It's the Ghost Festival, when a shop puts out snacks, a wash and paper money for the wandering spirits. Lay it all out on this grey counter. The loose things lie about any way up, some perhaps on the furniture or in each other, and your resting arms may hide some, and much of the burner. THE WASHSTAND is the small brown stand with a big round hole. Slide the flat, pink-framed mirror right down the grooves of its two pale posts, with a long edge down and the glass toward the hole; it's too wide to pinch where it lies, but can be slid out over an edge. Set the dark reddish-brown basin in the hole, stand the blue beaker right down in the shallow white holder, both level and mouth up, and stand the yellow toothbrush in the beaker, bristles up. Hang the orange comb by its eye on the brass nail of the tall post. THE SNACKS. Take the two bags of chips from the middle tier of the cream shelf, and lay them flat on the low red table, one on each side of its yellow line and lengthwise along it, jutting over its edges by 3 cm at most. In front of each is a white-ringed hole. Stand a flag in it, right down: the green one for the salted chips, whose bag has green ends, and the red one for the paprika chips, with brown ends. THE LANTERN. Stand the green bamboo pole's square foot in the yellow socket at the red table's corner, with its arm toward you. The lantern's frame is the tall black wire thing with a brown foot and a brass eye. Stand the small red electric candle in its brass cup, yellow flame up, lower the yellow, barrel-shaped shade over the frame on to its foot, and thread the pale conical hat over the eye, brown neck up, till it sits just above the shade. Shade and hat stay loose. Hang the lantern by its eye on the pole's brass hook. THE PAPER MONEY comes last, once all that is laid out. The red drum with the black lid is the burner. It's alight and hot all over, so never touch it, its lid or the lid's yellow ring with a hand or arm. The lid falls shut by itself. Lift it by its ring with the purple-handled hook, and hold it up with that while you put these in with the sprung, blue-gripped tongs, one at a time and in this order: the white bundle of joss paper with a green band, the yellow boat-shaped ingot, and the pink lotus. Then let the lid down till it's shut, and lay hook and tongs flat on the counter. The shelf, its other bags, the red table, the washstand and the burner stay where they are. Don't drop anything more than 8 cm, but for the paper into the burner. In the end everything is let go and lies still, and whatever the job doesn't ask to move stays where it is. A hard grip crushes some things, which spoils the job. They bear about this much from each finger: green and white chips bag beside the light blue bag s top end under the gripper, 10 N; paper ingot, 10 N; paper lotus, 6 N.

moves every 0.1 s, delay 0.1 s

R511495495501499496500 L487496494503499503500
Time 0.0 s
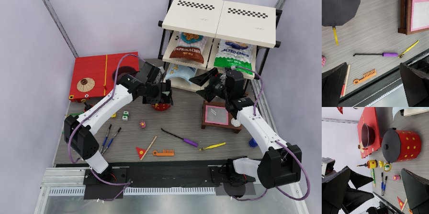C559 R527678385443534575541591490086 L493690368548580535588459476087

R521490490503498491500 L474492487507498506500
R521488488503497491500 L472491486507498507500
R527479485507496489500 L465481483511499507500
R526471482509494488500 L462476485514499507500
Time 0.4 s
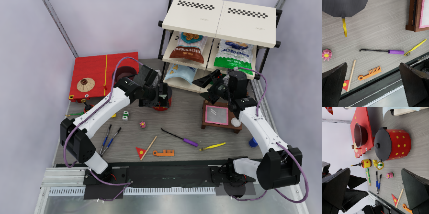C559 R533680383446541574547587487086 L487690365542582539590464478087

R530471480509494486500 L458482482513499510500
R532475477509494485500 L454483481513499511500
R532481474508493484500 L454484482513499511500
R532486471507493484500 L452486482512499511500
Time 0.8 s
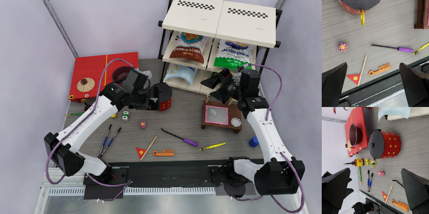C559 R542676379449542575556582491086 L477685360536580548593472476087

R522487477506493487500 L463490487509499509500
R521487476507494487500 L462490489509499508500
R522487475507494486500 L459491491508498507500
R528487473508495484500 L452491489508498507500
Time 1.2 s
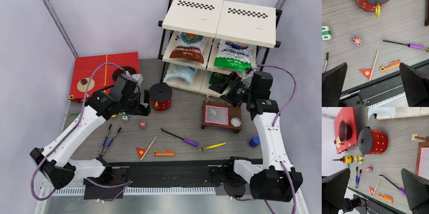C559 R552676373454547575567574495086 L465682354530578555595481475087

R522485478507495487500 L460490492508498506500
R518486478507494486500 L460489492508498504500
R517487478506494485500 L460492493506499504500
R522488476506496483500 L453494493505497504500
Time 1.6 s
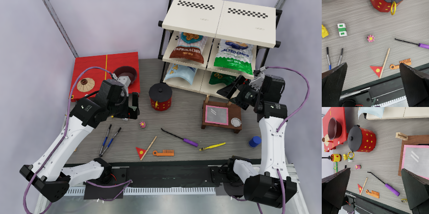C559 R560675367459551576576565497086 L452678352525574562597485479087

R517486480506496486500 L465493493504500503500
R515486480506496485500 L467493492504501502500
R513487480505495485500 L467495492503502501500
R516487480504496483500 L459496493503500500500
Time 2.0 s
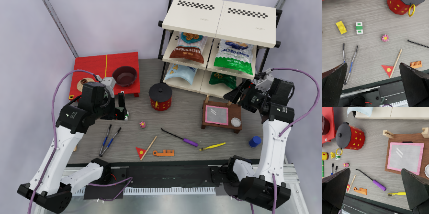C559 R567674362466554577584555498086 L439676351519572567598487486087

R512487484504497486500 L471496493503502500500
R511487484504497485500 L475494493504503500500
R512489484503497484500 L475494495504504501500
R517488482502499481500 L465493496505501501500
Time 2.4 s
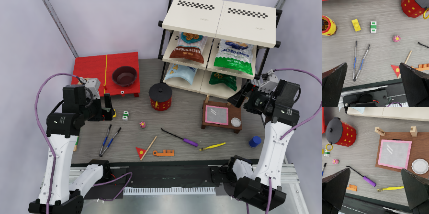C559 R571673358471557577589545501086 L427675349515570570599487492087

R519487482502499479500 L460490498506499503500
R518488482501499479500 L465487498507501505500
R516490483501499480500 L472485500508503506500
R512491487501499484500 L484485502507505505500
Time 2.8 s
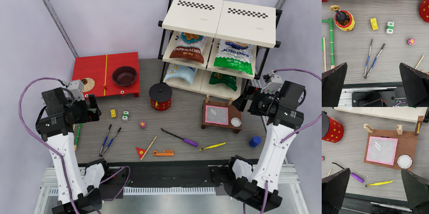C559 R575672355479560577595531501086 L413675348505569572599489503087

R511491488501500485500 L486484505507505506500
R511490489501500486500 L488484506506505507500
R511489490501500486500 L486484506506503507500
R510489491501500487500 L486485505505502507500
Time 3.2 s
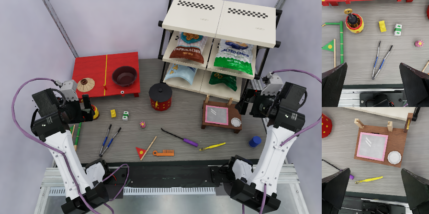C559 R578672352487563576598519502086 L407673348501568574600494504087

R508489492501500489500 L489485505505502506500
R506489493502499491500 L491485506505502506500
R507488492502499490500 L495486505505502504500
R507488492502499489500 L497487505505503504500
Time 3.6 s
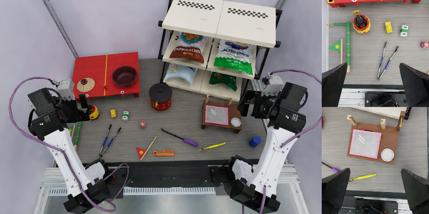C559 R580672350491565575599512502086 L404672348498568574600498505087

R508487491502499488500 L498488505505502503500
R508487491502500489500 L498488505505502503500
R506488493502500491500 L498488505505502503500
R504489495502500493500 L498488505505502503500
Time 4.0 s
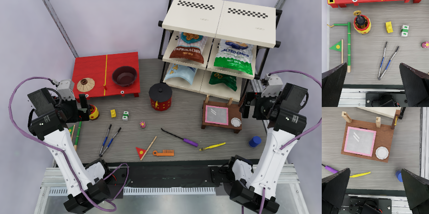C559 R582671348495566575600504502086 L404672348498568574600498504087

R503490497502500495500 L498488505505502503500
R502489498503500496500 L498488505505502503500
R501489498503499497500 L498488505505502503500
R501489498503499497500 L499488505505502503500
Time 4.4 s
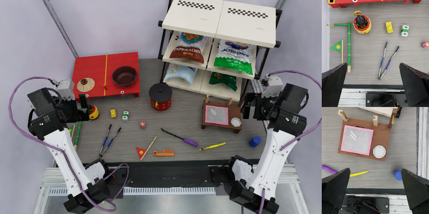C559 R582671348497567575600503502086 L404672348498567574600499504087

R500489498503499497500 L499490504504502502500
R500489498503499497500 L500494503503502501500
R500489498503499498500 L501497502
R500489498503499498500 L501498502
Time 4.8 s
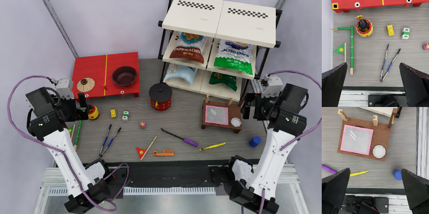C559 R582672348497567574600502502086 L403670349497565576600500503087

R500489499503500498500 L501498502
R499488499503499498500 L501498502
R499488499503499498500 L501498502
R499488499503499498500 L501498502
R499489499503499498500 L501498502
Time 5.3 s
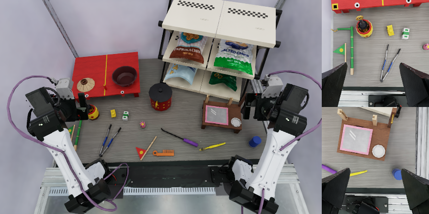C559 R583671348497567574600502502086 L403670349497565576600500503087

R499490500503499498500 L501498502
R499489499503499498500
R499489500503499498500
R499489499503499498500
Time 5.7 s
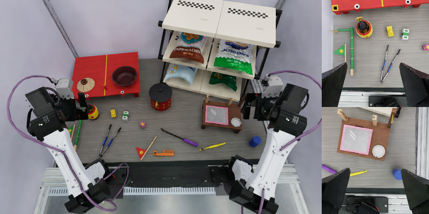C559 R583671348497567574600502502086 L403669349498564577600501502087

R499489499503499498500
R500489499503499498500
R499489499503499498500
R499489500503499498500
R499489500503499498500
R499489500503499498500
R499502505503500498483
R499514511502501499483
R498528517501502499460
R499535522501504500472
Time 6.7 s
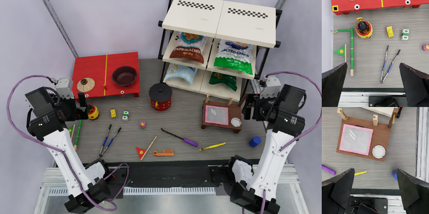C559 R581676349496568573600502504063 L403669350498564577600500502087

R503527522502506499480
R505524524504507499471
R505523526506508498472
R503526526505508499480
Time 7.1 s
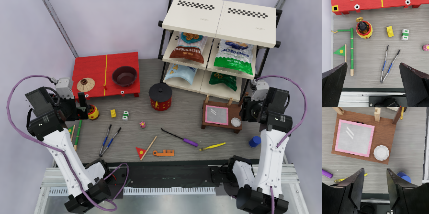C559 R580689354497571571600502502016 L403669350498564577600501502087

R502529527505508499483
R503527529506509499484
R503526529505508499491
R503526530504508499500
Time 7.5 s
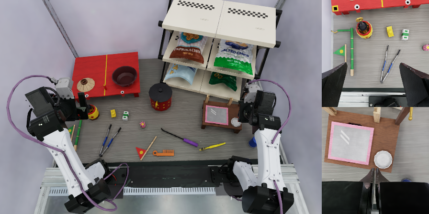C559 R579702358500572569600502498000 L403669350498564577600501502087

R503521529505508498500
R503517528505507498500
R503512523505506499500
R505507521505506499500
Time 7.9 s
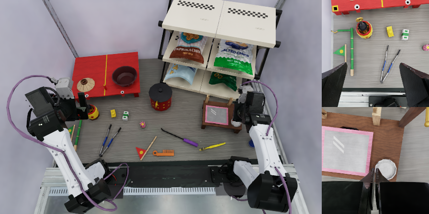C559 R579711364503573568600500495000 L403669350498564577600501502087

R504505519505505499500
R503504516504504499500
R502504514503503499500
R502504512503503500500
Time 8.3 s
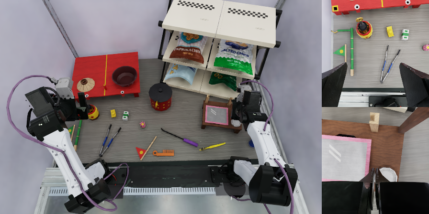C559 R579713367505572569600500493000 L403669350498564577600501502087

R502504512502503500500
R501505511502503500500
R501504510502503499500
R501501508502503499500
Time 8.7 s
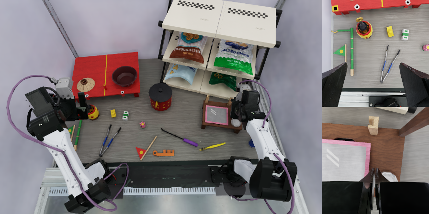C559 R579715369505573568600500492000 L403669350498564577600501502087

R501499506502503500500
R502498505502503500500
R502497505502502500500
R502497505503502500500
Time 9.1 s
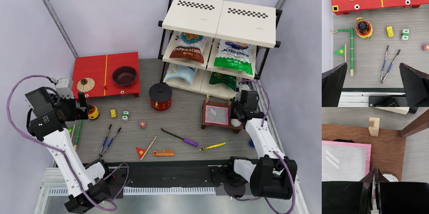C559 R579716370506573568600500492000 L403669350498564577600501502087

R502497504503502500500
R502497504503502500500
R501497504502502500500
R501497504
R502497504502502500500
R502497504502502500500
R502497504502502500500
R501497504502502500500
R502497504502502500500
R502497503
R502497503
R501498503
R501498503
R501498503
R502498503
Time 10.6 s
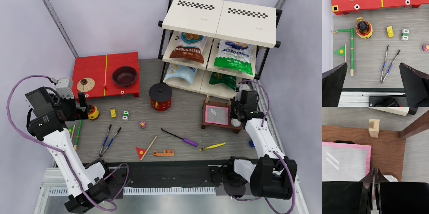C559 R579716370506572569600500491000 L403669350498564577600501502087

R502498503
R501498502
R501498502
R501498502
R501498502
R501502502
R501504502
R501505501
R501508501
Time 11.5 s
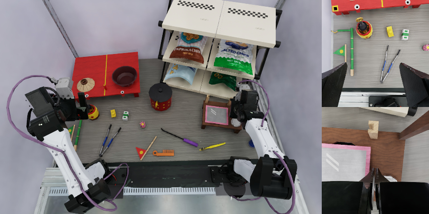C559 R579717371507572569600500491000 L403669350498564577600501502087

R501508501
R502507502
R502507502
R502506502
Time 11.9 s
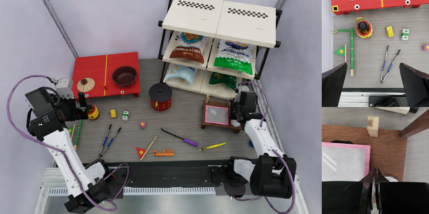C559 R579719370506572569600500491000 L403669350498564577600501502087

R501507502
R501507502
R501507502
R501506502
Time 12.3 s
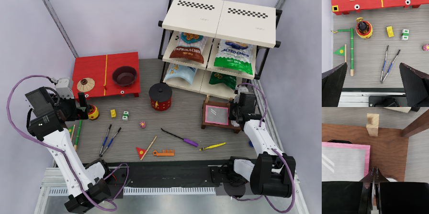C559 R579721371506572569600500491000 L403669350498564577600501502087

R501506502
R501506502
R501507502
R501507502
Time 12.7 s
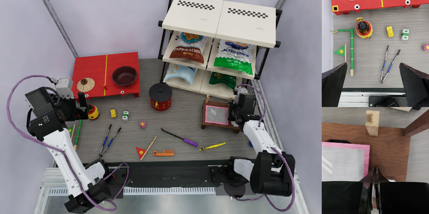C559 R579723371507572569600500491000 L403669350498564577600501502087

R501506501
R500500500500500500500
R500500500
hold
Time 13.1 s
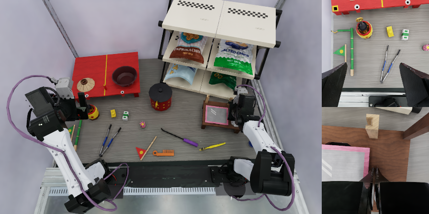C559 R579723372507570571600500491000 L403669350498564577600501502087

hold
R495500500500498500500
R490500500500496500500
R485500501500494500500
R482500501500493500500
R481501500500493500500
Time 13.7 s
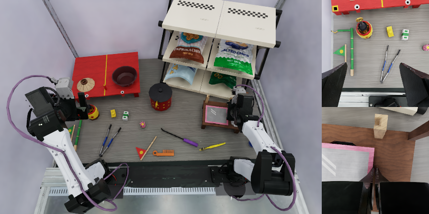C559 R576723372504570571600500495000 L403669350498564577600501502087

R481502500500493500500
R481503500500493500500
R482503499500493500500
R487503499500495500500
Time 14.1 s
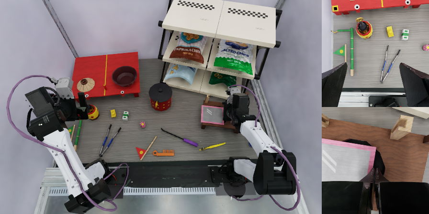C559 R571723372499570571600500502000 L403669350498564577600501502087

R488502499500496500500
R489501500500496500500
R488501499500496501500
R489501499500496501500
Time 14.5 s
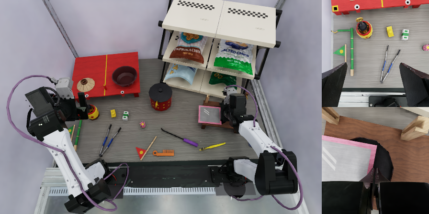C559 R567724372496571571600500507000 L403669350498564577600501502087

R489501499500496501500
R488501499500495501500
R489501499500496501500
R492501500500497501500
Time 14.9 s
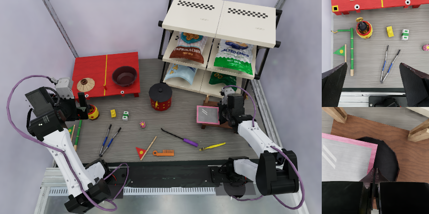C559 R565724371494571570600500509000 L403669350498564577600500502087

R494501500
R496501500
R496500500
R496500500
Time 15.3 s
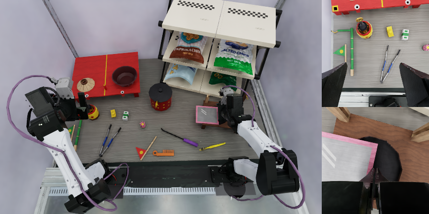C559 R564724371493571570599500511000 L403669350498564577600500502087

R496499500
R496499500
R496500500
R496500500
R496500500
R496499500
R496499500
R497500500
R497500500
R497500500
R498499500
R498500500
R497500500
R498499501
R498499500
R498499500
R498499500
R498500500
R498500500
R498500500
R502494499 L503502500
R506489497 L505504500
R507481493 L505504499
R507472490 L502504499
R504464489502499499500 L499505498
R501459490503498498500 L498507499
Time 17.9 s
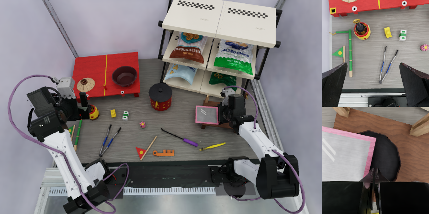C559 R565720368492571569599501510000 L405668350499563578600500501087

R498466493502498495514 L497507499
R496475495501498492507 L498507499
R492485502502497486508 L498507499
R492489509503498482500 L498507499
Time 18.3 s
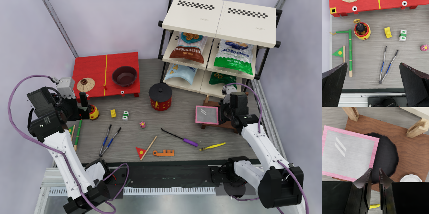C559 R562713367492570571599498514005 L405668350499563577600500501087

R490490516507500478507 L498507499
R489489522511501476505 L498507499
R486485525517502475509 L498507499
R484481527521502476506 L498506499
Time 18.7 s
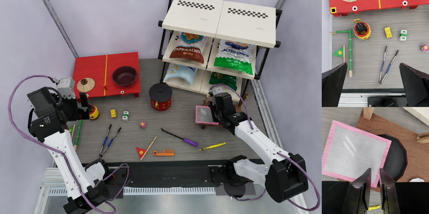C559 R555716368500569572595478521013 L405670350499564577600500502087

R481479525524503476509 L498502499
R480480522524504477506 L499500500
R477481518524505477510
R475481516524506477507
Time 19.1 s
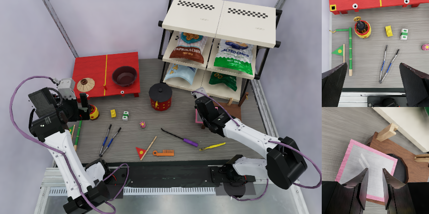C559 R544713374508554584588456520024 L405670349498564576600500502087

R472480513524507477510
R469478511523507478506
R479475510519508484505
R478469508519506486505
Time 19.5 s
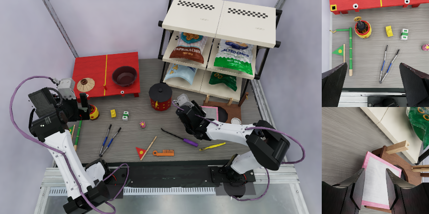C559 R532715375515538591574435515033 L404670349498564577600501503087

R475465506519505486505
R474470500516501483500
R474477495512498481500
R485484493508498480500
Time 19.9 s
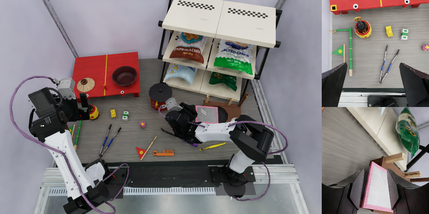C559 R523712374516523596564423508037 L404670349498564577600501502087

R492489492506498479500
R499502490503497476500
R504513488500497473500
R509521487498497471500
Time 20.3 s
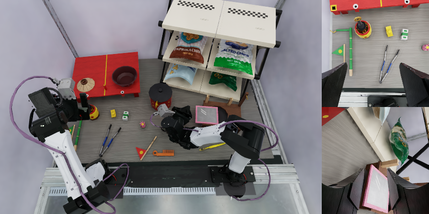C559 R519712372512518598548413510037 L404670349498564577600501502087

R510522488498497471500
R510513491499499478500
R511511492500500481500
R510507494500501484500
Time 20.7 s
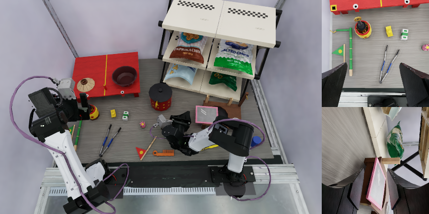C559 R520719369511518598527405515037 L404670349498564577600501502087

R511510493500501484500
R511508494500501486500
R511506494500502488500
R511503495501502491500
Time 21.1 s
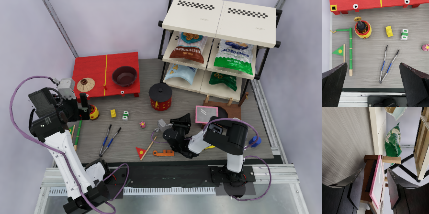C559 R522723367511519598514402517037 L404670349498564577600501502087

R510503496501502491500
R511505495500502491500
R511505496500502490500
R511504495500502491500
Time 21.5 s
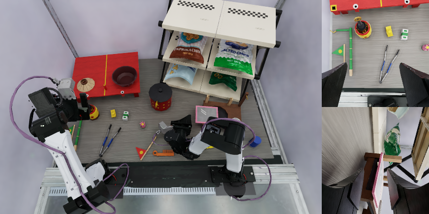C559 R524725366511519598509402518037 L404670349498564577600501502087

R510503496500502492500
R508501497501503494500
R506498498501503496500
R505498498501503496500
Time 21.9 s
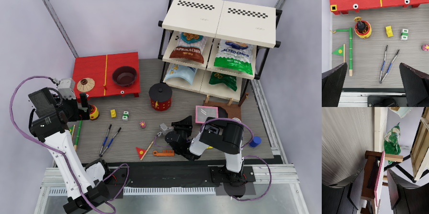C559 R525727366511519598505402519037 L404670349498564577600501502087

R505498498501503496500
R506498498501503496500
R506498498501503496500
R506498499501503496500
R506498499501503496500
R506498499501503496500
R506498499501503496500
R506498498501503496500
R505498499501503496500
R504499499501502497500
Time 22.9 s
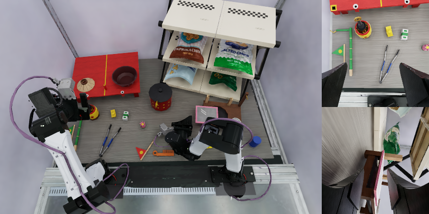C559 R525726366512518598504402518037 L404670349498564577600501502087

R503499499501502497500
R503499499
R503499499
R502498499
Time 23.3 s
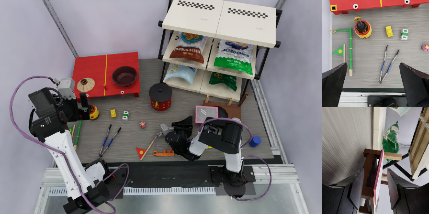C559 R526726366513518598503402518037 L404670349498564577600501502087

R502499499
R502499499
R502499499
R502499499
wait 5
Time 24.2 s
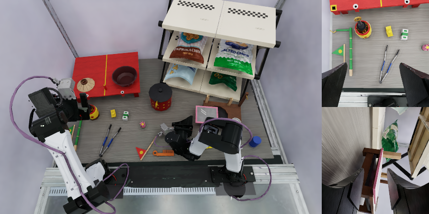C559 R526726365514517597502402517037 L404670349498564577600501502087

hold
R508500503
R514500505
R516500506
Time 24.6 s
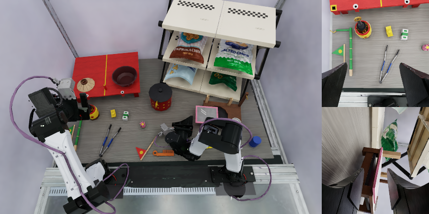C559 R528726365514517598501401517037 L404670349498564577600501502087

R514499508
R510499509500499503500
R507499508499498503500
R505499508499498503500
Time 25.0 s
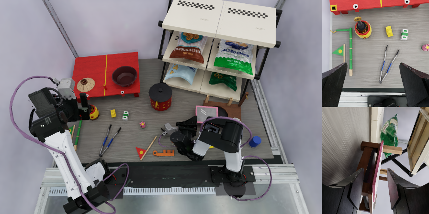C559 R533726366517516597500401517037 L404670349498564577600501502087

R504499507499498503500
R504499507500498503500
R505499507500497504500
R503499507500497504500
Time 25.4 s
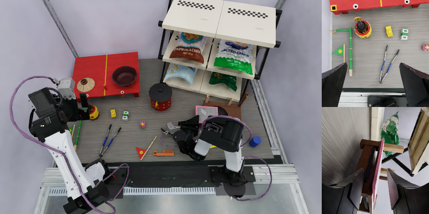C559 R535726367517516597500401517037 L404670349498564577600501502087

R501499506499497503500
R497499506499497503500
R496499505499497503500
R497499505499497503500
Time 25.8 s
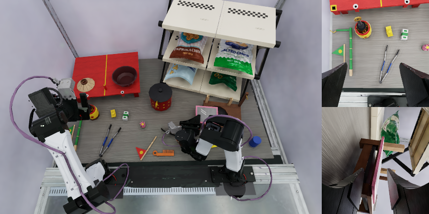C559 R536726367517517597500401517037 L404670349498564577600501502087

R497499504500498503500
R497499504500498503500
R498499504500498502500
R498499504
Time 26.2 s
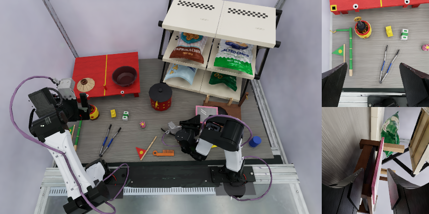C559 R536726367516516597501401516037 L404670349498564577600501502087

R498500504
R498501504
R498501504
R498501504
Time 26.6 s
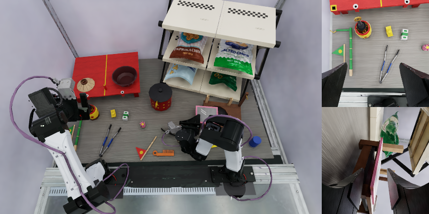C559 R536726367516516597501401516037 L404670349498564577600501502087

R499501504
R499501504
R499501504
R499501503
R499501504499498502500
R498501503
R498501503
R498501502
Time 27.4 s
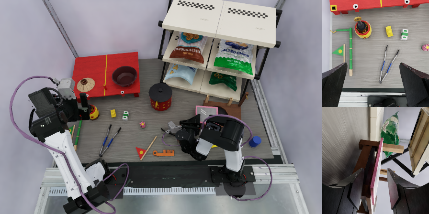C559 R536726368516516597501401516037 L404670349498564577600501502087

R498501502
R498501502
R498501502
R498501502
R498500502
R499500502
hold
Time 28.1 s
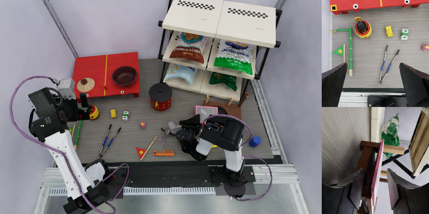C559 R536726368515517597501402517037 L404670349498564577600501502087

hold
hold
hold
R500495500500500501486
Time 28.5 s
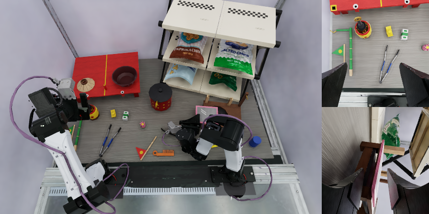C559 R536726368514517597501402517037 L404670349498564577600501502087

R500491500500500501486
R500487500500500501475
R500485500500500501484
R500490500500501500479
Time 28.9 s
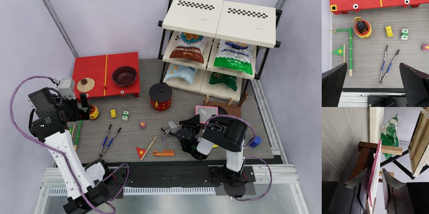C559 R535724368514517598503401517010 L404670349498564577600501502087

R501495500499501500489
R500499500499501499495
hold
hold
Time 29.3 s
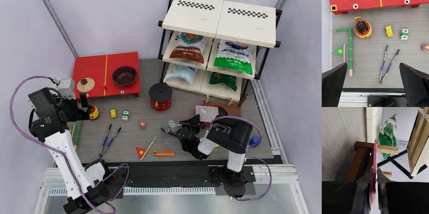C559 R536722368514517598502401517004 L404670349498564577600501502087

hold
hold
hold
hold
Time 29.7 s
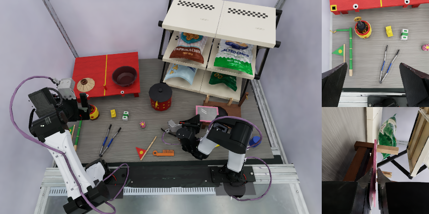C559 R536722368514517597502402517004 L404670349498564577600501502087

hold
hold
hold
hold
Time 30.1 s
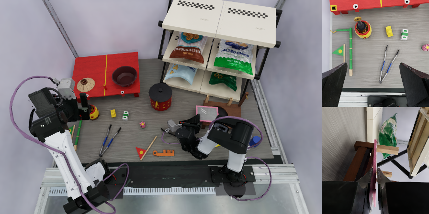C559 R536722368515518597502402518004 L404670349498564577600501502087

hold
R500488499 L511500504500502495500
R500476499 L522500509500504490500
R499465498502499501496 L535500515500506484490
R496458497503499502496 L542499518500506480490
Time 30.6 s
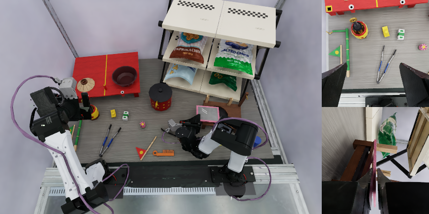C559 R536718368515518597503402518004 L409670351504564576600496498085

R494468498503499501496 L533498515500504483492
R491471497504498499496 L534497516500504482492
R488472495505497500496 L536497517499504480493
R488473495505497500496 L533497516499504482494
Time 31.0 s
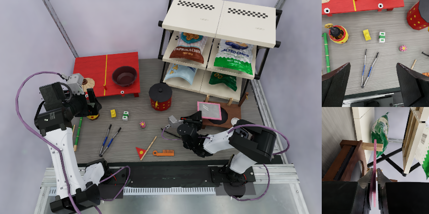C559 R536711368513517598506401516004 L418670355517563576598482493074

R484465498507496502496 L539497517499505480493
R479461501509494504496 L540497517498505480493
R479464502509494503496 L537497515498505481495
R474460505510491506496 L540498517497505480492
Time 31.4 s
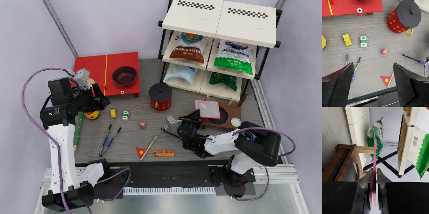C559 R532705367509513599507401512004 L431669360533559573592464487065

R470455509512488508496 L541498518497505479493
R469456510511487508496 L537497516497504482494
R466453513513485509496 L541496517497505481492
R466452514514483509496 L541494518496505480493
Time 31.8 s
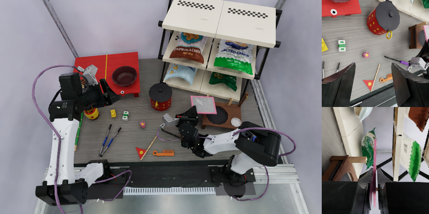C559 R526698369500507600512401507004 L442668364546555570585450484056

R468455513513484509496 L538495516497505481495
R468454514514484509496 L540495517496505480492
R468453515515483508496 L542494517496505480493
R470456514515484508496 L540493516496505482494
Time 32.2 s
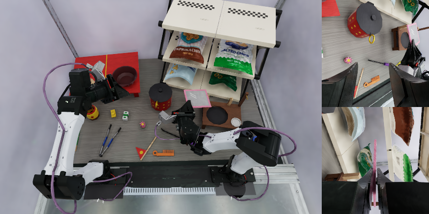C559 R519691372489500599518402502004 L452668368557550566576437483048

R470457513516484507496 L542493517496506481500
R470459512516484507496 L542493518495505481500
R471461511516485506496 L539494516495505482500
R474460510516486506496 L542494517495506482500
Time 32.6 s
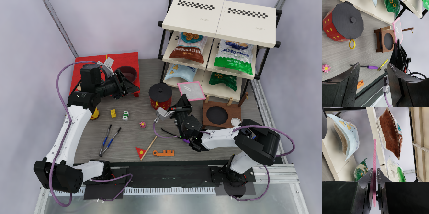C559 R512683377476490597526403496004 L466667374569542559562423482045

R475459509516487506496 L543493517495506481500
R478461507515488506496 L542493516495505482500
R483467504513491504496 L541494516495505484500
R487473501511493503496 L537494515496504486500
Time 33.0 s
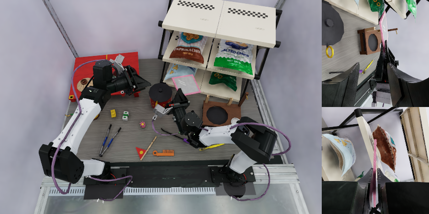C559 R507678380468482593531405493004 L478666378577534554549414484045

R491478499510496502496 L533494514497504487500
R493479499509497502496 L527493512498503489500
R494479499509498502496 L522492511500503491500
R495478499509498502496 L519492509501502493500
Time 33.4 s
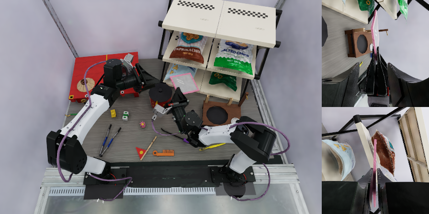C559 R506677380466482592531405493004 L487667382582529550540409487045

R495479499509498502496 L516492508501502494500
R495479499509498502496 L514492507501502495500
R495479499509498502496 L512491507502501496500
R495480499508498501496 L511491507502501497500
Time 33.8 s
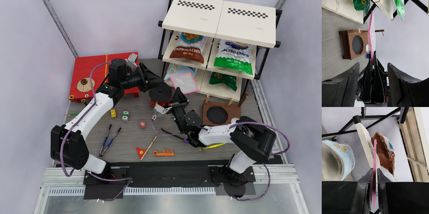C559 R506677380466481592532405492004 L490668383583527549537408488045

R496480499508498501496 L512490507502501497500
R496480499508498501496 L511490507503501497500
R496480499508498501496 L508491507503500497500
R496480499508499501496 L505491506503500498500
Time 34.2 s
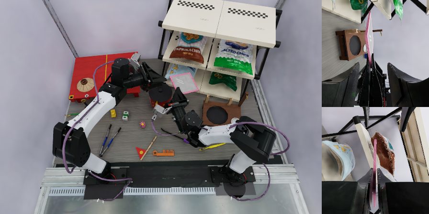C559 R506677380466481592532405492004 L494668384584526547535407488045

R496480499508499501496 L502491505503499498500
R497481499508499502496 L502492505
R497484499507499502496 L502492505
R497485499506499501496 L502493504
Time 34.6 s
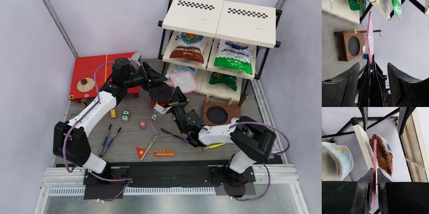C559 R506675380466479592532406491004 L494667384585524547534407488045

R497486499506499501496 L501494504
R497486499506499501496 L501494504
R497486499506499501496 L501494504
R497486499506499501496 L501494504
R497486499506499501496 L501494504
R497486499506499501496 L501494504
R498487499505499502496 L501495503
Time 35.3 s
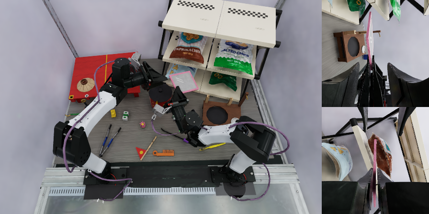C559 R505674380465478591531406489004 L494667385585524548533407487045

R499491499504499502496 L501496502
R500495499 L501499502
R500498500
hold
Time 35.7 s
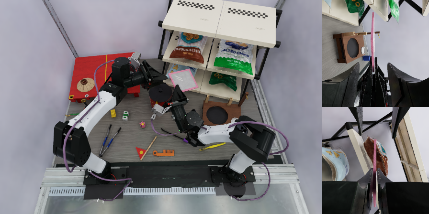C559 R505672379465474590533407486004 L494666385584523548533407486045

hold
hold
hold
hold
hold
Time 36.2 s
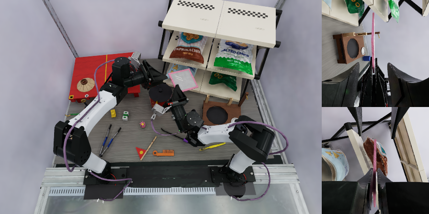C559 R505672380465474590533407486004 L494666386584523548533407486045

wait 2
L507502506499502501491
L514504512499503501491
L513504511499503501493
L514509508498503501495
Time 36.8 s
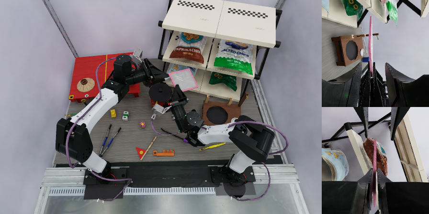C559 R505672380465474590533407486004 L498666389585523547533407485037

L512508506499503501495
L512503505
L512503505
L510504504
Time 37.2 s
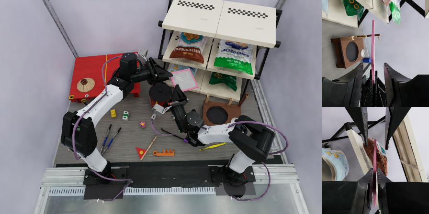C559 R505672380465474590533407486004 L501668391586524545533407486032

L508502504
L507501504
L506501505
L507501505
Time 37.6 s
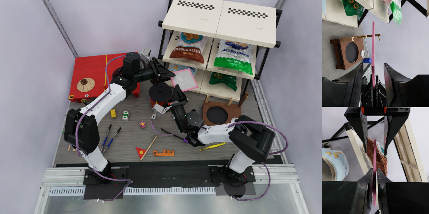C559 R505672380465474590533407486004 L504669392586524545533407486032

L507501505
L505502503
L502501502500500500491
L500500501500500500491
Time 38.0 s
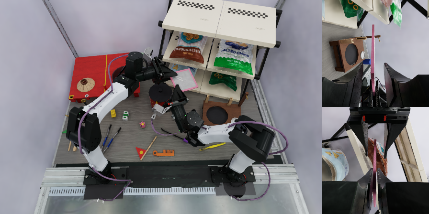C559 R505672380465474590533407486004 L506669393586524544533407485030

L500499501500500500493
hold
hold
hold
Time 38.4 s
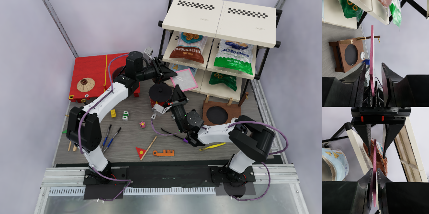C559 R505672380465474590533407486004 L506669394586524545533407485024

L499502500499500501490
L499502500499500500490
L499502499499500500493
L499502499
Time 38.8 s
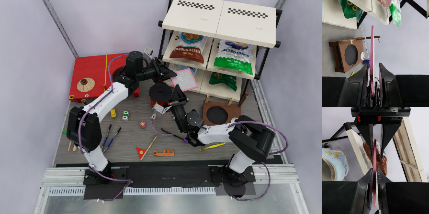C559 R505672380465474590533407486004 L506669394586524545533407485015

L499502499
L499502499
L499502499499500500485
L499502499499500500485
R499502500 L499501499500500500491
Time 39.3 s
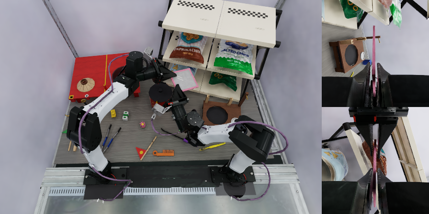C559 R505671380465473590534407485004 L506669394586524545534407486005

R498503500
R498503499
R499503500
R499503500
R499503500
R498503500
R499503500
R499503500
R499503500
R498503499
R499502499
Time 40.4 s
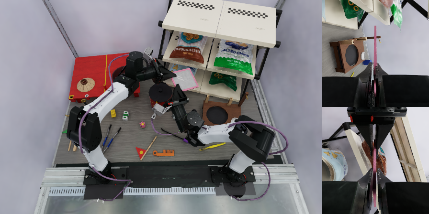C559 R505671380465473590533407485004 L506669394586524545534407485005

R499502499
L500499498
L500499498
L500499498
L500499498
L500499498
L500499498
L500499498
L500499498
L500498498
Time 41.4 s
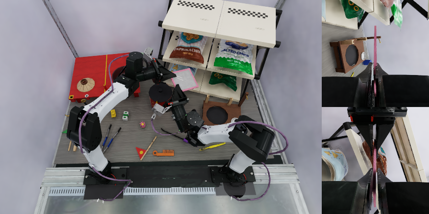C559 R505672380465474590533407485004 L506670394586524545533407486005

L500498498
L500498498
L500498498
L500498498
L500498498
L500498499
L500498499
R501501500499501500518 L500499499
R500501500500501500518 L500498499
R501500500500501500516 L500498499
R502497500
R502497500
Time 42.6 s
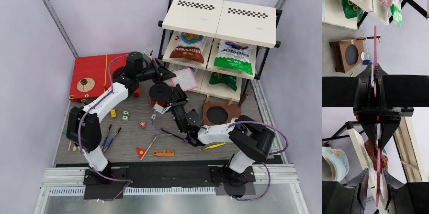C559 R505673380465475590531406487021 L506669394586524545533407485005

R502496500
R502496500
R502496500
R502496500
R502496500
R502496500
R502496500
R502496500
R502496500
R501496499
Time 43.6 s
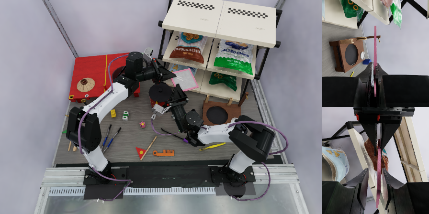C559 R505673380465475590532406486021 L506669393586524545533407486005

R501497499
hold
hold
hold
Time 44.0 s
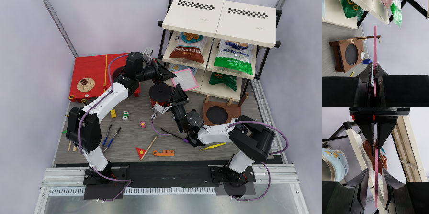C559 R505672380465474590533407485021 L506669393586524545533407486005

hold
R504504488
R509508476
R513512467498500500500 L504499498504504502496
R518510464498500502500 L507498496508508503496
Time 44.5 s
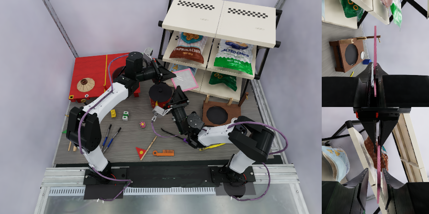C559 R506675375464475590532406487021 L506670393586525544534407486005

R521506471496501507511 L512494496513512504496
R522506479495503511511 L516493494516515504496
R522507488492504517516 L519497492518518505496
R521508493491504521509 L521502490519519505496
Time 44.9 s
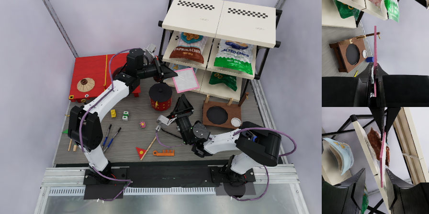C559 R511677367467476591538408490033 L509666392590521537534411469005

R522510497489504525513 L522503491520520505496
R521511498489504527508 L523503492521520504496
R521512500489504528512 L524502492522519504496
R520515501488504527507 L525502492522519503496
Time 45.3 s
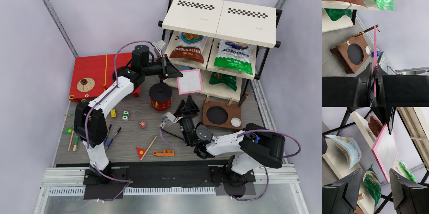C559 R517679367478478595558419495048 L515665390595518524529421446005

R520516502488505527511 L527503492523518502496
R520517502489505527507 L528503493523518501496
R521518503489506526511 L529505493524517501496
R521521505490507526507 L530506493524516501496
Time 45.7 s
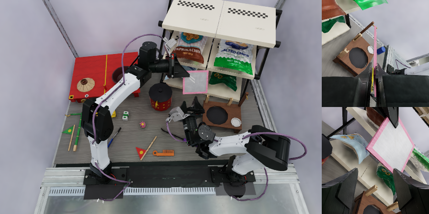C559 R521681367487481597578437498060 L524663389598515512518436426005

R521520505490508526511 L531507493525515500496
R521520504491509526507 L533508493525514499496
R522520504492509525511 L535511493525513499496
R522520504493510526507 L538513494525512498496
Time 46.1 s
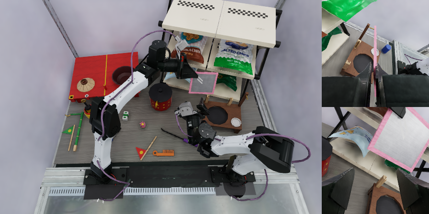C559 R526684369498486599590456496071 L532663387599512502508453412005

R522521504493511525512 L541516495526512497496
R522522503494511525507 L544518496526512496496
R522521503495512524507 L545520500525511495496
R523521503496513525500 L545522503524509494496
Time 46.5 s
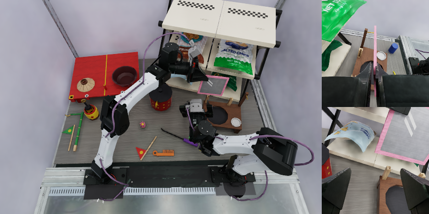C559 R532688370512492599598483487083 L546668385599510491494477403005

R524522503497514524500 L539525507520507494496
R524521503498514524500 L533526511516506494496
R524521502499514524500 L524526512512504494496
R524521502500515524500 L517526513509503495496
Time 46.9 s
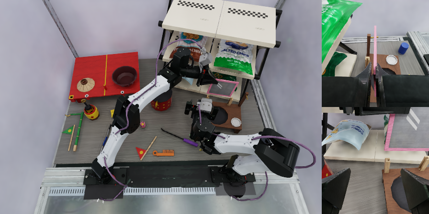C559 R537692372524497597597504476085 L556675386599508486486491401005

R524521502501516523500 L510519508506501496496
R525521502502516523500 L506508505505501497496
R525520502503517522500 L503501503504500497496
R524518502505516521500 L502500501503500498496
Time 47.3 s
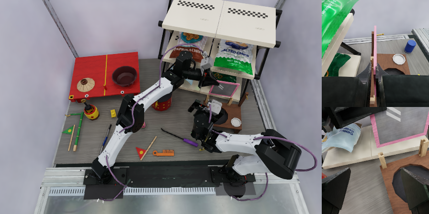C559 R545698373539504592588529461085 L559680389599506484485497401005

R518512501504513516500 L502501501
R516509501505511514500 L502503501
R514509501504510512500 L502503501
R515508501504510510500 L502503501
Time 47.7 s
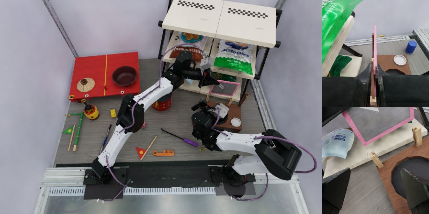C559 R548701373547507588578543455085 L559680389599506485485498401005

R514507500502509508500 L502503501
R513507500502509506500 L502504501
R512507501502508505500 L502503501
R513507500502509505500 L502503501
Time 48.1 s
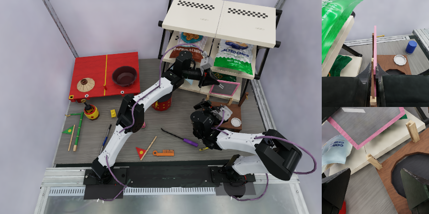C559 R551703374551509585569555453085 L559680389599506485485498401005

R513507500501508504500 L502503501
R511505499500507502500 L502503501
R509503499500505500500 L502503501
R508502499499504498500 L502503501
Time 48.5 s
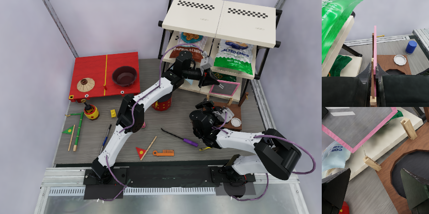C559 R552705374554510584564560452085 L559680389599506484485498401005

R508501499498504497500 L502504501
R508501499498504497500 L501503501
R507501499498504496500 L501504501
R506500499498503496500 L501504501
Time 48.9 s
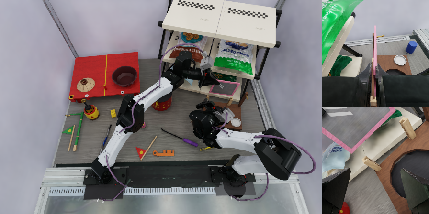C559 R553705374555510583563560451085 L559679389599505485485499401005

R506500499498503496500 L501504501
R506499499498503496500 L501504501
R506499499499503497500 L501505500
R506499499499503497500 L501505500
R506499499499503497500 L501504501
R506500499498503496500 L501505500
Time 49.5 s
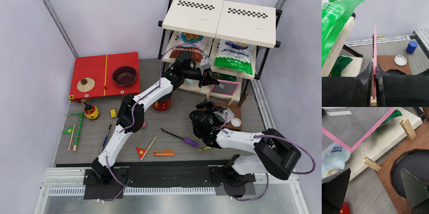C559 R553705374554510583563561451085 L559679389599505485485499401005

R506500499498503496500 L501505500
R506500499498503496500 L501505500
R506500499498503496500 L501505501
R506500499498503496500 L501505500
R505500499498503496500 L501505500
R504500499498502497500 L501505500
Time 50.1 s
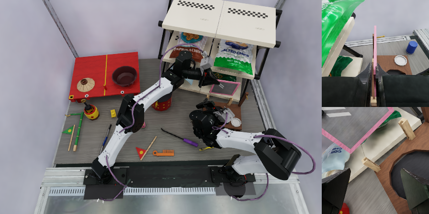C559 R554705374556510583563560451085 L559679389599505485485499401005

R502500499499502497500 L501505500
R502501499 L501505500
L501505500
L501505500
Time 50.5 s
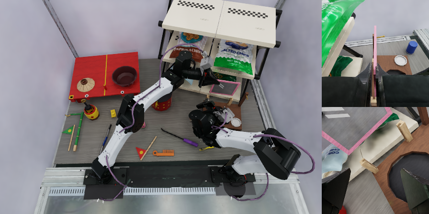C559 R554705374557509582563558449085 L559679389599505485485499401005

L501505500
L501505500
L501509501
L501512501500500500496
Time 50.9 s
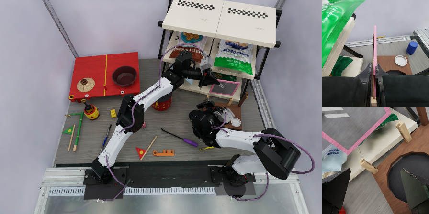C559 R554705374558509581563558449085 L559679389599505485485500401005

L500514502
L500515502
L500513502
L500512502501501499496
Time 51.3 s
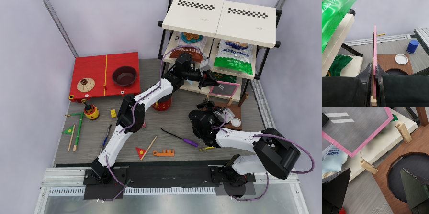C559 R555705374558509581563558449085 L559682389599505485485500401005

L500511502
L499509502
L499507501
L498506501
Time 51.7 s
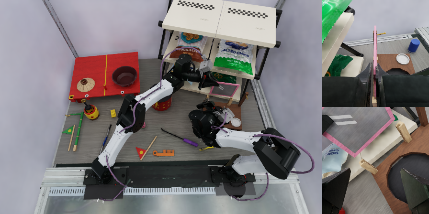C559 R555705374558509581563558449085 L559683389599504484484501401005

L498505501
L498505501
L498505501
L498505501
L498505501
L498504501
L498504501
L498504501
L499504501
L499504501
L499504502
L498503502
L498503502
L499503501
L499503501
L499504501
L498503502
L499504502
L499503502
L499503501
L499503502
L499503502
L499503502
L499503502
L499503502
L499502501
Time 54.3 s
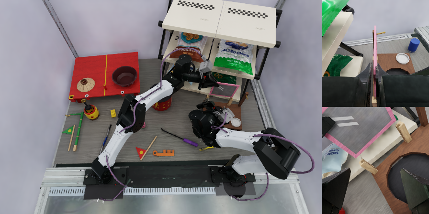C559 R555705374558509581563558449085 L559684389599504484484501401005

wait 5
L499500501
L498502502
L498503502499499500496
L498503502
L498503502
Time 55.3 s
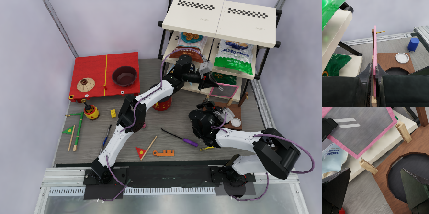C559 R555705374558509581563558449085 L559685389598504483483501401005

L499501502
L499500503
L499499503
L499499503
L499499502
L499499502
L499499503
L499499503
L499499503
L499499502
L499499503
L499499503
L499499502
L499499502
L499500502
L499500502
L499500502
L499500502
L499500502
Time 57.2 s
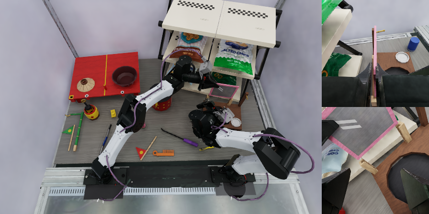C559 R555705374558509581563558449085 L559686389598504483483501401005

L499500502
L498500502
L498500502
L499500502
L499500502
L499499502
L499499502
L499499502
L499499502
L499499502
L499499502
L499500502
L499500502
L499500502
L499499502
L499499502
L499499502
L499499502
L499499502
L499499501
hold
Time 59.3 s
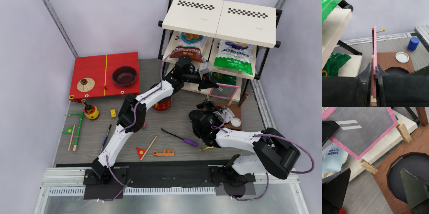C559 R555705374558509581563558449085 L559686389599504483483500401005

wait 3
L499498500
L499499501
L499501502
L499501502
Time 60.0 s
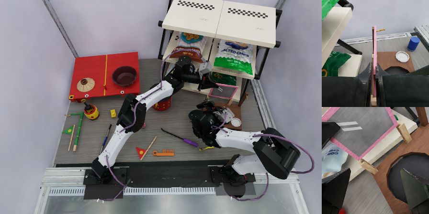C559 R555705374558509581563558449085 L559686389599504483483500401005

L499501502
hold
hold
hold
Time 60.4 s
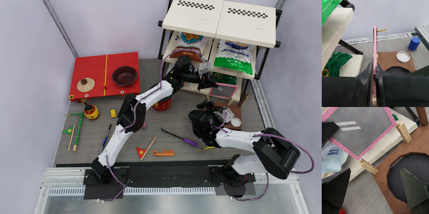C559 R555705374558509581563558449085 L559686390599504484484500401005

hold
L500502500
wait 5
L500503500
L500506500
L500509500
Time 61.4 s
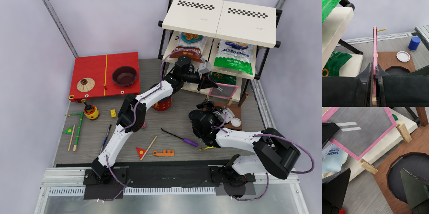C559 R555705374558509581563558449085 L559687390599504484484500401005

L500509500
L501507500
L501505500
L502504500500500499496
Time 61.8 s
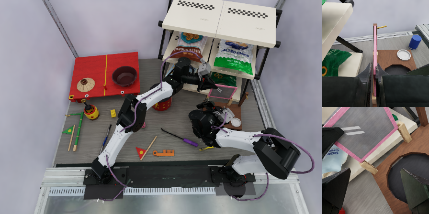C559 R555705374558509581563558449085 L559689390599504484484500401005

L502504500
L502506500499500498496
L502506499
L502507499
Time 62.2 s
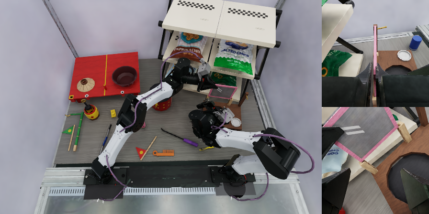C559 R555705374558509581563558449085 L559689390599502484484501401005

L501506500
L501506500499501499496
L500507500
L500508500499501499496
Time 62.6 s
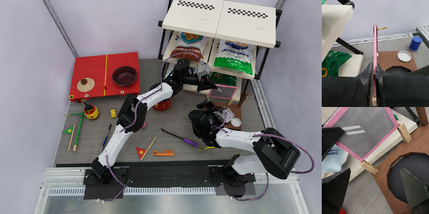C559 R555705374558509581563558449085 L559689390599501484484501401005

L500510500
L500512500
L500514500
L500514500
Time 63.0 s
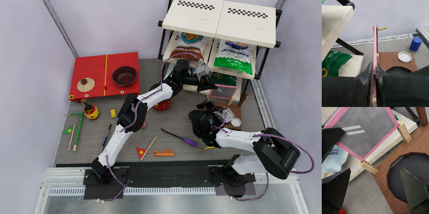C559 R555705374558509581563558449085 L559689390599499484484502401005

L500513500
L500513500
L500513500
L500513500
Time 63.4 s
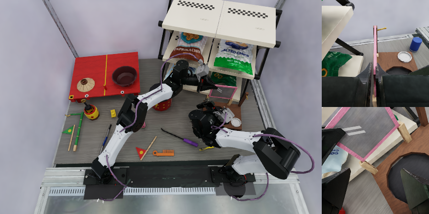C559 R555705374558509581563558449085 L559689390599499484484502401005

L501512500
L501513500
L501513500
L501513500
L501513500
L501512500
L501512500
L501512500
L501512500
L501512500
L501512500
L501512500
L501511500
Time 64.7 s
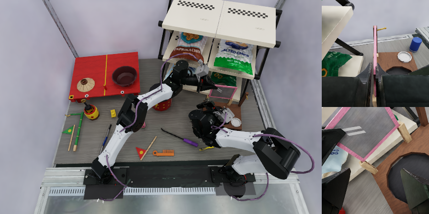C559 R555705374558509581563558449085 L559690390599498484484502401005

L501511500
L500502499
L499489498
L499482498502500497496
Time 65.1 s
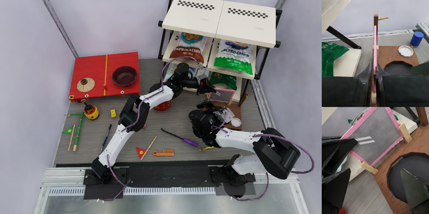C559 R555705374558509581563558449085 L559697390599502484484497401005

L499482498502500497496
L499483498502500497496
L499482498502500497496
L499482498502500497496
L499483498502500497496
L499485498502500497496
L499487498502500497496
L499488498502500497496
L499489498502500498496
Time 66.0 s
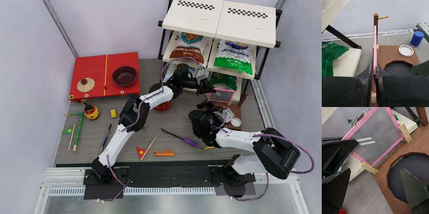C559 R555705374558509581563558449085 L559698390599501484484498401005

L499490498
L499491498
L499493498
L499494498
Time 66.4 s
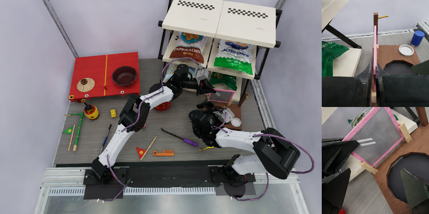C559 R555705374558509581563558449085 L559698390599501484484498401005

L499495499
L499496499
L500497499
L500498499
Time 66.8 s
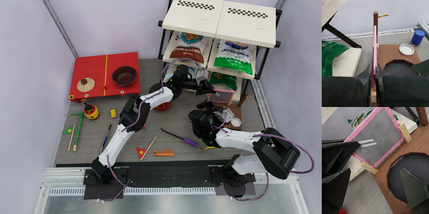C559 R555705374558509581563558449085 L559700390599501484484498401005

L499499499
L499496498
L499496498
L500498499
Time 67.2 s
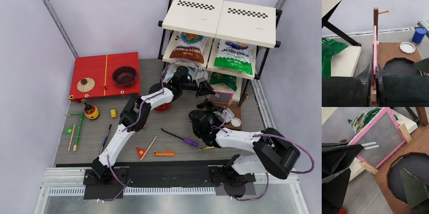C559 R555705374558509581563558449085 L559702390599501484484498401005

L500498499
L500500499
L500499498
L499500499
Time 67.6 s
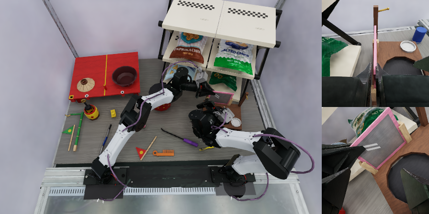C559 R555705374558509581563558449085 L559703390599501484484499401005

L499503499
L500505499
L500506499
L500509499
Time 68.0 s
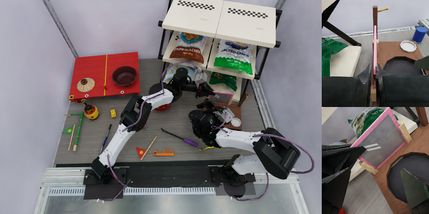C559 R555705374558509581563558449085 L559703390599500484484500401005

L500512499
L500513499
L500513499
L500500500500500500496
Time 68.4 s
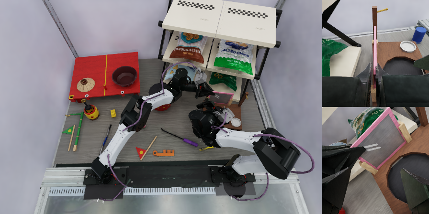C559 R555705374558509581563558449085 L559703390599498483483501401005

hold
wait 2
L500501500500500500516
L500501500500500500516
L500501500500500500514
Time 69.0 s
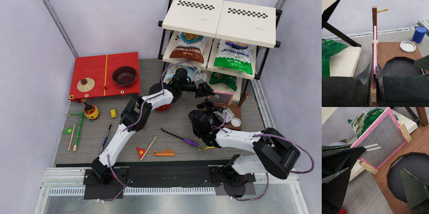C559 R555705374558509581563558449085 L559705390599499483483500401018

L500496500
L500490500
L500488500
L500488500
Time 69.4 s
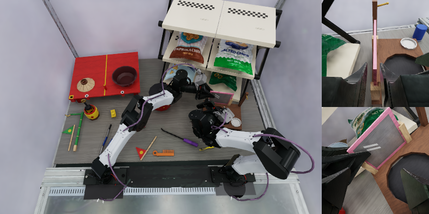C559 R555705374558509581563558449085 L559706390599499483483499401019

L500488500
L500488500
L500488500
L500489500
L499489500
L499489500
L500489500
L500489500
L500489500
L500489500
L500489500
L500489500
L500490500
L500490500
L500490500
L499490500
L500490499
L500490500
L500490500
L500490500
L500490500
L500490500
L499491500
L500491500
L500494500
L500498500
hold
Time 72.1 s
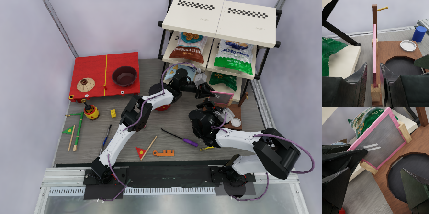C559 R555705374558509581563558449085 L559704390599499483483500401019

hold
L496492500
L492484500
L487474499
L482468498500499500500
L477469498501497501500
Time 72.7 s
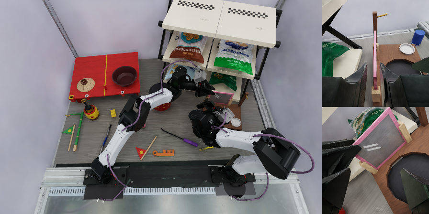C559 R555705374558509581563558449085 L557696390599497484484503401019

L475473496501495502500
L470481498502492503505
L466487501503490504505
L461497508503489506507
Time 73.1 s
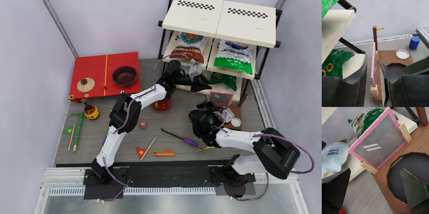C559 R555705374558509581563558449085 L548683388599498489489507401023

L457504515503489507500
L462512517502491507500
L461520517500494508500
L461525516498496509500
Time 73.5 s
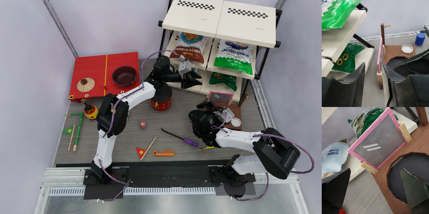C559 R555705374558509581563558449085 L537678391600500498498512401026

L458528515497498510500
L469524509497500508500
L468523506496502507505
L467524504495504506505
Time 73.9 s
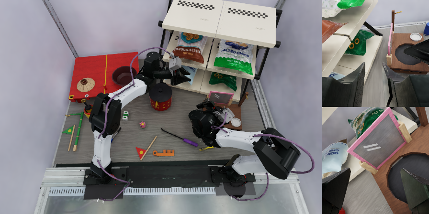C559 R555705374558509581563558449085 L524680399600507504504513401027

L461526505494504507500
L466524504494504506500
L465523503494503505500
L465522500494504505500
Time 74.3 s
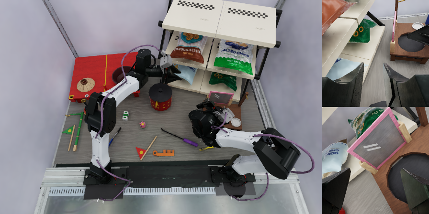C559 R555705374558509581563558449085 L512683403599512505504511401030

L461521501494504505500
L467520500495503504500
L465519500495502504506
L465517499496501503506
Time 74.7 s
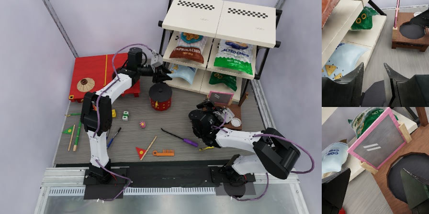C559 R555705374558509581563558449085 L501686406598516506505509401031

L460517498496500504505
L467515498496500503500
L465518496495499503500
L466520493495499504500
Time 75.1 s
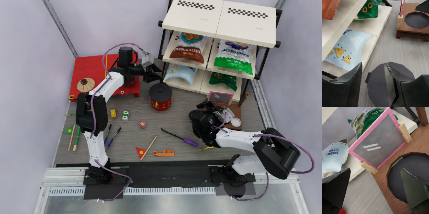C559 R555705374558509581563558449085 L489687409597520511509510401036

L460522492495498504500
L467520492495498503500
L465520491496497504500
L465520490496497505500
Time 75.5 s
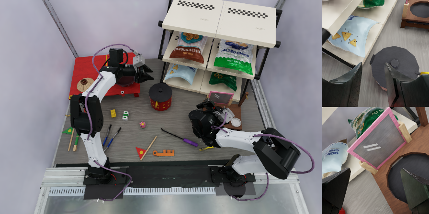C559 R555705374558509581563558449085 L477688409596524517515512402036

L460521490497495506500
L466520492497495505500
L464522491497494506500
L464522490498493507500
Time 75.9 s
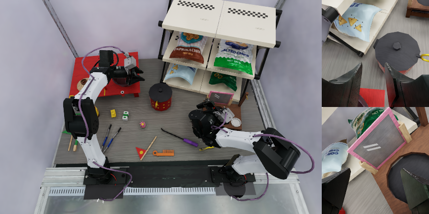C559 R555705374558509581563558449085 L466689408593528524521515403036

L458524490498492508500
L465522491498493507500
L465521492499493508500
L466524491499493508500
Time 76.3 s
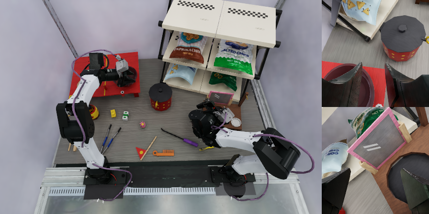C559 R555705374558509581563558449085 L454690407588534534528521406036

L463526490498493509500
L469524492498494507500
L475523493498496507500
L481525493497497506500
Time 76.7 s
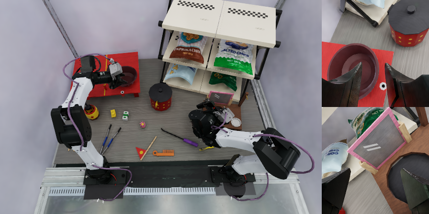C559 R555705374558509581563558449085 L443691406582539542533528410036

L483526493497497505500
L483526494497497504500
L487523494496498503500
L492522497497499503500
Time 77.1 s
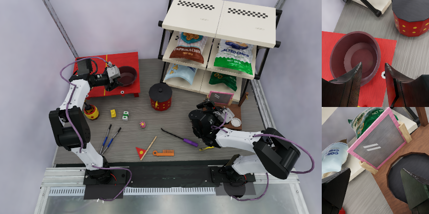C559 R555705374558509581563558449085 L438694405578543546535531412036

L495523498496500502500
L497524498496500502500
L497525499496500502500
L496527499496499502500
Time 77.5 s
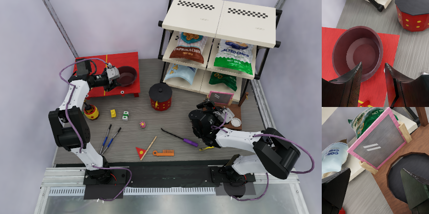C559 R555705374558509581563558449085 L436696405576545547535534412036

L497526500496499501500
L498523500496500500500
L499519500496500500500
L500518500496501499500
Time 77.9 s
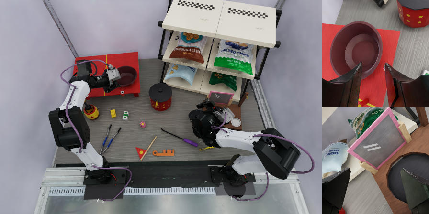C559 R555705374558509581563558449085 L435698405574547548535534413036

L500518499496500499500
L500518499496501499500
L501518499496501498500
L501518499496501498500
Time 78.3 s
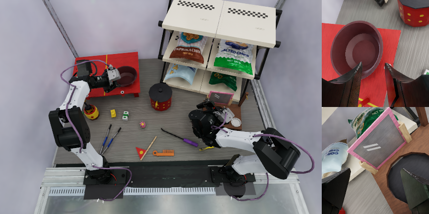C559 R555705374558509581563558449085 L435698406574547548534535413036

L501517499495500498500
L501518499495500498500
L501518499495500498500
L501517499495500498500
L501517499495501498500
L501517498495501498500
L501517498495501498500
L501517498495500498500
L501517498495500498500
L501518498495500498500
L501517498495500498500
L502517498495501498500
L501517498495501497500
L502517498495501497500
L502517498495501498500
L502517498495501498500
L502517498495501497500
L502517498495501497500
L509523501495501497500
L515528505495501497500
L515528504495501497500
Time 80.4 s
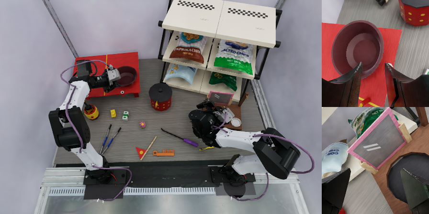C559 R555705374558509581563558449085 L435698406573547549534537414036

L517532505494501497500
L518534506494500497500
L516535505493500497500
L516537505492500497500
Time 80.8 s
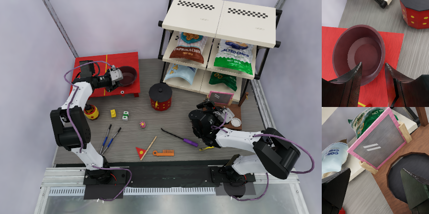C559 R555705374558509581563558449085 L438699408573546550534539414036

L513535505492500497500
L512535505492500497500
L512534503491500497500
L512535502491500497500
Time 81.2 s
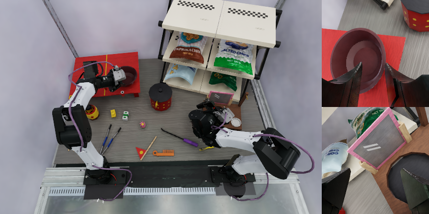C559 R555705374558509581563558449085 L440701410573546550534539415036

L513535501491501497500
L513535501491501497500
L511534500491501497500
L509533499491500498500
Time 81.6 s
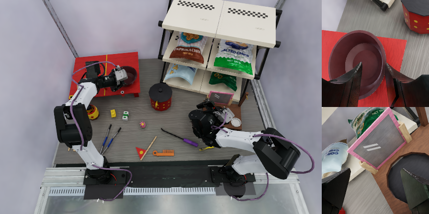C559 R555705374558509581563558449085 L442703411574545550534538414036

L507531498492500498500
L507530497492500498500
L507530497491501497500
L507529497491501497500
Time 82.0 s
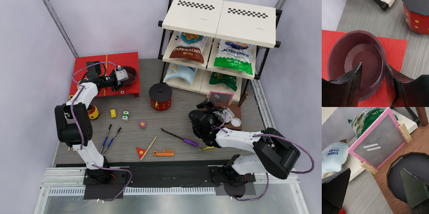C559 R555705374558509581563558449085 L442703411573546551535539415036

L507528497492501497500
L507528497492501497500
L507528497492501497500
L507529496491501497500
L507529496491501498500
L507527496492501498500
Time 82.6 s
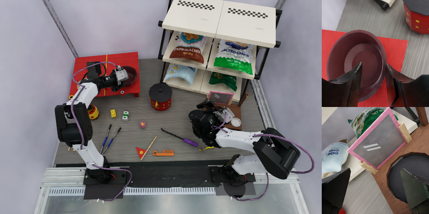C559 R555705374558509581563558449085 L442705412573546550535537414036

L507521496493501498500
L506519496494501498500
L506519496494501498500
L505519496494501498500
L505518497494501498500
L505518497494501498500
L505518497494501498500
L505518497494501498500
L505518497494501498500
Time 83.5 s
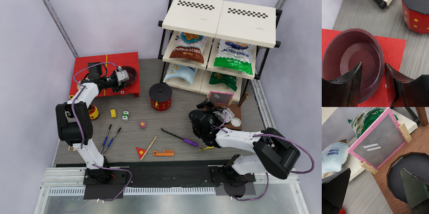C559 R555705374558509581563558449085 L443706411574546549535536414036

L505517497495501498500
L505511497497501499500
L504504497
L503500498
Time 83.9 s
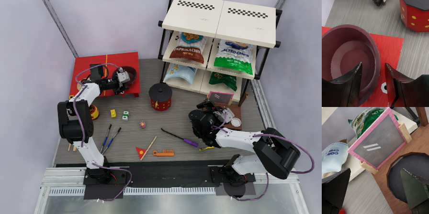C559 R555705374558509581563558449085 L444710411574548547535532412036

L502501498
L501500498
L501500498
L502500498499501499464
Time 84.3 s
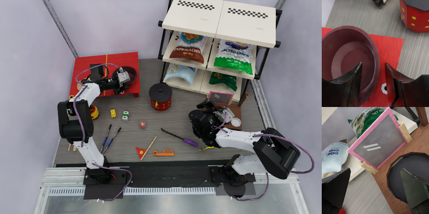C559 R555705374558509581563558449085 L444710411574548547535532412036

L501500498499501499464
L501501497499501499475
L501505493496500499493
L501506493496501499493
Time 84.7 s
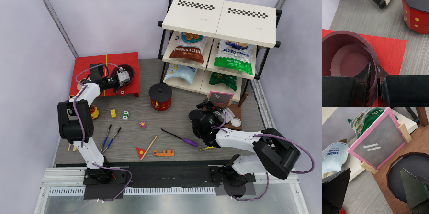C559 R555705374558509581563558449085 L444709412574546549535535413007

L501506493496501499494
L501505493496500499493
L501506493496500499494
L501506493495500499494
L501506493495501499494
L501506493496501499494
L501505493496501499494
L501506493496500499494
L501506493495500499494
L501506493495500499494
L501506493495500499494
L501506493495500499494
L501506493496501499494
L501506493496501499494
L501505493496500499494
L501505493496500499494
L501505493496500499494
L501505493496500499494
L501506493496501499494
L501505493496500499494
L501505493496501499494
L501505493496500499494
L501505493496500499494
L501505493496500499494
L501505493496500499494
L501505493496500499494
R504495499495497499500 L501492493496500499494
R509490498491494497500 L501479494496500499494
R514482497487490495500 L501466494496500499494
R516476496485488493500 L501454495
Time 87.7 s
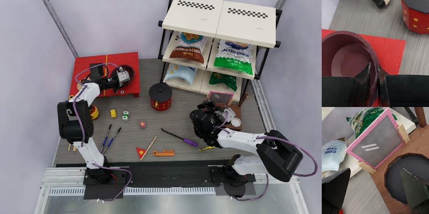C559 R556704373556512582565555448085 L444708411574547547535533412007

R516476495481485490500 L503445497502501500494
R514479494478482488500 L506436500507502501494
R515481491476480486500 L513431501511504502494
R515483488476478486500 L520430500513506502494
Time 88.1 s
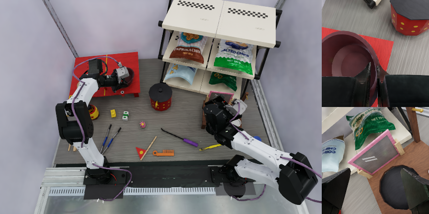C559 R564694372548521585573544448085 L445701407575552541536520409007

R513484486477477487500 L529437495512508503494
R510485485478477488500 L534446491510509503494
R505489487482479490500 L529454493510508504494
R503490487484480491500 L529458493510508504494
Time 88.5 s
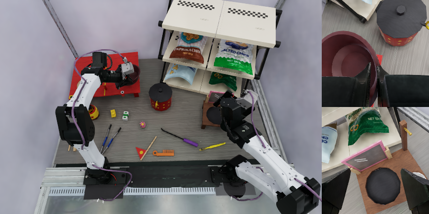C559 R570688368538532587584528453085 L456693401579553531526517405007

R503490486485480492500 L529460493510509505494
R505485486487481493500 L532460492510509505494
R505479485488481494500 L536462491510511504494
R503478484489480494500 L536468490509511504494
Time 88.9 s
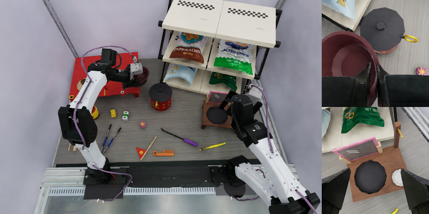C559 R574685364529543586591516461085 L467688394580557521516514402007

R503478484489479494500 L536473491508510504494
R502479483490479494500 L537477492508510504494
R502479482490479495500 L539481493508511504494
R500479482490478495500 L539484494508510504494
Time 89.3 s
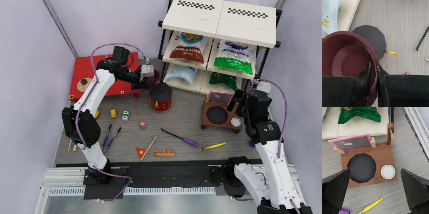C559 R579679358521551583595508471085 L479685386579560509503511401007

R500479482491478496500 L539484494509510503494
R499480483491478496500 L539484493510510502494
R498482484491477496500 L540483494510510501494
R497483485492478497500 L542484495512509499494
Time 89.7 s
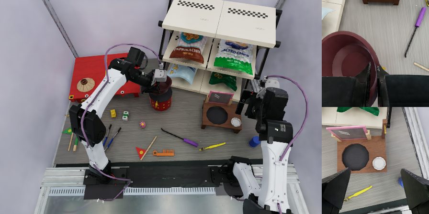C559 R583673352514559580598502482085 L491685378577564497491507401007

R496482486494479497500 L543485495513509498494
R495483487495479498500 L543486495513509498494
R492487491498483498500 L545487497515509496494
R491491496500486499500 L547487499516508495494
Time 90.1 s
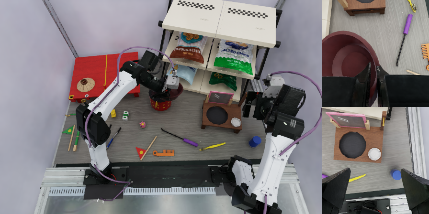C559 R585669347506565576600499493085 L503686369575566488479506402007

R489495500501489500500 L548488499517508494494
R492494503502492500500 L549488499517507493494
R494491504504494500500 L550491500517507492494
R496490505505495499500 L550493500517507491494
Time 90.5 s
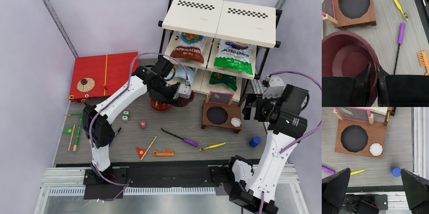C559 R583670346501567574600500498085 L514688361573567483470509405007

R496489506505495499500 L550495500517506490494
R496489506505496499500 L551498498517506490494
R496490506505496499500 L552498498516506490494
R497490506505496500500 L542493506515503490494
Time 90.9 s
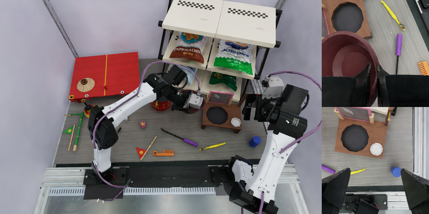C559 R583670346501567574600499499085 L525692353572567480462513408007

R497489506505497500500 L542494507515503489494
R497490506505497499500 L544494506514502488494
R497490506505496499500 L550496502514503488494
R497490506505497499500 L556500500513503488494
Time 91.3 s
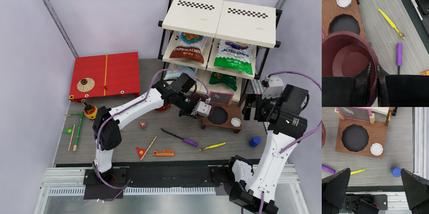C559 R583670346501567574600500499085 L533696349572566479459517411007

R498490506505497499500 L558503499513503488494
R497490506505497499500 L554499504513502487494
R498490506505497499500 L550495511512501487494
R498490506505497499500 L547490516512500486494
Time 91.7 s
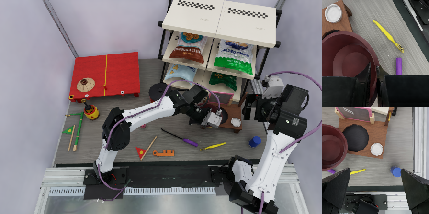C559 R583670346501567574600500499085 L544705342570567475454516413007

R498490506505497499500 L545485519512499486494
R498490506505497499500 L541480520512499485494
R498490506505497499500 L538477521512499485494
R498490505505497499500 L534475521512499485494
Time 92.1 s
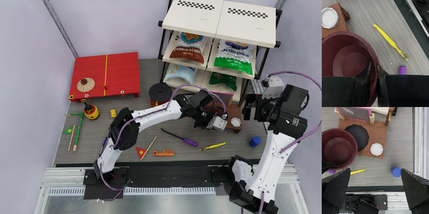C559 R583670346500567574600500500085 L549711342570567475454516413007

R498491505505497499500 L533475522512499485494
R499493504504498499500 L531476522511499486494
R499495504 L531476522511500486494
R500496504 L531476521511500486494
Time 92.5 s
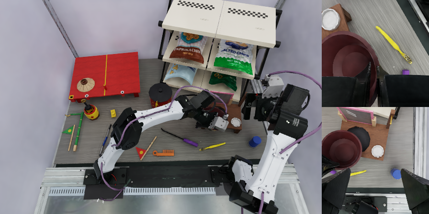C559 R582669347499565576600500502085 L551713343570567476454516412007

R501496503 L530477521511500486494
R501496503 L528474520511500486494
R501496503 L527471519511500486494
R500496503 L526470519511500486494
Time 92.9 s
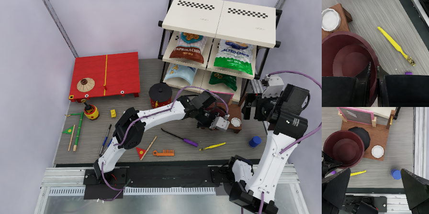C559 R582669347499565576600500502085 L552715344570567476454516412007

R500496503 L525470518511500486494
R500496503 L525470518511500486494
R501496503 L525470518511500486494
R501496503 L525470518511500486494
R501496503 L524470518511500486494
R500496503 L524470518511500486494
R501496503 L524471518511500486494
R500496503 L524471518511500487494
R501496503 L524471517511500487494
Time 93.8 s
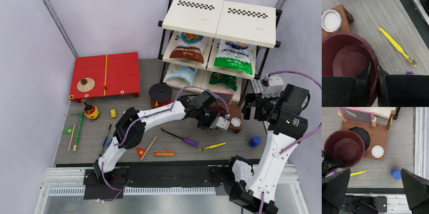C559 R582669347499565576600500502085 L553714344571567476454517413007

R500496503 L523471517511500487494
R501496503 L523471517511500487494
R501496503 L523471517511500487494
R501496503 L523471517511500487494
R501496503 L523471517511500487494
R501496503 L522473516510500488494
R501496502 L518479513508500490494
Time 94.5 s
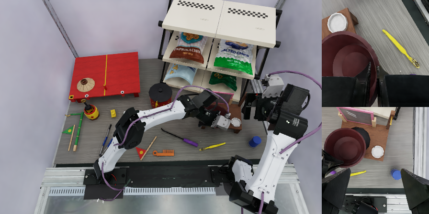C559 R582669347499565576600499502085 L556710346574564479456522413007

R500497502 L512487509506500493494
L508495506504501495494
L507496505504501496494
L506496505504501496494
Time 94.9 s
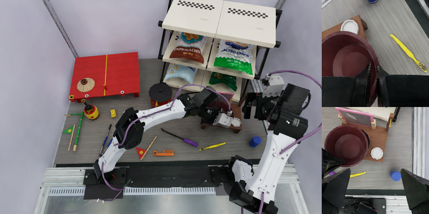C559 R583668347499564577600499502085 L557708347576562481457526413007

L506497504504501497494
L506497504503501497494
L507502508504501497494
L508507511505501496494
L508506511505501496494
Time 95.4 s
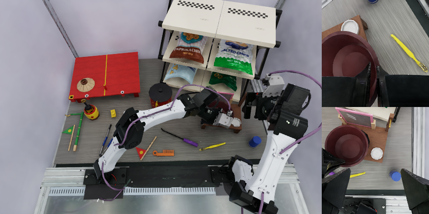C559 R583668347499564577600499502085 L558709348576562481457526414007

L508507514505500496494
L507507513505500497494
L507509514505500497494
L505507513505500497494
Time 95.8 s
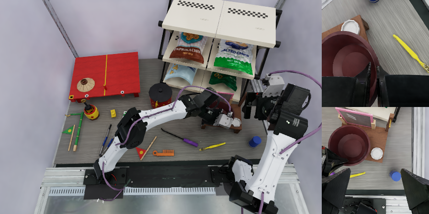C559 R583668347499564577600499502085 L559712349576562481457527414007

L505505513505500497494
L505503514505500496494
L505504515505500496494
L504507516505500497494
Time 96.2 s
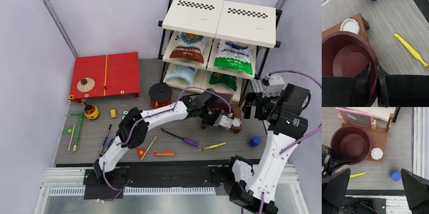C559 R583668347499564577600499502085 L560713349576562482456529415007

L503507516504500497494
L502504514504499497494
L502501513504499497494
L502498511504499497494
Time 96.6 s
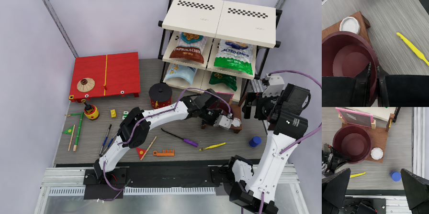C559 R583668347499564577600499502085 L560716351576562482456530415007

L502499510503500497494
L501499510503500497494
L501499510503500497494
L501499510503500497494
L501499510503500497494
L501499510503500498494
L501500508
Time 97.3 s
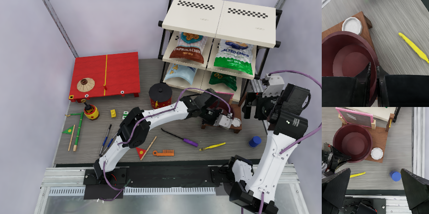C559 R583668347499564577600499502085 L561715352577561483457532416007

L500501505
L501501502
L501501502
L501501502
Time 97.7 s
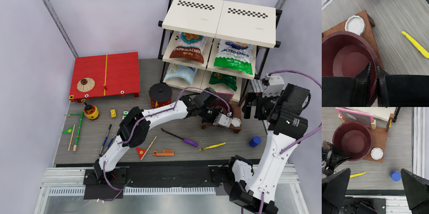C559 R583668347499564577600499502085 L560715353577561484457533416007

L501501502
L501501502
L501501502
L501501502
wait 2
L501498501
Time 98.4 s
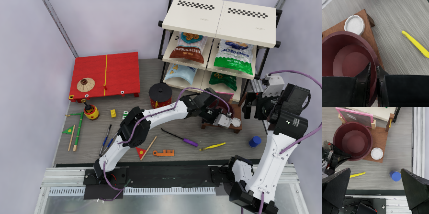C559 R583668347499564577600499502085 L561716353577561484457533416007

L500498501
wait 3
L499498502500499499494
L498498502
L498498502
L497500500
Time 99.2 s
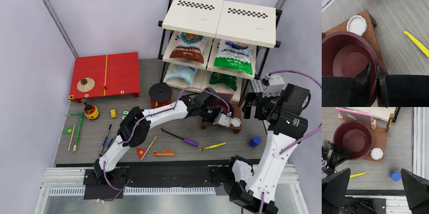C559 R583668347499564577600499502085 L561715354578560485458534416007

L497500499
L497501497
L497501497
L497501497
L497501497
L497501497
L497501497
L497501497
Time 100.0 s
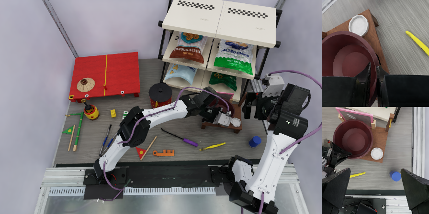C559 R583668347499564577600499502085 L561715355578560485458534416007

L498499498
L499497498
L499495499
L500495499
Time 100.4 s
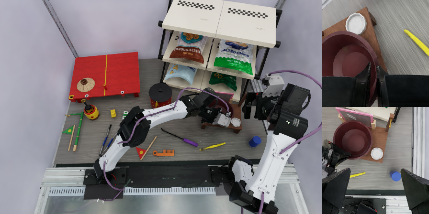C559 R583668347499564577600499502085 L560716354578561485457533416007

L500495499
L499495499
L500495499
L499495499
L500495499
L499495499
L499495499
L500495499
L500495499
L500495499
L500495499
L499495499
L500498499
L500501500
L500504500
L500506501
L500506501
L501507502
L501508502
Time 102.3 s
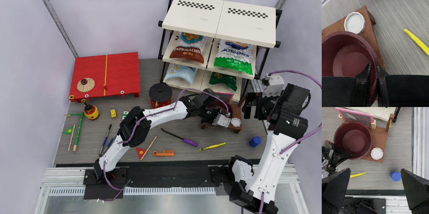C559 R583668347499564577600499502085 L560718354578561485458534416007

L500509502
L500512502
L500514502
L500514502
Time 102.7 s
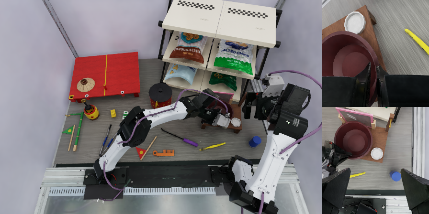C559 R583668347499564577600499502085 L560719355579560485458534416007

L500516502
L500518502
L500517502
L500517502
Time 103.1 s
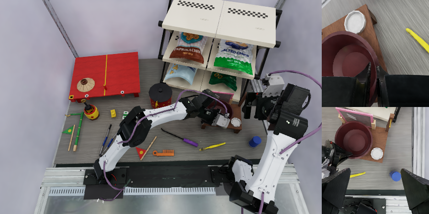C559 R583668347499564577600499502085 L561720355579560486459535416007

L500516501
L500514500
L499513500
L499513499
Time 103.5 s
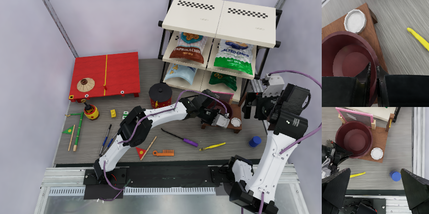C559 R583668347499564577600499502085 L561721356579560486459535416007

L499513499
L499513500
L499512500
L500512500
L500512500
L500512500
L500512499
L500512500
L499511500
L500508500
L500506500
L500506499
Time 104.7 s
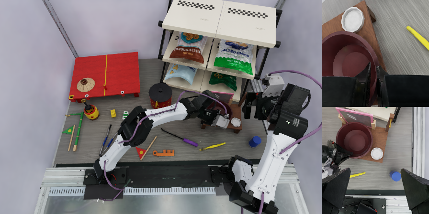C559 R583668347499564577600499502085 L561722356579560486458534416007

L500506499
L500506499
L500506499
L500506499
L500506499
L500506499
L499505499
L499505499
L500503500500500501514
L500501500500500500514
L500501500500500500512
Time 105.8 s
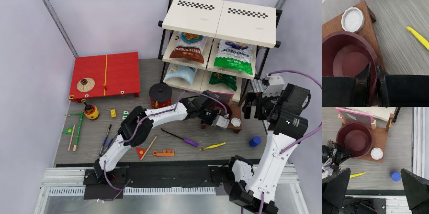C559 R583668347499564577600499502085 L561722356579560486458534416018

hold
hold
L498501499
L498502499
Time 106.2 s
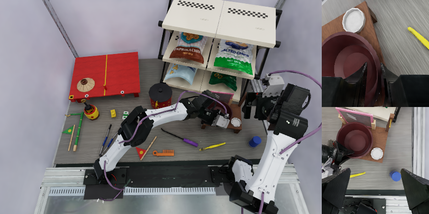C559 R583668347499564577600499502085 L561722356579560486459535416019

L498501499
L499501499
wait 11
L492495501
L485490502
L476483504
L467476505
R492504499497496499500 L460468507500499501500
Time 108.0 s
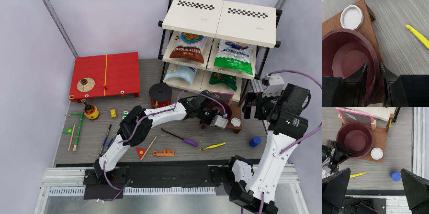C559 R583668347499564577600499502085 L557722356578560485458534416019

R483508498494491497500 L458460506500498500500
R483508498494491497500 L469460503
R482511495493492497494 L468459500499498498500
R484514494491493496494 L466461498498497498500
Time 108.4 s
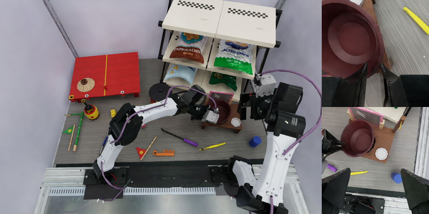C559 R577669348492566575599496515084 L547715360578562488461533414019

R483515494491492496495 L463467497497496500500
R479517493489491496495 L459464498496494499500
R481519493489492495495 L459461499495492498500
R480520493488492494500 L455463497494490499500
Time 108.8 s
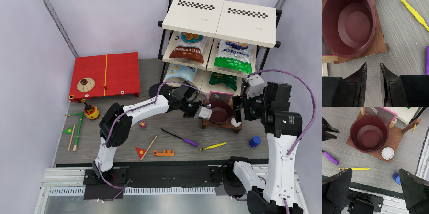C559 R569671347485570569595492529076 L535710360577563491465529411019

R487517494490495496500 L468469496495492499500
R489517494491496495500 L467471495494491499500
R487517493491495495500 L465475494493489499500
R480519492490492494500 L455477494492487501500
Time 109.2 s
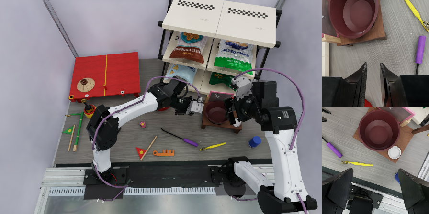C559 R563675346481576562591490540075 L525704361577563494473524407019

R485515493491494495500 L464476496494489500500
R486516494491495494492 L465473497495488499500
R485517493491495493492 L463476496495486499500
R479519492490492492494 L454481494493484501500
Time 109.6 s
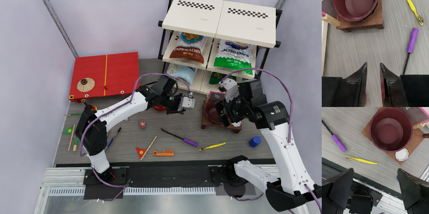C559 R555678345477581554585490551068 L514699360577563499484519403019

R485515492492495494500 L463482497495486501500
R487516493492496493495 L464479498496485500500
R485517492492495492495 L462482497496484500500
R479518490491491491500 L455486495494482501500
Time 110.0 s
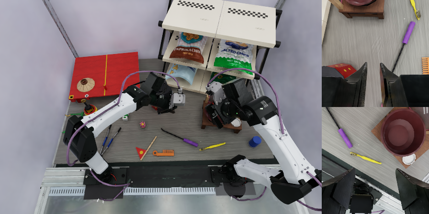C559 R548681343475585547578489561064 L504695360577564506497514401019

R473521489490489490494 L450482496495480501500
R473520489491490489495 L450480497496480500500
R474518490492491490500 L453483496496481500500
R472517489493490490495 L452486495495480500500
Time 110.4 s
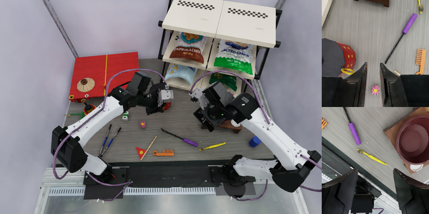C559 R537688340476591534565489575059 L489689360575564518515510402019

R471515490494490490495 L452488494494479501500
R471512491495490491500 L456490494495480501500
R468511492496490491494 L456490493496480500500
R467511492496490491494 L456491493496480500500
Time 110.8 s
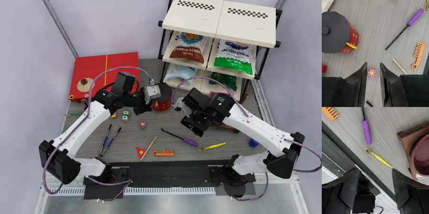C559 R527694336482596523552490584053 L476686359571565529533506406019

R467511491497490492495 L457492493496480500500
R466513490497490492500 L458491494496480500500
R466513490497490492500 L460492493497480500500
R463513491497489492500 L459493493497480500500
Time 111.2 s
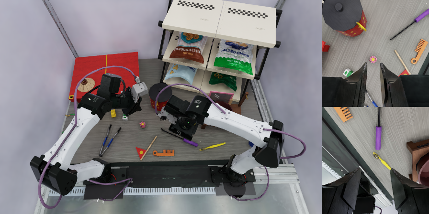C559 R517699332487598516541490591049 L465683358566565539548504412019

R462515490496489492500 L460494493497480500500
R463517489496488492500 L460493493497480500500
R465517487496487492500 L462494493497480500500
R476511490496490494500 L472496493498485500500
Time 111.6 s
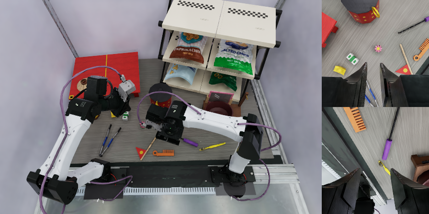C559 R503706328494599511527491596049 L452680357556565550566501425019

R476512489496490494500 L473495493499485500500
R476514489495489494500 L471494493499485500500
R470519486495487493500 L465493494499482500500
R481515487495489493500 L473494495500486500500
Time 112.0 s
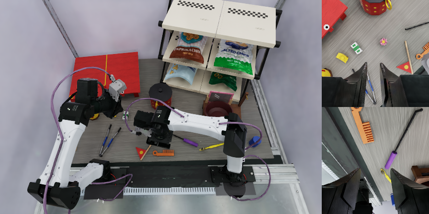C559 R493712326497600508517493598049 L443679356549566557576500435019

R484519488495490493500 L473491494501485500500
R484520489495490493500 L470489494501483500500
R482519491496490494500 L468488494501482500500
R483527489495490493500 L462486494502479501500
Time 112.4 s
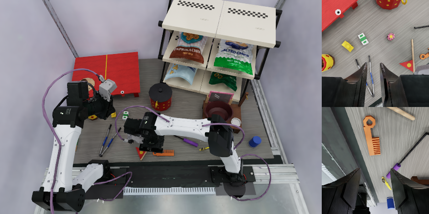C559 R487718323501600504510496599049 L436678355541567562584499445019

R488531490495491493500 L460483493503477501500
R492521494496494495500 L468484494503482501500
R495510497498496497500 L466483493503480501500
R498499498499497499500 L466484493503480501500
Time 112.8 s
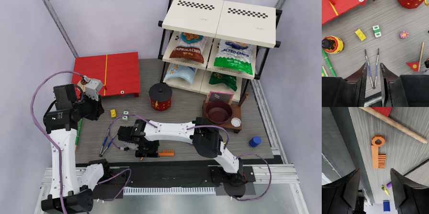C559 R483729321507600501503499600049 L424676353527567569594499465019

R500494499 L470486494503482501500
R501494499 L472485494503483501500
R502494499 L477485494504486501500
R502494499 L476485495504486501500
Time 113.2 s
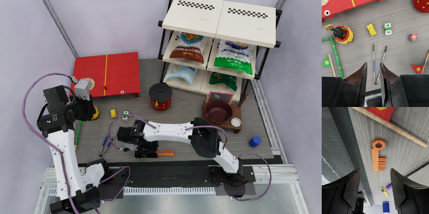C559 R482729321507600501502499600049 L416675351516567573598499480019

R502494498 L479486495504488501500
R502494498 L484487496503490501500
R503494498 L488486497503492501500
R502494499 L490487498503493501500
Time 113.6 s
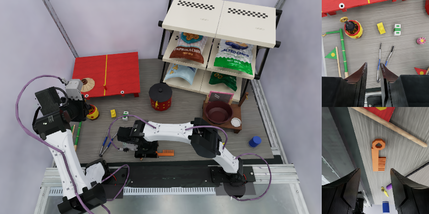C559 R482729321506600501502499600049 L409673350506567574600499493019

R503494499 L489488498503493501500
R503494499 L489490498503493501500
R503494499 L488490498503493501500
R503494499 L491490499503494501500
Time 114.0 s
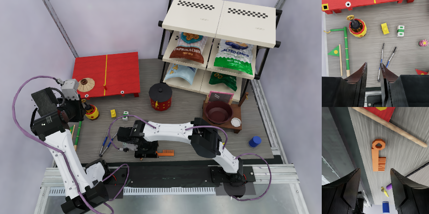C559 R482729321506600501502499600049 L407672349502566575600499498019

R503494499 L494490499503496501500
R503494498 L497490500503498501500
R503494498 L498490500503498501500
R503496498 L498490501503498501500
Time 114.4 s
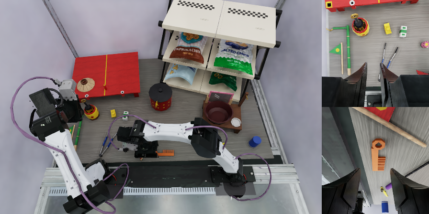C559 R482728321506600501501499600049 L405672349500566575600499501019

R503497498 L499490501503499501500
R503497498 L499490501503499501500
R502497498 L499490501503499501500
R502497498 L499491501503499501500
R502497498 L499491501503499501500
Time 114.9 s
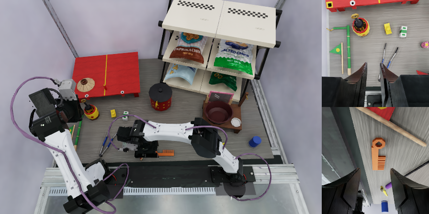C559 R482728321507600501501499600049 L405672349500566575600499501019

R502498498 L499492501
R503498498 L499493501
R502498499 L499493501
R502498499 L499494501
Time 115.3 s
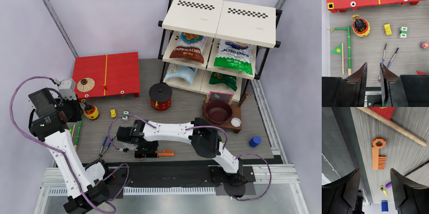C559 R482728321507600501501499600049 L405671349499565576600500501019

R502498499 L500496501
R502498499 L500496501
R502498499 L500496501
R502498499 L500496500
R502498499 L500496501
R501499499 L499496501
R501499500 L500496501
L500496501
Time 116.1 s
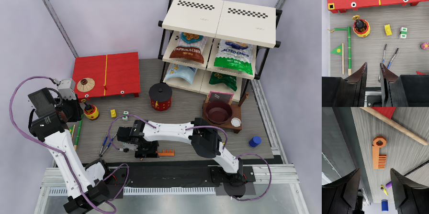C559 R483728320508600501501499600049 L405671349499565576600499501019

L500496500
L500496500
L500496501
L500496501
R501508500500500500487 L499496500
R502517500499501500487 L499496501
R502517500500501500490 L500496501
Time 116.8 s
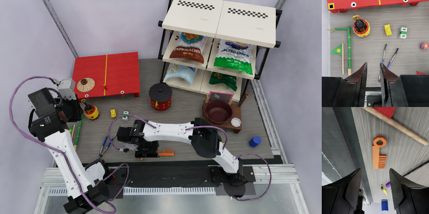C559 R482728320507600500500499600037 L405671349499565576600499502019

R504523500 L500496501
R504523501 L500496501
R503523501 L500496501
R503522501 L500496501
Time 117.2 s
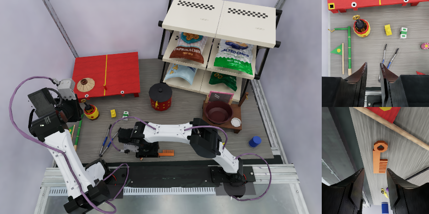C559 R483732320508600500500500600036 L405671349499565576600499502019

R502520501 L500496501
R503521501 L500496501
R503519501 L500496501
R504519501 L500497500
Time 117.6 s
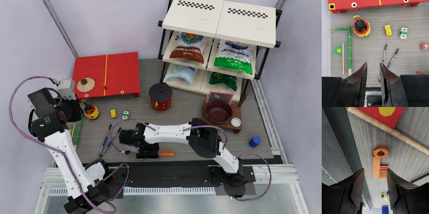C559 R483735320506600500500500600036 L405670349499565576600500502019

R504520501
R506522501499501497500
R506520501499501497500
R506518501499501497500
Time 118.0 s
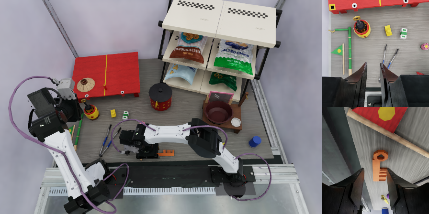C559 R482736320505600501500499600036 L405670349499565576600500502019

R507518500499500496500
R507517500499500496500
R508517500499501496500
R507516501499501496500
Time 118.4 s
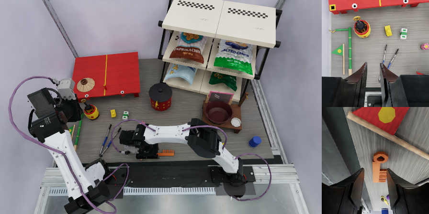C559 R482737320505600501500499600036 L405670349499564577600500502019

R507515501499501496500
R507515501499501496500
R507515500499501496500
R507514501499501497500
R507514501500501497500
R507514501500501497500
R507514500500501497500
R507514501499501496500
R507514501499501496500
R507513501500501497500
R507513501500501497500
R507513501500501497500
R507513501500501497500
R507513501500501497500
R507512501499501497500
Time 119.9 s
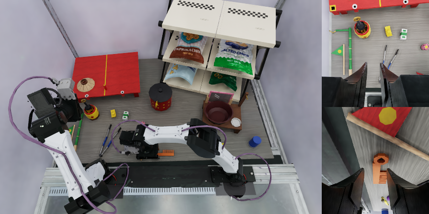C559 R483738320506600500500500600036 L405670349499564577600500502019

R504509501
R502506500
R501503500
R501502500
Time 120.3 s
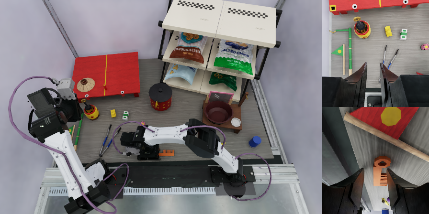C559 R483740320507600500500500600036 L405670349499564577600500502019

R501502500
R501502500
R501502500500500499463
R501502500500500499463
R501502500500500499476
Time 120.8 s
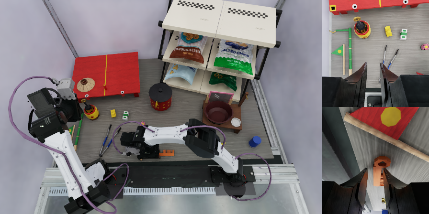C559 R483740320507600500500500600013 L405670349499564577600500502019

R501502501500500499487
R501502501500501499487
R501502500500500499487
R501502500
R501502500
R501502500
R501502500
R501502500
R501502500
R501502500
R501502500
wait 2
R501488500
R501475500
R502462500
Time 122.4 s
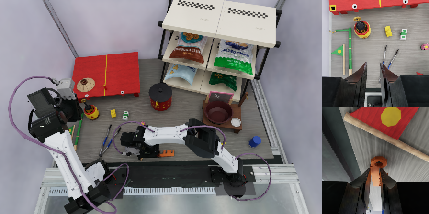C559 R484740319509600500500500600013 L405670349499564577600500502019

R499449500
R500442501
R503438500501501503490
R510437503502503504490
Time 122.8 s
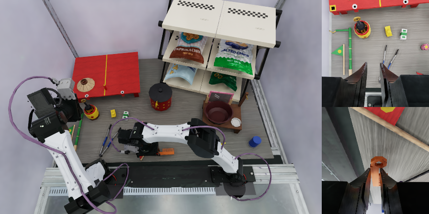C559 R483730320510599499500501600013 L405670349499564577600500502019

R516436504504504506490
R526435510507508509490
R532436517510512512490
R541446522512516512490
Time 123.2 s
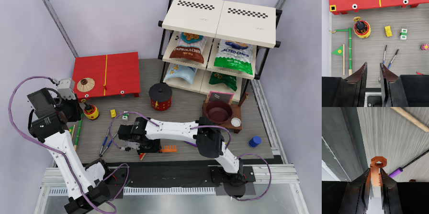C559 R488718321507600501503499600013 L405670349499564577600500502019

R546457524513519511490
R538469521512517510490
R534475521513517511490
R533477522514518513490
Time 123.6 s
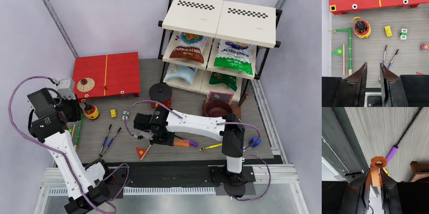C559 R502709326503600508517492598013 L405670349499564577600500502019

R531479521513517513490
R533477524514518514490
R533477525515519515490
R530481522514517513490
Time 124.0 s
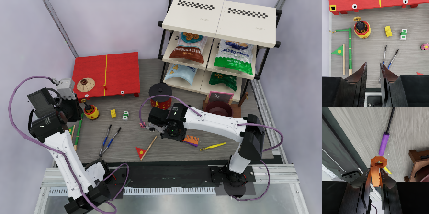C559 R513706331497599516532485594013 L405670349499564577600500502019

R533482522515518514490
R533482523516519514490
R529484521514517513490
R531483522515519514490
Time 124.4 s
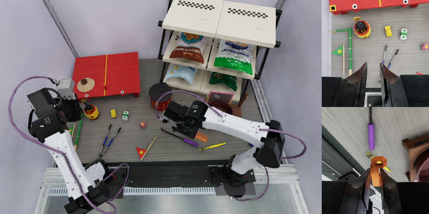C559 R525704336493596526547480586013 L405670349499564577600500502019

R532483523516519514490
R528487520514517512490
R531485521516518513490
R531485522517519514490
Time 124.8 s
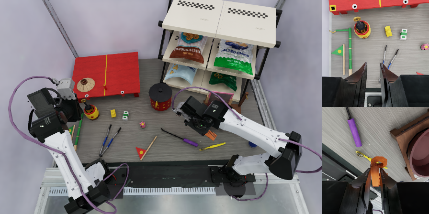C559 R535702340489593536561478576013 L405670349499564577600500502019

R526487519515516512490
R529485520516518512490
R530484521517518513490
R523488518515515510490
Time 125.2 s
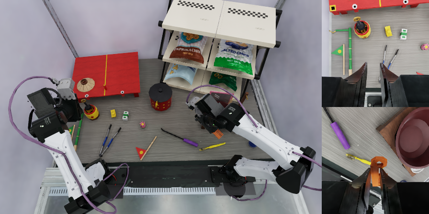C559 R545702344489588546575477562013 L405670349499564577600500502019

R528487518516516511490
R527485519518515511490
R535486521519519512490
R539484521520521513490
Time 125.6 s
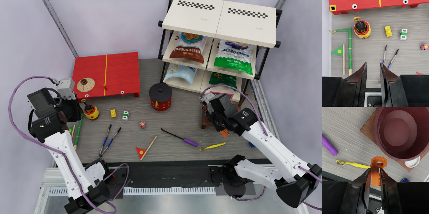C559 R556701347493583556587478544013 L405670349499564577600500502019

R535482522522519513490
R533483522522518512490
R532484523522517512490
R532482524523516511490
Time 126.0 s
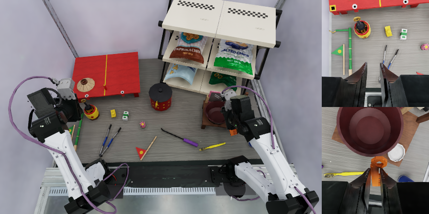C559 R569701350501574567597482518013 L405670349499564577600500502019

R532481526524516511490
R531480527525515510490
R519480524521509507490
R516479525520506506490
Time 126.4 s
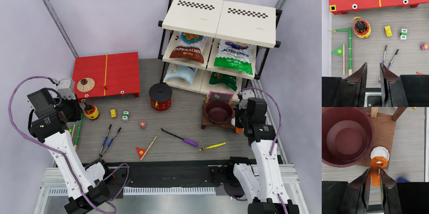C559 R581702354510566574599490495013 L405670349499564577600500502019

R513479526519504505490
R515481525519505505490
R513482521516505503490
R508483521515503503490
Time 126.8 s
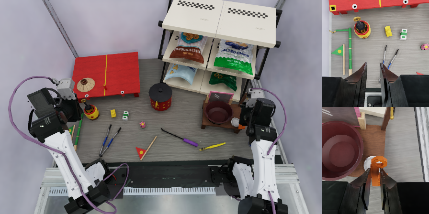C559 R585701358512560579599495489013 L405670349499564577600500502019

R506482521514502503490
R508484520513503503490
R508484518512503502490
R507484517512502502490
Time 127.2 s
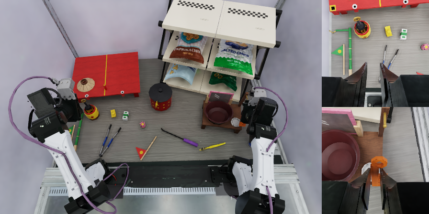C559 R588701362512558581599498487013 L405670349499564577600500502019

R506484517512502502490
R507483516512503502490
R505483515512502501490
R503483512511502500490
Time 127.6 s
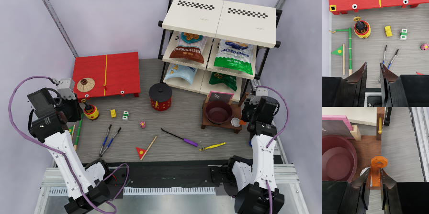C559 R589702364512557582599500485013 L405670349499564577600500502019

R502483510510501500490
R501482509510501500490
R501483508509501500490
R501483508509501500490
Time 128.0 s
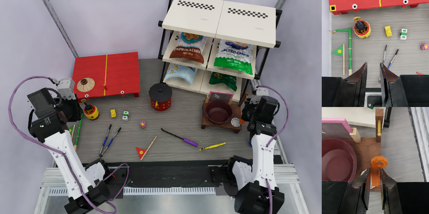C559 R589702364512556582599501485013 L405670349499564577600500502019

R502483508509501500490
R502483508509501500490
R501483508509501500490
R501483508509501500490
R501483508509501500490
R501483508509501500490
R501483508509501500490
R501483508509501500490
R501484507509501499490
R501486505507501499490
R501490503505501499490
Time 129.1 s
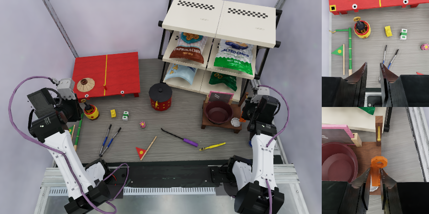C559 R590699366513551585599502484013 L405670349499564577600500502019

R501495501
R500497500
R500498500
R501498500
R501498500
R500498500
R500498500
hold
R501498500
R501499504
R502500509
R502500509
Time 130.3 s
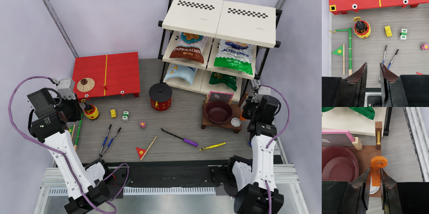C559 R590698367513549586599502484013 L405670349499564577600500502019

R502501510
R502500510502500498490
R501498510502500498490
R502499511
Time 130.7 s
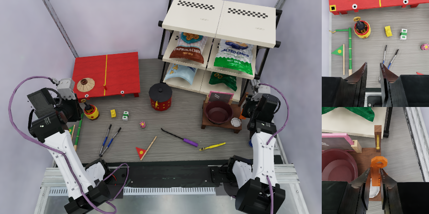C559 R590698370513549586599502484013 L405670349499564577600500502019

R502501511
R503501511501500498490
R502498509
R502496506502501498490
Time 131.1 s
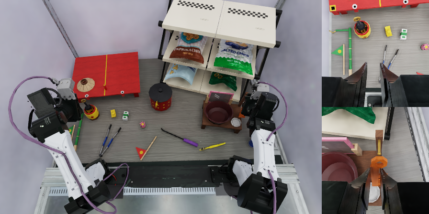C559 R590700372512550586599503485013 L405670349499564577600500502019

R502496504
R501497502
R501498502
R501498501
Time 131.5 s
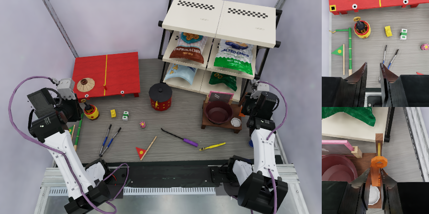C559 R590699373512549586599502485013 L405670349499564577600500502019

R501498501
R502498501
R502498501
R502498501
R502498501
R501499501
R501498501
R501499501
R501499501
hold
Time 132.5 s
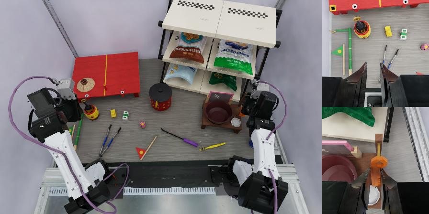C559 R591699373513548586599502484013 L405670349499564577600500502019

hold
R500499501
R500498501501500498490
R499498501
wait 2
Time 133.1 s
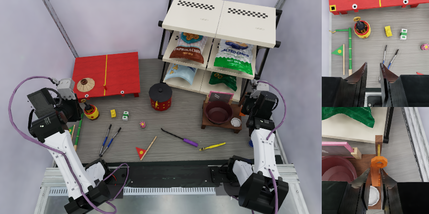C559 R591699373514548587599501484013 L405670349499564577600500502019

hold
hold
hold
R500500501
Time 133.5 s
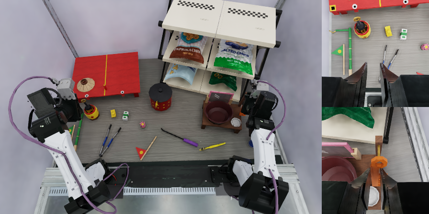C559 R591699373514548587599500484013 L405670349499564577600500502019

R501501503
R501502505
R501503507
R501504508
R502504509
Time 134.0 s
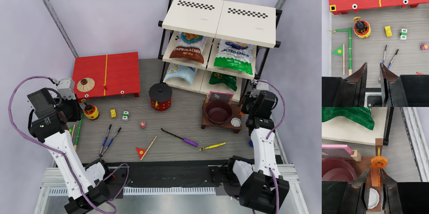C559 R591699374514547587599500484013 L405670349499564577600500502019

R502503509
R503501510
R502499508
R502498506
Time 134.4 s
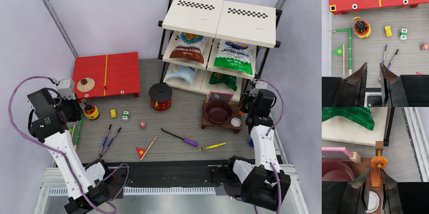C559 R591701377514548586599500484013 L405670349499564577600500502019

R501496504
R501495503
R501496502
R500496502
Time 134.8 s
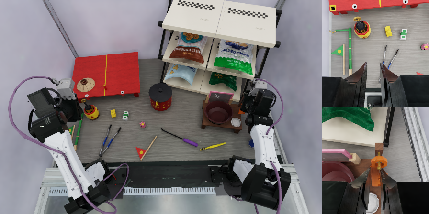C559 R591701377514548587599500484013 L405670349499564577600500502019

R500497502
R500497502
R501496502
R501497502
R501496502
R501497502
R501497502
R501497502
R501497502
R501497502
R501497502
R501497502
R501496502
R500495502
R500495502
R500495502
R501495502
R501495502
R500495502
R500497501501500500516
R500499500500500500516
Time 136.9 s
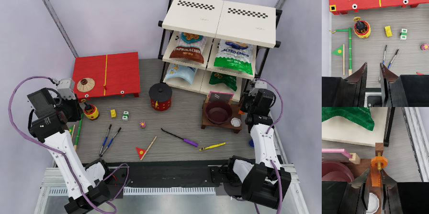C559 R591701377514549586599500484013 L405670349499564577600500502019

R500499500500500500515
hold
hold
hold
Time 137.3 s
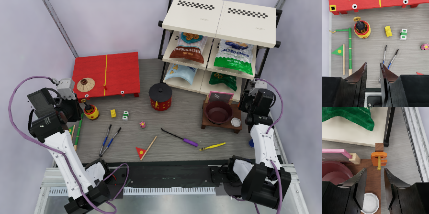C559 R591701377514548586599500484028 L405670349499564577600500502019

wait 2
R499495493
R497491486
R496486477
R493482470
R493483468499499500500
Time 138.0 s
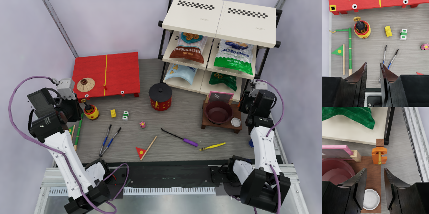C559 R590698373514547587599500484028 L405670349499564577600500502019

R493487467496499500500
R491496472491496499494
R488503476487493498494
R486510481483490496489
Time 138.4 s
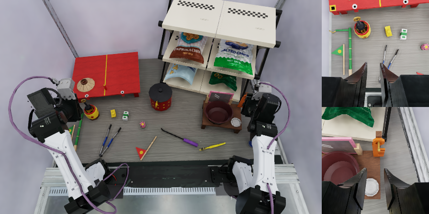C559 R589692366515548587599498484023 L405670349499564577600500502019

R484514484480488495493
R482517487478485494490
R482518488476484493494
R484520486475484493493
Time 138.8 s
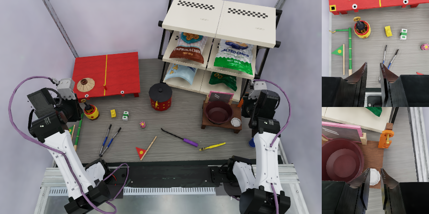C559 R584693364507560580600493497012 L405670349499564577600500502019

R484520485475484493500
R485518484475484493495
R485517484475483493500
R485517484475483494494
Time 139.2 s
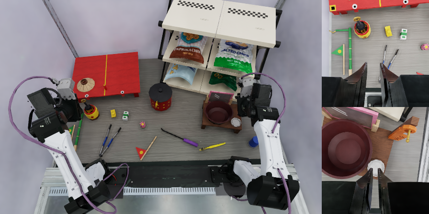C559 R579697364499576565598489514002 L405670349499564577600500502019

R486517482475483494500
R486516481475483495500
R486516481475483496500
R490512482480487497500
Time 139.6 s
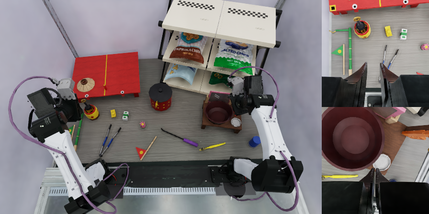C559 R575701362494588548594489532000 L405670349499564577600500502019

R492512482481488498500
R492510482483490498500
R491509484484490499500
R493508485487491499500
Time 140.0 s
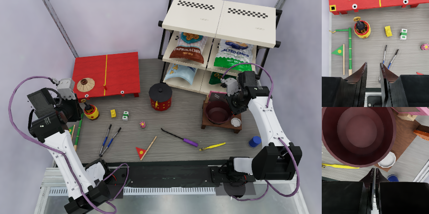C559 R572704361492593535591493541000 L405670349499564577600500502019

R495508484488492500500
R495508484488493500500
R493509486487493500500
R493509486488493500500
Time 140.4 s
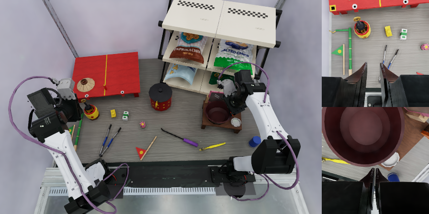C559 R571706360491596527589495546000 L405670349499564577600500502019

R495506486490494500500
R497503486493496501500
R497501487494497501500
R497501488494497501500
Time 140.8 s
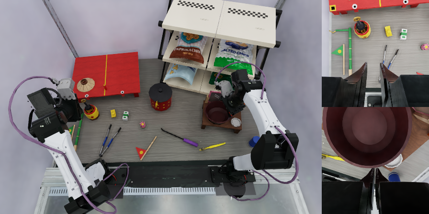C559 R570707360491597523587496548000 L405670349499564577600500502019

R497501488494497501500
R497501489495497501500
R497501488495497501500
R497502488495497501500
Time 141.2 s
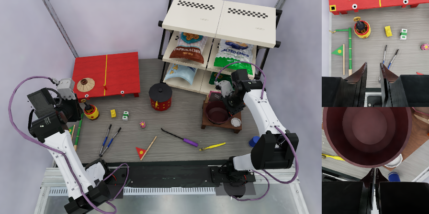C559 R570707360491597523587497549000 L405670349499564577600500502019

R497502488495497501500
R497502488495497501500
R497502488495497501500
R497502488495497501500
R498501489495498501500
R498501491496498501500
R498501494497499501500
R498501497
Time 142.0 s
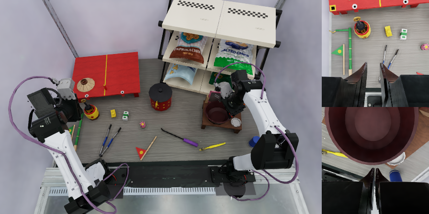C559 R570707357490598519586498550000 L405670349499564577600500502019

R499501498
R499500498
R499500498
R499500498
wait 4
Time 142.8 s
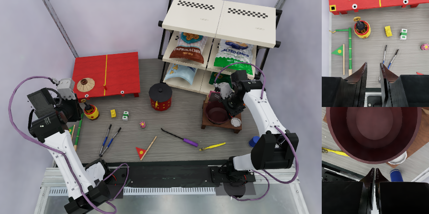C559 R570707357490598518586499551000 L405670349499564577600500502019

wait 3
R501503501
R502506501
R502507500
R503510500
R503513500
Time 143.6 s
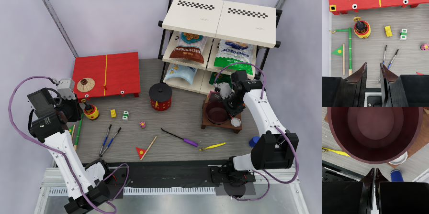C559 R570707357489598519586500551000 L405670349499564577600500502019

R503514499
R503515498
R503514498
R503515498
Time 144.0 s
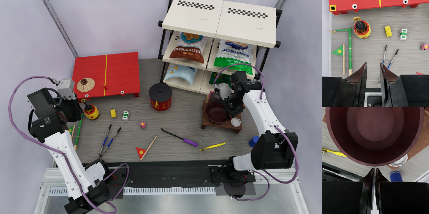C559 R570709357489598518585500552000 L405670349499564577600500502019

R503515498
R503515499
R503515499
R503515499
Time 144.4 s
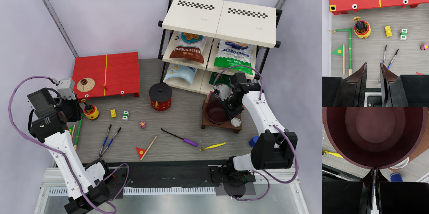C559 R570711357489598518585500552000 L405670349499564577600500502019

R503515498
R503515498
R503517498
R503519498
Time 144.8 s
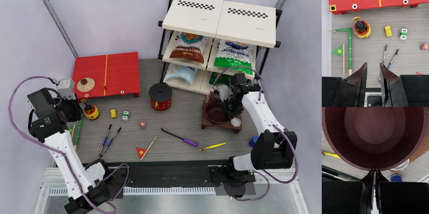C559 R570712357489598519585499552000 L405670349499564577600500502019

R500500500500500500500
hold
hold
hold
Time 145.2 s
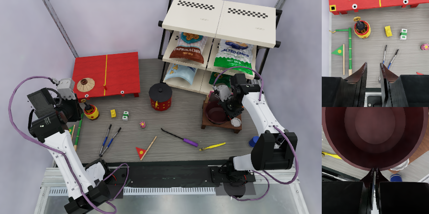C559 R570712357489598519585499552000 L405670349499564577600500502019

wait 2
R500503500
R500505500
R500507500
R500509500
R501511500
R500513500
R500515499
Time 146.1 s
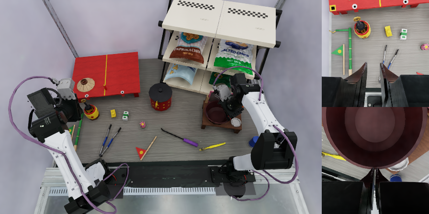C559 R570712358489597520585499552000 L405670349499564577600500502019

R500516498
R501514498
R501512497
R500510497
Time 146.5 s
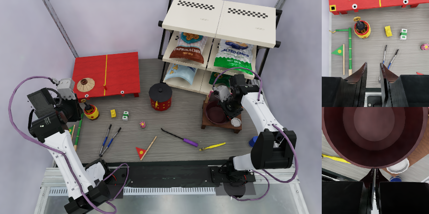C559 R570714358489597520585499552000 L405670349499564577600500502019

R500509497
R500509497
R501509497
R501509496
R500509496
R500509496
R500509496
R501509496
R501509496
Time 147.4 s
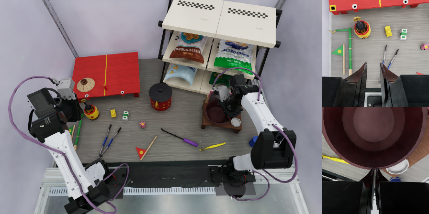C559 R570715358489597520585499552000 L405670349499564577600500502019

R500507497
R500505498
R500505498
R501505498
R501505498
R500505498
R500505498
R500505498
R501505498
R501505498
R500504498
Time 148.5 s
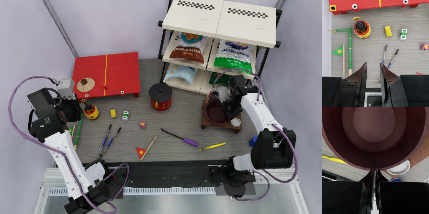C559 R570715358489598519585499552000 L405670349499564577600500502019

R500503498
R500503498
R501495497
R501488495
R501479491
R502471488
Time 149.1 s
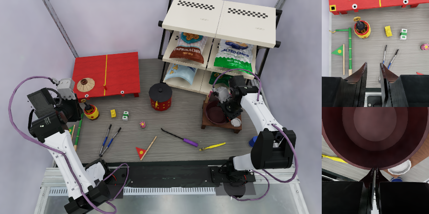C559 R570715357489598518585500552000 L405670349499564577600500502019

R505468486502501500514
R509468482503502500512
R519477477502504500528
R527485475500506500518
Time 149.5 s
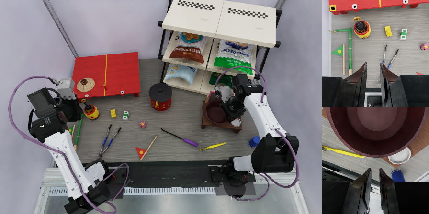C559 R572708353489598518586500551015 L405670349499564577600500502019

R535494475499507499539
R538502473498507499527
R532506474498505499519
R532511473498504500521
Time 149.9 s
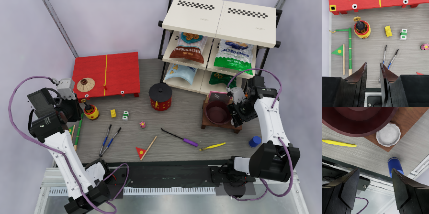C559 R584707347493598519591499541054 L405670349499564577600500502019

R532511474498503500520
R533512475499504500515
R531513478499503499500
R526513482500502499500
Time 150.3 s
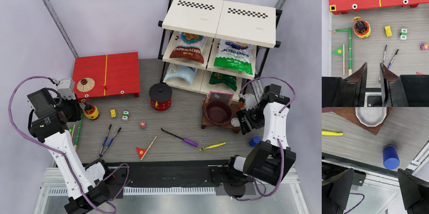C559 R595711339494598516594500533073 L405670349499564577600500502019

R522511487501501499500
R519510490501501499500
R514510493
R510511494
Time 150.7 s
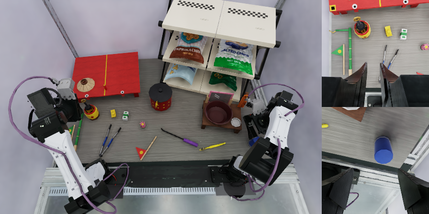C559 R602714336496598517595499530073 L405670349499564577600500502019

R507511495500500501500
R506511495
R506510496
R506510496500501501500
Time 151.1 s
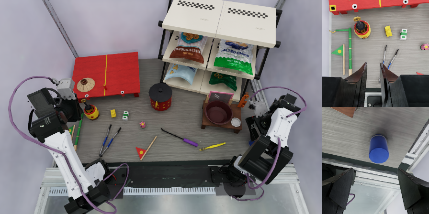C559 R604716335496598517595499530073 L405670349499564577600500502019

R505510496
R503508496
R501506497
R499504498
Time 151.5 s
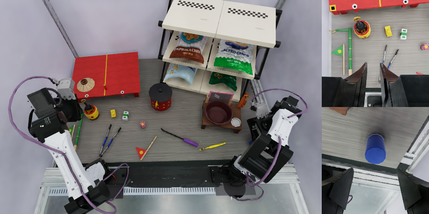C559 R606718334496598517596498529073 L405670349499564577600500502019

R499504498
R498504498
R498504497
R498504497
R498504497
R498504497
R498504497
R498503497
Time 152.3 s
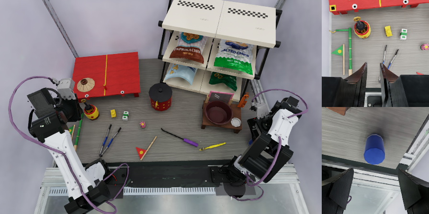C559 R606718334496598517596499529073 L405670349499564577600500502019

R498502498
hold
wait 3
R499509502500500500491
R499517504500501500491
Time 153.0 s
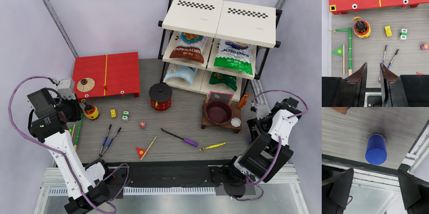C559 R605719334495598517596500529072 L405670349499564577600500502019

R500518504500501500493
R501517506
R502514508
R501513508
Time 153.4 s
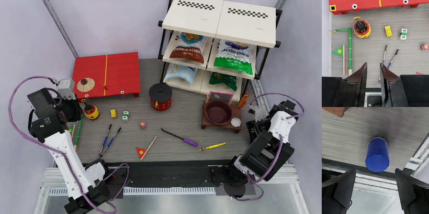C559 R605725333494599516596501529065 L405670349499564577600500502019

R500511507
R500509506
R500508506
R499509505
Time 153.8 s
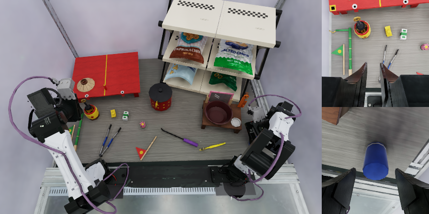C559 R606728334495598517596500529065 L405670349499564577600500502019

R499510505
R499507504
R500504504
R500501504
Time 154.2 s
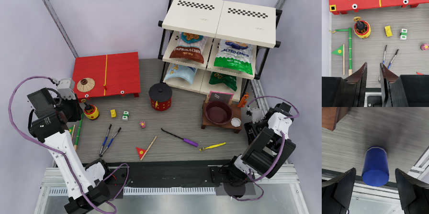C559 R605731335495598517596500529065 L405670349499564577600500502019

R499500503
R498500502
R498500502
R498500502
R498500501
hold
R498500501
R498500501
R498500501
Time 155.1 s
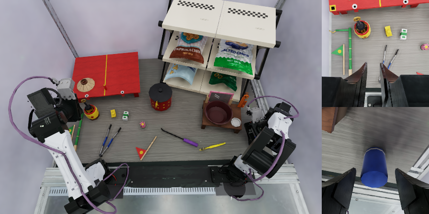C559 R606731335495598517596500529065 L405670349499564577600500502019

hold
hold
hold
hold
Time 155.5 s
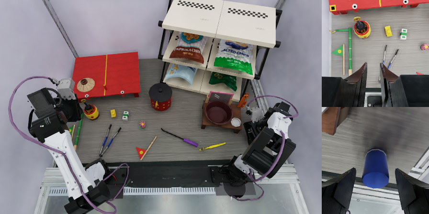C559 R605731336495598517596500528065 L405670349499564577600500502019

hold
R501500500500499499460
R501500500500499499460
R501500500500499499460
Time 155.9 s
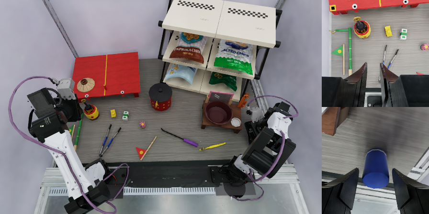C559 R605731336495598518596500528041 L405670349499564577600500502019

R501499499500500499460
R501500499500500499460
R501500499500500499460
hold
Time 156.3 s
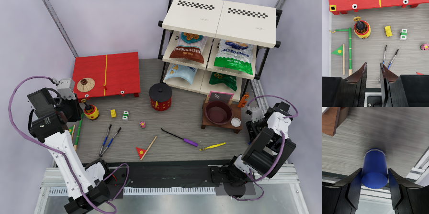C559 R605731336495598518596500528041 L405670349499564577600500502019

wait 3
R501486499 L511499505498503496506
R500473500 L521498510496506491506
R498460501501499499490 L534497516493509486513
R497448506504499498490 L542493518492511482510
R497457506504499498490 L533495512494507486507
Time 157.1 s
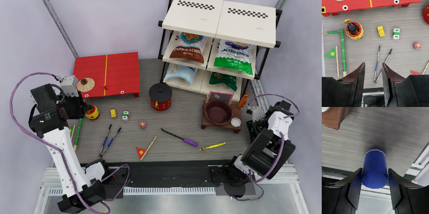C559 R605725336497598518596498528041 L412669354511567573599491494032

R490461506506498499490 L535494510493506484510
R482465507507498499490 L539491509493507483509
R483468508508498499490 L537489509495507485507
R478464516513497498490 L540492512492508483511
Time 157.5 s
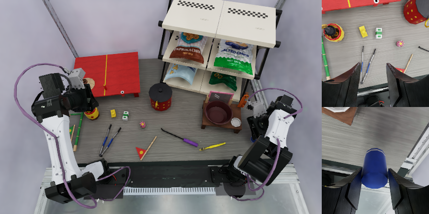C559 R602718337498598521595495531041 L420669358523570568597479489041

R474464520517496499490 L541493511491507482510
R474468520516496500490 L539490510492507484508
R469467523519495501490 L542489511491507483510
R468468525521496501490 L543489511490507482510
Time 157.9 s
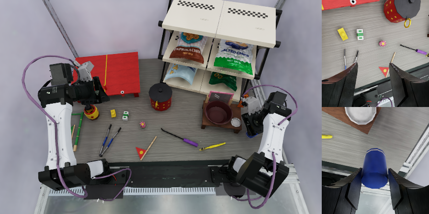C559 R594710341499594534593488536041 L431669363539571558591462484053

R469470525520496501490 L541488510491506483508
R467470528522495502490 L543489511490506482511
R467473528523496503490 L545489511489506481510
R470477526520496503490 L542487510490506483507
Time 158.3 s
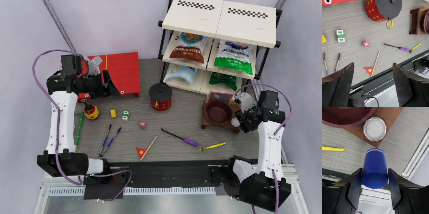C559 R584703346496587549590481540041 L442668368553570549584448484069

R469477526521497503490 L544487512489506483511
R470475527522497503490 L545486513489506482511
R473477527521498503490 L542486512490505483508
R472475528523498504490 L544486512489506483500
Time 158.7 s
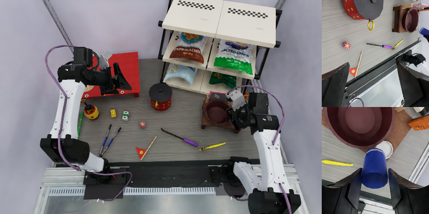C559 R573700351488578562586477545041 L454667373565566537574434487080

R472473530524499504490 L546485513489505483500
R473473529523499504490 L544484513490505484500
R470470531524499505490 L546486513489506483500
R470468532525500506490 L546486513488506483500
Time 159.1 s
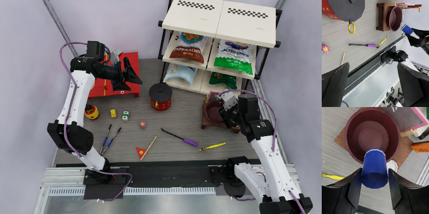C559 R563697356482567572584472546041 L466666378574561527565424494080

R471469531525500507490 L544486513489505484500
R468467532526501508490 L547488511488506485500
R467463533527502509490 L548489510488506486500
R467462532526501509490 L545488509490505487500
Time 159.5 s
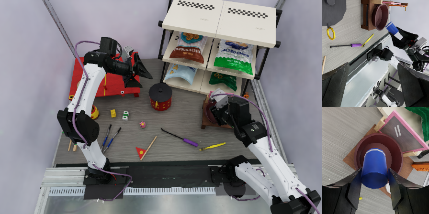C559 R553695361476554581583468546041 L478666383582555517556417501080

R465461531527501511490 L543492507491505489500
R465461532527502512490 L540494505492505490500
R465462529526503512490 L536493505495505492500
R461458528526502514490 L526492502497504493500
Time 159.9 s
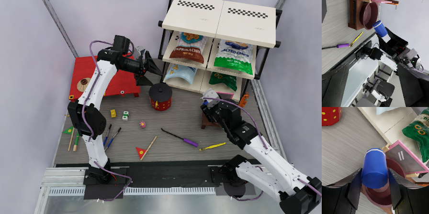C559 R541692367469538587582464544041 L489668386586550509550413507080

R461455527527503515490 L515491500499503495500
R464454526526503516490 L508489497500502496500
R463454524526503517490 L505489497501502496500
R463451522527503518490 L505489497501502497500
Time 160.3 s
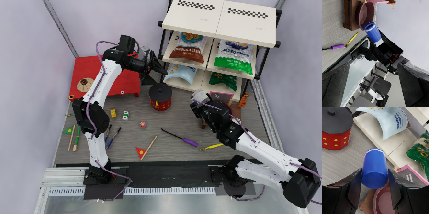C559 R528689372465521591584464541041 L492668387587549508548413509080

R465452519526502517490 L505490497501502497500
R467452516525502517490 L504490496501502497500
R472452514524502516490 L504491496501502497500
R476453512522502515490 L504491496501502497500
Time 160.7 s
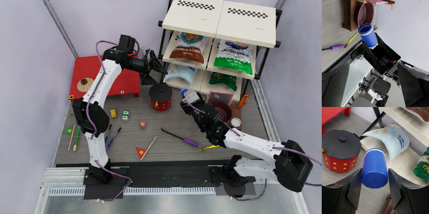C559 R516684376463503593587467536041 L492668387587549508548413509080

R481457510520502514490 L504491496501503497500
R486459508518502513490 L504491496501503497500
R488461506516502512490 L504492495501503497500
R490463505514502511490 L504492496501503497500
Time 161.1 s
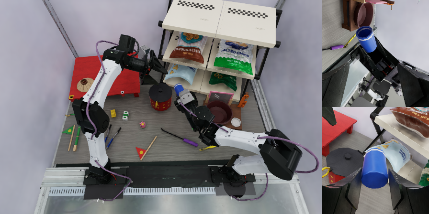C559 R510681378462491592589469533041 L492667387587548508548413509080

R491466504513502509490 L504493496501503497500
R492467504512502509490 L504493496501502498500
R491467505512501509490 L504493496501502498500
R491466505512501509490 L504493496501502498500
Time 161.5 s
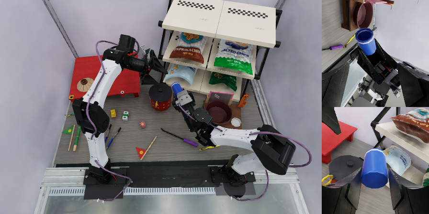C559 R507680378463485592590471532041 L492667387587548508548412509080

R492466504511501508490 L504493496501502498500
R494466503510501507490 L504493496501502498500
R496466503509501507490 L504493496501502498500
R498467504508501507490 L504493496501502498500
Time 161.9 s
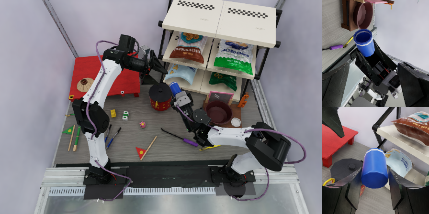C559 R506679378463481591591471531041 L493667387587548508547412509080

R498469504507501506490 L503494497
R498471504507501506490 L501496498
R498471504507501506490
R498471504507501506490
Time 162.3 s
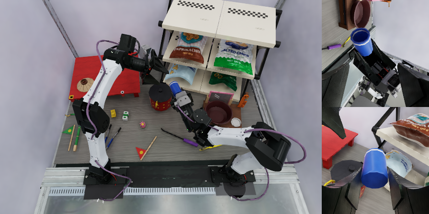C559 R506678378463481591591471531041 L494666386588546506546412508080

R498471504507501506490
R498471504507501506490
R498474503506501505490
R499481503504501503490
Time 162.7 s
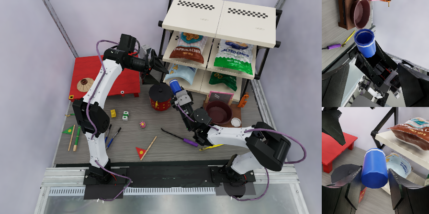C559 R506675379464478590592473530041 L494666386588546506546411508080

R499484503504501503490
R499484503504501503490
R499484503504501502490
R499485503504501502490
R499485502504501502490
R499485502503501503490
R499485503503501503490
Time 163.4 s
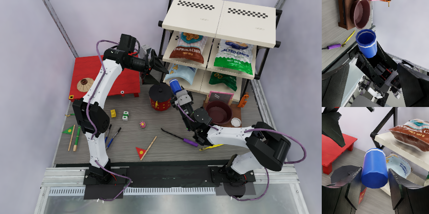C559 R506675379464477590592473530041 L494666386588546506546411508080

R499485503503501503490
R498485502503501503490
R498485502503501503490
R498485502504500503490
R498485502504500503490
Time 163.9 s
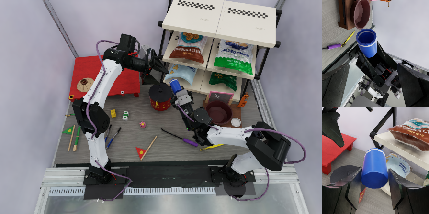C559 R506675379465477591592473529041 L494666386588546506546411508080

R498485502504500503490
R498485502503500502490
R498486502503500502490
R498486502503500502490
R498486502503500502490 L506507501499500499500
R498486502503500502490 L512514501
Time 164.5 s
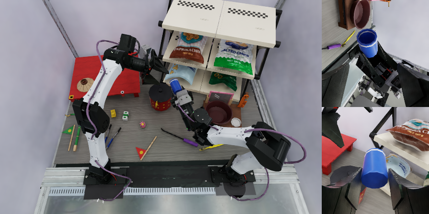C559 R506675379465477591592473529041 L494666386588546507546411507080

R498486502503500502490 L517519502498501499500
R498487502503500502490 L521519500498501498500
R499491502 L516510501
R500496501 L515512503
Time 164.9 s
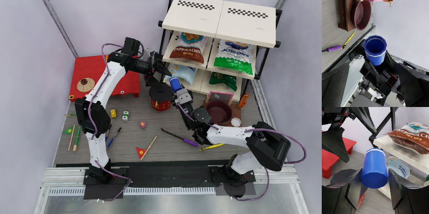C559 R505672379465475590592475528041 L498671386589545504545411508080

R500498501 L514508504
L513508503
L513510502
L512512502
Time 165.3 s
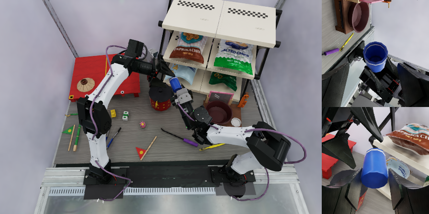C559 R505672379465475590592475528041 L501672386590543504543410507080

R500498500 L511512504498498502500
L509513504497498502500
L509515504497498502500
L509516505497498502500
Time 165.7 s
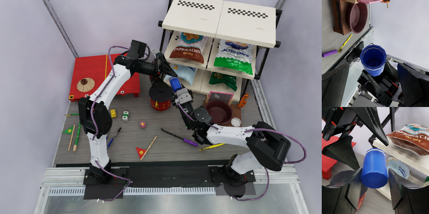C559 R506671379466474590593475528041 L504671386590543505542410506080

L510518505497498502500
L508516505497499503500
L506516504497499503500
L504516505497499503500
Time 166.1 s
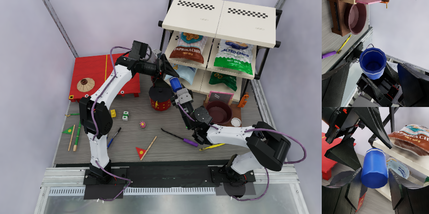C559 R506671379466474590593475528041 L506672386591542505542409506080

L504516505497498503500
L504515505497498503500
L503516505497498503500
L503516505497499503500
L503516505497499503500
L503516505497499503500
L503515505497499503500
L503515505497499503500
L503515505497499503500
L503516504497499503500
L503516504497499503500
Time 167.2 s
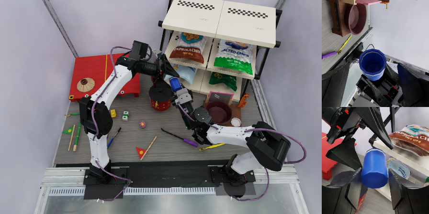C559 R505671379465474590592475528041 L506672386590543505542410507080

L503514504497499502500
L503512503497499502500
L503511503498499502500
L502511503498499502500
L502511503498499502500
L502511503498499502500
L502511503498499502500
L502511503498499502500
L502511503498499502500
L502511503497499502500
L502510502
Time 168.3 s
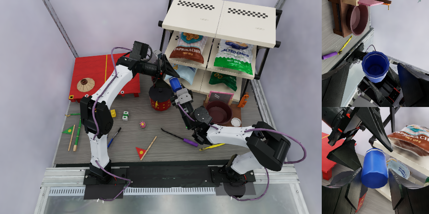C559 R505671379465474590592475528041 L506674387590544505543410507080

L502508501
L501505501
L501503500
L501503500
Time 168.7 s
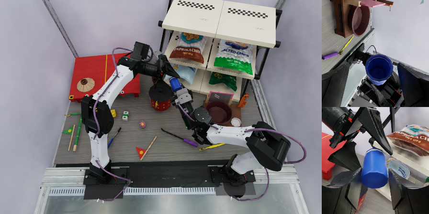C559 R505671379465474590592475528041 L506675387589544505544411509080

L501503500499500500460
L501503500499500500460
L501503500499500500460
R501497500 L500505499498500501460
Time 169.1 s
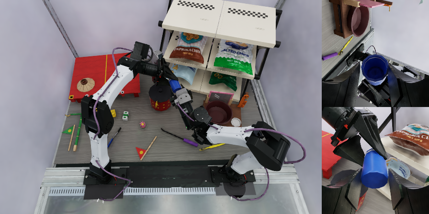C559 R505672379465475590592474529041 L506675388590544505543410508043

R501497500 L500505499498500501460
R501497500 L500505499498500501460
R501497500 L500504499498500501460
R501497500 L500505499
R501497500 L500504499
R501497499 L500505499
R500497499 L500504499
R500497499 L500504499
R501497500 L500504499
R501497500 L500504499
R501497500 L500504499
R501497500 L500504499
R501497500 L500504499
R501497500 L500504499
R500497499 L500504499
R501497499 L500504499
R501497500 L500504499
R501497500 L500504499
R501497500 L500504499
R500497499 L500504499
R501497500 L500504499
R501497500 L500503499
R501497500 L500503499
R500497499 L500503499
R500496499 L500502499
R501496500 L500502499
R501496500 L499502499
R501496500 L500502499
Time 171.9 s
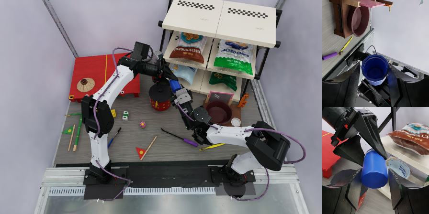C559 R505672379465475590592474529041 L507675388590544505543410509042

R500496499501500501522 L500502499
R501496499501500501522 L500502499
R500496499501500501521 L499502499
L499497500
L499488501504500498490
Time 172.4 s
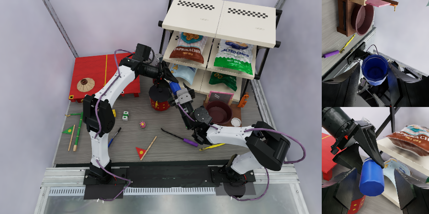C559 R505671379465473590593475528062 L507680387588547503547413514042

L499485502506500497490
R500502501 L499484502506500496490
R500502501 L499484502506500496490
R500502501 L499483502506501496490
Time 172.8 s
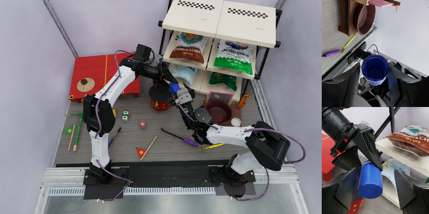C559 R505671379465473590593475528062 L506681387588548502547413515042

R500502500 L500481503507501496490
R500502500 L500480503507501496490
R500503500 L500480503507501496490
R500503500 L500480503508501496490
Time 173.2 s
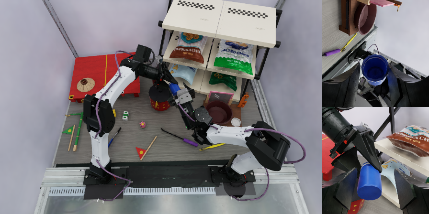C559 R505671379465473590593475528062 L506681386587548502548413516042

R500503500 L500480504508500495490
R500503500 L500479504508501495490
R500502500 L500479504508501495490
R500502500 L500479504508501495490
R500502500 L500479504508501495490
L500479504508501495490
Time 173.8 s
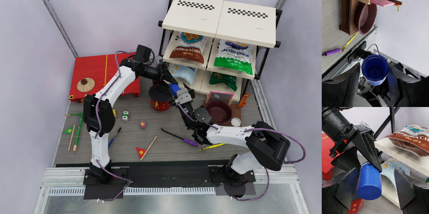C559 R505671379465473590593475528062 L506681386587548502548413516042

L500480504508501495490
L500480503508501496490
L501482502507501496490
L500484500506501497490
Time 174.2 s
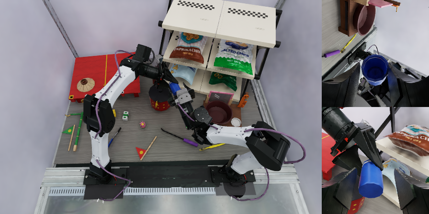C559 R505671379465474590593475528062 L507680387588548503547413514042

L500485500505501497490
L499485500505501497490
L499485500505501497490
L499485500505501497490
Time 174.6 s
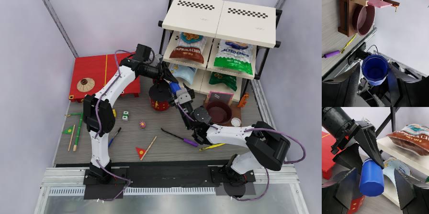C559 R505672379465474590592474529062 L507680387588547503547412513042

L500485500505501497490
L499485500505501497490
L500486500504501497490
L499487499504501497490
L500488499504501497490
L500488498504501497490
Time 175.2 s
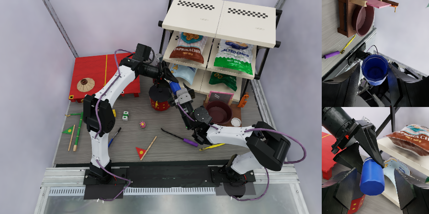C559 R505671379465474590592474528062 L507679387588547504546412512042

L500488498503501498490
L499489498503501498490
L499489498503501498490
L499490497502501498490
L499490497502501498490
R505504488 L499490497502501498490
R510507475 L499490497502501498490
R516512465 L504488493508501500490
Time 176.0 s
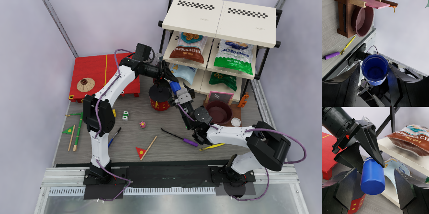C559 R506670378465473590592475529062 L507679388588546504546412512042

R521519459498501499500 L510487488513502502490
R527520467496502500500 L518486484519503504490
R531519473494503500500 L525487481524503506490
R539517483491504500500 L530492482526504506490
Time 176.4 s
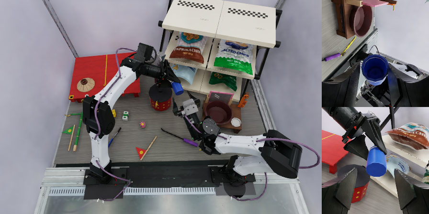C559 R512671366465472589593477530062 L512675383588547506547412500042

R541520488487504499500 L531498487528503507490
R543525494483503498500 L532504492528503506490
R543531498480503497500 L533507495528502506490
R531539502480503494500 L525506500523501505490
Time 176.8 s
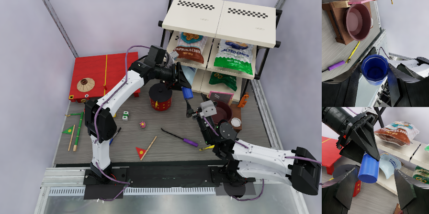C559 R525665362470473591595486527062 L522674377587549509550416478042

R525541502479501493500 L525506501522501504490
R524536501478500494500 L527507503522501503490
R524529501480501495500 L526507504520501502490
R531520497480502499500 L531509503521502502490
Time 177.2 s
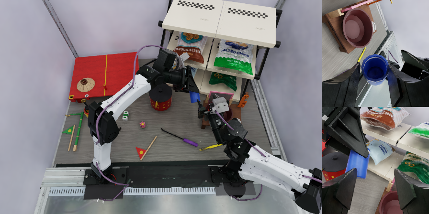C559 R540670362477488597597488521062 L531675373586549514550424458042

R530520494479502500500 L535512503521502502490
R530522495479503500500 L535514505520502502490
R532523493477504501500 L537516506521502502490
R531523490476505502500 L538515506522502501490
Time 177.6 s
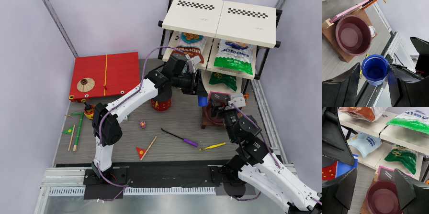C559 R553668361485498599599493515062 L540677369587548516547433443042

R529520490478505503500 L536512507522501501490
R529518487478506504500 L539511506523501500490
R530518485477507505500 L542510505525501500490
R525517487479506505500 L536510507522500499490
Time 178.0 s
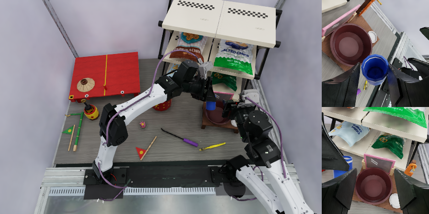C559 R566668357497513599600496504062 L550680367587545519544444429042

R525515486479507505500 L539511506523500499490
R524519486478507506500 L541512505524501499490
R518519490480505505500 L535509508522499499490
R522516488480508506500 L538511505523500499490
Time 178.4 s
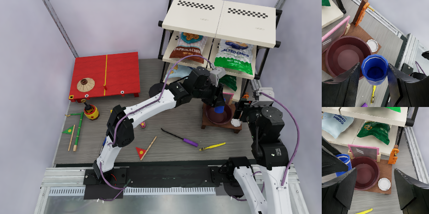C559 R578667352512527596599499488062 L561683364588542521539458418042

R522514487480507506500 L540513503524500499490
R518512489483506505500 L534509506522499498490
R525511487483508505500 L536512504523499498490
R524513486482507505500 L537515503523498499490
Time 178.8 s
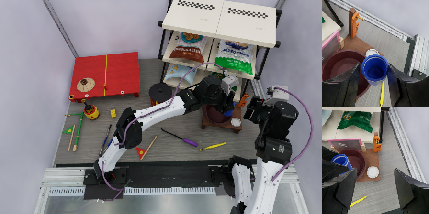C559 R586667347522539589597500476062 L571687361589538523535473410042

R522510488484506505500 L533510506521497498490
R526509487484507505500 L533514505520497498490
R526510485484505507500 L531519504520497499490
R522509487487504506500 L525514507517496498490
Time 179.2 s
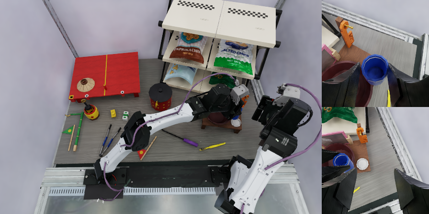C559 R596667342533551580593499463062 L580692358590534526532489406042

R525507486487505507500 L523519507516496498490
R520509488488503507500 L519521507513496498490
R516506490491502506500 L515516509511496498490
R511508494494501505500 L512520510508496498490
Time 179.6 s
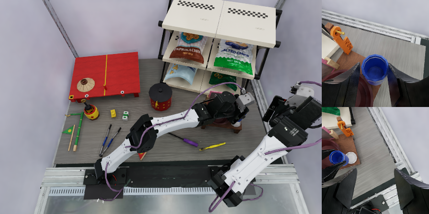C559 R605666336540559570588497453062 L585698357590532529530499405042

R501509500496497505500 L509521509506496498490
R498507502498496504500 L508520509505495498490
R499506503499497504500 L506518508504495498490
R500505504499498504500 L504523506503495499490
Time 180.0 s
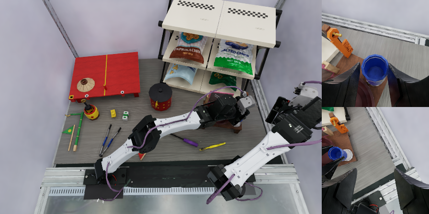C559 R605667336538562569589496454062 L587699359591529530530502405042

R501505504499498504500 L502527505502496500490
R501505504499498504500 L501529505502496501490
R501505504499499504500 L501528505502496501490
R501505504499499504500 L502527505502496501490
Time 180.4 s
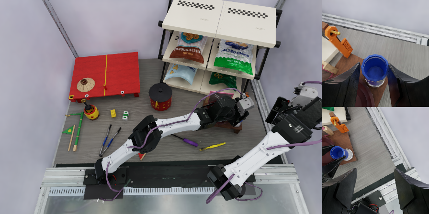C559 R605667335538562569589496454062 L587702358591528530531503405042

R501506504499499504500 L502527505502496501490
R502506504499499504500 L501526505501496501490
R502506504499499504500 L501524505501496501490
R502506504499499504500 L501521505501496501490
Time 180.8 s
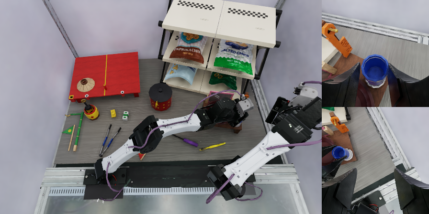C559 R605667335538562569589496454062 L588704359591528530530503405042

R501506504499499504500 L501519505501496501490
R501506504499499504500 L500519505501496501490
R501505504499499504500 L500519505501496501490
R501504503499499503500 L500518505501496501490
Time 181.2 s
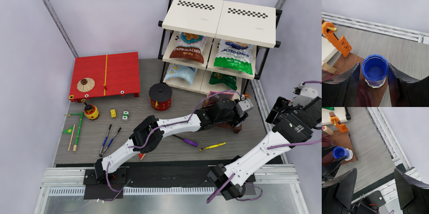C559 R605667336538562569589497454062 L588705359591528530530503405042

R501504503500499503500 L500519504501496501490
R501504503500499503500 L500519504501496502490
R500504503500499503500 L500519504501496502490
R501504503499499503500 L500518505501496502490
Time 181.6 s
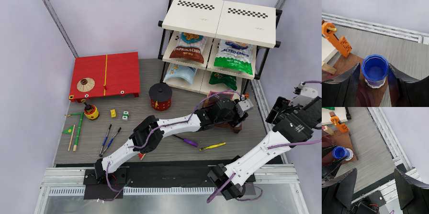C559 R605667336537562569589497455062 L588705359591527530530503405042

R501504503 L500519504501496502490
R501504503 L500519505501496502490
R501504502 L500519504501496502490
R501503502 L500519504501496502490
R501503502 L500519504501496502490
R500503502 L500519505501496502490
R501503502 L500519504501496502490
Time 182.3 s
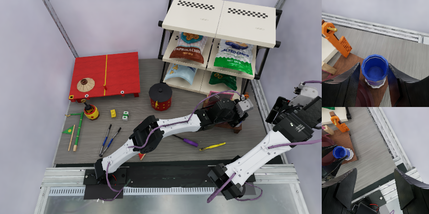C559 R605667336537563569589497455062 L588705359591527531531504405042

R501503503 L500518504501496501490
R501503503 L500514503501497501490
R501503503 L500511503501497500490
R501503502 L500510503
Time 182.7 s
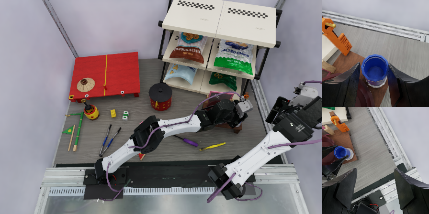C559 R605667336537563569589497455062 L588707359591528531531504405042

R501503502 L500510503
R501503502 L500511503
R500502502 L500510503500497501490
R500502502 L500510503
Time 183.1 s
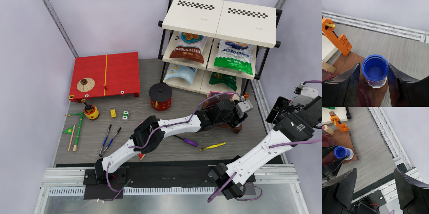C559 R605668336537563568589498455062 L588707359591528531532504405042

R500502502 L500510503
R500502501 L500510503
R500502501 L500510502499497499490
R500502501 L500509502499497499490
R500502502 L500506501
R500502502 L501503500
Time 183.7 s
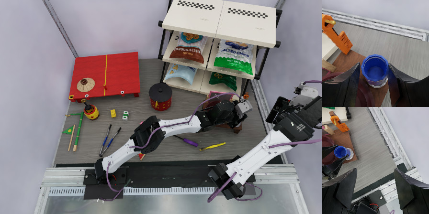C559 R605668336536563568589498455062 L588709360590528533533504406042

R500502502 L501503500
R500502502 L500504500
R500502502 L500504500
R500502502 L500504500
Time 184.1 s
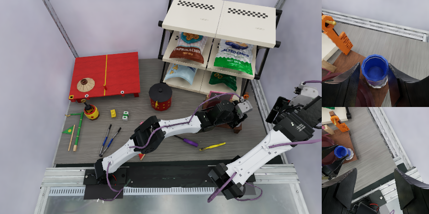C559 R605668336536563568589498455062 L588708360590528533533505406042

R501502501 L500504500
R501502501 L500504500
R501502501 L500504500
R500502502 L500504500
R500502502 L500504500
R500502502 L500504500
R500502502 L500503500
R500502502
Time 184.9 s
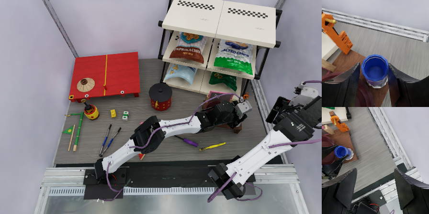C559 R605668336536563568589498455062 L588709360590528534534504406042

R500502502
hold
hold
hold
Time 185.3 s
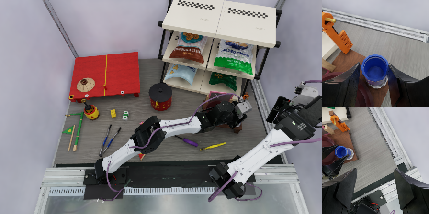C559 R605668336536564568589499455062 L588709360590527534534503406042

hold
L500502500
L500504500
L500506500
L500508500
L500509500
L500509500
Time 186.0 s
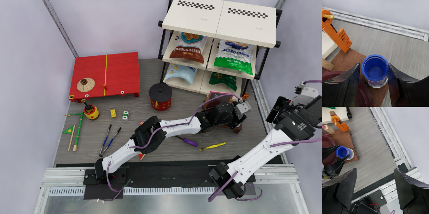C559 R605668336535564568589499455062 L588711360590528534534503406042

L501508500
L501508500
L500509501
L500509501
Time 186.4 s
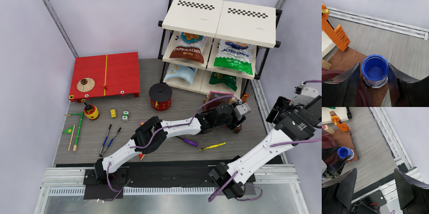C559 R605668336535564568589499455062 L588713359590527534534503406042

L499511501
L500500500
L500500500500500500490
hold
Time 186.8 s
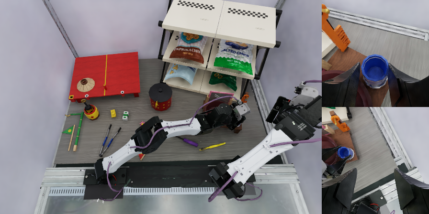C559 R605668336535564568589499455062 L588713360590526534534503406042

hold
L500501500500500501528
L500501500500500501528
L500501500500500500526
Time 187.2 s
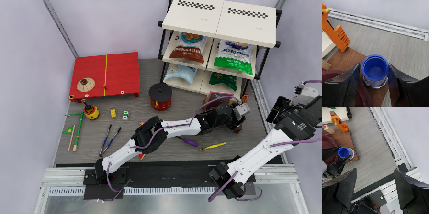C559 R605668336535564568589499455062 L588713360590526534534503406054

hold
hold
hold
L499503500
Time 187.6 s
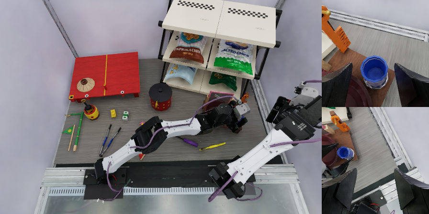C559 R605668336535564568589499455062 L588713360591525534535503406069

L499503500
L499503500
L499502500
L499502500
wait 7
R495505500497496498500 L496493498
R490509501494492495500 L492485497
R484515502490487493500 L488474495
R483520500486484491500 L485457495
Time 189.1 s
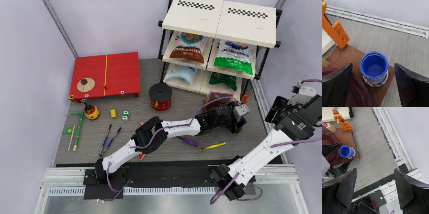C559 R602670338531565569593497462062 L587715359590527534534503406069

R484521497484484489500 L479444494
R486522495483484487500 L476432494500500498500
R493518494487490490500 L481435496501499496500
R495517493488491490495 L478434497501499496500
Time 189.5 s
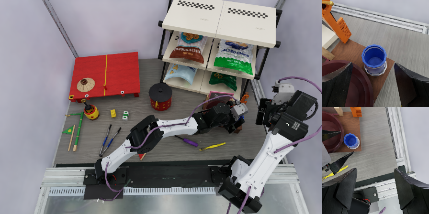C559 R595674339522571567597486482062 L582709357589531533534503406069

R496516493488491490495 L472441498500498497500
R494516495489490490500 L470453498498498500500
R492517495488488490500 L464453499498497500500
R494517494489490490500 L460450501497496499500
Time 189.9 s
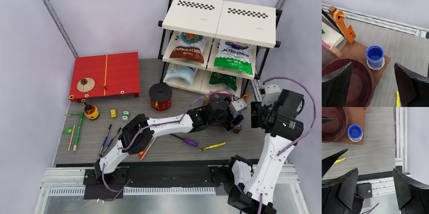C559 R591678339518576563598478498058 L576698355589531533535501406069

R494516494489489490500 L454452503497495500500
R494516494489489490500 L450453506496494500500
R495516494489489490500 L448456508496493500500
R495516495489489490500 L446463507496493501500
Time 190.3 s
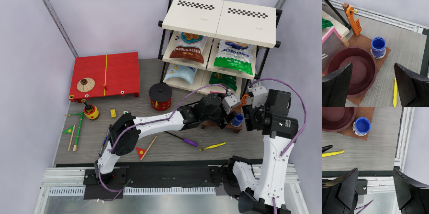C559 R586682339514580559595472514058 L564689354587535535538498408069

R498513495491493491500 L459471505497495500500
R498513495491492491495 L459474505497495501500
R498513495491492491495 L457476504496494501500
R496516495490490491500 L449478504495493502500
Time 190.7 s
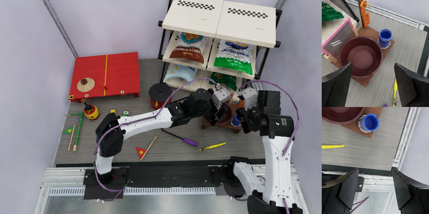C559 R583685338512582556591468527053 L553685355584539538542496410069

R498514496492492492500 L457476504497494501500
R498514496491492491500 L456472504497494499500
R497514496491491491500 L455475504497494500500
R494515496490489490500 L448482503496493502500
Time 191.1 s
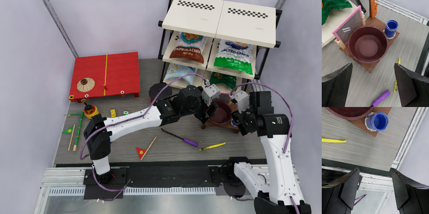C559 R580688338510585552585466539053 L541682356581542540547493412069

R498514496492492491500 L457483503497494501500
R499514496492492491500 L456481502497494500500
R498514496492492490500 L455483501497494500500
R495515496491489490500 L448485501496493502500
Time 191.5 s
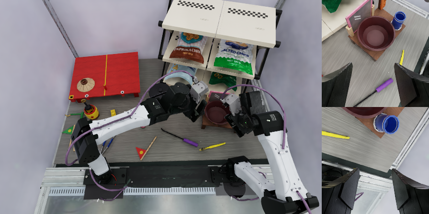C559 R577691337508588548579465550053 L529680356578546544553491415069

R497513496492491491500 L457485501497494501500
R499513496492492490495 L457484500497494501500
R498513495492491490495 L456487499497494501500
R495515495491488489500 L448491499496493502500
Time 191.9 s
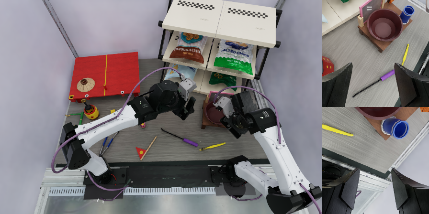C559 R573695337507590542570465562049 L517677357574548547558490419069

R498513495492491490500 L457491499497494501500
R499513495493491490500 L457489497497494501500
R498513496493490489500 L457490496497495501500
R495515495492487488500 L450494497495494502500
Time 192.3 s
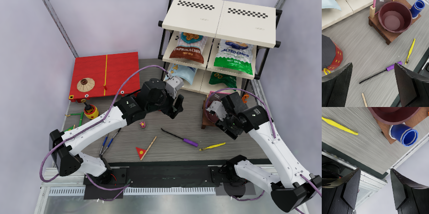C559 R569698336507593537561467572049 L505675358569551551564489424069

R498512496493490489500 L459494497496495501500
R499512496493490489500 L459492495497495501500
R499512495494490489500 L459494493497495501500
R496514495493487488500 L451496494496493502500
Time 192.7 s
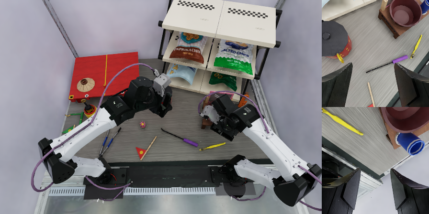C559 R565701336508594532551469580049 L493674358565553555570488429069

R499512495494490489500 L459495495497494502500
R499512496494490489500 L460494493497494502500
R499512496494489489500 L459497492497494502500
R495514496493486488500 L452498493496493503500
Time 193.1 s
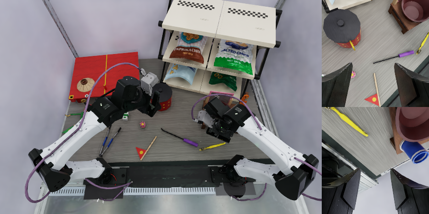C559 R562705334510596527539471587049 L481673358559555559576487436069

R498512497495489489500 L460498493497494502500
R498512497495489490500 L461496491498495502500
R497512497495488490500 L460498490498495503500
R494514497494486489500 L453499491498493504500
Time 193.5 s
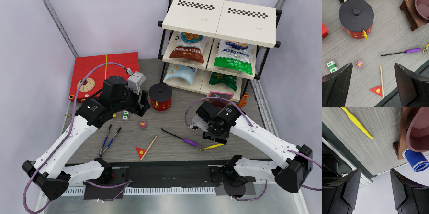C559 R559708333513597522527475593049 L469672358553557563582486444069

R496512498495488490500 L462499491499495503500
R496513497495488490500 L463499489499495504500
R496513496495488490500 L461500489498495504500
R494515495494485489500 L454501490498492505500
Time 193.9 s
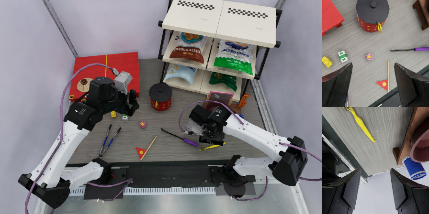C559 R555711332516597518514479597049 L457671357545559567587488453069

R497513496495488490500 L463500490498494504500
R497513496495488491500 L465497488499495503500
R496514496494488491500 L464497488499495503500
R494517494493485489500 L456496489499491504500
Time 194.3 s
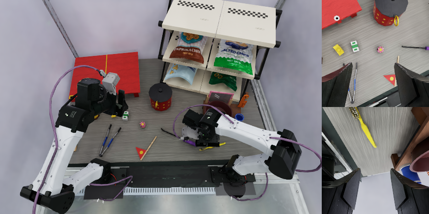C559 R551715332519597516502483599049 L444672357534562570593489464069

R497514494494488490500 L467494489500494504500
R498515494494488491500 L469492487501495504500
R499515494494489492500 L467490488502494504500
R498519494493487491500 L457488488502491504500
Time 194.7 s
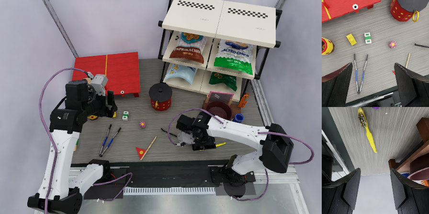C559 R548719330523596514491488599049 L431673355523565572597492476069

R500516494494490491500 L469487489503494504500
R502517495494490492500 L472487489503496504500
R503517496495492493500 L474489489503496504500
R504518495495492492500 L471488489503494504500
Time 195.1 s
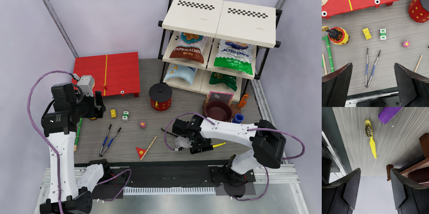C559 R546724330527596511483493598049 L421672353513566574599495488069

R504516495495492492500 L474488490503495504500
R505510496496494494500 L483487491503498503500
R507505497497495495500 L487487493503500503500
R508502498498497496500 L489488494503500503500
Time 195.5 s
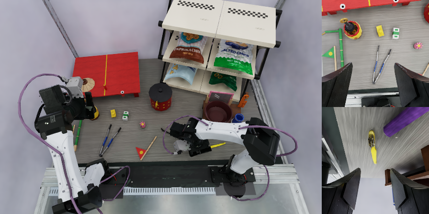C559 R545728329529595509478497597049 L411672351503566575600497498069

R509501497498497495500 L492489495503501503500
R510501497498498495500 L493490496502501502500
R510501497498498495500 L494490496
R511501497498498495500 L494490496502501502500
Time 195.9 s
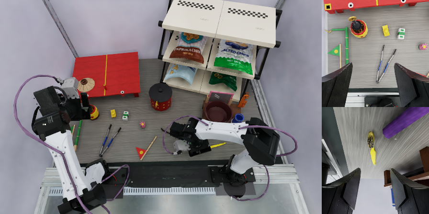C559 R544728329528596509477497597049 L406671350499566575600499502069

R511501497498498495500 L495490496502501502500
R511501497498498495500 L498490496502501502500
R511500497499498495500 L500490497502502501500
R510500497499498495500 L501490498503502501500
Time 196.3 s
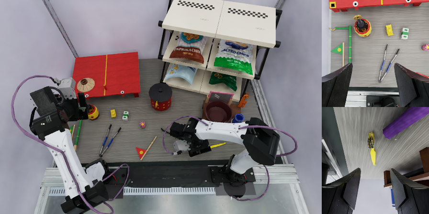C559 R544728329528596509477497597049 L404671350497566575600500504069

R511500497499498495500 L502490498503503501500
R511500497499498495500 L503491498503503501500
R511500497499498495500 L503491498502503501500
R510499497499498495500 L503491498502503501500
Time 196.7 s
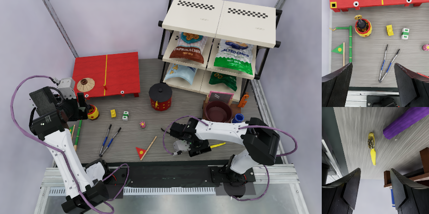C559 R544728329528596509477497597049 L404671350497566575600500504069

R510499497499498495500 L503491498502503501500
R510499497499498495500 L503491498502503501500
R510499497499498495500 L503491498502503501500
R510499497499498495500 L503491498502503501500
R510499497499498495500 L503492498502502500500
R510499497499499495500 L502495499
R509498498499499495500 L502498499
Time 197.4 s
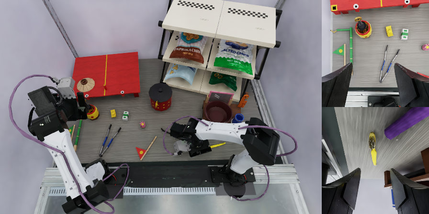C559 R545729329529595509476498597049 L405669350498565576600501502069

R507498499499499496500
R505498500500499497500
R505498500500499497500
R505498500
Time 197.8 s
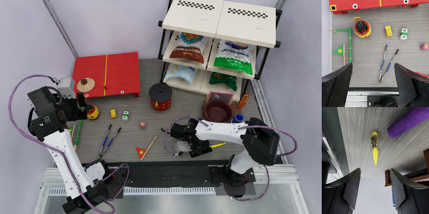C559 R546729328530595508476499597049 L405669349498565576600500502069

R505498500
R504498501
R504498501
R504499501
R503499501
R503499501
R503499501
R503499501
R506508502501499498483
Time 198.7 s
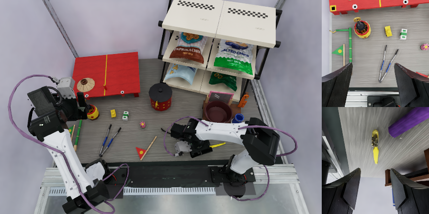C559 R546728328531595508476500597049 L405669349498565576600500502069

R509517502500499498483
R508517502500499498488
R505519505
R500518507502500502500
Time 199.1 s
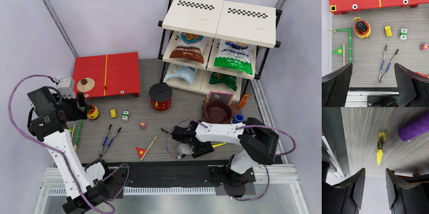C559 R550732327535593507473502596032 L405669349498565576600500502069

R501517507502501503500
R500516507502501502500
R498514507502501503500
R498513507502501502500
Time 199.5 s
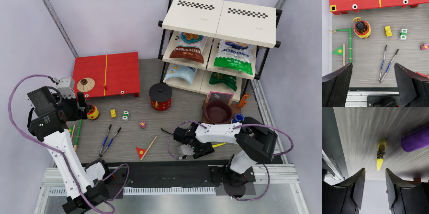C559 R551736328534594508473502596032 L405669349498565576600500502069

R499510506502501502500
R499510505502501502500
R499510505502501502500
R499511505
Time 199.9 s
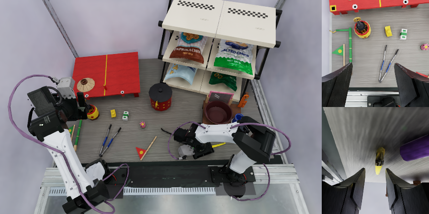C559 R551739328534594508473501596032 L405669349498565576600500502069

R498509505
R498506505
R498504505
R498503504
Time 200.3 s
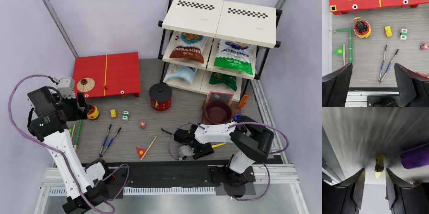C559 R551741328534594509473501596032 L405669349498565576600500502069

R499502504
R499502504
R499502504
R499502503
R499502503
R499502503
R499502503
R499502503
R499502503
R499502503
R498502502
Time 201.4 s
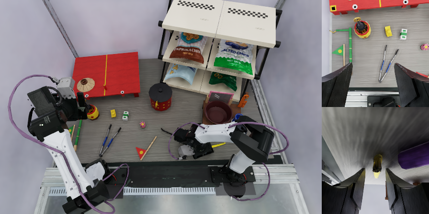C559 R551741329534594509473500596032 L405669349498565576600500502069

R498502501
R498502500
R498502500
R498502500
R498502500
R498502500
R498502500
R498502500500500501467
R498502500500500501467
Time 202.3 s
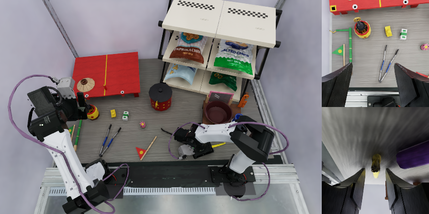C559 R552741329534594510474499596022 L405669349498565576600500502069

R498502499499500501478
R498501498499501501490
R498502498498501502490
R498502498498501501490
R498502498
R498501498
R498501498
R498501498
R498501498
R498502498
R498502498
R498501498
R498488498
R498475498
R498461498
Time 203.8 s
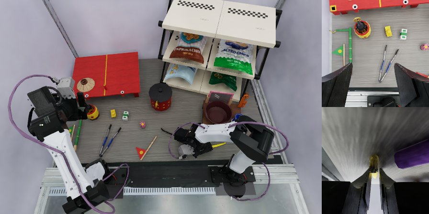C559 R552740330534593510474499597011 L405669349498565576600500502069

R497449498
R498442498
R503442495
R508443493498500499490
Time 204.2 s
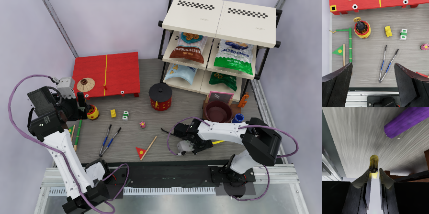C559 R549728331531594511474497597011 L405669349498565576600500502069

R510444493498501500490
R512448496500502504490
R514451500501504507490
R517456504503506511490
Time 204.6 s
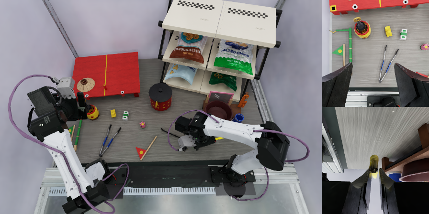C559 R550715332527595512477494597011 L405669349498565576600500502069

R517460507505507515490
R517464509507508518490
R515466510508508521490
R513468511509509522490
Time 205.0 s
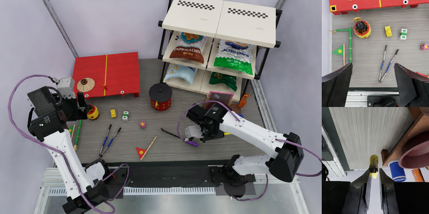C559 R557707336514598517490485598011 L405669349498565576600500502069

R511469513509508523490
R508469514510508523490
R507469515511508524490
R504469516513507525490
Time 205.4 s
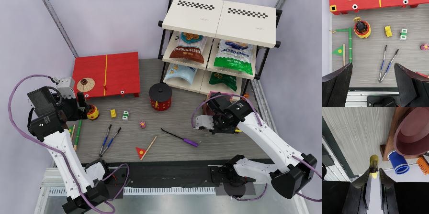C559 R564701339500597523509478597011 L405669349498565576600500502069

R503469517514507525490
R502468517515507525490
R500467518516506525490
R500467519517506526490
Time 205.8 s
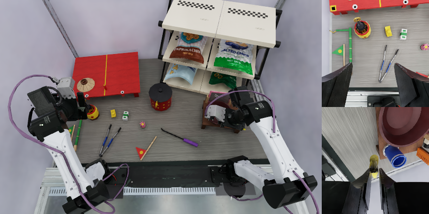C559 R569696343485593533530473591011 L405669349498565576600500502069

R499466519517506526490
R499465519518505526490
R498463520518505525490
R498463520519504525490
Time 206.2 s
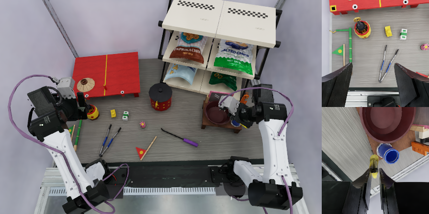C559 R574691347473585545550473582011 L405669349498565576600500502069

R498464520518504525490
R499465520518504526490
R500465519518504526490
R500465518518504526490
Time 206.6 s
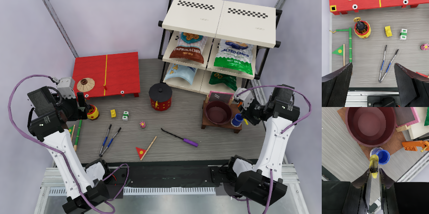C559 R579687351463573558567478571011 L405669349498565576600500502069

R500465516518503526490
R498467515517502526490
R498469514516502526490
R497473512515501524490
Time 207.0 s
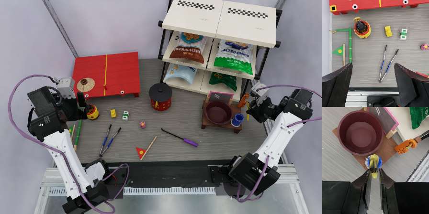C559 R584684355455557568578488561011 L405669349498565576600500502069

R496476510514501522490
R494484508512500518490
R492491506510499514490
R490495505508498511490
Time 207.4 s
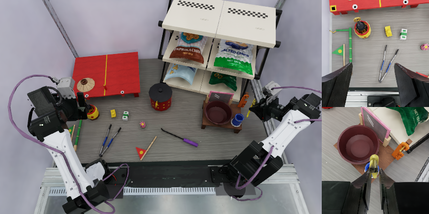C559 R587682357450545574582497557011 L405669349498565576600500502069

R490498504507497508490
R492497504507498506490
R492497504507498505490
R493497504507498504490
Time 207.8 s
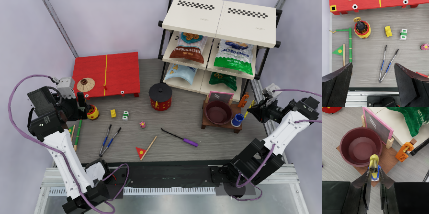C559 R586686357448543574582500557011 L405669349498565576600500502069

R493497504507498503490
R493496504507498503490
R493494503507498503490
R493490503507498503490
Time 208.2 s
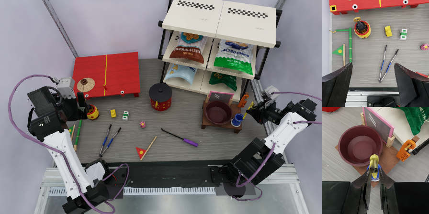C559 R586689357448542574582500558011 L405669349498565576600500502069

R492488503506498503490
R492489503506498503490
R492489502506498503490
R491489502506498504490
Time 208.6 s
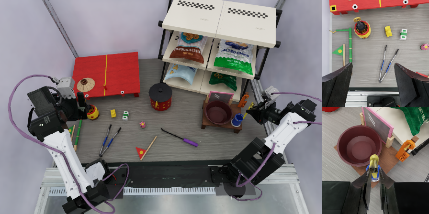C559 R586689357448542574582499558011 L405669349498565576600500502069

R491488502505498504490
R491488502505498504490
R492488502505498504490
R492488502505498504490
R491488502505498504490
R492489502505499504490
R492488502505499504490
R491488502505499504490
R491488502505498504490
R491488501505498504490
R491488501505498504490
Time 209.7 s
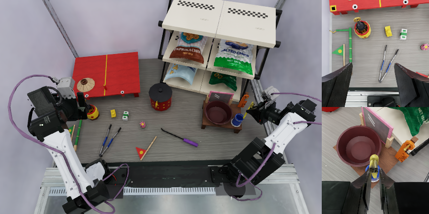C559 R586689358448541575582499558011 L405669349498565576600500502069

R491488501505499504490
R491488502505499504490
R491488502505499504490
R491488501505499504490
R491488501504499504490
R491488501504499504490
R491488501504499504490
R491488501504499504490
R491488501504499504490
R491486501505498504490
R492485501506497504490
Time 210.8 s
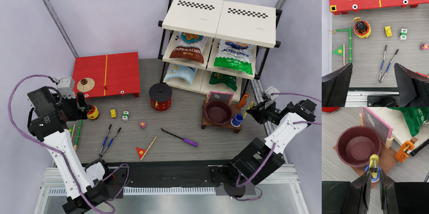C559 R586688358447540575581498558011 L405669349498565576600500502069

R493484501506496503490
R496484502506496502490
R498485502505497501490
R499487503504497501490
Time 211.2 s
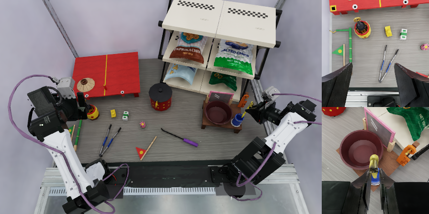C559 R585687358445537575580499560011 L405669349498565576600500502069

R499488502504498500490
R499489502503499500490
R499489502503499500490
R499489502503499500490
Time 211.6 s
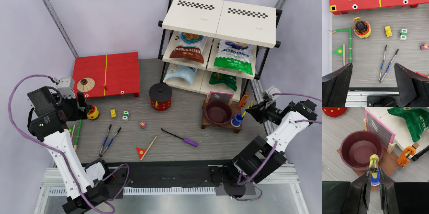C559 R585687358444537574580499561011 L405669349498565576600500502069

R499489502503499500490
R499489502503499500490
R499489502503499500490
R499489502503499500490
R499490502503499500490
R499494502
R499498501
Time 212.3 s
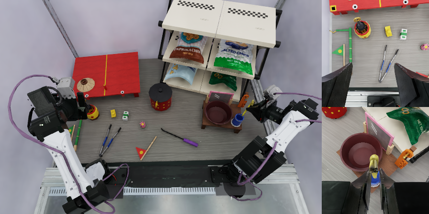C559 R585684358444536575579497561011 L405669349498565576600500502069

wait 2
R500503501
R500506501
R500509501
R500512501
R500515500
R499517500
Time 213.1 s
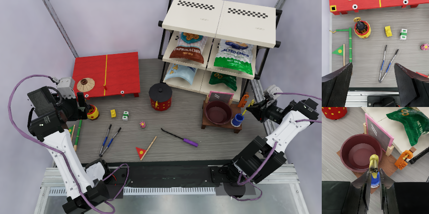C559 R585684358444535575579497561011 L405669349498565576600500502069

R499516500
R500516500
R499516500
R499516500
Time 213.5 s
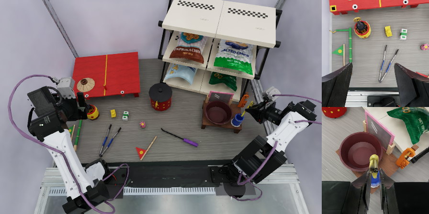C559 R585687358443535575579497561011 L405669349498565576600500502069

R499515500
R499515500
R499516500
R499517499
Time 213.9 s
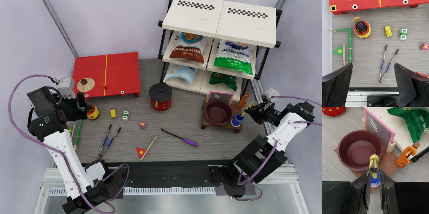C559 R585690358444535575579497561011 L405669349498565576600500502069

R498516499
R498515500
R499516500
R499516500
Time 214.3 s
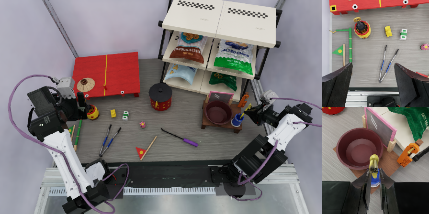C559 R585693358444535575579497561011 L405669349498565576600500502069

R498516499
R498516499
R498517499
R498517500
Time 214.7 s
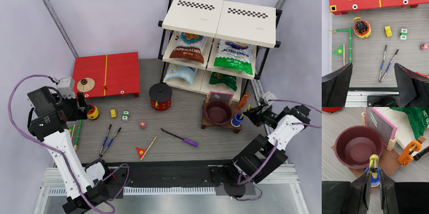C559 R585695358444535575579497561011 L405669349498565576600500502069

R498516500
R498516500
R498516500
R498518499
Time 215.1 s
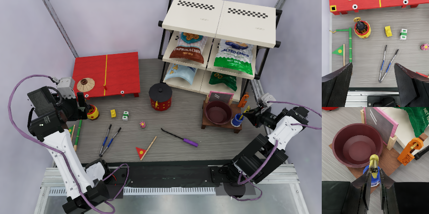C559 R585698359444535575579495561011 L405669349498565576600500502069

R498517499
R498514499
R497511499
R497509499
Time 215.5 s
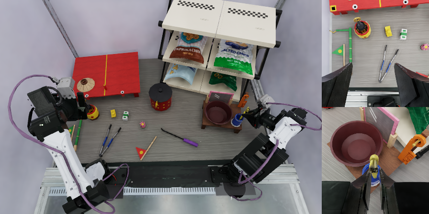C559 R586700359444535575579495561011 L405669349498565576600500502069

R497509498
R497509498
R496509498498500503490
R496509498498500503490
R496508498498500503490
R496508498
R496508498
R496508498
R496508498
R496508498
R496508498
R496508498
R496508498
R496508498
R496508498
R496508498
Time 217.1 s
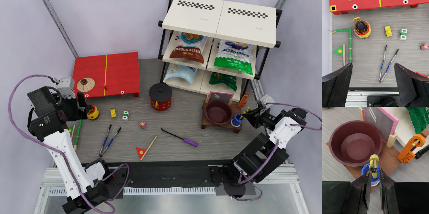C559 R586700359444535575579495561011 L405669349498565576600500502069

R497507498
R498506499
R498506499
R497506499
R498506499
R497506499
R498505499
R498505499
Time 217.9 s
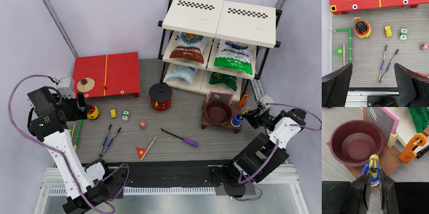C559 R586701359444535575579496561011 L405669349498565576600500502069

R499503499499500501516
R499501500500500500516
R499501500500500500515
hold
hold
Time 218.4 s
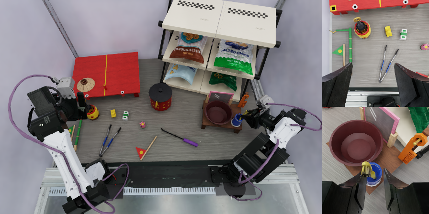C559 R586701359444535575579496561025 L405669349498565576600500502069

hold
hold
R502500497 L497513506503498501500
R504498493 L493526513506496502500
R504498493 L493528514506496502500
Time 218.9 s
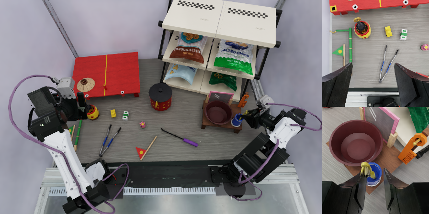C559 R586701358444535575579495561025 L405672350498564577600500503069

R505496492 L490529519508495503508
R506493492 L487525525511494505508
R507492492 L486531526512493505506
R507492490 L486533526513492505506
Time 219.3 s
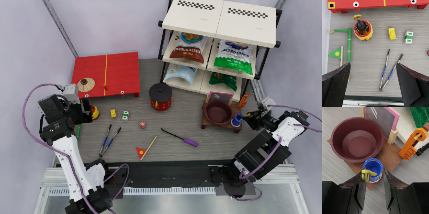C559 R588701356444535575579496561025 L403685353494561579600501507076

R505492489 L485530528515491505505
R504492488500499499500 L484529530516491505500
R502493491 L486516525513492504500
R501493491499500499500 L486515525514492505505
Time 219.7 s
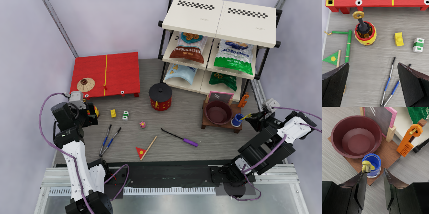C559 R590699354445534576580495560025 L401698358488555583599502514080

R501494490498500498500 L486517525516492505505
R502494489497501498500 L487528524515491504500
R502494487497502497500 L487533522515490503500
R500494486496503496500 L487527525517490504500
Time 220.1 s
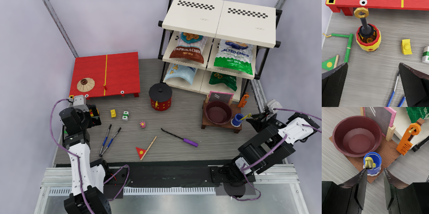C559 R590698352446533577581495559025 L398707362482549585598502519085

R499495487496502496500 L488518523517491504500
R496495486494503495500 L488516522516491504500
R495497486493503496500 L487512522518490504500
R496497485491504496500 L487511523516491504500
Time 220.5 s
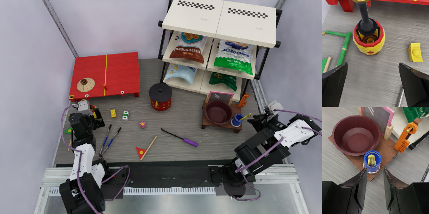C559 R590696350450535579583491556025 L396721367475542588596501526085

R497498485490505497500 L488511522514491503500
R498498486489506499500 L489495519514493503500
R499497488488506499500 L491481516515495504500
R500495489488506498500 L494478510513497504500
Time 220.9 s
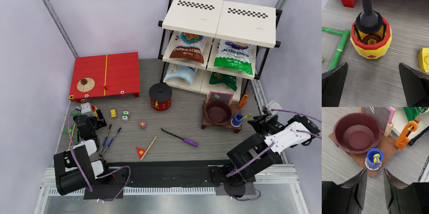C559 R589694348454539580584491553025 L394728370471540587595501531085

R502493491489506497500 L497484505509498503500
R503492493489506497500 L498492501505498502500
R504492494489507497500 L499496499503498501500
R504491495489507497500 L499497499502498501500
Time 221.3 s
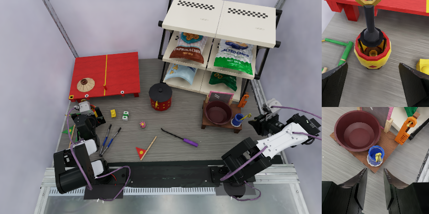C559 R589691346459546579587494548025 L393724373470532590595500532085

R504489495489507497500 L499498499502498501500
R503488496489508497500 L500498499
R503487497489509497500 L500498499
R501484497489512497500 L500498499
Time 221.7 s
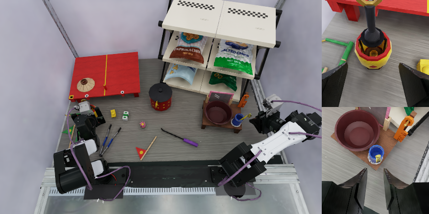C559 R588688346463551578589497545025 L393724373469532589595501532085

R501480498489514497500 L500498499
R499474499489519497500 L500498499
R499471500489522498500 L500498499
R503479500491520498500
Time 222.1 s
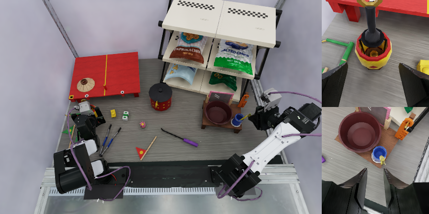C559 R584681346470558576593498537025 L393724372468531590594501533085

R506480500493522499500
R509483501494522499500
R508481502495521498500
R508480503497519496500
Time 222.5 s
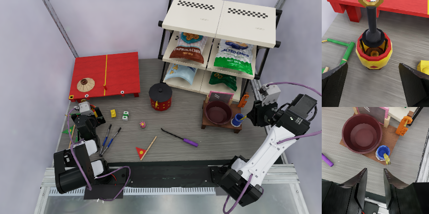C559 R581676346478562575597503525025 L393724372468531589594501534085

R511481503499518496500
R513484503499517496500
R513484503500516496500
R512483504501515495500
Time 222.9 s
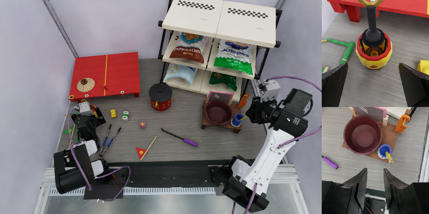C559 R580674346485565575599504516025 L393724372468531590594501534085

R511482504502514494500
R512482505502514494500
R513484504503512494500
R515486504504511494500
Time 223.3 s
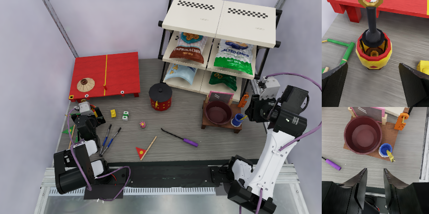C559 R579671346490566574599505510025 L393724372468530590594501534085

R515488504504509494500
R514488504504507494500
R513488505504506494500
R513488505504505494500
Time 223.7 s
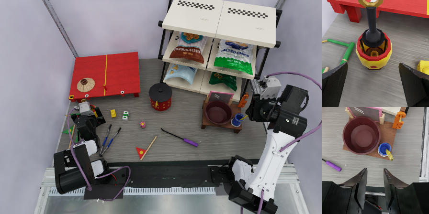C559 R580671346492567574600505507025 L393724372468530590594501534085

R513488505504505494500
R513488505504505493500
R512489505504505493500
R512489505504505493500
R512489505504505494500
R512489505504505494500
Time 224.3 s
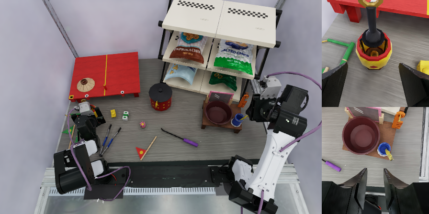C559 R580671346492567574600505506025 L393724372468530590594501534085

R512488505504505494500
R512488505504505494500
R512488505504505494500
R512489505504505494500
R512488505504505494500
R511490505504504494500
R509492504503503495500
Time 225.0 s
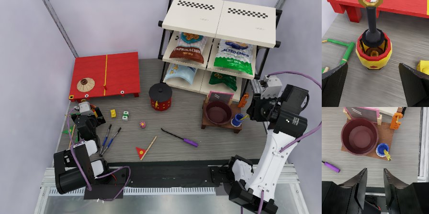C559 R581670346494566575600504505025 L393724372468530590594501534085

R509492504503503495500
R508493503503503496500
R508493503503503496500
R508493503503503496500
R508493504503503496500
R508493504503503496500
R507493503503503496500
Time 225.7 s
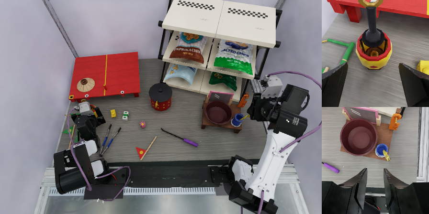C559 R581670347495566575600503504025 L393724372468530590594501534085

R507494502502503496500
R506494502502502497500
R506494502502502497500
R505494502502502497500
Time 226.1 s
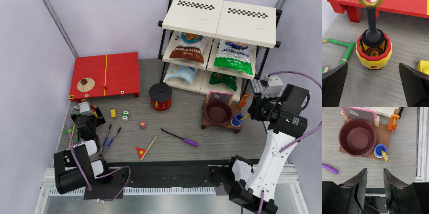C559 R582670347496566575600502504025 L393724372468530590594501534085

R505494502502502497500
R505494502502502497500
R505494502502502497500 L499504505
R505495502502502497500 L497507510
R505495502502502497500 L496510514
R505495502502502497500 L494508518
R505495502502502497500 L493500521504500501500
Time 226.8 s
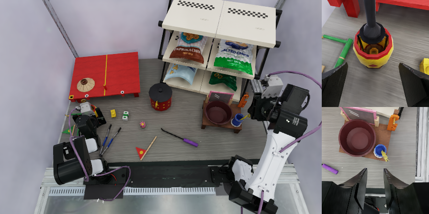C559 R582670347496566575600502504025 L393730373468536588594501534085

R505495502502502497500 L492492524506500501500
R504495502502501498500 L492488522507500502500
R503495501 L493488520506500501500
R502497500 L493491518505500501500
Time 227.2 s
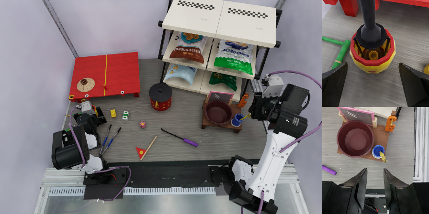C559 R582669347498565576600500503025 L392731377468534589594501534085

R501498500 L493494517504500501500
L494496517503500501500
L494497517503500501500
L494495516503500501500
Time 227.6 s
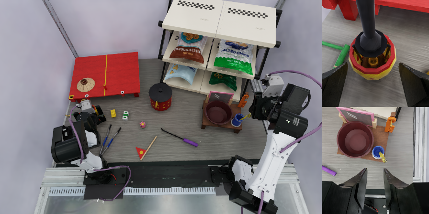C559 R582669347498565576600500503025 L391732379468533589594501534085

L494494513504500501500
L495493510503500501500
L496492509503500501500
L497493509
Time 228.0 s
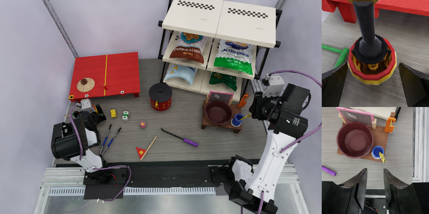C559 R583669347498564577600500502025 L391732380468533589594501534085

L497494508
L496494508
L496494508
L496494508
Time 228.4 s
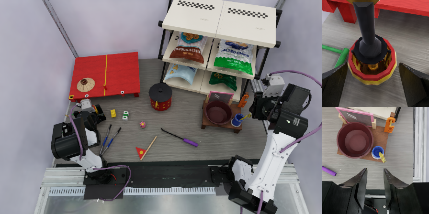C559 R583668348498564577600500502025 L391732381468532589594501534085

L497494508
L497494508
L497494508
L496494508
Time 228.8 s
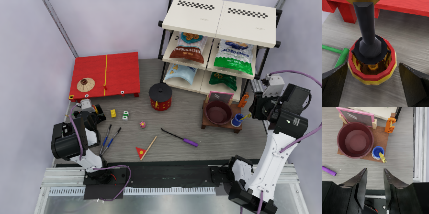C559 R583668348498564577600500503025 L390731381468532589594501534085

L496494508
L496494508
L497494508
L497494508
L496494508
L496494508
L496494508
L497494508
L497494508
L496494508
L496494508
L496494508
L497494508
L497494508
L497494508
L497494508
L498494508
L497494507
L497494507
L496494507
L497494507
L496494507
L497494507
L496494507
L497495507
L497494507
L497494507
L496495507
L496495507
L497495507
L497495507
L497495507
L497495507
L497495507
L496495507
L497495507
L497495507
L497495507
L497495507
L497495507
L497496506
L497496506
L497497505
L497497505
L497497505
L498497505
L498497506
L498497506
L498497505
L498497505
L498497505
L497497505
L497497505
L498498505
L499499503
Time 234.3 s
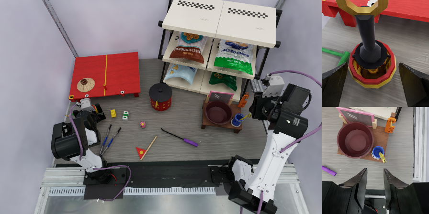C559 R583668347498564577600500503025 L390730382468531590594501534085

L499499503
L499499503
L499499503
L499499503
L499499503
L499499503
L499499503
L499499503
L500499502
L500499501
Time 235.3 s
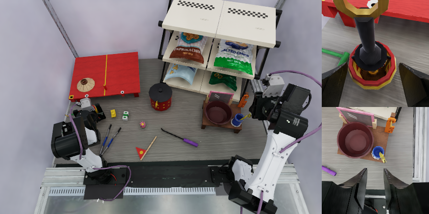C559 R583668347498564577600500503025 L390730382468531590594501534085

hold
hold
L500499501500500499460
L500499501500500499460
L500500500500500499460
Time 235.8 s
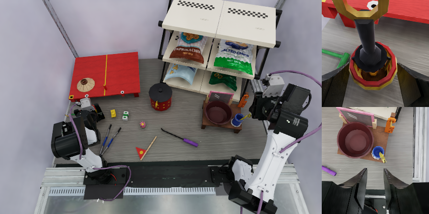C559 R583668347498564577600500503025 L390730383468530590594500534069

L501501500500500499460
L501501500499500499460
L501501500499500499460
hold
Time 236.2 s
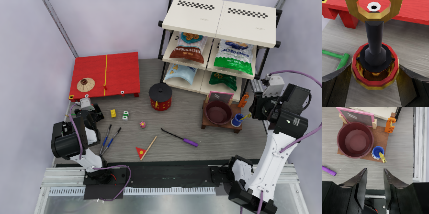C559 R583668347498564577600500503025 L390730383468530590594500534069

hold
hold
hold
hold
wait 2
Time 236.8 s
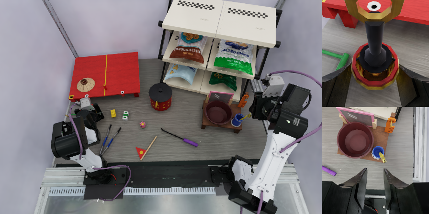C559 R583668347498564577600500503025 L390730383468531589594500534069

L500496499
L500493499
L500490499
L500488500
L500488501
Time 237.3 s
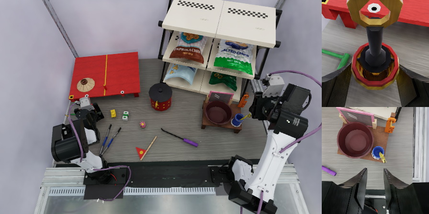C559 R583668347498564577600500503025 L390728383468531589594500534069

L500489500
L500490500
L500489500
L500490500
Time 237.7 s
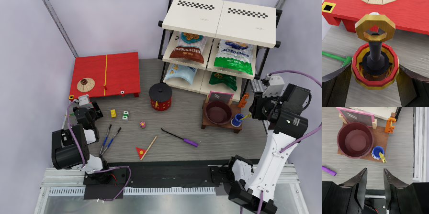C559 R583668347498564577600500503025 L390725383468531589594500534069

L500489500500500501490
L500493500
L500496500
hold
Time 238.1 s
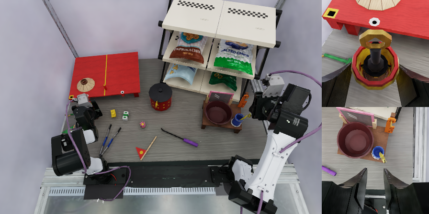C559 R583668347498564577600500503025 L390722382468531589594500534069

L499498501
L498497502
L498496502
L498496502
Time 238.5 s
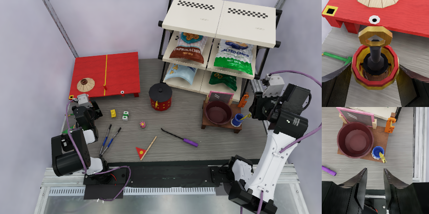C559 R583668347498564577600500503025 L390722382468532589594500534069

L498496502
L499496502
L499496502
L499496502
L498496502
L499496502
L499496502
L499497501
L499497501
L499497501
L499497501
L499497501
L499497501
L499497501
L499497501
L499497502
L499497501
L499497501
L499491501
L500485502
L500480501
L500481500
L501487498
L501492497496500499490
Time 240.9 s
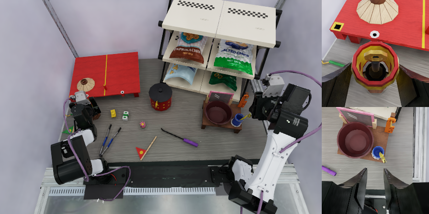C559 R583668347498564577600500503025 L389713384467526591594500534069

L501493496495500498490
L501492496495500498490
L501490496495500498490
L502490496496500498490
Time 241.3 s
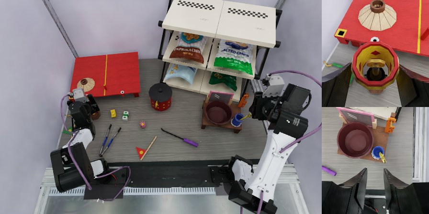C559 R583668347498564577600500503025 L389708384467526591594500534069

L502489496495500498490
L502487496495500498490
L501483496495500498490
L501481496496500498490
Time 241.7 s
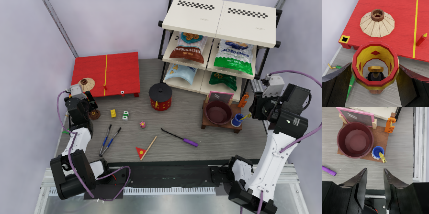C559 R583668347498564577600500503025 L389700384467526591594500534069

L502481496495500498490
L502482495495500498490
L502482496494500498490
L502482495494500498490
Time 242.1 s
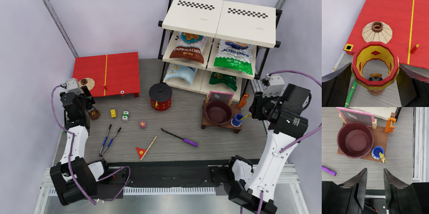C559 R583668347498564577600500503025 L389690384467526591594500534069

L502482496494500498490
L503483496494500498490
L505485498494501498490
L508487499494502498490
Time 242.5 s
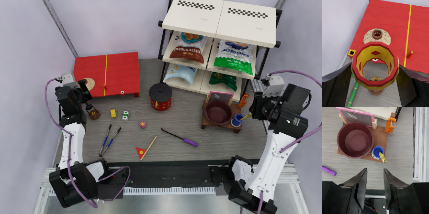C559 R583668347498564577600500503025 L389681384468526591594500534069

L516494506494505499490
L522501512493507499490
L530512519492509499490
L533520525492510499490
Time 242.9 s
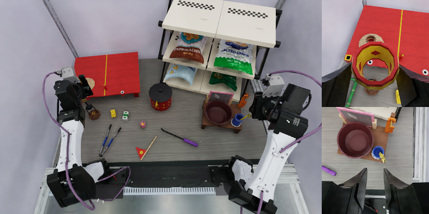C559 R583668347498564577600500503025 L396675388474527593596500527069

L529522522493508499490
L529520523495508500490
L529514525498508500490
L532511530500509500490
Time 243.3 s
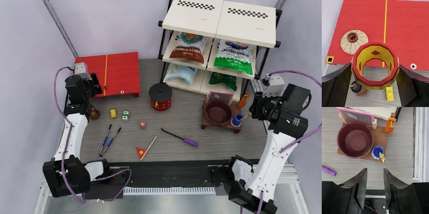C559 R583668347498564577600500503025 L406682394485534593599500516069

L523507525501507500490
L523508525501506500490
L526508525502507500490
L534510530502509500490
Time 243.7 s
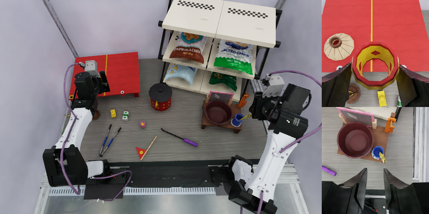C559 R583668347498564577600500503025 L414685400492534594600500508069

L528510525502507500490
L527512525502507500490
L527511525502507500490
L532511528503508500490
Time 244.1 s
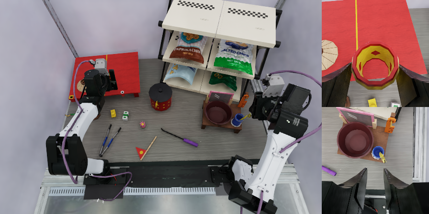C559 R583668347498564577600500503025 L423689407500534594600500500069

L534518529502509500490
L530521526502508500490
L522516520502505500490
L517516516502504500490
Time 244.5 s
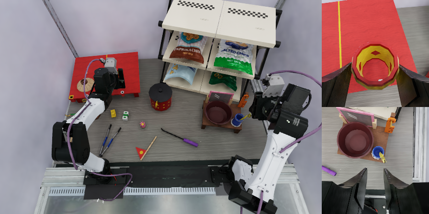C559 R583668347498564577600500503025 L432697414506535593600500493069

L513514512503504500490
L510515511503503500490
L507515507
L506519504
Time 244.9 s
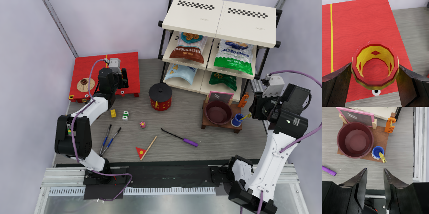C559 R583668347498564577600500503025 L434698417508532594600500491069

L505521500
L504525499498502501490
L504529497497502501490
L504529497496502501490
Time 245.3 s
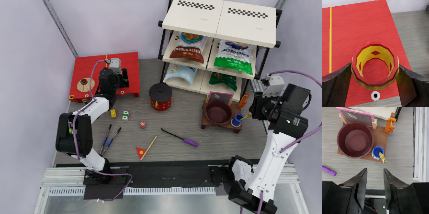C559 R583668347498564577600500503025 L435699418508530595600500491069

L504528497497502501490
L504525497497502501490
L504523497497502501490
L504520497497502501490
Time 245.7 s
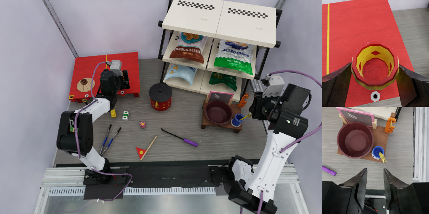C559 R583668347498564577600500503025 L435702418508530595600500491069

L504519496497502501490
L504519496496502501490
L503520495496502501490
L503520495496502501490
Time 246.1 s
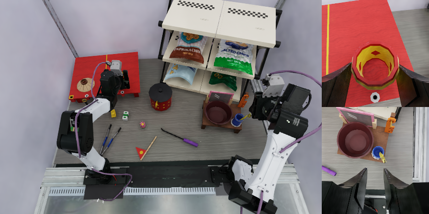C559 R583668347498564577600500503025 L435702418508529595600500491069

L503520495496502501490
L503520495496502501490
L503520495496502501490
L503520495496502501490
L503518496496502501490
L503512498497502501490
L502504500
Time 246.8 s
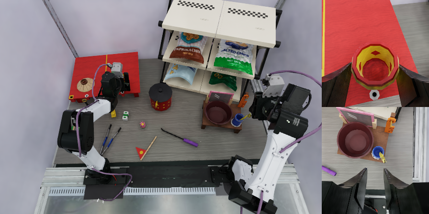C559 R583668347498564577600500503025 L435707417510533594599500490069

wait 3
L501502500
L502505500
L501506499
L501508499
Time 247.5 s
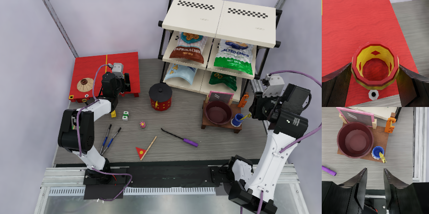C559 R583668347498564577600500503025 L436708417510533594599500489069

L500509499
L500506500
L500507500
L500507500
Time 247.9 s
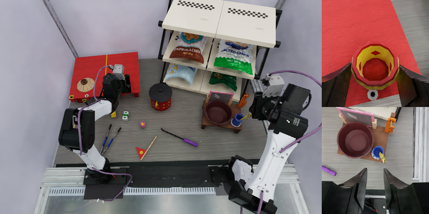C559 R583668347498564577600500503025 L436710417511533594599500489069

L500507499
L500510499
L499513498
L499512498
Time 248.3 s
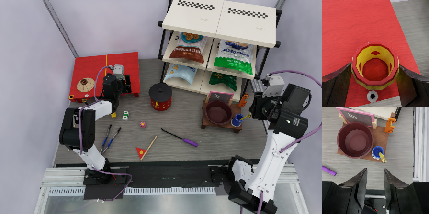C559 R583668347498564577600500503025 L436710418511531595599500489069

L499515497
L499518496
L499521496497500500490
L499524495496500501490
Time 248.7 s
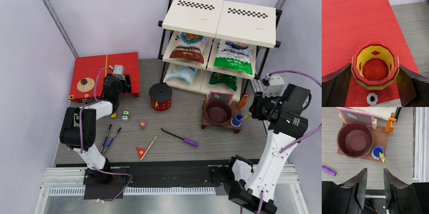C559 R583668347498564577600500503025 L436709419511528595599500489069

L499525494495500501490
L500500500500500500490
L500500500500500500490
hold
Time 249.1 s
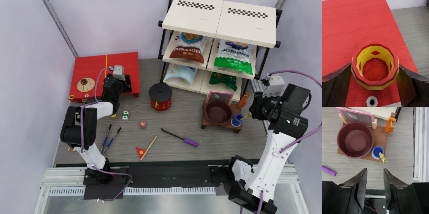C559 R583668347498564577600500503026 L437709419511525596599500489069

hold
L500501499499500500518
L500501499499500500518
L500502499499500500517
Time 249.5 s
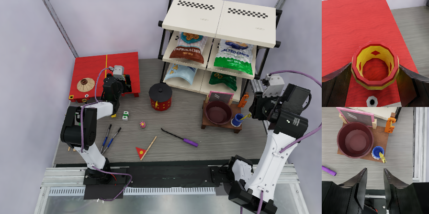C559 R583668347498564577600500503026 L437709419511525596599500489083

hold
hold
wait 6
L499499491
L498497483
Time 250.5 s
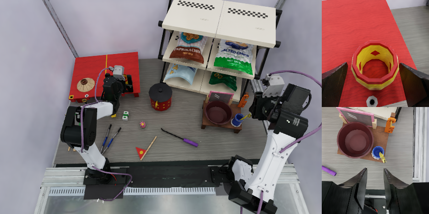C559 R583668347498564577600500503026 L437709419511525596599500488085

L496494472
L495484467
L492475466504499499500
L489475467504499499500
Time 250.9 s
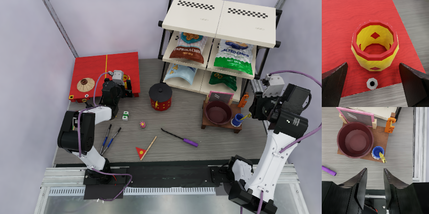C559 R583668347498564577600500503026 L435710410511528595599500488085

L479482471503496499478
L470488474501493499478
L460493482501490499465
L457495488500488499480
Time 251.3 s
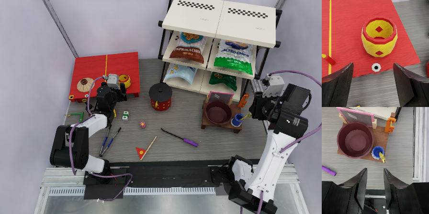C559 R583668347498564577600500503026 L430705402507526596600500492059

L462497492501489500486
L472497494500491500500
L476497495501492500500
L477495497502493500500
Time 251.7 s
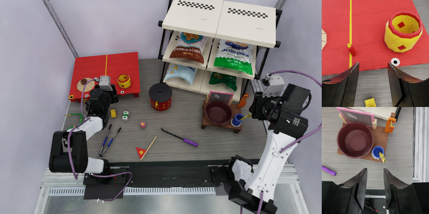C559 R583668347498564577600500503026 L421706400500527596600500500046

L477494498502493500500
L479494498502493500500
L482493499503494500500
L483494499503494500500
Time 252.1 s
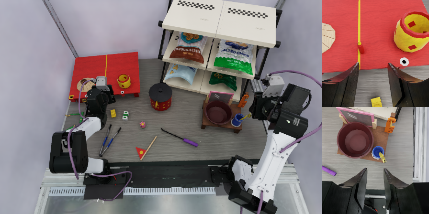C559 R583668347498564577600500503026 L417707400496527596600500504046

L482494499503494500500
L482494499503494500500
L485493500503495500500
L488493500503496500500
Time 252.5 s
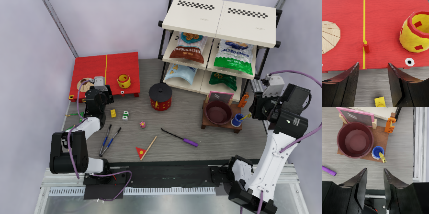C559 R583668347498564577600500503026 L414707400494527596600500507046

L491493500503496500500
L492493500503497500500
L492493500503497500500
L492493500503497500500
L492492500503497500500
L491493500503496500500
L493493500503497500500
L494493500503497500500
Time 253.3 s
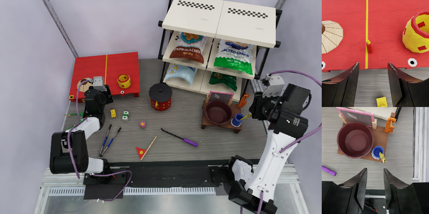C559 R583668347498564577600500503026 L413707399493527596600500507046

L494493500503497500500
L494493500503497500500
L494493500503497500500
L494493500503498500500
L495493500503498500500
L496493500
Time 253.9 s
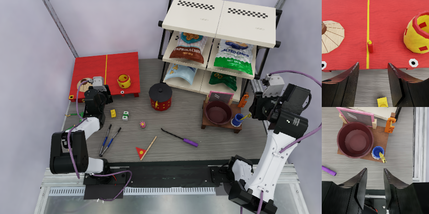C559 R583668347498564577600500503026 L413707399492527596600500508046

L498494500
L498494500
L498495500
L498495500
L498495500
L499495500
L498495500
L498495500
L499496500
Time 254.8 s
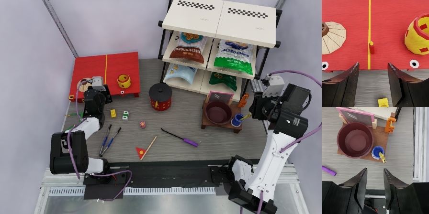C559 R583668347498564577600500503026 L412706399491526596600500509046

L499497500
L499497500
L497501509501499500489
L496505517501499500489
L496506519501499500492
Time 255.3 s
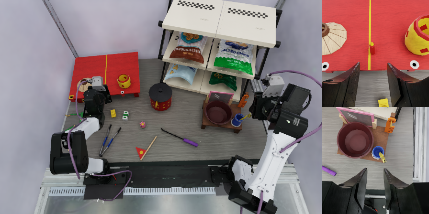C559 R583668347498564577600500503026 L412706400491525596600500509036

L496507522
L496498522
L496492523504499500500
L496493521504499500500
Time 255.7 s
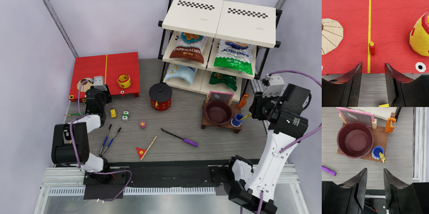C559 R583668347498564577600500503026 L411711404491528596600501510036

L497495518503499500500
L497497517
L497497517
L497496518
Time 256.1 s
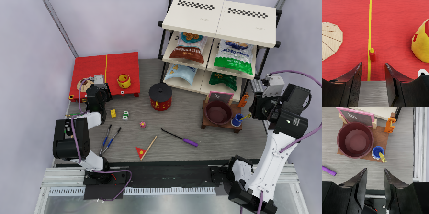C559 R583668347498564577600500503026 L411712407490527596600501510036

L497496516
L498495513
L498494510
L498493509
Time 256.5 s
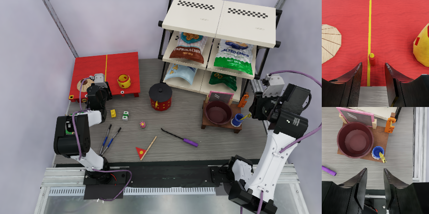C559 R583668347498564577600500503026 L411713409490527596599501510036

L498493509
L498494509
L498494509
L498495507
L498497505
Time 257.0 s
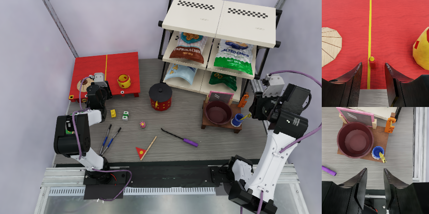C559 R583668347498564577600500503026 L411712410490526596599501510036

L499498505
L499498505
L499498505
L499498504
L499498505
L499498504
L499498503
L499498503
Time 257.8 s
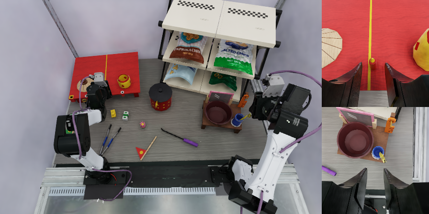C559 R583668347498564577600500503026 L410711410490525596599501510036

L499498503
L499498503
L499498503
L499498503
L499499503
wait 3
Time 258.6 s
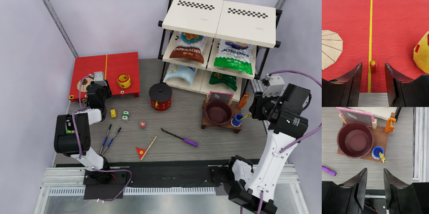C559 R583668347498564577600500503026 L410711411490525596599501510036

hold
hold
L500500500500500500464
L500500500500500500464
L500500500500500500476
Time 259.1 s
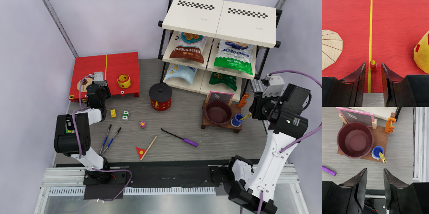C559 R583668347498564577600500503026 L410711411490525596599501510010

L500500500500500500490
L500500500500500500490
L500500500500500500490
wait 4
L501487500
L501475500
L501467497
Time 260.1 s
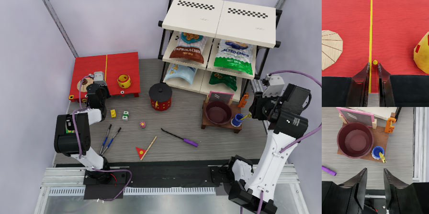C559 R583668347498564577600500503026 L410711411490525596599501511010

L501462493500499500490
L501470485500497499490
L501482479499495499490
L502502469498492498490
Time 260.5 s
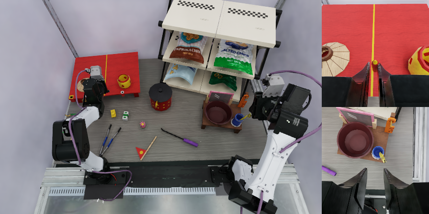C559 R583668347498564577600500503026 L409698411487521597599501513011

L502515460497489498490
L503530452496487497490
L501532452497486497490
L498526458499486498490
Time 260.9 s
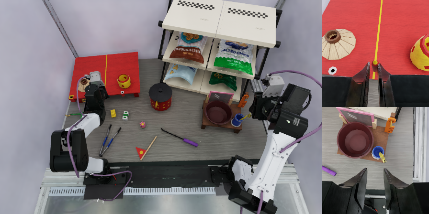C559 R583668347498564577600500503026 L409704400477524594597500524011

L495524460501484498490
L493524461502484498490
L492525460502483498490
L488527460501482499490
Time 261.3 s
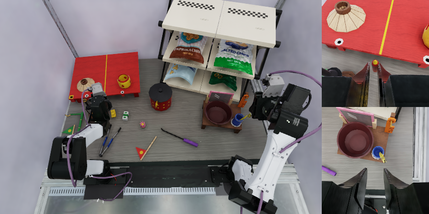C559 R583668347498564577600500503026 L408712388465526590593500537011

L485525462502481499490
L485523466502483500490
L482521470502483500490
L483518475501485500490
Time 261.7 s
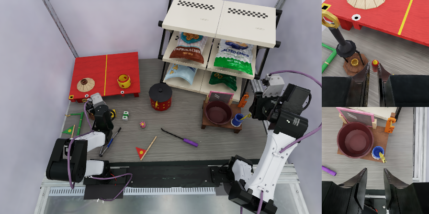C559 R583668347498564577600500503026 L404719379451525583586500551011

L484518478500487500490
L486517480499489500490
L491513484499493500490
L491512486498494500490
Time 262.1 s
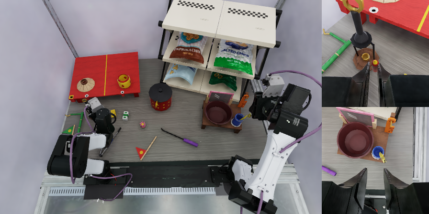C559 R583668347498564577600500503026 L400722376442524578580499560011

L491512488498494500490
L490514488497494500490
L489515487497494501490
L489514488497494501490
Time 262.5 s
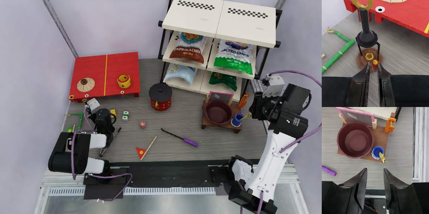C559 R583668347498564577600500503026 L398723375439524575577499563011

L489512488497494501490
L491512488497495500490
L494510489497497500490
L496509490498498500490
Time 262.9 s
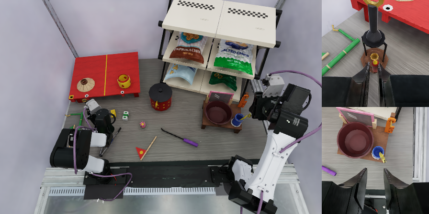C559 R583668347498564577600500503026 L396724375436523573575499566011

L498509490497499500490
L498510490497499500490
L498510489496499500490
L498510489496499500490
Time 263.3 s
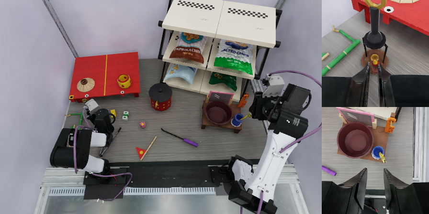C559 R583668347498564577600500503026 L396724375435523573575498567011

L498510489496499500490
L499510489496499500490
L499510489496499500490
L499509490496499500490
L499508491497499500490
L499508491497499500490
L499508491497499500490
L499508492497499500490
L499508492497499500490
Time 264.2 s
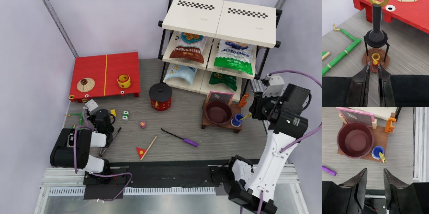C559 R583668347498564577600500503026 L396724374435523572574499567011

L499507493497500501490
L500505494
L500505494
L500504496
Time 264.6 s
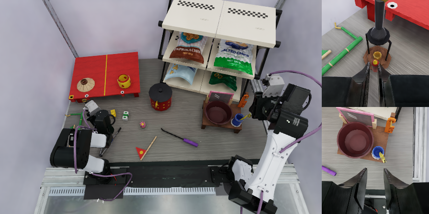C559 R583668347498564577600500503026 L395725373435524572574499567011

L500504496
L500504496
L500504496
L500504496
L500504496
L500503496
L500502498
hold
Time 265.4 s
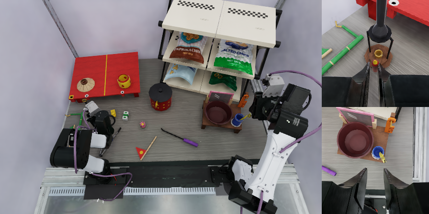C559 R583668347498564577600500503026 L395726372435525572574500567011

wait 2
L497501504
L494501508
L492501513
L492498518
L494493523503502500490
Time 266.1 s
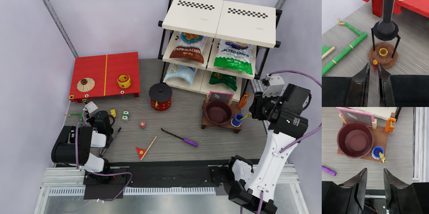C559 R583668347498564577600500503026 L393729372433527569572503569011

L496491523504502500490
L497492521503503500490
L498493520503503500490
L497493519503503499490
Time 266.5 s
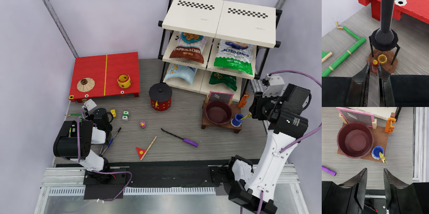C559 R583668347498564577600500503026 L391728376433527569572503569011

L497493519503503499490
L498493518503503500490
L500493515503503500490
L502494513502503500490
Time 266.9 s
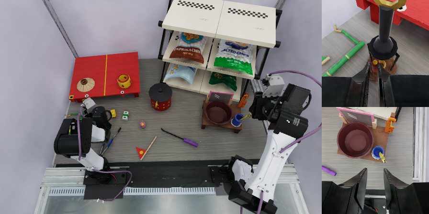C559 R583668347498564577600500503026 L389729378433527569572502569011

L502493511503502500490
L502493511503502500490
L502493511503502500490
L502493511503502500490
L502493511502502500490
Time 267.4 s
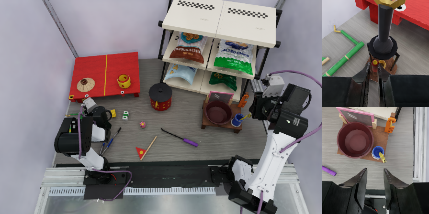C559 R583668347498564577600500503026 L389729378433526569572502569010

L502493511502502500490
L502493511502502500490
L502493511502502500490
L502494510502502500490
L502493510502502500490
L502494510502502500490
L502494510502502500490
L502494510502502500490
L502494510502502500490
L502494510502502500490
L502494509502502499490
L502497505
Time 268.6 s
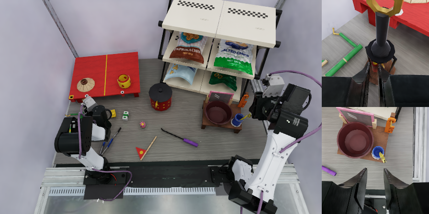C559 R583668347498564577600500503026 L390727380433525570573501569010

L501499502
hold
hold
hold
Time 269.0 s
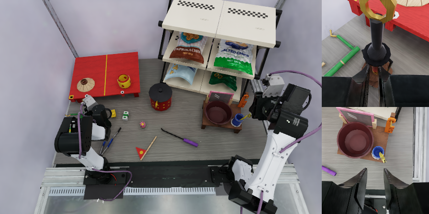C559 R583668347498564577600500503026 L390727381434525571573500568010

hold
L500500501501500500490
L499500503503498500490
L499500504504498501490
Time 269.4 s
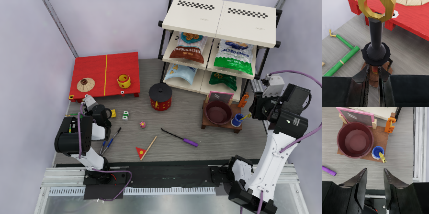C559 R583668347498564577600500503026 L390727381435525571574501568010

L499499504504498501490
L499497502504498501490
L499494501504498501490
L500495501503498501490
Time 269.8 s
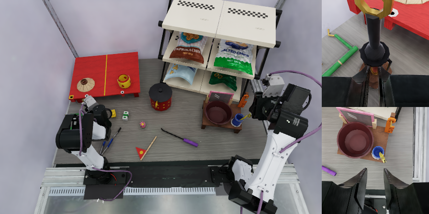C559 R583668347498564577600500503026 L390728382434524571574500568010

L500496500503498500490
L500497500502498500490
L499497500502498500490
L500497500502498500490
L500497500
L500497500
L500498500
L500498499
L500498499
L500498499
L499498499
L500498499
L499498499
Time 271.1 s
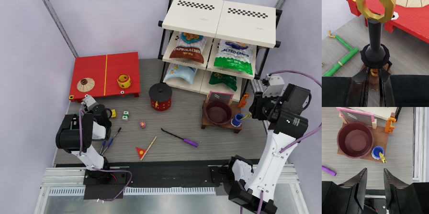C559 R583668347498564577600500503026 L390727382433524571573500569010

hold
hold
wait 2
L500501499
L501504499500499500490
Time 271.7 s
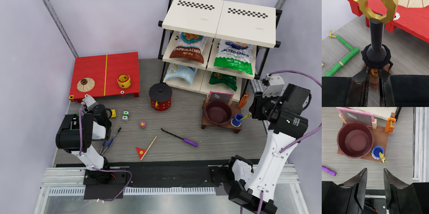C559 R583668347498564577600500503026 L389727382433523570572500569010

L501506499
L501509498498500500490
L502511498497500500490
L502509498
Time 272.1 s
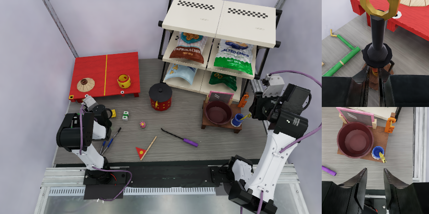C559 R583668347498564577600500503026 L389728382432523570572500570010

L502512497496501500490
L502514497495501499490
L502515496494501499490
L502518495493501499490
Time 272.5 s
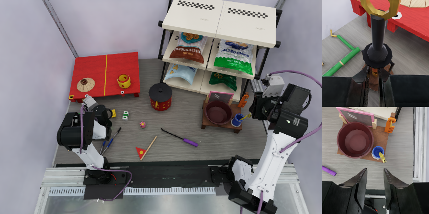C559 R583668347498564577600500503026 L389728382432522569571500570010

L502521494492501499490
L503522494492501499490
L503525492490502499490
L500500500500500500490
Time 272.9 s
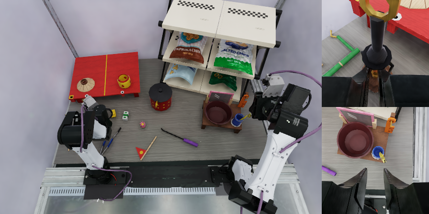C559 R583668347498564577600500503026 L389728382431522569571499571010

hold
hold
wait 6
L500501500
L500500500
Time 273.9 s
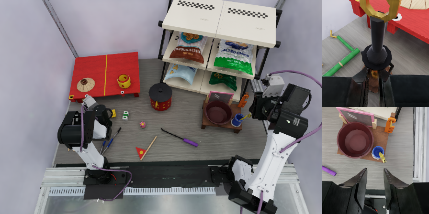C559 R583668347498564577600500503026 L389728382431521569571499571010

L500500500500500500490
hold
hold
hold
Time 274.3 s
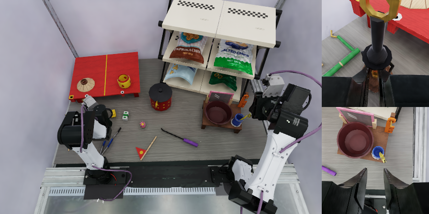C559 R583668347498564577600500503026 L389728382431522569571499571010

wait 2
L500499501
L500498501501500500490
L500497501
L500496501502500500490
L500495502
L500493502
L500493502503500500490
L500492502504500500490
L500493502503500500490
L500493502503500500490
L500493502503500500490
L500494502503500500490
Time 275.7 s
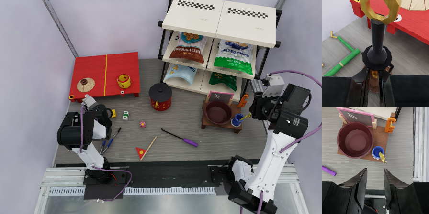C559 R583668347498564577600500503026 L389727382431521569571499571010

L500494502
L500495502
L500495502
L500495502
L500495502
L500495502
L500495502
L500495502
L500495502
L500496502
L500496501
L500497501
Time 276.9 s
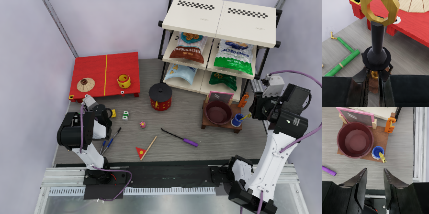C559 R583668347498564577600500503026 L389727383431520569571498571010

L500498501
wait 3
L501499500
L504500499499501498490
L505500498498501498490
L504501498498501498490
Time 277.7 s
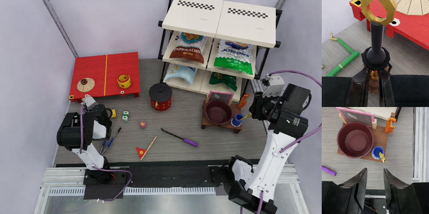C559 R583668347498564577600500503026 L389725383431519570570496571010

L504504498497501498490
L502508498496501499490
L502509498495501499490
L502508498496501499490
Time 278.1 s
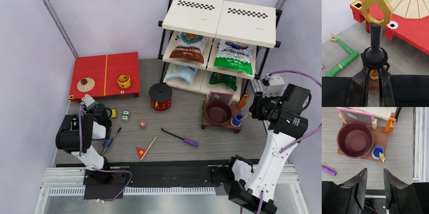C559 R583668347498564577600500503026 L389724383431520570571495571010

L502508498496501499490
L502507499497501499490
L502506499497501499490
L502506499497501500490
L502506499497501500490
L502506499497501500490
L502506499496501500490
L502506499497501500490
L502506499497501500490
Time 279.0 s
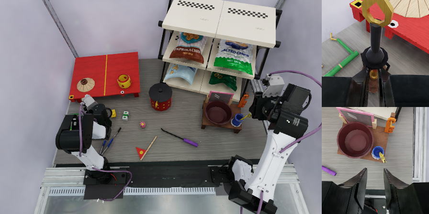C559 R583668347498564577600500503026 L389725383431520570571495571010

L501506499497501500490
L501506499497501500490
L502506499497501500490
L502505499497501500490
L501505499497501500490
L501506499497501500490
L501505499497501500490
L501505499
L501505499
L501505499
L501506499
L501505499
L501504499
L501504499
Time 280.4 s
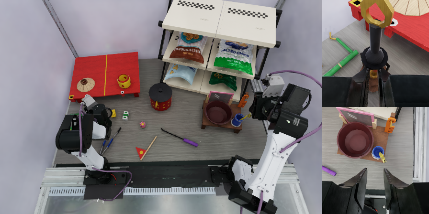C559 R583668347498564577600500503026 L390725383432521570571496570010

L500503499
L500503499
L501503499
L500503499
L500503499
L500506499498500500490
L501509498496500500490
L501509498496500500490
L500512497495500500490
L500514497495500500490
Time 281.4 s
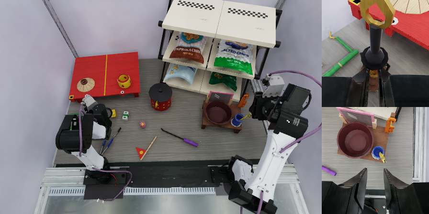C559 R583668347498564577600500503026 L390726383432522570571497570010

L500513498495500500490
L500516497495500500490
L500516497494500500490
L500515497495500500490
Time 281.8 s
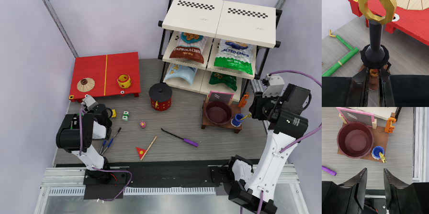C559 R583668347498564577600500503026 L390728382432524570571498570010

L500514497495500500490
L500515497495500500490
L500514497495500500490
L500515496495500500490
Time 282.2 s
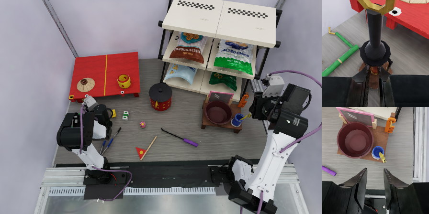C559 R583668347498564577600500503026 L390730382432525569571500570010

L500515496495500500490
L500514496495500500490
L500515496495500500490
L500518495493500500490
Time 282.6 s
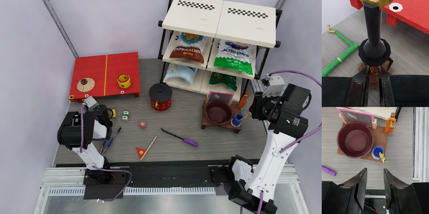C559 R583668347498564577600500503026 L390731382432526569571500570010

L500518495493500500490
L500500500500500500490
L500500500
hold
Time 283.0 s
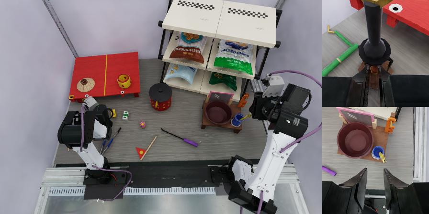C559 R583668347498564577600500503026 L390731382432525569571500570010

hold
L500501499500500500514
L500501499500500500508
L500501499500500500507
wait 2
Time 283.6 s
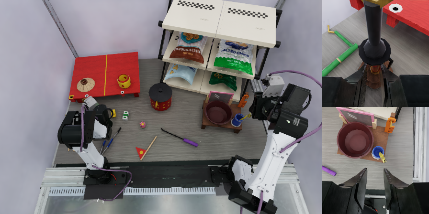C559 R583668347498564577600500503026 L390731382432525569571500570018

hold
hold
hold
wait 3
L500502499
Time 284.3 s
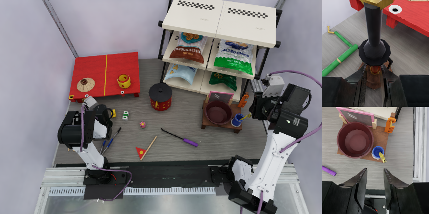C559 R583668347498564577600500503026 L390730382432525569571500570018

L500502499
L500502499
L500502499
L500502499
L500502499
L500502499
L500502499
L500502499
L500502499
L500502499
L500502499
L500502499
L500502499
L500502499
L500502499
L500502499
L500502499
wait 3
L506499493
L512496488
L519492481
L521485478
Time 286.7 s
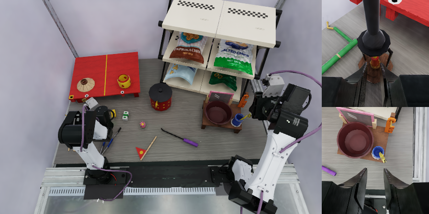C559 R583668347498564577600500503026 L393732379434527570573502568018

L520481478503498500500
L518482477502497500500
L517483484501499501516
L517483490501501502516
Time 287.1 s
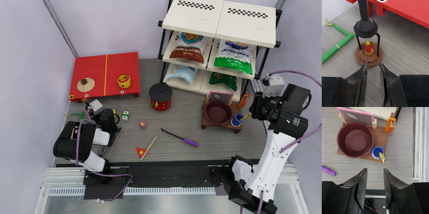C559 R583668347498564577600500503026 L402725375437524574575498566021

L519481502500506503529
L523479511499511503518
L527476520498516503526
L532472529498521503515
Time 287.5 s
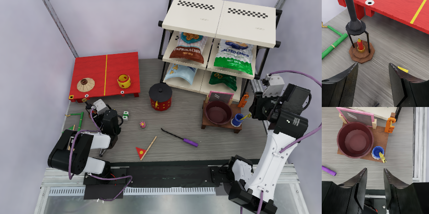C559 R583668347498564577600500503026 L408721376443523579581498559053

L527476526499518502511
L529478527497521502514
L531478529497523502514
L525478525498519502510
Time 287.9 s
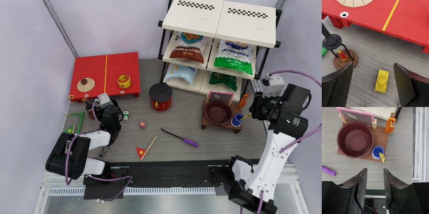C559 R583668347498564577600500503026 L416717384458525587590500543076

L527474528499521501510
L525474529498523501509
L528471534498526501507
L530469536499528500500
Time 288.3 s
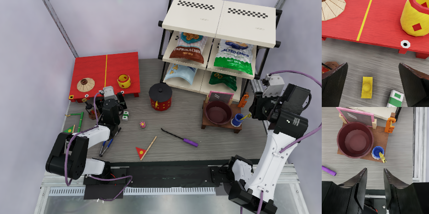C559 R583668347498564577600500503026 L423711392476526594597500525085

L525479526499522501500
L523487523498520502500
L520490519497518502500
L518487521498516501500
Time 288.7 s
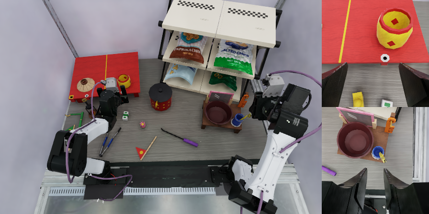C559 R583668347498564577600500503026 L430708399495529596600499505085

L514483519500513501500
L512486516501511501500
L509489514501509501500
L507490514501507501500
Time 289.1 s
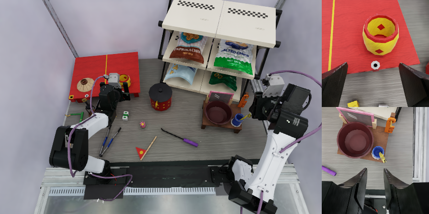C559 R583668347498564577600500503026 L434706403505530595600499495085

L505488515502506501500
L505486515502505501500
L504486514502505501500
L504486514502504501500
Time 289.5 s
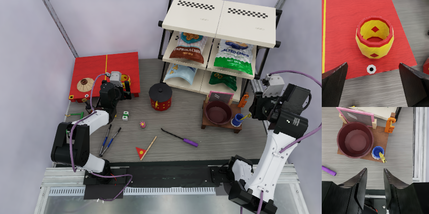C559 R583668347498564577600500503026 L436707406510531594599498490085

L502487511503503501500
L500487509503502501500
L499488507503502501500
L499486507503501501500
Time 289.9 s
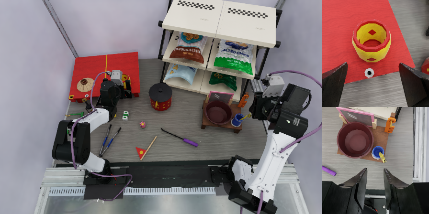C559 R583668347498564577600500503026 L437707407512532594599498488085

L498486507503501501500
L498486507503501501500
L498486507503501501500
L498486507503501501500
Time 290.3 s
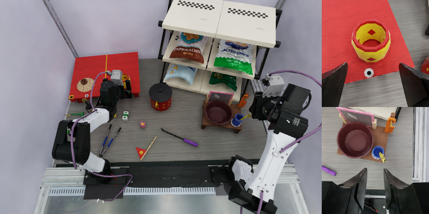C559 R583668347498564577600500503026 L437707407512532594599498488085

L498486507503500501500
L498486507503500501500
L498486507503500501500
L498486507503500501500
L498486507504500501500
L498487506503500501500
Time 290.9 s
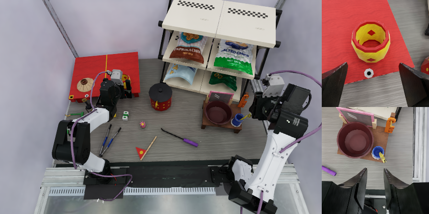C559 R583668347498564577600500503026 L437705408513531594599498487085

L498493504
L498495502
L498495502
L498496502
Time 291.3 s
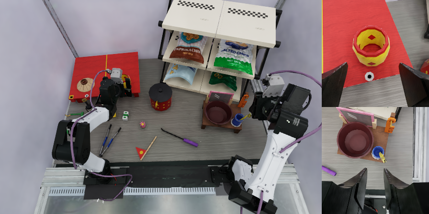C559 R583668347498564577600500503026 L437704408512530594599499487085

L498496502
L498496502
L498496502
L498496502
L498496502
L499497501
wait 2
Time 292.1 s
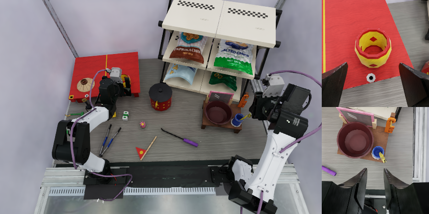C559 R583668347498564577600500503026 L436704409512530595599499488085

hold
L502505509
L502509516
L503510518
L503509517
L503502516503501500500
L503496517505501500500
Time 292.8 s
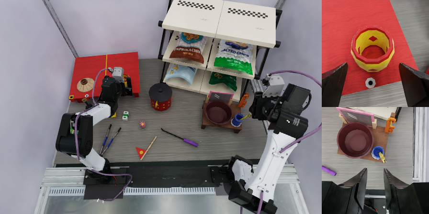C559 R583668347498564577600500503026 L437709413512534593599500488085

L502496515505501500500
L502498513504500500500
L502498512504500499500
L502498512504500499500
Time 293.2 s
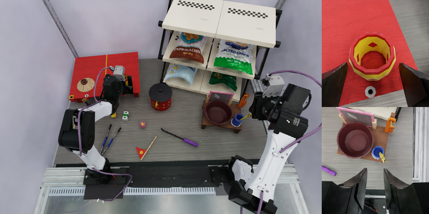C559 R583668347498564577600500503026 L437710417512533594599500487085

L502498512504500499500
L502497510504500499500
L501495508504500499500
L501494505503500499500
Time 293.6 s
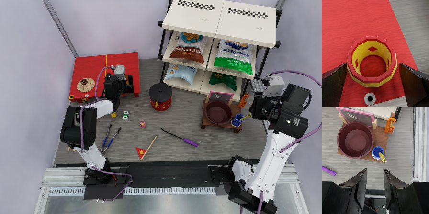C559 R583668347498564577600500503026 L438712419512532594599500487085

L501493504503500499500
L501494504503500499500
L501495503
L501496502
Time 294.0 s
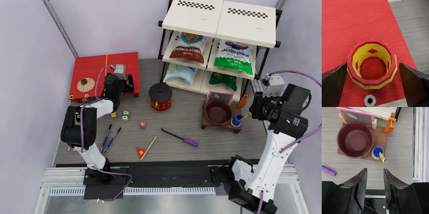C559 R583668347498564577600500503026 L438711419512532594599500487085

L501496502
L501496502
L501496502
L501496502
L501497502
L500498501
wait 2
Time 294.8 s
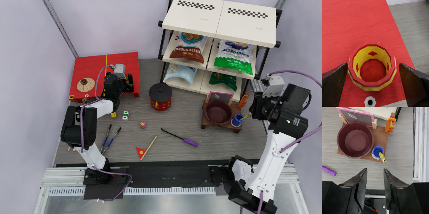C559 R583668347498564577600500503026 L438710420512530595599500487085

hold
hold
L500502499
L500502499
L500502499
L500503499
L500503499
L500503499
L500503499
L500503499
L500502499
L500502499
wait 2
L500502499500500500460
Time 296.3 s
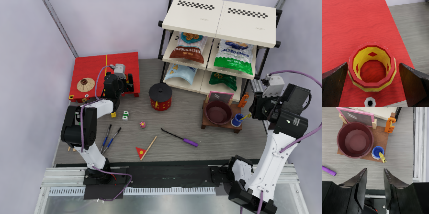C559 R583668347498564577600500503026 L438710420512529595599500487085

L500502499500500500460
L500502499500500500460
L500502499499500500460
L500502499499500500460
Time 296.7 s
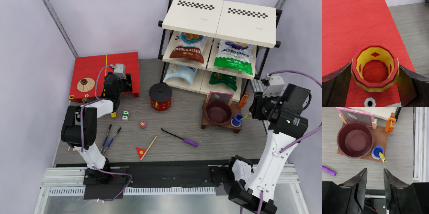C559 R583668347498564577600500503026 L438709420512529595599500487069

L500502499499500500460
L500502499
L500502499
L500502499
L500502499
L500502499
L500502499
L500502499
L500502499
L500502499
L500502499
L500502499
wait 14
L500488499
L499474499
L497463497
L495451496501499500490
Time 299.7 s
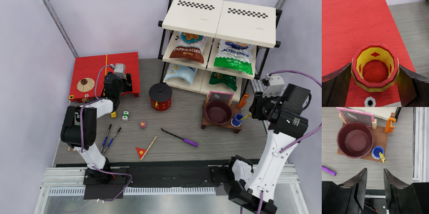C559 R583668347498564577600500503026 L438709420512532594599500487069

L487444492505497499490
L480438490508495499490
L471443485509492499490
L466448482508491499490
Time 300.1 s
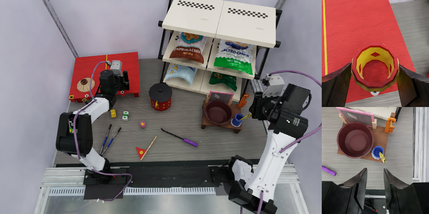C559 R583668347498564577600500503026 L433700415509534593600500490069

L466457481507491499490
L465467477505490500490
L464474474504490500490
L463477472504489500490
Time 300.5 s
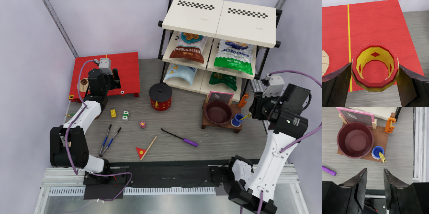C559 R583668347498564577600500503026 L423691408501532595600500499069

L472478480504491500490
L471477480505491500490
L470477479505491500490
L463478474505489500490
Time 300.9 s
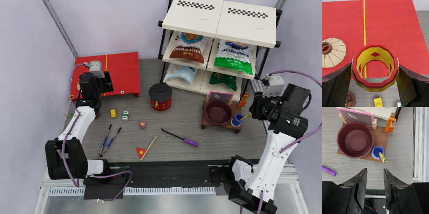C559 R583668347498564577600500503026 L413689402493533594600500507069

L471478479505491500490
L473477479506491501490
L472481478505491501490
L468484476504490501490
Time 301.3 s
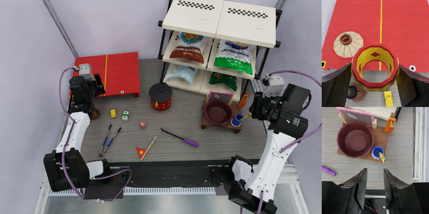C559 R583668347498564577600500503026 L404686394484532593599500517069

L465485474504489501490
L468487475504490501490
L476497480504493501490
L483505485503495501490
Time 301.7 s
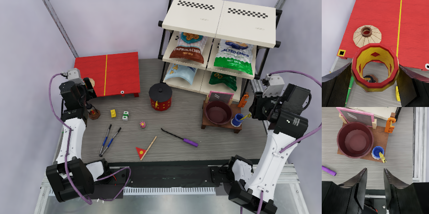C559 R583668347498564577600500503026 L392685386472533590596500530069

L492513493504498501490
L496514500505499502490
L497513504507500503490
L496509508510500504490
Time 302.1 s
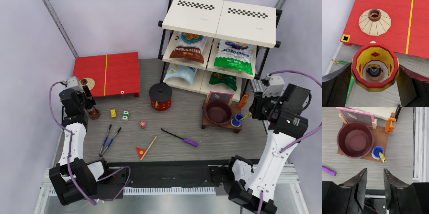C559 R583668347498564577600500503026 L391696382471539588595500532069

L496498510511500504490
L496497511510500504490
L495493511511500504490
L495494511511500504490
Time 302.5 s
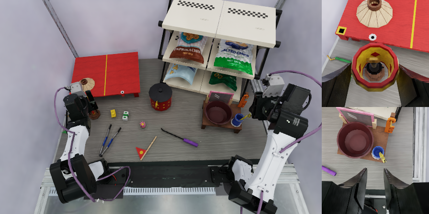C559 R583668347498564577600500503026 L391703382471538588595500532069

L496494509509500504490
L496491510509500504490
L496488510510500504490
L497490509509500504490
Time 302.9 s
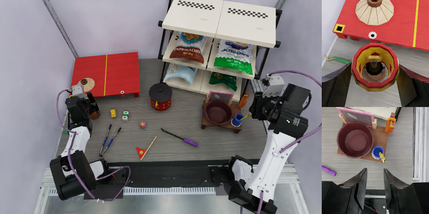C559 R583668347498564577600500503026 L391707382471537588595500532069

L497492508508500503490
L497491508508500503490
L497493508508500503490
L497494507507500503490
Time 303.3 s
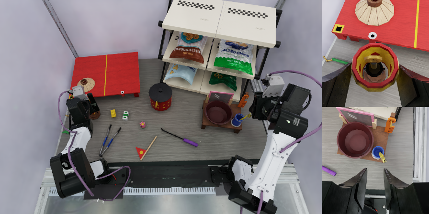C559 R583668347498564577600500503026 L391709382471535589595500532069

L498494506506500503490
L498492505505500502490
L498487505506500503490
L498486506506500503490
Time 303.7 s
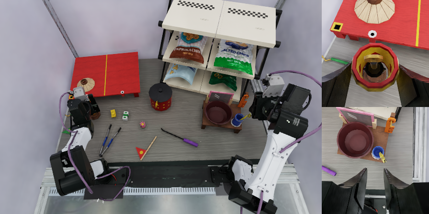C559 R583668347498564577600500503026 L391711382471536589595500532069

L498486506506500503490
L498486506506500503490
L497486506506500503490
L497486506506500503490
L498487506506500503490
L498487505506500503490
L498488505506500502490
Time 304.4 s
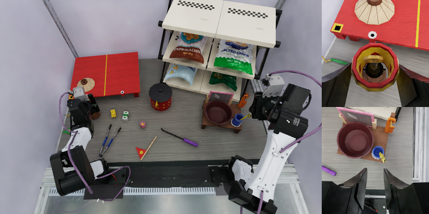C559 R583668347498564577600500503026 L391710383470535589595500532069

L498488505505500502490
L498488505505500502490
L498488505505500502490
L498489505505500502490
L498488505505500502490
L498488505505500502490
L498488505505500502490
L498489505505500502490
L498489505505500502490
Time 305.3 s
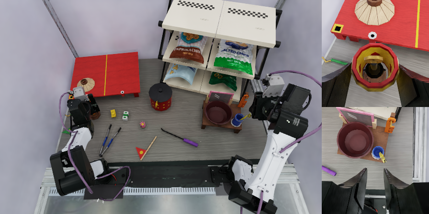C559 R583668347498564577600500503026 L391710383470534589595500532069

L498489504505500502490
L498491503504500502490
L499492503503500502490
L499492503503500502490
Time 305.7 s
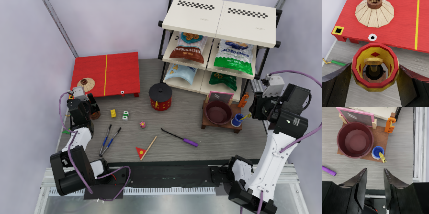C559 R583668347498564577600500503026 L391709383470533590595500532069

L499492503503500502490
L498492503503500502490
L498492502503501502490
L498491502503502502490
L498491502503502502490
L498491502503502502490
L499491502503501502490
L499491502503501502490
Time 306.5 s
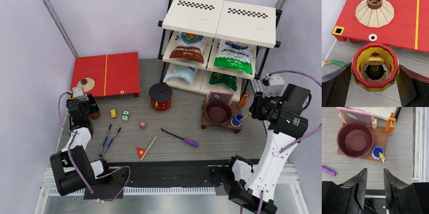C559 R583668347498564577600500503026 L390709383471533590595499531069

L499491502503501502490
L499491502503501502490
L499491502503501502490
L498491502503500503490
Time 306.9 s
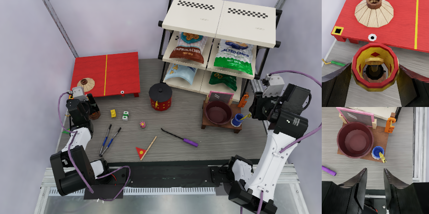C559 R583668347498564577600500503026 L390709383472533590595499530069

L498491502503500503490
L498491502503500503490
L498491502503500502490
L498491502503500502490
L498492502503500502490
L498492502503500502490
L498492502503500502490
L499492502503500502490
L499492502503500502490
L499492502502500502490
L499493501
L499493501
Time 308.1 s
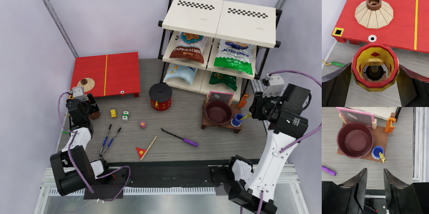C559 R583668347498564577600500503026 L390709383472532590595500530069

L499493501
L499493501
L499494501
L499493501
L499494501
L499494501
L499494501
L499494501
L499494501
L499494501
L499495501
L499496501
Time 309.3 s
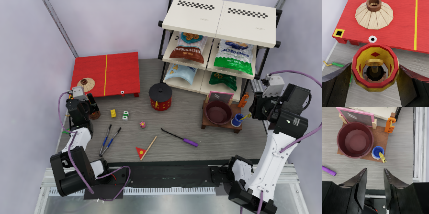C559 R583668347498564577600500503026 L390708383472531591595500530069

L499497501
L499497501
L499497501
L499497502
L499497502
L499497502
L499497502
L499497502
L500497502
L500497501
L500497502
L500497502
L500497502
L500497502
L500497502
L500498501
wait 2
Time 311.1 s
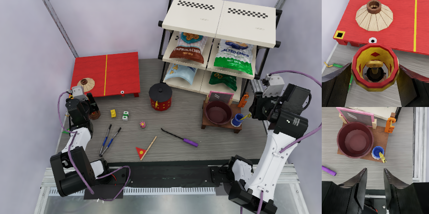C559 R583668347498564577600500503026 L390707384471531591595500530069

L500503500
L500506500
L500509500
L500512500
L500515499
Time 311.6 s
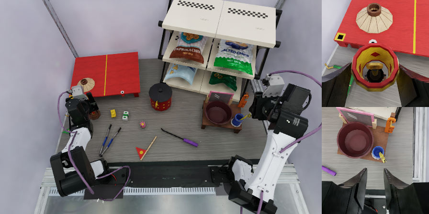C559 R583668347498564577600500503026 L390706384471528592595501530069

L501520497
L502522496
L502524495497500499490
L502525494497500499490
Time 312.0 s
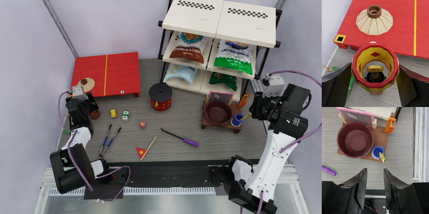C559 R583668347498564577600500503026 L390707385471528592595501530069

L502524494497500499490
L502522495497500499490
L502522495497500499490
L502523495497500499490
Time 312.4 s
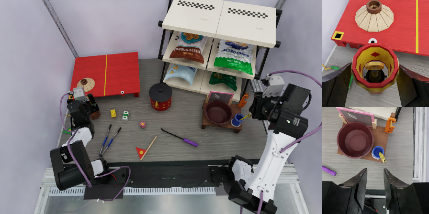C559 R583668347498564577600500503026 L390710385471527592595501530069

L502523494497500499490
L502524494497500499490
L503523494
L502522494
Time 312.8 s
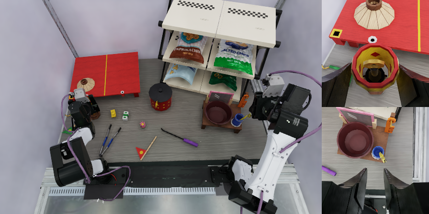C559 R583668347498564577600500503026 L390713385471528592595501530069

L503522494497500499490
L503522494
L503521493
L503523493497500499490
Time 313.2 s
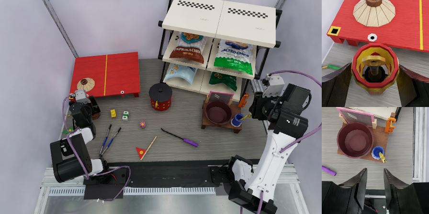C559 R583668347498564577600500503026 L390715385471528592595501530069

L503522494
L503521494
L503522493497500499490
L503521493
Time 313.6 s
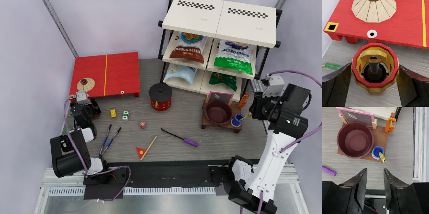C559 R583668347498564577600500503026 L389718386471528592595501530069

L503520493
L503521493497500499490
L504521493
L504519493
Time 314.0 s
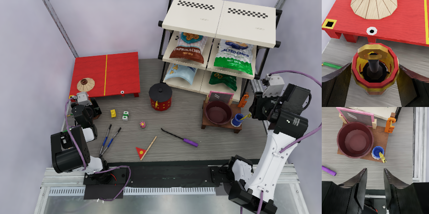C559 R583668347498564577600500503026 L389721386471528592595501530069

L504520492497500499490
L503520492
L503520492
L504521492497500498490
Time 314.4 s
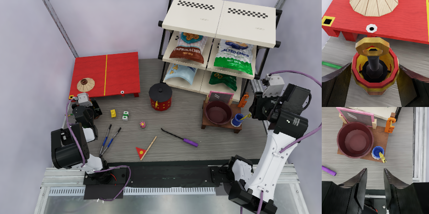C559 R583668347498564577600500503026 L389723386471528592595501530069

L504520492
L504518492
L504517492
L504514492
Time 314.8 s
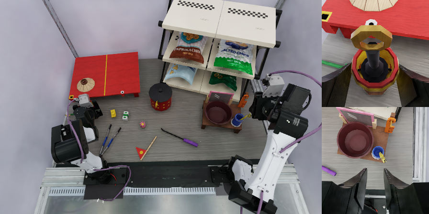C559 R583668347498564577600500503026 L389725386471528592595501530069

L504512492
L504512491497500499490
L504512491497500498490
L504513491497500498490
L504513492497500498490
L504513491497500498490
L504513491497500498490
L504513491497500498490
L504513491497500498490
L504513491497500498490
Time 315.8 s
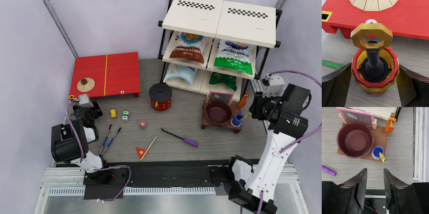C559 R583668347498564577600500503026 L389725386471527592595501530069

L503512493497500498490
L502510494
L502509494
L502509494
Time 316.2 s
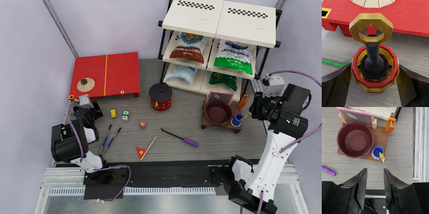C559 R583668347498564577600500503026 L390726385471528592595501530069

L502509494
L502509494
L502509494
L502509494
L502509494
L502509495
L501507497
L501504498
hold
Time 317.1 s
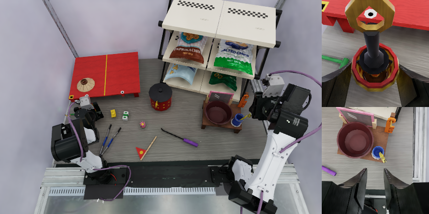C559 R583668347498564577600500503026 L390728384471530591595501530069

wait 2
L500500501501501500490
L499499502503503501490
L499499503503504501490
L500500502503503501490
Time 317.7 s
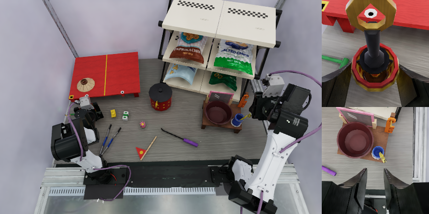C559 R583668347498564577600500503026 L390728384472530591596500530069

L501498503502503501490
L502497502502502502490
L501498502
L501499501
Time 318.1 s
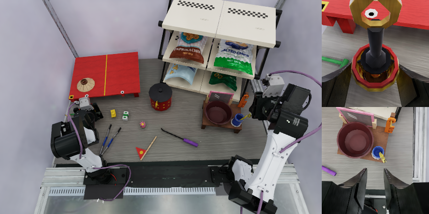C559 R583668347498564577600500503026 L390728384473528592596500529069

hold
hold
hold
L501504500498502501490
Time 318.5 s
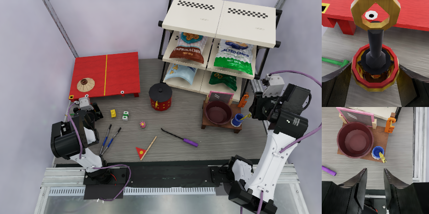C559 R583668347498564577600500503026 L390728384473527592596500529069

L502507500497502500490
L502508499497502500490
L501509499497501499490
L501510498496501499490
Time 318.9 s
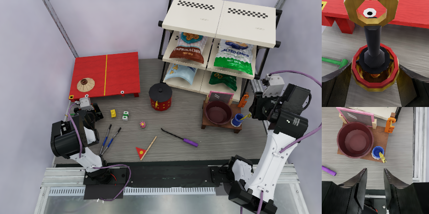C559 R583668347498564577600500503026 L390730384474528592596500527069

L501510498497500499490
L500510498497500499490
L501513497496500499490
L501514496495500498490
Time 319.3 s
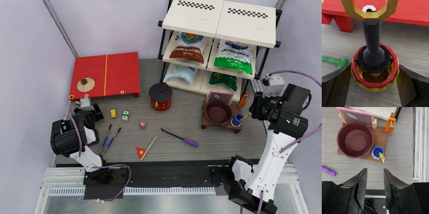C559 R583668347498564577600500503026 L390730384474528592596500527069

L500500500500500500490
hold
hold
hold
L500501500500500500515
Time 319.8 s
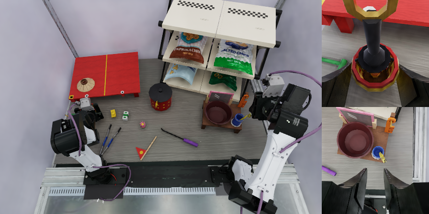C559 R583668347498564577600500503026 L390730384474528592596500527069

L500501500500500500515
L500501500500500500514
hold
hold
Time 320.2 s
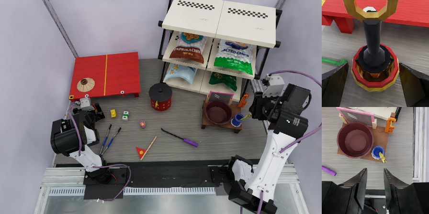C559 R583668347498564577600500503026 L390730385474527593596500527082

hold
hold
hold
hold
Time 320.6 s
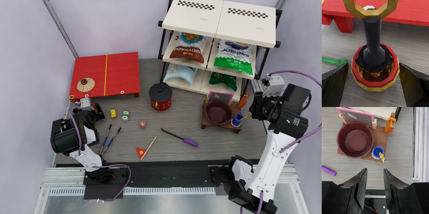C559 R583668347498564577600500503026 L390730385474528592596500527082

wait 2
L502497491
L505495483
L507491474
L508484472
L508482473
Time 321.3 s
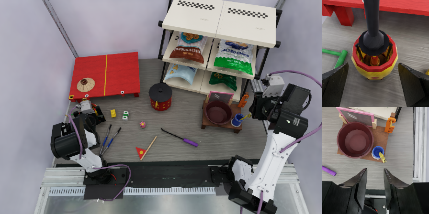C559 R583668347498564577600500503026 L392729378473527593596500528082

L508486473500501500500
L507486481500501501500
L507486487499501501500
L505484500498501501500
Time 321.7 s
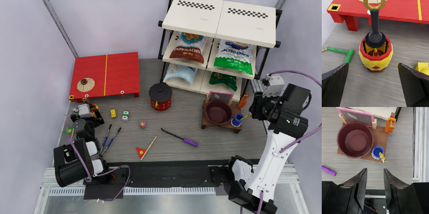C559 R583668347498564577600500503026 L393719372473519594596501528082

L503481508497501501500
L497477522495501500493
L493471533495501499493
L489468539493500499492
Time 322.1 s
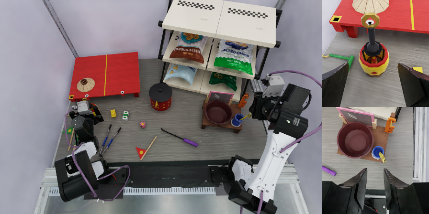C559 R583668347498564577600500503026 L393712377474519595597502526077

L489471540491501498500
L490471538491500498495
L491468535492500498500
L491470532493499499500
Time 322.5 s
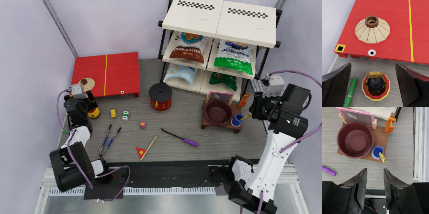C559 R583668347498564577600500503026 L388700390475522594597502525071

L490472531493498499500
L489484530493497499500
L488494529493497498500
L491507525493497498500
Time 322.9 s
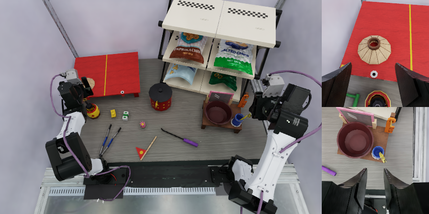C559 R583668347498564577600500503026 L385693400474525593596502526071

L493512520494498498500
L496510515495498498500
L498506512497499498500
L499501511
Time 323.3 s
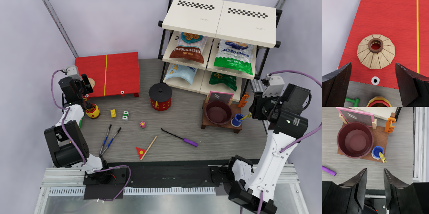C559 R583668347498564577600500503026 L382699405473532591596502528071

L500500510
L501499509501500499500
L501497510
L501495510502500499500
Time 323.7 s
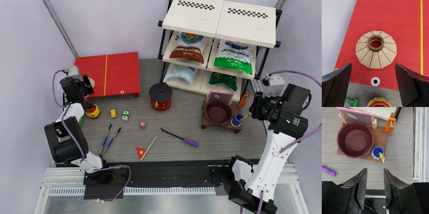C559 R583668347498564577600500503026 L382703406474536590596502528071

L500495511
L500493510
L500489509503499499500
L500485509504499500500
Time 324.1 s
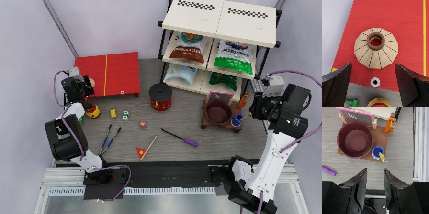C559 R583668347498564577600500503026 L382707407474538589596501528071

L500483508505499500500
L501484508504499500500
L501485508504499500500
L501486507504499499500
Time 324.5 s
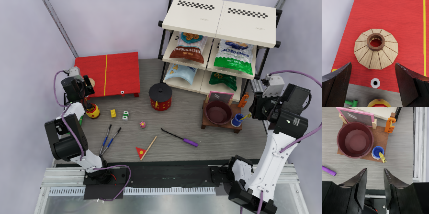C559 R583668347498564577600500503026 L382706407474537589596501528071

L501485507504500499500
L501485508504500499500
L501486507504499500500
L501486507504499500500
L501486507504499500500
L501486507503500500500
L501487507503500499500
L502487507503500499500
L501487507503499500500
L501487506503499500500
L501487507503499499500
L501487507503500499500
L501487507503500499500
L501487507503500500500
L501487507503499500500
L501487507503499500500
L501487506503499500500
L501487507503500499500
L502487507503500499500
L499492515503500499487
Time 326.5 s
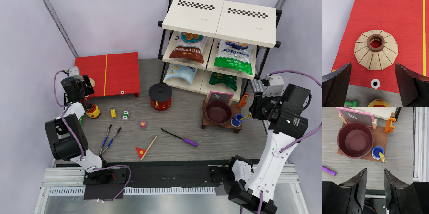C559 R583668347498564577600500503026 L381706407474537589596501528071

L497497522503500500487
L497498523503500500491
L498498523503500500500
L499492521504500500500
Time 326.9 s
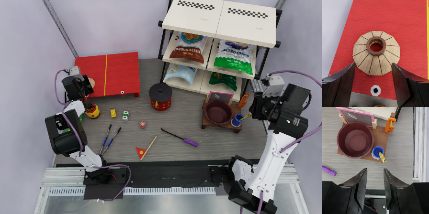C559 R583668347498564577600500503026 L380710411474539588596501528059

L498487523506500500500
L499487520506500500500
L499489518505499500500
L500489517504499500500
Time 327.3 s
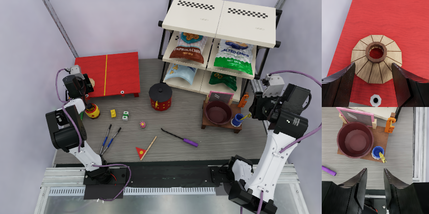C559 R583668347498564577600500503026 L379711415474538589596501527059

L500489517504499500500
L500489517504500500500
L500490514504500500500
L500491512503500500500
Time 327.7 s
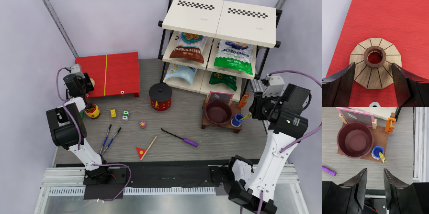C559 R583668347498564577600500503026 L379711417474536590596501527059

L501491509
L501491507
L501492507
L501491507
L501491507
L501491507
L501491507
L501491507
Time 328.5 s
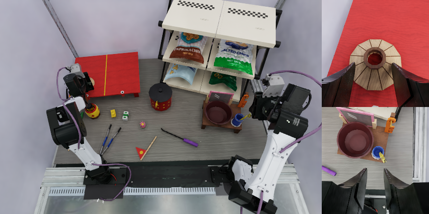C559 R583668347498564577600500503026 L378711419474535590596501527059

L502493505
L502496503
hold
hold
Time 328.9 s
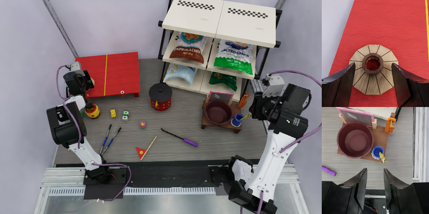C559 R583668347498564577600500503026 L379709420475534591596501526059

hold
L500500499500499499460
L500500499500499499460
L500501499499499499460
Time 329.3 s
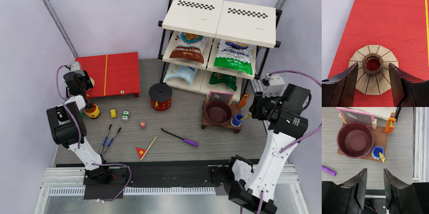C559 R583668347498564577600500503026 L379709420474533591596500527036

L501502498499500499465
L501502498499500499465
L501502498499500500465
L501502499
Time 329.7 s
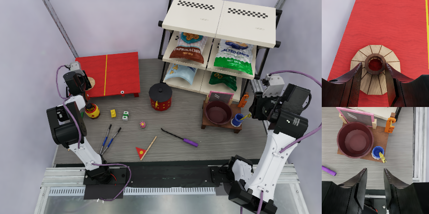C559 R583668347498564577600500503026 L379709420474533591596500528036

L501502498
L501502498
L501502498
L501502498
L501502499
L501502499
L501502498
L501502498
L501502499
L501502499
L501502499
L501502498
L501502498
L501502499
L501502499
L501502499
L501502498
L501502499
L501502499
L501502499
L501502499
L501502499
L501502499
L501502499
L501489498
L501476498
L502464495
L503452492
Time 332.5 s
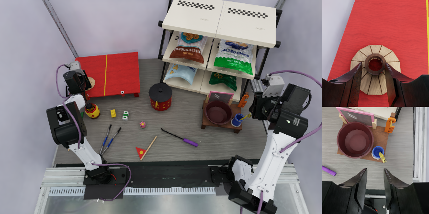C559 R583668347498564577600500503026 L379708420474536590596500528036

L505443483505501501490
L506438476507501502490
L509441463508502502490
L511448452507503501490
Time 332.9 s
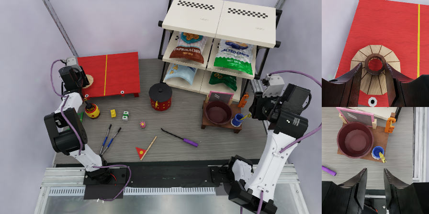C559 R583668347498564577600500503026 L381696416474535590596500528036

L513464448504504500490
L513475449501504500490
L510484456500503500490
L511495456498503500490
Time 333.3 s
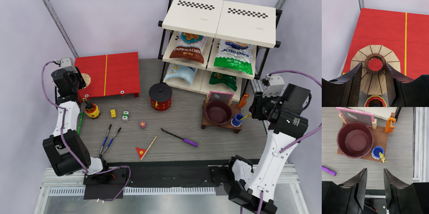C559 R583668347498564577600500503026 L385682402476529593597499525036

L511500454497504500490
L508502461497503500490
L508505465498503501490
L508510470499503501490
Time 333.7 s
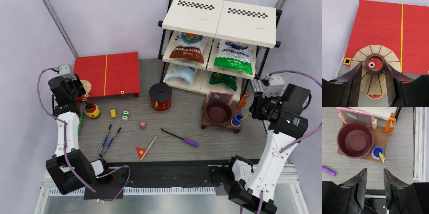C559 R583668347498564577600500503026 L389680390478531592597498524036

L506514477
L503517483
L501514489
L500516492
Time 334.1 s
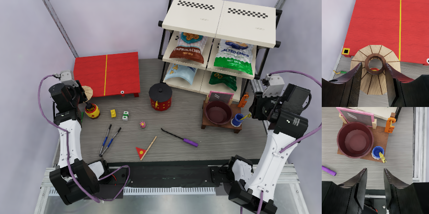C559 R583668347498564577600500503026 L392685383480535591598498522036

L498511495503501502490
L497502499505501503490
L496499501506501504490
L496498502506501504490
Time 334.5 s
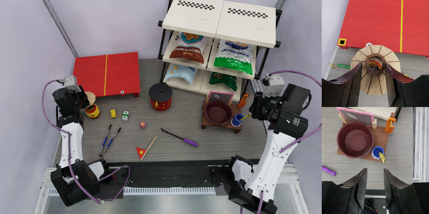C559 R583668347498564577600500503026 L392691381481538590597497522036

L496499502506501504490
L496500502506501503490
L496498502506501503490
L496496502506501503490
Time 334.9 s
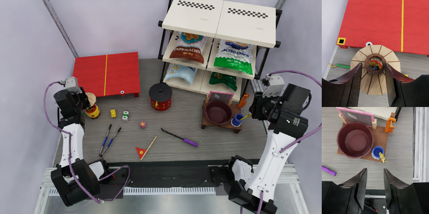C559 R583668347498564577600500503026 L392693381481538591598498522036

L496493502505501503490
L496493502505500503490
L496494501505500503490
L496494501505500503490
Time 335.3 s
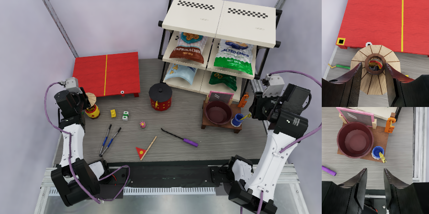C559 R583668347498564577600500503026 L392693382481537591598498522036

L496494501505500503490
L496494501504500503490
L496494501504500503490
L496494501504500502490
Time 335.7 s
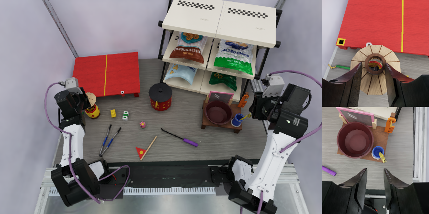C559 R583668347498564577600500503026 L392693382480536591598498522036

L496494501504500502490
L497494500504500502490
L497495500503500502490
L497495500503500502490
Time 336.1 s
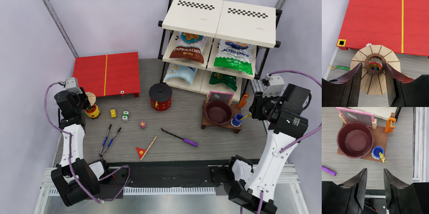C559 R583668347498564577600500503026 L392693382480536591598498522036

L497495500503500502490
L497495500503501502490
L497495500503500502490
L497495500503500502490
L498495500503501502490
L498495500503501502490
L498495500503501502490
L498495500503501502490
L498495500503500502490
L498495500503500502490
L499495501
L499496501
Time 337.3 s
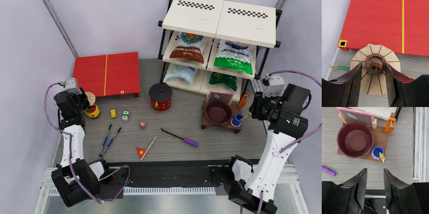C559 R583668347498564577600500503026 L391693382480534592598499522036

L499497500
L499498500
hold
L499498500
L498498501
L498498501500501500490
L498498501
L499499501
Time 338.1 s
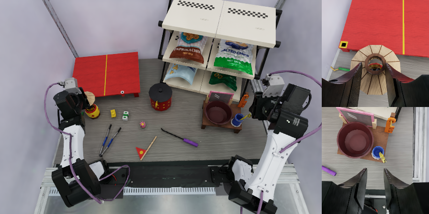C559 R583668347498564577600500503026 L391692382480533592598499522036

hold
hold
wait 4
L499499501
L499499501
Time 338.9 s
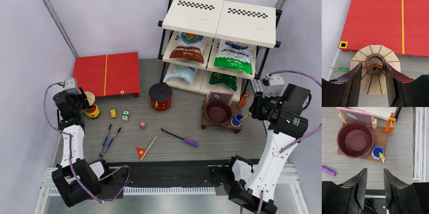C559 R583668347498564577600500503026 L391692382481533592598499521036

L499498501
L499497501
L499497501
L499497501
L500497501
L500497501
L500497501
L500498501
L500498501
L500498501
L500498500
L500497500
L500498500
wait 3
L500502500
L500505500
L500508500
L500511500
L500512500
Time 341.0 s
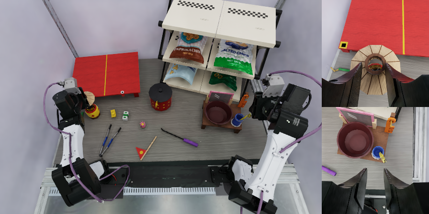C559 R583668347498564577600500503026 L391692382481533592598499521036

L500515500
L500517499
L501517499
L501517499
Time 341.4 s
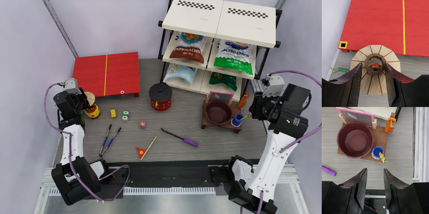C559 R583668347498564577600500503026 L391694382481533592598499521036

L501517499
L501516499
L501517499
L500516499
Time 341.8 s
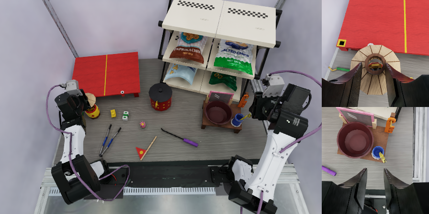C559 R583668347498564577600500503026 L390697382481534592598499521036

L501516499
L501516498
L501516498
L501516498
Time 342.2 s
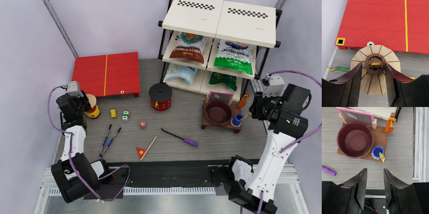C559 R583668347498564577600500503026 L390699383481534592598499521036

L501516499
L501517498
L501515498
L501516498
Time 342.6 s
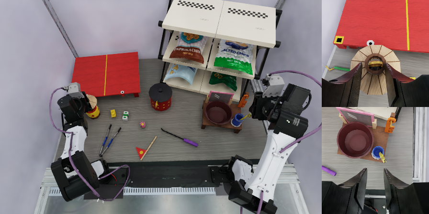C559 R583668347498564577600500503026 L390702383481534592598499521036

L501516498
L501516498
L501516498
L501515498
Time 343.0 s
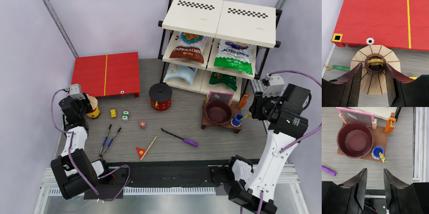C559 R583668347498564577600500503026 L390705383481534592598499521036

L501514498
L501516497
L501516497
L502515497
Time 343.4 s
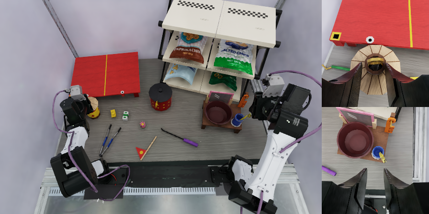C559 R583668347498564577600500503026 L390707383481534592598499521036

L501515497
L501515497
L501515497
L502516497
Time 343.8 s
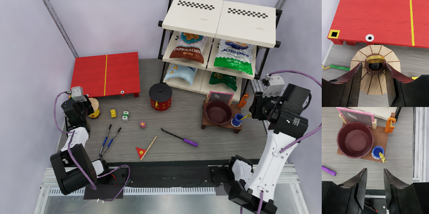C559 R583668347498564577600500503026 L390709383481534592598499521036

L502515497
L502514497
L502515496
L502515495
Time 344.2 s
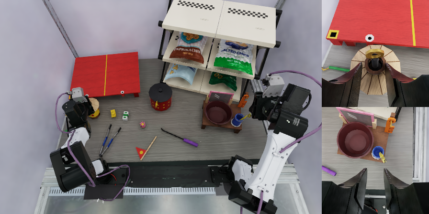C559 R583668347498564577600500503026 L390710384481531593598500520036

L503515494
L503515493
L503515492497499499490
L503516492497499499490
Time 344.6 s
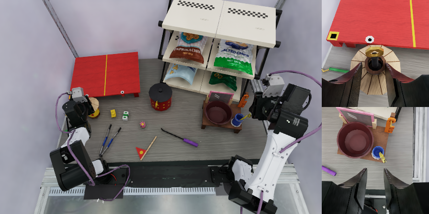C559 R583668347498564577600500503026 L390710384481531593598500520036

L503516492497499499490
L503516493497499499490
L503515493497499499490
L503515493497499499490
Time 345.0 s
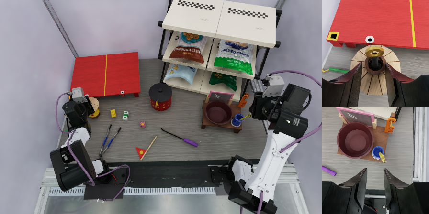C559 R583668347498564577600500503026 L390710384481530593598500520036

L503516493497499499490
L503516492497499499490
L503515493497499499490
L503515493496499498490
L503516493496499498490
L503515493496499498490
L503516493496499498490
L503516493496499498490
L503516493496499498490
L503515493496499498490
L503515493496499498490
L502515493496499498490
L503515493496499498490
L503515493496499498490
L502515493496499498490
L502515495496500498490
L501515497496500498490
L501515498496500498490
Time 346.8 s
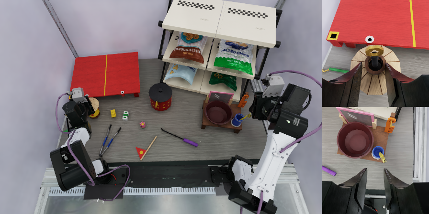C559 R583668347498564577600500503026 L390711384481531593598500520036

L500512500496501498490
L500509501497501499490
L499506503498502499490
L499507502497501499490
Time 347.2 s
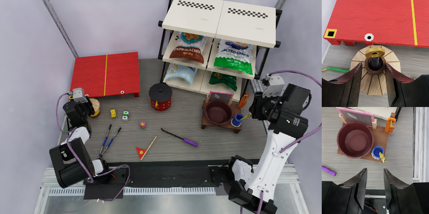C559 R583668347498564577600500503026 L390713385482532593598499520036

L500507501497501499490
L500507499
L501507498
L501507498
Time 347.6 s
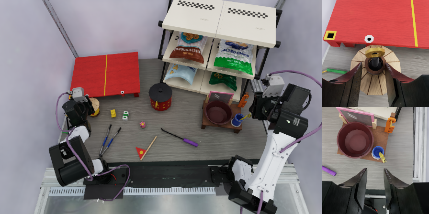C559 R583668347498564577600500503026 L390713385482532593598500519036

L501507498
L501507498
L501507498
L501506498
L500506498
L500504499499500499516
L500501500500500500516
L500501500500500500515
hold
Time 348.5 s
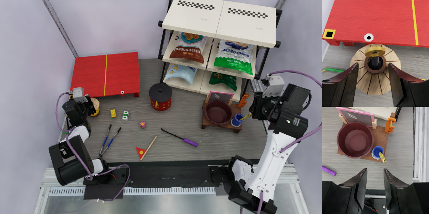C559 R583668347498564577600500503026 L390714385483534593598499519050

L500497500
L500497500
L500497500
L500497500
L500497500
L500497500
L500497500
L500497500
L500497500
L500497500
L500497500
L500497500
L500498500
L500498500
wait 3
L500492501500499500494
L501486502500497500494
L501482504499496500481
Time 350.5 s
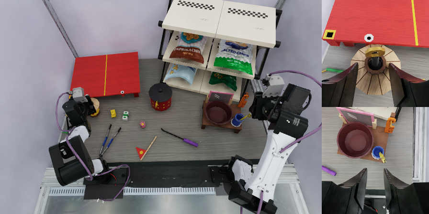C559 R583668347498564577600500503026 L390713385483533593598499519045

L500480507499496500485
L500486507498496500489
L499495504498497499500
L500501501497497498500
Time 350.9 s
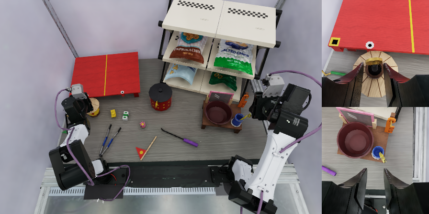C559 R583668347498564577600500503026 L390708386480532593598501521031

L500500501498498498500
L500499502
L500497503
L500496503
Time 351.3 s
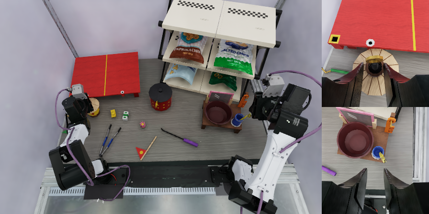C559 R583668347498564577600500503026 L390709386480534592598501521031

L500496503
L500496503
L500496503
L500495503
L500495503
L500495503
L500495504
L500495504
L500495503
L501497503
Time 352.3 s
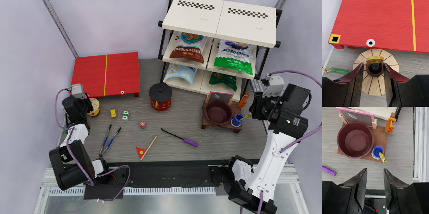C559 R583668347498564577600500503026 L389708386479534592598501522031

L501497503
L501497503
L501497503
L501497503
L501497503
L501497503
L501497502
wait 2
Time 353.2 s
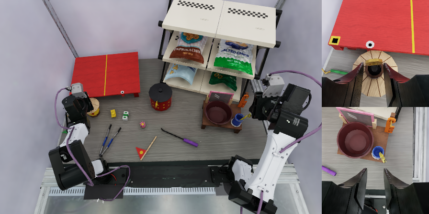C559 R583668347498564577600500503026 L390707387479534592597500522031

hold
hold
hold
hold
L500500501500500500469
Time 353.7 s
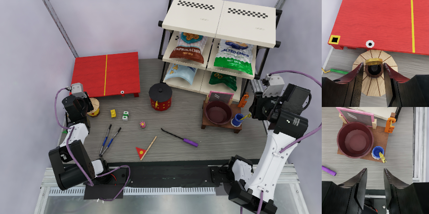C559 R583668347498564577600500503026 L390708387479534592597500523031

L500500501500500500469
L500500501500500500480
L500500501500500500491
L500500501500500500491
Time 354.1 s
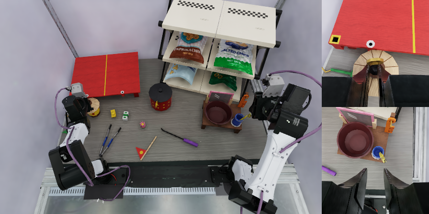C559 R583668347498564577600500503026 L390708387478534591597500523010

L500500501500500500491
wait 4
L502498496501501500491
L504496491500502500491
L506495489500504501491
L508494487500507501491
L510494489501510501491
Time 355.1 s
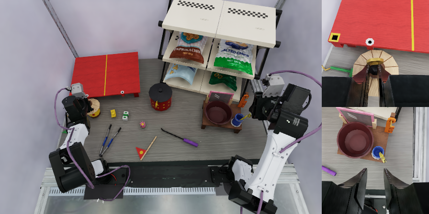C559 R583668347498564577600500503026 L391707385479536591597500522010

L509495490501512502491
L508496491501513502490
L509497492502515502490
L510495493502516502490
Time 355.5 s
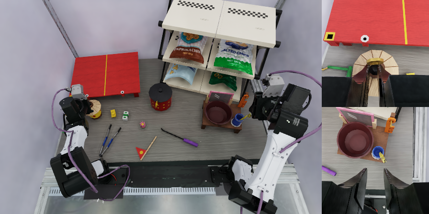C559 R583668347498564577600500503026 L393707382488537592599498513010

L511494493503516503490
L511492493503517503490
L511490494504517504490
L511490494504517503490
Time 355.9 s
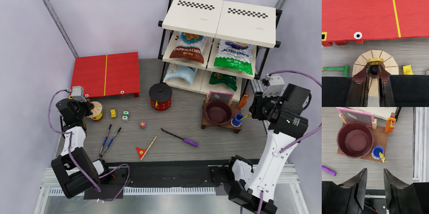C559 R583668347498564577600500503026 L395707380500538592600498501010

L511489495504517503490
L512489495504516503490
L512490495504516503490
L510493496504513503490
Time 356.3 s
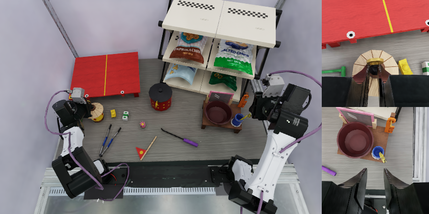C559 R583668347498564577600500503026 L397707379510538592599498490010

L509494496504511503490
L507495496504509503490
L506495497504507502490
L504495498504505502490
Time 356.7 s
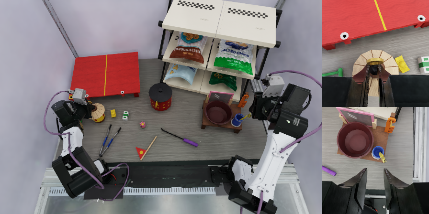C559 R583668347498564577600500503026 L399707378516538591599498484010

L503495498504504502491
L502495498504504502490
L502495498504504502490
L502495498503504502491
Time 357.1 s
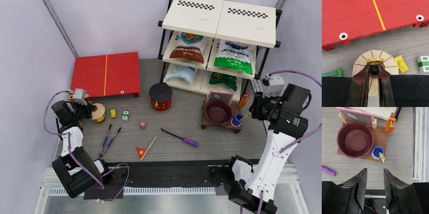C559 R583668347498564577600500503026 L399707378516538591599498483010

L502495498503503502490
L502495498503503502491
L502495498504503502491
L502495498504503502491
L502495498504503502490
L502495498503503502491
L502495498503503502490
L501496498503503502490
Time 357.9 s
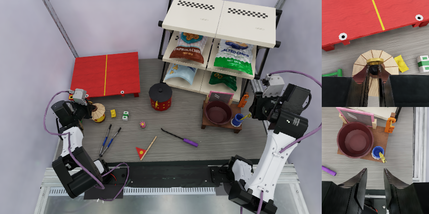C559 R583668347498564577600500503026 L400707378517537591598499482010

L501497498503503501490
L501498499502502501491
L501498499502502501491
L502498499502502501491
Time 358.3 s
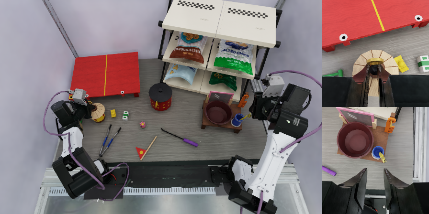C559 R583668347498564577600500503026 L399707378517537591598499482010

L502498499502502501490
L501498499502502501490
L501498499502502501491
L502498499502502501490
L502498499502502501491
L501498499502502501490
L502498499502502501491
L502501499502502501490
L502504499502502501490
L501506499502502501490
L501509499502502501491
L501511499502502501490
L501513499
L501514500
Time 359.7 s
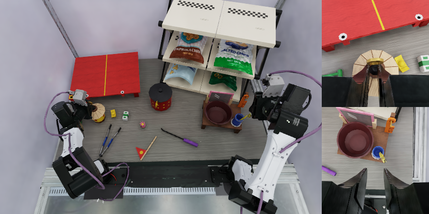C559 R583668347498564577600500503026 L399708378517536592598500482010

L501516499
L500500500500500500491
L500500500500500500491
hold
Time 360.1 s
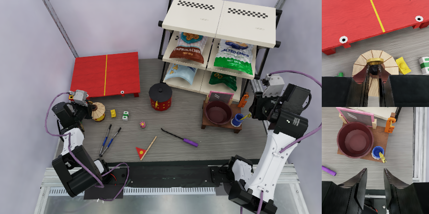C559 R583668347498564577600500503026 L399708379518534592598502481010

hold
L500501499499500500536
L500501499499500500536
L500501499499500500532
hold
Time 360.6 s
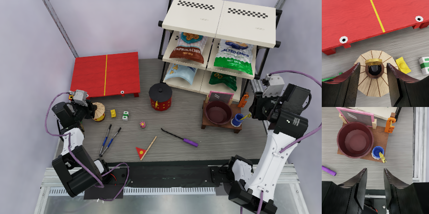C559 R583668347498564577600500503026 L399707379517534593598502481045

L500502499
L500502499
L500502499
L500502499
L500502499
L500502499
L500502499
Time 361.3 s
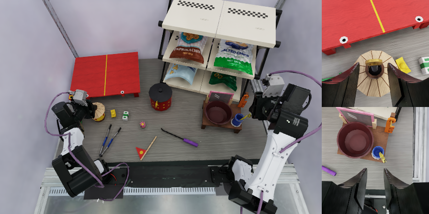C559 R583668347498564577600500503026 L399707379518534592598501481045

L500502499
hold
L498499491
L497496484
L495492475
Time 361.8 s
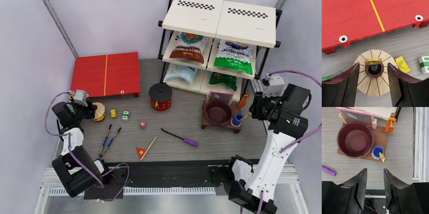C559 R583668347498564577600500503026 L399707377517535592598502482045

L496491469
L498495467498501498500
L500499467495502497500
L501506473491502495500
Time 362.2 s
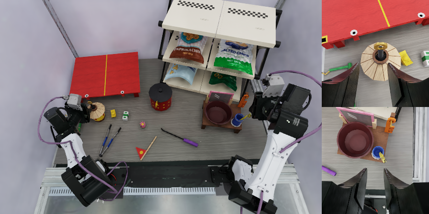C559 R583668347498564577600500503026 L395702369512533593599505485045

L501509479488502494500
L500516486483501493500
L498522489479499492500
L494527490475498492500
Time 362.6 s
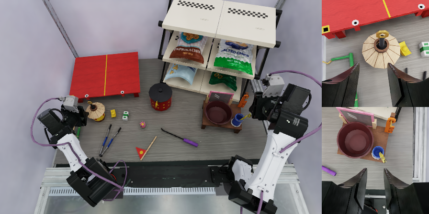C559 R583668347498564577600500503026 L393702365513543589599500485045

L491530490472496493500
L490531489470496494500
L492531488470496495500
L492530486469496496500
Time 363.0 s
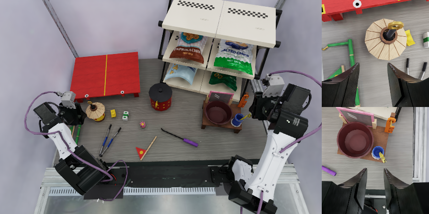C559 R583668347498564577600500503026 L389708364513562577599492490045

L492529484469496497500
L491527483468496498500
L491526481468496499500
L492525479468497500500
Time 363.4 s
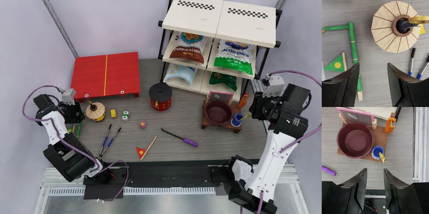C559 R583668347498564577600500503026 L385713363511580559599489496045

L492524478468497501500
L492522477468497501500
L492521476467497502500
L492520474467497502500
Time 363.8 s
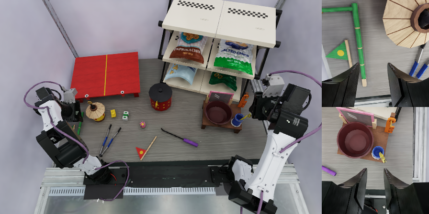C559 R583668347498564577600500503026 L381718360508593536600492500045

L493519473467497502500
L494518472467498502500
L494517472467498503500
L495516472468498503500
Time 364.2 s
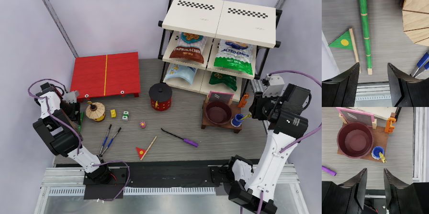C559 R583668347498564577600500503026 L377722357505599514600495501045

L497514473471498502500
L498511475475498502500
L500509477479498501500
L501509479482498501500
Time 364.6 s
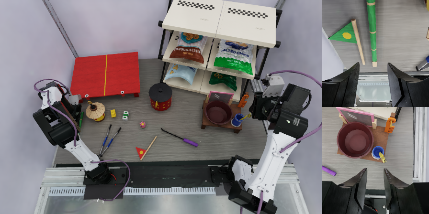C559 R583668347498564577600500503026 L374726353501600491600499501045

L502509481484498500500
L502510482484498500500
L503508484486499500500
L504506486489499499500
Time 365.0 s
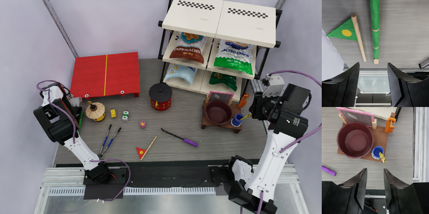C559 R583668347498564577600500503026 L373728351500598482600500502045

L505503487491499499500
L505502488492498499500
L505502488492498499500
L505502488493498498500
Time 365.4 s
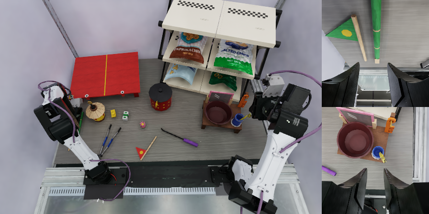C559 R583668347498564577600500503026 L373728351499598481600501502045

L506502489493498498500
L506502489493498498500
L506502489493498498500
L506502489493498498500
L506502489493498498500
L505502490493499498500
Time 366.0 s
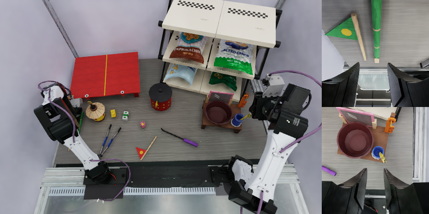C559 R583668347498564577600500503026 L374728350500598479600501503045

L504502492495499499500
L502501495
L501500498
L501500498
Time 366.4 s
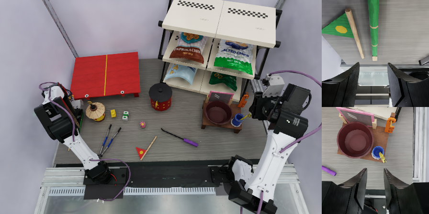C559 R583668347498564577600500503026 L374729348501597475600500504045

L501500498
L501500498
L501500498
L501500498
L501500498
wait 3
L502509497500501499489
L502518494499500499489
L502517494500500499491
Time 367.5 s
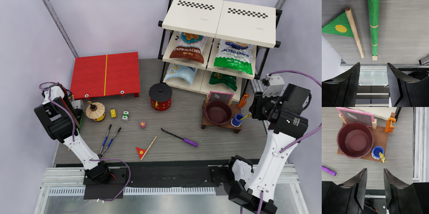C559 R583668347498564577600500503026 L375730347502596474600499504035

L500520496
L497520499
L497520499
L497519500
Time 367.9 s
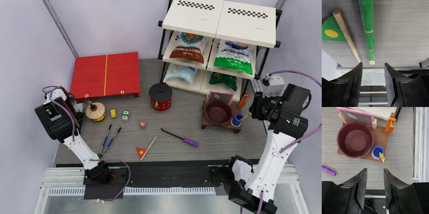C559 R583668347498564577600500503026 L376734345502596473600499504035

L497518500
L496518500
L496515499
L496514500
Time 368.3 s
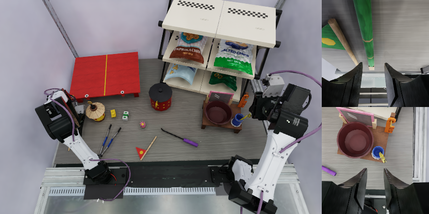C559 R583668347498564577600500503026 L376737345502596473600499504035

L496514499
L496515498
L497513498
L496510498
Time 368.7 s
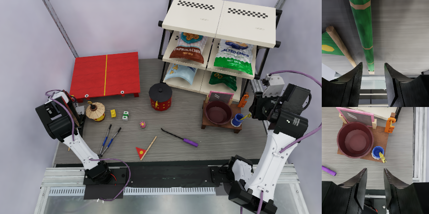C559 R583668347498564577600500503026 L376740345502596474600499504034

L496508499
L496507499
L496506498
L497506498
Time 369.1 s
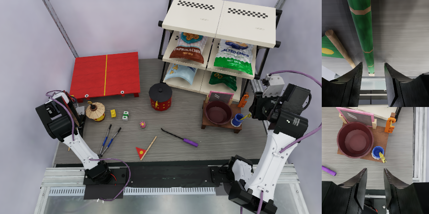C559 R583668347498564577600500503026 L376740345501597474600500504034

L497506498
L497506498
L497506498
L497506498
L497506498
L498504499
L499502500
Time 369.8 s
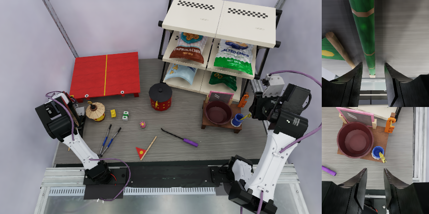C559 R583668347498564577600500503026 L376741345501597474600499504034

L499502500
L499502500500501500466
L499502500500501500466
L499502500500500500477
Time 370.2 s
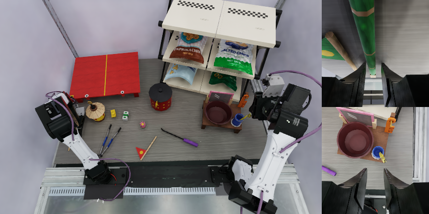C559 R583668347498564577600500503026 L376741345501596474600499503012

L499502501501500500489
L499502501501500500489
L499502501501500500489
L499502501
L499502501
L499502501
L500502501
L500502501
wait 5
L502489498
L504476496
L506463493
L508451492
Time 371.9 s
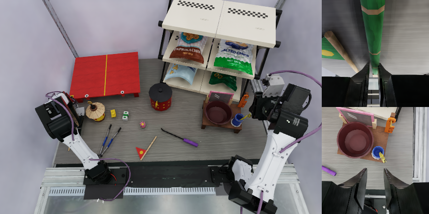C559 R583668347498564577600500503026 L376740344502596473600499503012

L510440491
L510434492
L511434493
L513436492500499502490
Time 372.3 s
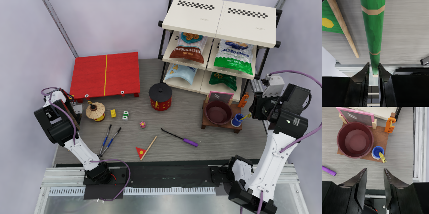C559 R583668347498564577600500503026 L377727342501597475600500503012

L516441495500498505490
L517443498501496508490
L518447506504494513490
L516450510505491517490
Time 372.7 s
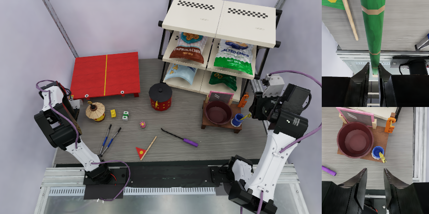C559 R583668347498564577600500503026 L380716343497597476600504503012

L513455514507488521490
L510458516509486524490
L506461518510485526490
L503462519512484527490
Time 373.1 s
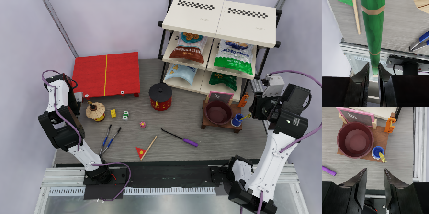C559 R583668347498564577600500503026 L383708349482596480597521511012

L500464520514483527490
L497465520515482527490
L495467521516481527490
L492467524517481528490
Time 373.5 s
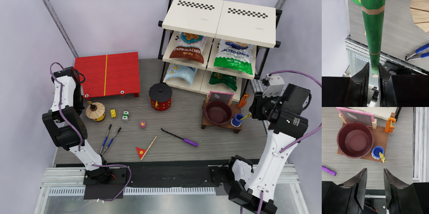C559 R583668347498564577600500503026 L383703355464592485589539525012

L490470525517481527490
L489473525517480527490
L487476526517480526490
L487476526518480525490
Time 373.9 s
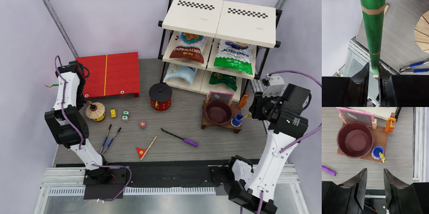C559 R583668347498564577600500503026 L381699362447584488574552542012

L485475527519480525490
L484474527521480525490
L483474526521480524490
L483474525522481524490
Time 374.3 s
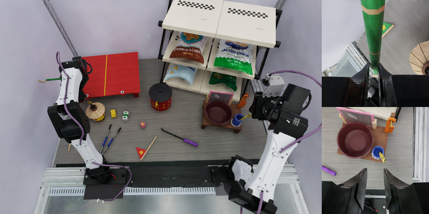C559 R583668347498564577600500503026 L377697369435575488555557561012

L482473526523481523490
L482473525523482523490
L481473526524482523490
L480473525524482522490
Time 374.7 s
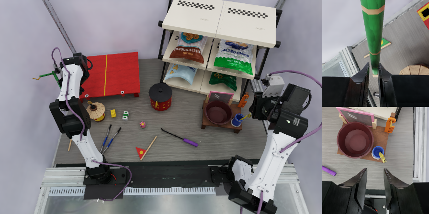C559 R583668347498564577600500503026 L372695376426566488535553577012

L479473525525482522490
L478473525526483522490
L479473523526483522490
L479473523527484522490
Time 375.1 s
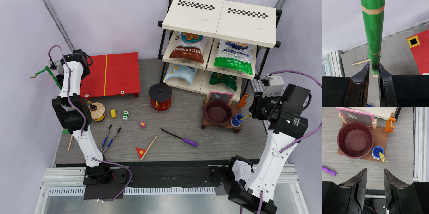C559 R583668347498564577600500503026 L368693383419558488519544588012

L480472524528484522490
L481473523527485522490
L485474517522488519490
L488477515520490518490
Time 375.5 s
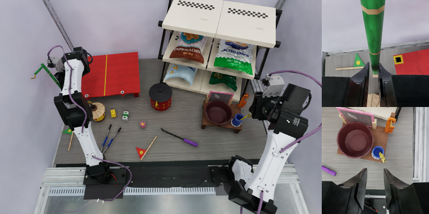C559 R583668347498564577600500503026 L363692391413548488500525597012

L491478513518492517490
L492478514518493517490
L494478512515494515490
L496479512513495514490
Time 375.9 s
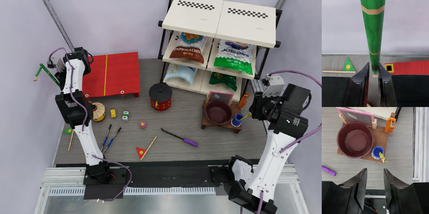C559 R583668347498564577600500503026 L361692393410542486492515599012

L497481511512496513490
L498482509510496513490
L499483508510497512490
L500483509509497512490
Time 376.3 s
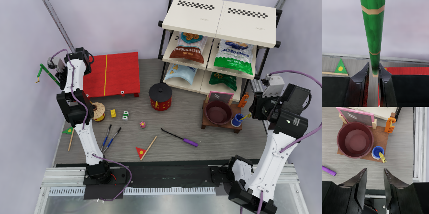C559 R583668347498564577600500503026 L360693395409538485487508599012

L501482507508499510490
L502480506507499510490
L503479504506500509490
L503479502505500508490
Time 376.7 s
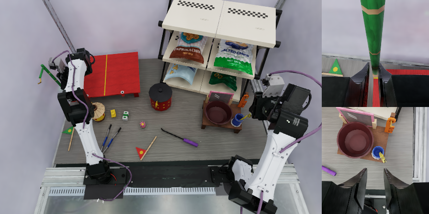C559 R583668347498564577600500503026 L359694397408536485486505599012

L503479502504500508490
L503480501504500507490
L503480501504500507490
L503480501503500507490
L503480501503500507490
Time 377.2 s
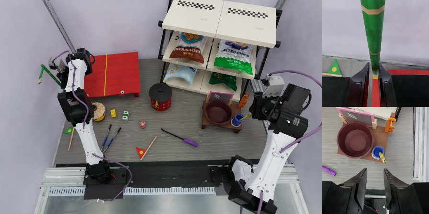C559 R583668347498564577600500503026 L359694397408536485486504599012

L503480501503500507490
L503480501503500507490
L503480501503500507490
L502481501503500507490
L501483501502500506490
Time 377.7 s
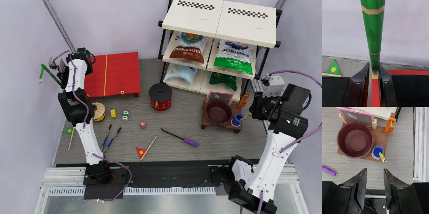C559 R583668347498564577600500503026 L360693397407535486486503599012

L501484500502500505490
L501484500502500505490
L501485500502500505490
L501485500502500505490
L501485500502500505490
L501485500502500505490
L501485500502500505490
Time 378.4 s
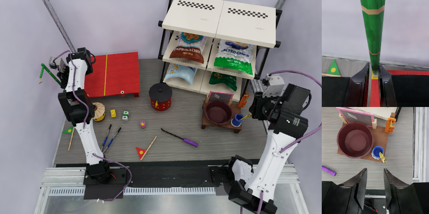C559 R583668347498564577600500503026 L360693397407534486486502599012

L501486500502500504490
L501488500502500503490
L501492499
L500495499
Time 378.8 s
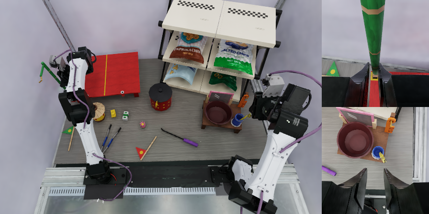C559 R583668347498564577600500503026 L360690398406531486486501599012

L500496499
L500496500
L500496500
L500500499
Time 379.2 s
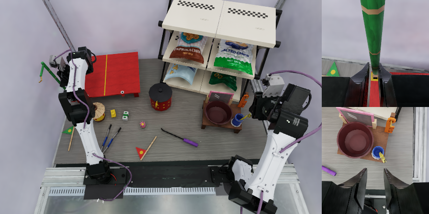C559 R583668347498564577600500503026 L360690397406531486485500599012

L500505499501501501490
L500510498
L500512498502502501490
L500505499505502501490
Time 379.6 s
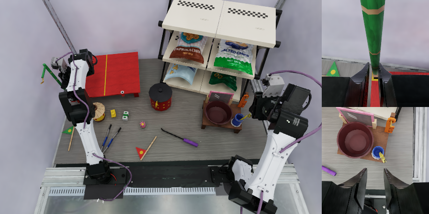C559 R583668347498564577600500503026 L360696397406530485486504599012

L500499499507502501490
L500494500508502502490
L500495500507502501490
L500496500505502501490
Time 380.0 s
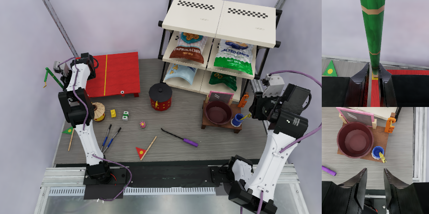C559 R583668347498564577600500503026 L360699396405530487487501599012

L500497500505502501490
L500497499504502501490
L500497498504502501490
L500493498504502501490
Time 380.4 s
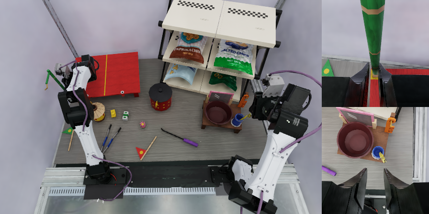C559 R583668347498564577600500503026 L360702397405529489488499599012

L500492498503501501490
L500489499503501500490
L500489498
L500489498
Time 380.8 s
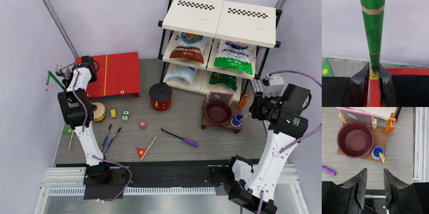C559 R583668347498564577600500503026 L360702397405529489488498599012

L500489498
L500489498
L500489498
L500490498
L500493499
L500498499
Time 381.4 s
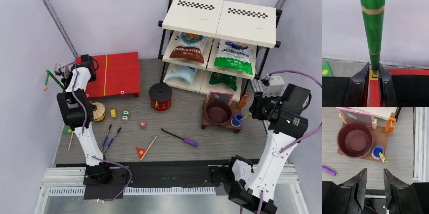C559 R583668347498564577600500503026 L360699397405529491489496599012

hold
hold
hold
hold
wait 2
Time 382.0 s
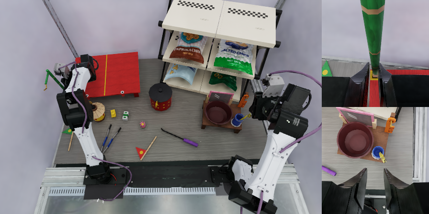C559 R583668347498564577600500503026 L360700397405529491489496599012

hold
hold
hold
hold
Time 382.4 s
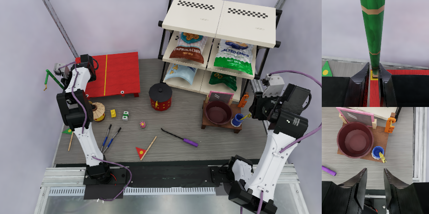C559 R583668347498564577600500503026 L360699396405529491489496599012

hold
hold
L501504500499500500508
L501507501
L500508501498500499500
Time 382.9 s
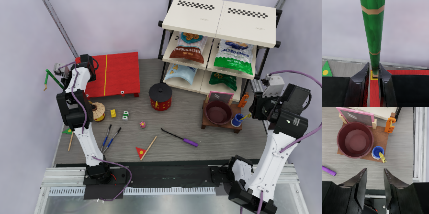C559 R583668347498564577600500503026 L360699396405529491489496599012

L500510501
L500512502497500499500
L500513502497500499500
L500516502496500499500
L500519502495500499500
L500519502495500499500
L500522502494500499500
L500525503494500499500
L500526503494500499500
L500528503493500499500
L499528502493500498500
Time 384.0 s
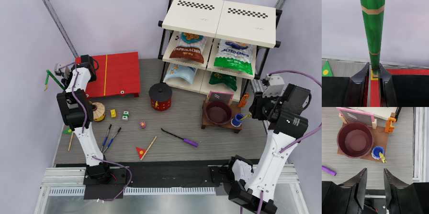C559 R583668347498564577600500503026 L360701396405529490489497599012

L499526502493500499500
L500527502493500498500
L501528502492500498500
L500527502493500498500
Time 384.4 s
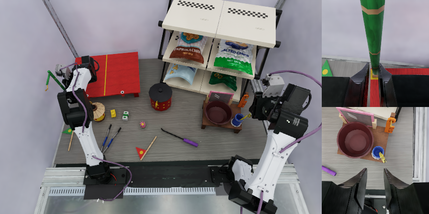C559 R583668347498564577600500503026 L360703397405529490489499599012

L500528501492500498500
L500527501492500498500
L501525501493500499500
L500527501492500499500
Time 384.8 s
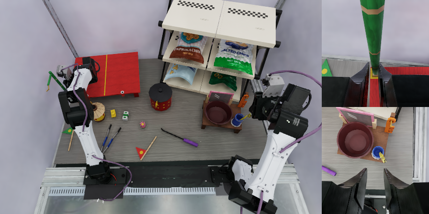C559 R583668347498564577600500503026 L360705397405529489489501599012

L500527500492500498500
L500526500492500499500
L500526499492500498500
L501527499492500498500
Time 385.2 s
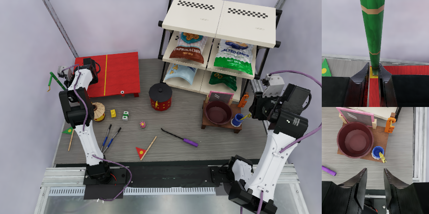C559 R583668347498564577600500503026 L360707397405529489489502599012

L500528499492500498500
L501528499492500498500
L501528499492500498500
L501528499492500498500
L501528499492500498500
L501528499492500498500
L500500500500500500500
L500500500500500500500
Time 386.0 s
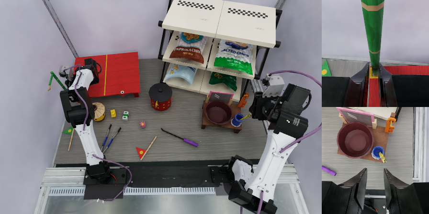C559 R583668347498564577600500503026 L360707398404525488489504599012

hold
hold
L500502500501500498516
L500502500501500498516
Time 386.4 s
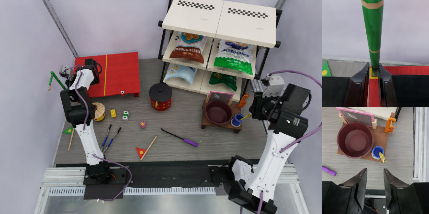C559 R583668347498564577600500503026 L360707398404526489489504599014

L500501500500500498513
hold
L499499499
L499498499
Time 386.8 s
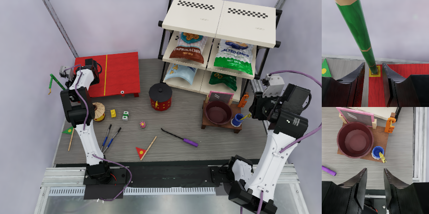C559 R583668347498564577600500503026 L360708398404528489490504599027

L498498499
L498498499
L498498499
L498498499
L498497499
L498498499
L498497499
L498497499
L498498499
L498498499
L498498499
L498498499
L498497499
L499498499
L499498499
L499498499
L499497500
L499498500
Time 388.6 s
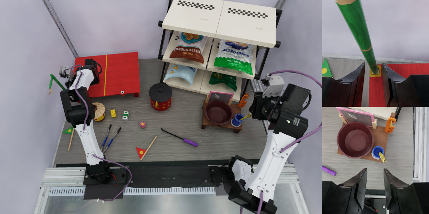C559 R583668347498564577600500503026 L360708397405528489490505599027

L498497500
L498497500
L499497500
L499497500
L499497500
L499497500
L499497500
L499497500
R500500504502497496500 L503496501
R500500508504493492500 L507495501
R501500513506489487511 L513493503
R502500515507486483511 L518494504
R504498518509485480515 L523496505
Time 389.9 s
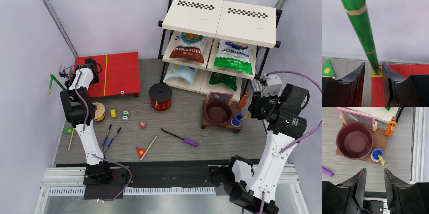C559 R582669349496562578599495509032 L361706397405528488488504599027

R505497520510484478508 L528498504
R505496521511483477513 L531496502
R505495522512483476508 L532494500499501500500
R505494523512484475513 L533490496497503499500
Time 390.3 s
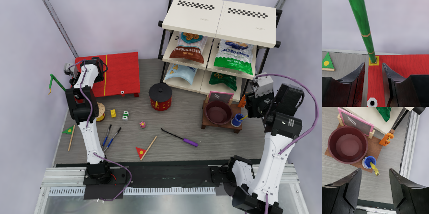C559 R582669354494556582594475525050 L369705400405528489489503599027

R504494523513483475508 L534488493496505497500
R504493523513484474513 L533485487494508493500
R505493523514485474508 L531480484493511490500
R503492523514485474513 L528472477492514487500
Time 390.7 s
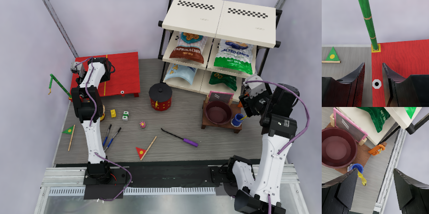C559 R583670360491550586581454535064 L378704397405531492496512599027

R503492523514485474508 L526464476493517485500
R503491523514486473513 L524465477494520484500
R502490524515486473508 L524471479493523483500
R500490523515486473512 L523479481492525484500
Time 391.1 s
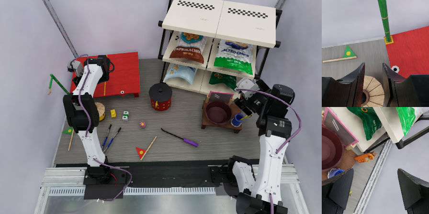C559 R583670366489543590564434540079 L383692387410543503512518598027

R501489523516487473507 L522482484492527484500
R500488523516488473505 L521484485494529485500
R499488523517488473500 L521484485495530485500
R497488523517488474500 L519484484498530486500
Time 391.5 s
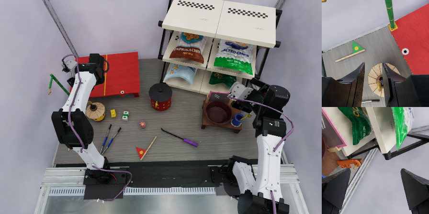C559 R583670372487535593542417538085 L388686380420556519537521591027

R498488523517488474500 L518483485499530487500
R496487523517488474500 L516486485500530488500
R495487525517488474500 L515487486501531489500
R494489526515489477500 L516488487502532489500
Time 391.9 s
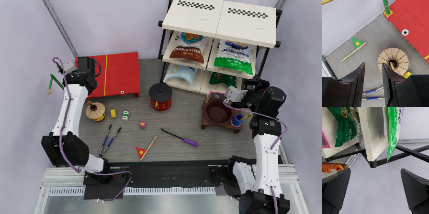C559 R583668378485526595518406529085 L391681372434565536560517578027

R493491526514490479500 L517488487503532490500
R492491527512492483500 L518487488504533491500
R492492527510493487500 L519488488505534492500
R491492527508495491500 L520488488506534492500
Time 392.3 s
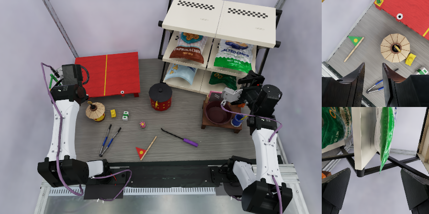C559 R582668386480521596501402522085 L394677363451570551578510561027

R493493528506497494500 L520487488507535493500
R493492527505499496500 L522487488507536494500
R495489526505500497500 L523490487507535495500
R499483520506502498500 L522494493505529496500
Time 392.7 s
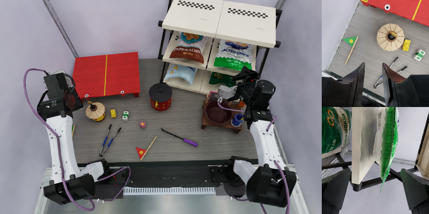C559 R579672393477522595497403523085 L395673357466570563590504543027

R501478512507502498500 L522496495505527497500
R502478506508502498500 L521497497505525498500
R502480503507502498500 L518496496505522498500
R501482503506501498500 L517495497505519498500
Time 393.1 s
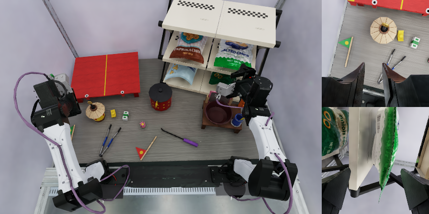C559 R579671396477521595497402521085 L399671352482569570597501524027

R501485503505501499500 L516494499506518498500
R501485502504501499500 L515495500506517498500
R500486502504501499500 L514494500506516499500
R500486502504501499500 L514493500507516499500
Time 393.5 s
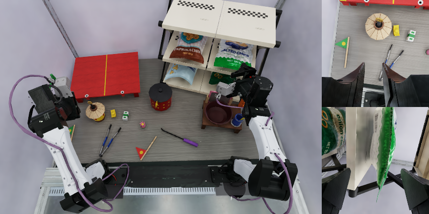C559 R579670396477520595497402520085 L400671349490568572599500515027

R500486502504501499500 L514493501506514499500
R501486502504501499500 L512494503506512499500
R501486502504501499500 L511494505505510499500
R501486502504501499500 L509494507506508499500
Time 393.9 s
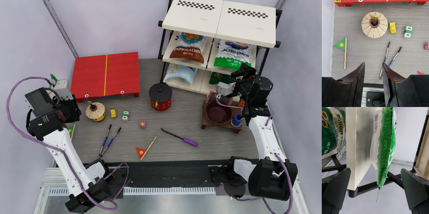C559 R579670396477520595497402520085 L402671347495568574600499507027

R501486502504501499500 L507494507506506499500
R501486502504501499500 L506493508506505499500
R501487502504501499500 L506494508505505499500
R500489502503501499500 L505494508505505499500
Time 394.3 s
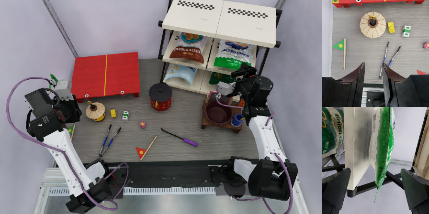C559 R579668397478518596496402518085 L403671347496567574600499507027

R500495501 L505494508505505499500
L505494508505505499500
L505494508505505499500
L505494508505505499500
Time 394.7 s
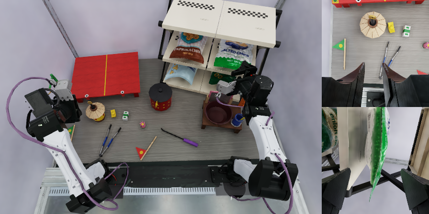C559 R579667397478517596496402517085 L403671347496567574600499506027

L504495508505505499500
L503495507504503500500
L501496506503502501500
L500497505
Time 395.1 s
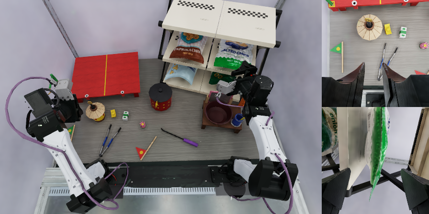C559 R579667397479517596496402517085 L404670348500565576600497503027

L499497505
L499498504
L499498504
L500498504
L500498504
L500498504
L500498504
L500498504
L500498504
L500499503
hold
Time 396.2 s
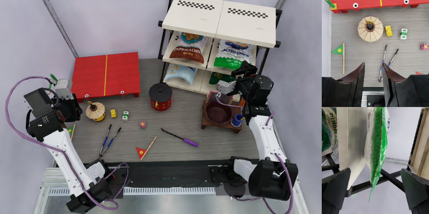C559 R579667397479517596496401517085 L403669349499564577600498503027

hold
hold
hold
R499499503
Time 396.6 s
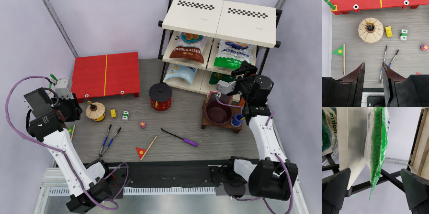C559 R579667397479517596496401517085 L404669349499564577600499502027

R499499506
R498499507
R499499508
R499499508
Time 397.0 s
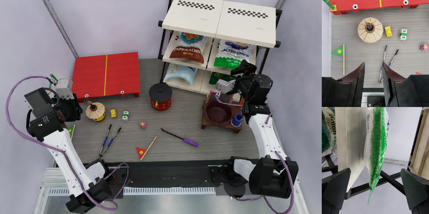C559 R578667399478518596496402517085 L404669349499564577600499502027

R499498507
R499498508
R499499508
R499499508
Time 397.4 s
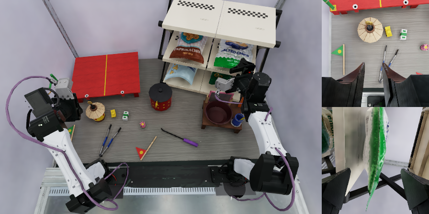C559 R578666401478518596495402517085 L404669349499564577600499502027

R500500508
R499499508
R500498507
R499499507
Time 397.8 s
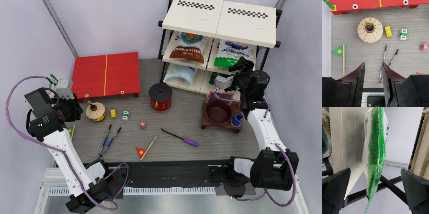C559 R577667404478518596495402517085 L404669349499564577600499502027

R499501507
R499502507
R499503508
R500502508
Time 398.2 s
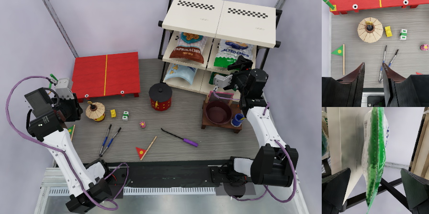C559 R577667406478518596495402517085 L404669349499564577600499502027

R500501507
R500501508
R499501508
R499500508
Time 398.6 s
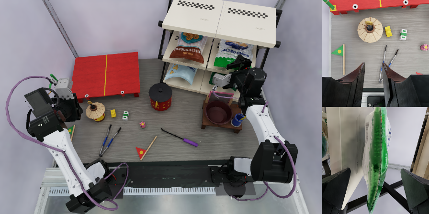C559 R576668408478518596495402517085 L404669349499564577600499502027

R499501508
R499501508
R499501507
R500501505
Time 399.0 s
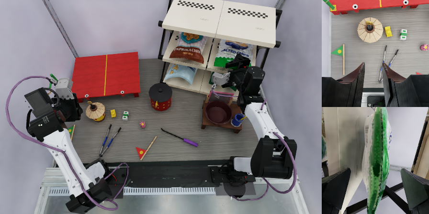C559 R576669410478518596495402517085 L404669349499564577600498502027

R501500502
hold
hold
hold
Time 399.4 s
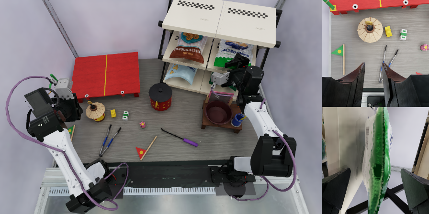C559 R576669411478518596494402517085 L404669349499564577600498502027

hold
R501499500501500501495
R501500500501500501495
R501500500501500501495
R501500500501500501494
R501500500501500501495
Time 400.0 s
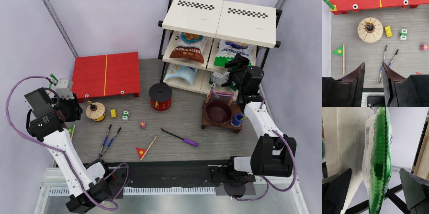C559 R576669411478517596494402517079 L404669349499564577600499502027

hold
hold
hold
R499503499
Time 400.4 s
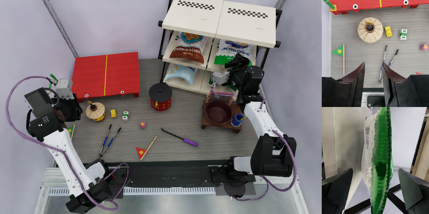C559 R576668411478516596495401515076 L404669349499564577600499502027

R499504499499500501495
R499505499498500501495
R499505499498500500494
R500505499
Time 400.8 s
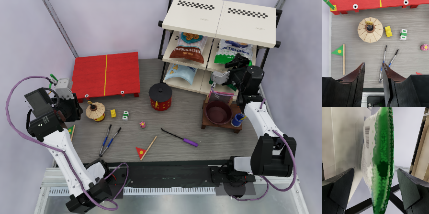C559 R576668411478515596496401515071 L404669349499564577600499502027

R500505499
R500505499
R500505499
R500505499
R500505499498500500495
R500505499498500500495
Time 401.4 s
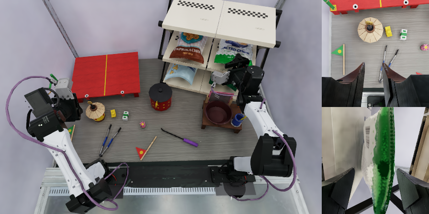C559 R576668411478515596496401515069 L404669349499564577600499502027

R500505499498500500495
R500505499
R500505499
R500505499
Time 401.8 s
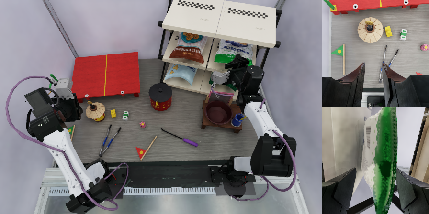C559 R576668411478515596496401515065 L404669349499564577600499502027

R500505499
R500505499
R500505499
R500505499
R500505499
R500505499499500500495
R500504499499500500495
R500504499499500500494
R499504499
R500504499
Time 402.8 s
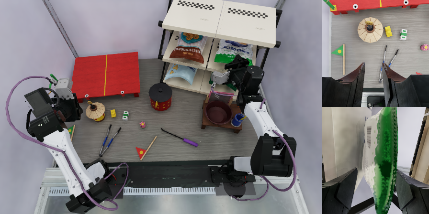C559 R576668411478516596496401515060 L404669349499564577600499502027

R500504499
R501503499
R500504499
R499504499
R499504499
R500504499
R501504499
R501504499
R500504499499500500495
R500504499499500500495
R500503499499500500495
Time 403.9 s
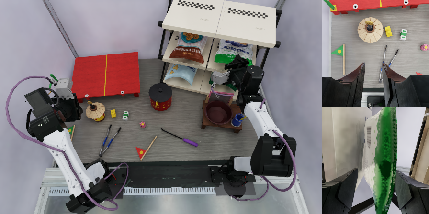C559 R576668411478516596496401515057 L404669349499564577600499502027

R500503499499500500495
R500503499499500500495
R500503499
R500503499499500500507
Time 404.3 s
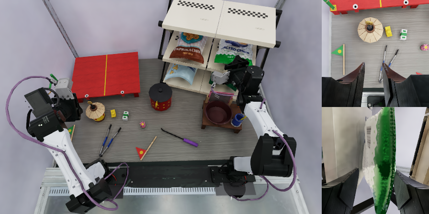C559 R576668411478516596496401515054 L404669349499564577600499502027

R500503499
R499503499
R499503500
R500503499
R500503499
R501503499
R500502500
R500503500
R500502500
R500502499
R500502499
R500502500
R500502500
R500502499
R500502500
R500502500
R500502500
R499502500
R499502500
R500502499
R501502500
R501502500
R500502500
R500502500
R500502500
hold
R500502500
R499502500
R499502500
hold
hold
R501502500
R501502500
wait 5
R499499498503500501500
R499496496507500501500
R499492495511500502500
R499484494514500503500
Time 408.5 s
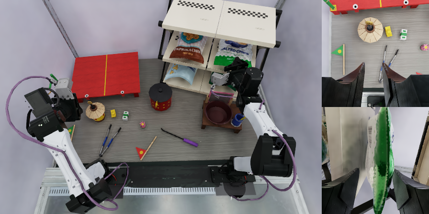C559 R576671411478514597496401514054 L404669349499564577600499502027

R498481493515500503500
R498478493516500503500
R497476491517500504500
R497474490518500504500
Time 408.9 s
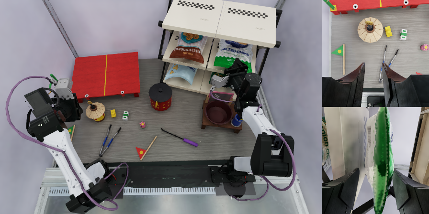C559 R576671409478505597498400505053 L404669349499564577600499502027

R495472485518500503500
R493470480518500503500
R490468471517500503500
R489466464517500503500
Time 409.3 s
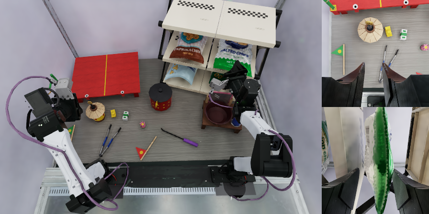C559 R574671407478497598501400497053 L404669349499564577600499502027

R489464459517500503500
R490463457518501502500
R490463456518501502507
R489463455517502502500
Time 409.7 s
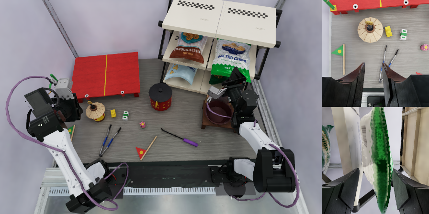C559 R570670394476490597503401490053 L404669349499564577600499502027

R486466454515501502500
R485470453513500502500
R491478465510501501500
R488486469506501500500
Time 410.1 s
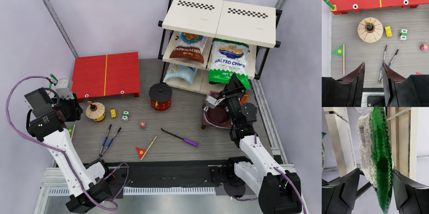C559 R564664382474480594506402481052 L404669349499564577600499502027

R484491471503501499500
R483494474
R480489471503499499500
R481487473503500499500
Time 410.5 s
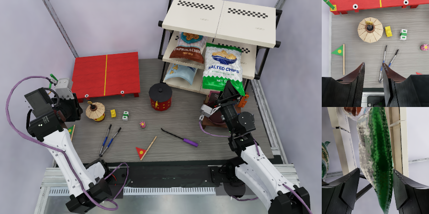C559 R555664373468479592509402481052 L404669349499564577600499502027

R484490477502500499500
R478487477503498498500
R478484479503497498500
R481483482503498499500
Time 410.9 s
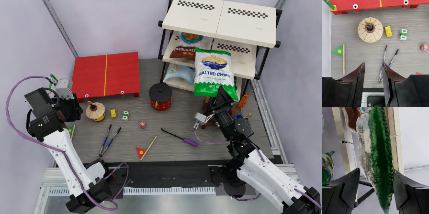C559 R545664366461481590509402483052 L404669349499564577600499502027

R476476483504495500500
R478471486504496501500
R478468488505495502507
R485467491505497502500
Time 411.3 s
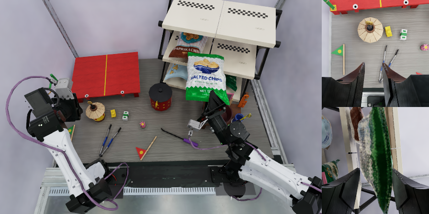C559 R535664361452483586509401486051 L404669349499564577600499502027

R490468495506498503500
R492467496506499504500
R490467496506498504500
R489465495506497504500
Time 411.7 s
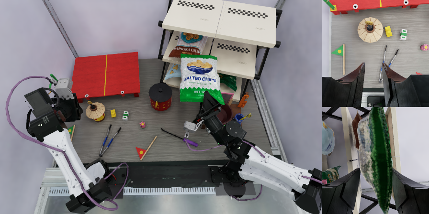C559 R531663360449486585507401487050 L404669349499564577600499502027

R492465495507497505500
R495465495507498506500
R495466495507498506507
R495465495507497506500
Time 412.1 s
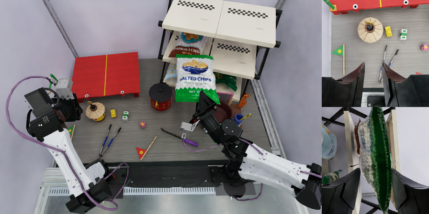C559 R527663360446487583506401489050 L404669349499564577600499502027

R495464495507497506500
R498465495507498506500
R499466495507499506500
R501467495507499506500
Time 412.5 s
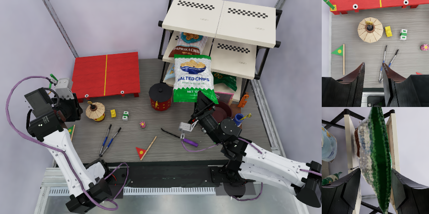C559 R525663360445488582506401489049 L404669349499564577600499502027

R502467496507499506500
R503467496507500507500
R503467496507500506500
R503467497507500506500
R503467497507500506500
R503467497507500506500
R503467497507500506500
R503467497507500507500
R503467497507500507500
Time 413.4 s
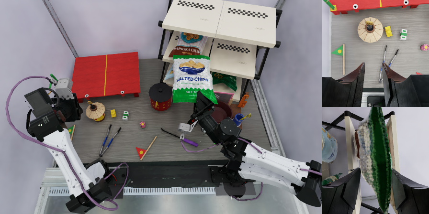C559 R525662360444487582506401489049 L404669349499564577600499502027

R503470496507500506500
R503475497506500505500
R503477497506500505500
R503477497506500505500
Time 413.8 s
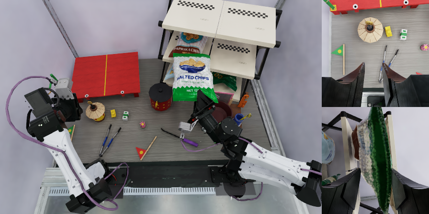C559 R525660360444486582508401488049 L404669349499564577600499502027

R503477497506500505500
R503477497506500505500
R503477497506500504500
R503479497505500504500
R502481497505500504500
R502482497504500503500
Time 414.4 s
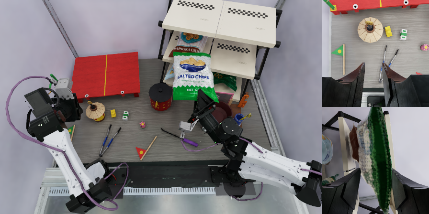C559 R525659359445484582509401486049 L404669349499564577600499502027

R502483497504500503500
R502484498504500503500
R502485498504500503500
R502485498504500503500
R487482497503496503500
R472479497503492502500
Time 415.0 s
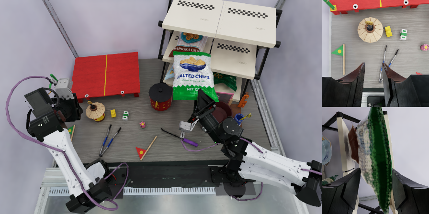C559 R525658359445483581509401486049 L404669349499564577600499502027

R468477496503491503500
R463476497503490503500
R461478497503489503500
R466474496503490505500
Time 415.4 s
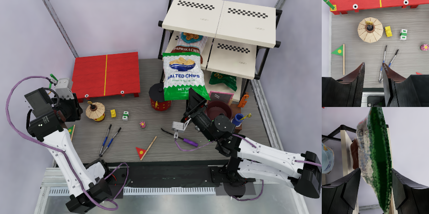C559 R513657360438487577507401488049 L404669349499564577600499502027

R462472497504490506500
R460474498503489506500
R463475499503491506500
R461476501503491506500
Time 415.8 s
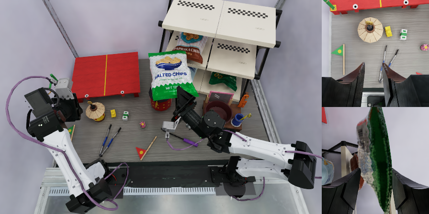C559 R501655361431487571507401489049 L404669349499564577600499502027

R461476502503491507500
R464476502503492507500
R463477504503493507500
R462477506502494507500
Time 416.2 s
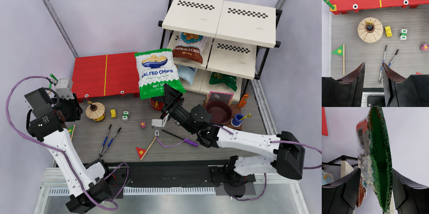C559 R489654363427488567507401489049 L404669349499564577600499502027

R465476506502495508500
R464477510503496508500
R465479512503497508500
R469479512503497507500
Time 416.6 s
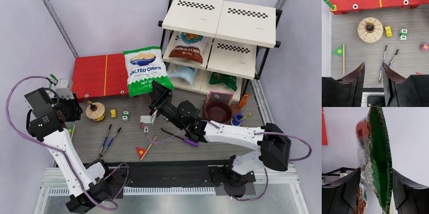C559 R477653367426487565508401489049 L404669349499564577600499502027

R469480516503499507500
R470480519503500507500
R473479519503501507500
R473483523503502507500
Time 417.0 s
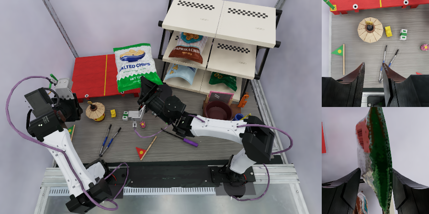C559 R465652372425485565509401488049 L404669349499564577600499502027

R475486526503503506500
R479485526503503506500
R480488530503504506500
R482490533503505505500
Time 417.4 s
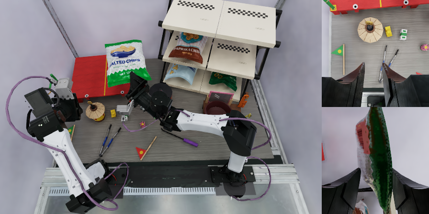C559 R456654379426485566510401488049 L404669349499564577600499502027

R484489530503505505500
R483492532502506505500
R484496533502507504500
R486494531502506504500
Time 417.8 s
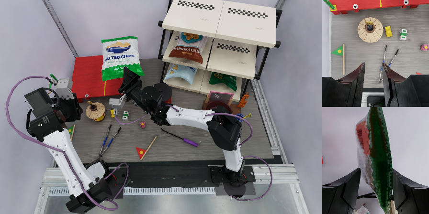C559 R448655388429482568512402486049 L404669349499564577600499502027

R487501534501507503500
R488506536501507502500
R489504534501507502500
R489508535501506501500
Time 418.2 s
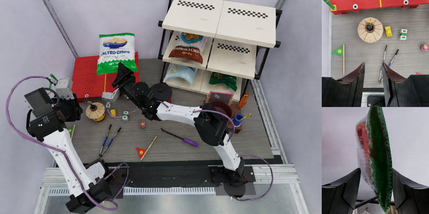C559 R442658396432480571513402485049 L404669349499564577600499502027

R490512536501506500500
R492508532501506501500
R492512533501506501500
R493517533501506500500
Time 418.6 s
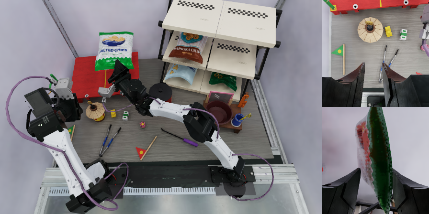C559 R436665407436480574512402485049 L404669349499564577600499502027

R494513529501505501500
R496518527501505500500
R499518523501505500500
R500514521501504501500
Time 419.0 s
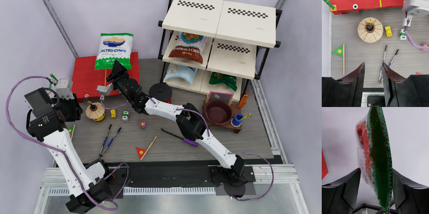C559 R432673414438480576512402485049 L404669349499564577600499502027

R502508516502503501500
R504504513502503501500
R505501511502503501500
R505497510502503501500
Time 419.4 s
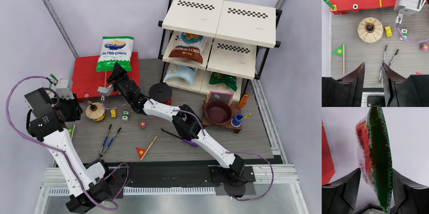C559 R431680418439481577511402485049 L404669349499564577600499502027

R505496509502502501500
R505497508502502501500
R506497508502502501500
R505498508502502501500
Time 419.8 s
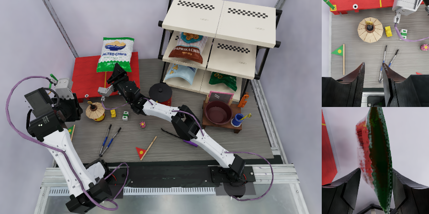C559 R430683419440482578511402485049 L404669349499564577600499502027

R505498508502502501500
R506493507502502502500
R506490506503502502500
R507487506503502502500
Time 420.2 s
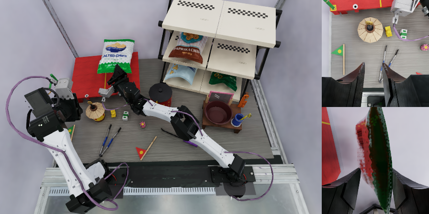C559 R430686419440483578510402486049 L404669349499564577600499502027

R507486506503502502500
R507486505503502502500
R507486505503502502500
R506486505503502502500
R506486505503502502500
R506486505503502502500
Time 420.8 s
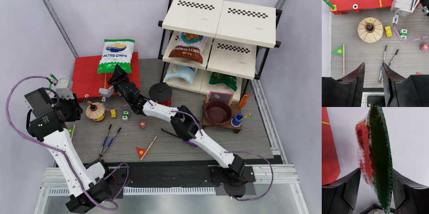C559 R430686419440482578510402485049 L404669349499564577600499502027

R507487505502502502500
R507488505502502502500
R506489505502502502500
R506489504502502502500
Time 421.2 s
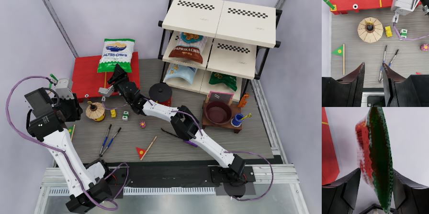C559 R431685420440482578511402485049 L404669349499564577600499502027

R505490503
R505491503
R505492503
R504492503
R504492503
R504492503
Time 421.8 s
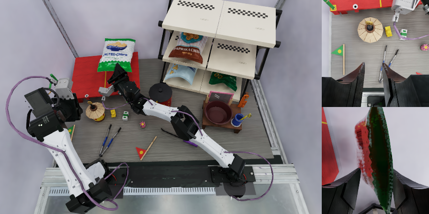C559 R431684420440481578511402485049 L404669349499564577600499502027

R504492503
R504492503
R504493502
R504495502
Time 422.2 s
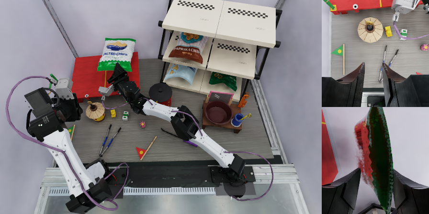C559 R431684420441480578512402484049 L404669349499564577600499502027

R504495502
R504495502
R504495502
R504495502
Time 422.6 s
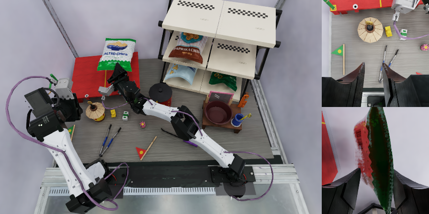C559 R431684420441480578512402484049 L404669349499564577600499502027

R504495502
R503496502
R503496501
R502496500
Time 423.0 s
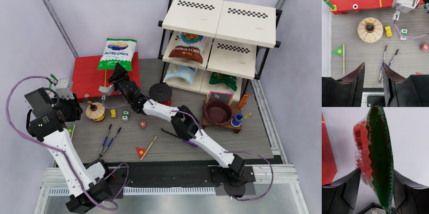C559 R432684421441480579511402484049 L404669349499564577600499502027

R501496499
R500496499
R500496499
R500497499
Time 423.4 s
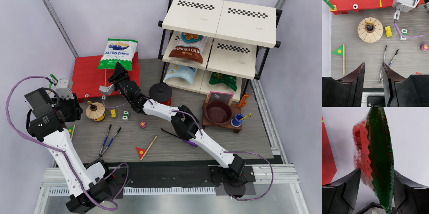C559 R432683421442480579511402484049 L404669349499564577600499502027

R500496499
R500497499
R500497499
R500497499
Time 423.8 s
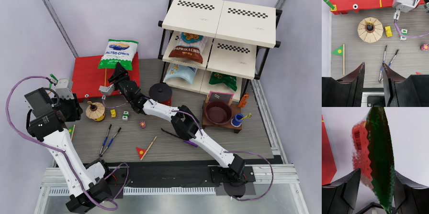C559 R432683421442480579511402484049 L404669349499564577600499502027

R500497499
R500497499
R500497499
R500497499
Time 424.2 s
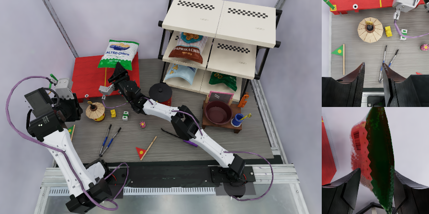C559 R432683421442480579512402483049 L404669349499564577600499502027

R500498499
R500498499
R499504499498499498500
R498510499495499496500
R498516499492498494500
R497521499490498492500
R497521499489497491500
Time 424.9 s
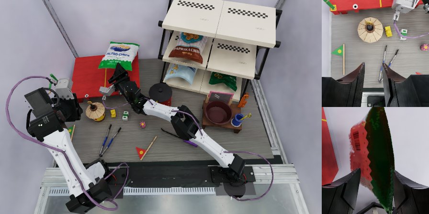C559 R432687421441483579509401485049 L404669349499564577600499502027

R498514498488497493507
R498508498488497494500
R499505498488497495500
R499501497489497496500
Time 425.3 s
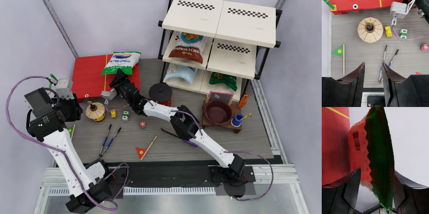C559 R431698421440498580497400496047 L404669349499564577600499502027

R499500497489496496500
R499504497488497496507
R499508498488497495500
R500506498490498496500
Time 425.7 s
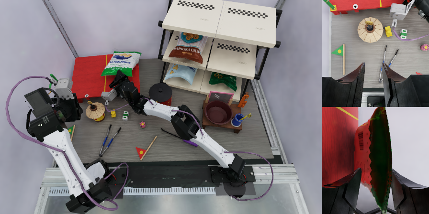C559 R430701421438506578493400502045 L404669349499564577600499502027

R501503499491498498507
R501500499493498500500
R501499499494498501500
R501500500494499501507
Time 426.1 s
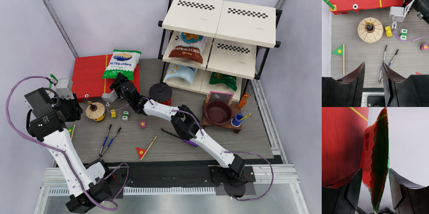C559 R430704420438511578490401506043 L404669349499564577600499502027

R501503499495499501500
R501505499495499501500
R501506500495499500507
R501506499495499500500
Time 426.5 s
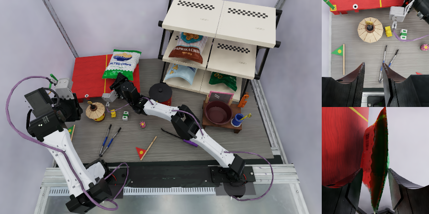C559 R430704421438511577490401506041 L404669349499564577600499502027

R501506499495499500500
R501506499495499500500
R501506499495499501507
R501506499495499501500
R501506499495499500500
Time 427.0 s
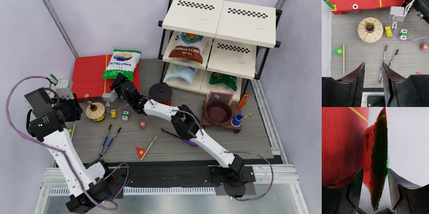C559 R430704421437511577491401506039 L404669349499564577600499502027

R502506499495500500500
R502506499496500500500
R502505500496500499500
R502505499496500499500
R502505499496500499500
R502505499496500499500
R502505500496500499500
R502506499496500499500
R501505499496499499500
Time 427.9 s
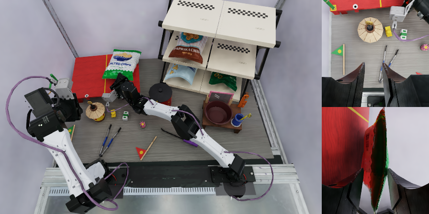C559 R430704421437511577491401507038 L404669349499564577600499502027

R502505499496500499500
R502505500496500499500
R502504500496500499507
R502504499497500499500
R502504500497500499500
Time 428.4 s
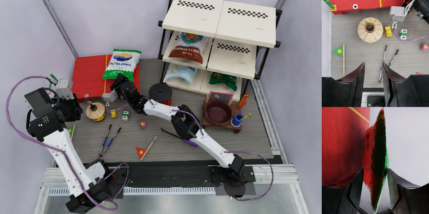C559 R430705420437512577491401508037 L404669349499564577600499502027

R502503500497500499500
R502503500497500499500
R502503500497500499500
R502503500497500499500
R502503500497500499500
R502503500
R502502500
R502502500498500499514
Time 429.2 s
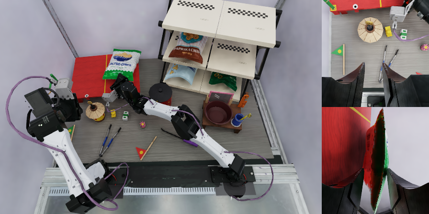C559 R430705420437513577491401509037 L404669349499564577600499502027

R501502500499500499512
R501502500499500499509
hold
R499499498
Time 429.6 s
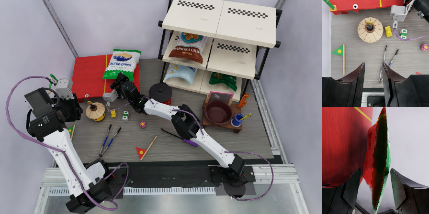C559 R431706421438514577490401510049 L404669349499564577600499502027

R499499497
R500500500
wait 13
R500499500500501500495
R500499500500500500495
R500499500500500500495
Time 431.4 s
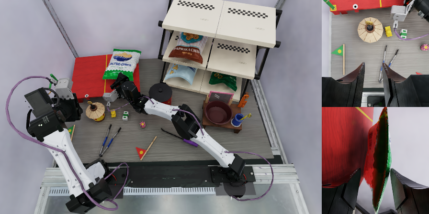C559 R431706421437514577490401510045 L404669349499564577600499502027

hold
hold
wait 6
R500501500500500500495
R500502500500500500495
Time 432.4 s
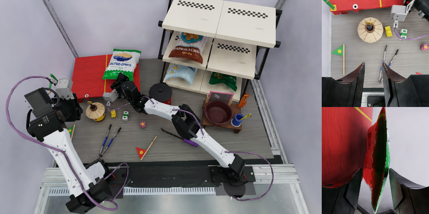C559 R431705421437514577490401510044 L404669349499564577600499502027

hold
hold
hold
hold
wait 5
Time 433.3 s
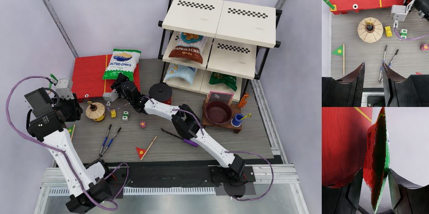C559 R431705421437514577491401510040 L404669349499564577600499502027

R500502500500500500495
R500502500500500500495
hold
hold
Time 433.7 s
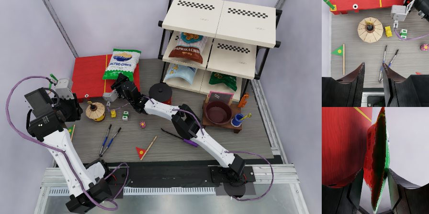C559 R431705421437513577491401510038 L404669349499564577600499502027

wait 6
R502501500500502499500
R503501500499503499500
R505500500499504499500
R507500500499505499500
R509500500499506499500
R511499500499507499500
R512499501499508500500
R512499501500509500500
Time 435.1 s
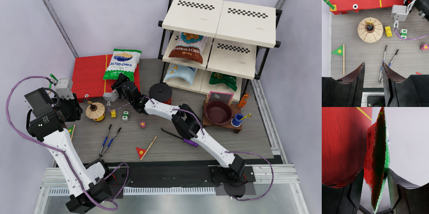C559 R432705421438514578491401510038 L404669349499564577600499502027

R510499501500508500500
R509499501500507499500
R508499501499506499500
R507499501499505499500
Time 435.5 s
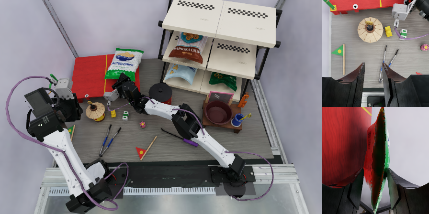C559 R434705422441513580492401510038 L404669349499564577600499502027

R506499500499505499500
R506499500499505499500
R505499500499505499500
R506499500499504499500
R506498500499504499500
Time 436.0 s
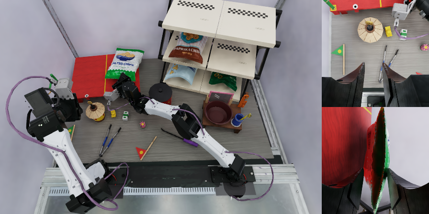C559 R434705422441513580492401510038 L404669349499564577600499502027

R505499500499504499500
R505499500499504499500
R504499500499504499500
R505499500500504499500
R505499500499504499500
R505499500499504499500
R505499500500504499500
R504499500500504499500
R505499500500504499500
R505498501500504499500
R505499500499504499500
R505499500499504499500
R504499500499504499500
R504499500499504499500
R504499500500504499500
R505499501499504499500
R503498500500503499500
R502498500500501499500
R500497499500500499500
R499497499500498499500
R496497498500497499500
R495496497500496499500
R493496496500495499500
R492495496500493500500
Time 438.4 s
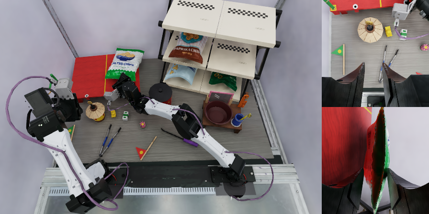C559 R434705422441513580492401510037 L404669349499564577600499502027

R491495496500492500500
R490494495500492500500
R489494495500492499500
R488494494501491499500
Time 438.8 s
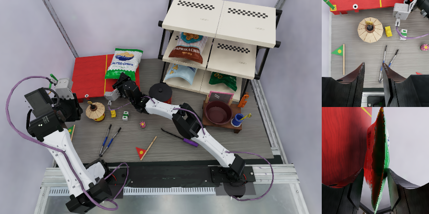C559 R433705422438513578492401511037 L404669349499564577600499502027

R488494494501491499500
R487493493501491499500
R487493493501491499500
R487492493501491499500
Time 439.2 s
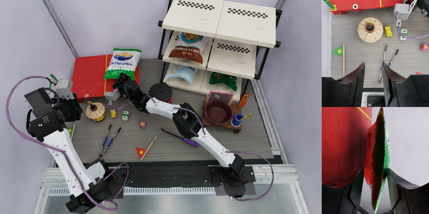C559 R432705422435513575492401511037 L404669349499564577600499502027

R489492494501492499500
R490492494501493499500
R491492494501494499500
R491492494502495499500
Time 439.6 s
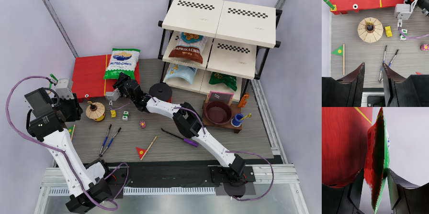C559 R432705422433513573492401511037 L404669349499564577600499502027

R492493494502496499500
R492493495502496499500
R493493495501496499500
R493493495502496499500
R493493495502496499500
R493493495502496499500
R493493495501496499500
R493493495501496499500
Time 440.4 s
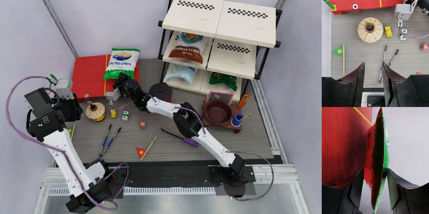C559 R432705422432513572492401511037 L404669349499564577600499502027

R494493496502497499500
R494493496502497499500
R495493496502498499500
R495493496
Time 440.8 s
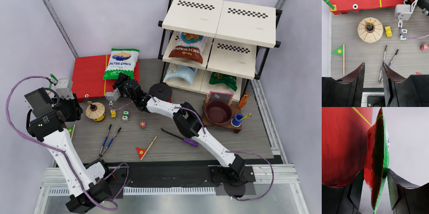C559 R431705422432513572491401510037 L404669349499564577600499502027

R495493496
R495493496
R495493496
R495493496
R495493497
R495493497
R496493497
R496493497
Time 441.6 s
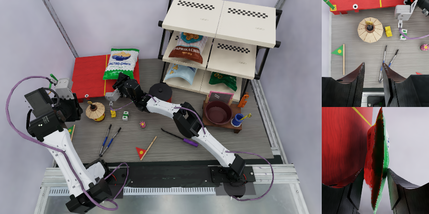C559 R431705422431514571490401510037 L404669349499564577600499502027

R496493497
R496493497501499501514
R496493497501499501514
R496493497500499501511
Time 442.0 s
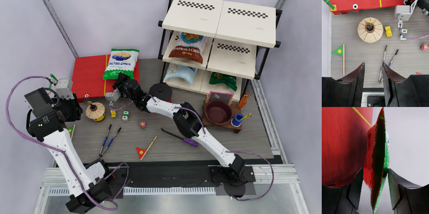C559 R431705422431514571490401510045 L404669349499564577600499502027

R497492498
R498491499
R499490500
R499489500502500502513
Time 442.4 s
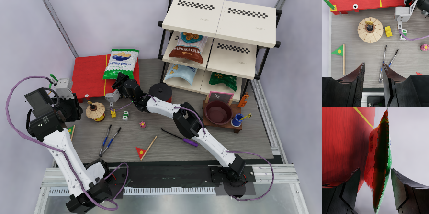C559 R430706421430516570488401510050 L404669349499564577600499502027

R499489500502500502513
R499489500502501502510
R499489500501501503500
R500489500501501503500
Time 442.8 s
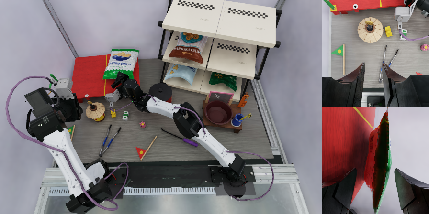C559 R430706421430516570488401510063 L404669349499564577600499502027

R500489501501501503500
R500489501502501503500
R500489501502501503500
R500489501502501503500
R500489501502501503500
R500489501502501503500
R500489501501501503500
R500489501501501503500
R500490501501501503500
R500492501
R500493500
R500493500
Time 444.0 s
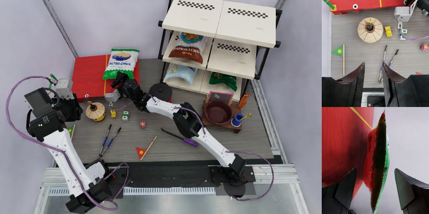C559 R430705421430515570489401510063 L404669349499564577600499502027

R500493500
R500493500
R500493501
R500494501
R501494501
R501495501
R501496501
R501496501
R501496501
R501496501
R501496501
R501496501
R501496501
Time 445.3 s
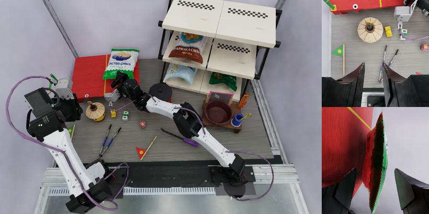C559 R430704421430514570489401509063 L404669349499564577600499502027

R501497501
R501498500
R501498501
hold
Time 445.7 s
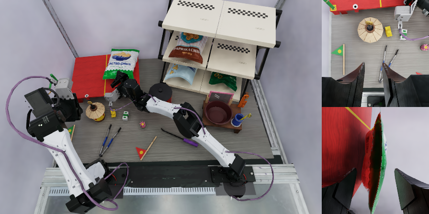C559 R430704421430513570490401509063 L404669349499564577600499502027

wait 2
R502497491500501500506 L493513497495501501500
R503494481500501500506 L487526495490503503500
R504492474500500500509 L482539492485505504505
R503490469500500500505 L480548489481506504505
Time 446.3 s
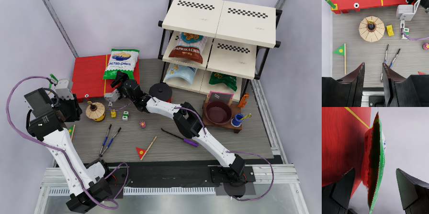C559 R430702418430514570490401509070 L402673348499567574600501501028

R503491475 L482544489483507504500
R505494478 L482543487483507504500
R507498479 L481543485483508505500
R508501479498501497500 L481542484483508505500
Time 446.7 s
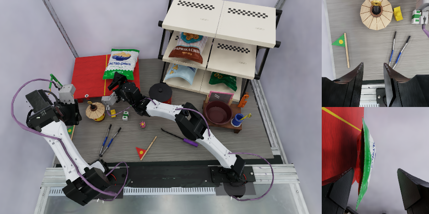C559 R430695410429510570493401507073 L396685347501578562600502496031

R508497476497501497500 L480546484481509505506
R508493475497501498500 L479547483481509505506
R509493475497501498500 L480545484482509505505
R513495476495502498500 L478544484483509506500
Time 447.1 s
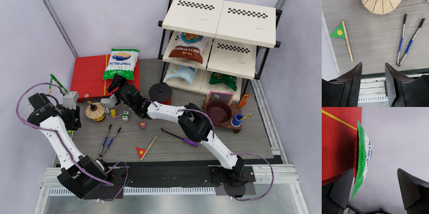C559 R431690403429510570493401508073 L392697343503587549599503489036

R517499477493502498500 L477544485484510506500
R519504478492503497500 L476543486484510506500
R526506479488504497500 L475543486484509505500
R532507478485505497500 L474543486485509505500
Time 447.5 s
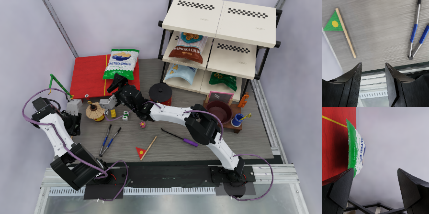C559 R435681395430510571498401511073 L386711340504594533598503479037

R532512481485505497500 L477538486487508505500
R537514482483505498500 L479532488488507505500
R541518484481506498500 L479525492489507504500
R543525484480506497500 L480522494489506503500
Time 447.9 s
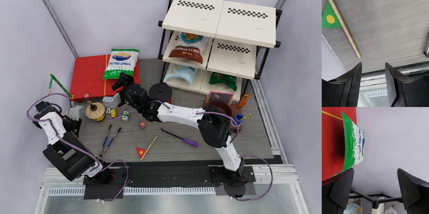C559 R444674390432513572503402521073 L380720338503597523596503474037

R546525485479506498500 L479519497488505502500
R548525487479507499500 L478513500488504503500
R549527488478507499500 L476507505489503503500
R550528489478507499500 L476504510490503504500
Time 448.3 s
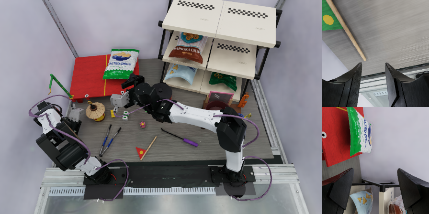C559 R457670383434521572510407536073 L374727338503599511595500470037

R552530491478508499500 L478504512490503503500
R552533491478508499500 L481504512489503503500
R550534489478507499500 L488502507491502502500
R549535488477507499500 L494499500493501501500
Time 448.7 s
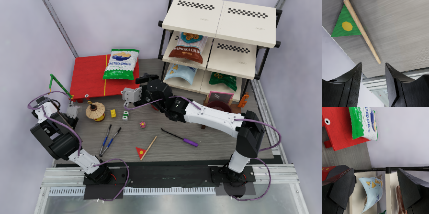C559 R472667381438526574521415548073 L367729344500600504594501467037

R549536488477507499500 L499497494495500500500
R549536487477507500500 L501496493496500500500
R549537486477507500500 L501497494496500499500
R548537486477507500500 L502497494496500499500
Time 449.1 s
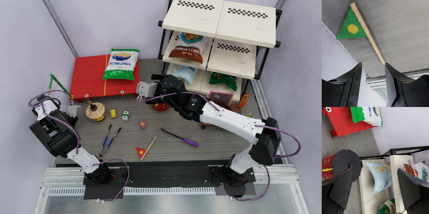C559 R487665378441532575532425557073 L367730344499600503594502467037

R547537486478507500500 L502497494497500499500
R547538486478507500500 L502497494497500499500
R546539485478507500500 L502497494497500499500
R546538485478508500500 L502497494496500499500
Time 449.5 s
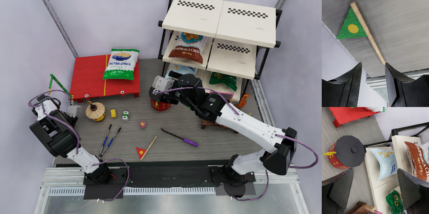C559 R502663375445536575544436563073 L367730344499600503594502467037

R545538484478508501500 L502497493496500499500
R544539484478508501500 L502497493496500499500
R545539484477509501500 L502497494497500499500
R544539483477509501500 L502497494497499499500
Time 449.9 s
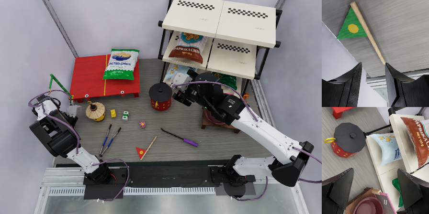C559 R517662371449539577556448564073 L367729344499600503594502467037

R541539483478509501500 L502497494497500499500
R541538482478509502500 L503497494497500499500
R541538482478510502500 L503497494496500499500
R539538483478510502500 L503497493496500499500
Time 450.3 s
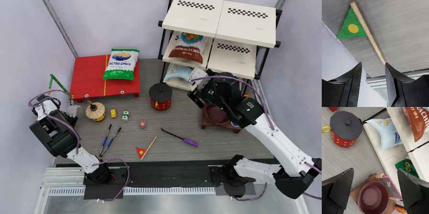C559 R531661367454542579568460561073 L367729344499600503594502467037

R538538483478510503500 L503497493496500498500
R538537482479511503500 L503497494497500499500
R534535483480510503500 L503497494497500499500
R534533482480511504500 L502497494497500499500
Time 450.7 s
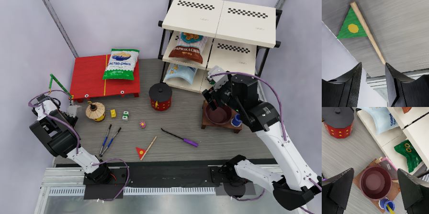C559 R545661363463545581580471553073 L367729344499600503594502467037

R535533482480512505500 L503497494497500499500
R531532484481511504500 L503497494496500498500
R532528483482512505500 L503497494496500498500
R531525482482512506500 L503497494496500498500
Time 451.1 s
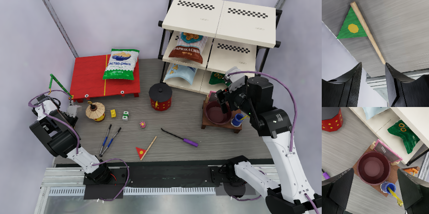C559 R557663359473550582589480542073 L366729344499600503594502467037

R526523485484510506500 L503498494497500499500
R528520484484512507500 L503498493497500498500
R526519483485512507500 L503499494497500499500
R522518486486510507500 L502499494497500499500
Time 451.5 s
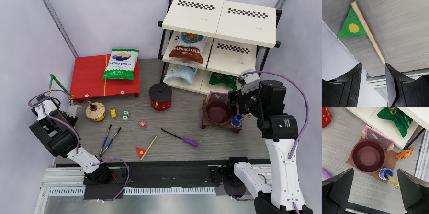C559 R568664354485554583596487526073 L367729344499600503594502467037

R520518487487510507500 L503498495497500499500
R515518489488507507500 L502498494497500499500
R515518490488507507500 L502498495497500499500
R512517492489505506500 L502499495497500499500
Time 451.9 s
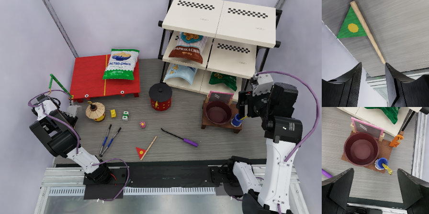C559 R577665350495556582599492511073 L367729343499600503594502467037

R508516493490503506500 L502499495
R506516495490501505500 L502499495
R506515496490501505500 L502499495
R505515497491500504500 L502498495
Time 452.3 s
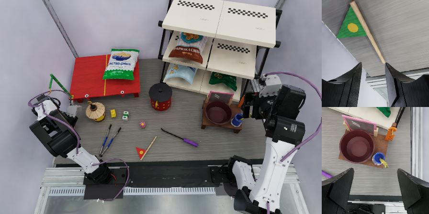C559 R580665348499558582600495504073 L367729343499600503594502467037

R505515497491500504500 L502499495
R505515497491500504500 L501499496
R504515498491499504500 L501499497
R502514499492498504500 L501499497
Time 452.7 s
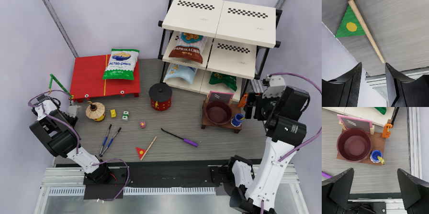C559 R582665347503558581600496499073 L367729343500600502594501467037

R500515501492496504500 L501499497
R499516502492496504500 L501499497
R498515502492495503500 L501499497
R498515503492496503500 L501499497
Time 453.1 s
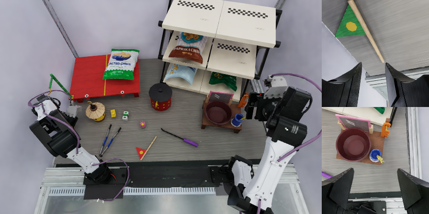C559 R583664346504558581600496498073 L367729343500600501594501467037

R498515503492496503500
R499515503492496503500
R499515502492496503500
R499515502492496503500
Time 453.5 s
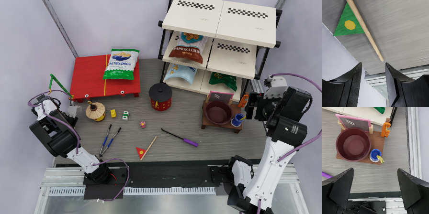C559 R583664346503558581600496498073 L367729342500600500594500467037

R499515502492496503500
R499515503493496503500
R499515503493496504500
R498515503493496504500
R498515503492496503500
R499515503492496503500
R499515503492496503500
R500515503492497503500
R499515503492497503500
R499515503492497503500
R500515503492497503500
R500515502492497503500
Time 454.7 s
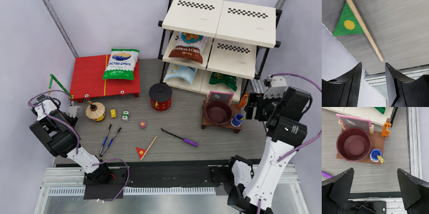C559 R582664346503558581600497499073 L367729342500600500594500467037

R500515502492497503500
R500515502492497503500
R500515503492497503500
R500515503492497503500
R500514503493497503500
R500512502494497503500
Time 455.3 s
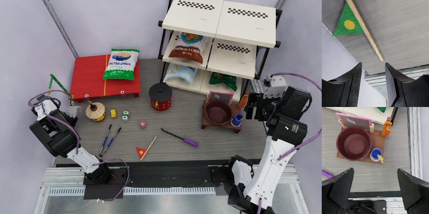C559 R582665346502560580600497499073 L367729342500600500594500467037

R499511502495497502500
R499511502495497503500
R499511502495497503500 L500509501
R499511502495497503500 L500518501
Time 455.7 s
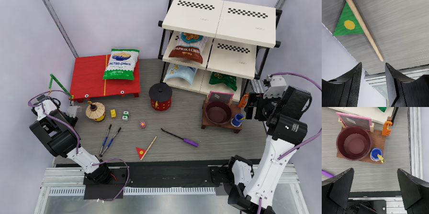C559 R582665346502560580600497500073 L367729342500600500594500467037

R499511502495497502500 L500517501
R499511502494498502500 L502521500
R499511502494498502500 L502521499
R500511501494498502500 L503520499
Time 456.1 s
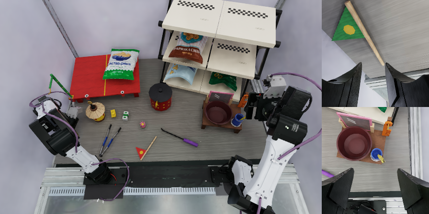C559 R582665346502560580600497500073 L367732343500600500594499467037

R501511501494498502500 L503520499
R501511501494498502500 L502518499
R500511502495498502500 L502517499
R500511502495498502500 L503514499
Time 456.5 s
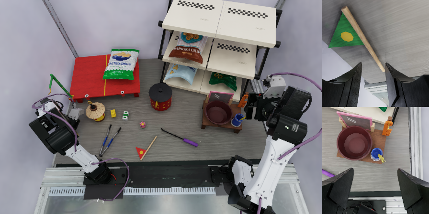C559 R582665346501560580600497500073 L367737343500600500594500467037

R500511502495498503500 L503514499
R500511502495498503500 L503514498
R500511502495498502500 L504515498
R500511502495498502500 L504513497
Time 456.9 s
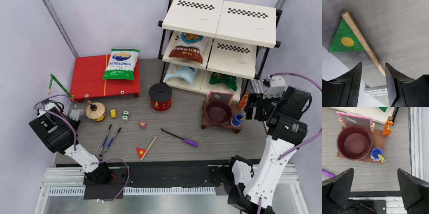C559 R582665346502560580600497500073 L367739343500600500594500467037

R500511502495498502500 L504510498
R500511502495498502500 L504507498
R500510502495498502500 L504506497
R500511502495498503500 L505506497
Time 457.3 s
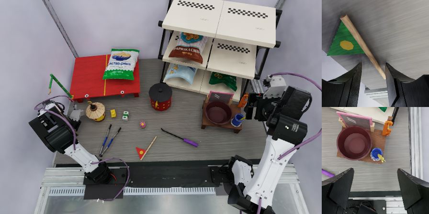C559 R582665346502560580600497500073 L366740343500600500594500467037

R500510502495498503500 L505506496
R499510502495498502500 L505506496
R499510502495498502500 L505506497
R499509501496498502500 L505506497
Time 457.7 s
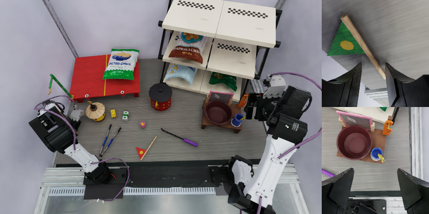C559 R582666346501561579600497500073 L366740343500600500594500467037

R500509501496499502500 L505506496
R500509501496499502500 L505506496
R499509501496498502500 L505506496
R500509501496498502500 L505506496
R500509501496498502500 L505506496
R499509501496498502500 L505506496
R499509501496498502500 L505506497
R499509501496499502500 L504505497
R499509501496499502500 L503503498
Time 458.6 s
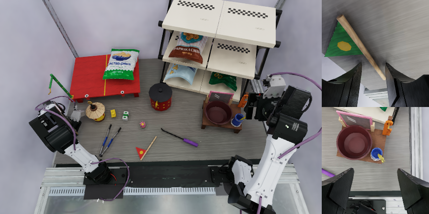C559 R582666346501561579600497501073 L367741343500600500594500467037

R499509501496499502500 L503503498
R500509501496499502500 L503503498
R500509501496499502500 L503504499
R500509501496499502500 L503503499
R500509501496499502500 L503503498
R500509501496499502500 L503503498
R500508501496499502500 L503504498
R499506500497499502500 L503503499
R498504500 L503503499
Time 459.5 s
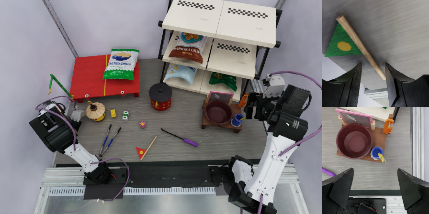C559 R583667347500563578600498501073 L367741343500600500594500467037

R498502499 L503503498
R498501499 L503503498
R498501499 L503503499
R498501499 L503504499500500499463
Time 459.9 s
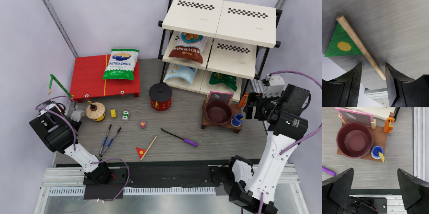C559 R583668347500564577600499501073 L367741343500600500594500467037

L503503498500500499463
L501503500501500500474
L500503500501500500494
L500503500501500500494
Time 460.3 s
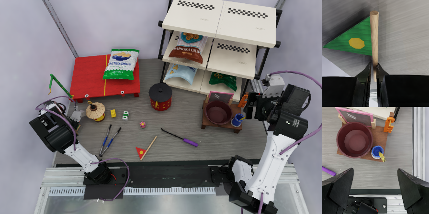C559 R582668347499564577600499501073 L368741342500600499594499467006

L500503500501500500494
L500503501
L500503500
L500503500
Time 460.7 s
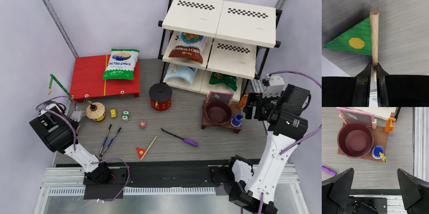C559 R582668347499564577600500502073 L368741342500600499594499467006

L500503500
L500503501
L500503501
L500503500
L500503500
L501491500
L501478500
L503468498504500499494
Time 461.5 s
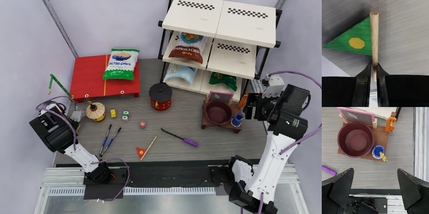C559 R582668347498564577600500502073 L368741342500600499594499467006

L503458498506501500494
L506456500512502501494
L509460500516503500494
L514469502521503499494
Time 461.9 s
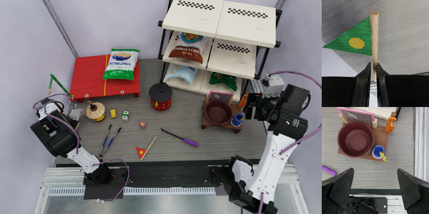C559 R582668347498564577600500502073 L369731342499600505594503466006

L519478501523504498494
L521482510526504498494
L518480522529505500494
L512473537532504502494
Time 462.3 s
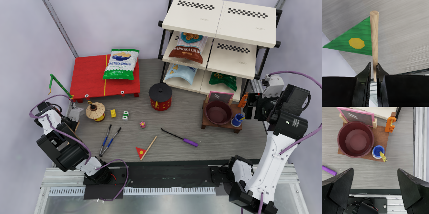C559 R582668347498564577600500502073 L375727340500598521594507466006

L510468546534504502494
L510460556535503501494
L511454563535502500494
L514449570535501498494
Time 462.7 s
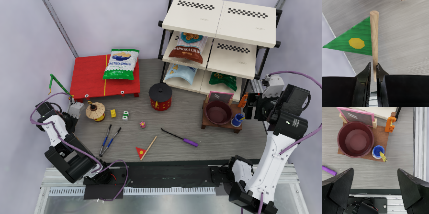C559 R582668347498564577600500502073 L377720350498589546592519467006

L515444573535500497494
L509452557528499498494
L510446559530499498494
L512441562532498499494
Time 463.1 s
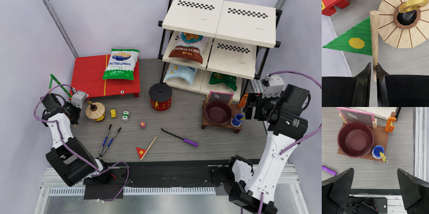C559 R582668347498564577600500502073 L383712366501575566593523472006

L509446552528499500494
L514446550528500499494
L514448544527499498494
L517448545528499498494
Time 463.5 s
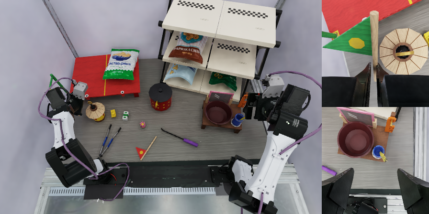C559 R582668347498564577600500502073 L387704379502562578594525478006

L526450544528499496494
L529455540527498495494
L530458536526497494494
L532459533526496493494
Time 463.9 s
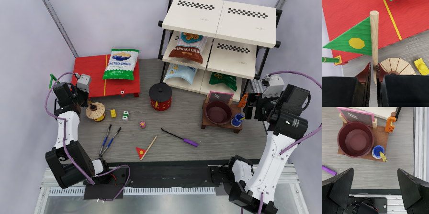C559 R582668347498564577600500502073 L398698389506548588595524480006

L533459531526495492494
L534459528526495490494
L523460522522495492494
L523461521522495491494
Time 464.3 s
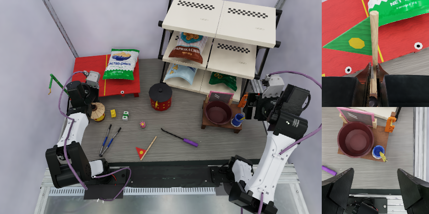C559 R582668347498564577600500502073 L411695396510535593597518483006

L526464520521495490494
L534468520521495489494
L526472517518496491494
L521476517517496491494
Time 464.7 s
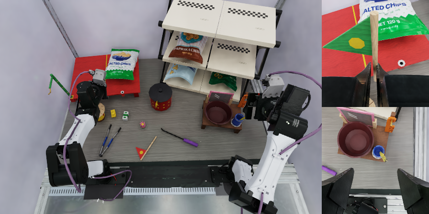C559 R582668347498564577600500502073 L422692400512524596598512485006

L516478516516495491494
L518480515515496491494
L521480513514497492494
L514480512514497493494
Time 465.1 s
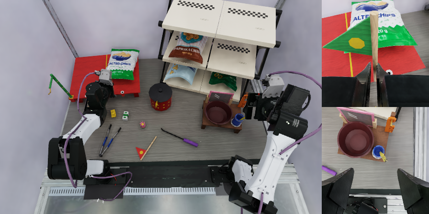C559 R582668347498564577600500502073 L428693403512518598599507487006

L508481510513497494494
L505483509512497494494
L505484508510498495494
L506483508510498495494
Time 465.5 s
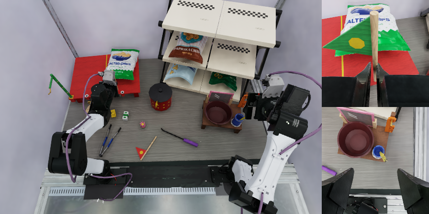C559 R582668347498564577600500502073 L431694405511514598599503489006

L506484507510498496494
L506485507510498496494
L504485506509498497494
L502483505508499497494
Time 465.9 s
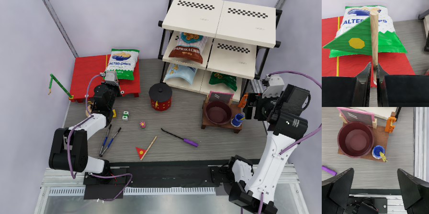C559 R582668347498564577600500502073 L433695406511512599599502489006

L500481504508499497494
L499481504508499497494
L499481504508499498494
L499481503508499498494
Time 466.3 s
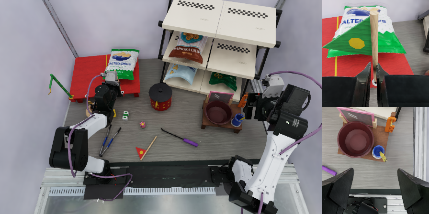C559 R582668347498564577600500502073 L434695406511511599599501489006

L499482503508499498494
L499482503507499498494
L499483503507499498494
L499483503507499498494
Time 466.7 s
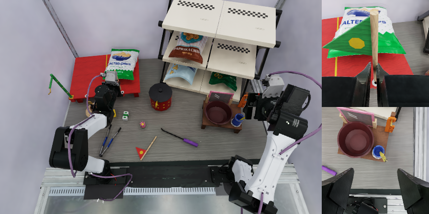C559 R582668347498564577600500502073 L434695406510510599599501489006

L499482503507499498494
L499483503507499498494
L499482503507499498494
L499483503507499498494
L499482503507499498494
L499483503507499498494
L499482503507499498494
L499482503507499498494
L499482503507499499494
L499482503507499499494
L499482503507499499494
L499482503507499499494
L499482503507499499494
L499483503507499499494
L500486503506499499494
L500489502504500499494
L500493501
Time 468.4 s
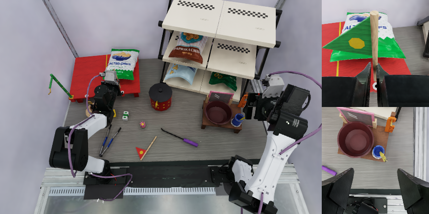C559 R582668347498564577600500502073 L433692407510506599600501490006

L500495501
L500495501
L501500500
L501505500502500499494
L501511500503500499494
L501517500
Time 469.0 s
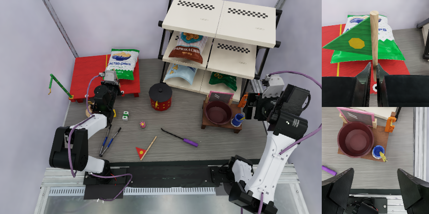C559 R582668347498564577600500502073 L433692407509504599600501491006

L501513500
L501508500
L501503500504500499494
L501505500504500499494
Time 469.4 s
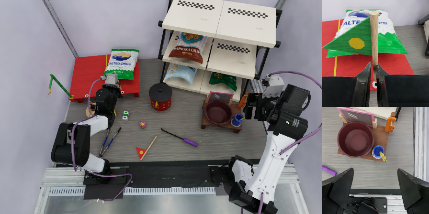C559 R582668347498564577600500502073 L433696406509503600600501491006

L501510500
L501509500
L501507500
L501505500
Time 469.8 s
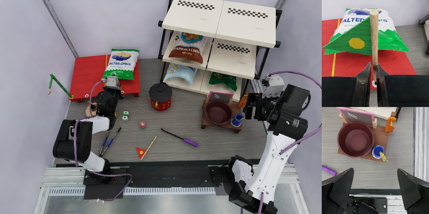C559 R582668347498564577600500502073 L433700406509502600600501491006

L501503500
hold
hold
hold
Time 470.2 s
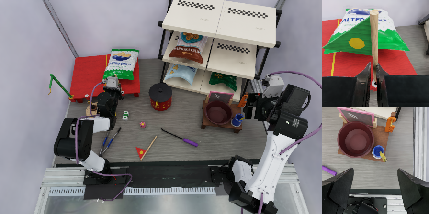C559 R582668347498564577600500502073 L433700406509501600600500491006

L501502500
L501503500
L501503500
L500502500
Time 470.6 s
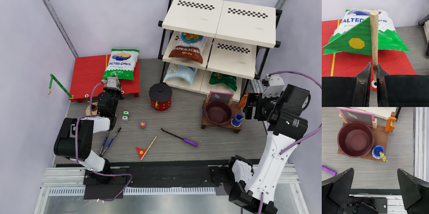C559 R582668347498564577600500502073 L434700406509501600600500491006

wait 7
L500504500499500500508
L500507500
L500507500
L500508500498500500500
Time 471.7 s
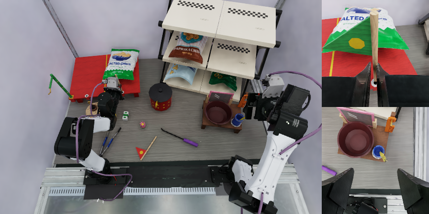C559 R582668347498564577600500502073 L434702406509503600600500491007

L500506501
L500503501
L500506501498500500500
L500507501
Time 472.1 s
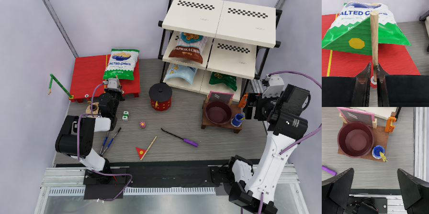C559 R582668347498564577600500502073 L434704406509504599600500491007

L500506501
L500509501497500501500
L500509501497500501500
L500507501
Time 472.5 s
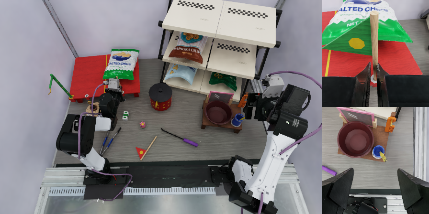C559 R582668347498564577600500502073 L434706407509505599600500491007

L501509501497500501500
L501511501496500501500
L500509501497500501500
L501510500497501501500
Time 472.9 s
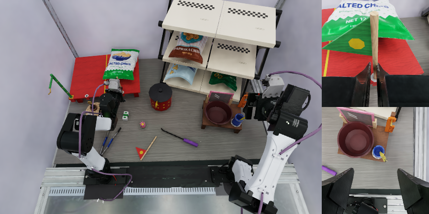C559 R582668347498564577600500502073 L434708407509507599600500491007

L501512500496501501500
L501511500496501501500
L500511500496500501500
L500513500496500501500
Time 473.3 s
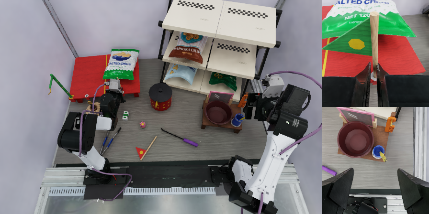C559 R582668347498564577600500502073 L434709407509508599600500491007

L500514500495500501500
L500517500494500501500
L500500500500500500500
hold
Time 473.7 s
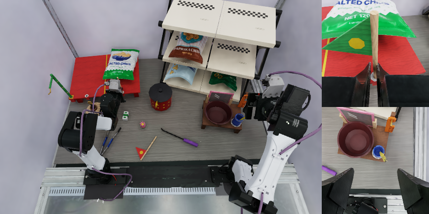C559 R582668347498564577600500502073 L434709407509507599600500491007

hold
hold
L500501500500500500516
L500501500500500500516
L500501500500500500513
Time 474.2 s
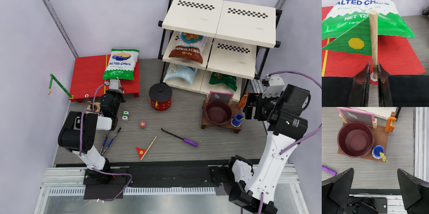C559 R582668347498564577600500502073 L434709407509507599600500491015

hold
hold
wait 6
L499499491
L498499482
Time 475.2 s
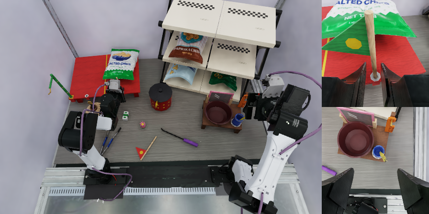C559 R582668347498564577600500502073 L434710407509508599600500491022

L497497472
L497487468
L495481465504502499500
L493483462504504499500
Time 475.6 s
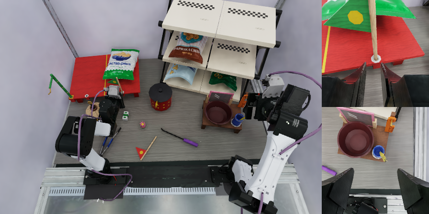C559 R582668347498564577600500502073 L432712398509510599600500491022

L487490459503508500508
L483496458501512500508
L487500470500512501506
L491501470500516501506
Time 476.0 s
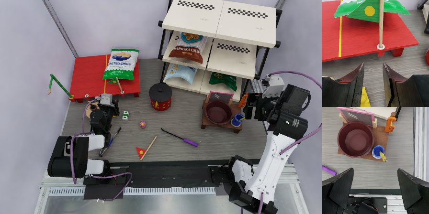C559 R582668347498564577600500502073 L425707385512504599599499488029

L495503468499520502505
L495506469498518502500
L494503466499519502505
L497503463500522503505
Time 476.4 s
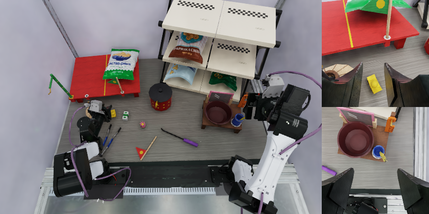C559 R582668347498564577600500502073 L420706377522502597597500478034

L498508466498519502500
L496506463498519502505
L499504461499521502505
L499504466499518501500
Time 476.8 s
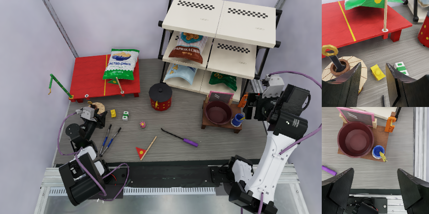C559 R582668347498564577600500502073 L413706368532502595595502468042

L497503466498515500506
L499501468498515499505
L492498474497509499500
L486493482497503498500
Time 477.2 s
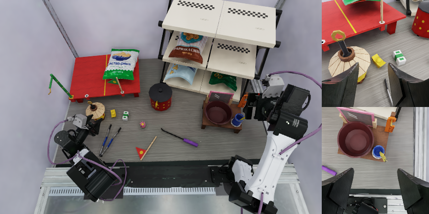C559 R582668347498564577600500502073 L409707360537502593593502463046

L487490497496498498500
L486491506494492498500
L490496508494493497500
L488497512493489498500
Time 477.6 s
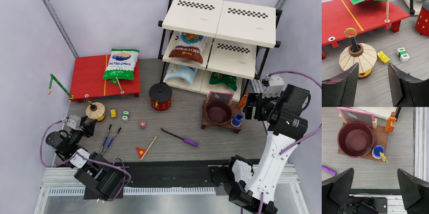C559 R582668347498564577600500502073 L404703359533505594594502467046

L488499513492489499500
L487498515492487500500
L487497512494489501500
L488499510494490501500
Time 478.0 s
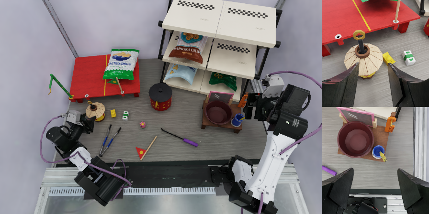C559 R582668347498564577600500502073 L402703363525510596597500475046

L489499509494491501500
L490497510495492501500
L491496510495493502500
L491497510496493502500
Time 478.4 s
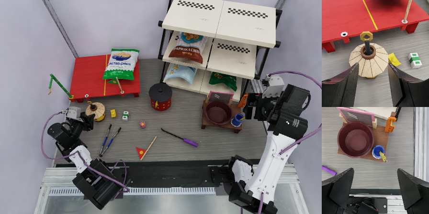C559 R582668347498564577600500502073 L400704365518514597598499482046

L493497508496494502500
L494497506497496502500
L495497503498497501500
L495495502
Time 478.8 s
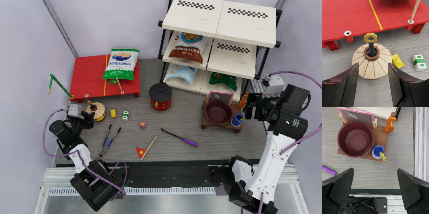C559 R582668347498564577600500502073 L399704367514517598599499486046

L497495501
L498495501
L499495501
L499495501
L499495501
L499495501
L499495501
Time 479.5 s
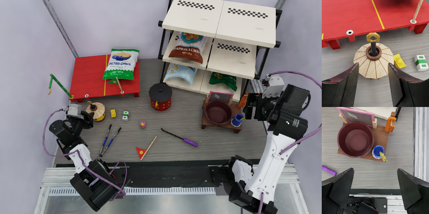C559 R582668347498564577600500502073 L398705367513517598599499487046

L499495501
L499496501
hold
hold
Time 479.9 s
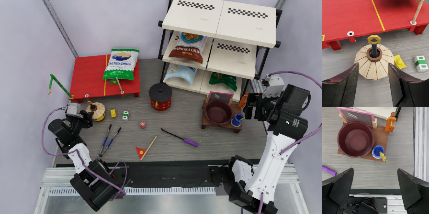C559 R582668347498564577600500502073 L398703367513517598599499487046

hold
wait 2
L501501505
L502504511
L503505515
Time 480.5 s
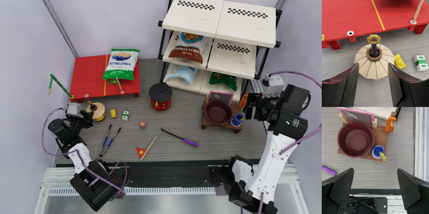C559 R582668347498564577600500502073 L398704367513518597599499487046

L501505517
L499502516502498501500
L497500515503498501500
L497499514503498501500
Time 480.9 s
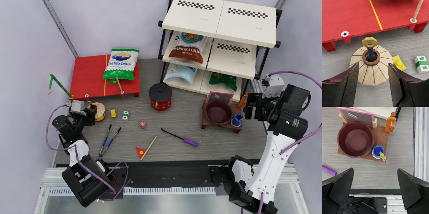C559 R582668347498564577600500502073 L400707372515520597599499485046

L497498514504498501500
L498495511504498500500
L498494510504498500500
L498494510504498500500
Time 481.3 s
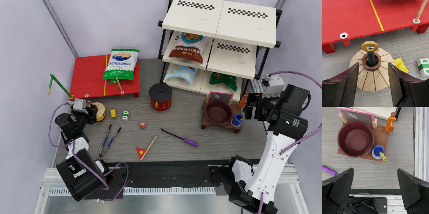C559 R582668347498564577600500502073 L400709375514520597599500485046

L498496509503498500500
L499497510503499500500
L498497510503499500500
L499496510503499500500
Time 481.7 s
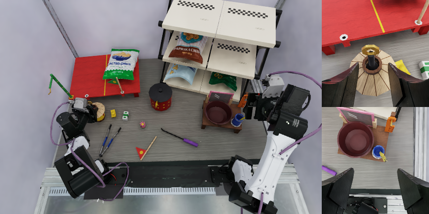C559 R582668347498564577600500502073 L400710377514520597599501486047

L499495507503499499500
L499494505503499499500
L498493503503499499500
L498494503503499499500
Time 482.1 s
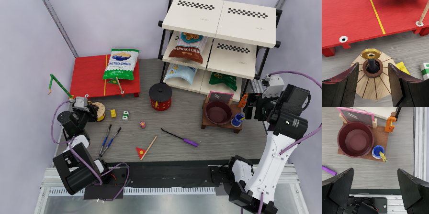C559 R582668347498564577600500502073 L400710378514520597599501486047

L499494503
L499495502
L499495502
L499496502
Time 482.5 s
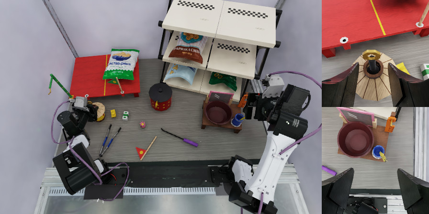C559 R582668347498564577600500502073 L400710378514519597599501486047

L499496502
L499496502
L499496502
L499496502
L499497501
L499497501
L499498501
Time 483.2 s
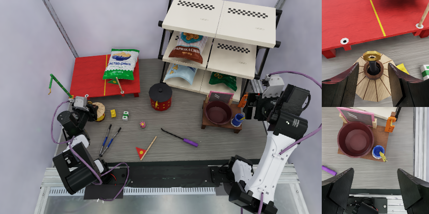C559 R582668347498564577600500502073 L400709379513518597599501486047

L500498501
L500498501
L500498501
L500498501
L500498501
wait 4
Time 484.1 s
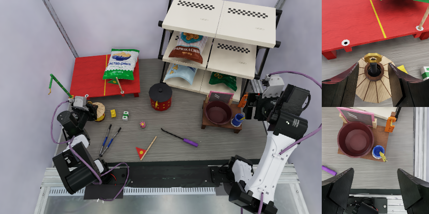C559 R582668347498564577600500502073 L400708379513517598599500487047

hold
hold
L500502499
L500502499499500500460
L500502499499500500460
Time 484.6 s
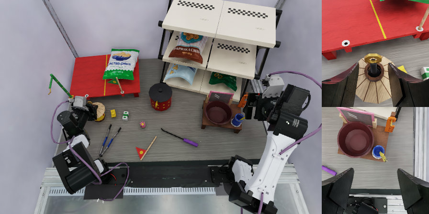C559 R582668347498564577600500502073 L400708379513517598599500487041

L500502499499500500464
L501502499499500500490
L500501499499500500491
L500501499499500500491
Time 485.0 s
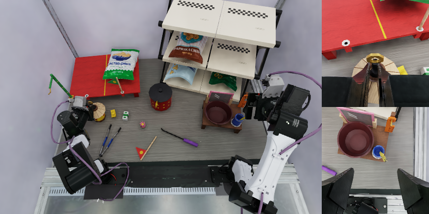C559 R582668347498564577600500502073 L400708379513517598599500487010

hold
hold
hold
hold
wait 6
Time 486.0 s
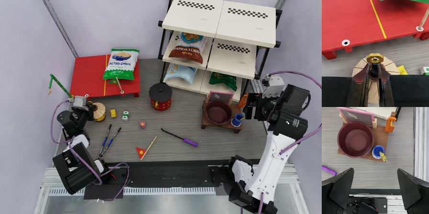C559 R582668347498564577600500502073 L400708379513517598599500487010

hold
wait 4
L499490499
L498478499500499499491
L493468496501498499491
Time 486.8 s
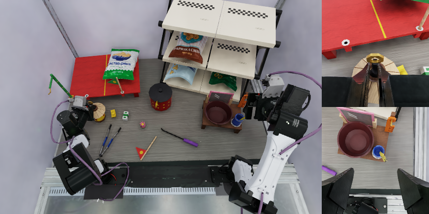C559 R582668347498564577600500502073 L400708378513520597599499487010

L488458494503497499491
L477451490504494500491
L470449485504493500491
L465449479504492500491
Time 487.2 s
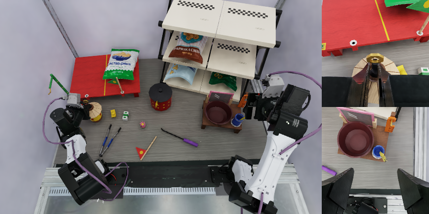C559 R582668347498564577600500502073 L394698375506521598600497495010

L463450475504492500491
L461452474503492501491
L462452476503492502491
L464454483503494503491
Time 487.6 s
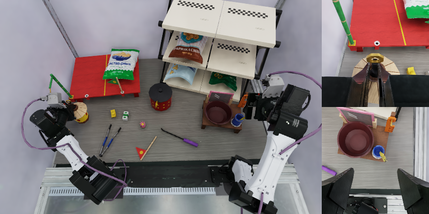C559 R582668347498564577600500502073 L381687367493521598600495508010

L466458489504495503491
L475469497503498503491
L483479502503500503491
L490483505503502503491
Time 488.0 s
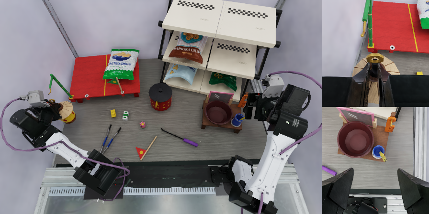C559 R582668347498564577600500502073 L370678363484521596598494518010

L491482506504502504491
L490480506504502505491
L489478506505502506491
L489479506505501506491
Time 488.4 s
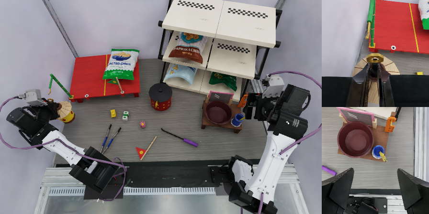C559 R582668347498564577600500502073 L368678364484522596598493518010

L491480505505501506491
L493481504505502506491
L494481503505502507491
L495481503505502507491
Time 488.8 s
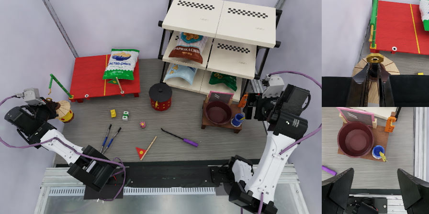C559 R582668347498564577600500502073 L367677364484522596598493518010

L495483503505502506491
L495483503505502506491
L496483503505502506491
L496483503505502506491
L496483504505502506491
L496483504505502506491
L496483504505502506491
L496483503505502506491
L496483503505502506491
L496483503505502506491
L496483503505502506491
L496483503505502506491
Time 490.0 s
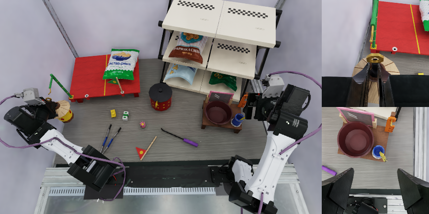C559 R582668347498564577600500502073 L367677364484522596598493518010

L495483503505502506491
L495484503505501506491
L495484504505501506491
L496484504505501506491
L496484504505501506491
L496484503505501506491
L496484503505501506491
L496484504505501506491
L496484504505501506491
L494488508505502506491
L493491512505503507491
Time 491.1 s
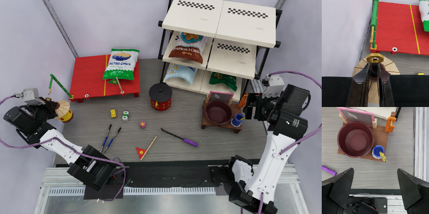C559 R582668347498564577600500502073 L367677364484522596598493518010

L492494515506504507491
L493495515506504507491
L495494514506504507491
L498493511505503506491
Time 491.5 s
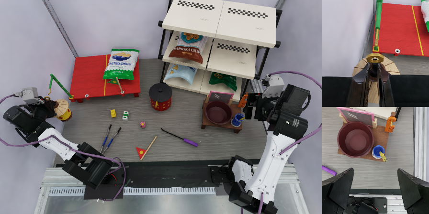C559 R582668347498564577600500502073 L364678367485520597598495517010

L499496510505503505491
L499498510504503504491
L498501511504503504491
L498502511504503504491
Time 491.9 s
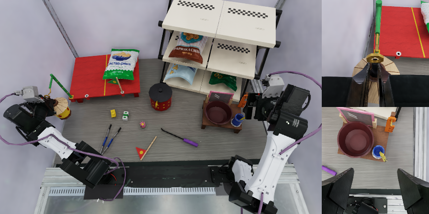C559 R582668347498564577600500502073 L364678369486519597599496515010

L499501509504503504491
L500498507504502504491
L500496505504502504491
L501496504504502503491
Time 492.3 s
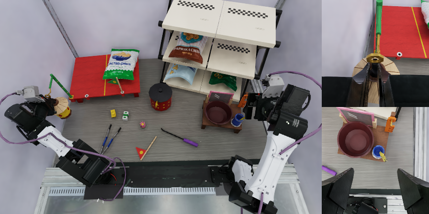C559 R582668347498564577600500502073 L363679370487519597599497514010

L501497504504502503491
L501498504503502503491
L501498504503502502491
L502498504503502502491
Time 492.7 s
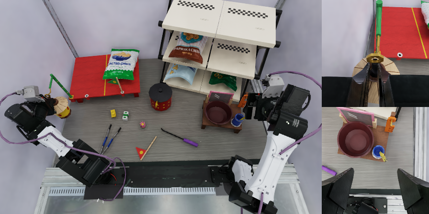C559 R582668347498564577600500502073 L363678370487518597599497514010

L502498504503502502491
L501498504503502502491
L501498504503502502491
L502498504503502502491
L502498504503502502491
L502497503503502502491
L502497503503502502491
L502497504503502502491
L502497504503502502491
L502497503503502502491
L502497503503502502491
L502497504503502502491
L502497504503502502491
L502497504503502502491
L502497503503502502491
L502497503503502502491
L502498503503502502491
L502498503503502502491
L502498503503502502491
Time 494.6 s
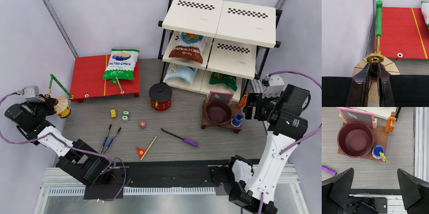C559 R582668347498564577600500502073 L363678370487518598599498514010

L502498503503502502491
L502498503503502502491
L502498503502502501491
L502498503502501501491
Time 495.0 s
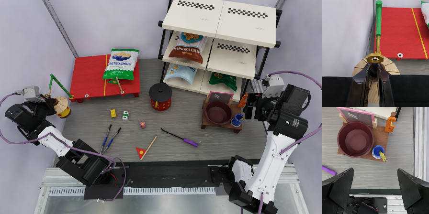C559 R582668347498564577600500502073 L363678370487517598599498514010

L502498503502501501491
L502498503
L503499503503500500491
L503500503503499500491
L503500502
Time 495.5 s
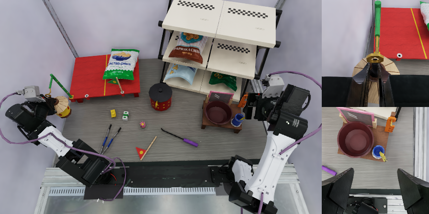C559 R582668347498564577600500502073 L364679371488517598599497513010

L501497501502499502491
L498493500503498503491
L498493500503498503491
L498493500503498503491
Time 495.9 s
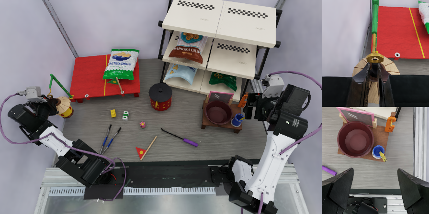C559 R582668347498564577600500502073 L365680371488517598599496513010

L498493500502499503491
L499494500502499503491
L499494500502499503491
L499494500502499503491
L499494500502499503491
L499493500502499503491
L499494500502499503491
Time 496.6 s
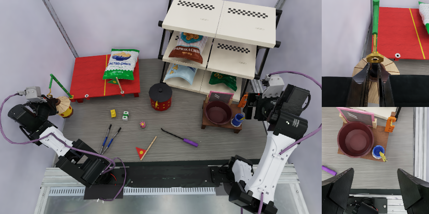C559 R582668347498564577600500502073 L365680371488517598599496513010

L499495500502499502491
L500495500
L500496500
L500496500
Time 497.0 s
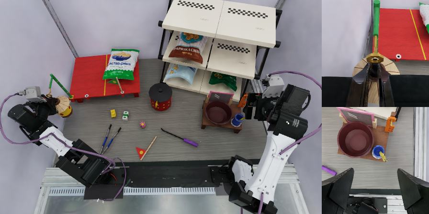C559 R582668347498564577600500502073 L364679371487516598599497513010

L500497499
L500497499
L500497499
L501497499
L501497499
L500497500
L500497500
L500497500
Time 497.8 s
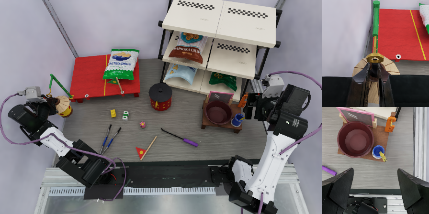C559 R582668347498564577600500502073 L364679371487515598599497514010

L500497500
L500498500
L500498500
L500498500
L500498500
L500498500
L500498500
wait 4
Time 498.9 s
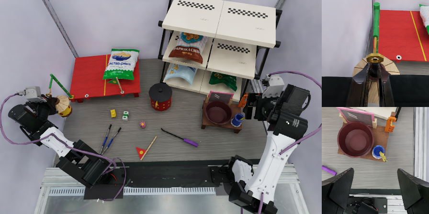C559 R582668347498564577600500502073 L364678371486515598599498514010

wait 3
L499500501
L499500502
L499501504500501501491
L498501505
L497502505
L496503506
L496505507
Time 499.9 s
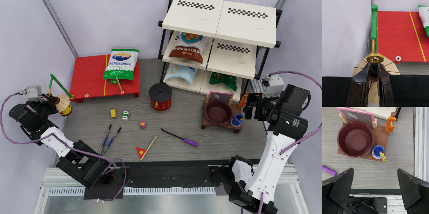C559 R582668347499564577600500502073 L365678372487514598599499513010

L495507509
L495507509
L494508509
L495506507
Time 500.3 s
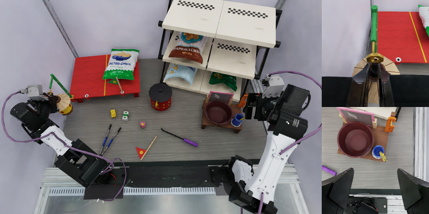C559 R582668347499564577600500502073 L365679374488514598599499513010

L495505505
L495504503
L495504502
L496504502
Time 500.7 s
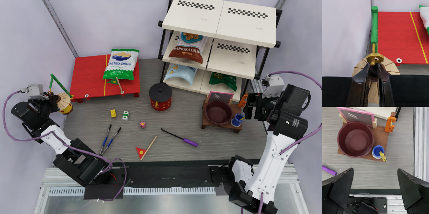C559 R582668347499564577600500502073 L365679375487514598599499513010

L496505502
L496505502
L496505502
L496505502
L496505502
L496504502
L497502501
hold
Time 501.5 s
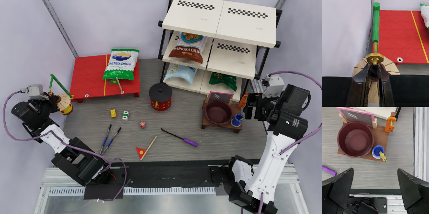C559 R582668347499564577600500502073 L364681375487515598599498513010

L499498500
L499498500
L499498500
L499498500
L499498500
L499498500
L499498500
L500498500
hold
L500498500
L500498500
L500498500
L500500500
L499502500
L500503500
L500505500
L500505500
L500505500
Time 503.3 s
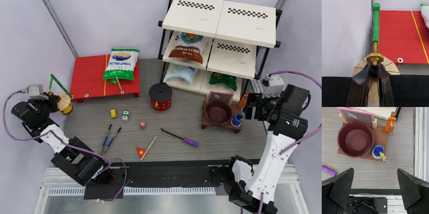C559 R582668347499564577600500502073 L364680376487514598599499513010

L501506500
L501506500
L501505499
L501506499
L501506499
L502506499
L502506499
L502506499
L502506499
L501506499
L502506499
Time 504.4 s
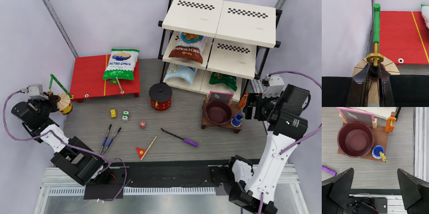C559 R582668347499564577600500502073 L363681376487514598599499513010

L501505499
L501504499
L501504499
L501504499
L502504500
L502504500
L502504500
L501504499
L501504499
L501504499
L501504499
L501504499
L501502499500500499522
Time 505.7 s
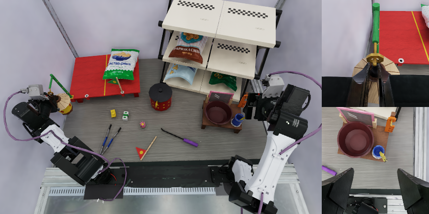C559 R582668347499564577600500502073 L363681376487514598599500513010

L500501500500500500522
L500501500500500500520
L501503500
L501504499
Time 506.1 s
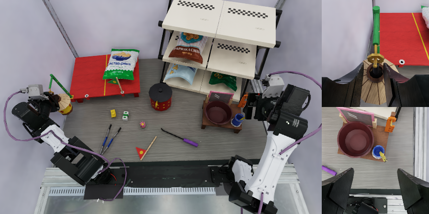C559 R582668347499564577600500502073 L363680376487512598599501513030

L502506499498500498500
L502506499498500497500
L502506499498500497500
L501506499498500497500
L501506499498500498500
L501506499498500497500
L502506499498500497500
L502506499498500497500
L502506499498500498500
L501506499498500498500
L501506499498500498500
L501506499498500498500
L501506499498500498500
L501506499498500498500
L501506498498500498500
L502506499498500497500
L502506499498500497500
L502505499498500498500
L501505499
L501505499
L501505499
L501505499
L502504490
L503502481
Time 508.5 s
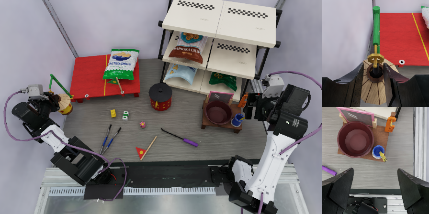C559 R582668347499564577600500502073 L363680376487513598599500513030

L505499471
L507494464
L512492463
L517495464500504501500
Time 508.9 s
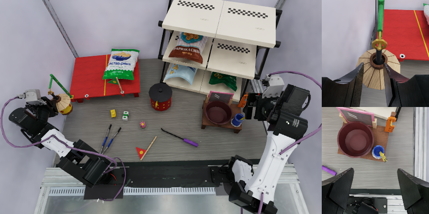C559 R582668347499564577600500502073 L363679368484513598599500517030

L524498471499506502507
L530499476499507504507
L540498488499510508512
L547498496499511510508
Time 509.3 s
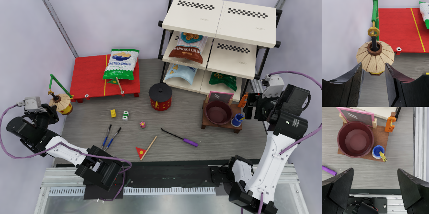C559 R582668347499564577600500502073 L369676358485512598599505514038

L551497505499513512512
L552499511498514513508
L542501512498511512506
L536504512497509512507
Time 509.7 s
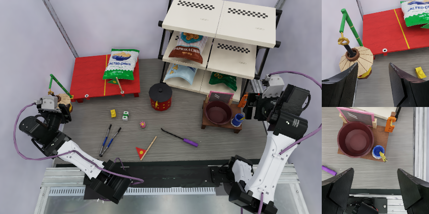C559 R582668347499564577600500502073 L386673361499509600598519499050

L534505513497509512506
L533505514497508512505
L535503514498508513507
L535501514499508515507
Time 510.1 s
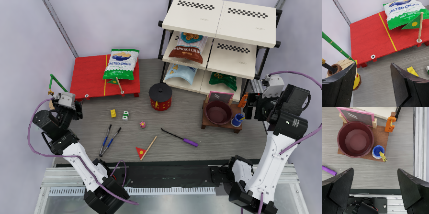C559 R582668347499564577600500502073 L399673366511511599595530487057

L532500513500507515505
L531499514500507515506
L531497514501506516506
L530495514501506516505
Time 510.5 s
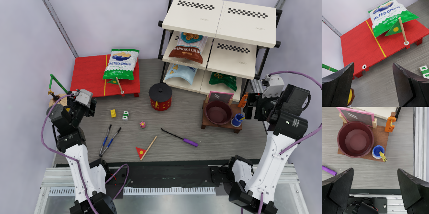C559 R582668347499564577600500502073 L413673370522513597587542474067

L531492515503506517507
L530489516504506517506
L530486517505505517505
L532483517506505517507
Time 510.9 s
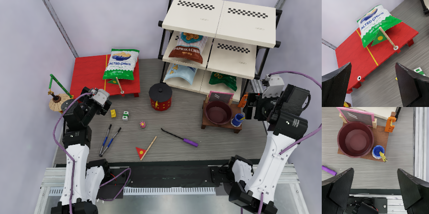C559 R582668347499564577600500502073 L426675374532517593577553464073

L532479518508505517507
L533478518509505517505
L533474518511505517507
L535473519512504517506
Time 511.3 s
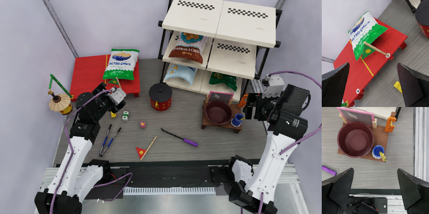C559 R582668347499564577600500502073 L440676378539523589563564456080

L536473519513504516505
L523473516512502512500
L523473516512501511500
L527471517513501511500
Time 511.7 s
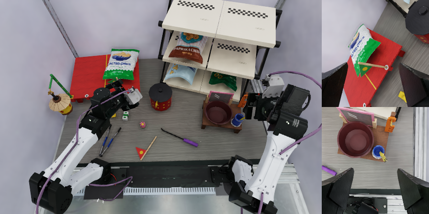C559 R582668347499564577600500502073 L450676381542526587550573454084

L537470519513503512500
L531473515512503509500
L527474516512502509500
L529472516513501510500
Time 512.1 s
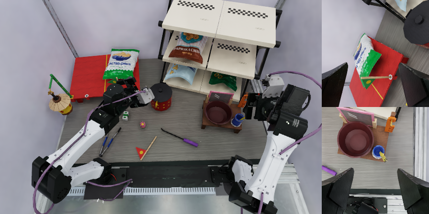C559 R582668347499564577600500502073 L461675384545528585538580454084

L539470518514503511500
L533473515512503508500
L531475515512502508500
L531474516513501508500
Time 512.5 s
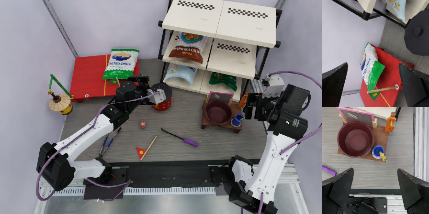C559 R582668347499564577600500502073 L472674387546529584524587457084

L540471519514502509500
L534475515512502507500
L532476516512501507500
L532475517513501507500
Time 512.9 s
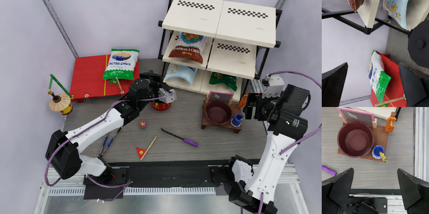C559 R582668347499564577600500502073 L482673391546529584514591461084

L541472519515502508500
L534476515513502506500
L532478517512501506500
L532476519513501505500
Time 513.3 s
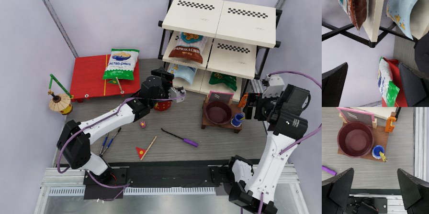C559 R582668347499564577600500502073 L494673395546528584502595468084

L539473523514501505500
L542477526513502505500
L541480529512502505500
L530479524511501503500
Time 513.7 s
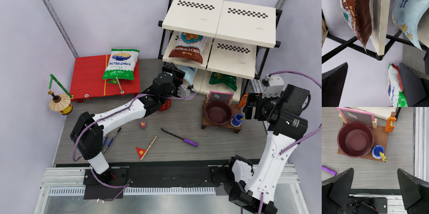C559 R582668347499564577600500502073 L506672402546525585493597475084

L524479525510500501500
L519479523509500499500
L516478520508500498500
L513481520507500497500
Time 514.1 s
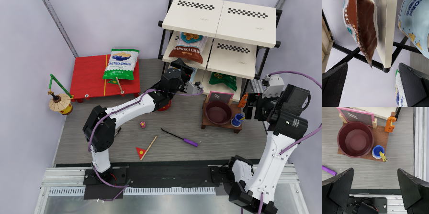C559 R582668347499564577600500502073 L512671408546523586489597479084

L511484518505500497500
L511483519505500496500
L507483516505500497500
L504486515504500497500
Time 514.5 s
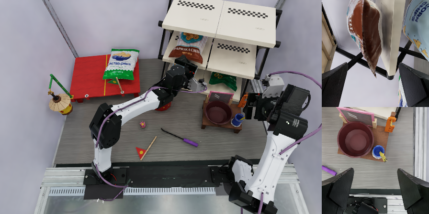C559 R582668347499564577600500502073 L516670412546521586490598482084

L503487514503500498500
L504486515503500497500
L505487515503500497500
L505490514502500498500
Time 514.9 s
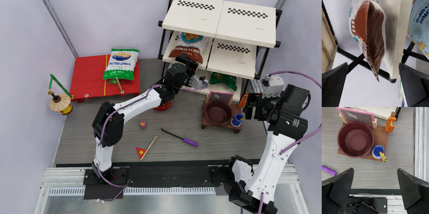C559 R582668347499564577600500502073 L517669415546520587490598483084

L504492513
L502492510
L501492508
L500491506
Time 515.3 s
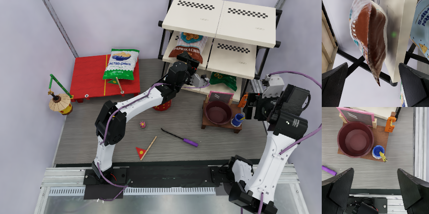C559 R582668347499564577600500502073 L518670417546520587491598483084

L500490506
L500491506
L500490506
L500490506502501498500
L500490506502501498500
L500490506
L500490506
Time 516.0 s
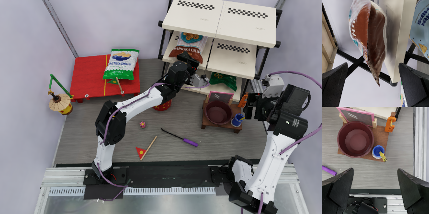C559 R582668347499564577600500502073 L518670417546520587490598482084

L500490506
L500491505
L500494503
L501498501
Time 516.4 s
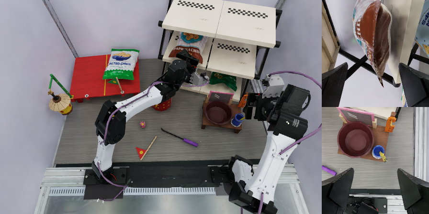C559 R582668347499564577600500502073 L517667418546518587492598484084

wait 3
L503500503
L504500506
L504499506
L503500507
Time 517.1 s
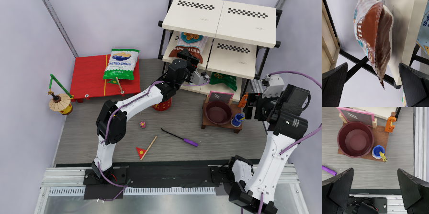C559 R582668347499564577600500502073 L519667419547518587492598484084

L503500507
L503500507
L503501507
L503503507
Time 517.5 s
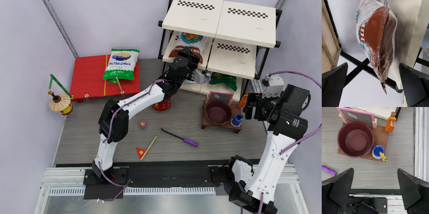C559 R582668347499564577600500502073 L520667421547517587493599485084

L502503506
L502503507
L503503507
L503502507
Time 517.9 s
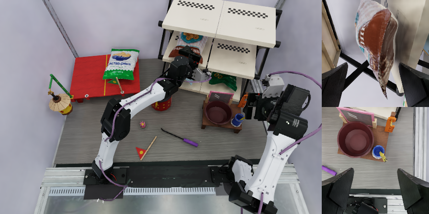C559 R582668347499564577600500502073 L521667424547517587493599485084

L503504507
L503506506
L502505506
L503505506
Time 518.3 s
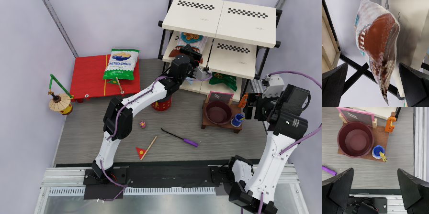C559 R582668347499564577600500502073 L522667426547517587493599485084

L503505507
L502504506
L503505506
L503506507
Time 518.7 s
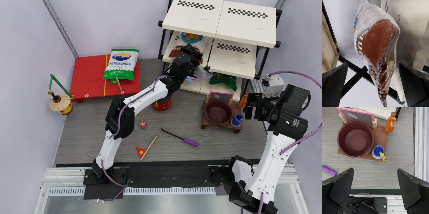C559 R582668347499564577600500502073 L523668428547517587493599485085

L503504506
L503505507
L502505507
L502504506
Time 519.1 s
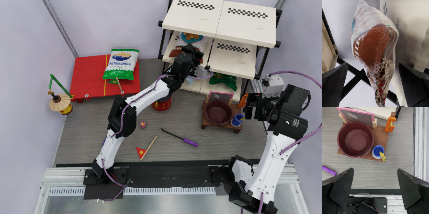C559 R582668347499564577600500502073 L524669430547517587493599485085

L501504504
L500503502
hold
hold
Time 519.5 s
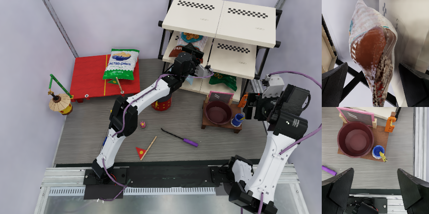C559 R582668347499564577600500502073 L525670431547517587492598485085

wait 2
L499501500500500501495
L499501500500500500495
L500501500500500500495
L500500500500500500495
hold
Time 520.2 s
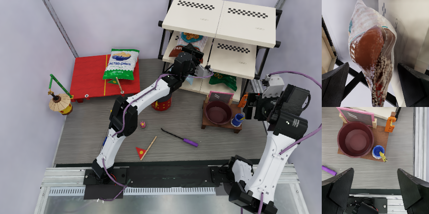C559 R582668347499564577600500502073 L525670431547518587492598484080

hold
L500498500
L500498500
L500498500
L500498500
L500498500
L500498500
L500498500
hold
L500498500501500499495
L500498500501500499495
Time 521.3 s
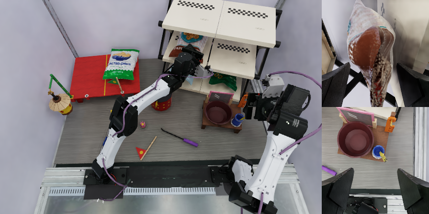C559 R582668347499564577600500502073 L525671431547518587491598484076

hold
L499498500
L500498500
L500498500
L500498500501499499495
L500498500501499499495
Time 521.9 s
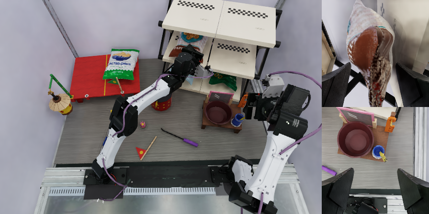C559 R582668347499564577600500502073 L525671431547518586491598484073

L499497500
L499497500
L499497500
L499497499
L499497500501500499495
L499497500501500499505
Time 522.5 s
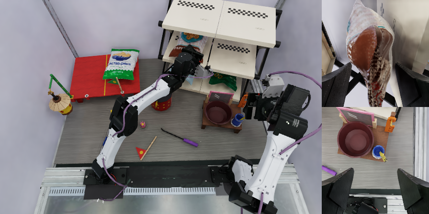C559 R582668347499564577600500502073 L525671431547518586491598484071

L499497500
L499497499
L499497499
L499497499
L500497499
L499497499
L499497499
L499497499
L499497499
L500497499
L500497499
L499497499
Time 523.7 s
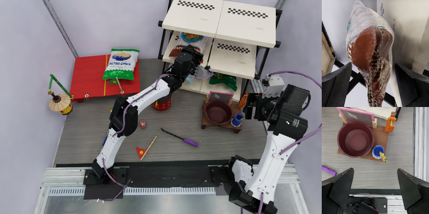C559 R582668347499564577600500502073 L525671431547518586491598484071

L499497499
L499497500
L499497499501499500505
L499497499
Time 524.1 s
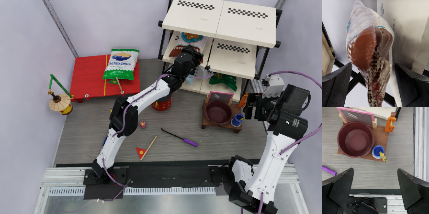C559 R582668347499564577600500502073 L525671431547518586492598484070

L499497499
L500497499
L500497499
L500497499
L500497499
L500497499
L500497499
L500497499
L500497499
L500497499
L500497500
L500497500
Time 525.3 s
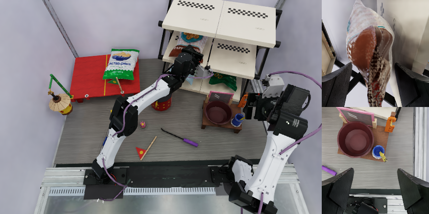C559 R582668347499564577600500502073 L525671431546518587491598484070

L499497500
L500497500
L500497500
L500497500
L500497500
L500497500
L500497500
L500497500
L500497500
L500498499
L501498499
L500498500
L500498500
L500498500
L500498500
L500498500
L500498500
L500498500
L500498500
L500498500
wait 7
L499496499503500498500
L499494498505500497500
L498493496508500495500
L497492494509500495500
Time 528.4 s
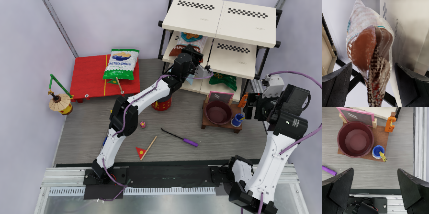C559 R582668347499564577600500502073 L525671431547514587493599487070

L496485493511500494500
L496483492511500494500
L496481491511500494500
L496480489512500493500
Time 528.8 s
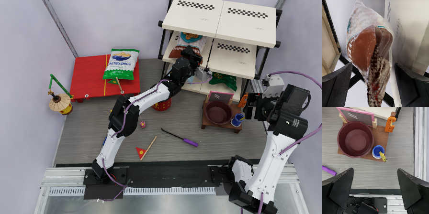C559 R582668347499564577600500502073 L524671431547504588498600497070

L495479485512500493500
L494477481512501493500
L492476473511501494500
L491474467511501494500
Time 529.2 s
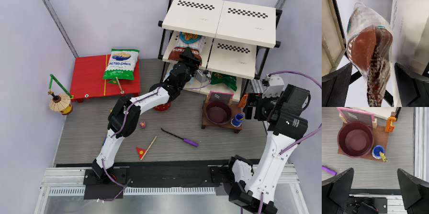C559 R582668347499564577600500502073 L523671428547495588502600505070

L489471460511501493500
L488469457511501493500
L486469455511501493500
L484471455510500493500
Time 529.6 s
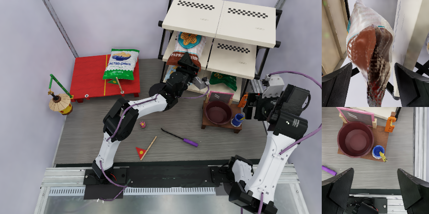C559 R582668347499564577600500502073 L521668417547487587505599512070

L483476453508501494500
L482481452505502496500
L486485464504502497500
L486488464502503498500
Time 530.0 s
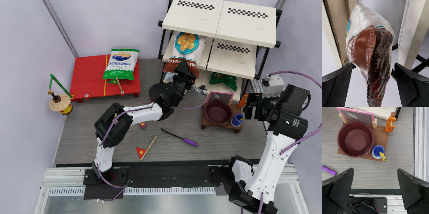C559 R582668347499564577600500502073 L516665404547482586508598516070

L485492463501503499500
L486501465499504501500
L486500461499505501500
L485499460500506500500
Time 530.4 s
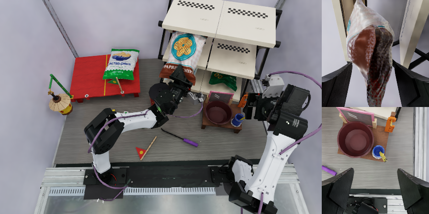C559 R582668347499564577600500502073 L512663394549481585509598516070

L485502463500505501500
L482502462500506500500
L480502462501506500500
L480504467500506500500
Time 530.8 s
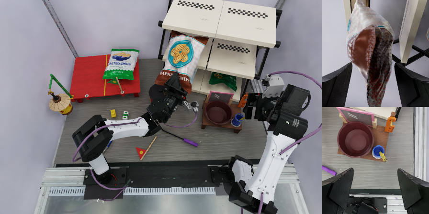C559 R582668347499564577600500502073 L506664383553481583510598516070

L477503468501506500500
L478502471501506500500
L478506473500506501500
L488506480500506501500
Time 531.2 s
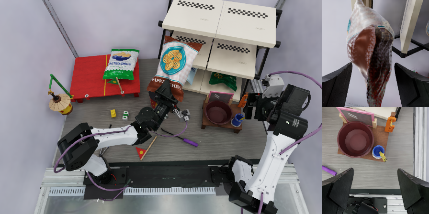C559 R582668347499564577600500502073 L497663374554480582512598517070

L491506484500505502500
L494509488499505503500
L493513489499505504500
L493511490499505503500
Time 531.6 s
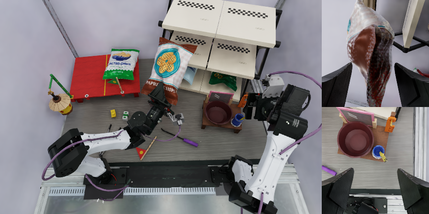C559 R582668347499564577600500502073 L492662371554478581514597518070

L495511492499504504500
L497513493498504504500
L497513494498504504500
L497514495498504505500
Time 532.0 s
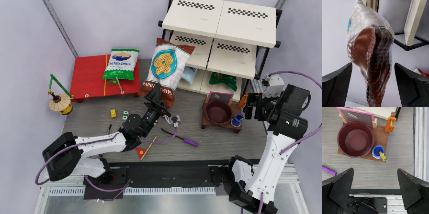C559 R582668347499564577600500502073 L489661369555476580515597519070

L497515495498504505500
L499516497497503505500
L502517499497503506500
L504517500497503506500
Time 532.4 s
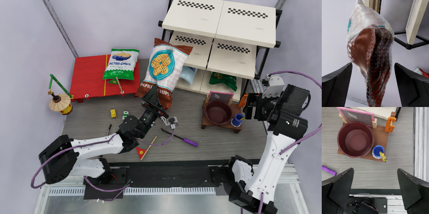C559 R582668347499564577600500502073 L487660367555474579516597520070

L505518501497503506500
L505518500497503506500
L504518500497503506500
L504518500497503506500
L505518500497503506500
L505517501497503506500
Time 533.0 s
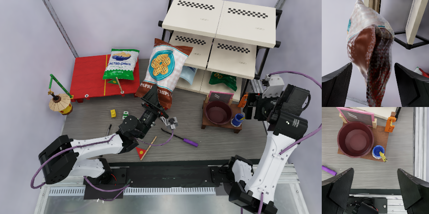C559 R582668347499564577600500502073 L487660367556475579516597520069

L504516501497503506500
L504516501497503506500
L504516500497503506500
L505516500497503505500
L505516500497503505500
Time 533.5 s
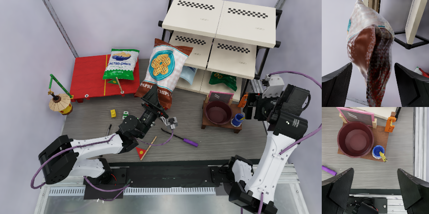C559 R582668347499564577600500502073 L487661367556475579516597519069

L505516500497503505500
L505516500497503505500
L505516500497503505500
L505516500497503505500
L504515500497502505500
L503512500498501504500
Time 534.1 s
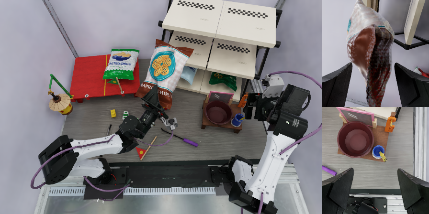C559 R582668347499564577600500502073 L488662367557477579514597519069

L502507501
L501503501
L501503501
L501503501
L501503501
L486502501
L470502500499498500500
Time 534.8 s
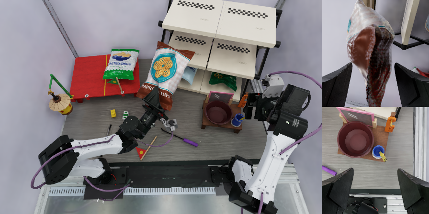C559 R582668347499564577600500502073 L488664367559479578512598517069

L466501500
L461495502500496499500
L464494506500496499500
L470502508499497500500
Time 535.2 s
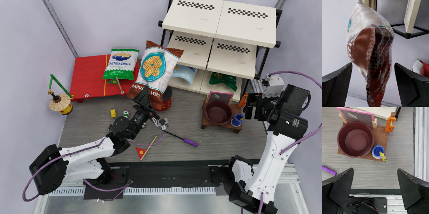C559 R582668347499564577600500502073 L475662368554477581512597520069

L469506513498496501500
L469505515498496501500
L472504514498497501500
L470502516498496500500
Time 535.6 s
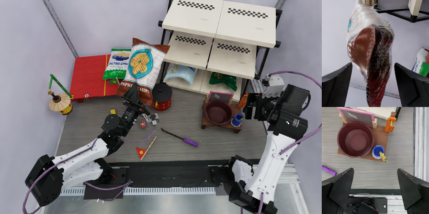C559 R582668347499564577600500502073 L462662373547478585509598520069

L470501517499497499500
L474501516499497499500
L472501518499497499500
L472500519499497499500
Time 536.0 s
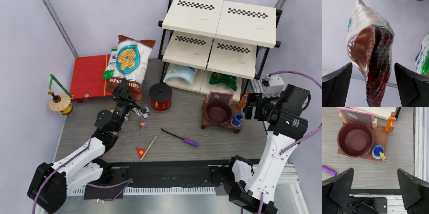C559 R582668347499564577600500502073 L452662378541478588508598521069

L475500518499497499500
L473499521499496499500
L473496522500497499500
L474491520501497498500
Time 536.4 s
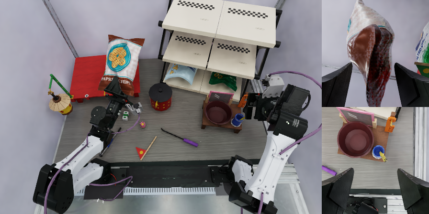C559 R582668347499564577600500502073 L441666384536482592505598517069

L471485521503496498500
L471479521505497497500
L474477519506498497500
L470480521506497497500
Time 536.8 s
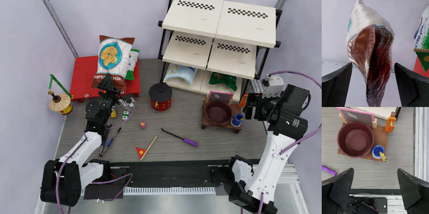C559 R582668347499564577600500502073 L430668391529485594504599514069

L470480522506497498500
L473479521507498498500
L470480522507497499500
L470481522507497499500
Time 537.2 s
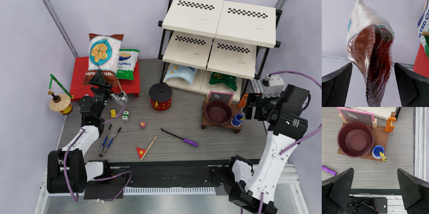C559 R582668347499564577600500502073 L420669397525486596504599513069

L473481521507497499500
L470483523507497499500
L469485524507497499500
L471485522508497500500
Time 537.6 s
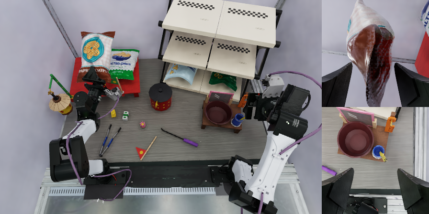C559 R582668347499564577600500502073 L411670402521486597504599513069

L469487524508496500500
L469488524508496500500
L472486523508496500505
L470489523508495500500
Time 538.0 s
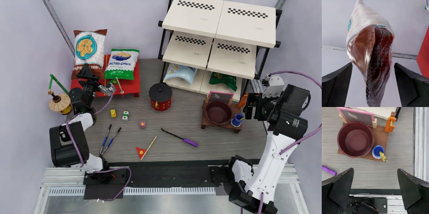C559 R582668347499564577600500502073 L400673410516485598503599514069

L469492524508495500500
L473492522508496501500
L473497521507495500500
L477498517507496500500
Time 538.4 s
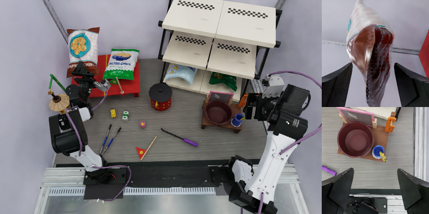C559 R582668347499564577600500502073 L392676416512485598503599515069

L481496516507496501500
L483493513507497501500
L486493510507497501500
L489492508507497501500
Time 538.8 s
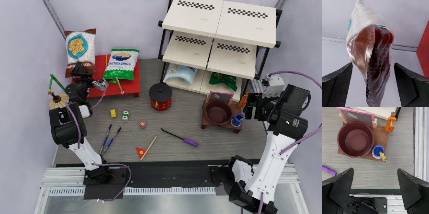C559 R582668347499564577600500502073 L387681420510485598503599515069

L491493507506498501500
L492494506505498501500
L491493506505498501500
L491493506506498501500
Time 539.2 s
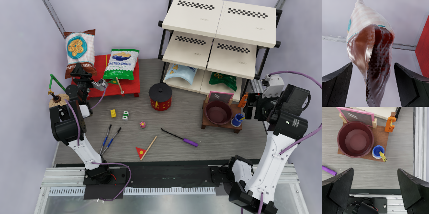C559 R582668347499564577600500502073 L386683421509484598502599516069

L491494507505498501500
L492494506505498501500
L494491505505498501500
L495487504506498501500
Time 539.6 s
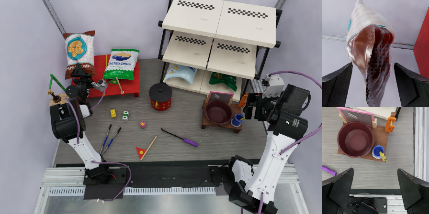C559 R582668347499564577600500502073 L385686422508485598502599515069

L495485504506498501500
L495486504505498501500
L496487504505498501500
L496488504505498501500
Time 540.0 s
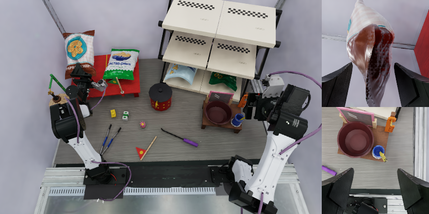C559 R582668347499564577600500502073 L385685422508484598502599516069

L496488504505499501500
L496488504505499501500
L496488504505499501500
L496488504505498501500
L495488504504498500500
L495489504504498500500
L496489504504498501500
L496489504504499501500
L496489504504499501500
L496489504504499501500
L495489504504498500500
L495488504504498500500
L496490503504498500500
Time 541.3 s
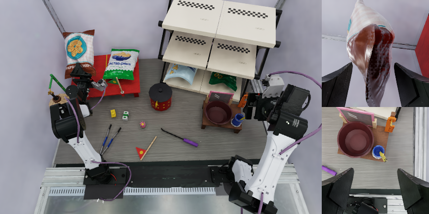C559 R582668347499564577600500502073 L384684423509482598502598518068

L497493502503499500500
L497494502503499500500
L497494502503499500500
L497494502503499500500
L497494502503499500500
L497494502503499500500
L497494502
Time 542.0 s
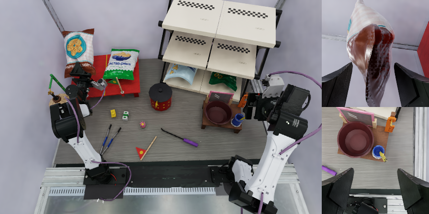C559 R582668347499564577600500502073 L384684423509481598501598518068

L497495501
L497495501
L497495501
L498496501
L498496501
L498502501498499500500
L498508501495499500500
L498514501492499500500
L498519501489499500500
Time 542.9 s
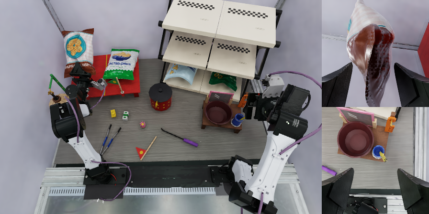C559 R582668347499564577600500502073 L384685423508483598502599517068

L498521500488499501500
L498521499487499502500
L499519498487499503500
L500517498487499503500
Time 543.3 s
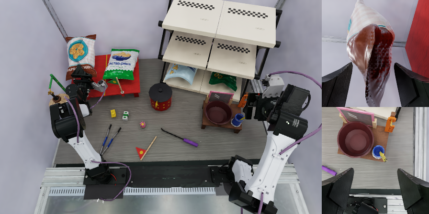C559 R582668347499564577600500502073 L383693424508495600502600505068

L501514497488499503500
L501512497489500503500
L501510497490500503500
L500509497491500503500
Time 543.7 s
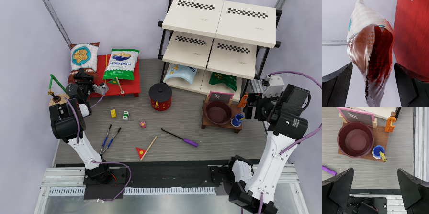C559 R582668347499564577600500502073 L383700423508508599502600492068

L500502498494500503500
L500498498497500503500
L500495499499499503500
L500494499500499503500
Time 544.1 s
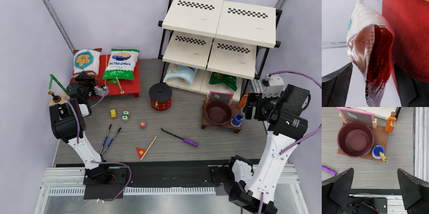C559 R582668347499564577600500502073 L383705423508515599502599485068

L500496500501499503500
L500499500
L500502500
L500502500
L500502500
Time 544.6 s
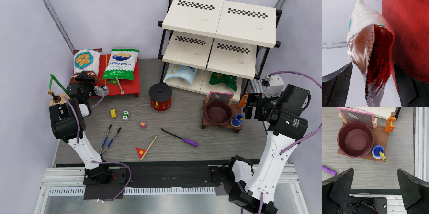C559 R582668347499564577600500502073 L383705423508514599501599485068

L500503499
L500503499
L500503499
L501503499
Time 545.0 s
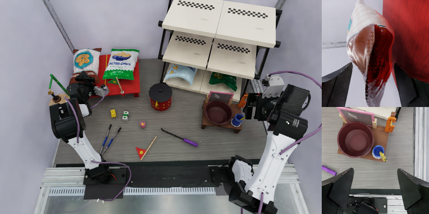C559 R582668347499564577600500502073 L383704423507514599500599486068

L501503499
L501504499
L501504499
L501504499
L501503499
L501503499
L501503499
L501503499
L501503499
L502503499
L502503499
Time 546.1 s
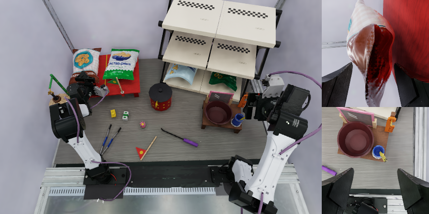C559 R582668347499564577600500502073 L383705423507513599499599487068

L502503499
L501502499
L501502499
L501502499
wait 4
L500500500500500500514
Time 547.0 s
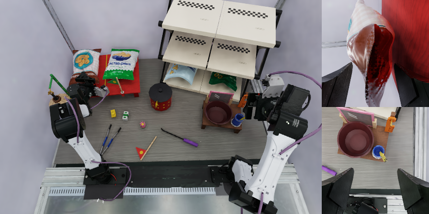C559 R582668347499564577600500502073 L383705423506514599499599486068

L500500500500500500512
L500500500500500500509
L500504500
L500505499
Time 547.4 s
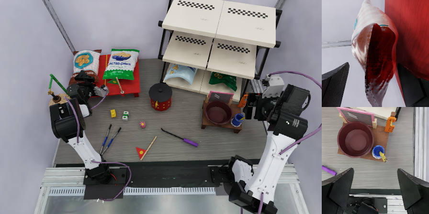C559 R582668347499564577600500502073 L383704423506512599498599488080

L500505499
L500505499497500499506
L500505499497501499506
L501505500497501499505
L501508499496501498500
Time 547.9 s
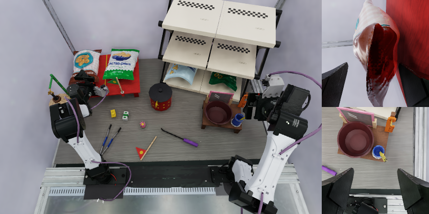C559 R582668347499564577600500502073 L383703423506511599498599489084

L502508500496501498500
L502508500496501498500
L502508500496501498500
L502508500496501498500
L501508499496501498500
L501508499496501498500
L501508500496501498500
L502508500496501498500
L502508500496501499500
L502508500496501498500
L502508500496501498500
L501508500496501498500
L501508500496501498500
L501508499496501498500
L502508500496501498500
L502508500496501498500
L502508500496501499500
L502508500497501499500
L501508499496501498500
L501508499496501498500
L501508500496501499500
L502508500496501498500
L502508500496501498500
L502508500496501498500
L502508500496501498500
L502508500496501498500
L501508500497501499500
R501500502 L507506491497500499500
R501500503 L512505482497500499500
R501500503 L518502472497500499500
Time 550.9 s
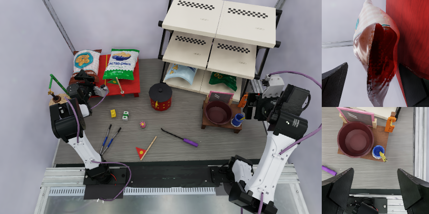C559 R582668347499564577600500502073 L383703422506512599498599488085

R501499502 L521499467
R501499502 L524494466
R501499502 L524488466
R501499502 L524483464500500502500
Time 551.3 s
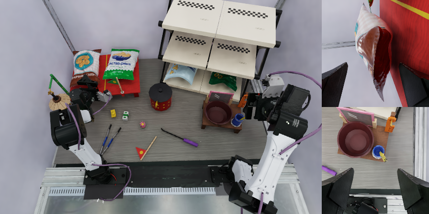C559 R582668347499564577600500502073 L391705412508517598499599483085

R502499502 L525478464501500504500
R502499502 L518481473502499504500
R501499502 L521489474499500506490
R501499502 L523499473495501507490
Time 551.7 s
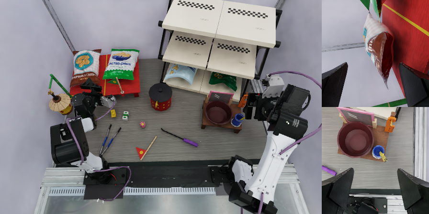C559 R582668347499564577600500502073 L399698403511516598496599484084

R501499502 L523503472493502508492
R501499502 L527502471492503510493
R501499502 L528505471490504512494
R501499502 L526513473489503512495
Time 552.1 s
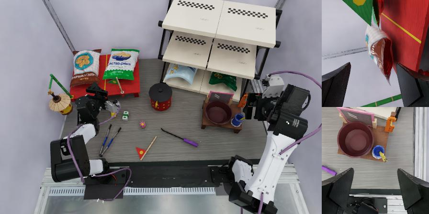C559 R582668347499564577600500502073 L408697395514523596487597479071

R501499502 L527518471487504514494
R501499502 L526521471485505515494
R501499502 L520520475487504513495
L521520474486505515494
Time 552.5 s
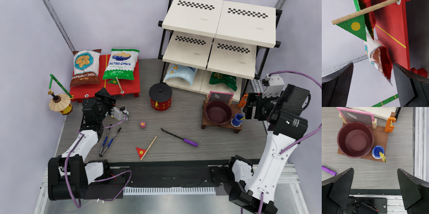C559 R582668347499564577600500502073 L419699387519536592474592470065

L522521473486506516494
L518518478488505514500
L519513476489506515495
L518511475489506517495
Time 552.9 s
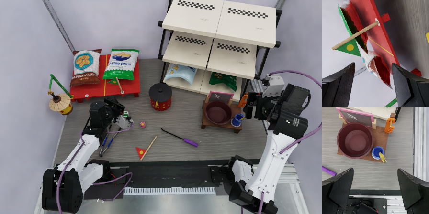C559 R582668347499564577600500502073 L427705379522550584460583461059

L513506482493504514500
L517502480493507514495
L516502479493507515495
L522502475492510518492
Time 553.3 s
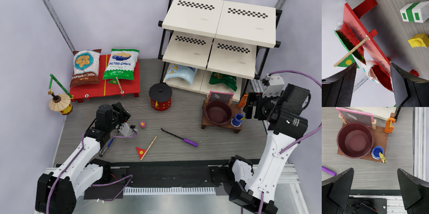C559 R582668347499564577600500502073 L433709373522560577447573458054

L527502472491513519495
L523505470491513520492
L521506470491512520495
L521508468491512520494
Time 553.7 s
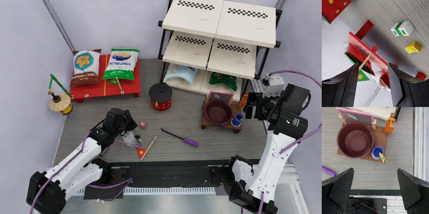C559 R582668347499564577600500502073 L446711362524573564427557463044

L521508469491512520500
L511505479494507515500
L510505479494505514500
L512505477495505513500
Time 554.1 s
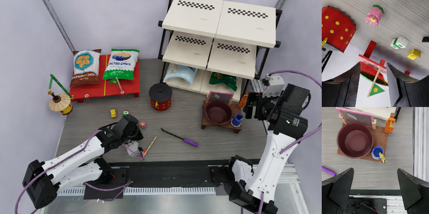C559 R582668347499564577600500502073 L453714353521582554414541472041

L513503481496505511500
L516505477496506511500
L515505476496505512500
L515503479497505511500
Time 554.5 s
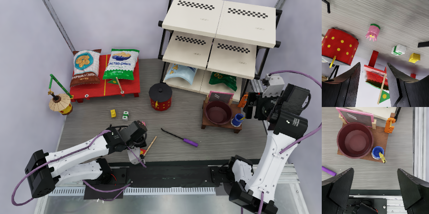C559 R582668347499564577600500502073 L459717344516588545406527480041

L518506476496506512500
L516508477497505512500
L513507480498504511500
L513509481498504509500
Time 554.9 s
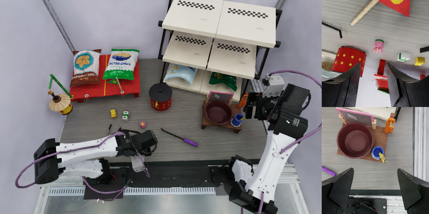C559 R582668347499564577600500502073 L466720336510592538402516489041

L510508487499502508500
L510508489499501507500
L510507491500501506500
L507507495500500504500
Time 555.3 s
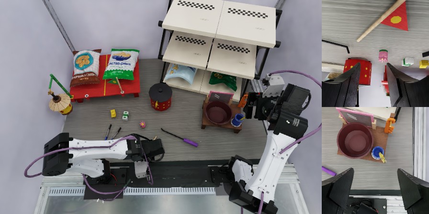C559 R582668347499564577600500502073 L470724330504594534400505496041

L505507498501500503500
L505507499
L505507499501500502500
L506507499501500502500
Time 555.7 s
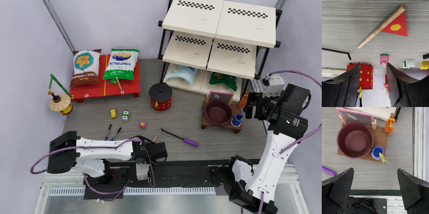C559 R582668347499564577600500502073 L471726328500594533400501497041

L506507499
L507507499500499501500
L507504500
L506502501
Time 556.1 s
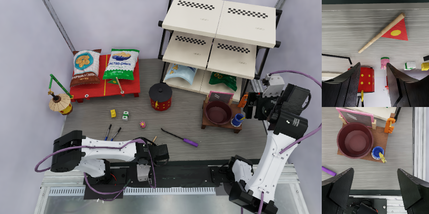C559 R582668347499564577600500502073 L471729328497595532400498498041

L506500501
L506499502
L505499501
L503499501
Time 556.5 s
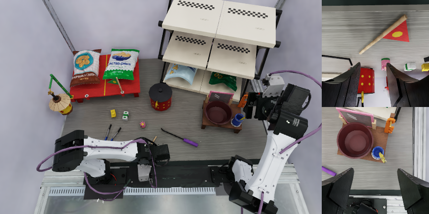C559 R582668347499564577600500502073 L472729328498595532400499497041

L503499501
L503499501
L503499501
L503499501
L503499501
L502500501
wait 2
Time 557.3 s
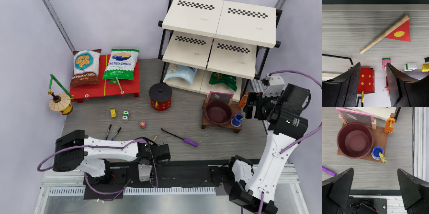C559 R582668347499564577600500502073 L472729328498595533400500496041

hold
hold
L500508503
L501515506
L500521509501501500495
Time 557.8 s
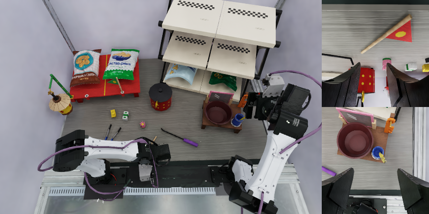C559 R582668347499564577600500502073 L474729328500594533400501496041

L498524509501501501495
L495519508
L496516507
L496515507
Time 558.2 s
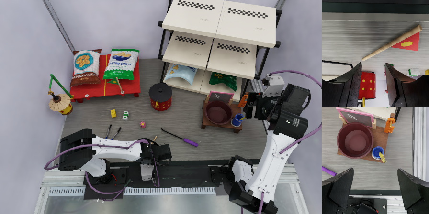C559 R582668347499564577600500502073 L475735330500594533400502496037

L494514506
L493514506
L493513505
L492513505
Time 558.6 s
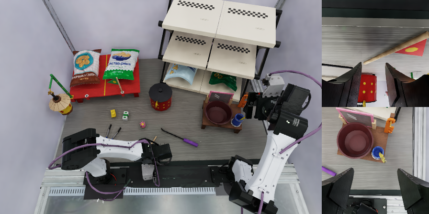C559 R582668347499564577600500502073 L475737331501594533400502496037

L491513504
L491514504500501503500
L492512503
L492509503
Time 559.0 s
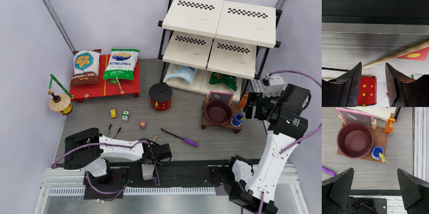C559 R582668347499564577600500502073 L475740331501594533400502496037

L492507502
L491505502
L490505502500501503500
L490505502500501503500
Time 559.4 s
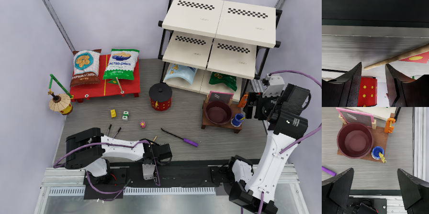C559 R582668347499564577600500502073 L476740332501594534400503496037

L490505502500501503500
L490505502500501503500
L489505502500501503500
L489505501500501503500
L491504501500501503500
L495502501
L495502501
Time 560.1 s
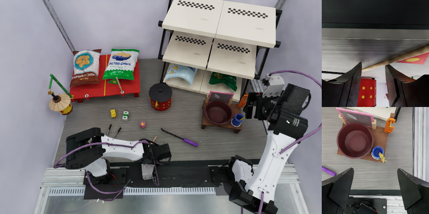C559 R582668347499564577600500502073 L474741332500594534400502497037

L494502501
L494502501
L494502501
L494502501
L494502501
L495502500
L495502500
L496502499
L496502499
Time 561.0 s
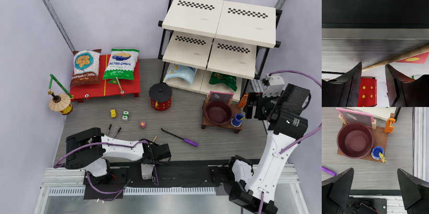C559 R582668347499564577600500502073 L474741332500594535400501498037

L496502499
L496502499
L496502499
L496502498
L497502498
L497501498
L497501498498500501463
L497501498498500501463
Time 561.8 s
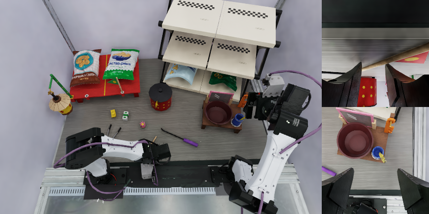C559 R582668347499564577600500502073 L473741333499594535400500497025

L498501498498500500475
L500501497498500499495
L500501497498500499494
L500501497498500500494
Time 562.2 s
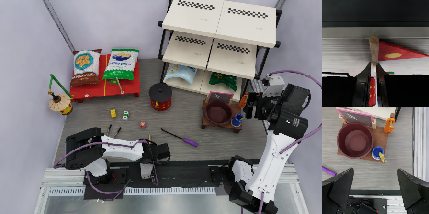C559 R582668347499564577600500502073 L473741333499594535400500497006

L500501497
L500501497
L500501497
L500501497
L501501497
L501501497
L501501497
L501501497
L501501497
L501501497
L501501497
L501501497
L501501497
L501501498
L501501498
L501501498
L501500498
L501487498
L501474497
L501461498
L502450502
L500446505504499498494
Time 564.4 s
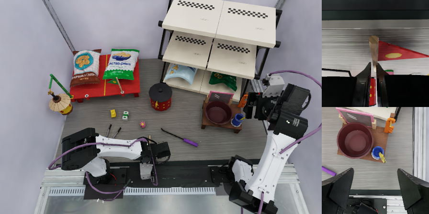C559 R582668347499564577600500502073 L473736331500595530400500498006

L496447506504498500495
L490451509506493499495
L487453512507489498494
L482458518508481495495
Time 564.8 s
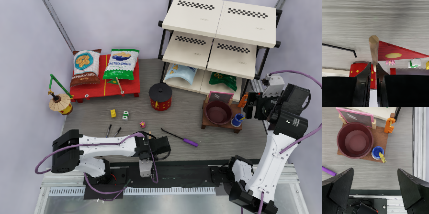C559 R582668347499564577600500502073 L474721331502595531400504495006

L478461523510475493495
L475464529512469490495
L473466531514465488495
L472467533515462486495
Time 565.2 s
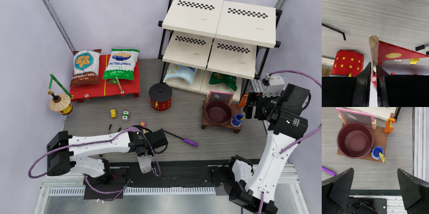C559 R582668347499564577600500502073 L467714336501594534405511471006

L472468534517461485495
L473469535518460484495
L473470535518460484495
L474469536519460483495
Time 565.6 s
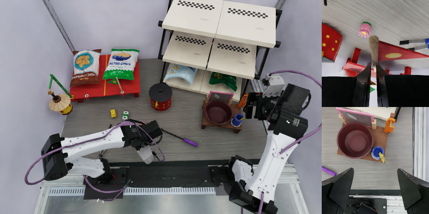C559 R582668347499564577600500502073 L458710343497591541423524441006

L475469536520460482495
L475469537522461481494
L475468537523461481495
L475468538524461480494
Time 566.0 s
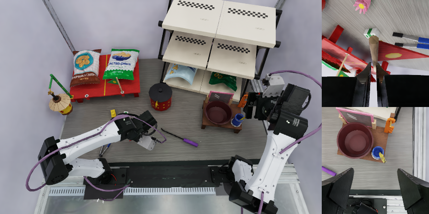C559 R582668347499564577600500502073 L449706350492588547453538421006

L475467538525461481495
L475467538526461481495
L475467538527461481495
L474467538528461481495
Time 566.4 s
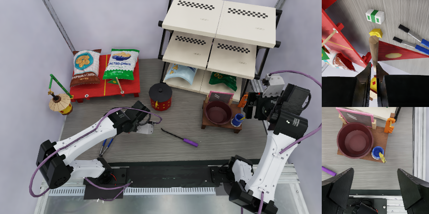C559 R582668347499564577600500502073 L441703357486583554489553416006

L473466538529461481495
L472466538530462481495
L472465538531462482495
L471466538531462483495
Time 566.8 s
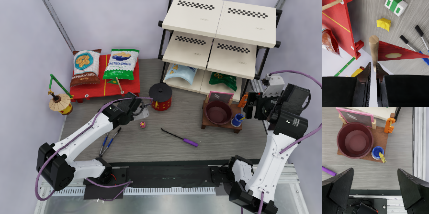C559 R582668347499564577600500502073 L433700363479577560521564426006

L470465538532462483495
L469466539532462484495
L468467538532461484495
L467467538533462485495
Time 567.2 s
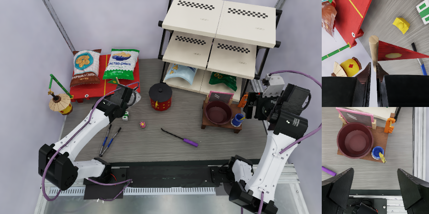C559 R582668347499564577600500502073 L424696371467568565555570454006

L466466537534462485495
L464466536535462486495
L463466536535461487495
L463466536536461487495
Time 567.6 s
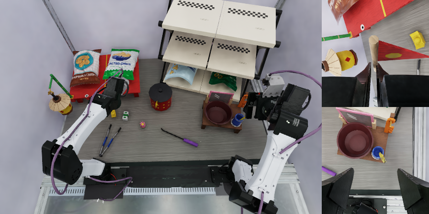C559 R582668347499564577600500502073 L415693378456562566572568484006

L462467535537461488495
L461468533538462488495
L460468531538462489495
L460469530539462489495
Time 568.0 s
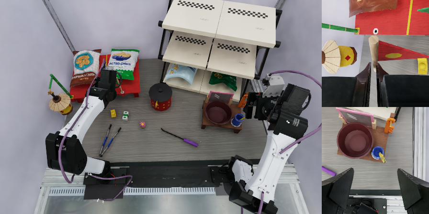C559 R582668347499564577600500502073 L404691386441553561579555527006

L459470530539462490495
L459473528539463491495
L459475527539463491495
L461479525537465493495
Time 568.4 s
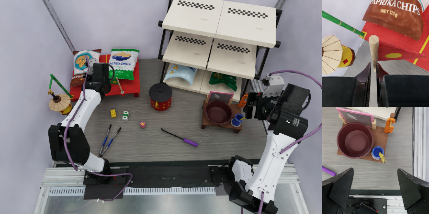C559 R582668347499564577600500502073 L394690393430547553570535562006

L463483523536467494495
L468490520532470496495
L471496517528473497495
L478491513523479500495
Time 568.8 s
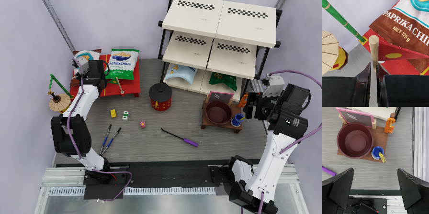C559 R582668347499564577600500502073 L387694397422544544555515582006

L483484510519484502495
L487477507516488504495
L488475505514490505495
L488475505512491506495
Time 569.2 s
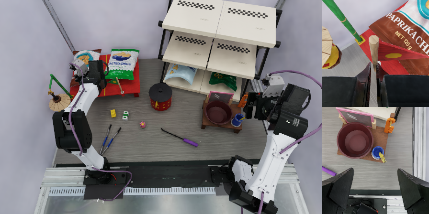C559 R582668347499564577600500502073 L386696399420544542550508586006

L488476504511491506495
L488476503510492506495
L488476503510492506495
L488477503510492506495
L488477503510492506495
L488477503509492506495
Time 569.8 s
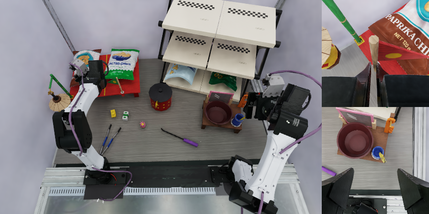C559 R582668347499564577600500502073 L386695399420543542550507587006

L489477503509492506494
L489477502509492506495
L488477502509492506495
L488477502509492506495
L488477502509492506495
L488477502509492506494
L488477502509492506494
L489478502508492506494
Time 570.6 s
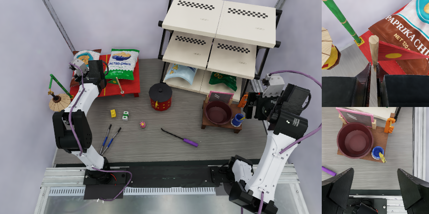C559 R582668347499564577600500502073 L385694400419541542548506587006

L491482501507493505494
L494489499504495503494
L496495498502497502494
L497497498501497502494
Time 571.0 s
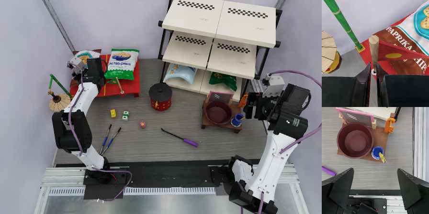C559 R582668347499564577600500502073 L383691401417537541545502589007

L497497498501497502494
L497497498501498502494
L497497498
L498498498
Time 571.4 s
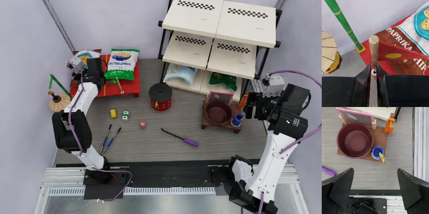C559 R582668347499564577600500502073 L383690401417537541545501589007

L498498497
L498499497
L498499496
L497504496
L497509496501499501494
L497515495
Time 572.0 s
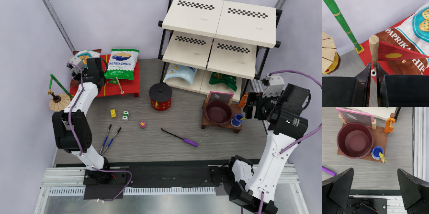C559 R582668347499564577600500502073 L383690401416536542545500589006

L497521494501499501494
L498516494
L499513496502500501494
L499511496
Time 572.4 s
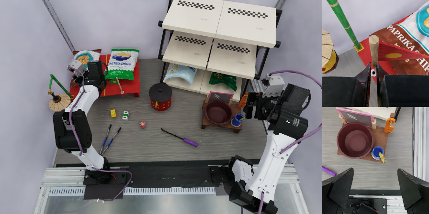C559 R582668347499564577600500502073 L383694401416535542544498590006

L499513495502500501494
L499513495
L498512495501501500494
L498511495
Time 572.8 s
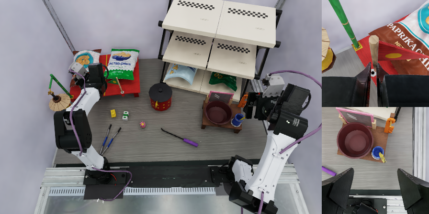C559 R582668347499564577600500502073 L383697401416534543544496590006

L499511495
L500508496
L501505496
L502505496
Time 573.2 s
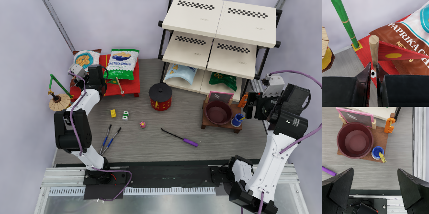C559 R582668347499564577600500502073 L382699401416533543544494590007

L501506495
L501506495
L501506495
L501507494
L501507494
L501507494
L501506494
L501506494
L501505495
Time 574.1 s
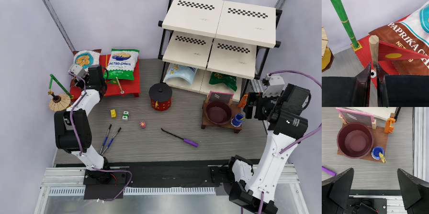C559 R582668347499564577600500502073 L382700400416534543544495590006

L501502496
L501502496
L501502496
L501502496
L501502496
L501502497
L501500498
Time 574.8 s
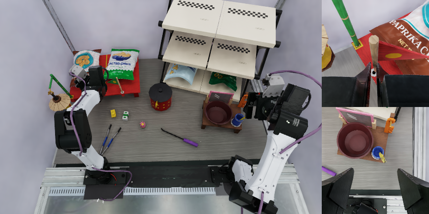C559 R582668347499564577600500502073 L382701400416534543544496590007

L501498499
L501497499
L501497499
L501497499
L501498499
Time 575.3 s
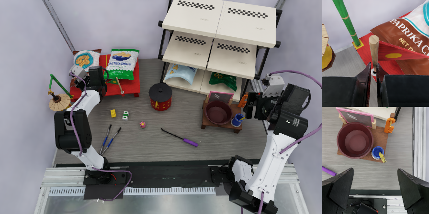C559 R582668347499564577600500502073 L382701400416534543545496589006

hold
hold
hold
hold
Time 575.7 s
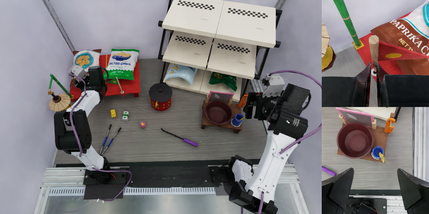C559 R582668347499564577600500502073 L382700399416534543545496589006

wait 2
L500504501500500500508
L500507501499500500500
L500507501
L500508502498500500500
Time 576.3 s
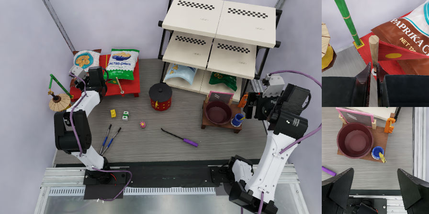C559 R582668347499564577600500502073 L382701399416534543545497589007

L500510503
L500511503
L500514503497500500500
L500517504496500500500
L500517504495500500500
L500520504495500500500
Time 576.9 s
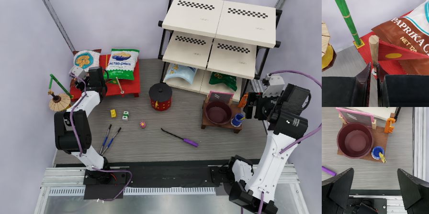C559 R582668347499564577600500502073 L382701399416534543545497589007

L500520504495500500500
L500518504495500500500
L500518504495500500500
L500520503495500500500
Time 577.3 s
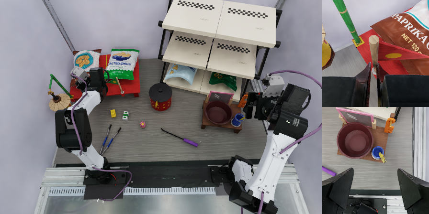C559 R582668347499564577600500502073 L382704399417536542545499589007

L500519502495500500500
L500520502494500500500
L500521502494500500500
L500520502494500500500
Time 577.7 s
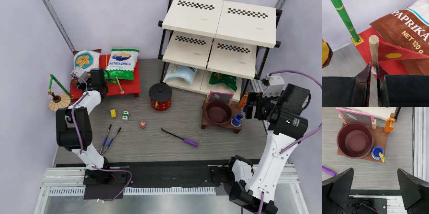C559 R582668347499564577600500502073 L382706400417536542545501589007

L500521502494500500500
L500521501494500500500
L500520501494500500500
L500521501494500500500
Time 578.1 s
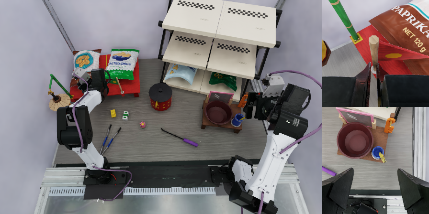C559 R582668347499564577600500502073 L382708400417537541545502589007

L500522500493500500500
L500521500494500500500
L500520500494500500500
L500520500494500500500
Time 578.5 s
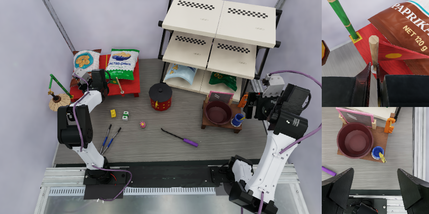C559 R582668347499564577600500502073 L382709400417537541545503589007

L500520500494499500500
L500520500494499500500
L500500500500500500500
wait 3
L500501500500500500516
L500501500500500500516
L500501500500500500513
hold
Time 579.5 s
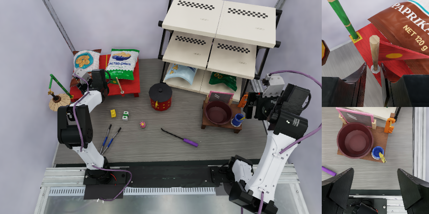C559 R582668347499564577600500502073 L382709400417538541545503589022

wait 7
R490504500500494499500 L507497497
R481509500499489498500 L515494493
R469515500498483498495 L523490488
R465520500497480497495 L529486483
R464520499498479497495 L529483478499499500500
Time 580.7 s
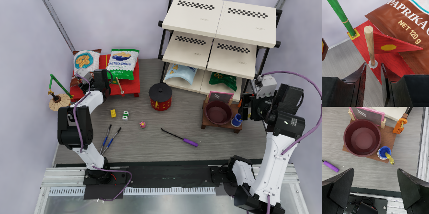C559 R574671347487566574598500518069 L388707399419538544548502587022

R464520500499479496495 L527483474498499500500
R464522500500479496495 L521481471496502500500
R463524500500479496495 L517479470494505499500
R477517501501487497500 L508484476495504500500
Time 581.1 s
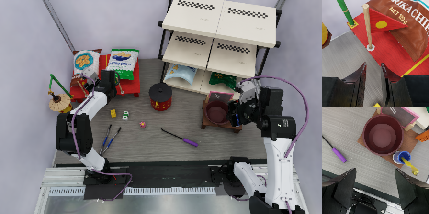C559 R561678345469569566590498544064 L397701394421539548553502585022

R480519502501489497495 L506487475492508499500
R479522502501489498495 L506491474489512498500
R481522502501490498495 L506496477488513498500
R478527500500488498495 L506491477488515497500
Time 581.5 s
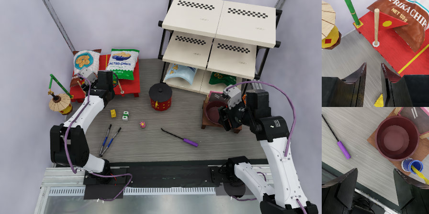C559 R553685343461571559581496559058 L399695388426542553559503580022

R480529502501489498495 L505491477488516497500
R481531501501489497495 L504495477487516497500
R479535500501488497500 L502494475488517497500
R480535501502489497500 L502494475488518497500
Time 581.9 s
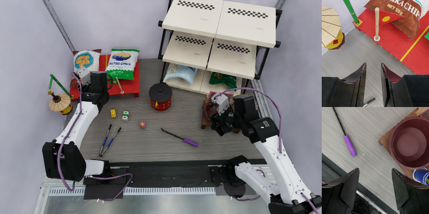C559 R547695342455574551572496569053 L400688382436547561570504571022

R480537501502489498500 L503495476488518497500
R479537500501488498500 L504495475488519497500
R478536499502488499500 L505495476488520496500
R476535499502487500500 L505493476489520496500
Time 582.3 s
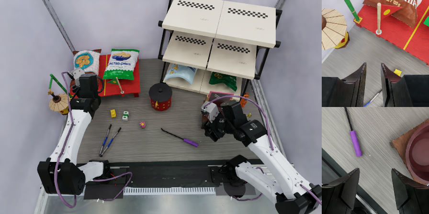C559 R541707339451576543563496577052 L400685375448553567581506558022

R474536497501487500500 L506488476491521496500
R472536496501487501500 L508483476493522496500
R473532496501488501500 L509481478495521496500
R472532496500489502500 L510479474495524496500
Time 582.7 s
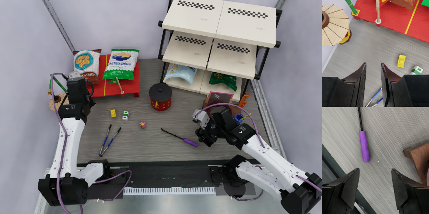C559 R534719336447578534551498586052 L400681367461559571590506544022

R473529497500491503500 L511479472495525495500
R477520500501494504500 L511484477495522496500
R485511501501497504500 L513485479496521496500
R491502503502500504500 L516489481496521496500
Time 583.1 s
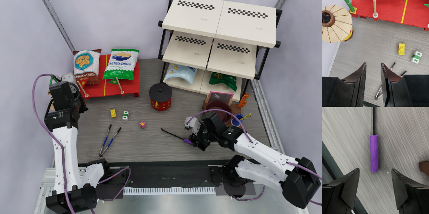C559 R529727335445578528544499590052 L400675359475561575596505528022

R494500502501500504500 L513489482496519496500
R496502499 L512488484497516497500
R497503498 L513489487498515497500
R498504497 L512491490499513497500
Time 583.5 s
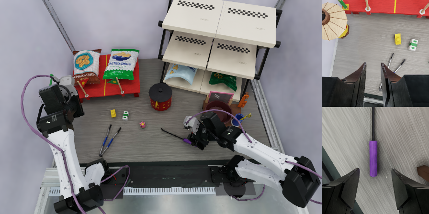C559 R528726336443577530544497590052 L402673354486564576599503516022

R498504497 L510491491499511497500
R499504497 L509490492499510497500
R499504497 L509489492500510497500
R499504497 L508490493500509497500
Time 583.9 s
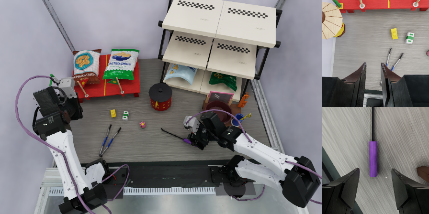C559 R528726336443576530544498590052 L403671351492564576600503509022

R499504496 L508493494500508497500
R499504496 L508494497500507497500
R499504497 L507494499500505497500
R499504497 L506493501500504498500
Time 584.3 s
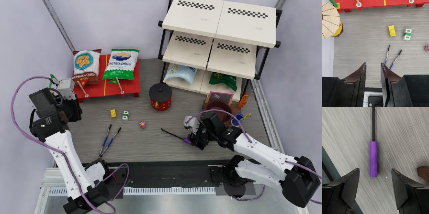C559 R528726336443576530544498590052 L403671349496565576600502504022

R499505497 L505493501501503498500
R499504497 L504494502501502498500
R499504497 L504495502500502498500
R499504497 L504495502500502498500
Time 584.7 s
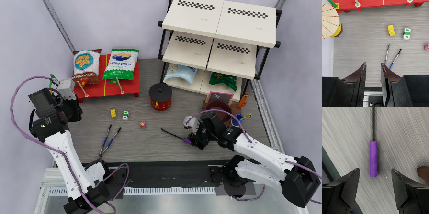C559 R527726336443576530544498590052 L404671349496565576600502504022

R499505496 L504495502500502498500
R499505497 L504495502500502498500
R499504497 L503495502500502498500
R499504497 L503495502
R499504497 L503497502
R499505497 L503497502500502498500
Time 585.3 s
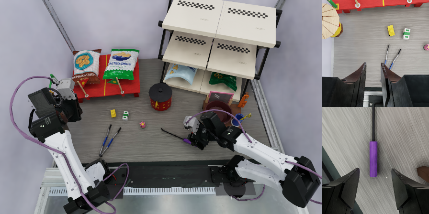C559 R527726336443576530544498590052 L404670349496565576600502504022

R499504497 L503497503500502498500
R499504496 L503497503
R499504496 L503497503
R499504497 L503497503
R499504497 L503497503
R499504497 L502498502
R499504497 L502499501
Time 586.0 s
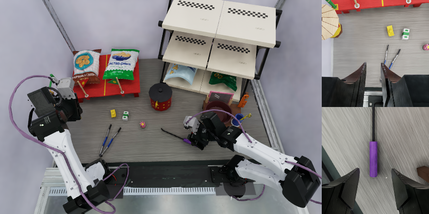C559 R527726336443576530544498590052 L404670350497565576600501503022

R499504497
R499504497
R499504497
R500503498
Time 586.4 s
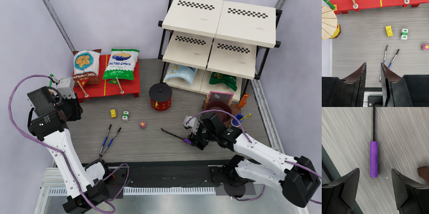C559 R527726335443576529544498590052 L404669350498565576600500502022

hold
hold
hold
hold
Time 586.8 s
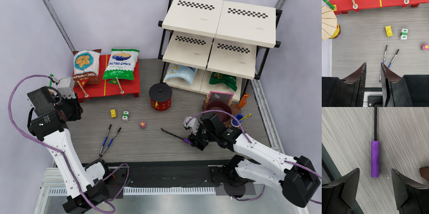C559 R527727335442576529543499590052 L404669350498565576600500502022

R496506501500500500495
R492512503500500500495
R490516505500500499495
R489517507501501499495
R489512509502501500495
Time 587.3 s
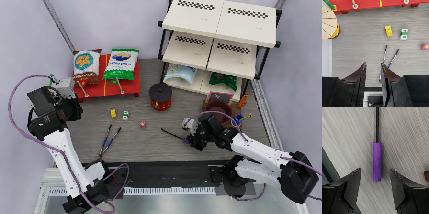C559 R525731335443578526543501590046 L404669350498565576600500502022

R489510511503502501495
R490508511503502501495
R491508510503502500495
R494505508503501500495
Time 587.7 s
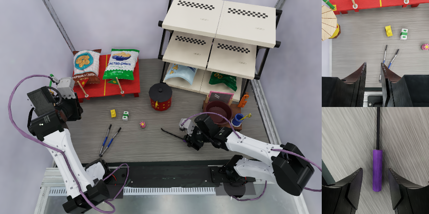C559 R522735336442577526543501590039 L404669350498565576600500502022

R495505507503501500500
R496506506503501500500
R497506505
R498508505
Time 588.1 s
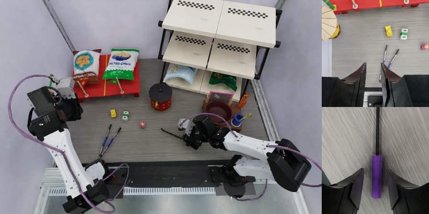C559 R521737337441576527543501591037 L404669350498565576600500502022

R498507506
R499506505
R500504504
R500501504
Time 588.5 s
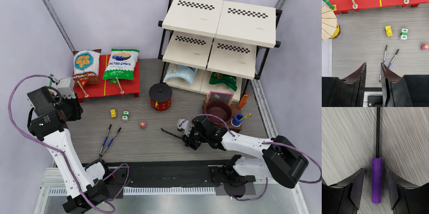C559 R520738338441576527542501591037 L404669350498565576600500502022

R501502503
R501502503
R501502502
R502502502
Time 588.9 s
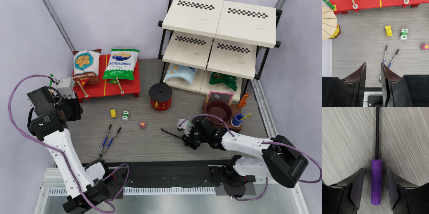C559 R520738338440576527543501591037 L404669350498565576600500502022

R502501502
R502501502
R502501502
R502502502
R502501502
R502501502
R502501502
R502501501
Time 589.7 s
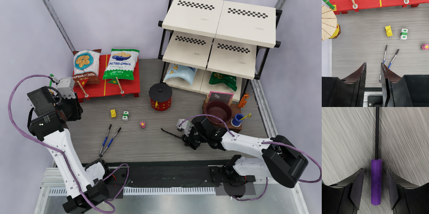C559 R520738338441576528543500590037 L404669350498565576600500502022

R501501502
R502501501
R501501502
R502501501
R501501501
R501501502
R501501501
R501501502
R501501502
R502501502
R501501502
R501501502500501498463
R502501502500501498463
R502501501500501498475
R501501501500501499484
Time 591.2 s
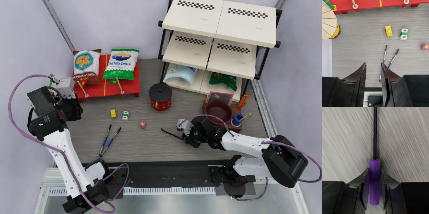C559 R520738338441576528543500590016 L404669350498565576600500502022

R501501501500501499484
R501501501500501498484
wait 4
R501489501
R502476501
R502465503502500498490
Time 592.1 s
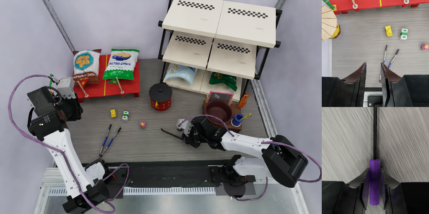C559 R521738338443577528544500590017 L404669350498565576600500502022

R501455507505499499490
R502454514509498497490
R506459517511496493490
R511465522515494489490
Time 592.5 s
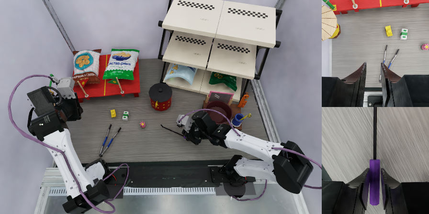C559 R520727341443576531544496590017 L404669350498565576600500502022

R514466527518492486490
R516466532521491484490
R516464536523490483490
R517464539523490482490
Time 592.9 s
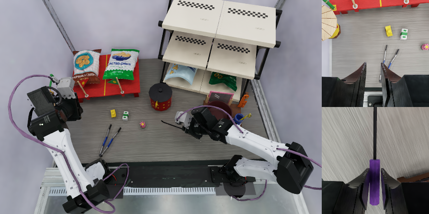C559 R522719347449577539535477591017 L404669350498565576600500502022

R519465541522490481490
R519466542521490480490
R519465542521489480490
R516467539520489481490
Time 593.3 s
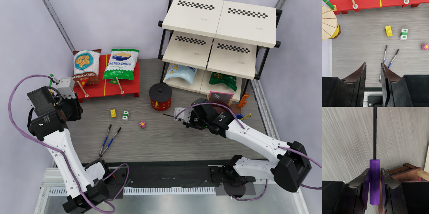C559 R526711358458577548522457587017 L404669350498565576600500502022

R514468536518489483490
R507474531515490486490
R501477528512491488490
R494484522510494491490
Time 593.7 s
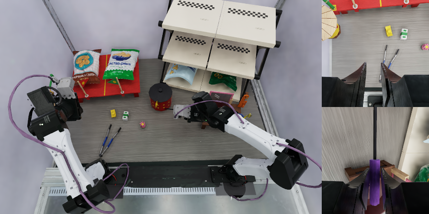C559 R528706365463576554507445583017 L404669350498565576600500502022

R490487519508496494490
R489488515507497497490
R487486514507498499490
R487483514507498501490
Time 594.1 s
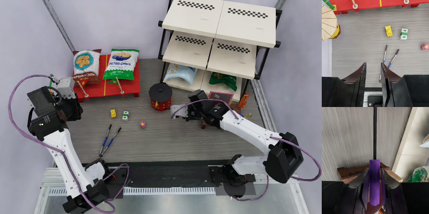C559 R527708368466578553502444583017 L404669350498565576600500502022

R487483514507499501490
R487484513507499502490
R487485513507500502490
R489485512506500502490
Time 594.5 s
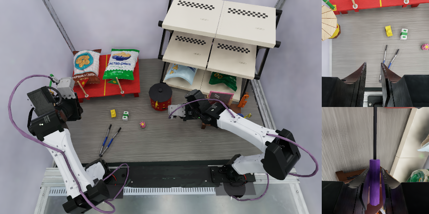C559 R524708369466577554500443582017 L404669350498565576600500502022

R492484512506500502490
R494483511506501502490
R495482510506501502490
R495482510506501502490
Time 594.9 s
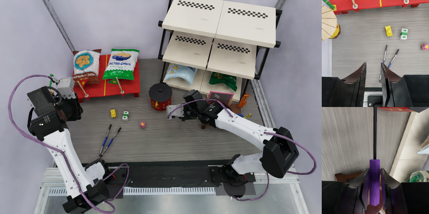C559 R523709369466577554500442582017 L404669350498565576600500502022

R495483510505500503490
R495483509505500503490
R496484509505500503490
R495484509505500503490
R496484509505500503490
R496484509505500503490
R496484509505500502490
R496484509505500502490
R496484509505500502490
R496484509505500502490
R496484509505500502490
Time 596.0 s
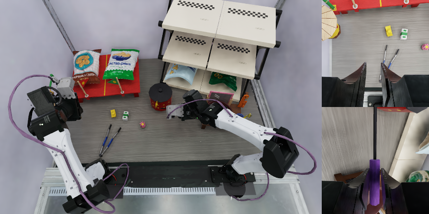C559 R523708370466576555500442581017 L404669350498565576600500502022

R496485508504500502490
R498490506503500501490
R500495503
R502499501
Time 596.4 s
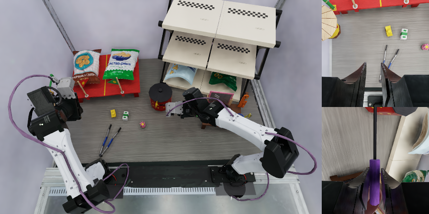C559 R521705371465574557501439579017 L404669350498565576600500502022

hold
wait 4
R498500502
R495500502
R492500503
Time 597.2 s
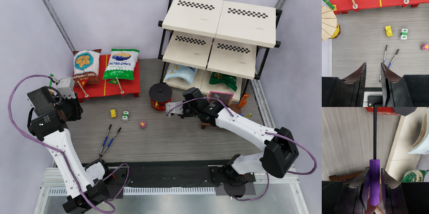C559 R521704372465574558501439579017 L404669350498565576600500502022

R491499504
R489499503
R489499502
R489498500
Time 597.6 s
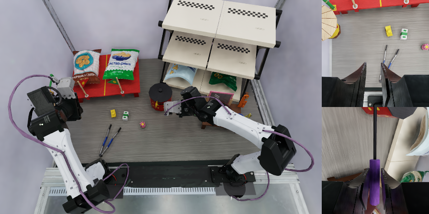C559 R519704373465574558500439579017 L404669350498565576600500502022

R489498499
R491498499
R492498497
R493499495
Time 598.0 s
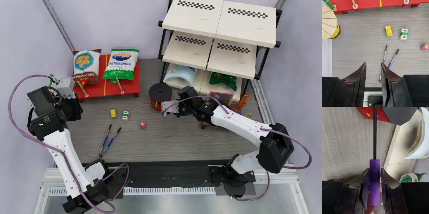C559 R516703373465573558499438578017 L404669350498565576600500502022

R494499495
R493499494498502501490
R494501494498503500490
R495502495497503500490
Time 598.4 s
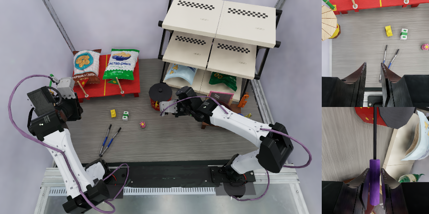C559 R514701373464572559499437577017 L404669350498565576600500502022

R494504496497503500490
R495504497497503500490
R495504497497503500490
R494504497497502500490
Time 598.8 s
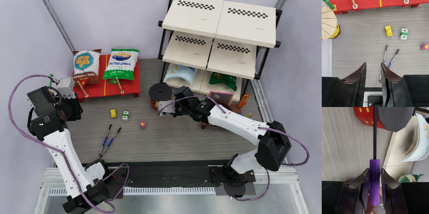C559 R512701373465573559499437578017 L404669350498565576600500502022

R493504498497502500490
R495504498498502500490
R497505497498502500490
R499504496498502500490
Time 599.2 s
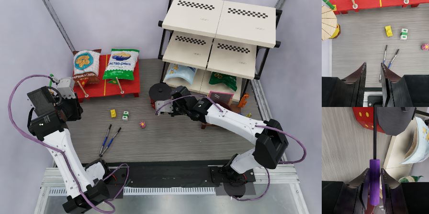C559 R510702373465573559499437578017 L404669350498565576600500502022

R500504496498502500490
R500504496498502501490
R500504497498502501490
R500504497497502501490
R500504497497502501490
R500504496497502501490
R500504497498502501490
R500504497498502500490
R500504497498502500490
R500504497498502500490
R500504497497502501490
R500504496497502501490
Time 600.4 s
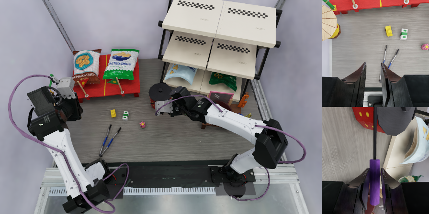C559 R510702373465573559499437578017 L404669350498565576600500502022

R500503497
R500503497
R500502497
R500503497
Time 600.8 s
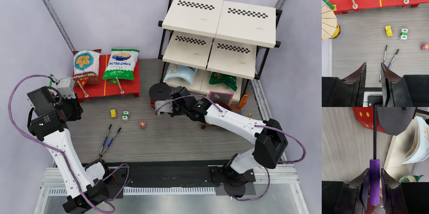C559 R510702373465573559500438578017 L404669350498565576600500502022

R500503497
R500503497
R500503497
R500503497
R499502497
R499502498
R499501498
hold
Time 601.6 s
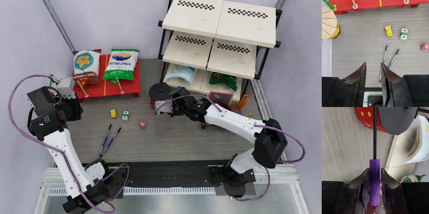C559 R510702373466574558501439579017 L404669350498565576600500502022

hold
R500492500 L503515497498502500509
R500484502 L505530494496505500509
R500482502 L506533494495505500507
R500482503 L506538493495507501515
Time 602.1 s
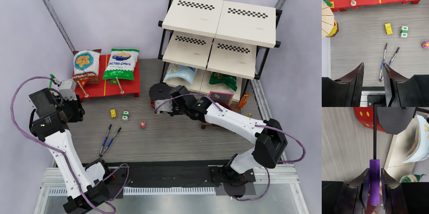C559 R510698373466574558502438579017 L406676348500568573600499500030

R502484503 L507538496496508502515
R502484504 L508544495495509502511
R502482505 L509546494495510502515
R502482506 L508545494495510502514
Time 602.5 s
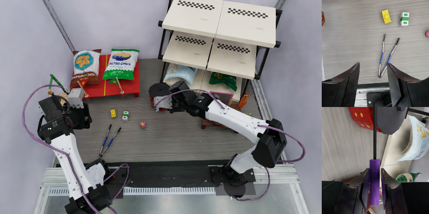C559 R509693373466574558501438579017 L408688345505573568600500493048

R504483508 L508546494495510502511
R503488507 L506535496497508501500
R504489508 L507535496497508501510
R504488508 L507537495497509501510
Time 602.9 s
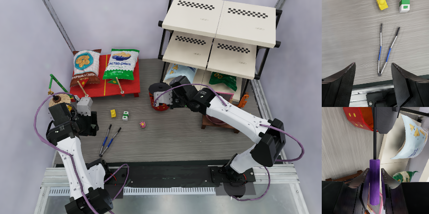C559 R510689375466574558503439579017 L410700342509577563599500486060

R504485510 L509545493496510501507
R504487509 L508535494497508501500
R504487511 L509534493498508501500
R504487511 L509535492498509501500
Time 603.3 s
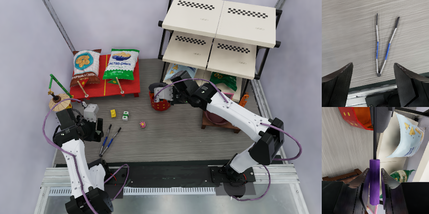C559 R511685377466574558503439579017 L412711340513580559598499479067

R504486513 L510541489497509501500
R506483517 L511544485496509500500
R507482518 L512543484498510500500
R506487515501497499490 L510532489500508500500
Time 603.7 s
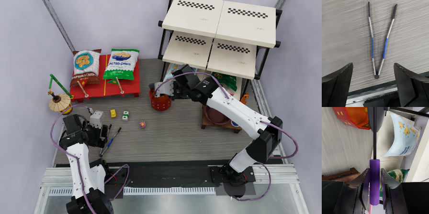C559 R511679382466574558504439579017 L414723335516583554596499472067

R506487516500497498490 L507519494501506500500
R506488517500497498490 L504508500501504500500
R507485523500497498490 L503505501
R508485525 L504506499
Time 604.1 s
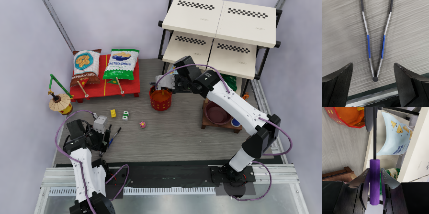C559 R512675387466573559504439579017 L415726334517582555595502469067

R507491517500497498490 L504506498
R507494515499497498490 L504506497
R506496513499496498490 L504506497
R506495515499497499490 L504506497
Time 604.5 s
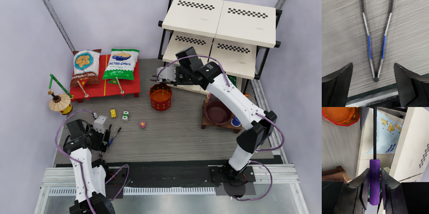C559 R514671393467574559504439579017 L415726334517582555595502469067

R505497513500497499490 L505507497
R505498510500497499490 L505506497
R504499509500497499490 L504506497
R504498510500497499490 L504506497
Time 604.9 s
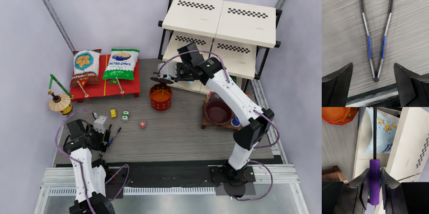C559 R515670396466574559503439579017 L415726335517582555595502468067

R505497511500497499490 L504506497
R504497511500497499490 L504507497
R504497510500497499490 L504506497
R503498508500497499490 L504506497
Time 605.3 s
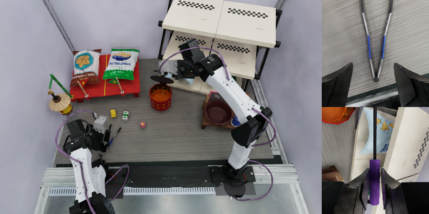C559 R515669399466574559504439579017 L415726335517582555595502468067

R503500505500497499490 L504506497
R503501503500497499490 L504506497
R503501502 L504506497
R503501502 L504506497
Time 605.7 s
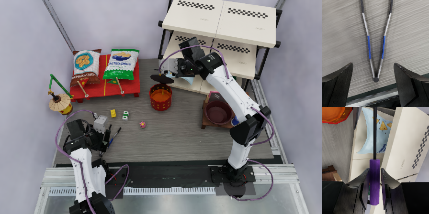C559 R516669399466574558503439579017 L415726334517582555595502468067

R503501502 L503506498
R503501502 L502503499
R503501502
R503501502
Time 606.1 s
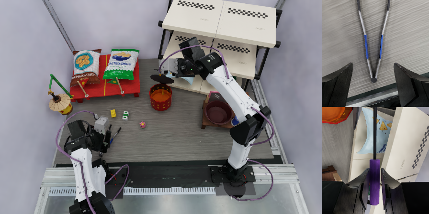C559 R516669400466574558503439579017 L416727334518582554595500468067

R503501502
R503501502
hold
hold
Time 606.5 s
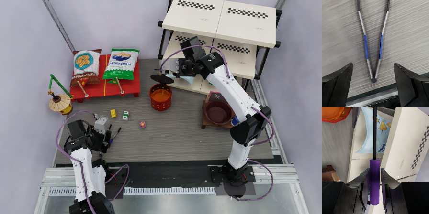C559 R516669400466574558501439579017 L416727334519582554595500468067

hold
hold
hold
hold
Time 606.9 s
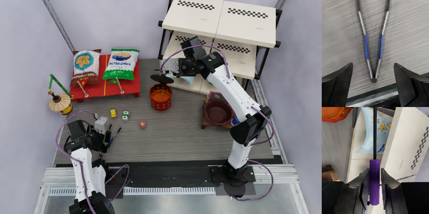C559 R516669400465574558501439579017 L416727334519582554595500467067

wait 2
L502506503500500500495
L503512507500500500495
L504516509500500500491
L501517511500498500495
L498514512501496501500
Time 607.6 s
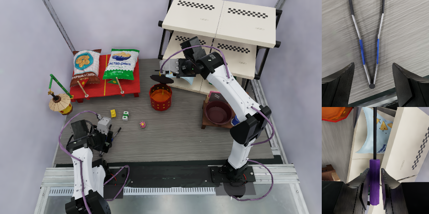C559 R516669400466574557500439579017 L419732335523582552593498463059

L496512513501495502500
L496511512502495502500
L495510511501495502500
L494507508501495502500
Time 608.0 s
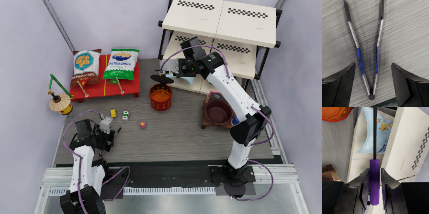C559 R516669400466574557500439579017 L420736338523582553593498462059

L494506507501495502500
L495506506501495502500
L496507504500495502500
L496507504500496502500
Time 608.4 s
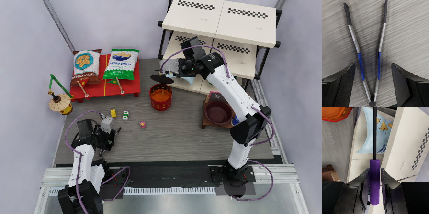C559 R516669400466574557500439579017 L420738339523582553593498463059

L495508504500495502500
L494507503500495502500
L494505502500495502500
L495504500499496502500
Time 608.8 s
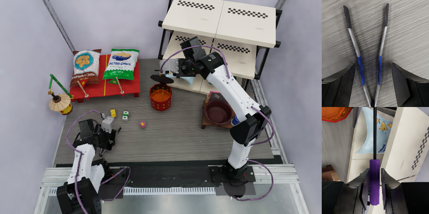C559 R516669400466574558500439579017 L420739341522581554593499463059

L495504498499496502500
L496504497498496502500
L496504497498496501500
L496504496498496501500
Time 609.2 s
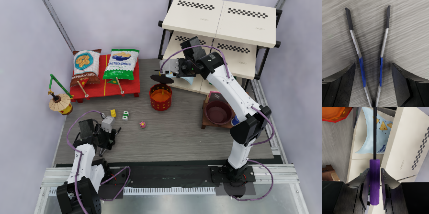C559 R516669400466574558500439579017 L420739341522581555593500463059

L496504496498496501500
L496504496498496501500
L496504496498496501500
L496504496498496501500
L496504496498496501500
L496504496498496501500
L496504496498496501500
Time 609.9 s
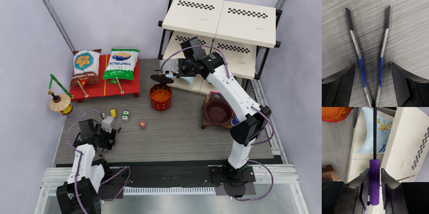C559 R516669400466574558500439579017 L420739341522581555593500464059

L496504496498497501500
L496504496498497501500
L497504496498497501500
L497504496498497501500
L497504496498497501500
L496504496498497501500
L496504496498497501500
L497504496498497501500
L497504496498497501500
L497504496498497501500
L497504496497497501500
L497504496497498501500
L497504496497498501500
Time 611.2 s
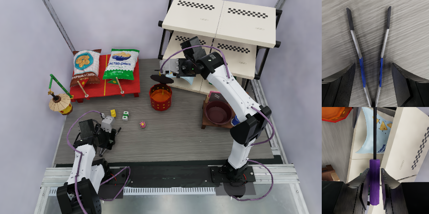C559 R516669400465574558501439579017 L419739342521580555594500465059

L497503496498498501471
L497503497498498502471
L498503496498499501479
L498503495497499501500
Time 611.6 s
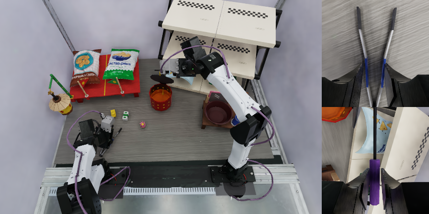C559 R516669400465574558501439579017 L419739342520580556594500466032

L497503495497499501500
L498504495497499501500
L498503495497500501500
L498503495
L498503495
L498503496
L498503496
L498503496
L498502496
L498502496
L498502496
L498502496
L498503496
L498502496
L498502496
L498502497
L498502496
L498502496
L498502496
L498502496
L498502496
L498502496
L498502496
L498502496
L498502496
L498502496
L499502497
L500489497
L500477497
L501466498497499500500
L504457504498498499500
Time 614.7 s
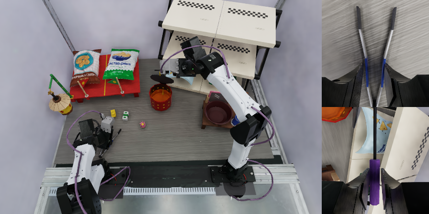C559 R516669400465574558501439579017 L419738339519583552594499467032

L510455514498496499500
L516460517496493498500
L523468521491489497500
L525472523488484497500
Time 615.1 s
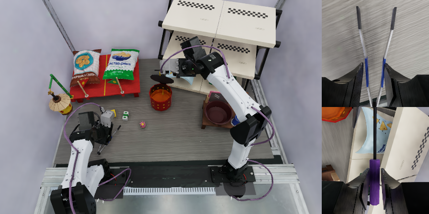C559 R516669400465574558501439579017 L422727342518587547594499467032

L518478521492484498500
L517480522495483499500
L516481520497483500500
L518481522497484500500
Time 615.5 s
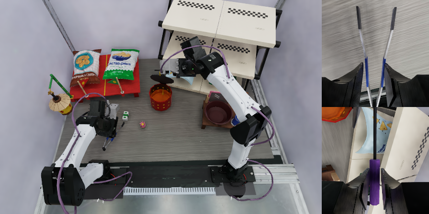C559 R516669400465574558501439579017 L427724345512593535597496478032

L517484521499487499500
L514487519500488499500
L512488517502490499500
L513488518502492499500
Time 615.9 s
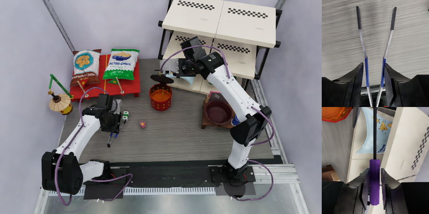C559 R516669400465574558501439579017 L430724348508595530599497486032

L513488518502493499500
L513488519502493499500
L513489519503493499500
L512489517503494498500
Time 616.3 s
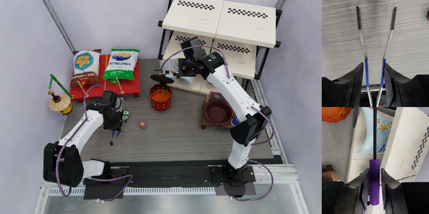C559 R516669400465574558501439579017 L433724350504596526600499491032

L510489514504495498500
L508488513505496497500
L508488512506497497500
L508488512506498497500
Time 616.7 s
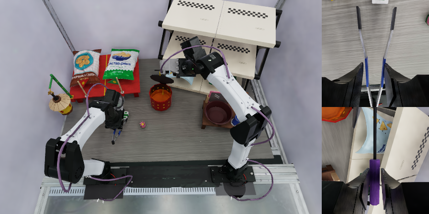C559 R516669400465574558501439579017 L433724351503597525600499493032

L508488512506498497500
L508488512506499497500
L508488512506499497500
L508488512506499497500
L508488512506499497500
L508488512506499497500
L507489511505499498500
L505491509504499498500
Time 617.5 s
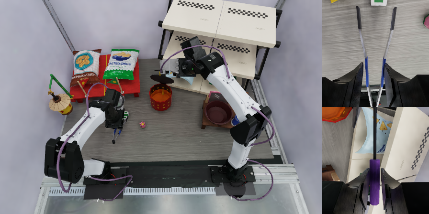C559 R516669400465574558501439579017 L434722352503596527600498494032

L503495506503499498500
L501497503
L501498503
L501498503
L501498503
L501498503
L501498503
L502498503
L502498503
L502498503
L501498502
L501498502
L500498502
L501506507500500500500
L502513511499500499500
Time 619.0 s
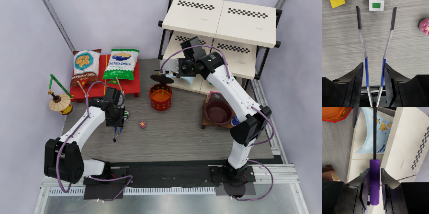C559 R516669400465574558501439579017 L435721353504596529600498494032

L502513511
L502517511497500499500
L501516510
L501515509
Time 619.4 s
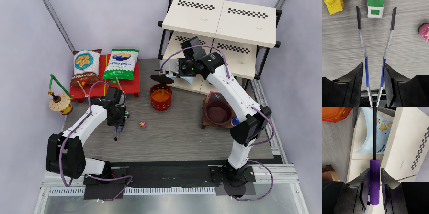C559 R516669400465574558501439579017 L436725356504596528600497495032

L501514509
L500513507
L500514506
L499515505
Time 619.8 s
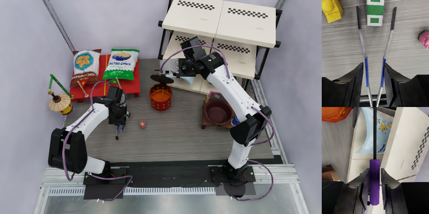C559 R516669400465574558501439579017 L436727358504596528600497495032

L499516503
L499516502497501500500
L499514500497501500500
L498513497496501500500
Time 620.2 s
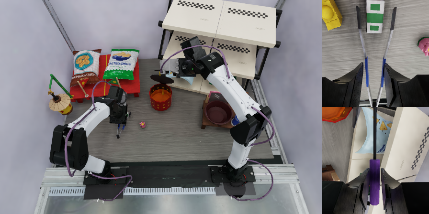C559 R516669400465574558501439579017 L436729361504596529600497495032

L498510496497501500500
L498509496497501500500
L498509496497501500500
L497509495497501500500
L497509495497501500500
L497509495497501500500
L498509495497501500500
L498509495497501500500
L498509495497501500500
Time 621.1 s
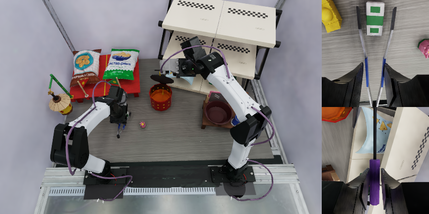C559 R516669400465574558501439579017 L436729361505596529600496495032

L498509494497501500500
L498509494496501500500
L498509494496501500500
L498508494496501501500
L498508494497502501500
L498507494497502501500
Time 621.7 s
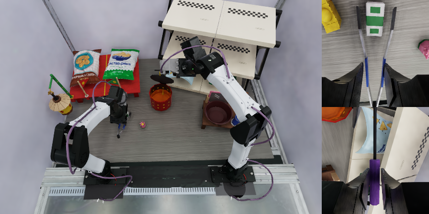C559 R516669400465574558501439579017 L436730361505596529600496496032

L498507494497501501500
L498507494497501501500
L498507494497501501500
L498507494497501501500
L498507494497501501500
L498507494497501501500
L498505496
L499503498
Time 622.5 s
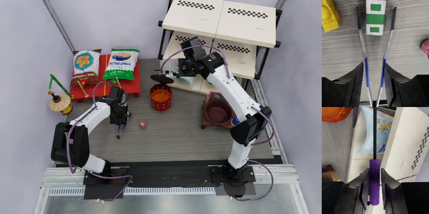C559 R516669400465574558501439579017 L436731360505596526600497495032

hold
hold
L499499500500500500494
L499499500500500500494
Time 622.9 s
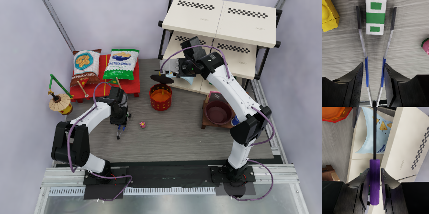C559 R516669400465574558501439579017 L436732360504596526600497495031

L499499500500500500495
hold
hold
hold
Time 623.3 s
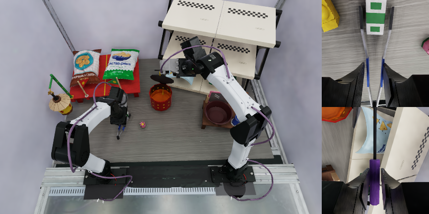C559 R516669400465574558501439579017 L436732360504596526600497495028

L500499499500500499494
L500499499500500499494
L500500499500500499495
L501500499
hold
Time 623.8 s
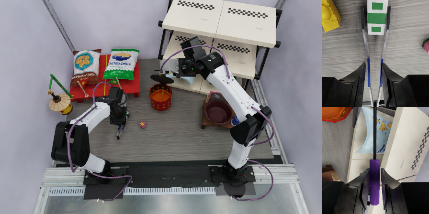C559 R516669400465574558501439579017 L436732360505596526600497495025

hold
L501499499500501500494
L501499499500501500494
L501499499500500500494
hold
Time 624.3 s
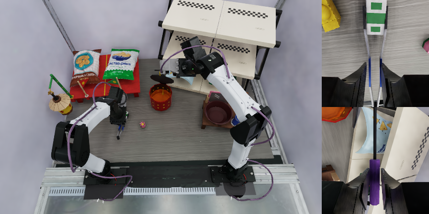C559 R516669400465574558501439579017 L436732360505596526600497495021

hold
hold
L501499499500500500504
hold
hold
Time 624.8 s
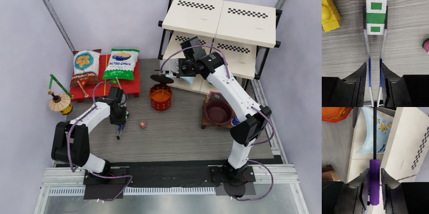C559 R516669400465574558501439579017 L436732360505596526600497495021

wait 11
L500488500
L500476500
L503464501502500499500
L506455506505500498500
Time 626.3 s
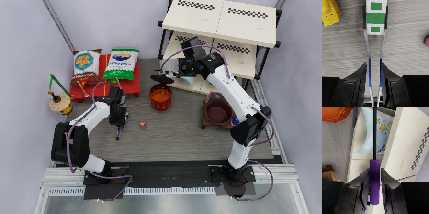C559 R516669400465574558501439579017 L435728358504597524600497495021

L514454506508501496500
L521457504509501494500
L532459503513502491500
L541459505516502488500
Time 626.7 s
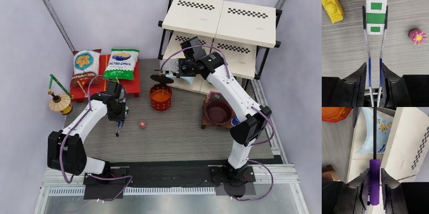C559 R516669400465574558501439579017 L439716359508595532600494493021

L550459508520503486500
L555458511522503484500
L556462516522502484500
L553466520522501484500
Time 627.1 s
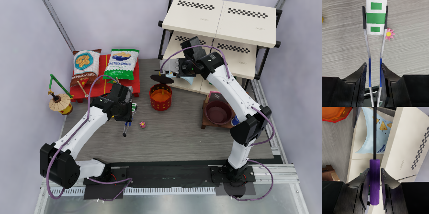C559 R516669400465574558501439579017 L454706357522587545597484484021

L541474521518500487500
L539480523516499489500
L540485524516499490500
L541491528514500492500
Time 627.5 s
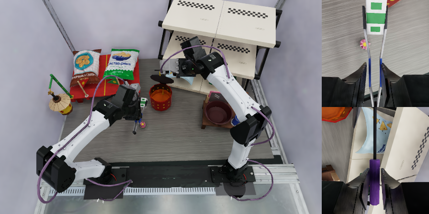C559 R516669400465574558501439579017 L465701359531578555595477479021

L540497532513500493500
L532502540510498495500
L527502543509498496500
L521496535508498496500
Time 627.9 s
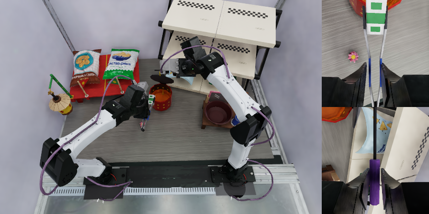C559 R516669400465574558501439579017 L474705365533575557594476477021

L518491535508499495500
L517485536509499494500
L516485538509499494500
L514487533508499495500
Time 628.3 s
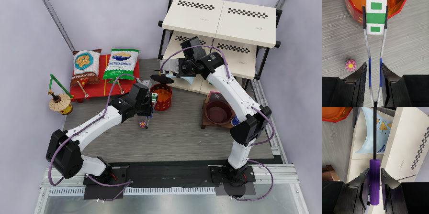C559 R516669400465574558501439579017 L476706370533574558594476477021

L512489529508500496500
L512487527508501496500
L512487528508501496500
L512487529508501496500
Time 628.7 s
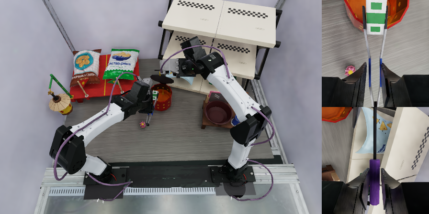C559 R516669400465574558501439579017 L477707373533574559594476478021

L511489528507501496500
L511489527507501497500
L511488525507501497500
L510487523507501497500
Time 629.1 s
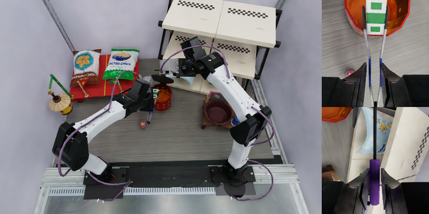C559 R516669400465574558501439579017 L478708376532574559595476478021

L509486520507501496500
L509486519507501496500
L508487518507501496500
L509487518507501497500
L508487518507501497500
L508487518507501497500
L508487518507501497500
L508487518507501497500
L508487518507501497500
L508487518507501497500
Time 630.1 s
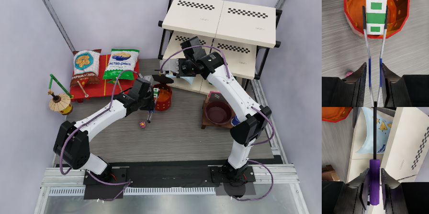C559 R516669400465574558501439579017 L478708377533573559594476478021

L508488516507501497500
L505492512505500497500
L503496506503500498500
L502498503
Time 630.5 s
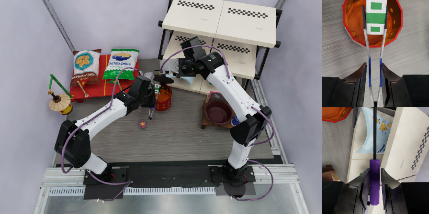C559 R516669400465574558501439579017 L480705381535569563594474476021

L501499502
hold
hold
L501500501500500500514
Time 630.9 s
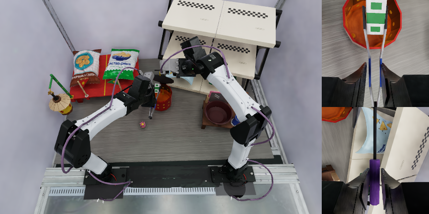C559 R516669400465574558501439579017 L480705381535569563594474476021

L501500501500500500511
L501500501500500500508
hold
hold
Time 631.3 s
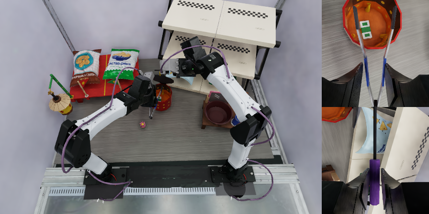C559 R516669400465574558501439579017 L480705381535569563594474476033

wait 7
L497497488
L494494475
L490491464
L485490454498500500500
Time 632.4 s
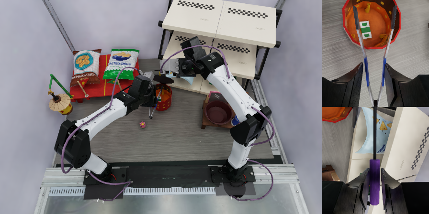C559 R516669400465574558501439579017 L480703379536568564593474475033

L479494454495498502500
L473501459492496503500
L462513465486492506500
L454522468482490507500
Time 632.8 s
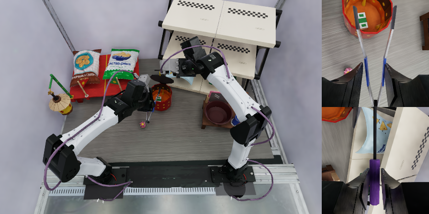C559 R516669400465574558501439579017 L476696369538567564593472475033

L447526471479487508500
L443527474479486508500
L451524474480488507500
L454524473481489506500
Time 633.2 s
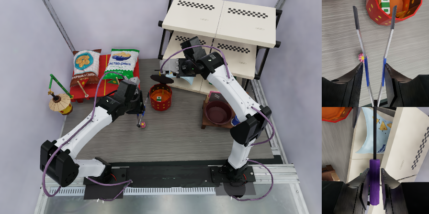C559 R516669400465574558501439579017 L461701367524578558597476491033

L455524473481489506500
L456523474482489506500
L455525474482488506500
L455527473482489507500
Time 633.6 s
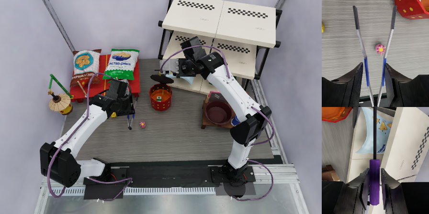C559 R516669400465574558501439579017 L449705365514585550598480507033

L457528473482490507500
L459531473481491507500
L464532474482493507500
L469532475483494506500
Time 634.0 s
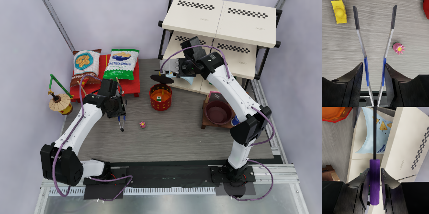C559 R516669400465574558501439579017 L437709363505590543597485520033

L475529475484495506500
L480525478486496505500
L484523480488497504500
L485522480489498504500
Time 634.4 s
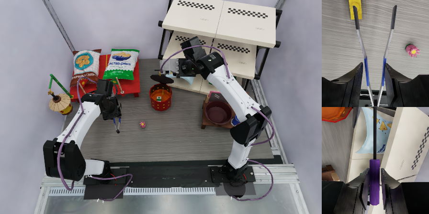C559 R516669400465574558501439579017 L431714362501593536596489526033

L486521480489498504500
L487519482490498504500
L488519483491498504500
L488519483491498504500
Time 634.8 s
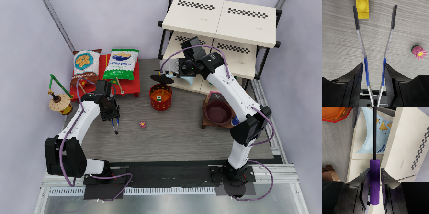C559 R516669400465574558501439579017 L429716361499594533596491528033

L489518484492498503500
L491515485493499503500
L493513485493499503500
L495512484493500503500
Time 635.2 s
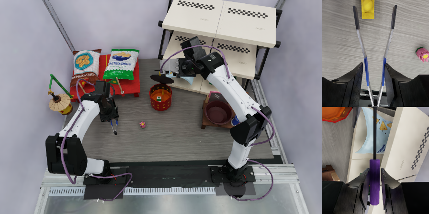C559 R516669400465574558501439579017 L427718361498595532595492529033

L495512484493500503500
L495511484493500503500
L495511484494499502500
L495511484494499502500
L496511484494499502500
L496510484494499502500
L496510484494499502500
L496510484494499502500
L496510484494499502500
L496510484494499502500
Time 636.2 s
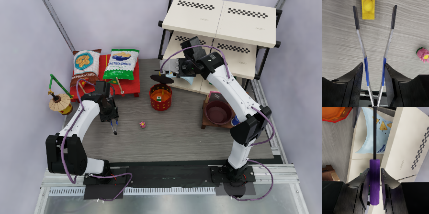C559 R516669400465574558501439579017 L427719361498595531595493529033

L496509486494499502500
L497505489496500502500
L498502492497500501500
L498502494
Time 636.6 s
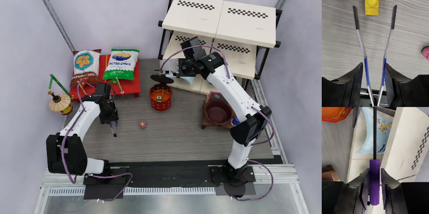C559 R516669400465574558501439579017 L426720359496596528595495530033

L499501494
L499501494
L499501494
L499501494
L499501494
L499501495
L499501496
L499500497
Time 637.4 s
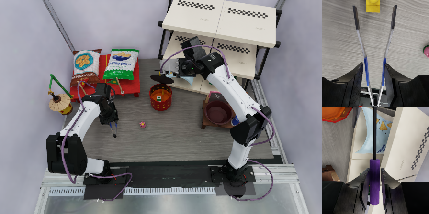C559 R516669400465574558501439579017 L426721358496596527595496530033

hold
hold
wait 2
L498508504498501499500
L497514508497501498500
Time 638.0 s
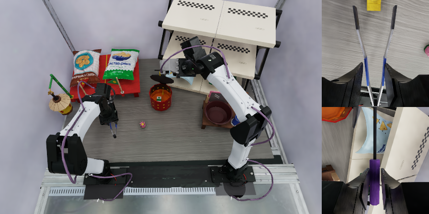C559 R516669400465574558501439579017 L426721357496597526595496530033

L497515508497501498500
L500517511497502497500
L502514513499503497500
L503512514500503497500
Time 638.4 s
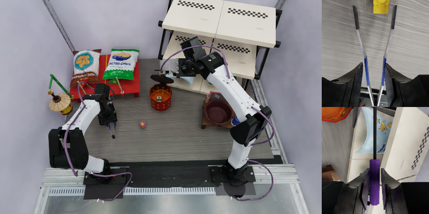C559 R516669400465574558501439579017 L423726358495598520595498530033

L503511514501502497500
L503509514502501497500
L503508514502501497500
L503507511502501497500
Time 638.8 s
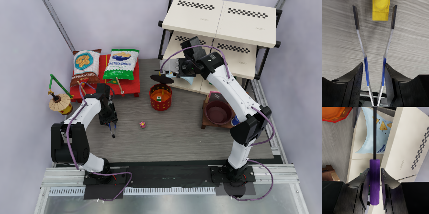C559 R516669400465574558501439579017 L423728360496598519596498529033

L504507511502501497500
L504507511502501497500
L504509511502501497500
L504509509501501497500
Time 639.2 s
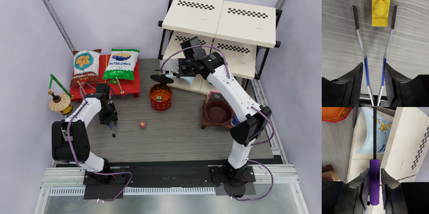C559 R516669400465574558501439579017 L423730361497598520596498529033

L504506507502501497500
L504503506502501498500
L504502506
L504502506
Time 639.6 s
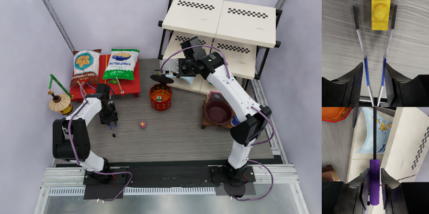C559 R516669400465574558501439579017 L423731362497598520596497529033

L504501506
L504502506
L504502505
L504502505
L504502505
L504501505
L504501505
L504501505
L504501504
L504501504
L504501504
L504501504
L504501504
L504501503
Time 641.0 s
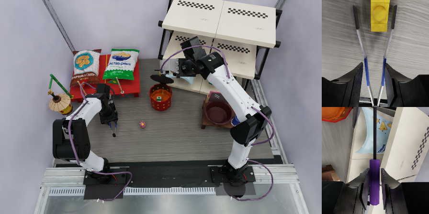C559 R516669400465574558501439579017 L423731362497598521596497529033

L503501503
L502500502
L502500501
hold
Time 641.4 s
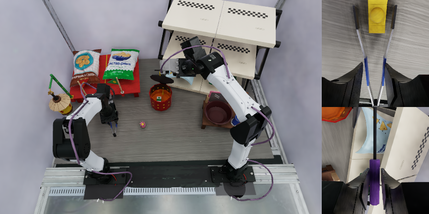C559 R516669400465574558501439579017 L423732363498598521596496529033

hold
L501500501500500499494
L501500501500500499494
L501500501500500500494
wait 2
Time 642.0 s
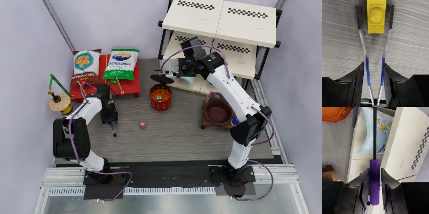C559 R516669400465574558501439579017 L424732363499598521596495528029

hold
L500499501500500500494
L500499501500500500494
L500499501500500500495
hold
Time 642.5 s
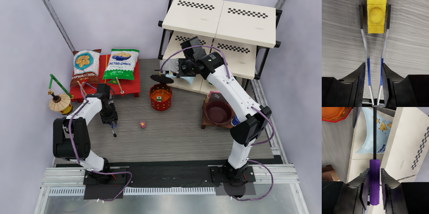C559 R516669400465574558501439579017 L424732363499598521596495528025

hold
hold
L500498501500500500494
L500498501500500500494
L500498501500500500494
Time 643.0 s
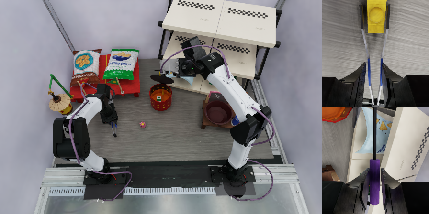C559 R516669400465574558501439579017 L424732363499598520596495528023

hold
L500498501
L500498501
L500498501501500500495
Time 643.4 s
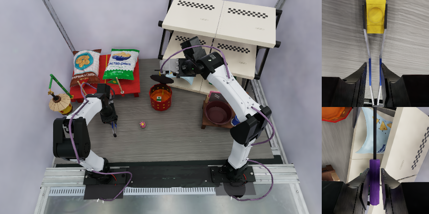C559 R516669400465574558501439579017 L424732363499598521596495528021

L500499500500500500505
hold
hold
hold
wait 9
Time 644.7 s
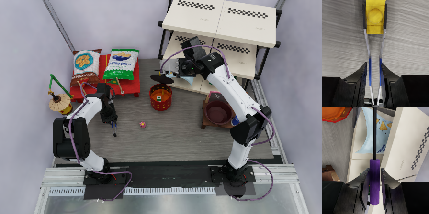C559 R516669400465574558501439579017 L424732363499598520596495528020

L500488500
L500476500
L502465501502501500500
L503460499503502499500
L508462497504506498500
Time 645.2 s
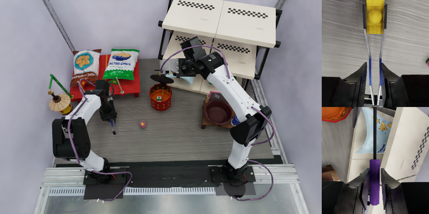C559 R516669400465574558501439579017 L424726365499598521596495528020

L512465496505509496500
L520471498507514495500
L525475499509518494500
L529477502512521493500
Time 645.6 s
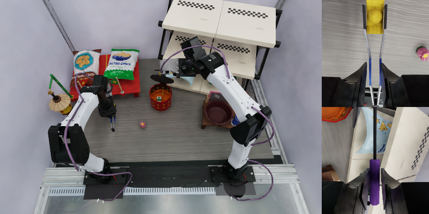C559 R516669400465574558501439579017 L428716365504596527598491519020

L531476505514523492500
L532476508516524492500
L534477511517525492500
L535478513518525493500
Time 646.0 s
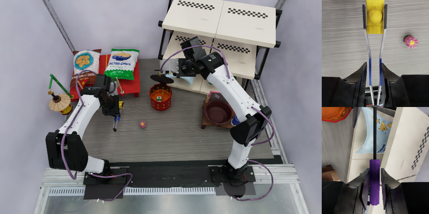C559 R516669400465574558501439579017 L435711365515593532599484499020

L535478514519525493500
L535477514520525493500
L535476514521525493500
L535477514521525493500
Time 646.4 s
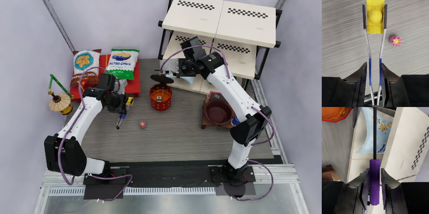C559 R516669400465574558501439579017 L445706367529587540594481472020

L536479513521525494500
L537484513521525495500
L538488514521525496500
L539494515519522497500
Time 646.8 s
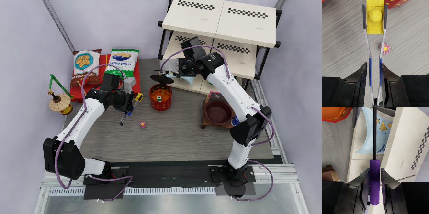C559 R516669400465574558501439579017 L453702369540580544586484451020

L539499517517520497500
L537504521514515497500
L534509524511511498500
L524509519507507498500
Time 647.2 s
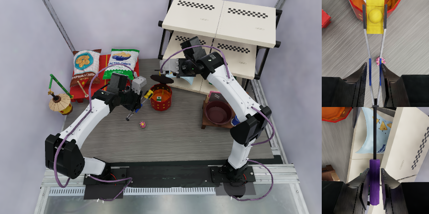C559 R516669400465574558501439579017 L464702374549574546574491434020

L521506519506504498500
L518501520506502497500
L519499522506501497500
L516496520506501497500
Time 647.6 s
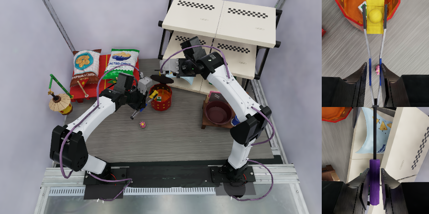C559 R516669400465574558501439579017 L469707377551575543572491431020

L515493519507500497500
L513492517507500497500
L513493518506499497500
L513494518505499497500
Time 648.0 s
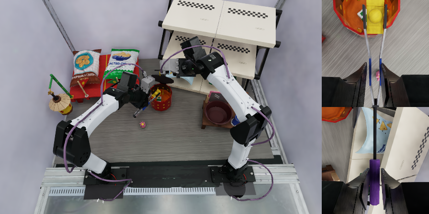C559 R516669400465574558501439579017 L471707379551574544571492430020

L513495517505499497500
L513495516505499497500
L512494514505499497500
L510493513505499497500
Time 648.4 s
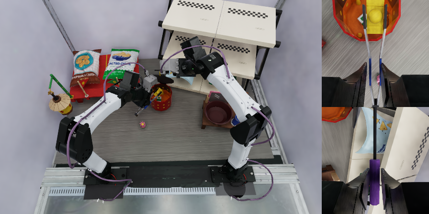C559 R516669400465574558501439579017 L473708381551574544571493430020

L507492512505498496500
L506492510505498496500
L506492510505498496500
L506493509504498497500
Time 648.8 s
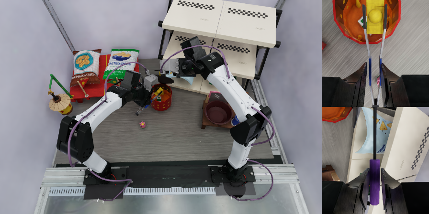C559 R516669400465574558501439579017 L474708382551573544571493430020

L506493509504498497500
L505493508504499497500
L506493508504499497500
L506494508504499497500
L506494508504499497500
L506493508504499497500
L506493508504499497500
L506493508504499497500
L506493508504499497500
L506493508504499497500
L505494508504499497500
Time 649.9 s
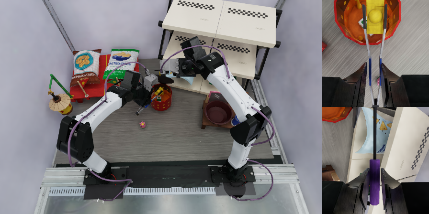C559 R516669400465574558501439579017 L474707383552573545571493430020

L504495506503499498500
L502497504
L501499502
hold
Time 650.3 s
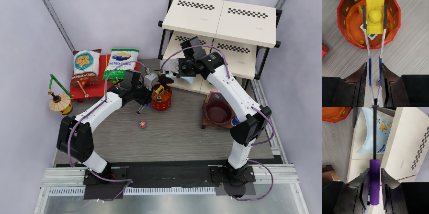C559 R516669400465574558501439579017 L475706384553571547571494430020

hold
L501499501500500499514
L501500501500500499512
L501500501500500500509
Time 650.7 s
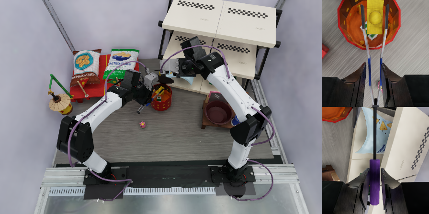C559 R516669400465574558501439579017 L475706384553571547571494430033

hold
hold
hold
hold
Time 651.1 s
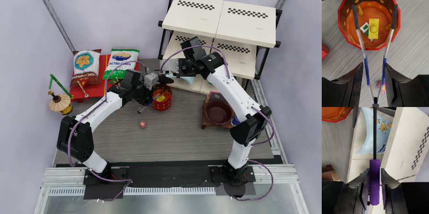C559 R516669400465574558501439579017 L475706384553571547571494430033

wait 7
L491497491
L483494483
L475492474
L468490465499500500500
L463493462496500502500
L463498460493500504500
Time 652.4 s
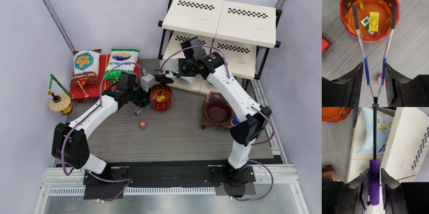C559 R516669400465574558501439579017 L469701379552569550573495432033

L464511456487501508500
L464521452483502511500
L465530448479502514500
L465533446478502517500
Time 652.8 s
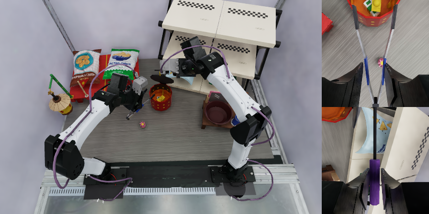C559 R516669400465574558501439579017 L462701372548575546574494433033

L472528455482502514500
L471529454483502515500
L473528454484502516500
L476525458486502514500
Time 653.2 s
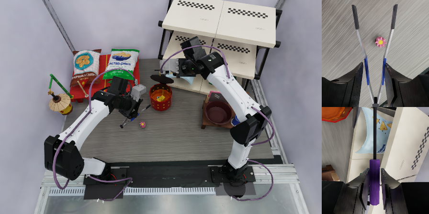C559 R516669400465574558501439579017 L455708361537587532575492434033

L478523460486502514500
L480521464488503512500
L481521466488503511500
L482520468489503510500
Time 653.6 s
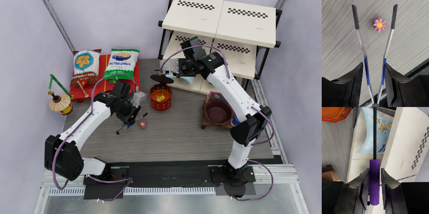C559 R516669400465574558501439579017 L451713354529593524575494434033

L484518471490502509500
L486517474491502508500
L488517476492502508500
L488517477492502507500
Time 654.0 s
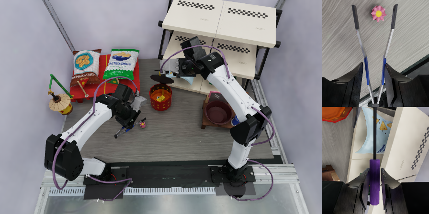C559 R516669400465574558501439579017 L450715351524595520575495434033

L488517477492502507500
L488517478491501507500
L489515479492501506500
L490513481492501505500
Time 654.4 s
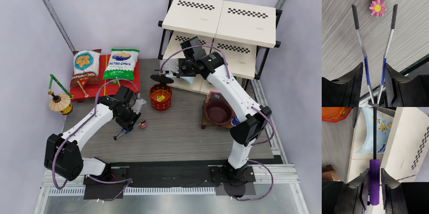C559 R516669400465574558501439579017 L449717349521596518574496433033

L490512481492501504500
L490511483493501504500
L491511483493501504500
L491511482493501504500
L491511482493501504500
L491511483493500504500
L491511483493500504500
L491511483493500504500
L491510483493501504500
L491510483493501504500
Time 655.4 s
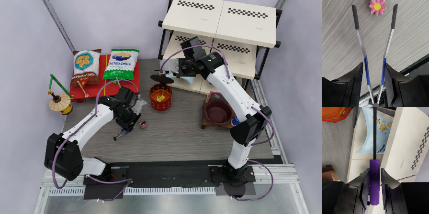C559 R516669400465574558501439579017 L448718348520596517574496433033

L492509485493501503500
L493507488495500502500
L494507488495500502500
L494506488495500502500
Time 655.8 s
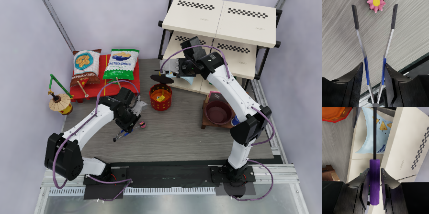C559 R516669400465574558501439579017 L448719347519597515574496433033

L494506489495500502500
L494505489495500502500
L494505489495500502500
L494505489495500502500
L494505489495500502500
L494505490496500502500
L495505490496500502500
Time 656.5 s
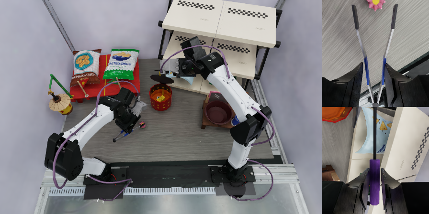C559 R516669400465574558501439579017 L447719346519597514574496433033

L496504492497501501500
L497502495
L498502496
L498502496
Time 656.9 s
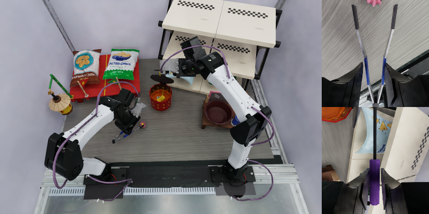C559 R516669400465574558501439579017 L447720345518598513574495433033

L501510499497501502500
L503517503496501503500
L504517503496501503500
L505517506498500503500
L506513508500500502500
L505510508
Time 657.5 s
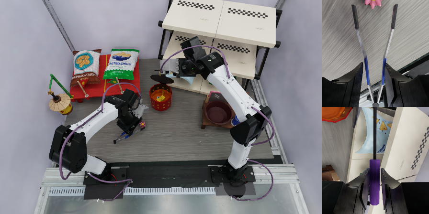C559 R516669400465574558501439579017 L448725346515599507573494432033

L505511507
L505509507
L505508507
L505510506
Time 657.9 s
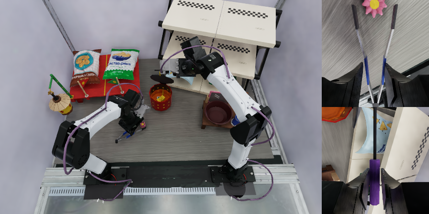C559 R516669400465574558501439579017 L449728348514599507573494432033

L504510505
L504510504
L503507503
L502505502
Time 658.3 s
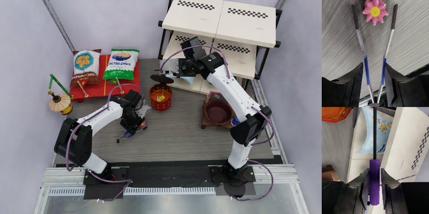C559 R516669400465574558501439579017 L450730348514599507573494432033

L501503502
L501503501
L500502501
L500503500
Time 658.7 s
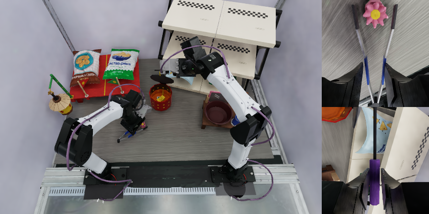C559 R516669400465574558501439579017 L450730349514599507573495432033

L500503500
L500502500
L500502500
L500502500
L500502500
L500502500
L500502500
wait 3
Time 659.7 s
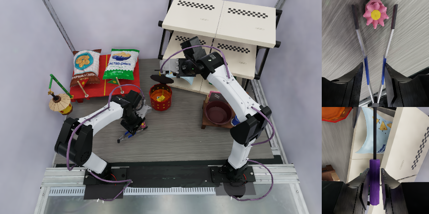C559 R516669400465574558501439579017 L450731349514599508574495433033

hold
L500500500499500500495
L500500500499500500495
L500500500499500500495
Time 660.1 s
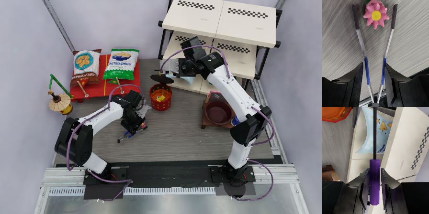C559 R516669400465574558501439579017 L450731349514599507574495433030

hold
hold
hold
L500498500500500500495
L500498500500500500505
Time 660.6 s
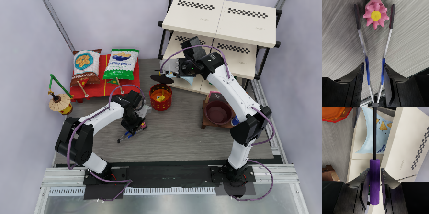C559 R516669400465574558501439579017 L450731349514599507574495433029

hold
L501498500500500500505
hold
hold
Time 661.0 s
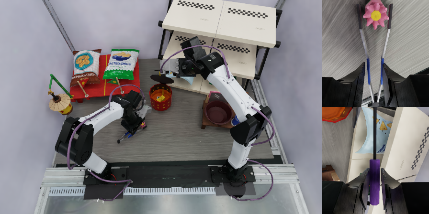C559 R516669400465574558501439579017 L450731349514599507574495433025

L500498500500500500506
hold
hold
hold
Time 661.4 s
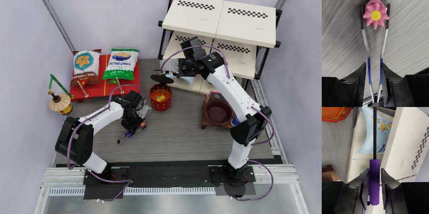C559 R516669400465574558501439579017 L450731349513599507574495433023

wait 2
L501499501500500500506
L501499501
L501499502
L501499502
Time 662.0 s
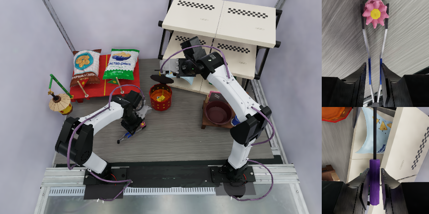C559 R516669400465574558501439579017 L450731348513599506574495433022

L501499502
L501499502
L501499502
L501499502
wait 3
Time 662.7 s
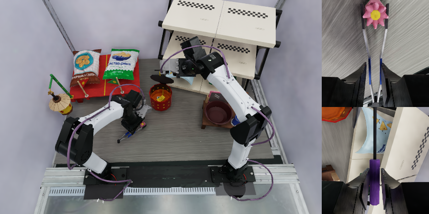C559 R516669400465574558501439579017 L450731349513599507574495433022

hold
hold
hold
hold
L500500500500500500505
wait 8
L500488500
L500476500
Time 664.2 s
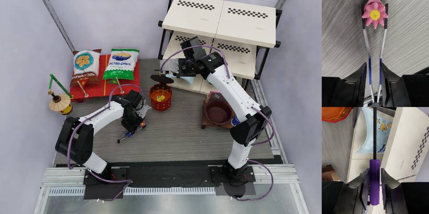C559 R516669400465574558501439579017 L450731349513599507574495433021

L502465499502499500500
L503461498503499499500
L507462494506496499500
L511463494509494499500
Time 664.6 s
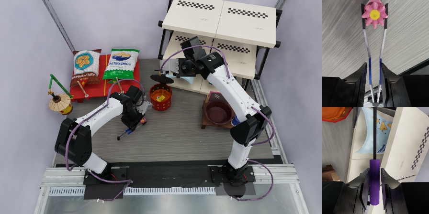C559 R516669400465574558501439579017 L452721350514599509574495433021

L518467495513490498500
L523470498516487498500
L527472501519483496500
L530473505522481494500
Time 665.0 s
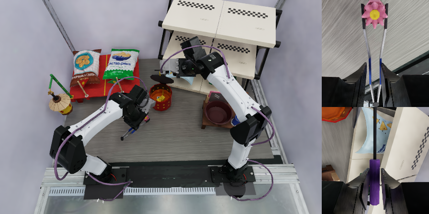C559 R516669400465574558501439579017 L458714348514597518577501436021

L532474510524478492500
L534473514525477490500
L535474519525476488500
L536475523525475486500
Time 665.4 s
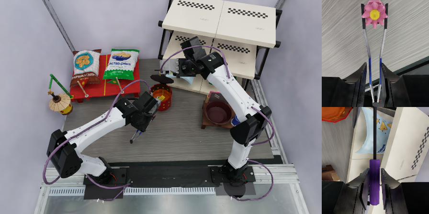C559 R516669400465574558501439579017 L469709346513591538586508450021

L536477528525475484500
L536479531525475483500
L536483534523475483500
L536486535522476483500
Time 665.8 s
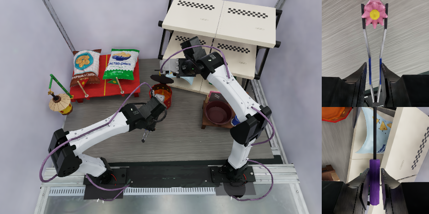C559 R516669400465574558501439579017 L479705351514581557595506468021

L532488538520479484500
L528489539519481485500
L522489541516485487500
L518490543514488489500
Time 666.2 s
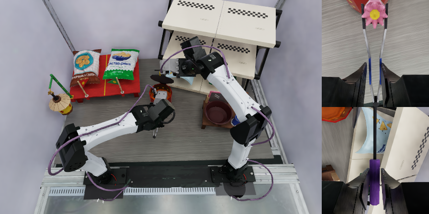C559 R516669400465574558501439579017 L486706357511574566598501482021

L513491542511491492500
L508491541509493493500
L505491536508495495500
L504490527508497496500
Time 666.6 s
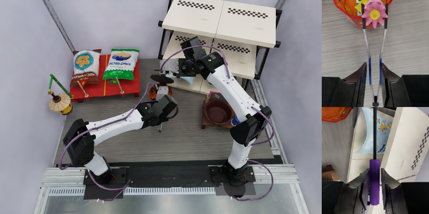C559 R516669400465574558501439579017 L489708366510570571599497489021

L505490523507499497500
L505491521506499497500
L504492522506499497500
L503493521505499497500
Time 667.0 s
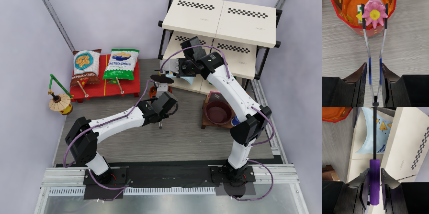C559 R516669400465574558501439579017 L489708370509569572600496491021

L504493519505500497500
L505493519505500497500
L505492517505501497500
L504492515505500497500
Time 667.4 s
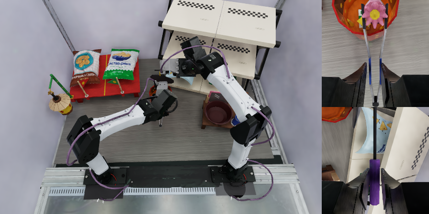C559 R516669400465574558501439579017 L489709373509568572600496492021

L504491513505500498500
L504491511505500498500
L504491511505500498500
L503491510505500498500
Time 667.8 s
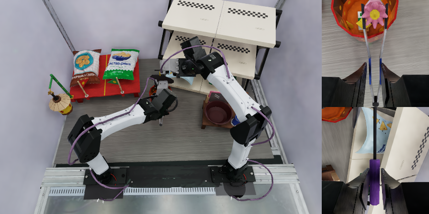C559 R516669400465574558501439579017 L490709374509568572600496491021

L503491510505500497500
L503491510505500497500
L503491510504500497500
L502492510504500498500
L502492509504500498500
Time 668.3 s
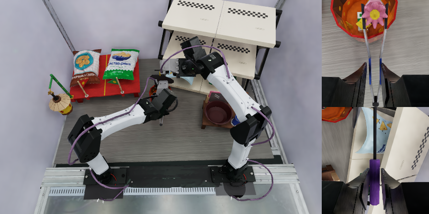C559 R516669400465574558501439579017 L490709374510568573599496491021

L502491510504500498500
L502492510504500498500
L501492510504500498500
L501492509504499498500
L501492509504499498500
L501492509504499498500
L501492509504499498500
L501492509504499498500
L502492509504500498500
L502493508504500498500
L501495505503500499500
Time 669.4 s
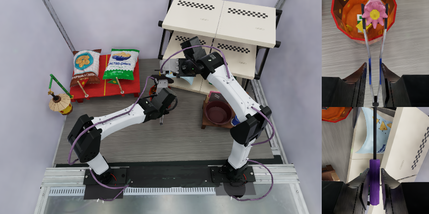C559 R516669400465574558501439579017 L490708375510567574599495491021

L501496503
L500497502
L500497502
L499497502
L499497502502500500514
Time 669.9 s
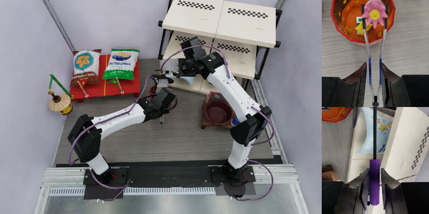C559 R516669400465574558501439579017 L490707376511566574599494491021

L500497502502500500511
L500497502502500500508
L499498502
L499498501
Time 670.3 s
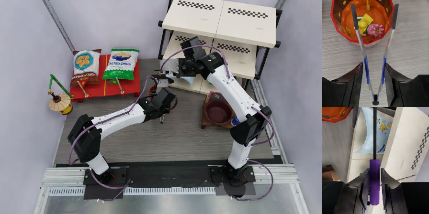C559 R516669400465574558501439579017 L491707376511566574599494490033

L499498501
L499498501
L498498501
L499498501
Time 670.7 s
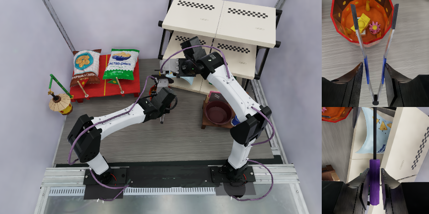C559 R516669400465574558501439579017 L491707376511566574599494490033

L498498501
L499498501
L499498501
L498498501
L499498501
L499498501
L499498501
L498498501
L498498501
L498498501
L498499501
L498499501
L498499500
L498499500
L498499500
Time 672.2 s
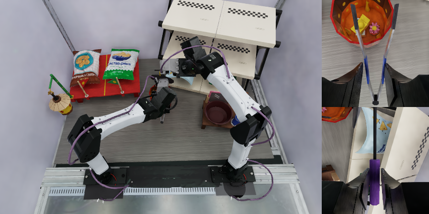C559 R516669400465574558501439579017 L491707376511565575599494490033

L498499500
L498499500
L498499500
L498499500
L498499500
L498499500
L498499500
L498500500
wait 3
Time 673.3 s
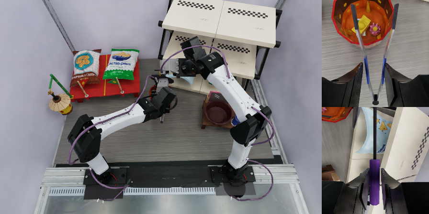C559 R516669400465574558501439579017 L491707377511565575599494491033

hold
L498497487
L497494474
L495492464
L494490457498499500500
L487493463496496500500
L480499470495494502500
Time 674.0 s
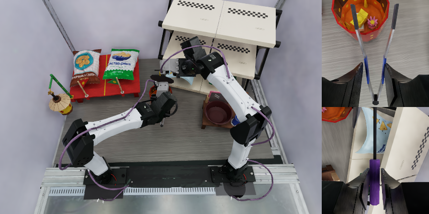C559 R516669400465574558501439579017 L491702369513563576599493489033

L469506483492490503500
L461509491491488504500
L454510501489487503500
L449510508489485502500
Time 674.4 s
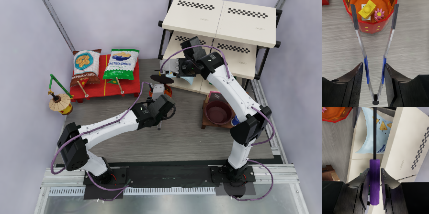C559 R516669400465574558501439579017 L483701365506567574600494498033

L455510507489488501500
L458513504487491500500
L461516502485493499500
L465516500486494499500
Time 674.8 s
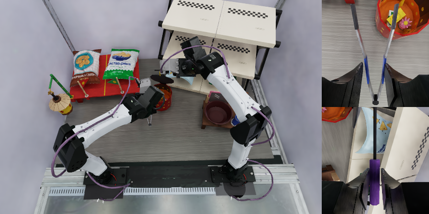C559 R516669400465574558501439579017 L469702372495571570599494513033

L464522498484498499500
L466527495483501498500
L475525493485503498500
L480530492484507498500
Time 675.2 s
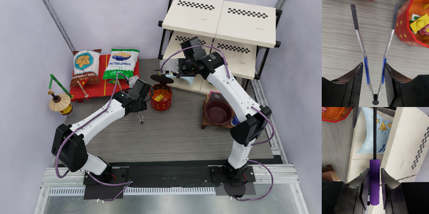C559 R516669400465574558501439579017 L456708375491579561598495521033

L487535492484511498500
L492533492486511498500
R497503492 L492540495486512497500
R495506484 L498546496486514496500
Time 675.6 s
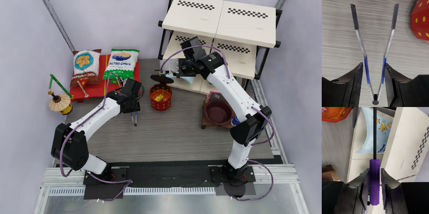C559 R516669400465574558501439579017 L451714374495585553599496516033

R496506484 L501540496488513496500
R496503479 L503542496490512496500
R496500478502502502490 L507539497492511496500
R497505476502503502490 L507541497494509496500
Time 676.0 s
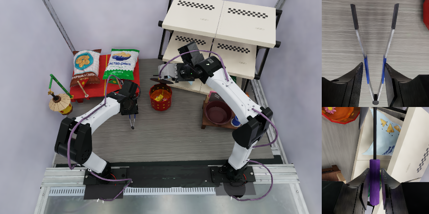C559 R515673395465576555498441580017 L450725374500589546600496507033

R496507474502503502490 L506543497494506496500
R496509477503503502490 L506532496496504497500
R496510479503503502490 L506519497497503496500
R496511481504504502490 L506509498498503496500
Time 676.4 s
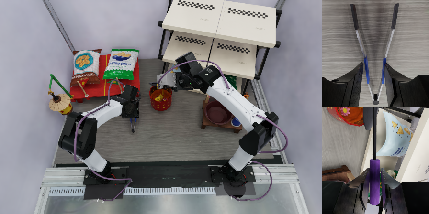C559 R513678386465577554497442581017 L450734374502590544600496504033

R496511482504504502490 L506507496497502497500
R496512484504504503490 L504508494496502498500
R496512485504504503490 L503508492496502498500
R496513488504504504490 L503508492496502498500
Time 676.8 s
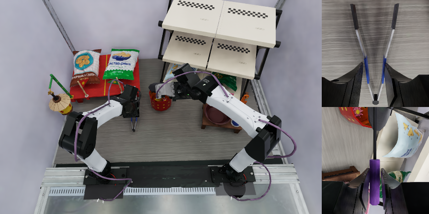C559 R512685379466577554497442581017 L450733375504589545600495503033

R495515488504503504490 L503509492495502498500
R496515490504503504490 L503509492495501498500
R496515492504503504490 L503509492495501498500
R496511495504503504490 L503508492495501498500
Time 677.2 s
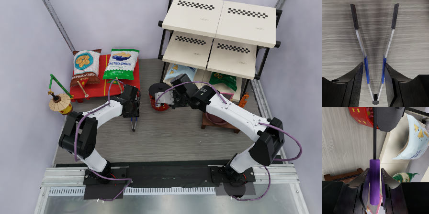C559 R511692374467577554497442581017 L450733376504589546600495503033

R496509497504503504490 L503509491495501498500
R496507498504503504490 L503509492495501498500
R496506499504503504490 L503509492495501498500
R497505499504502504490 L503509492495501498500
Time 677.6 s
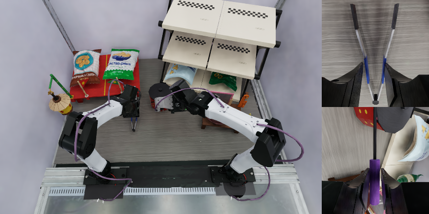C559 R511697373467577555497441581017 L450733376504589546600495503033

R497505500504502504490 L503509492495501498500
R498501500503502503490 L503509492495501498500
R497501500503502503490 L503508492495501498500
R498502500503502503490 L502507493496501499500
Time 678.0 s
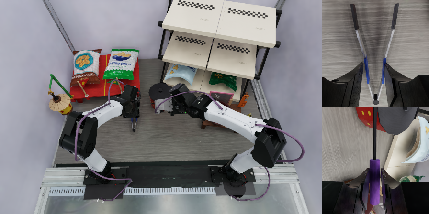C559 R510700373466576555498441580017 L451734375505590544600493502033

R499504499503502502490 L500505494
R499505498502502502490 L499503495
R500505498502502502490 L499503495
R500505498502502502490 L499502496
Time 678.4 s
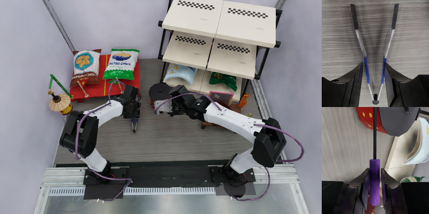C559 R510702372466575556499440580017 L451735375506590543600493502033

R501504498 L499502496
R501501499 L499502496
L499502496
R501498499 L499502496
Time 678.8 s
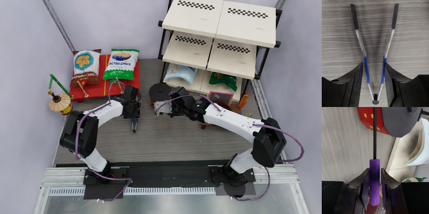C559 R509703372465575556499440580017 L451735375506590543600493502033

R502499498 L499502496
R502499498 L499502497
R502500498 L499501497
R502499498 L499501498
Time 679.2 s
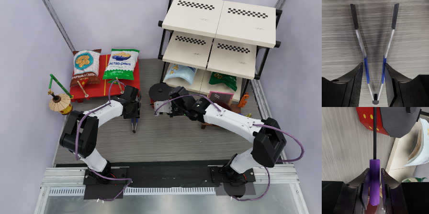C559 R509703372465575556499439580017 L451735374505590542600493502033

R502499498 L499501498
R503499498 L499501498
R503500498
R503500498
R503500498
R502499498
R502499498
R502499499
R502499499
R502500499
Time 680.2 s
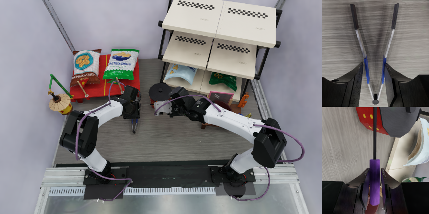C559 R509703372465574557500439579017 L451736373505591542600493502033

R502500499
R502500499
R502500499
R502500499
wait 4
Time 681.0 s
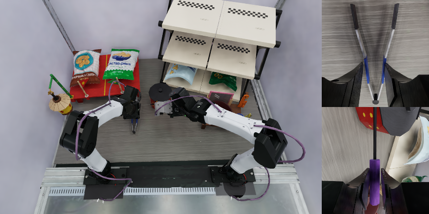C559 R510703372465574558501439579017 L451736373505591542600493502033

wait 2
L500503500
L500506500
L500507500
L501508502
L502508505
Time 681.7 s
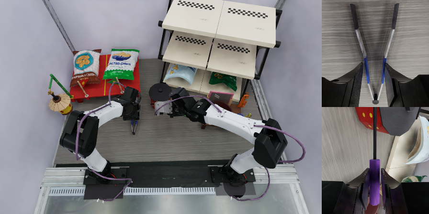C559 R510703372465574558501439579017 L450737372505592540600494502033

L502507506
L502507506
L503507506
L503506506
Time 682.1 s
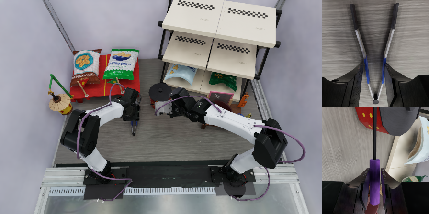C559 R510703372465574558501439579017 L450739372505591540600494502033

L502509506
L502511505
L500500500500500500500
hold
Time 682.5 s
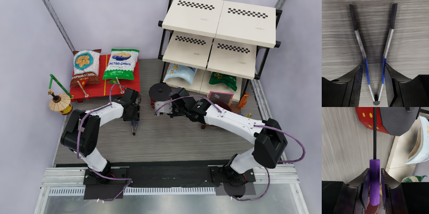C559 R510703372465574558501439579017 L450739372505591541600494502033

L500499500
hold
L500498500
L500497499
L500496499
L500496499
L500496499500500500522
L500496499500500500522
L499496499500500500517
L498497499
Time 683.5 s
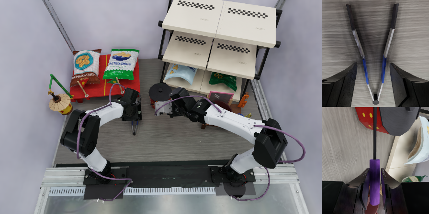C559 R510703372465574558501439579017 L451739372506591541600492502054

L498497499
L498497499
L498497499
L498497499
L498497499
L498497499
L498497500
L499497501
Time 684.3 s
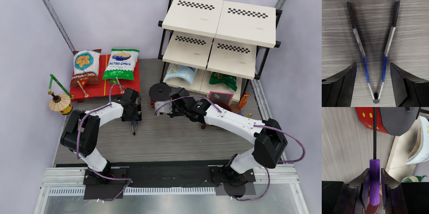C559 R510703372465574558501439579017 L450739371506592539600493502054

L500497503
L501497504
L501497505
L501497505
L501497505
L501497505
L501497505
L501497505
L501497505
L501497505
L501497504
L501497504
L501497504
L502498504
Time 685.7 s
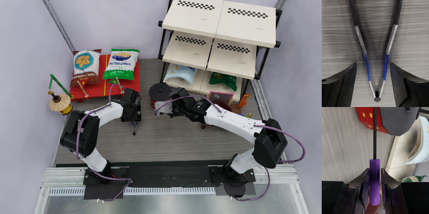C559 R510703372465574558501439579017 L450739371505592539600494502054

L501499504
L501499504
L502498504
L502499504
L502499504
L502499504
R504500499 L502491500
R508500498 L501483497
R512500498 L500473492
R514498499 L500466488
R514498502 L498461484
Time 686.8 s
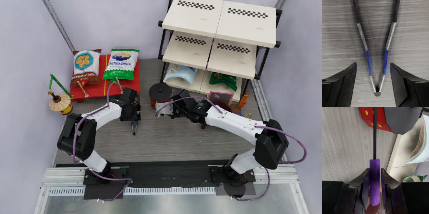C559 R511704370465574557501439579017 L449733370506591542600493502054

R515499505 L496459482500501500500
R515501506 L490459480500501500500
R513501506 L485460479501501500500
R510499505 L486468483
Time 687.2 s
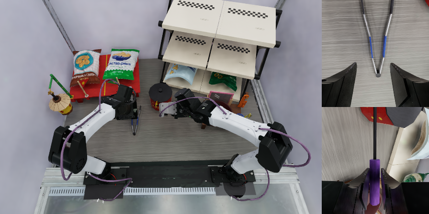C559 R516705371466575557501440580017 L447720366507589546600491502054

R510498503 L481470485501502500500
R511498502 L478470486501503500500
R512499501 L475469486502504500500
R511500500500499499490 L475464487504505500500
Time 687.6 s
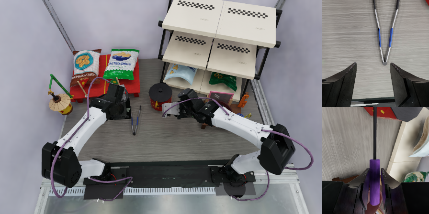C559 R519706371466575557501440580017 L439710362505587550600492504054

R509502499499499499490 L476464488505505500500
R509505497498498498490 L476466487505506500500
R508506496498499498490 L485477490502506500500
R507509494495498497490 L485477490503506500500
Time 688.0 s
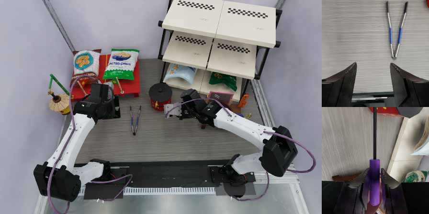C559 R521707370466576556499440580017 L430699359504582557600493504054

R504512492493497497490 L484475490503506500500
R502516489491496497490 L478470489505505500500
R502514492492497497490 L485474492505505499500
R498517492490497499490 L487474492506506500500
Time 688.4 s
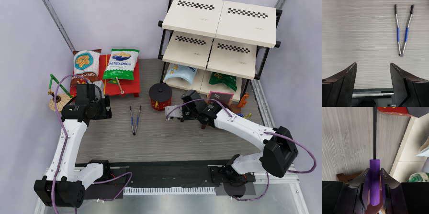C559 R521708367465578551497444583017 L421691357502578562600494504054

R494520491488497500490 L487474491505507500500
R490524490485497502490 L481469490506505501500
R493519492488498502490 L488475494505505500500
R489516493486500505490 L489474493506506501500
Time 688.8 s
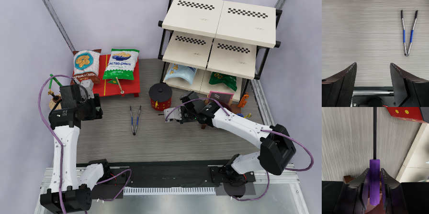C559 R519714364463583542493453588017 L414682353499574568600496506054

R486514494485501508490 L488475493506507501500
R484515494484501509490 L484472493507505501500
R479515494481501513490 L482467493509504502500
R475511493480500516490 L485465493510506503500
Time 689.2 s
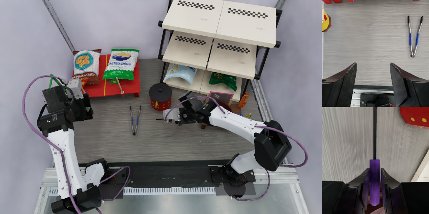C559 R517719362460586533494462592017 L407676351496570571600499507054

R472509493478500519490 L492475496507507501500
R471508494478499520490 L501485500504508500500
R472508494479498520490 L510496504501510498500
R473508495480497518490 L511499505500508497500
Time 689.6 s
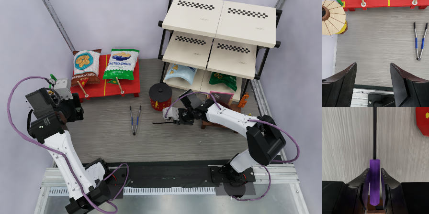C559 R512725358448584513498483599017 L402669348492565576600502508054

R477510497484497515490 L508498506501507498500
R481511499488497512490 L507497507501506498500
R485508501492498510490 L507497507501506498500
R488508502495499508490 L507497507501505497500
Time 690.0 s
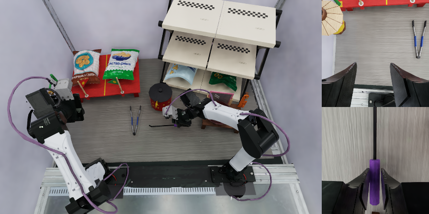C559 R507729357440580502497495600017 L403669347493565576600502507054

R492509501495500506490 L507497507501505497500
R495513500495500504490 L507497507501505497500
R498515498494501502490 L507497507501505497500
R499516498495501502490 L507497507501505497500
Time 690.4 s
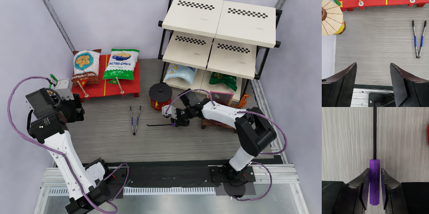C559 R505730358437578502496494600017 L403669347493565576600502507054

R500516497495501502490 L507497507501505497500
R500513497495501502490 L506498506501505498500
R500510498495501501490 L505499504501504499500
R499507499495501501490 L503500502
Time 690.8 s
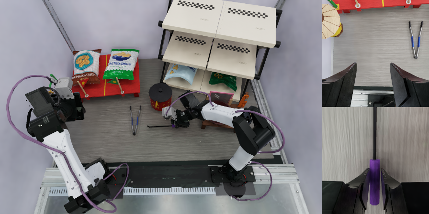C559 R505733358437577502496495600017 L404668349497565576600500503054

R499506498495501501490 L501500501
R500506498495501501490 L501500501
R500506498495501502490
R500506498495501501490
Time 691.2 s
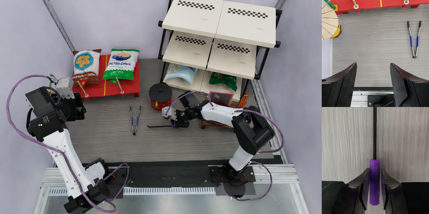C559 R505733358437577502496495600017 L404668349498564576600500503054

R500505498495501501490
R500506497495501501490
R500506497495501501490
R500506497495501501490
R501506497495501501490
R501506497495500501490
R501506497495500501490
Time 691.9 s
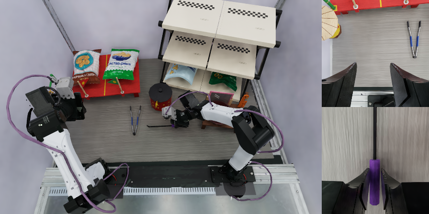C559 R505733358436577502497495600017 L404668349498564576600500502054

R501505498496500501490
R500504498496500501490
R501504498496500501490
R501504498496500500490
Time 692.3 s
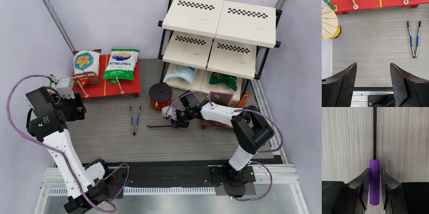C559 R505733358436577501497496600017 L404668349498564577600500502054

R501504498497500500490
R501504498497500500490
R500503498497500500490
R501503498497500500490
R501503498497500500490
R501503498497500500490
R500503498497500500490
R501503498497500500490
R500503498497500500490
R500502498
R500502498
R501505499
R501508499497501500490
R502510499497501499490
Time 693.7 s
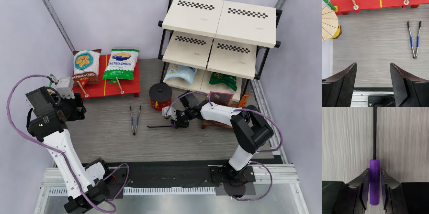C559 R505734358436577500497497600017 L404668349498564577600500502054

R502511499
R502512499
R502511499
R502511500
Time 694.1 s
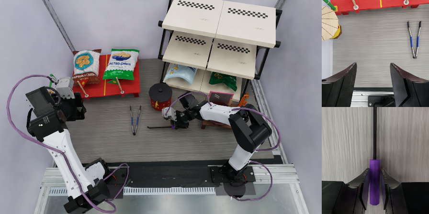C559 R505736357437578500497498600017 L404668349498564577600500502054

R501511500
R501509500
R501511500
R501511500
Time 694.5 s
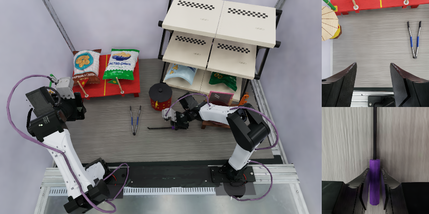C559 R505738357437578500497498600017 L404668349498564577600500502054

R501510500
R502513499
R500500500500500500490
R500500500
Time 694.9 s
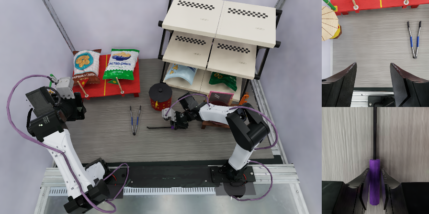C559 R504738358435576501497497600017 L404668349498564577600500502054

hold
hold
R501501499500500500522
R501501500500500500522
R501501499500500499520
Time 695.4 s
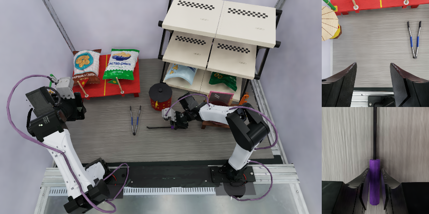C559 R504738358435576501497496600035 L404668349498564577600500502054

R502501498
R502501498
R502501499
R502501499
R502501499
R502501499
R502501499
R502501499
R502501499
R502501499
R502501499
R502501499
R502501500
R502501500
R502501500
R502501499
R502501499
R502501499
R502501500
R502501500
R502501500
R502501499
R502501499
R502501499
R502501500
R502501500
R502501499
R502501499
R502501499
R507494499
R511487498499499500500
R518478497
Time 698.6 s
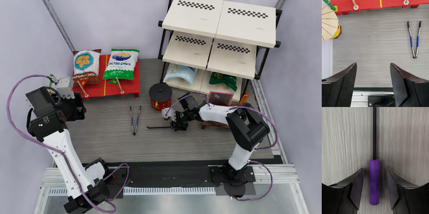C559 R505738357436577500497498600037 L404668349498564577600500502054

R522469500
R524459503503500503500
R525453504503501504500
R529449505502505503500
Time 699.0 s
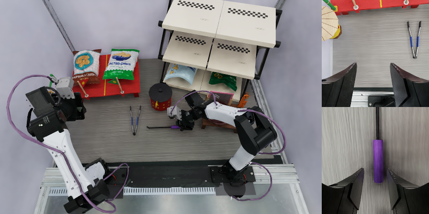C559 R515732357439579501501500600037 L404668349498564577600500502054

R533446505501509503500
R537446504499514502500
R540447502498518502500
R539448499498521502500
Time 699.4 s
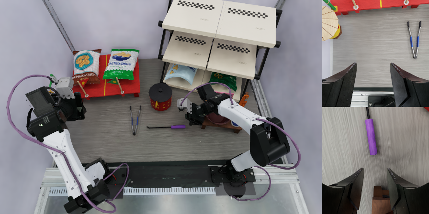C559 R527718360440579510515499599037 L404668349498564577600500502054

R539449497498524502500
R538449495499526502500
R537448495501527503500
R536449494502527503500
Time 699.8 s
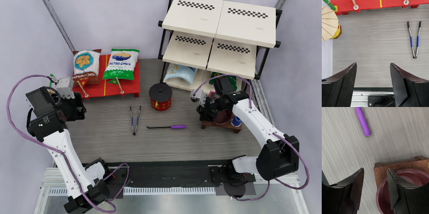C559 R538706359442579522536500593037 L404668349498564577600500502054

R534450493503527504500
R533453492504527504500
R533455492505527504500
R533458491506528504500
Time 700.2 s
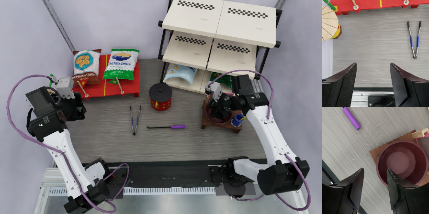C559 R550691356450576541562498578037 L404668349498564577600500502054

R533459492506528504500
R533463493506528504500
R533465493506528504500
R534469494506527504500
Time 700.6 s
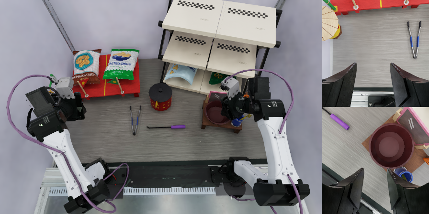C559 R559682353460573556579497561037 L404668349498564577600500502054

R534471493506527504500
R534472494507527503500
R531474494507525503500
R522479497506518502500
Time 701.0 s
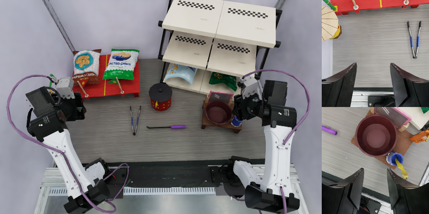C559 R571676350478570568594498533037 L404668349498564577600500502054

R519481499506516501500
R517482500505513501500
R518482501506513501500
R517481501506512500500
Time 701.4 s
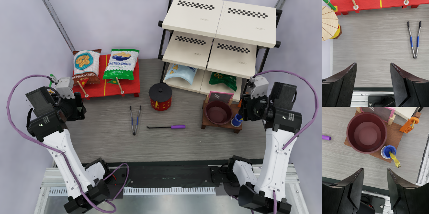C559 R577674348488570571598499518037 L404668349498564577600500502054

R512483502507509500500
R509484502506508500500
R510484502507508499500
R511483502506508499500
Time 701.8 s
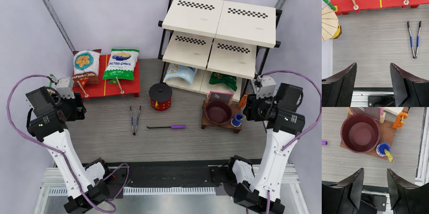C559 R579673347492569572599500511037 L404668349498564577600500502054

R512483503507508499500
R510484504506506499500
R507486505506504498500
R504486505506502498500
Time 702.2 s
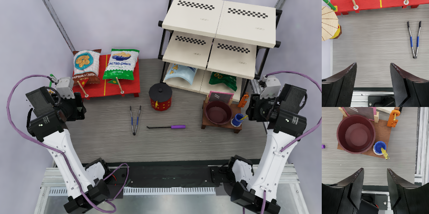C559 R582672346497568573600501503037 L404668349498564577600500502054

R503486506506501498500
R503486506506501498500
R503486506506501498500
R503486506506501498500
R503486506506501498500
R503486506506501498500
R503488506505501498500
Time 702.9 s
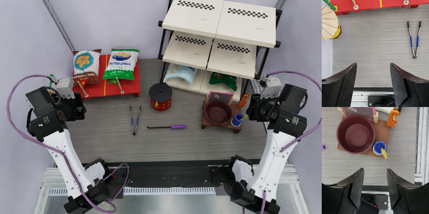C559 R582671346498568574600501503037 L404668349498564577600500502054

R503491505504500498500
R502494504503500499500
R502496504
R502497504
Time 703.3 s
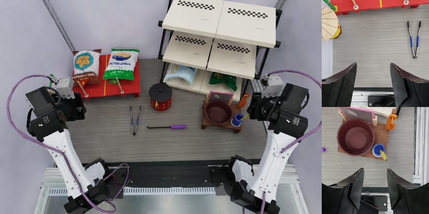C559 R582669347499566575600500502037 L404668349498564577600500502054

R502497504
R501497504
R501497504
R501497504
R501497504
R501497504
R501497504
R501497504
R500497503
R500498503
R499499502
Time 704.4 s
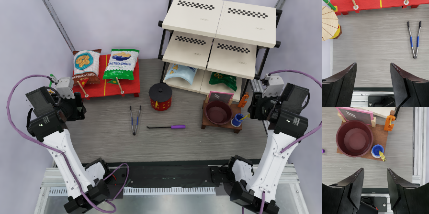C559 R583668347499565576600499501037 L404668349498564577600500502054

hold
hold
hold
hold
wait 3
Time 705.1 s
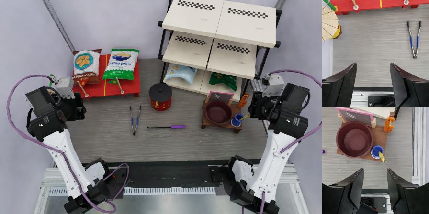C559 R583668347499565576600499502037 L404668349498564577600500502054

hold
hold
hold
hold
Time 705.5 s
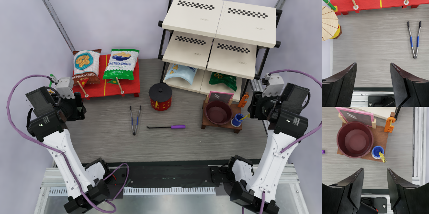C559 R582668347499565576600500502037 L404668349498564577600500502054

hold
hold
hold
hold
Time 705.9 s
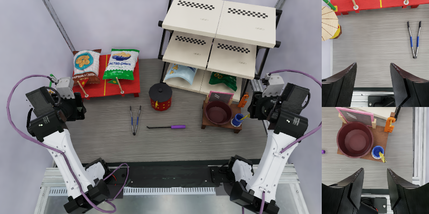C559 R582668347499565576600500502037 L404668349498564577600500502054

done
